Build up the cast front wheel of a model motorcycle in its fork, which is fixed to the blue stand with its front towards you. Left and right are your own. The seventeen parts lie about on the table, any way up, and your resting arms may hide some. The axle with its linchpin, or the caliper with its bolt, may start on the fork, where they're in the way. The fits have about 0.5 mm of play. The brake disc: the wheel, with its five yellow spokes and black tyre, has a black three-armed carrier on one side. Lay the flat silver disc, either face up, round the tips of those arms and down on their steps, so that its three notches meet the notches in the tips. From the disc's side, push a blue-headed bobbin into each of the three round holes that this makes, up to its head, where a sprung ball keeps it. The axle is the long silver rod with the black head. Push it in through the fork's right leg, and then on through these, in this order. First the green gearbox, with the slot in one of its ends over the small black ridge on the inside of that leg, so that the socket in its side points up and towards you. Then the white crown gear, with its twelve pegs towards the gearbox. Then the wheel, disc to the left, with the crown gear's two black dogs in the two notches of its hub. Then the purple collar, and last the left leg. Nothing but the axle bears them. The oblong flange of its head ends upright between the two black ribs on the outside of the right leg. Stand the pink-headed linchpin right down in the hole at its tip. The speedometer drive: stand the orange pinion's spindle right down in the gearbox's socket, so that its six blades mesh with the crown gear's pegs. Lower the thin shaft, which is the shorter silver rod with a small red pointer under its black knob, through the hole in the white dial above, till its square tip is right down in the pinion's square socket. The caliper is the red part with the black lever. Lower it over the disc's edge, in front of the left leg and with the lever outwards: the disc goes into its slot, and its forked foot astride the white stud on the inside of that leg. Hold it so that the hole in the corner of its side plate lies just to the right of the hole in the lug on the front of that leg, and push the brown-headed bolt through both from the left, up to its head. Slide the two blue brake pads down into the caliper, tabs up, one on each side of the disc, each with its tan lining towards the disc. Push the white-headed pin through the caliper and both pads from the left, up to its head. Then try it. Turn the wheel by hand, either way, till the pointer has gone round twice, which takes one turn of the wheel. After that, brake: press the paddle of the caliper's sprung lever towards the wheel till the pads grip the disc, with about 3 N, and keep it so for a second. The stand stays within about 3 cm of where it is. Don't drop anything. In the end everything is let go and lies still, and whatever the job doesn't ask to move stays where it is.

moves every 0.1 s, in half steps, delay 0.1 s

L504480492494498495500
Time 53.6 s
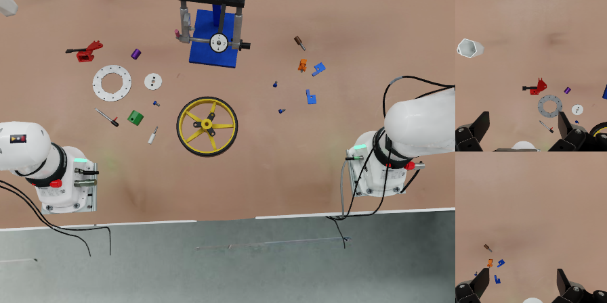C581 R634631430501600496600499492088e630593321 L373639416495600494600505505089e367593305

L510462483489496488500
L527460466478492476500
L544464454471488466500
L562500446461482459495
L576532441454480452495
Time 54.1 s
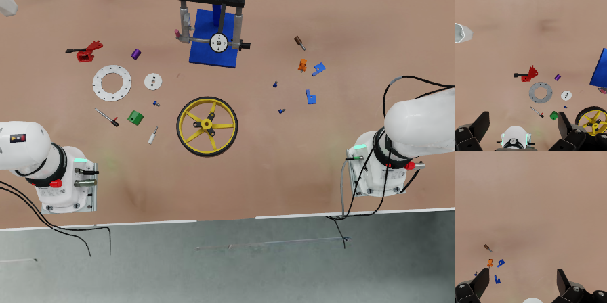C581 R634631430501600496600499492088e630593321 L378635409506598484600495509089e366593307

L594574438447476449481
L602602437441472448485
L610626437438468451474
L611636436438468454486
L610640444442466456476
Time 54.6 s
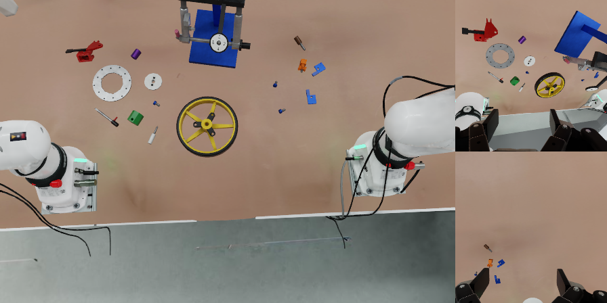C581 R634631430501600496600499492088e630593321 L396651398541580456591471530065e364596313

L610642454444464459487
L608642462445462463477
L608642470445462468487
L609640477445462471480
L612638484444464473489
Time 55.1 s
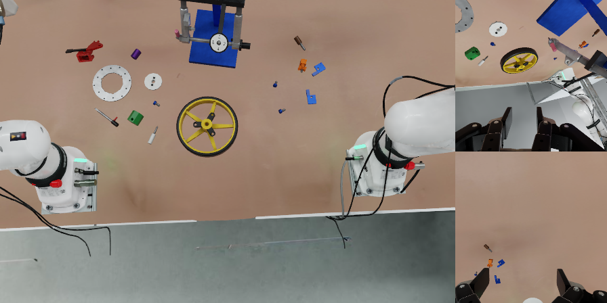C581 R634631430501600496600499492088e630593321 L416679390568546444572466560035e362600322

L610630493448466478490
L606622498450468482500
L598606506454472484500
L591594511458474486500
L584580514462476488500
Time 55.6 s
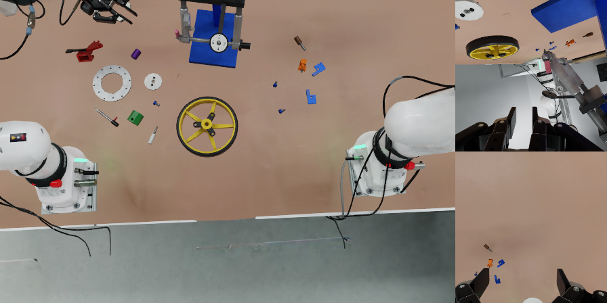C581 R634631430501600496600499492088e630593321 L435705387584517449554480582025e362610338

L578568516464478491500
L570552516468480493500
L567540519472482495500
L564522514480488497500
L562510508486490498500
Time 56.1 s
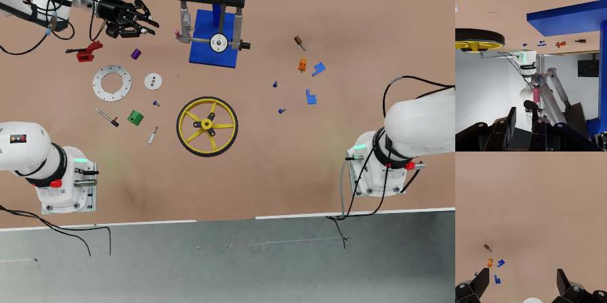C581 R634631430501600496600499492088e630593321 L448718388591502458542495590025e363621349

L556500502492494499500
L553496499496496501500
L539494499
L526494501
L515496504
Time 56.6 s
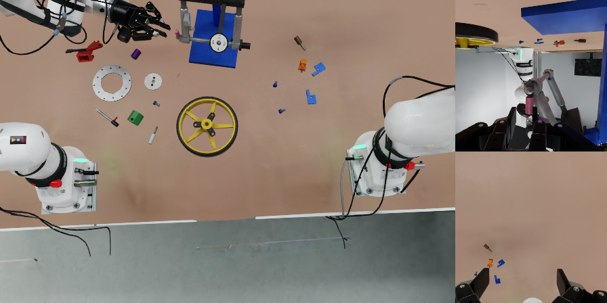C581 R634631430501600496600499492088e630593321 L456719387591500459541498591025e365623350

L509496506
L507496507
L509496506
L509494506
L509494506
L509494506
L509494506
L509494506
L508496504
L506496501
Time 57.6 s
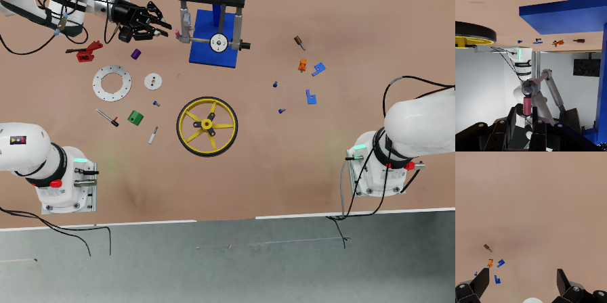C581 R634631430501600496600499492088e630593321 L457719387592500460540499592025e366623350

L502498499
L502498499
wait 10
L507496495
L517494493503500498500
L522496489
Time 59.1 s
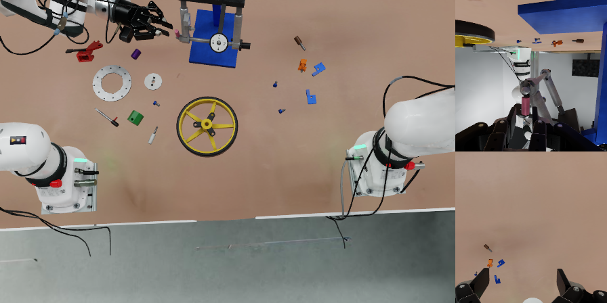C581 R634631430501600496600499492088e630593321 L458719387592500461539499592025e366623350

L524498488
L516500491
L514502492
L513502494
L509502496
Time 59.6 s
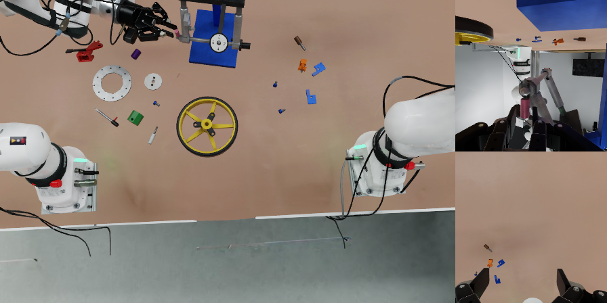C581 R634631430501600496600499492088e630593321 L462718386592499460540499592025e367622350

L513502494
L515500494
L513500494
L508502497
L503502498
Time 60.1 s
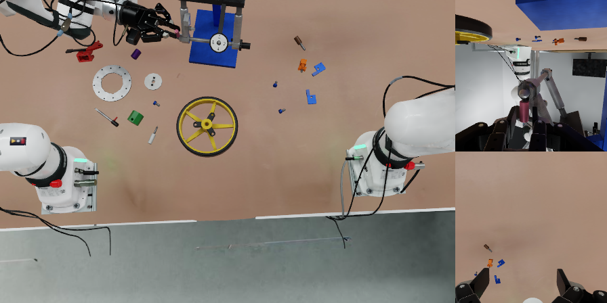C581 R634631430501600496600499492088e630593321 L464718385592499460540500592025e368622349

hold
hold
L500502500505498497476
L500502500505498497476
L499502498505500497476
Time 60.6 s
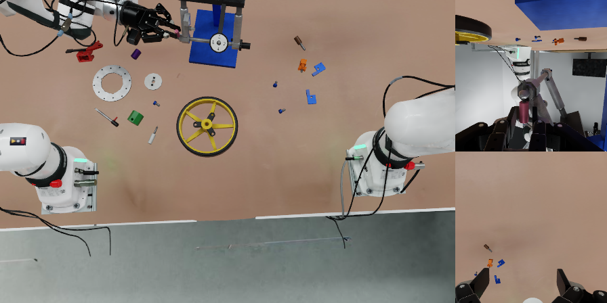C581 R634631430501600496600499492088e630593321 L465718385592499461539499592019e368622349

L499502498503500498488
L499502498503500498488
L499502498503500498488
hold
hold
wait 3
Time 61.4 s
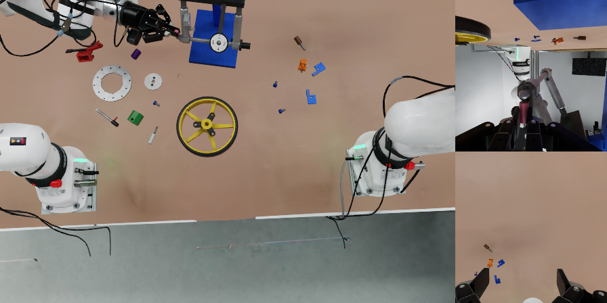C581 R634631430501600496600499492088e630593321 L465718385592499461539498592012e368622349

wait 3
L500494500
L500486500
L500478500
L500470500
L500462500
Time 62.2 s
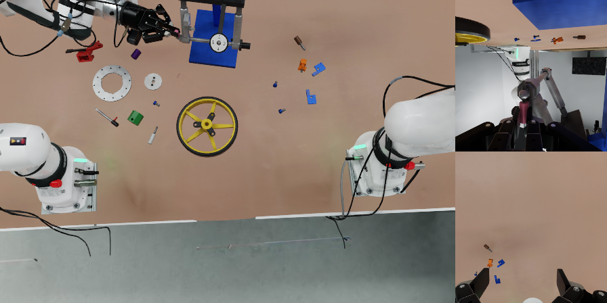C581 R634631430501600496600499492088e630593321 L464718385592499461539497592012e368622349

L500456500
L500446500
L500440500
L498436501500502503490
L498434501503504505490
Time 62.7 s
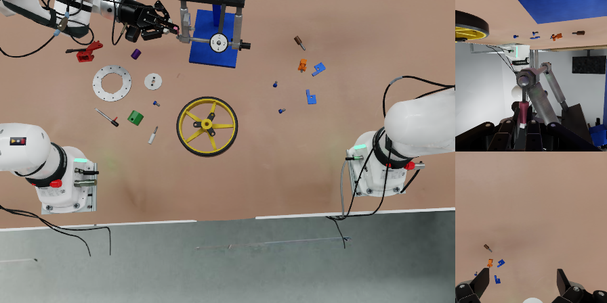C581 R634631430501600496600499492088e630593321 L465713385592500461539495592012e368618346

L492438503510510510490
L487446502517516517490
L477466502525522524490
L471484504530528532490
L466502514535528536490
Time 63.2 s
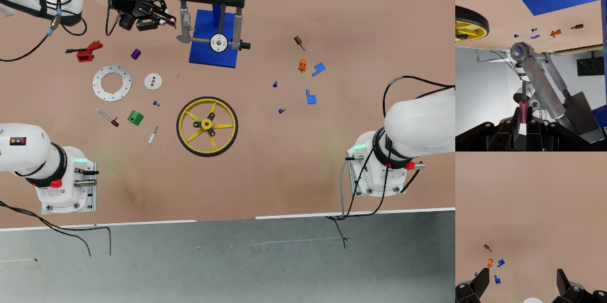C581 R634631430501600496600499492088e630593321 L463704385590509457544487589012e369611339

L463514521538530539490
L459528525541530540490
L456536529542530541490
L450548533547532545490
L447554535550534546490
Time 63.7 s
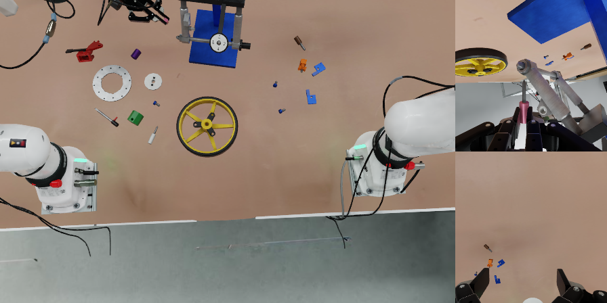C581 R634631430501600496600499492088e630593321 L457708387577539449562476575012e371607334

L440564540556538548490
L437570542560540550490
L432580546563542551490
L430586547566542551490
L430592543565542550490
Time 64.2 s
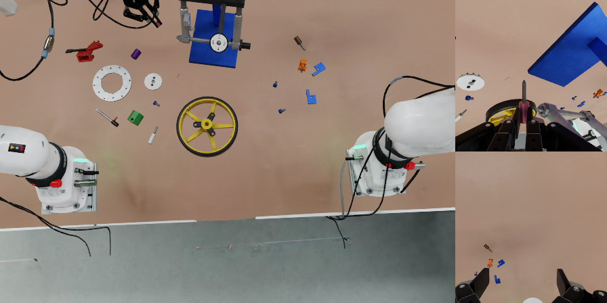C581 R634631430501600496600499492088e630593321 L448722394548576456584475549012e376605330

L431592537561540548490
L436586531556536544490
L440580530551534540490
L449572529544528538490
L457566526539522534490
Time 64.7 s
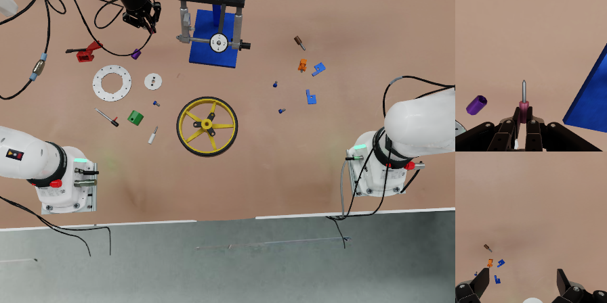C581 R634631430501600496600499492088e630593321 L438740399517597481597487519012e381604327

L469560525532518528490
L479558525528514522490
L487554524520510518490
L492552523514506512490
L495544523509502509490
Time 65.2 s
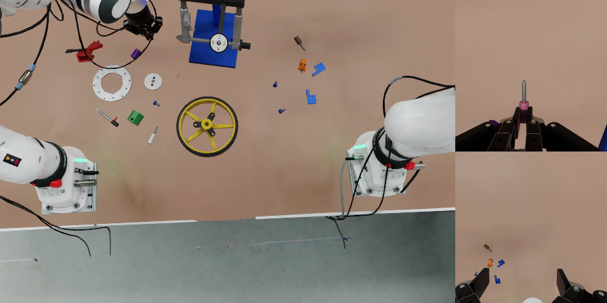C581 R634631430501600496600499492088e630593321 L433751400502600497600498507012e386605327

L494538526507500507490
L494532526506500505490
L496528525506498505490
L497520524506500505490
L497514524505500507490
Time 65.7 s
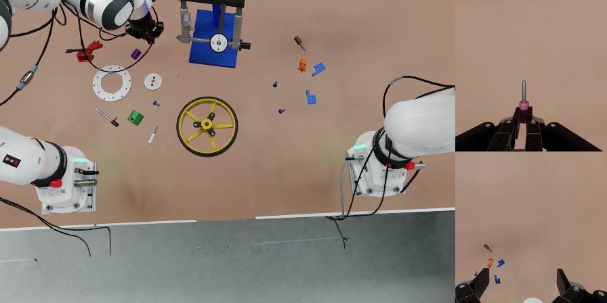C581 R634631430501600496600499492088e630593321 L433757400502600498600498506012e387608330

L499508523505500507490
L500506524505500507490
L500506524505498507490
L499506526505498507490
L499506526505500507490
L499506526505500507490
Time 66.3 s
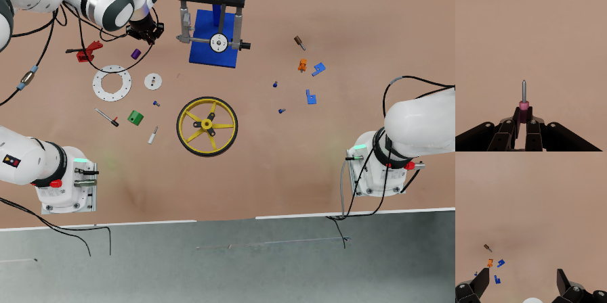C581 R634631430501600496600499492088e630593321 L433757400502600498600498506012e388608330

L499506526505500507490
L499506526505500507490
L499506526505500507490
L499506526505500507490
L501506522503500505490
L502506516
L501504509
L499502506
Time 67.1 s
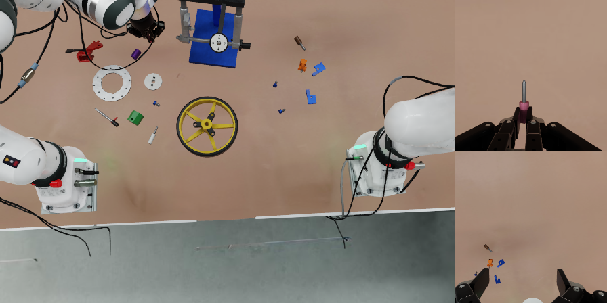C581 R634631430501600496600499492088e630593321 L433758402500600500600500506012e388609331

hold
hold
hold
hold
hold
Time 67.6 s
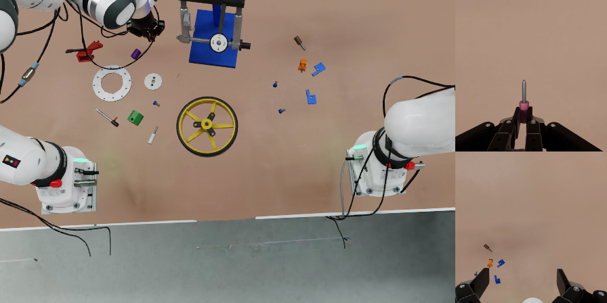C581 R634631430501600496600499492088e630593321 L433758403499600501600501506012e389609332

hold
L500500497500500500515
L500500497500500500515
L500500497500500500515
L500500497500500500507
hold
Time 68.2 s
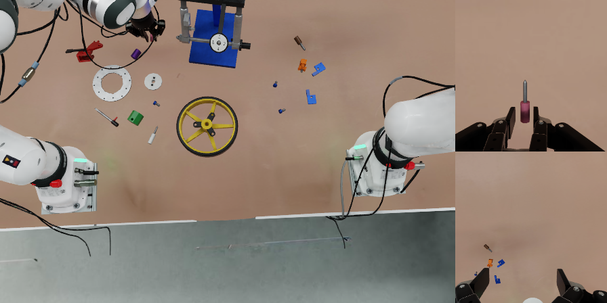C581 R634631430501600496600499492088e630593321 L433758403499600501600501506027e389609332

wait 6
L500486500
L498472501
L498446501
L499422498502502499500
L489406474502510499500
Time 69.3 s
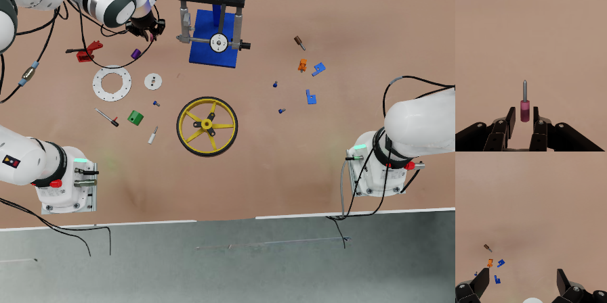C581 R634631430501600496600499492088e630593321 L433756403499600501600501506027e388608330

L477400447500518497500
L460412406499526498506
L444426376498532497506
L431444351498534497514
L423458336498536497508
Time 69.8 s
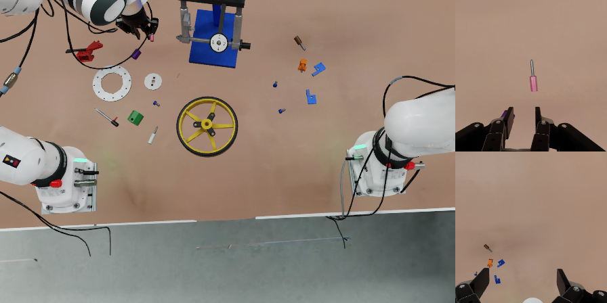C581 R634631430501600496600499492088e630593321 L429743394497600501600503494033e382600318

L426472341498534494515
L432482349500532493508
L440494371501530492508
L447504388503528490500
L461516410504524492500
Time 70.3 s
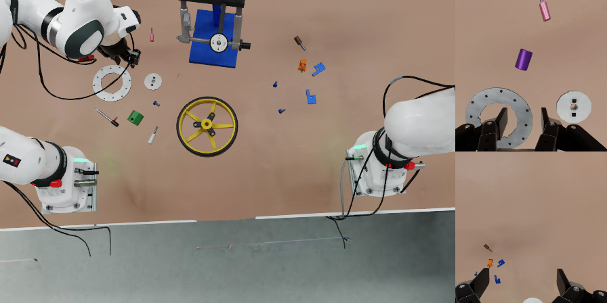C581 R634631430501600496600499492088e630593321 L416741368496600498596504473048e374592299

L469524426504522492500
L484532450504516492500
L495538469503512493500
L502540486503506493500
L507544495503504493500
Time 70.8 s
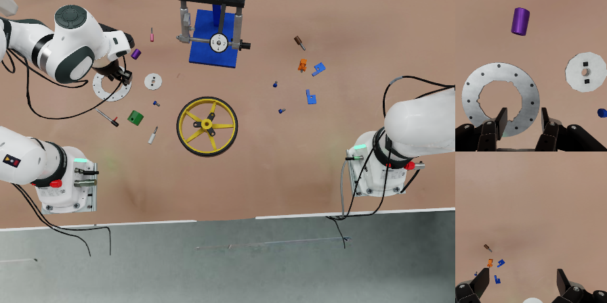C581 R634631430501600496600499492088e630593321 L410747357497600499593503463049e372591294

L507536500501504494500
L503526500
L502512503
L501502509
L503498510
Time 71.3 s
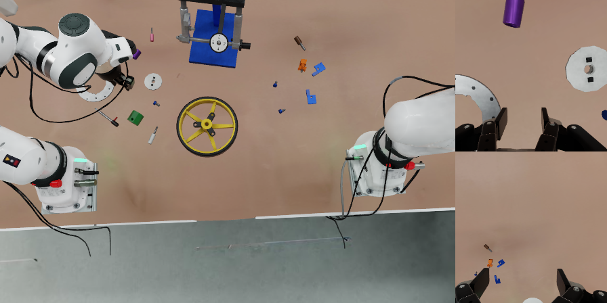C581 R634631430501600496600499492088e630593321 L410752355498600498593501462049e375592299

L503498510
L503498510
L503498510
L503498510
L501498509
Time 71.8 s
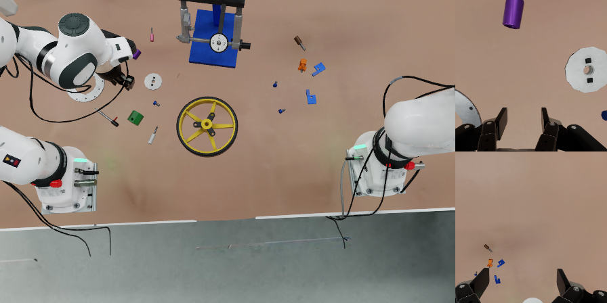C581 R634631430501600496600499492088e630593321 L411752356498600499592501462049e375592300

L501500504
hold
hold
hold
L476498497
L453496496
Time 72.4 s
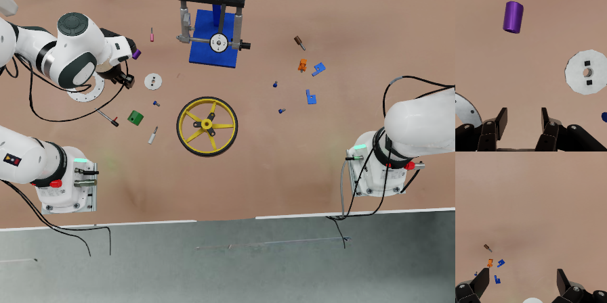C581 R634631430501600496600499492088e630593321 L411752357499600500592501461049e375592300

L429494494
L415490491
L413482491
L421478490
L437476488503496498500
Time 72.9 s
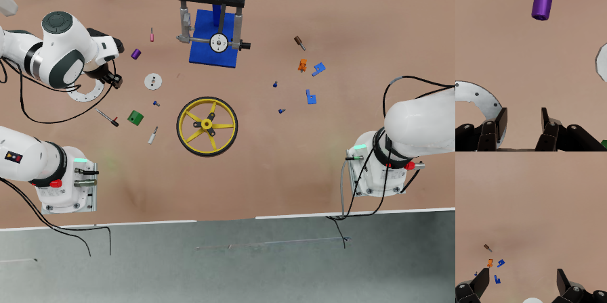C581 R634631430501600496600499492088e630593321 L399753357498600498592501460049e372592299

L449476487503496498500
L459480487
L464482487
L467484489
L475484489
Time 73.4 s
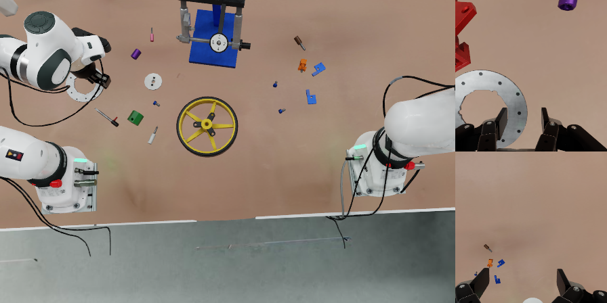C581 R634631430501600496600499492088e630593321 L391752357499600499592501461049e369591295

L479490491
L482496488
L483502490
L484504492
L485502493
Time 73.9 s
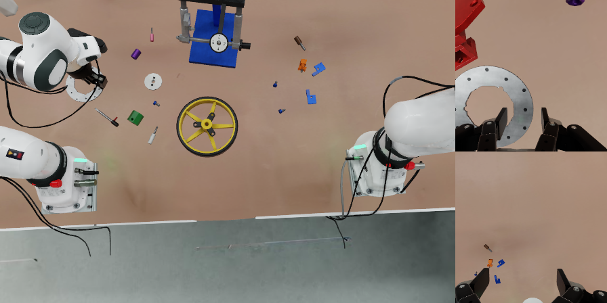C581 R634631430501600496600499492088e630593321 L388752356499600499592501461049e369591294

L488502494
L491500494
L491500494
L493500493
L493500493
L493500493
L492500496
L492500496
L494500495
L497500495
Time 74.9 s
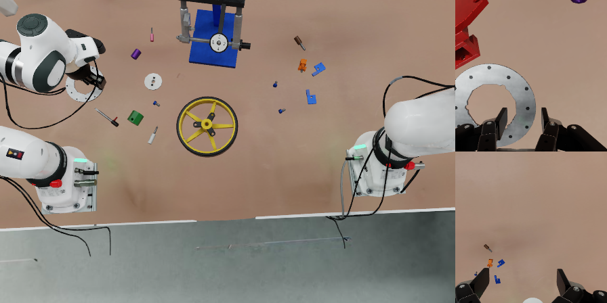C581 R634631430501600496600499492088e630593321 L387752356499600500592501461049e368591294

L497500495
L497498495
L497498495
L498498497
L498498497
L498498497
L498498497
L498498497
L498498497
L498498497
hold
L503498498
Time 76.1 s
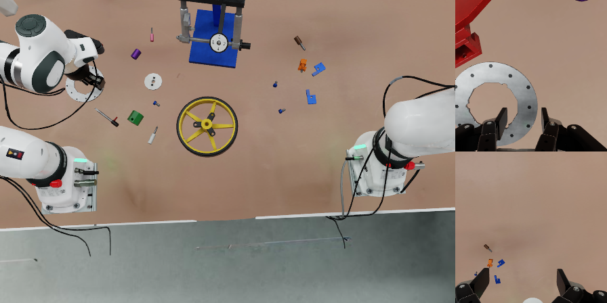C581 R634631430501600496600499492088e630593321 L386752355499600499592500462049e368591294

L503496498
L504496499
L504506499
L503516498
L503516498
L503522498
L503524498
L503522500
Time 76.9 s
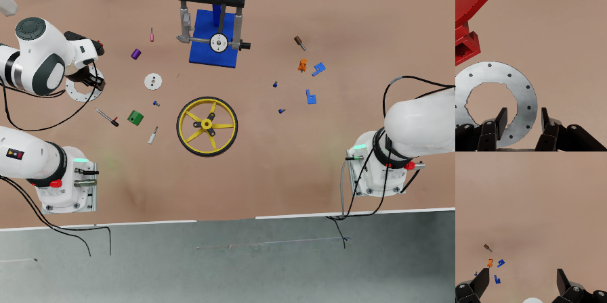C581 R634631430501600496600499492088e630593321 L386754355500600501592500462049e368591296

L503524500
L501524502
L502526503
L501528504
L501524504
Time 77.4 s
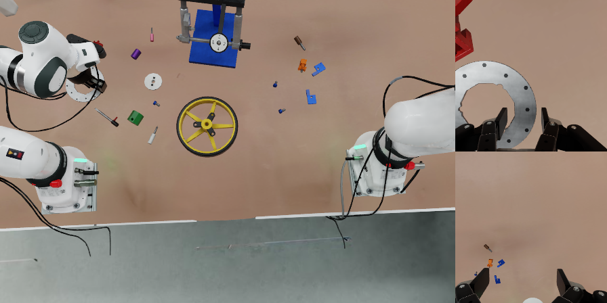C581 R634631430501600496600499492088e630593321 L386756355500600501592500460049e369592300

L501518504
L502512506
L503508510
L503506510
L503506510
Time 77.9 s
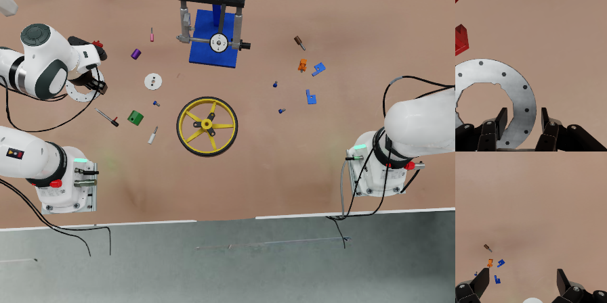C581 R634631430501600496600499492088e630593321 L386758354500600500592500460049e370592303

L501506509
L501508509
L501508509
L501508509
L501508509
L501508509
L503506508
L503506505
L504504502
hold
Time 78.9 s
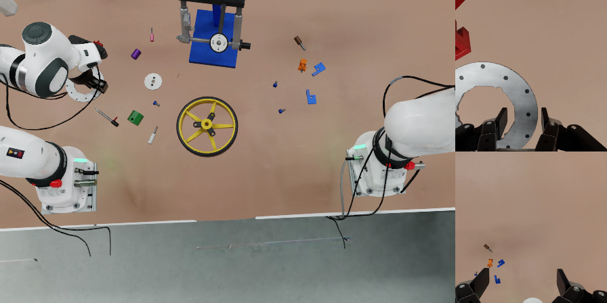C581 R634631430501600496600499492088e630593321 L386759355499600500592501461049e370593305

hold
hold
hold
hold
hold
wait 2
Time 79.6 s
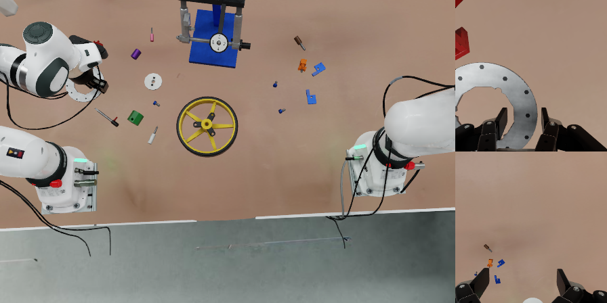C581 R634631430501600496600499492088e630593321 L386759355499600500592501462049e370593305

hold
hold
hold
hold
hold
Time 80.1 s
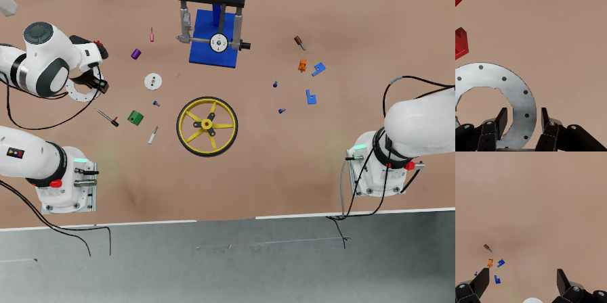C581 R634631430501600496600499492088e630593321 L387759355499600500592501462049e371593305

hold
hold
hold
hold
hold
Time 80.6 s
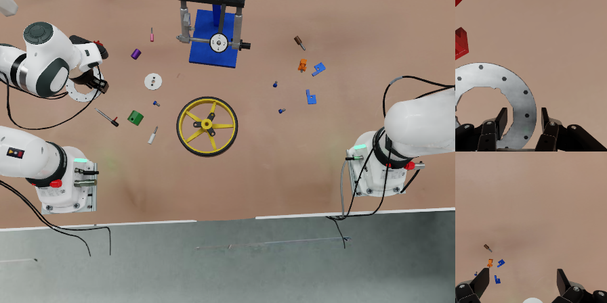C581 R634631430501600496600499492088e630593321 L387759355499600500592501462049e371593305

hold
hold
hold
hold
hold
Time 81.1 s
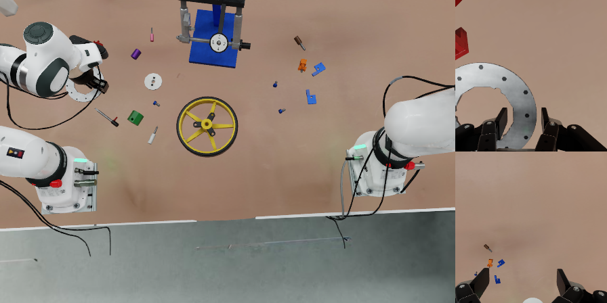C581 R634631430501600496600499492088e630593321 L387759355499600500592501462049e371593305

hold
hold
hold
hold
hold
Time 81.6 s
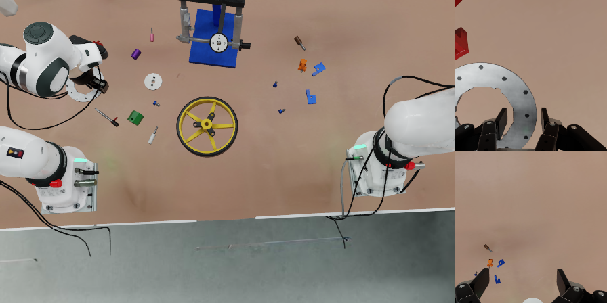C581 R634631430501600496600499492088e630593321 L387759355499600500592501462049e371593305

hold
hold
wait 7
L500498500502500499493
L499498498502500499493
L500498500502500499490
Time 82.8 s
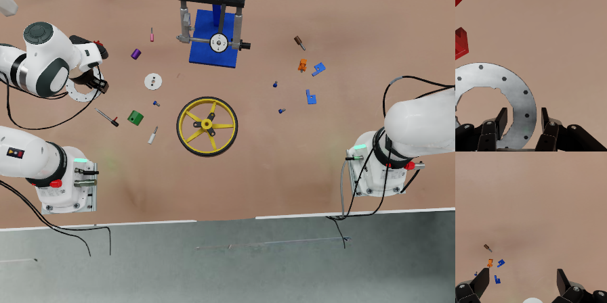C581 R634631430501600496600499492088e630593321 L387759355499600500592501462046e371593305

hold
L498502497500500500493
hold
L498502497500500500492
L498502497
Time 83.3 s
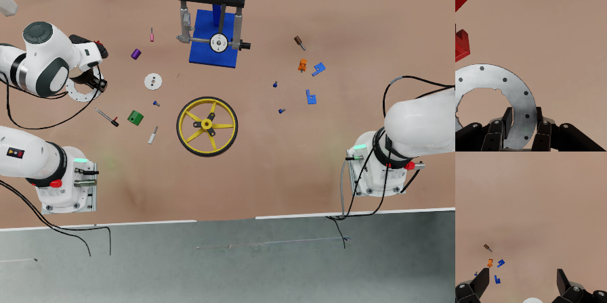C581 R634631430501600496600499492088e630593321 L387759356499600500592501462035e370593305

L499502496499500498466
L499502496499500498468
L499502496499500498469
L499502496500500500469
L498502497
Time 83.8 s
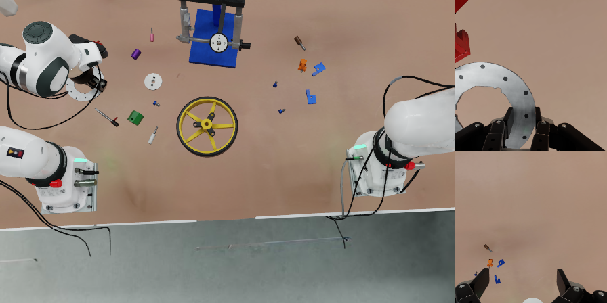C581 R634631430501600496600499492088e630593321 L387759356500600500592500462032e370593305

L498502497
L498502497
L498502497
L498502497
L498502497
L498502497
L498502497
L498502497
L498502497
L498502497
L498502497
L498502497
L499492496
L499482496
L499462496500502500490
L500444497
L520426493502516499490
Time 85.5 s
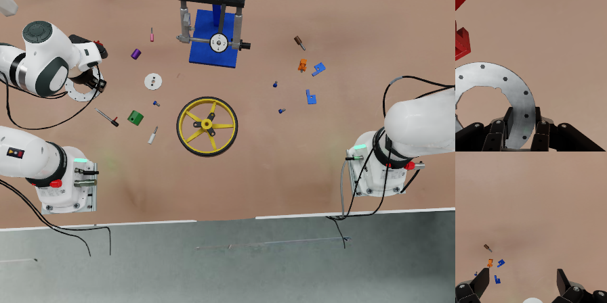C581 R634631430501600496600499492088e630593321 L386758355499600499592501461032e370592302

L541414488503528498490
L572412473503542498490
L595416462503550498490
L623422445500560497490
L641428436500566497490
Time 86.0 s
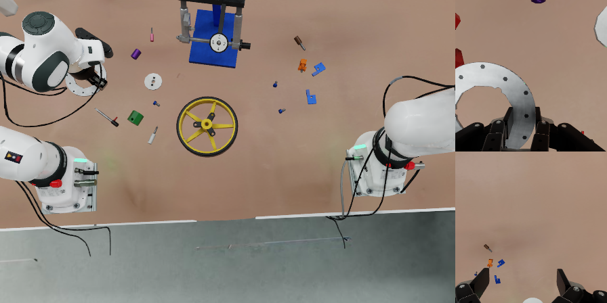C581 R634631430501600496600499492088e630593321 L394745353496600500581503442032e366590284

L659434426498570497490
L671436423498574497490
L683442419497576495490
L688448416494578495490
L690456409492578496490
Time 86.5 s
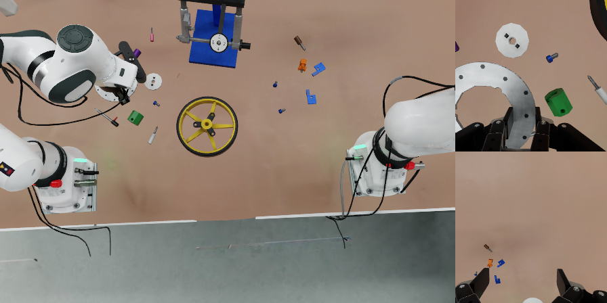C581 R634631430501600496600499492088e630593321 L421735339495600503546505411032e361591274

L691466406490578497490
L686480407489576498490
L681492406487572499490
L667506411486568500490
L656514416487564499490
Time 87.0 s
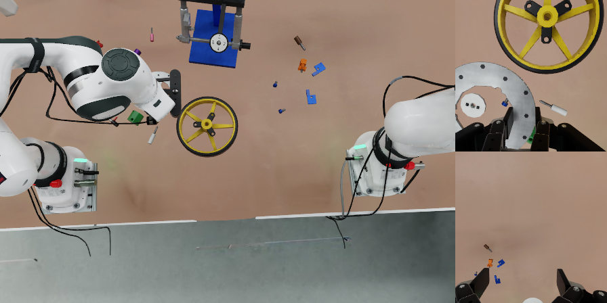C581 R634631430501600496600499492088e630593321 L451727324498600506498506400032e366591277

L638522424488558501490
L626528432490556500490
L605536445494550499490
L591544452495546496490
L569554466495534496490
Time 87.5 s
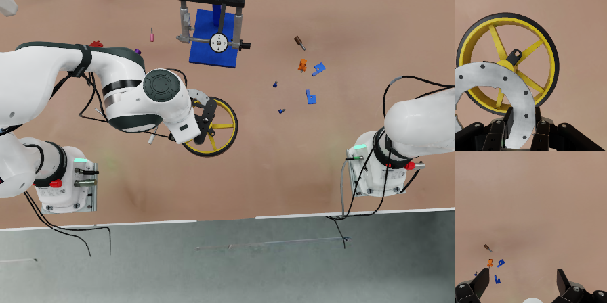C581 R634631430501600496600499492088e630593321 L471731312499600504464503407032e379592286

L551560476495526496490
L540558484496516498490
L534556486496510498490
L532538490496506498490
L531524492
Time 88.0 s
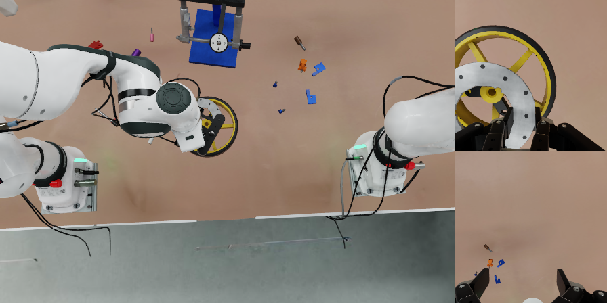C581 R634631430501600496600499492088e630593321 L475740309499600503452502412032e388594292

L531512495
L530506498
L528504498
L526506499
L522508497
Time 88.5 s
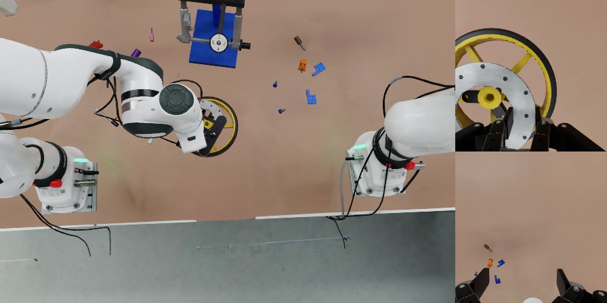C581 R634631430501600496600499492088e630593321 L476741309500600503451502413032e390595293

L519508496
L518508494
L517508496
L517506496
L517506496
L517506496
L517506496
L517506496
L515506497
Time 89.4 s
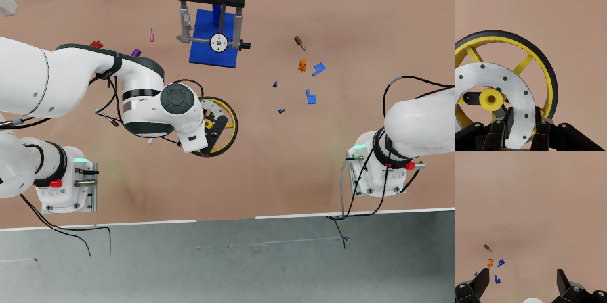C581 R634631430501600496600499492088e630593321 L477741309500600502451502413032e391595294

L511506495
L507504495
L503502498
hold
hold
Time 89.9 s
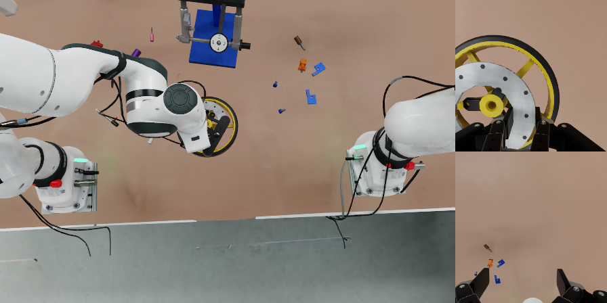C581 R634631430501600496600499492088e630593321 L479742309501600501452502413032e393595295

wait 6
L500502497
L501508494500498500490
L501508494
L501514492
L501518492498496501490
L501518492
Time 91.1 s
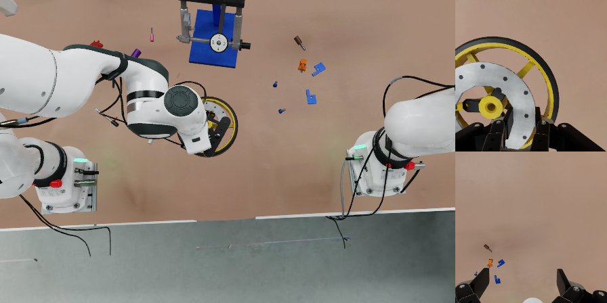C581 R634631430501600496600499492088e630593321 L479743308501600502452502412032e393596295

L501516494
L502512496
L503508498
L503506498
L503504498
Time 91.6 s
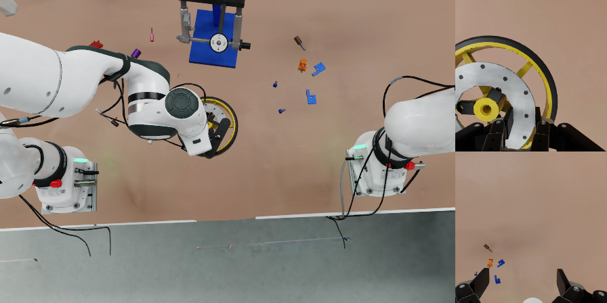C581 R634631430501600496600499492088e630593321 L479745307500600502454502411032e394596295

L502504499
L503504500
L503504500
L503504500
L502504499
L502504499
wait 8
L500502500
L500506500
L500510500
L500512503
L500514503
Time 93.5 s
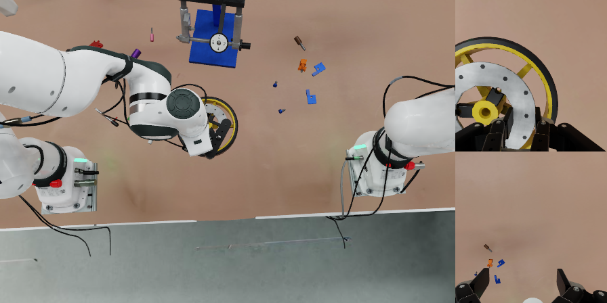C581 R634631430501600496600499492088e630593321 L479746307500600501453501412032e395597296

L500514503
L500510500
L500506500
L500506500
L500506500
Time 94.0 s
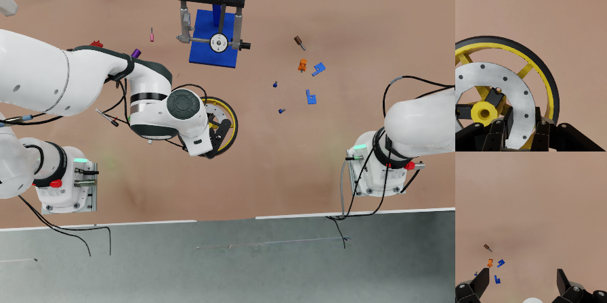C581 R634631430501600496600499492088e630593321 L479747307500600502453502412032e396597297

L500506500
L500506500
L500506500
L500506500
R487504485500496500500 L500506500500500500514
R472506471497494500500 L500506500500500500510
R451528449497490500500 L500494500500500500510
R439546428497490500500 L500482500500500500507
R426572406497488500500 L499466498
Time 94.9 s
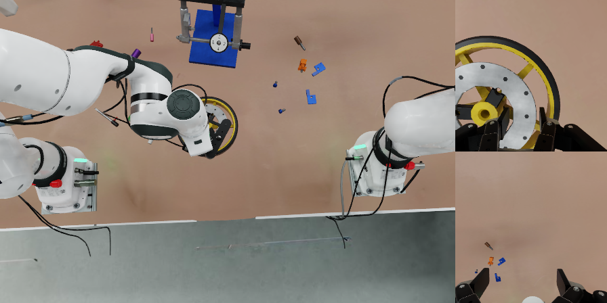C581 R630632428501600494600499495088e629593318 L480747307501600502454502411043e396597297

R419590393500490500500 L496452498
R409610378500490500486 L490444497
R403624370500492500486 L485438493
R399634365500492500477 L481448491
R401638364501492502490 L479460488
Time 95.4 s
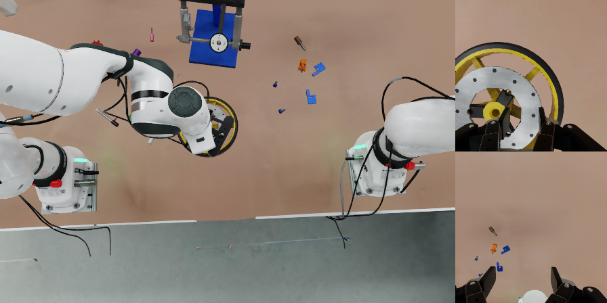C581 R613649412503599490600498505074e627590302 L482742308502600503454504411042e395596296

R404640365501492502482 L477472489
R406640368502494503490 L476480487495502503500
R408638371502494503482 L476482487495502503500
R411636374504494502490 L476482487495502503500
R413634378503494500482 L476482487
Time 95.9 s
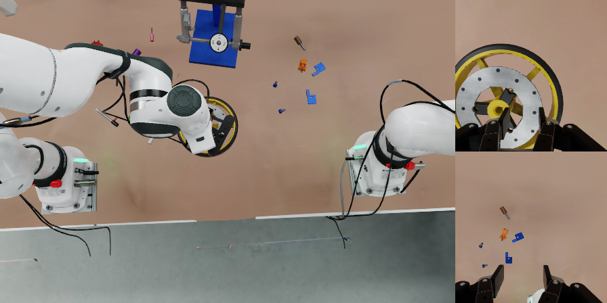C581 R593675390503599487599498513051e626591286 L482740309502600503454504411042e393596294

R413634381503494500491 L476482487
R415634384504494502482 L476482487
R416634385502494503491 L476482487
R420634388502494503484 L479482491
R421632392501494502493 L482486496
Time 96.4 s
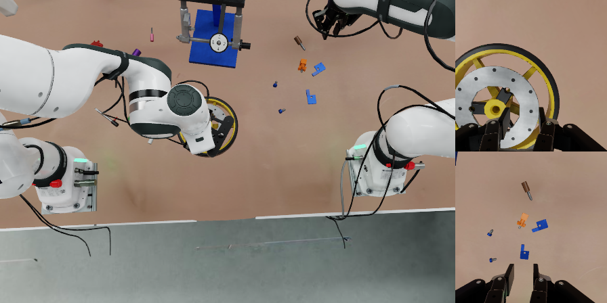C581 R575702368504599485598499520029e626592280 L481740307501600502453502412042e392595294

R424630400501494502493 L487490499
R423630405498496501500 L493498500
R428624416498496501500
R431618424496496501500 L503504498
R438606434494496502500 L506504498
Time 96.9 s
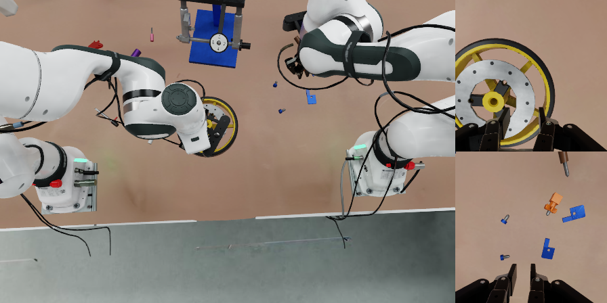C581 R561725350506599487596498527022e623592284 L479738307501600502453502412042e389594292

R443598440494498502500 L506504498
R454588449494498502500 L506504498
R463578455494498502500 L506504498
R477570467 L506504498
R485562479 L507504500
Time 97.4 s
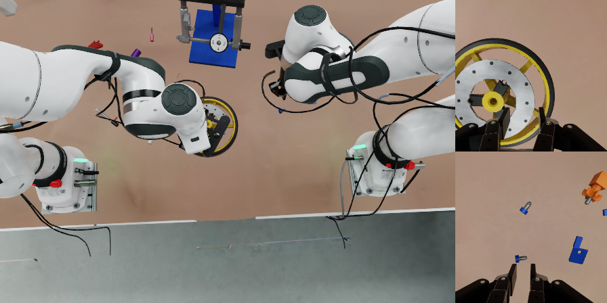C581 R552741339505599484595500530022e615591299 L478738307501600502453502412042e389594292

R492556486 L507504500
R496554488 L507504500
R499540491 L507504500
R501526494 L507504500
R503514498 L507504500
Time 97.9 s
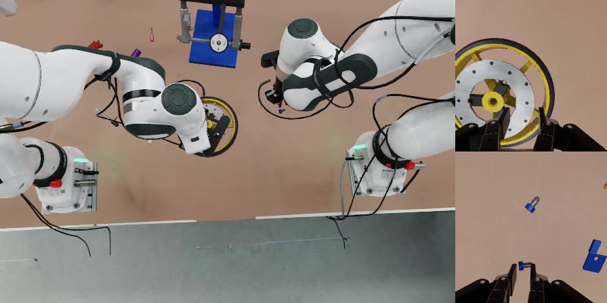C581 R551750337505598483595500531022e610593310 L478738307501600502453502412042e389594292

R504506502 L507504500
R503504505 L507504500
R503504505 L507504500
R503504505 L506504498
R503504505 L504506499
R503504505 L504506499
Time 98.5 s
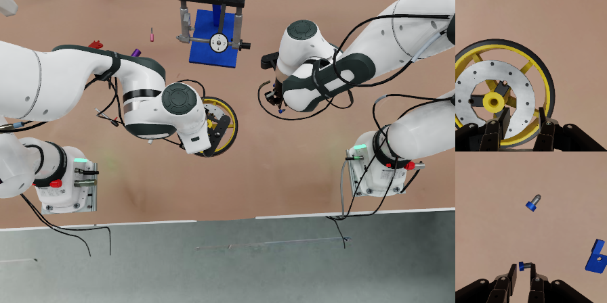C581 R550751336505598483595500531022e610594312 L479737307501600502453502412042e389594292

R504504502 L502504499
R506504501 L503504500
R504504499 L503502500
R504502499 L503502500
R504502499 L502502499
R504502499 L502504499
R504502499 L502504499
R504502499 L502504499
L502504499
hold
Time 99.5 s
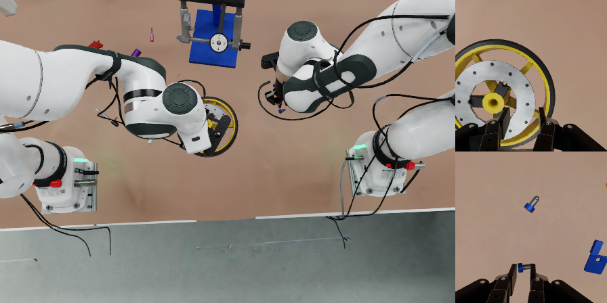C581 R551751337505599484595500530022e610594312 L479738307501600502453502412042e389594292

hold
hold
hold
hold
hold
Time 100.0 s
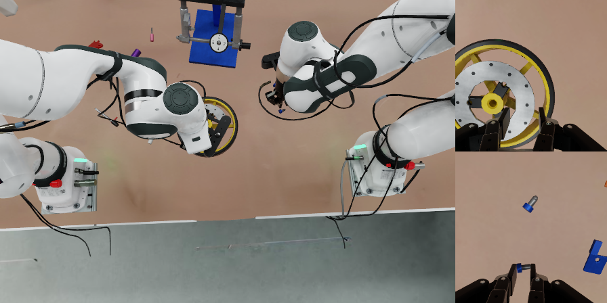C581 R551751337505599484595500530022e610594311 L479738307500600501453501412042e390594292

hold
R500486500500488500500
R502470499500476500500
R502458496500460500500
R505446497499448498500
R505438494500436497500
R503438490500428497500
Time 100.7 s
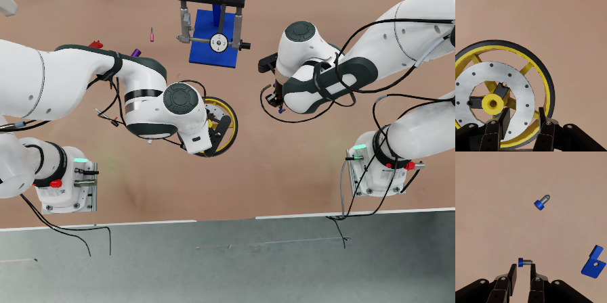C581 R551749336508598484588501547022e610593309 L479738307501600501453501412042e390594292

R497442485502416496500
R493448480501408494500
R488456479500404493500
R486462480498404494500
R484472484497408492505
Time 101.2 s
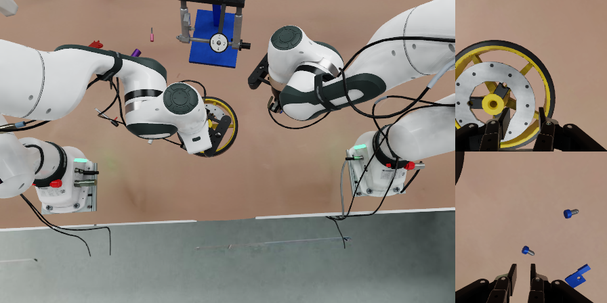C581 R550743333517598491552499586022e612592302 L479738307501600501453501412042e390594292

R482478488497412490505
R481486491497418490506
R477496489495424489500
R477506489492434489500
R479514491491440487500
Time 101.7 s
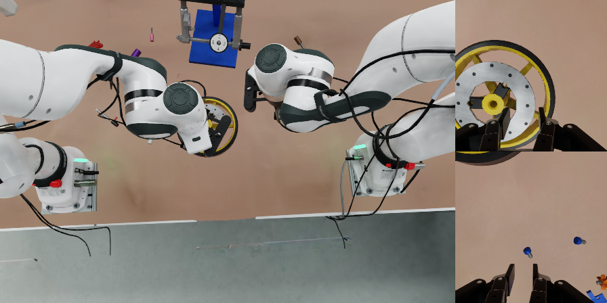C581 R547741333523597505501495600028e611592302 L479738307501600501453501412042e390594292

R480520492491450487500
R484524494490456490500
R489530495490468490500
R495536496491476491500
R499540498493484493500
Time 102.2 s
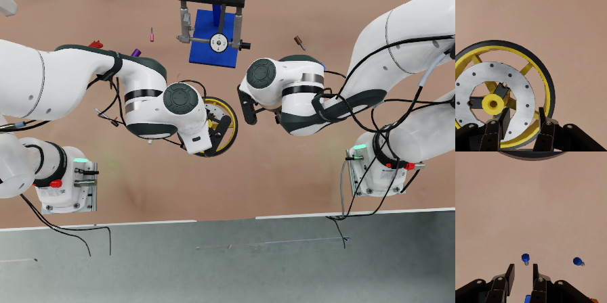C581 R546745333526596511473496596028e607594309 L479738307501600501453502412042e390594292

R501542502493492497500
R496532501494498499500
R494520499
R492508499
R491502501
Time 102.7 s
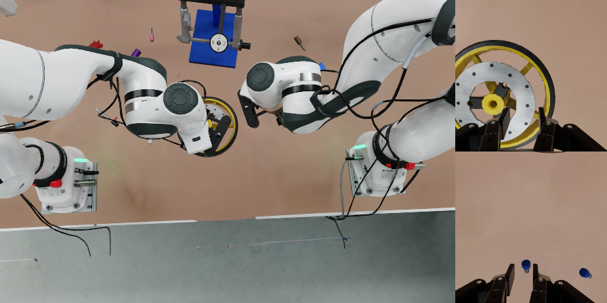C581 R547751333527596509468500595028e604596316 L479738307501600501453501412042e390594292

R490500503
R491500501
R491500501
R491500501
R491500501
R491500501
R493500500
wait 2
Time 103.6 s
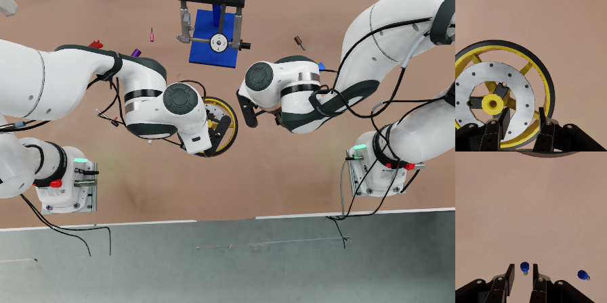C581 R546751333526596510468499595028e604596316 L479738307501600501453501412042e390594292

hold
hold
hold
hold
hold
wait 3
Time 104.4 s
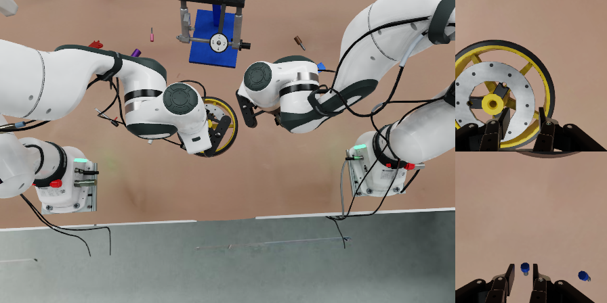C581 R546751333527596509468500595028e603597317 L479738307501600501453501412042e390594292

hold
R504508499500494500500
R507518500500490500500
R507518500500492500500
R508520497
R505522497498496501500
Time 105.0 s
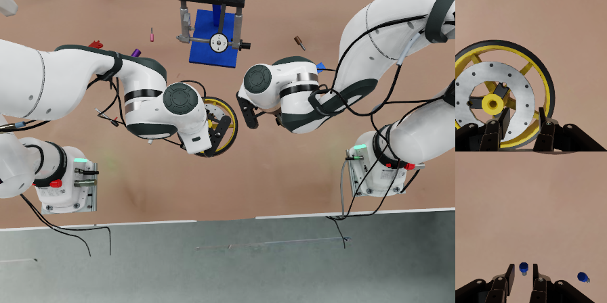C581 R547752333528595511465500594028e602597318 L479738307501600501453501412042e390594292

R503516498
R500518497
R499518498
R499520498
R498522497
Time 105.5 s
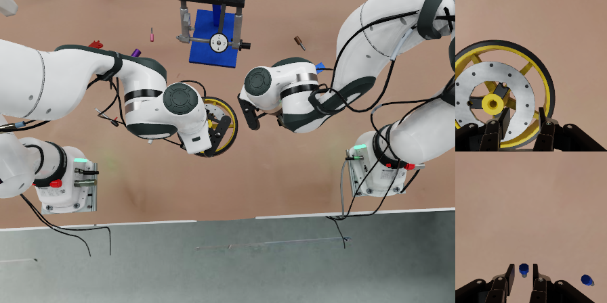C581 R548755334529595512464500593028e601598320 L479738307501600501453502412042e390594292

R497518495
R495512493
R494508495
R492504496
R492502496
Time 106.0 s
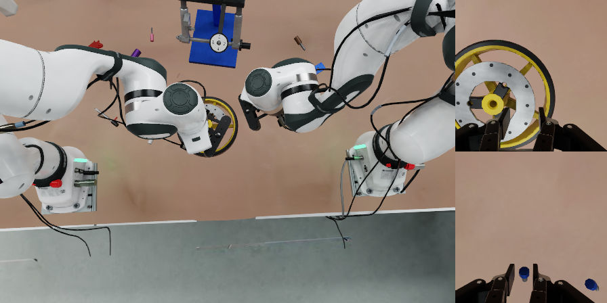C581 R549757334530595511464500593028e600599322 L479738307501600501453502412042e390594292

R492502496
R493502497
R493502497
R493502497
R493502497
R493502497
R496502498
hold
R503502498
R505502497
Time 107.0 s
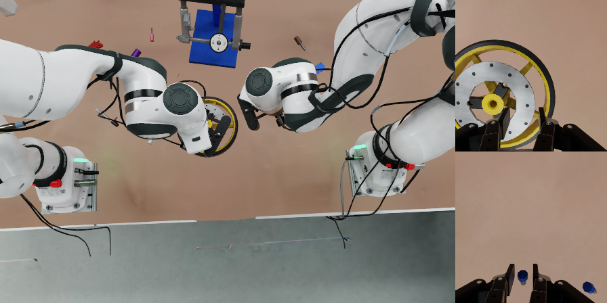C581 R548757333527596511464500593028e600599322 L479738307501600501453502412042e390594292

R505502497
R504500499
hold
hold
hold
R501498502500500500472
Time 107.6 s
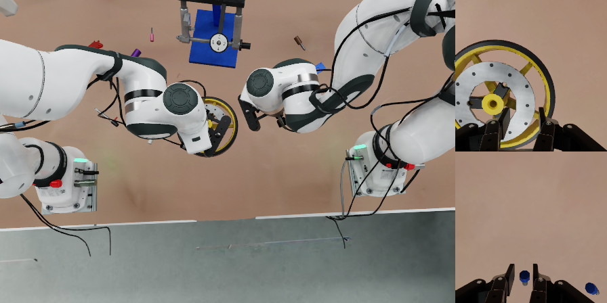C581 R548758333527596511463500593028e600599322 L479738307501600501453502412042e390594292

R501498502500500500472
R501498502500500500473
R501498502500500500487
R501498502500500500487
R501498502500500500487
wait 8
R500488500 L479482515
R500478500 L460464531
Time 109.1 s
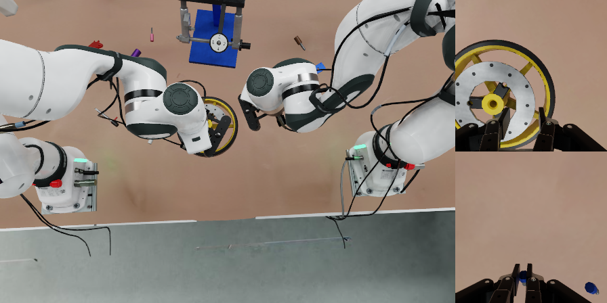C581 R548758333527596511464500593013e600599322 L479738307501600501453502412042e389594292

R500460500 L436460548
R500442500500498503490 L416460557
R501424502500496507490 L414468551
R504412502499494513490 L420476542
R500406503498490518490 L437482525
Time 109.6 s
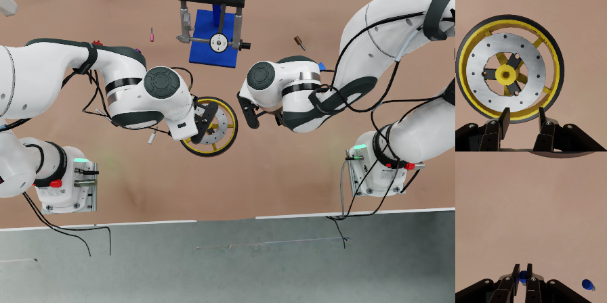C581 R546752332525597506464503593013e604597317 L470733317501600504454504412042e381592288

R493406505500490524490 L452486515
R471396501496488535490 L469490505494500502500
R450386496489486547490 L482492498494500502500
R411380489481484563490 L488494494494502502500
R381378484473482573490 L491496494492502503500
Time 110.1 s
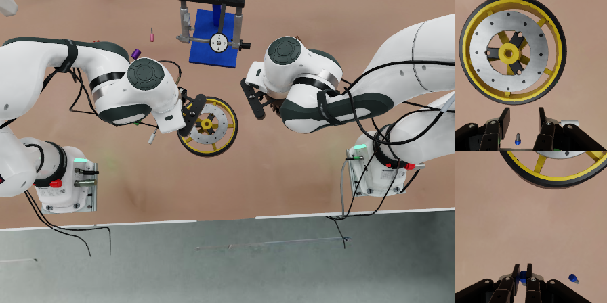C581 R540736331504600498459504591013e615591296 L463731321501600505454505411042e376591285

R366398480468484576490 L491496494492502503500
R358420476465486574490 L493496493492502503500
R359452478464488567490 L493496493494500502500
R360472479464490563490 L494496495494500502500
R364500484465492554490 L494496495494500502500
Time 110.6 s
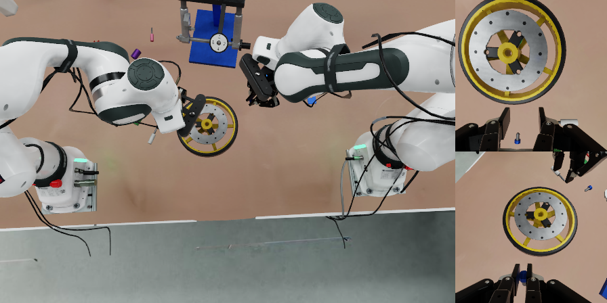C581 R518719329457588478452498588013e623591293 L463732321501600505454505412042e376591285

R368518486466492549490 L494496495494500502500
R373532487466492546490 L494496495494500502500
R377540489468494545490 L494496495494500502500
R392548493470496541490 L495496493494502502500
R404554497473498539490 L499496496
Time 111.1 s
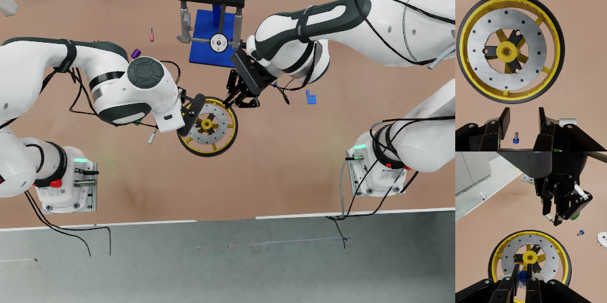C581 R500722327435566463450499586013e610593307 L462732320501600503454503411042e375591284

R425556502479498529490 L502496496
R441556503485500523490 L502496496
R453550504489500515490 L504498495
R461542501492500513490 L504498495
R464522498494500512490 L504498495
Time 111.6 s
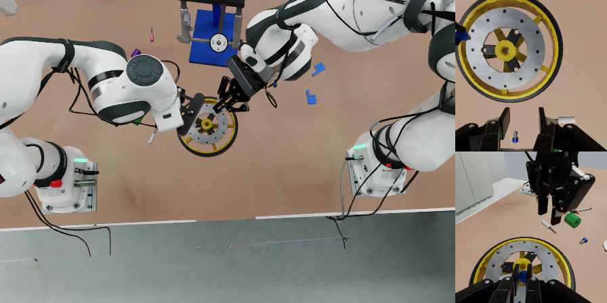C581 R493734327428554457449500586013e597600321 L462731320500600503453502412042e375591284

R467506499495500511490 L504498495
R470496499494500509490 L502498496
R471490501496502508490 L503498498
R474492499496500508490
R476492497496500508490
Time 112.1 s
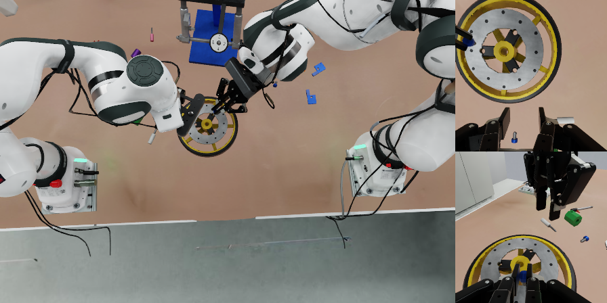C581 R492736327427553457449500586013e594602323 L462731320500600502453502412042e375591284

R476494497496500508490
R476494497496500508490
R476494497496500508490
R476494497496500508490
R476494497496500508490
R479496498496502508490
R484502499496502505490
R492504499
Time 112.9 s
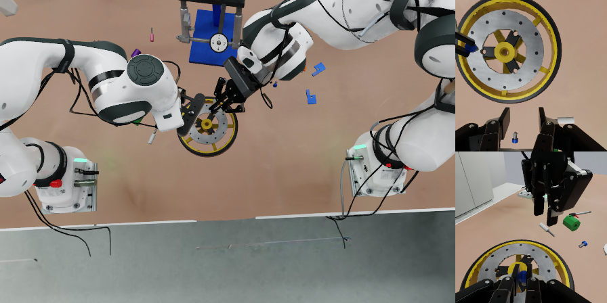C581 R490735327426551456449500586013e594603324 L462731320500600502453502412042e375591284

R494504499
R496502498
hold
hold
hold
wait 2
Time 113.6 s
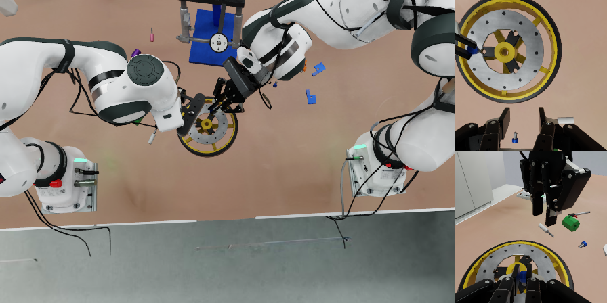C581 R489736327425550456449500586013e593603324 L462731320500600502453502412042e375591284

hold
hold
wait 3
R500504500
R501510502
R502514503
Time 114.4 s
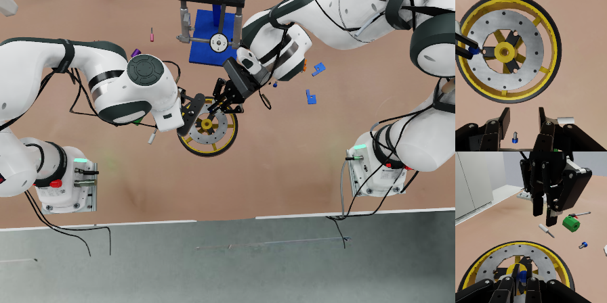C581 R489736327425550456449500586013e593604325 L462731320500600502453502412042e375591284

R501518504
R501518504
R500518503498500501490
R500512503
R500508503
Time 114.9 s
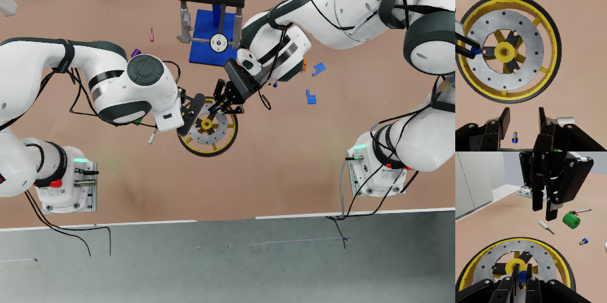C581 R489739327425549456449500586013e591605326 L462731320500600502453502412042e375591284

hold
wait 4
R501502502
R501506502
R500512500
R500516500
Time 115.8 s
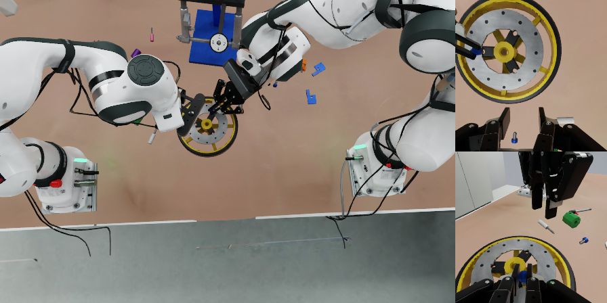C581 R489740327425549456449500586013e590606327 L462731320500600502453502412042e375591284

R501518502
R501520502
R506524501
R507528500500500497490
R512534499501500494490
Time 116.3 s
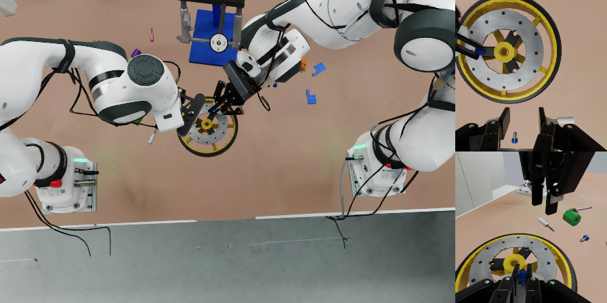C581 R489742327425549456449500586013e589607328 L462731320500600502453502412042e375591284

R517542500501500492490
R522552499503498490490
R524562500502498489490e473522507
R524562500502498489490e472520505
R528570498502498486490
R530576498506500484490
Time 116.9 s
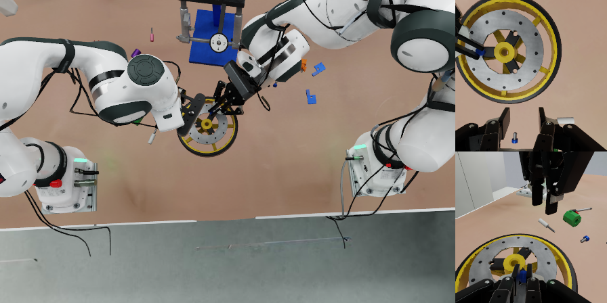C581 R489742327424547455449500586013e588608328 L462731320500600502453502412042e375591284

R532580497504500482490
R535586497506500481490
R537590496506500481490
R539596497508500480490
R539598497507498478490
R539598497507498478490
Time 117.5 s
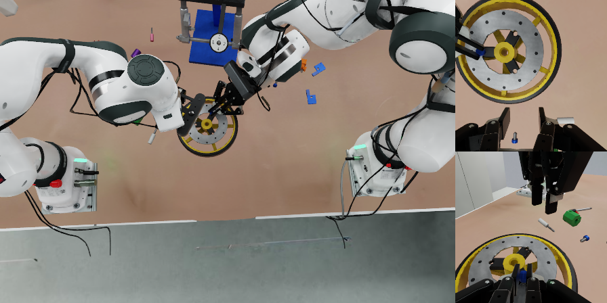C581 R489743327424547455449501586013e588608328 L462731320500600502453502412042e375591284

R539598497507498478490
R539598497507498478490
R539598497507498478490
R539598497507498478490
R539598497507498478490
R539598497507498478490
R539598497507498478490
R542604497507498478490
R544608496508498477490
R547614496507498475490
R548618495509498474490
R551618496509498474490
R555616495509496474490
R555616495509496474490
R555616495509496474490
R555616495509496474490
R555616495509496474490
R555616495509496474490
R555616495509496474490
R555616495509496474490
R555616495509496474490
R555614495509496474490
R551600496508496477490
R548586495509496479490
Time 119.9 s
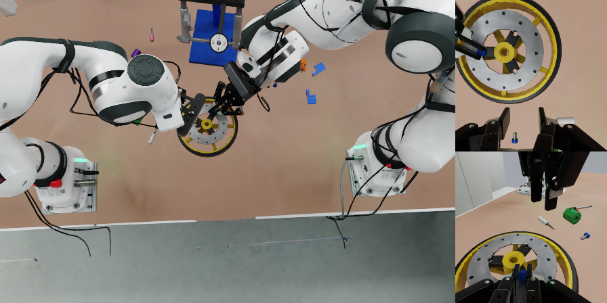C581 R489744327424548455450501586013e587609328 L462731320500600502453502412042e375591284

R545574495508496480490
R541564495509498481490
R539554497507498483490
R537544496507498483490
R532532497507498485490
R529522496507498485490
R526512499506498488490
R523502498506498488490
R520492498505498489490
R516480498504498492490
R513470498504498492490e520472466
R512460499504498495490e525468463
R509450499
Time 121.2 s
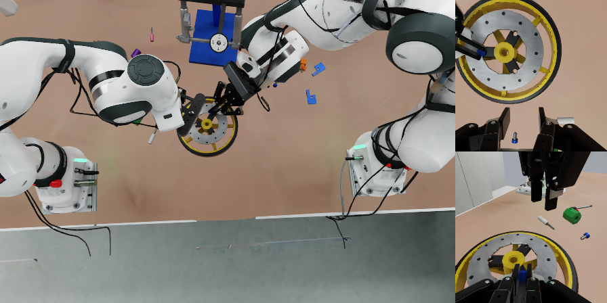C581 R489744328425548455449500586013e587608328 L462731320500600502453502412042e375591284

R505440497500500497490
R505438497
R507442495499500498490
R511460492
R518480487
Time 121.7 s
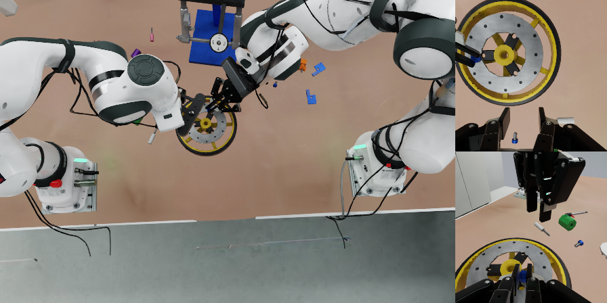C581 R487738329424548457450498587013e589606325 L462731320500600502453502412042e375591284

R521494485497498495490
R521496485497498495490
R520494486497498495490
R519492489497498495490
R517492490
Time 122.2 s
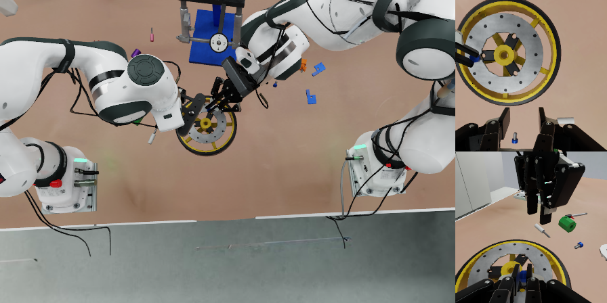C581 R487738329424548457450498587013e589605324 L462731320500600502453502412042e375591284

R517492490
R517492490
R517492490
R517492490
R516492491
R514490492
R508488494
R507490495
R505490497
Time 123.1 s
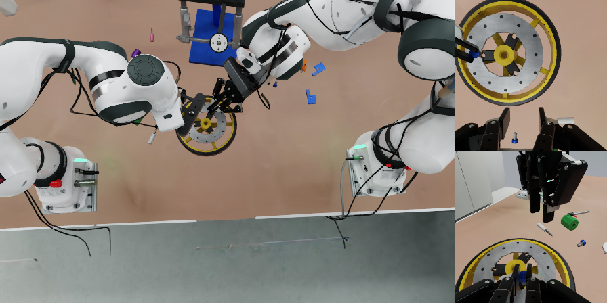C581 R488738328424548456450500586013e590605324 L462731320500600502453502412042e375591284

R505492497
R505492497
R505492497
R505492497
R505492497
R503494498
R502496499
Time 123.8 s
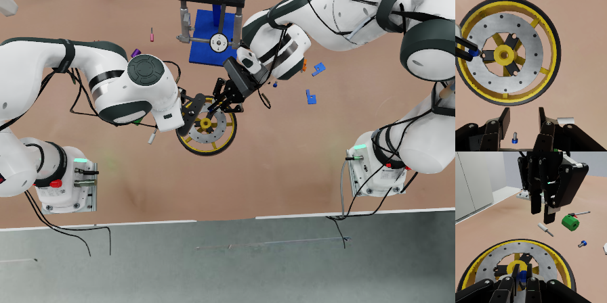C581 R489737328425548455449501586013e590605323 L462731320500600502453502412042e375591284

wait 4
R498508501
R495512503
R493516505
R490522507
R490522507
R489522505
R491522504
R491522504
R489520505
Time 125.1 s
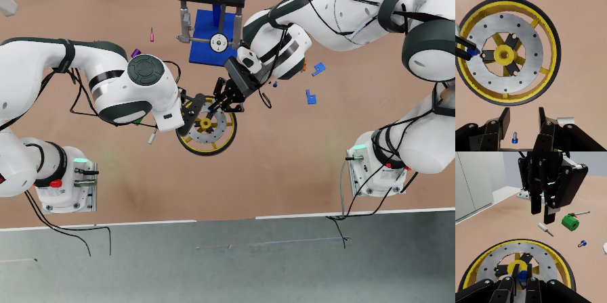C581 R489737328425549455449501586013e591604323 L462731320500600502453502412042e375591284

R489516505
R487514506
R487514506
R487514506
R487514506
R487514506
R489514505
R491512504
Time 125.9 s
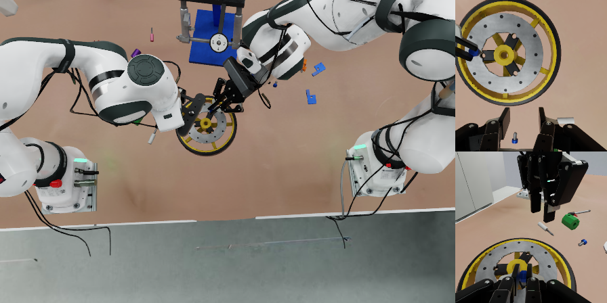C581 R489738328425549455449501586013e590605324 L462731320500600502453502412042e375591284

R495508503
R498504501
hold
hold
R500496500
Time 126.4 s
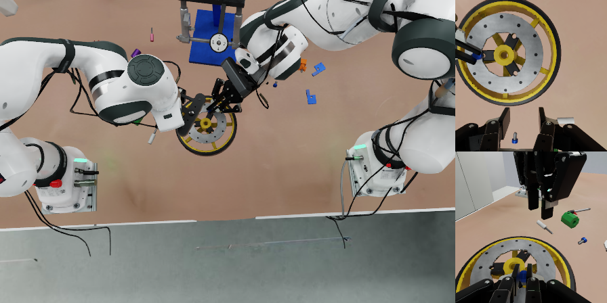C581 R488740328425549455449502586013e588606325 L462731320500600502453502412042e375591284

R500496500
R501496502
R503496500
R503496500
R503496500
R503496500
R503496500
R503496500
R502496499
R502496499
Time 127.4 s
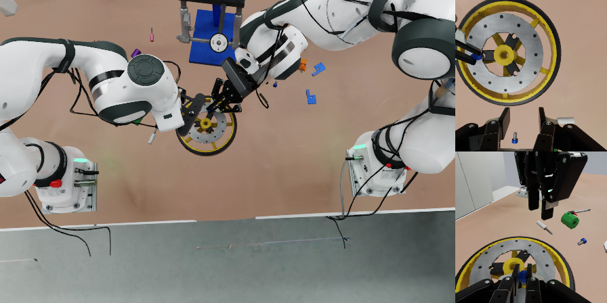C581 R488740328425549455449501586013e588606325 L462731320500600502453502412042e375591284

R502496499
R502496499
R502496499
R502496499
R502496499
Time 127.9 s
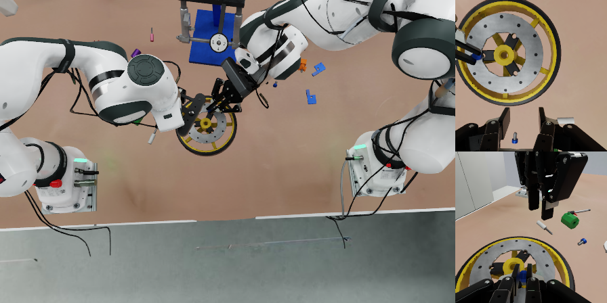C581 R488740328425549455449501586013e588606325 L462731320500600502453502412042e375591284

R502496499
R502496499
R502500499
R503506500
R503510500
R503514500
R503520500
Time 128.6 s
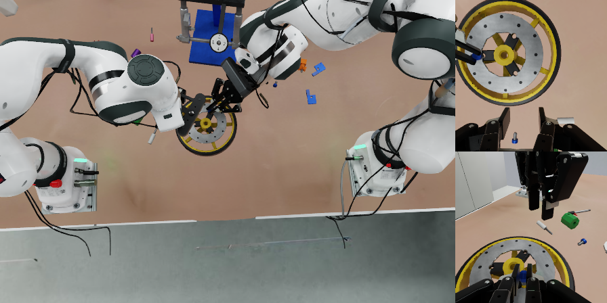C581 R488740328425549455449500586013e588606325 L462731320500600502453502412042e375591284

R503524500
R506532501500500497490
R508540501
R511546502501502494490
R514554500500502493490
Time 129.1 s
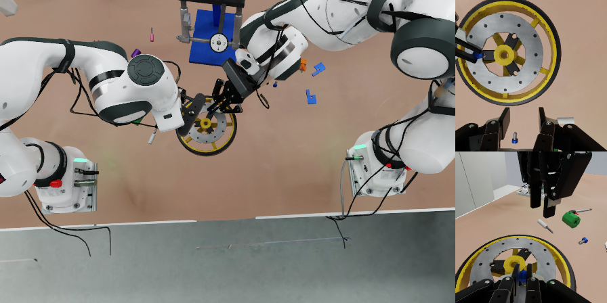C581 R488741328425549455448500585013e588607325 L462731320500600502453502412042e375591284

R517564500500502490490
R522574499502500489490
R522572499502500489490
R525580497501500487490e461530508
R523576498502500489490e460530506
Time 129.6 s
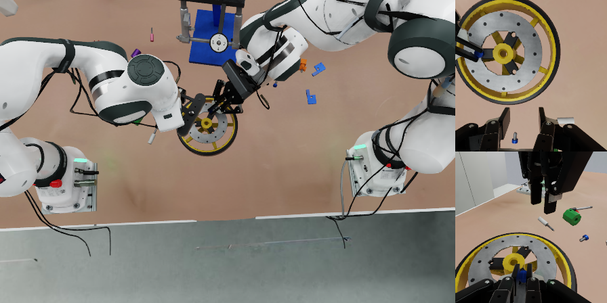C581 R489743328426549455448500585013e587607326 L462731320500600502453502412042e375591284

R526580499502500486490
R526580499502502486490
R528586498502502486490
R530590498503502483490
R532596497503502483490
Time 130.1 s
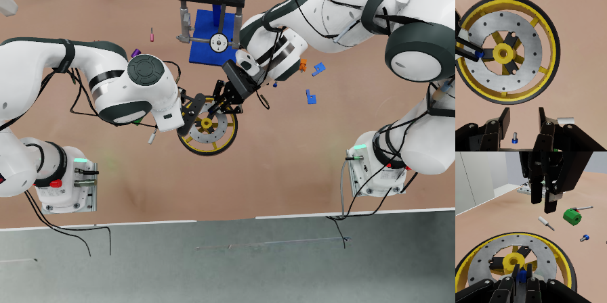C581 R489743328426549455448500585013e586608325 L462731320500600502453502412042e375591284

R533600498503502483490
R533600498503502483490
R533598498503500483490
R533598498503500483490
R533598498503500483490
R533598498503500483490
R533598498503500483490
R533598498503500483490
R533598498503500483490
R535604497504500482490
R538610498503500480490
R540614498505500479490
R542618497505500479490
R545618498505500479490
R549618497504500478490
R549618497505500479490
R549618497505500479490
R549616497505500479490
R549616497505498479490
R549616497505498479490
R549614497505498479490e452542512
R549614497505498479490e452542512
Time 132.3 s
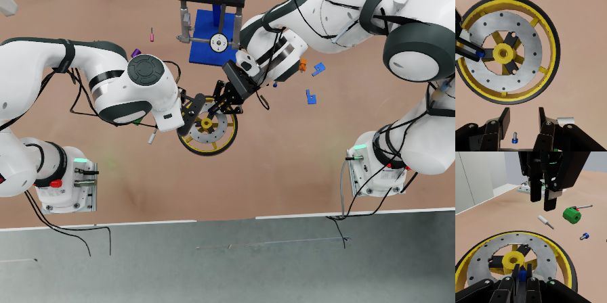C581 R489744328426549455448500586013e586608325 L462731320500600502453502412042e375591284

R549612497505498479490
R549610497505500479490
R549610497505500479490
R549610497505500479490
R549610497505500479490
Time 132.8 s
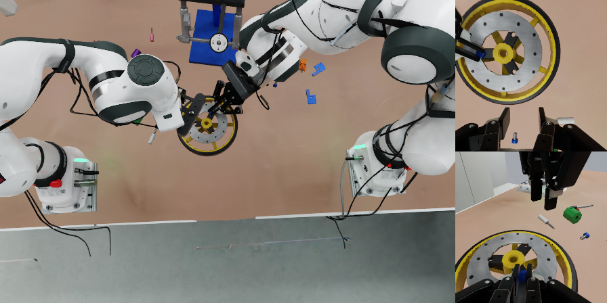C581 R489744328426550455448500585013e585608324 L462731320500600502453502412042e375591284

R542594497504500482490 L488492511
R535580497504500485490 L476486522
R528566498504500488490 L457496540501502502491
R523550498501500492490 L439506556502502503491
R516536498501500494490 L428522564503502505484
R509522499 L424532569503502505492
R504512499500500497490 L431540561505502504489
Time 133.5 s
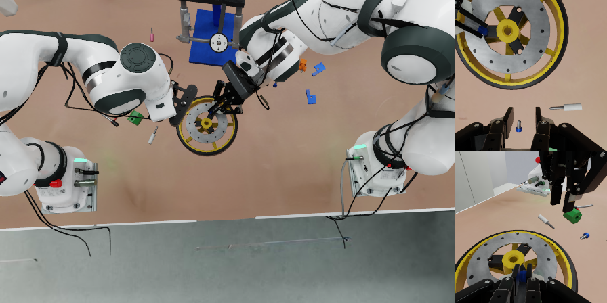C581 R489744328426550455448500585013e585608324 L454734328498600501453500412030e375591286

R500502500500500500490 L441548555
R500502500500500500514 L454554542502504503500
R500502500500500500513 L464558535
R508496504500500500513 L477558523
R517492510 L489556515
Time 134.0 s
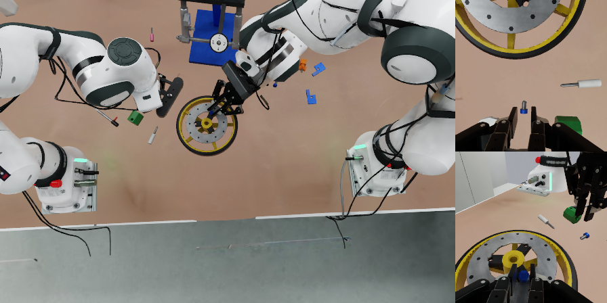C581 R489744328426550455448500585023e585608324 L444743337497600503452501412022e377591291

R528484515 L494552509
R537476518e524480488 L499546506
R540470515e530476486 L501530504
R541468513 L503516505
R531474502 L505504507
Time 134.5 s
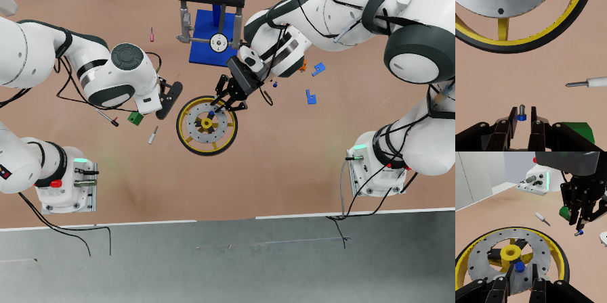C581 R492743332425550456449498586026e586607324 L442751338496600502450500413022e383593298

R523482494 L504498509
R515488490 L505496511
R512492489 L505496511
R510492490 L504496509
R510492490 L504498509
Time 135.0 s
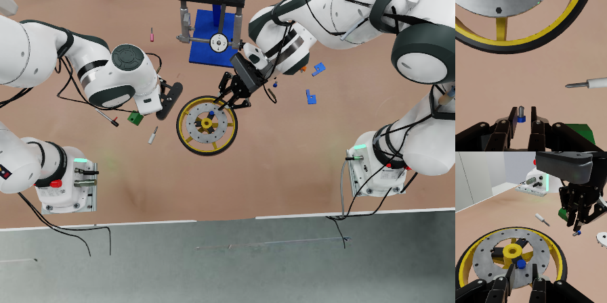C581 R494741333425550456449498586026e589605323 L442752338496600502450500413022e384594299

R510492493 L504498509
R510492493 L504498509
R510492493 L504498509
R510492493 L504498509
R510492493 L503498508
R508492494 L503498505
R507492495
R503494498
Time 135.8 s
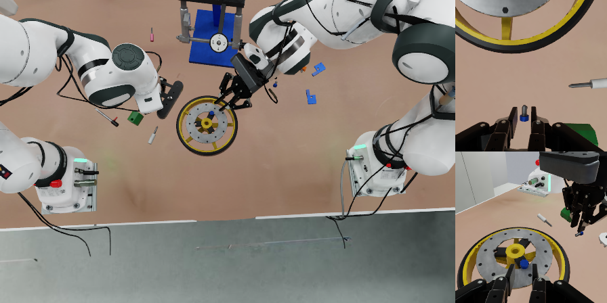C581 R495741332426550455448499585026e589605323 L443751339496600503451501413022e384594299

hold
hold
hold
hold
L498512501
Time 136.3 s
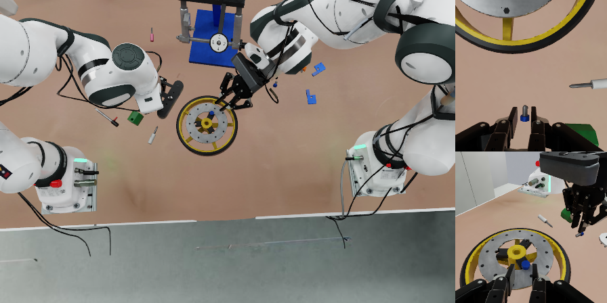C581 R495740332426550455448499585026e590604322 L443751339496600503451501413022e384594299

L498520504
L498524504
L501526504
L502524503
L502520503
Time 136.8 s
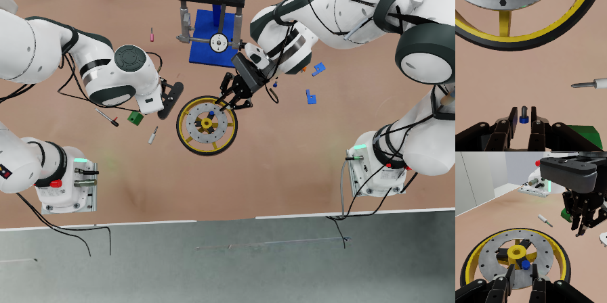C581 R495740332426550455448500585026e590604322 L442754339495600503451500413022e386595302

L502520503
L502518503
L503518500
L503512500
L504506499
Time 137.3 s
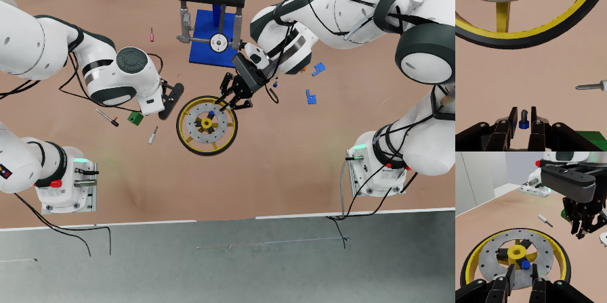C581 R495740332426550455448500585026e590604322 L442758340495600503451500413022e388596305

L504502499
L504502499
hold
hold
hold
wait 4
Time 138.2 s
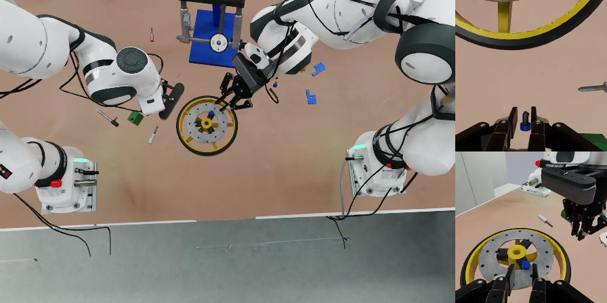C581 R495740332426550455448500585026e590604322 L442758340496600503452501413022e389597306

L499500496
L499500496
L499500496501502502478
L499500496500502500478
L499500496500502500479
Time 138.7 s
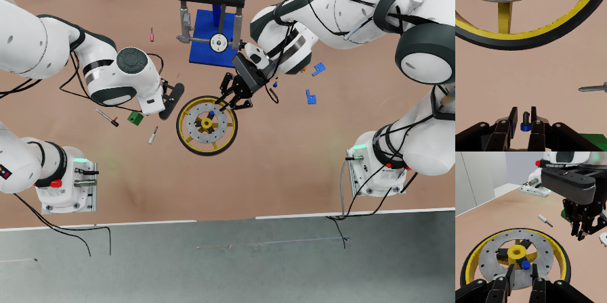C581 R495740332426550455448500585026e590604322 L442758340496600503451501413015e389597306

L498502497500500500493
L496502498500500500493
L496502498500500500493
L496502498
L496502498
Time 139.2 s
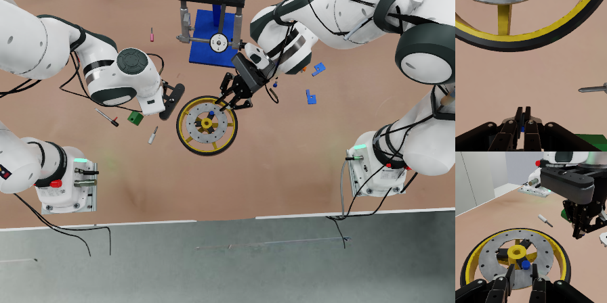C581 R495740332426550455448500585026e590604322 L443758340496600504451501413008e389597306

L496502498
L496502498
L496502498
L496502498
L495502496
L495502496
L495502496
L495502496
L495502496
L495502496
R526488516 L495492496
R554474531 L495482496
R591454553 L497464495
R621436563 L498446497500502500493
R650418573498504504500 L505424494504514499493
R665408574499506506500 L511408495510524497493
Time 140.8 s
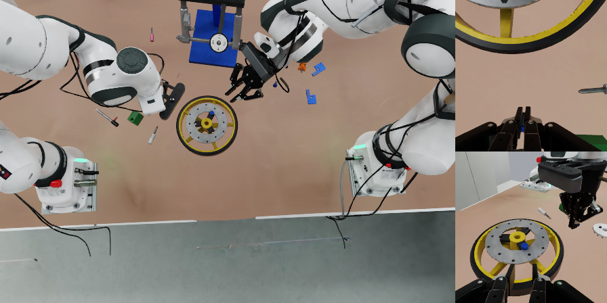C581 R507738341428552454446501584026e595602323 L444757340497600504450502413008e388596304

R655396559496498498500 L527398490517536496493
R638388542495490489500 L537398483520544493493
R588380506490476475500 L560404477524554493493
R544376479488468466500 L576408476527562493493
R508388460489464464500 L594416477530570491493
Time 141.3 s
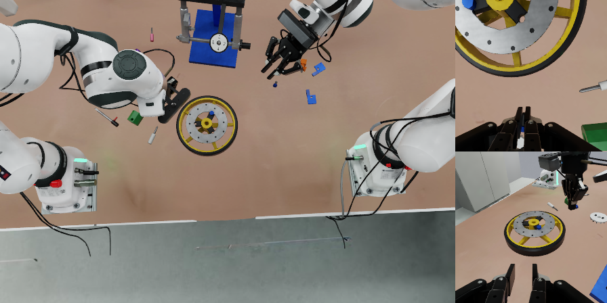C581 R534722352437555445440511579026e613595320 L454743338505599514431513429008e381592294

R489406454492464464500 L613420483534576488493
R482436454492468469500 L630424486535580487493
R482458454492472471500 L644430488536582489493
R481486457495478479500 L651436491536582489493
R480508458495484486500 L657446494534578488493
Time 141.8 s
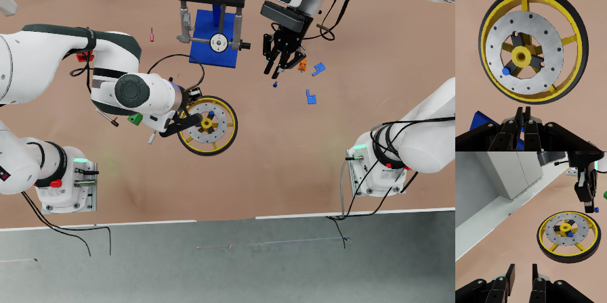C581 R533707344464563431429531564026e616593315 L477730333524593528408531477007e381592291

R481524462497490492500 L656456495529572489493
R482532464498494497500 L654462496526568489493
R485526479 L648466498525562490493
R487516489 L642466500523556491493
R488508496 L632466499520548491493
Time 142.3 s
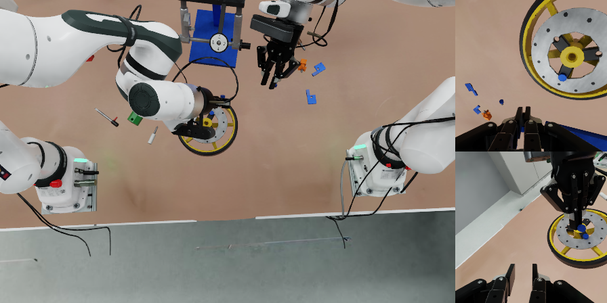C581 R532710337473563427428537559026e613594315 L502723330544585528411537527007e389595299

R488504501 L623462496519546492493
R488502501 L610462496519540492493
R488502501 L598460499517536493493
R488502501 L582462501514528492493
R488504501 L569462500513522494493
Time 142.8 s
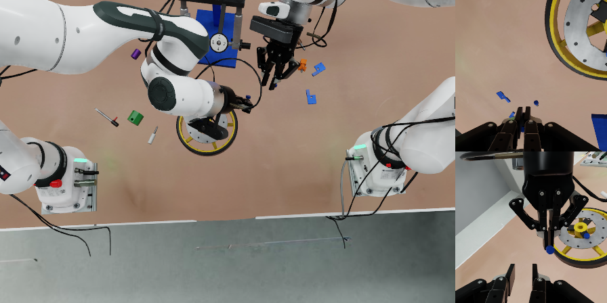C581 R532710337473563427428537558026e613594316 L519720329554581523423537552007e397600307

R488504501 L550468501509514496493
R487502499 L538470502508508497493
R489502498 L527472503505506497493
R489502498 L522474504505502497493
R489502498 L521474505
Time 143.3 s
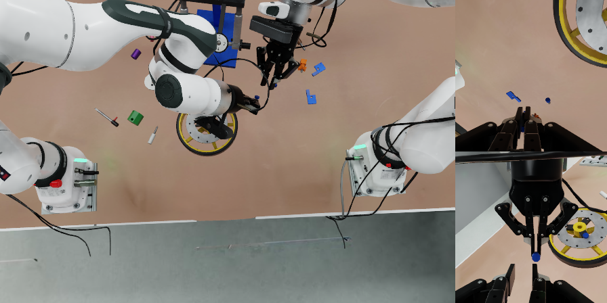C581 R532710337473563427428537559026e613594316 L524719328557580521427536558007e399602309

R489502498 L519474506
R489502498 L519474506
R490500497 L519474506
R492500499 L519474506
L519474506
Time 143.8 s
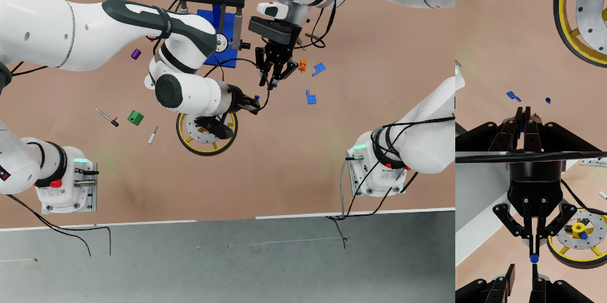C581 R531711337473564428428536559026e613594315 L525719328557580521427536558007e399602309

L516478506
L509484506
L502492506
L499498508
L496498508
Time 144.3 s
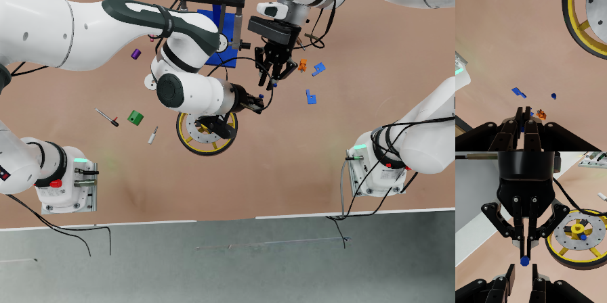C581 R530710337472563428428536559026e612594315 L527716328559578521429537559007e399601309

L496498508
L496498508
L496498508
L496498508
L497498507
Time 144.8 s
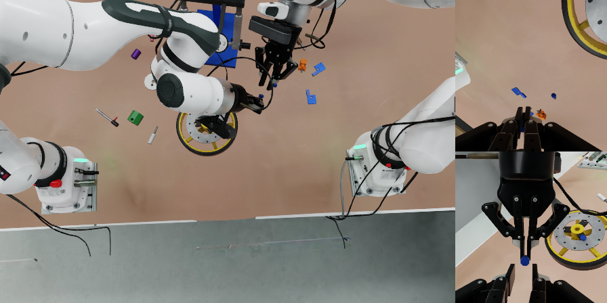C581 R530711337471563428428535560026e613594316 L527716328558578521429537560007e399601309

L498498504
hold
hold
hold
R500508493
R498514487
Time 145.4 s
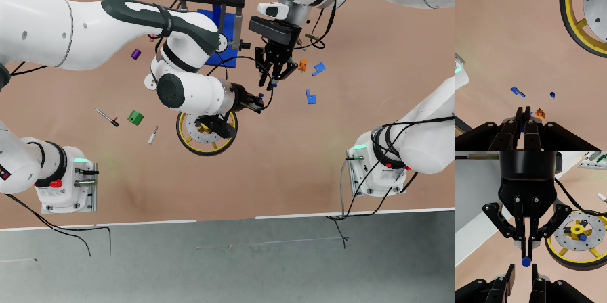C581 R530711337471563428428535559026e612594316 L527716328558578522428536560007e399601309

R498516487497498500500
R497516485
R495514486
R495512486
R495510486
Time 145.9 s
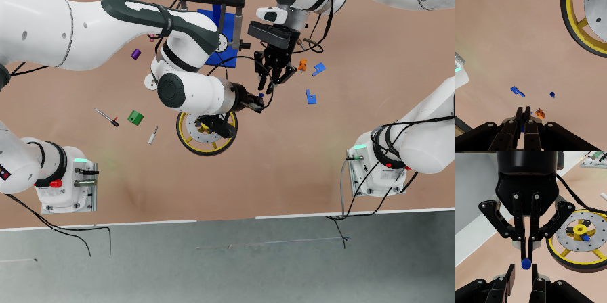C581 R530713334471562427427536559026e611594316 L527716329558578522428536559007e399601309

R494510485
R495510486
R495506489
R497504492
R497502495
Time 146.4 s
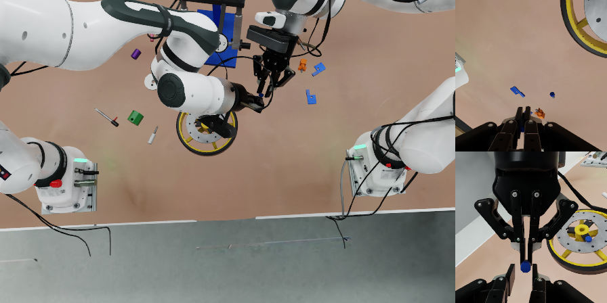C581 R529715333471562427427536559026e611594316 L527716329558578522428536559007e399601309

R497502495
R497502495
R498502494
R498502494
R499500496
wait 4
R498500501
R498498504
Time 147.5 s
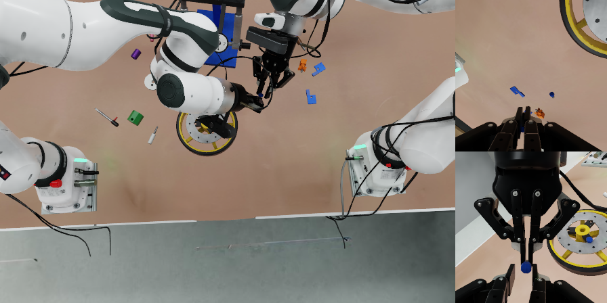C581 R529715332472562427427536558026e610594316 L527716329558579522428536559007e399601308

R499498506
R499498508
R499498508
R497498507
R497498507
R497498507
R496498505
R498498504
hold
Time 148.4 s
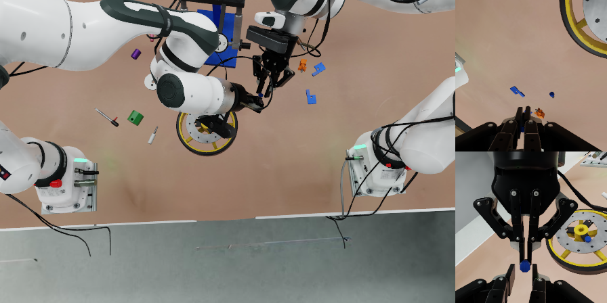C581 R529715333471562427427535559026e610594316 L527716329558579522428536559007e399601308

hold
hold
hold
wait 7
R502496499500500500473
R502498499500500500473
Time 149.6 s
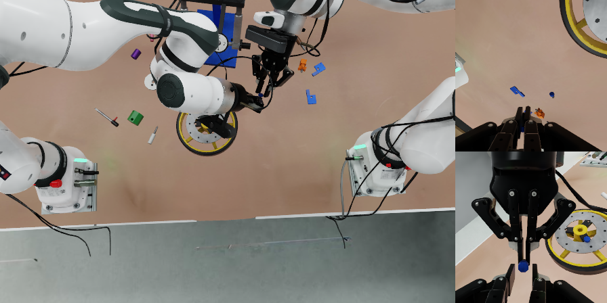C581 R528715333471562427427535559026e610595316 L527716329558579522428536559007e399601308

R502498499500500500475
R502498499500500500487
R502498499500500500487
R502498499500500500487
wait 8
L500500500500500500514
L500500500500500500512
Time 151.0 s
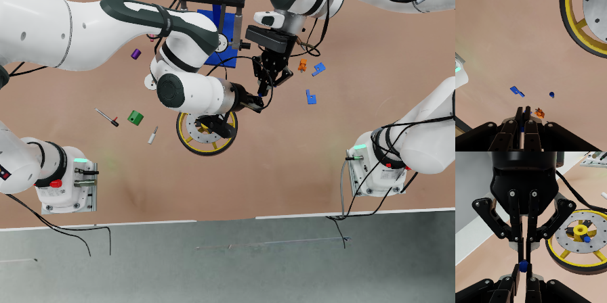C581 R528715333472562427427535559013e610595316 L527716329558579522428536559007e399601308

L500500500500500500512
hold
hold
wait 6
L493490497
L484480494
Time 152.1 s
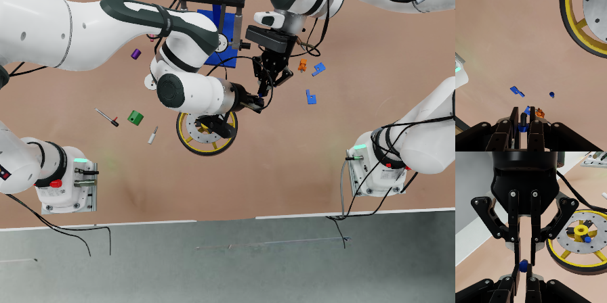C581 R528715333472562427427536558013e610595316 L527716329558579522428536559019e398601308

L469460488
L456446482
L443436482499492498500
L433434489497484500500
L423444498493468497500
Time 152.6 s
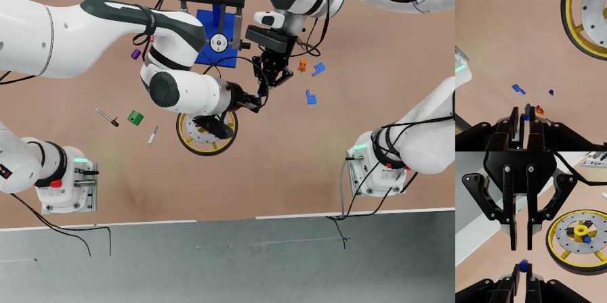C581 R528715333472562427427536558013e610595316 L523709326557579523426537556019e393597302

L414454507492458499500
L405466521489444498500
L398472529486432498500
L392478538482422496500
L389482540481416494500
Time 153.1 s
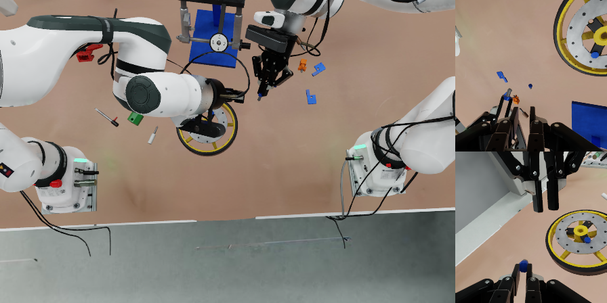C581 R528714333471562427427535558013e610595316 L508702329549581532413542526019e380592287

L386486544480412492500
L386490544480410489500
L386492547479410488500
L387496548479410488500
R498492511509494499490 L387498556479410488500
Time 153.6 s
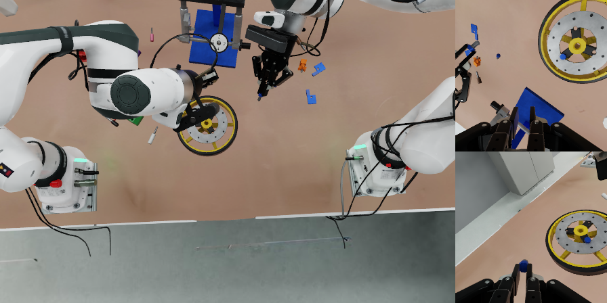C581 R528715333471562427427535558013e610594316 L487701337529586542416544468019e370591274

R493480522517486500490 L388500560481408487500
R471476521526478501490 L389500562481408487500
R444472515534470503490 L389502562481408487500
R421484500538466502490 L389504562482408486500
R410494488538464502490 L390504563482408486500
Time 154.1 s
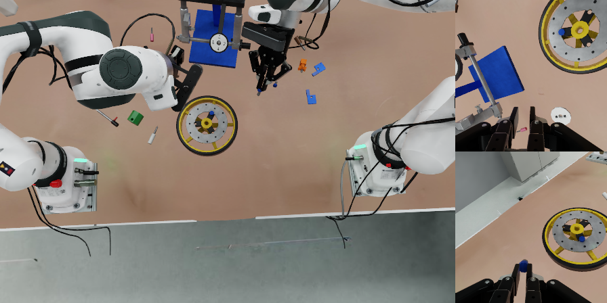C581 R526712337478571433420527554013e611594314 L465703348510591540454540420019e365592268

R404506480537464501490 L388506563482408486500
R403514478537464501490 L386506564481408484500
R396526478537464501490 L383506563481408484500
R388536477539464499490 L382506565482408486500
R373550470540460498490 L380504563482410486500
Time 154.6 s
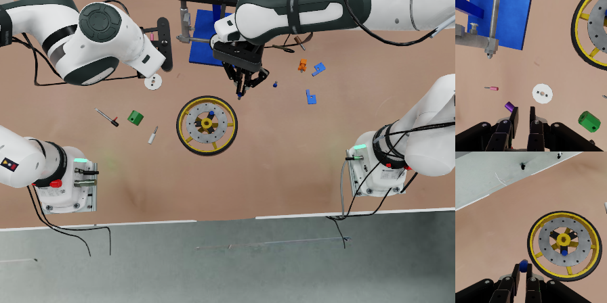C581 R511710332489587452409511539013e607594310 L443706358497596528512528405019e365592266

R362560465545456498490 L382504562484412487500
R360570462543456499490 L385504560484416487500
R362576461540458498490 L389504557485422489500
R379580468535464497490 L396502554485428489500
R394582475532468497490 L402502552486434490500
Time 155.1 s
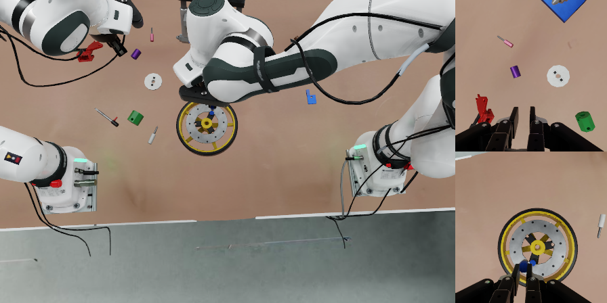C581 R490717325497598480401500514013e595598309 L420708369494599513563513423019e365592268

R414582483528474498490 L412502548486442490500
R429582487525476497490 L419500548487448492500
R451582493518484497490e433548509 L432500546490458493500
R466580497512490496490e442544512 L444500545491466494500
R478576501505494497490 L457500540493474497500
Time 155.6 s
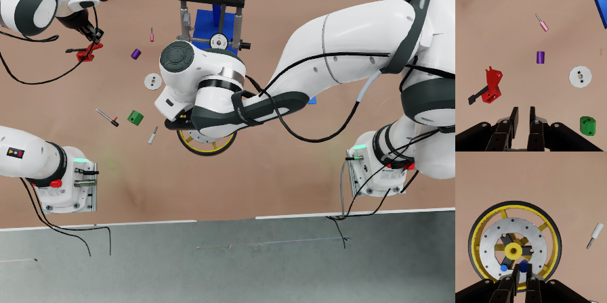C581 R478728321499600498400499497013e583605307 L402709374498600504585503448019e366592269

R482570503 L467500536492480499500
R485554503 L480500531493486500500
R487542502 L490500527496490501500
R487532499 L497500524497494502500
R486526498 L498500521
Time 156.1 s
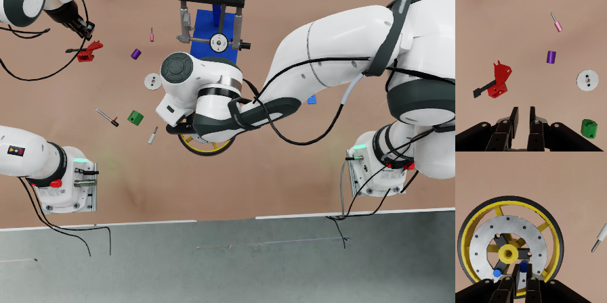C581 R477734322499600500400499496013e580607308 L397709377500600501590501456019e366591271

R486526498 L498500521
R488526496 L498500521
R489528498 L498500521
R489528498 L498500521
R489528498 L498500521
R489528498 L498500518
R489526498 L496502515
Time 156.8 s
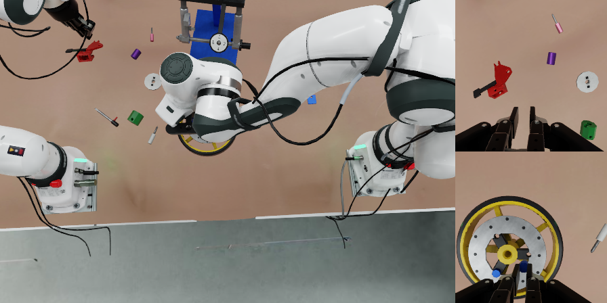C581 R477735321499600499400499495013e579608308 L397709378500600501590500457019e366591272

R490520500 L497502510
R494510499 L495500503
L496498501
R502494499 L496498501
R504492499 L496498501
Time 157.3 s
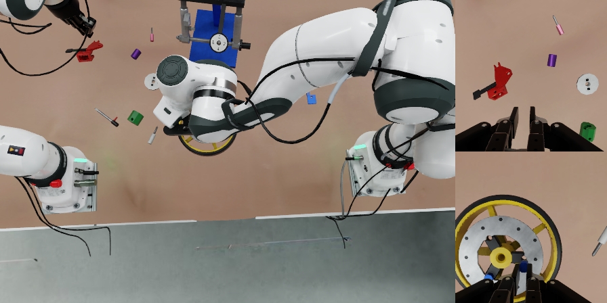C581 R475739321500600499400500495013e576611309 L397709379500600499590500457019e367591275

R506492498 L494498499
R507492500 L494498499
R507494500 L494498499
R507494500 L496498501
R507494500 L496498501
R509494499 L496498501
R509494499 L496498501
R509494499 L496498501
R509494499 L496498501
R509494499 L494498499
R509494499 L493498500
R507494500 L493498500
R506492498 L493498500
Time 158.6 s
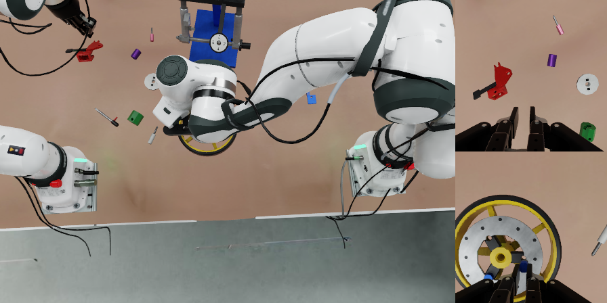C581 R475739321500600499400500495013e576611309 L397709379500600499591500457019e367591275

R504492499 L494498499
R504492499 L496498501
R504492499 L496498501
R504492499 L497498500
R504492499 L497498500
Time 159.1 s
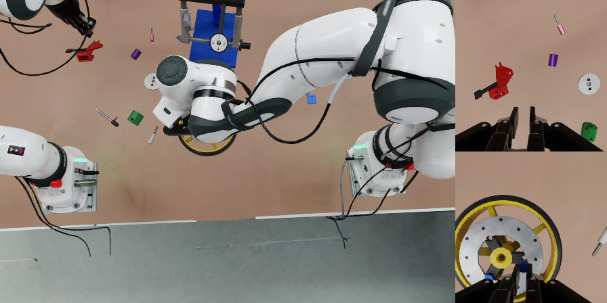C581 R475738321500600499400500496013e576610309 L397709379499600500590501457019e367591275

R504492499 L497498500
R504494499
R503502500
R503512500
R504514502
R504520502
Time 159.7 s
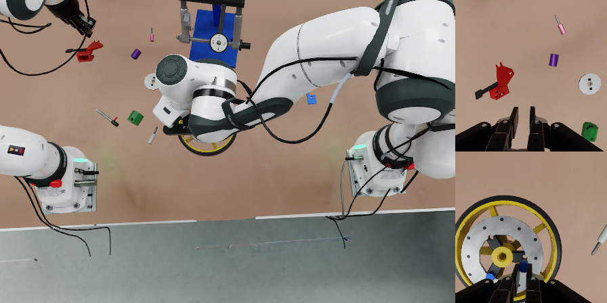C581 R475738321500600499400500496013e576610309 L397709379499600500590501457019e367591275

R501524502
R500524503
R495522503
R493520505
R491518504
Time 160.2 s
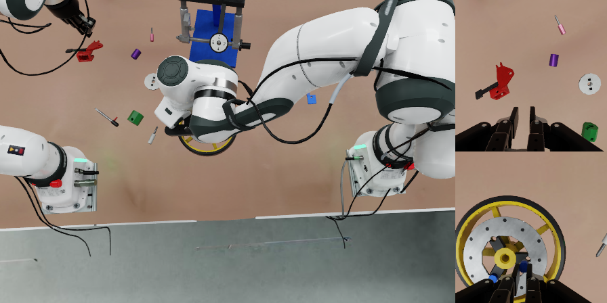C581 R476739321501600499400501495013e576610309 L397709380499600500590501457019e367591275

R491518504
R491518504
R491518504
R491518504
R491518504
R492516503
R495510503
R497504502
R497498502
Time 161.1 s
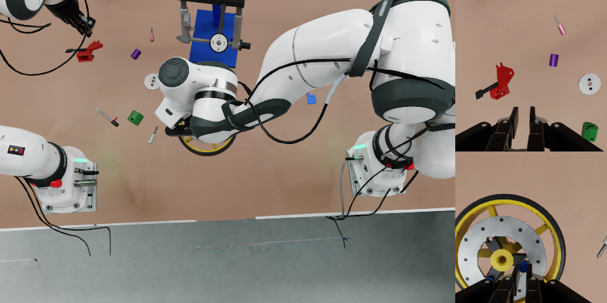C581 R476741321501600499400500496013e575611310 L397709379499600500590501457019e367591275

R497496502
R497496502
R497496502
R498496501
R497496500
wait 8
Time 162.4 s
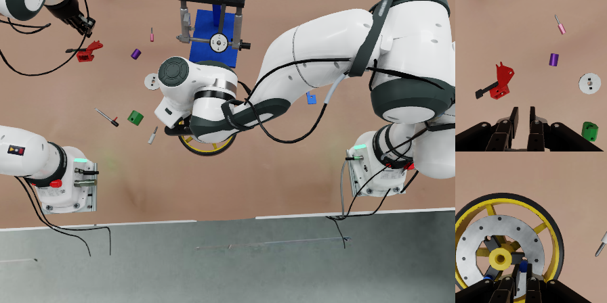C581 R475741322500600499400500496013e575611310 L396709379499600500590501457019e367591275

hold
R502504499
R502510499
R502514499
R503518500
R503522500
R501526502
R503532500
R504536499499500498490
R509542499
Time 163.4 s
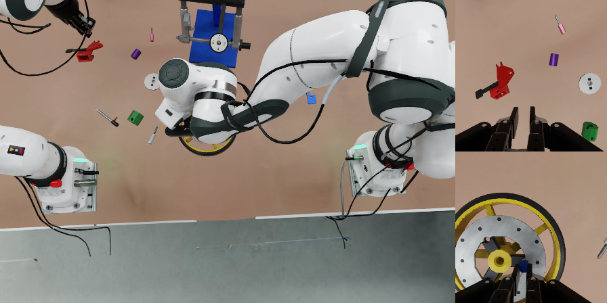C581 R475743322500600499400500495013e574612310 L396709379499600500590501457019e367591275

R512548499499500496490
R513550498
R516548498
R516550498499500496490
R516550498
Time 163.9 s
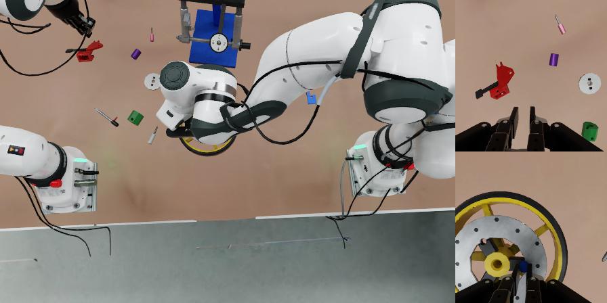C581 R475746321501600499400501495013e573613310 L397709379499600500590501457019e367591275

R518556497498500494490
R520562498500500493490
R522566497500500493490
R522570497499502491490
R522570497499502491490
R522570497499502491490
R522570497499502491490
R522570497499502491490
R522570497499502491490
R522570497499502491490
R522570497499502491490
R522570497499502491490
R518558497498502494490
R513544498
R510532497499500496490
R506520498499500498490
R503512498
R500502500
R500502500500500500514
R500504500500500500513
R500504500500500500513
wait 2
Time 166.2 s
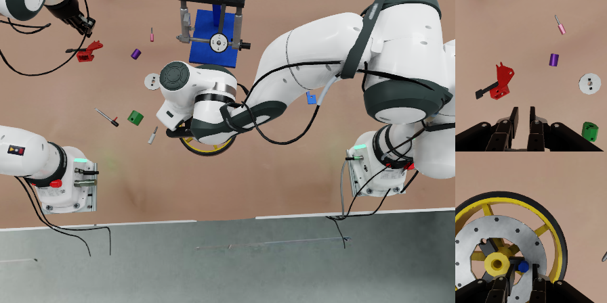C581 R475746321501600499400501495026e573613310 L397709379499600500590501457019e367591275

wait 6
R500488500
R499474498
R499448498
R502424499500502500500
R520398493500514500500 L511484492496494505500
R536380489502528499500 L521468485494486512500
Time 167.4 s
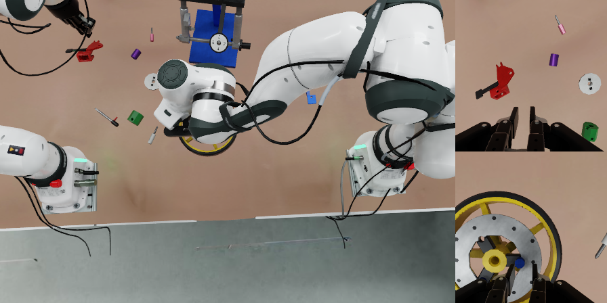C581 R474742322499600499400499496026e575612309 L397709379499600500590501457019e367591275

R568374489502546499500 L550468470492480520500
R595376489500556500500 L573470461491478526500
R629390499498568501500 L601486453495478528500
R652400507498578501500 L619504447499478530500
R672414518497588502500 L637524447502480530500
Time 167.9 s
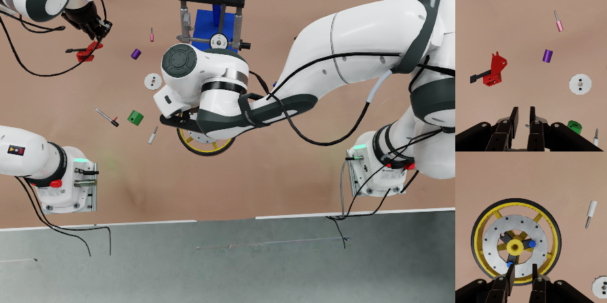C581 R482722323498600503404497527026e589602306 L408706372487599498595512470019e370591274

R682424525495592503500 L649538448506482530500
R686438534493594505500 L648544456509486526500
R687446542493596505500 L644546461511488522500
R685458550493598505500 L642548465513490518500
R681464555493598505500 L644550464516492516500
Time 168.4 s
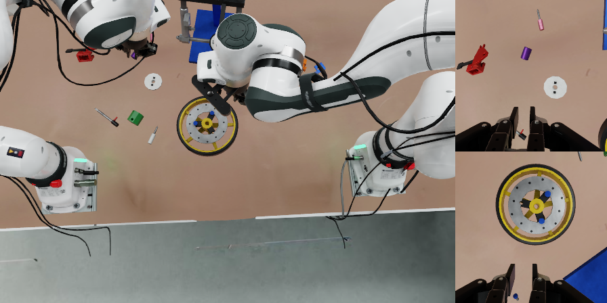C581 R510711333498600505435495576026e614592303 L434712362469595508593532483019e378591283

R677472563493598505500 L647552465519494513505
R674476568495596506500e636504435 L651554464523496511505
R669480576496596505500e619510430 L652558465526498509506
R667484580496596505500 L652562465529498506500
R657488580495596503500 L653566467532500504500
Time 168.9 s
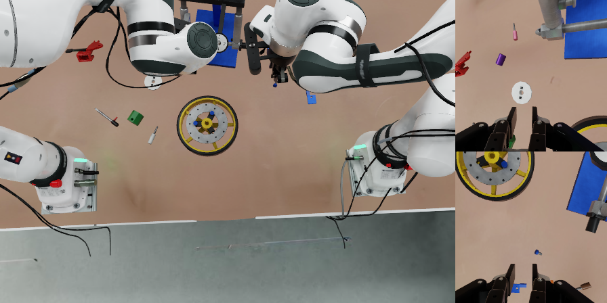C581 R540708350499600504493495600026e635590297 L460719354464589528591540493024e388596302

R651492581493594505500 L654568469536502502500
R638494581495590503500 L655572473538506498500
R628496583495584503500 L653574480541508495500
R613496576497576502500 L653574484545512490500
R602498575498568501500 L654576486547514486500
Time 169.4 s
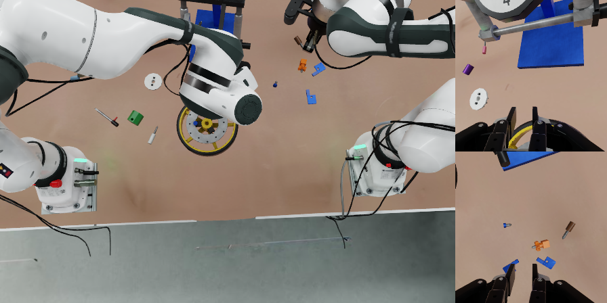C581 R566709370499600502550499587026e642592291 L489729347471580553593536497025e408609313

R586498566499558498500 L647572489547518484500
R575498564499552498500 L637570493543518481500
R559496559499544498500 L622566499540520481500
R548498557499538498500 L614560505538520481500
R536498548499530496500 L605556513534522478500
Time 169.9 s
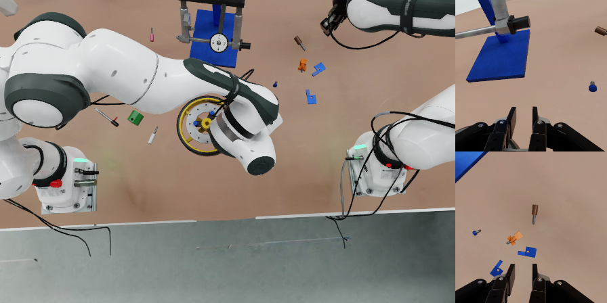C581 R581709382498600501577501564026e642592290 L516740342493564577597521491025e426624310

R531498540499524496500 L602556516533524477500
R519500526499514496500 L594554519530528476500
R512498516500508497500 L588556521525530477500
R507498510 L572552525519528479500
R506498508 L559546527516524481500
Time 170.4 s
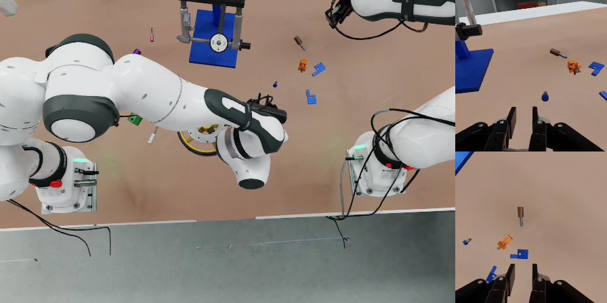C581 R585709387499600501584500555026e640591292 L535746344519547586597506475025e434634306

R506498508 L543540536514518488500
R506498508 L531536540510514493500
R506498508 L526534543508508497500
R506498508 L521534544504504499500
R505498507 L516530533
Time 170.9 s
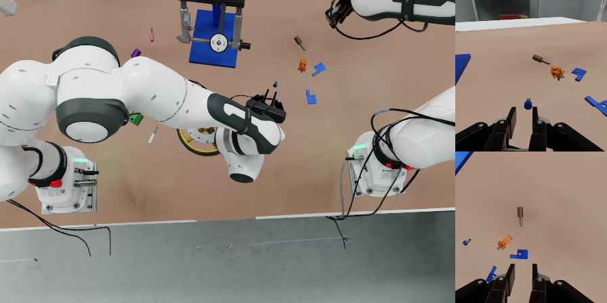C581 R586709387499600501584500554026e640591292 L541750349532540586594500465025e436638307

R502498503 L512530524
L508528514
L505526511
L505524511
L504524509
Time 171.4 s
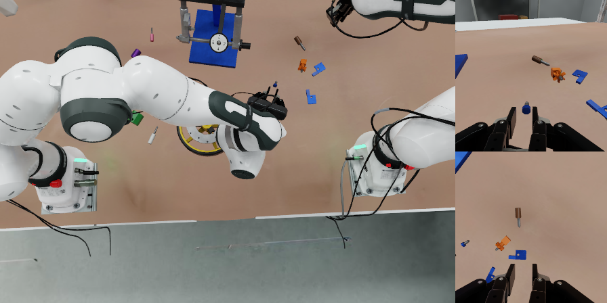C581 R586708388500600501584500554026e639591293 L543751351532540586594499465025e437640308

L503522510
L503518508
L503516508
L503514508
L503514508
L503514508
L503514508
L502514506
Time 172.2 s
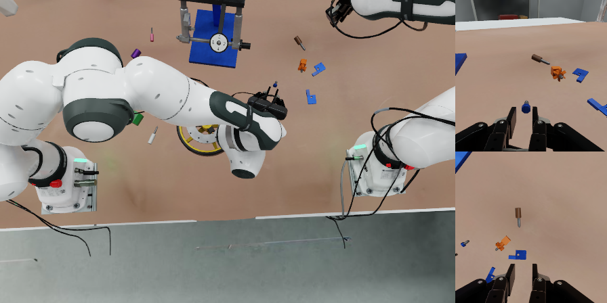C581 R586708388500600501584499554026e639591292 L543752352532540586594500465025e437641308

L502510503
L503504500
hold
L502496499
L502496499
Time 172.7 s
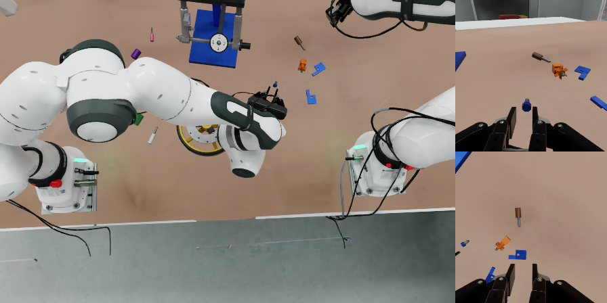C581 R586708387500600501584499554026e639591292 L543754353532540586594500465025e438643308

hold
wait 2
Le505492469
Le510486441
L496496498
L491488494
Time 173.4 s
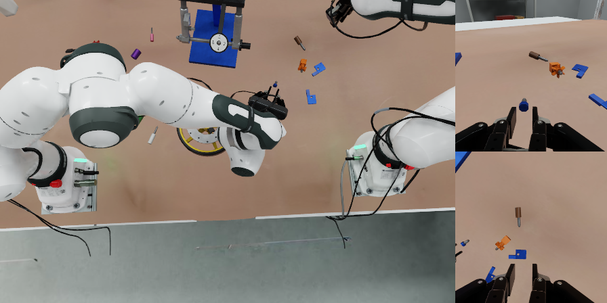C581 R586708387500600501584499554026e639591292 L544755353534539586593502462025e439643305

L487486492498492497500
L483492497496492498500
L479494505494490499500
L477496506494490499500
L478496503494490499500
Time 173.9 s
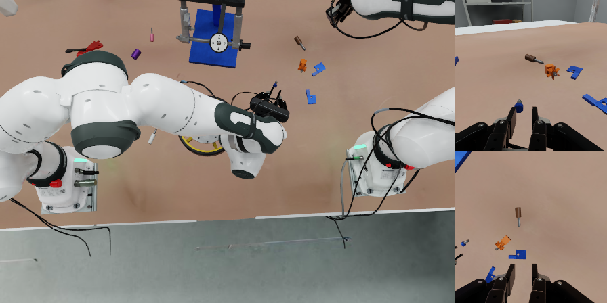C581 R586708387500600501584499554026e639591292 L546754352535537586592503461025e440643300

L478496501494490499500
L478496501493490497500
L478496501494492499500
L478496501494492499500
L478496501494492499500
L478496501494492499500
L478496501494492499500
L481496501494492499500
L484496499496494498500
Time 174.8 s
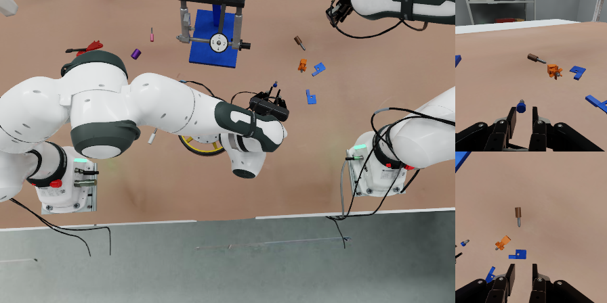C581 R586708387500600501584499554026e639591292 L545754353533538586593502463025e440642300

L489496498
L489500498
L489502498
L490502497
L490500497
L490500497
L490500497
L490500497
L490500497
L493500497
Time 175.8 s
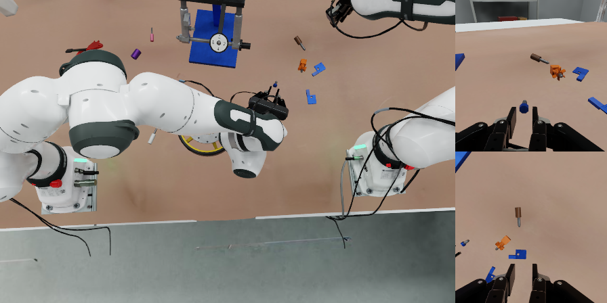C581 R586708387500600501584499554026e639591292 L544754353532539586594501465025e440642300

L494498499
hold
hold
hold
L504504509
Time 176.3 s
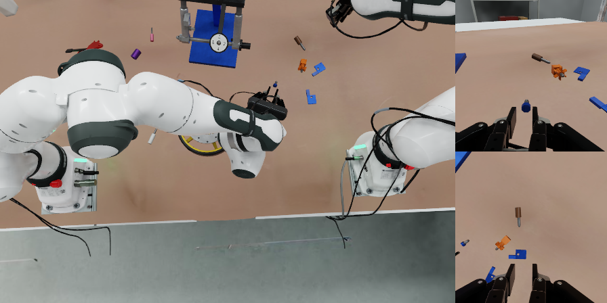C581 R586708387500600501584499554026e639591292 L543754353532539586594501465025e439641300

L507506517500498500500
L510506517
L513508518
L516510518
L517512517
L518516519
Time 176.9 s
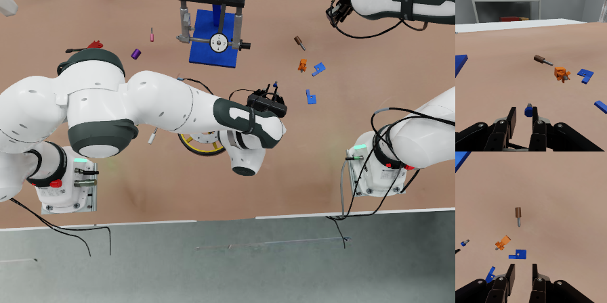C581 R586708387500600501584499554026e639591292 L543753355531538587594501466025e439641301

L519518521
L520520518
L519522516
L518522512
L519520509
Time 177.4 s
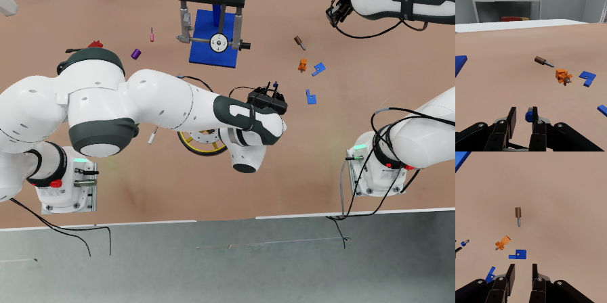C581 R586708387500600501584499554026e639591292 L543753357531539587594500466025e439641301

L517518507
L517518507
L517518507
L517518507
L517518507
L517518507
L515516507
L513512505
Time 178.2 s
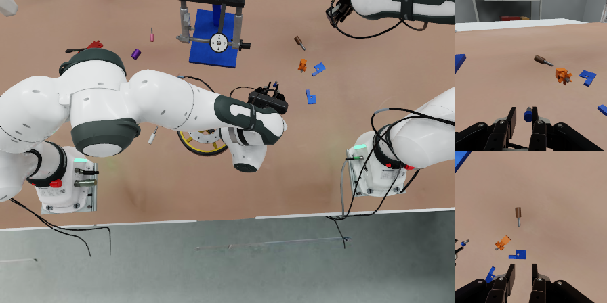C581 R586708387500600501584499554026e639591292 L544755357531539587594500466025e440642301

L510506503
L507500500
L504498499
L503500498
hold
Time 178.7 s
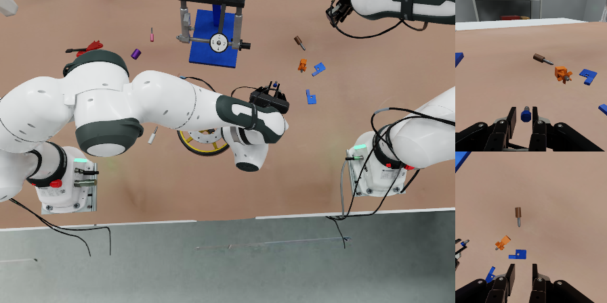C581 R586708387500600501584499554026e639591292 L545756358531539587594500466025e440645302

hold
hold
hold
hold
hold
L500498500501500502475
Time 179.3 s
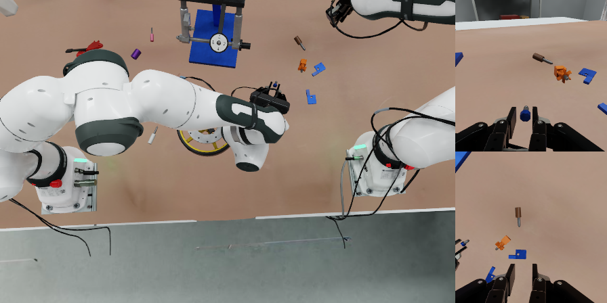C581 R586708387500600501584499554026e639591292 L545756358531539587594500466025e440645302

L500498500501500502475
L500498500500500500476
L500498500502498499487
L500498500502498499487
L500498500502498499487
hold
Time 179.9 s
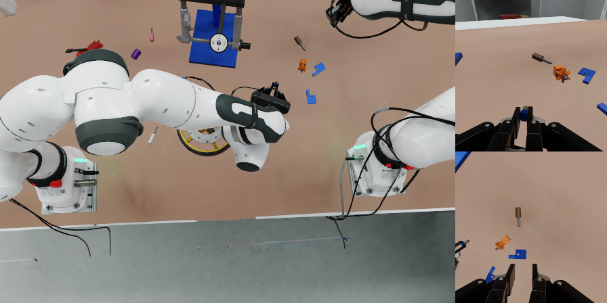C581 R586708387500600501584499554026e639591292 L545756358531540587594501466013e440645302

hold
hold
hold
hold
hold
hold
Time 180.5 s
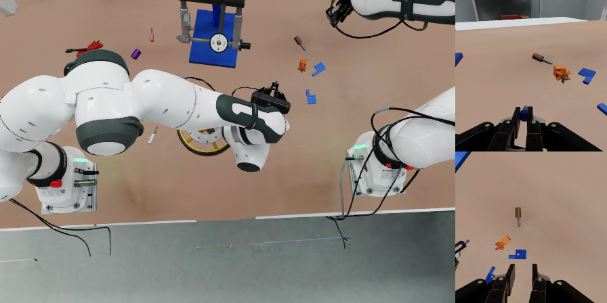C581 R586708387500600501584499554026e639591292 L545756358531539587594501466013e440645302

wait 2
L500490500
L500480500
L499462498
L496444498498500501490
L484418487487502506490
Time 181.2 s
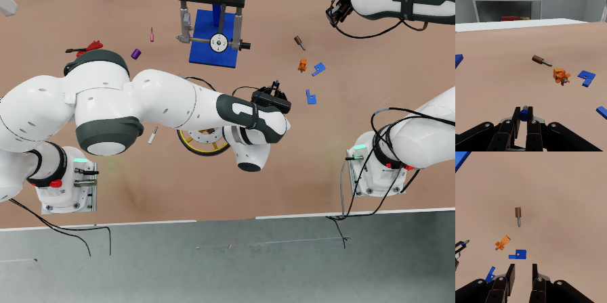C581 R586708387500600501584499554026e639591292 L546754358531538587594500467013e440644303

L468400479478502511490
L441386461463504514490
L417378449453506516490
L396384439448508520490
L382394434448510520490
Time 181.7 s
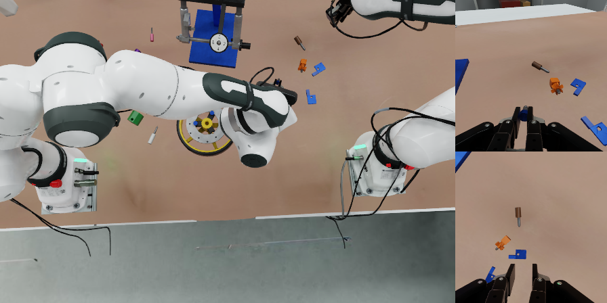C581 R586708387500600501584499554026e639591292 L544738353528554580594500467013e431629304

L376412429451510520490
L375428424451510520490
L376442422451510520490
L379450424451510520490
L379456424450510519490
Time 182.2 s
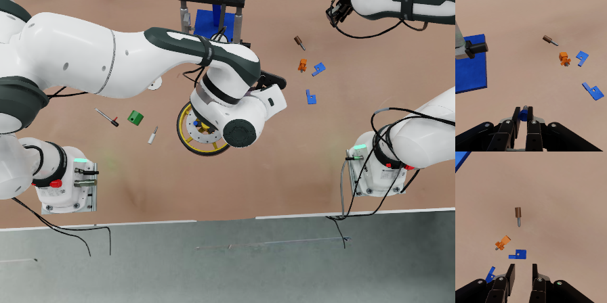C581 R586708387500600501584499554026e639591292 L526723340521581555593501463013e412608305

L379460424448510520490
L381472425448510520490
L383480429450510519490
L389496434452508519490
L391510440453508521490
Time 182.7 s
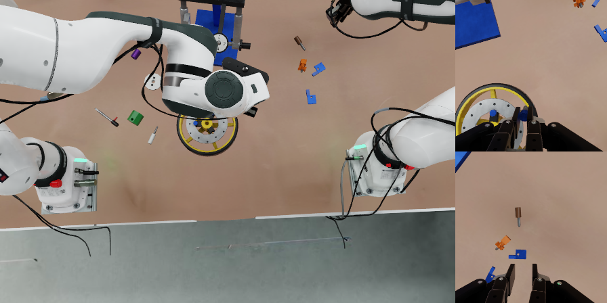C581 R586708387500600501584499554026e639591292 L508719323509598520590501457013e397599301

L402526449457506523490
L418540458461506521490
L440550471467504516490
L459560480470502514490
L477564489478500511490
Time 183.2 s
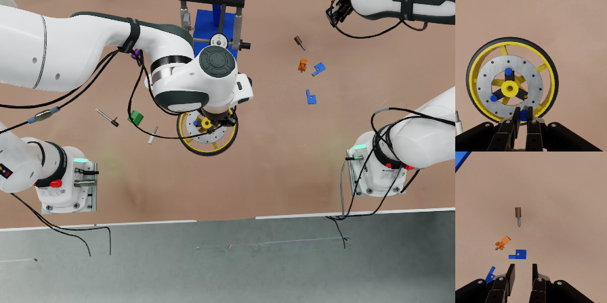C581 R586708387500600501584499554026e639591292 L492725314494600493588502453013e395597301

L489564495485500506490
L499554498490498503490
L506546505
L509528513
L508514519
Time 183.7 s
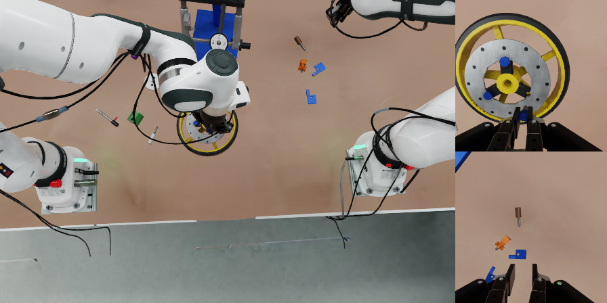C581 R586708387500600501584499554026e639591292 L489736310489598483588502452013e399601308

L508504521504500495490
L507500524507500495490
L506500523507500495490
L506500523507500495490
L503502522505500497490
L503502522505500497490
L503502522505500497490
L503502522505500497490
L503502522505500497490
L504502519505500497490
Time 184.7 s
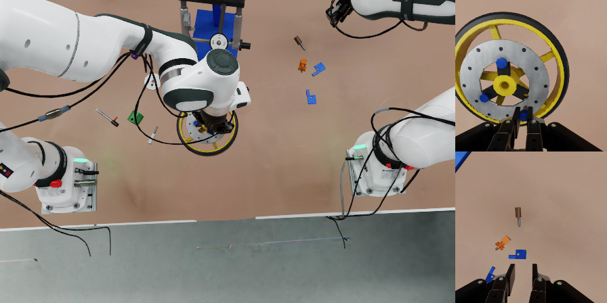C581 R586708387500600501584499554026e639591292 L490738310489598482588501453013e400602309

L503500515
L500500507
L501500504
hold
hold
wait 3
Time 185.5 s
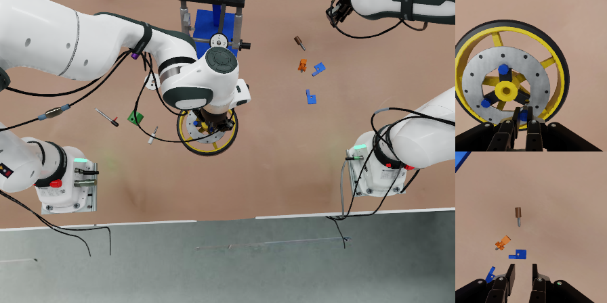C581 R586708387500600501584499554026e639591292 L490738312490598484588501453013e400602309

hold
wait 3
L499506498
L499512496
L499516496
L500522493502500499490
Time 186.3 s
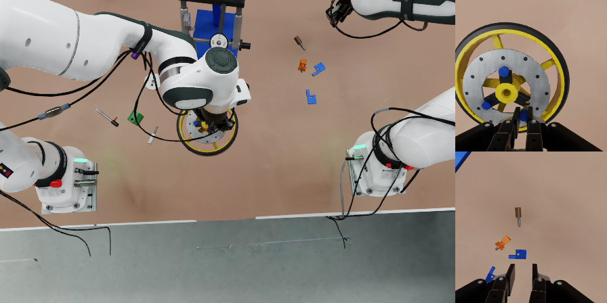C581 R586708387500600501584499554026e639591292 L490738313491598484588501452013e400602309

L500520493
L500516493
L498510494
L498506497
L498504497
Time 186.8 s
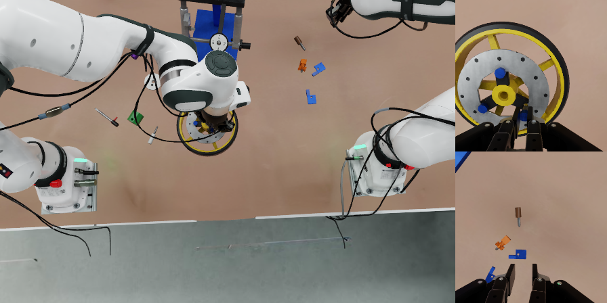C581 R586708387500600501584499554026e639591292 L491740312491598485587500451013e401603310

L498504497
L498504497
L498504497
L498504497
L498504497
L499504498
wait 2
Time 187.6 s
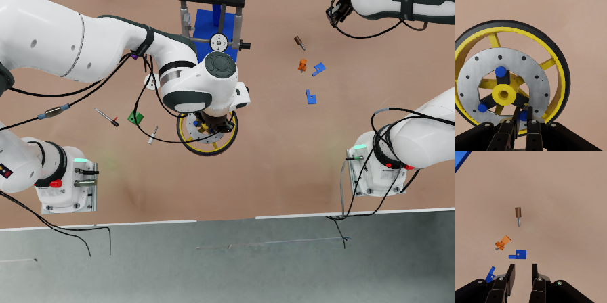C581 R586708387500600501584499554026e639591292 L490740312491598485588501452013e401603310

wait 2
L502504499
L502510499
L502514499
L502516499
L500518497
L499518498
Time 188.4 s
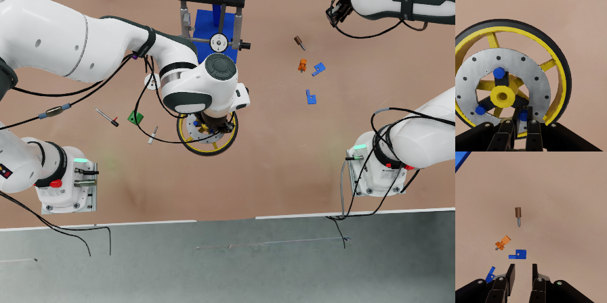C581 R586708387500600501584499554026e639591292 L490742312491598485588501452013e402604311

L496524498496500501490
L492528496
L490532493
L487536492495500503490
L486542490495500503490
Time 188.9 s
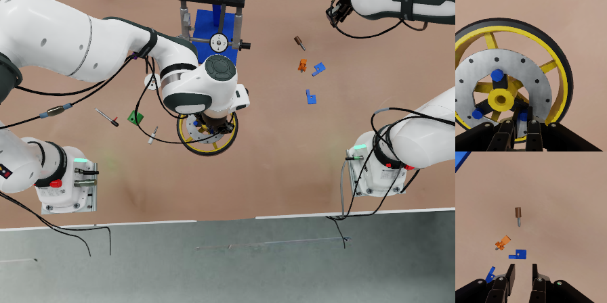C581 R586708387500600501584499554026e639591292 L490744312491598485588501453013e403605312

L486540490495500503490
L483546490493502505490
L480550489493502505490
L479554488493502505490
L476556487492500506490
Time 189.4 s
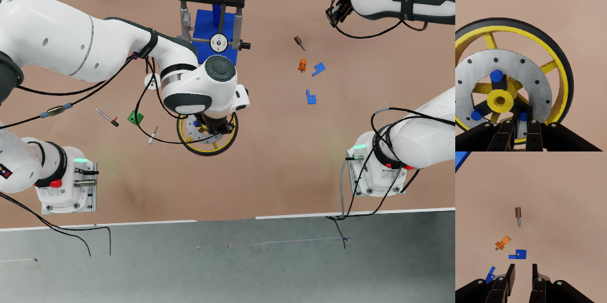C581 R586708387500600501584499554026e639591292 L490745312491598485588500453013e403605312

L476556487492500506490
L476556487492500506490
L476556487492500506490
L476556487492500506490
L476556487492500506490
L476556487492500506490
L476556487492500506490
L476556487492500506490
L484540492495500503490
L491526494497500502490
L495514496498500501490
L500504500500500500490
R486488490501496502500 L500504500500500500514
R470474482504492502500 L500504500500500500513
R440472464506488505500 L501490502500500500513
R417474449509486506500 L502476503500500500506
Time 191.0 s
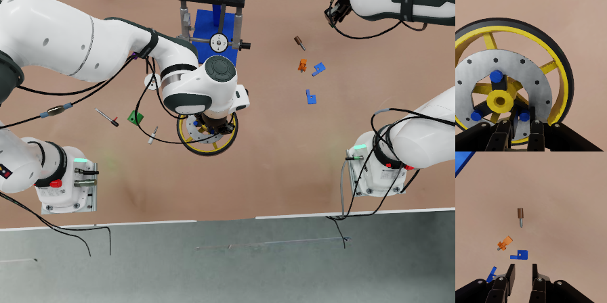C581 R584707387499600502583499556026e639591292 L491745312492599485588500453023e403605312

R390486431510486507500 L501450509
R374500423510488507500 L500426514
R353514418513488511505 L470410534501500502500
R342524416513488511505 L438400547503500500500
R333534417513488511509 L394404565502498499500
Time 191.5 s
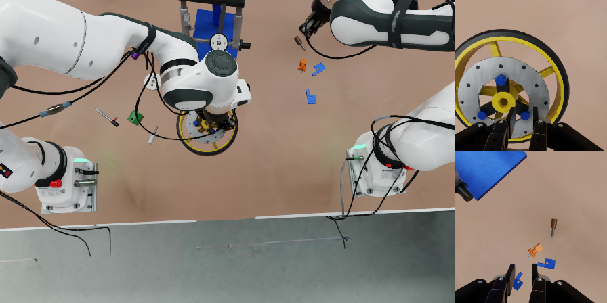C581 R561705374494600508576500565028e640591290 L491739316492599487588501453027e400603310

R328542421510490510500 L359412578503498498500
R326552428509490509508 L332424585
R323558434507490510500 L322430588504498499500
R318560438506490508508 L319436587506498498500
R313560441506490508500 L322438588506498498500
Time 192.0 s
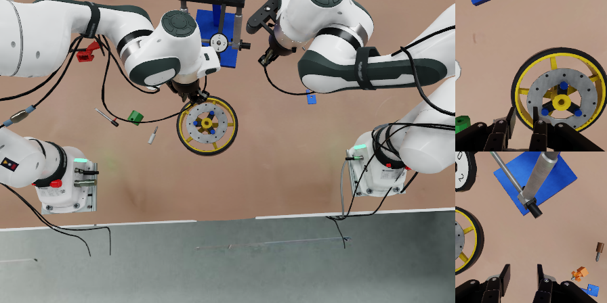C581 R531709357485598515569499573039e631591294 L469727334494599490589501454027e385594297

R317560446506492508507 L324442584505498497500
R321562448506492508500 L327444581504498495500
R328564451504492509506 L335446578503498493500
R332564450504492509500 L338450576503500493500
R331566448504492509507 L351454569500500493500
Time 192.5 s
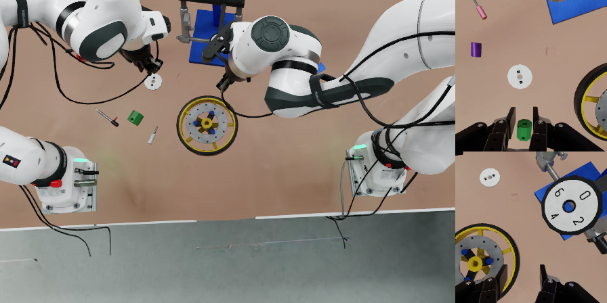C581 R501716345478596520563498578048e611593304 L437719356495600496590503456027e372591282

R326566445503492510500 L358458566501500494500
R322570443503492510507 L371462560
R321572445504492512500 L380464556503502498500
R322578450504492512500e358594545 L396466547
R320582451504492512500e358604535 L406468540
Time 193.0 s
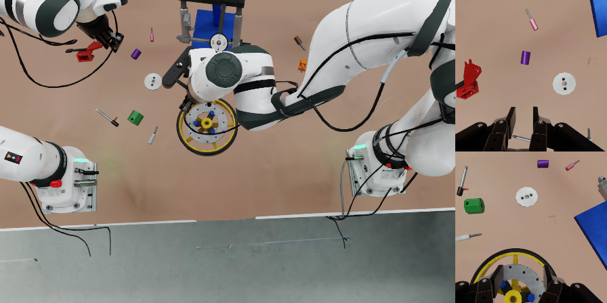C581 R473723334471593522557498582056e591601312 L412714371498600498591501459027e366590278

R329582457504494512500 L422470531502504499500
R339582460504494512500 L434470528
R354580467504496512500 L449472522
R367576472505496511500 L458472517
R380576480505496511500 L473476507
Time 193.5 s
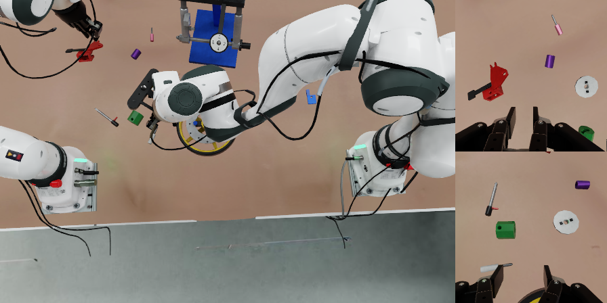C581 R447733326463590524553499585057e571616313 L399712379499600500591501459027e364590278

R389576486505496511500 L483478500
R408578494504498509500 L489480495
R424580503501498509500 L491482494
R443578509500500507500 L491482494
R454574511 L491482494
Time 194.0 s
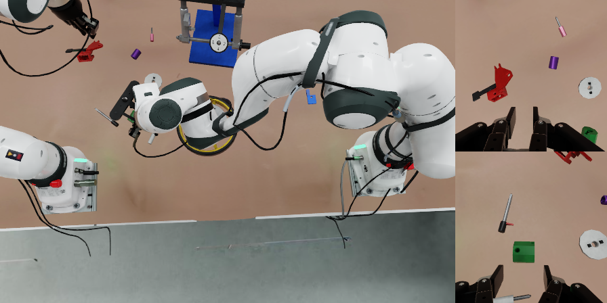C581 R431741324459587526550498587057e561629312 L398711380499600501591501459027e364590278

R466560507 L491482494
R475546503 L491482494
R483536497 L491482494
R488530496 L494486495
R491530494 L497492495
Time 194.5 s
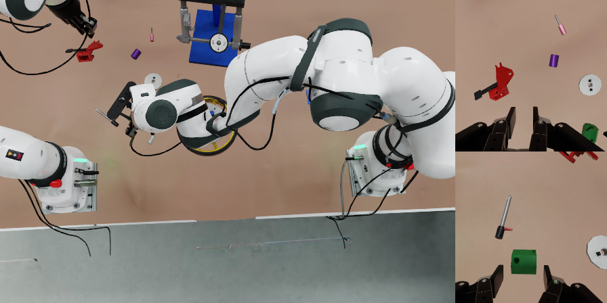C581 R427746325458587526550498586057e557635313 L397710380499600500590501457027e364591277

R492532496 L499496496
R492532496
R492532496
R492532496
R494534495
R495534496
R495530496
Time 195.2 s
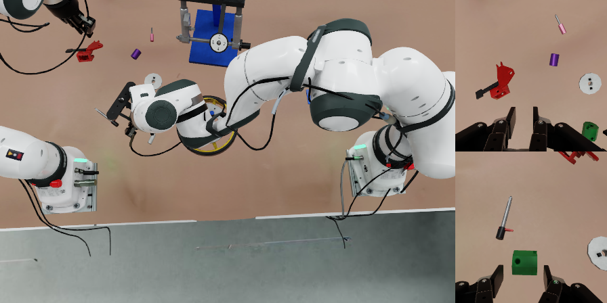C581 R427746325458587526550498587057e557636312 L396709380499600499590501457027e364591276

R493524497
R493520497
R493520497
R493520497
R493522497
R495522496
R495522496
R495522496
R496522498
R496522498
R496520498
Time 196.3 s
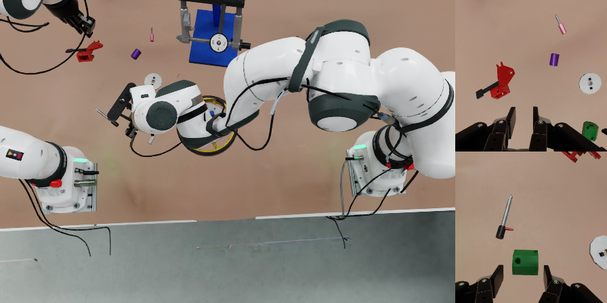C581 R427747325457587526550498587057e557637313 L396709379499600500590501457027e364591276

R494516499
R494512499
R496510501
R497508500
R497506500
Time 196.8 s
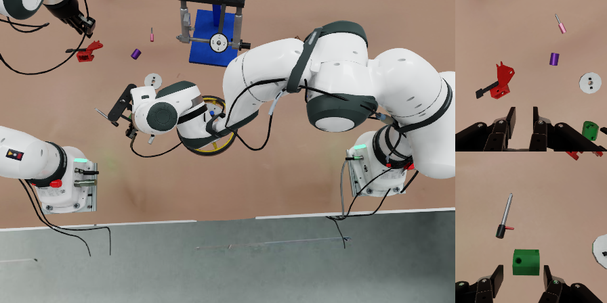C581 R426749325457586526550499587057e556638313 L396709379498600499590501457027e364591276

R498506501
R498506501
R498506501
R496514505
R491520509
R493520507
R491522509
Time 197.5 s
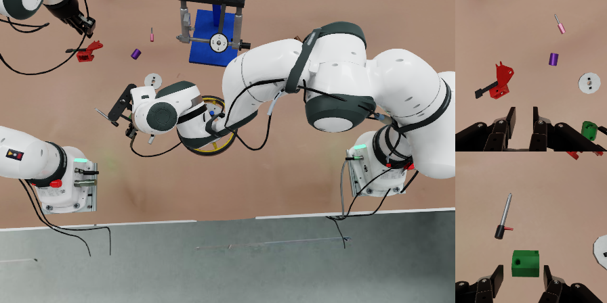C581 R426750325457586526550499586057e556639313 L396709379499600499590501457027e364591276

R490522507
R492516506
R492516506
R490518507
R492514506
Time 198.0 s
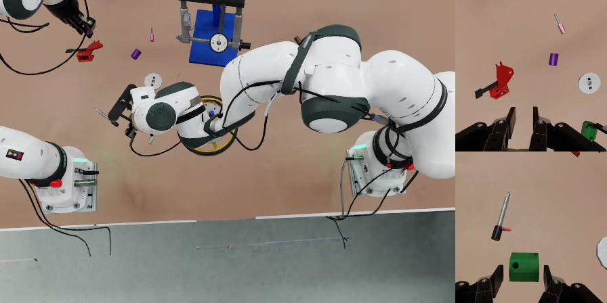C581 R425753326457586526551499586057e554642313 L396709379499600499590501457027e364591276

R492516506
R492518506
R493516505
R493512505
R495508503
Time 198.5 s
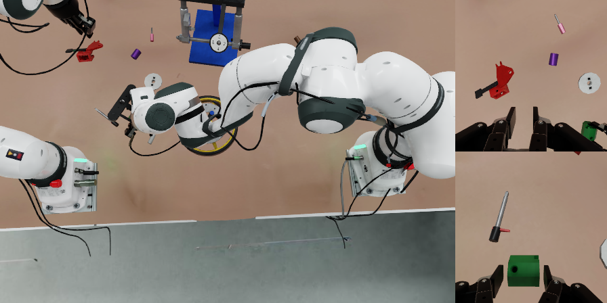C581 R424755327457586526551499586057e554644313 L396709379499600499590501457027e364591276

R497506502
R500504503
R500504503
R501504502
R501504502
R501504502
R501504502
R501504502
R501504502
R501504502
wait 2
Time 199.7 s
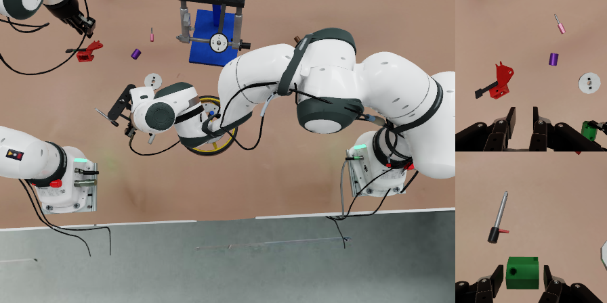C581 R423756328457586526551499586057e553645314 L396709379499600499590501457027e364591276

hold
R499500496
R499500496
hold
hold
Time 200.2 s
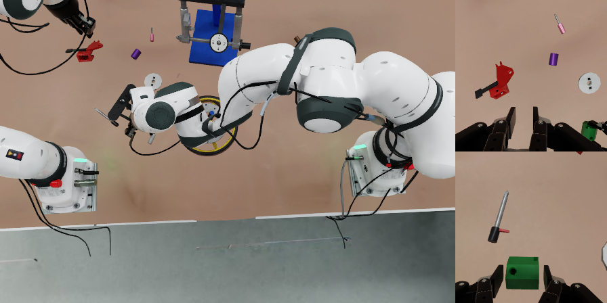C581 R423756327457586526550499587057e553645314 L396709379499600499590501457027e364591276

hold
hold
R500500500500500500460
R500500500500500500460
R500500500500500500460
R500500500500500500460
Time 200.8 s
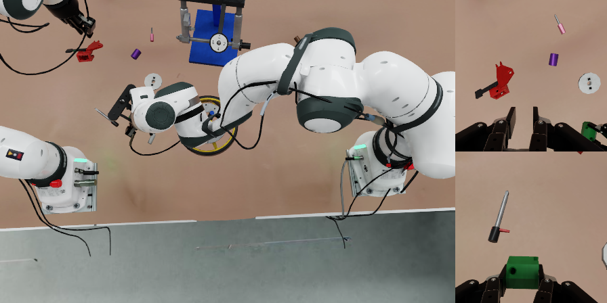C581 R423756327457586526550500587040e553645314 L397709379499600499590501457027e364591276

R500500500500500500460
R500500500500500500460
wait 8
R500490500
R500478500
R500460500500502500490
R503444500499504498490
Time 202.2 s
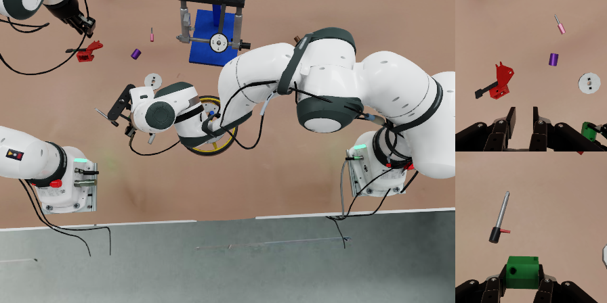C581 R423755327456586525550500587040e553645314 L397709379499600499590501457027e364591276

R514434500492518496490
R526430499485530493490
R538434498479544491490
R545440495473554490490
R554450493467566489490
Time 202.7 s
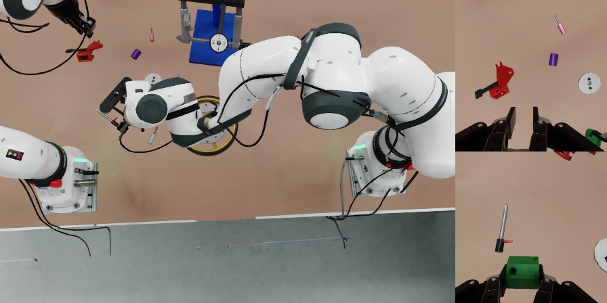C581 R422746327459588524560506579040e555641315 L397709379499600499590501457027e364591276

R557458494463576489490
R559468497457584489490
R556474499455590488490
R551482503455592488490
R545486505453592489490
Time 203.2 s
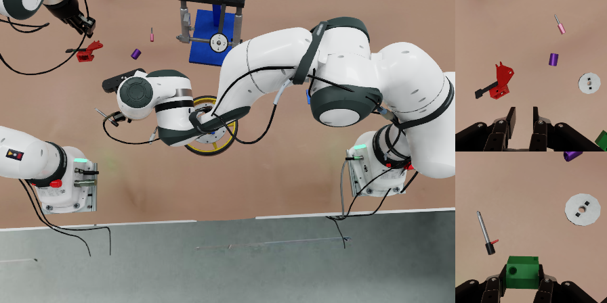C581 R429741327474595516590518540040e557636315 L397709379499600499590501457027e364591276

R538494505453590489490
R534500503453590489490
R527508503456584490490
R518514502459578490490
R510522497461570491490
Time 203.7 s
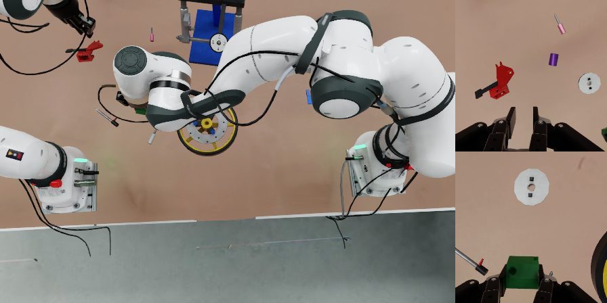C581 R434741330483599500597517482040e558637319 L397709379499600499590501457027e364591276

R505528497464566491490
R499530496467558492490
R497532495471552491490
R495530493475542493490
R496528491478536493490
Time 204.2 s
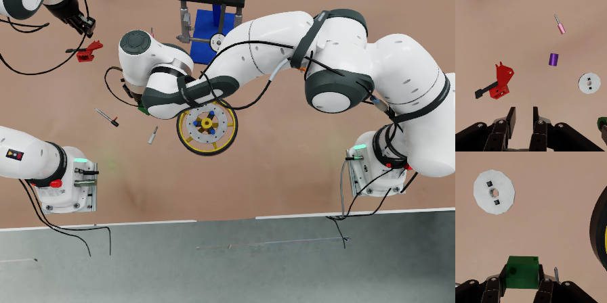C581 R434747332484598487584507447040e557641323 L397709379499600499590501457027e364591276

R496528488484526494490
R498530487488520496490
R497528485490514497490
R497524485493512497490
R495520486494510499490
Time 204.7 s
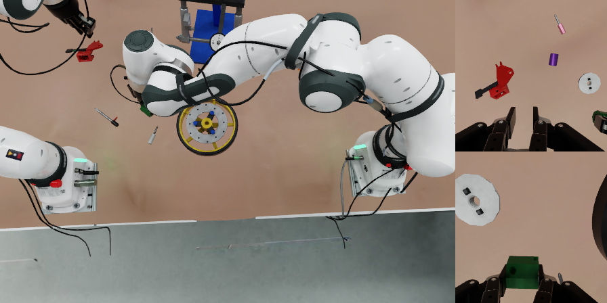C581 R434753333484597483578502438040e556646324 L397709379499600499590501457027e364591276

R494516487494508499490
R494508487494508499490
R494504487494508499490
R497504485494508499490
R497504485496508498490
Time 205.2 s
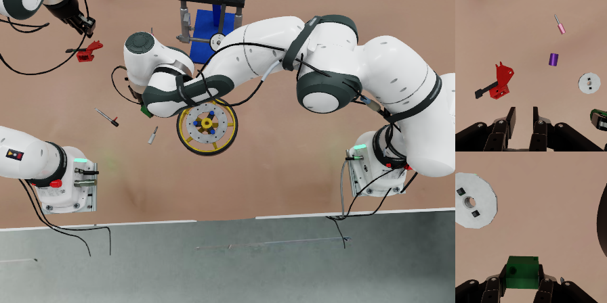C581 R434755333484597482578502437040e555647324 L397709379499600499590501457027e364591276

R498504487496508498490
R498504487496508498490
R498504487496506498490
R500504486496506498490
R500504486496506498490
R500504486496506498490
R500504486496506498490
R500504486496506498490
R500504486496506498490
R499504488
R499504491
R500504493
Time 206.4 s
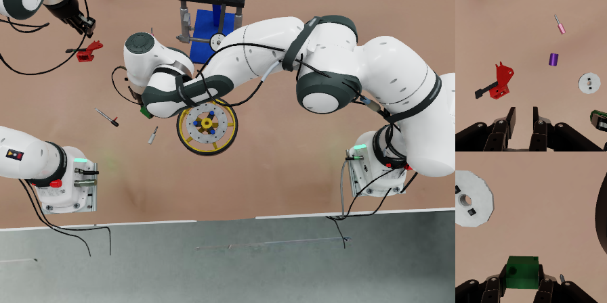C581 R434755332483597481576501435040e555648324 L397709379499600499590501457027e364591276

R501504494
R501502494
R501502494
R501502494
R501504494
R501504494
R502502496
R502502496
R502504496
R502502496499502498516
R502502496499502498516
R503502498500500500516
R503502498500500500512
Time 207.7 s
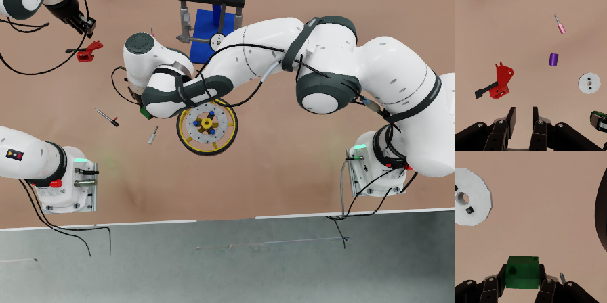C581 R433756331483597481576500435050e555648324 L397709379499600499590501457026e364591276

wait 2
R500496500
R500494500
R500494500
R501494502
R501496502
R501482504 L504484495502510499500
R501468509 L507470493502522499500
R506446513 L517464478502536499500
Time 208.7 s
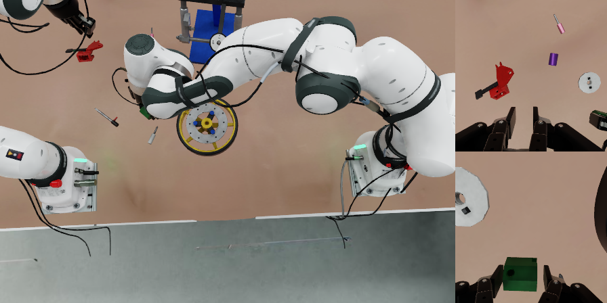C581 R433756331483597481576500435056e555648324 L397709379499600500589501455026e363591275

R513426515 L526462464500546500500
R543404511507488500500 L540474442498560501500
R571390506512476499500 L545488429498568501500
R611392504516466498500 L552510414498580501511
R643398504519460496500 L555526405498586501511
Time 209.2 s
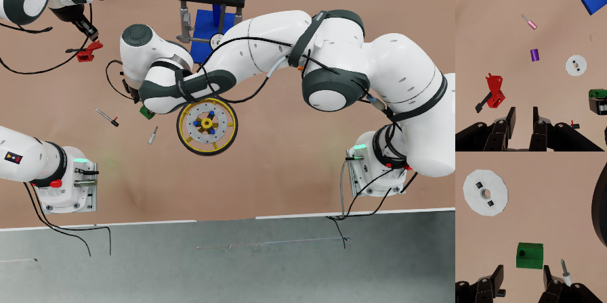C581 R433744333481596482578504438056e558641324 L404705374499600501568501427026e361592271

R670410512524456495500 L559542399500592500518
R686420520525456497500 L561552400502594499509
R698430526528454498500 L561564403502594499515
R705436529528454498500 L560570406502594499508
R709442535527454496500 L558574412502590499513
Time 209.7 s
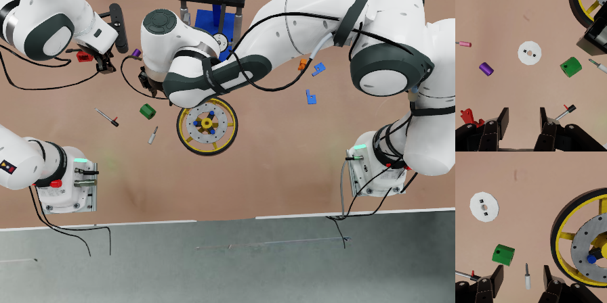C581 R455729334484598487591509459056e574617323 L417715355499600500514500401048e355592269

R710444537527456496500 L554576420502586499506
R711448544524458495500 L549580431501580502506
R712450546524458495500 L544582442500574503500
R707454546521460495500 L538584453501564504500
R703456547518462494500 L533584464501558504500
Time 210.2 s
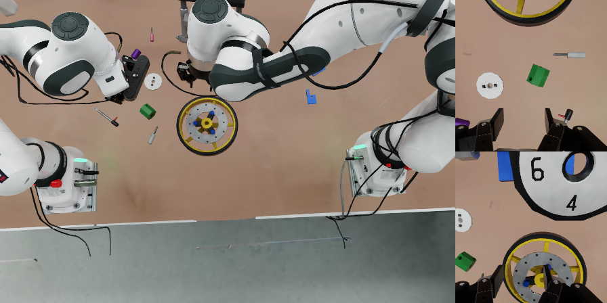C581 R486721342489599496598510486056e595600316 L427729340502600501462502407058e354592275

R695458546517464496500 L526580474501550504500
R691462548514466495500 L519576482499544506500
R691464551513466494500 L510572490499534506500
R689466552510466493500 L505568497501524504500
R690468554509466491500 L503562500501516504500
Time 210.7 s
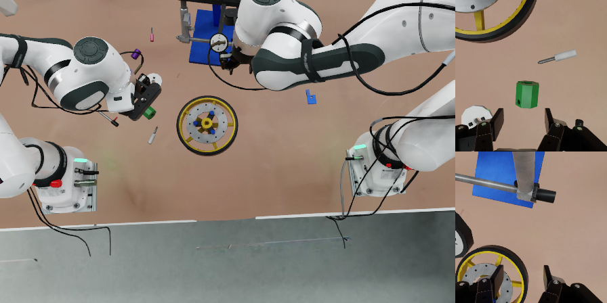C581 R516716352493600501599507509056e614592305 L431741334502600501438502421058e365590286

R691468555507468493500 L501558502501510504500
R695470560505466494500 L500540503501506504500
R697472563505466494500 L501526504500506503500
R691476565503466493500 L503514505
R684478565503466493500 L505506507
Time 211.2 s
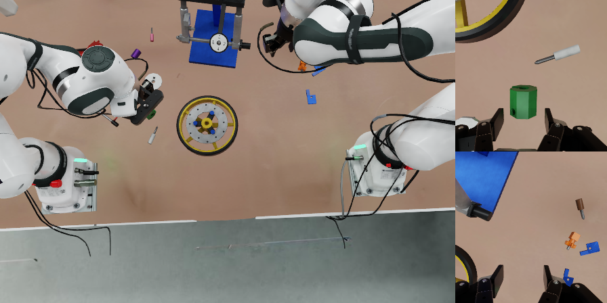C581 R547712367496600502596503529056e628590296 L431749334501600500435501424058e373591292

R663482561503470493500e551506451 L506504505
R645486556503472493500e537506462 L506504505
R625490548501474494500 L505504504
R612492543501476494500 L505504504
R596492535501478494500 L504504502
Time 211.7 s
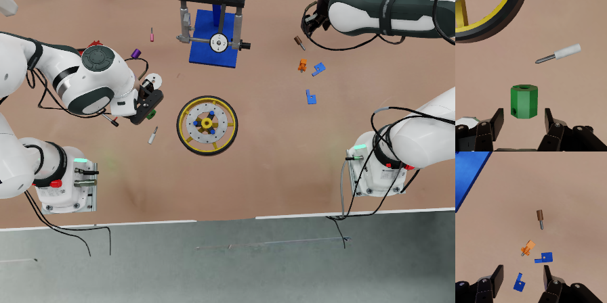C581 R572710381498600501590502544056e635591292 L431749334501600500435501424058e373591292

R582490530501480494500 L504504502
R565488522499484496500 L502506503
R554488518499486496500 L502506503
R541490510498488494500 L502506503
R534492503498490494500 L502506503
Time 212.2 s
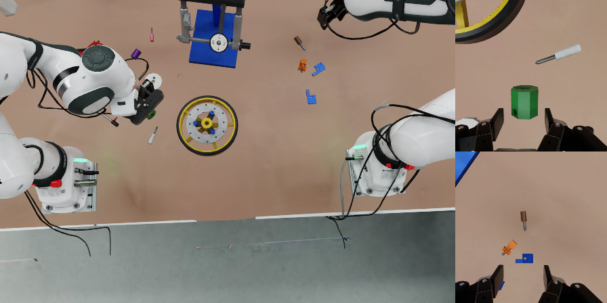C581 R582709387498600501586502551056e636591293 L431749334501600500434501424058e373591292

R528494498498492494500 L502506503
R525496497501494494500 L502504503
R525498497501494494500 L501504502
R525498497501494494500
R525498497501494494500
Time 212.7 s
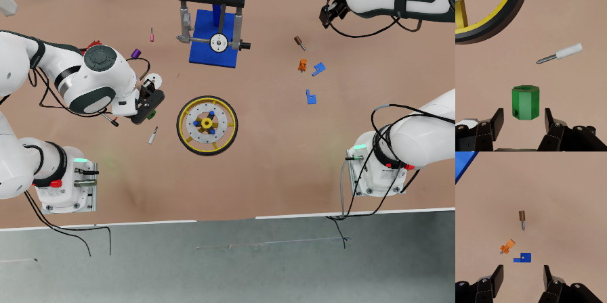C581 R583709388498600501586501552056e636591293 L432750335501600500433501425058e374591293

R525498497499494496500
R523498498499494496500
R523498498499494496500
R523498498499494496500
R523498498499494496500
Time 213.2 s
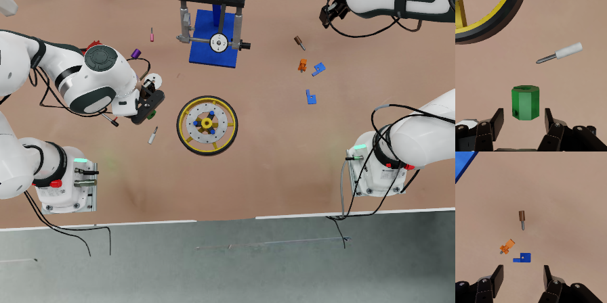C581 R583709388498600501586501552056e636591293 L432750335500600500433501426058e375591293

R523498498499494496500
R520498498
R515496497
R508496497
R502496496
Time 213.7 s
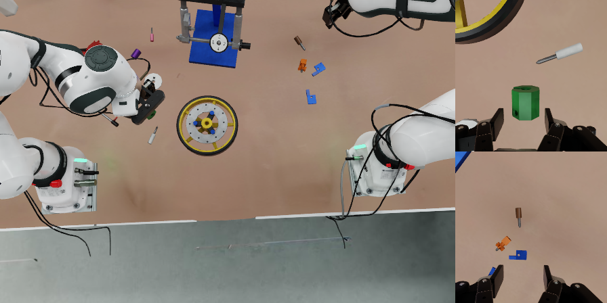C581 R586709388500600500584500554056e636591293 L432750335500600501434501425058e375591294

R502496496
R502496496
R502496496
R502494496
R502494496
R500494497
R500494497
R500494497
R500496497 L499510498
R500496497 L500518497
R499496496 L500522497
R499496496 L500526497
R499496496 L500530500
R499496496 L500528500
R499496496 L501528502
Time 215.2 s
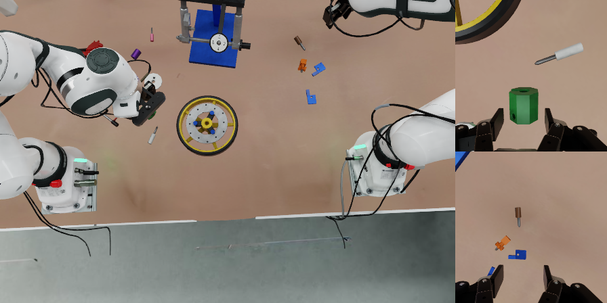C581 R586709388500600500584500554056e636591293 L431752334500600500433500425058e377592295

R500496497 L501528502
R499496496 L504524502
R502498496 L504520502
R502498496 L504514502
R500500497 L505510504
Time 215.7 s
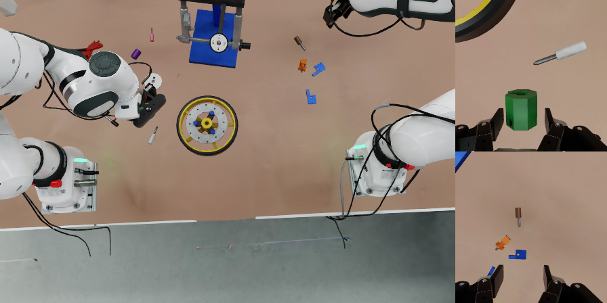C581 R586709388500600500584500554056e636591293 L431755334500600500433500426058e381593297

L505508504
L502506503
L502508503
L502508503
L502508503
L502508503
L502508503
L501506502
L502506499
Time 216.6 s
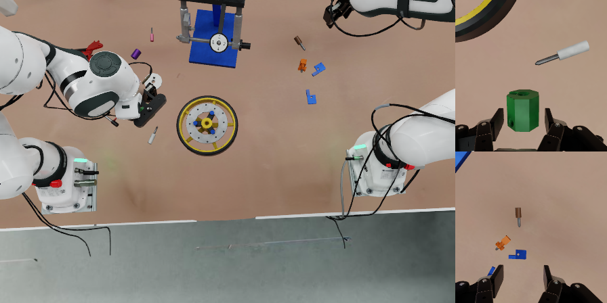C581 R586708388500600500584500554056e637591292 L431756334500600501433501425058e382593298

hold
hold
hold
hold
hold
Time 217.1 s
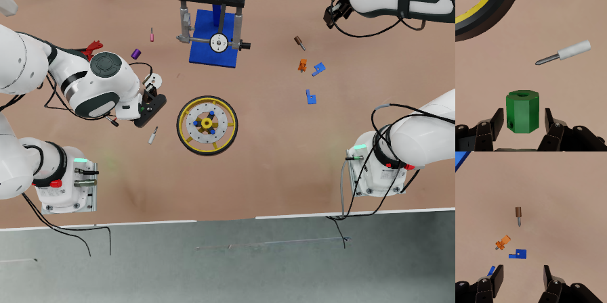C581 R586709388500600500584500554056e637591292 L431757334500600501433501425058e383593298

hold
L500498500500500500460
L500498500500502500460
L498498501500502500460
L498500501500502500460
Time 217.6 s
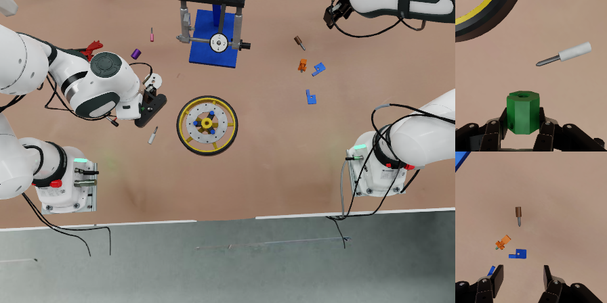C581 R586709387500600500584500554056e637591292 L432757334500600501434501425041e383593298

L498500501500502500460
L498500501500502500460
hold
hold
hold
hold
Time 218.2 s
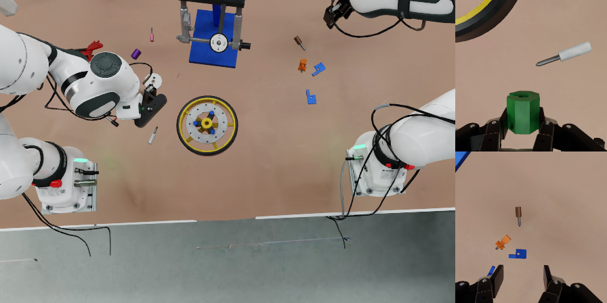C581 R586709387500600500584500554056e637591292 L432757334500600501434501425040e383593298

hold
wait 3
R487494485492502503500 L498492501
R476488470482502506500 L498486501
R459498453468504513500 L498476501
R443510445456506521500 L498466501
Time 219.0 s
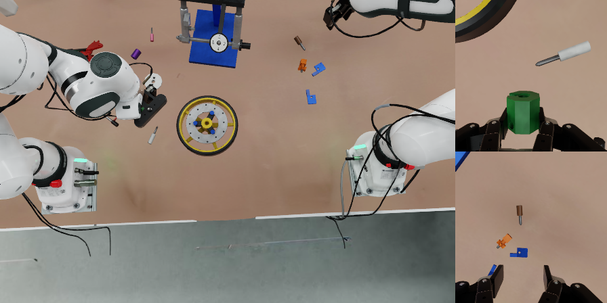C581 R585709385499600497585502553056e637591293 L432757334500600501433501425040e382593298

R433530454448508534495 L497458500
R431552468444512542495 L496452498
R430570491442516553490 L496458498
R428580509444520559494 L493466497
R428578529450520568490 L492474496
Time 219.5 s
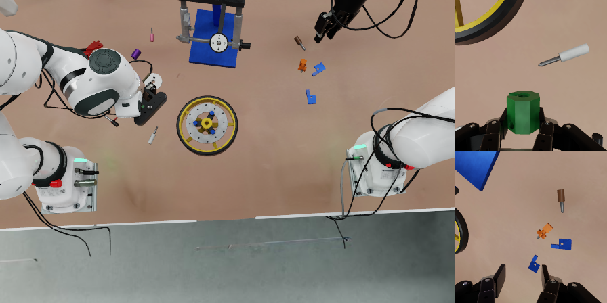C581 R574714375472591470582539541049e634591302 L433753335501600501433501425040e379592296

R426574541456522573495 L489480495
R423564550463520575492 L488482494
R421554558470520578500 L488484494
R418544561476518576500 L489484495
R415536560480516576500 L489484495
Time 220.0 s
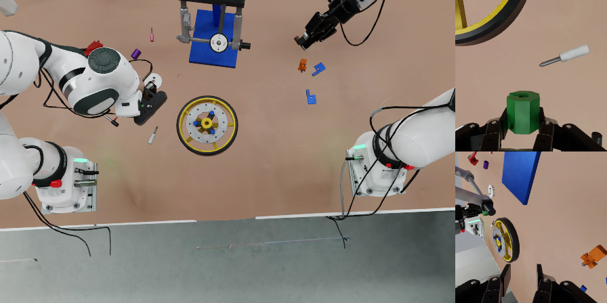C581 R561723377429556457556582515038e619596326 L433752335501600501433501425040e378592296

R408528553485514569500 L489484495
R400522546489512567500 L489484495
R398516536492510557500 L489484495
R396510527493508549500 L489484495
R402508518496508540500 L492486496
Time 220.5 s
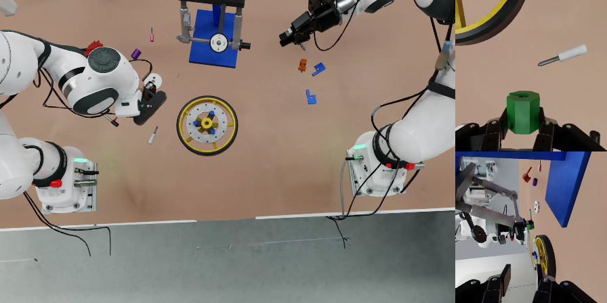C581 R544725381411518459519598503038e609610348 L433752335500600500434500425040e377592295

R408504512499508533500 L493490497
R421504507499506526500 L493496497
R433504506498506518500 L494498499
R446508507499506513500 L494500499
R450510506500506510500 L494500499
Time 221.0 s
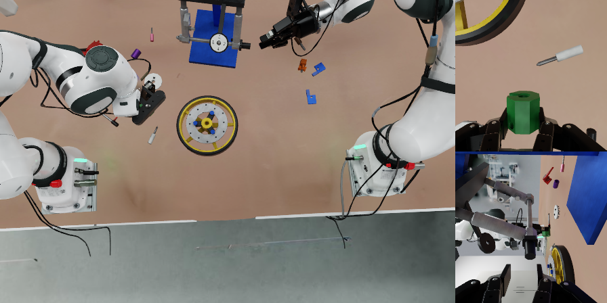C581 R529724379409504459504600501038e605616353 L432750334501600500434501425040e375591294

R465514510500506507500 L494500499
R475518513502506506500 L494500499
R483520517502508503500 L496500501
R487522519502508503500
R489522520502508503500
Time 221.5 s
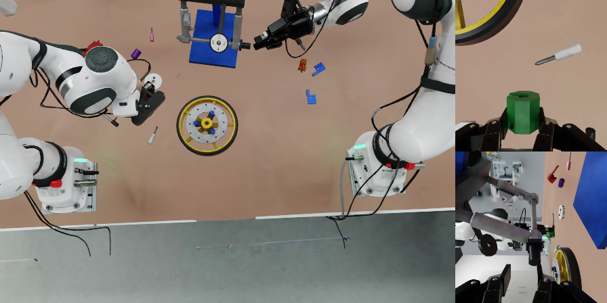C581 R525723377409502459502600500038e604617352 L432750334500600500433500426040e375591294

R488522518502508503500
R488522518502508503500
R488522518502508503500
R488522518501508502500
R488522518501506502500
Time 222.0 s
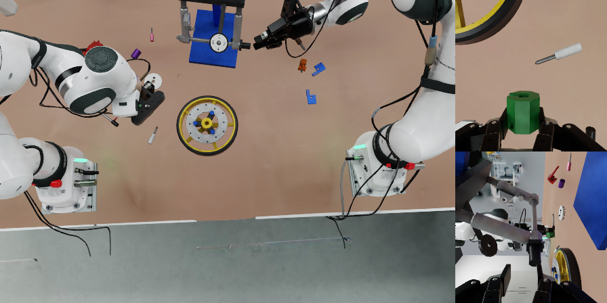C581 R525723378408502460501600501038e604617353 L432750334500600501433501426040e375591294

R490522514
R492520513
R492518513
R491518511
R493516510
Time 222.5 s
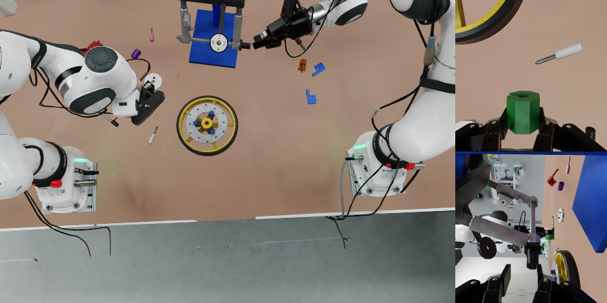C581 R524724379408501461501600501038e603617353 L432750334500600501433501425040e375591294

R495512506
R496508505
R496504505
R497502502
hold
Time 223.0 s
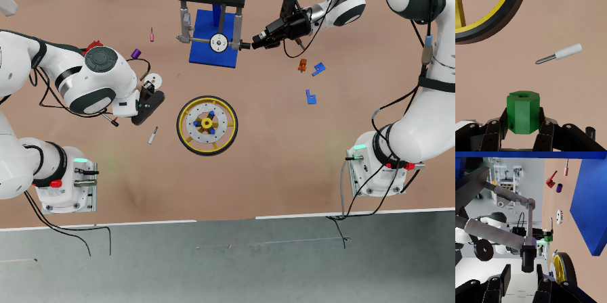C581 R523725379408501462501600501038e602619354 L432750334500600501433501425040e375591294

hold
R490504500498504501500
R482506496
R485508493
R483508490
R483506490497502500500
R488504494
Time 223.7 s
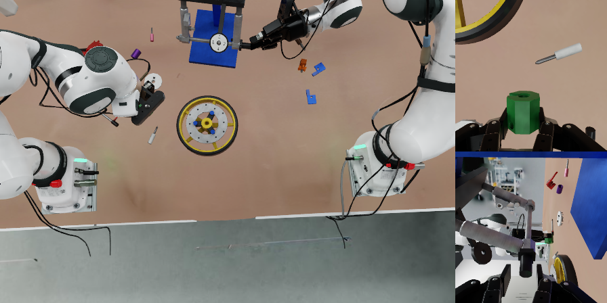C581 R521726379407501463500600500038e601619354 L432750334500600501433501425040e375591294

R487502492
R485502493
R483502493
R481502491
R487500492
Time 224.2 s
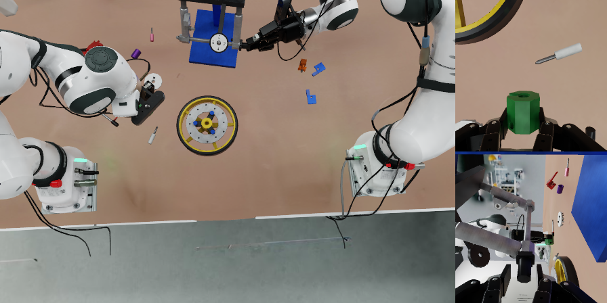C581 R518726378407500463500600500038e600620354 L432750334500600501433501425040e375591294

R494500495
hold
hold
hold
R500500500500502500462
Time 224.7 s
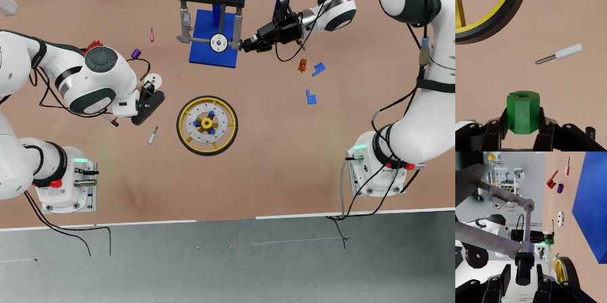C581 R517726377407500463500600500038e600620354 L432750334500600501433501425040e375591294

R500500500500502500462
R500498497500502500463
R500498497500502500480
R502498496500502500481
R502498496500502500481
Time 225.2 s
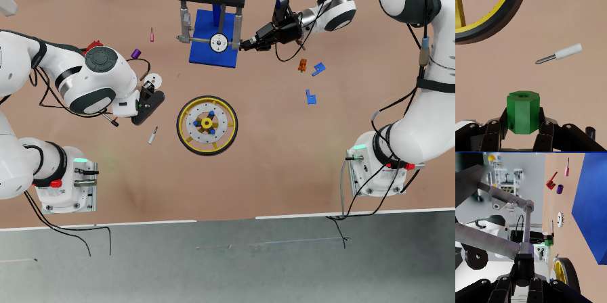C581 R517727377407500464501600500019e600620354 L432750334500600501433501425040e375591294

R502498496500500500481
R502498496
R502498496
R502498496
R502498496
R502498496
R502498496
R502498496
R502498496
R502498496
R502498496
R502498496
R502498496
R502498496
R506498498
R509500499497500500490
R513500498
R516500498
R520498498
R525498497
R527498496
R529498496
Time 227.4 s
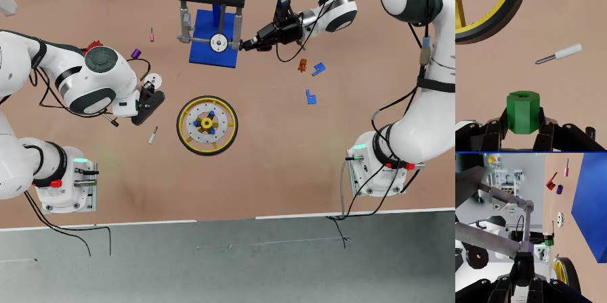C581 R518727377407500464500600499019e601620354 L432750334500600501433501425040e375591294

R529498496
R529498496
R529498496
R531498495
R531500495513496498490
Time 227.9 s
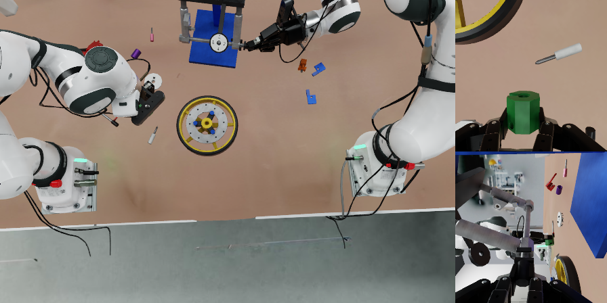C581 R520727377406500466500600498018e602619354 L432750334500600501433501425040e375591294

R531500495522494497490
R533500494510494497490
R531498495493494497490
R531498495480496499490
R529498496470494502490
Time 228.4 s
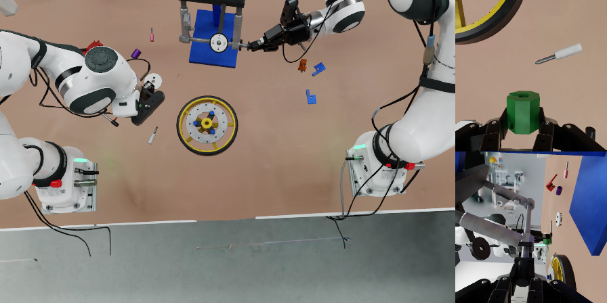C581 R523727377406501466500600502019e603618353 L432750334500600501433501425040e375591294

R529500496484494502490
R527500496502494499490
R519500496516494498490
R515500497527494496490
R513498498512494496490
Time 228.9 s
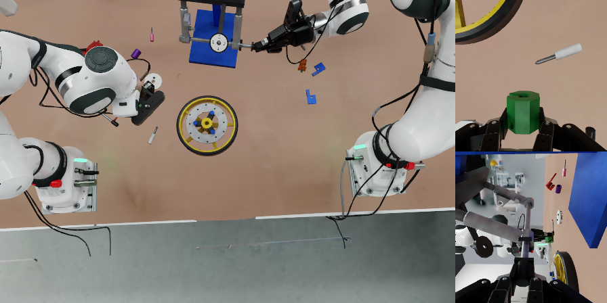C581 R526727376406500466500600500019e604618354 L432750334500600501433501425040e375591294

R512498496496494498490
R510498497480494499490
R509498499470494502490
R509498499484494502490
R507500500501494502490
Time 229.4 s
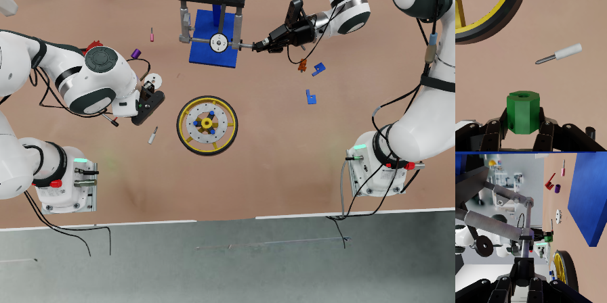C581 R527726376406500466501600497019e605617354 L432750334500600501433501425040e375591294

R504500499516494498490
R504502499525494497490
R504500499510494497490
R504498499493494497490
R504498499492494499490
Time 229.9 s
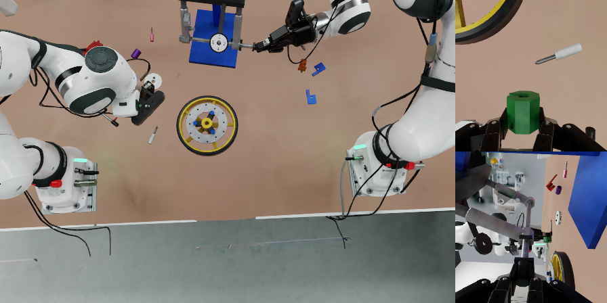C581 R527727376406501466500600503019e605617354 L432750334500600501433501425040e375591294

R504498499492494499490
R504498499492494499490
R504498499493494497490
R504498499493494497490
R504498499494494499490
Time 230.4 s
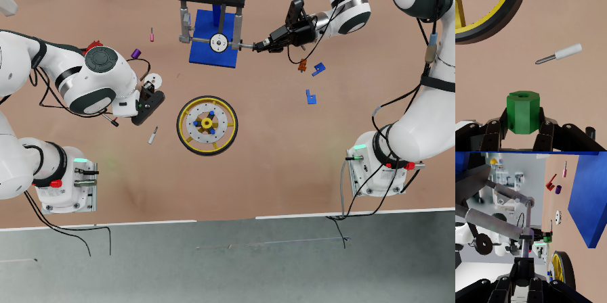C581 R527727376406501466500600502019e605617354 L432750334500600501433501425040e375591294

R504498499494494499490
R504498499494494499490
R506498498483496500490
R509498499474496501490
R513498498487496502490
R516500498504496502490
R518502497519496499490
R520502498528496498490
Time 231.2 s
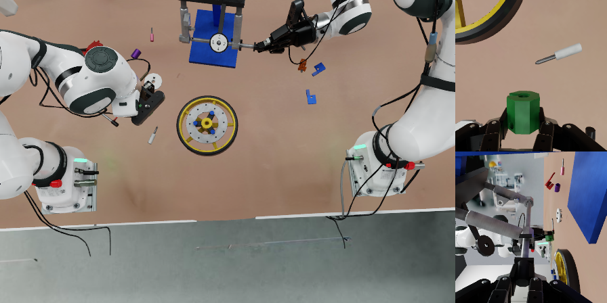C581 R528726376406499466500600497018e605618354 L432750334500600501433501425040e375591294

R522500497513496498490
R524498495496498498490
R525498497483498500490
R525498497472498502490
R525498497486496500490
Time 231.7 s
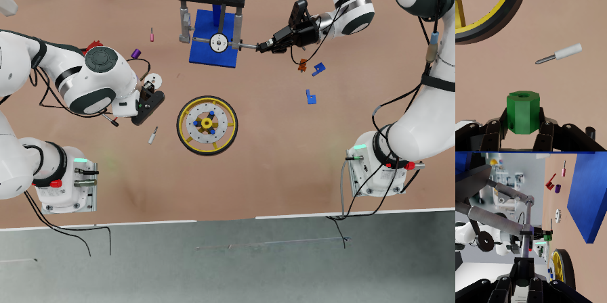C581 R530727375406500467500600499019e606617354 L432750334500600501433501425040e375591294

R523500498504496499490
R522500499518494497490
R522500499529496496490
R523500498513496498490
R523498498496496498490
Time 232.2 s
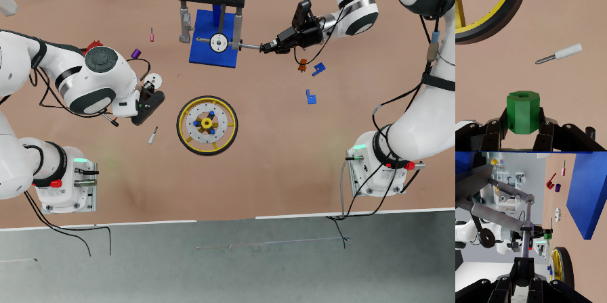C581 R533727375406500466500600502018e607617355 L432750334500600501433501425040e375591294

R523496498483496500490
R525496497472496502490
R526498499486496500490
R526500499503496500490
R520500501518496497490
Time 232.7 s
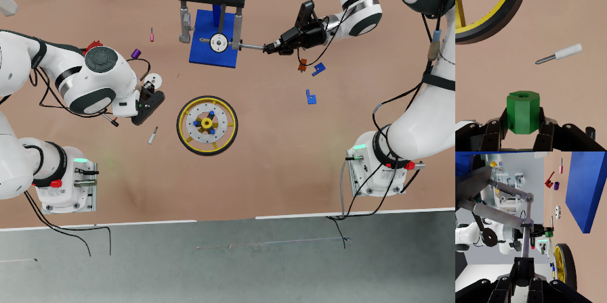C581 R536726374406499467500600496018e609617355 L432750334500600501433501425040e375591294

R516500501528496498490
R511498502513496498490
R508496501496496498490
R507496500483498500490
R508496501472498502490
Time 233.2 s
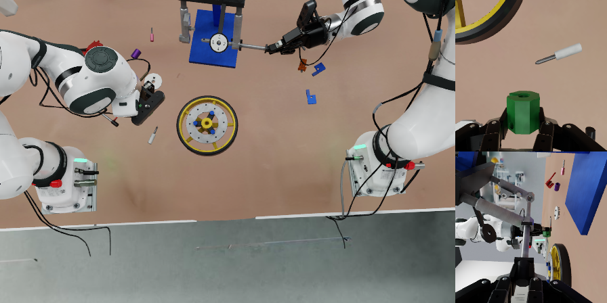C581 R537727374406500466500600502018e609617355 L432750334500600501433501425040e375591294

R507496500486498500490
R506500501503498500490
R504500502518496497490
R504500502528496498490
R502498503513496498490
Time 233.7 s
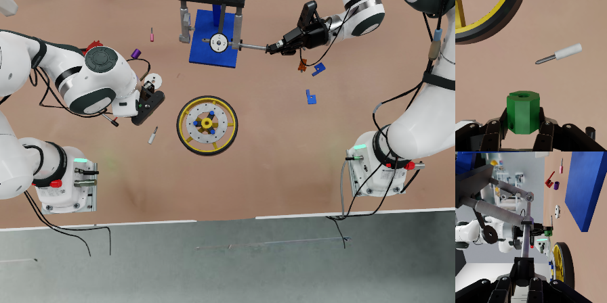C581 R537727374406500466500600499018e609617355 L432750334500600501433501425040e375591294

R502496503496498498490
R503496500492498499490
R502496503493498497490
R502496503494498499490
R502498503
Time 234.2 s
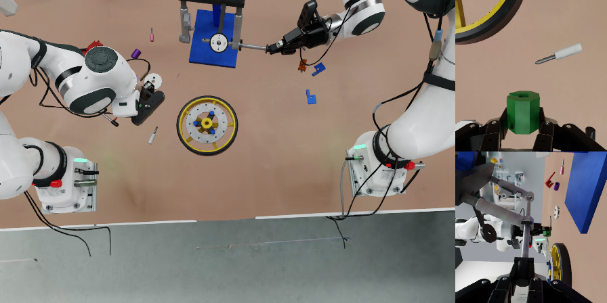C581 R537727374406501466500600501018e609616355 L432750334500600501433501425040e375591294

R502498503
R502498503
R502498503
R502498503
R502498503
R502498503
hold
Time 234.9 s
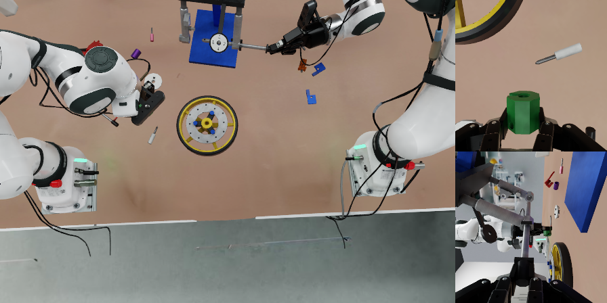C581 R537727374406500466501600499018e609616355 L432750334500600501433501425040e375591294

hold
hold
hold
hold
hold
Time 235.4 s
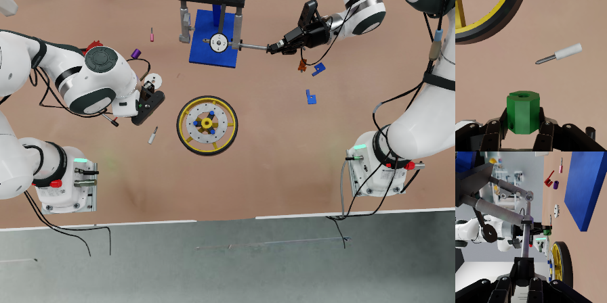C581 R538727374406500465501600499018e609616355 L432750334500600501433501425040e375591294

hold
R503500500491498501490
R509500499480498502490
R512500499493498500490
R515502497510500500490
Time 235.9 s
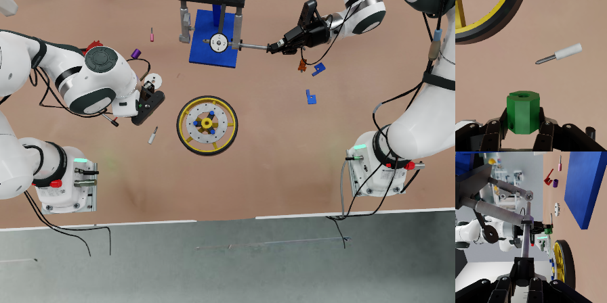C581 R538726374407499465501600495018e609617355 L432750334500600501433501425040e375591294

R515502497523500498490
R517502496532500497490
R517500496518502497490
R515498494500502497490
R517498493487502499490
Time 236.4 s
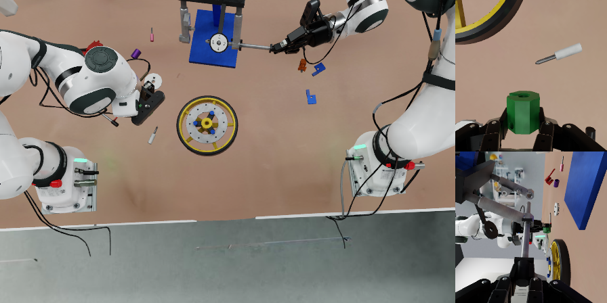C581 R541727375407501463500600501018e610617355 L432750334500600501433501425040e375591294

R519498492477502502490
R521498492490504500490
R521502492507504500490
R521502492512502499490
R521502492512502499490
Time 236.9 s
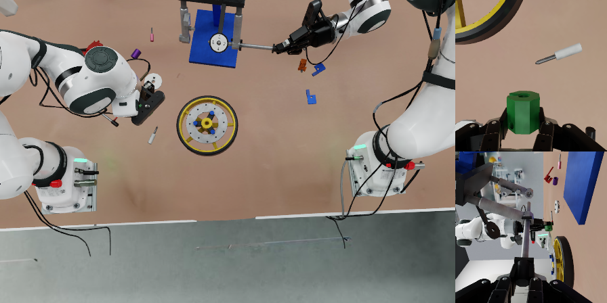C581 R543726374407499463501600495018e611617356 L432750334500600501433501425040e375591294

R523500491509504499490
R523500491506504498490
R525498490506504498490
R525498490506504498490
R522498489506504498490
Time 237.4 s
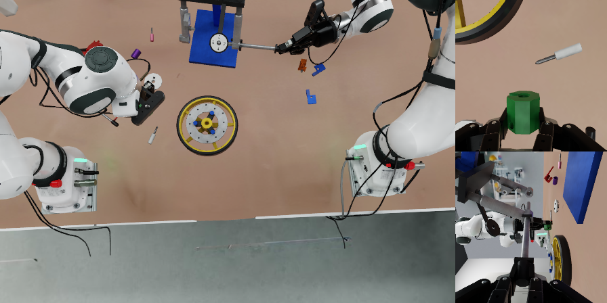C581 R545727374407499463501600497019e611617356 L432750334500600501433501425040e375591294

R517498490506504498490
R515498490507504500490
R513498491507504500490
R513498491507504500490
R513498491506504498490
R513498491506504498490
R513498491506504498490
R513498491506504498490
R513498491506504498490
R510498490506504498490
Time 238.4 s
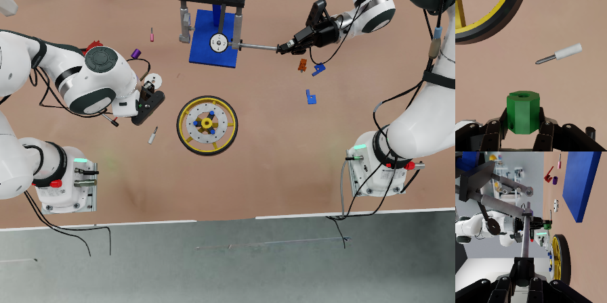C581 R546727374407500463501600497019e612617356 L432750334500600501433501425040e375591294

R505498494
R499498496
R496498498
R494498499
R493498500
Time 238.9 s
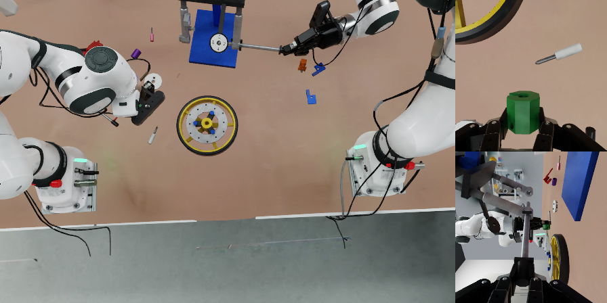C581 R548727373407501464501600499019e613616355 L432750334500600501433501425040e375591294

R493498500
R494498499
R494498499
R494498499
R494498499
R494500499
R494500499
R494500499
R494500499
R494500499
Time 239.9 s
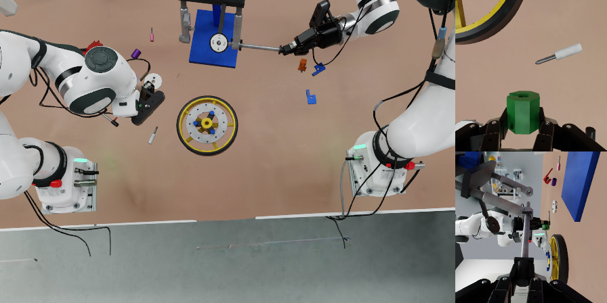C581 R548726373407501464502600500019e613615355 L432750334500600501433501425040e375591293

R494500499
R496500498
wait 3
L487482519500498503490
L473464539501496504490
L456444566501496509490
L443426585502496513490
L433412602504496517490
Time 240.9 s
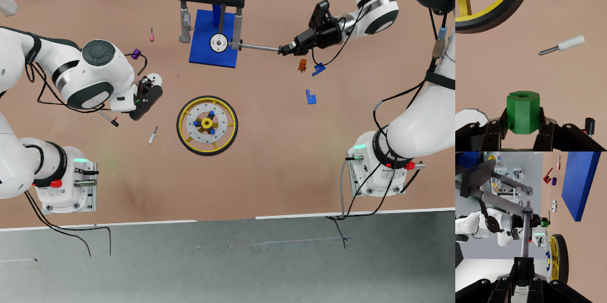C581 R548726373407501464502600500018e613615355 L429747339498600501436499423040e372591292

L427404611507496517490
L424392621513494522490
L418384627517492527490
L428370630530484532490
L438360630545480536490
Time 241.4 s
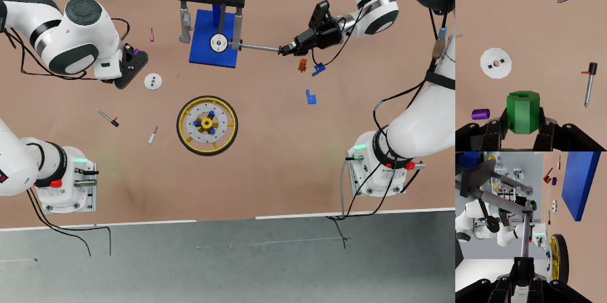C581 R548726373407501464502600500019e613615355 L416730359487599507440498420040e361590285

L475368603564476531490
L509380575577476526490
L545408536583480512490
L567428511584484501490
L584454494580490488490
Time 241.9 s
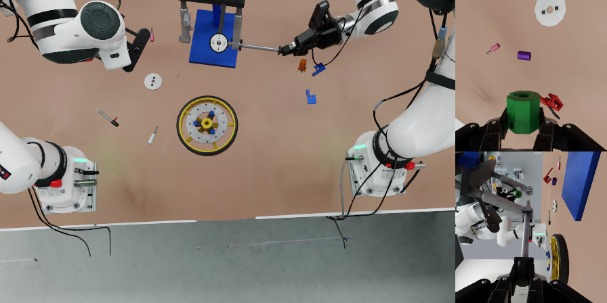C581 R548726373407501464501600500018e613615355 L417709375470585544452527416040e360591277

L591472487574494479490
L600490483566498472490
L612502484561502469490
L624520488554506466490
L637536493549508465490
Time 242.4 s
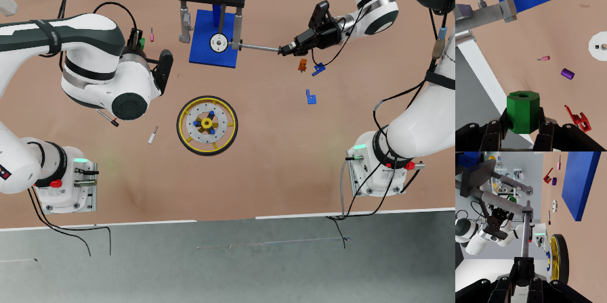C581 R547726373407501464501600500019e613615355 L436704370481559578464570438040e366591275

L652552503542510463490
L665562511537510462490
L669576527529512462490
L668588540526512464490
L648590559520510469490
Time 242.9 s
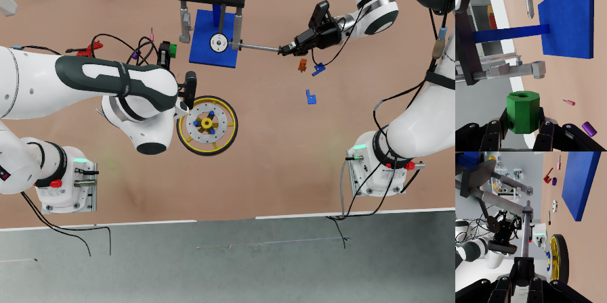C581 R547726373407501464501600500019e613615355 L460710369501537593482591463040e384593290

L628590573516508474490
L598576580512506482490
L575558582511504487490
L555540574510504490490
L546528565510504490490
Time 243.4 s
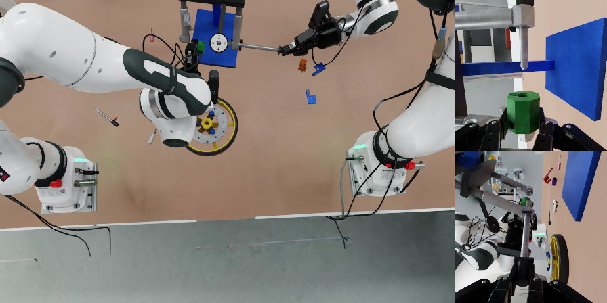C581 R547726373407501464501600500019e613615355 L478724380510530595494595471040e403604310

L534516544508504494490
L525510529508504497490
L520506518507504500490
L515504514507504500490
L514504512507504500490
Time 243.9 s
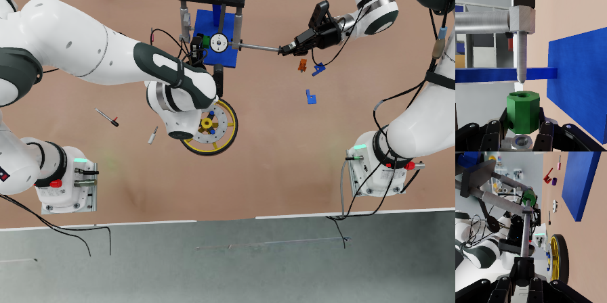C581 R547726373407501464501600500019e613615355 L481726385511528595497596472040e407608315

L512504514507504500490
L511504512507502500490
L511504512506502501490
L511506512506502501490
L511506512506502501490
L511506512506502501490
L511506512506502501490
L511506512506502501490
L510506510506502501490
L509506506
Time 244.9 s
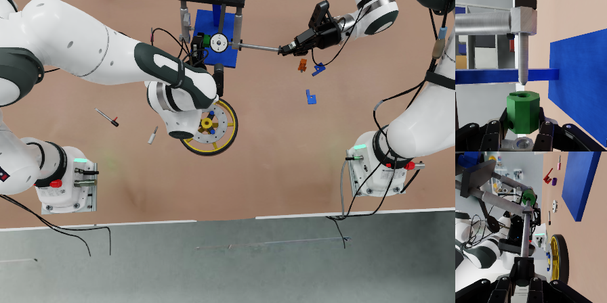C581 R547726373407501464501600500019e613615355 L482726386512527596497596473040e407609315

L507504503
L506502501
L504498502
L501498502
hold
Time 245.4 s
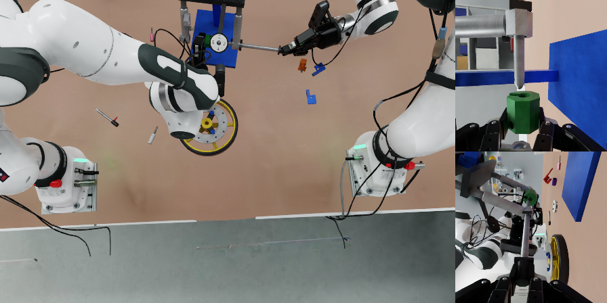C581 R547726373407501464501600500019e613615355 L483727387512526596496597474040e408610316

hold
L504496499
L505494497
L507492495
L508490494
L504492495
L502492496
L499494498
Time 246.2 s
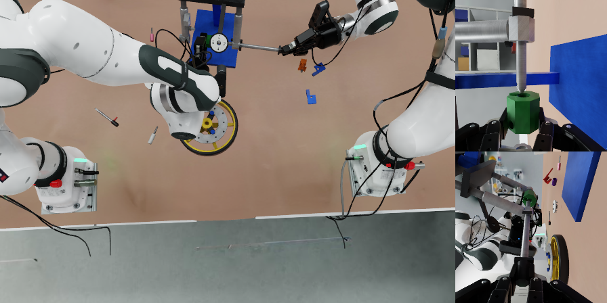C581 R547726373407501464501600500019e613615355 L484726386513526596497597475040e409610315

L499494498
L497494500
L497494500
L497496500
L497496500
L497496500
L497496500
L497496500
L497496500
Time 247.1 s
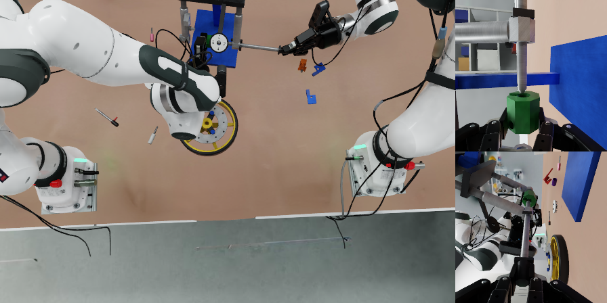C581 R547726373407501464501600500019e613615355 L484726386513525596497597475040e409610315

L497496500
L499496498
L499496498
L499496498
L498496497
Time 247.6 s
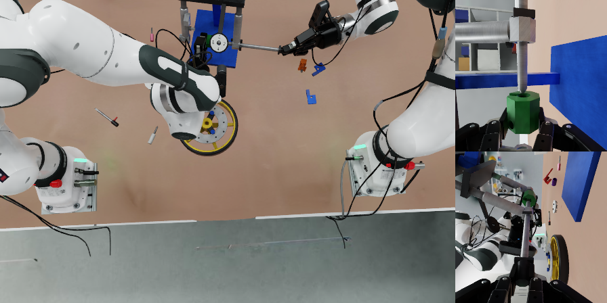C581 R548726373407501464501600500019e613615355 L484726386513525596497597475040e409610315

L498496497
L496496498
L496496498
L496496498
L496496498
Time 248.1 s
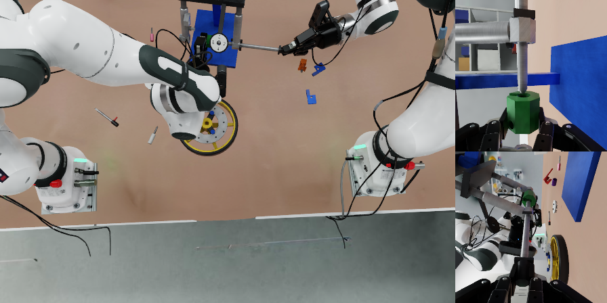C581 R548726373407501464501600500019e613615355 L484726386513525596497597475040e409610315

L496496498
L496496498
L496496498
L496496498
L496496498
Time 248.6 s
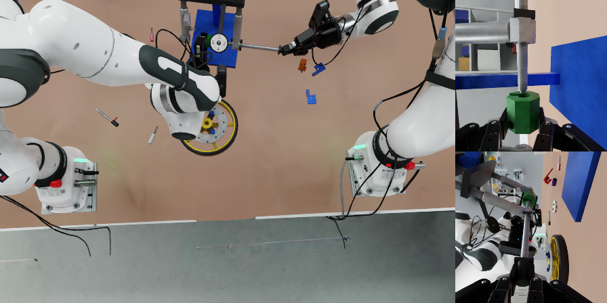C581 R548726373407501464501600500019e613615355 L484726386513525596497597475040e409610315

L496498498
L496498498
L496500498
L496502498
L496502498
L500502497
L502502496
L507502495
L509500496
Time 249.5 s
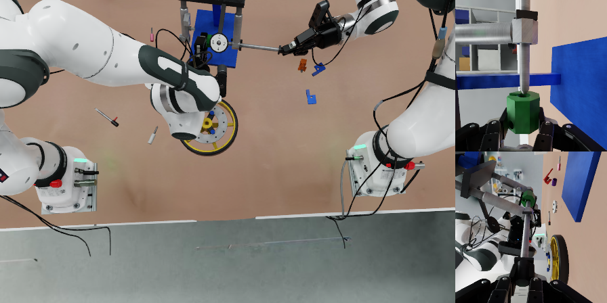C581 R548726373407501465501600500019e613615355 L485726386513525596497597475040e409610315

L513500498
L516500498
L519502499
L522504499
L530504498
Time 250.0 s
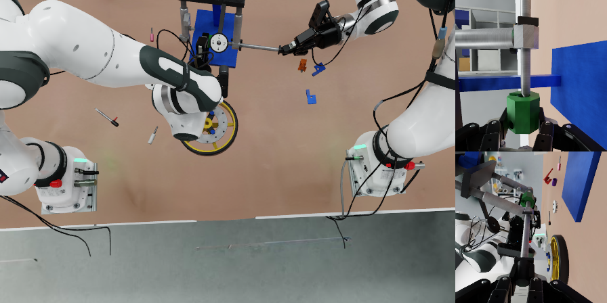C581 R548726373407501465501600500019e613615355 L486725385513525596497597475040e409610314

L539506497
L548506495
L557504494
L561504493
L565502491
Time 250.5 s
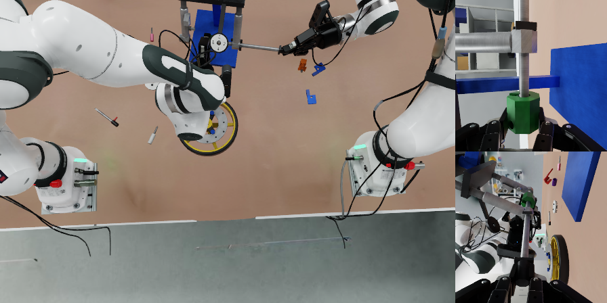C581 R548726373406501465501600500019e613615355 L488725385511526596496596474040e410611315

L563500492
L556500492
L544500493
L540500494
L537500493
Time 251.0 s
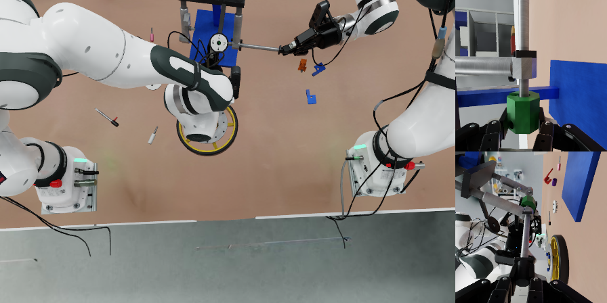C581 R548726373406501465501600500019e613616355 L494726384512526596497596474040e413613315

L537500493
L537500493
L538500495
L540500494
L540500494
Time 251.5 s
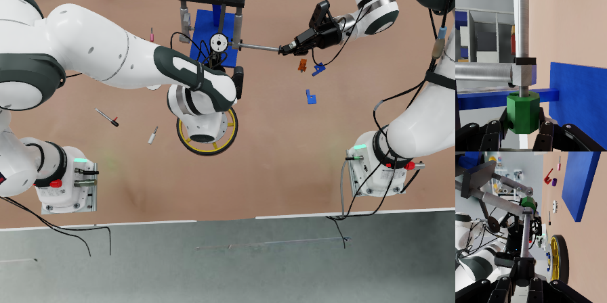C581 R548726373406501465501600500019e613616355 L496726384512526596496597474040e414614315

L540500494
L540500494
L540500494
L540500494
L540500494
L540500494
L538500495
L537500493
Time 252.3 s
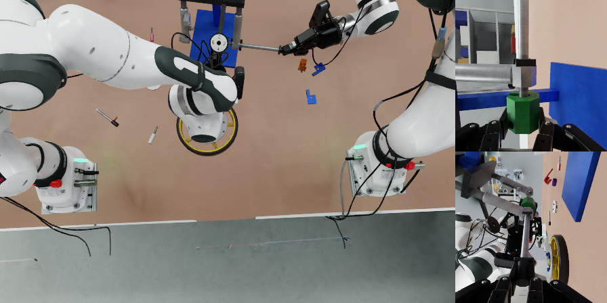C581 R548726373406501465501600500019e613616355 L497726384511526596496597474040e414614315

L531500495
L518500497
L509500499
L509500499
L509500499
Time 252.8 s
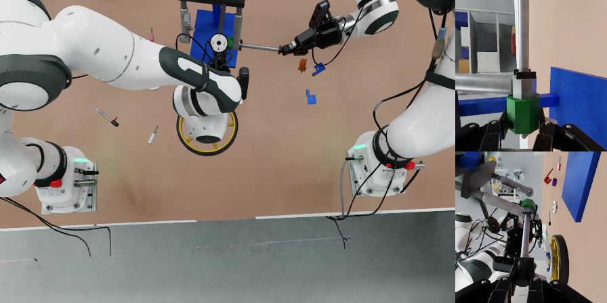C581 R548726373406501465501600500019e613616355 L500726384511526596497597474040e416616316

L504500499
L500500500500500500490
L500500500500500500518
L500500500500500500518
L500500500500500500518
L498502501500500500515
L489508505
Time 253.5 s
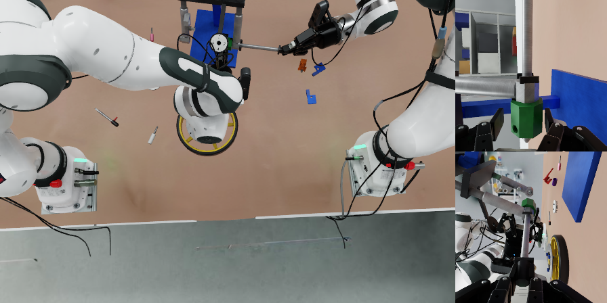C581 R547726373407501464501600500019e613616355 L501725383512525596497597475058e416616316

R504500502 L486508505
R506500501 L486508505
R506500501 L486508505
R506500501 L486508505
R506500501 L486508505
R506500501 L486508505
R506500501 L473508507
R506500501 L460508509
R506500501 L437506508
R506500501 L420500505
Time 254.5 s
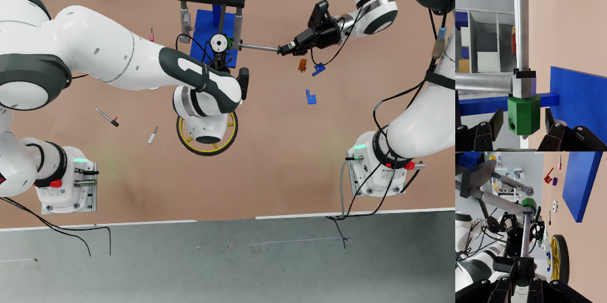C581 R547726373407501464501600500019e613616355 L499726384511526596496597475059e415615316

R504500502 L399486479496500498500
R504500502 L388472452493500497500
R504500502 L380460418486498498500
R504500502 L376454392482496498500
R504500502 L378446373476496497500
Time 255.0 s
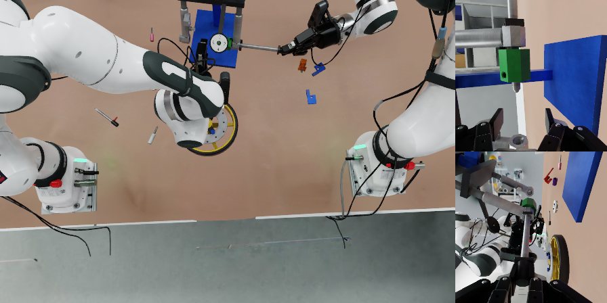C581 R547726373407501464501600500018e613616355 L482727378508529595494596471059e408608311

R503500500 L379444365473496500500
L378442356467496502500
L377440352463496504500
L379438350455496502500
L383436350450498502500
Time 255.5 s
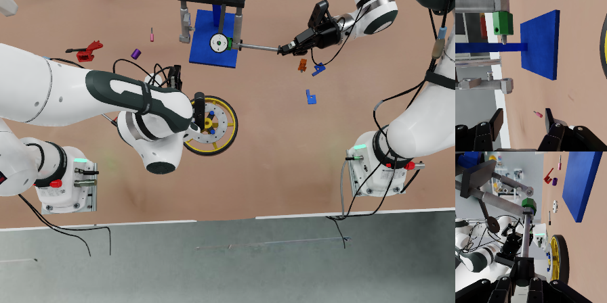C581 R547726373407501464501600500018e613616355 L462721351501550587492586450059e387595291

L393438363440500498509
L401444374432502494509
L415464408422500487514
L427484432411498482506
L446522487409488476511
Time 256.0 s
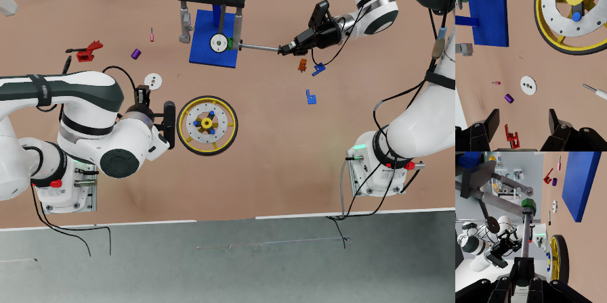C581 R547726373407501464501600500018e613616355 L442714327492582557490557418070e351593271

L463552531409478472506
L484578578425468475505
L499590606444462481500
L514594620465464488500
L524594627478466496500
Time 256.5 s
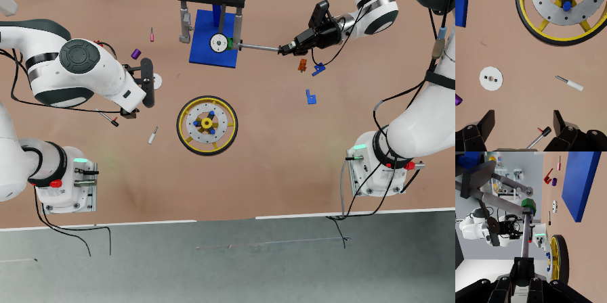C581 R547726373407501464501600500019e613616355 L432724334501600510508510401078e343594282

L530590626488470501500
L533588622495474503500
L531580606498478504500
L529572590500482503500
L525564570502486499500
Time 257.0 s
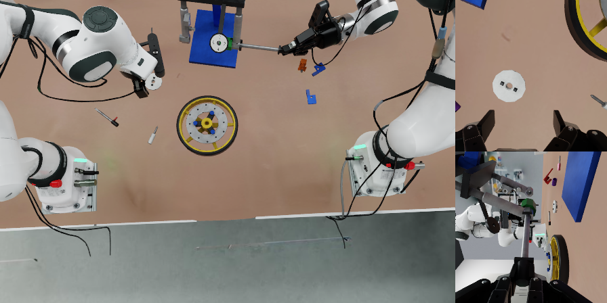C581 R547726373407501464501600500019e613616355 L434740353499600500524500403078e370591296

L521556557503490498500
L516550540503492498500
L514544530505494497500
L515528524505496497500
L515514521505496497500
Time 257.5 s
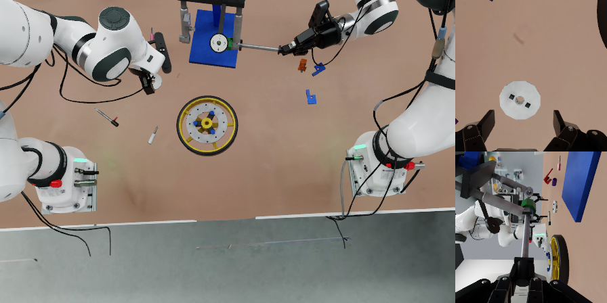C581 R547726373407501464501600500019e613616355 L434751358497600499528500404078e386595302

L516502518504496495500
L517496520505496494500
L516494518505496494500
L514496517505496494500
L514496517504496495500
L513496515504496495500
L513496515504496495500
L513496515504496495500
L513496515504496495500
L513496515504496495500
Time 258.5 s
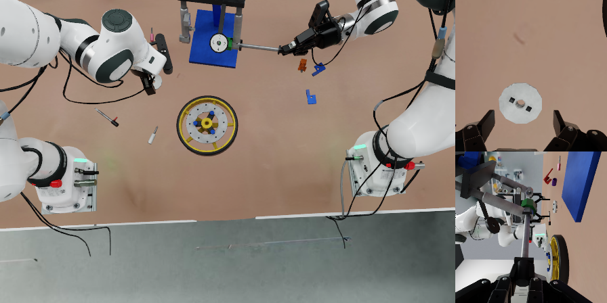C581 R547726373407501464501600500019e613616355 L435752359497600499528500404078e389596303

L512496514504496495500
L507498510
L505500507
L501502504
L501502504
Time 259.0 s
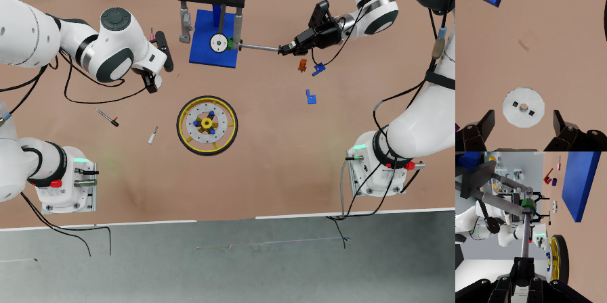C581 R547726373407501464501600500019e613616355 L436752360499600500530501405078e389596303

L501502504
L501502504
L501502504
hold
hold
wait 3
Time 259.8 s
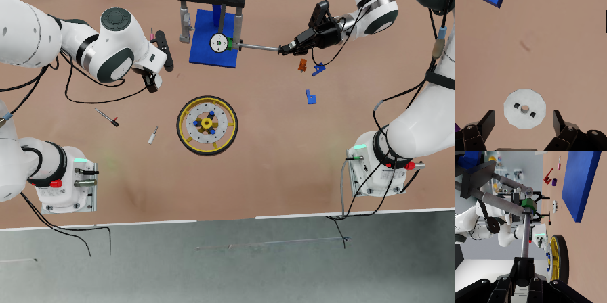C581 R547726373407501464501600500019e613615355 L436752361499600501530501405078e390596303

hold
L499508498
L498518501
L497518500
L497522500
L499522498
L500516500
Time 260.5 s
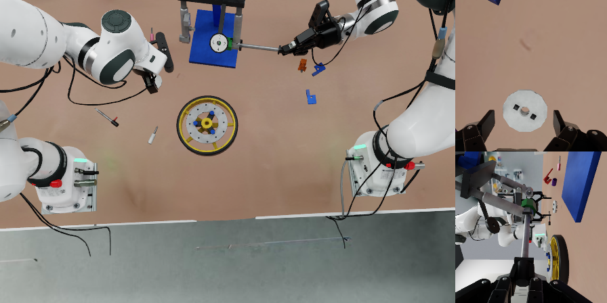C581 R547726373407501464501600500019e613615355 L436755361500600501530501405078e392597304

L500516503
L500516503
L500516503
L500518503
L498514501
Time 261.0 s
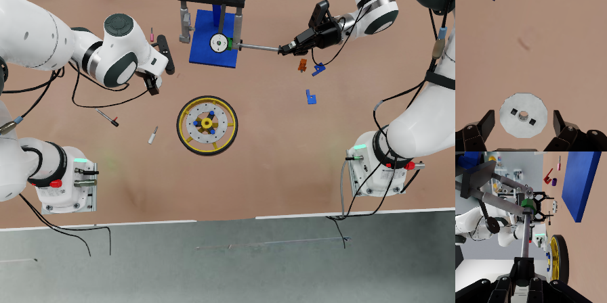C581 R547726373407501464501600500019e613615355 L436758361499600501530501405078e395599305

L498510501
L498504501
hold
hold
hold
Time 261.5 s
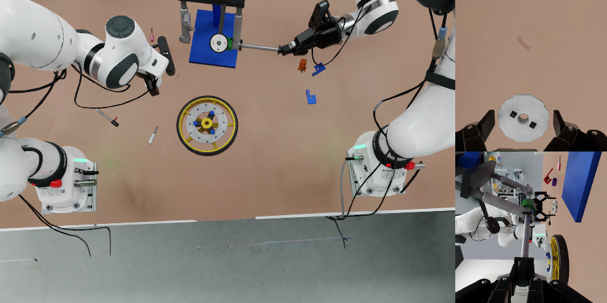C581 R547726373407501464501600500019e613615355 L436759361499600501530501405078e397599306

L498498501499500498460
L500498500499500498460
L500498500499500498460
L500498500500500500460
L502498499500500500460
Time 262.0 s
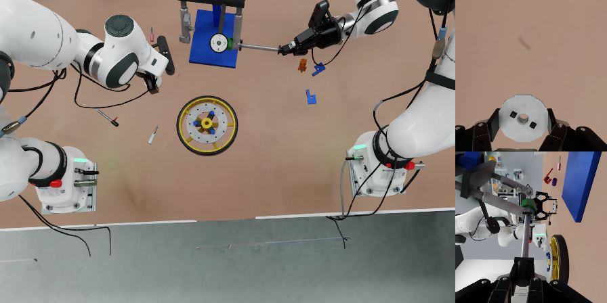C581 R547726373407501464501600500018e613615355 L436759361499600501530501405063e396599306

L502498499500500500460
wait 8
L499488498
L499478498
L498458501
L496438501500502500490
L485422528498512501490
L477414553497520502490
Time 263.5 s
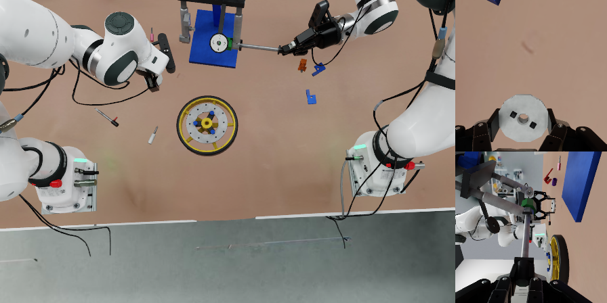C581 R547726373407501464501600500018e613615355 L437756363500600502528502404063e394598306

L460424592495530503490
L446440624496536505490
L429462651496540505490
L419480663497542507490
L422504659496540505490
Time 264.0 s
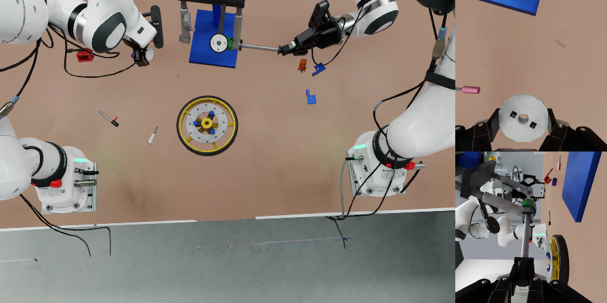C581 R547726373407501464501600500018e613615355 L430744383500600501509501400063e387597308

L431522647495536503490
L443540624494532502490
L455548606496528501490
L468558576494522499490
L476560556496520498490
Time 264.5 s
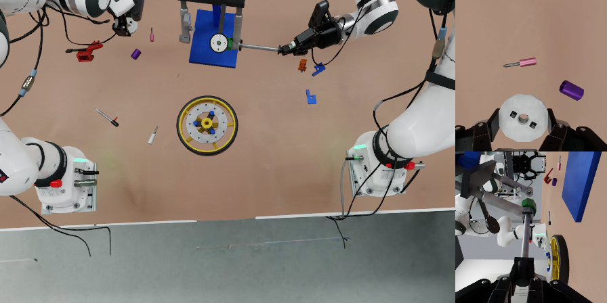C581 R547726373407501464501600500018e613615355 L416746409500600501487501401063e390603320

L489558533496514498490
L498552518497508500490
L505542511
L507534507
L506528508
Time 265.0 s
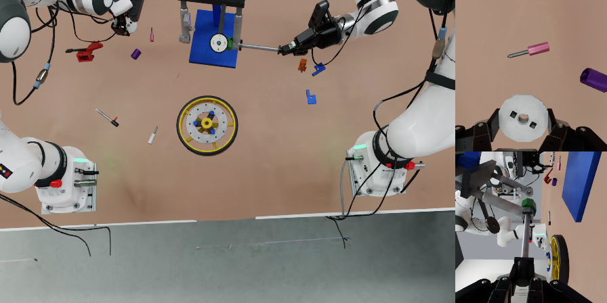C581 R547726373407501464501600500018e613615355 L413756413499600499481499402063e393609329

L503524508
L500516507
L500510507
L500506507
L502504506
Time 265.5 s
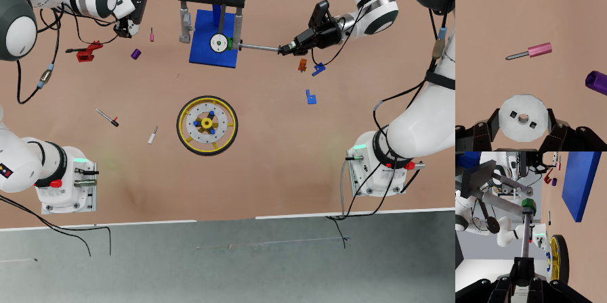C581 R547726373407501464501600500018e613615355 L413759413499600499481499402063e394611330

L502504506
L501504504
L500504503
hold
hold
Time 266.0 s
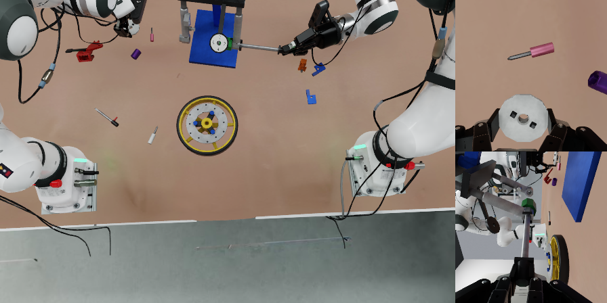C581 R547726373407501464501600500018e613615355 L414759414500600499480499402063e394611331

hold
hold
hold
L500500500500500500516
L500500500500500500516
L500500500500500500516
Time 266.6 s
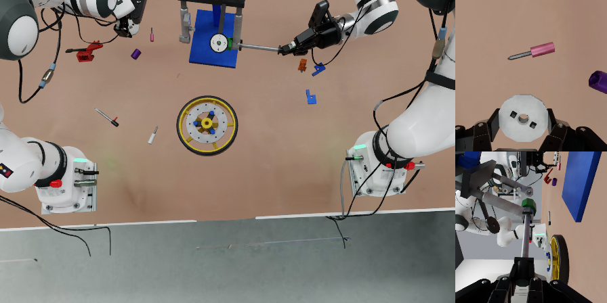C581 R547726373407501464501600500018e613615355 L414759414500600499480499402064e395611331

L500500500500500500513
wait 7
L500486500
L500472500
L498450501
L498430497499500498500
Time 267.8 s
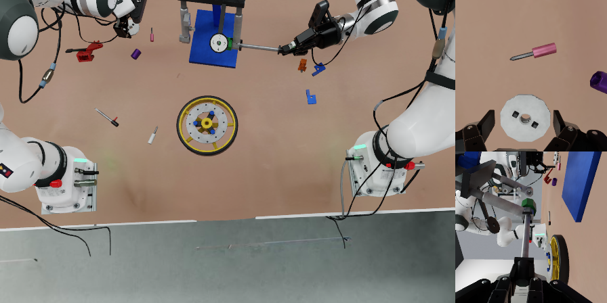C581 R547726373407501464501600500018e613615355 L414759415500600500480500402078e394611331

L492426496495500486500
L484430494491502474500
L474446494487502458500
L467462494486502449500
L464474494483502441500
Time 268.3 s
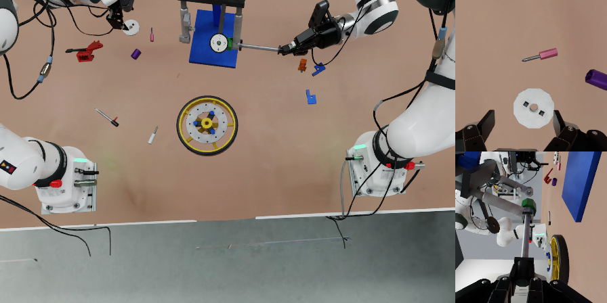C581 R547726373407501464501600500018e613615355 L413750417516599498480501402078e387608330

L468480496483502438500
L473486497484502436500
L478494501485502434500
L481504501485502437500
L485512503486502439500
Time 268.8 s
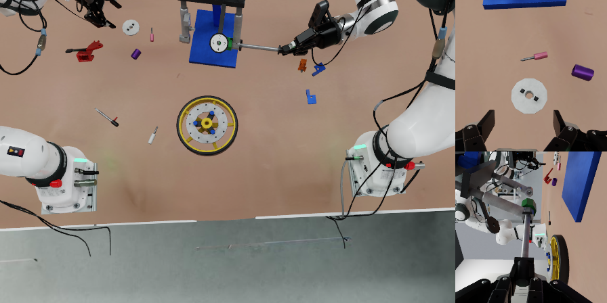C581 R547726373407501464501600500018e613615355 L405747417555583490480501402078e372609336

L494514502488500445500
L500514500488500449500
L507514495490500458500
L513510494489502464500
L525510490491502474500
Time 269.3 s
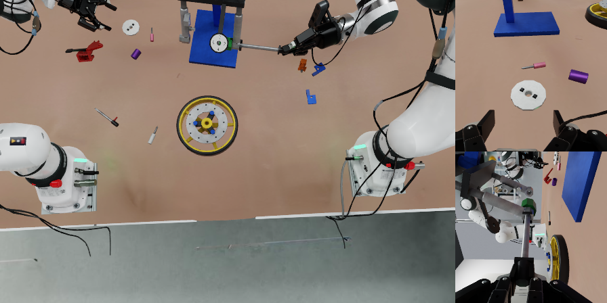C581 R547726373407501464501600500018e613615355 L402750417579560487482502402078e361619346

L535512490493502480500
L541512488495502489500
L543512484495504493500
L531506485495504496500e496508505
L516504488e494504502
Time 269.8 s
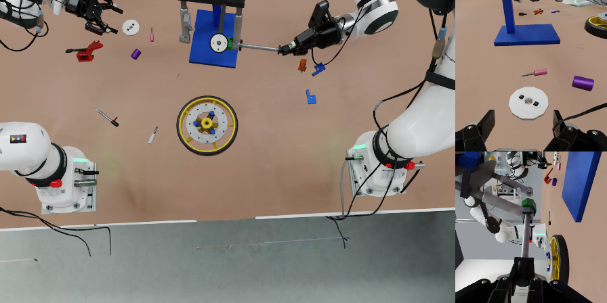C581 R547726373407501464501600500018e613615355 L408753416585551485481503402078e359624351

L504502492
L497502492
L496504491
L497504490
L500504490
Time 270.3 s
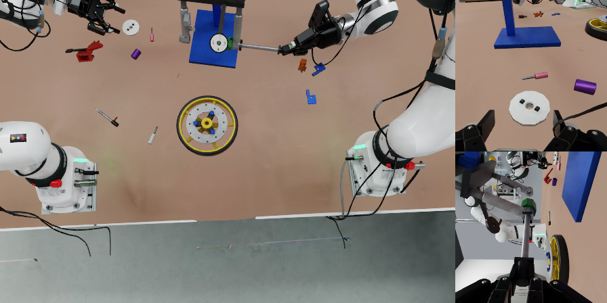C581 R547726373407501464501600500018e613615355 L410753416586550485482503402078e358625351

L500504490
L499502491
L496502491
L496502491
L496502491
L503506490
L512510489
L512510489
L515512490
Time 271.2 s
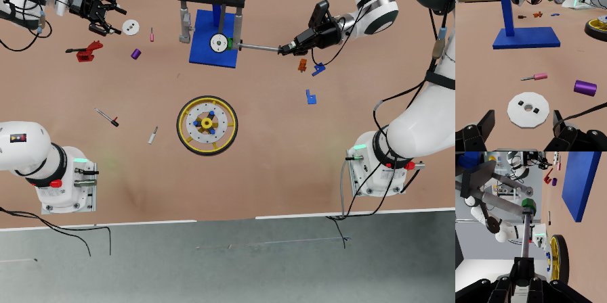C581 R547726373407501464501600500018e613615355 L411753416586549485481502402078e358625351

L515512490
L510510490
L511510492e494504502
L513510491e494504502
L515510490
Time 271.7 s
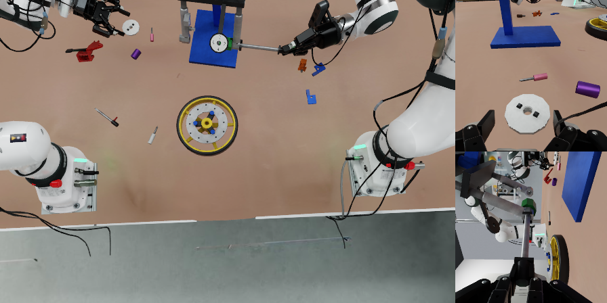C581 R547726373407501464501600500018e613615355 L413755415585550484481502402078e358626352

L512512486
L507510485
L501506487
L498504487
L496502488
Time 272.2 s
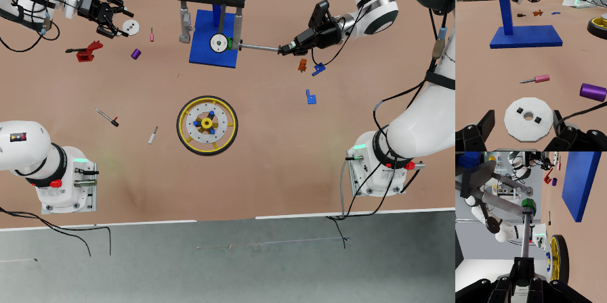C581 R547726373407501464501600500018e613615355 L416756415586549484481502402078e358627352

L496502488
L496502488
L496502488
L497502490
L497500492
L498498494
L499496496
L499496496
L499496496
L498496497
L498496497500502500493
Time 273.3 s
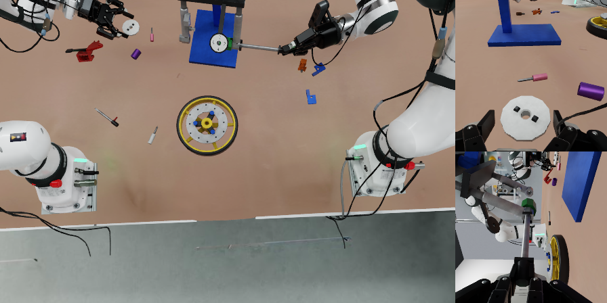C581 R547726373407501464501600500018e613615355 L416757414585550484481501402078e358627352

L498496497500500500493
L499496498500500500490
L499494498
L499494498500500500493e486498498
L499494498e483498497
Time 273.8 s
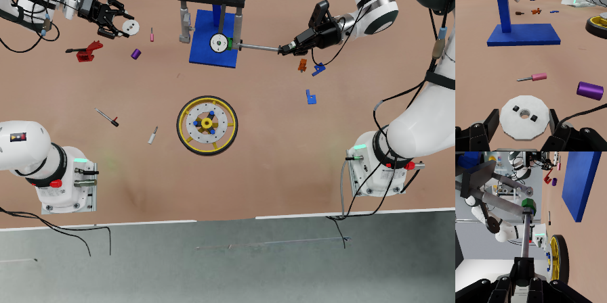C581 R547726373407501464501600500018e613615355 L416757414585550483480501402068e358627352

L499494498500500497493
L496496498
L496498498500500500460
L499500498500500500460
L502500499500500500460
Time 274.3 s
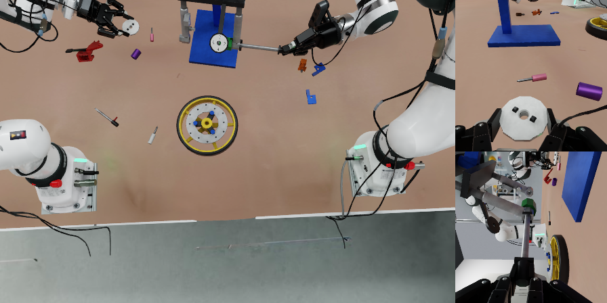C581 R547726373407501464501600500018e613615355 L415757414585550484481501402062e356627352

L502500499500500500460
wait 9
L499490498
L499478498
L499458498
L499436498
L500410497
L500392493
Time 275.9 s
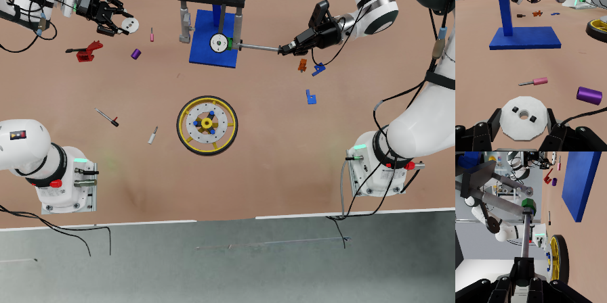C581 R547726373407501464501600500018e613615355 L416753415585550484481501402062e356624350

L490382483497510502490
L481382474492520506490e499442447
L459406446484540516490e499462464
L438434424479556525490
L430460408475568530490
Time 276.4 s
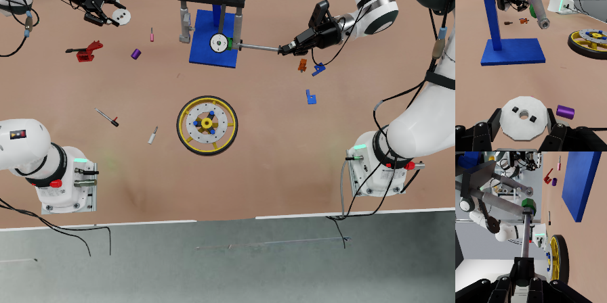C581 R547726373407501464501600500018e613615355 L412736409578555471468495405062e357615342

L429478403476574535490
L438492402478576535490
L446498403481576536490
L456500406485576538490
L458500407488574538490
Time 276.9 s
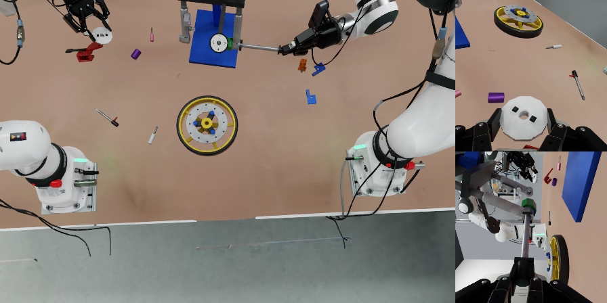C581 R547726373407501464501600500018e613615355 L399733388539563433432471433062e361613341

L462498409491574539490
L466494407493574539490
L468490403498576538490
L471486400502576538490
L476484404506574535490
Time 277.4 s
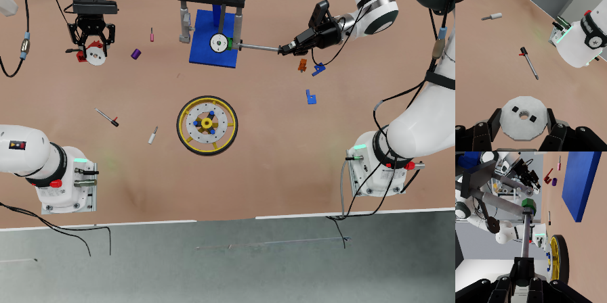C581 R547726373407501464501600500018e613615355 L392736371485564425418449473062e373612339

L479484412509570533490
L483488424514566530490
L484490433514562527490
L487492440515560524490
L491492445516558523490
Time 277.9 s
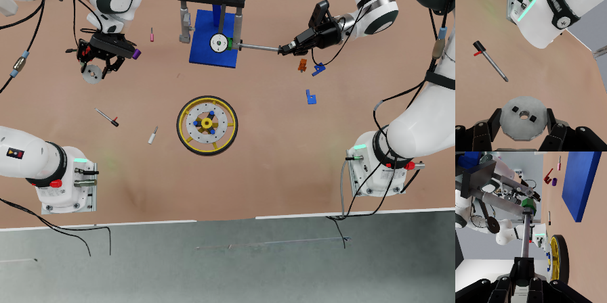C581 R547726373407501464501600500018e613615355 L391736356441560446426433505062e383606329

L494490450518558522490
L498490452518558519490
L503488456521562519490
L506486457521564519490
L516486457527572520490
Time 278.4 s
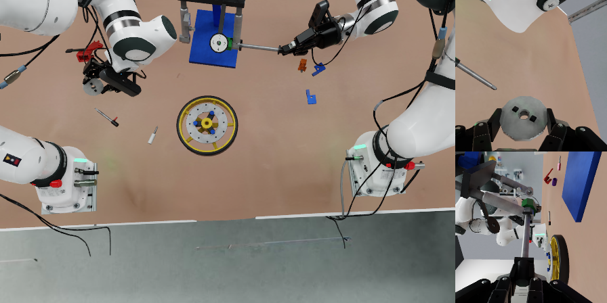C581 R547726373407501464501600500018e613615355 L392736346419554480442422522062e389602319

L524486458529578521490
L535484463533584518490
L542484465534588517490
L551480476536590516490
L559478483536590516490
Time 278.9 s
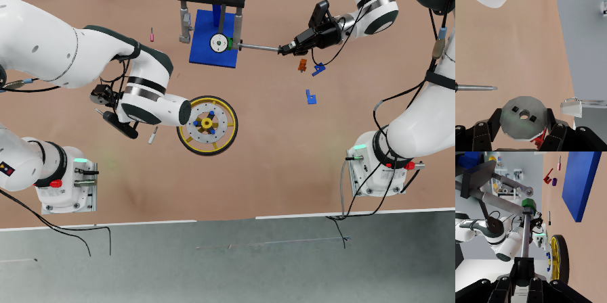C581 R547726373407501464501600500018e613615355 L398736338417544535466411530062e398601309

L570478492536588516490
L576482497535584514490
L585486506533582511490
L590488512531580510490
L599486523530578508490
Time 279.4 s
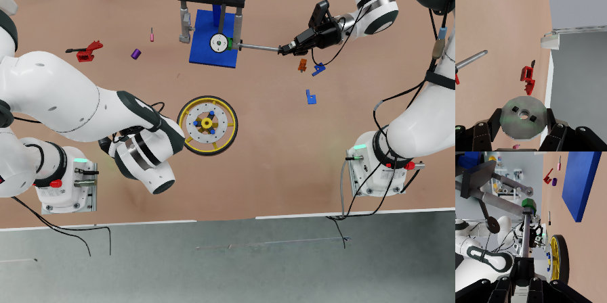C581 R547726373407501464501600500018e613615355 L413733337452527584486404523062e407603301

L604484529529578506490
L616482543528576505490
L621480556526576506490
L627478574525572504490
L627474586522568504490
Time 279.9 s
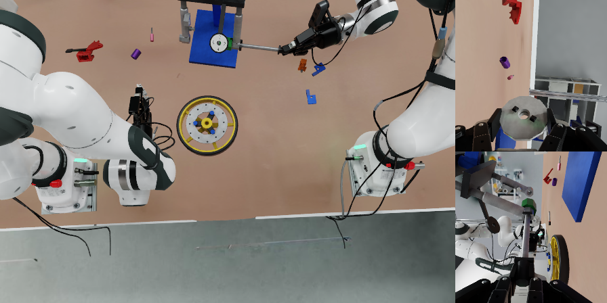C581 R547726373407501464501600500018e613615355 L438731344504512599496401513062e413607300

L624474596520560503490
L623470604518554504490
L616468611516544506490
L612468616515538507490
L608468617513530505490
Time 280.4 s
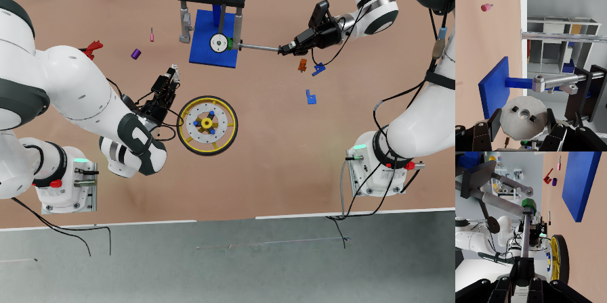C581 R547726373407501464501600500018e613615355 L463730360545504589498400506062e412609307

L605466617512526504490
L587470602511518505490
L571474589511514505490e500504507
L560478578511510505490e508506501
L557482570511510505490
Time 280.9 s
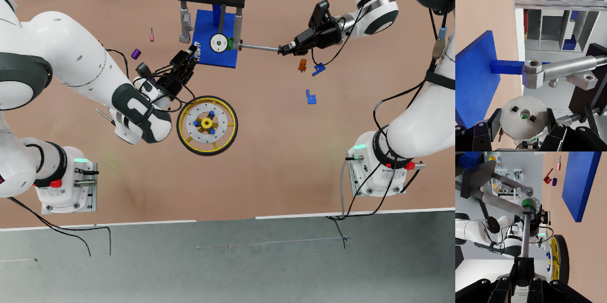C581 R547726373407501464501600500018e613615355 L480727377559503581499400504062e408609314

L543486550510506503490
L528490536508504504490
L517494524507502503490
L512496521507500503490
L509496520508500501490
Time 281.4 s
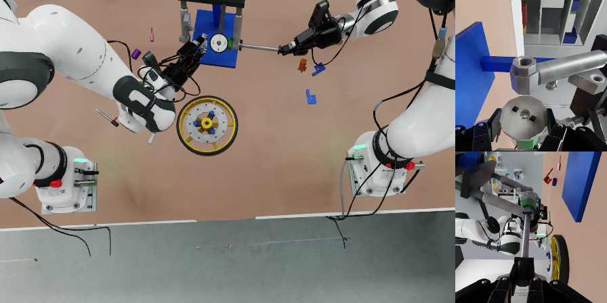C581 R547726373407501464501600500018e613615355 L485726382562503578499400504062e408609314

L509496520508500501490
L509494520508498501490
L508494521508498501490
L509494523508498501490
L509494523508498501490
L509494523508498501490
L509494523508498501490
L509494523508498501490
L507494520507498503490
L506496513507500503490
L502498506
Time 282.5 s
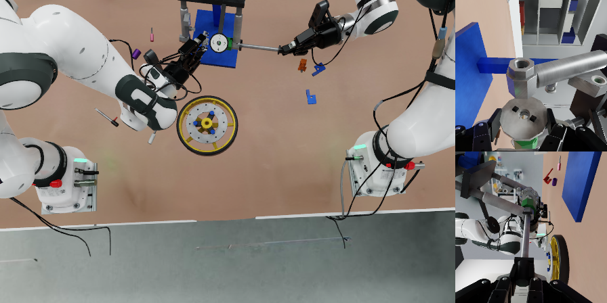C581 R547726373407501464501600500018e613615355 L486726384562501578500400502062e409610314

hold
hold
L500496500
L500496500
L500496500
L500496500
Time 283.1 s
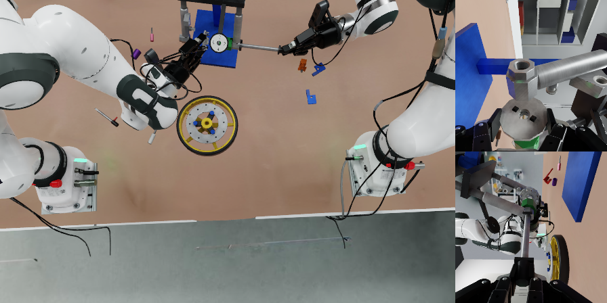C581 R547726373407501464501600500018e613615355 L486726384562501578501400501062e410610314

hold
hold
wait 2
L505500497
L510500497500498500490
L512500496
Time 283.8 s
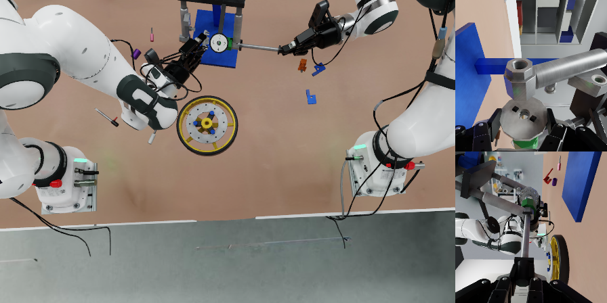C581 R547726373407501464501600500018e613615355 L486725384562500578501400500062e410610314

L515500497499496498490
L516502498499494498490e520506483
L513504501499492498490e521506481
L507504503499492498490
L501506504496492498490
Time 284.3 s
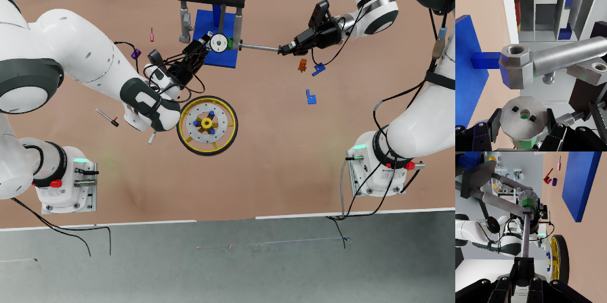C581 R547726373407501464501600500018e613615355 L490725383564499577501400498062e411611313

L494506509496490498490
L491504511496490498490
L490502510495490496490
L490502510495490496490
L490502510495490496490
L490502510495490496490
L491502509495490496490
L491502509495490496490
L493504505496494498490
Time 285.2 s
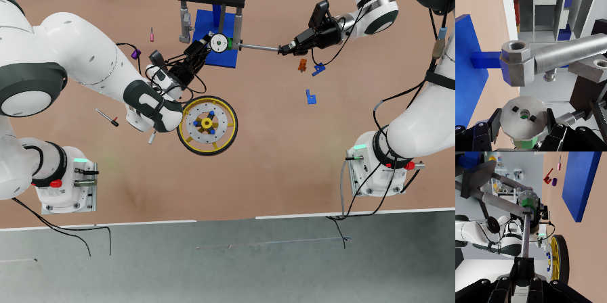C581 R547726373407501464501600500018e613615355 L490725383563499578501400498062e413611312

L495504503496494498490
L493504505494494499490
L493504505496494498490
L493504505496494498490
L493504505496494498490
L493504505496494498490
L495504503496494498490
L497504502496496498490
hold
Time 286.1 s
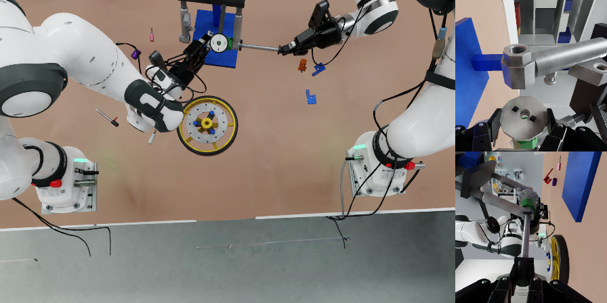C581 R547726373407501464501600500018e613615355 L489725384561499579500400498062e413611312

hold
hold
L504502499
L509502499
L515502497
L518504497
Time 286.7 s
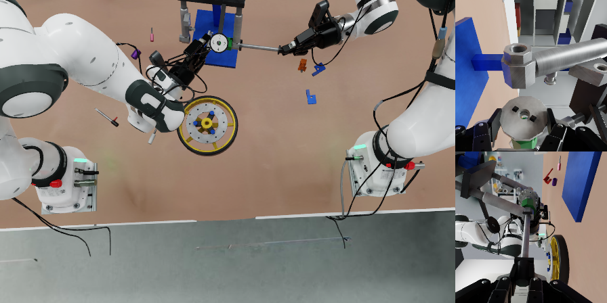C581 R547726373407501464501600500018e613615355 L490725384561499579500400499062e413611312

L519504496
L519506496e511502485
L519506496e512502482
L519504496
L520502498
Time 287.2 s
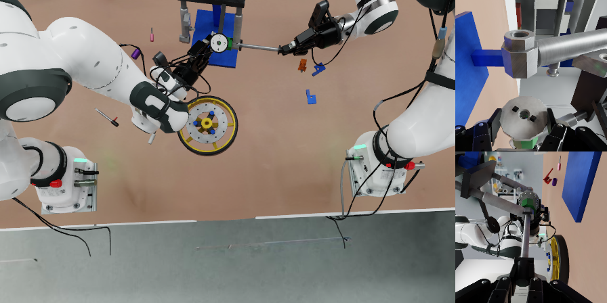C581 R547726373407501464501600500018e613615355 L492726383560499580499400499062e415612310

L519502499
L517502500497500502490
L517502500
L517502500e507500483
L516500498e509500481
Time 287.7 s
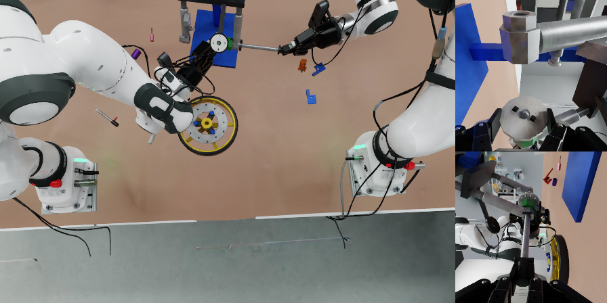C581 R547726373407501464501600500018e613615355 L496726383561500580499400500062e416613309

L516500498
L516502498
L516502498
L516502498
L516502498
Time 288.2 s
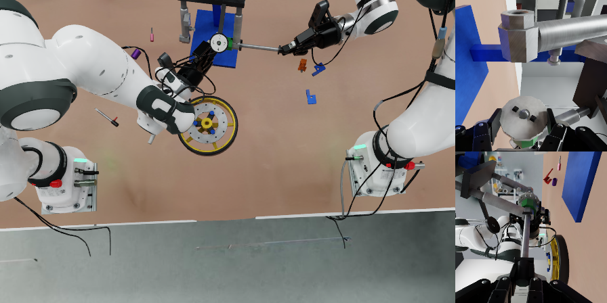C581 R547726373407501464501600500018e613615355 L496726383560500580500400500062e417613307

L516502498
L516502498
L516502498
L516502498498504501519
L516502498498504501519
L516502498498504501519
L514500500498502501516
L506502501
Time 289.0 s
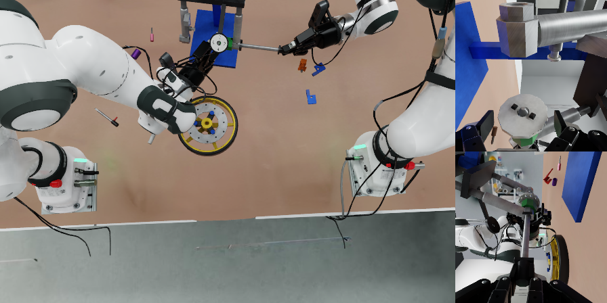C581 R547726373407501464501600500018e613615355 L497725382560500580500400500081e417613307

L498504501
L494504502
L494504502
L494504502
L494502502
L494502502
L483502497
L475502493501500502500
L465502486
L459500480503498500500
L462496481
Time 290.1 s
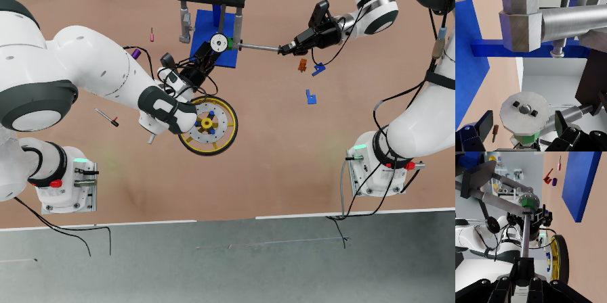C581 R547726373407501464501600500018e613615355 L497726382560501580500400501082e417613307

L465490478
L468488479e494488477
L468486479e494486477
L465486478
L465484478
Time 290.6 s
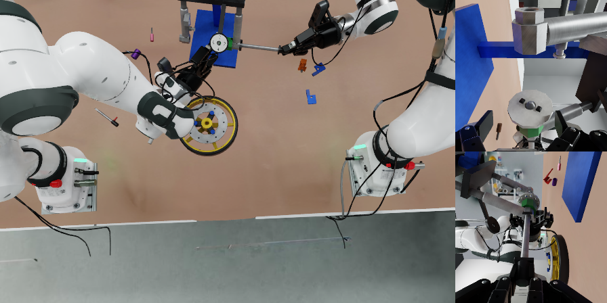C581 R547726373407501464501600500018e613615355 L495728379560501580501400501082e418613305

L463484479
L465482486
L469480490
L473478493
L474478494
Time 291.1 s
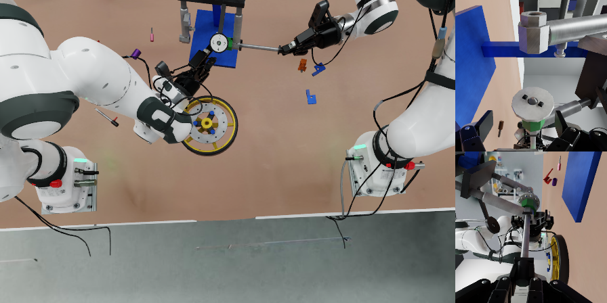C581 R547726373407501464501600500018e613615355 L493728376561501580501400501082e419613304

L474478494
L475478496
L474478494
L478480493
L482482496
L485482496
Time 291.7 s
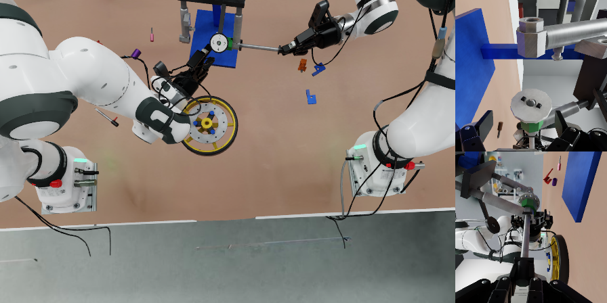C581 R547726373407501464501600500018e613615355 L492728376560500580501400500082e418612303

L485484496
L485484496
L485484496
L485484496
L485484496
L487486495
L489490495
L495494496
hold
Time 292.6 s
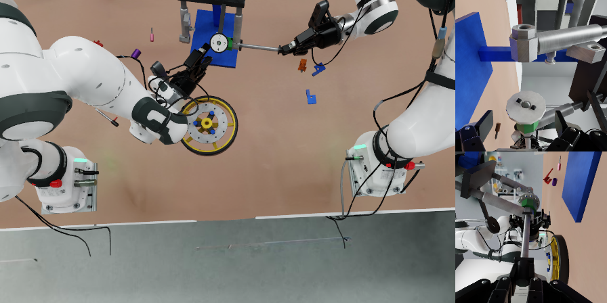C581 R547726373407501464501600500018e613615355 L490726376560500580500400500082e417611303

hold
L503502500
L503504500
L503504500
L503504500
L503504500
L503504500
L484504474
L465504447
L447504422494498499500
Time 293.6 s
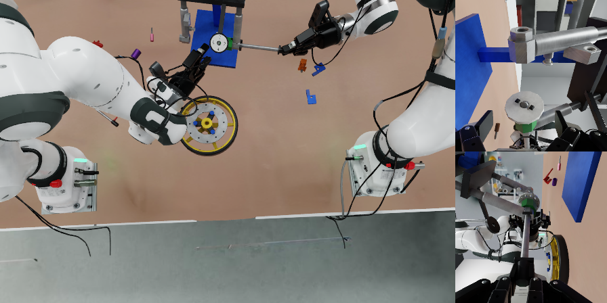C581 R547726373407501464501600500018e613615355 L489725375559499581500400500082e416610302

L437502408490494497500
L441494414478484493500
L452486426469476490500
L465482441462472488500
L474482450458470486500
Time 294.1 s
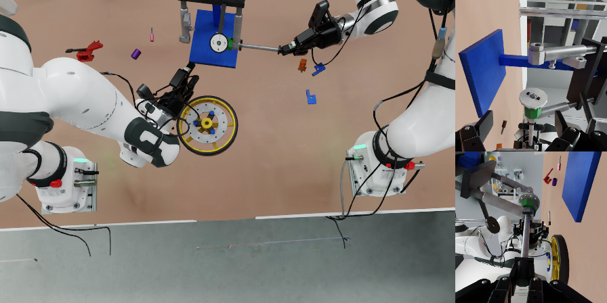C581 R547726373407501464501600500018e613615355 L478728360550506586496401510082e413607296

L477484457455468485500
L480488458454466484500
L483490458451464483488
L487490458448462483488
L494490457444458481480
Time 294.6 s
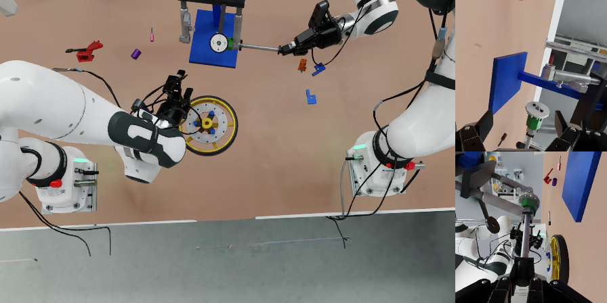C581 R547726373407501464501600500018e613615355 L471727351529528591481408534076e400598291

L497488458443458482491
L503488463446460482486
L504488468448462483493
L506490474454466484488
L507492478457468484494
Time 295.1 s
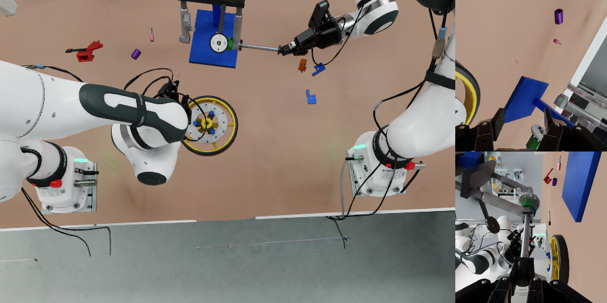C581 R547726373407501464501600500018e613615355 L466726342507556582456427553056e389594288

L508494480460470485489
L509494481460470485494
L510494483460470485489
L512492486461470483493
L512492486460468482488
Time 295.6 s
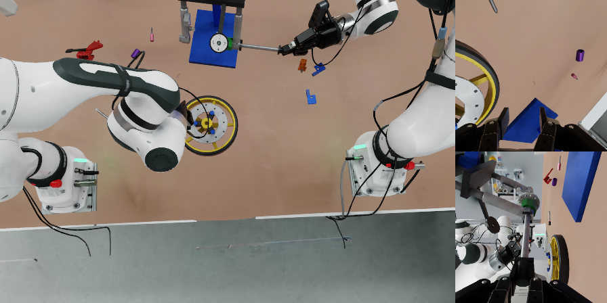C581 R547726373407501464501600500018e613615355 L464727335495576565437447557042e382592288

L511494487459466480493
L510498486455462478491
L510500486451460476500
L508506487451460476500
L506510488454460474500
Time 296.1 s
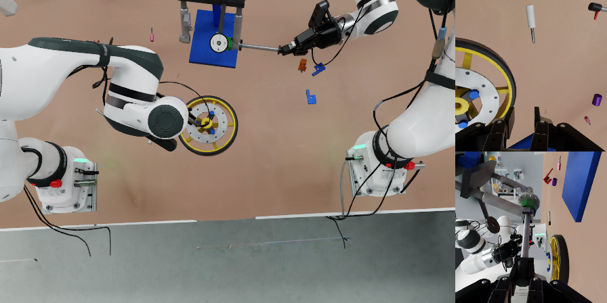C581 R547726373407501464501600500018e613615355 L462730328489593536417471547030e378591288

L504516492460464475500
L502520496464466477500
L503524500471472479500
L505528507474476481500
L510534510482484486500
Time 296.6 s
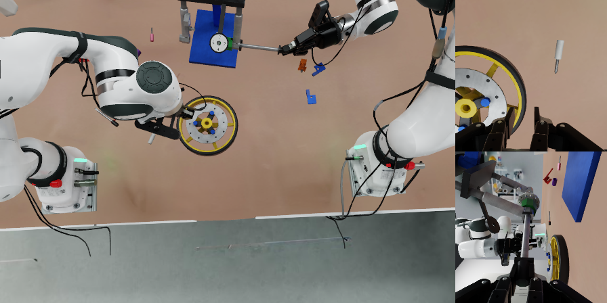C581 R547726373407501464501600500018e613615355 L460735323495600507404493528029e378591290

L513542515489490488500
L516548518494496492500
L519552521
L521540522
L521524522
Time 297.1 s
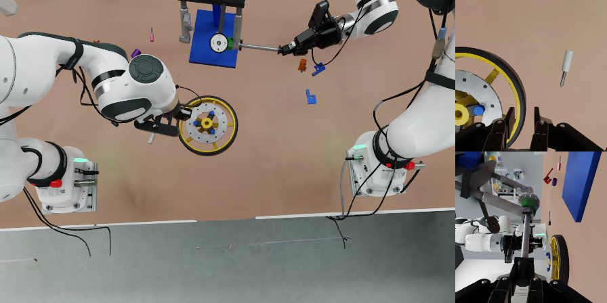C581 R547726373407501464501600500018e613615355 L459742322499600499402499521029e381592292

L522512524504504495500
L523502523504504495500
L523498523504504495500
L522500524504504495500
L522500524504504495500
L522500524504504495500
L519508523502504496500
L517514524
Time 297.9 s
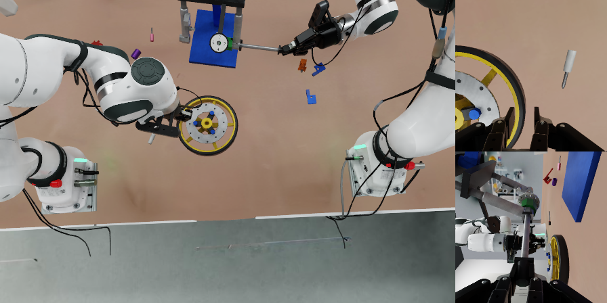C581 R547726373407501464501600500018e613615355 L459744322499600499402500521029e384593293

L513518522
L513522518
L514524517
L514520517
L516520516
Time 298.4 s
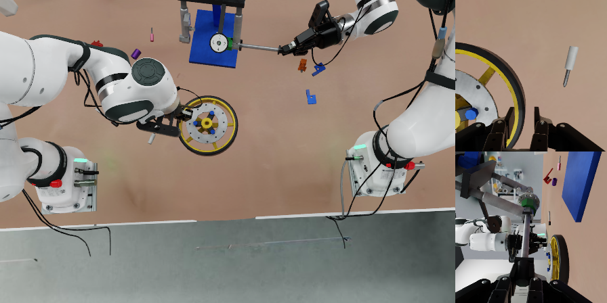C581 R547726373407501464501600500018e613615355 L459746323500600499402500521029e386593294

L516520516
L516516516
L516512516
L516508516
L516504516
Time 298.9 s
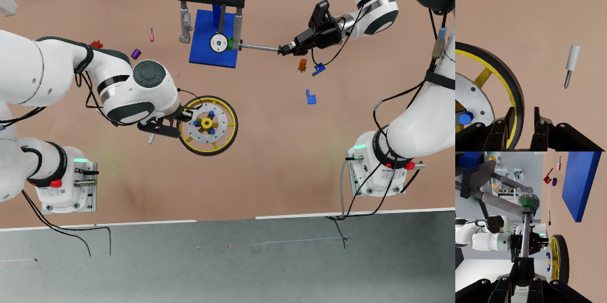C581 R547726373407501464501600500018e613615355 L459749323499600499402500521029e388594294

L518502514
L515502514
L511502512
L511504512
L510504510
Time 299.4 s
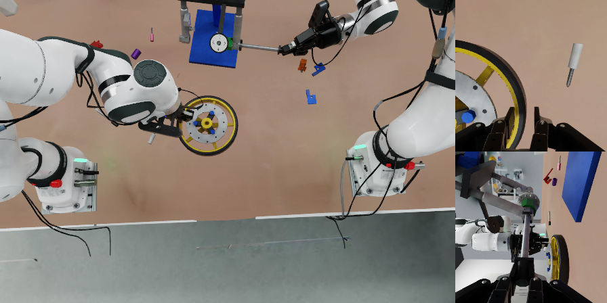C581 R547726373407501464501600500018e613615355 L460749324500600500402500522029e389594295

L510504510
L510502510
L511502512
L511502512
L510502510
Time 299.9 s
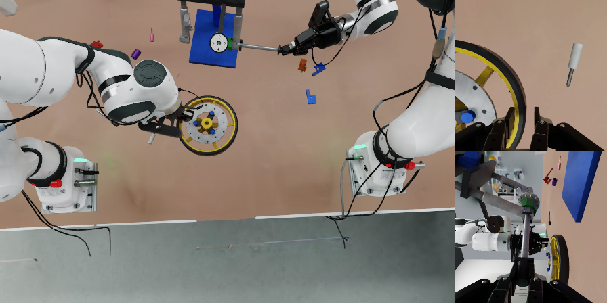C581 R547726373407501464501600500018e613615355 L460749324500600500402500522029e389594295

L510502510
L508502511
L508502511
L508502511
L508502511
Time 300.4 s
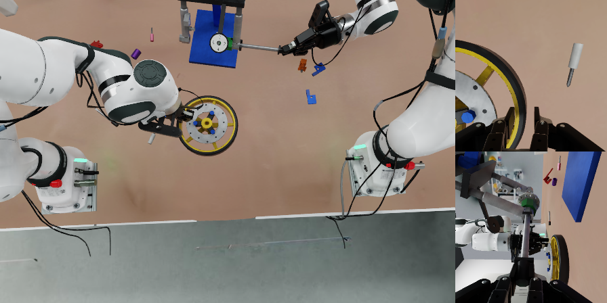C581 R547726373407501464501600500018e613615355 L460749324500600500402500522029e389594295

L508502511
L507504510
L507504507
L503502505
L502502503
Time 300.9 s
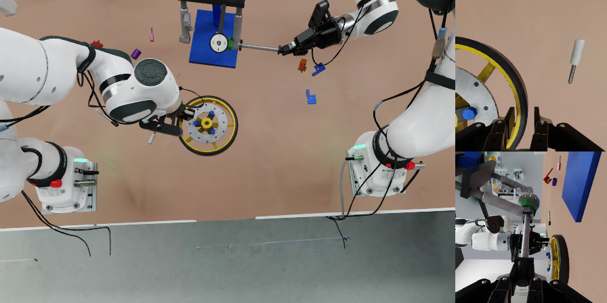C581 R547726373407501464501600500018e613615355 L461749325501600500403501523029e390595295

hold
hold
hold
hold
hold
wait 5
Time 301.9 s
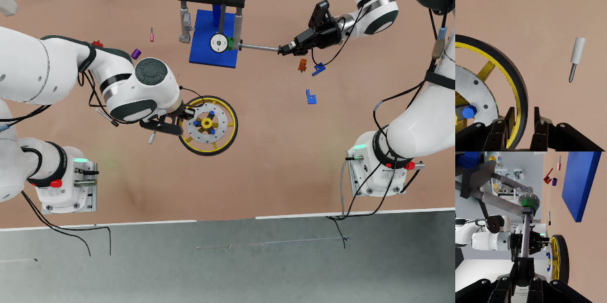C581 R547726373407501464501600500018e613615355 L461749325501600500403501522029e390595295

hold
hold
hold
hold
hold
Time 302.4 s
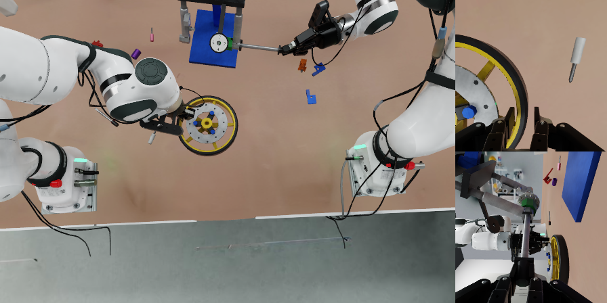C581 R547726373407501464501600500018e613615355 L461749325501600500403501522029e390595295

hold
hold
L502504499
L502510499
L502516499
L500520497
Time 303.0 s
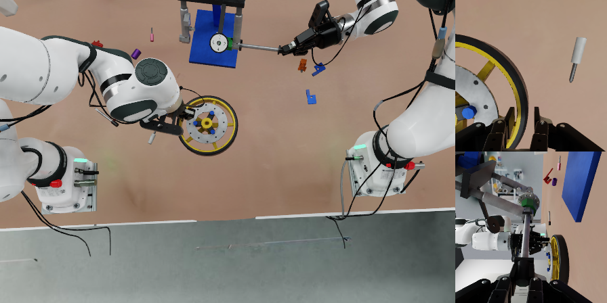C581 R547726373407501464501600500018e613615355 L461750325501600500403501522029e391595295

L499520498
L500520500
L500520500
L502518499
L502512499
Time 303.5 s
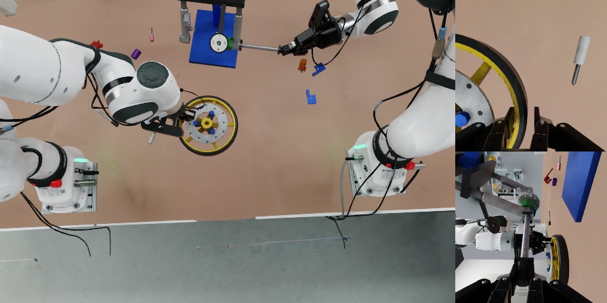C581 R547726373407501464501600500018e613615355 L461754325501600500403501522029e394596296

L502508499
hold
hold
hold
hold
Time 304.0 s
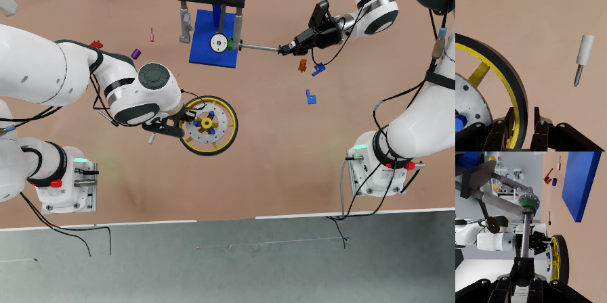C581 R547726373407501464501600500018e613615355 L461755325501600500403501523029e395597297

L500498500500500500471
L500498500500500500471
L500498500500500500471
L497500500501500502484
L497500500501500502484
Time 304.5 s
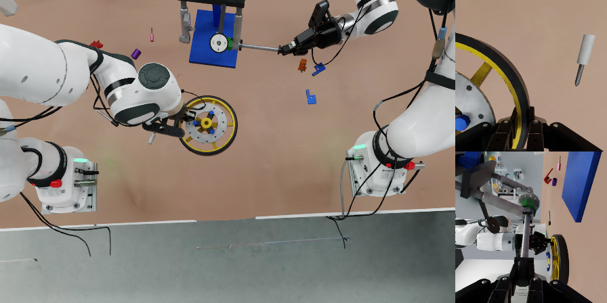C581 R547726373407501464501600500018e613615355 L461755325501600500403501523017e395597297

L497500500501500502484
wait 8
L497488500
L497478500
L497458500
L497438500
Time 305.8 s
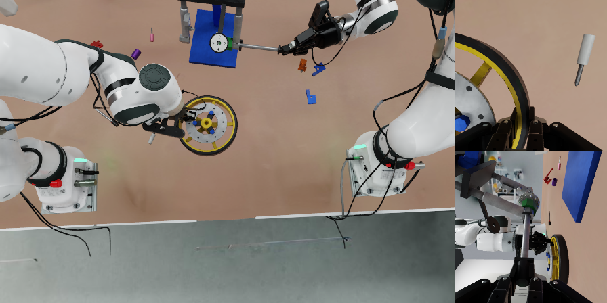C581 R547726373407501464501600500018e613615355 L461755325500600501403500523017e395597297

L497416500497496500490
L498400501496494498490
L501394502492484496490
L503394500488476494490
L505402497484470494490
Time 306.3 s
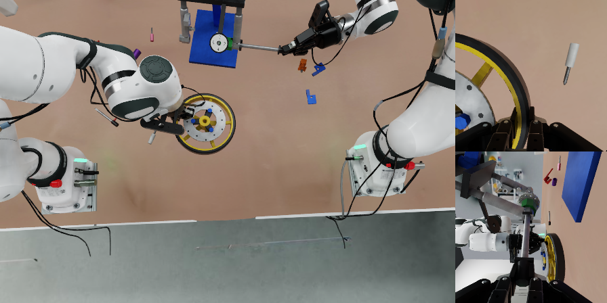C581 R547726373407501464501600500018e613615355 L459746325495600498402496519017e388594295

L507412493479466495490
L510420490478466493490
L513426491477464495490
L514430492475464493490
L514432492475464493490
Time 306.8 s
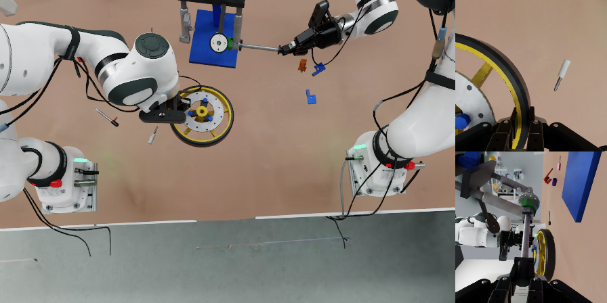C581 R547726373407501464501600500018e613615355 L457737324493599487400493499017e380592293

L517434493474464491490
L516434491474464491490
L517434490474466491490
L517432490476466490490
L520432491475466489490
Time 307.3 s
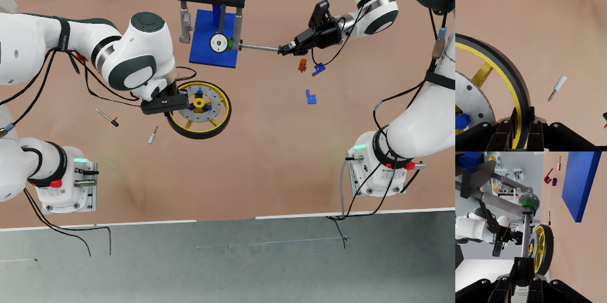C581 R547726373407501464501600500018e613615355 L456732324495596473403488478017e379592294

L522432489475464489490
L522434489472464488490
L522434489472466488490
L523434491474466487490
L524434493474466487490
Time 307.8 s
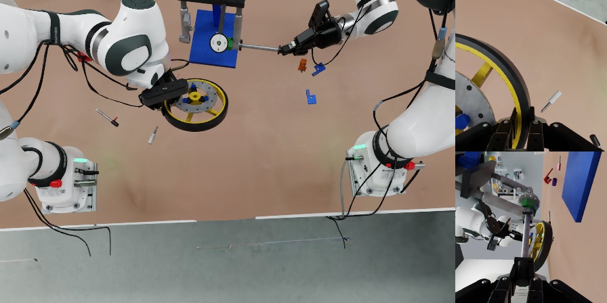C581 R547726373407501464501600500018e613615355 L455727323500592460410482460017e377592295

L526434491472464485490
L526434491472464485490
L527434493471466484490
L528432495473466483490
L529432496473466483490
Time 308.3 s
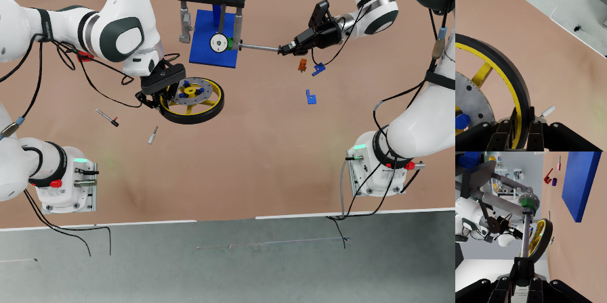C581 R547726373407501464501600500018e613615355 L455724322508585448420474446017e376592296

L529432496473464483490
L530432498473464483490
L530432498474464481490
L530434498474464481490
L529434496473464480490
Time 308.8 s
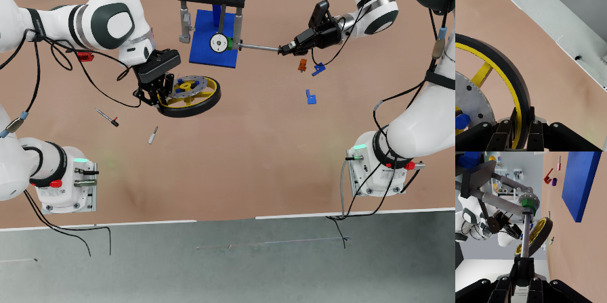C581 R547726373407501464501600500018e613615355 L455720323520577439432466435017e375592297

L529436496473464480490
L528436498475464479490
L528436498475462479490
L529434499475462476490
L527434500475462476490
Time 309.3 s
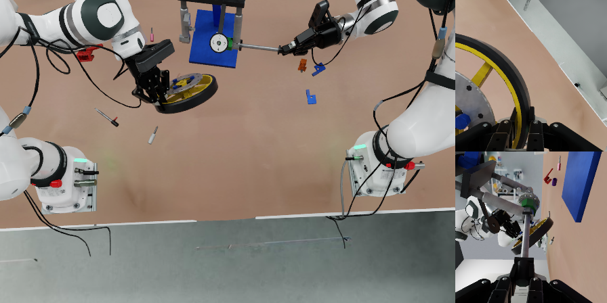C581 R547726373407501464501600500018e613615355 L456717323534567434446457428017e374592298

L528430502477462475490
L527430503477462475490
L530428504477460475490
L529426506478460472490
L530426508478460472490
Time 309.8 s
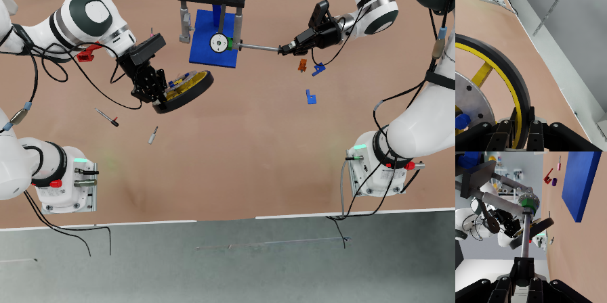C581 R547726373407501464501600500018e613615355 L458715323550557434460448425017e372592299

L529426509479460471490
L530426511481460470490
L531426512481458470490
L530426515482458468490
L532426517485458469490
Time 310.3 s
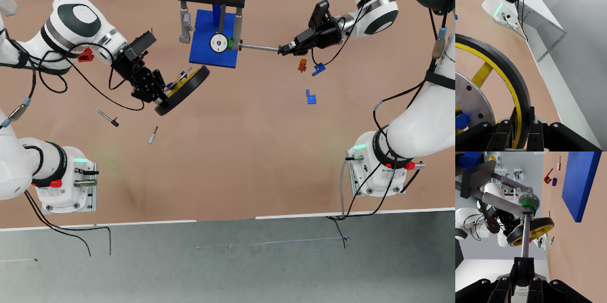C581 R547726373407501464501600500018e613615355 L460712324566544440472440425017e369591298

L531426520487458468490
L532426524488458466490
L531428527490458465490
L534432530492458464490
L535432532493458463490
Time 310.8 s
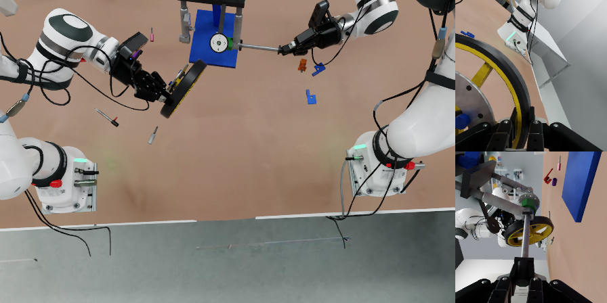C581 R547726373407501464501600500018e613615355 L464708325581532451483432428017e367591297

L538434532496458463490
L540434535498458462490
L545438536499460461490
L548442537501462463490
L542450534504470470490
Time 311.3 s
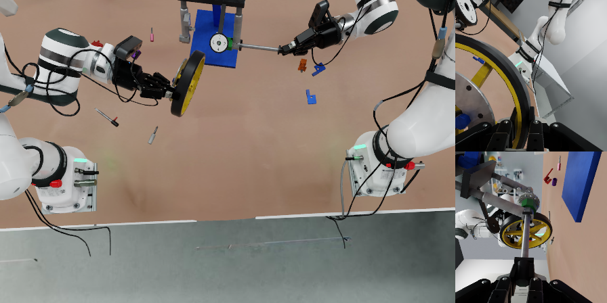C581 R547726373407501464501600500018e613615355 L470704328593517469490428431017e367591297

L537460535505474477490
L534464534507478478490
L534464534509480479490
L532466531511482480490
L532468531511482480490
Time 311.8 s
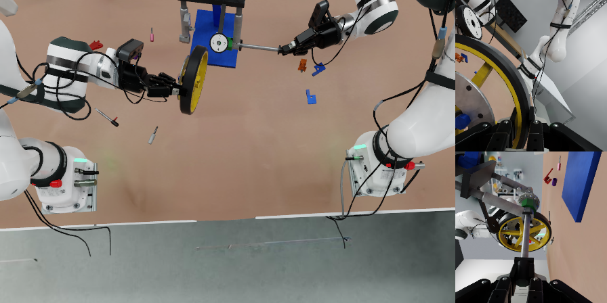C581 R547726373407501464501600500018e613615355 L475703330597509478491427432017e371592299

L535466532509484481490
L535466532510484483490
L532468531511486485490
L526466530511486485490
L521466527511488485490
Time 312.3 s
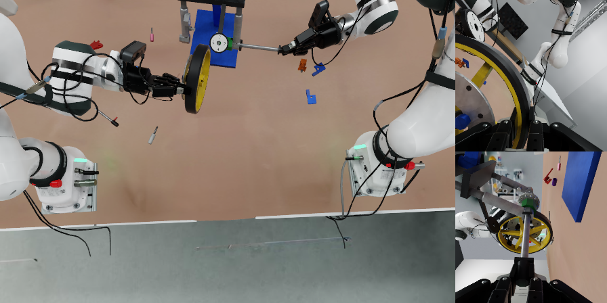C581 R547726373407501464501600500018e613615355 L478703332598506482492427432017e374592300

L519464526512488486490
L516464526512488486490
L516464526512488486490
L516464526512490486490
L516464526512490486490
L516464526512490486490
L516464526512490486490
L516464526512490486490
L516464526512490486490
L516464526512490486490
L516464526511490487490
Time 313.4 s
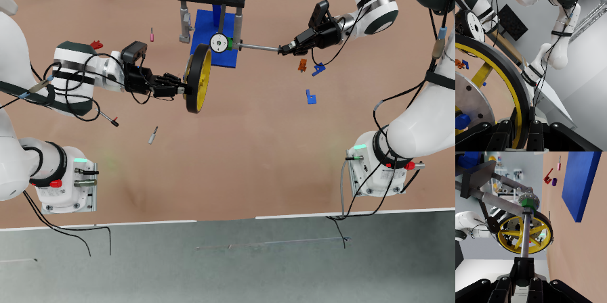C581 R547726373407501464501600500018e613615355 L479703332598505482492427432017e376592301

L513470522510490490490
L508478514507492493490
L503484510507494495490
L501484509505494497490
L501486509504496495490
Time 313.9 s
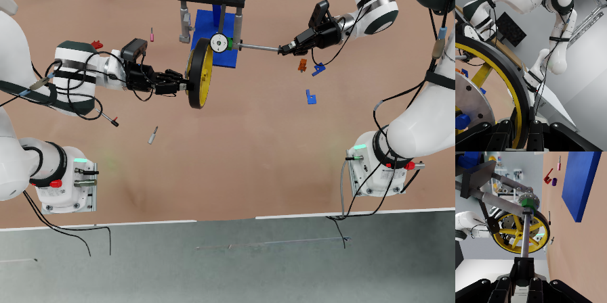C581 R547726373407501464501600500018e613615355 L480700334599502485491429430017e376592300

L501486509504496495490
L501486509504496495490
L501486509505494497490
L501486509505494497490
L500488507503496498490
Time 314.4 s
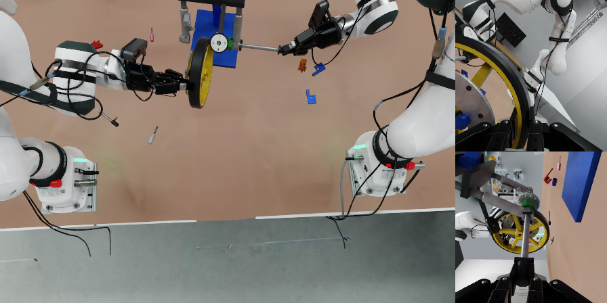C581 R547726373407501464501600500018e613615355 L480700334599502485491430429017e376592300

L499488506
L501488504
L501488504
L501488504
L501488504
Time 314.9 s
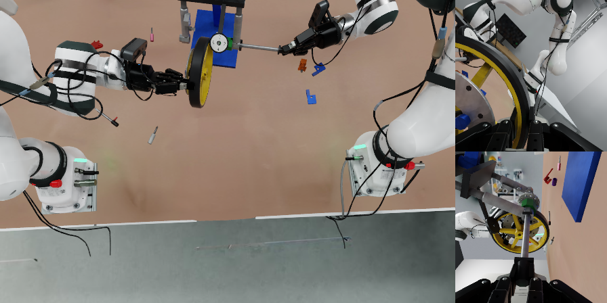C581 R547726373407501464501600500018e613615355 L480700334599502485491430429017e376592300

L501488504
L499488506
L499488506
L498490504
L498490504
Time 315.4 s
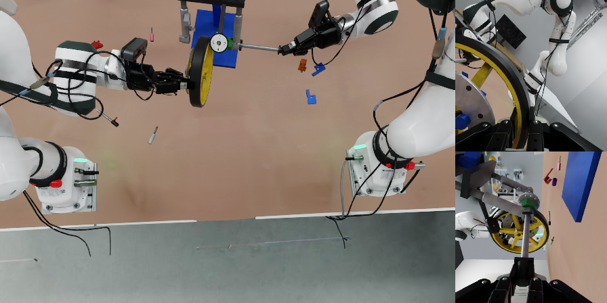C581 R547726373407501464501600500018e613615355 L481700335599502486491430429017e376592300

L497492502
L497492502
L497492502
L497492502
L497492502
L497492502
L496494501
L497496500
L496500498
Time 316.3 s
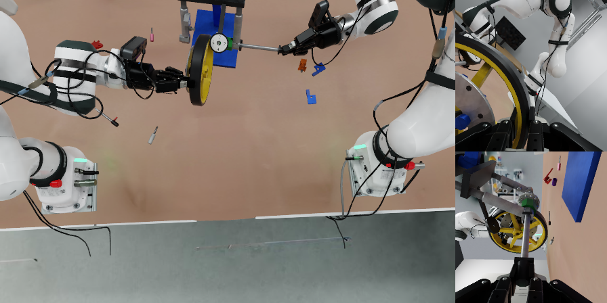C581 R547726373407501464501600500018e613615355 L481698335599501486491431428017e375592300

L497502495
L495504496
L495506496
L497508510
L499512520
L502516533500498503490
L506520540
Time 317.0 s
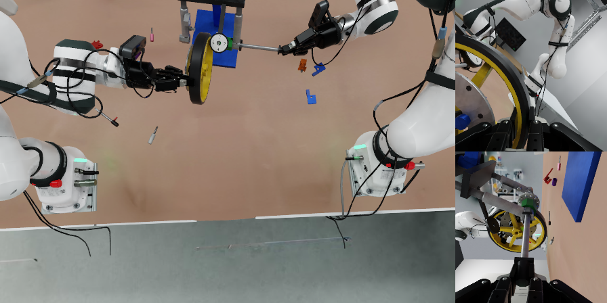C581 R547726373407501464501600500018e613615355 L481698337599500487491431428017e375592300

L508526546
L511534546
L511538546498502504490
L511540546
L508538546495502503490
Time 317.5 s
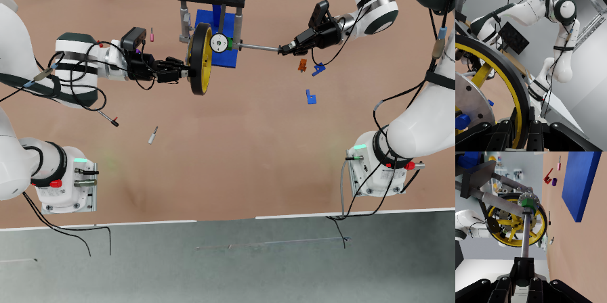C581 R547726373407501464501600500018e613615355 L482698344599501490493433426017e378593302

L508538546495502503490
L508536546495502503490
L508534546495504503490
L506534547494504502490
L505536545494504502490
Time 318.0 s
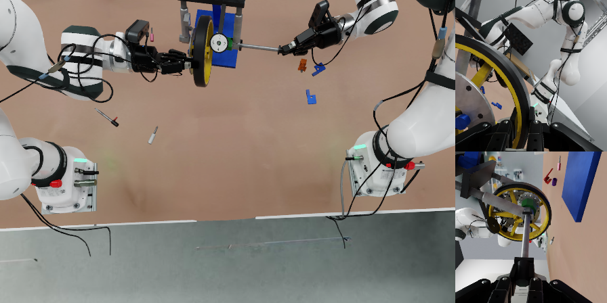C581 R547726373407501464501600500018e613615355 L483701352600502492495433426017e383595306

L504538544495504503490
L504540544495504503490
L505538541495506503490
L504534537495506503490
L502530538495504503490
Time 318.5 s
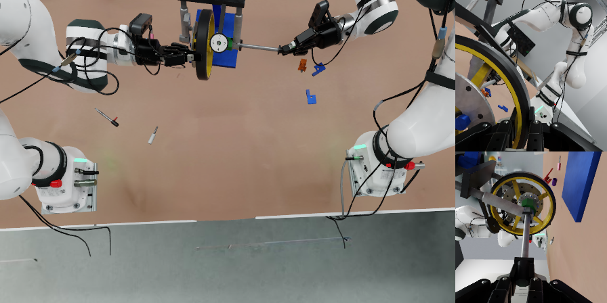C581 R547726373407501464501600500018e613615355 L485704359600502492496433426017e388597309

L500526527495506503490
L499526520495506503490
L499528516494506502490
L498530514494506502490
L497532517495506503490
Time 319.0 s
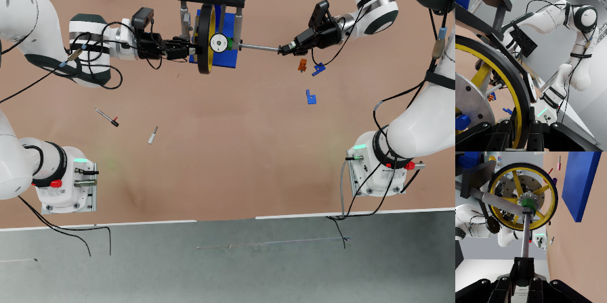C581 R547726373407501464501600500018e613615355 L486704364600503493497433426017e391599311

L496532515495506503490
L495530511495506503490
L496528505494506502490
L496526501494506502490
L496526501494506502490
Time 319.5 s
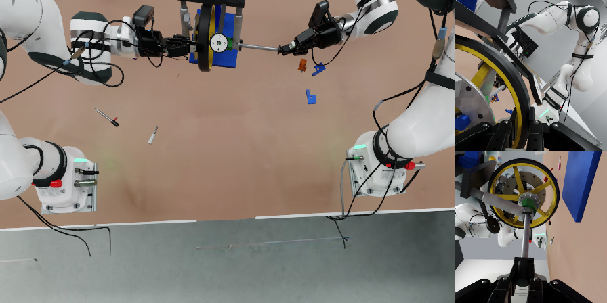C581 R547726373407501464501600500018e613615355 L486705366600503494497434425017e392600313

L496524501494506502490
L496524501494506502490
L496524501494506502490
L496526501495506503490
L494526502495506503490
L496524501495506503490
L496520498495506503490
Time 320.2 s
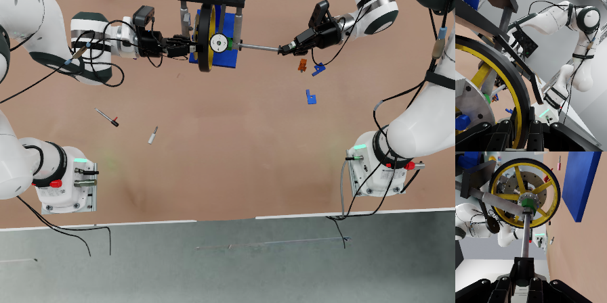C581 R547726373407501464501600500018e613615355 L486706366600503494497433426017e393600313

L498518497497506502490
L497516495497506502490
L497516495497506502490
L497516495497506502490
L497516495497506502490
L497516495497506502490
L497516495497506502490
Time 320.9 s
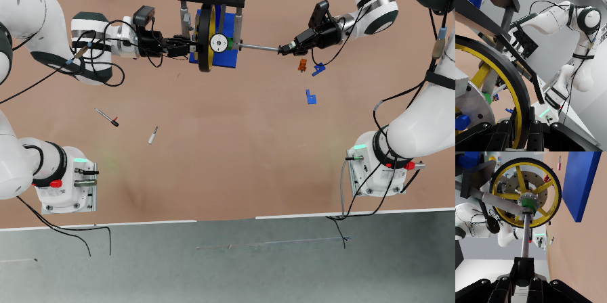C581 R547726373407501464501600500018e613615355 L485706366600503493497432426017e393601314

L499514496498506504490
L499508496
L501502494
L501500494
L501500494
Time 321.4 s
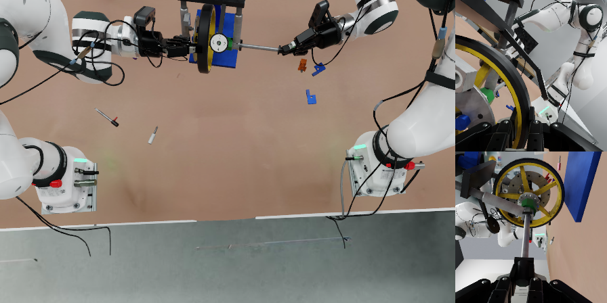C581 R547726373407501464501600500018e613615355 L485708366600504492496432427017e395602315

L501500494
L501500494
L500500493
L501500494
L499500496
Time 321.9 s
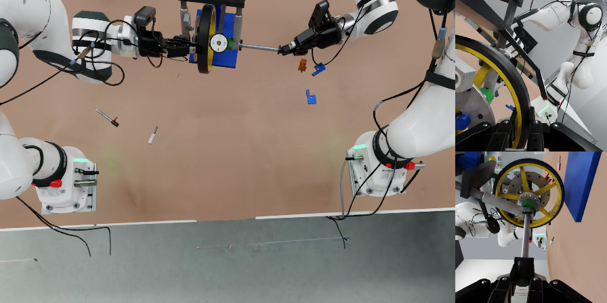C581 R547726373407501464501600500018e613615355 L485708366600504491496431427017e395602315

hold
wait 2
L502502496
L507502495504500502490
L507502495
L505502497
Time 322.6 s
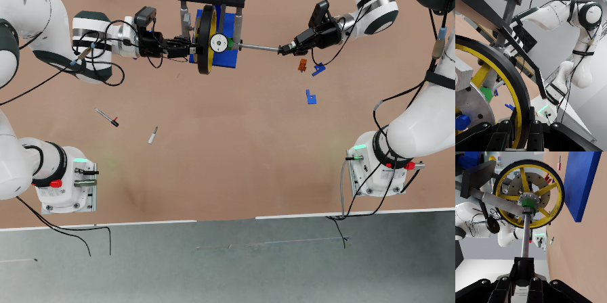C581 R547726373407501464501600500018e613615355 L485708365599504490496432427017e395602314

hold
L500504503
L500504503
L500504503
L500504503
L500504503
L500504503
hold
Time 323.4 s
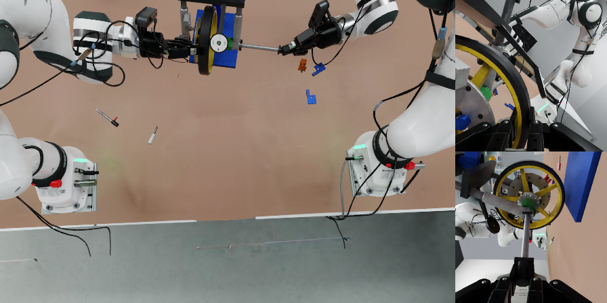C581 R547726373407501464501600500018e613615355 L486709365599505490496432427017e395602314

hold
hold
L503496500
L503496500
L501496502
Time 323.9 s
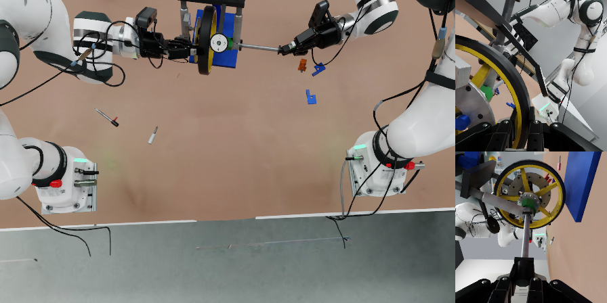C581 R547726373407501464501600500018e613615355 L486709365599505490496433426017e395602314

L501496502
L501496502
L501496502
L501496502
L501496502
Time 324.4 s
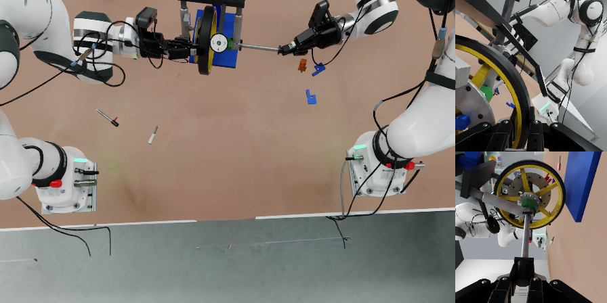C581 R547726373407501464501600500018e613615355 L486709365599505490496433426017e395602314

L501496502
L501496502
L501496502
L501496502
L501496502
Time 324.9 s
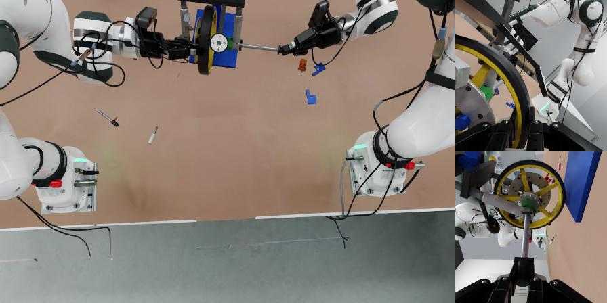C581 R547726373407501464501600500018e613615355 L486709365599505490496433426017e395602314

L501496502
hold
hold
hold
hold
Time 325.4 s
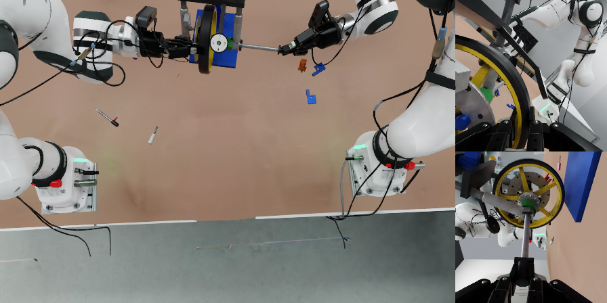C581 R547726373407501464501600500018e613615355 L486709366599505491497433426017e395602314

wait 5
L500500497
L505500497499502498490
L507498495
L509498496
L510498497499502496490
L513498498
L510498497
L507500500
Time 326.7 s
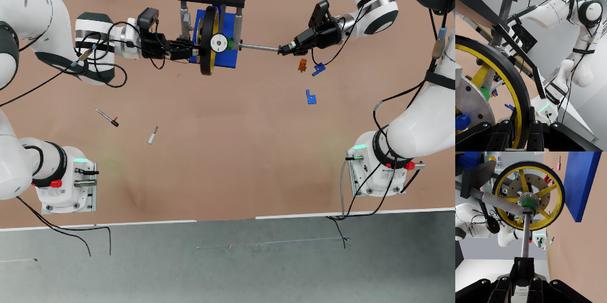C581 R547726373407501464501600500018e613615355 L487708364599504490496433426017e395602314

L506500501
L506500501
L506500501
L506500501
L506500501
L506500501
L506500501
L504500499
L504500499
hold
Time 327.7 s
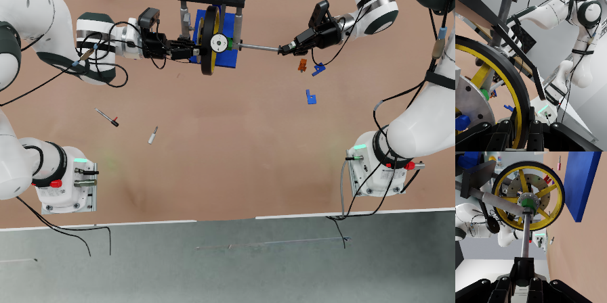C581 R547726373407501464501600500018e613615355 L488708365599504490495433426017e396602314

hold
hold
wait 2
R496500501490500503490 L497500500499506496490
R491498501481498504490 L494500499499510491490
R487500502490498503490 L494500499499508491490
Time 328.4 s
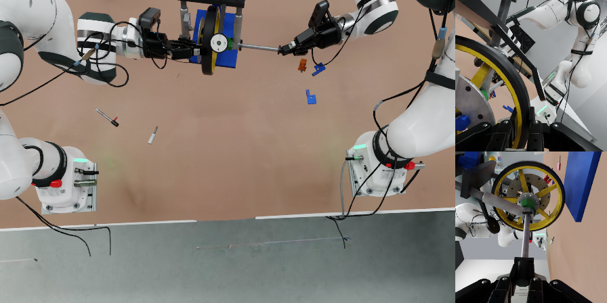C581 R547726373407501464502600498018e613615355 L488708365599502489494432427018e397603315

R482502503506498501490 L494500499500508493490
R481502504518498502490 L496500498502508499490
R476504505529498499490 L498500497503506500490
R473502504514498500490 L498500497501506502490
R471498504497498500490 L498500497501506502490
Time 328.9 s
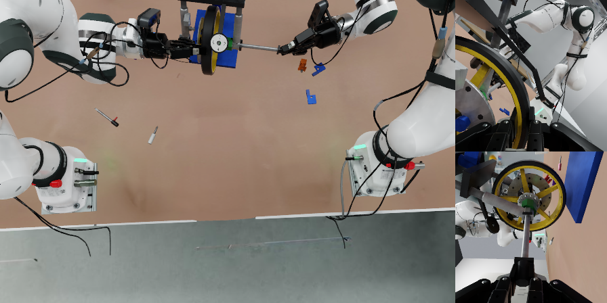C581 R547726373407502464501600502018e613615355 L488708365599498488490432427018e399605317

R471498504482500503490 L498500497501506502490
R472500505473500504490 L499500496501506502490
R472502505487500502490 L499500496501506502490
R472504505504498502490 L498498494501506502490
R470506506519498499490 L498498494501506502490
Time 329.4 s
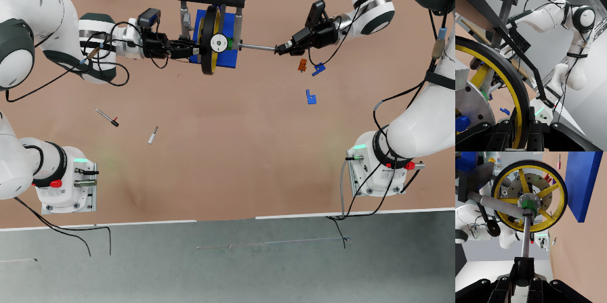C581 R544726373407500464502600496018e612615355 L488708365599498488490432427018e399605317

R467506509529498499490 L498498494501506502490
R466504507514498500490 L498498494501506502490
R466500507497500500490 L498498494501506502490
R470500506484500502490 L498498494501506502490
R471502508472500502490 L498498494
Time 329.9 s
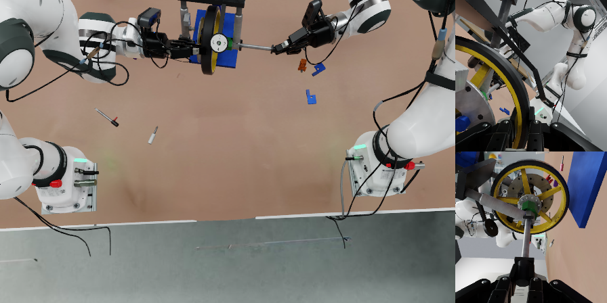C581 R542726373407502464501600502019e612615354 L488708365599498488490432427018e399605317

R473504507487500502490 L498498494
R475506506504500502490 L501496494
R476504507517498500490 L501496494
R476504507528498498490 L501496494
R476502507514500500490 L501496494
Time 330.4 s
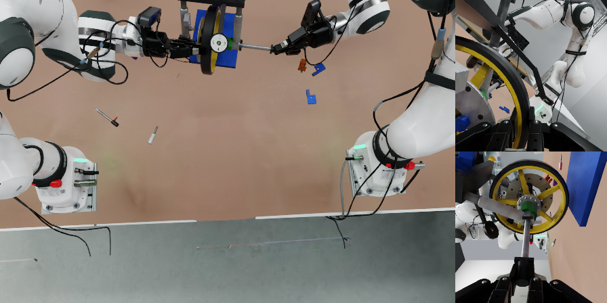C581 R541726374407501464501600500018e611616354 L488709365599499486489433427018e399605318

R480500507497500500490 L501498494
R483500504482500503490 L501498494
R485500506473500504490 L501498494
R486502505485500503490 L501496494
R485504506502500503490 L501496494
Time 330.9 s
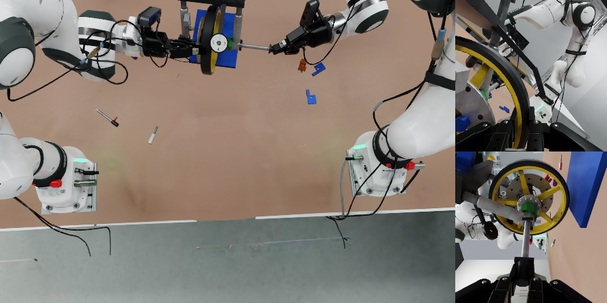C581 R540726374407501464502600498018e611615354 L488709365599499486489433427018e399605318

R485504506506500501490 L501496494
R485504506506500501490 L501496494
R485504506506500501490 L501496494
R485504506506500501490 L501496494
R485504506506500501490 L501496494
R486502505 L501496494
R489502505 L501496494
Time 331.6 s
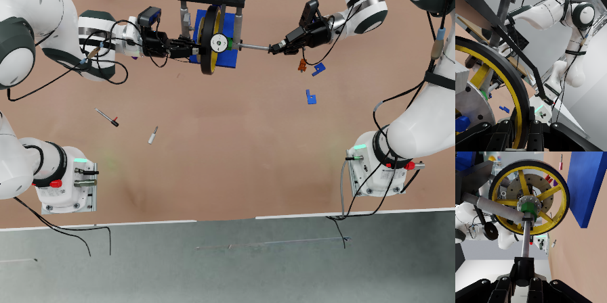C581 R539726374407501464501600499018e611616355 L488709365599499486489433427018e399605318

R493502505 L501496494
R495502503 L501496494
R495502503 L501496494
R495502503 L495496493494502499490
R495502503 L491496494492506499490
R495502503 L491496494492506499514
R498502504 L493496493493504497506
R498502504 L494498492496504498506
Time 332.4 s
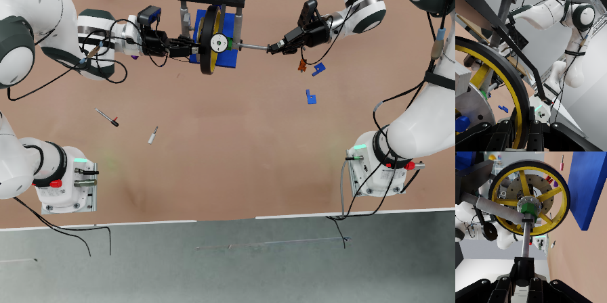C581 R538726374407501464501600500019e611616355 L487708365599498485488432428020e399605318

L494504492
L491510491
R502502496 L492512489
R502502496 L492512489
R502502496 L492512489
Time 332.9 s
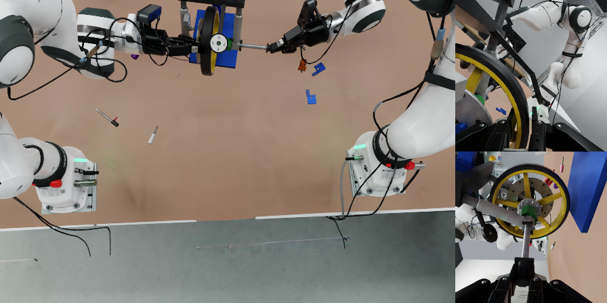C581 R538726375407501464501600501019e610616354 L488707366599497484486432428024e398605318

R502502496 L492512489
R502502496 L492512489
R502502496 L478512493
R502502496 L465512496
R502502496 L443506496
R502502496 L425500494
R508502497 L407498497495496503500
R512502499 L393496498495494506500
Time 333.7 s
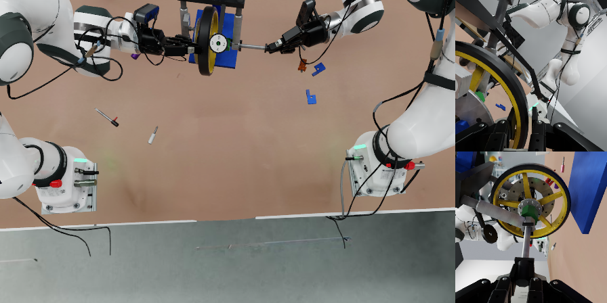C581 R536726374407501464501600500019e610616354 L484707365598498481485432428024e397605318

R514504500 L385502503497488520500
R514504500 L384512513497484534500
R514504500 L386532527500478552500
R514504500 L386546532500474562500
R514504500 L382554535501472570500
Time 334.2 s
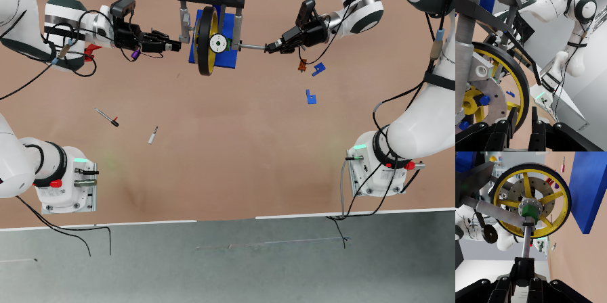C581 R536726374407501464501600500019e610616354 L466708368598513484497432427024e385598314

R514504500 L379562534502470575500
R514504500 L372570534504466581507
R514504500 L368576535507464586507
R514504500 L367584533507464589511
R514504500 L368590532508462590505
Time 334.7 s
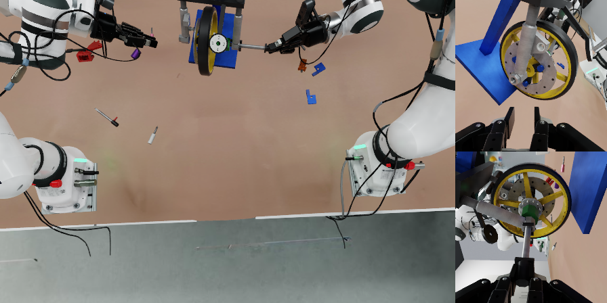C581 R536726374407500464501600500019e610616354 L445717376581559500540445426030e367592300

R514504500 L376594532507462586506
R514504500 L383598529509464582500
R514504500 L400594525508468570500
R514504500 L413592523506470560500
R514504500 L426588523505474548500
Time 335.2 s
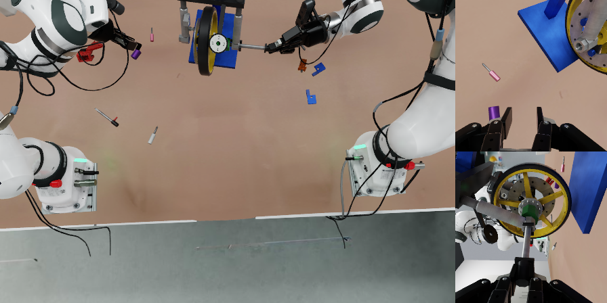C581 R536726374407500464501600500019e610616354 L428729381542589515572477434036e366591297

R514504500 L433582523505476541500
R514504500 L445574522504480534500
R514504500 L452570519505482528500
R514504500 L464568518505484521500
R514504500 L472570520506486518500
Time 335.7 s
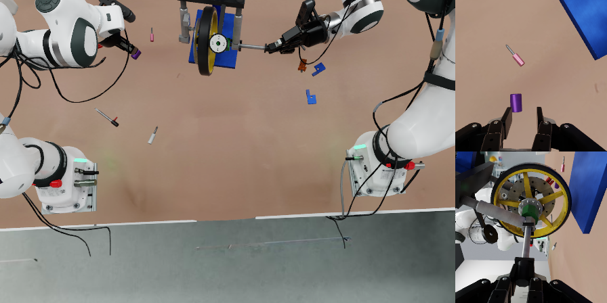C581 R536726374407500464501600500019e610616354 L421740384521596519580494440036e376593302

R514504500 L479568522505490514500
R514504500 L484568526504490509500
R514504500 L483556524505490507500
R514504500 L478544521505490507500
R514504500 L476532517503490505500
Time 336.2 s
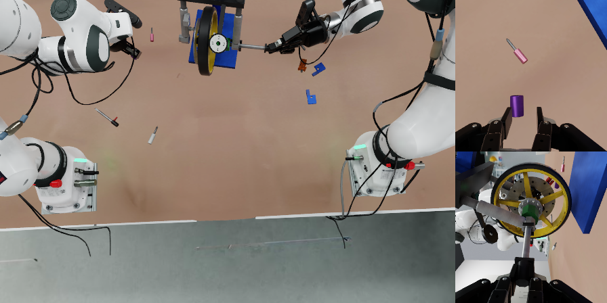C581 R536726374407500464501600500019e610616354 L422747385516597520581498442036e383596307

R514504500 L476524515503492505500
R514504500 L476520512502492503500
R514504500 L475520510503492505500
R514504500 L474520509503492505500
R514504500 L474520509503492505500
R514504500 L474522509503492505500
R514504500 L474522509503492505500
R514504500 L474522509503492505500
R514504500 L474522509503492505500
R514504500 L474522509503492505500
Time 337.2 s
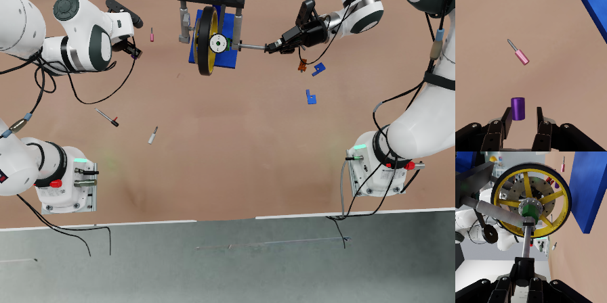C581 R536726374407500464500600500019e610616354 L422748386516597520581499442036e385596309

R514504500 L476520507502492503500
R514504500 L483516504
R514504500 L492508503
R514504500
R514504500 L501498504
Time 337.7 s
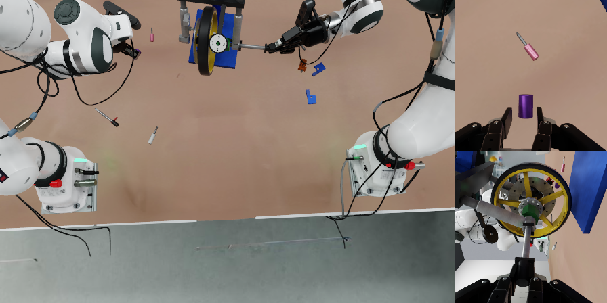C581 R536726374407500464500600500018e610616354 L418751386513597522583501445036e387598311

R514504500 L501498504
R514504500 L502498503
R514504500
R514504500
R514504500
R514504500
R514504500
R514504500
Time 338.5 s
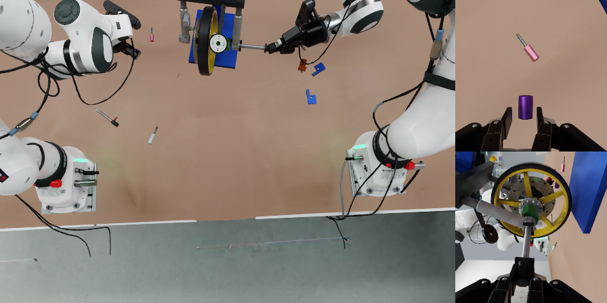C581 R536726374407500464500600500018e610616354 L419751386513597522584501445036e387598311

R514504500
R514504500
R514504500 L500510503498502501500
R514504500 L501518504
R514504500 L503522505
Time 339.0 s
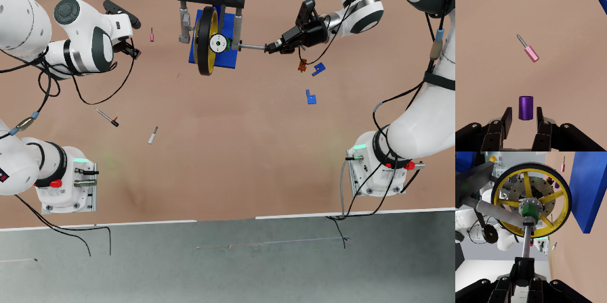C581 R536726374407500464500600499018e610616354 L419751387514597522583501445036e387598312

R514504500 L503524505
R514504500 L503524508
R514504500 L503522508
R514504500 L503520508
R514504500 L503520508
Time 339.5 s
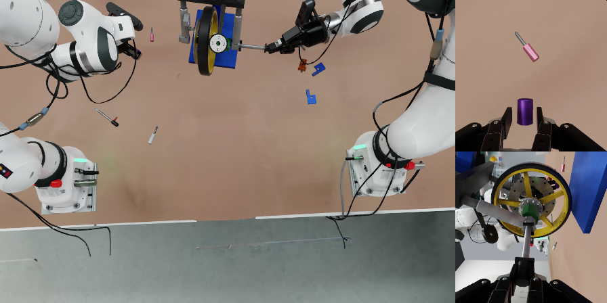C581 R536726374407500464500600499018e610616354 L419755387513597521583501444036e389600315

R514504500 L503518505
R514504500 L502512503
R514504500 L501506502
R514504500 L500502503
R514504500
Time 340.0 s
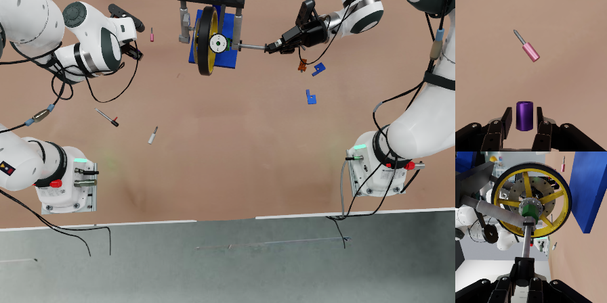C581 R536726374407500464500600499018e610616354 L419757388513597521583501444036e389602319

R514504500
R514504500
R514504500
R514504500
R514504500 L500500500500502500464
R514504500 L500500500500502500464
R514504500 L500500500500502500464
R514504500 L500500500500500500478
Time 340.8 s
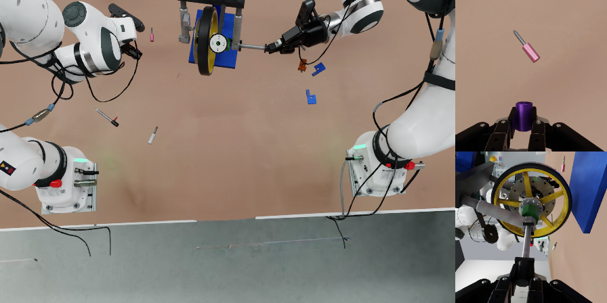C581 R536726374407500464500600499018e610616354 L419757388513597521583501444022e389602319

R514504500 L500500500500500500478
R514504500 L500500500500500500478
R514504500
R514504500
R514504500
R514504500
R514504500
R514504500
R514504500
R514504500
R514504500
R514504500
R514504500
R514504500
R514504500 L500490500
R514504500 L500480500
R514504500 L500462500
R514504500 L503446498
R514504500 L509432491499504498490
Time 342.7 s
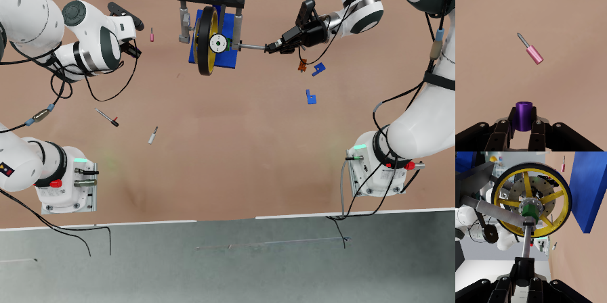C581 R536726374407500464500600499018e610616354 L419756390512597523583503444022e390601317

R514504500 L509424481499506498490
R514504500 L507422473499508498490
R514504500 L506426467497510500490
R514504500 L511428463497512500490
R514504500 L512430462497512500490
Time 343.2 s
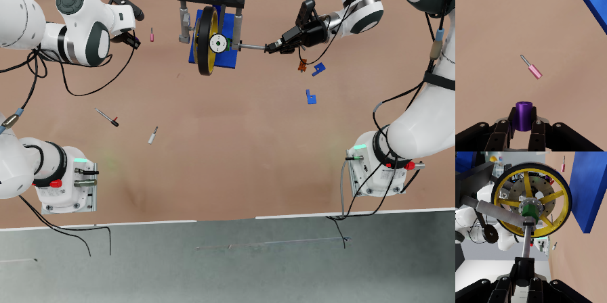C581 R536726374407500464500600499018e610616354 L421744393512596526579507439022e385597309

R514504500 L524422458503520500490
R514504500 L535412456507526503490
R514504500 L551406447518536504490
R514504500 L560404443526542506490
R514504500 L558420439532540507490
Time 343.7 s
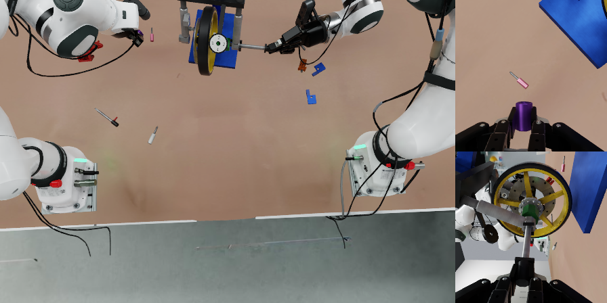C581 R536726374407500464500600499018e610616355 L430730391514594532566515427022e373592302

R514504500 L552438441535536507490
R514504500 L539458448536530509490
R514504500 L535470456536526509490
R514504500 L535476463539524507490
R514504500 L541476471543524506490
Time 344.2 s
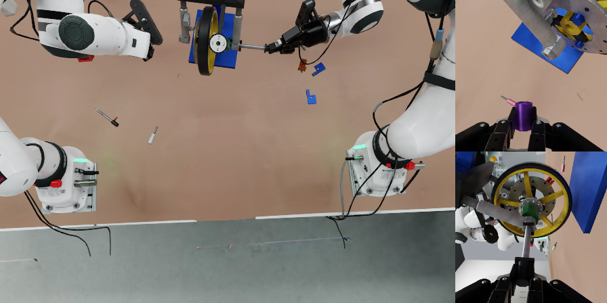C581 R536726374407500464500600499018e610616355 L442722380520586547545534418022e367591295

R514504500 L547476474553526509490
R514504500 L557476474561528510490
R514504500 L567478470567530509490
R514504500 L572482466572530508490
R514504500 L567494462572530508490
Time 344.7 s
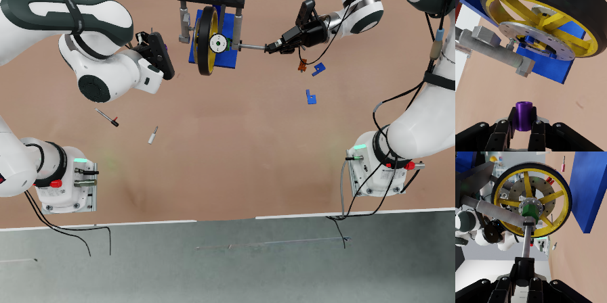C581 R536726374407500464500600499018e610616355 L452720373524569568526563427022e372591292

R514504500 L563506465570530509490
R514504500 L558514471566528510490
R514504500 L557520477561526510490
R514504500 L554522486553522509490
R514504500 L553520492549522507490
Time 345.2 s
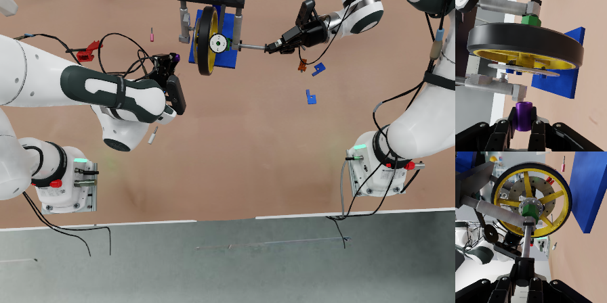C581 R536726374407500464500600499018e610616355 L462722367531538587508590458022e385593293

R514504500 L550516501541520505490
R514504500 L549512507536518502490
R514504500 L544506513529516499490
R514504500 L539500514523514498490
R514504500 L534492510517512496490
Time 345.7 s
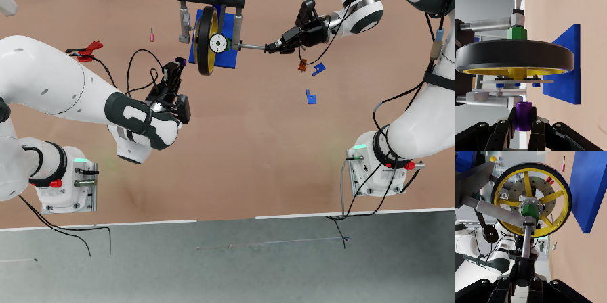C581 R536726374407500464500600499018e610616355 L466727367534521592497598479022e401600298

R514504500 L529486506511512495490
R514504500 L526480501508512494490
R514504500 L523478501507510493490
R514504500 L520476501507510493490
R514504500 L520476501507510493490
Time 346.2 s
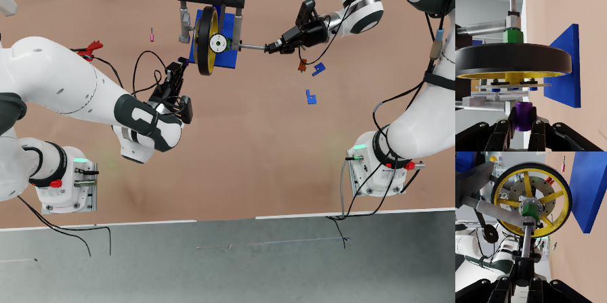C581 R536726374407500464500600499018e610616355 L468728368535519592496598481022e405602300

R514504500 L520478501507510493490
R514504500 L519478499507510493490
R514504500 L519478499507510493490
R514504500 L519478499507510493490
R514504500 L519478499507510493490
R514504500 L519478499507510493490
R514504500 L514482500505508494490
R514504500 L506488501504506495490
R514504500 L500494500
R514504500 L497496500
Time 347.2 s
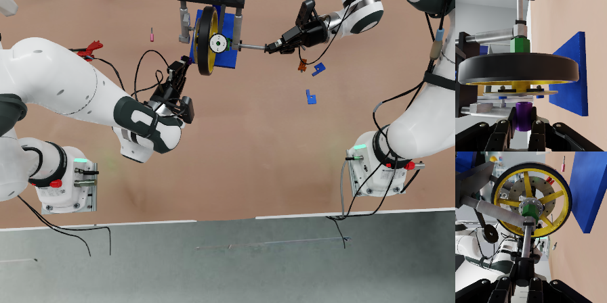C581 R536726374407500464500600499018e610616355 L471726368539515591498599485023e406602300

R514504500 L496498501
R514504500 L496498501
R514504500 L501498512
R514504500 L505498521499502498490
R514504500 L510498527
R514504500 L513498532497502500490
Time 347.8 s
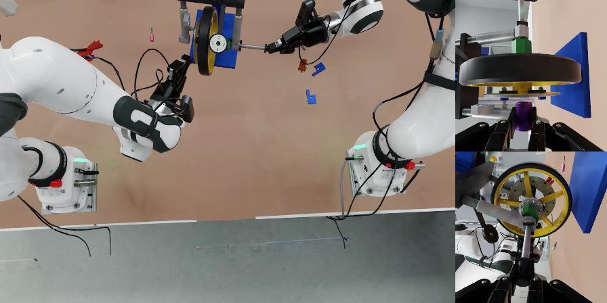C581 R536726374407500464500600499018e610616355 L471725369540514591498599486023e405602300

R514504500 L511502526
R514504500 L509506526
R514504500 L507508524
R514504500 L506510518495500503490
R514504500 L507510520495500503490
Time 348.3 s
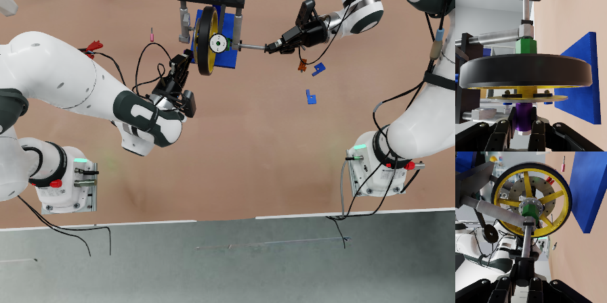C581 R536726374407500464500600499018e610616355 L473724372541513590498599486023e405602301

R514504500 L508512521
R514504500 L507510524
R514504500 L510510527
R514504500 L508510521
R514504500 L509512516
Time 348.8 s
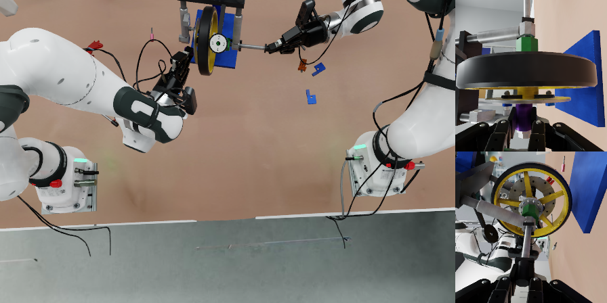C581 R536726374407500464500600499018e610616355 L474724375541513590499599486023e405603302

R514504500 L508512511
R514504500 L507512510
R514504500 L506510508
R514504500 L506510508
R514504500 L506508508
R514504500 L506508508
R514504500 L506510508
R514504500 L506508508
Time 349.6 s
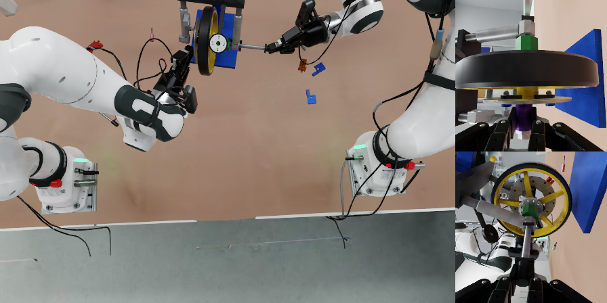C581 R536726374407500464500600499018e610616355 L474724375540514590499599486023e405603302

R514504500 L506508508
R514504500 L506508508
R514504500 L506508508
R514504500 L506508508
R514504500 L507508507
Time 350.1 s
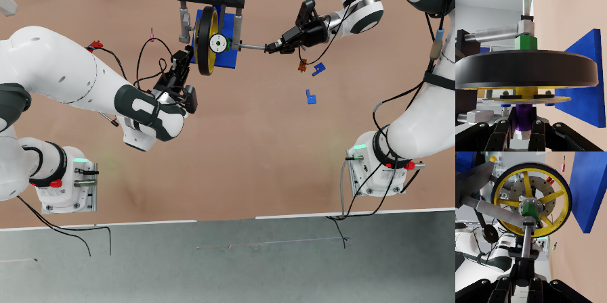C581 R536726374407500464500600499018e610616355 L474724376540514590498599485023e405603302

R514504500 L506504505
R514504500 L506502501
R514504500 L504502499
R514504500 L504502499
R514504500 L504502499
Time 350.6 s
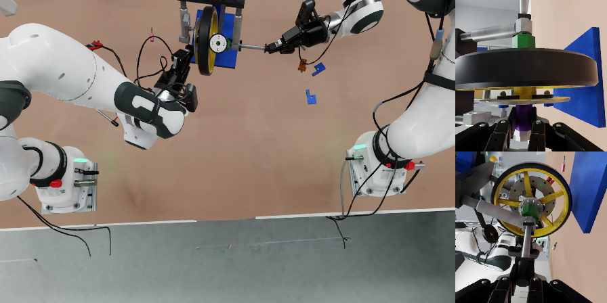C581 R536726374407500464500600499018e610616355 L474725377540515590497599484023e405603303

R514504500 L504502499
R514504500 L504502499
R514504500 L504502499
R514504500 L504502499
R514504500 L504500499
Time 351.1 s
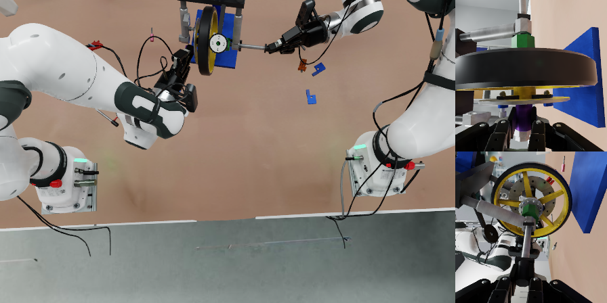C581 R536726374407500464500600499018e610616355 L474725377540516590497599484023e405603303

R514504500 L503500498
R514504500
R514504500 L503498498
R514504500 L503498498
R514504500 L503498498
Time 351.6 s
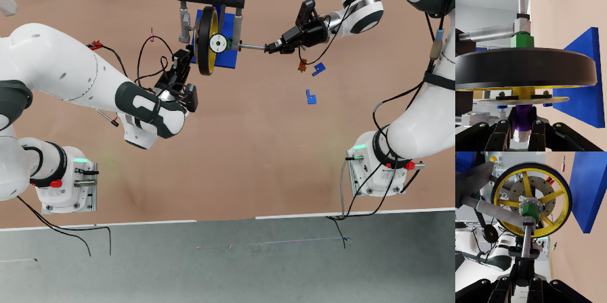C581 R536726374407500464500600499018e610616355 L474725377540516590497599484023e405603303

R514504500 L503498498
R514504500 L503498498
R514504500 L503498498
R514504500 L503498498
R514504500 L503498498
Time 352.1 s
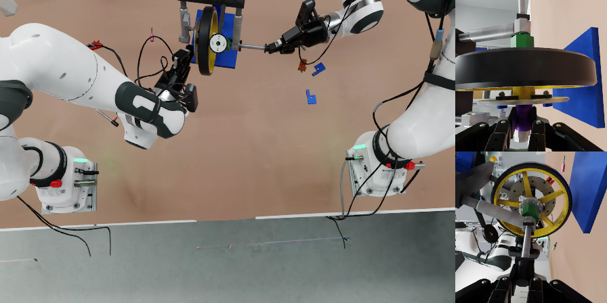C581 R536726374407500464500600499018e610616355 L474725377540516590497599484023e405603303

R514504500
R514504500
R514504500
R514504500
R514504500 L503498500
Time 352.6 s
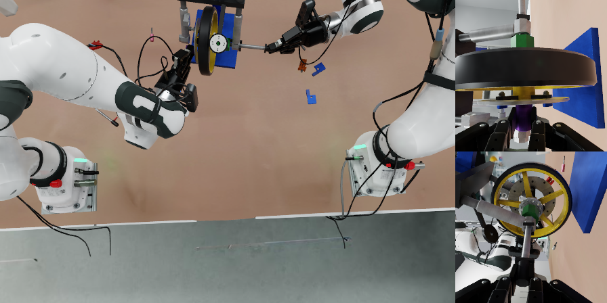C581 R536726374407500464500600499018e610616355 L475725377540516590497599484023e405603303

R514504500
R514504500 L502498503
R514504500 L503498505
R514504500 L503500508
R514504500 L500500510
R514504500 L499502513
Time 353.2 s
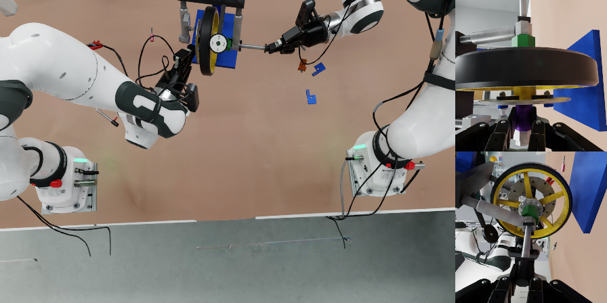C581 R536726374407500464500600499018e610616355 L476725377541515590497599484023e405603303

R514504500 L496502515
R514504500 L496504515
R514504500 L496504515
R514504500 L496504515
R514504500 L496506512
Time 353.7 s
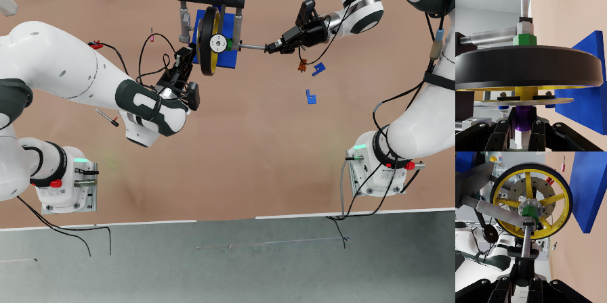C581 R536726374407500464500600499018e610616355 L476724378541515590497599485023e405603303

R513504501 L499504513
R513504501 L500504514
R513504501 L503504515
R513504501 L503504515
R512504499 L503506518
R509506499 L501506519
R509506499 L498506521
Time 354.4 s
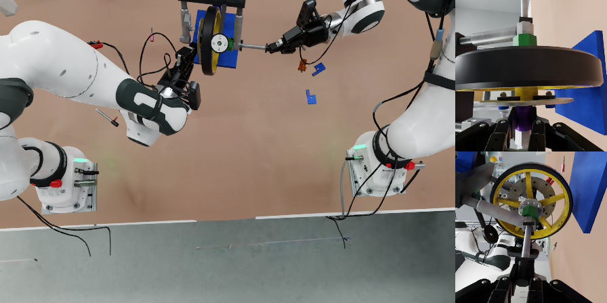C581 R537726374407500464500600499018e610616355 L477724378541516590497599484023e405603304

R506506498 L497506524
R506504498 L497506527
R506504498 L498506528
R506504498 L498506531
R505504497 L496506535
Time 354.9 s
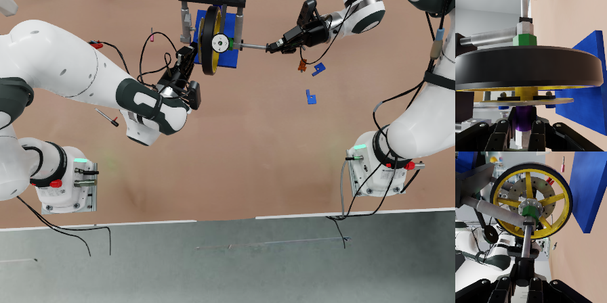C581 R538726375407500464500600499018e610616355 L478724379542515589496599485023e405603304

R505504497 L495506538
R503504498 L495506541
R502504496 L494506543499494498490
R502504496 L492506547499492498490
R501504494 L492506550499492498490
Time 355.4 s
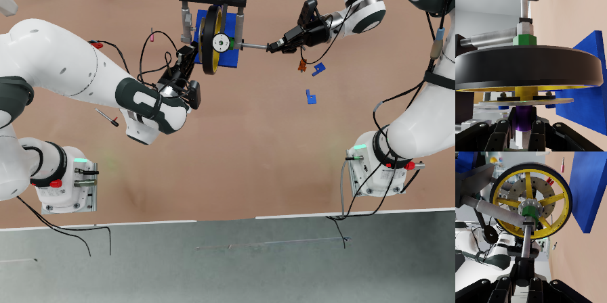C581 R538726375406500465500600499018e611616355 L478724379543515589496599485023e405603304

R501504494 L491506553499492498490
R498504494 L490506551499492498490
R498504494 L489506550499492498490
R497504492 L488508548499492498490
R497504492 L488508548499492498490
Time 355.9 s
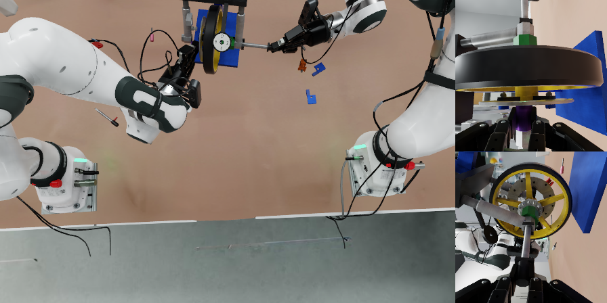C581 R539726375406500465500600499019e611616355 L479724380544516589496599485023e405603304

R497504492 L486508546499492498490
R497504492 L486508546499490498490
R496504491 L486508546499490498490
R497504492 L486508546499490498490
R497504492 L484508543499490498490
R497504492 L483508539499490498490
R497504492 L483508534499490498490
R497504492 L482508530499490498490
R497504492 L480508524499490498490
R497504492 L479508519499490498490
R497504492 L479508515499490498490
R497504492 L476508512499490498490
R497504492 L476508507499490498490
R497504492 L475508503499490498490
R497504492 L474508499499490498490
R497504492 L473508493499490498490
R496504491 L470508489499490498490
R496504491 L470508485499490498490
R496504491 L469508480499490498490
R496504491 L467506477499490498490
R496504491 L467506474499492498490
R496504491 L467504474502492499490
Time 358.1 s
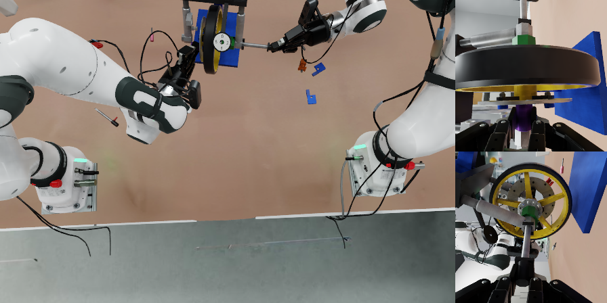C581 R539726375406500465501600499018e611616355 L479725379544516589496599484023e405603304

R496504491 L469500480500492497490
R496504491 L470498489500490497490
R496504491 L471496494502490496490
R496504491 L471496494502490496490
R496504491 L471496494502490496490
R496504491 L471496494502490496490
R496504491 L471496494502490496490
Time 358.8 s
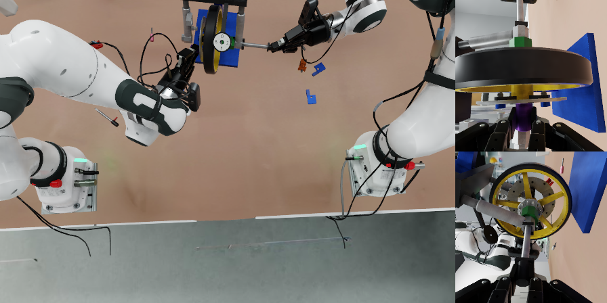C581 R539726375406500465501600499018e611616355 L478725377544517588495599484023e406603304

R496504491 L471498494500492497490
R496504491 L476500497499494498490
R496504491 L481500501
R496504491 L485496503
R496504491 L488496504
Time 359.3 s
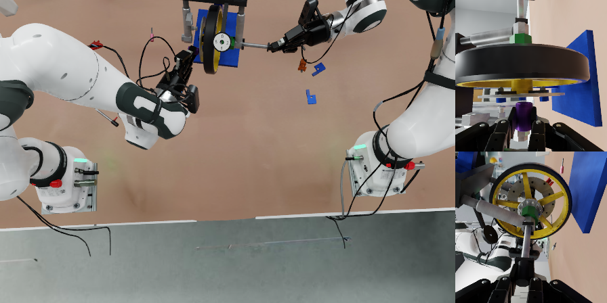C581 R539726375406500465501600499018e611616355 L476726376542516589496599484023e406603303

R496504491 L488496504
R496504491 L488496504
R496504491 L488496504
R496504491 L488496504
R496504491 L490494503
R496504491 L492494503
R496504491 L494494502
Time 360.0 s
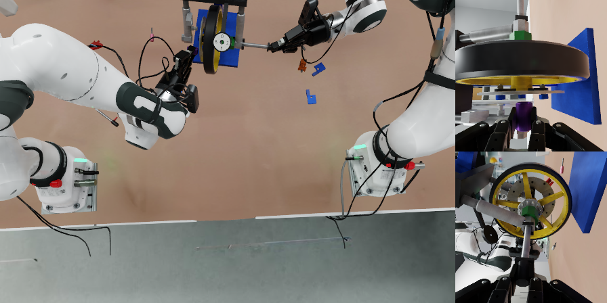C581 R539726375406500465501600499018e611616355 L475726376541516590497599484023e406603303

R496504491 L495494503
R496504491 L495494503
R496504491 L498494504
R496504491 L501494504502498499490
R496504491 L502494506
R496504491 L505494507
R496504491 L506496505500498500490
R496504491 L509498506
R496504491 L512498506
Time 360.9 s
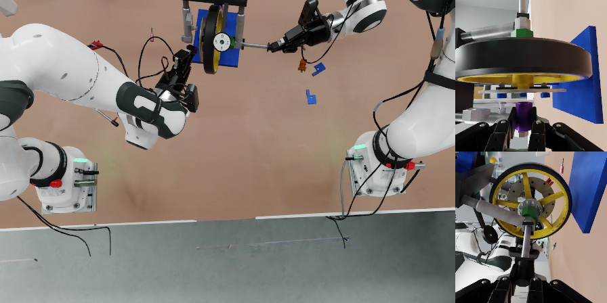C581 R539726375406500465501600499018e611616355 L475725377540515590497599484023e406603303

R496504491 L515498507500496500490
R496504491 L516498508
R496504491 L517500507
R496504491 L516502508
R496504491 L514504510
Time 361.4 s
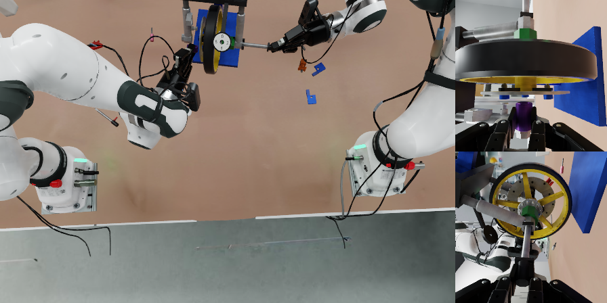C581 R539726375406500465501600499018e611616355 L475724377539515591499599484023e406603303

R496504491 L514506512
R496504491 L513506515
R496504491 L513508515
R496504491 L513508518
R496504491 L513510518
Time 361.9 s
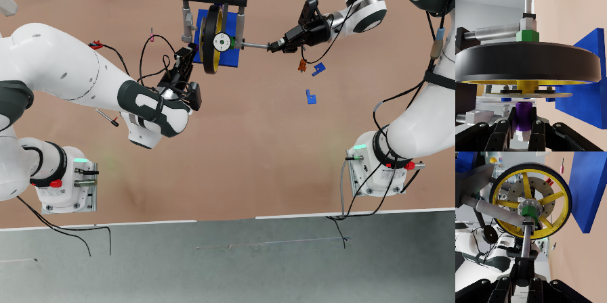C581 R539726375406500465501600499018e611616355 L476724378539514591500599485023e406603303

R496504491 L514510517
R496504491 L514512517
R496504491 L514514517
R496504491 L516514518499498506490
R496504491 L517516517497498507490
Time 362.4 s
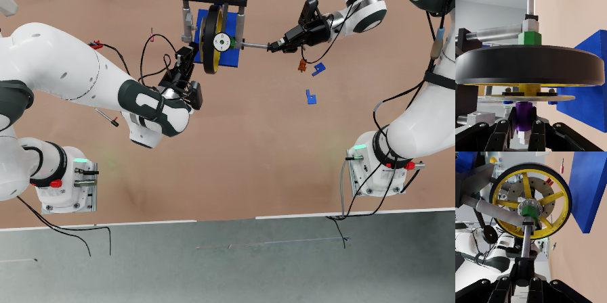C581 R539726375406500465501600499018e611616355 L477723378539514591500599485023e406603303

R496504491 L517516517497498507490
R496504491 L516516516497500507490
R496504491 L514518517497500507490
R496504491 L511518519497500507490
R496504491 L511518522497500507490
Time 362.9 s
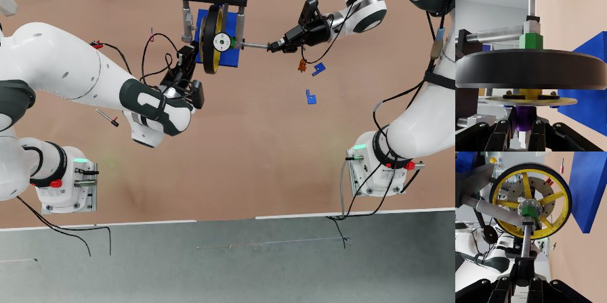C581 R539726375406500465501600499018e611616355 L478723379539513591501599485023e406604303

R496504491 L512518524497500507490
R496504491 L511518526497500507490
R496504491 L511518526497500507490
R496504491 L510518527497500507490
R496504491 L511518529497502507490
R496504491 L511518529497502507490
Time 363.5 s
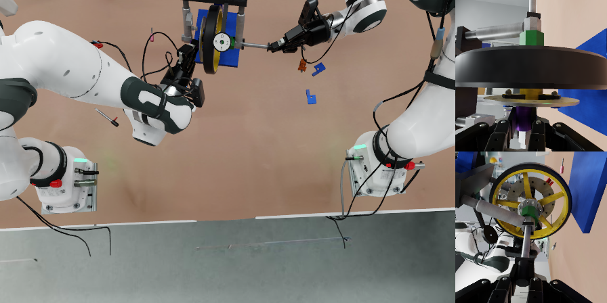C581 R539726375406500465501600499018e611616355 L478723380538513592501599485023e407604304

R496504491 L510518532497502507490
R496504491 L509516533499502508490
R496504491 L508516536499502508490
R496504491 L507516537499504508490
R496504491 L507518537497504507490
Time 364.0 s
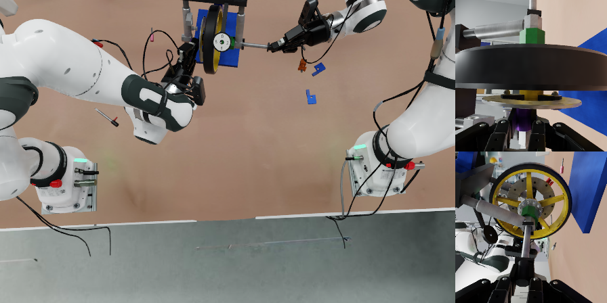C581 R539726375406500465501600499018e611616355 L478723382537514592501599485023e407604304

R496504491 L504518534497504507490
R496504491 L505516531497504507490
R496504491 L505516528499504508490
R496504491 L504516527499504508490
R496504491 L504516527500504507490
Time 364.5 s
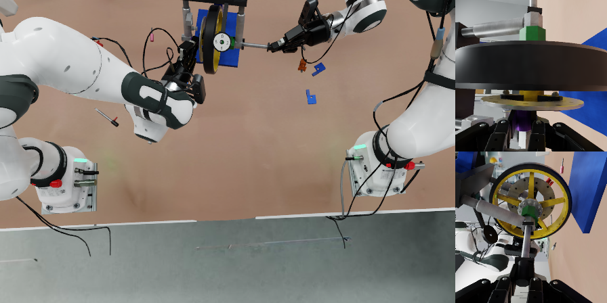C581 R539726375406500465501600499018e611616355 L478723383537514592501599484023e407604305

R496504491 L504516527499504506490
R496504491 L504516527499504506490
R496504491 L504516527499504506490
R496504491 L504516527499504506490
R496504491 L504516527499504506490
R496504491 L503516522499502506490
R496504491 L503514515
R496504491 L502510506
R496504491 L500506500
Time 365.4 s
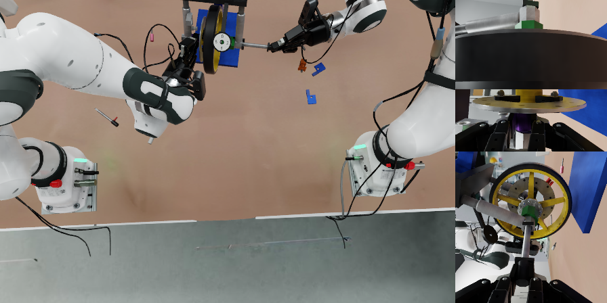C581 R539726375406500465501600499018e611616355 L479724386538515591499599484023e407605307

R496504491 L500504497
R496504491 L499502496
R496504491 L499502496
R496504491 L499502496
R496504491 L499502496
R496504491 L499502496
R496504491 L499502496
R496504491 L499502496
R496504491
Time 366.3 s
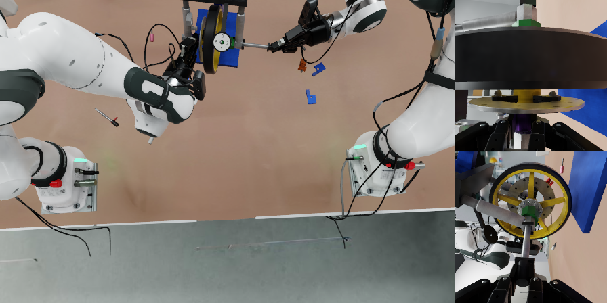C581 R539726375406500465501600499018e611616355 L479725387538515591498599484023e408606307

R496504491
R496504491
R493502497501496502490 L505498494
R492502503503494505490 L509498491500502500490
R492502503490494507490 L516496488500504500490
R494500502477496509490 L522494487499506498490
R494500502470498509490 L526492484500506497490
R490500503465500510490 L533488484500508497490
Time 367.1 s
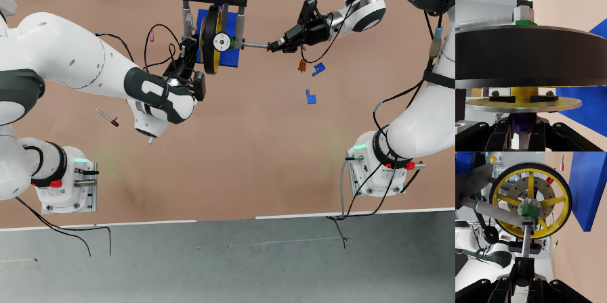C581 R539726376407498463500600495018e611618357 L479726386538516591497599484023e408606307

R485500503463500509490 L540486481502508496490
R481500504464500508490 L545484480502510496490
R476500505491502504490 L545484480502510496490
R472502505516502501490 L545484480502510496490
R469500505536502499490 L545484480502510496490
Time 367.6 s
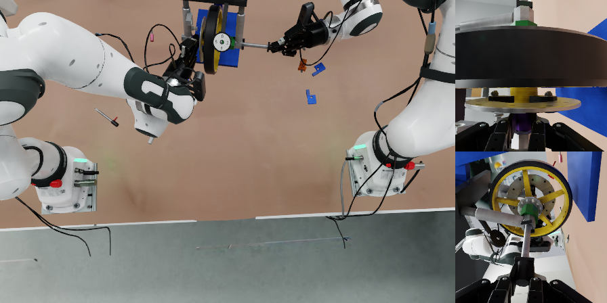C581 R539726375408489463497598478019e611623361 L479726386538516591497599484023e408606307

R465500506551502496490 L545484480502510496490
R460498506559502493490 L545484480502510496490
R457496506562502490490 L545484480502510496490
R457494506563504489490 L545484480502510496490
R457494506563506489490 L545484480502510496490
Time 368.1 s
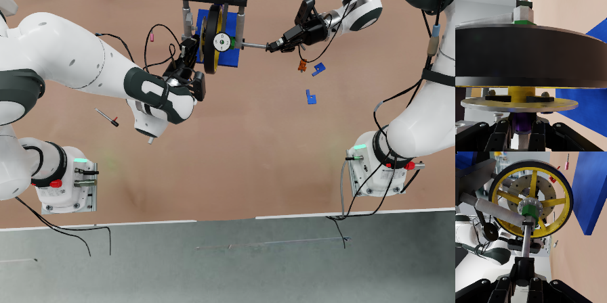C581 R538727376408499461497600504019e611619358 L479726386538516591497599484022e408606307

R455494505530506494490 L545484480502510496490
R453494506499506498490 L545484480502510496490
R453496506472506502490 L545484480502510496490
R451496508457506506490 L545484480502510496490
R449498507450506509490 L545482480502510496490
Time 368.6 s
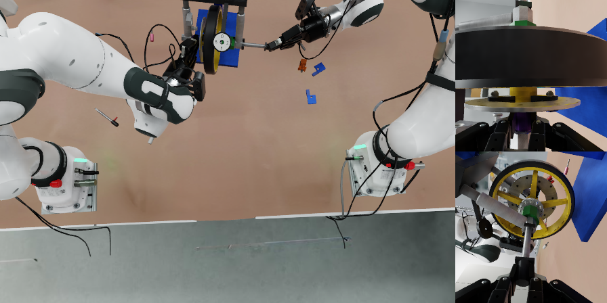C581 R536726376408506461501599513019e611615353 L479726386538517591497599483022e408606307

R447500508444506511490 L545482480502510496490
R443500509442504512490 L545482480502510496490
R441500510442504512490 L544484479502510496490
R437500511476504507490 L545484478502508496490
R434502510508504501490 L545484478502508496490
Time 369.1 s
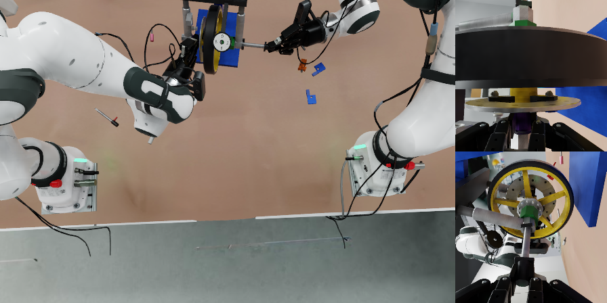C581 R536726376408490462497598481019e610622360 L479726386538516591497599484022e408606307

R431502510533504498490 L545484478502508496490
R429500511548504495490 L545486478502508496490
R432500511559504493490 L545486478502510496490
R500500500500500500490 L500500500500500500490
R500500500500500500490
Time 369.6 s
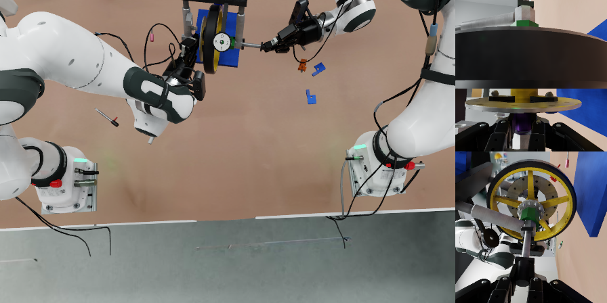C581 R533726376408495461497600495019e610621359 L479725386538516591497599484022e407606307

R504500499
hold
L503496500
R500504503495498506490 L510494497
R496504505489496508490 L515492494502502499490
R495504506489496508490 L517492493
R492506506503496505490 L525490490502504496490
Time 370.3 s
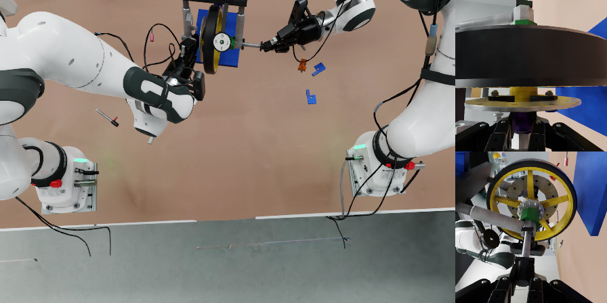C581 R533726376409493460497600491019e609622359 L479726386538516591497599484022e407606307

R487506506521498502490 L532488487502506496490
R486504508526500501490 L532488487502506496490
R481504508536500499490 L539486482502508496490
R479504508544502496490 L547486479502508496490
R477504509543502494490 L548486478502508496490
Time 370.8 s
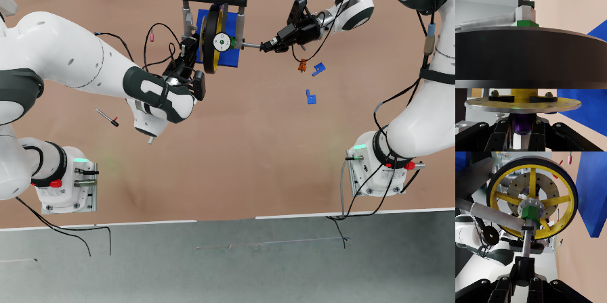C581 R533727376410494457495600498019e609623360 L479725386538516591497599484022e407605307

R473502510518504497490 L548488478502508496490
R470500509494504499490 L548488478502508496490
R465500510475506503490 L548486478502508496490
R461500511462506505490 L548486478502508496490
R456502511482506506490 L549486480502508496490
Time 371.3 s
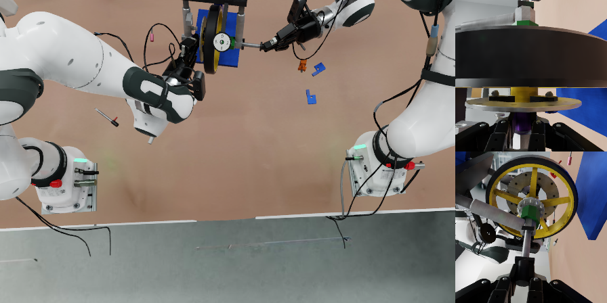C581 R533726376410497456497600500019e609621358 L479725386538516591497599484022e407605307

R452504512507506503490 L549484480504508495490
R449504512529506499490 L548484478504508495490
R445504512545506498490 L548484478502508496490
R445502512525506497490 L548486478502508496490
R446500514502506499490 L548488478502508496490
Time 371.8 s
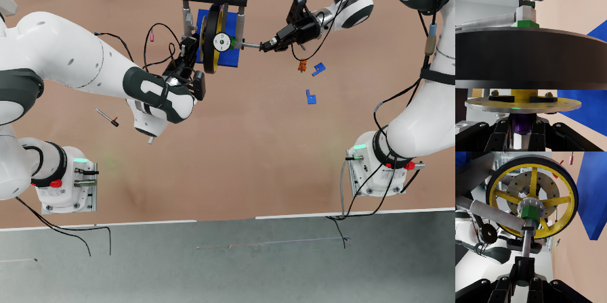C581 R533727376410497456495600502019e609622360 L479725386538516591497599484022e407605307

R448500513480506502490 L548488478502508496490
R450500513463506504490 L548488478502508496490
R455502512483506504490 L548486478502508496490
R456504511510506503490 L548484478502508496490
R456504511530506501490 L548484478502508496490
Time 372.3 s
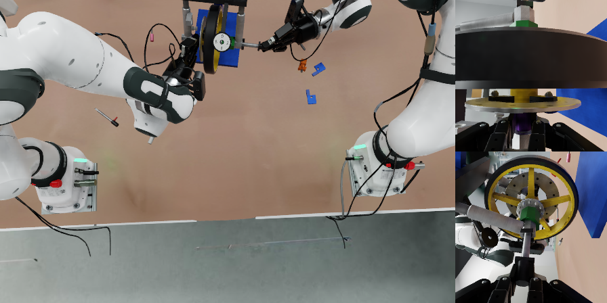C581 R531726376410494456496600494019e609623360 L479725386538516591497599484022e407606307

R456504511545506498490 L548484478502508496490
R456502511530506498490 L540488481502508496490
R456500511512506496490 L533492484500506497490
R458500510497506500490 L527492486
R459500512493506500490 L525492487500504497490
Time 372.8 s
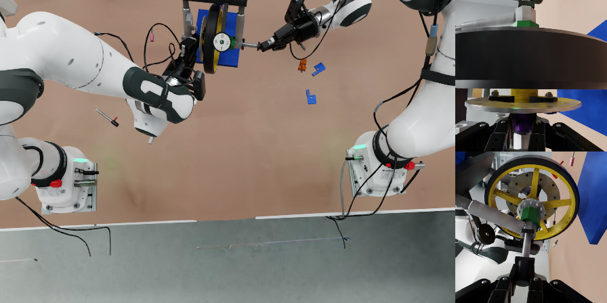C581 R531727376410498456496600504019e609621359 L479725386538516591497599484022e407605307

R459500512493506500490 L519494489
R461500511494506502490 L513494491500502497490
R461500511497506502490 L508494494
R461502511497508502490 L502496496500500497490
R461502511497508502490 L502496496
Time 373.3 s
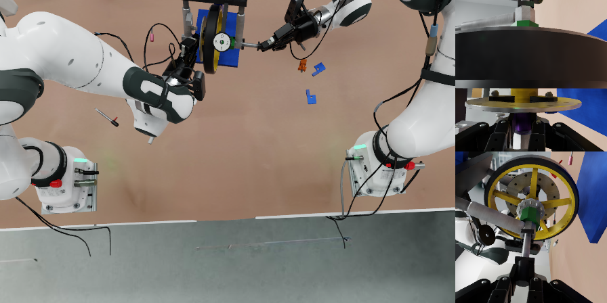C581 R531727376410498456497600502019e609621359 L479725386538516591497599484022e407605307

R461502511497506502490 L502496496
R461502511497506502490 L504496495
R461502511497506502490 L504496495
R461502511497506502490 L504496495
R461502511498506504490 L504496495
R461502511500506503490 L504496495
R461502511500506503490 L504496495
R461502511500506503490 L504496495
R470500509491504504490 L508494494
R477500509483502504490 L511494492
R486500508477498506490 L514492492
R495500506476496507490 L519490492502502499490
R495500506480496507490 L519490492
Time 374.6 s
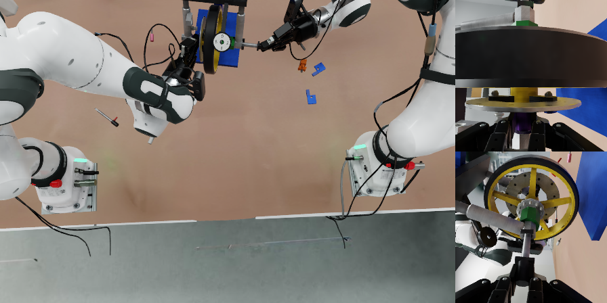C581 R531726376411495455497600495018e609622360 L479725386538516591497599484022e407605307

R490502507502498503490 L525488490503504498490
R485502506522498499490 L532488487503506498490
R485502506524498500490 L532488487502506496490
R480502507537500496490 L540488484502506496490
R476502507545502495490 L549486482502508496490
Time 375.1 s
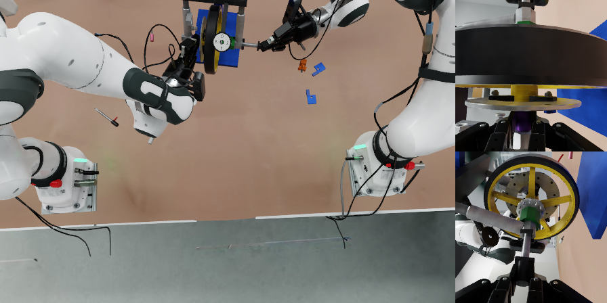C581 R531727377412493453495600495019e609624361 L479725386539515591498599484022e407605307

R476500507541502495490 L549488482500508497490
R471500508515504497490 L549488482500508497490
R469498508491504501490 L549488482500508497490
R464498508473506504490 L549488482500508497490
R460498509460506506490 L549488482500508497490
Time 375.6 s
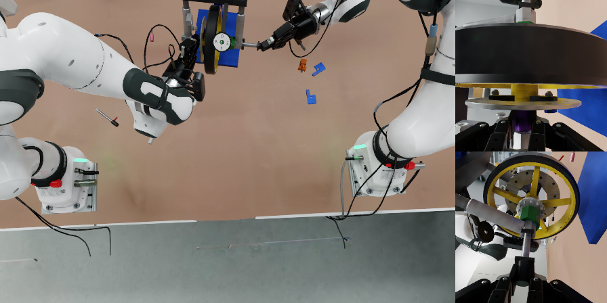C581 R531727377413499452497600505019e609622359 L479725386539515591498599485022e407606307

R455500510479506505490 L547486484500508497490
R451502510505506504490 L549484482500508497490
R448502513529504499490 L549484482500508497490
R445502512544504496490 L549486482500508497490
R445500512525504497490 L548486481500508497490
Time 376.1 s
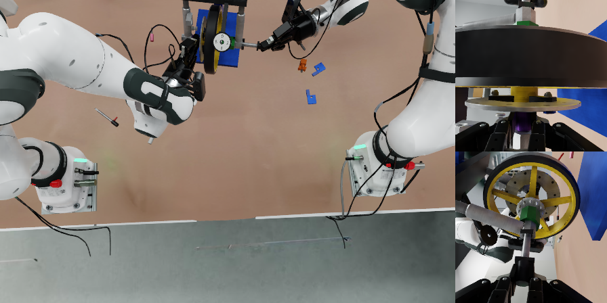C581 R530727377412495452495600499019e609624361 L479725386539515591498599485022e408606307

R447500511502506499490 L548488481500508497490
R452498512480506502490 L549488482500508497490
R456498511463508507490 L549486482500508497490
R456500511482508506490 L549486482500508497490
R458502510508508504490 L549484482500508497490
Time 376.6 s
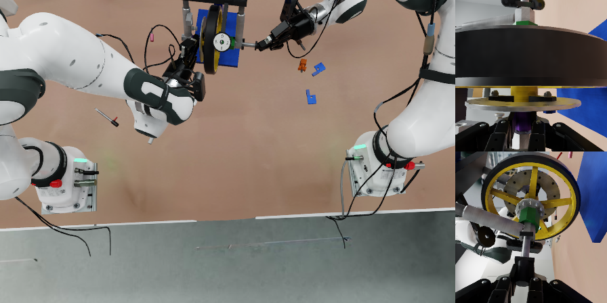C581 R529726377413496451497600497019e608623360 L479725386539515591498599485022e408606307

R458502510529506499490 L548484481500508497490
R458502510545506498490 L548486481500508497490
R458500510530506498490 L540488484500508497490
R459500512513506498490 L534490486499506498490
R461500511496506501490 L526492489
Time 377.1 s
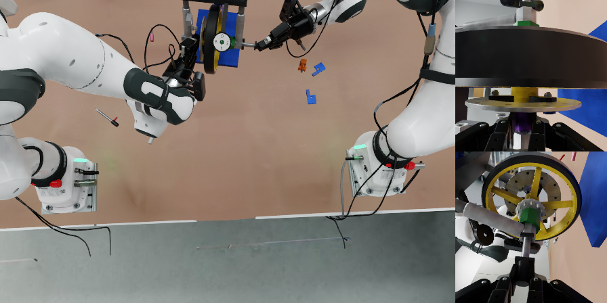C581 R528727377413499451496600505019e608623360 L479725386539515591498599485022e408606307

R465498510491508501490 L525492490499504498490
R465498510491508501490 L519492492
R465500510492508503490 L514494495500502500490
R465500510495508503490 L508494497500500500490
R465500510495508503490 L502496499
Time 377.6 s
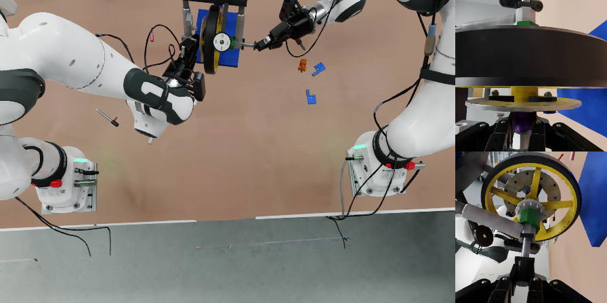C581 R528727377413499451497600503018e608622359 L479725386539515591498599485022e408606307

R465500510495508503490 L502496499
R465500510495508503490 L502496499
R465500510495508503490 L502496499
R465500510495508503490 L502496499
R465500510495508503490 L502496499
R465500510495508503490 L502496499
R465500510495508503490 L502496499
R465500510495508503490 L502496499
R465500510495508503490 L502496499
R471500508495506503490 L502496499500498500514
R476500507495506503490 L502496499500498500512
R482500506495504503490 L502496499500498500512
R488500504 L502496499500498500508
R494500502498502504490 L498496504
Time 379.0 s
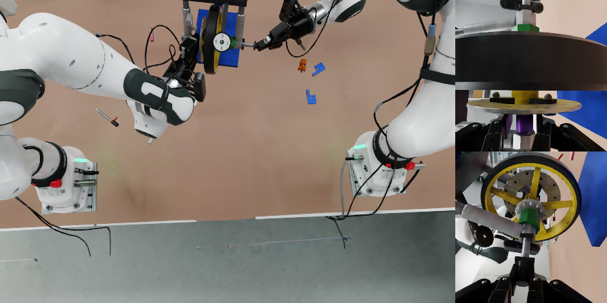C581 R528727377413499451497600503018e608622359 L480725385539515591498599485035e408606307

R498500501 L496498505
L493498500
L491496494
L487496489
L486496483500498500500
L486496483
R496500501 L483494480
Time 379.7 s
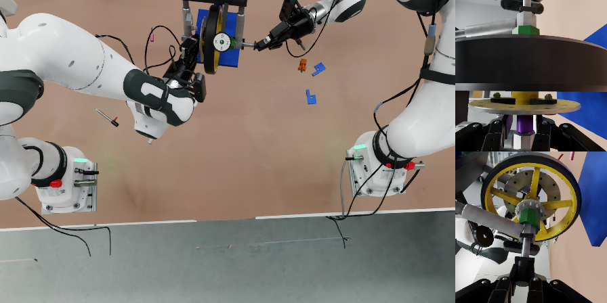C581 R528727377413499451497600503018e608622360 L480725385539515591498599484034e407605307

R496500501 L481494477
R493500500 L480494475
R491500501 L479494473
R490500500 L479494473
R488500501 L480496475
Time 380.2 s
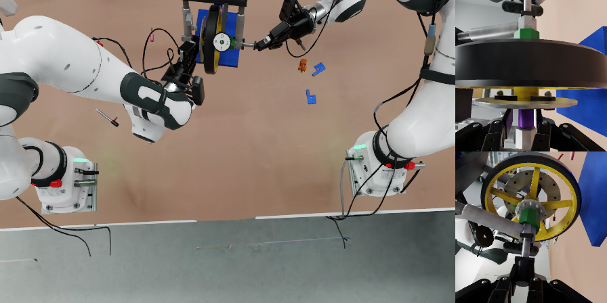C581 R528727377413499451497600503018e608622360 L479724382539515591498599484034e406604305

R487500502 L478496476
R486500500 L479496481
R480500502 L481496487
R475498503 L481496494
R468498503 L483496497
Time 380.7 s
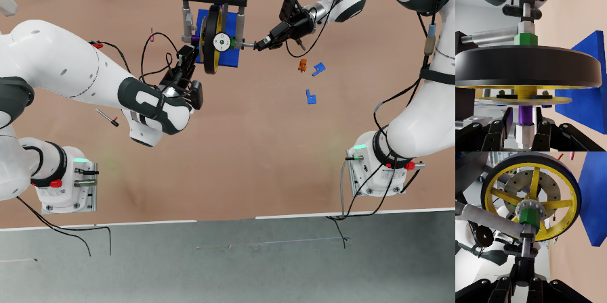C581 R528727377413499451497600503018e608623360 L478724378540515590498599484034e406604304

R463498504 L483496497
R457498506 L483496497
R453498506 L483496497
R447498505 L483498497
R443498506 L483498497
R439498507 L486498498
R434498508 L489498498
R439498507 L489498498
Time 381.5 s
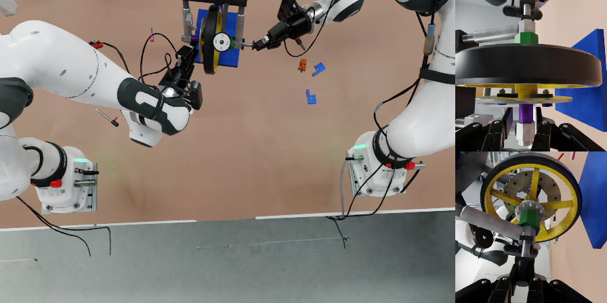C581 R526727377413498450497600503018e608623360 L477724378539515591498599484034e405603304

R437496508 L489498498
R437496508 L489498498
R437496508500504503490 L489498498
R437496508502506506490 L489498498
R437496508506506508490 L492498499
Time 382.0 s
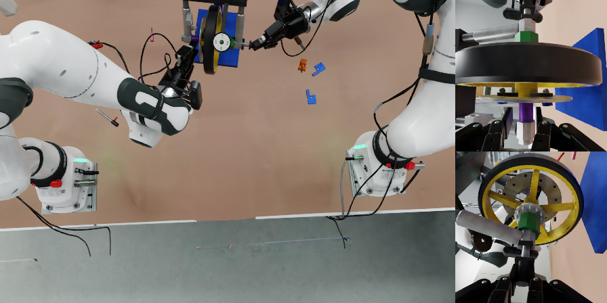C581 R524727377414498450497600502019e607624360 L477724378539515591498599484034e405603304

R437496508510506510490 L494498499
R440496508514506512490
R444496508509506509490
R446496507501506504490
R447496505494506502490
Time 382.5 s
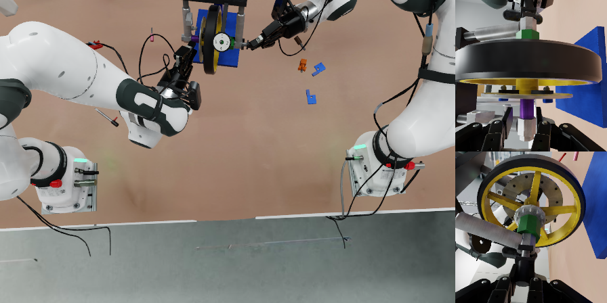C581 R522727378414499449496600504019e606624360 L476723378538515591498599485034e405603303

R449496507489506498490
R449496507486506498490
R450496506488506496490
R450496506496506501490
R451496508505506507490
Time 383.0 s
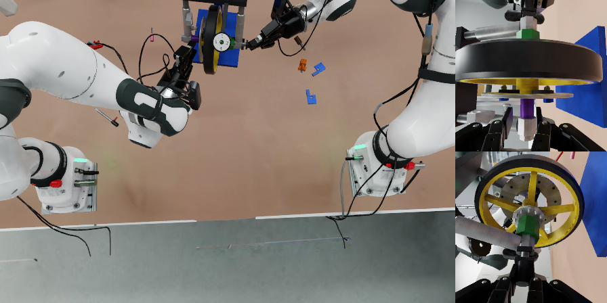C581 R521727378414498450498600500018e606624360 L476723378538515591498599485034e405603303

R451496508505506507490
R453496506505506507490
R453496506505506507490
R453496506505506507490
R453496506505506507490
R453496506505506507490
R453496506505506507490
R453496506505506507490
R460496506503506505490
R466496504503506505490
R472498502503504505490
R478498503503504505490
R484498502
R487498502502502503490
R487498502
R484498502
R478496503
R473496504
R469496505
R465496506506502505490
R460496506507502507490
R459496505514502510490
R457496506519502513490
R457496506522502514490
R457496506523502515490
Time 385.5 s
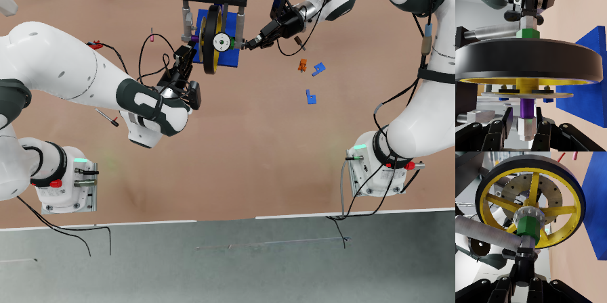C581 R521727378414498449496600503019e606625360 L476723378538515591498599485034e405603303

R457496506513502511490
R457496506503502505490
R457496506498502501490
R457496506492502499490
R457496506487502495490
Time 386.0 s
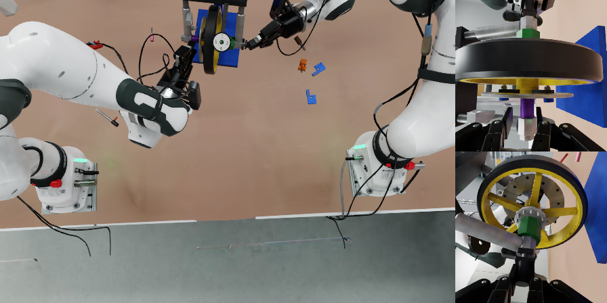C581 R521727378414499449495600506019e606625360 L476723378538515591498599485034e405603303

R457496506483502493490
R457496506483502493490
R459496505481504491490
R460496506489504495490
R460496506498504501490
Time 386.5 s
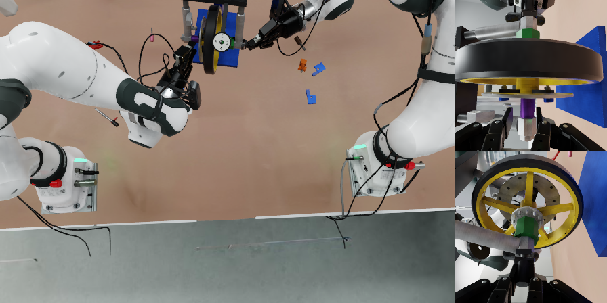C581 R520727378414499449500600497019e606625360 L476723378538515591498599485034e405603303

R460496506506504505490
R460496506511504509490
R460496506511504509490
R460496506510504507490
R460496506507504507490
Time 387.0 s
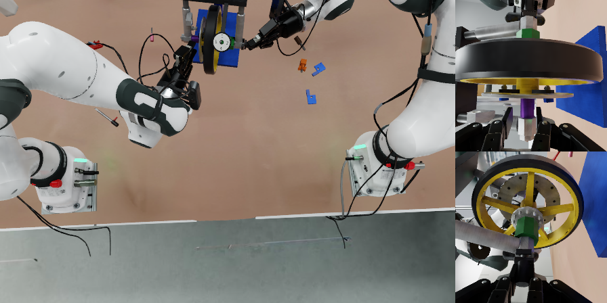C581 R520727378414499449499600498018e606625360 L476723378538515591498599485034e405603303

R460496506507504507490
R460496506507504507490
R460496506506504505490
R460496506506504505490
R460496506506504505490
R466496504506504505490
R472496502506504505490
R478498503505502504490
R484498502505502504490
R490498500505502504490
R490498500505502504490
R486498500505502504490
R480498502505502504490
R480498502505502504490
R472496502505502504490
R468496503508502504490
R466496504508502504490
R466496504513502508490
R465496503518502512490
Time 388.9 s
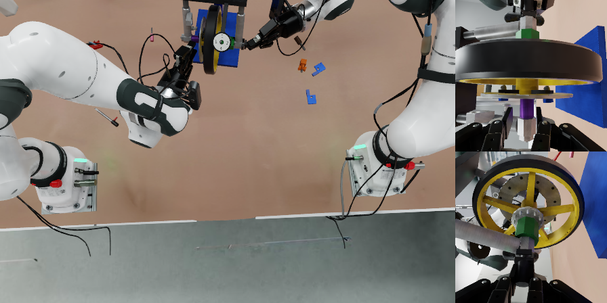C581 R520727378414499449499600499018e606625360 L476723378538515591498599485034e405603303

R463496504522502514490
R463496504525502514490
R463496504525502514490
R462496505526502516490
R462496505515502511490
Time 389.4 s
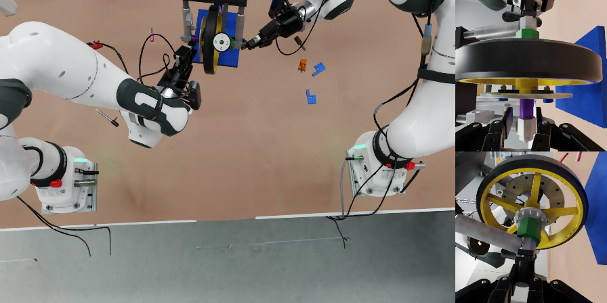C581 R520727378414499448494600507019e606625360 L476723378538515591498599485034e405603303

R462496505506504505490
R462496505498504501490
R462496505493504497490
R462496505488502494490
R462496505484504492490
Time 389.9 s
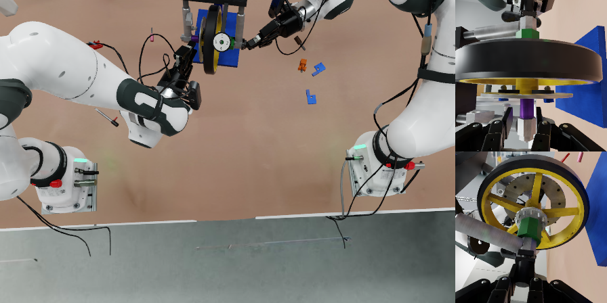C581 R520727378415499448494600507019e606625360 L476723378538515591498599485034e405603303

R462496505483504490490
R462496505481504491490
R462496505480504489490
R462496505480504489490
R462496505485504493490
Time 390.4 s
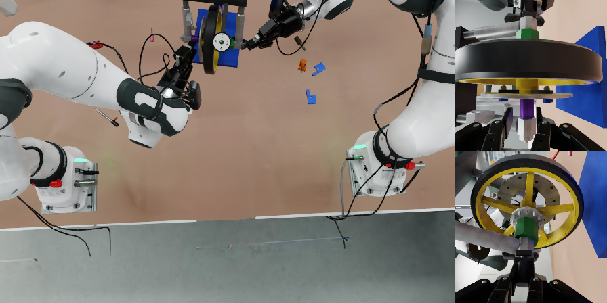C581 R520727378415499448501600497019e606625360 L476723378538515591498599485034e405603303

R462496505489504495490
R462496505498504501490
R462496505506504505490
R462496505511504509490
R462496505516504513490
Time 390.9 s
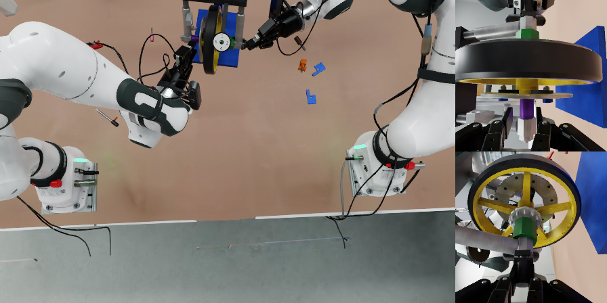C581 R520727378415499448503600495018e606625360 L476723378538515591498599485034e405603303

R462496505515504511490
R463496504511504509490
R463496504507504507490
R463496504507504507490
R463496504506504505490
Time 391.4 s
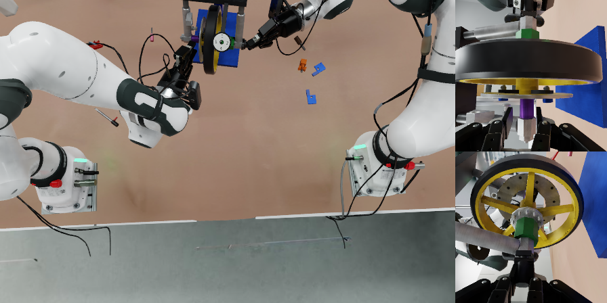C581 R520727378415499448500600499018e606625360 L476723378538515591498599485034e405603303

R463496504506504505490
R463496504506504505490
R463496504506504505490
R461492508508504504490
R456488511510504503490
R455486512510502503490
R454484515510502503490
R454480518508502501490
R457480519501502504490
R456478517495504503490
R454478518492504506490
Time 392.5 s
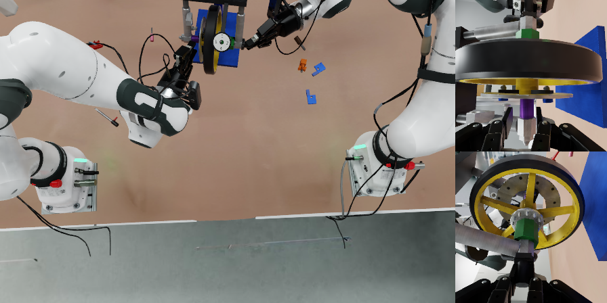C581 R519727378415500447500600500018e605625360 L476723378538515591498599485034e405603303

R454478518489504505490
R454478518496504505490
R454480518502504503490
R452480519
R452480519501504504490
R452480519
R452480519
R452480519
R452480519
R452480519
R452480519
R452480519
R452480519
R450480519505504504490
R448480520512502504490
R448480520510502503490
R446478521505504504490
R446478521498504504490
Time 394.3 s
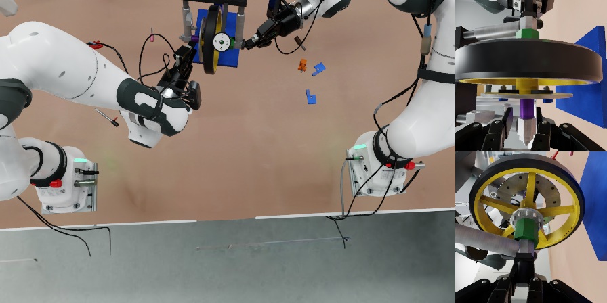C581 R519727378416500446500600500018e605625361 L476723378538515591498599485034e405603303

R446478521491504504490
R446478521487504506490
R446478521485506506490
R446478521492506506490
R446478521501506504490
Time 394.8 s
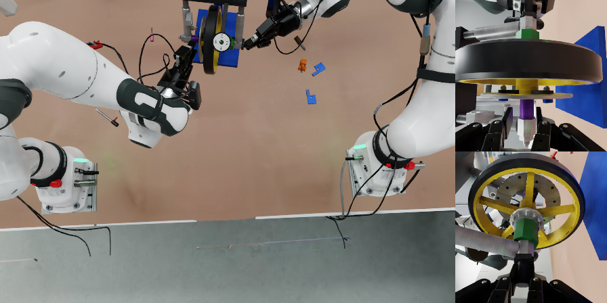C581 R518727378416499446500600498019e605626361 L476723378538515591498599485034e405603303

R446480521508506504490
R446480521514506502490
R446480521508506504490
R448478520501506504490
R451478520501506504490
R449478522501506504490
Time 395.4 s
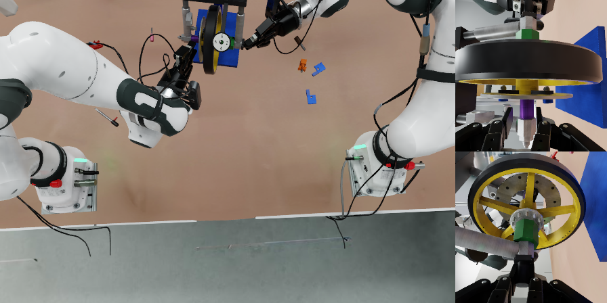C581 R518727378416500445500600499019e605626361 L476723378538515591498599485034e405603303

R451478520501506504490
R449478522501506504490
R451478520501506504490
R451478520501506504490
R451478520501506504490
R451478520501506504490
R458480520501506504490 L484496484495492496500
R467482519501504504490 L468494469489484491500
R473482517500502503490 L444490459480472485500
R478484518 L426482452473462483500
R478484518501502502514 L411470458465454476500
R478484518500502503511 L402464466460448472500
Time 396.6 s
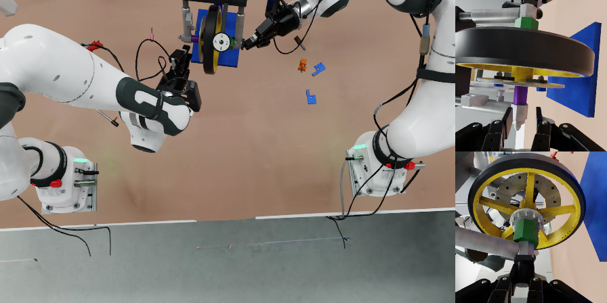C581 R518727378416500445500600499019e605626361 L470726375527523593507596474034e403601301

R486484522500502503511 L395462484457442467500
R497484527 L392466496454438466500
R509486533 L394472509453436465500
R521486539 L398480519450436464500
R523484540 L404488527448436465500
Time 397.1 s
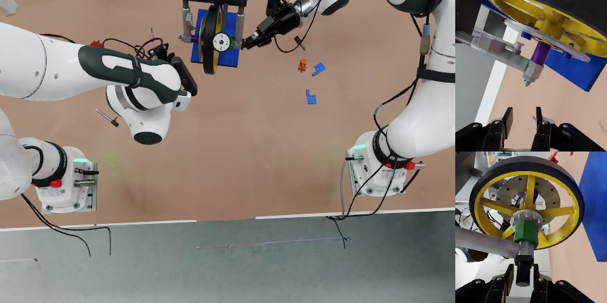C581 R519727380416501445501600500029e606626361 L454722375501546589540581457034e388594296

R522482538 L413492530448438465500
R508482529496502505500 L427498535448438465495
R498482521 L440502540450440464495
R489480515 L453508541452444468493
R486480512 L463512541455448468500
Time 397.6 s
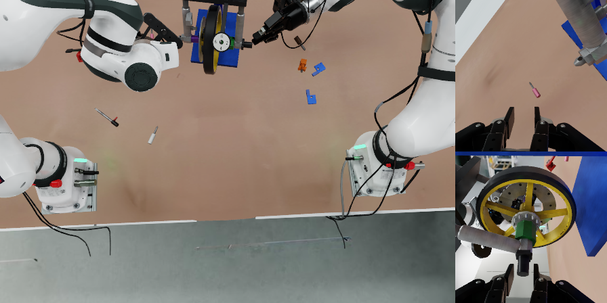C581 R524727383416501446501600500029e608626362 L438722384483574564574553458030e377592296

R485480513 L475518537459452470500
R485480513 L484526536460456472500
R485480510 L491536536460458475500
R485480510 L496546540460460475500
R485480510 L502556545460460475500
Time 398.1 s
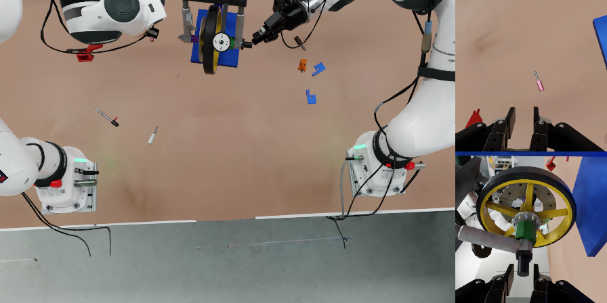C581 R524727383416501446501600500029e608626363 L431724392483591537593527475028e377593300

R485480510 L508564549460460475500
R485480510 L515574546461462476500
R485484510 L520580542464464477500
R487490509 L528584532469470480500
R490494507 L532586521471476484500
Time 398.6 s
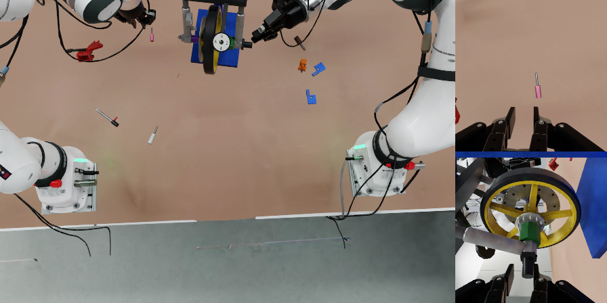C581 R524725384416500445500600499029e608627363 L429734402493599513600508496028e384597312

R493498505 L536580506476484487500
R495500503 L537574496481490491500
R496500505 L532564490487494492500
R496498505 L530556486490498493500
R496498505 L528538485493500493500
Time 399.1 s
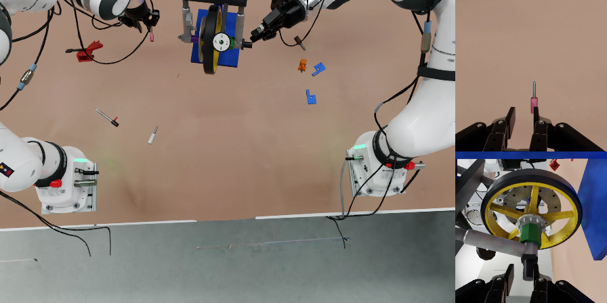C581 R523725384416499445499600499029e608627363 L430747405496600503600503506028e390604323

R496496505 L526522484493500493500
R498496504 L526510484493500493500
R497498502 L524506485493500493500
R497498502 L524506485494500495500
R497498502 L523506484494500495500
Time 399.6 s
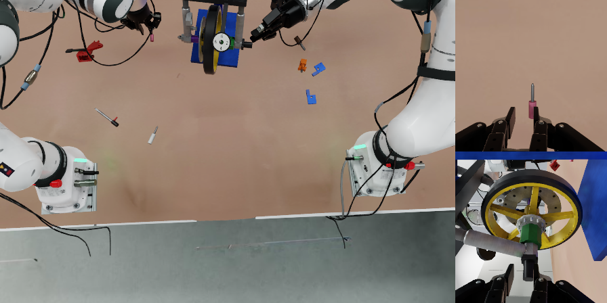C581 R523725384416499445499600499029e608627363 L430750405497600503600503506028e392606325

R497498502 L523508481494500495500
R497498502 L523508481494500495500
L523508481494500495500
L523508481494500495500
L523508481494500495500
L518508484494500495500
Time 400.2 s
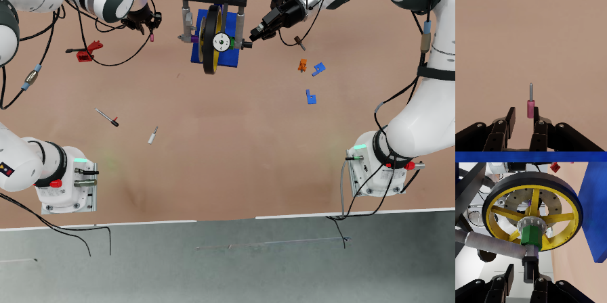C581 R523725385416498446499600499029e608627363 L431750405498600503600502506028e392606325

L511506487495500496500
L504504495
hold
hold
hold
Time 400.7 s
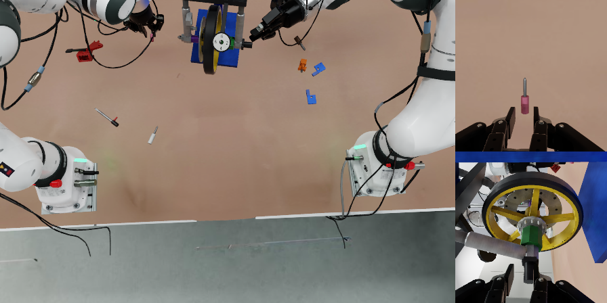C581 R522725385416498446499600499029e608627363 L433751403499600501600501506028e392606325

hold
hold
hold
hold
hold
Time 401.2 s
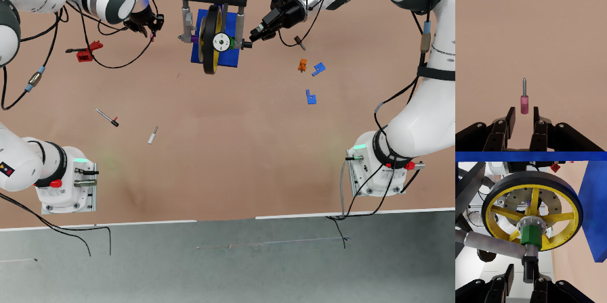C581 R522725385416498446499600498029e608627363 L433751403500600501600500506028e392606325

L498508497
L497518495497500502500
L497524495
L498526497
L500518500
L500516503
L501514504
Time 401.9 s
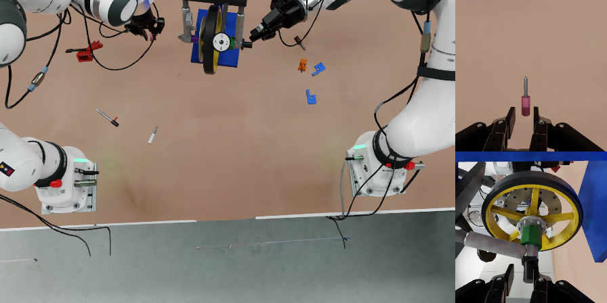C581 R522725385416498446499600498029e608627363 L433755402499600498600501506028e393608327

L501516504
L501518504
L502514506
L502510506
L502506506
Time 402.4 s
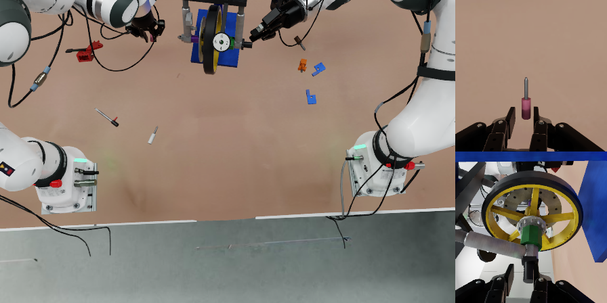C581 R522725385416498446499600498029e608627363 L432758402498600497600502506028e394609328

L503502505
L503500505
L503500505
L502500506
L502500506
L501500504
hold
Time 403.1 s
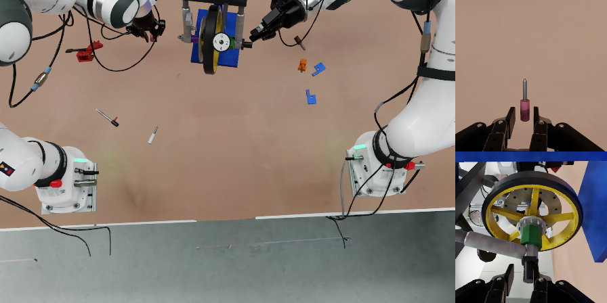C581 R523725385416498446499600499029e608627363 L433758402499600498600502506028e395610329

hold
hold
hold
hold
L498502497
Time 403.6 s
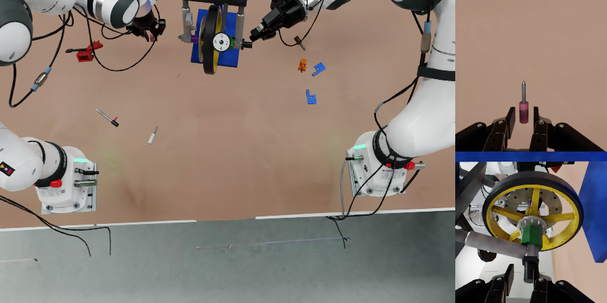C581 R523725385416498446499600499029e608627363 L433758403499600499600501506028e395610329

L498500497
L498500497
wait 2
L498500497498500501473
L498500497498500501473
L499498498498500501473
L499498498498500501489
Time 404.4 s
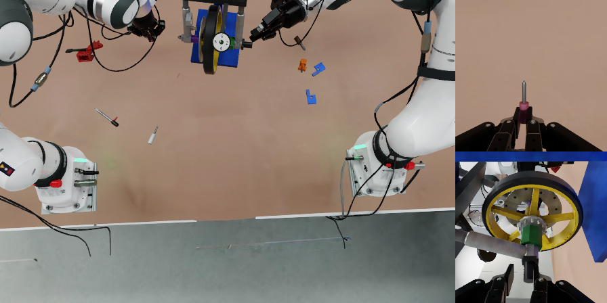C581 R523725385416499446499600499029e608627363 L433758403499600499600501506012e395610329

L499498498498500501489
L499498498498500501489
hold
hold
hold
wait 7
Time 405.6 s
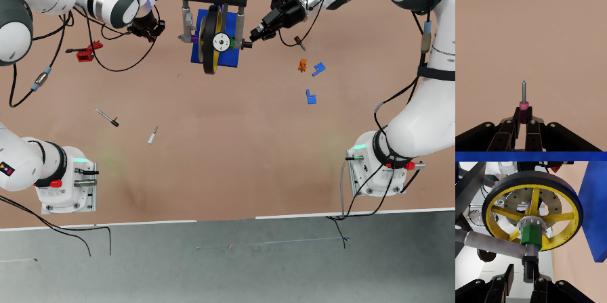C581 R523725385416499446499600499029e608627363 L433758403499600498600502506012e395610329

hold
L501490502
L501480502
L500460500
L500442500499498498490
L504424495490492493490
L507412493482486486490
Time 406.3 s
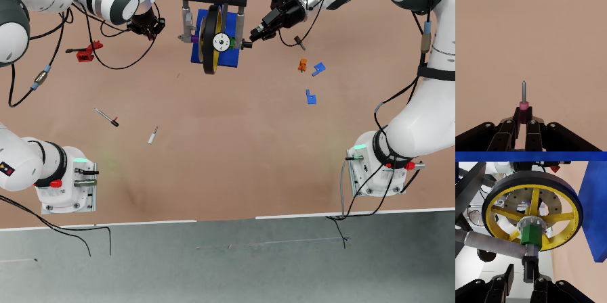C581 R523725385416499446499600499029e608627363 L434754403499600497600501506012e393608328

L515402487471480476490
L523398484465476471490
L535392480456472465490
L545390480451468462490
L555388478445462458490
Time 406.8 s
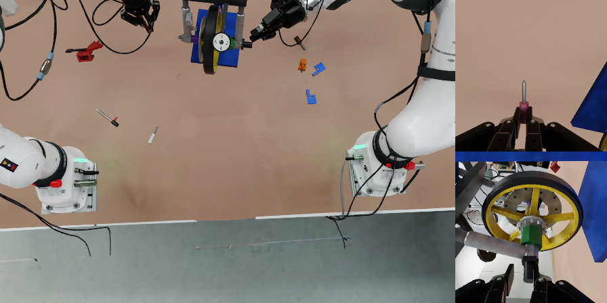C581 R523725385416499446499600499029e608627363 L438736399517595475597489523012e386604325

L560390477442460456490
L561400476439458455490
L561410479438458458490
L557430484441460461490
L557444487441462466490
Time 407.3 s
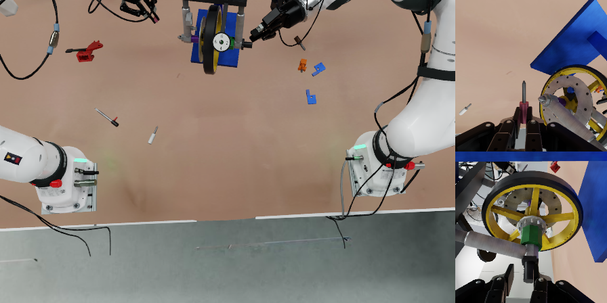C581 R523725385416499446499600499029e608627363 L449713392553569451581475553012e380604328

L551458488446464469490
L546466489449466473490
L539474489451470476490
L534480486455470478490
L530488484455472478490
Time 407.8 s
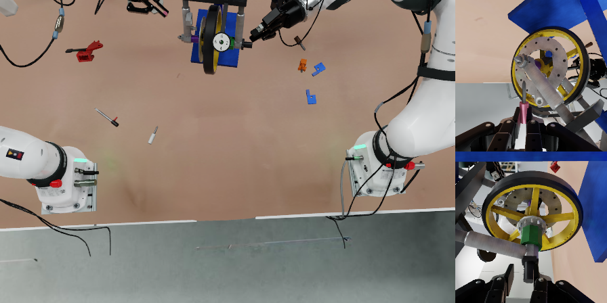C581 R523725385416499446499600499029e608627363 L459701390576536447562478575012e378607333

L529492482456472480490
L526502481454474481490
L523510484454474481490
L517524486458476483490
L512536489462478485490
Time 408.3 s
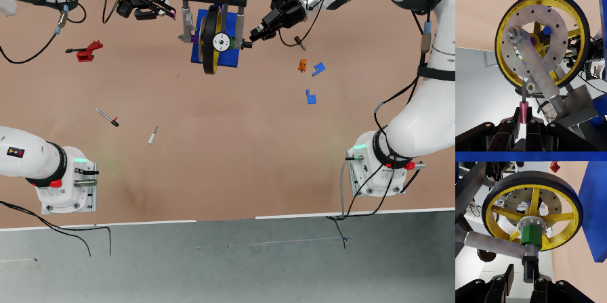C581 R523725385416499446499600499029e608627363 L465697387588510454547489588012e377610336

L506548491471484491490
L503556493478488493490
L499560496486492498490
L499560496490496500490
L499544496493498500490
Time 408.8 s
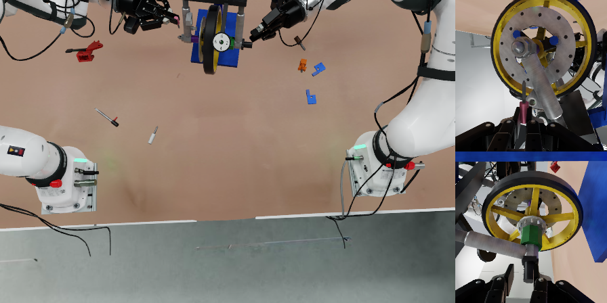C581 R523725385416499446499600499029e608627363 L466704386592498460540498592012e377614341

L500530500494498502490e490516517
L501520502
L500516503
L498520501
L500522500496498505490
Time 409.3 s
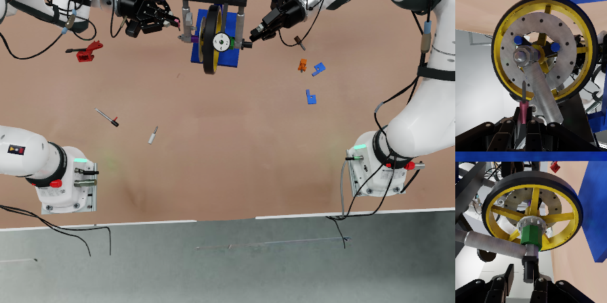C581 R523725385416499446499600499029e608627363 L466706386592496461539498592012e376616343

L500522497496500505490
L500522497496500505490
L502522499497500507490
L500520500497500507490
L500520500497500507490
L500520500497500507490
L500520500497500507490
L500520500497500507490
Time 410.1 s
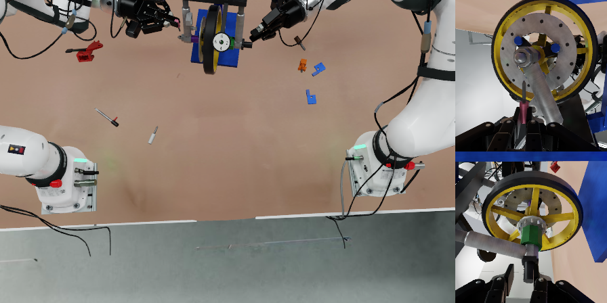C581 R523725385416499446499600499029e608627363 L466706386592496461539499592012e376617344

L500516497
L499512496
L498506497
L498504497
L498502497
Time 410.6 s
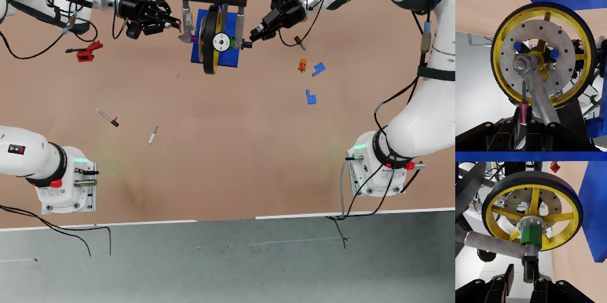C581 R523725385416499446499600499029e608627363 L467708386592497462538500592012e376617344

L498502497
L498502497
L498502497
L498502497
L498502497
L498502497
L497506495
L497510492503500500490
L497514492
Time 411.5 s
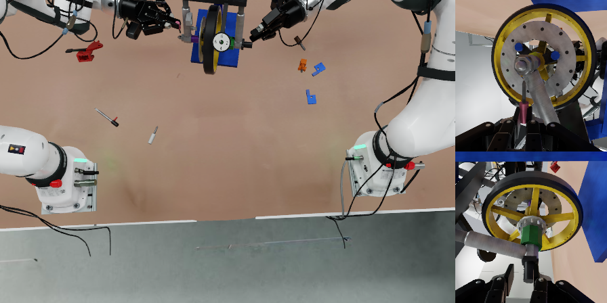C581 R523725385416499446499600499029e608627363 L467709386592497462538501592012e376617344

L497516490
L496514488
L497510490
L496508491
L496504491
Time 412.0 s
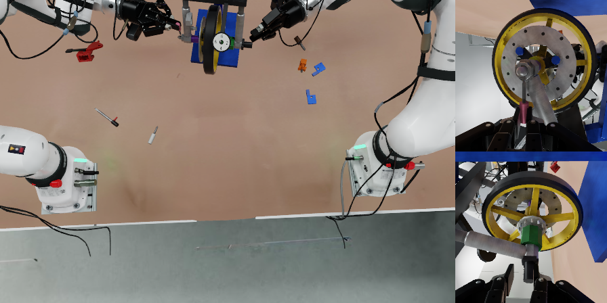C581 R523725385416499446499600499029e608627363 L466711386592498462538502592012e376618345

L496504491
L496504491
L496504491
L496504491
L497504492
L498502494
L499500496
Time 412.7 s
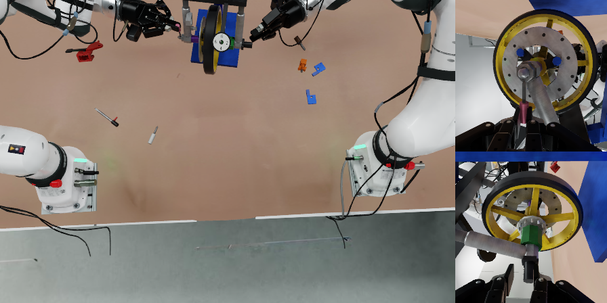C581 R523725385416499446499600499029e608627363 L466711385592498462538500592012e376618345

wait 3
L499502498
L499506498
L499510498
L500514500
L500516500
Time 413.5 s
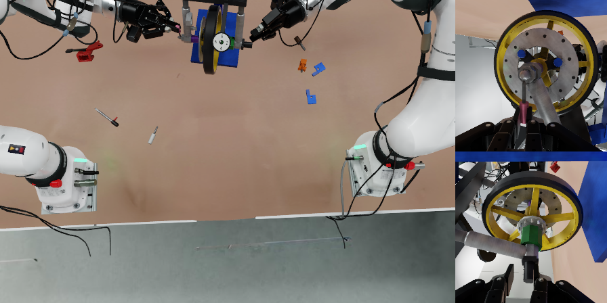C581 R523725385416499446499600499029e608627363 L466712385592498462538500592012e376618345

L501518502
L501522502
L501526502
L501528502
L500530500
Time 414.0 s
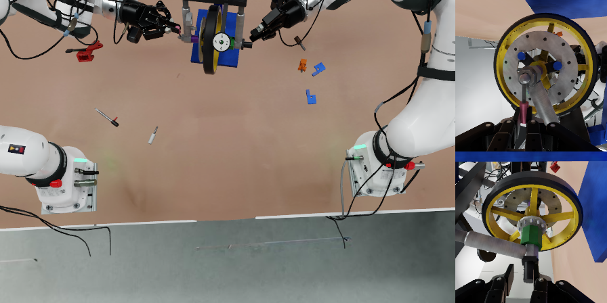C581 R523725385416499446499600499029e608627363 L466713385593498462538499593012e376619346

L500532500
L500532500
L500528500
L500528500
L499522498
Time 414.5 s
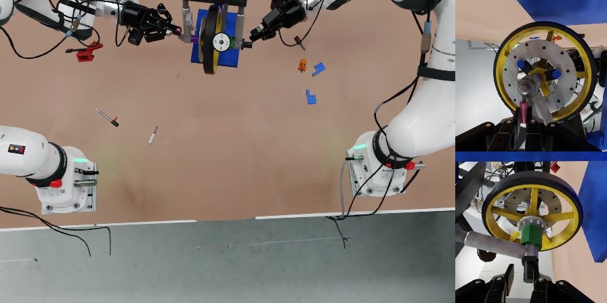C581 R523725385416499446499600499029e608627363 L466717385593498463537499593012e376621347

L499516498
L499512498
L499508498
L499508498
L499508498
L499508498
L499508498
R521500512500502490500 L499504498
R542502521499504478500 L499500498
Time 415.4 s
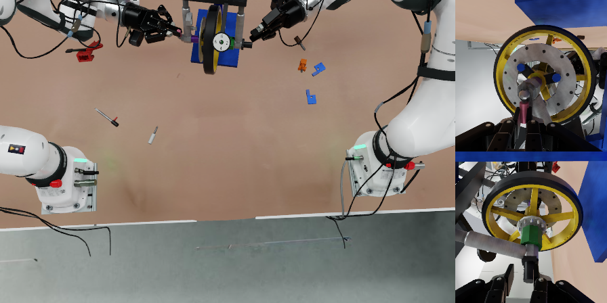C581 R523725385416499446499600499029e608626362 L466718385593498463537499593012e376622348

R565504525498506462500 L499500498500500500514
R581502521497506451500 L499500498500500500514
R591500511496508436500 L490500503500500500514
R594500502495510427500 L480498507500500500506
R597504492495512417500 L469494515
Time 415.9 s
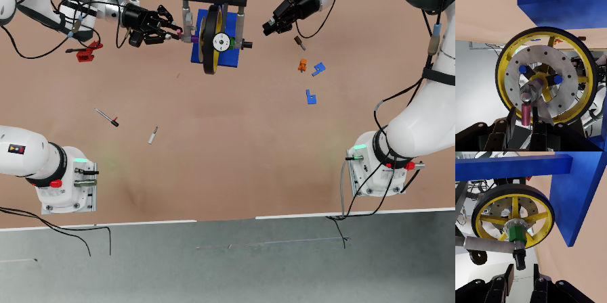C581 R535727392415520451525597497029e611619357 L466719384592498462538500592025e376622348

R599508484496514412500 L459490522
R597514478496514407500 L457486523
R596518473496516407500 L460484523
R588522472493516411500 L476482517
R582528471494516416500 L488482514
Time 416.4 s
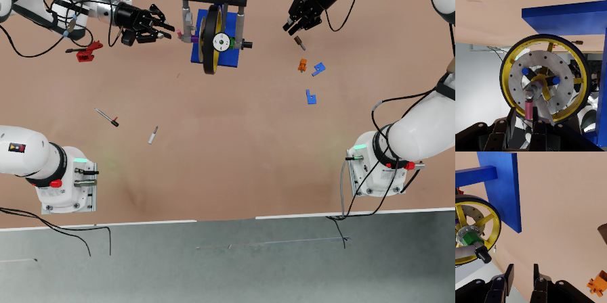C581 R554730392436564457574567490029e613603339 L459720387593499463537500593025e374622349

R571534472496514425500 L497482510
R565538474496514429500 L500484507
R553542475498512438500 L500484507
R546542475497510443500 L500484507
R534544476498508452500 L500484507
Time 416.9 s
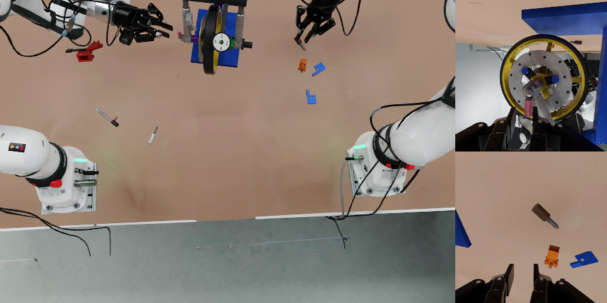C581 R566736388469586459595525481029e613599330 L458720387593499463537500593025e373622349

R528546478497508458500 L500482507
R519550479498506467500 L500486507
R513556481499504474500 L499492506
R510560483498502484500 L500494503
R507562485499500488500 L500496503
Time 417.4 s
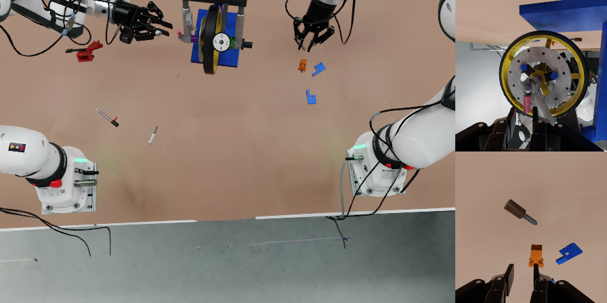C581 R569743383485590459597505476029e610599330 L458719388593498462538499593025e373622349

R507548493499500491500 L500496503
R502534496498500494500 L500496503
R498522501 L500496503
R497514502 L500494503
R497514502 L501496502
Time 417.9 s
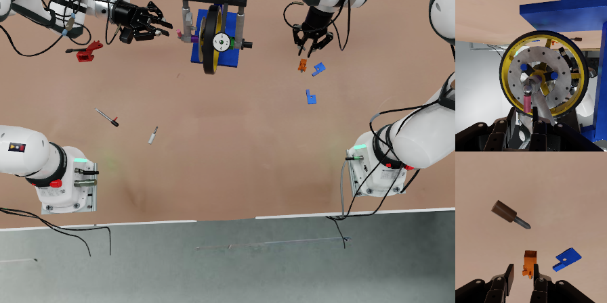C581 R570748381488590459597502476029e608600332 L458719388593498462538499593025e373622349

R497514502
R497514502
R497514502
R497514502
R497512502
R497510502
R496506505
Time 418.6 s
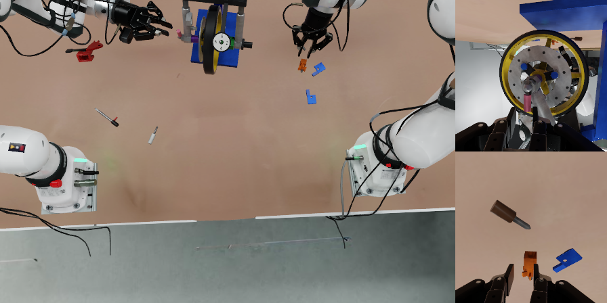C581 R570749381488590459597502477029e608601332 L458718388592498462538499592025e373622349

R497502507
R497502507 L500498503
R497500507 L500498503
R497500507
R497500507
R497500507 L501496502
R497500507 L501496502
R497502507
R499502506
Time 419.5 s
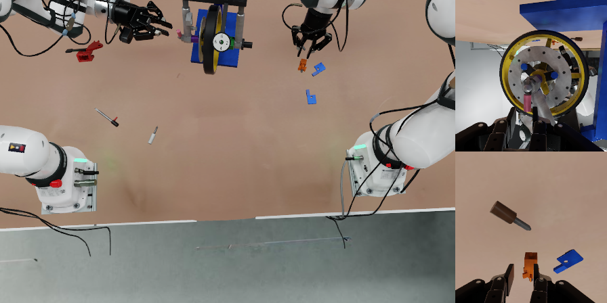C581 R570749381489591459597502476029e607601332 L458718388592498462538499592025e373622349

hold
hold
hold
hold
hold
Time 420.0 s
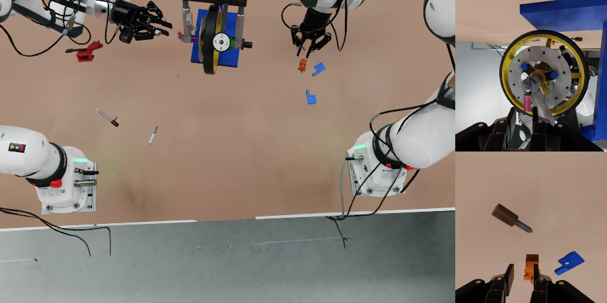C581 R570750382489591459597501476029e607602333 L458718388592498462538500592025e373622349

hold
hold
hold
hold
hold
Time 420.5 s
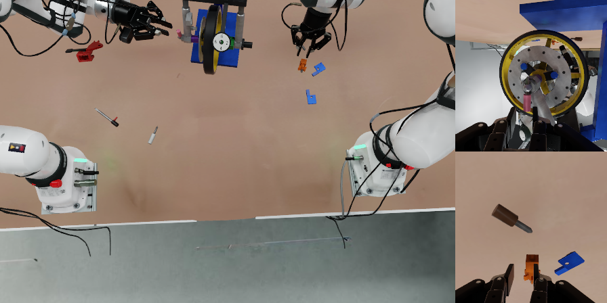C581 R570750382489591459597501476029e607602333 L458718388592498462538500593025e373622349

hold
hold
hold
hold
hold
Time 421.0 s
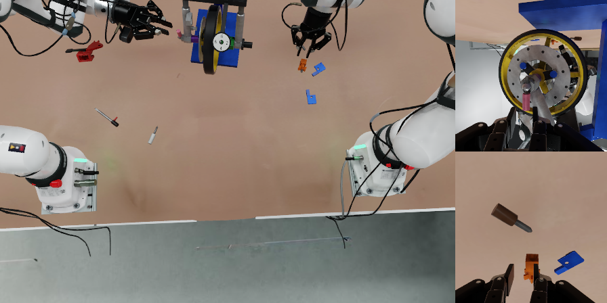C581 R570749381489590459597501476029e607602333 L458718388593498462538499593025e373622349

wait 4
R504508492500500497500
R508516484
R508516484
R509520481
R507522483502500496500
R507518485
R505520489
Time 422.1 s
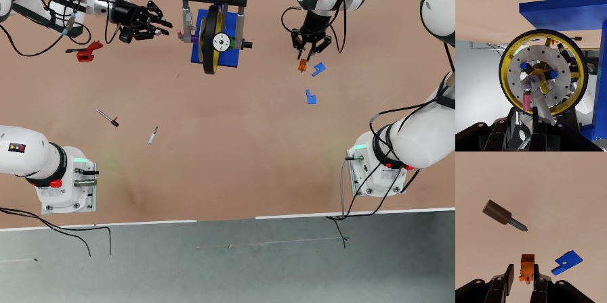C581 R571752379491590457597499477029e606602334 L458718388593498462538500593025e373622349

R503520490
R501520492
R500520490
R500522490
R500520490
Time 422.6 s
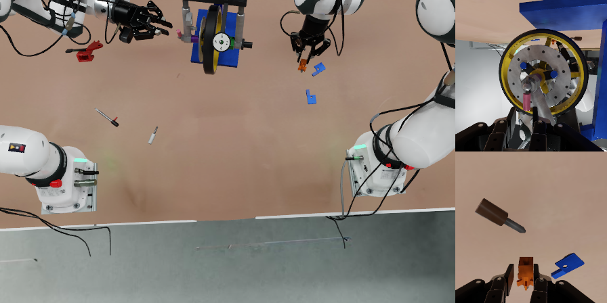C581 R571754378492590456597498478029e605603335 L458718388593498462538500593025e373622349

R500516493506502501500
R498510494505502504500
R499506496505502504500
R498504497505502504500
R498504497505502504500
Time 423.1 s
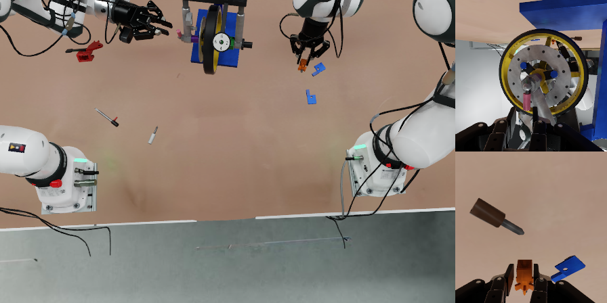C581 R571756377493590456597497478029e604604336 L458718388593498462538500593025e373622349

R498504497505502504500
R498504497505502504500
R498504497505502504500
R498504494505502504500
R498500494
R497496495
R495494496
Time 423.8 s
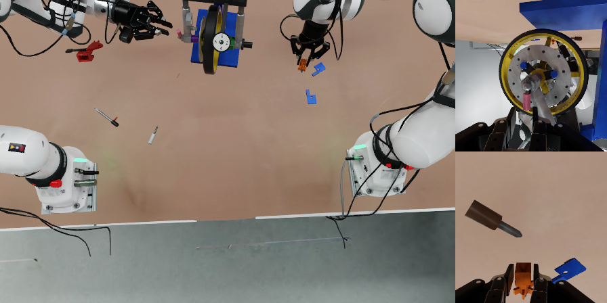C581 R571758377492591458597498476029e604604336 L458718388593498462538500593025e373622349

R495492496
R495492496
R495492496
R495492496
R495492496
R496492498
R498492497
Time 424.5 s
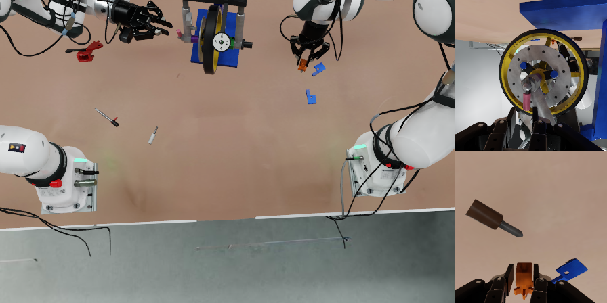C581 R571758377491591459597498477029e604604336 L458718388593498462538500593025e373622349

R499492498
R502492499
R502492499
R502492499
R502492499
R502492499
R502492499
R503494500
R503496500
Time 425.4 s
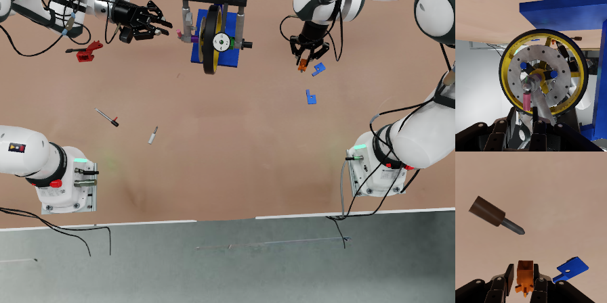C581 R571757377491591459597499477029e604603335 L458718388593498462538500593025e373622349

R503498500500500500470
R500500500499500498470
R500502500499500498471
R500502500499500498479
R501502502499500498479
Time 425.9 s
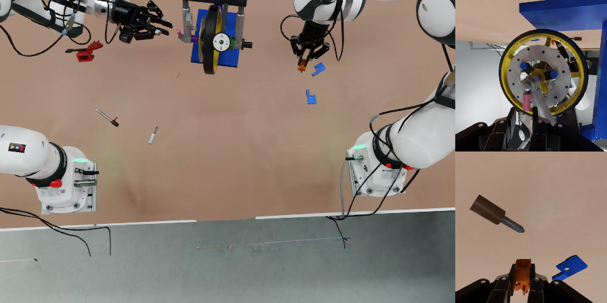C581 R571756377491591459597500477020e605603334 L458718388593498462538500593025e373622349

R501502502499500498479
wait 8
R500492500
R500482500
R503460500
R503438500499498496490
R514412495498492484490
R522396489499486471490
R523392481503480459490
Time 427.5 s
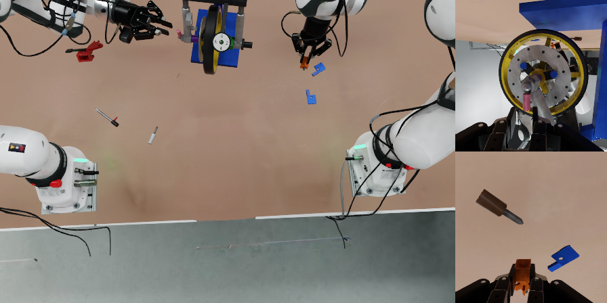C581 R572750376496590458598495480020e607601331 L458718388593498462538500593025e373622349

R524394475506474449490
R519408472513472442490
R512422472519470437490
R504438475526470440490
R498448480530470442490
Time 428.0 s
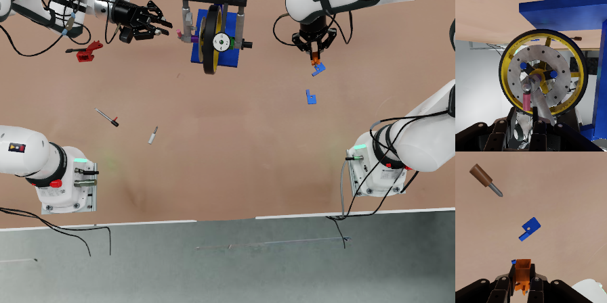C581 R576732370533587464593463496020e610596321 L458718388593498462538500593025e373622349

R493456483533470447490
R491458487537470449490
R485462493540470452490
R481466494542470455490
R474474499544470459490
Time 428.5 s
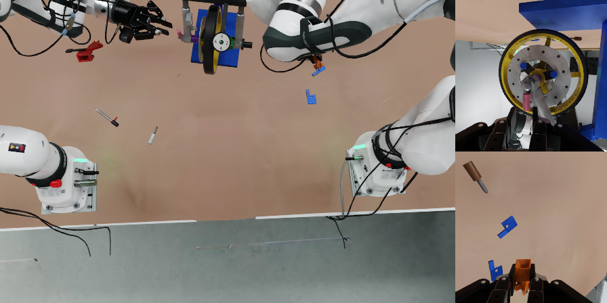C581 R575724365565575492576435503020e605596315 L458718388593498462538500593025e373622349

R470480499547470462490
R464484501547468466490
R460486502548466468490
R452486502554460472490
R446486499557456474490
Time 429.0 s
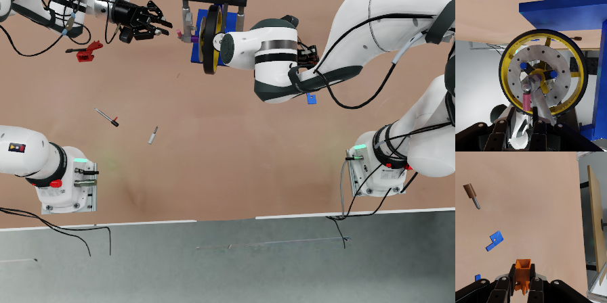C581 R571719362578557527560420496020e599597311 L458718388593498462538500593025e373622349

R440488498559452480490
R436490496559450483490
R439492497555450491490
R443494499550450494490
R444496501546452499490
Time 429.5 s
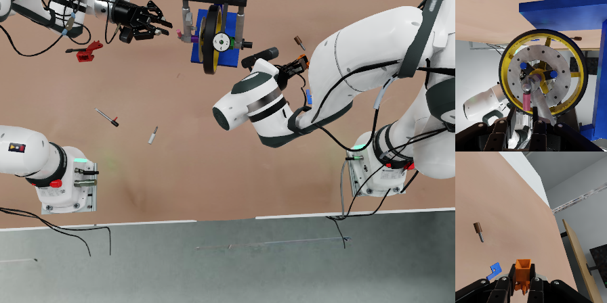C581 R560715360568532565555418484020e590601306 L458718388593498462538500593025e373622349

R444494501543452501490
R444496501540450504490
R443496499536448506490
R440498498534446510490
R437498498533444511490
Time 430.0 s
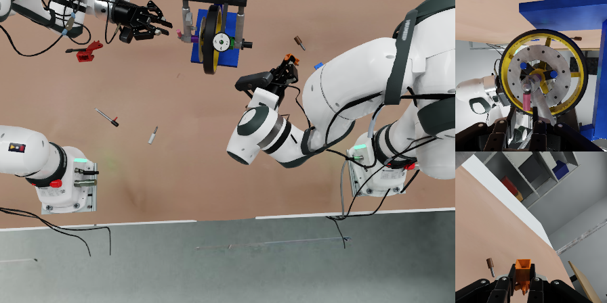C581 R550713361544514589562424481020e585603301 L458718388593498462538500593025e373622349

R430498498530440515490
R423498498528434519490
R417500500525430521490
R416502499522428524490
R418504502515432524490
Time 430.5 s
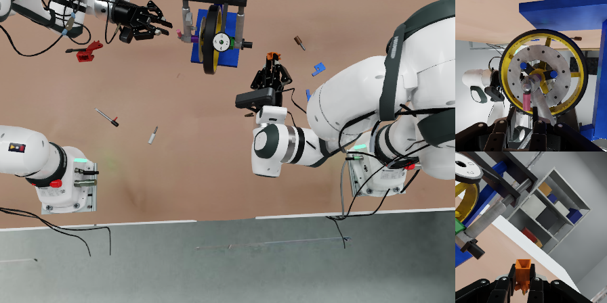C581 R536711362505498600575434495020e584603298 L458718388593498462538500593025e373622349

R422506504509436523490
R424506507503440522490
R425508509499442520490
R426512513494444519490
R427512518491446519490
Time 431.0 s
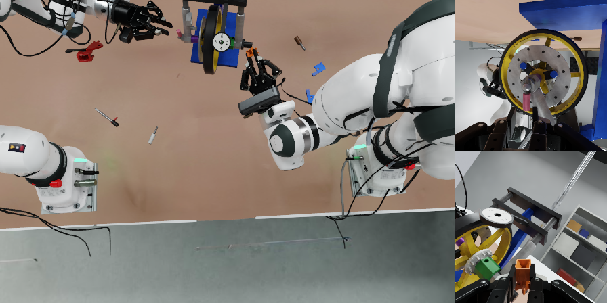C581 R519709365466488593581446522020e584604300 L458718388593498462538500593025e373622349

R429512524488450518490
R429512528487452516490e507500551
R436512528485458513490e508500553
R443514531485464510490
R453512526486470508490
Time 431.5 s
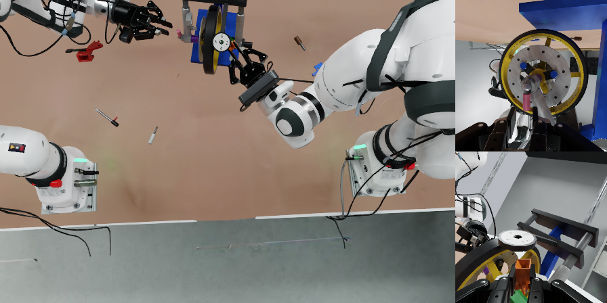C581 R505708370440485579575456549020e585604306 L458718388593498462538500593025e373622349

R456510521487476506490
R466512512490484503490
R478514503493490500490
R486516498493494500490
R489516495494494499490
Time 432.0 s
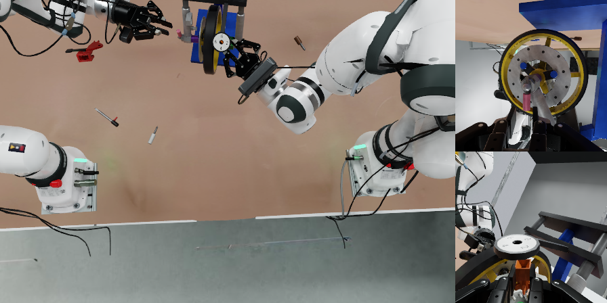C581 R500707374433485573571460558020e586604311 L458718388593498462538500593025e373622349

R490518497494494499490
R490518497494494499490
R490518497494494499490
R492518499494496499490
R492518499494496499490
R492518499494496499490
R492518499494496499490
R492518499494496499490
R492516499494496499490
R494514502
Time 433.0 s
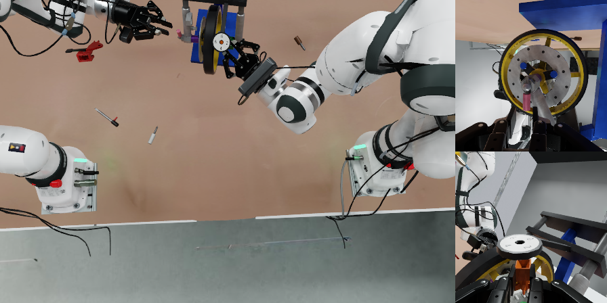C581 R500708373432486572570461559020e586604311 L458718388593498462538500593025e373622349

R496510501
R496508501
R496508498
R496508498
R496512501
R495518503496500498490
R496522505
R496524508
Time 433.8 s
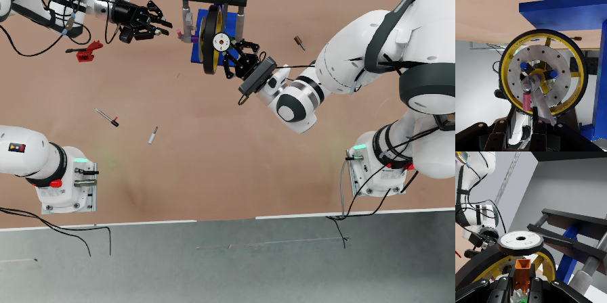C581 R499709374431488572570462560020e585604311 L458718388593498462538500593025e373622349

R496524508
R496526508497500500490
R496520505
R495514503
R496508501
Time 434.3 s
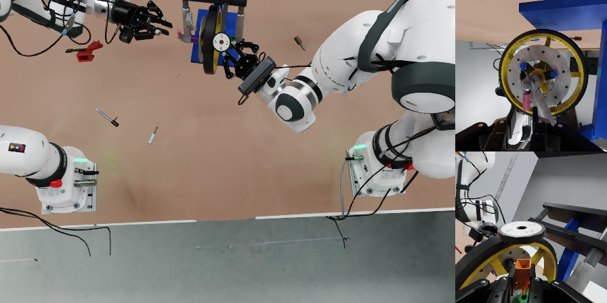C581 R499713375431489572570462561020e583605312 L458718388593498462538500593025e373622349

R497504500
R497504500
R497504500
R497504500
R497504500
R497504500
R497504500
R497504500
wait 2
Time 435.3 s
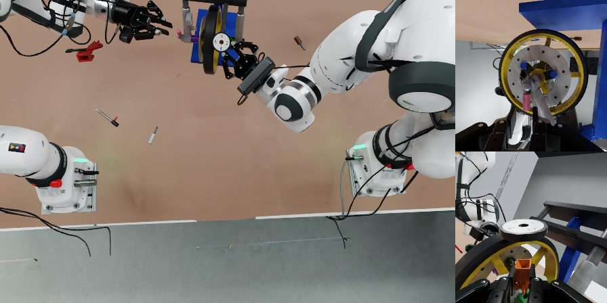C581 R499713375431489572570462561020e583606312 L458718388593498462538500593025e373622349

hold
hold
hold
hold
hold
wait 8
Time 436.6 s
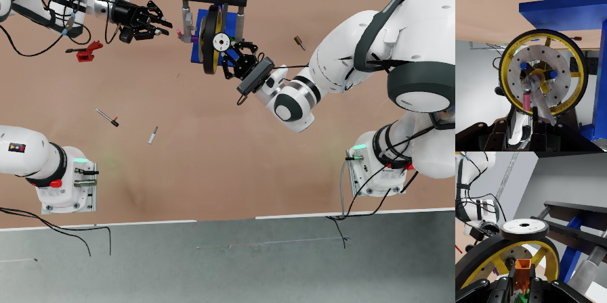C581 R499713375431489572570462561020e582606313 L458718388593498462538500593025e373622349

hold
hold
hold
hold
hold
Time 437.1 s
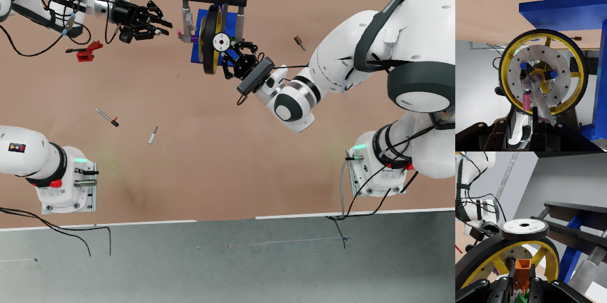C581 R499713375431489572570462561020e582606313 L458718388593498462538500593025e373622349

hold
hold
hold
hold
hold
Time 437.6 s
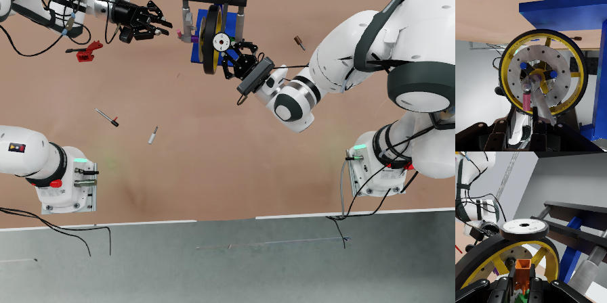C581 R499713375431489572570462561020e582606313 L458718388593498462538500593025e373622349

hold
hold
hold
hold
hold
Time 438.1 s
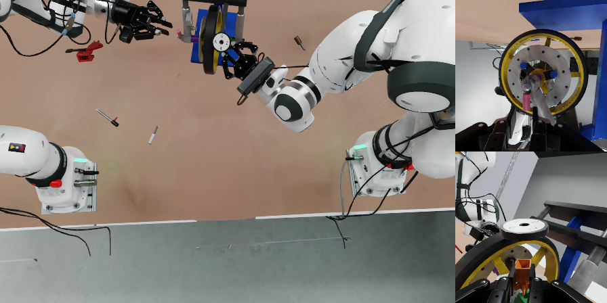C581 R499714375431489572570462561020e582606313 L458718388593498462538500593025e373622349

hold
hold
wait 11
R503498500497500500490
R503498500
R506498501494502499490
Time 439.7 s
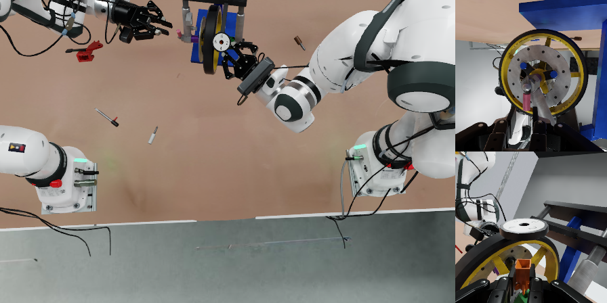C581 R499714375431489572570462561020e582606313 L458718388593498462538500593025e373622349

R506496501494502499490
R506496501494502499490
R506496501496502498490
R504494502
R504494502
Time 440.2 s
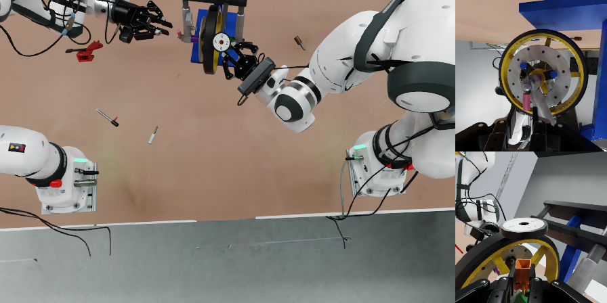C581 R499714375431489572570463561020e583606313 L458718388593498462538500593025e373622349

R504494502
R504494502
R504494502
R504494502
R505494504
R505496504
R504500502
hold
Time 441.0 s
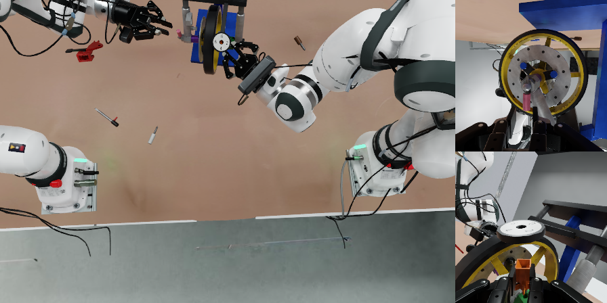C581 R499713375431491572570464562020e584605312 L458718388593498462538500593025e373622349

R501504502
hold
hold
hold
hold
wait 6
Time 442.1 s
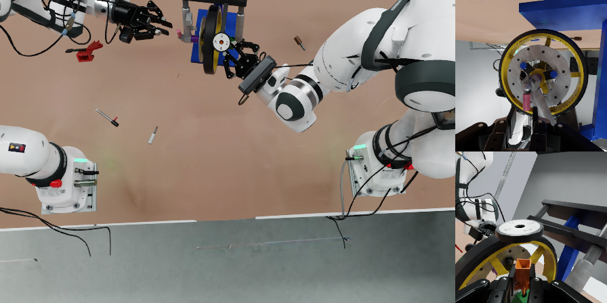C581 R500713375432491573570464561020e585605312 L458718388593498462538500593025e373622349

hold
R498506504
R499510506499502498490
R499514508
R497518510
R497520510
R496524512499500498490
R494526512
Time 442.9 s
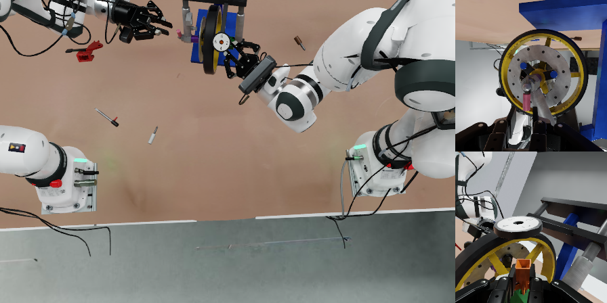C581 R501714376432492573570463561020e584605312 L458718388593498462538500593025e373622349

R495528513498500497490
R495528513
R495530513
R495530513
R495530513
R495530513
R495530513
R495530513
R495530513
R496520508
R494510502
R493502497
R494492492
R494482487
R496468483
R497462482
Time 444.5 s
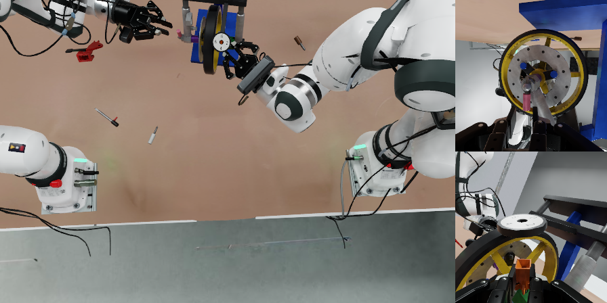C581 R500715376432494573570462561020e585605312 L458718388593498462538500593025e373622349

R499460481
R502468489
R505480494
R507486495
R507486495
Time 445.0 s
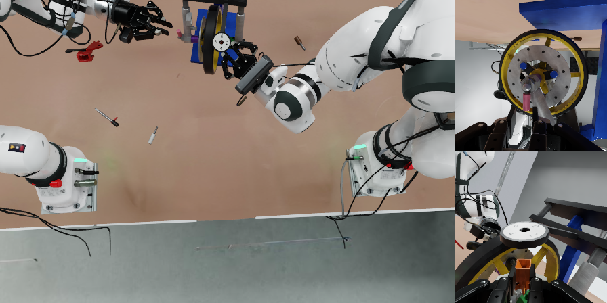C581 R499713375432495574570463561020e586603312 L458718388593498462538500593025e373622349

R507486495
R507486495
R507486495
R507486495
R507486495
R507486495
R507486495
R505488497
R503492498
R500496497
hold
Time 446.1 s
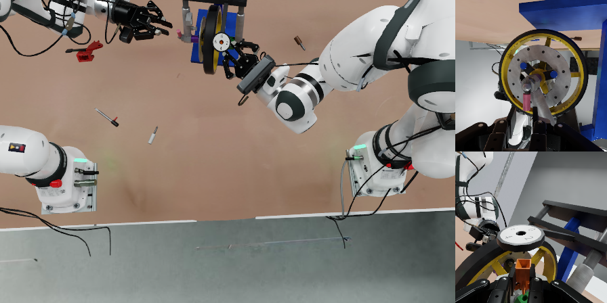C581 R500711374432494574570463561020e588602311 L458718388593498462538500593025e373622349

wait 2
R498504501
R498508504
R499512506502500499490
R497516507
R496516505
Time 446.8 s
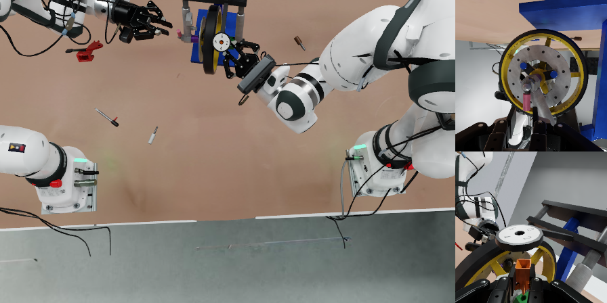C581 R500711375433494574570463561020e588602311 L458718388593498462538500593025e373622349

R495516503
R494516502
R494516502
R494516502
R494514502
R491510501
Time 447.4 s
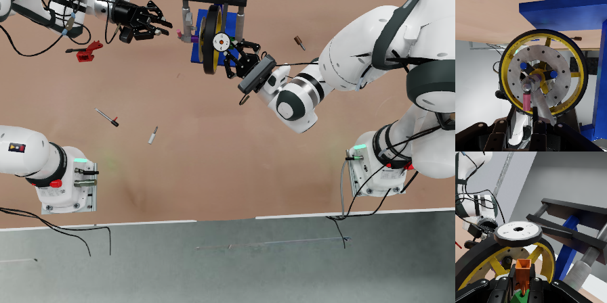C581 R501712375433495574570462561020e587603311 L458718388593498462538500593025e373622349

R488504501
R488500501
R491498501
R494496502
R494496502
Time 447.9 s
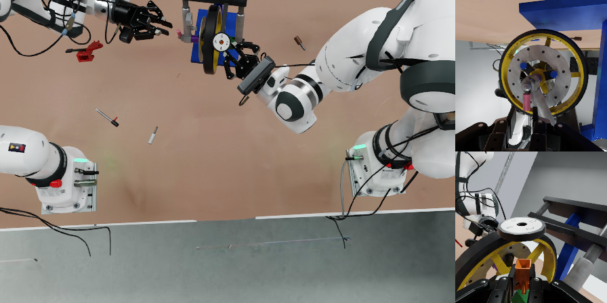C581 R500714375433494574570461560020e586604312 L458718388593498462538500593025e373622349

R494496502
R493496500
R493496500
R493496500
R493496500
R494496502
R494498502
R496498501
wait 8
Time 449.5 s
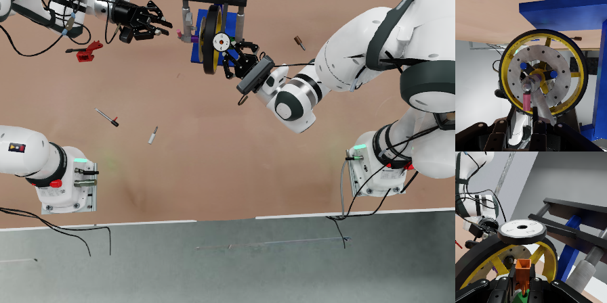C581 R500713375432494573570462561020e586604312 L458718388593498462538500593025e373622349

hold
R501506502
R501510504
R502512506
R500514507
R500514507
R499514508500502500490
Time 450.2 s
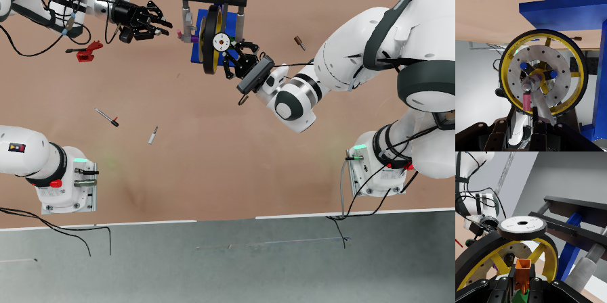C581 R500714376432494573569462561020e585604312 L458718388593498462538500593025e373622349

R501514509
R501516509
R501518509
R501518509
R502514506e494508516
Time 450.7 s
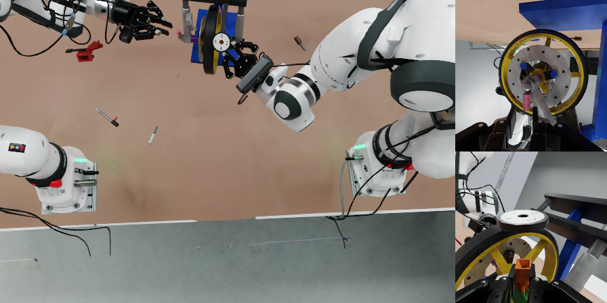C581 R500716377433494574569461561020e583606313 L458718388593498462538500593025e373622349

R502510503e498504514
R502510503
R502510503
R502510503
R502510503
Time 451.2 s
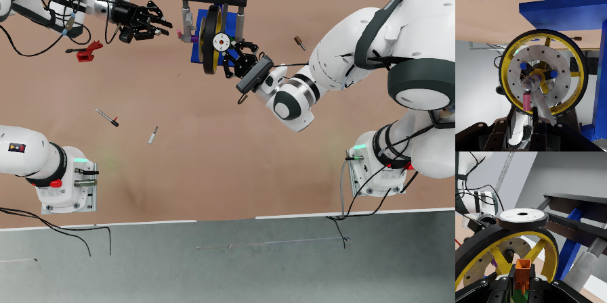C581 R499716377433494574570462560020e583606313 L458718388593498462538500593025e373622349

R502510503
R502510503
R501506502
R498500501
R498500501500500500514
R498500501500500500512
R498500501500500500512
R498502501500500500505
hold
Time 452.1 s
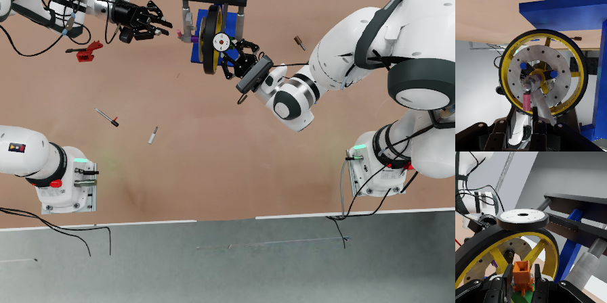C581 R499716377433494573570462561032e583606314 L458718388593498462538500593025e373622349

hold
hold
hold
hold
hold
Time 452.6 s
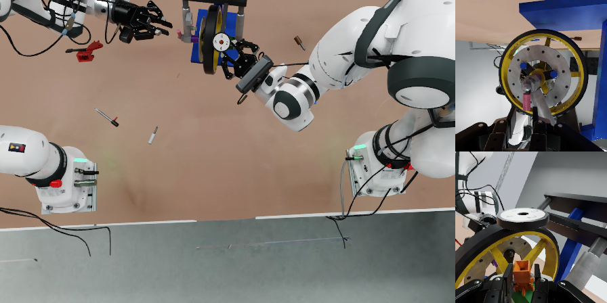C581 R499717377433494574570462561032e583606314 L458718388593498462538500593025e373622349

hold
R510498490
R518500480
R519500482
R527500479
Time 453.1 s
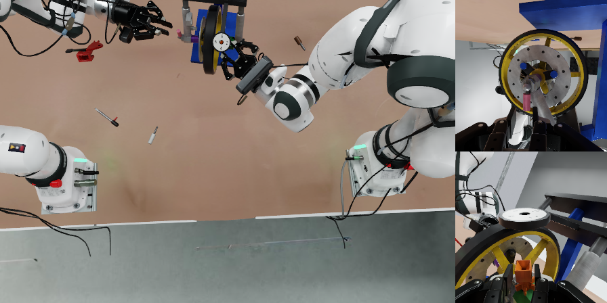C581 R499717376432494573570462561032e583606314 L458718388593498462538500593025e373622349

R529498479
R529496479
R529496479
R530494481
R532492482
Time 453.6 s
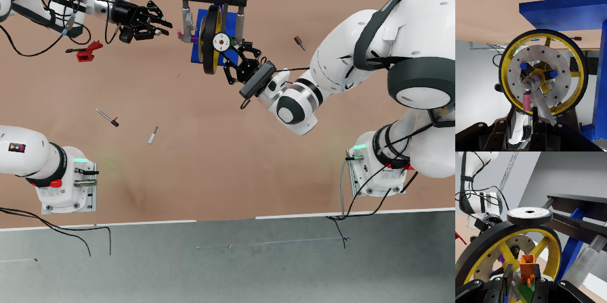C581 R501718373431494572568461562032e582606314 L458718388593498462538500593025e373622349

R532490482e519486496
R528490488498506501500e519486496
R527488493498506501500
R524488500499506498500
R523486501500506500500
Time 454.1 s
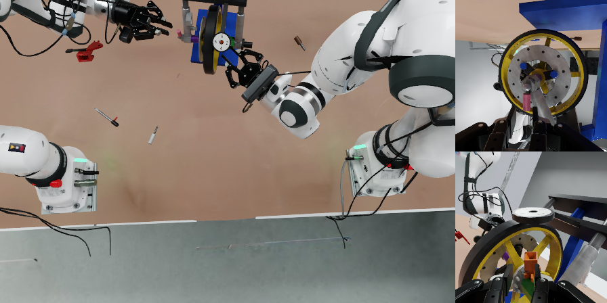C581 R502719371431494572568462562032e583606314 L458718388593498462538500593025e373622349

R522486499500506500500
R522486499
R522486499500506500500
R522486499500506500500
R522486499500506500500
R522486499500506500500
R522486499500506500500
R519486496
R515486497
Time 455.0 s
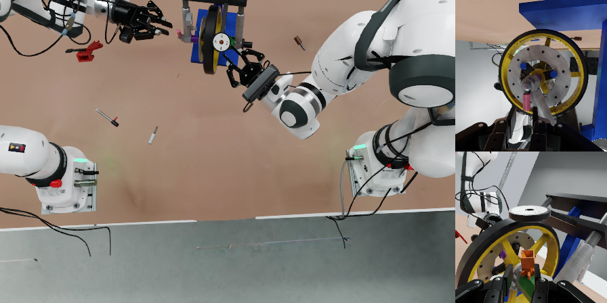C581 R504719371432494573569462561032e583606315 L458718388593498462538499593025e373622349

R509486496
R505488497
R503490498
R503490498
R503492498
R503492498
R502490499
R502490499
R502490499
R502492499
R502492499
R503492498
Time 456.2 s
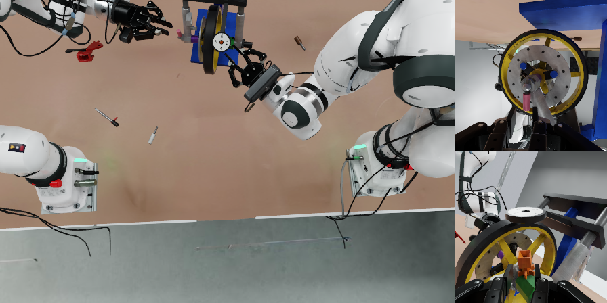C581 R505718371433494574570462561032e584606314 L458718388593498462538499593025e373622349

R503494498
R502494496
R500494497
R500494497
R500496497 L489502495497508507500
R500496497 L479502491493516515500
R500496497 L472500478490526524500
R500496497 L471498469489530533500
R500496497 L473498455490534541500
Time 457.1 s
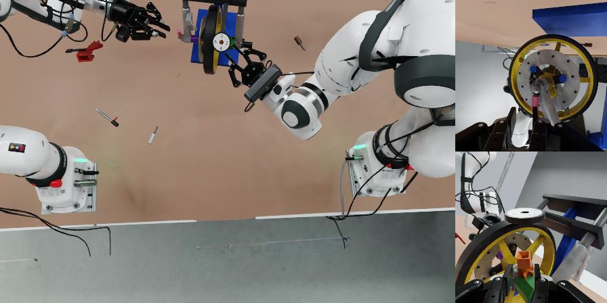C581 R505717371433493574570462560032e584605314 L455719385589503454546505589025e374622349

R500496497 L478496442492536547500
R500498497 L483494428495536552500
L486492422498534556500
L484494416505532563500
L481500411510532569500
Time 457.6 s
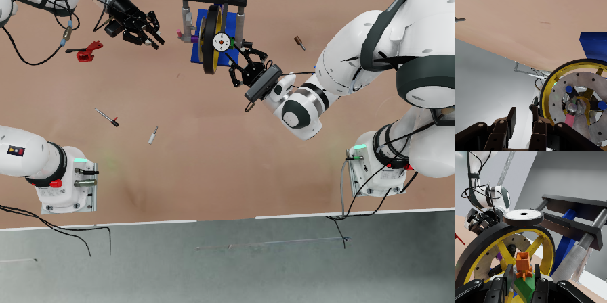C581 R505717371433493574570462560032e585605314 L450720374570522432563526574025e378617344

L477504399517530576500
L473504389522528580500
L469506384530526584500
L464506381537524584500
L461508383545520581500
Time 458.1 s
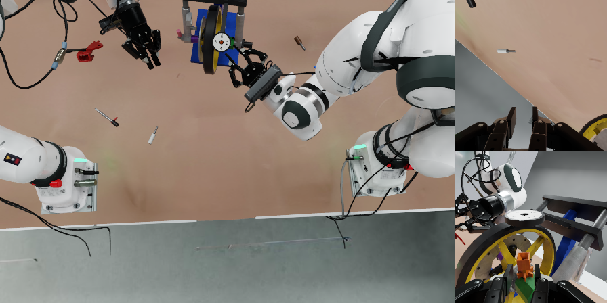C581 R505717371433493574570462560032e585605313 L446722356532555423560551562025e384606329

L457510384552518576500
L450514386558518571500
L447516388565518567500
L441520392571520558500
L437524398574522553500
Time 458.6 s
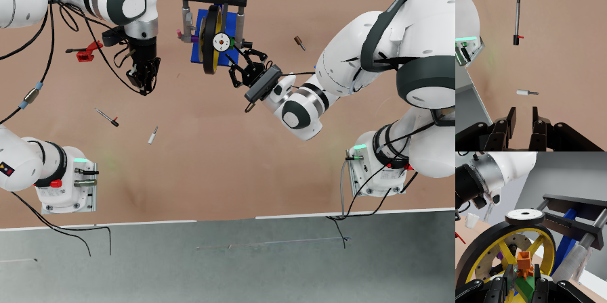C581 R505717371433494574570462560032e585605313 L438726336483582445541557571025e384596307

L430528408575524540500
L425532418574526531500
L419538435567528519500
L416542447561530510500
L414546465552530500500
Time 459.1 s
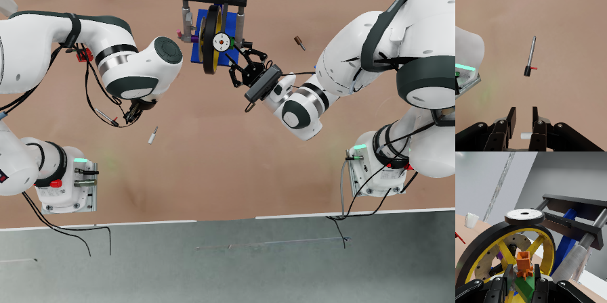C581 R505717371433494574570462560032e585605313 L426733320452587490543534584025e379592290

L413548481544530493500
L420548498534526488500
L427546511527522486500
L440542516519516489500
L454540518513510491500
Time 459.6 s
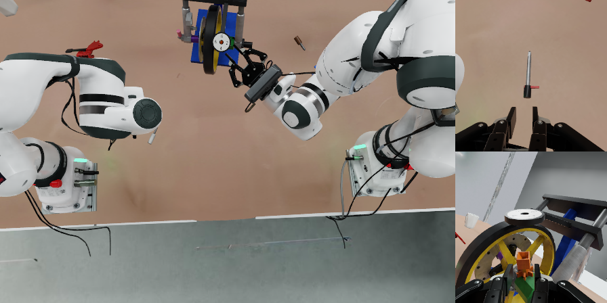C581 R505717371433494574570462560032e585605313 L413743318453586519559515580025e374591282

L466536517509504491500
L473536514504500492500
L483530504503500493500
L489522495
L496516491
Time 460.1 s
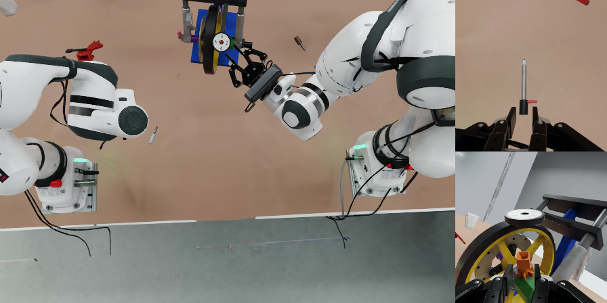C581 R505717371433494574570462560032e585605313 L407748322456586524562510578025e375591283

L497510490
L497508492
L497508492
L497508492
L497508492
L497508492
L497508492
L495506493
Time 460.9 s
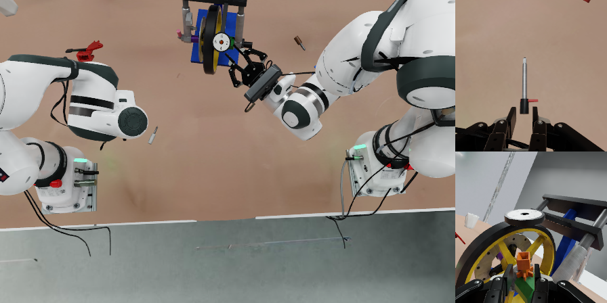C581 R505717371433494574570462560032e585605313 L407749321456587524562509578025e376591283

L495504496
hold
hold
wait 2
L497508502500496500500
L493516505498494501500
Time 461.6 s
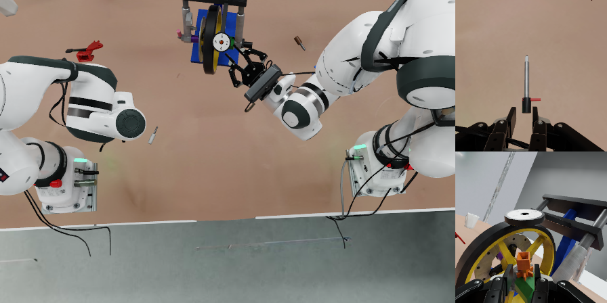C581 R505717371433494574570462560032e585605313 L407750320457587524562508578025e376591284

L492520503497494502500
L493524500495494503500
L494524499495496503500
L497522500
L500520500
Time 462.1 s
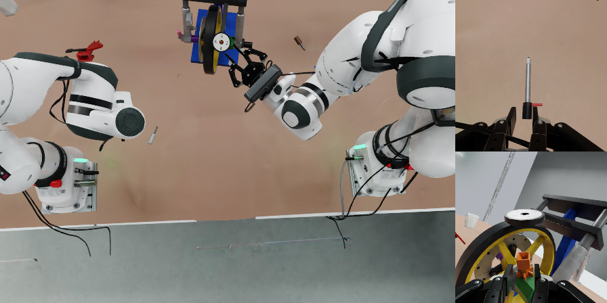C581 R505717371433494574570462560032e585605313 L404753321456587523560509579025e378591287

L501520504
L502518506
L503514505
L505508504
L507506503
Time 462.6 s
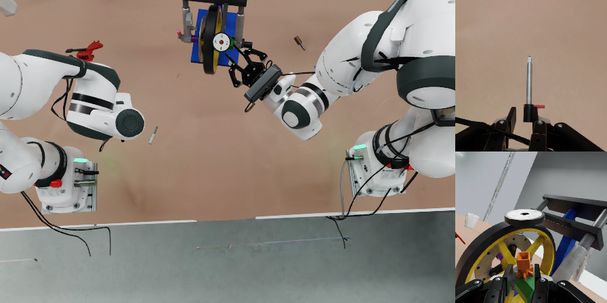C581 R505717371433494574570462560032e585605313 L403755321456587523560509579025e381592290

L508504504
L506504505
L506504505
L506504505
L506504505
L506504505
L505504504
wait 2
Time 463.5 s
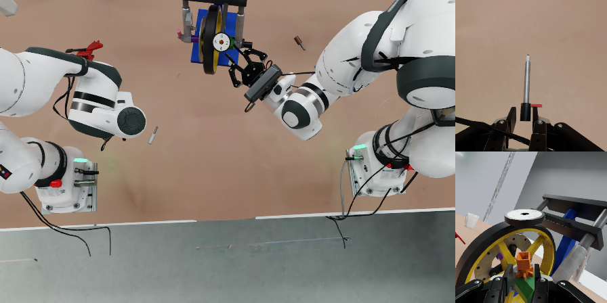C581 R505717371433494574570462560032e585605313 L404756322456587522559510580025e382592291

hold
hold
L498496501
L498496501
L498496501
L498496501502500499475
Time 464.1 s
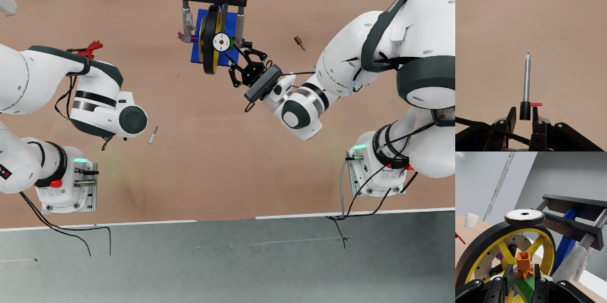C581 R505717371433494574570462560032e585605313 L404757321455587521559511580025e383592293

L498496501502500499475
L498496501502500499475
L498496501502502499487
L498496501502502499487
L498496501502500499487
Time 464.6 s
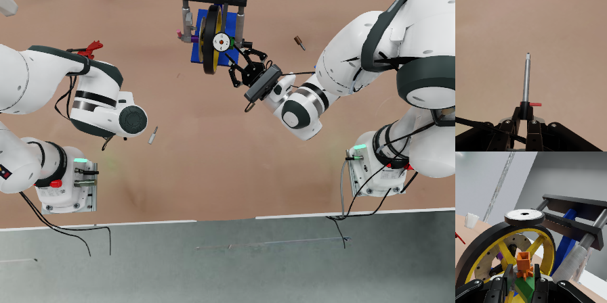C581 R505717371433494574570462560032e585605313 L404757322455587521559511580014e383592293

L498496501
L498496501
L498496501
L498496501
L498496501
L498496501
L497496500
L499496498
L499496498
L499496498
L499496498
L499496498
L499496498
L497496500
L497496500
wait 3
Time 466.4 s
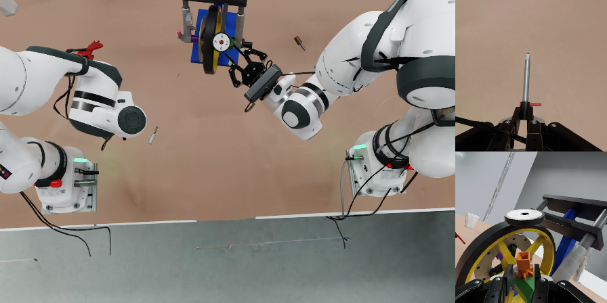C581 R505717371433494574570462560032e585605313 L404756322456587522559510580014e382592292

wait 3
R526496499 L500490497
R552492497 L500480497
R579484508 L502462499
R598470514 L500446500497502500490
R599456518 L513424508495508493490
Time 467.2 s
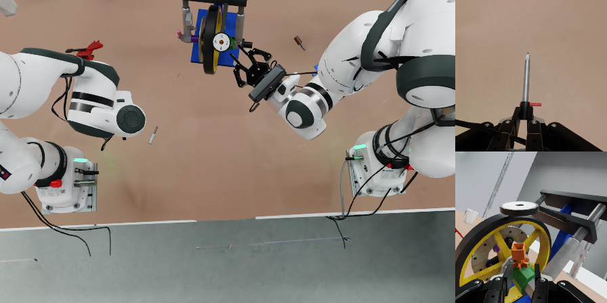C581 R511719372433495574569460560032e585604314 L405754321457588521558510581014e379592288

R596446518 L525408514494510487490
R580446512499498506500 L542396521492512481490
R567448504500498507500 L555390525491514477490
R547456496500498507500 L573384527488514472490
R529464492500498507500 L586380525484514470490e394518468
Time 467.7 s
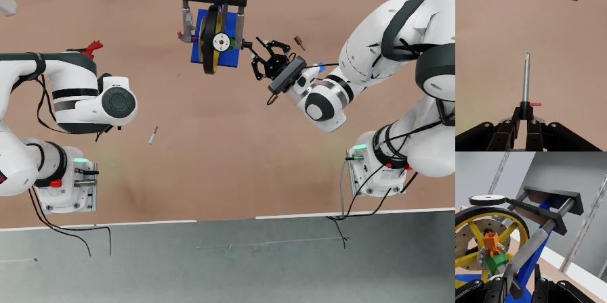C581 R524716377433496574569459560032e592601315 L414739324468593519564506576014e361591273

R517468490500498507500 L605370526480514468490e418514495
R513472491500498507500 L620366527477516467490
R513472491500498507500 L630364528474516467490
R513472491500498507500 L635366531474516467490
R513472491500498507500 L636370533473516465490
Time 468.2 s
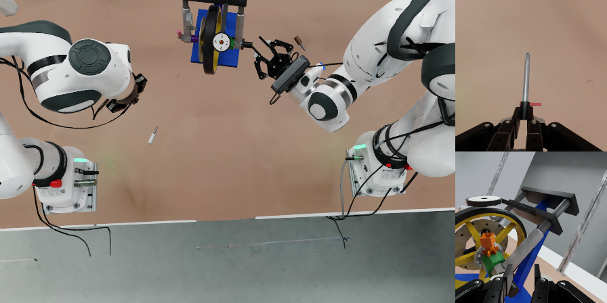C581 R525716377433496574569459560032e594600314 L435714330495599512572495569014e345594270

R513472491500498507500 L640374535473516465490
R513472491500498507500 L642380537471516466490
R511474492499498506500 L644388540471516466490
R510480493 L645402544472516468490
R507486495 L642412548474514470490
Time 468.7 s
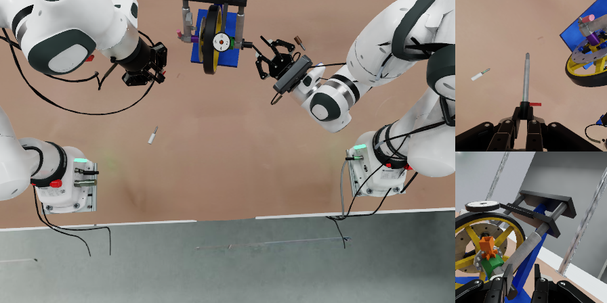C581 R526713376433494574570461560032e595599314 L461688335526597498575481563014e344594277

R503494498 L638424549476514470490
R500498500 L636430550478514469490
L630442552478514469490
L623452555480514468490
L604476556482512471490
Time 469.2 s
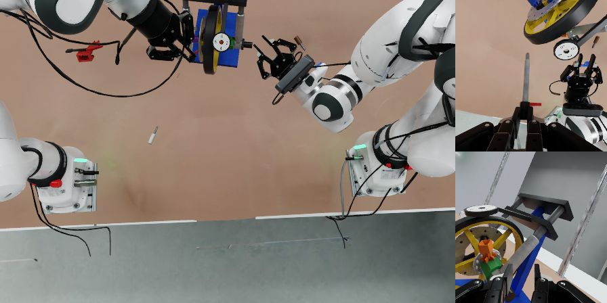C581 R527712375433494574570461560032e597598313 L483670340549585482574470560014e353591286

L589494557486510473490
L566520551490508483490
L549538548492506489490
L537548545497504495490
L529552544
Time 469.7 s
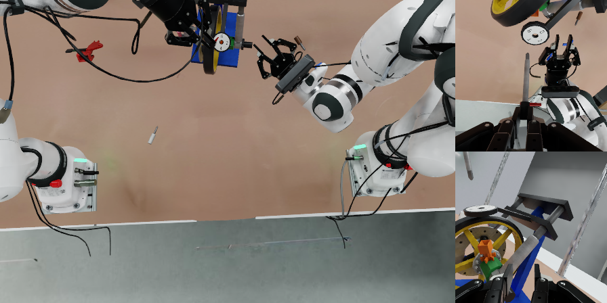C581 R527712375433494574570461560032e597598313 L494668347561574473572463559014e362591292

L525538536
L524526530
L524516527
L523514523
L523514523
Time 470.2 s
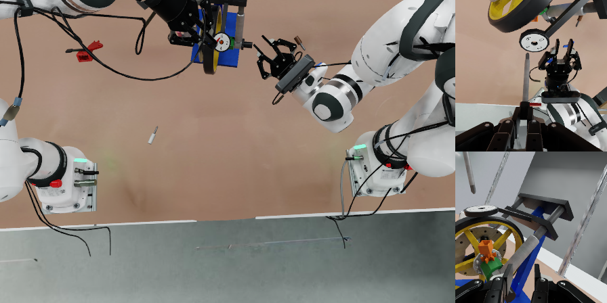C581 R527712375433494574570461560032e598598313 L494672349561574472572463559014e365591293

L522516524
L522516524
L522516524
L522516524
L522516524
L519518521
L515518514
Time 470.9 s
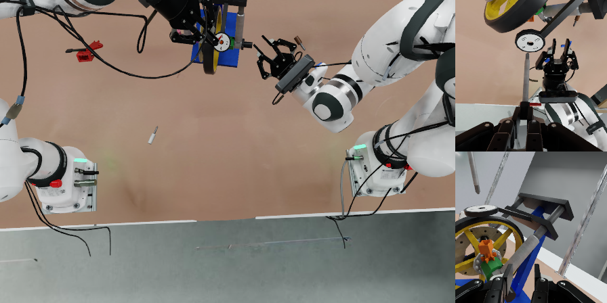C581 R527712375433494574570462560032e598598313 L496672350562574472571462559014e367591294

L507514507
L501506502
L496498498
L493494493
L491494491
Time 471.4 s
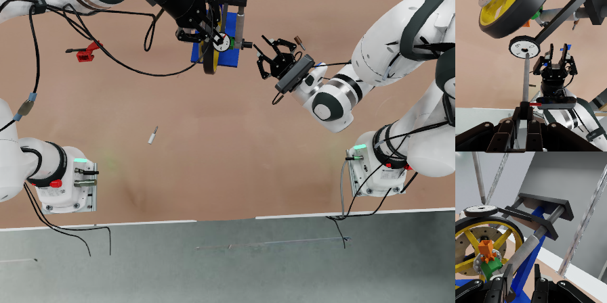C581 R527712375433494574570462560032e598598313 L498675353561575473572463559014e371591295

L491494491
L491494491
L491494491
L491494491
L491494491
L491494491
L491494494
L492494496
L494494495
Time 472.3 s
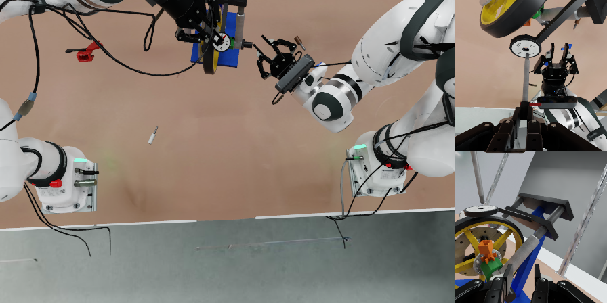C581 R527712375433494574570462560032e598598313 L498675352560575472572463559014e371591295

L494494495
L494494495
L494494495
L494494495
L494494495
L494496495
L495500496
L493504497
L494506499
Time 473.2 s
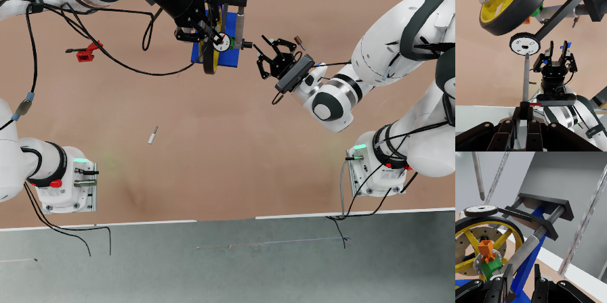C581 R527712375433494574570462560032e598598313 L498673352561574472572463558014e370591295

L496506498
L497504500
L496508501
L495510503
L495514503499500498490
L495514506
L495514506
L496512505
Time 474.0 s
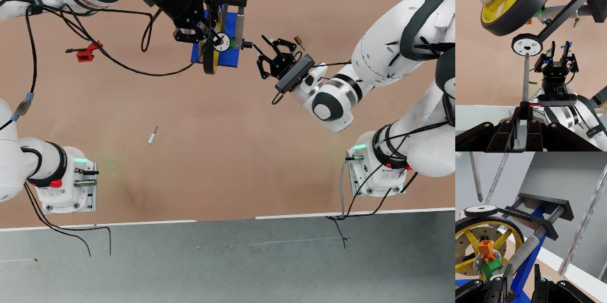C581 R527712375433494574570462560032e598598313 L497674352561573471572463559014e370591295

L500508503
L500508503
L500508503
L500508503
L500508503
L500508503
L501506504
L502504503
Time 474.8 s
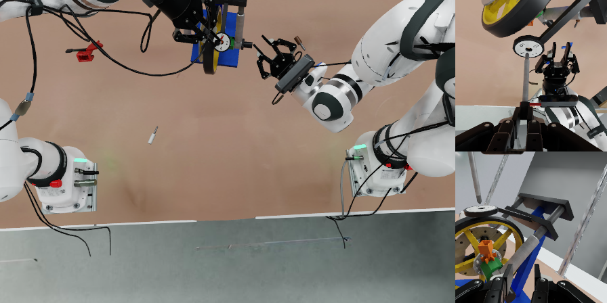C581 R527712375433494574570462560032e598598313 L496675352562573471572463559014e370591295

L502504503
L502504503
L502504503
L502504503
L502502503
L504502502
L504502502
L504502502
L504502502
L504502502
L504502502
L504502502
L504502502
L504502502
L504502502
L504502502
L502500503
L503498505
L503498505
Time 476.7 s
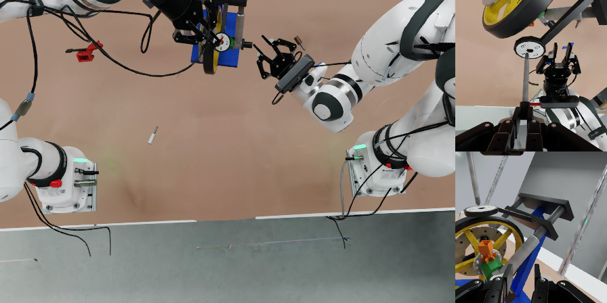C581 R527712375433494574570461560032e598598313 L496676352561574471572463559014e370591295

L503498505
L503498505
L503498505
L503498505
L502498503
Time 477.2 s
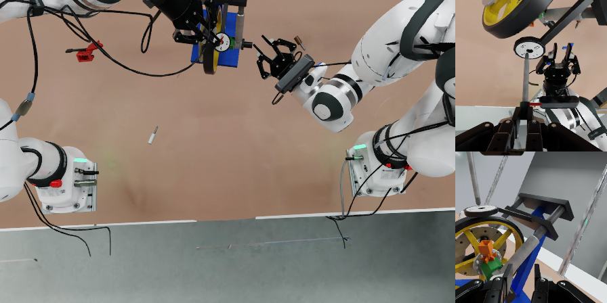C581 R527712375433494574570461560032e598598313 L496676352561574471572463559014e370591295

hold
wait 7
L500502503
L501506504
L500510507
L501514509
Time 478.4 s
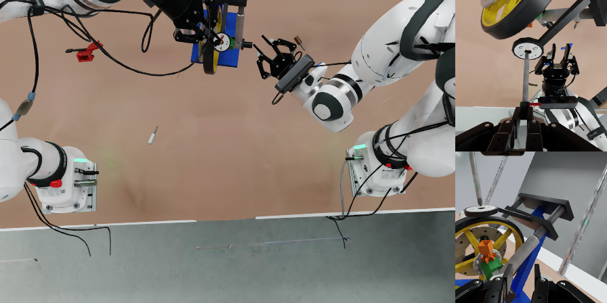C581 R527712375433494574570461560032e598598313 L497676353562573471572463559014e371591295

L503516510
L503516510
L504516512
L502518513497500500490
L501514512
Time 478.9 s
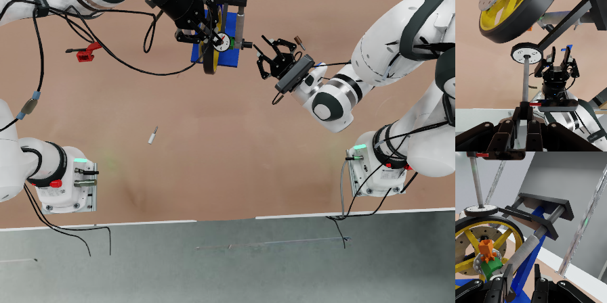C581 R527712375433494574570461560032e598598313 L497678354562573471572462559014e373591296

L499514513
L498514511496500501490
L499512508
L500512510
L500512510494502502490
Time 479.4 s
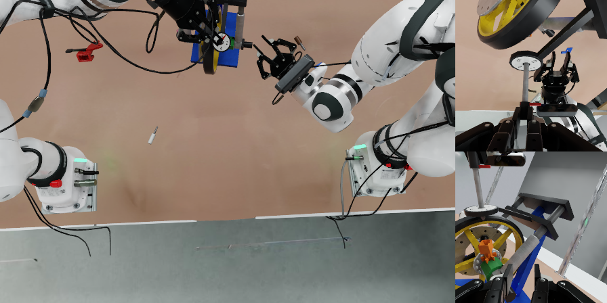C581 R527712375433494574570461560032e598598313 L498681356562573471571463560014e375592297

L499510508494502502490
L499512508494502502490
L499512508494504502490
L497510507494504499490
L499510508493504500490
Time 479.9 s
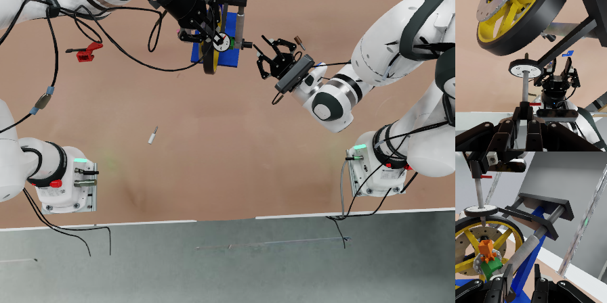C581 R527712375433494574570461560032e598598313 L498684358562573471571464561014e378592298

L499510508493502500490
L497508507494502502490
L497510507494502502490
L497510507494502502490
L497508507494502499490
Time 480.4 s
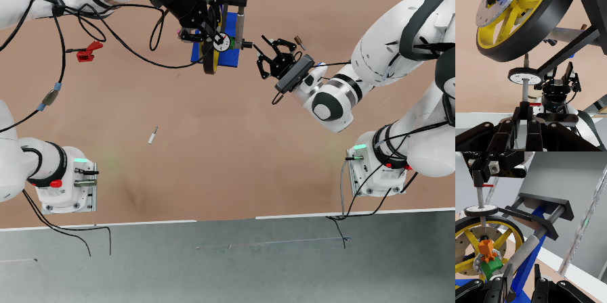C581 R527712375433494574570461560032e598598313 L498687360561573469571466561014e381593300

L499510508494504499490
L499510508493504500490
L499508506494502502490
L499506506
L498506504
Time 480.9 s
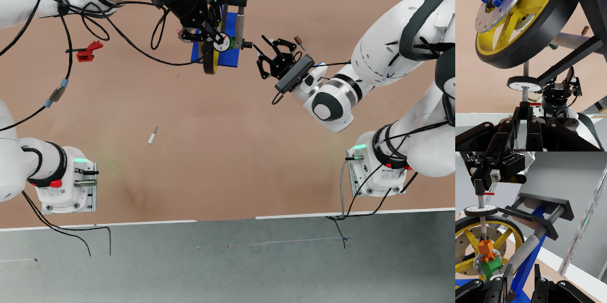C581 R527712375433494574570461560032e598598313 L498690361561572468572467562014e384594301

L498504504
L498504504
L498504504
L498506504
L498506504
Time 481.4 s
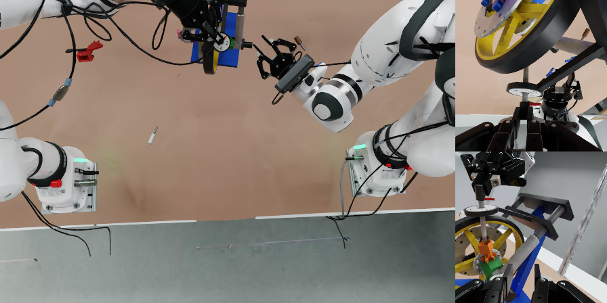C581 R527712375433494574570461560032e598598313 L498691362561573468571468562014e385594302

L498506504499504498490
L498508504500504497490
L498508504503504498490
L499510506
L499512506504500499490
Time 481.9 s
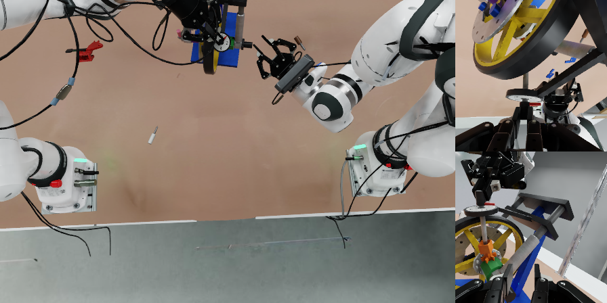C581 R527712375433494574570461560032e598598313 L498693363561572468572466561014e386595302

L501510504
L500506503
L498504501
L498504501
L498504501
L498504501
L498504501
L498504501
L500502500
L499498498500500500490
L499498498500500500514
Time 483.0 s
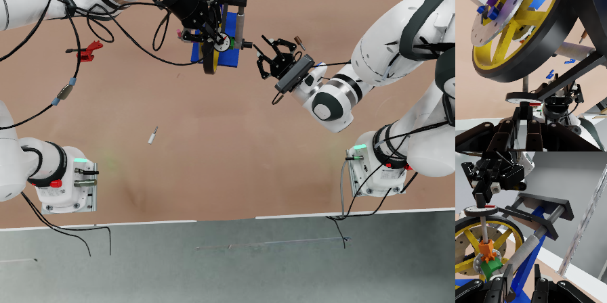C581 R527712375433494574570461560032e598598313 L498694364561573468572466560014e387595302

L499498498500500500513
L499498498500500500513
L499498498500500500507
hold
hold
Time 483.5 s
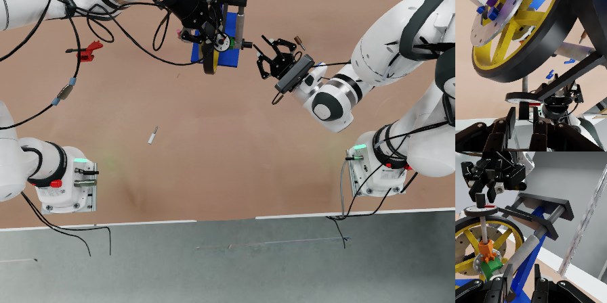C581 R527712375433494574570461560032e598598313 L498694364561573468572465560027e387595302

hold
hold
hold
hold
hold
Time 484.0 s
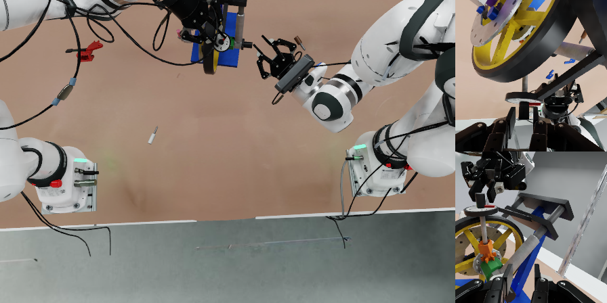C581 R527712375433494574570461560032e598598313 L498694364561573468572465560027e387595302

L490490503
L482480506
L469464512
L458450513
L463456507
L467470499498504504500
L473486493497504507500
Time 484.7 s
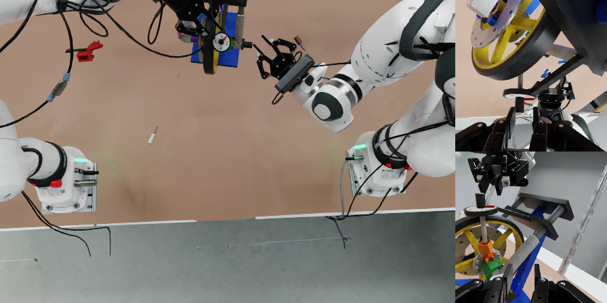C581 R527712375433494574570461560032e598598313 L496689367564571470570463561027e384594302

L476496490499504508500
L479500491499504508500
L479500491499504508500
L479500491499504508500
L479500491499504508500
L479500491499504508500
L479500491499504508500
L483498493497502507500
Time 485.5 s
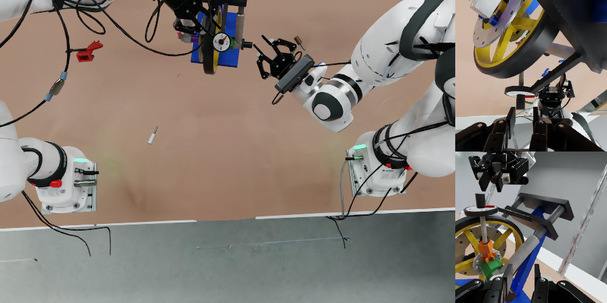C581 R527712375433494574570461560032e598598313 L495688367563572469571464560027e383594302

L487494495
L492496496
L497498495
L499500496
L499502496
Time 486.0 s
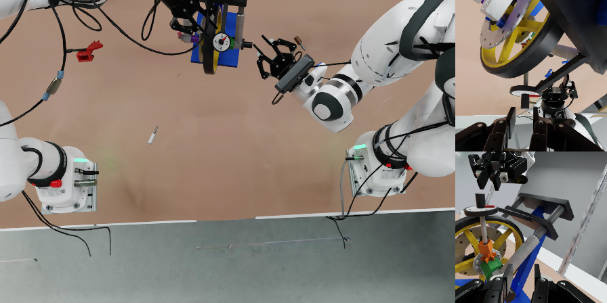C581 R527712375433494574570461560032e598598313 L493687367561572468572466560027e381594301

L499502496
L499500496
L499500496
L499502496
L499502496
L499500496
L499500496
L499502496
L499502496
L468494500505504504500
L436488504509506509500
L400492505514508512500
L374500502514508512500
L354516496514510512500
L345530492515510514505
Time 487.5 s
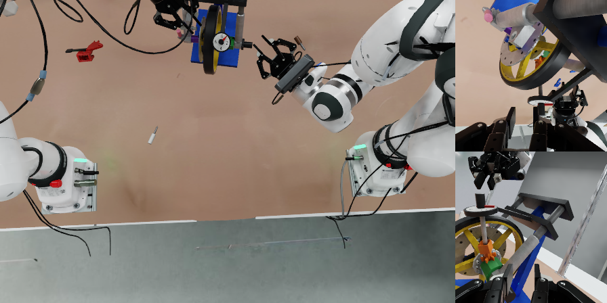C581 R527712375433494574570461560032e598598313 L479688370554579472577467554027e375592300

L333548493516514516512
L327558495519516516512
L325568499520518515515
L326572501522518517508
L329578504523518515515
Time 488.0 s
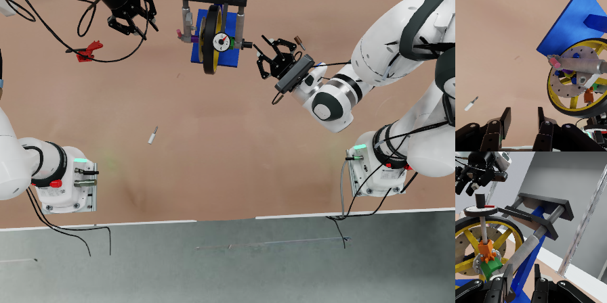C581 R527712375433494574570461560032e598598313 L445698371539589476586474545042e360591294

L333580506524520517508
L337584508524520517515
L340586510524522517508
L352586512522522517513
L360584514520522515506
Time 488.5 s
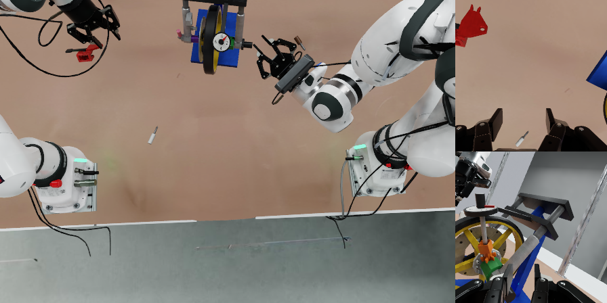C581 R527712375433494574570461560032e598598313 L411715374522596484593484532061e352591289

L376580515519520516505
L387578517519520516500
L401578519516520516500
L407580522514520517500
L416584523516520518500
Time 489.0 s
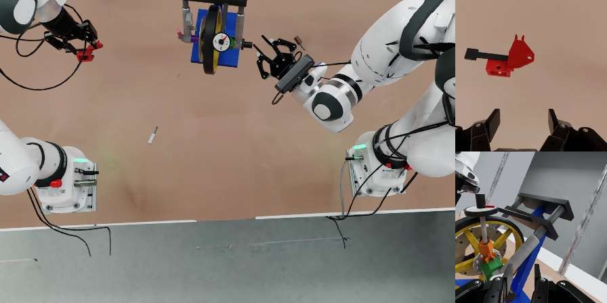C581 R527712375433494574570461560032e598598313 L387729375511599492598491520066e352592289

L423588526514518520500
L443584521512516516500
L461580518508514514500
L474572516505510511500
L485564513503508508500
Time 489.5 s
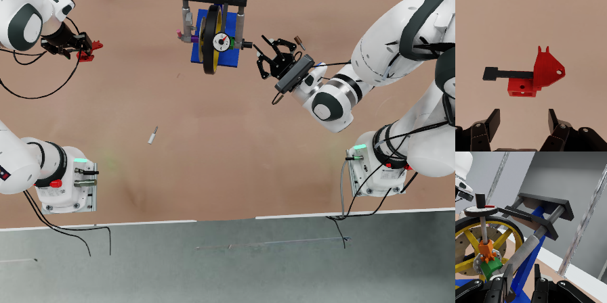C581 R527712375433494574570461560032e598598313 L376742378501600498599499512066e359592298

L494546512
L498528511
L501514512
L502506513
L503504515
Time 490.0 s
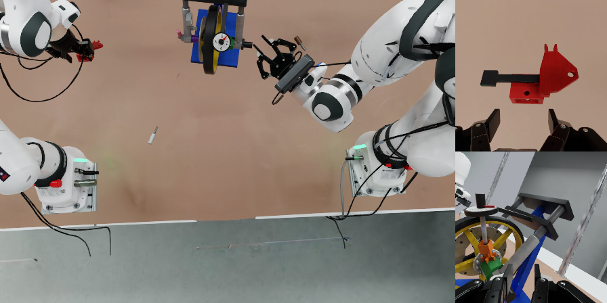C581 R527712375433494574570461560032e598598313 L375748377498600498600502509066e366593304

L503504515
L503504515
L503504515
L503504515
L501504512
L499506508
L496506505
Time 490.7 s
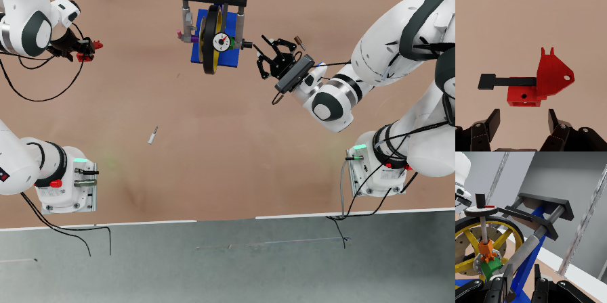C581 R527712375433494574570461560032e598598313 L376748379499600499600501509066e366593305

L497504502
L497504502
L497502502
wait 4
L498512501502500499500
L498520501
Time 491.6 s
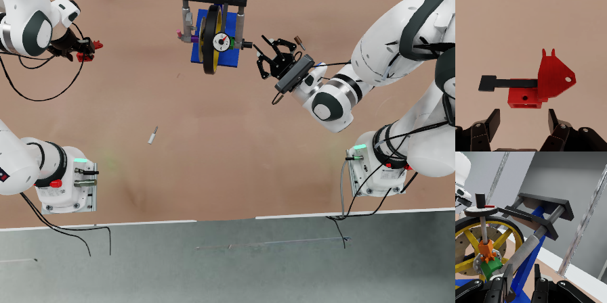C581 R527712375433494574570461560032e598598313 L375749379499600499600501509066e367593306

L499520498
L499522496
L501522494500500500500
L502516496
L502516496
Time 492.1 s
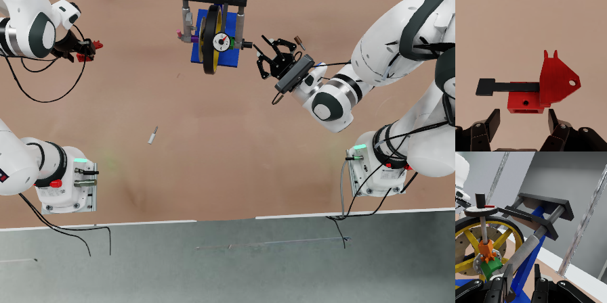C581 R527712375433494574570461560032e598598313 L375752379500600500600500509066e371594308

L505518497
L508520497
L506522498
L503516498
L500510500
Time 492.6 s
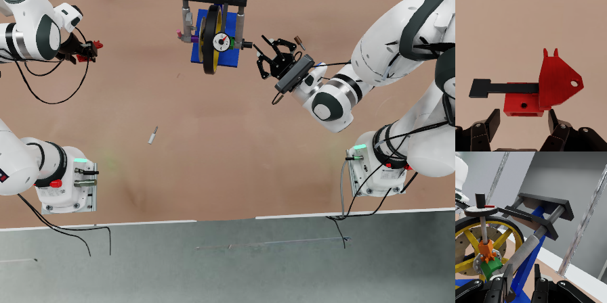C581 R527712375433494574570461560032e598598313 L375755379500600500600500509066e374595311

L500504500
hold
hold
hold
hold
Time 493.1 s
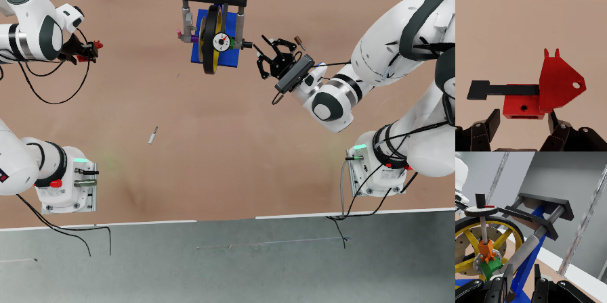C581 R527712375433494574570461560032e598598313 L375756379499600500600501509066e375596312

L502500499502500499460
L502500499502500499460
L500500497502500499460
L500500497500500500460
L501500494500500500460
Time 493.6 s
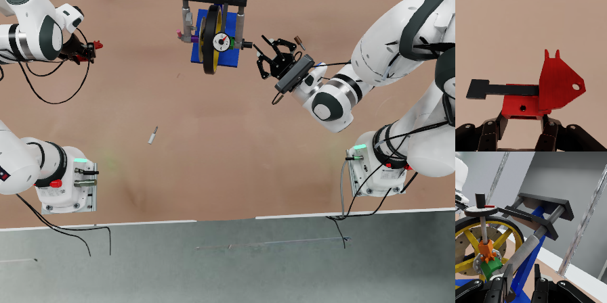C581 R527712375433494574570461560032e598598313 L375756380500600501600500509047e375596312

L501500494500500500460
L501500494500502500460
L501500494
L501500494
L501500494
L501500494
L501500494
L501500494
L501500494
L501500494
L501500494
L501500494
L501500494
L501500494
L501490494
L501480494
L502462496
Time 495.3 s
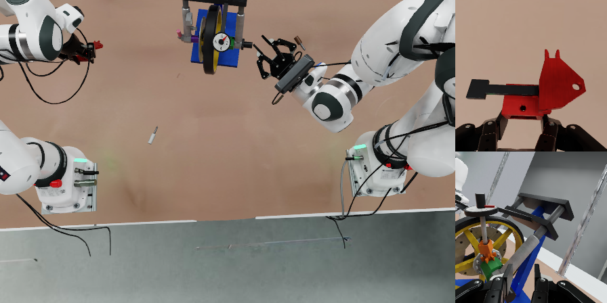C581 R527712375433494574570461560032e598598313 L375756380499600501600500508047e375595312

L504442495
L532430482499492496490
L560422470498490494490
L592430454497488492490
L614440443498488494490
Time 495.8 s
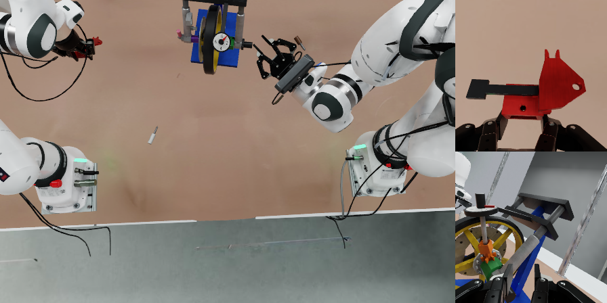C581 R527712375433494574570461560032e598598313 L378749379497600501600503509047e368593306

L635456434498488497490
L644466430499488498490
L650478428498488501490
L650484428498488504490
L643490432498488504490
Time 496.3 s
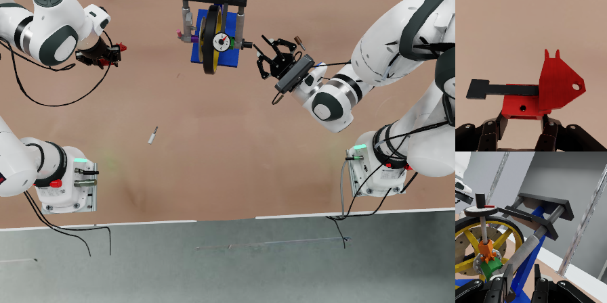C581 R527712375433494574570461560032e598598313 L405743368500600501599500515047e365591298

L635496438497486502490
L623502449495486503490
L615512458496486505490
L603522466496486505490
L598528469495486506490
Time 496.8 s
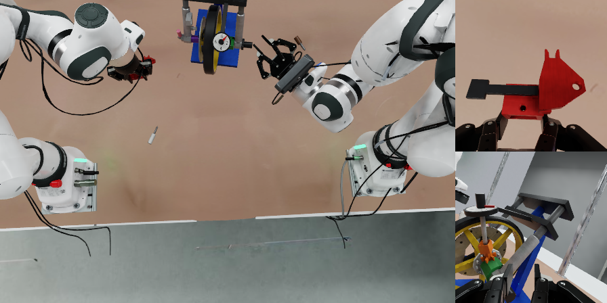C581 R527712375433494574570461560032e598598313 L430743356501600501598499519047e373592297

L584538477496486505490
L572544483496488505490
L548548495498490504490
L531550502500490503490
L517542507500492503490
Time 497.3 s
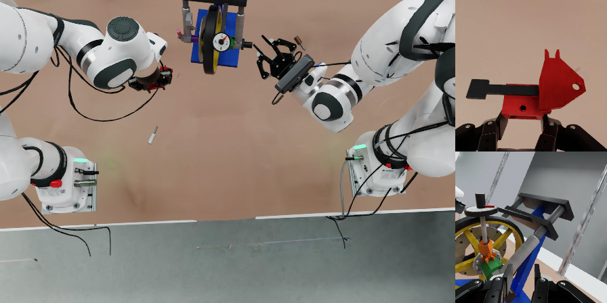C581 R527712375433494574570461560032e598598313 L442749350499600500597501522047e385594301

L513534508501492502490
L513524505500492500490
L515520504500494500490
L514512502500494500490
L513508505
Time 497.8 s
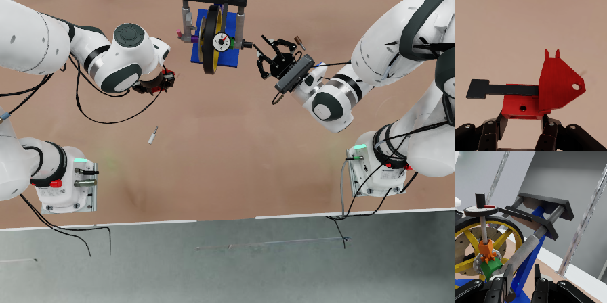C581 R527712375433494574570461560032e598598313 L442755351498600500597502524047e391597304

L512504506
L511502505
L511502505
L511502505
L511502505
L511502505
L510502503
L507502500
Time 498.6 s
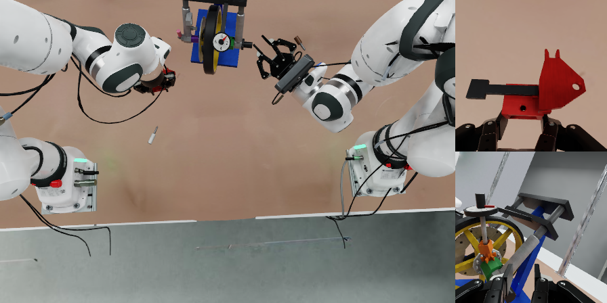C581 R527712375433494574570461560032e598598313 L443755351498600500597502525047e392597304

L503502498
hold
L498502497
L496502498
L496502498
L496502498
L496502498
L496502498
L496502498
L496502498
L496502498
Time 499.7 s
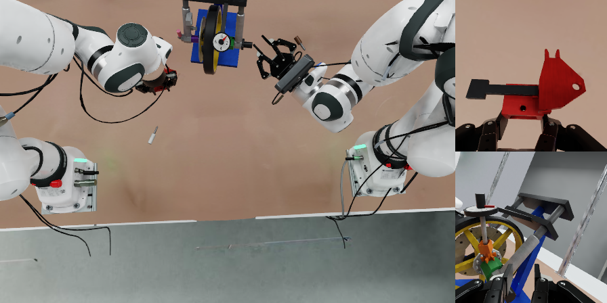C581 R527712375433494574570461560032e597598313 L444756351498600500597501526047e393597304

L496502498
L496502498
L496502498
L496502498
R507496500503508493500 L496502498498500501520
R515494497504516485500 L496502498498500501520
R521486495507526473500 L496492498500500500520
R521476492511532463500 L500480500500500500515
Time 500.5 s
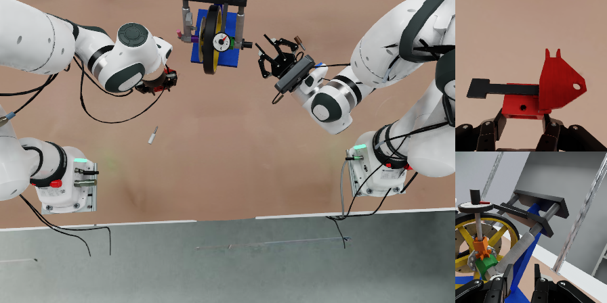C581 R529713376437495578572459556032e598598312 L444756351497600499597503526058e393597304

R524458495508538455500 L505460504
R526444499507542451500 L507444507
R530434504501546446500 L507434510504500495500
R532430507498548442500 L507428510505502494500
R534432510492548440500 L503438510507502495500
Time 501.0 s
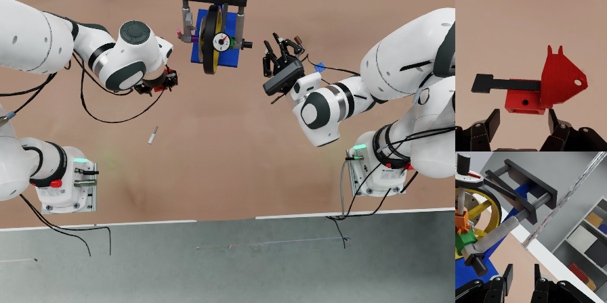C581 R537709377464506593569435531032e606594305 L444753350496600498596504527067e392597303

R534434513486548439500 L499452508507502495500
R529442514480546441500 L496464508507502495500
R525446514474544443500 L496472508506502498500
R519450516468540449500 L493476507506502498500
R516452518465538451500 L493476507506504498500
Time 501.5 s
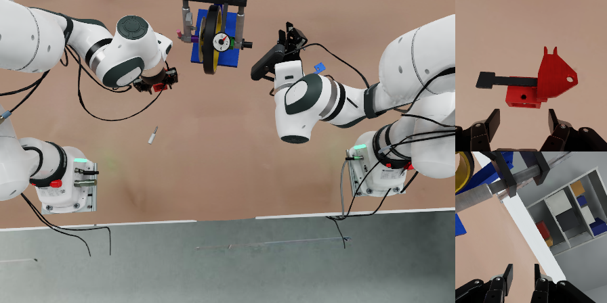C581 R547701379506522597547413516032e616591301 L445750350497600497596504527067e388595302

R520450525463538455500 L494474509508504497500
R521450529461538459500 L494474509508504497500
R520454532456536465500 L496474508507504495500
R517458534452534470500 L496474508507502495500
R514462537448534475500 L496474508507502495500
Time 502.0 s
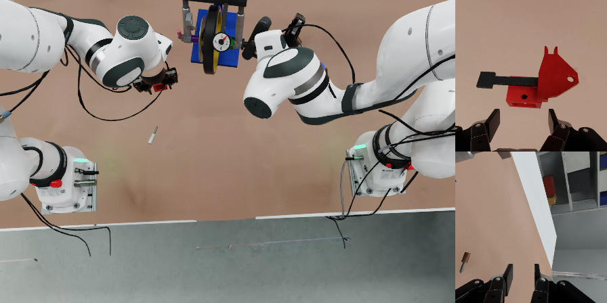C581 R554694381540538583528408529032e616591302 L445750350497600498596504527067e388595302

R513466540445532478500 L496474508507502495500
R510468542442530485500 L496474508507502495500
R509470543441528490500 L496474508507502495500
R507470544441526500500 L496476508505502497500
R507470544441524507500 L496482505
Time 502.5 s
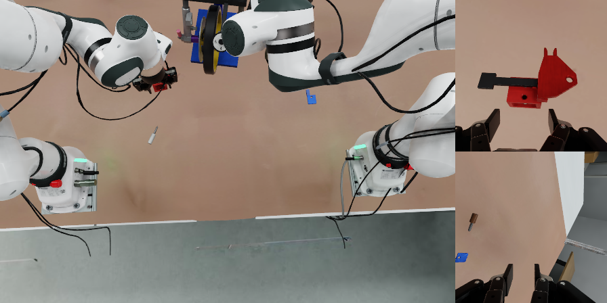C581 R560689384562558553527421554032e614592306 L445748351497600499596503527067e387595301

R505470545443520516500 L497488502
R508468546445518522500 L497496502
R509468547449514532500 L497500502
R509468547453512538500 L498500504
R510470552462508549500 L499500506
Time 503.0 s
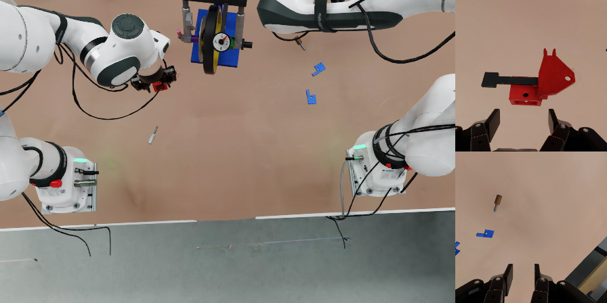C581 R565687388559579517545450574032e614592310 L444747350498600499596502527067e385594300

R511470553468504559500 L499500506
R513470557483500573500 L499500506
R521468557496498584500 L499500506
R525472553519496589500 L499500506
R532478546539496593500 L499500506
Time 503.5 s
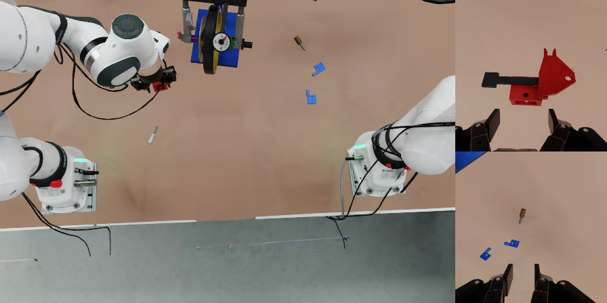C581 R566687397526597497563485577032e623592309 L444747351498600499596502526067e385594300

R532490534561498579500e660508359 L499500506
R531498522576502566500e636518349 L501500504
R528508515584510536500
R528516515587518512500
R518526514571528489500
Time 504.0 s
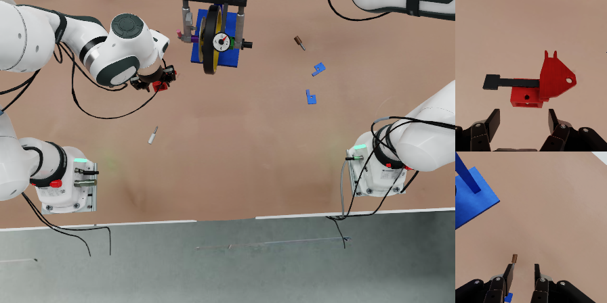C581 R571691406488593534572484568032e641591293 L444747351498600500596502526067e384594300

R510536517553532475500
R503560525519538462500
R490584534493542456500
R477606536463534465500
R460620543443524479500
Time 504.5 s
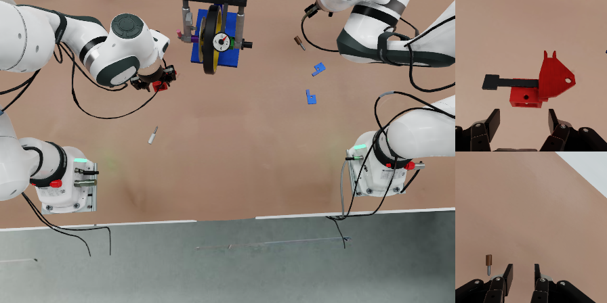C581 R576706402520585549579457543032e626591290 L444747351498600500596502526067e384594300

R455630540434512500500
R457632536433502513500
R463618531443494521500
R473600527454490525500
R476580525465488527500
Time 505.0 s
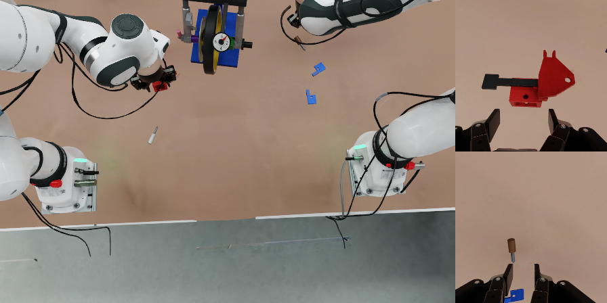C581 R570732400523597507583477550032e615595321 L444747351498600500597502526067e385594300

R477564526474486529500
R479552529486488525500
R483546532493490522500
R484540533499492516500
R487534534504492512500
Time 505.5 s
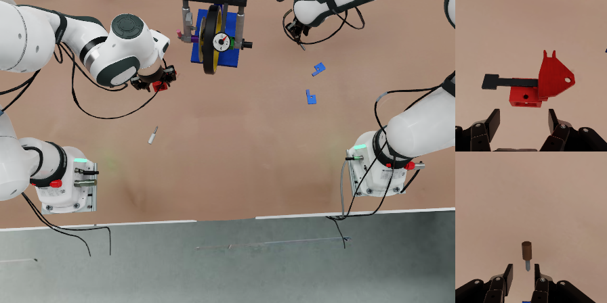C581 R569747398511599489583497555032e613601335 L444747351498600500596502526067e385594300

R487518536507492510500
R489502540507494510500
R491490543509494509500
R492484545509494509500
R492484545509494509500
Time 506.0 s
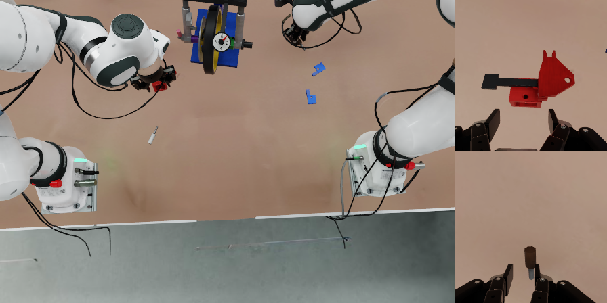C581 R568753397509599487583499555032e612603339 L444747351498600500596502526067e385594300

R493484542507492507500
R495486541507492507500
R495486541507494507500
R495486541507494507500
R495486541507494507500
R495486541507494507500
R495486541507494507500
R495486541507494507500
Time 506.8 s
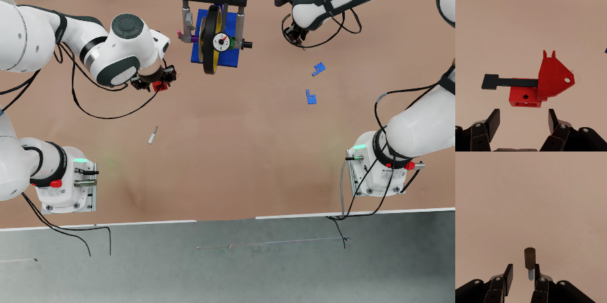C581 R568752398509599488583499556032e612603339 L444747351498600500596502526067e385594300

R496488535507494507500
R496492522505496504500
R497496510
R496498501
R496500501
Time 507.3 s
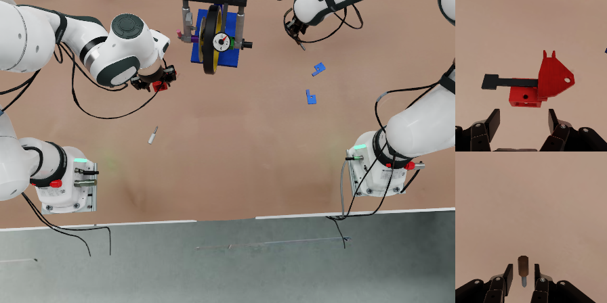C581 R568751402507599490582500557032e613603339 L444747351498600500596502526067e385594300

R496500501
R494500499
R494500499
R496500501
R496500501
R496500501
R496500501
R496508498
R497518495
R498524494501496502500
R500528493
R501522494
R504518495
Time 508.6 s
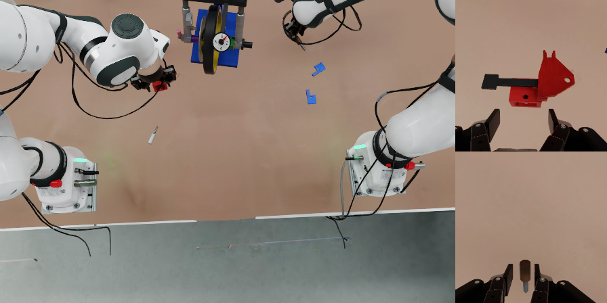C581 R567754402506599490582501558032e612604341 L444747351498600500596502526067e385594300

R507516495
R508518497
R508520497
R510516497
R512510499
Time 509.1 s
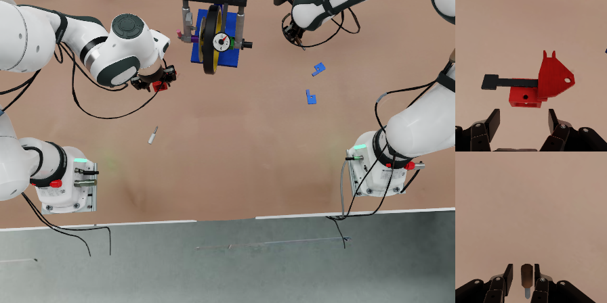C581 R566757401505599490582502558032e612606343 L444747351498600500596502526067e385594300

R510506500
R510502500
R510500500
R510500500
R510500500
R510500500
R510500500
R509500499
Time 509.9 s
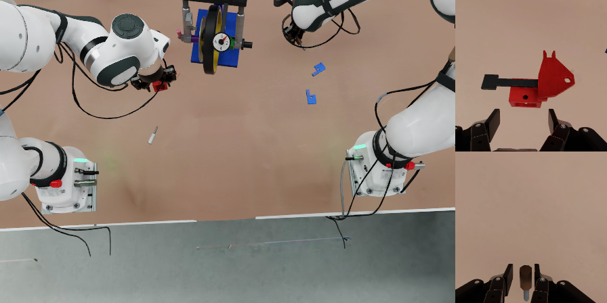C581 R567758402505599490581502558032e612606344 L444747351498600500596502526067e385594300

R505500497
R502500496
R499498496
R499498496
R500498497
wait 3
R500498497
R500496497
R500496497
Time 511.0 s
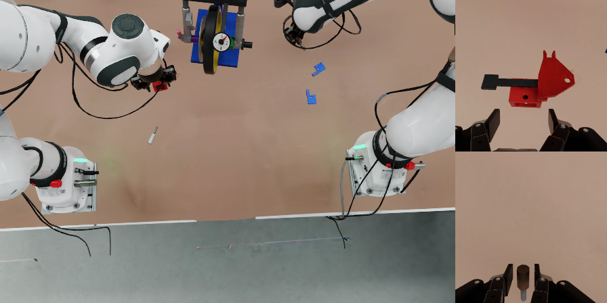C581 R568758402506599491580501559032e612606344 L444747351498600500596502526067e385594300

R500496497
R502496499
R502496499
R502496499
R500496500
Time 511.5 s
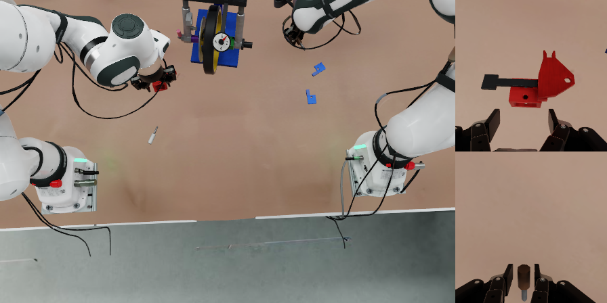C581 R568758401506599491581500559032e612606344 L444747351498600500596502526067e385594300

R500496500
R500496500
R500496500
R503496500
R503496500
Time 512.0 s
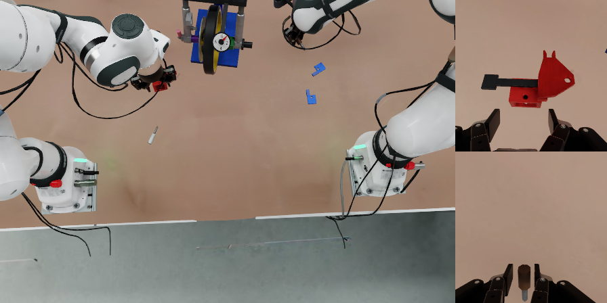C581 R567758401506599491581500559032e612606344 L444747351498600500596502526067e385594300

R503496500
R500496500
R500496500
R500496500
R500496500
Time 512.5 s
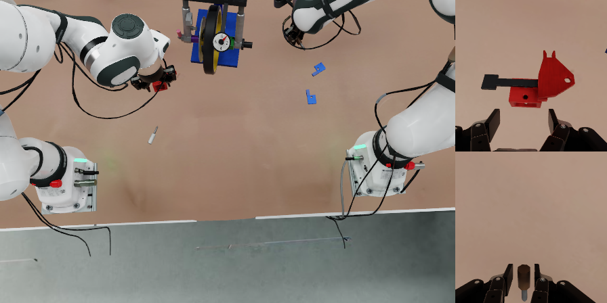C581 R568758401506599491581500559032e612606343 L444747351498600500596502526067e385594300

R500496500
R502496499
hold
hold
hold
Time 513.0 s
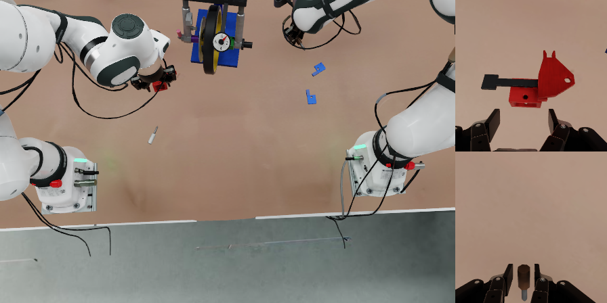C581 R567758402506599491581500559032e612606343 L444747351498600500596502526067e385594300

hold
hold
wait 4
R500500500499500498468
R500500500499500498468
R500500500499500498469
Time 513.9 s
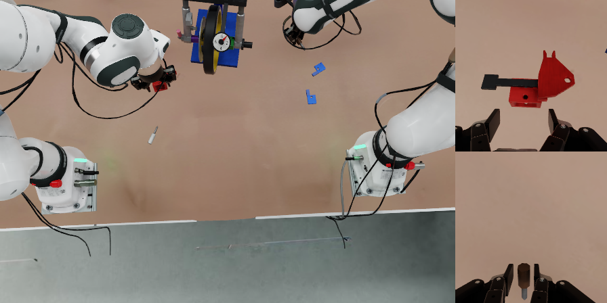C581 R568758401506599491581500559023e612606343 L444747351498600500596502526067e385594300

R500500500499500498484
R500500500499500498484
R500500500499500498484
hold
hold
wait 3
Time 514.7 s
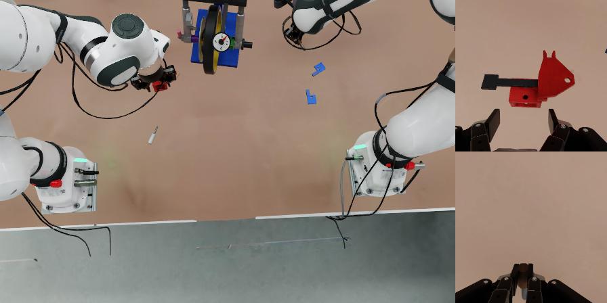C581 R568758401507599491581500559016e611606343 L444747351498600500596502526067e385594300

R498500504
R498500504
R498500504
hold
hold
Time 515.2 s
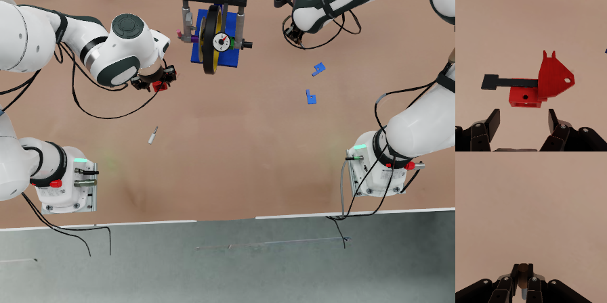C581 R568757401507599491581500559016e612606343 L444747351498600500596502526067e384594300

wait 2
R500492500 L485474510498502497500
R500482500 L472448522495502493500
R500462497 L436426541494504492500
R501444494501498502490 L402410555495504489500
R502424472504496502490 L383408553497504492500
R503412446505492504490 L377412541499504496500
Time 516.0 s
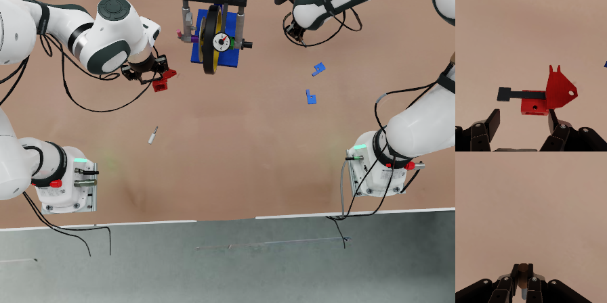C581 R568753402508599492581498559016e612604340 L437739358500600497596501526067e377592298

R500406414505488504490 L387424524504504499500
R501404391508486504490 L401432516507504503500
R493400370508482504490 L417442510507506503500
R488396356510480503490 L427450508506506505500
R474396342510480503490 L439460507505506504500
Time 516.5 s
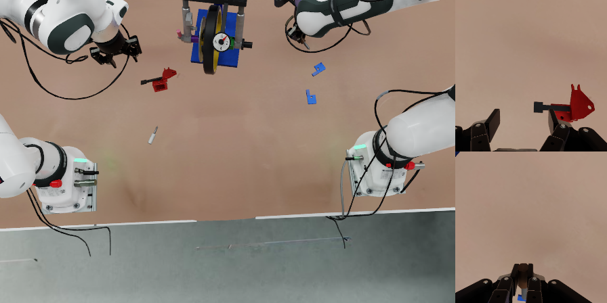C581 R565738389509600496577496564016e615595321 L420727364500600498596500528067e360591290

R459396335512478504490 L449468507505506504500
R441406334512478504490 L462478505505506504500
R427418338512480504490 L470486502504506502500
R409436348510486503490 L476492500504506502500
R394452357508490504490 L476494500504506502500
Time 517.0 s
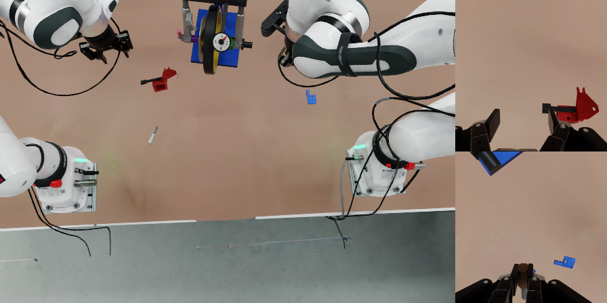C581 R553720360509599504567491573016e622591292 L416722365499600498596501528067e355591286

R372474372502492503490 L477494502504506502500
R354490385498494504490 L477494502504506502500
R337510405492498503490 L477494502504506502500
R323532420487502502490 L477494502504506502500
R312560442482504498490 L477494502504506502500
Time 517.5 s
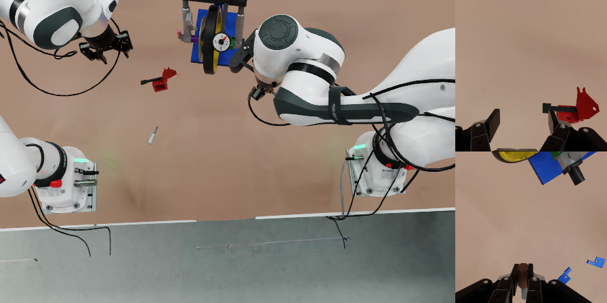C581 R530713336508599512564485576016e621592288 L415722365499600498596501528067e355591286

R305582457476506500490 L481494501
R303602475470510499490 L487494499
R307618488468512500490e329614729 L493494497
R321628504470512499490e338636696 L497496500
R334632512473514500490 L497498500
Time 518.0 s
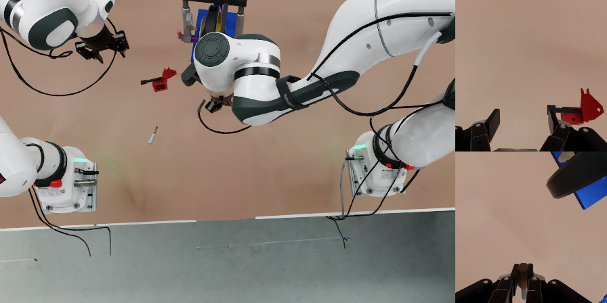C581 R500725331508599507566490574016e598599316 L413722365498600500596502527067e353591285

R360624521476512500490
R381614526480510499490
R410594522486508500490
R429580521488508501490
R451564510491506501490
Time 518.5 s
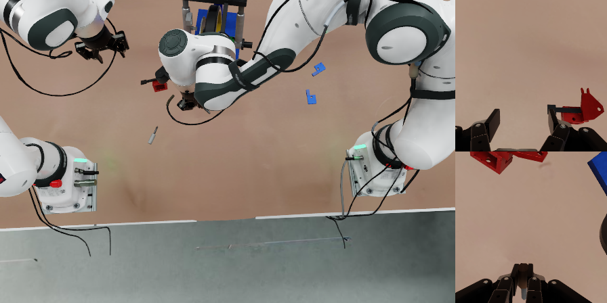C581 R479746336509599495571497570016e578620336 L413722365498600500596502526067e353591285

R466556504493504500490
R478544496494502502490
R483538493
R485532493
R484530494
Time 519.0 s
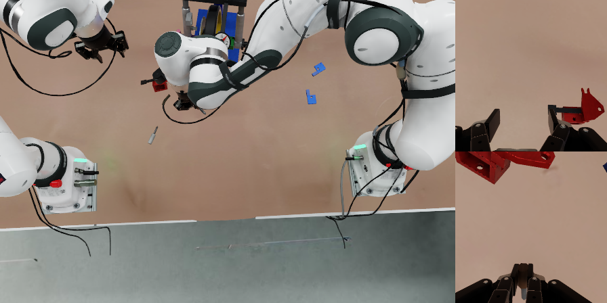C581 R476754338510599494572497569016e573628338 L413722365498600500597502526067e353591284

R483526493495502503490
R481522494496502505490
R480518492496502505490
R480516492495500506490
R480516492495500506490
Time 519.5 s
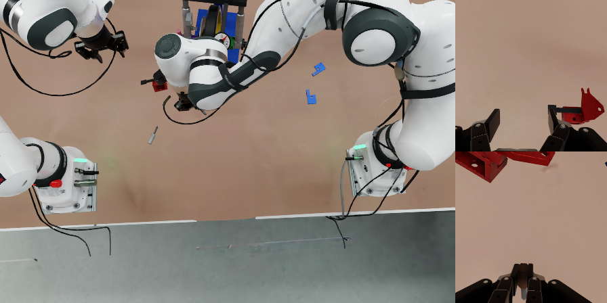C581 R477756338511599494572496569016e573629339 L413722365498600500597502526067e353591284

R483516493495500506490
R483516493495500506490
R483516493495500506490
R483516493495500506490
R483516493495500506490
R485516493495500503490
R489512495
R490506497
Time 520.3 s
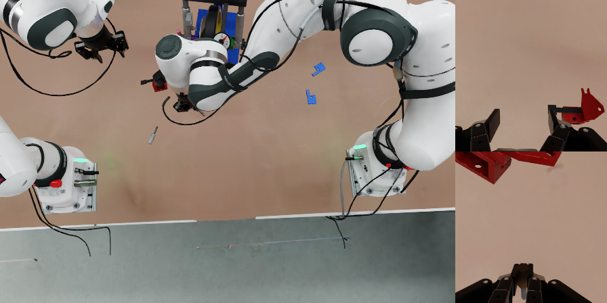C581 R475758338509599493573498569016e572630339 L413722365498600500597502526067e353591284

R492500499
R495498496
R497498495
R497498495
R497498495
R497498495
R497498495
R497498495
R498498497
hold
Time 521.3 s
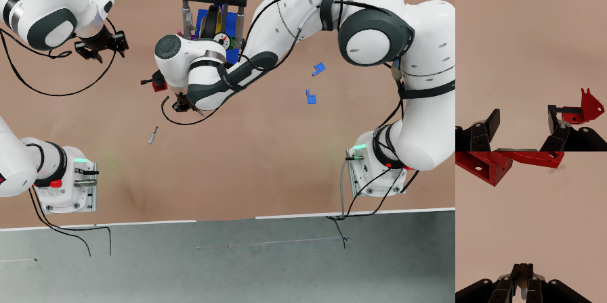C581 R474758338509599492573499568016e572631339 L413722365498600500597502526067e353591284

hold
hold
hold
R500498500498500501514
R502498499498500501514
R502500499498500501514
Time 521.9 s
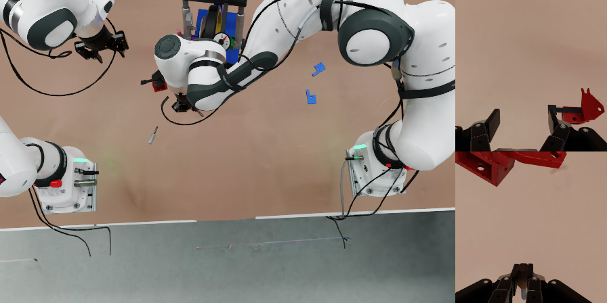C581 R474758337509599492573499569019e572631340 L413722365498600500597502526067e353591284

R502500499498500501507
R503500500
hold
hold
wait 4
R500486500 L515486494498494497500
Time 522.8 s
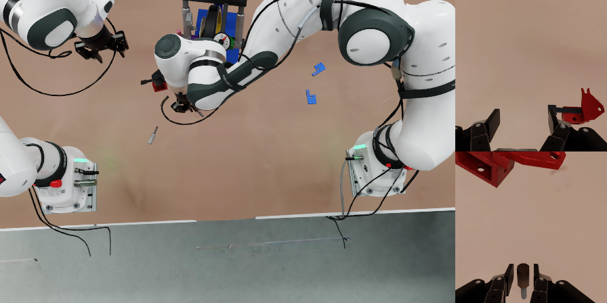C581 R474758338508599492573500569030e572631340 L413722365498600500597502526067e353591284

R499472498 L529472489494490495500
R499448498500500497500 L563476475489482491495
R503426500502498496500 L597482463485476486495
R528400488508494494500 L632506451481472484484
R554380472514488492500 L649526443477468485489
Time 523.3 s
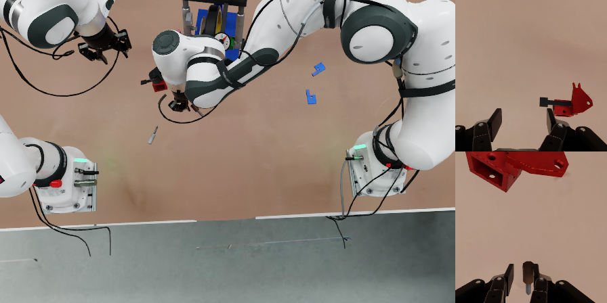C581 R472753337507599491572501569030e573629339 L419719362503600496595498532062e353591285

R590366458520486491500 L657550445476466487478
R624362451524484488500 L663570453476464490488
R655364456525484487500 L654582461477466492480
R675368464528486488500 L646588467479466495490
R695374481528488488500 L638594470480466497491
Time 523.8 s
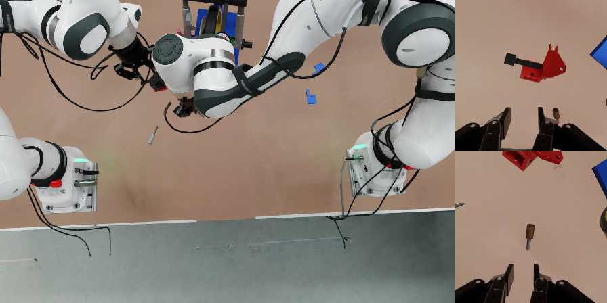C581 R482732328509600501564494577030e584612329 L444725349516597483587494549036e364591292

R706380493529492489500 L633596469480466497500
R716388513527496490500 L618598473480470497500
R719392528529498492500 L604598477483474497500
R718400548527504496500 L578592486487480499500
R717406560524508500500 L560586492493484500500
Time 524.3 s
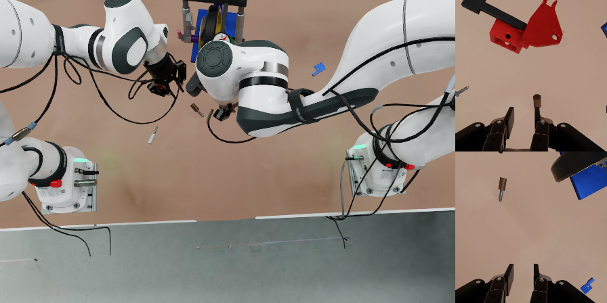C581 R513714325515598512557482580030e609594302 L463738341523594474577499564031e385594299

R708416575518512504500 L545576495497488500500
R700426578510516507500 L537570496499492498500
R685444584504520512500 L528554498
R671458589496522515500 L523540501
R653478598491524519500 L520530503
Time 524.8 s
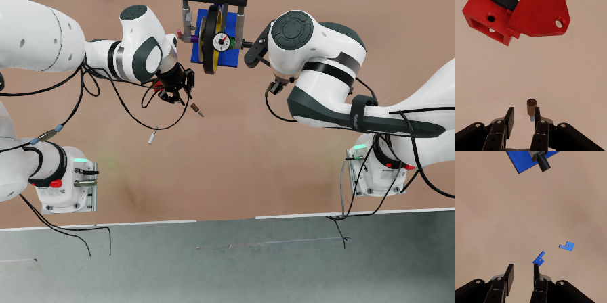C581 R549703343517597519561474574030e632594273 L468747339523593472575501567031e396598303

R637490604485526520500 L520524503
R614502608486526522500 L518522504
R594508615488526521500 L517524503
R573512610489522520500 L517524503
R555518605490520517500 L517524503
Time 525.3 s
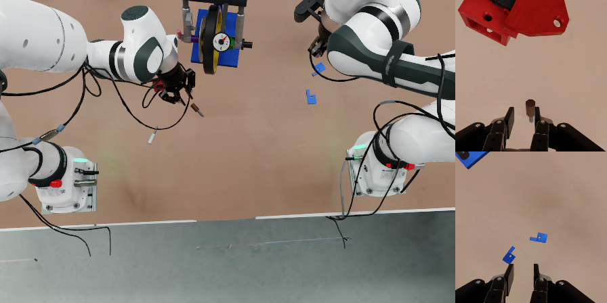C581 R575703364510599509575486565030e638595271 L468748339523593472575501567031e396599303

R540522597490518514500 L517524503
R529522592489516513500 L517524503
R519516585490514510500 L514524502
R514510578491512509500 L508520501
R511502563493510507500 L505512504
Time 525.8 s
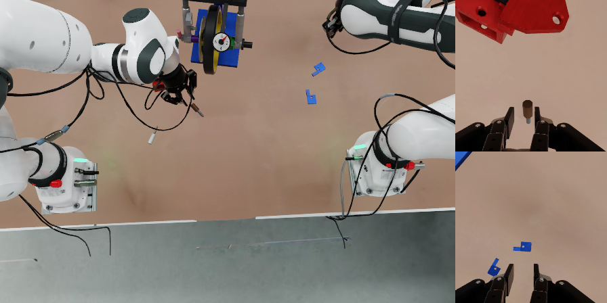C581 R584709380504600503582495557030e633592282 L470750339525593473573501568031e398599303

R509498550495508506500 L502502503
R504492534496506505500 L501496502
R499488523499504506500 L500492500
R495486513 L500492500
R494486509 L497492500
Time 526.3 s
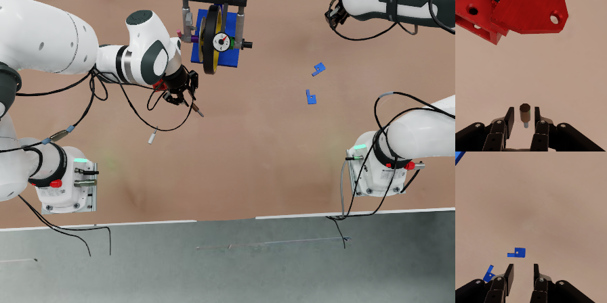C581 R586710387502600500584498554030e630591290 L471752340524593473573501568031e400601304

R494486509 L497492500
R494486509 L497494500
R494486509 L497494500
R494486509 L497494500
R494486509 L497494500
R495488506 L497494500
R494492502 L497494500
R492496496 L497494500
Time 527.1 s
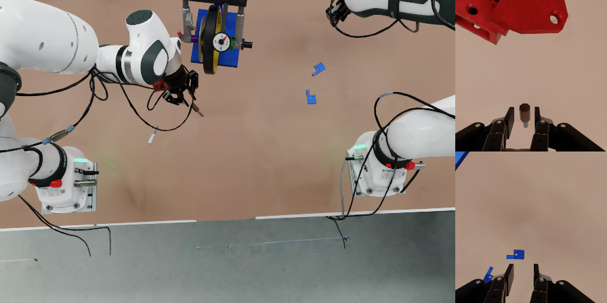C581 R587709388501600501584498554030e630591290 L471752340524593473573501568031e400601304

R493498493 L499494498
R493498493 L498494497
R493500493 L498494497
R495500493 L498494497
R495500493 L498494497
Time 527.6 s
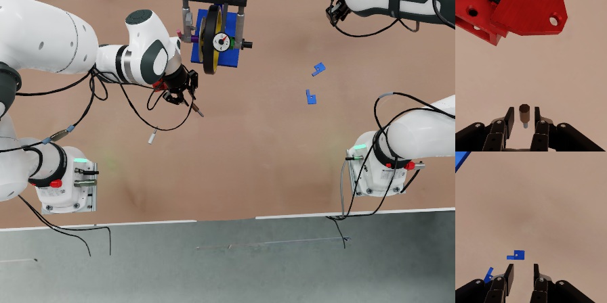C581 R586709388501600501584499554030e631591290 L471752340524593473573501568031e400601304

R495500493 L498494497
R495500493 L498494497
R495500493 L499494496
R495500493 L499494496
R497500495 L498494497
R499500496 L498496497
L495496496
L495498496
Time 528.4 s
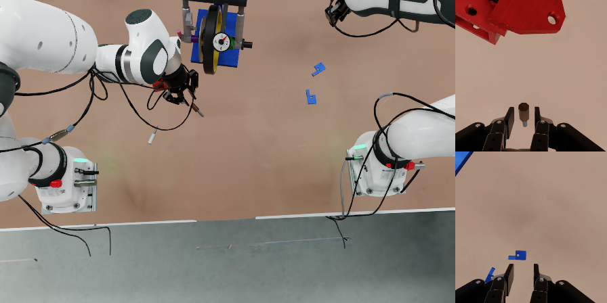C581 R586709388500600501584500554030e631591290 L471751340525593473573500568031e400600304

L497498495
L499506491
L501514487
L501518487
L500524490
L500528493
L500530497
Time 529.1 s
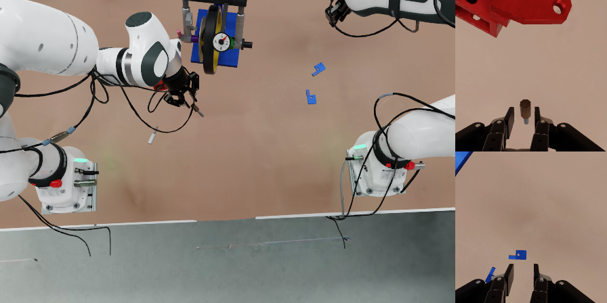C581 R586709388500600500584500554030e631591290 L472752338526593473573500568031e400601304

L500532497
L502534499
L503532500
L502528503
L503522505
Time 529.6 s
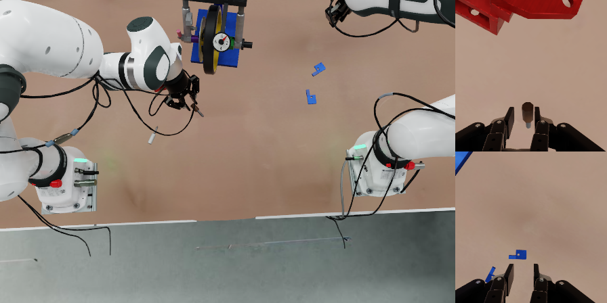C581 R586709388500600500584500553030e631591290 L472754337526593473573500568031e402601304

L505518507
L505516507
L505516507
L505516507
L506516505
L506516505
L506514505
L506514505
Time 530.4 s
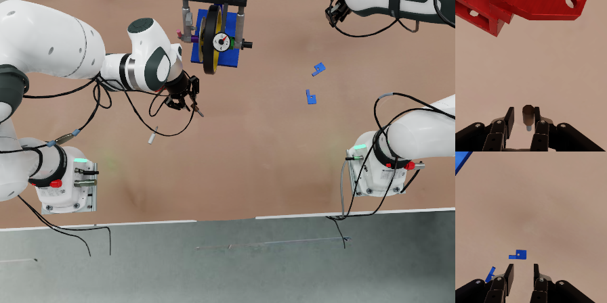C581 R586709388500600500584500554030e631591290 L472755337525593473573500568031e403602305

L506512505
L505512507
L503510505
L503510505
L505510504
L505510504
L505510504
L503510505
L503510505
L503510505
L503508505
L505508504
L504506502
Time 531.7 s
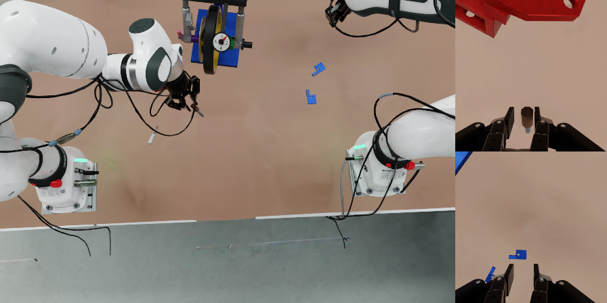C581 R586709388500600500584500554030e631591290 L472756337525593473573500568031e403603305

L502506503
L501504502
L501504502
L501504502
L501504502
L501504502
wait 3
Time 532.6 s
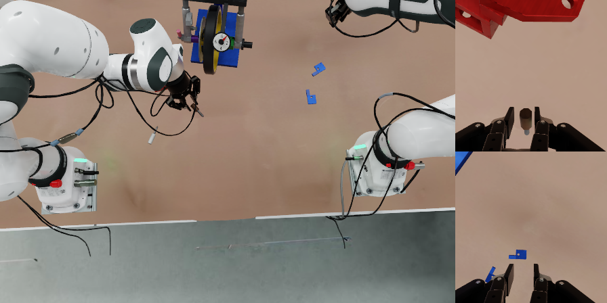C581 R586709388500600500584500554030e631591290 L472757337525593473573501568031e404603305

hold
hold
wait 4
L500498500500500500470
L500498500500500500470
L500498500500500500470
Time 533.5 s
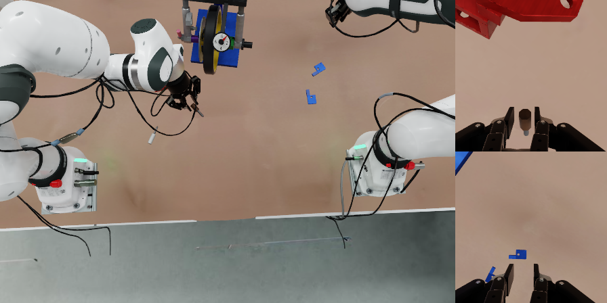C581 R586709388500600500584500554030e631591290 L472757337525593473573501568023e404603305

L500498500500500500484
L500498500500500500485
L500498500500500500485
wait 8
R487484492501502494500 L499490498
R474470484501502492500 L499480498
R444464469505506487500 L499460498500502500490
R419462459510510483500 L496440498
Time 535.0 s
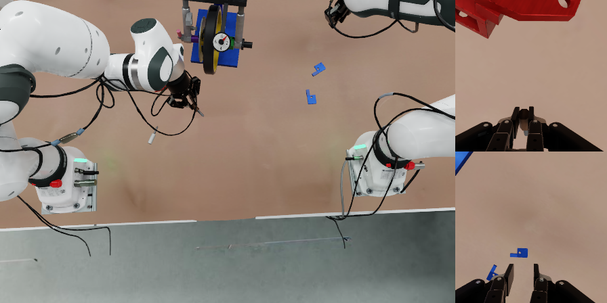C581 R584707386501600500584499554030e631591289 L473756338525593473573500568016e404603305

R391472447515512480500 L479422505503516498490
R375484442517512478500 L458410510505526494490
R361498439522512479506 L422406521511538492490
R352510441525512480506 L393406529515548490490
R344522446527512483511 L364406540519558489490
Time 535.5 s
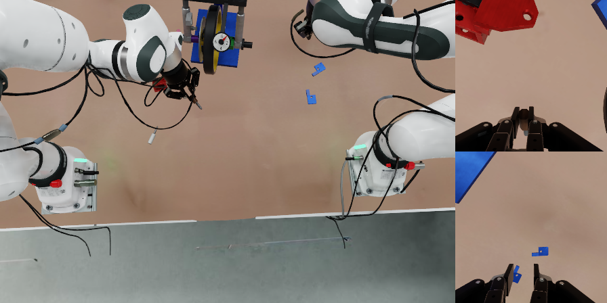C581 R563704373512599508587486548033e628591285 L471745343526593476581492558016e394598302

R335532451528512488505 L346406546522564489490
R324544456527510493510 L333408552524568493490
R313550458528510498505 L327410554527568496490
R311556458527508503509 L327416554527566500490
R309560456525508507500 L332422553527566503490
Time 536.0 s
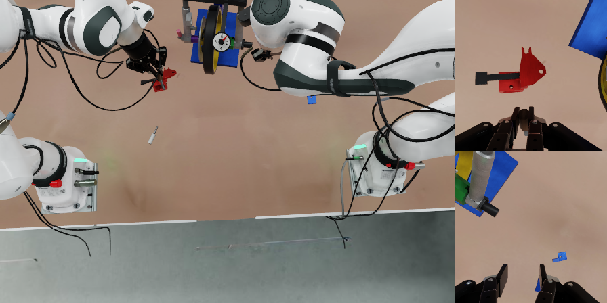C581 R538707361522593529587468537046e618592291 L444729358522596482596481519016e372592297

R314564456523508511509 L342430551525560507490
R318564455522508514505 L353438548523556511490
R321566455522508514509 L366446543520550515490
R322568453523508515500 L377452538517544517490
R323572454523508518508 L391458533514538517490
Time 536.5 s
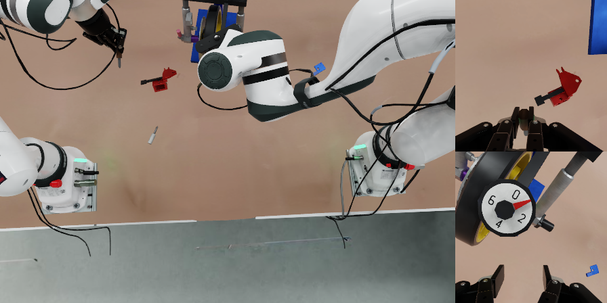C581 R510714353518587547590466529057e602596312 L417717371513599492597486480016e356591287

R322576457525508521500 L402462531513534518490
R323580462525506524507 L415466529510528517490
R324584463526504526500 L425466526507524517490
R326590466525502529500 L438470520505518514490
R329594470525502531500 L447474515504514512490
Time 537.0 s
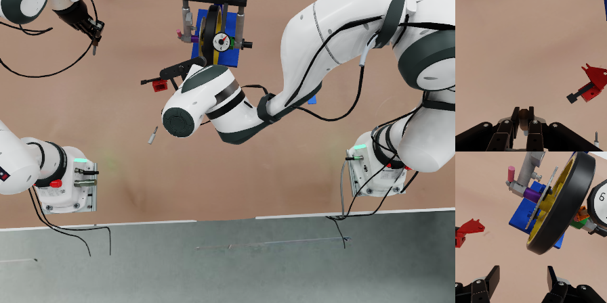C581 R482723346507579561594474523066e581610321 L402712378504600499593496462016e351592282

R336598477524500534500 L461482508501510509490
R344602484523498535500 L471486501500506507490
R364602496520498535500 L476490497500504507490
R380600504517496534500 L479490498500504507490
R410592515511496529500 L479490498500504507490
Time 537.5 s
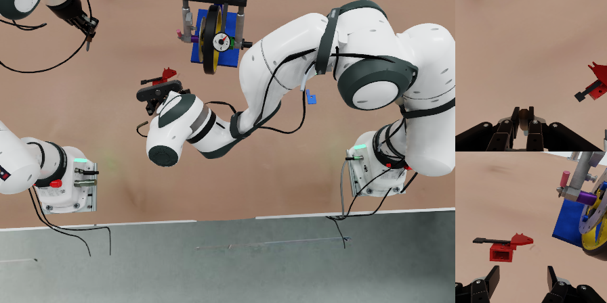C581 R457736344492568573597488522066e564627319 L399710380502600500591498459016e350592282

R431584520506496523500 L479490498499504506490
R449574522502496516500 L479490498499504506490
R458564520499496513500 L480490497499504506490
R466554507498496511500 L480490497499502506490
R472546495500496510500 L480490497499502506490
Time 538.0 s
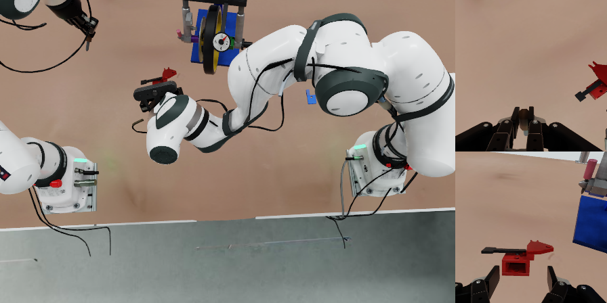C581 R449744351486563576597495522066e558636319 L399710380502600500591498458016e350592282

R478542486499496508500 L480490497499502506490
R480540482499496508500 L480490497499502506490
R480540482499496508500 L480490497499502506490
R480540482499496508500 L480490497499502506490
R480540482497496507500 L484490499
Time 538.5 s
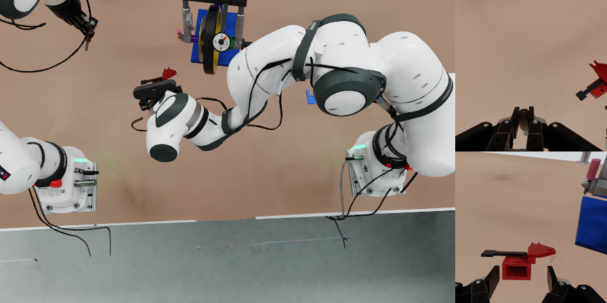C581 R448745352485563576597496522066e558637319 L398710379501600500591499458016e350592282

R480542482497496507500 L492494499
R480542482497496507500 L498496497
R480542482497496507500
R480542482497496507500
R480542482497496507500 L503502498
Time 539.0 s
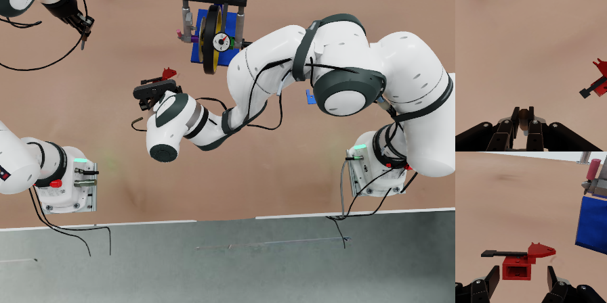C581 R448745352485563576597496523066e558638319 L396709380500600500591500458016e349592281

R484538484497498507500 L503502498
R487526489 L503502498
R490512493 L503502498
R492500496 L503502498
R495494496
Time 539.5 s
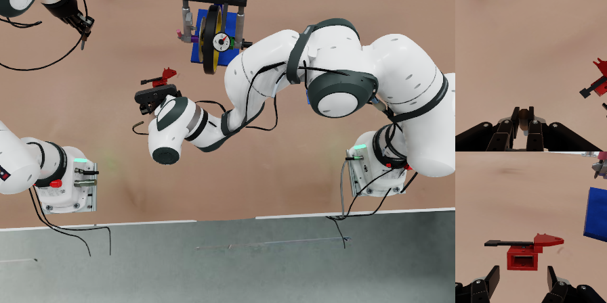C581 R446750350483564575597499524066e556641319 L396709380499600500590500457016e349592281

R498494497
R498496497
R498496497
R499496496
R499496496
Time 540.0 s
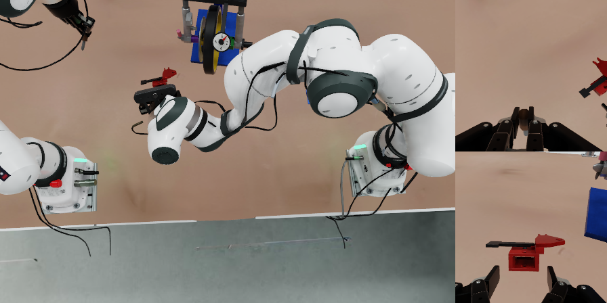C581 R446750350483563575597499523066e556641319 L396709379499600500590500457016e349592281

R499498496
R499498496
R499498496
R499498496e496488471
R499498496e494482440
R503494498e493476414
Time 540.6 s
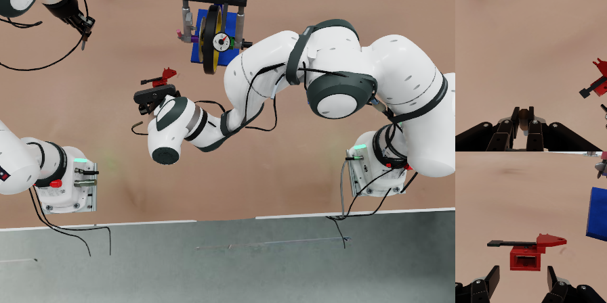C581 R445751350482564575597499524066e556641318 L396709379499600500591501458016e349592281

R505482497
R505470497
R510474497
R514482502
R516486508496504498500
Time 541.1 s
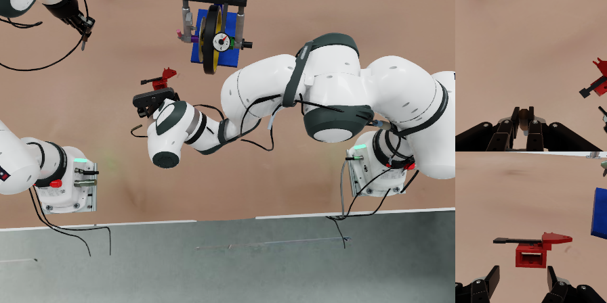C581 R444751348480562576597500526066e554640308 L396709379499600499591500458016e349592281

R517488507496504498500
R515488504496504498500
R517488503496504498500
R516488501496504498500
R516488501496504498500
R516488501496504498500
R516488501496504498500
R516488501496504498500
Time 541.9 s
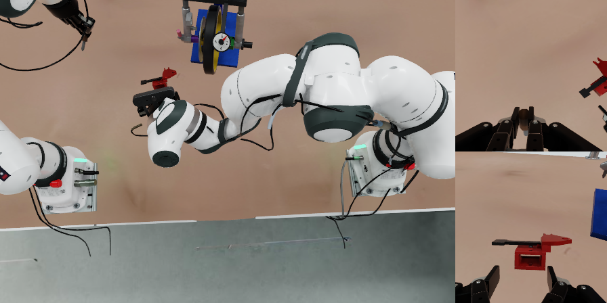C581 R444751349481562576597500525066e554640308 L396709379499600499591501458016e349592281

R514488502
R513490501
R512494499
R510498497
R506500498
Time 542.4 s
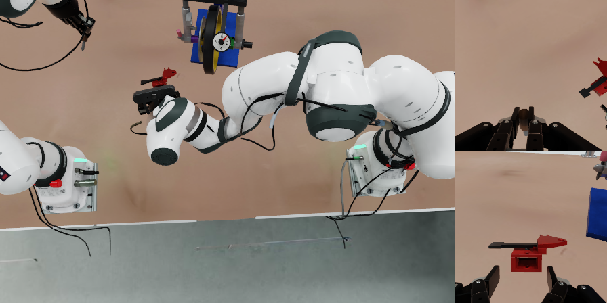C581 R445750350482563576597500523066e555639308 L396709379499600499591501458016e349592281

hold
hold
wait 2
R497508507
R493514515
R492518520
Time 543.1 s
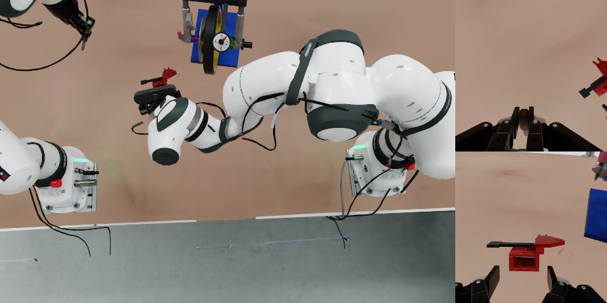C581 R446750350482563576597499524066e555638308 L396709379499600499591500458016e349592281

R491520521501502502500
R490522514
R489526513
R485528513
R484526512
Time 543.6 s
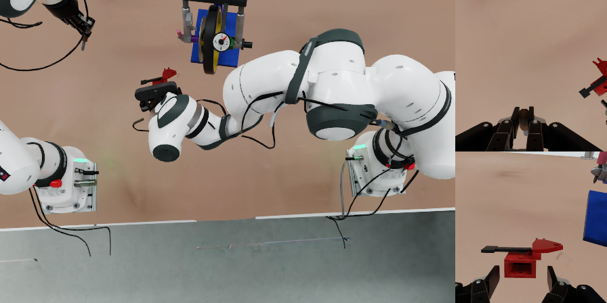C581 R447750353483563576597499523066e555638309 L396709379499600499591500458016e349592281

R482528516
R480528517
R479526515
R476524512
R477522509
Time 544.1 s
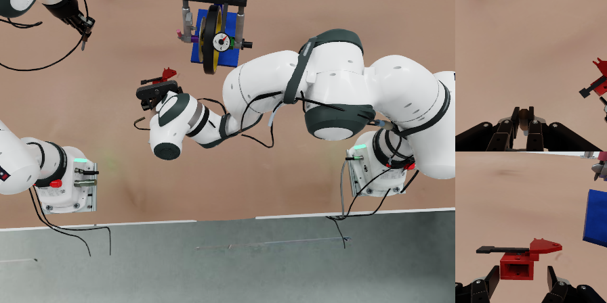C581 R447752354483563576597498523066e555639309 L396709379499600499591500458016e349592281

R479520508
R479518508
R479518508
R479518508
R479518508
R480518507
R480518507
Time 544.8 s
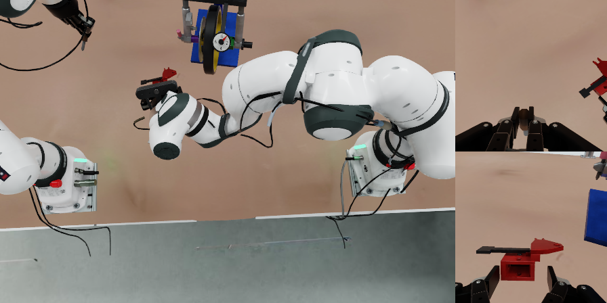C581 R446752354483563576597498523066e554640309 L396709379499600499591500458016e349592281

R483512504
R485504503
R487500502
R488498501
R490498500
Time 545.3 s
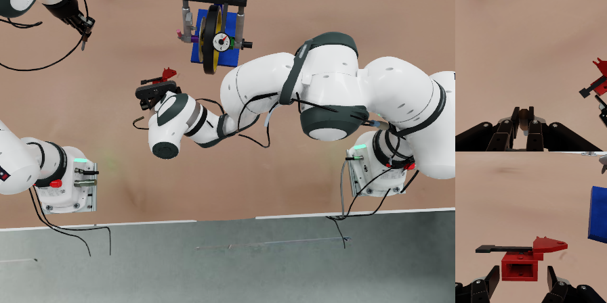C581 R445754355483563576597499522066e553642309 L396709379499600499591500458016e349592281

R491498501
R491500501
R491500501
R491500501
R491500501
R491500501
R491500501
R493500500
R493498500
R496498501
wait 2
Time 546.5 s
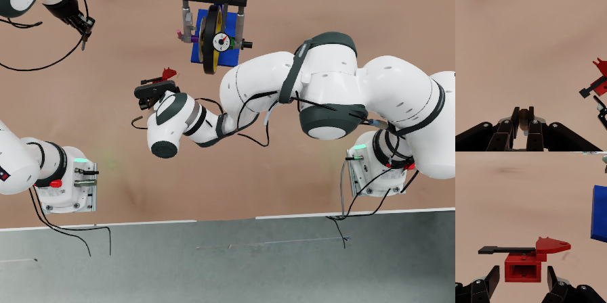C581 R444754355483563576597500522066e553643310 L396709379499600500591500458016e349592281

hold
hold
R500500500502500499460
R503500500500500500460
R503500500500500500460
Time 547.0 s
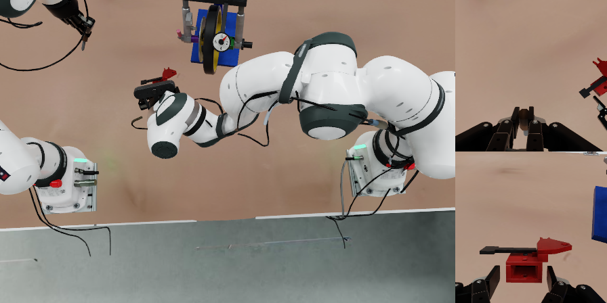C581 R444754355482563576597500523056e553643310 L396709379499600500591500458016e349592281

R501498502500500500460
R503500500500500500460
R503500500500500500460
R503500500500500500460
hold
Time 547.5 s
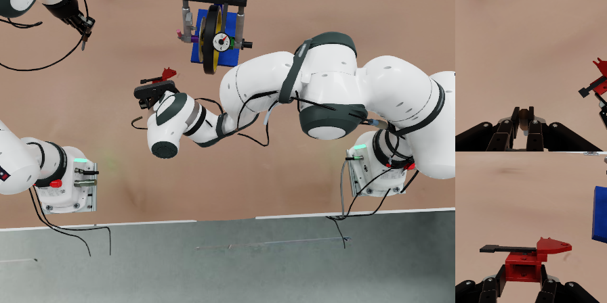C581 R444754355482563576597500523046e554643310 L396709379499600500591500458016e349592281

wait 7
R502488499
R502478499
R503456500500498497490
R504434499
R518406502500490486490
R536388502498484477490
R566372500495478462490
R589364498494474453490
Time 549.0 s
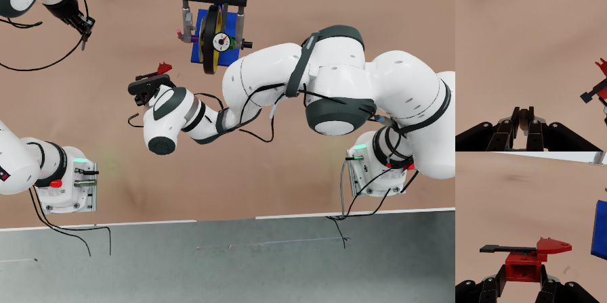C581 R443744356481563575595494529046e557637311 L396709379499600500591500458016e349592281

R601366494493470449490
R606372491494470450490
R610384488494470450490
R608394487495470447490
R607398488495468445490
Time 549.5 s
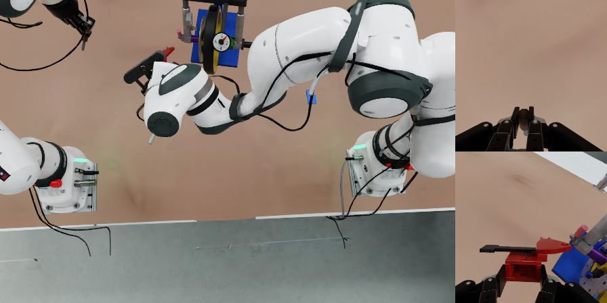C581 R454722357485571569582469549046e570618314 L396709379499600500591500458016e349592281

R604400487495466445490
R598406489495466445490
R596410490493466446490
R590420492493466446490
R584426494493466446490
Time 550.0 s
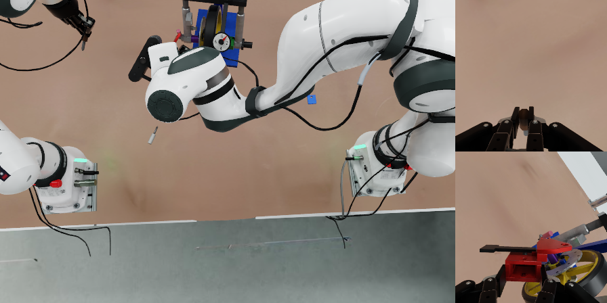C581 R468705356494575566553447566046e582607313 L396709379499600500591500458016e349592281

R576442497493468449490
R569452500492470451490
R557472504491474457490
R547486508492478461490
R536506513494484470490
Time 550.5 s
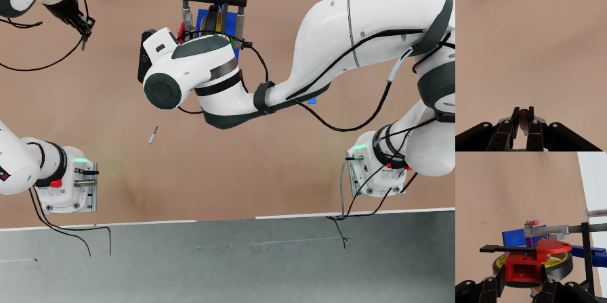C581 R478696358503576565520436574046e588603311 L396709379499600500591500458016e349592281

R530518518494490477490
R523528518492496486490
R518534522493498490490
R510526515495500493490
R505516507
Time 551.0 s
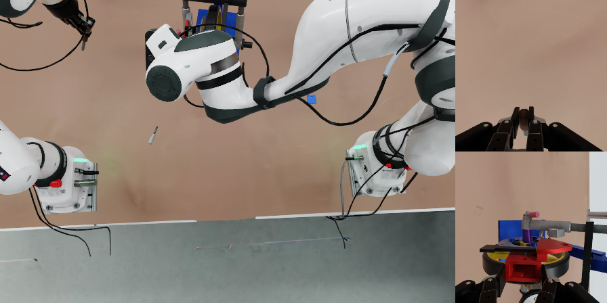C581 R482699363508576564508436576046e587603313 L396709379499600500591500458016e349592281

R500506500
R496500498
R496496498
R496496498
R496496498
R496496498
R496496498
R496496498
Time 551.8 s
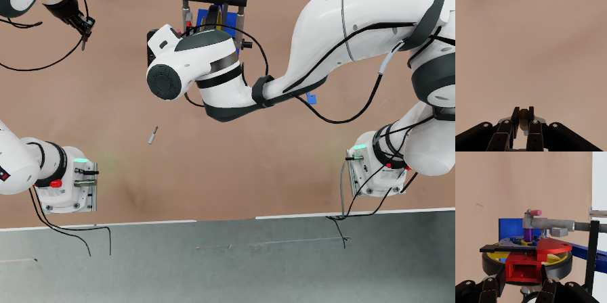C581 R482701364509577563508436576046e587604313 L396709379499600500591500458016e349592281

R499496498
R499496498
R499498496
R499498496
R499498496
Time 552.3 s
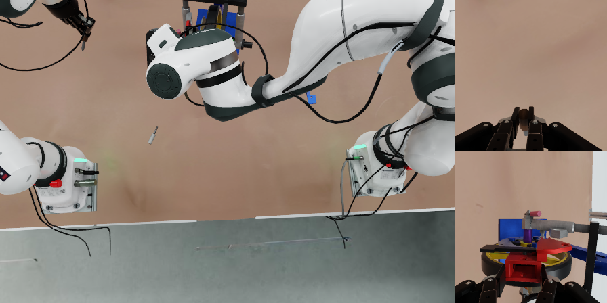C581 R482701364509577564507436576046e587604313 L396709379499600500591500458016e349592281

R499498496
R499498496
R499498496
R502498496
R502500496
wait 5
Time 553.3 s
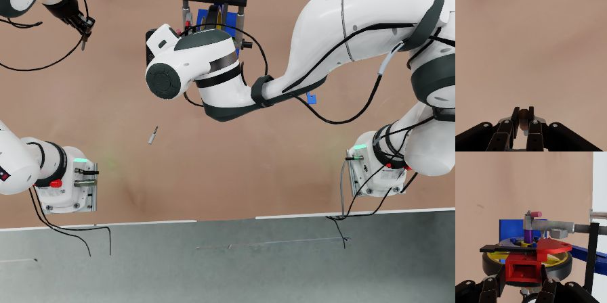C581 R482701363509577563507436577046e587604313 L396709379499600500591501458016e349592281

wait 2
R503502500
R503508500498500501490
R504512502
R504514502
R507516503
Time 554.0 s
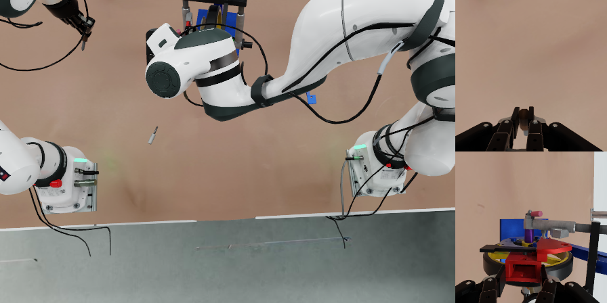C581 R482701364509578563508437577046e587604313 L396709379499600500591501458016e349592281

R507518503
R508520504
R509520506
R508516504
R507514503
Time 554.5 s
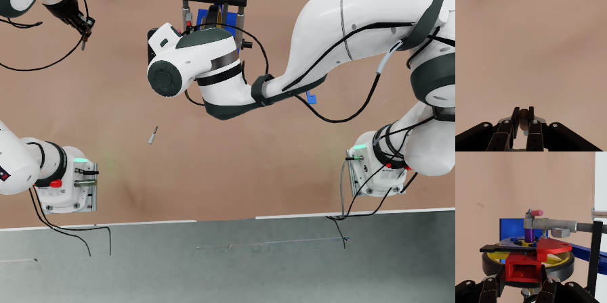C581 R483702364509578562508437577046e587604313 L396709379499600500591501458016e349592281

R506512501
R504510499
R504510499
R504508502
R504506502
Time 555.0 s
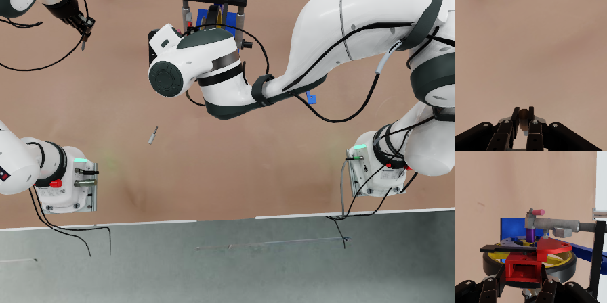C581 R483703364509578562507437578046e587604314 L396709379499600500591501458016e349592281

R502504503
R504504502
R502504503
R502504503
R502504503
R504504502
R502504503
R504504502
R502504503
R502504503
R502504503
R502504503
R502504503
R502502503
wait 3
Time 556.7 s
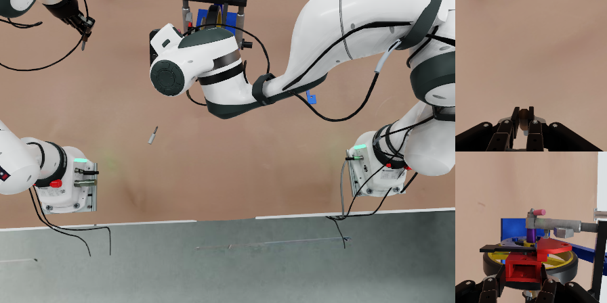C581 R483704365508578562507438578046e587604314 L396709379499600500591501458016e349592281

hold
R502502503
R503506510
R502510513501502502490
R503514518
R498514518
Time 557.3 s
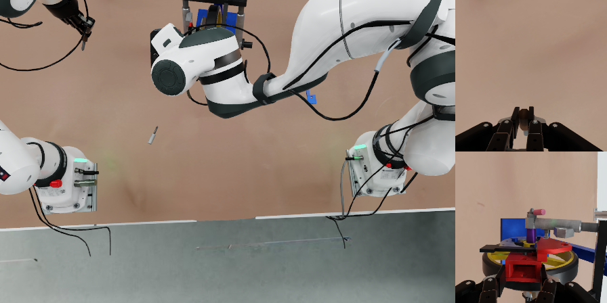C581 R483705365508578562508438578046e587604314 L396709379499600500591501458016e349592281

R496514518
R494516516
R494518516
R494520516
R494520516
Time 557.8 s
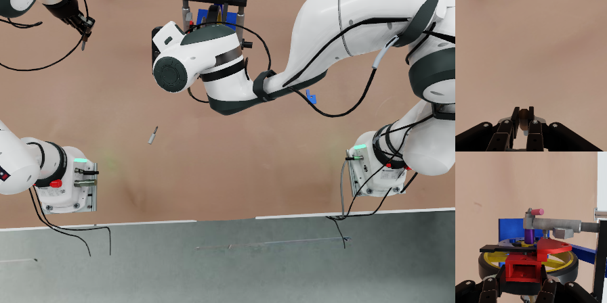C581 R484706367508578562508438578046e587604315 L396709379499600500591501458016e349592281

R496520518
R496520518
R496520518
R496522518
R498524518
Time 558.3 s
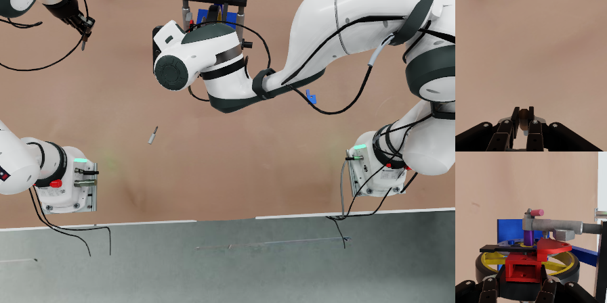C581 R483708369508578562508438578046e586605316 L396709379499600500591501458016e349592281

R498528518
R501528522
R501526522
R499522520
R499522520
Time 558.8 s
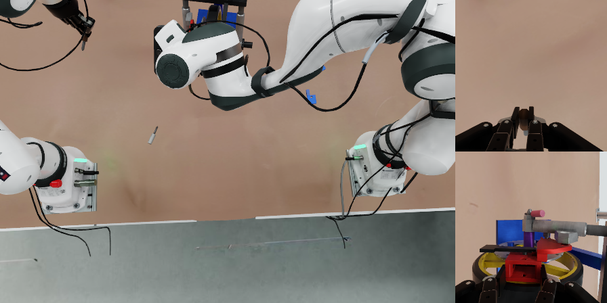C581 R484710371508578562508438578046e585605317 L396709379499600500591501458016e349592281

R500518514
R498516511
R499514508
R497512507
R497512507
R497512507
R497512507
R497512507
R499512506
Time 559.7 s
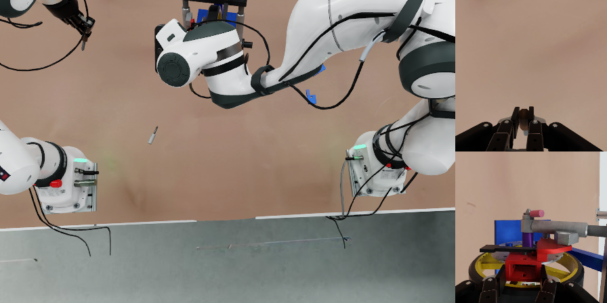C581 R484712372508578562508438578046e585606318 L396709379499600500591501458016e349592281

R498508504
R498506504
R498506504
R498506501 L503482500499490496490
R497504500 L507466503497480492490
R497504500 L518454504495466486490
R497504500 L529448506491458480490
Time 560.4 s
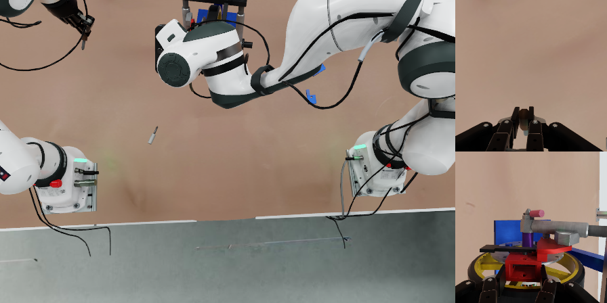C581 R484712373508578562508438578046e585606318 L397707380501600500593499463016e349592281

R497504500 L541454510487446475490
R497504500 L551462513485438472490
R497504500 L562476518482428468490
R497504500 L571488523483422466490
L578500530484418464490
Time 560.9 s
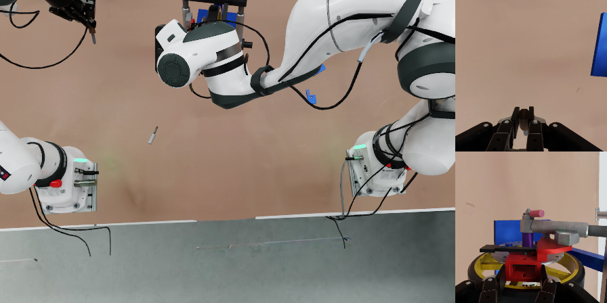C581 R484712373508578562509437578046e585606318 L405700381519598498598481501016e348592280

L583512537483414463490
L587524536482414464490
L593532534482414464490
L595534530481418467490
L594534529484422470490
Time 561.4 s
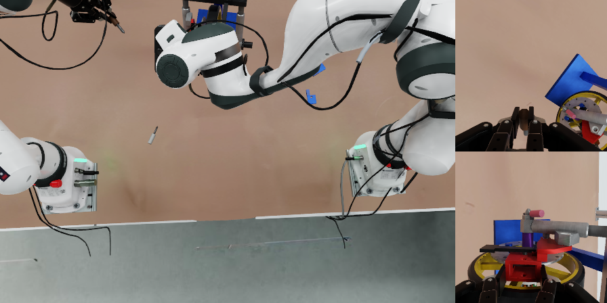C581 R484712373508578562509437577046e584606318 L421701386542590506575461554016e350592282

L592532526486430473490
L588530523487436475490
L583528520487444478490
L577528519489448481490
L570524516490456485490
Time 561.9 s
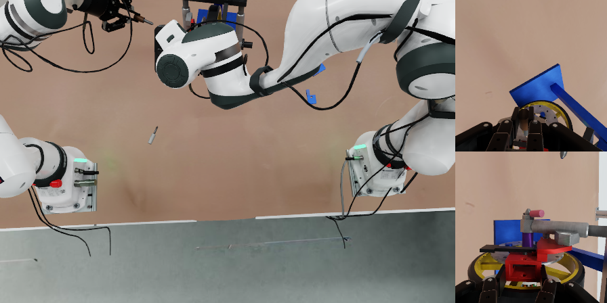C581 R484712373508578562509437577046e584606318 L438704389554582520537456582016e355591288

L568522513492462489490
L565516512494470492490
L564512514497478495490
L561510513499486498490
L558510515500492500490
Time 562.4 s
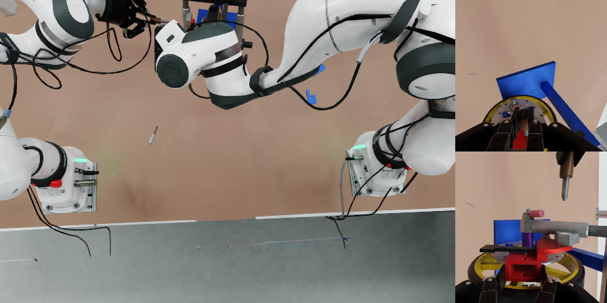C581 R484712373508578562509437577046e584606318 L449706388555579527516458589016e361591292

L542510517
L527510517
L517508517
L513508515
L512506514
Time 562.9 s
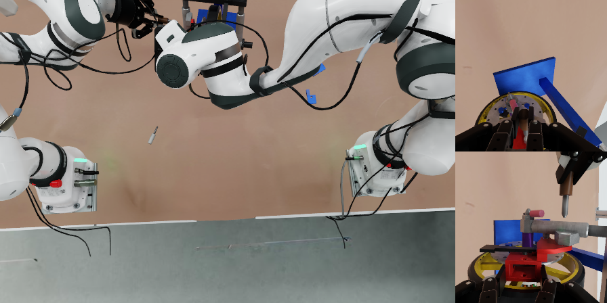C581 R484712373508578562509437577046e584606318 L453706388555579528515458590016e365591294

L512506514
L512506514
L512506514
L512506514
L512506514
L511508512
L509508509
L505506507
L501504504
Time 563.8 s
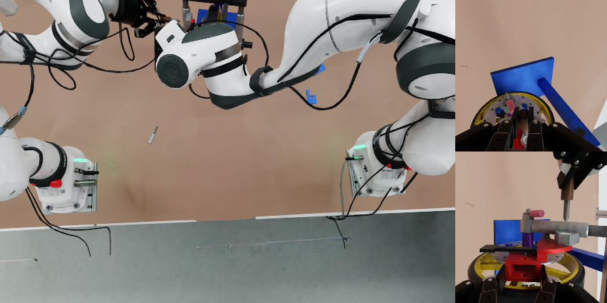C581 R484712373508578562509437577046e584606318 L455707389555579529514458590016e367591295

hold
hold
hold
hold
L503498500
L509498499
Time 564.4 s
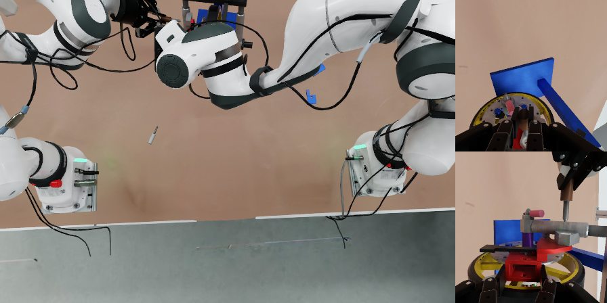C581 R484712373508578562509437577046e584606318 L455707390554579529513458590016e368591295

L512498499
L513498498
L516500498
L513500498
L509502499
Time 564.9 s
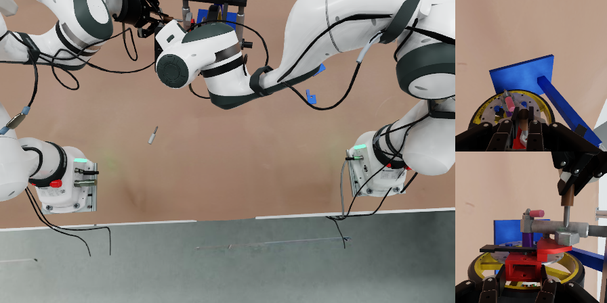C581 R484712373508578562509437577046e584606318 L457707389555579529514458589016e369591295

L504502499
hold
hold
hold
hold
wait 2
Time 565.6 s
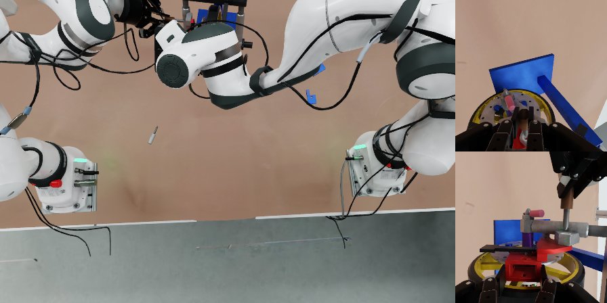C581 R484712373508578562509437577046e584606318 L458707389555579529514458590016e369591296

hold
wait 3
L504500502
L508500501
L513500501
L514500500
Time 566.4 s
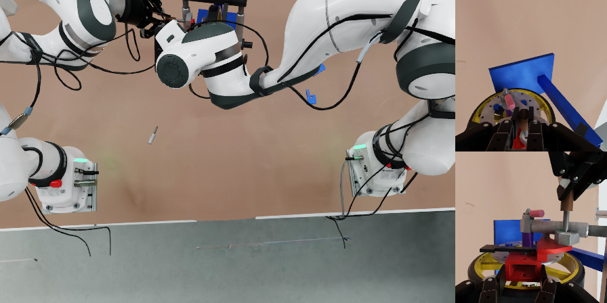C581 R484712373508578562509437577046e584606318 L459707389555579529514458590016e370591296

L516500498
L516500498
L516500498
L516502498
L518502497
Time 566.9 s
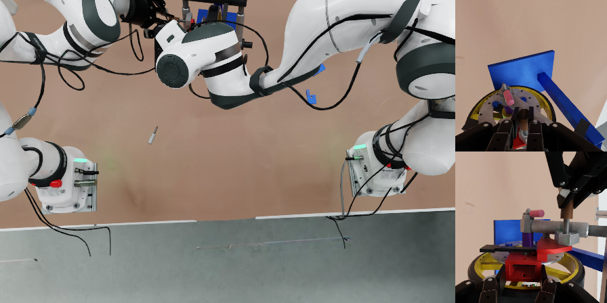C581 R484712373508578562509437577046e584606318 L462707389555579529514458590016e372591296

L518500497
L519500499
L519500499
L519500499
L518500497
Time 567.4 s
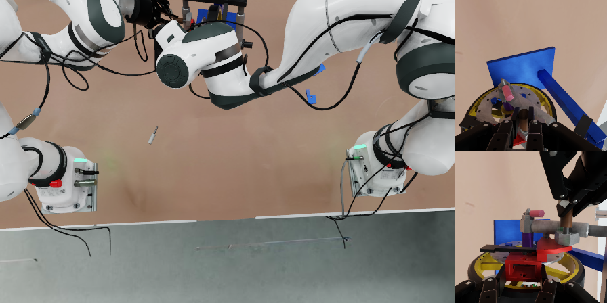C581 R484712373508578562509437577046e584606318 L465707388555579529514458590016e373591296

L513500498
L513500498
L513500498
L513500498
L513500498
L513500498
L513500498
L513500498
R498502501497500500519 L513500498
R498502501497500500519 L513500498
R498502501497500500519 L513500498
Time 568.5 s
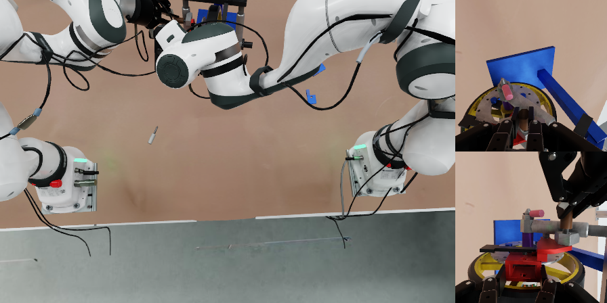C581 R484712373508578562509437577049e584606318 L465707388554579529513458590016e374591296

R497502500497500500513 L512502499
R496494498 L507500500
R497490495
R498486497
R499486496
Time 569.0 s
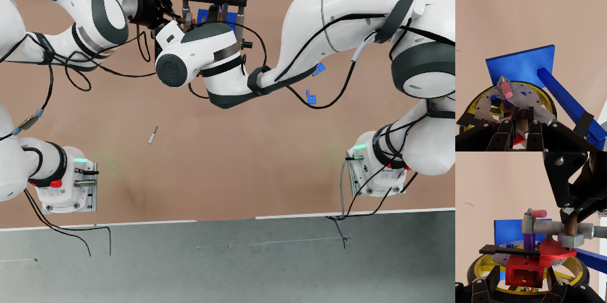C581 R483714373509578562509438578065e583607318 L466707388554579529513458590016e375592297

R499486496
R499486496
R499486496
R498476487
R499466478500498500500
R501468477
R506466474 L503502500
R510464473 L504502499
R513462474 L504502499
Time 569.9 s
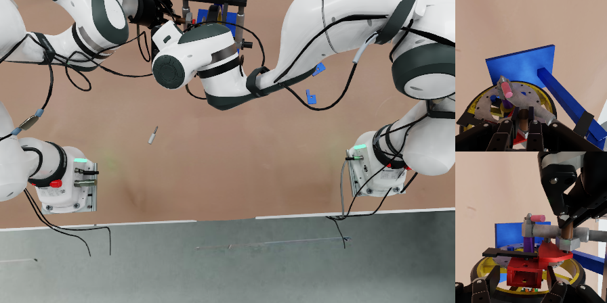C581 R481712372508578562509437577065e583607318 L467707388554579529514458590016e375592297

R513462474 L504502499
R514462475 L504502499
R513464476 L504502499
R515468480 L504502499
R514474482 L509502499
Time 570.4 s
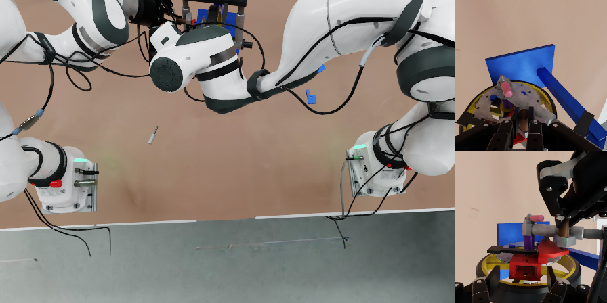C581 R481708369508578562510437577065e584606316 L467707388554579529514458590016e375592297

R515478487 L512502499
R516482488 L512502499
R516482488 L512502499
R516482488 L512502499
R516482488 L512502499
R516482488 L512502499
R513482491 L512502499
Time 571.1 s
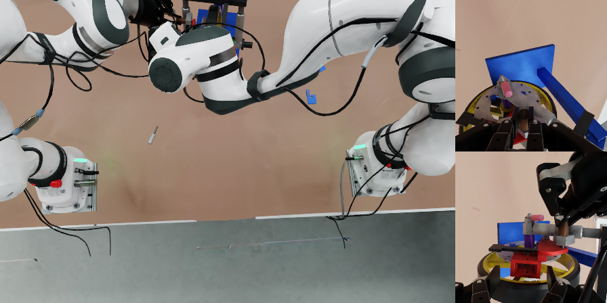C581 R481707368508578562509437577065e584606316 L467707388554579529513457589016e375592297

R513488494 L512502499
R511496495 L512502499
R510502497 L512502499
R509504499 L512502499
R509504499 L512502499
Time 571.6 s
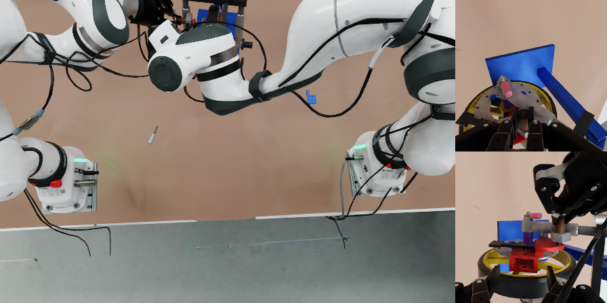C581 R482705367509578562509437578065e585605315 L467707388554579529513457590016e375592297

R509504499 L512502499
R509504499 L512502499
R509504499 L512502499
R509504499 L512502499
R506502498 L512502499
L512502499
L512502499
L512502499
L512502499
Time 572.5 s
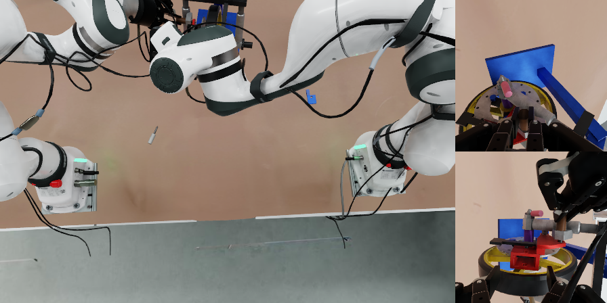C581 R483705367509578562508437578065e586605315 L467707388554579529513458590016e375592297

L512502499
L504500499
L500500500
L500500500500500500514
L500500500500500500507
L500500500500500500507
hold
L493500500
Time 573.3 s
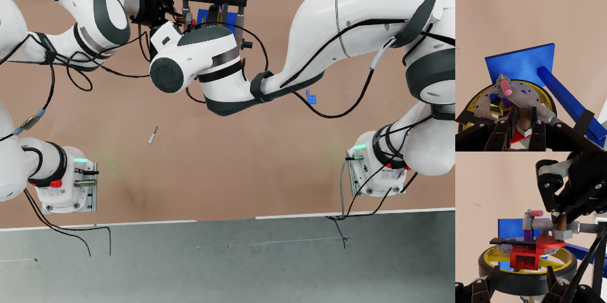C581 R483705367509578562508437578065e586604315 L468707388554579529513458590023e375592297

L490500500
L490498500
L490498500
L490498500
L490498500
L490498500
L485490496
L480482492
R501474480500506503500 L474472487
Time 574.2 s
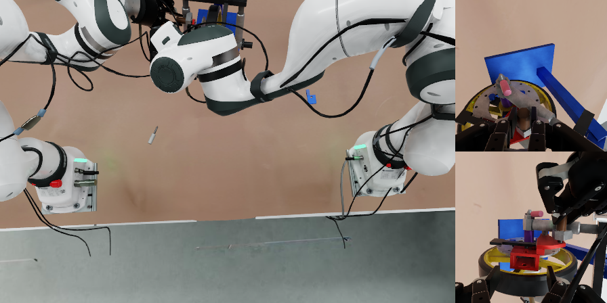C581 R483705367509578562508438578065e586604315 L468707388554579530513458590023e375592297

R501450460498514504500 L466462480
R515418438497528507500 L463456475
R528396421497542507500 L461454473
R552396421500556510500 L468462476
R572408429498566511500 L478472479
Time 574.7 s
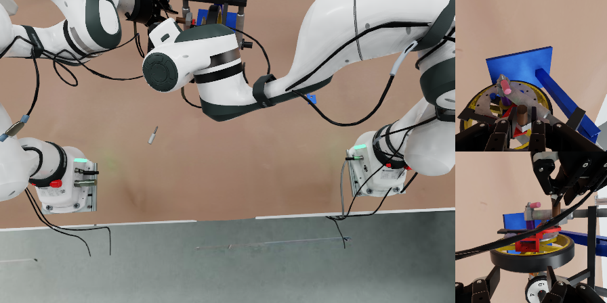C581 R486695358514581557521441578065e590601312 L464702388553579530512458590023e370591295

R592438450498572514500 L485484476
R604460467499576516500 L491492477498506501500
R622486485502580516493 L492496479498506501500
R637504496502584516493 L492496481
R651520508503586518490 L492496481
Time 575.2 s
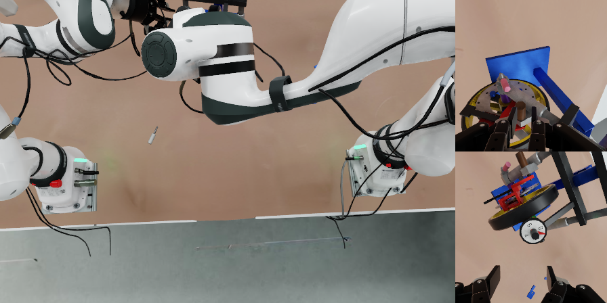C581 R503685349529585544559448561061e599596306 L463700388554578531511457590023e367591293

R660530514504588519500 L492496481
R665544522505590524493 L492496481
R663554526507590527500 L492496481
R665568532508590529493 L493494483
R665576535509588530500 L492492486
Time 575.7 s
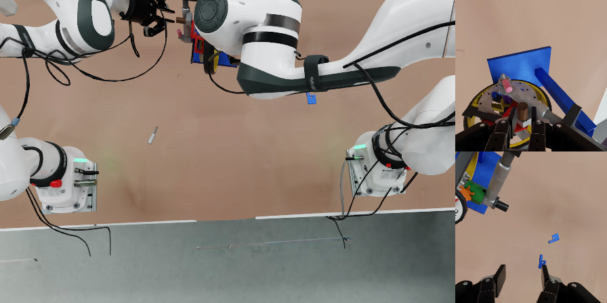C581 R532693352538590523589458517051e614592302 L463701387554579530512457589023e367591293

R662586537508588531493 L496492491
R655592539508586531500 L498496494
R647596541508584531500 L499498496
R635600541508580531500
R619598540506574530500
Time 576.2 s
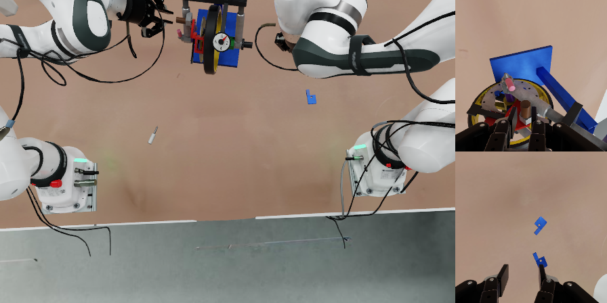C581 R562712362528596507590476464044e629590296 L462700386554579530513457589023e365591292

R607596540505570528500
R587590536504562527500
R573586537502556523500
R555580532501550519500
R543582533499544516500
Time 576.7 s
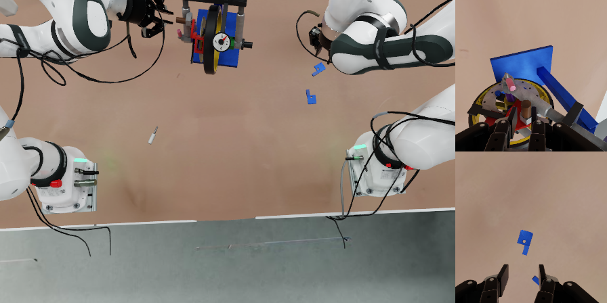C581 R582731369510599501571494430044e633590297 L462700386554579529513457590023e365591292

R528580532498536511500
R519578530499532508500
R510572525498522504500
R504568519498516501500
R499564516497508500500
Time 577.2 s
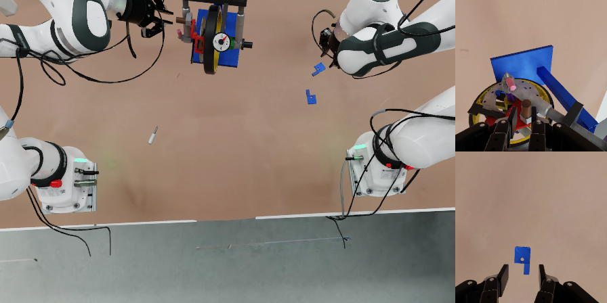C581 R588743373500600501554501416044e629591306 L462700385554579529513458590023e365590292

R495560511
R494544509
R491530509497496495500
R491518511498496497500
R488510514
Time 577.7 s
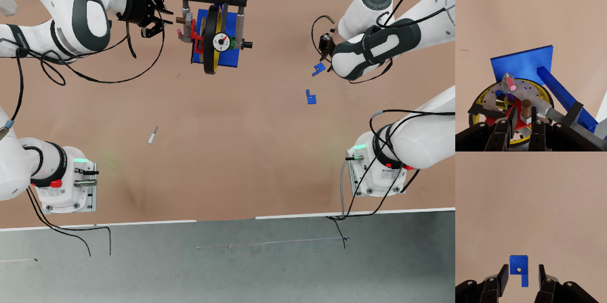C581 R589750372499600500550500414044e623592313 L462700385554579529513458590023e365590292

R489508515
R488508514
R488508514
R488508514
R488508514
R488508514
R491510511
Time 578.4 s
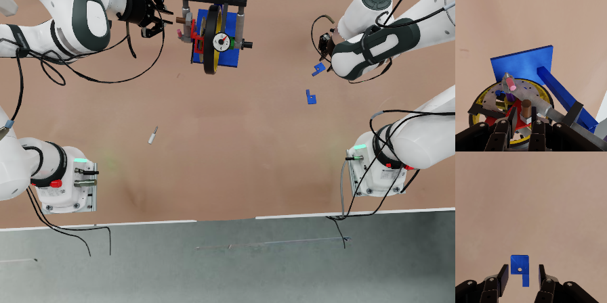C581 R589750373499600500551501414044e622592314 L462700385554579529513458590023e365590292

R496510508
R501510504
R501506502
hold
hold
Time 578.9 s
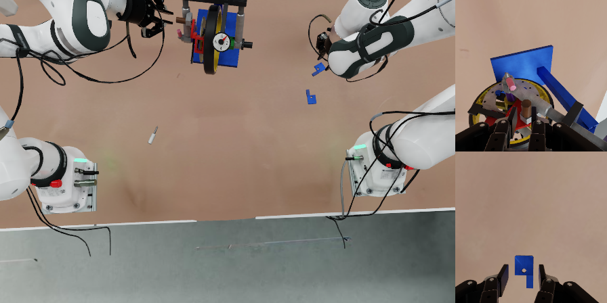C581 R588751374500600500552500414044e620593316 L462700385554579529513458590023e365590292

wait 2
R500510500
R497518500
R498518501
R497522502
R498522504
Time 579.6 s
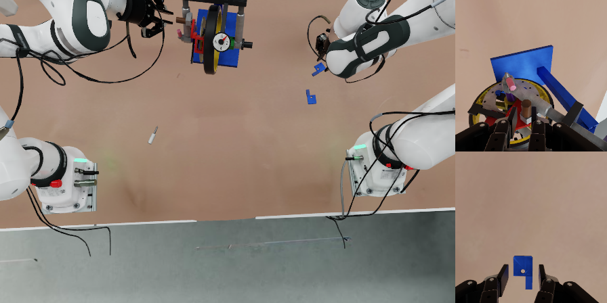C581 R588753374500600499552499414044e619593317 L462700385554579529513458590023e365590292

R498518504
R497518502
R497518502
R494520502
R496520501
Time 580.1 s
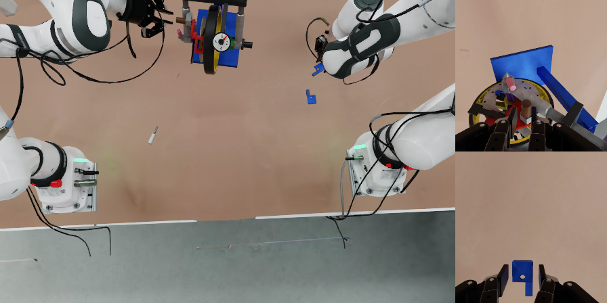C581 R588756374500600499552499414044e616594320 L462700385554579529513458590023e365590292

R496516501
R497510502
R497506502
R497502502
hold
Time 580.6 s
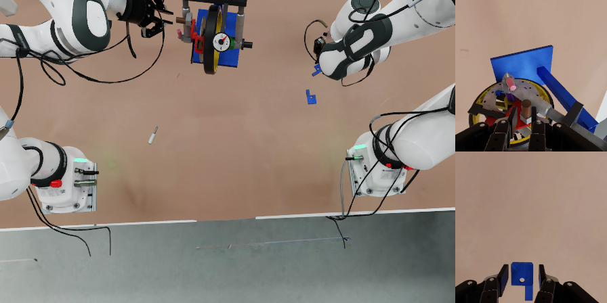C581 R588758374501600499552498415044e613596322 L462700385554579529513458590023e365590292

hold
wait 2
R500500500502502499493
R503500500502502499493
R503500500502502499490
hold
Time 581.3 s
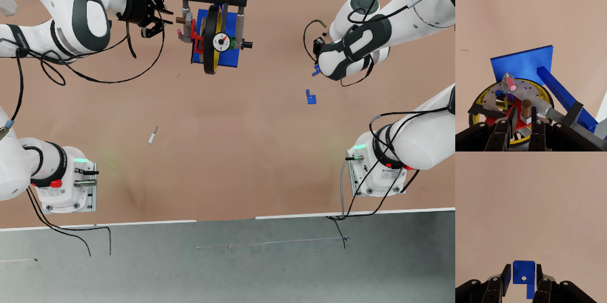C581 R587758374500600499552499415037e613596322 L462700385554579529513458590023e365590292

R504500499500502500493
R504500499
R504500499500502500493
R503500498
R503500498500502500470
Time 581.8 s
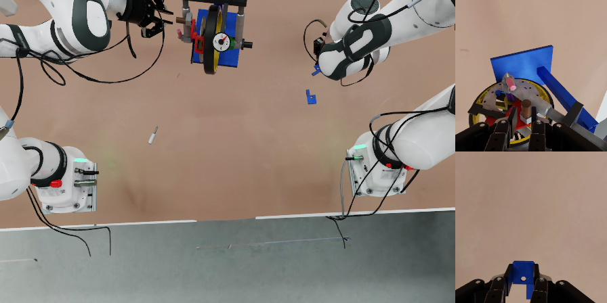C581 R587758374500600499552499415030e613596323 L462700385554579529513458590023e365590292

R503500498500502500470
R503500498500502500470
R503500498
R503500498
R503500498
R503500498
R503500498
R503500498
R503500498
R503500498
R503500498
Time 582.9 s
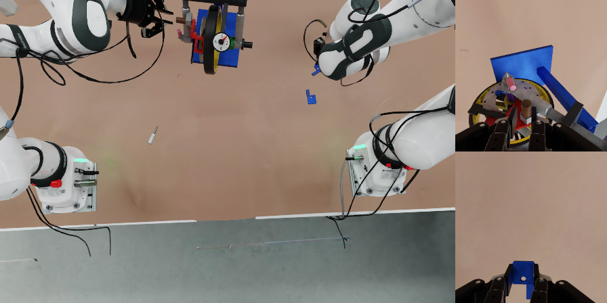C581 R587758374500600499552499415030e613596323 L462700385554579529513458590023e365590292

R503500498
R503500498
R503500498
R503500498
R503500498
R503490498 L493482493506508505500
R503480498 L487466485510518510500
R502462496 L485444472516530516500
R499442496 L483428458520538518500
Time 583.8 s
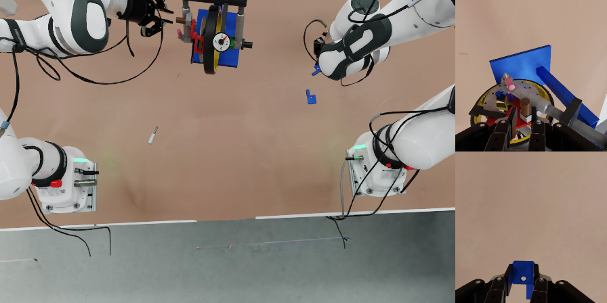C581 R587758375500600500552499415030e614595322 L462698385552580529520455587023e363591290

R478418486496498508490 L488414445528548522500
R457398474493496515490 L495408435532554524500
R433386464489494520490 L506404425535562529500
R415382457487492524490 L513402422540570533500
R396376451485490528490 L520406424542572534500
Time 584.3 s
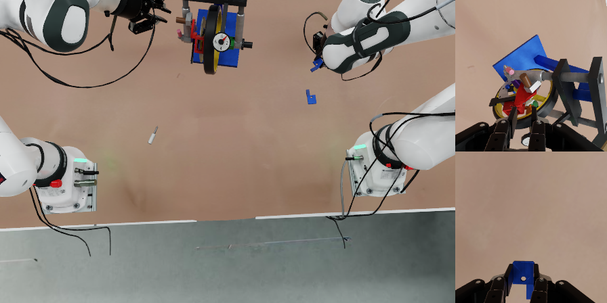C581 R582748374496600497552499415030e621592314 L463682375548583528554447565023e354591278

R385374449484488529490 L527408431542572534500
R370366448483486532490 L530416439539568531500
R361360446482486533490 L534422444536566531500
R357358447480486534490 L537430445532564528500
R355356448480486534490 L541432444532562528500
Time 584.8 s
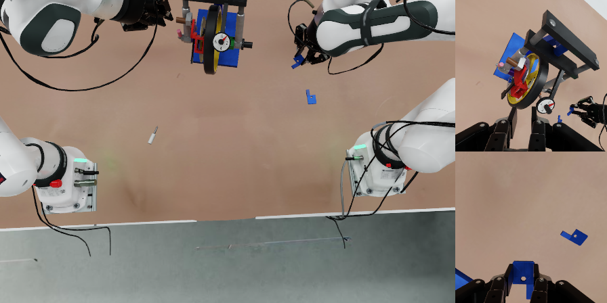C581 R558727366480597488557501418030e632590302 L467667363542585531585451521023e347594269

R359358453479486532490 L542436445531560527500
R361360456480488531490 L543440447530558525500e488500518
R366364460479488529490 L542444448530558525500e491498521
R370366462479488529490 L543448450529558524500
R370364465479488529490 L542452453529556524500
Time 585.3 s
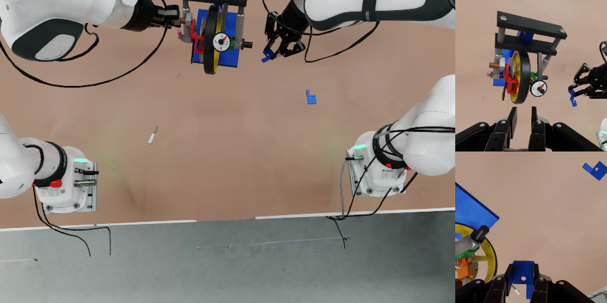C581 R531703359462589476561504421030e634590301 L473657353539585535592466480023e345594269

R366364470478488528490 L542454455529556524500
R372374476479488525490 L545460456530556525500
R378386484482488523490 L548466456530556525500
R395406491484490519490 L549478465527554525500
R412420494486492515490 L551488471526550526500
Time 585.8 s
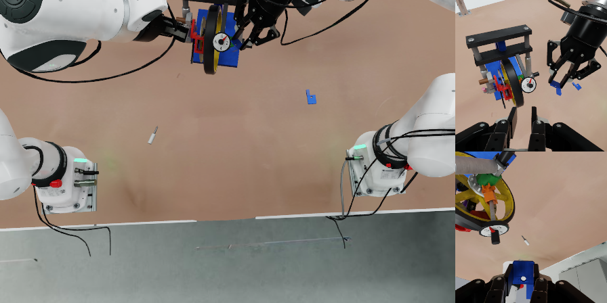C581 R507678353447577464563507423030e631590304 L479649346539583540583487446023e344594271

R432434497488492511490 L550504484523544523500
R443442496490492510490 L551516493519540521500
R456452497493492507490 L551528503513532515500
R465458496493494505490 L553534509510524510500
R479470495495494503490 L552536515506518505500
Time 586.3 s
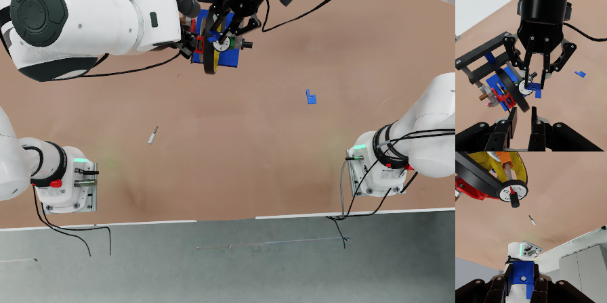C581 R496668353443571460564508423030e625591306 L483651344537582543570506429023e346593273

R489478495494494502490 L550538516502514503500
R495486496496496501490 L541528513501510502500
R497488495496496501490 L531516510500510500500
R497488495 L525504507500508500500
R497488495 L522498507500508500500
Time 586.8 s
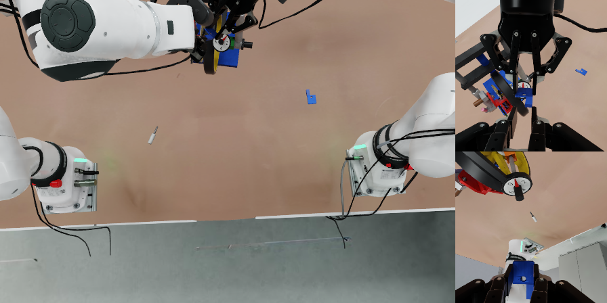C581 R494666353442571459564508424030e624591307 L487656345537582543567508427023e351592275

R497488495 L521496505500508500500
R497488495 L521496505500508500500
R498490497 L519496506500508500500
R499492498 L521496505500508500500
L521496505500508500500
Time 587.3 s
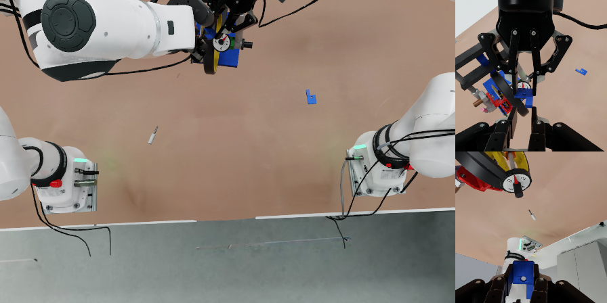C581 R494665352443570457565507424030e624591307 L487657345537582543567508426023e351592275

L521496505500506500500
L521496505500506500500
L521496505500506500500
L521496505500506500500
L521496505500506500500
L519498506500506500500
L516500506
L511502502
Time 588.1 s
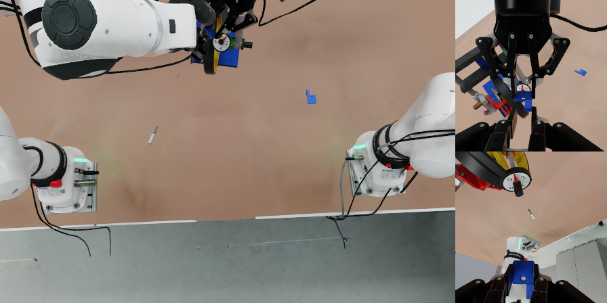C581 R494665352443570457565507425030e624591307 L489656346538582543566509425023e352592276

L509502499
L506502498
L505500497
L505500497
L505500497
L505500497
L505502497
L505502497
L503502498
L502502496
L502502496
L504510499499504498500
L508516501
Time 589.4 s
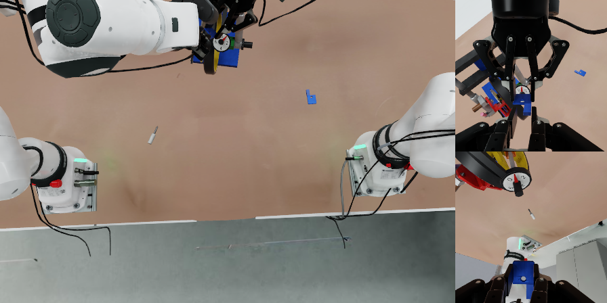C581 R494665352443570457565507425030e624591307 L490656346538582543565509425023e353592277

L507520503
L506524501
L506524501
L503520500
L501520502
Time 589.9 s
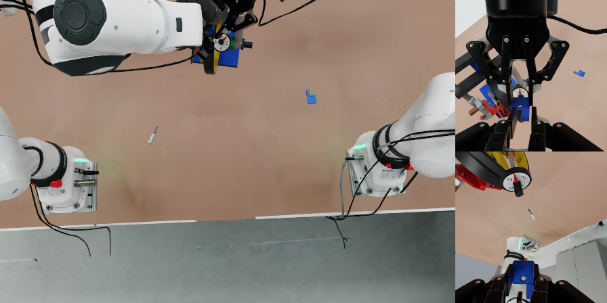C581 R494665352443570457565507425030e624591307 L492658347539582542564508424023e355591278

L501520504
L500518503
L497514502
L494510502
L493506500
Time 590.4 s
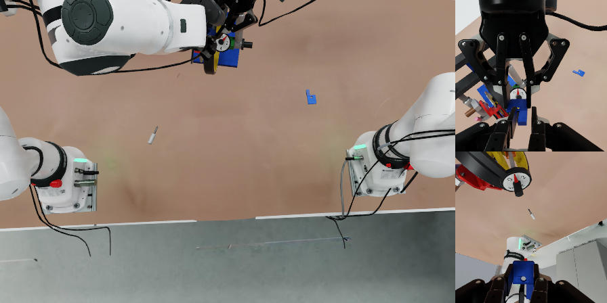C581 R494665352443570457565507425030e624591307 L493660348539582541564508424023e357591279

L493504500
L493504500
L493504500
L493504500
L493504497
L493502497
L493500497
L493500497
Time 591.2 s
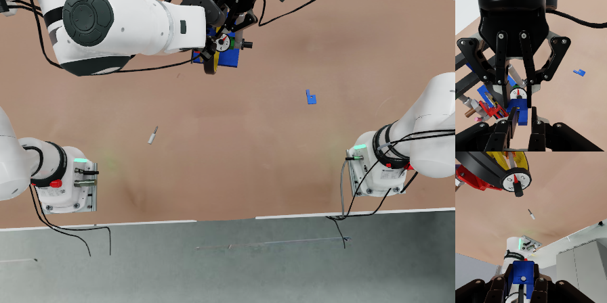C581 R494665352443570457565507425030e624591307 L493661348539582541564508423023e357591279

L494500499
L494500499
L494500499
L493500497
L494500499
L493500497
L493500497
L493500497
L493500497
L493500497
L493500497
L493500497
L494498499
L497498500
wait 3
L500496500500500500478
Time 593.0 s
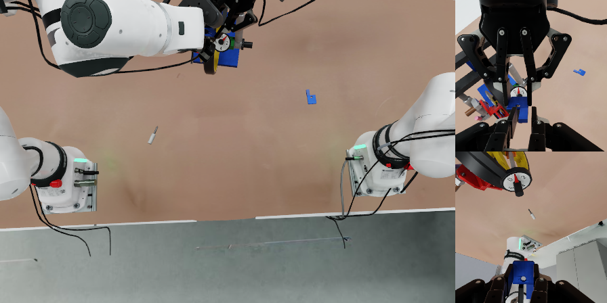C581 R494665352443570457565507425030e624591307 L492662348539582541564508424023e356591278

L500496500500500500478
L500496500500500500478
L500498500500500500489
L500498500500500500489
L500498500500500500489
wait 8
R500502500500500500514 L492490496503506508490
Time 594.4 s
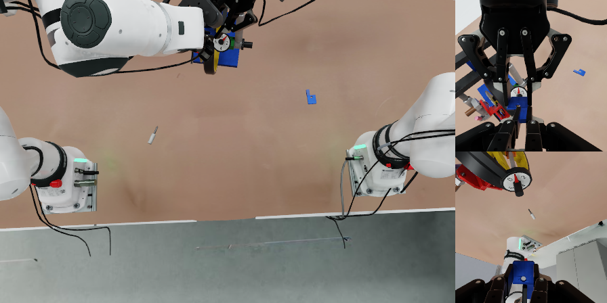C581 R494665352443570457565507425030e624591307 L492661348539582541564508424012e356591278

R500502500500500500512 L486482490507510517490
R507492507500500500512 L479492491512518531490
R516482513499500498507 L476502490516524543490
R530464525 L478528493518530553490
R544450535 L483550497521534561490
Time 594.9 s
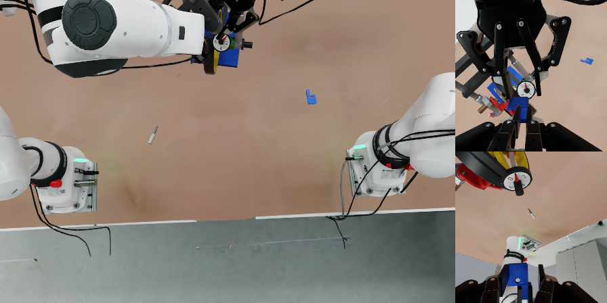C581 R494664353443570456566507425042e624591307 L487661348531584544556521420012e356591278

R567456543 L488578504523536567490
R587466543 L496598508524538569490
R602496536 L502608513522536565490
R607522527 L503612518521532564490
R598536514 L502606520519528558490
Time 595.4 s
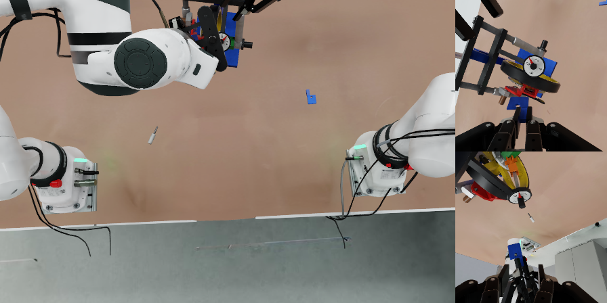C581 R505659361444570456565506425042e628591307 L481675350508583555525552418012e363590280

R586542503 L502598520515526553490
R568532499 L505588524512522545490
R555522495 L504580527512520541490
R540510494 L509568530509514530490
R529504492 L513560532506510523490
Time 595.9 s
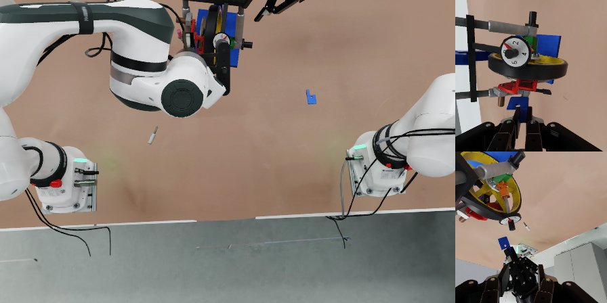C581 R517665364444570456565505424042e633591306 L478692354494576564498564423012e376591286

R521500492 L515550531502506516490
R519498492 L518544532500504510490
R519498492 L518532522500502507490
R519498492 L521524512
R519498492 L521518505
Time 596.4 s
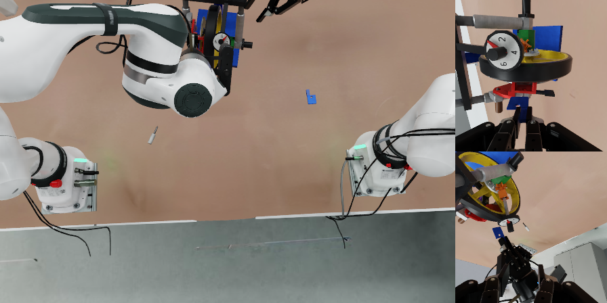C581 R518665364444570456565505424042e634591306 L478698360490574566491566425012e382592289

R517498493 L520514501
R517498493 L518514502
R517498493 L517514500
R514498495 L517514500
R512500496 L517514500
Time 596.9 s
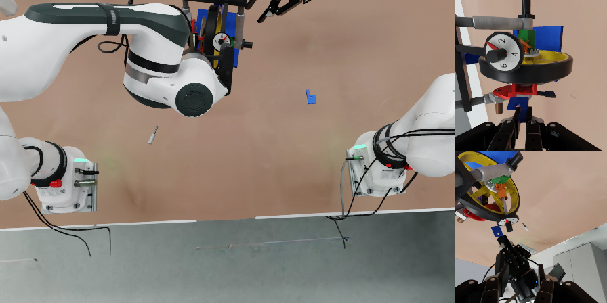C581 R518665364444570456565505424042e635591306 L478699360490574567491566425012e382592290

R512500496 L517514500
R512500496 L517514500
R510500497 L517514500
R510500497 L514512500
R510500497 L509508499
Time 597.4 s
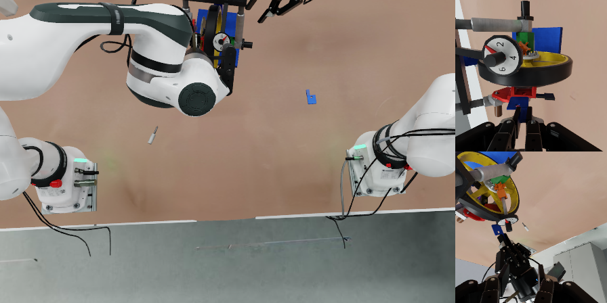C581 R518665364444570456565505424042e635591306 L479700360489574566490566425012e384592291

R510500497 L505502497
R510500497
R510500497 L500498497
R506498498 L500498497
R504500499 L500498497
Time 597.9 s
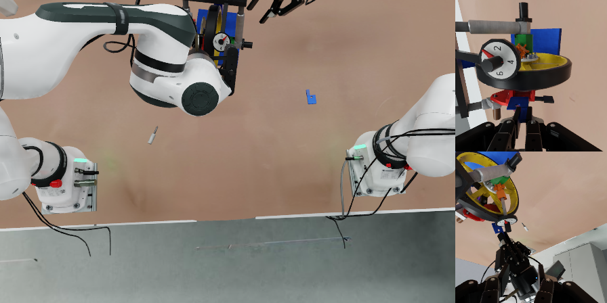C581 R520665363443570456566506425042e636591305 L480701360489574566490565425012e385593291

R500500500 L500498497
hold
hold
hold
hold
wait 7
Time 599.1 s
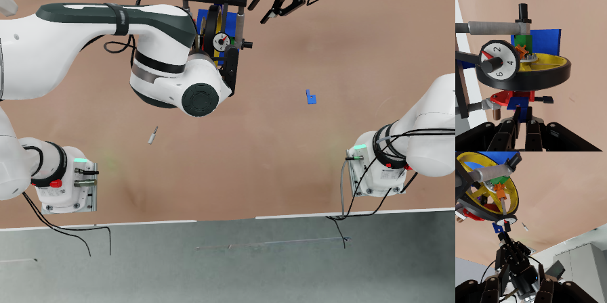C581 R520665363443570456566506425042e636591305 L480701360490574566490565425012e385593291

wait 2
L500502503500500503490
L501506504499500506490
L503510508499500508490
L504512509500500510490
L507516510499500513490
L510518510499500513490
L510516507500500510490
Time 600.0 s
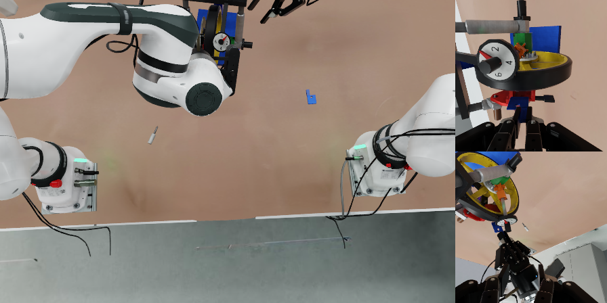C581 R520665363443570456565506425042e636591305 L480701361487574566487565425012e387593292

L509512506499500508490
L505508504
L502504503
L501504502
L501504502
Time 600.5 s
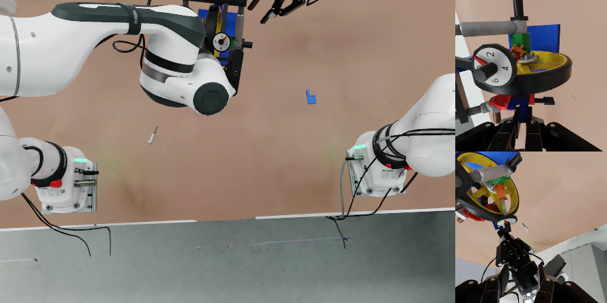C581 R520665363443570457565506425042e636591305 L481702362485573566485565425012e389594293

L501504502
L501504502
L501504502
L501504502
L503504500
L502506499
L500504497
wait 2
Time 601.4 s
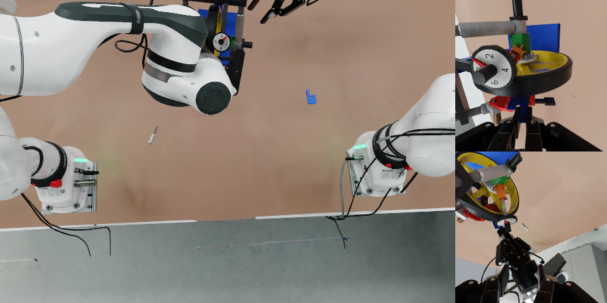C581 R520665363443570457565506425042e636591305 L481703362484573566484564425012e390595294

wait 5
L498504501
L498508504
L499512506
L499516508
L501516512
L500516514
L503514515
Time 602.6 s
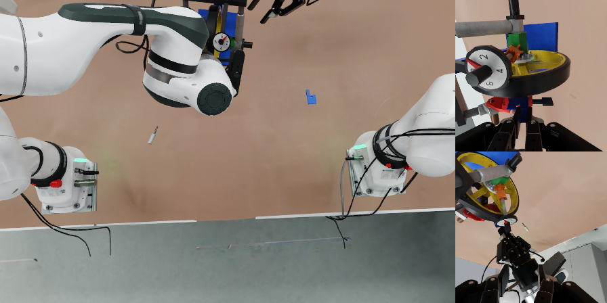C581 R520665363443570457565506425042e636591305 L481704362483573566484564425012e391595294

L506512518
L506512518
L507514520
L506516523
L506520525
L504524527
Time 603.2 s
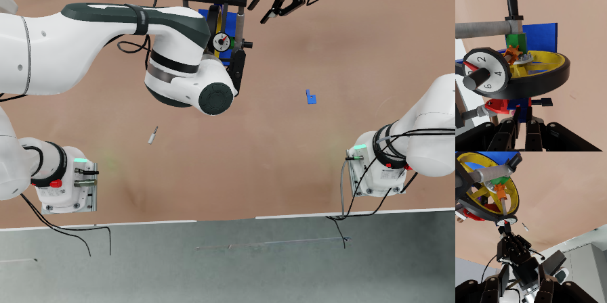C581 R520665363443570457565506425042e636591305 L482705362483573566484564425012e392595295

L502526530
L502530533
L503534535
L502536538
L502540540
L501544543
L501546546
L501546546
L500548544
L504538529
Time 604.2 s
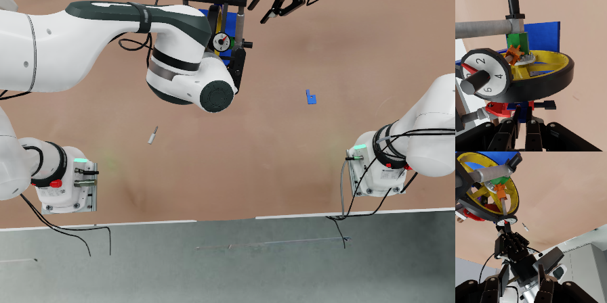C581 R520665363443570457565506425042e636591305 L481707365482573566483564425012e393596296

L509522516503500493490
L506512508503502493490
L505510507503502493490
L505510507503502493490
L505510507503502493490
L503510505503502493490
L501510504501500494490
L501510504501500494490
L501510504501500494490
L501510504501500494490
L501510504501500494490
L501510504501502494490
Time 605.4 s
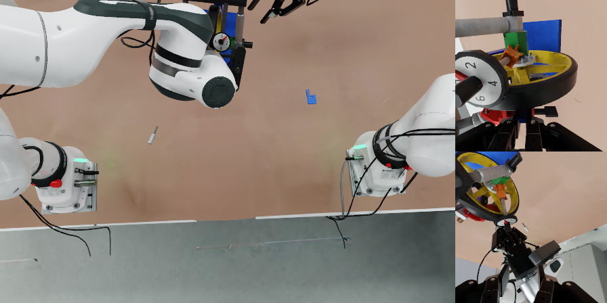C581 R520665363443570457565506425042e636591305 L481710367482573566483564425012e395597297

L501508504
L500506503
L501504502
L501504502
R521500505503492498500 L500502500
R540500511508484497500 L499498498500500500490
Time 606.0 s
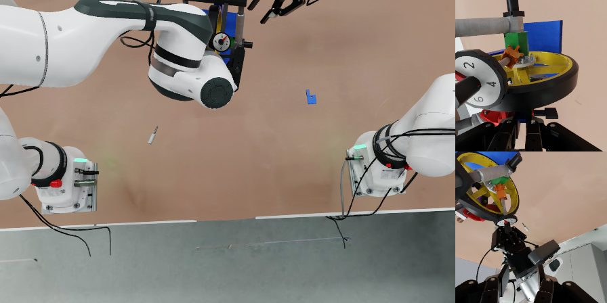C581 R520665363443570457566506425042e636591305 L482710368483573566484564425012e395597298

R566520507511474495500 L499498498500500500514
R583536502513466494500 L499498498500500500512
R596564493514460492500 L501492492500500500512
R603586483516458491500 L504482485
R610614471516454491500 L505472477
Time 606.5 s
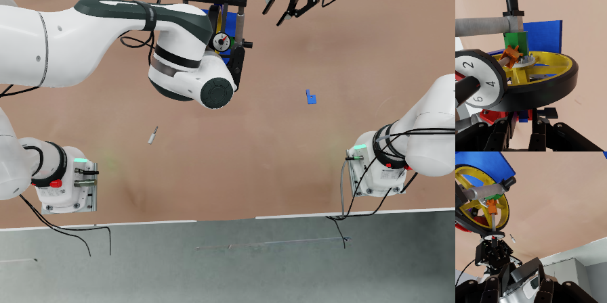C581 R532672365454577455577509437042e637591305 L481710368483573566484564425024e395597297

R614630460516452491500 L508462467
R615640455516452491500 L509454461
R612644454519452492500 L510450459
R608646455520454493500 L509458464
R602646454520454493500 L506468471
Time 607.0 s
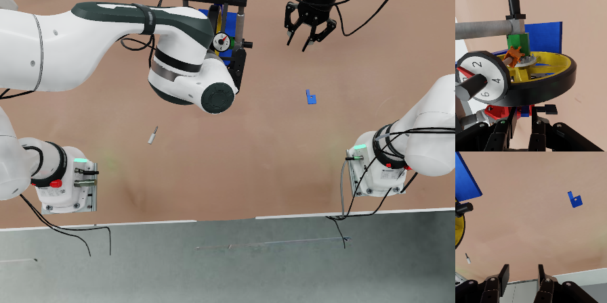C581 R553699359476585453593506463042e637591305 L483707365483572568483566426023e394596296

R595640454518458494500 L497480478
R586634456515460494500 L490486483495496503500
R577624460514462495500 L487488485495494503500
R568616464513466494500 L487488485495494503500
R557606469511468495500 L487488485495494503500
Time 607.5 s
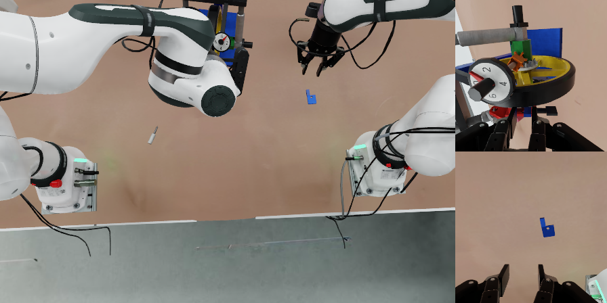C581 R569725351492591459599504488042e636591306 L484705364485572568483566427023e394596295

R548598471511470495500 L488488484495496503500
R537586473509474496500 L488488484495496503500
R529576475508476494500 L491488487
R520566476505480497500 L492488489
R514560478505484497500 L492488489
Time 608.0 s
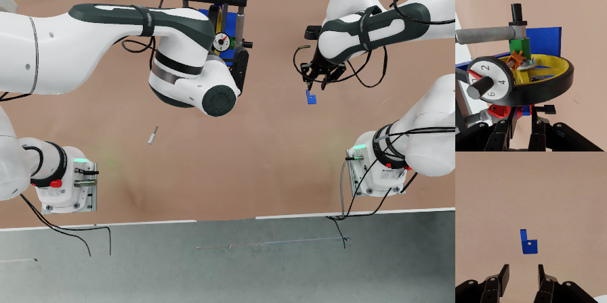C581 R577741347501594465600500503042e629591309 L484705363484572567484565426023e394596295

R508554480502490499500 L494488492
R502550479500494500500 L494490492
R500534483 L494492492
R499522488 L495494493
R497512490 L497494495
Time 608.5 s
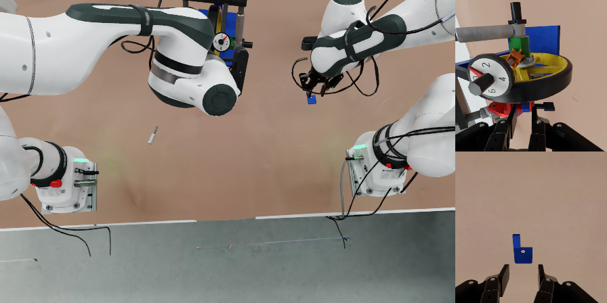C581 R579750344505594466600498508042e621592312 L483704362483573567484565426023e393596295

R494504492 L495496496
R493502493 L496496498
R493502493 L496496498
R493502493 L496498498
R493502493 L498498497
R493502493 L498498497
R495502493 L498498497
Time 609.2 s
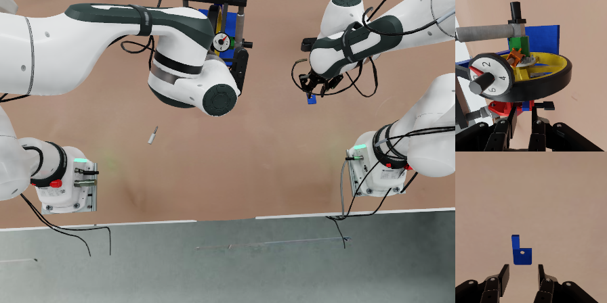C581 R579750344505594466600498508042e620592313 L483704362483573567484565425023e393596295

R499502496 L496498498
R502502496 L496498498
R503502498 L497498500
R504502499 L499498498
R504502499
R504502499
R504502499
R504502499
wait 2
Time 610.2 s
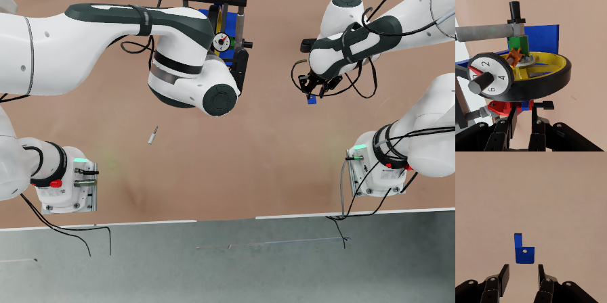C581 R578750343504594466600499509042e620592313 L483704362483573566484564425023e393596295

hold
hold
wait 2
R498508497
R498518494503500500500
R499518496
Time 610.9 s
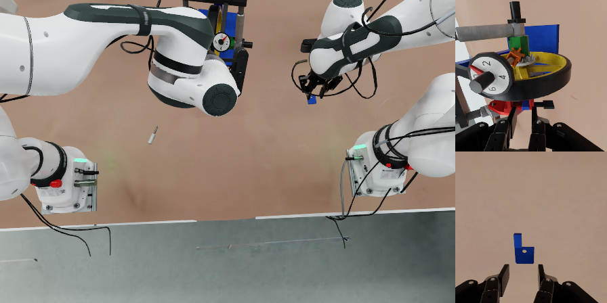C581 R578751343503594466600500508042e620592313 L483704362482573566483564425023e393596295

R503520493
R503520493
R499514496
R499514496
R499516496
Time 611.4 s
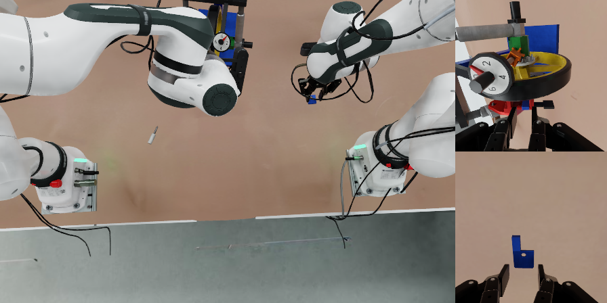C581 R579754342503594467600500508042e616593314 L483704362482573566483564425023e393596295

R498518494
R499520491
R498516494
R499510496
R498504497
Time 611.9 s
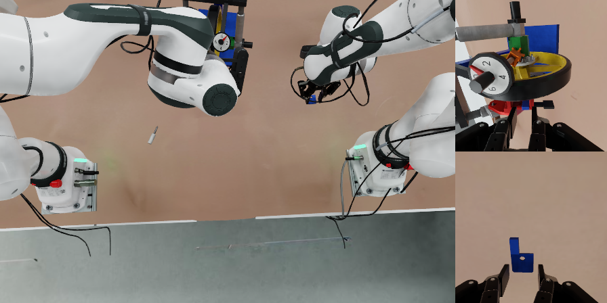C581 R579757341503594467600500508042e613594315 L483704362482573566483564425023e393596295

R494500499
R494500499
R494500499
R494498499
R494498499
R494500499
R494500499
R494498499
R494498499
R494500499
R494498499
R494498499
R494500499
R494498499
R494500499
R494500499
R494498499
R494498499
R494500499
R494500499
R494500499
R494498499
R494500499
R494500499
R496498501500502500493
R496500501500502500493
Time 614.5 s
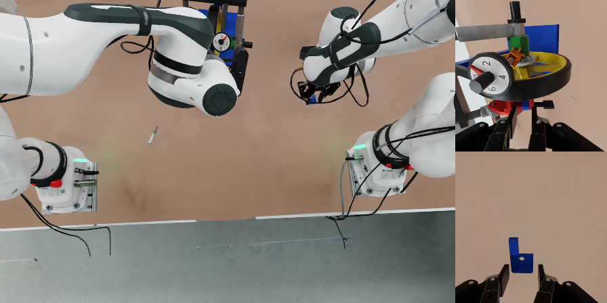C581 R579757341503594467600499509042e612594315 L483704362482573566483564425023e393596295

R496500501500500500490
R497500500
R497500500500500500493
hold
R497500500500500500468
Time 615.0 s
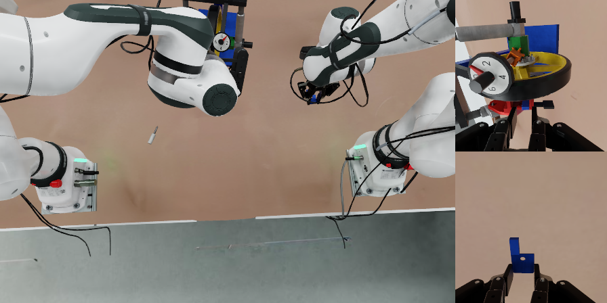C581 R579757341503594467600499508030e612594315 L483704362482573566483564425023e393596295

R497500500500500500470
R497500500500500500470
R497500500500500500470
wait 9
R498490501 L475484493
R498480501 L450470489
R498462501 L406470498
R498442501500498500490 L370470511
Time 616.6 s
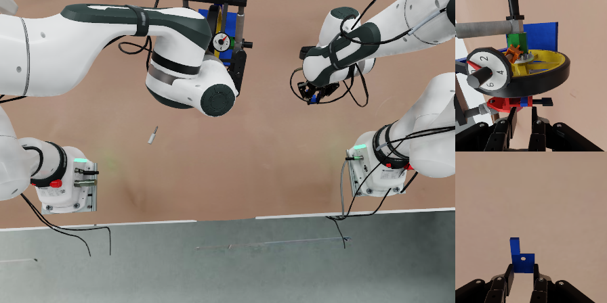C581 R579757341504594467600499509029e613594314 L481703361482573566483564425023e390595293

R492426499502488503490 L342480529
R483412497506480508490 L331492539
R471406494510468510490 L329498543498504494500
R464408487513458511490 L330498545501506494500
R453412482515446511490 L394476507510522507500
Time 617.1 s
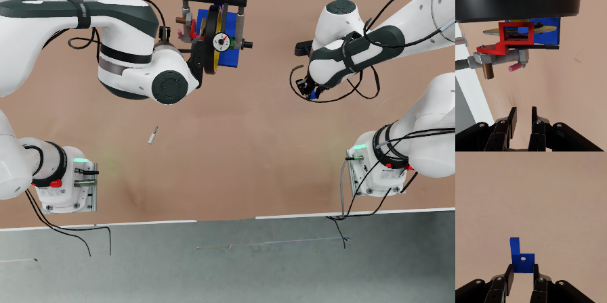C581 R575749343507596472597500524029e622592311 L453702367479574564485562423023e372591286

R446418482520438511490 L458454469518538519500
R432422484523428511490 L511448443524546527500
R422424484525418511490 L534452437526548530500
R411428489526414513490 L535462443528548532500
R405430494528412512490 L534470451526546533500
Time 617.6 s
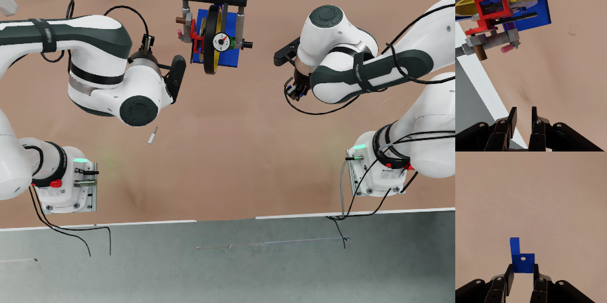C581 R561737340508599489577501564029e631591305 L445698360483566573462564433023e360591278

R400434497528412512490 L531476458526544533500
R395438501529410514490 L531476458526544533500
R390442504531410512490 L534480458526546533500
R389444506532412514490 L538484456526546533500
R386450505531414512490 L541486451527550537500
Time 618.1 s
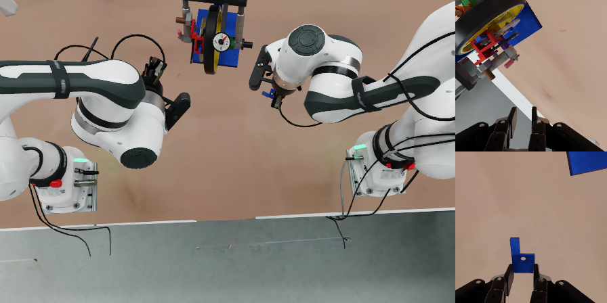C581 R541728337498600508529493596029e631590303 L450696349491553584433559455023e359591276

R384454506531414512490 L545490446529554541500
R385462508530420508490 L554496437532560546500
R388466511530426508490 L561500430535564549500
R393470512526432506490 L564508425536568551500
R398470511526438506490 L568512422534568552500
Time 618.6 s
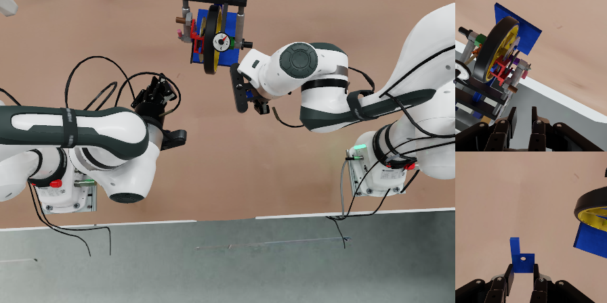C581 R520720335481596519478477595029e627590303 L458695337509538592409541492023e360591274

R406472513523446505490 L569514424535570553500
R413472513521452505490 L570516426535570553500
R424472514518460504490 L571518430537568552500e527498510
R433472516517466503490 L569524431534568552500
R444474518515474504490 L568528440532564548500
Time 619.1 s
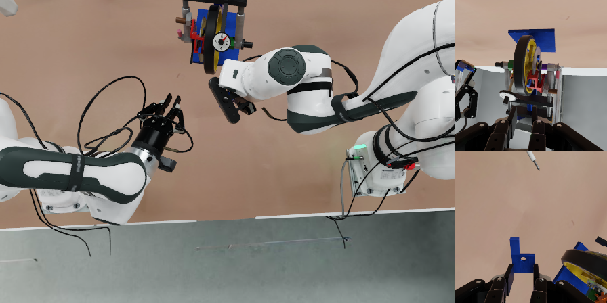C581 R504715333469593521449466579029e619591304 L469697324537526589407505537023e363591274

R454476518514478502490 L565532446528560546500
R470484519511486502490 L561532462523552543500
R481488521507492500490 L559532473519548538500
R488490521507498500490 L556530489516540533500
R491490521507500500490 L551532503514534530500
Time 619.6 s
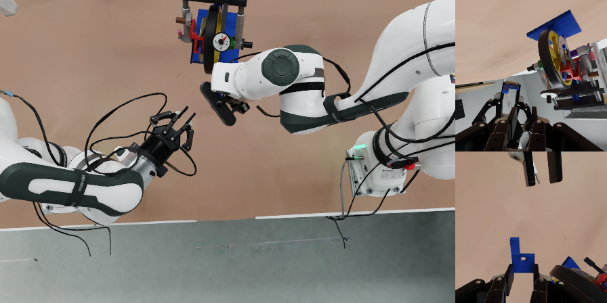C581 R498713333466592521442462572029e616591304 L479700315559523578427473563023e366591275

R492490520 L549532517509526523500
R492492520 L551532523506522518500
R492492520 L551530527502514513500
R492492520 L551530527499510508500
R492490520 L543528516497508507500
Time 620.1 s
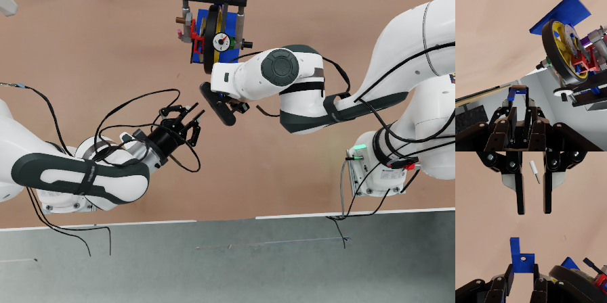C581 R498713333466592521441462571029e616591304 L485703320565524572439460568023e370591278

R492490520 L533524506496508505500
R494492516 L524520500496508505500
R496494515 L519514496497508502500
R498496514 L518510497497506502500
R498496514 L518510497497506502500
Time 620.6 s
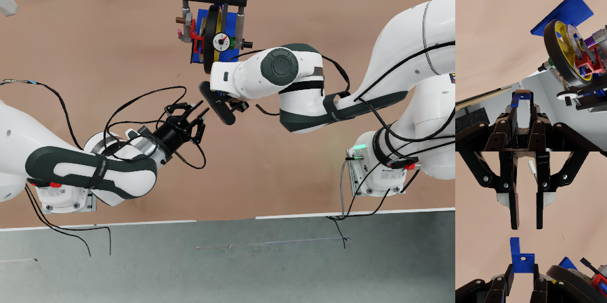C581 R497713334465591522441461570029e616591304 L487705321565525572440460569023e374591280

R498496514 L518510497497506502500
R496494512 L518510497497506502500
R496494512 L518510497497506502500
R498496511 L518510497497506502500
R499496508 L513512498497506502500
R499496508 L510510500
R500496507 L506508501
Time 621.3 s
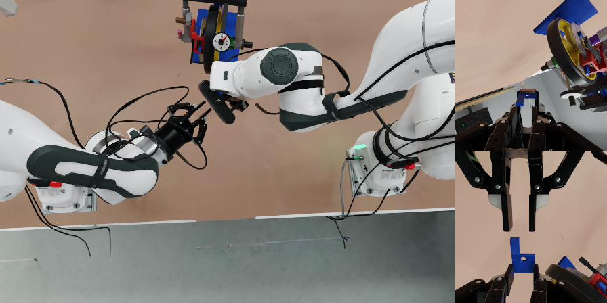C581 R497712334465591522441460570029e616591304 L489705321566526570441460570023e375591280

R500496507 L503506498
R500498507 L502504496
R500498507 L500502497
R500496507
R500496507
R500496507
R500496507
R500496507
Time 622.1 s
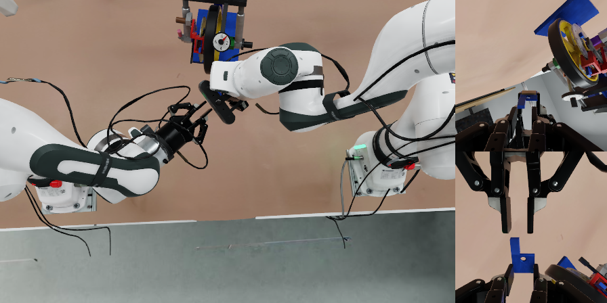C581 R497712334465591522441460570029e616591304 L489706321566526570442459571023e376591280

R499498506
hold
hold
hold
hold
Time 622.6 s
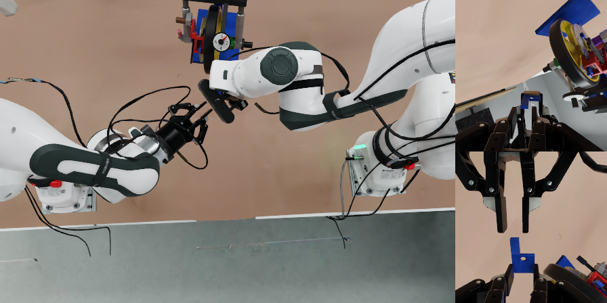C581 R497712335465591523442460571029e616591304 L489706321567527569442460571023e376591280

hold
hold
hold
hold
L506500505502498496500
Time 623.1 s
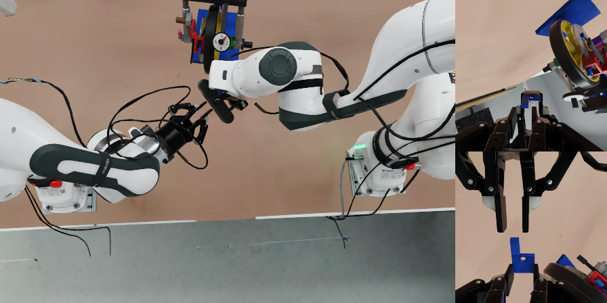C581 R497712335466591523442460571029e616591304 L489706321567527569442460571023e376591280

L513502508505498494500
L514502510505498494500
L516506513504498495500
L519508513
L516504513
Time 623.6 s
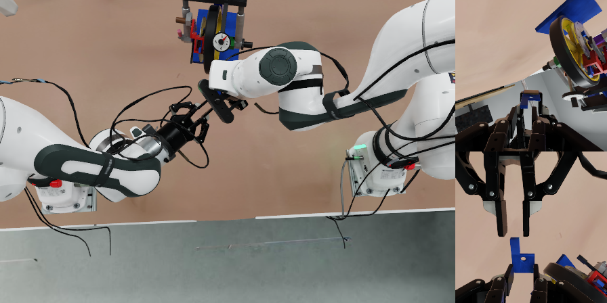C581 R497712335466591523442460571029e616591304 L490706322567525570441461571023e378591281

L516504513
L516504513
L514502510
L510502507
L509500506
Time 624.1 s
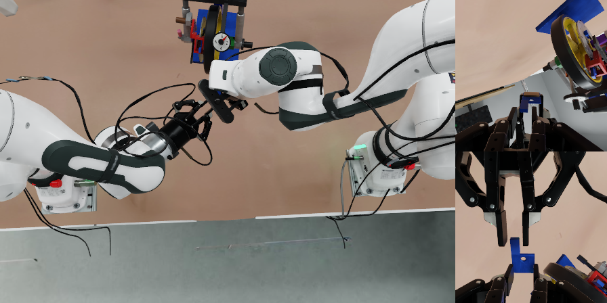C581 R497712335466591523442460571029e616591304 L492707324567525570441461571023e380592282

L508500504
L507498503
L507500503
L505500504
L505500504
L505500504
L505498504
L506498501
L506500501
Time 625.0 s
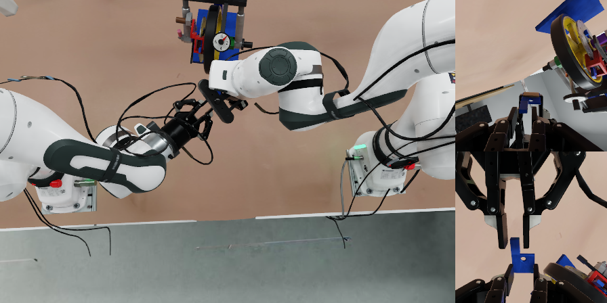C581 R497712335466591523442460571029e616591304 L493707324567524570441461570023e381592283

L504500499
L504500499
L504500499
L504500499
L504500499
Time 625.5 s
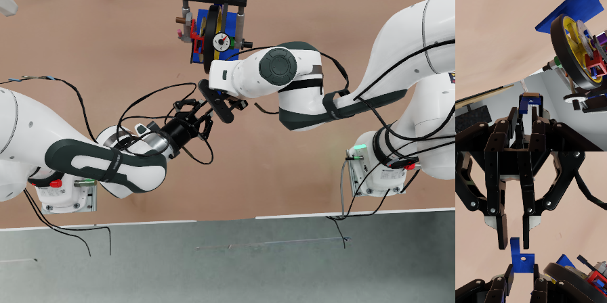C581 R497712335466591523442460571029e616591304 L493707325567524570440461570023e381592283

L504498499
L503500498
L502500496
L502500496
L502498496
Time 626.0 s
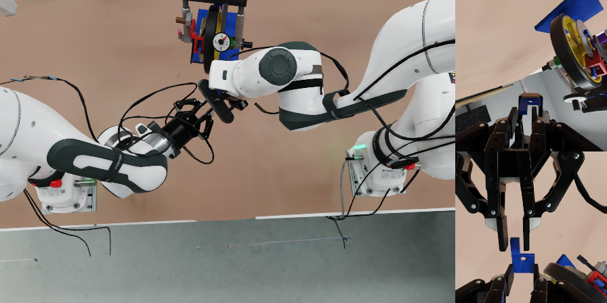C581 R497712335466591523442460571029e616591304 L493707325567524571440461570023e382592283

L502498496
L502498496
L502498496
L502498496
L502498496
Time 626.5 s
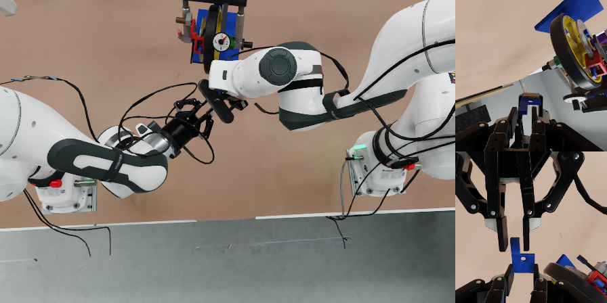C581 R497712335466591523442460571029e616591304 L493707325567524571440461570023e382592283

L501500494
L499500496
L499500496
L499500496
L499498496
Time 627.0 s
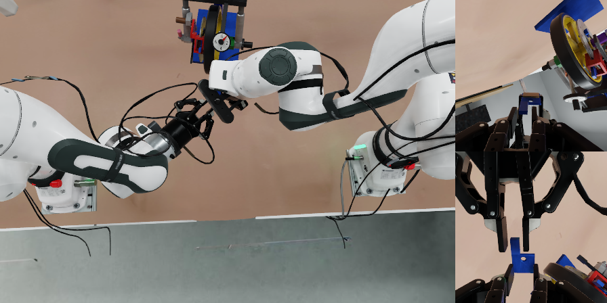C581 R497712335466591523442460571029e616591304 L493707325567523571440461570023e382592283

L499498496
L499498496
hold
hold
hold
hold
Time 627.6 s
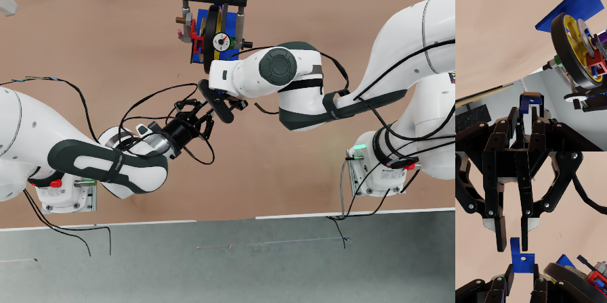C581 R497712335466591523442460571029e616591304 L494707325567523570440461570023e382592283

hold
L498500501502498499477
L498500501500498500477
L497502500500498500477
L497504500500500500490
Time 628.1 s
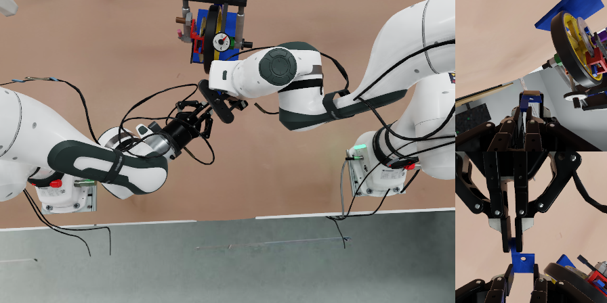C581 R497712335466591523442460571029e616591304 L494706325567522571440461570011e382592283

L497504500500498500490
L497504500500500500490
L497504500
L497504500
L497504500
L497504500
L497504500
L497504500
L497504500
L497504500
L497502500
L497502500
L497502500
L497502500
R500498500500500500514 L480492489495496493490
R500498500498500501512 L462482478492492486490
R505486497500500500512 L445464478485486472490
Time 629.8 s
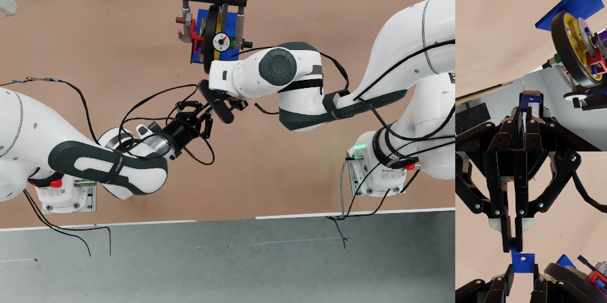C581 R497712335466591523442460571032e616591304 L493707324567522571439462570011e382592283

R511472495499500498507 L430442481482478461490
R521448488 L429416504478472449490
R532426480 L433400523473468441490
R559418490495500496500 L440396543466462436490
R584420501492500496500 L446398555461458435490
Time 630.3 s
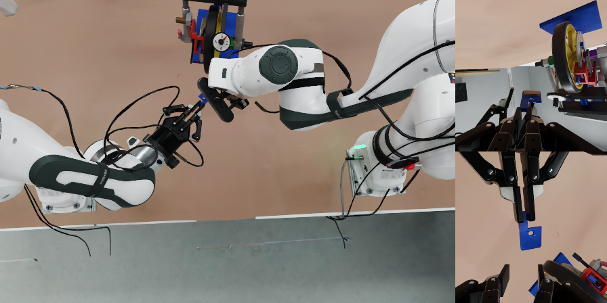C581 R498707335466591525442459571041e620591304 L485700322563516576424492564011e375591279

R611446524491498494500 L455408561459458436490
R632474541489498495500 L462418564457458440490
R640498548492496499500 L470430565452458443490
R638510549493494500500 L479440564449458445490
R628510542497494502500 L489444564446456448490
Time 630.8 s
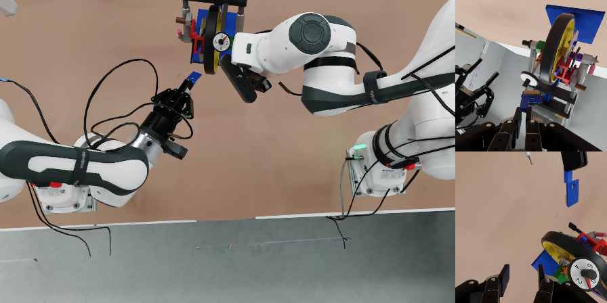C581 R514700345470592523443463573041e638591305 L478687333548514587416538540011e364591276

R614504537501492504500 L493448566442454450490
R596498528503492508500 L499454564442452453490
R581494521503492508500 L504460564440452454490
R564492511503492508500 L508468556445454458490
R551490506503492508500 L510474549449456463490
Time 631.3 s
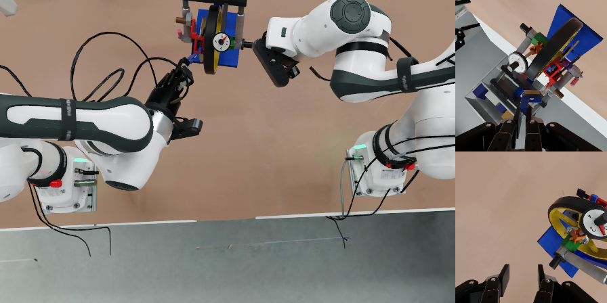C581 R532702354470592523443463573041e653594304 L476681345527532591427568498011e360591278

R535490497503492505500 L513482542452458468490
R523492494503492505500 L516490536456458472490
R516492491502492503500 L520502532460460475490
R511494492502492503500 L526508530461460476490
R513494494502492503500 L528516529463456479490
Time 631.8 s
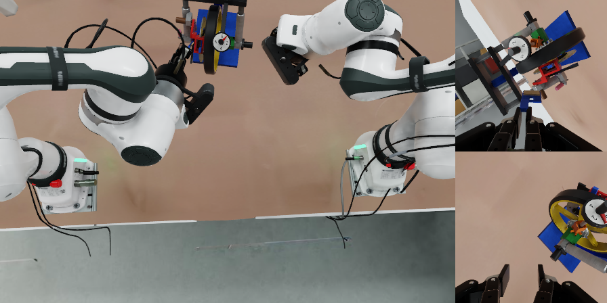C581 R536701355468592524443462573041e658596302 L474680352511551585446575462011e362590280

R513494494502494503500 L528520529464454481490
R511494492501494504500 L527524525468454483490
R511494492501494504500e532512500 L526530523470454485490
R511494492501494504500e533514501 L526534519474456487490
R510494490501494504500 L524536517477460489490
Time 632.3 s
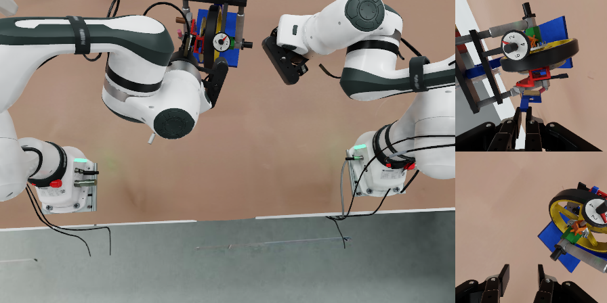C581 R536701356468592524443461572041e658596302 L475686356494565575468570436011e373591285

R507492485501494504500 L522536521481470491490
R506492484501494504500 L521534522485476493490
R506492484501494504500 L517530527488484494490
R506492484499494506500 L516524530491490494490
R506492484499496506500 L516510523493494493490
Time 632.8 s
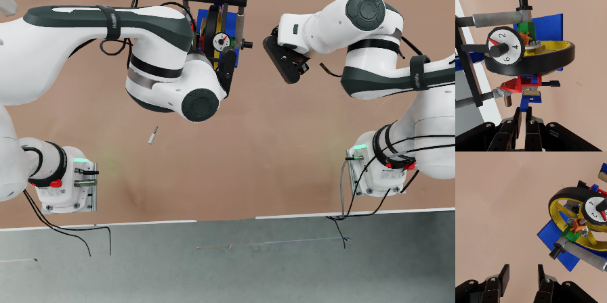C581 R537701356468592524442461572041e658596303 L476695360484570569480566428011e382592289

R506492484499496506500 L520498515493496493490
R504492482499496506500 L521488509494498492490
R504492482499496506500 L523484508494500492490
R504492482499494506500 L522486507494500492490
R506492481499494506500 L522486507494500492490
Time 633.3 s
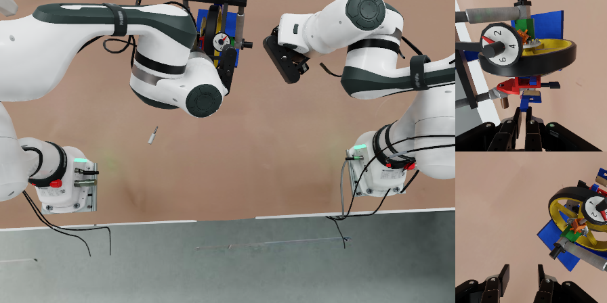C581 R537702356468592524442461572041e659596303 L476697362482571568481566427011e385593291

R504492482499496506500 L521486505494500492490
R504492482499496506500 L521486505494500492490
R504492482499496506500 L521486505494500492490
R504492482499496506500 L521486505494500492490
R504492482499496506500 L521486505494500492490
R506492484 L516488506494500495490
R506494488 L508492504
R505496494 L504496502
hold
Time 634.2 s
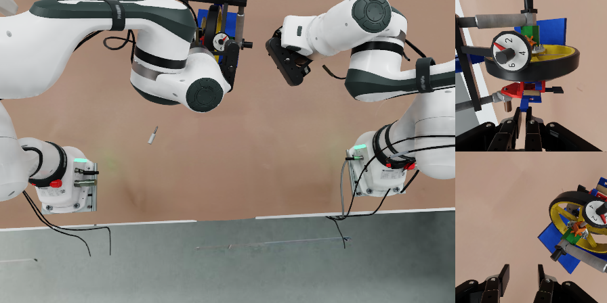C581 R537701354466591523443460571041e661597303 L478695362484572567484566426011e384593291

hold
R501502504
R501502504
hold
hold
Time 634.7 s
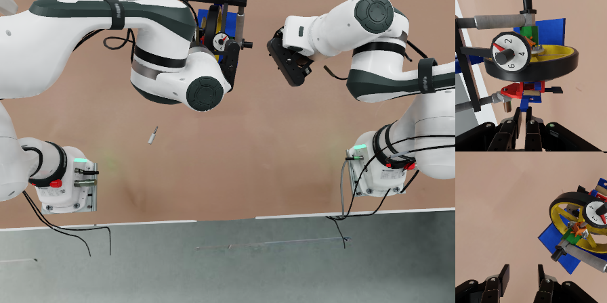C581 R537700354465591523443460571041e662598302 L478696362485573567484565425011e384593291

hold
hold
hold
hold
L498504504
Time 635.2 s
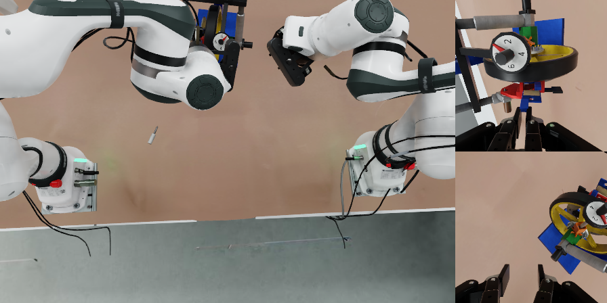C581 R537700354465591523442460571041e662598302 L478696362485573566483564425011e384593291

L497508507
L495512511500502497490
L494516512
L494516509
L495512506
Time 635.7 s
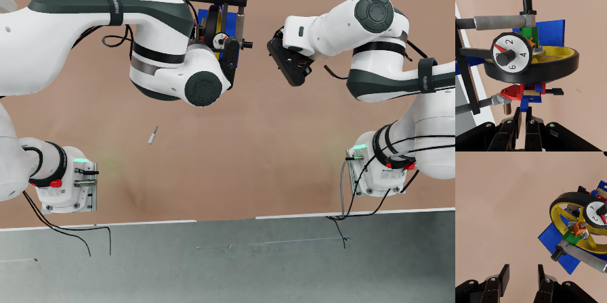C581 R537700354465591523442460571041e662598302 L478696364486574566484564425011e384593291

L495508503
L497506502
L497506502
L497506502
L497506502
L497504502
L498502504
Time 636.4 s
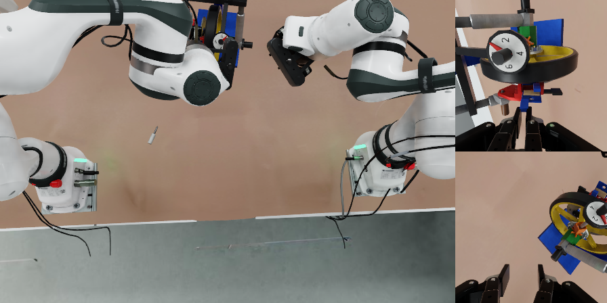C581 R537700354465591523442460571041e662598302 L478698364486575565484563424011e384593291

L501498504
L502496506
L502496506
L502496506
L502496506
L501496504
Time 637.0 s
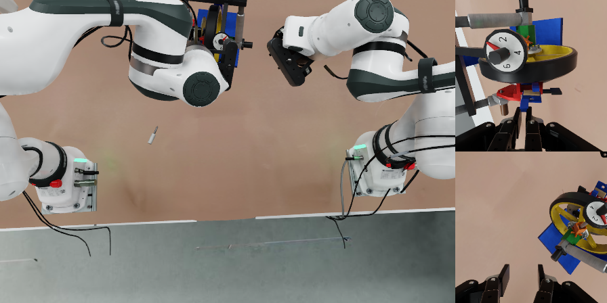C581 R537700354465591523442460571041e662598302 L478698364486574566483563425011e384593291

hold
hold
hold
hold
hold
hold
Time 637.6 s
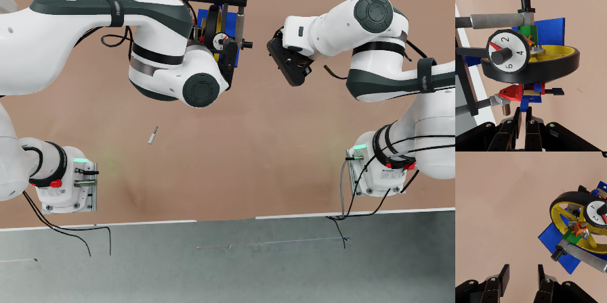C581 R537701354466591523442460571041e662597302 L478698364486573566483564425011e384593291

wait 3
L501502502
L501506504
L500510507
L500512510
L501514512
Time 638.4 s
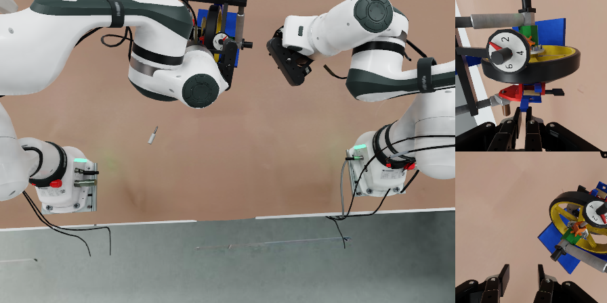C581 R537701354466591523442460571041e662597302 L478698364486573567483565426011e384593292

L502514513
L501512512
L501512512
L500512510
L500510510
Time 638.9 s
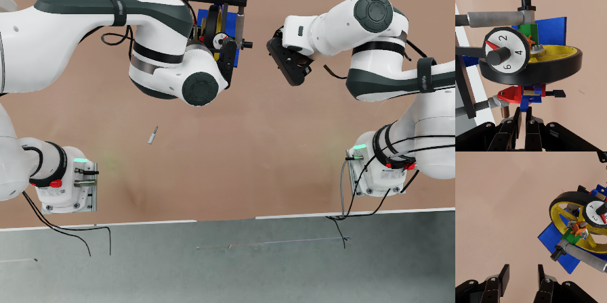C581 R537701354466591523442460571041e662597302 L477700366486573567483565426011e385593292

L501512512
L501512512
L502514513
L502514513
L502514513
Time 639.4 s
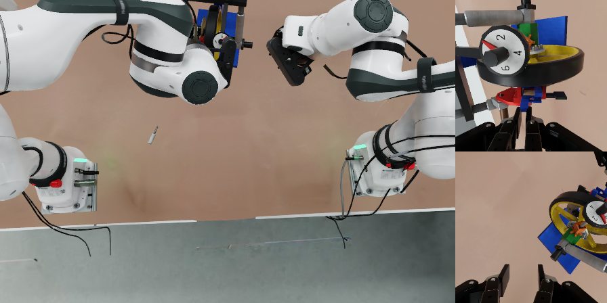C581 R537701354466591523442460571041e662597302 L477702367486573567483565426011e386593293

L503514515
L503514515
L505514514
L504516517
L506520518
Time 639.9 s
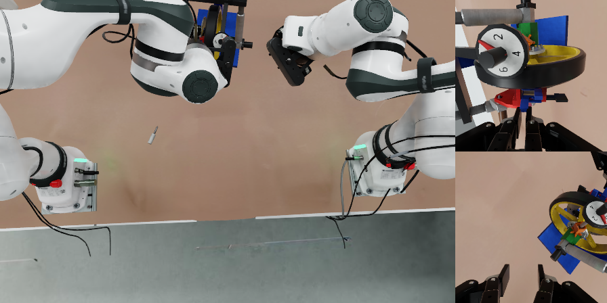C581 R537701354466591523442460571041e662597302 L477703368486573567483565426011e387594294

L504520517
L504518517
L506518515
L505516514
L505512511
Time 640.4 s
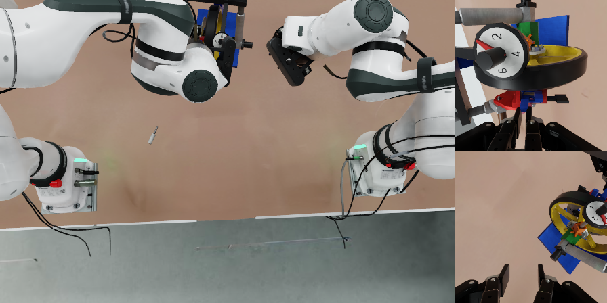C581 R537701354466591523442460571041e662597302 L477704369487573567483565426011e388594294

L504510509
L504508509
L504508509
L503508508
L502508506
L502508506
L502508506
L502508506
L502508506
L502508506
L502508506
L501506504
L502504503
L501504502
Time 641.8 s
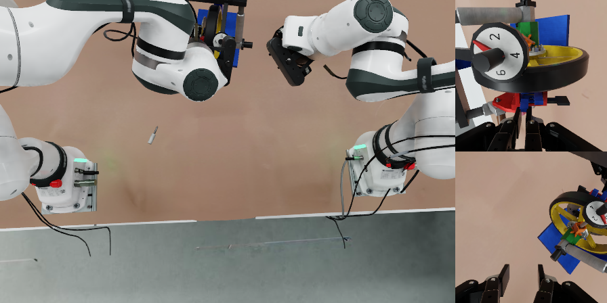C581 R537701354466591523442460571041e662597302 L477705370486573567483565426011e388594295

L501504502
L500502500
L499500498
L499500498500500500514
L499500498500500500513
L499500498500500500513
L499498498500500500505
L502494499
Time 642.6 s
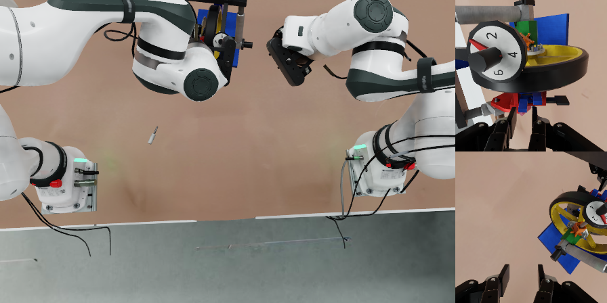C581 R537701354466591523442460571041e662597302 L477706370486573566483564425024e389594295

L503490498
L503490498
L503490498
L503490498
L503490498
L503490498
L505480489
L503470480
L504456465
L501442450
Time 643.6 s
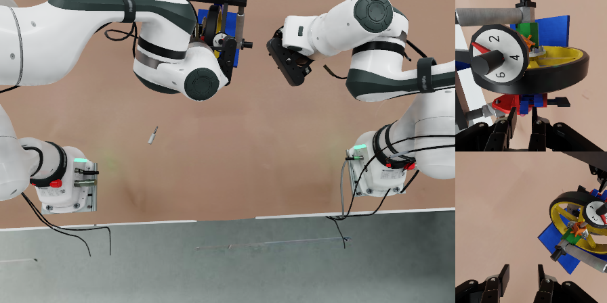C581 R537701354466591523442460571041e662597302 L478705370487573567483565426024e389594295

L491440450498486497500
L476444453494474495500
L455470475491460491506
L440494496489452488506
L424518514488446486512
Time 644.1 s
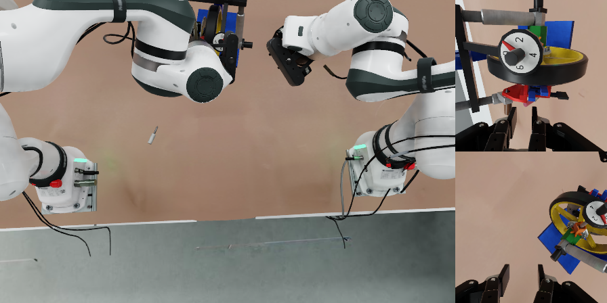C581 R537701354466591523442460571041e662597302 L477697366484574565495566425026e386593292

L415530526487444485506
L407538532487444482511
L402544528486444480505
L405546521486450480505
L412544514486456480500
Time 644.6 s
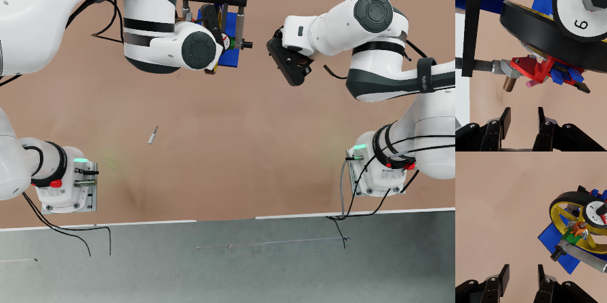C581 R537701354466591523442460571041e662597302 L463702375472579555527562426040e384593295

L421536507490464483500
L428528499491470484500
L443518489491476487500
L451510483492482489500
L467502477491488491500
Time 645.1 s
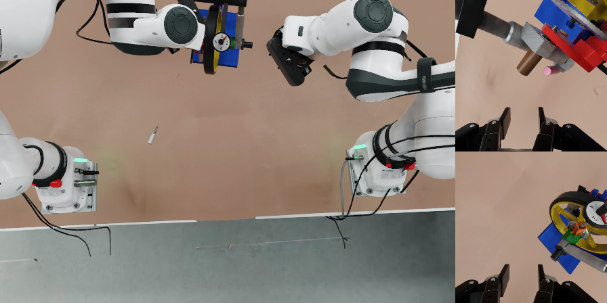C581 R537701354466591523442460571041e662597302 L450709382468582547546557432040e383593297

L479500473493492493500
L486498470493494493500
L491498470494496495500
L489498471492496496500
L489498471492496496500
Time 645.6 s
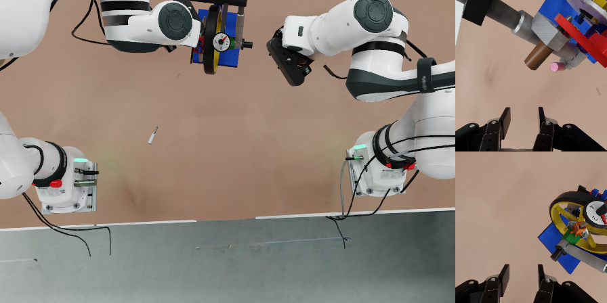C581 R537701354466591523442460571041e662597302 L448709383468583546549556433040e381593297

L489498471492496496500
L489498471492496496500
L490498473492496496500
L490498473492496496500
L491496477495498496500
L491496480
L493498480
L494498482
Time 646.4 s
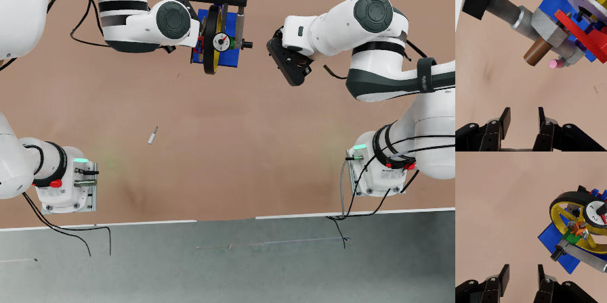C581 R537701354466591523442460571041e662597302 L447709381468584545551555433040e381592296

L494500482
L494500482
L494500482
L494498482
L496498483
L495498486
L496498488
L496498488
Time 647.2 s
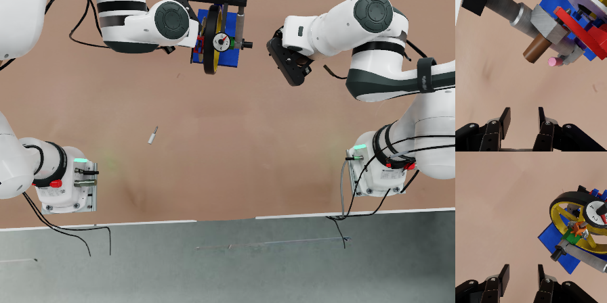C581 R537701354466591523442460571041e662597302 L447709381469584544551554433040e380592296

L496500488
L498500487
L496500488
L505482479497510507500
L511466470499520513500
L515452460500534524500
L516442454503542532500
L518440453507554541500
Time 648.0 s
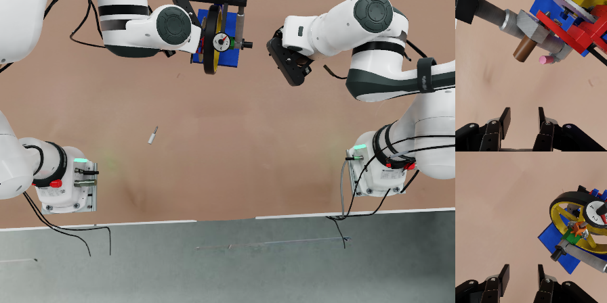C581 R537701354466591523442460571041e662597302 L449706377469583546542556428040e379592294

L519442454511562546500
L519450454514570554500
L516456454515574558500
L515464455516572557491
L514468458515570556491
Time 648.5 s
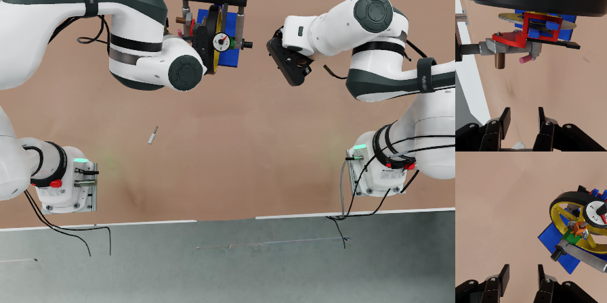C581 R537701354466591523442460571041e662597302 L455699368469571563493564424040e377591289

L512470465514564551487
L511472470515560548495
L509472474516554543493
L508474477515552541500
L508476477515550538494
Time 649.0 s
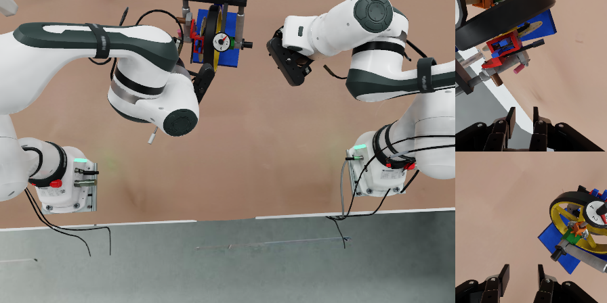C581 R537701354466591523442460571041e662597302 L460697361478559578448560439026e376591286

L511476477515548538500
L513478476515548538493
L517480476514550537500
L520482476514550537493
L520484476514550537500
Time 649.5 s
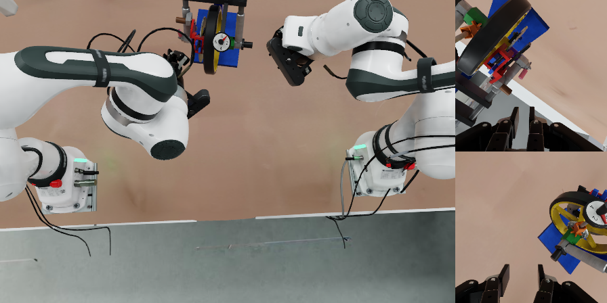C581 R537701354466591523442460571041e662597302 L462696356489550586421548462018e374591284

L523486477515554538493
L526486474515556541500
L529490472516562547491
L532490470517566552494
L538494471518572556491
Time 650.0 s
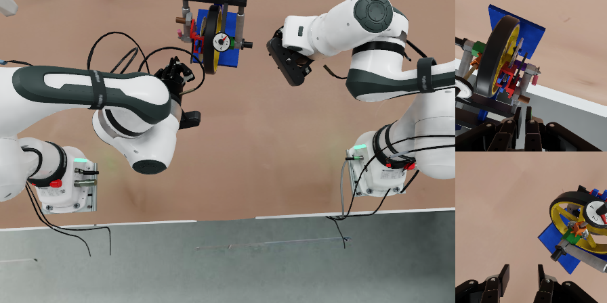C581 R537701354466591523442460571041e662597302 L467697352507544589404526494008e371590283

L541498471519576558500
L541502478519574558500
L539504489518570556500
L538508502517562552500
L541510510516556550500
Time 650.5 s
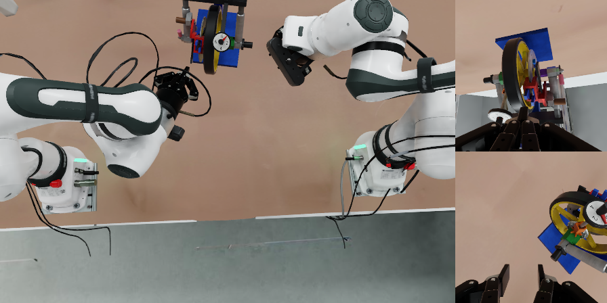C581 R537701354466591523442460571041e662597302 L476700346532543584409490540001e368590282

L542514517514550544499
L545518522513546540499
L549522531512538534499
L553528536509532530499
L552530539507526524499
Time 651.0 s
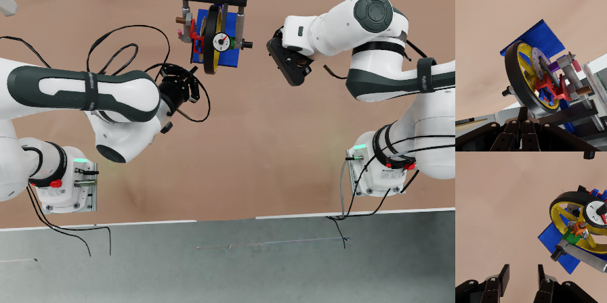C581 R537701354466591523442460571041e662597302 L481703348544547576429466562001e369590284

L551532540505522521499
L542524531505516514499
L532516521504510509499
L525508514503508505499
L521502509503508505499
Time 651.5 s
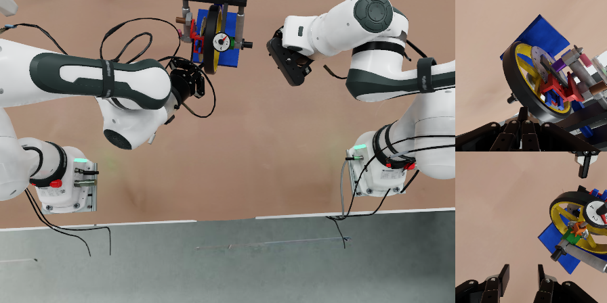C581 R537701354466591523442460571041e662597302 L485707353546550573438459567001e375591288

L519498509502506503499
L519498509502506503499
L517498510504506502499
L516500508504506502499
L514500510504506502499
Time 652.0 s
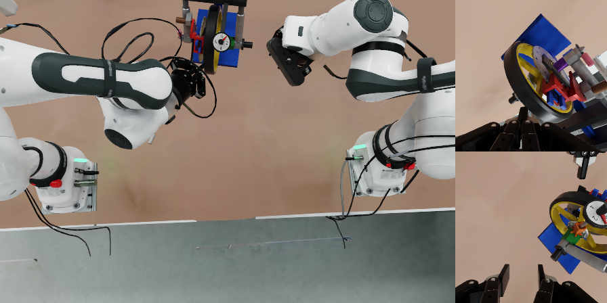C581 R537701354466591523442460571041e662597302 L486707353546550573439459567001e376591288

L514500510502504503499
L514500510
L514500510
L514500510
L514500510
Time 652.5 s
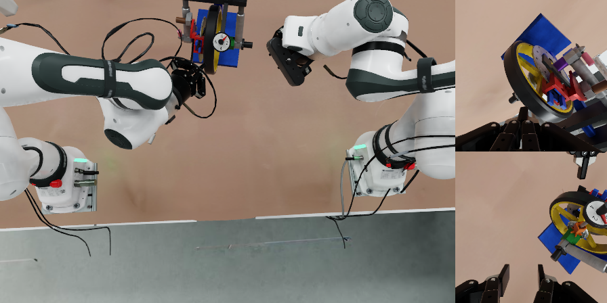C581 R537701354466591523442460571041e662597302 L486707353547550573439459568001e376591288

L513502508
L510504507
L508504504
L504502502
hold
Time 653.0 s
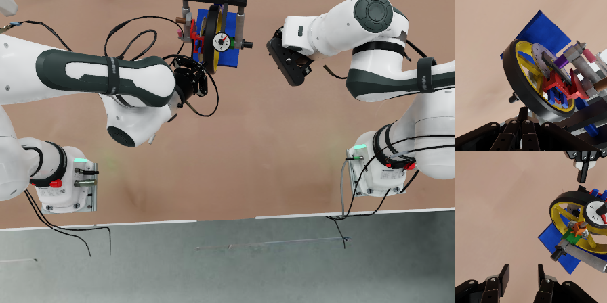C581 R537701354466591523442460571041e662597302 L487707354547551573440458568001e377591289

hold
hold
hold
L499526491
L497556482
L497558482
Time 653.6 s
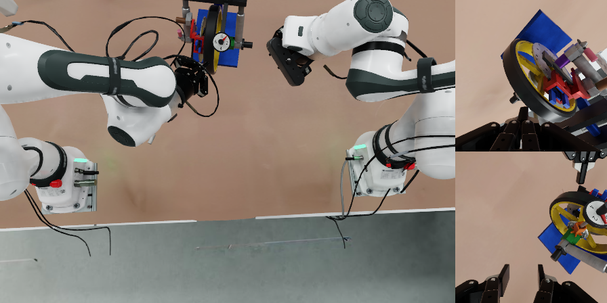C581 R537701354466591523442460571041e662597302 L488708354547551572441457569001e378591290

L497574475
L499580471
L502572469504498495499
L504578478504498495499
L504584488504498495499
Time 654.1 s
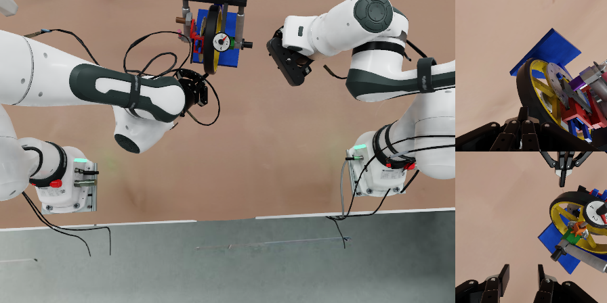C581 R537701354466591523442460571041e662597302 L487722351547552571442457569001e388594293

L507572495503498493499
L511576505503498493499
L513580511503498493499
L514572512503498493499
L513566522
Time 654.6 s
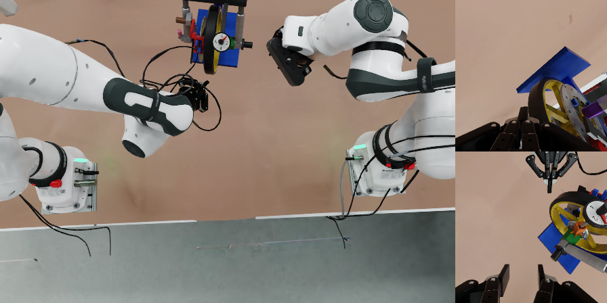C581 R537701354466591523442460571041e662597302 L486737352547552572442457569001e400599298

L513558535
L511520546
L509488555
L508454531
L504436502
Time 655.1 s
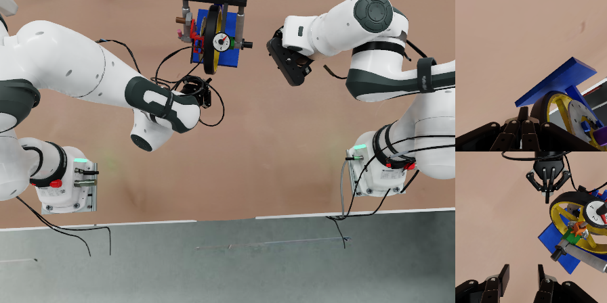C581 R537701354466591523442460571041e662597302 L488745359547551572441456568001e407604303

L499420478
L494404475
L491392480505498497499
L489382488507496495499
L488380501507494495499
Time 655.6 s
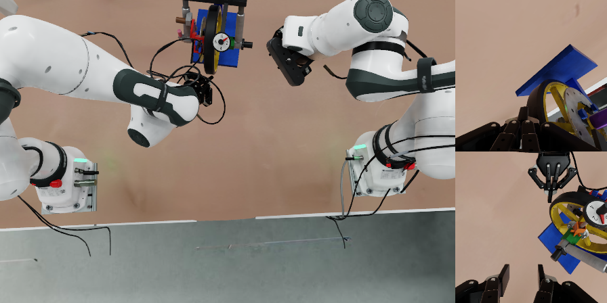C581 R537701354466591523442460571041e662597302 L490737357548553569444458571001e401601301

L489380513508494494499
L490382527508492494499
L488386538508490494499
L482390537507488495499
L479396532506488498499
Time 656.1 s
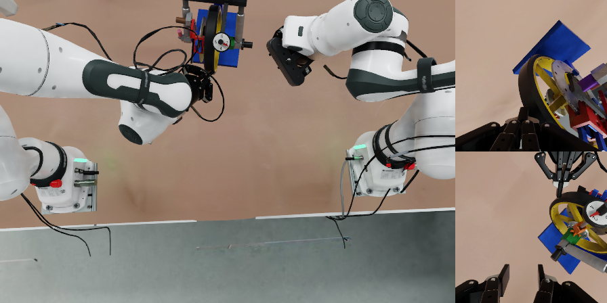C581 R537701354466591523442460571041e662597302 L491722355550552569445458572001e390595296

L475416520506488498499
L473440507503490498499
L474464491502492499499
L472480478500492500499
L473484473500492500499
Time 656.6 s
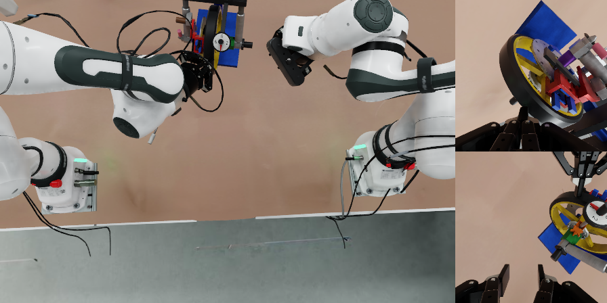C581 R537701354466591523442460571041e662597302 L491710359549550571443457570001e383592293

L477482467500494500499
L478480466
L479480471
L479482478500494497499
L480484482500494497499
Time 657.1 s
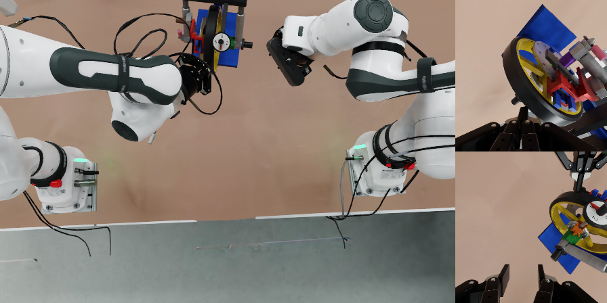C581 R537701354466591523442460571041e662597302 L490710356549551571443457570001e381592292

L480486482500494497499
L481486484502494499499
L481486484500494497499
L481486484500494497499
L481486484500494497499
L479512471500494497499
L478540459500494497499
L481560460500494497499
L486576466500494497499
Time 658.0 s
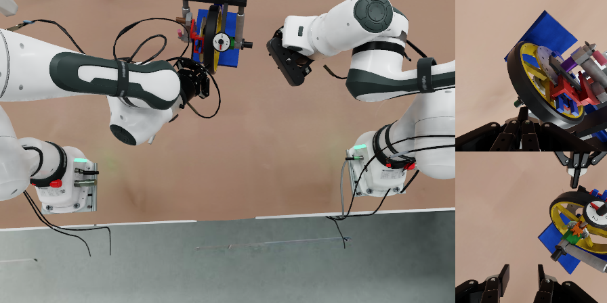C581 R537701354466591523442460571041e662597302 L489712353549551571443457570001e381592291

L496564498
L506546525
L511526544
L514512551
L513506540
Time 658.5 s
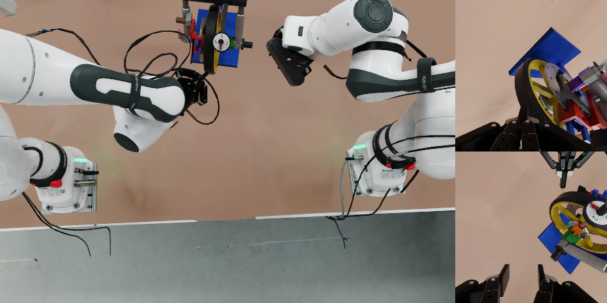C581 R537701354466591523442460571041e662597302 L487721353547551572442457569001e387594293

L512506524
L510494515
L511480519
L512468524
L510458527
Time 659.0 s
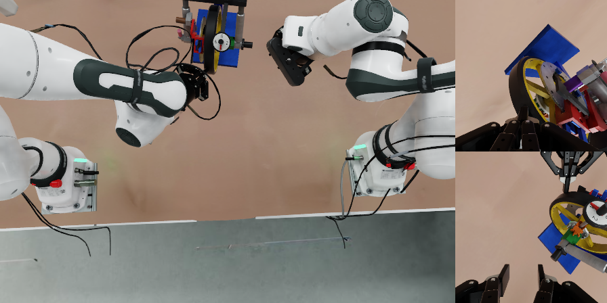C581 R537701354466591523442460571041e662597302 L488721356547551572442457569001e388594294

L506448533
L502442538
L501450536
L499464533504496499499
L494470516504494499499
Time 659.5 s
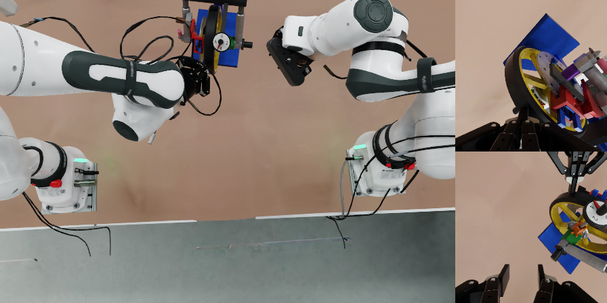C581 R537701354466591523442460571041e662597302 L489715357549551571442458570001e384593294

L494476502503494500499
L491476491
L492476489
L493468476
L490462465
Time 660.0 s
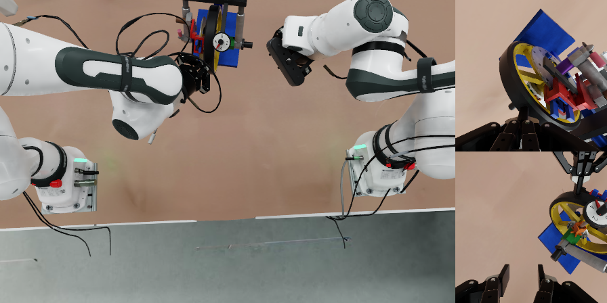C581 R537701354466591523442460571041e662597302 L489712358548551572442457569001e382592292

L490468468
L487474475
L484484484
L485492489
L486494490
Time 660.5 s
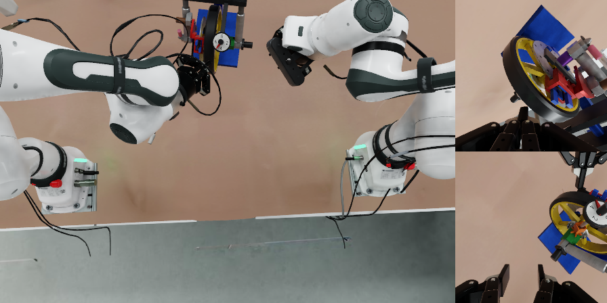C581 R537701354466591523442460571041e662597302 L490708355548550572442457569001e379592290

L487496489
L489494491
L489494491
L469488470495488493499
L451482449490480490499
L427482425487470482499
L407480414487462475499
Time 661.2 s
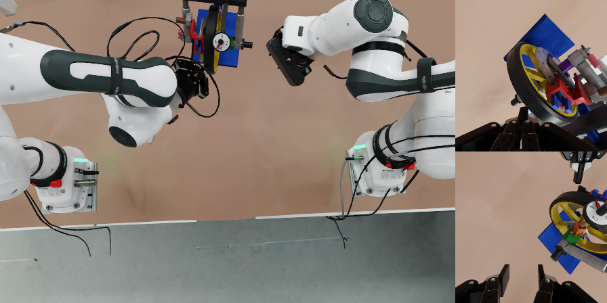C581 R537701354466591523442460571041e662597302 L487709352545553572437462568001e377591289

L387488411487454465499
L376498412486446456499
L370510421486440446499
L370520428486436439499
L382528444487438430499
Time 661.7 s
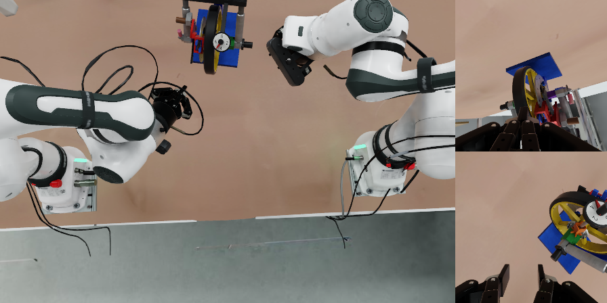C581 R537701354466591523442460571041e662597302 L470711335535553577413487548001e365590280

L392532459489440427499
L411534478492448423499
L424536490493452421499
L445540505496460422499
L460544513496466422499
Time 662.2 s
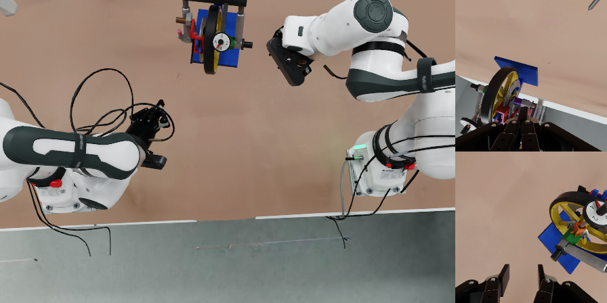C581 R537701354466591523442460571041e662597302 L453717329531544584408535515001e364591277

L484548526496474422499
L497552537495480420499
L514552554494486419499
L526554567494490419499
L541552586490494421499
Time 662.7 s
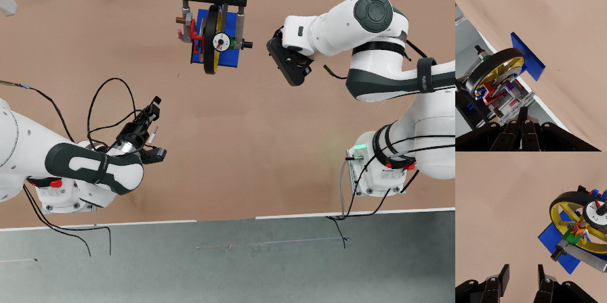C581 R537701354466591523442460571041e662597302 L450723335538529588438578502001e382592282

L552552598488496425499
L564548611490500434499
L572542618489502439499
L575534616491504450499
L573526610491504457499
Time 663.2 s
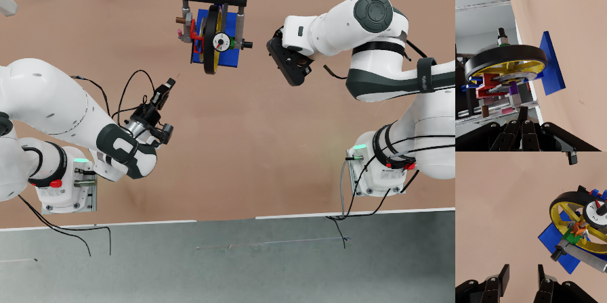C581 R537701354466591523442460571041e662597302 L460730354548515586478597496001e405601297

L566518593496504466499
L559512576496504473499
L545508559498504480499
L534508547500504486499
L521510544499504491499e518518514
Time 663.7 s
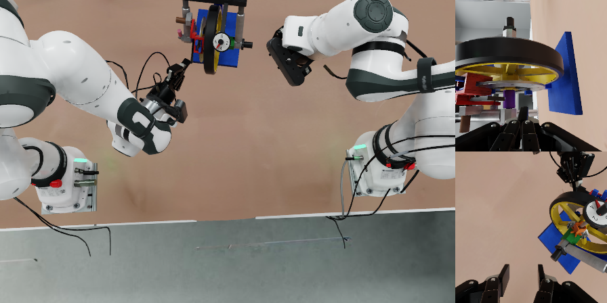C581 R537701354466591523442460571041e662597302 L471732371551508585495600493001e412609307

L515510541498504494499e515516511
L511512539498504494499
L512512538
L513514532
L513516532
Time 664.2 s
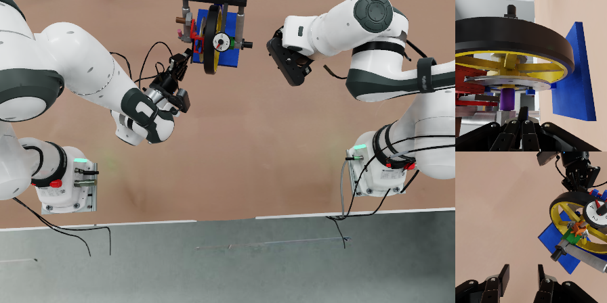C581 R537701354466591523442460571041e662597302 L473732379552506585498600494001e413610310

L511514522
L508512511
L505512504
L504512499
L504510499
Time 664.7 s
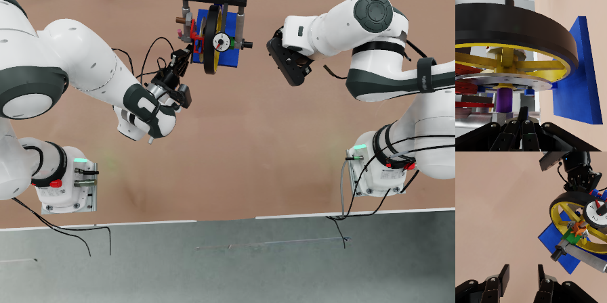C581 R537701354466591523442460571041e662597302 L473732383552506585498600494001e413612311

L504510499
L504510499
L504510499
L504510499
L503510500
L502506503
L500504503
hold
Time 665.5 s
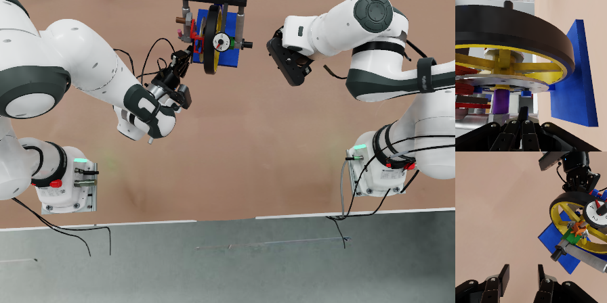C581 R537701354466591523442460571041e662597302 L474734383553507584499600493001e414612312

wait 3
L506500501
L510500500
L514500500
L516502498
L521500495
L523500491
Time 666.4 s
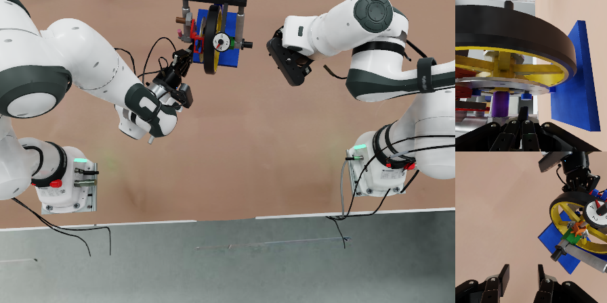C581 R537701354466591523442460571041e662597302 L475734383553507584499600493001e414612312

L527498486501502502499e512502482
L532498482501504502499e512502479
L532496480
L533496481503504500499
L528496485
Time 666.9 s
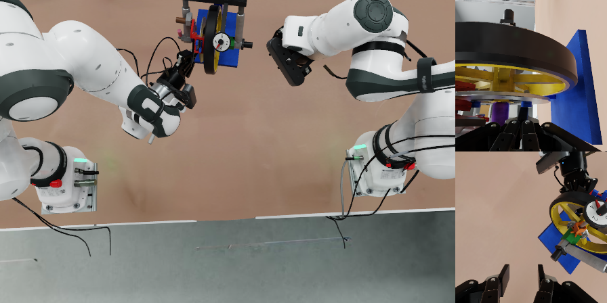C581 R537701354466591523442460571041e662597302 L479733383555507583499600492001e415613311

L535494480
L541494478502506499499
L545492478502506499499
L550492474502508499499e517504473
L556490472502508499499e520504469
L561490469503510498499
L561490469502508496499
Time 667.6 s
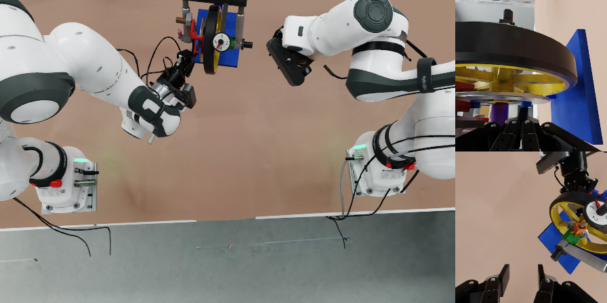C581 R537701354466591523442460571041e662597302 L479734383555507583499600493001e416613310

L561490469502508496499
L560490470502508496499
L558490471502508496499
L557490469502508496499
L557490469502508496499
L557490469502508496499
L557490469502508496499
L557490469502508496499
L543492477500504497499
L527496483502500499499
L514498488500498500499
L498500494500494500499
L483502497500494500499
L470502499500492500499
L462500488500492500499
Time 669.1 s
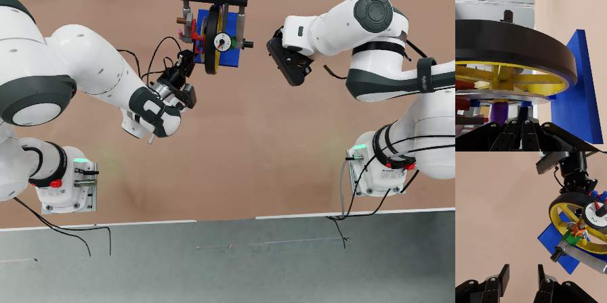C581 R537701354466591523442460571041e662597302 L479734383555507583499600492001e416613309

L457496474501494502499
L462490446501494502499e500484458
L467482423502494499499e499480447
L463472403506498505499
L455464395509504513499
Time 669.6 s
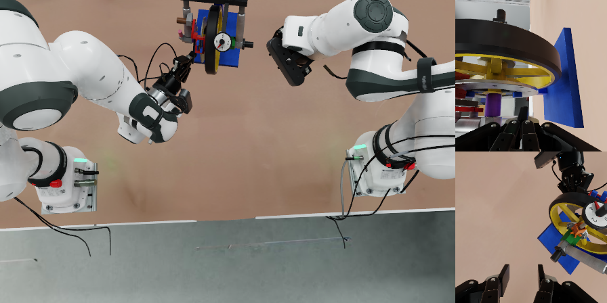C581 R537701354466591523442460571041e662597302 L475737377555510583497599490001e417612306

L443458396514508527499
L435450402517510537499
L438442409521514547499
L443440413524518554499
L454434415527524562499
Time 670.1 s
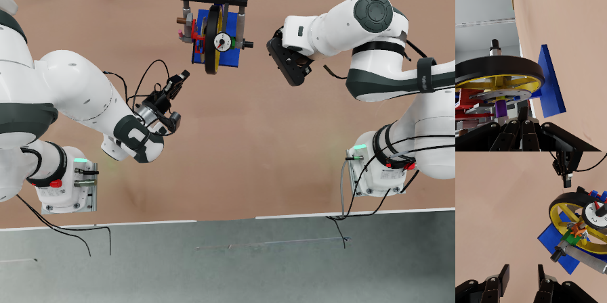C581 R537701354466591523442460571041e662597302 L469736360560516578476597498001e412607298

L464430418529528568499
L476424421535536573499
L482418427537540577499
L488414438542542576499
L492414444542542576499
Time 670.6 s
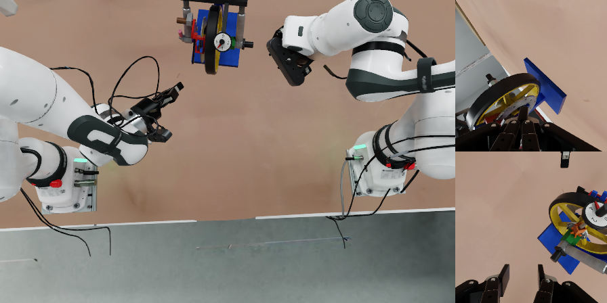C581 R537701354466591523442460571041e662597302 L466730347563533570436573523001e390595292

L500412456545542574499
L506416467547540572499
L511418480544534569499
L522422487543532568499
L534426493540528560499
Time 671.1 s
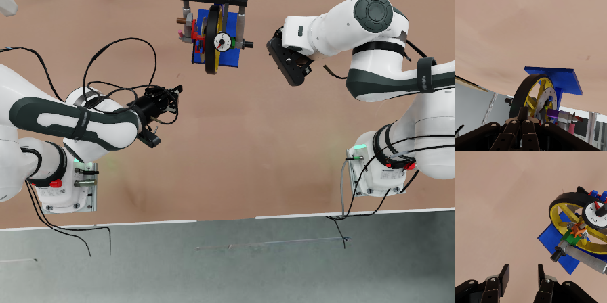C581 R537701354466591523442460571041e662597302 L468718340562547564422524558001e366590287

L540434498538526554499
L543444506535520549499
L544452510532518546499
L551462523530514542499
L556472534528512539499
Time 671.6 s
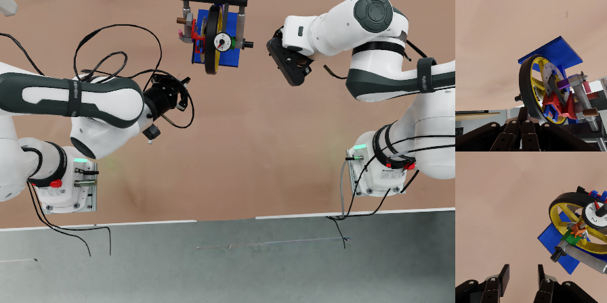C581 R537701354466591523442460571041e662597302 L476707342555551567431482570001e362590284

L560496546523506533499
L563516554520502528499
L555530549513500522499
L549536541510498517499
L535528524505498511499
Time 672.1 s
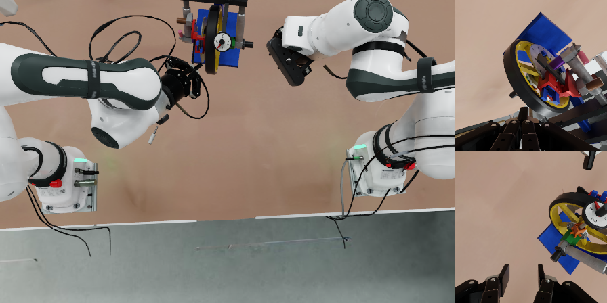C581 R537701354466591523442460571041e662597302 L484704352550550571440461570001e370590287

L523514511505498507499
L516502501
L510494497
L508490497
L507492495
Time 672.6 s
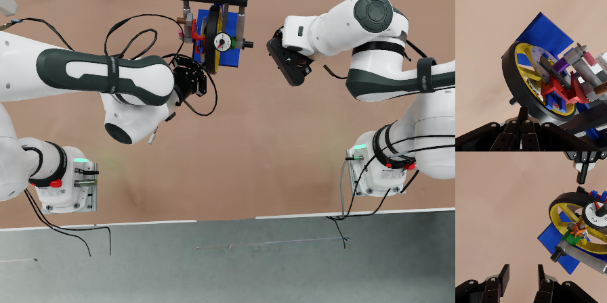C581 R537701354466591523442460571041e662597302 L487708355548551571441459569001e377591290

L507492495
L507492495
L507492495
L507492495
L504494495
L500496497
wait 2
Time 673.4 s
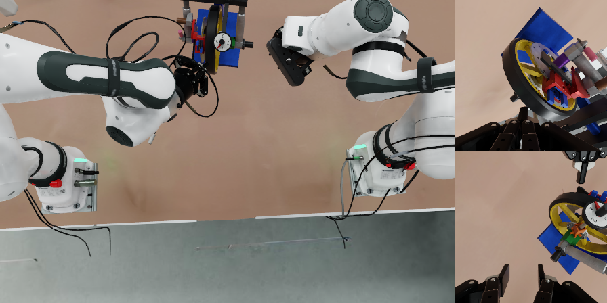C581 R537701354466591523442460571041e662597302 L488707354549549572441457569001e377591290

hold
hold
hold
hold
hold
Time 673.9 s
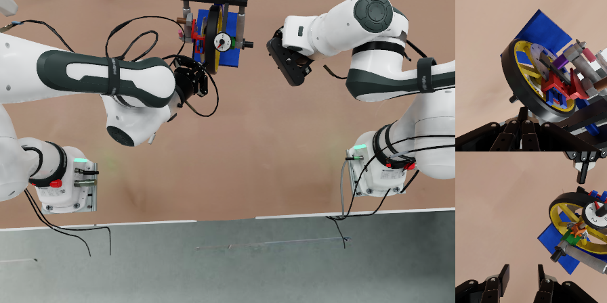C581 R537701354466591523442460571041e662597302 L488707354548550572441457568001e377591290

hold
L492494489494492495499
L482488478486484490499
L472480468480474485499
L464474459474468481499
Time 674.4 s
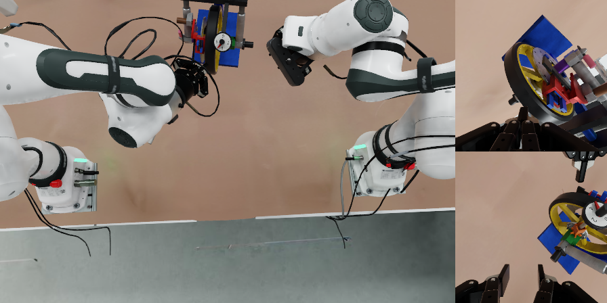C581 R537701354466591523442460571041e662597302 L487708353544553573436462566001e376591289

L452474453470460475499
L443478447466454470499
L433484444463446465499
L431490444459438460499
L429496445458430459514
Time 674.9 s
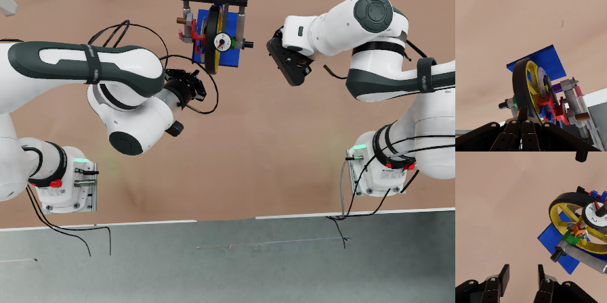C581 R537701354466591523442460571041e662597302 L480706345531564571414487549001e369590285

L430500447460426457500
L432504450463424458506
L436508452464422459494
L439512452465420461495
L440514454468418462500
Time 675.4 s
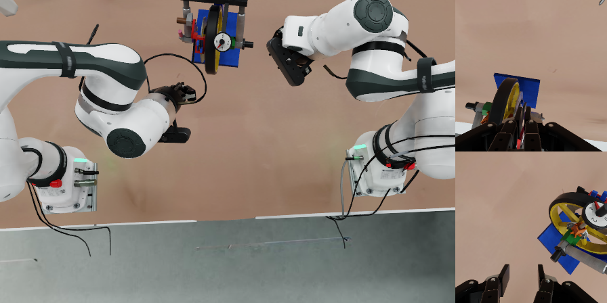C581 R537701354466591523442460571041e662597302 L469708337514577562402517501008e361590282

L442516456471416462506
L443518457472414464500
L444520459473414465506
L445520461474412467500
L446522462475410469506
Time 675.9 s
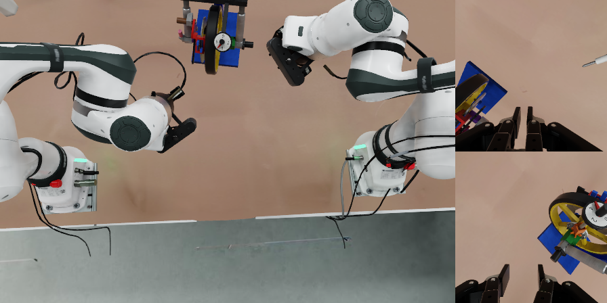C581 R537701354466591523442460571041e662597302 L459713329501587549422531446014e359591281

L446524462476410470500
L449526463478408472506
L449528463479408473500
L450530464480408475506
L451532466481406477500
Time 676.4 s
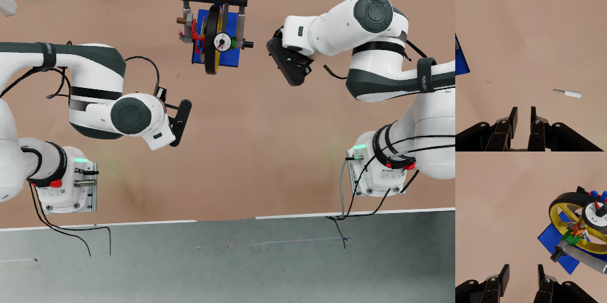C581 R537701354466591523442460571041e662597302 L451719322492595531471528408021e357591281

L454536466482406478505
L457538467482404478500
L462542468483404480500
L465544471484404482500
L467548474485410486500
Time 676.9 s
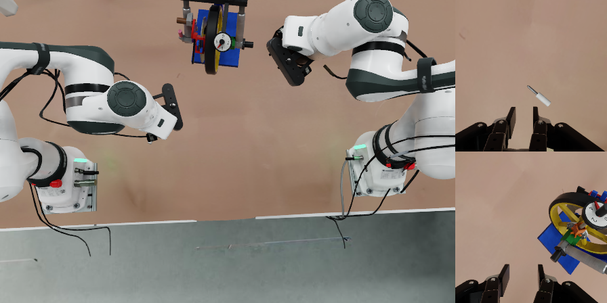C581 R537701354466591523442460571041e662597302 L443727314488599512532516407026e357591282

L472550478486414488500
L477552482487420489500
L481554484489424491500
L485554489491432494500
L489556491490438497500
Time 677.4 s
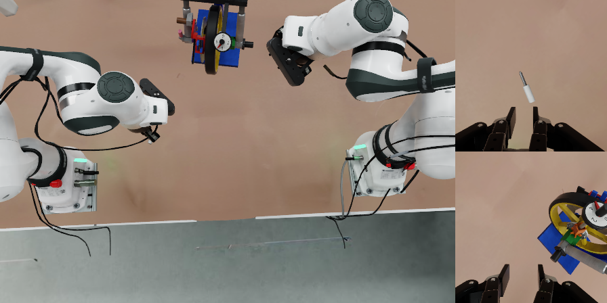C581 R537701354466591523442460571041e662597302 L437736309492600498575504434026e358591283

L493552493493448497500
L495550496494454499500
L498550497496466501500
L498552497497474500500
L500552497500482500500
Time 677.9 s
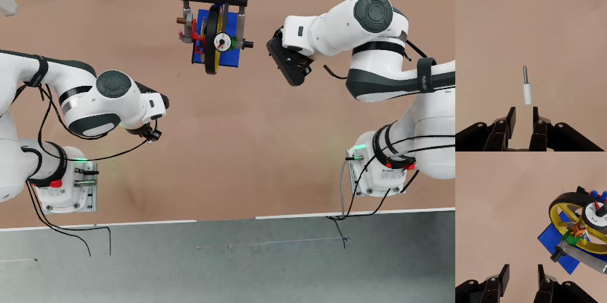C581 R537701354466591523442460571041e662597302 L436744307494599490590501456026e365590286

L499554496500488500500
L499540496500492500500
L500528497500494500500
L502514499
L504506502
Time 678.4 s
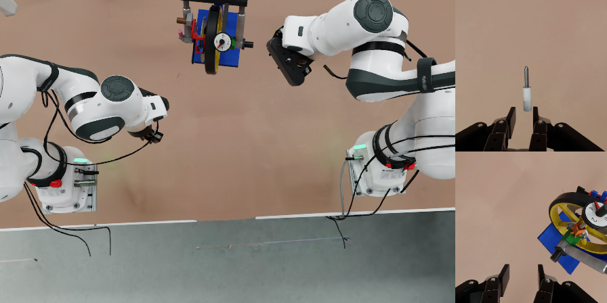C581 R537701354466591523442460571041e662597302 L435751306494599489592501461026e374591289

L505504504
L507502503
L507502503
L507502503
L507502503
L507502503
L506504501
L503504500
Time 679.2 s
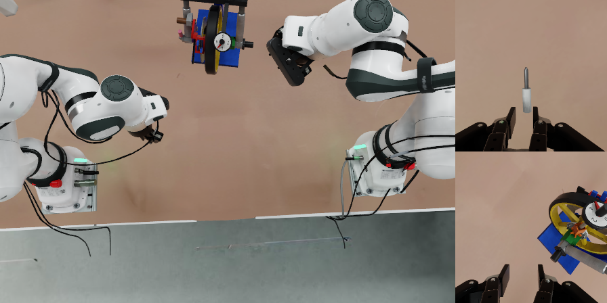C581 R537701354466591523442460571041e662597302 L435751307495599489592500462026e374591289

L500504500
L499504498
L499504498
L499504498
L498504501
L498504501
L498504501
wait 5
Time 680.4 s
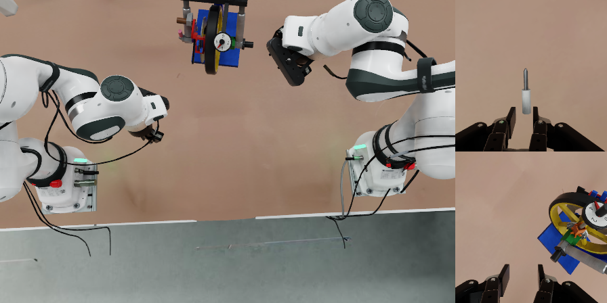C581 R537701354466591523442460571041e662597302 L436751307495599489592500462026e375591290

hold
hold
hold
L500510497
L502518496
L499522496
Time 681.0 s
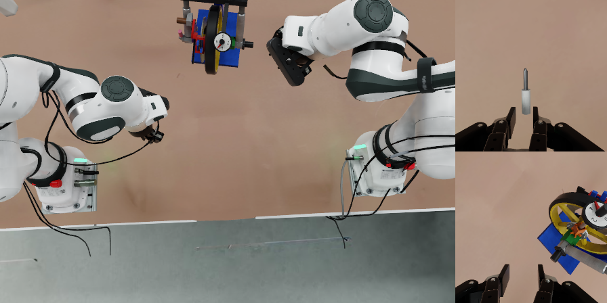C581 R537701354466591523442460571041e662597302 L436752307496599490593500463026e376591290

L498524497
L497524500
L500520500
L500518500
L501518502
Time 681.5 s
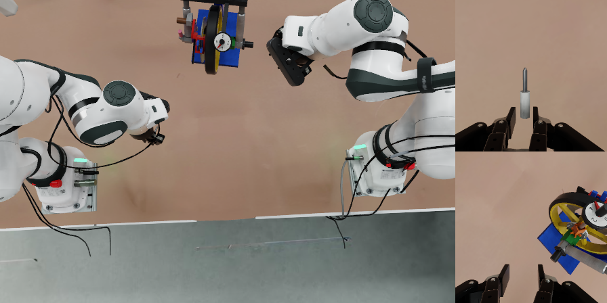C581 R537701354466591523442460571041e662597302 L435756306495599490593501464026e381592291

L501516502
L501512502
L501506502
L504502502
L504500502
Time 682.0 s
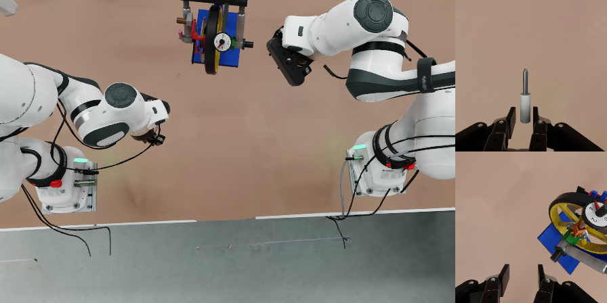C581 R537701354466591523442460571041e662597302 L435758306495599490593501464026e385593291

hold
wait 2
L501500502500504500474
L500500500500502500474
L500500500500502500474
L500500500500502500488
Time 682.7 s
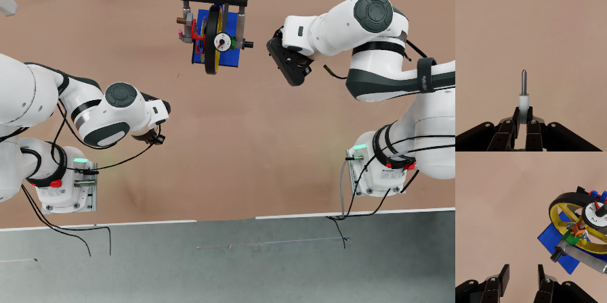C581 R537701354466591523442460571041e662597302 L436758306495599490593501463013e385593291

L500500500500502500488
L500500500500502500488
hold
hold
hold
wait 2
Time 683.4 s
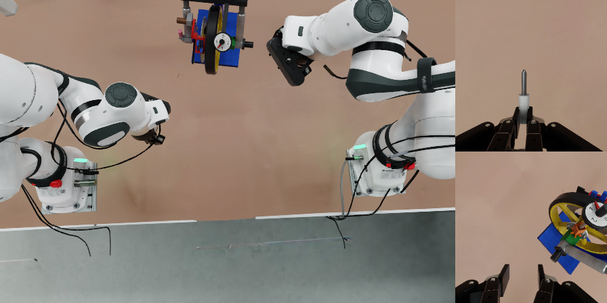C581 R537701354466591523442460571041e662597302 L436758306495599490593501463013e384593291

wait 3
L500490500
L500480500
L500458500501502502490
L498438501501504502490
L497414520505514504490
L493398539510524503490
L493388569515536504490
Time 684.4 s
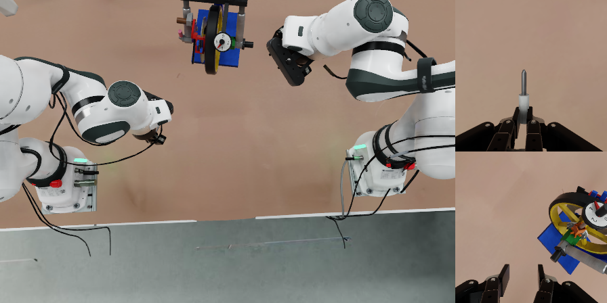C581 R537701354466591523442460571041e662597302 L437753307493599491590503456013e379592290

L491388590518544504490
L491388619522556507490
L493390642524566510490
L498392663526574513490
L503394677530578515490
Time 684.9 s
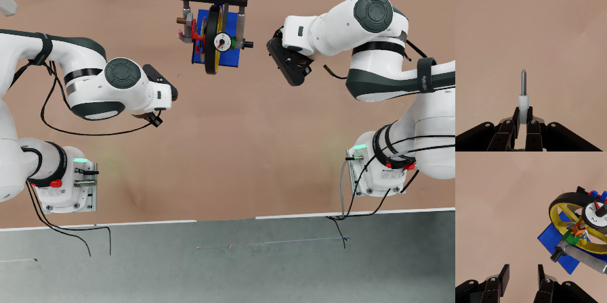C581 R537701354466591523442460571041e662597302 L439735325489599505569511429013e363590287

L508402676530578515490
L510408672530576515490
L514420657529570516490
L517430648526566516490
L526444629525560514490
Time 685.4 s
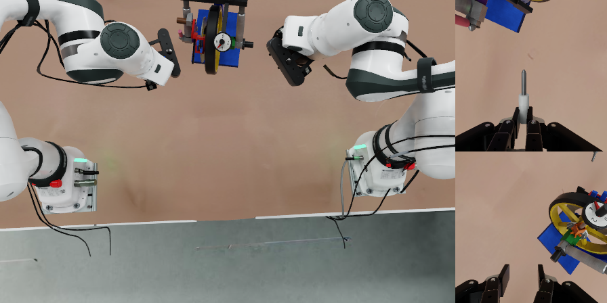C581 R537701354466591523442460571041e662597302 L443718355492596528525529408013e361590288

L533456616524554513490
L542470593521546512490
L546478575520540511490
L550488553516530508490
L553492536512522506490
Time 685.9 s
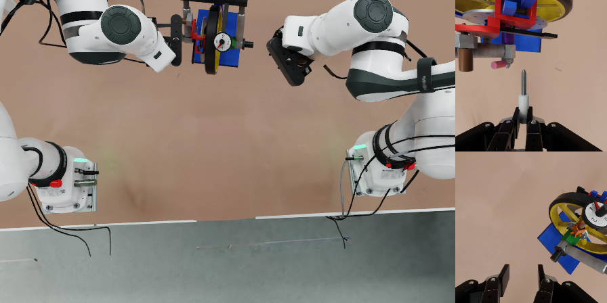C581 R537701354466591523442460571041e662597302 L451711371497592540493540409013e365590291

L551496523508514504490
L550496516508508504490
L536494513507504503490
L522492514507502503490
L509492513
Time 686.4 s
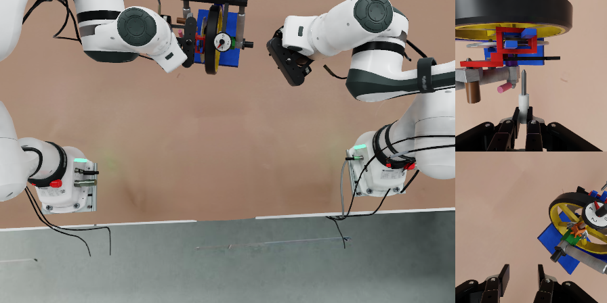C581 R537701354466591523442460571041e662597302 L459712373499591542484542410013e372591294

L501490512
L498490511
L498488511
L498488511
L498488511
L498488511
L498488511
L497490510
L496492508
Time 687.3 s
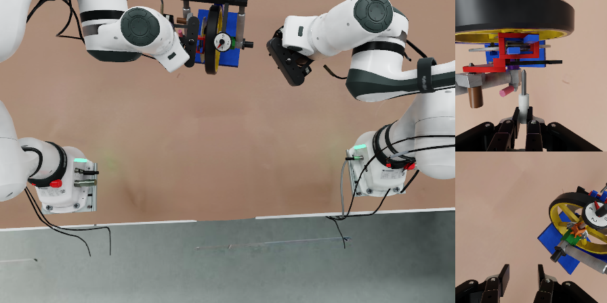C581 R537701354466591523442460571041e662597302 L460711374499590543484542411013e373591294

L493496505
L493496505
L492496503
L492496503
L492496503
L492496503
L492496503
L494498502
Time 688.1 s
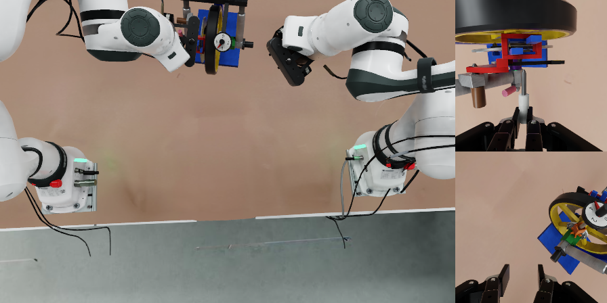C581 R537701354466591523442460571041e662597302 L460711375499590544484543411013e373591294

L496498501
L497498500
L497498500
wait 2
L504498499
L512500499500500497490
L512500499
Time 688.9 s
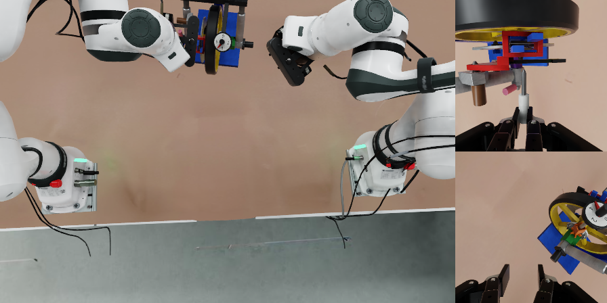C581 R537701354466591523442460571041e662597302 L460711375498590545484544411013e373591294

L516502498499498496490
L519506499
L519506499
L514508500
L513510501
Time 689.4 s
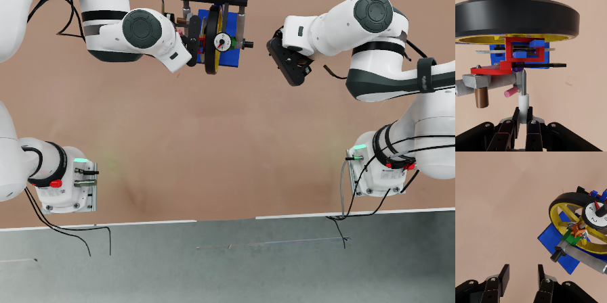C581 R537701354466591523442460571041e662597302 L462710374499589545486544412013e373591294

L510510500
L510510500
L510510500
L510510500
L510510500
L510510500
L510508500
L509506499
L506504498
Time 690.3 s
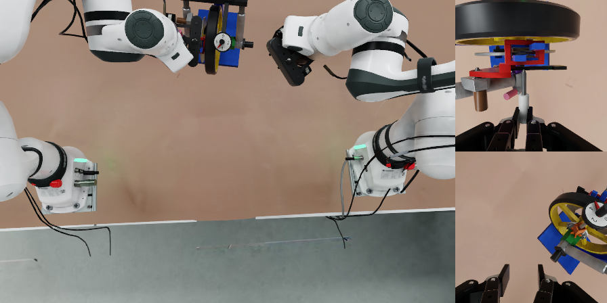C581 R537701354466591523442460571041e662597302 L462711375499589545486544411013e374591294

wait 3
L499498496
L499498496
L498498497
L498498497
L498498497
L498498497
L498498497
L498498497
L498498497
hold
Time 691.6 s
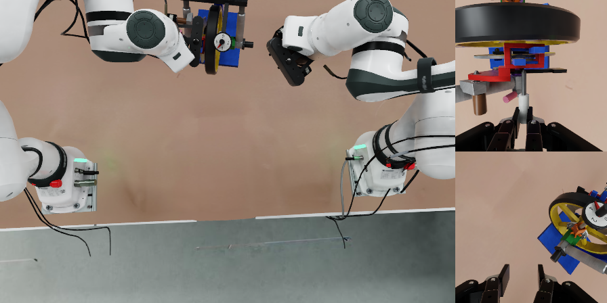C581 R537701354466591523442460571041e662597302 L463712375499590545486544411013e375591295

hold
hold
hold
hold
hold
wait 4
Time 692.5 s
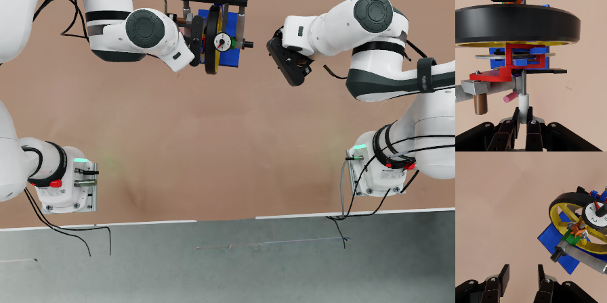C581 R537701354466591523442460571041e662597302 L463711375500590544487544411013e375591295

hold
L500502497
L506500498
L509500499
L512500499
L513500501
L517500503
L518500504509498496490
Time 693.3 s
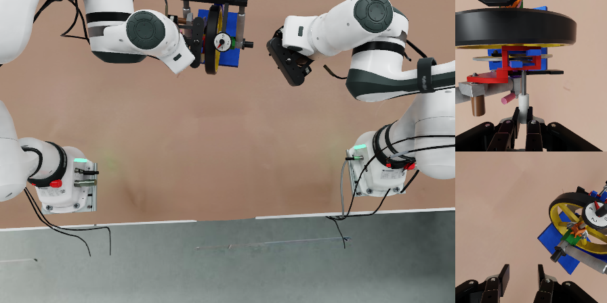C581 R537701354466591523442460571041e662597302 L464711373500590544486544411013e375591294

L520502503519496492490
L522502504510496493490
L523504501495496496490
L526502501484498499490
L528502502477500502490
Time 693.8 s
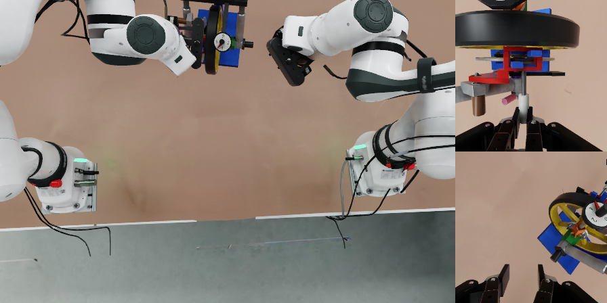C581 R537701354466591523442460571041e662597302 L464711373501589545490545411013e375591294

L531502502494502502490
L535502504511502502490
L537504503524502500490
L540504504530502498490
L540504501516502498490
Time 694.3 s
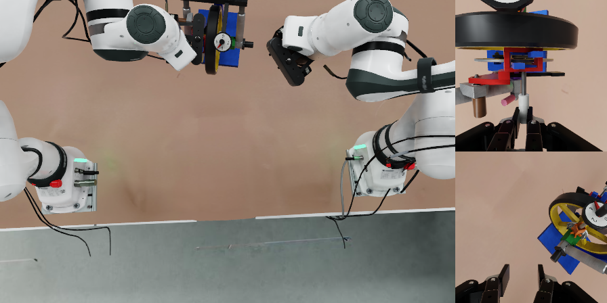C581 R537701354466591523442460571041e662597302 L465711373501590543490543410013e375591295

L540504498499502498490
L540504498486502500490
L543504499477502502490
L544504500493504500490
L544502500510504497490
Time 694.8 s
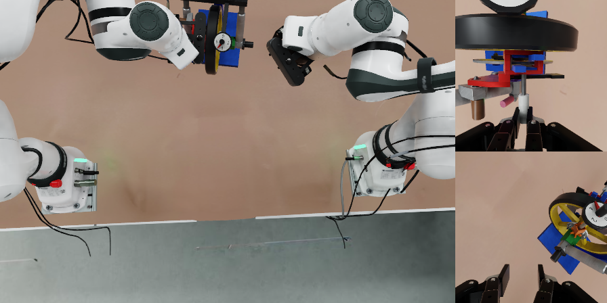C581 R537701354466591523442460571041e662597302 L466711373500592539491539408013e376592295

L540504498523504498490
L534502500532504497490
L532504500515502497490
L528504498498502497490
L526504499493502497490
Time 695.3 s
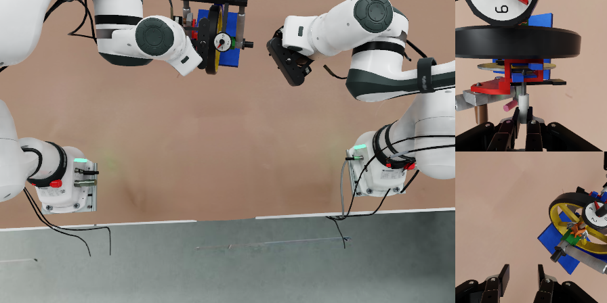C581 R537701354466591523442460571041e662597302 L468711373500588547490546412013e378592295

L527504500494504499490
L527504500
L527504500
L527504500
L527504500
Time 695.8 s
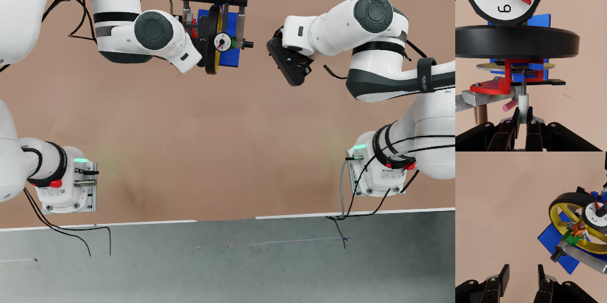C581 R537701354466591523442460571041e662597302 L468711373500590544490544411013e378592295

L527504500
L527504500
L520504501506502498490
L513504501513500498490
L507504503518500497490
L504504502509498499490
L501504502494498499490
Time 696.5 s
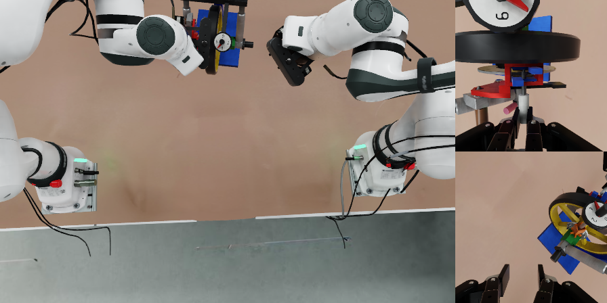C581 R537701354466591523442460571041e662597302 L469711373500588547490547412013e378592295

L501504502483498500490
L501504502475500503490
L501504502491500501490
L502502503511500502490
L501504502514500502490
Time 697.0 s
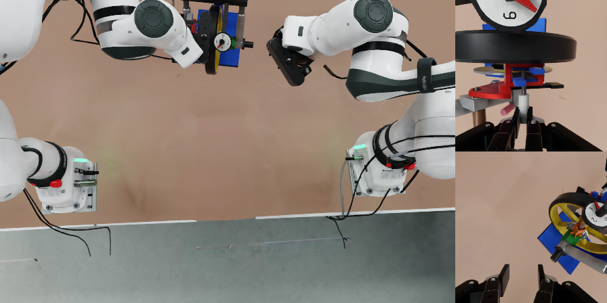C581 R537701354466591523442460571041e662597302 L469711373501592539490539408013e379592296

L500504503513498501490
L498504501508498501490
L497504502507498500490
L497504502507498500490
L497504502507498500490
L497504502507500500490
L497504502508500501490
L497504502507500500490
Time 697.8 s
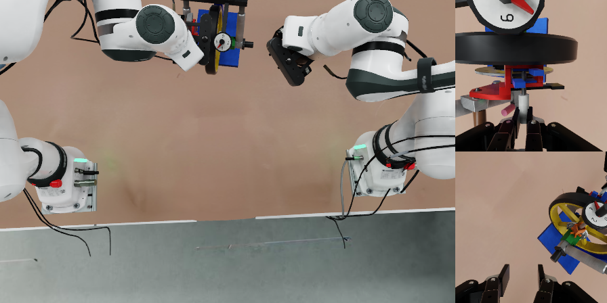C581 R537701354466591523442460571041e662597302 L469711373501591541490541409013e379592296

L497504502507498500490
L497504502507498500490
L497504502506498501490
L497504502506498501490
L497504502506498501490
L497504502506498501490
L497504502506498501490
L497504502506498501490
L497502502506500501490
L497502502
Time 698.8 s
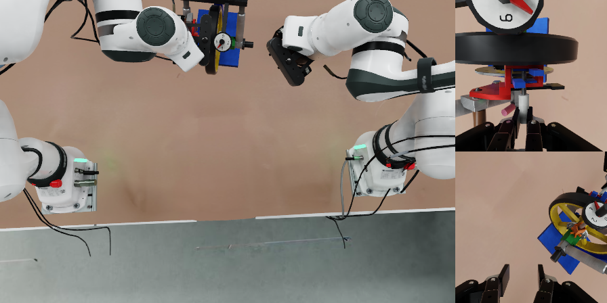C581 R537701354466591523442460571041e662597302 L469712373501591542490542410013e379592296

L497502502
L497502502
L497502502
hold
hold
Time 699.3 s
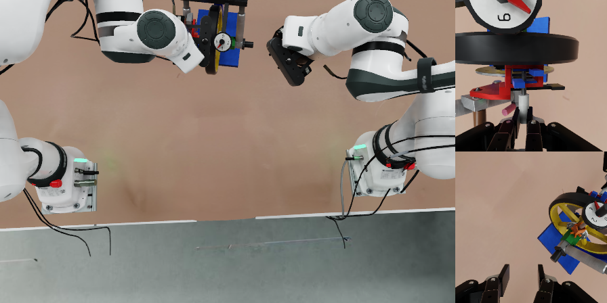C581 R537701354466591523442460571041e662597302 L469712373500590544490543410013e379592295

hold
hold
L503500500509500499490
L506500501518500497490
L509502499507498500490
L509504499491498501490
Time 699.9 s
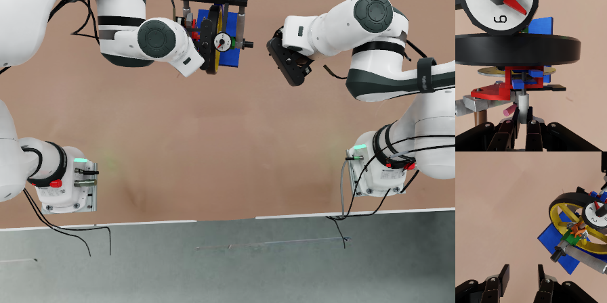C581 R537701354466591523442460571041e662597302 L470712373501588548490548413013e379592295

L507504500478498503490
L507504503469500505490
L507502503483500504490
L506498505502500503490
L504498502516500501490
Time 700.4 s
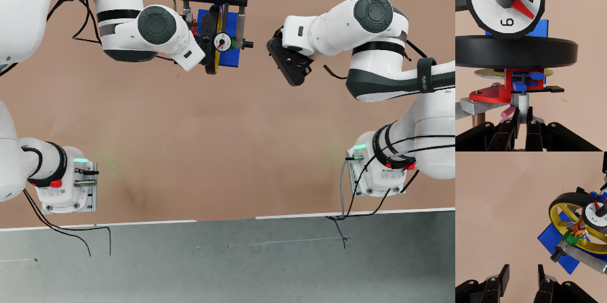C581 R537701354466591523442460571041e662597302 L470712373501591541491541409013e380592296

L504496502524500500490
L502500499508498501490
L499502498491498501490
L499500498487500502490
L499500498487500502490
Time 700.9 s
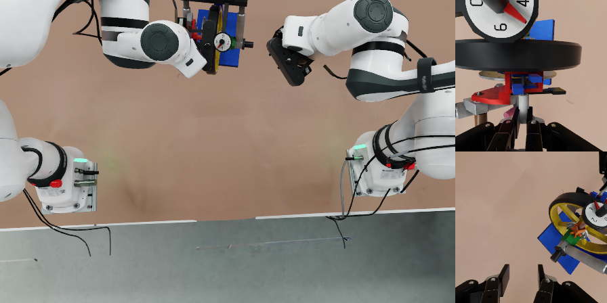C581 R537701354466591523442460571041e662597302 L471712373501588548491548413013e380592295

L499500498490500503490
L499500498491500501490
L499500498492500503490
L499500498494500502490
L499500498496500501490
L499498498500500500490
L499498498500500500514
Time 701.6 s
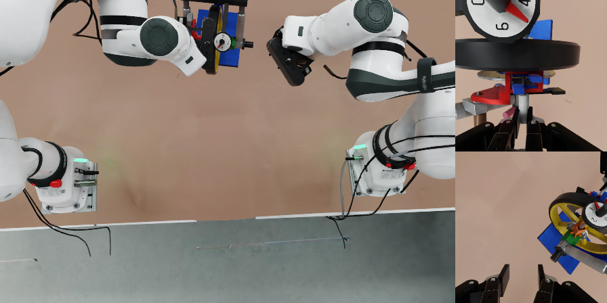C581 R537701354466591523442460571041e662597302 L471712373501589546491546412013e380592296

L499498498500500500509
L499498498500500500509
hold
hold
hold
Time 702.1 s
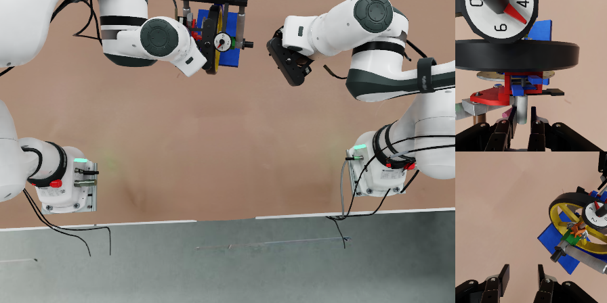C581 R537701354466591523442460571041e662597302 L471712373501589546490546412022e380592296

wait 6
L479500505
L461502508497502500500
L447502508
L444500508494504499500
L450498506496506501500
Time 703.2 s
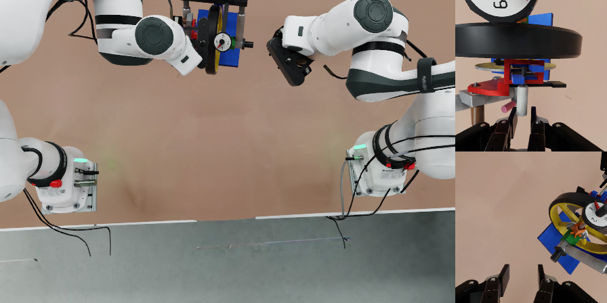C581 R537701354466591523442460571041e662597302 L467713374500589546491546411022e378592295

L468496503496508501500
L484496502497506500500
L493496500497506500480
L498498501497506500480
L498498501497504500480
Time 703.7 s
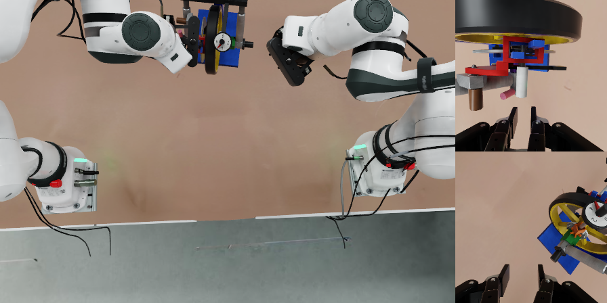C581 R537701354466591523442460571041e662597302 L462713374501589545491545411014e374591295

hold
hold
hold
hold
hold
hold
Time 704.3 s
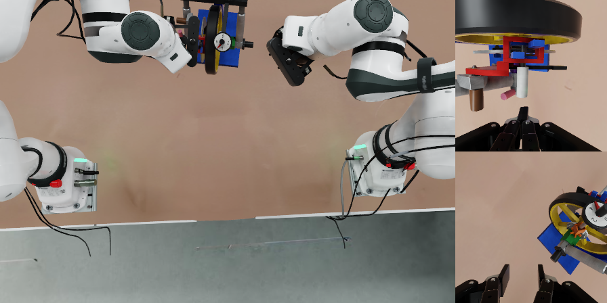C581 R537701354466591523442460571041e662597302 L462712375501589545489545411002e374591295

hold
L501502494
L511502495
L517502496
L521502495
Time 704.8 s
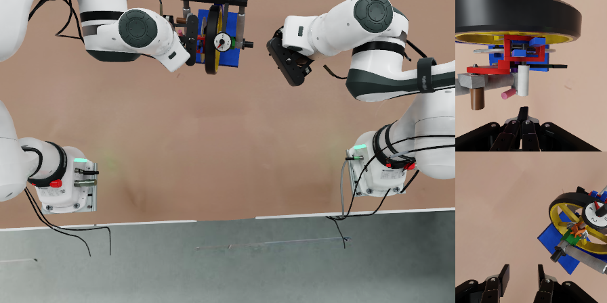C581 R537701354466591523442460571041e662597302 L461712375502590544489544411002e373591295

L527502496
L530502498502500503499
L527502500
L528504502
L528506505502498506499
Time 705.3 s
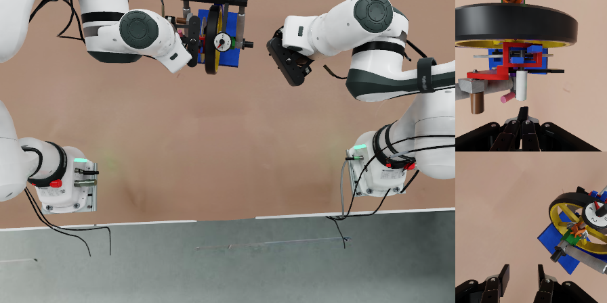C581 R537701354466591523442460571041e662597302 L463712374503590544489544411002e374591294

L526508506502496506499
L523510505500496507499
L519510506500496507499
L516510506500496507499
L516510506500496507499
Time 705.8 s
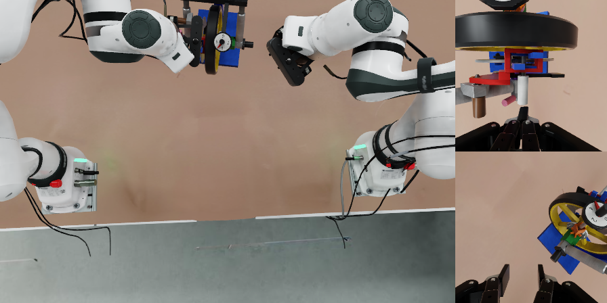C581 R537701354466591523442460571041e662597302 L465711374503590544489544411002e374591295

L515510504500498507499
L515510504500498507499
L515510504502498506499
L513510505502498506499
L513510505502498506499
L513510505502498506499
L513510505502498506499
L513510505502498506499
L513508505502496506499
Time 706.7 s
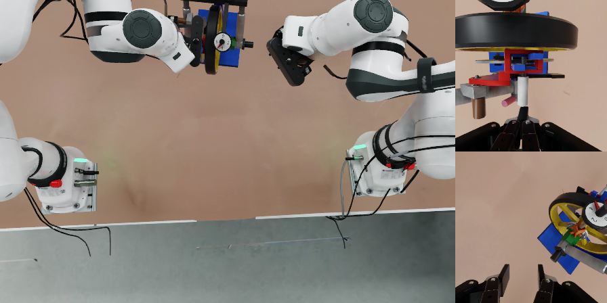C581 R537701354466591523442460571041e662597302 L465712374503590544488544411002e375591295

L513506505502496506499
L510504503
L504502502
hold
hold
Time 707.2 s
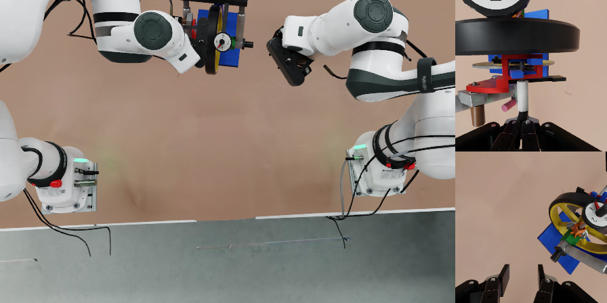C581 R537701354466591523442460571041e662597302 L467713374499590544487544411002e378592296

hold
hold
hold
hold
hold
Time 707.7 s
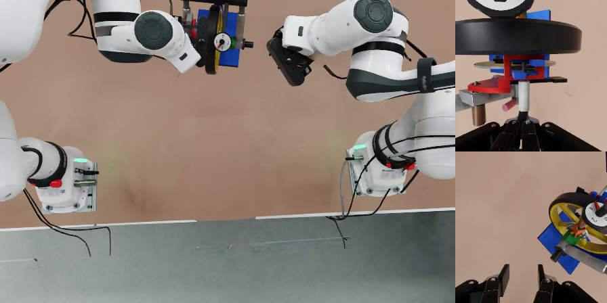C581 R537701354466591523442460571041e662597302 L467713374499590544488544411002e378592296

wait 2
L502500499
L504500499
L506500498
L509500499
L509502499
L510502500
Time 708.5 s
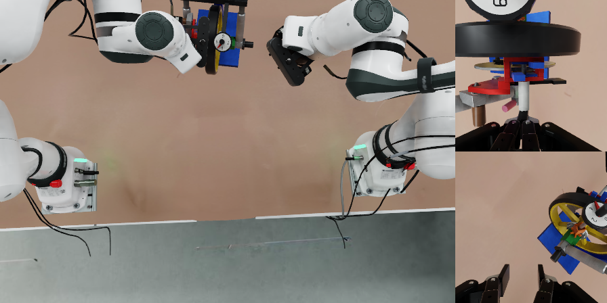C581 R537701354466591523442460571041e662597302 L467712374499590544489544411002e378592296

L508502501
L508502501
L507502500
L507502500
L507502500
L507502500
L507502500
L507502500
L507502500
L507500500
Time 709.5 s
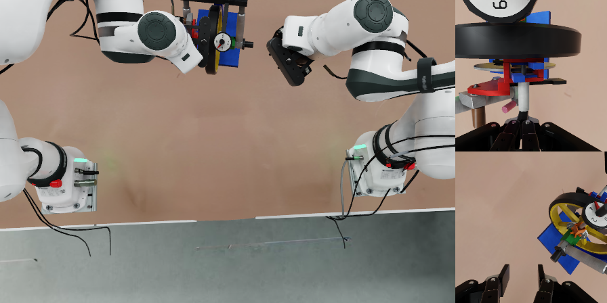C581 R537701354466591523442460571041e662597302 L468713374499590544489544411002e379592296

L507500500
L506500498
L506498498
L509498499
L512498499
L512498499
L512498499
L512498499
L512498499
L512498499
L512498499
L512498499
L512498499
L512498499
L513498498
L513498498
L513498498
L513498498
L513498498
L513498498
L513498498
L513498498
L513498498
L513498498
L513498498
L513498498
L513498498
L513498498
L513498498
L513498498
L513498498
L513498498
L513498498
L513498498
L515500497
L515500497
L515498497
L516498498
L516498498
L515498497
L515498497
L515498497
L515498497
L504500499
L497500500
L491500501
L490500500
L484500502
L478500503
L472500502
L466498504
L466498504
L468496503
L471496504
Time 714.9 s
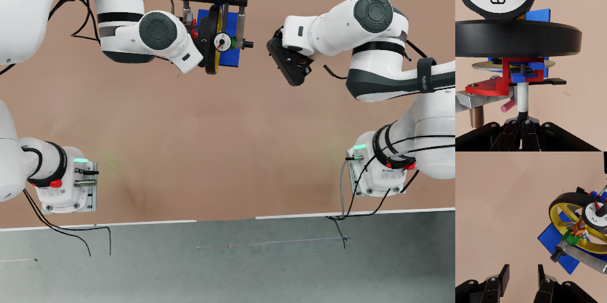C581 R537701354466591523442460571041e662597302 L467713374498590544489543411002e380592296

L472494502
L472494502
L472494502
L472494502
L472494502
L472494502
L478492503
L487492502
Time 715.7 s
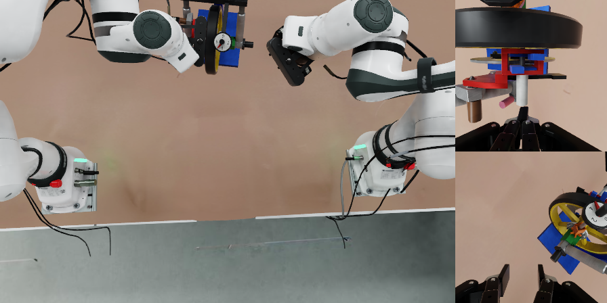C581 R537701354466591523442460571041e662597302 L464714374499590543490543410002e378592296

L494492502
L498494504
L500498503
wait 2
L500498503
L501498504
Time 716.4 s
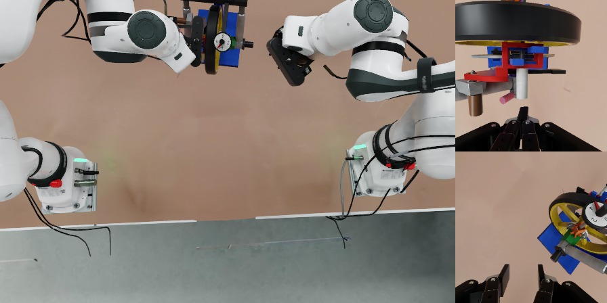C581 R537701354466591523442460571041e662597302 L463713374499590544490543411002e376592295

hold
hold
hold
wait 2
L489490505489502498499
L479482508478504496499
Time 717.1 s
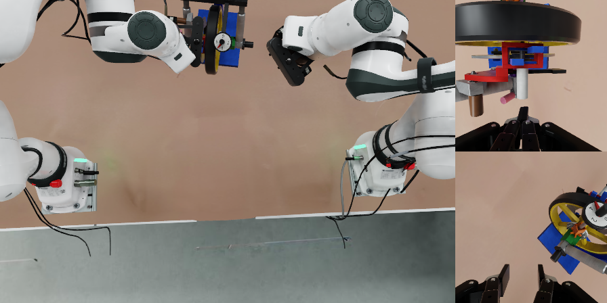C581 R537701354466591523442460571041e662597302 L463713375499590544488544411002e375592295

L468476518465504488499
L465472527457506481499
L471474538458508471499
L477478543460508465499
L489484543469508460499
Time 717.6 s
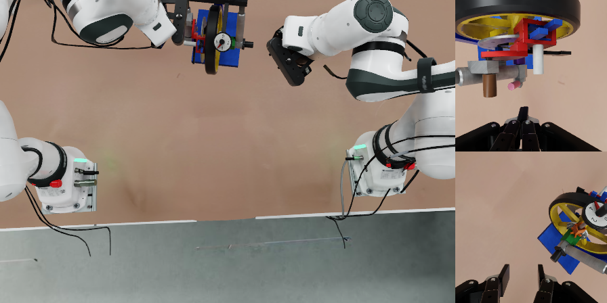C581 R537701354466591523442460571041e662597302 L456709380510597523486524404002e370591296

L501488539477506457499
L518490529485504459499
L527492520491502460499
L536496509497500468499
L538498502499500474499
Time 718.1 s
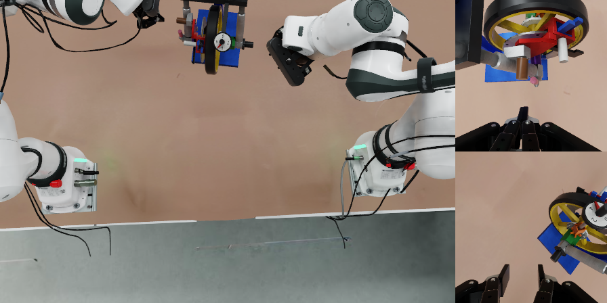C581 R537701354466591523442460571041e662597302 L454707390535593512486518403002e366591298

L538500495497498482499
L537502493496498488499
L537502493497498492499
L535504494
L537504496
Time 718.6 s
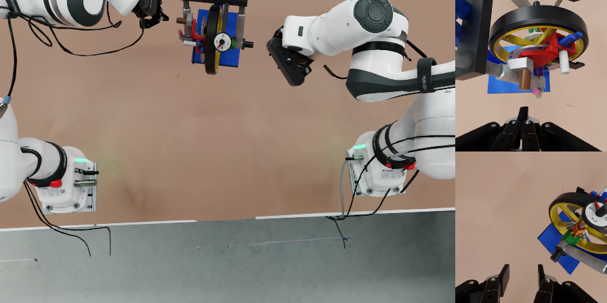C581 R537701354466591523442460571041e662597302 L458706389543589512487519403002e366591299

L536506499
L537506501
L540506504
L535506504
L530506508
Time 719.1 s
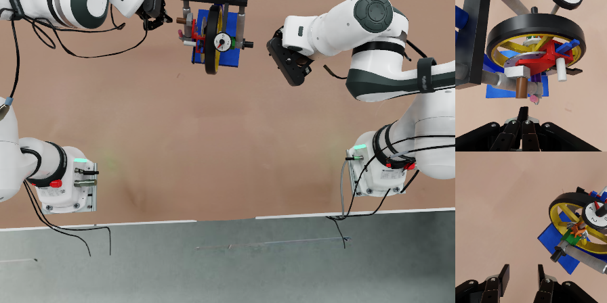C581 R537701354466591523442460571041e662597302 L460706388544589511486519403002e367591299

L527506507
L525506507
L525504507
L523504505
L523504505
L523504505
L523504505
L523504505
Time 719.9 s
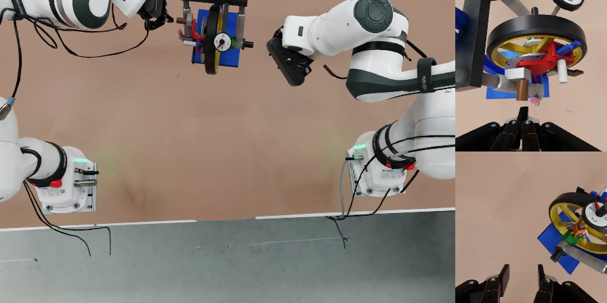C581 R537701354466591523442460571041e662597302 L461706388544589511487519403002e368592299

L521506505
L515506504
L508504504
L504502502
L503498500
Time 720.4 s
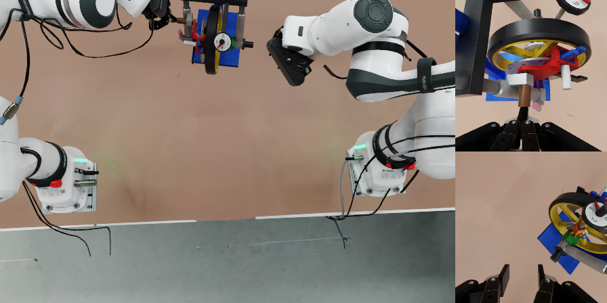C581 R537701354466591523442460571041e662597302 L463707389544589511488518402002e371592300

L504496499
L504496499
L504496499
L504496499
L504496499
L504496499
L484496502
L465496503
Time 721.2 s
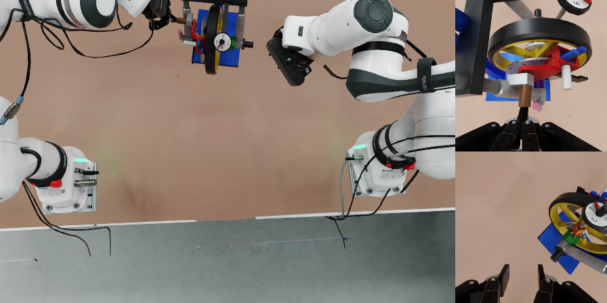C581 R537701354466591523442460571041e662597302 L463707389544589511488518402002e371592300

L451492503504504502499
L440486498506510505499
L438478485515520511499
L440470471520528515499
L452466450526536519499
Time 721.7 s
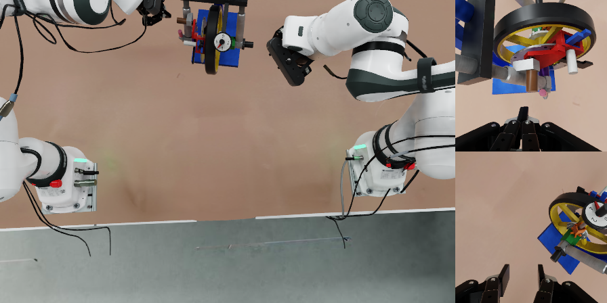C581 R537701354466591523442460571041e662597302 L458706392540590514482523404002e369592299

L462464439531542522499
L475468430536548526499
L482474427541552530499
L488480425545556532499
L494484426549558534499
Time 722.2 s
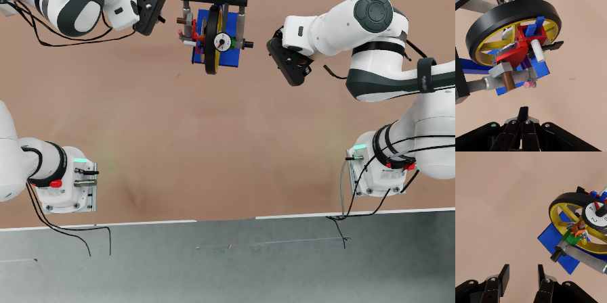C581 R537701354466591523442460571041e662597302 L456701384530592523449536422002e360591294

L501486426550560536499
L505488428553562536499
L511490429555564537499
L513492432557564538499
L517494434557564538499
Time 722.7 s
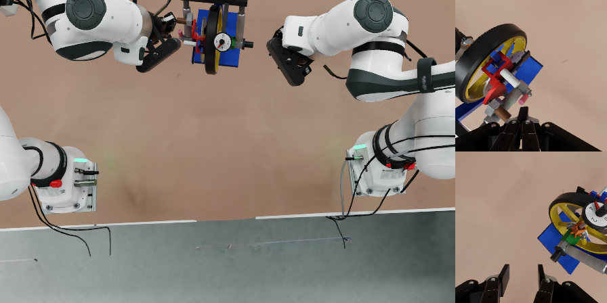C581 R537701354466591523442460571041e662597302 L462699371522588542415538465002e358591287

L519496437557564538499
L519498444557564538499
L520500452559562539499
L523502459558560537499
L528506463557558538499
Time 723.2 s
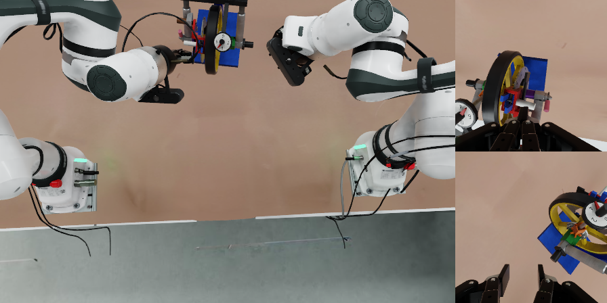C581 R537701354466591523442460571041e662597302 L471699358525576560403519518002e361590283

L532512472554556535499
L537516479553556536499
L541520488549552531499
L545518495545548529499
L546518502542544524499
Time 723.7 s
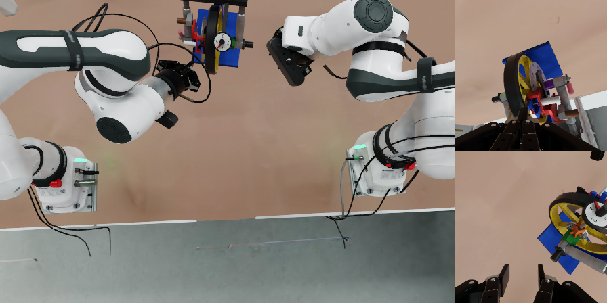C581 R537701354466591523442460571041e662597302 L479702351535562570417486553002e366590282

L547518508538540522499
L542518514533534518499
L538518519529530516499
L531516522524526513499
L525514524520522511499
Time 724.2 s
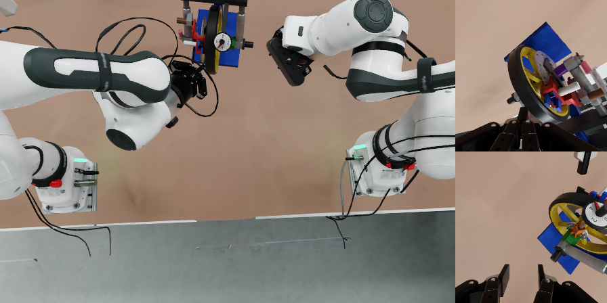C581 R537701354466591523442460571041e662597302 L486706351543554572433465566002e374591286

L515508521516516506499
L507502520512510504499
L500496517508506501499
L498494514507504500499
L496492512507504500499
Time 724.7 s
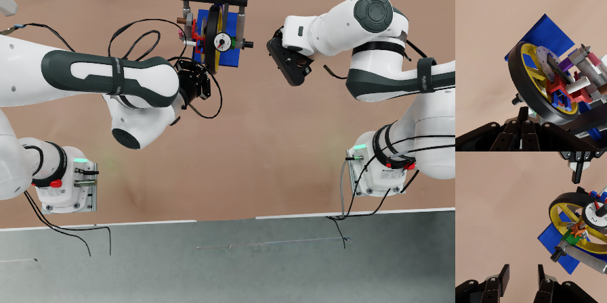C581 R537701354466591523442460571041e662597302 L489708352545552572439460568002e379591289

L495494513507504500499
L495494513507504500499
L495494513507504500499
L495494513507504500499
L494494512507504500499
L494496509506504501499
L495498506
L495498503
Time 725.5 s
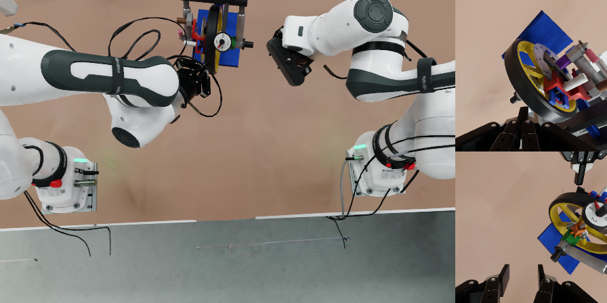C581 R537701354466591523442460571041e662597302 L489708354546551573439458567002e379591289

L497498502
L496500501
L500516524
L502532548506502501499
L502560540
L502586520
L506580501
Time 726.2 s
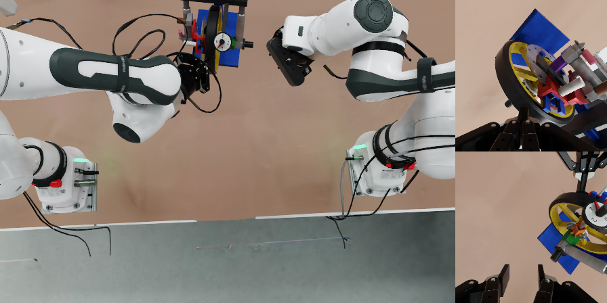C581 R537701354466591523442460571041e662597302 L488711358545549574440455567002e382592292

L509584489
L506586498
L507574503
L508580514
L509584523
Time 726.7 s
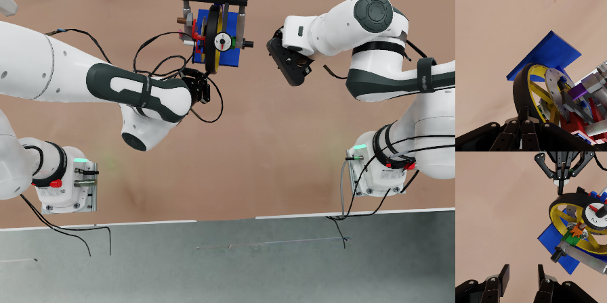C581 R537701354466591523442460571041e662597302 L488727355545551573441456568001e393596297

L509572526
L509574526
L509578523
L505560494
L501544463
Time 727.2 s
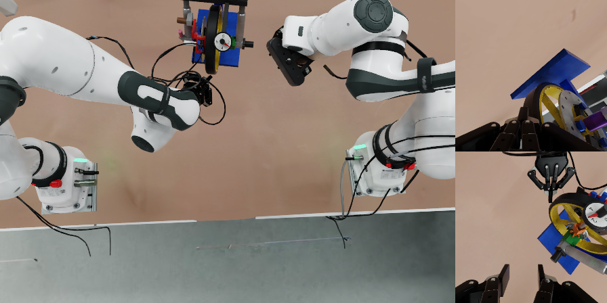C581 R537701354466591523442460571041e662597302 L488741358545550574440455566001e404602303

L500480441
L499420430
L493364446
L482328464
L472358478
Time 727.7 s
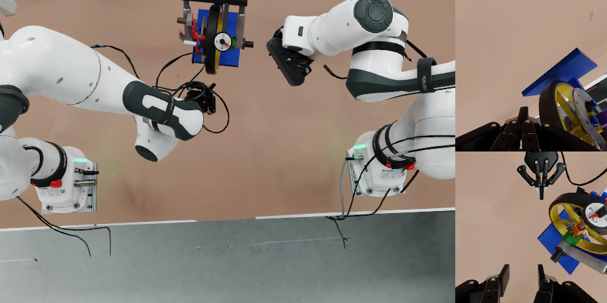C581 R537701354466591523442460571041e662597302 L492738351546550574440456567001e404602301

L467362499
L463372514
L466396534
L471414545
L475472547
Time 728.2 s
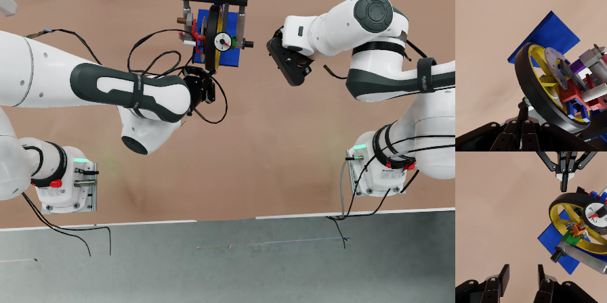C581 R537701354466591523442460571041e662597302 L492713353547548574440456567001e387593293

L480522544
L487566516
L494592492
L498590484
L497596495
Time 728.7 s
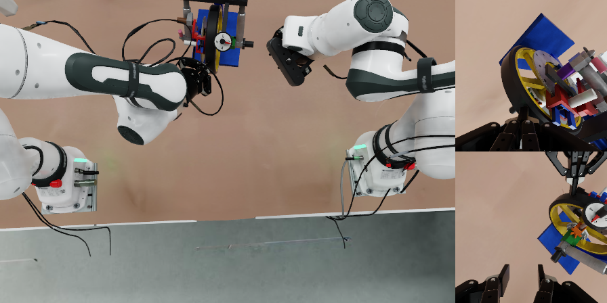C581 R537701354466591523442460571041e662597302 L489717357546550573441456567001e387594294

L498598504
L500582510
L502582523
L506582535
L507566534
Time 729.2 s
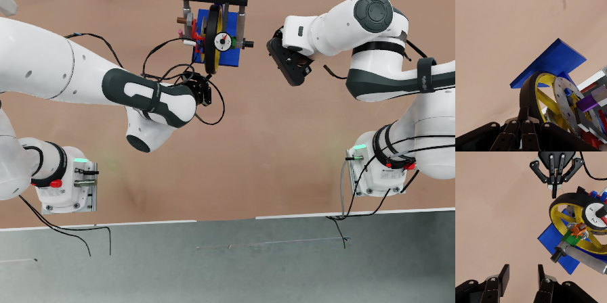C581 R537701354466591523442460571041e662597302 L489734356546551573441455567001e399599300

L502570520
L502572503
L498532470
L497490441
L500424431
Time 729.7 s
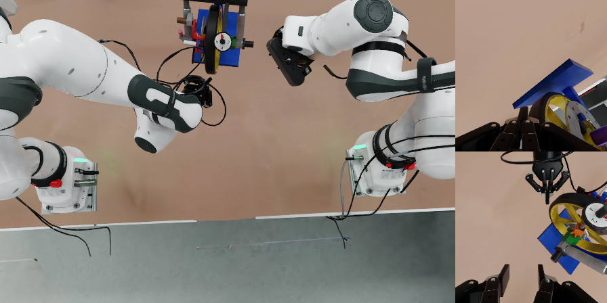C581 R537701354466591523442460571041e662597302 L488746358544551574441455566001e407605304

L494372436
L484334460
L474362477
L467358492
L463370509
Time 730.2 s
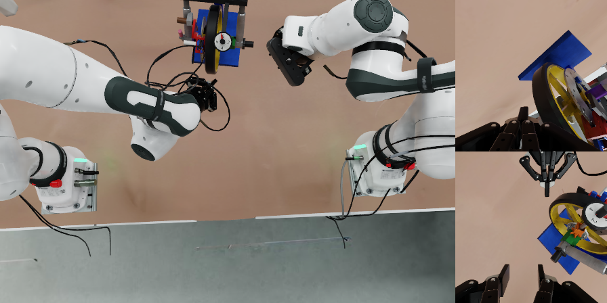C581 R537701354466591523442460571041e662597302 L493728350547549574440456567001e397598297

L466374524
L470412544
L473452556
L475516537
L483564517
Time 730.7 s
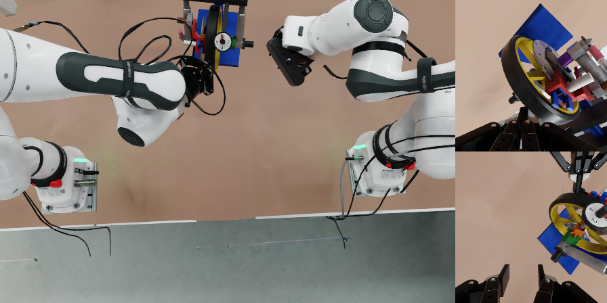C581 R537701354466591523442460571041e662597302 L491710358546548575439456566001e384593292

L494566499
L498580487
L497588492
L498578497
L497586507
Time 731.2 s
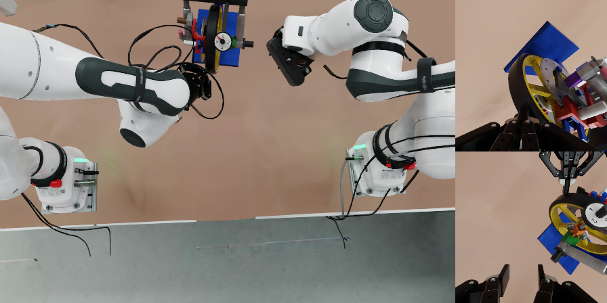C581 R537701354466591523442460571041e662597302 L489721356546551573441456568001e390595295

L500588517
L501576522
L502580528
L505584531
L504560527
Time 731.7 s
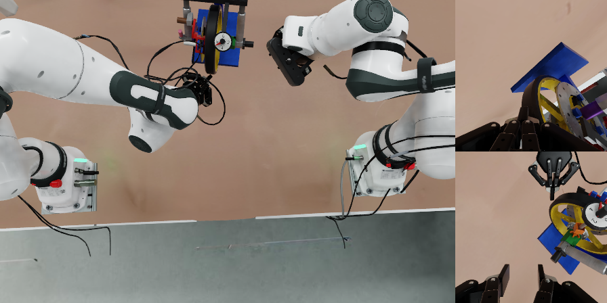C581 R537701354466591523442460571041e662597302 L489737357545550574441455567001e402600301

L501552502
L500540473
L499488447
L498438428
L492384434
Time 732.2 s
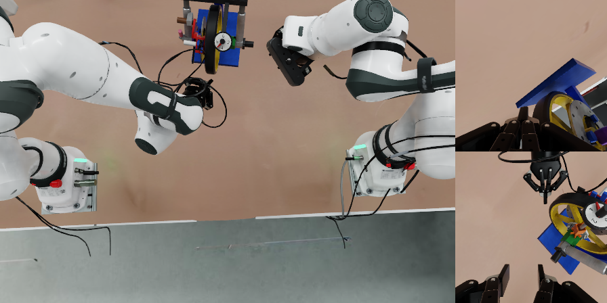C581 R537701354466591523442460571041e662597302 L490746356545551574441455567001e408605303

L483342448
L474366467
L469362490
L465366506
L466378522
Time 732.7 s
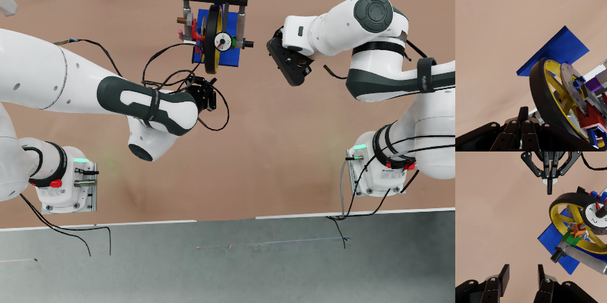C581 R537701354466591523442460571041e662597302 L493724350547548574440456567001e394596295

L470384531
L469420522
L470456506
L474486494
L475502489
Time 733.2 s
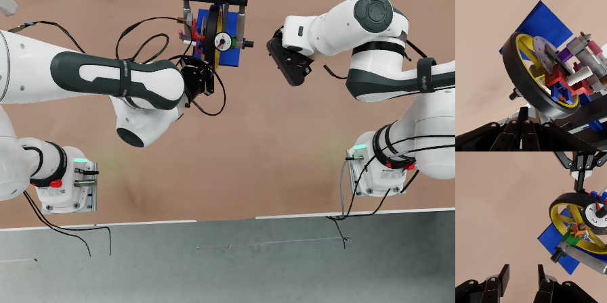C581 R537701354466591523442460571041e662597302 L492707356547548574440456567001e381592291

L476504487495498503499
L479502488
L480500489
L480498489
L480498489
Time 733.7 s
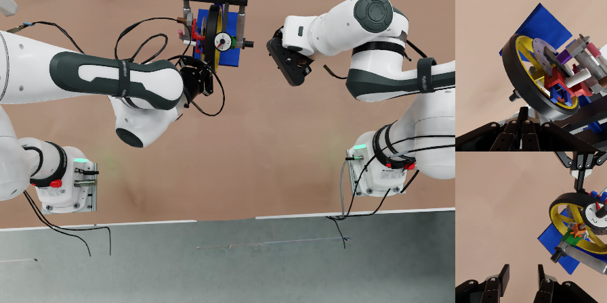C581 R537701354466591523442460571041e662597302 L491708355547548574440456566001e382592291

L485514513
L489528537
L489558530
L493584515
L500580497
L503586490
L503588498
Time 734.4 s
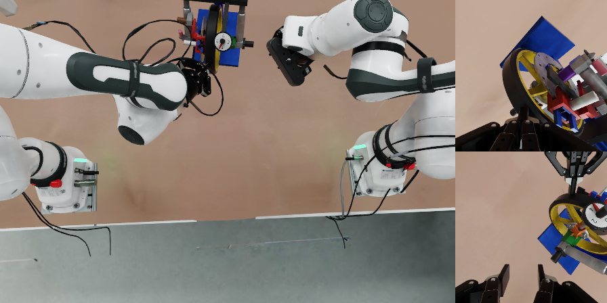C581 R537701354466591523442460571041e662597302 L489717357546551573441456567001e387594294

L504576502
L505582514
L505586524
L507574527
L507576527
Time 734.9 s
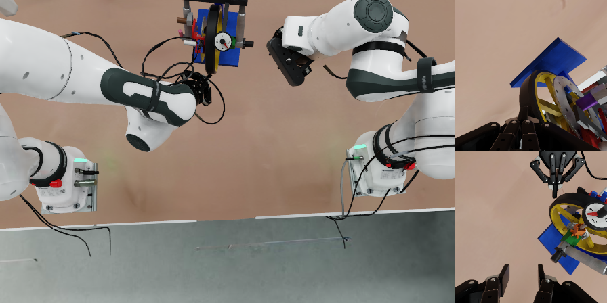C581 R537701354466591523442460571041e662597302 L489733356545551573441456568001e398599299

L507578524
L502560496
L498544467
L499480444
L499420430499502496499
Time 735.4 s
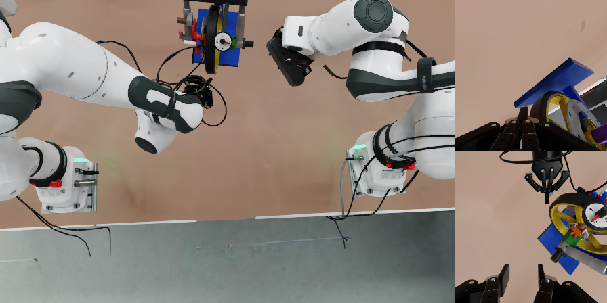C581 R537701354466591523442460571041e662597302 L489746357544551574441455567001e407604303

L495366445
L482330461
L474360477
L466362497
L463372514
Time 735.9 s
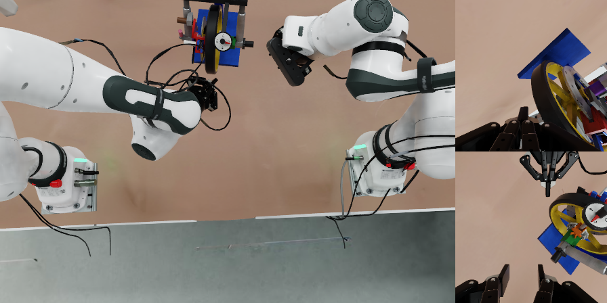C581 R537701354466591523442460571041e662597302 L493726350546549574440456567001e396597296

L464396533
L471414545
L474472546
L480522544
L486566515
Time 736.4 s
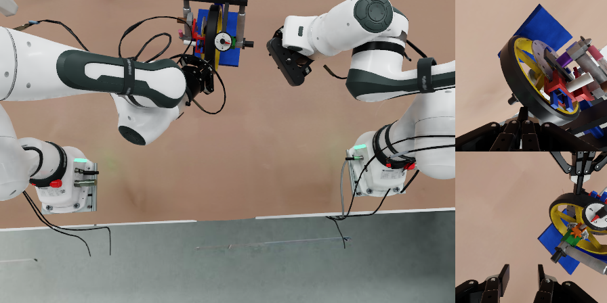C581 R537701354466591523442460571041e662597302 L491710358546548575439455566001e384593292

L494592492
L497590485
L497598495
L498598504
L500582510
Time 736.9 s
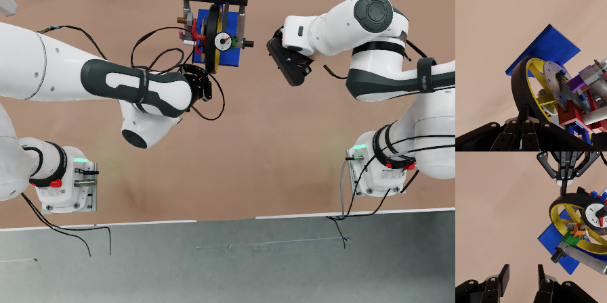C581 R537701354466591523442460571041e662597302 L489724356546551573441456568001e392595296

L503582525
L506582535
L506566535
L503570522
L501572504
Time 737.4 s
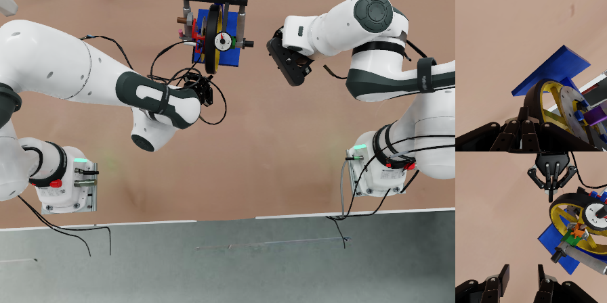C581 R537701354466591523442460571041e662597302 L489739358545551574441455567001e404602301

L498530472
L497492441
L500424431500504493499
L494372436500500493499
L482334461
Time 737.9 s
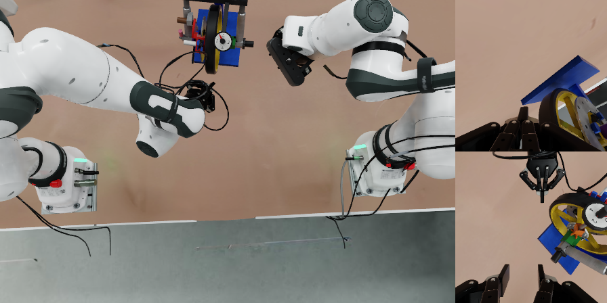C581 R537701354466591523442460571041e662597302 L491743353545551573441456567001e407604301

L473362475
L467358492
L464372508
L466374524
L470412544
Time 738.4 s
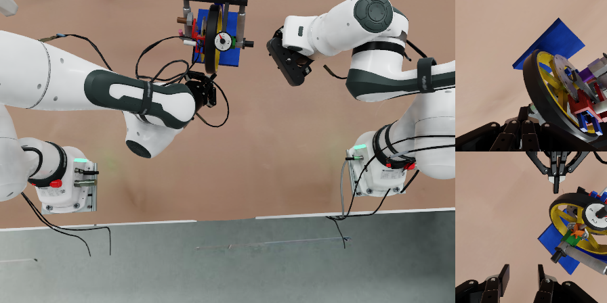C581 R537701354466591523442460571041e662597302 L493718352547549574440456567001e391595294

L472452554
L475516537
L484564516
L494566499
L498582487
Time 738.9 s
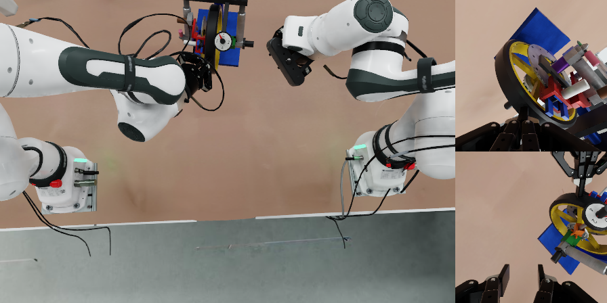C581 R537701354466591523442460571041e662597302 L490713359545549574439456566001e385593293

L496590491
L496580498
L499586508
L500588517
L501576522
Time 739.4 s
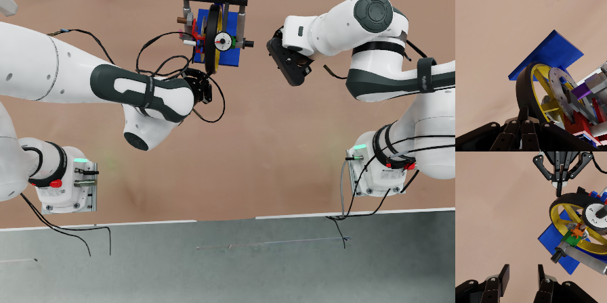C581 R537701354466591523442460571041e662597302 L489728355546551573441456568001e395597297

L504580529
L504582534
L504560527
L501550502
L499540474
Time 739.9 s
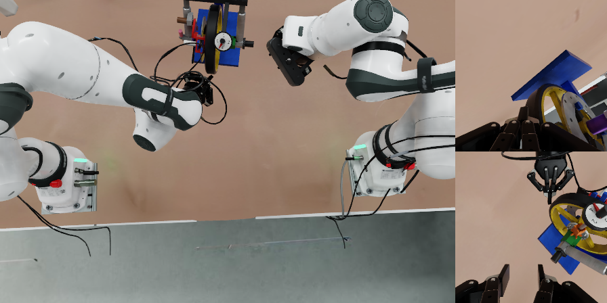C581 R537701354466591523442460571041e662597302 L489742359544550574440455566001e406603301

L497488448
L498438428
L494384436
L483344448
L474366467
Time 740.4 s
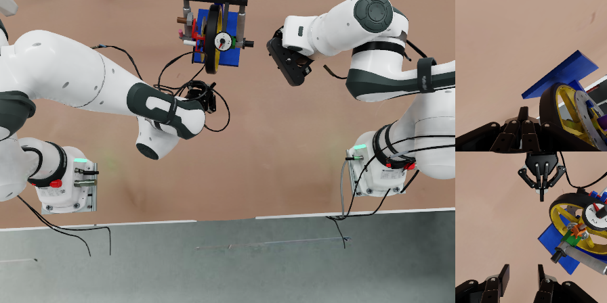C581 R537701354466591523442460571041e662597302 L492740352546550574440456567001e406603299

L467364489
L465368506
L465378520
L469384529
L470420519
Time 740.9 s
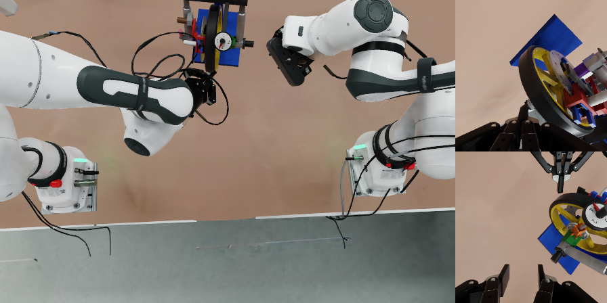C581 R537701354466591523442460571041e662597302 L493715353547548574440456567001e388594293

L470456506
L472486495
L475502489
L476504487
L479502491
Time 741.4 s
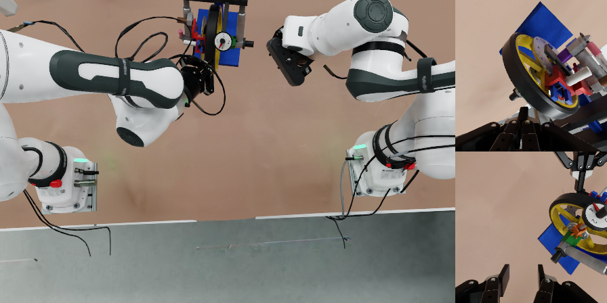C581 R537701354466591523442460571041e662597302 L492707356547548574440456567001e381592291

L480500489
L480500489
L485514513
L487530536
L486558529
L493584515
L500578497
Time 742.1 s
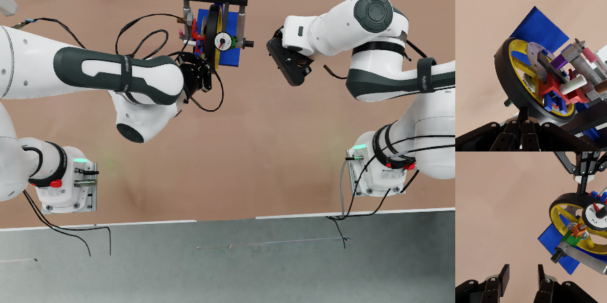C581 R537701354466591523442460571041e662597302 L489711359545549575439455566001e383593292

L505584489
L502588496
L504574502
L504580512
L506584523
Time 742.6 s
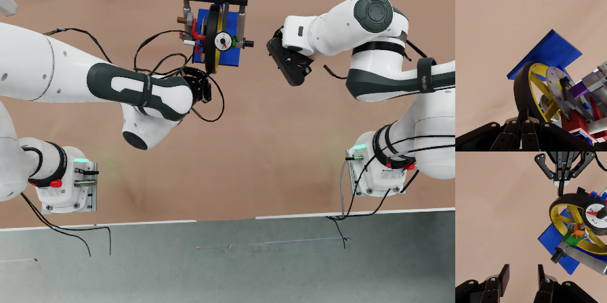C581 R537701354466591523442460571041e662597302 L489726356545551573441456568001e394596296

L506572525
L507574527
L507576527
L504564502
L500552476
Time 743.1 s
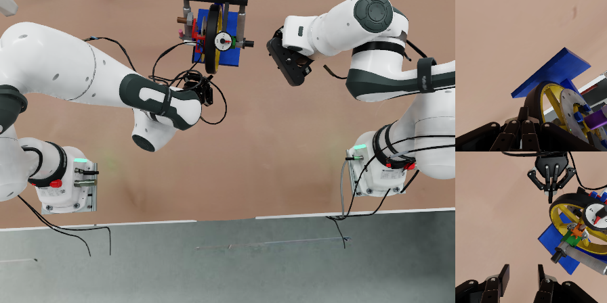C581 R537701354466591523442460571041e662597302 L489741358545550574440455567001e405602300

L498492450
L500436431
L496380439
L485340454
L476324480
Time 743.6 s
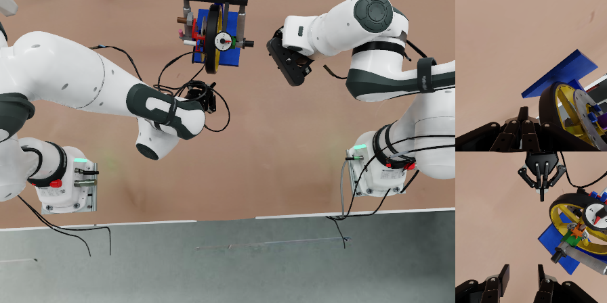C581 R537701354466591523442460571041e662597302 L492739352546550574440456567001e405602299

L468324500
L466348517
L463374527
L464424518
L469464505
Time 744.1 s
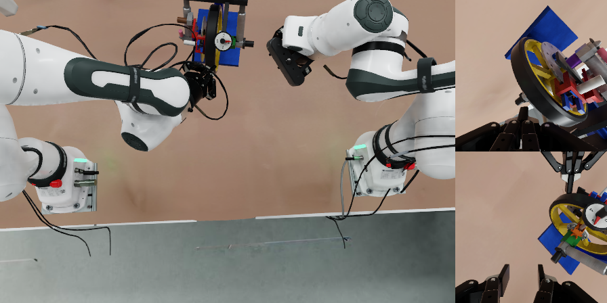C581 R537701354466591523442460571041e662597302 L493710355547548574440456567001e385593292

L473494493
L476506487
L476506487
L480502489
L482502488
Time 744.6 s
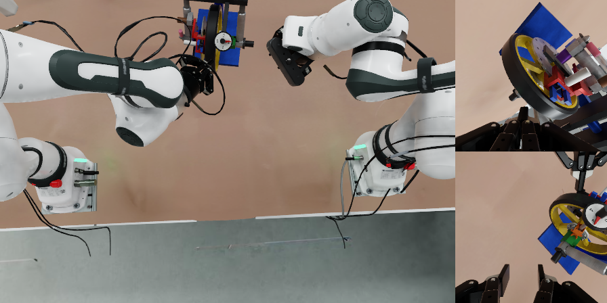C581 R537701354466591523442460571041e662597302 L491707356547548574440456567001e381592291

L482500488
L482500488
L483514504
L486528518
L488534531
L493538539
L501530529
L505520514
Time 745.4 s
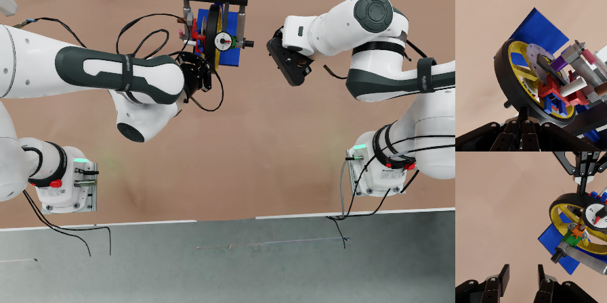C581 R537701354466591523442460571041e662597302 L489711360545549575440455566001e383592292

L503526505
L503536500
L499550496
L498558494
L498562497
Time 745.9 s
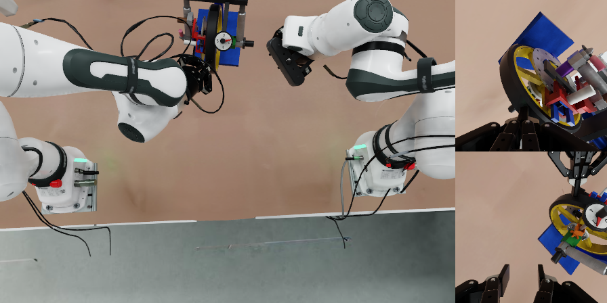C581 R537701354466591523442460571041e662597302 L490715358546551573440456567001e386593294

L497558500
L500554503
L499552506
L500550510
L501548512
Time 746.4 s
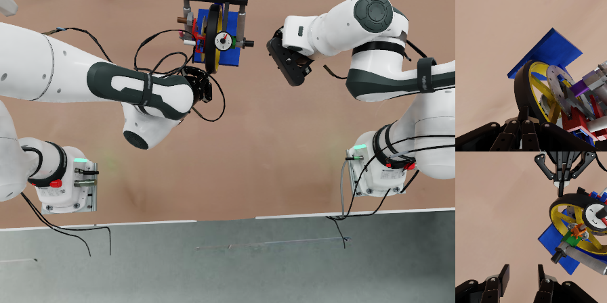C581 R537701354466591523442460571041e662597302 L489725356545551573441456568001e393596296

L502532513
L502518513
L498506487
L497502461504500495499
L495466452504500495499
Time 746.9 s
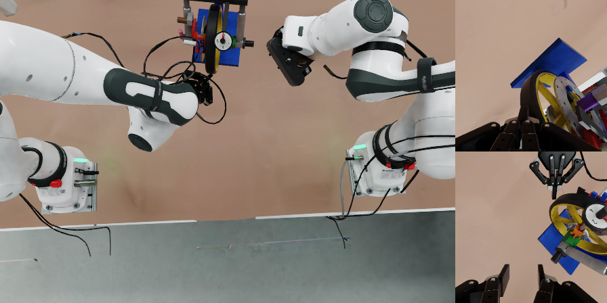C581 R537701354466591523442460571041e662597302 L490732356545551573441456567001e398598297

L490438451
L484400474
L480368499
L476364515
L471374525
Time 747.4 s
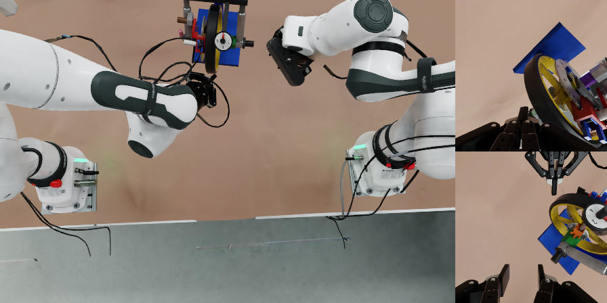C581 R537701354466591523442460571041e662597302 L493721352546549574440455567001e392595294

L467416519
L466458507
L468488493
L474504487495498503499
L476506487
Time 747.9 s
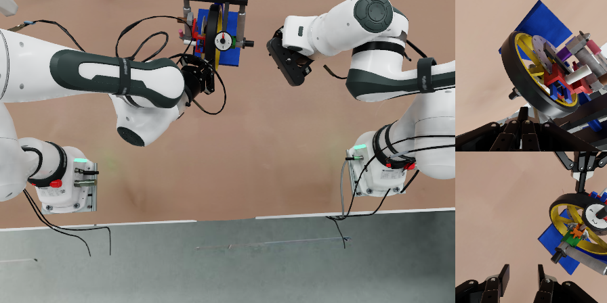C581 R537701354466591523442460571041e662597302 L492707356547548574440455566001e381592291

L479502488
L482500488
L482500488
L468496483501504509499
L455492475509508516499
L434500483517514524499
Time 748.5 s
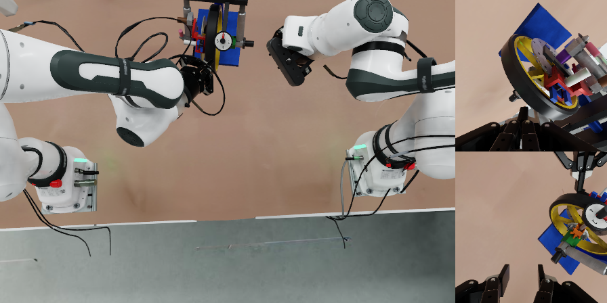C581 R537701354466591523442460571041e662597302 L491708356546548574442453567001e381592291

L415502491524520530499
L403508508532524534499
L396514523537526535499
L397520534537526535499
L402524535537524535499
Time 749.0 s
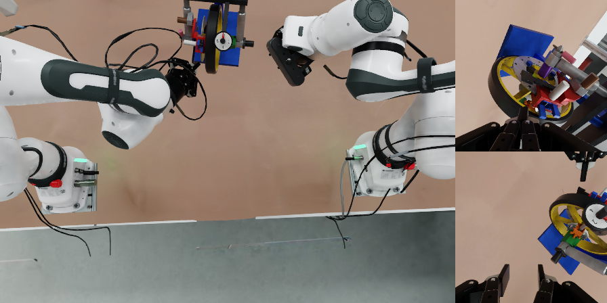C581 R537701354466591523442460571041e662597302 L479713357546546576462433564001e377591290

L409526535536524533499
L414528534538524532499
L426530531536524531499
L435536529536522531499
L458534520532518528499
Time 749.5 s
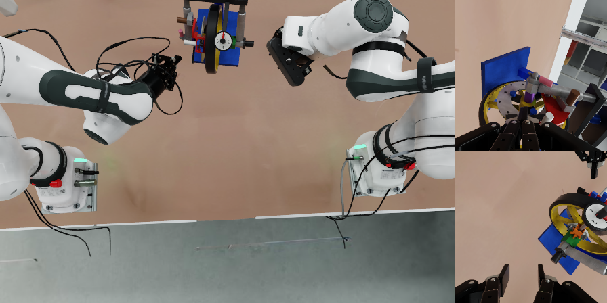C581 R537701354466591523442460571041e662597302 L465718365549537579487414549001e377591292

L476532515529516526499
L505524504521514519499
L525516497515510514499
L539508492509508509499
L548504488503506505499
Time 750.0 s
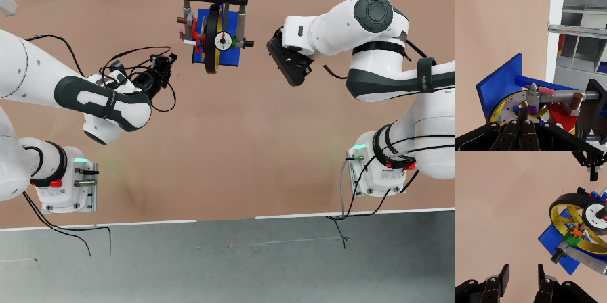C581 R537701354466591523442460571041e662597302 L462723368550532581502407535001e383593295

L534502488
L517504490
L503506490
L496506491
L496506491
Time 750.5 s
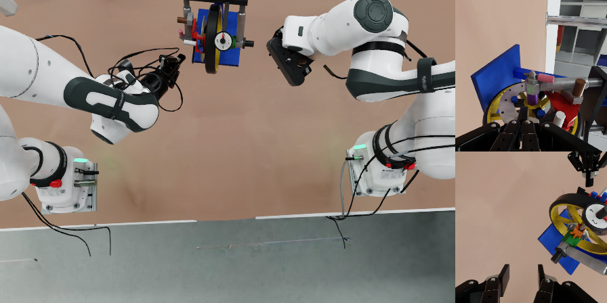C581 R537701354466591523442460571041e662597302 L468722368552531580504406534001e386594296

L496506491
L496504491
L495504493
L495504493
L495504493
L495504493
L495504493
L495504493
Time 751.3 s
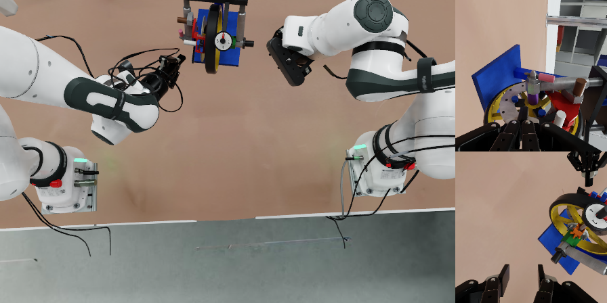C581 R537701354466591523442460571041e662597302 L468722368552531580504406534001e386594296

L495504493
L497504495
L495502496
L496502498
L496502498
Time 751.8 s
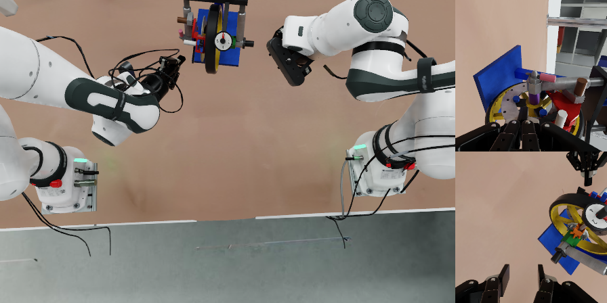C581 R537701354466591523442460571041e662597302 L468723367551532580505406534001e387594296

L496500498
L503502498
L508502497
L512502496
L518500497
L522500499
L520500501
L516502501
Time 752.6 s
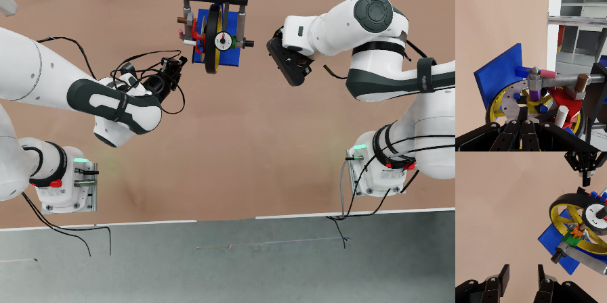C581 R537701354466591523442460571041e662597302 L470723366551532580505406534001e387594296

L510504503
L507502503
L505502504
L505500504
L504500502
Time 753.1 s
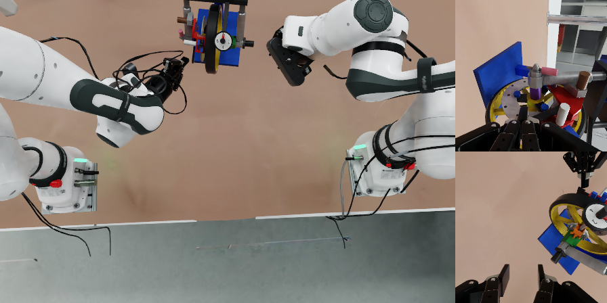C581 R537701354466591523442460571041e662597302 L471723366551532580505406534001e388594296

L504500502
L504500502
L508500501
L513498501500502500499
L516498498
L518498497
L518498497499502498499
L518500497
L519500499499502498499
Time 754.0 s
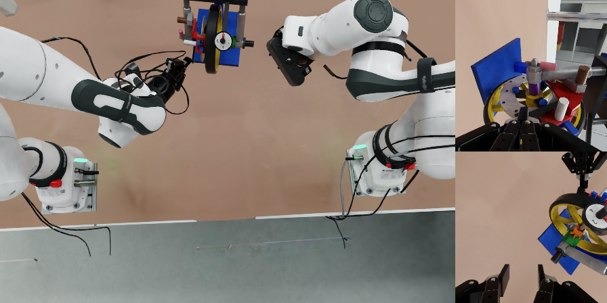C581 R537701354466591523442460571041e662597302 L473722366552531580505406534001e389594296

L519500499
L520498498500504497499
L522498497
L524496495
L525496494
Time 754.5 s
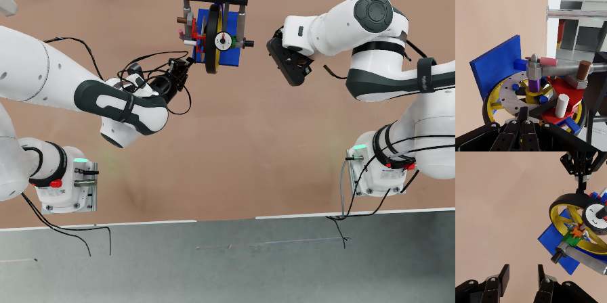C581 R537701354466591523442460571041e662597302 L475722365553531579505406534001e390595296

L527494493
L527494493500504497499
L524494495
L521496495
L518496497
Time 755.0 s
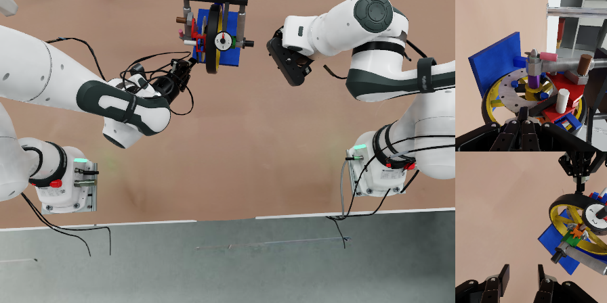C581 R537701354466591523442460571041e662597302 L477722365553531579504406534001e390595296

L518496497
L518496497
L518496497
L518496497
L517496496
L517496496
L517496496
L517496496
L517496496
L517496496
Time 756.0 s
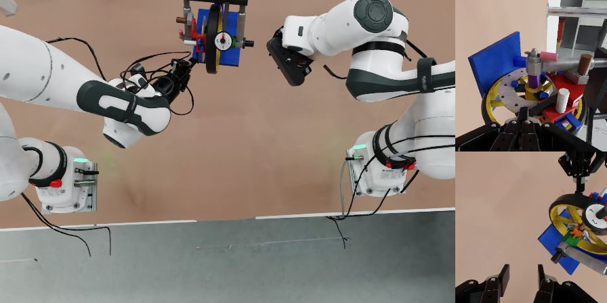C581 R537701354466591523442460571041e662597302 L477722365553531579504406534001e391595296

L517496496
L517496496
L517496496
L517496496
L517496496
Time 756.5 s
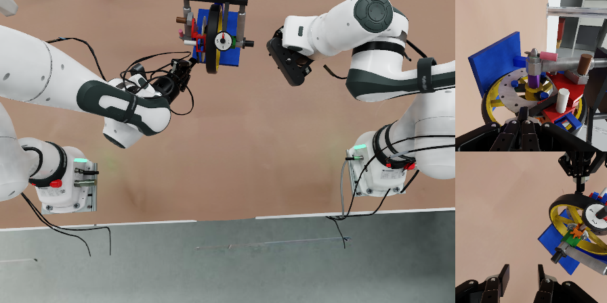C581 R537701354466591523442460571041e662597302 L477722365553531579504406534001e391595296

L517496496
L517496496
L517496496
L517496496
L517496496
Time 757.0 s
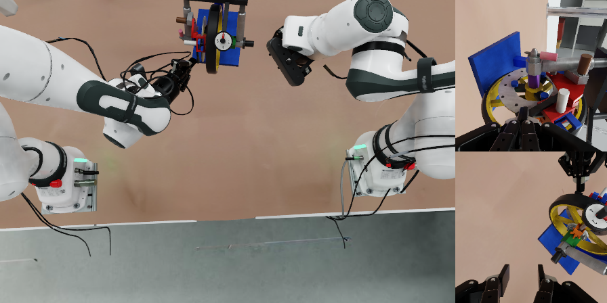C581 R537701354466591523442460571041e662597302 L477722365553531579504406534001e391595296

L509496499
L503498500500502500499
L494500502
L488500504500500500499
L480502507
L474504509498498501499
L468504510
L462504512500496503499
L452504515
L444502515
L429496511
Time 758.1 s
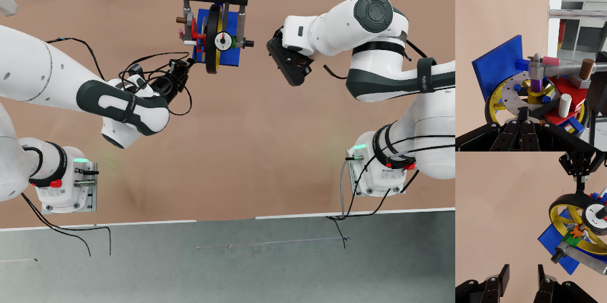C581 R537701354466591523442460571041e662597302 L475724365552532579505406534001e390595296

L417490507501500502499
L416484486503510508499
L420476464503520515499
L445480451504528527514
L468482444504534534513
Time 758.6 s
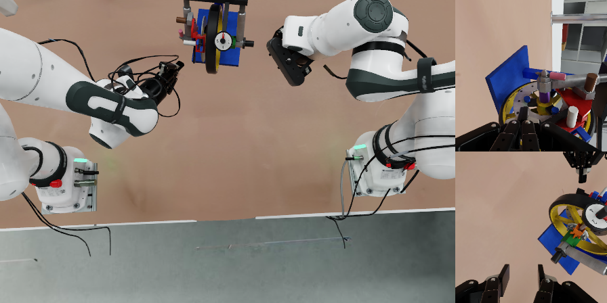C581 R537701354466591523442460571041e662597302 L466727363552536577514407534001e387594296

L495490452504536537525
L514498461503536539513
L528510470503536539524
L543516477502536540516
L552524483501534539514
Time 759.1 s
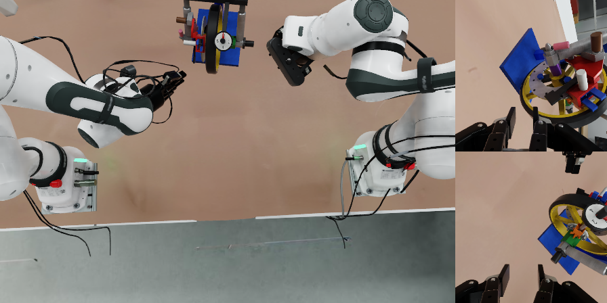C581 R537701354466591523442460571041e662597302 L469728353557549566543414527032e380592293

L555534488499532537500
L552542490500528534500
L549548490499522533500
L539546489497516527500
L534540486497512520500
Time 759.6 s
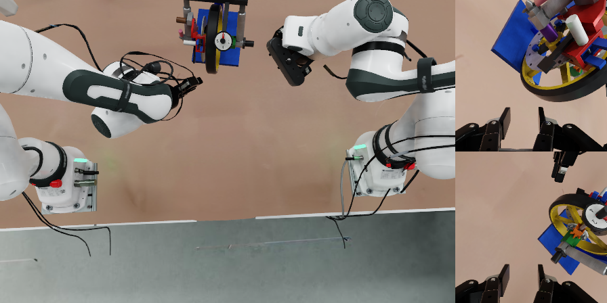C581 R537701354466591523442460571041e662597302 L480731348557561555565426515041e386594295

L519528492496506512500
L505518497499502508500
L494510502
L489504505
L487502506
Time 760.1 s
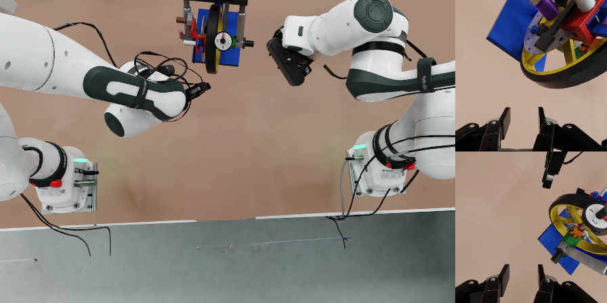C581 R537701354466591523442460571041e662597302 L485736346555565552571430512041e392596298

L487500506
L487500506
L489500508
L489500508
L489500508
L489500508
L489500508
L489500508
L489498508
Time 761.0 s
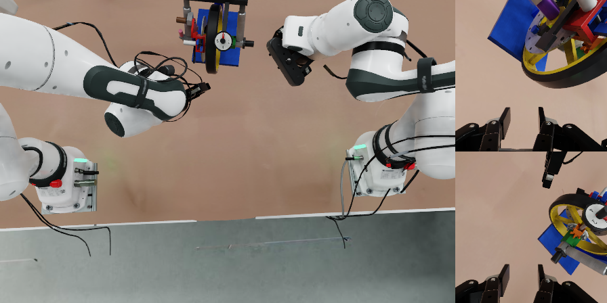C581 R537701354466591523442460571041e662597302 L484736346555566552571431513041e392596298

L491498504
L494498502
L497496500
L496496498
L496496498
L497496500
L497496500
L497496500
L497496500
L497496500
L497496500
L491490494497490495500
L483482490491480491500
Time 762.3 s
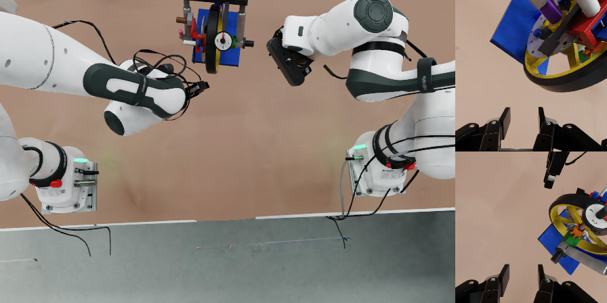C581 R537701354466591523442460571041e662597302 L483736347554566552571431514041e392596298

L476472490488468486500
L473464490486462483500
L470458492483456480500
L469458495485454479500
L470460499485454479500
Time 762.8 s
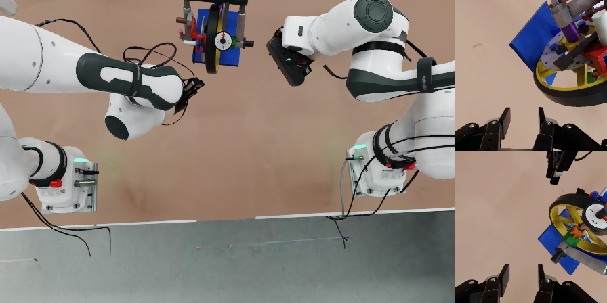C581 R537701354466591523442460571041e662597302 L479734347545569557560429538041e388594296

L471464504485454479500
L471468508487454478500
L469472512487452478500
L470474516487450478500
L468474518487450478500
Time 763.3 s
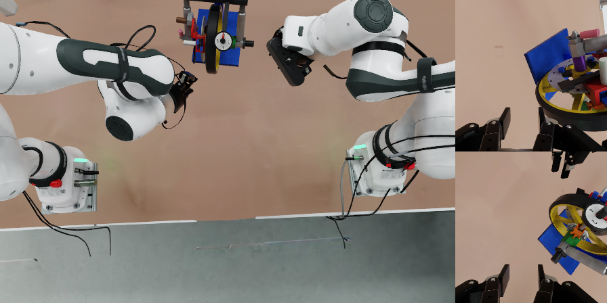C581 R537701354466591523442460571041e662597302 L475729348535572560537430561041e382592294

L468474520488450476500
L469474522488448476500
L467474523488448476495
L467474523488448476495
L467476523487448478492
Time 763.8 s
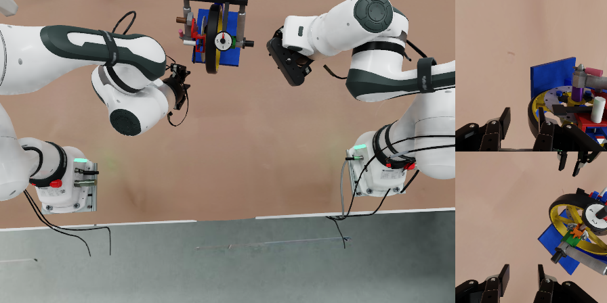C581 R537701354466591523442460571041e662597302 L471726351526575561507436576038e379592292

L466476524487448478500
L467478526487448478495
L465478527488446476500
L465478527488444476495
L465478527487444478500
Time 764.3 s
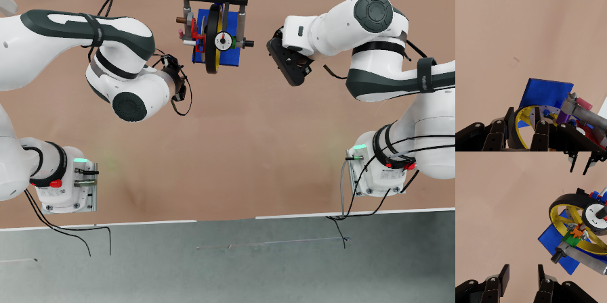C581 R537701354466591523442460571041e662597302 L467723355517579558473447580031e375591292

L467478526487442478495
L468478528487442478500
L469478529487442478495
L473478531487442478500
L474480533487442478495
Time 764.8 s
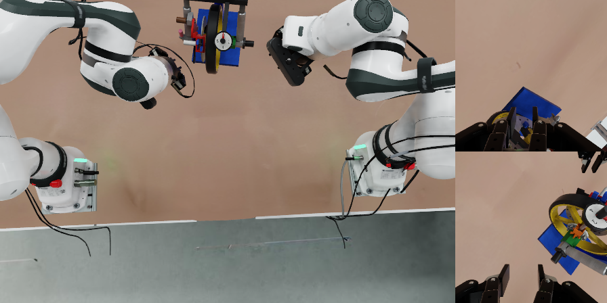C581 R537701354466591523442460571041e662597302 L463720360509585552439463570024e372591291

L476480532487442478500
L478480531488444479495
L476482529488444479500
L478482528488444479495
L478482528486446480500
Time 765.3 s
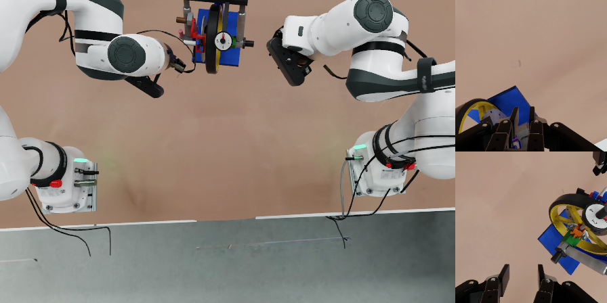C581 R537701354466591523442460571041e662597302 L459717365506589544414482548018e370591291

L480482527487446482495
L480482527486446483500
L483488517490460490500
L487492509495476496500
L491494501500486500500
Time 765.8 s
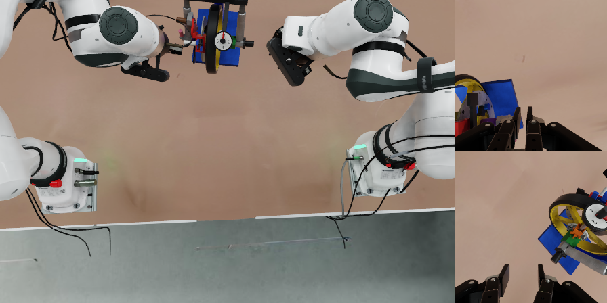C581 R537701354466591523442460571041e662597302 L457715370507593537403498523013e368591292

L493496497501490502500
L495496496501492504500
L495496496501494504500
L495496496501494504500
L495496496501494504500
L491492504495480496500
L486490512490464490500
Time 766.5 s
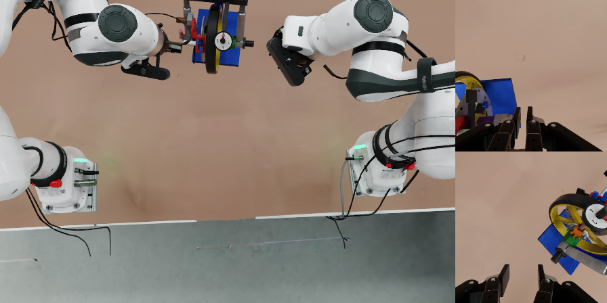C581 R537701354466591523442460571041e662597302 L457715370507593536402499519013e368591292

L483486522487452485495
L483484524486448483495
L483484524483446483493
L485484523482446481500
L485486520482446481495
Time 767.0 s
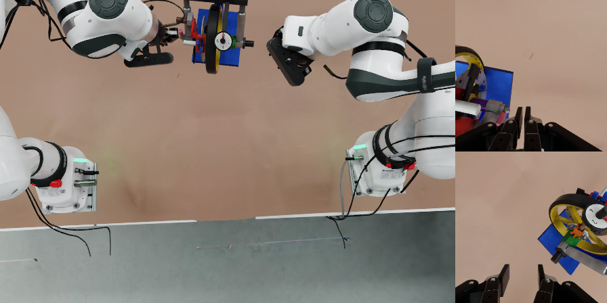C581 R537701354466591523442460571041e662597302 L455713375510595529401513492007e367591293

L487486519482446481500
L488488518482448481500
L492488516480448482500
L494488516480450482500
L496488515480450482500
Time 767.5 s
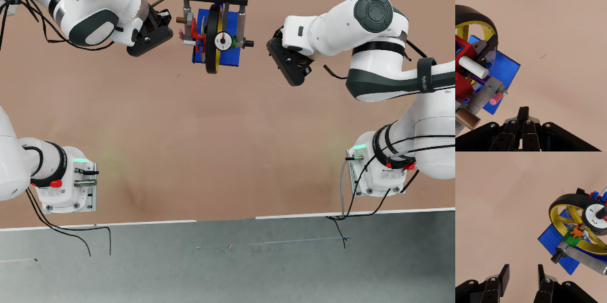C581 R537701354466591523442460571041e662597302 L453711380516596522412524459003e366591294

L499490513480450482497
L502490513479450481497
L506492513479452481498
L509492513481452479500
L514494512479452478500
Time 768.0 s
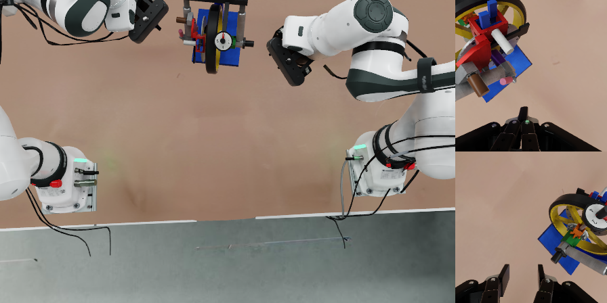C581 R537701354466591523442460571041e662597302 L451709385524596516433529431000e365591295

L518494512479450478500
L521496512478450479500
L524496513478450479500
L530498511478454479500
L531500510479456481500
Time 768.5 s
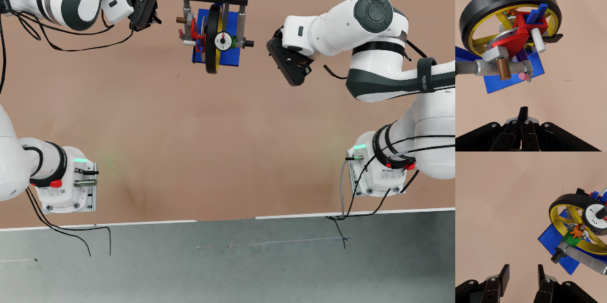C581 R537701354466591523442460571041e662597302 L452706388536592513462527412000e365591296

L535504507481462484500
L536506506484468487500
L537508503487474492500
L536510502489480495500
L536510502492486499500
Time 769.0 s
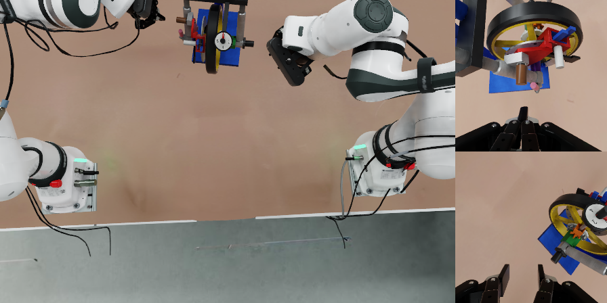C581 R537701354466591523442460571041e662597302 L455705389544589513485522404000e365591296

L536510499493490500500
L537510501497494502500
L537510501497496502500
L536510499
L536512499
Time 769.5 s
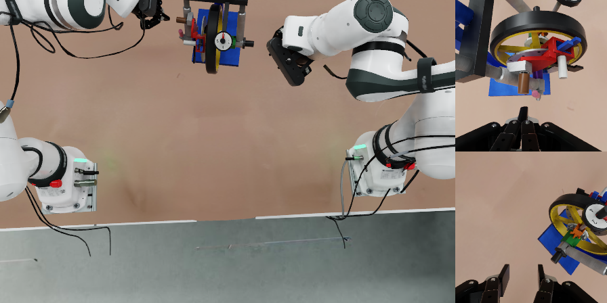C581 R537701354466591523442460571041e662597302 L458705389546588513488521403000e367591297

L538512498498496504500
L538512498498496504500
L533510498498496504500
L529510499
L523510498
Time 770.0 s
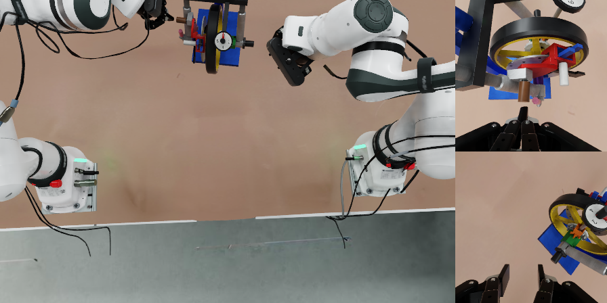C581 R537701354466591523442460571041e662597302 L461705389545588513489521403000e369591297

L520510498
L522510497
L522510497
L522510497
L522510497
L522512497
L518510497
L512510499
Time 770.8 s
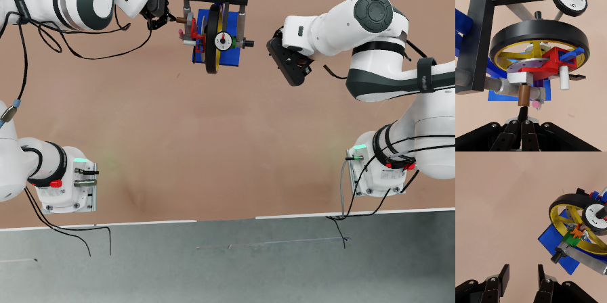C581 R537701354466591523442460571041e662597302 L463705389545588513489520403000e370591298

L506506501
L504502499
L504500499
L504500499
L504500499
L504500499
L504500499
L504500499
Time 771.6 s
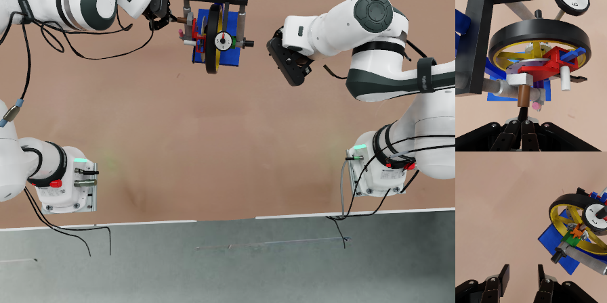C581 R537701354466591523442460571041e662597302 L464706389544589513490520402000e372592298

L504502499
L503502498
hold
L503500498
hold
R490482497504504495500
R480464497506508491500
R455448495510516486500
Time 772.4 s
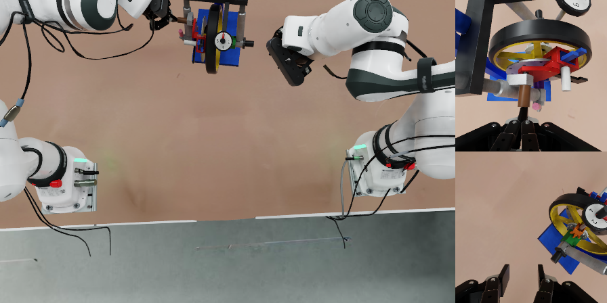C581 R537700354467591524442460571041e661597302 L464706389544589513490520402000e372592298

R429440494513522484500
R392448493517528478500
R361462494519534474500
R327488498525540473488
R301510504530544474488
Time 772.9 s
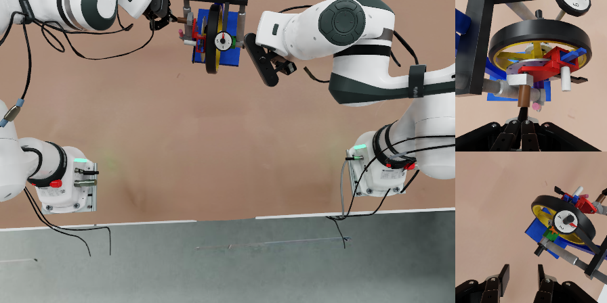C581 R526685353480590539451456575041e649594300 L464706389544589513490520402000e372592298

R289536510537546476479
R286556517542548480490
R300572519542546487482
R316580521543542491491
R340588523540538498483
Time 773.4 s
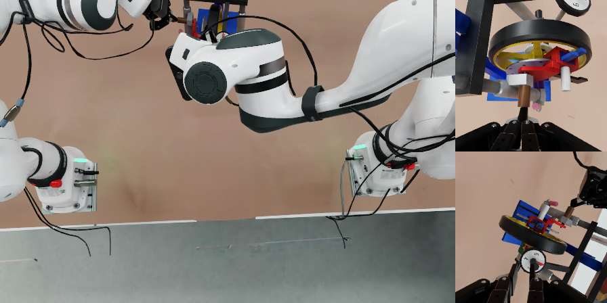C581 R494687353504578562469442575016e605595302 L464706389544589513490520402000e372592298

R360590524540536504491
R383600529539532507490
R398606533539532509500
R425616539535528512500
R442622543534526513500
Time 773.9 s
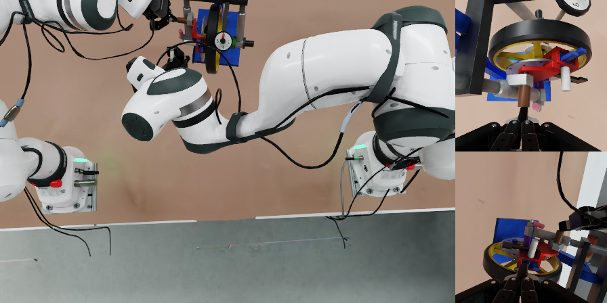C581 R473702356517562576489424564001e573613300 L464706389544589513490520402000e372592298

R466614546528522512500
R485600545524518510500
R497578541519512506498
R503560535515508504498
R501540522510502500498
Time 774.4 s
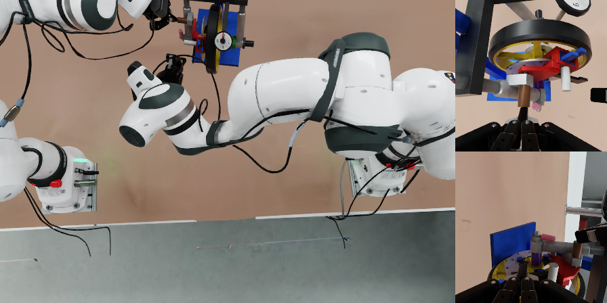C581 R470718364523552582504415553001e560628299 L464706389544589513490520402000e372592298

R496528512507500500498
R493524505
R494524502
R496526501
R497526502
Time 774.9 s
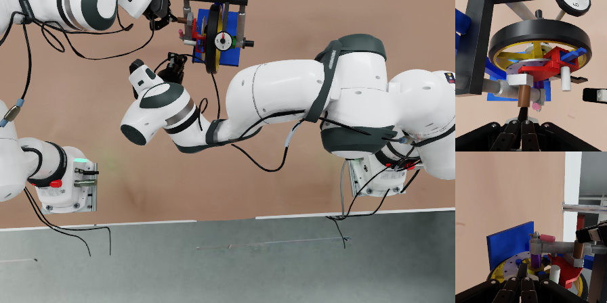C581 R470719366524551583506414551001e559629299 L464706389544589513490520402000e372592298

R497526502
R498526504
R497526502
R497520502
R494514502
R494510502
R494508502
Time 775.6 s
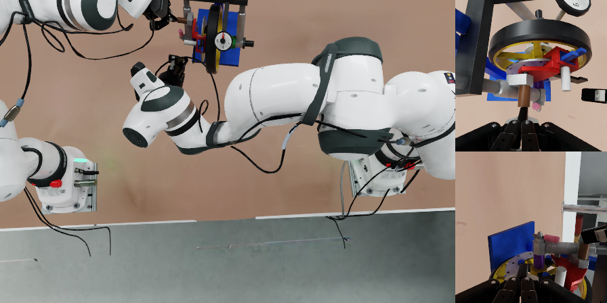C581 R470721366524549584505413550001e558630299 L464706389544589513490519402000e372592298

R494508502
R494510502
R497510502
R497510502
R497510502
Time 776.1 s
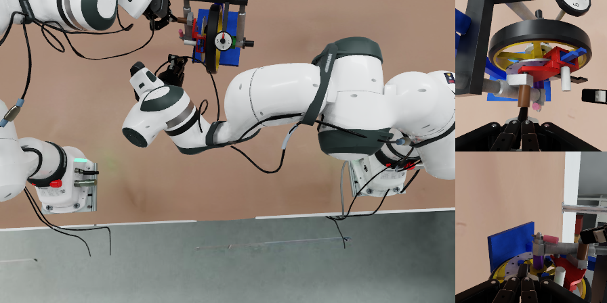C581 R470721366524549584505413550001e558630299 L464706389544589513490519402000e372592298

R497510502
R496512501
R496512501
R496510501
R496508501
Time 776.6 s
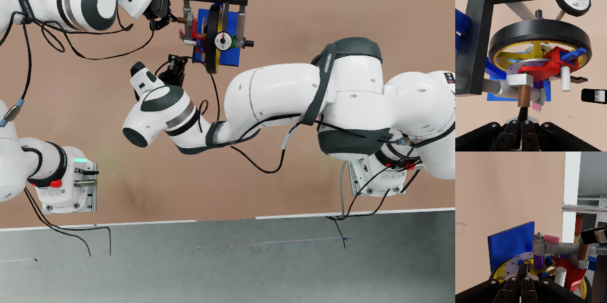C581 R470722366524549584505413550001e558631299 L464706389544589513490519402000e372592298

R496506501
R496506501
R496506501
R496508501
R497508502
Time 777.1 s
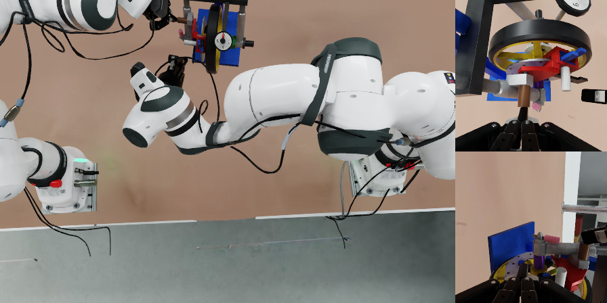C581 R470722366524549584505413549001e558631299 L464706389544589513490519402000e372592298

R497506502
R497504502
R496504501
R496504501
R496504501
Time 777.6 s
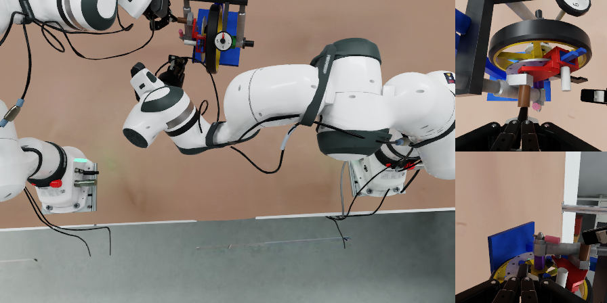C581 R470722366524549584505413549001e558631298 L464706389544589513490519402000e372592298

R503504500
R513506501
R518506502
R524506500
R526506499
R528502495497500500498
R528498495
R531496495
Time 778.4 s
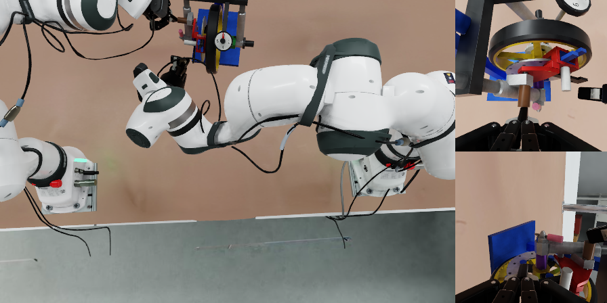C581 R472724367525548584504413549001e558631298 L464706389544589513490519402000e372592298

R533494494497500500498
R534492493
R534490493497500500498
R536490492
R537490493497502500498
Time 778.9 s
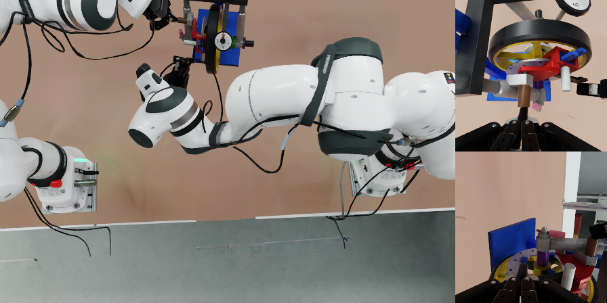C581 R474724367526548584504413548001e558630298 L464706389544589513490519402000e372592298

R537490493
R533490494
R530490494
R528490495
R527490493
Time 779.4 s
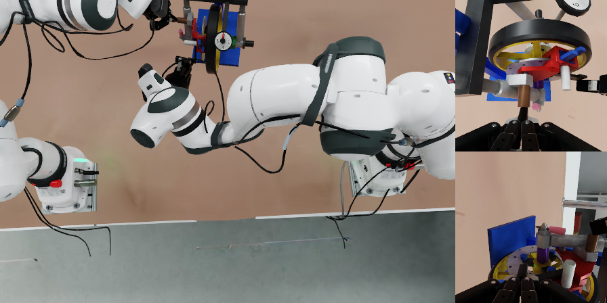C581 R475724367526548584504413548001e559629298 L464706389544589513490519402000e372592298

R527490493
R527490493
R527490493
R525492494
R522498497
R518504497
R514508500
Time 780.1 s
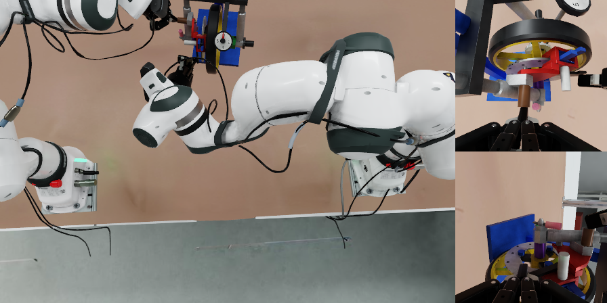C581 R477722366525549583505413549001e561626298 L464706389544589513490519402000e372592298

R513508501
R513508501
R513508501
R513508501
R513508501
R513508501
R504508502
R494506502500500497498
R485506503
R475506503500498500498
R468504500
R460502499
R452492485
R445486471
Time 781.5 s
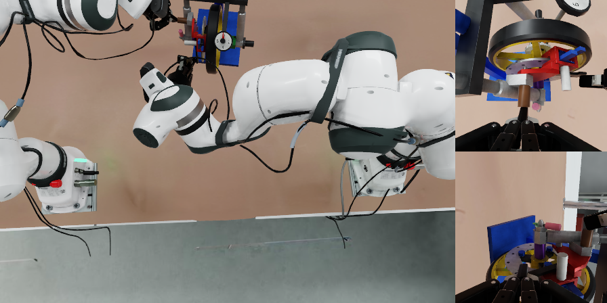C581 R476722365524550583505414550001e562625298 L464706389544589513490519402000e372592298

R456466465492498499498
R469452463480500499498
R496438463464500501498 L484500502
R522420465453502504498 L465498503
R548414468443500506498 L448492503502506503500
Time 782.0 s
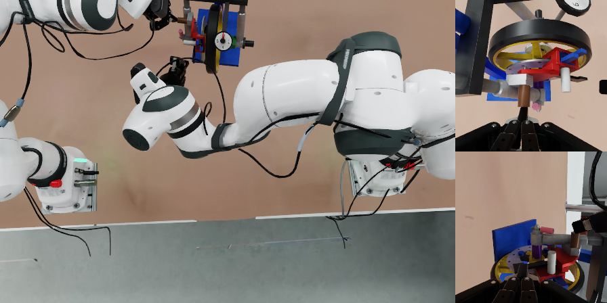C581 R472714360522556580507417556001e565622298 L464706389544589513490519402000e372592298

R568418469437500508498 L433486503505510507500
R584434473434498510498 L428474492511520512500
R590446475434498510498 L428466478515526514500
R595460479437498511498 L439460460520536518500
R595466482439498511498 L448460448525544521500
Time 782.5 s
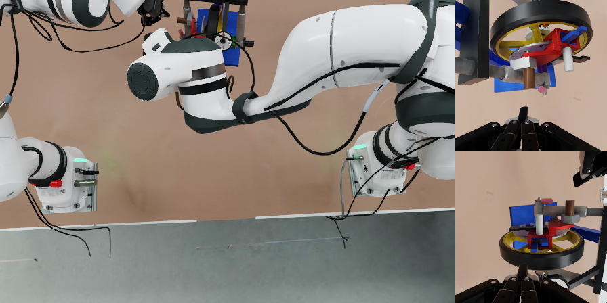C581 R487700356522582553514444581001e584604304 L457704392538591517479526406000e368591297

R598474486442500512498 L462464436531552527500
R601476490442502512498 L470470430536556531500
R610480500443506513498 L481476425540562533500
R616480511444510515498 L487482423543564536500
R621486522451516518498 L494486426545566536500
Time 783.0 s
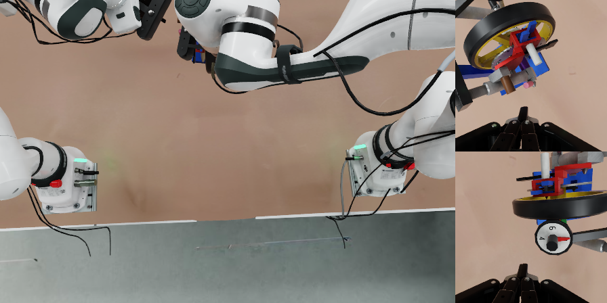C581 R511696354521596518522477595001e605594306 L457698383527592528442539428000e361591290

R626490528456520517498 L501490428547566538500
R633496535463526517498 L506494432549566538500
R638500542468532518498 L510496434552568539500
R641506554477538516498 L514498436552568539500
R643510563486544518498 L518500438552568539500
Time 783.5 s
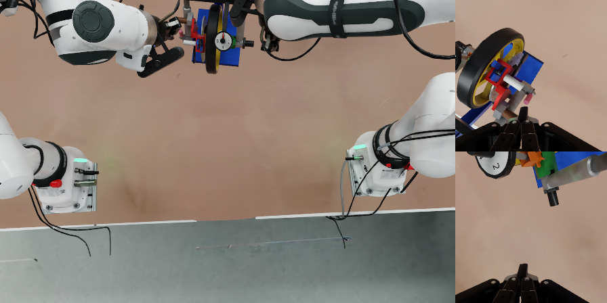C581 R541699361516598490542503591001e623591306 L464697369520586547410535475000e360590284

R631514571496546518498 L521502443551568537500
R618516576506548518498 L525504448551566537500
R601514580514546517498e558502461 L528508456552564539500
R592512584521544512498e545504460 L529514462552562539500
R579506584525540507498 L531520471551558537500
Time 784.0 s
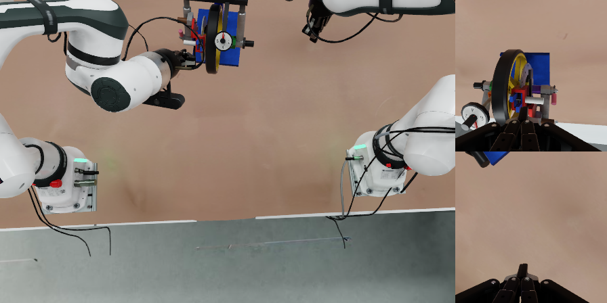C581 R569706372505598483567509573001e638591302 L474698357527572564405512527000e363590280

R571502582526536506498 L534526478548556537500
R554496577525530504498 L535526490544550535500
R548490574524524503498 L536526499543546533500
R536482565521520502498 L534524510538540529500
R530478560520516503498 L532526514534534527500
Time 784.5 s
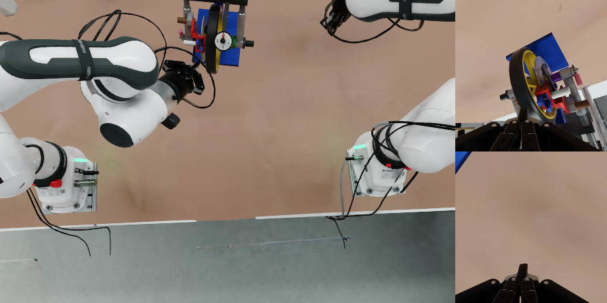C581 R583712381502600492581503558001e642591298 L483702350539558571421480559000e369590282

R516472550517510503498 L528526522528528522500
R509470543514506502498 L524524527526526519500
R501468539511502502498 L516522530522520517500
R498468538511502502498 L510520532518514514500
R499470540511500502498 L501514529513508511500
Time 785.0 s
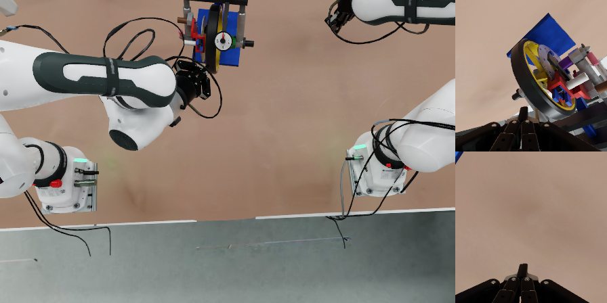C581 R586712383501600496584501554001e644592296 L489706351546552572436463567000e377591287

R499470540508500501498 L496508525510506507500
R498470538508500501498 L491502521506502505500
R498470538508500501498 L485500520506502505500
R498470538508500501498 L484498519505500504500
R498470538508500501498 L484500519505500504500
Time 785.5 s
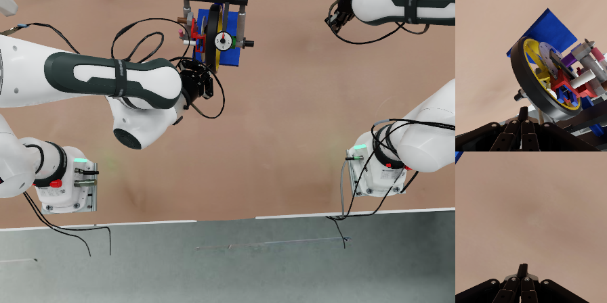C581 R586713383501600496584501554001e644592296 L491707352547551572439460568000e380592289

R498470538508500501498 L484500519505500504500
R499470537508500501498 L484500519505500504500
R501476529506500501498 L484500519505500504500
R500486517 L484500519505500504500
R500494507 L484500516505500504500
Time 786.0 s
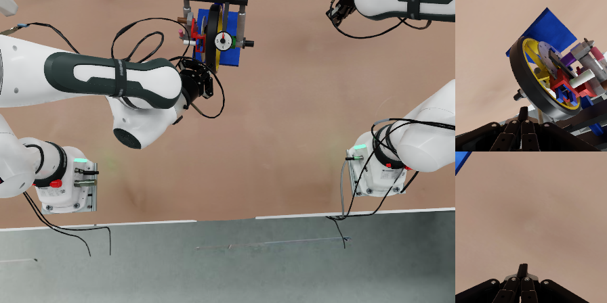C581 R586709387500600499585500553001e644592296 L491707353547550572439459568000e380592289

R499496506 L485502510
R499496506 L486502505
R499496506 L488502501
R499496506 L488502501
R499496506 L488502501
R501498504 L488502501
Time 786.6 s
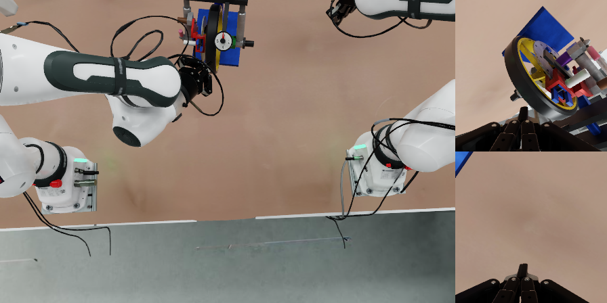C581 R586709387500600500585500553001e644592296 L490707354547550573439458567000e380592289

L488502501
L488502501
L491502501
L493500500
L496496501
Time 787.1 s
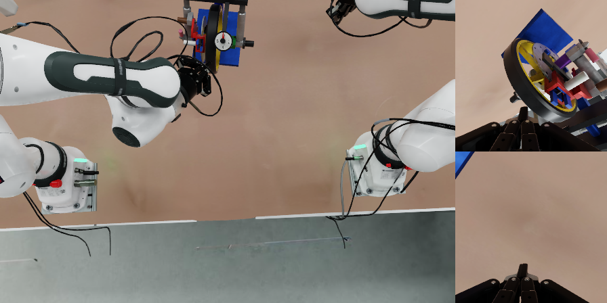C581 R586708388500600500585500553001e644592296 L489708355546550573439458567000e380592289

L497496500
L498494501
L502510523
L505526545
L506558535
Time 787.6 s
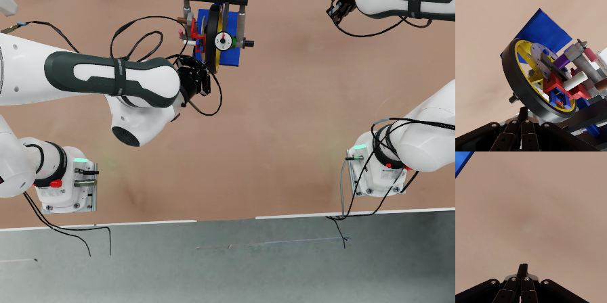C581 R586708388500600500584500554001e644592296 L489708356547549574440457567000e380592290

L508584519
L514580500
L519586489
L517588493
L517578500
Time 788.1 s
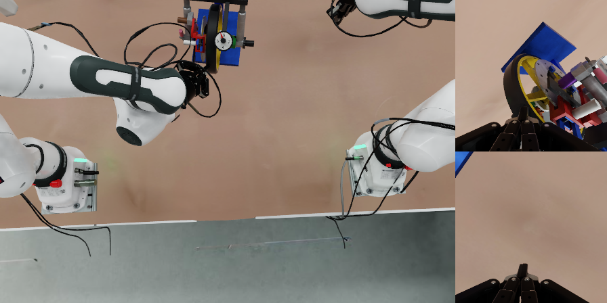C581 R586709388500600500584500554001e644592296 L488720357546550573441456568000e388594295

L516584513
L518588522
L519576526
L519578526
L516582523
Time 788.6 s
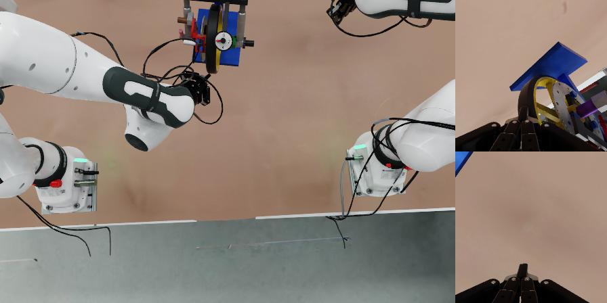C581 R586709388500600500584500554001e644592296 L488735357547550573441456568000e399600303

L513562494
L509546464
L508482443
L507424431
L500370448
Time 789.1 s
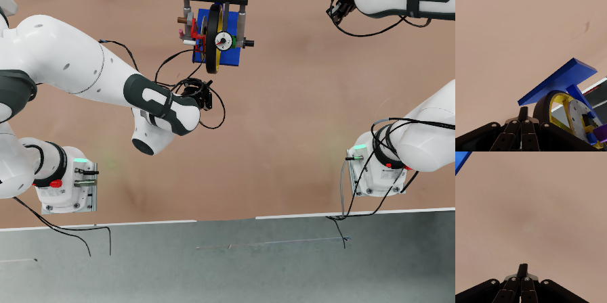C581 R586709388500600500584500554001e643592296 L489744355547550573441456568000e405604306

L490334465
L481362479
L476364500
L473372514
L476398532495494503500
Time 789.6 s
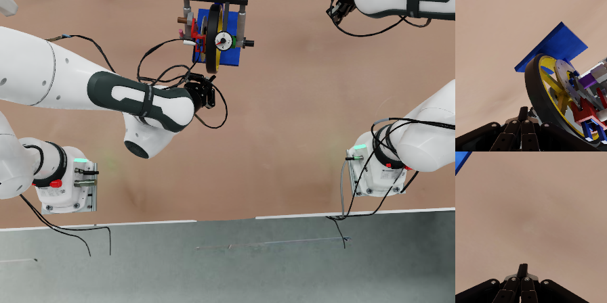C581 R586709388500600500584500554001e643592296 L492721351548548573440457568000e391595295

L482416544495496503500
L486472546495496503500
L492522545494496502500
L499566516494498502500
L507592493494500502500
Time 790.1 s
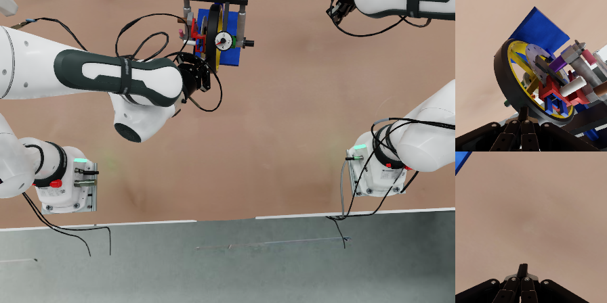C581 R586709388500600500584500554001e643592296 L489711360546548574440456566000e383593292

L512588482
L511594492
L511598502
L513584508
L515584521
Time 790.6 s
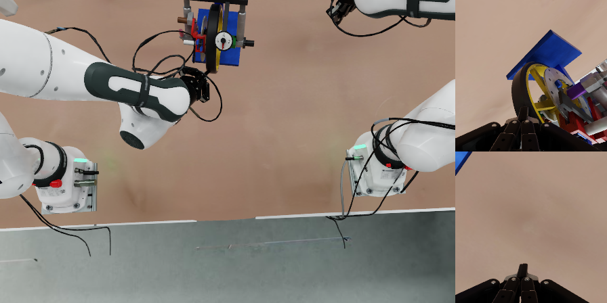C581 R586709388500600500584500554001e643592296 L488727356547550573441456568000e392596298

L517584534
L517570534
L514574520
L512576504
L509534471
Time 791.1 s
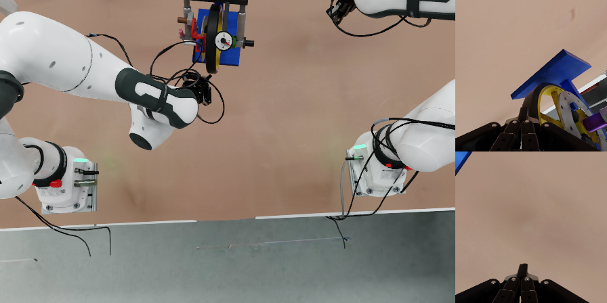C581 R586709388500600500584500554001e643592296 L488741359546550573441456567000e403602305

L505494442
L507428434
L500376438
L491338463
L482318481
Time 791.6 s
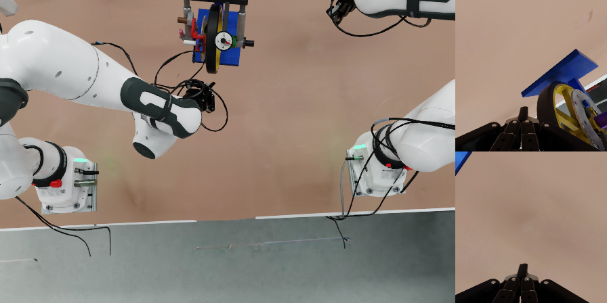C581 R586709388500600500584500554001e643592296 L491738352547550573441457568000e403602303

L477360492
L473376507
L473394521497496502500
L477434541495494503500
L485464555494494502500
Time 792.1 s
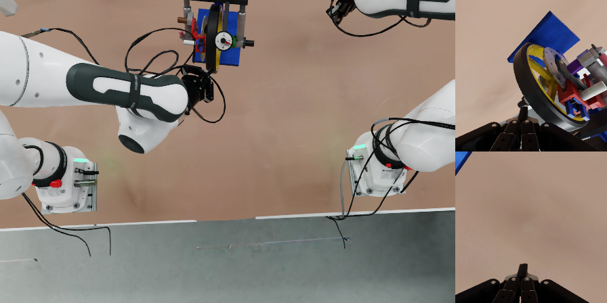C581 R586709388500600500584500554001e643592296 L491713353548548574441456567000e386593292

L491520539494496502500
L498562518494498502500
L508562501494500502500
L512578489
L512586486
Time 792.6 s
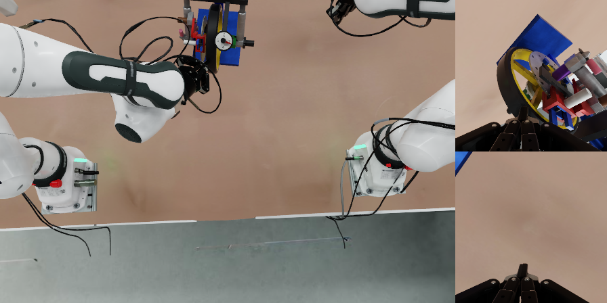C581 R586709388500600500584500554001e643592296 L488716359546549574440456567000e386593294

L513578494
L513588505
L515592514
L514580520
L516582526
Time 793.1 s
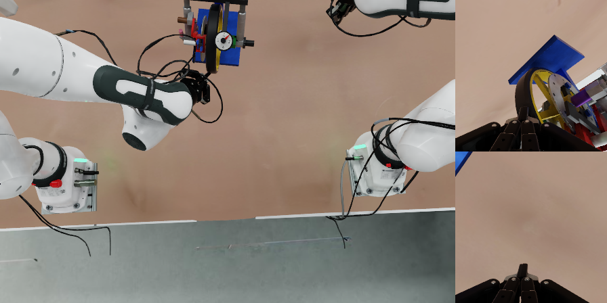C581 R586709388500600500584500554001e643592296 L488731356547550573441456568000e396598299

L516586530
L516564526
L510554500
L509544474
L507492448
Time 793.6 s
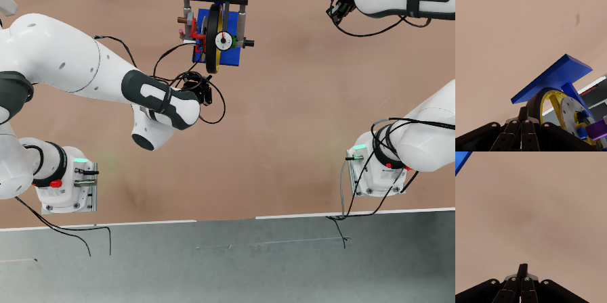C581 R586709388500600500584500554001e643592296 L488744359545550574440456567000e405604305

L506442429
L501388436
L490348451
L482326478
L477322502
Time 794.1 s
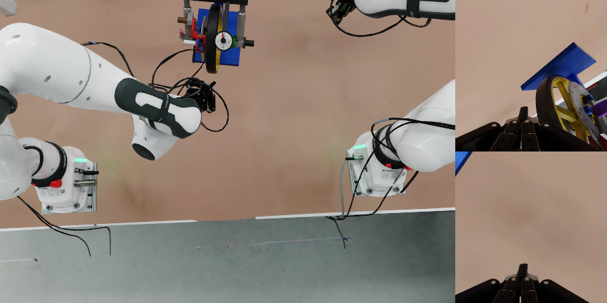C581 R586709388500600500584500554001e643592296 L492734351547549573440457568000e401600300

L476344517
L474370529
L475422520495496503500
L479462505495496503500
L484492494494496502500
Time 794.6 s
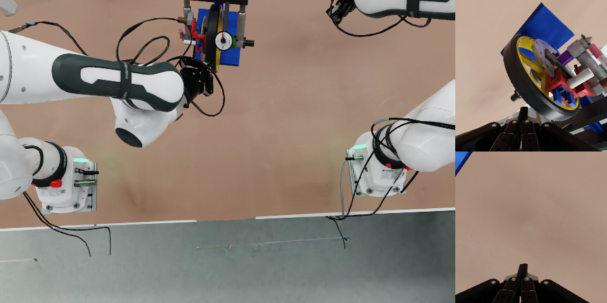C581 R586709388500600500584500554001e643592296 L491708356548547574440456567000e382592291

L486504488494496502500
L489504488494496502500
L492502489494496502500
L493500490494496502500
L493500490494496502500
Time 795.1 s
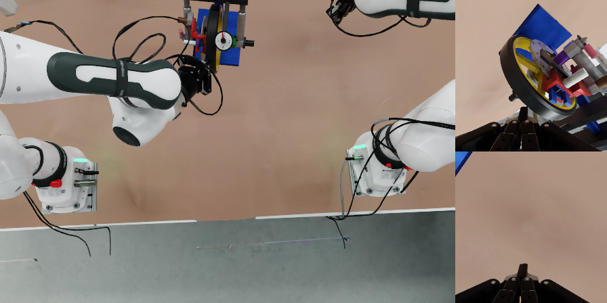C581 R586709388500600500584500554001e643592296 L490707356547548574440456567000e381592290

L496514512494496502500
L499530537494496502500
L499560530494496502500
L506584515493498500500
L512580499494500499500
L517586490
L515588494
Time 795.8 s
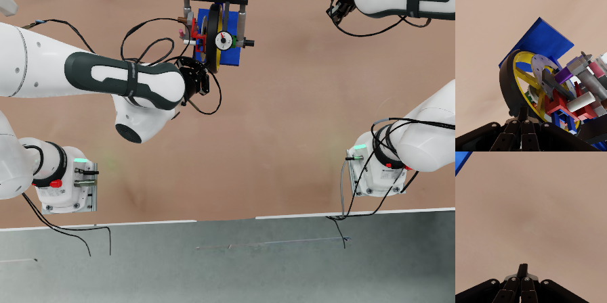C581 R586709388500600500584500554001e643592296 L488717358546550573441456568000e386594294

L514578500
L515584511
L518586522
L517576524
L516578526
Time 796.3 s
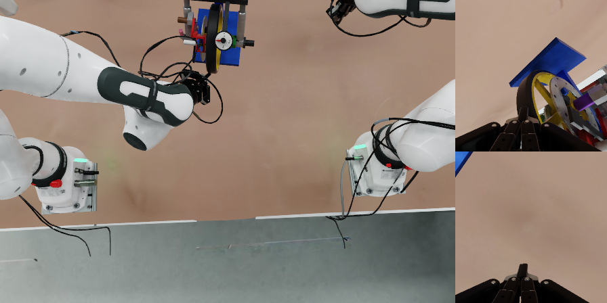C581 R586709388500600500584500554001e643592296 L488732357547550573441456568000e397598300

L516582523
L512564496
L508548467
L507484444
L507426431
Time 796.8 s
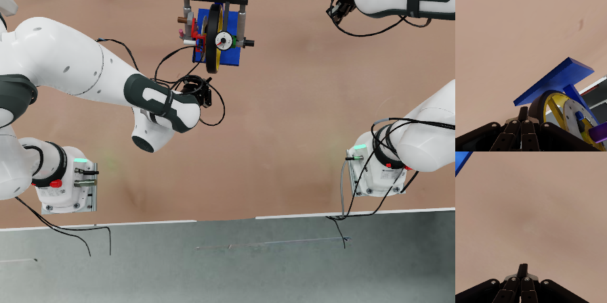C581 R586709388500600500584500554001e643592296 L488745357546550573441456568000e406604304

L502370447
L489334464
L481320491
L478322511
L475362530
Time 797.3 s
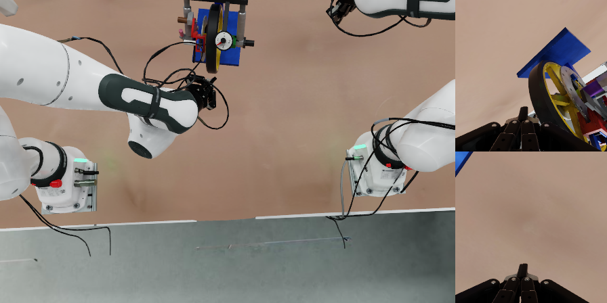C581 R586709388500600500584500554001e643592296 L493724352548548573441456568000e395597297

L476402542496494501500
L478474545494494502500
L486532542493494505500
L492574516493496505500
L501598492493500505500
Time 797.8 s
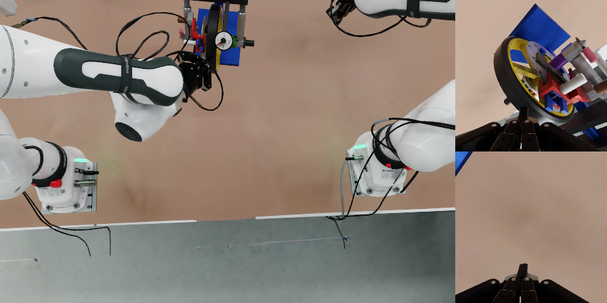C581 R586709388500600500584500554001e643592296 L489710360547548575439456566000e383593292

L509590481
L507596493
L510598503
L511582509
L513584522
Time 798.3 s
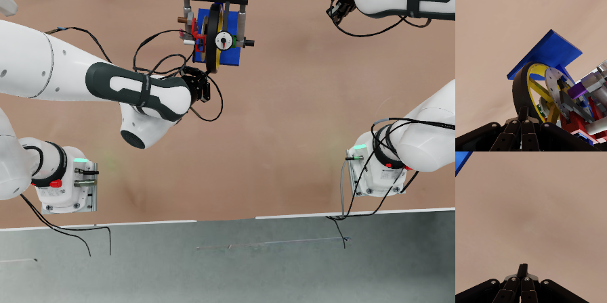C581 R586709388500600500584500554001e643592296 L488727356547551573442456568000e393596297

L514584534
L516570536
L512574521
L511576505
L507536473
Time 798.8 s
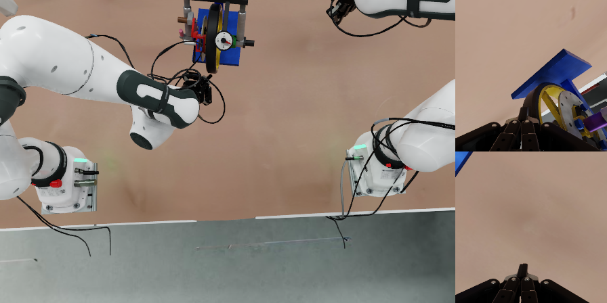C581 R586709388500600500584500554001e643592296 L489741359546550573441456567000e404602303

L505496442
L509430433
L502376437499498496500
L491338463
L482318481
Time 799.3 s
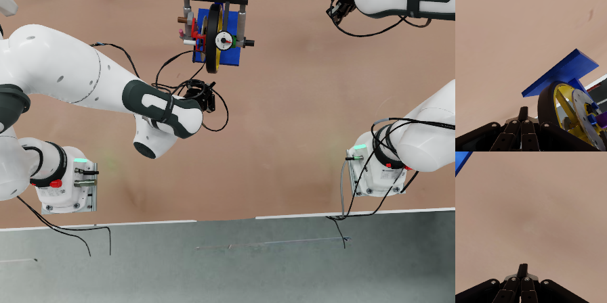C581 R586709388500600500584500554001e643592296 L492738352547550573441456568000e404602301

L474360491
L473376507
L472394522496494501500
L477434541495494503500
L487466554494494502500
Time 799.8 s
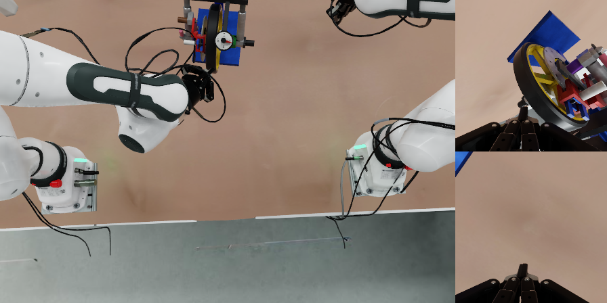C581 R586709388500600500584500554001e643592296 L492713354548547574441456567000e386593292

L491520539494496502500
L498562518494498502500
L507562500494500502500
L512580489
L512586489
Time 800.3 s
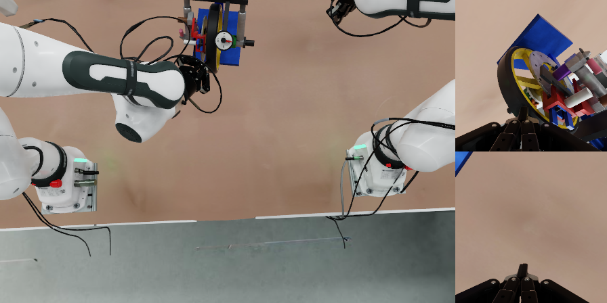C581 R586709388500600500584500554001e643592296 L488715359546549573440456567000e386593294

L511578495
L512586506
L513590515
L514580520
L515582528
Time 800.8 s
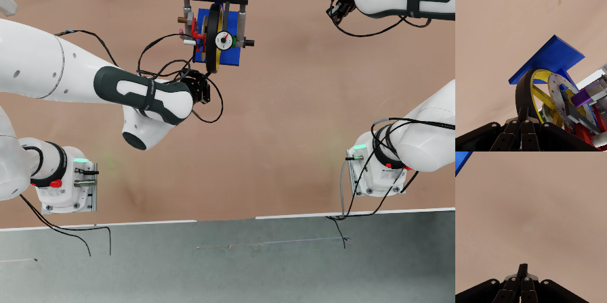C581 R586709388500600500584500554001e643592296 L488730356547550573441456568000e396598298

L518586532
L516564526
L511554502
L509544474
L506492449
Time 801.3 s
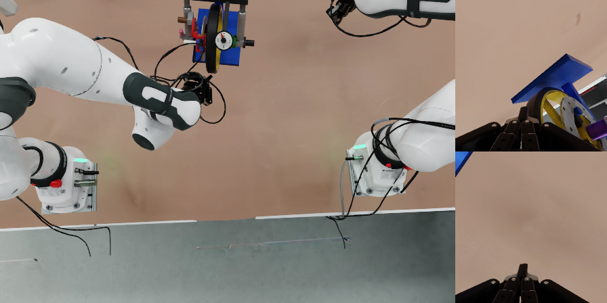C581 R586709388500600500584500554001e643592296 L488744360545550574440456567000e406604303

L506442429
L499390437
L490348451
L482326478
L478322501
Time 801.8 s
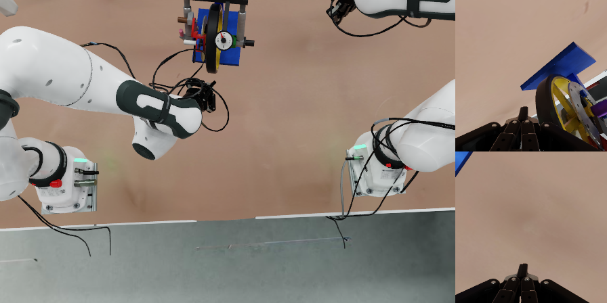C581 R586709388500600500584500554001e643592296 L492734352547549573440457567000e401600299

L476344517
L475370527
L474422519495496503500
L479464505494496502500
L483494493494496502500
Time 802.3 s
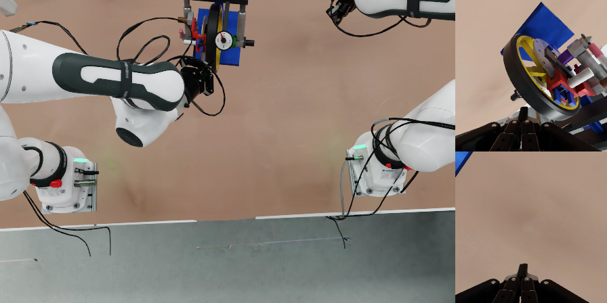C581 R586709388500600500584500554001e643592296 L492707356548547574440456567000e382592291

L486506488492496503500
L489504488492496503500
L492502489494496502500
L493500490494498502500
L493500490494498502500
L496514512494498502500
L498530536494498502500
L501558529494498502500
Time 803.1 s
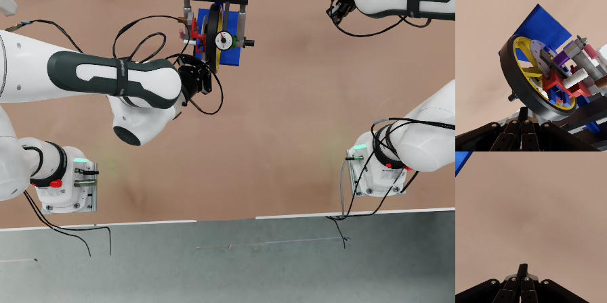C581 R586709388500600500584500554001e643592296 L490708357547548574440456567000e381592291

L505584514494498502500
L512578499493498500500
L517584490
L517586493
L516576498
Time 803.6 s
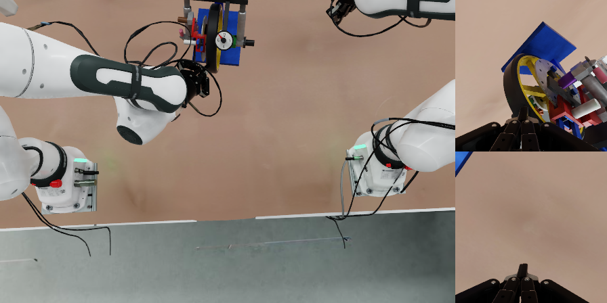C581 R586709388500600500584500554001e643592296 L488720357546551573441456568000e388594295

L517582510
L518588519
L519576523
L519578526
L519580526
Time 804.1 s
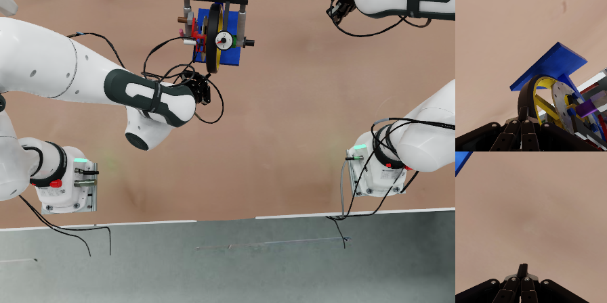C581 R586709388500600500584500554001e643592296 L488735357546551573441456568000e400599300

L514566502
L510556476
L507496451
L509440433
L504384440
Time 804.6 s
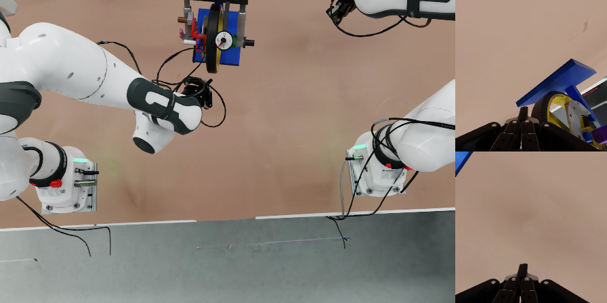C581 R586709388500600500584500554001e643592296 L489745356546550573441456568000e407604302

L492346454
L483328480
L478326501
L476348517
L475374527
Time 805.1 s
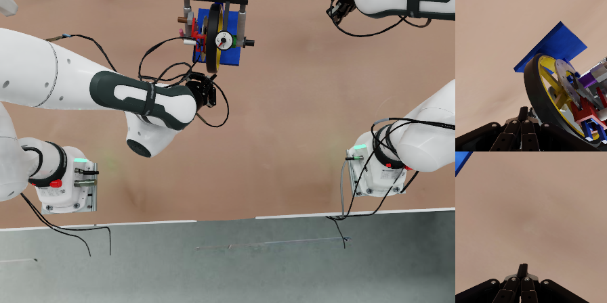C581 R586709388500600500584500554001e643592296 L493720352548548574440456567000e392595294

L474426519494496502500
L479466505494496502500
L483494493494496502500
L486506488493496505500
L489504488495498503500
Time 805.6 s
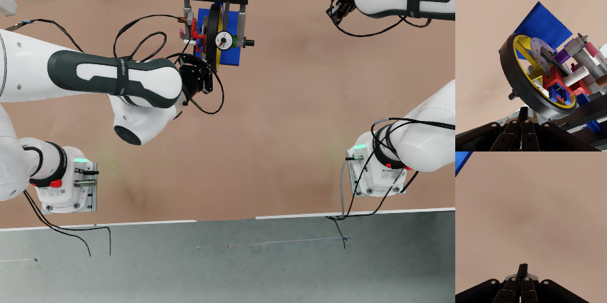C581 R586709388500600500584500554001e643592296 L491707356548547574440456567000e381592291

L492500489494498502500
L495500489494498502500
L495498489494498502500
L495498489494498502500
L496512505494498502500
L498526518494498502500
L499532530494498502500
L505538538
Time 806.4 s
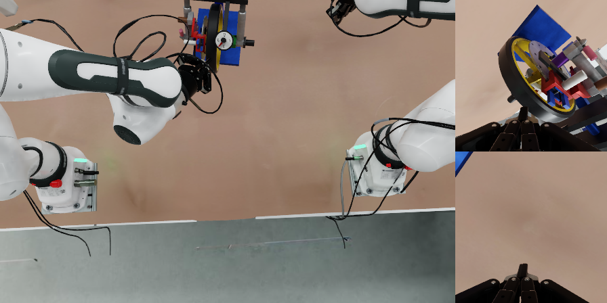C581 R586709388500600500584500554001e643592296 L490708358547548574440456566000e381592291

L511530529494498499500
L516520516494500499500
L517528496494500499500
L514540492
L514556488
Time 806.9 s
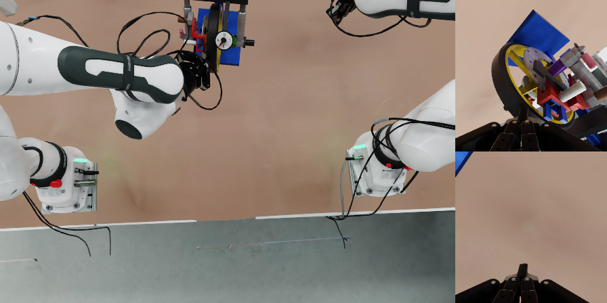C581 R586709388500600500584500554001e643592296 L489712361546549574440455566000e384593293

L512568486
L513572491
L514572495
L513568501
L515564507
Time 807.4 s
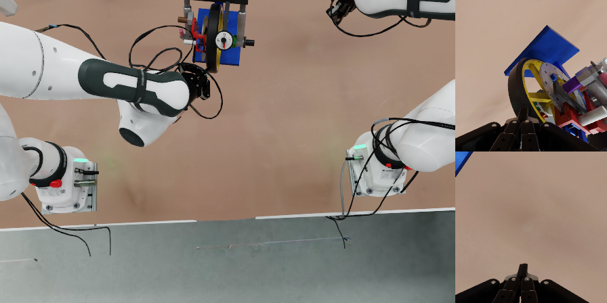C581 R586709388500600500584500554001e643592296 L488723357546551573441456568000e390595296

L515560511
L516558516
L516540516
L515522514
L513512491
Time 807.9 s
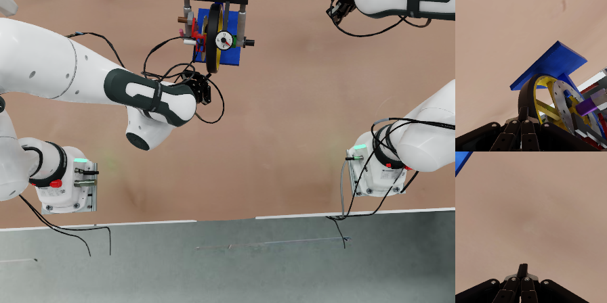C581 R586709388500600500584500554001e643592296 L488734357546551573441456568000e399599299

L510510466
L508486453
L503466442
L496428456
L490390475
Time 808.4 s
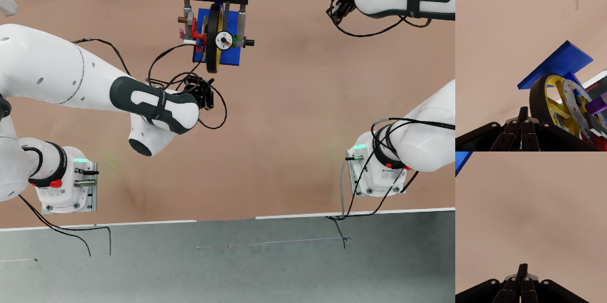C581 R586709388500600500584500554001e643592296 L491734352547550572441456568000e400599298

L486368498
L484362509
L480378517
L477398523496496501500
L477438516494496502500
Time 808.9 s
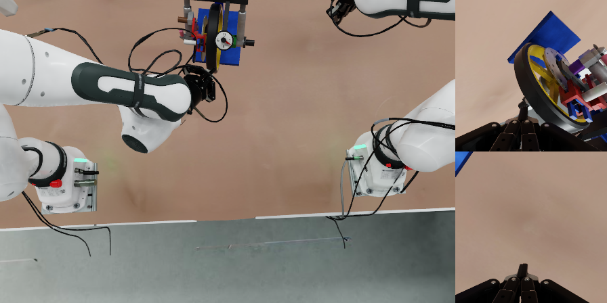C581 R586709388500600500584500554001e643592296 L493713354548548574440456567000e387593293

L481470504494496502500
L483492493492496503500
L486502488492496503500
L489502488492496503500
L490498490494496502500
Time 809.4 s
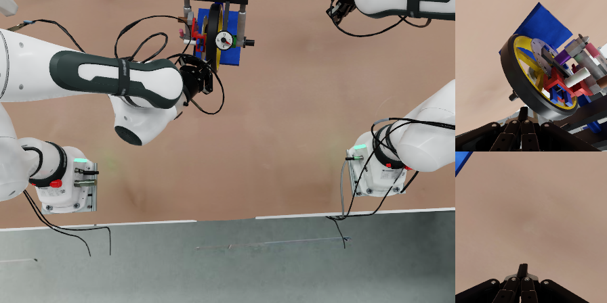C581 R586709388500600500584500554001e643592296 L491708356548548574440456567000e381592291

L490498490494498502500
L492498489494498502500
L478496483497504510500
L465492478502508516500
L439500490507518527500
L418506502513524535500
L403516520517530537500
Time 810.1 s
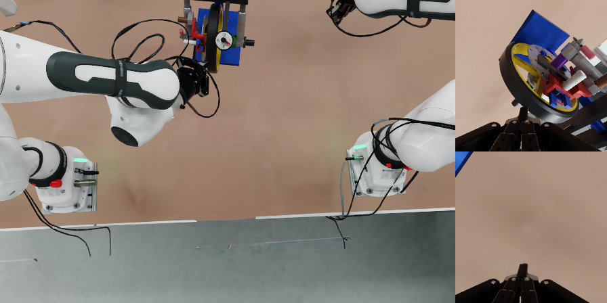C581 R586709388500600500584500554001e643592296 L487710355547550573449448568000e379592291

L398524529521532539500
L401530534521532539500
L407536534521530539500
L418536534521530537500
L427536532521530537500
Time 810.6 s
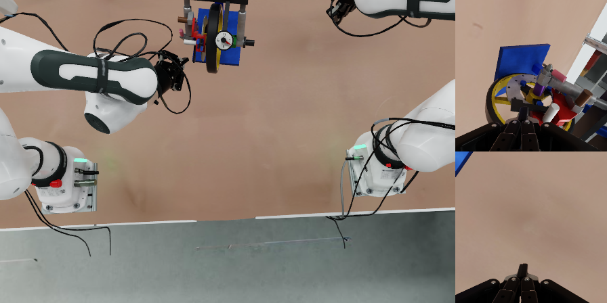C581 R586709388500600500584500554001e643592296 L470717363549551571478429567000e375591291

L449532524519526533500
L467530519518522532500
L501522509513518522500
L527516503510512517500
L543510501507508510500
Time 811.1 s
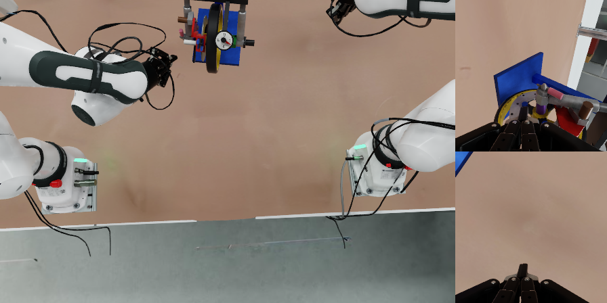C581 R586709388500600500584500554001e643592296 L462722367550552569502419559000e375591293

L555506498503504505500
L547506496
L534508496
L519508496
L510504497
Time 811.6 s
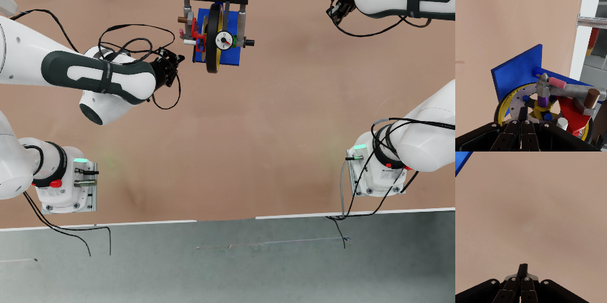C581 R586709388500600500584500554001e643592296 L468723367551552568507418557000e378592295

L509502499
L509500499
L509500499
L509500499
L508502497
L508502497
L508502497
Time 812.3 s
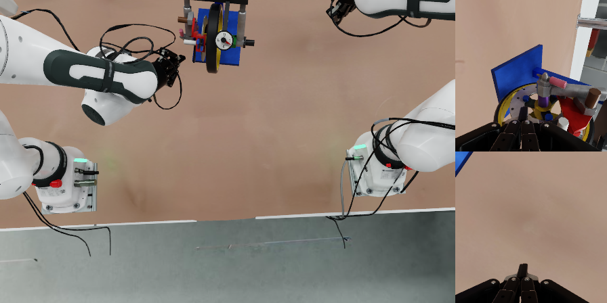C581 R586709388500600500584500554001e643592296 L468723367550552569507418557000e379592295

L504504499
L503504500
L503504500
hold
L509502499
L515502497
L516502498
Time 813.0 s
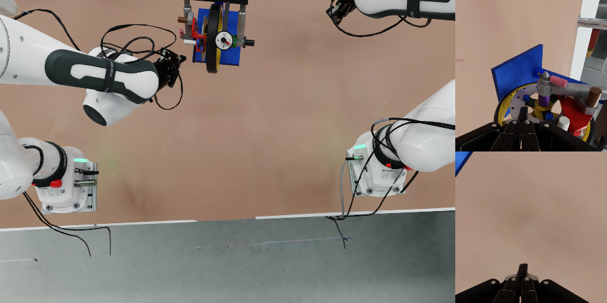C581 R586709388500600500584500554001e643592296 L469723367550552569506418557000e380592295

L518504497
L519506499
L518506497
L513504498
L507504500
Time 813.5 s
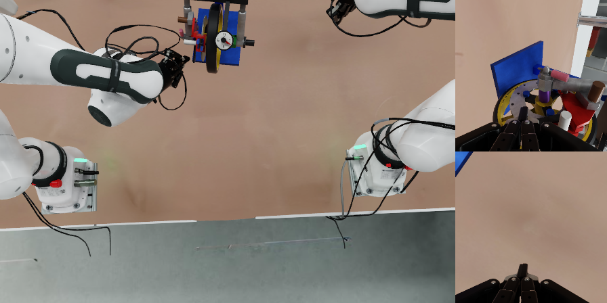C581 R586709388500600500584500554001e643592296 L472723367550552569506418557000e381593296

hold
hold
L506500498
L510498497
L515498497
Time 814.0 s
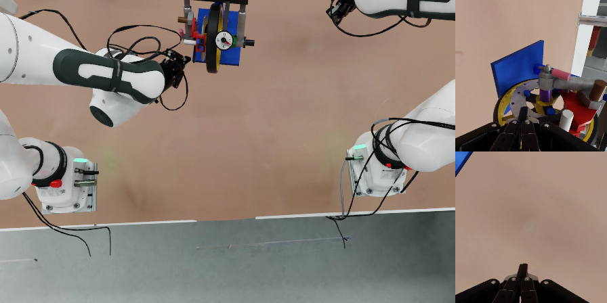C581 R586709388500600500584500554001e643592296 L472723367550552569506418557000e382593296

L517498496500502500500
L517498496
L515498497
L514498495
L515500494500502500500
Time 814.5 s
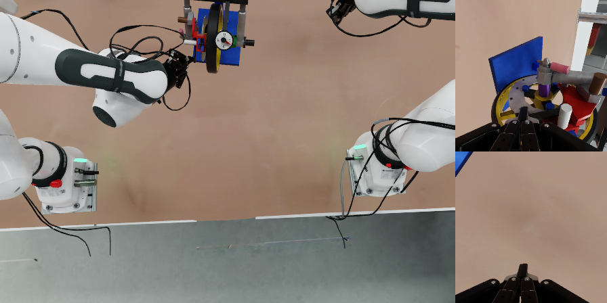C581 R586709388500600500584500554001e643592296 L475723366550552569507418557000e383593296

L515500494
L518498494
L520498493499502498500
L521496492
L521496492
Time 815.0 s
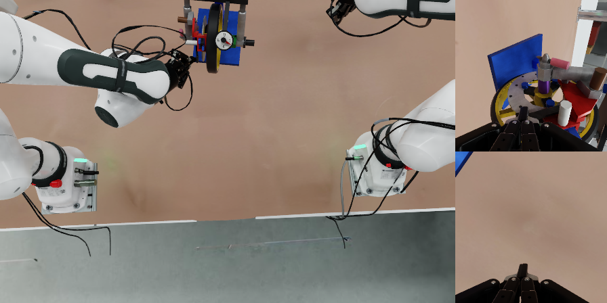C581 R586709388500600500584500554001e643592296 L477722366551551569507418556000e383593296

L524496493500504497500
L523496491
L521496492
L519496492
L519496492
L519496492
L519496492
L519496492
L519496492
L519496492
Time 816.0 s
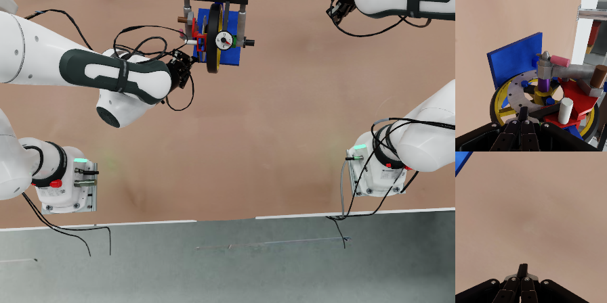C581 R586709388500600500584500554001e643592296 L478722366551551569507418556000e384593296

L519496492
L519496492
L519496492
L519496492
L519496492
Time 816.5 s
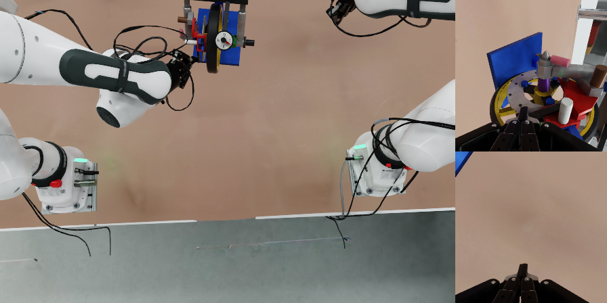C581 R586709388500600500584500554001e643592296 L478722366551551569507418556000e384593296

L519496492
L519496492
L519496492
L519496492
L519496492
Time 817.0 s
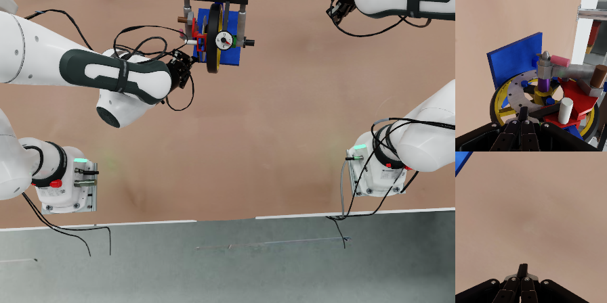C581 R586709388500600500584500554001e643592296 L478722366551551569507418556000e384593296

L519496492
L519496492
L519496492
R500500500502500499538 L511498495499502498500
R500500500502500499538 L504498495
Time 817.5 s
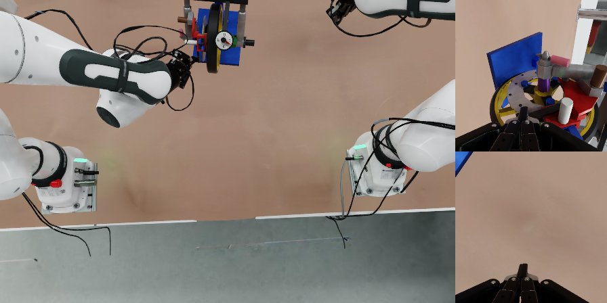C581 R586709388500600500584500554001e643592296 L478722366551551569507418556000e384593296

R500500500502500499538 L496500498
R500500500502500499524 L489502498498500501500
R500500500502500499510 L483504500
L475504503
L468506503498498501500
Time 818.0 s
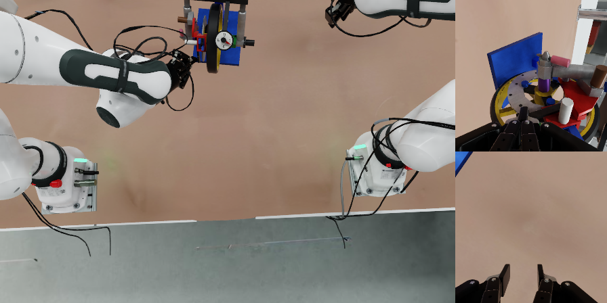C581 R586709388500600500584500554040e643592296 L477722366551551569507418556000e384593296

L463506507
L450506509
L439502511
L426490506502498499500
L418476499505500497500
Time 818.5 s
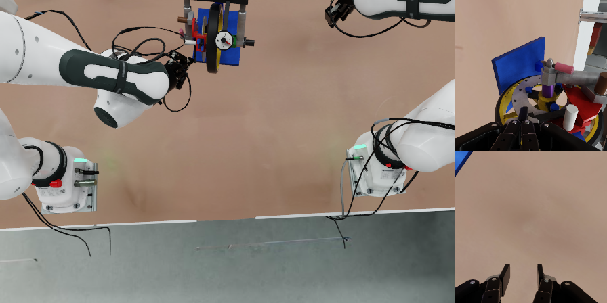C581 R586709388501600500584499554040e643592296 L474725366550553569508418557000e383593296

L449448477517506496514
L484424457527514493510
L538424443537524493529
L578436434541530495517
L598466438538532498529
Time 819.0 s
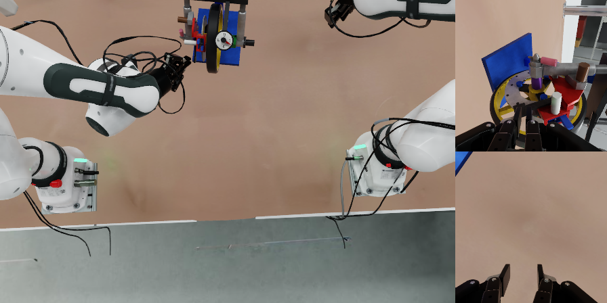C581 R586709388501600500584499554039e643592296 L475717362556542571510411544017e379592293

L604494450532530500517
L594520467522526504511
L589534481518524504500
L572536491513520505500
L557530494510516503500
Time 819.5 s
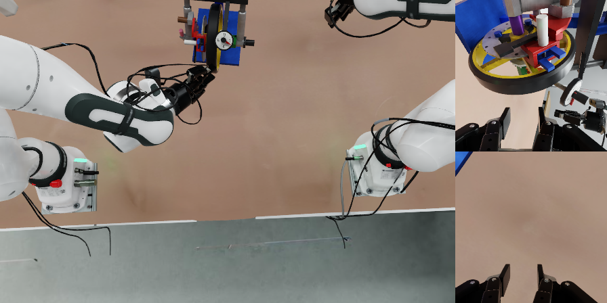C581 R586709388501600500584499554039e643592296 L494714351569528567515404525041e388594293

L532520500505510504500
L514510502504506502500
L502500506
L495496506
L492496506
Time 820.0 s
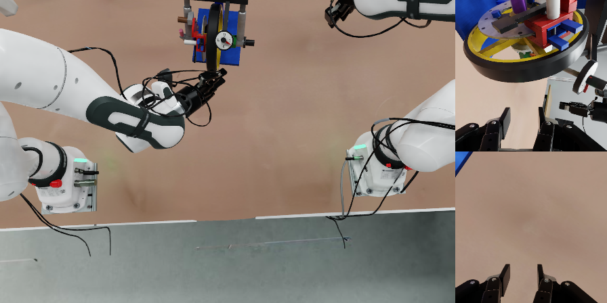C581 R586709388501600500584499554039e644592296 L501718350571527565517404522041e395597296

L492498506
L492498506
L492498506
L492498506
L492498506
L490498507
L489498508
L487500509
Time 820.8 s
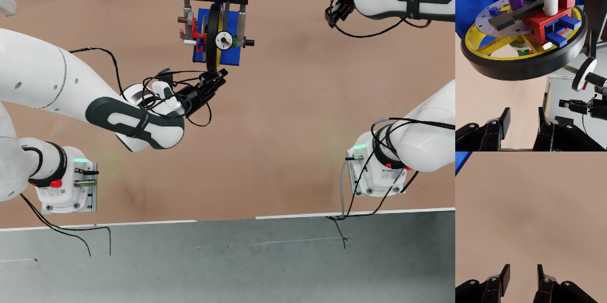C581 R586709388501600501584499554039e643592296 L501718350572527564517404521041e395597296

L487498506
L492498503
L496496501
L496496501
L496496501
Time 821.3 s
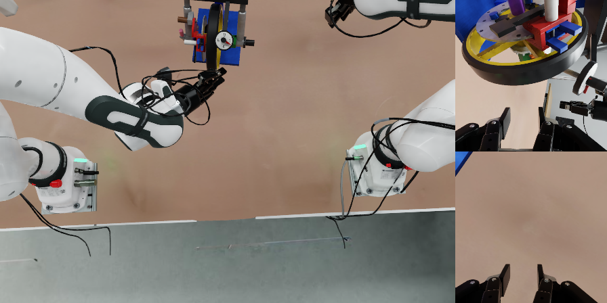C581 R586709388501600501584499554039e643592296 L500718351572527564518404521041e395597296

L496496501
L496496501
L496496501
L494496499
L496496498
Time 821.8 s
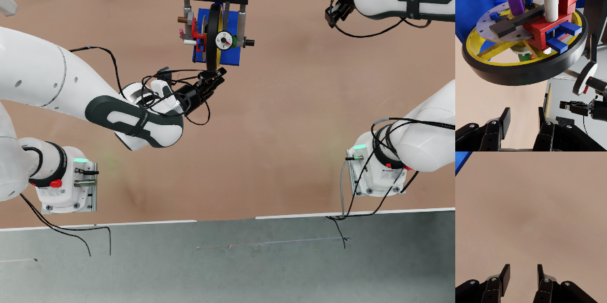C581 R586709388501600501584499554039e643592296 L500718351572527564518404521041e395597296

L497494500
L499494498
L499494498
L499494498
L499494498
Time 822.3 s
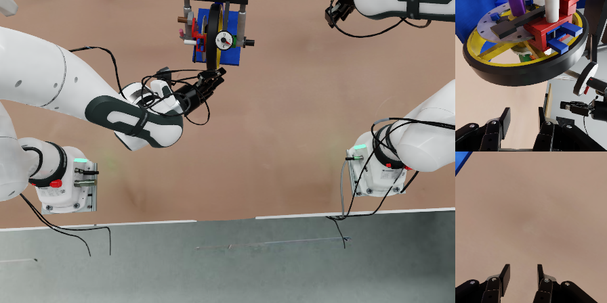C581 R586709388501600501584499554039e643592296 L500718351572527564518404521041e395597296

done
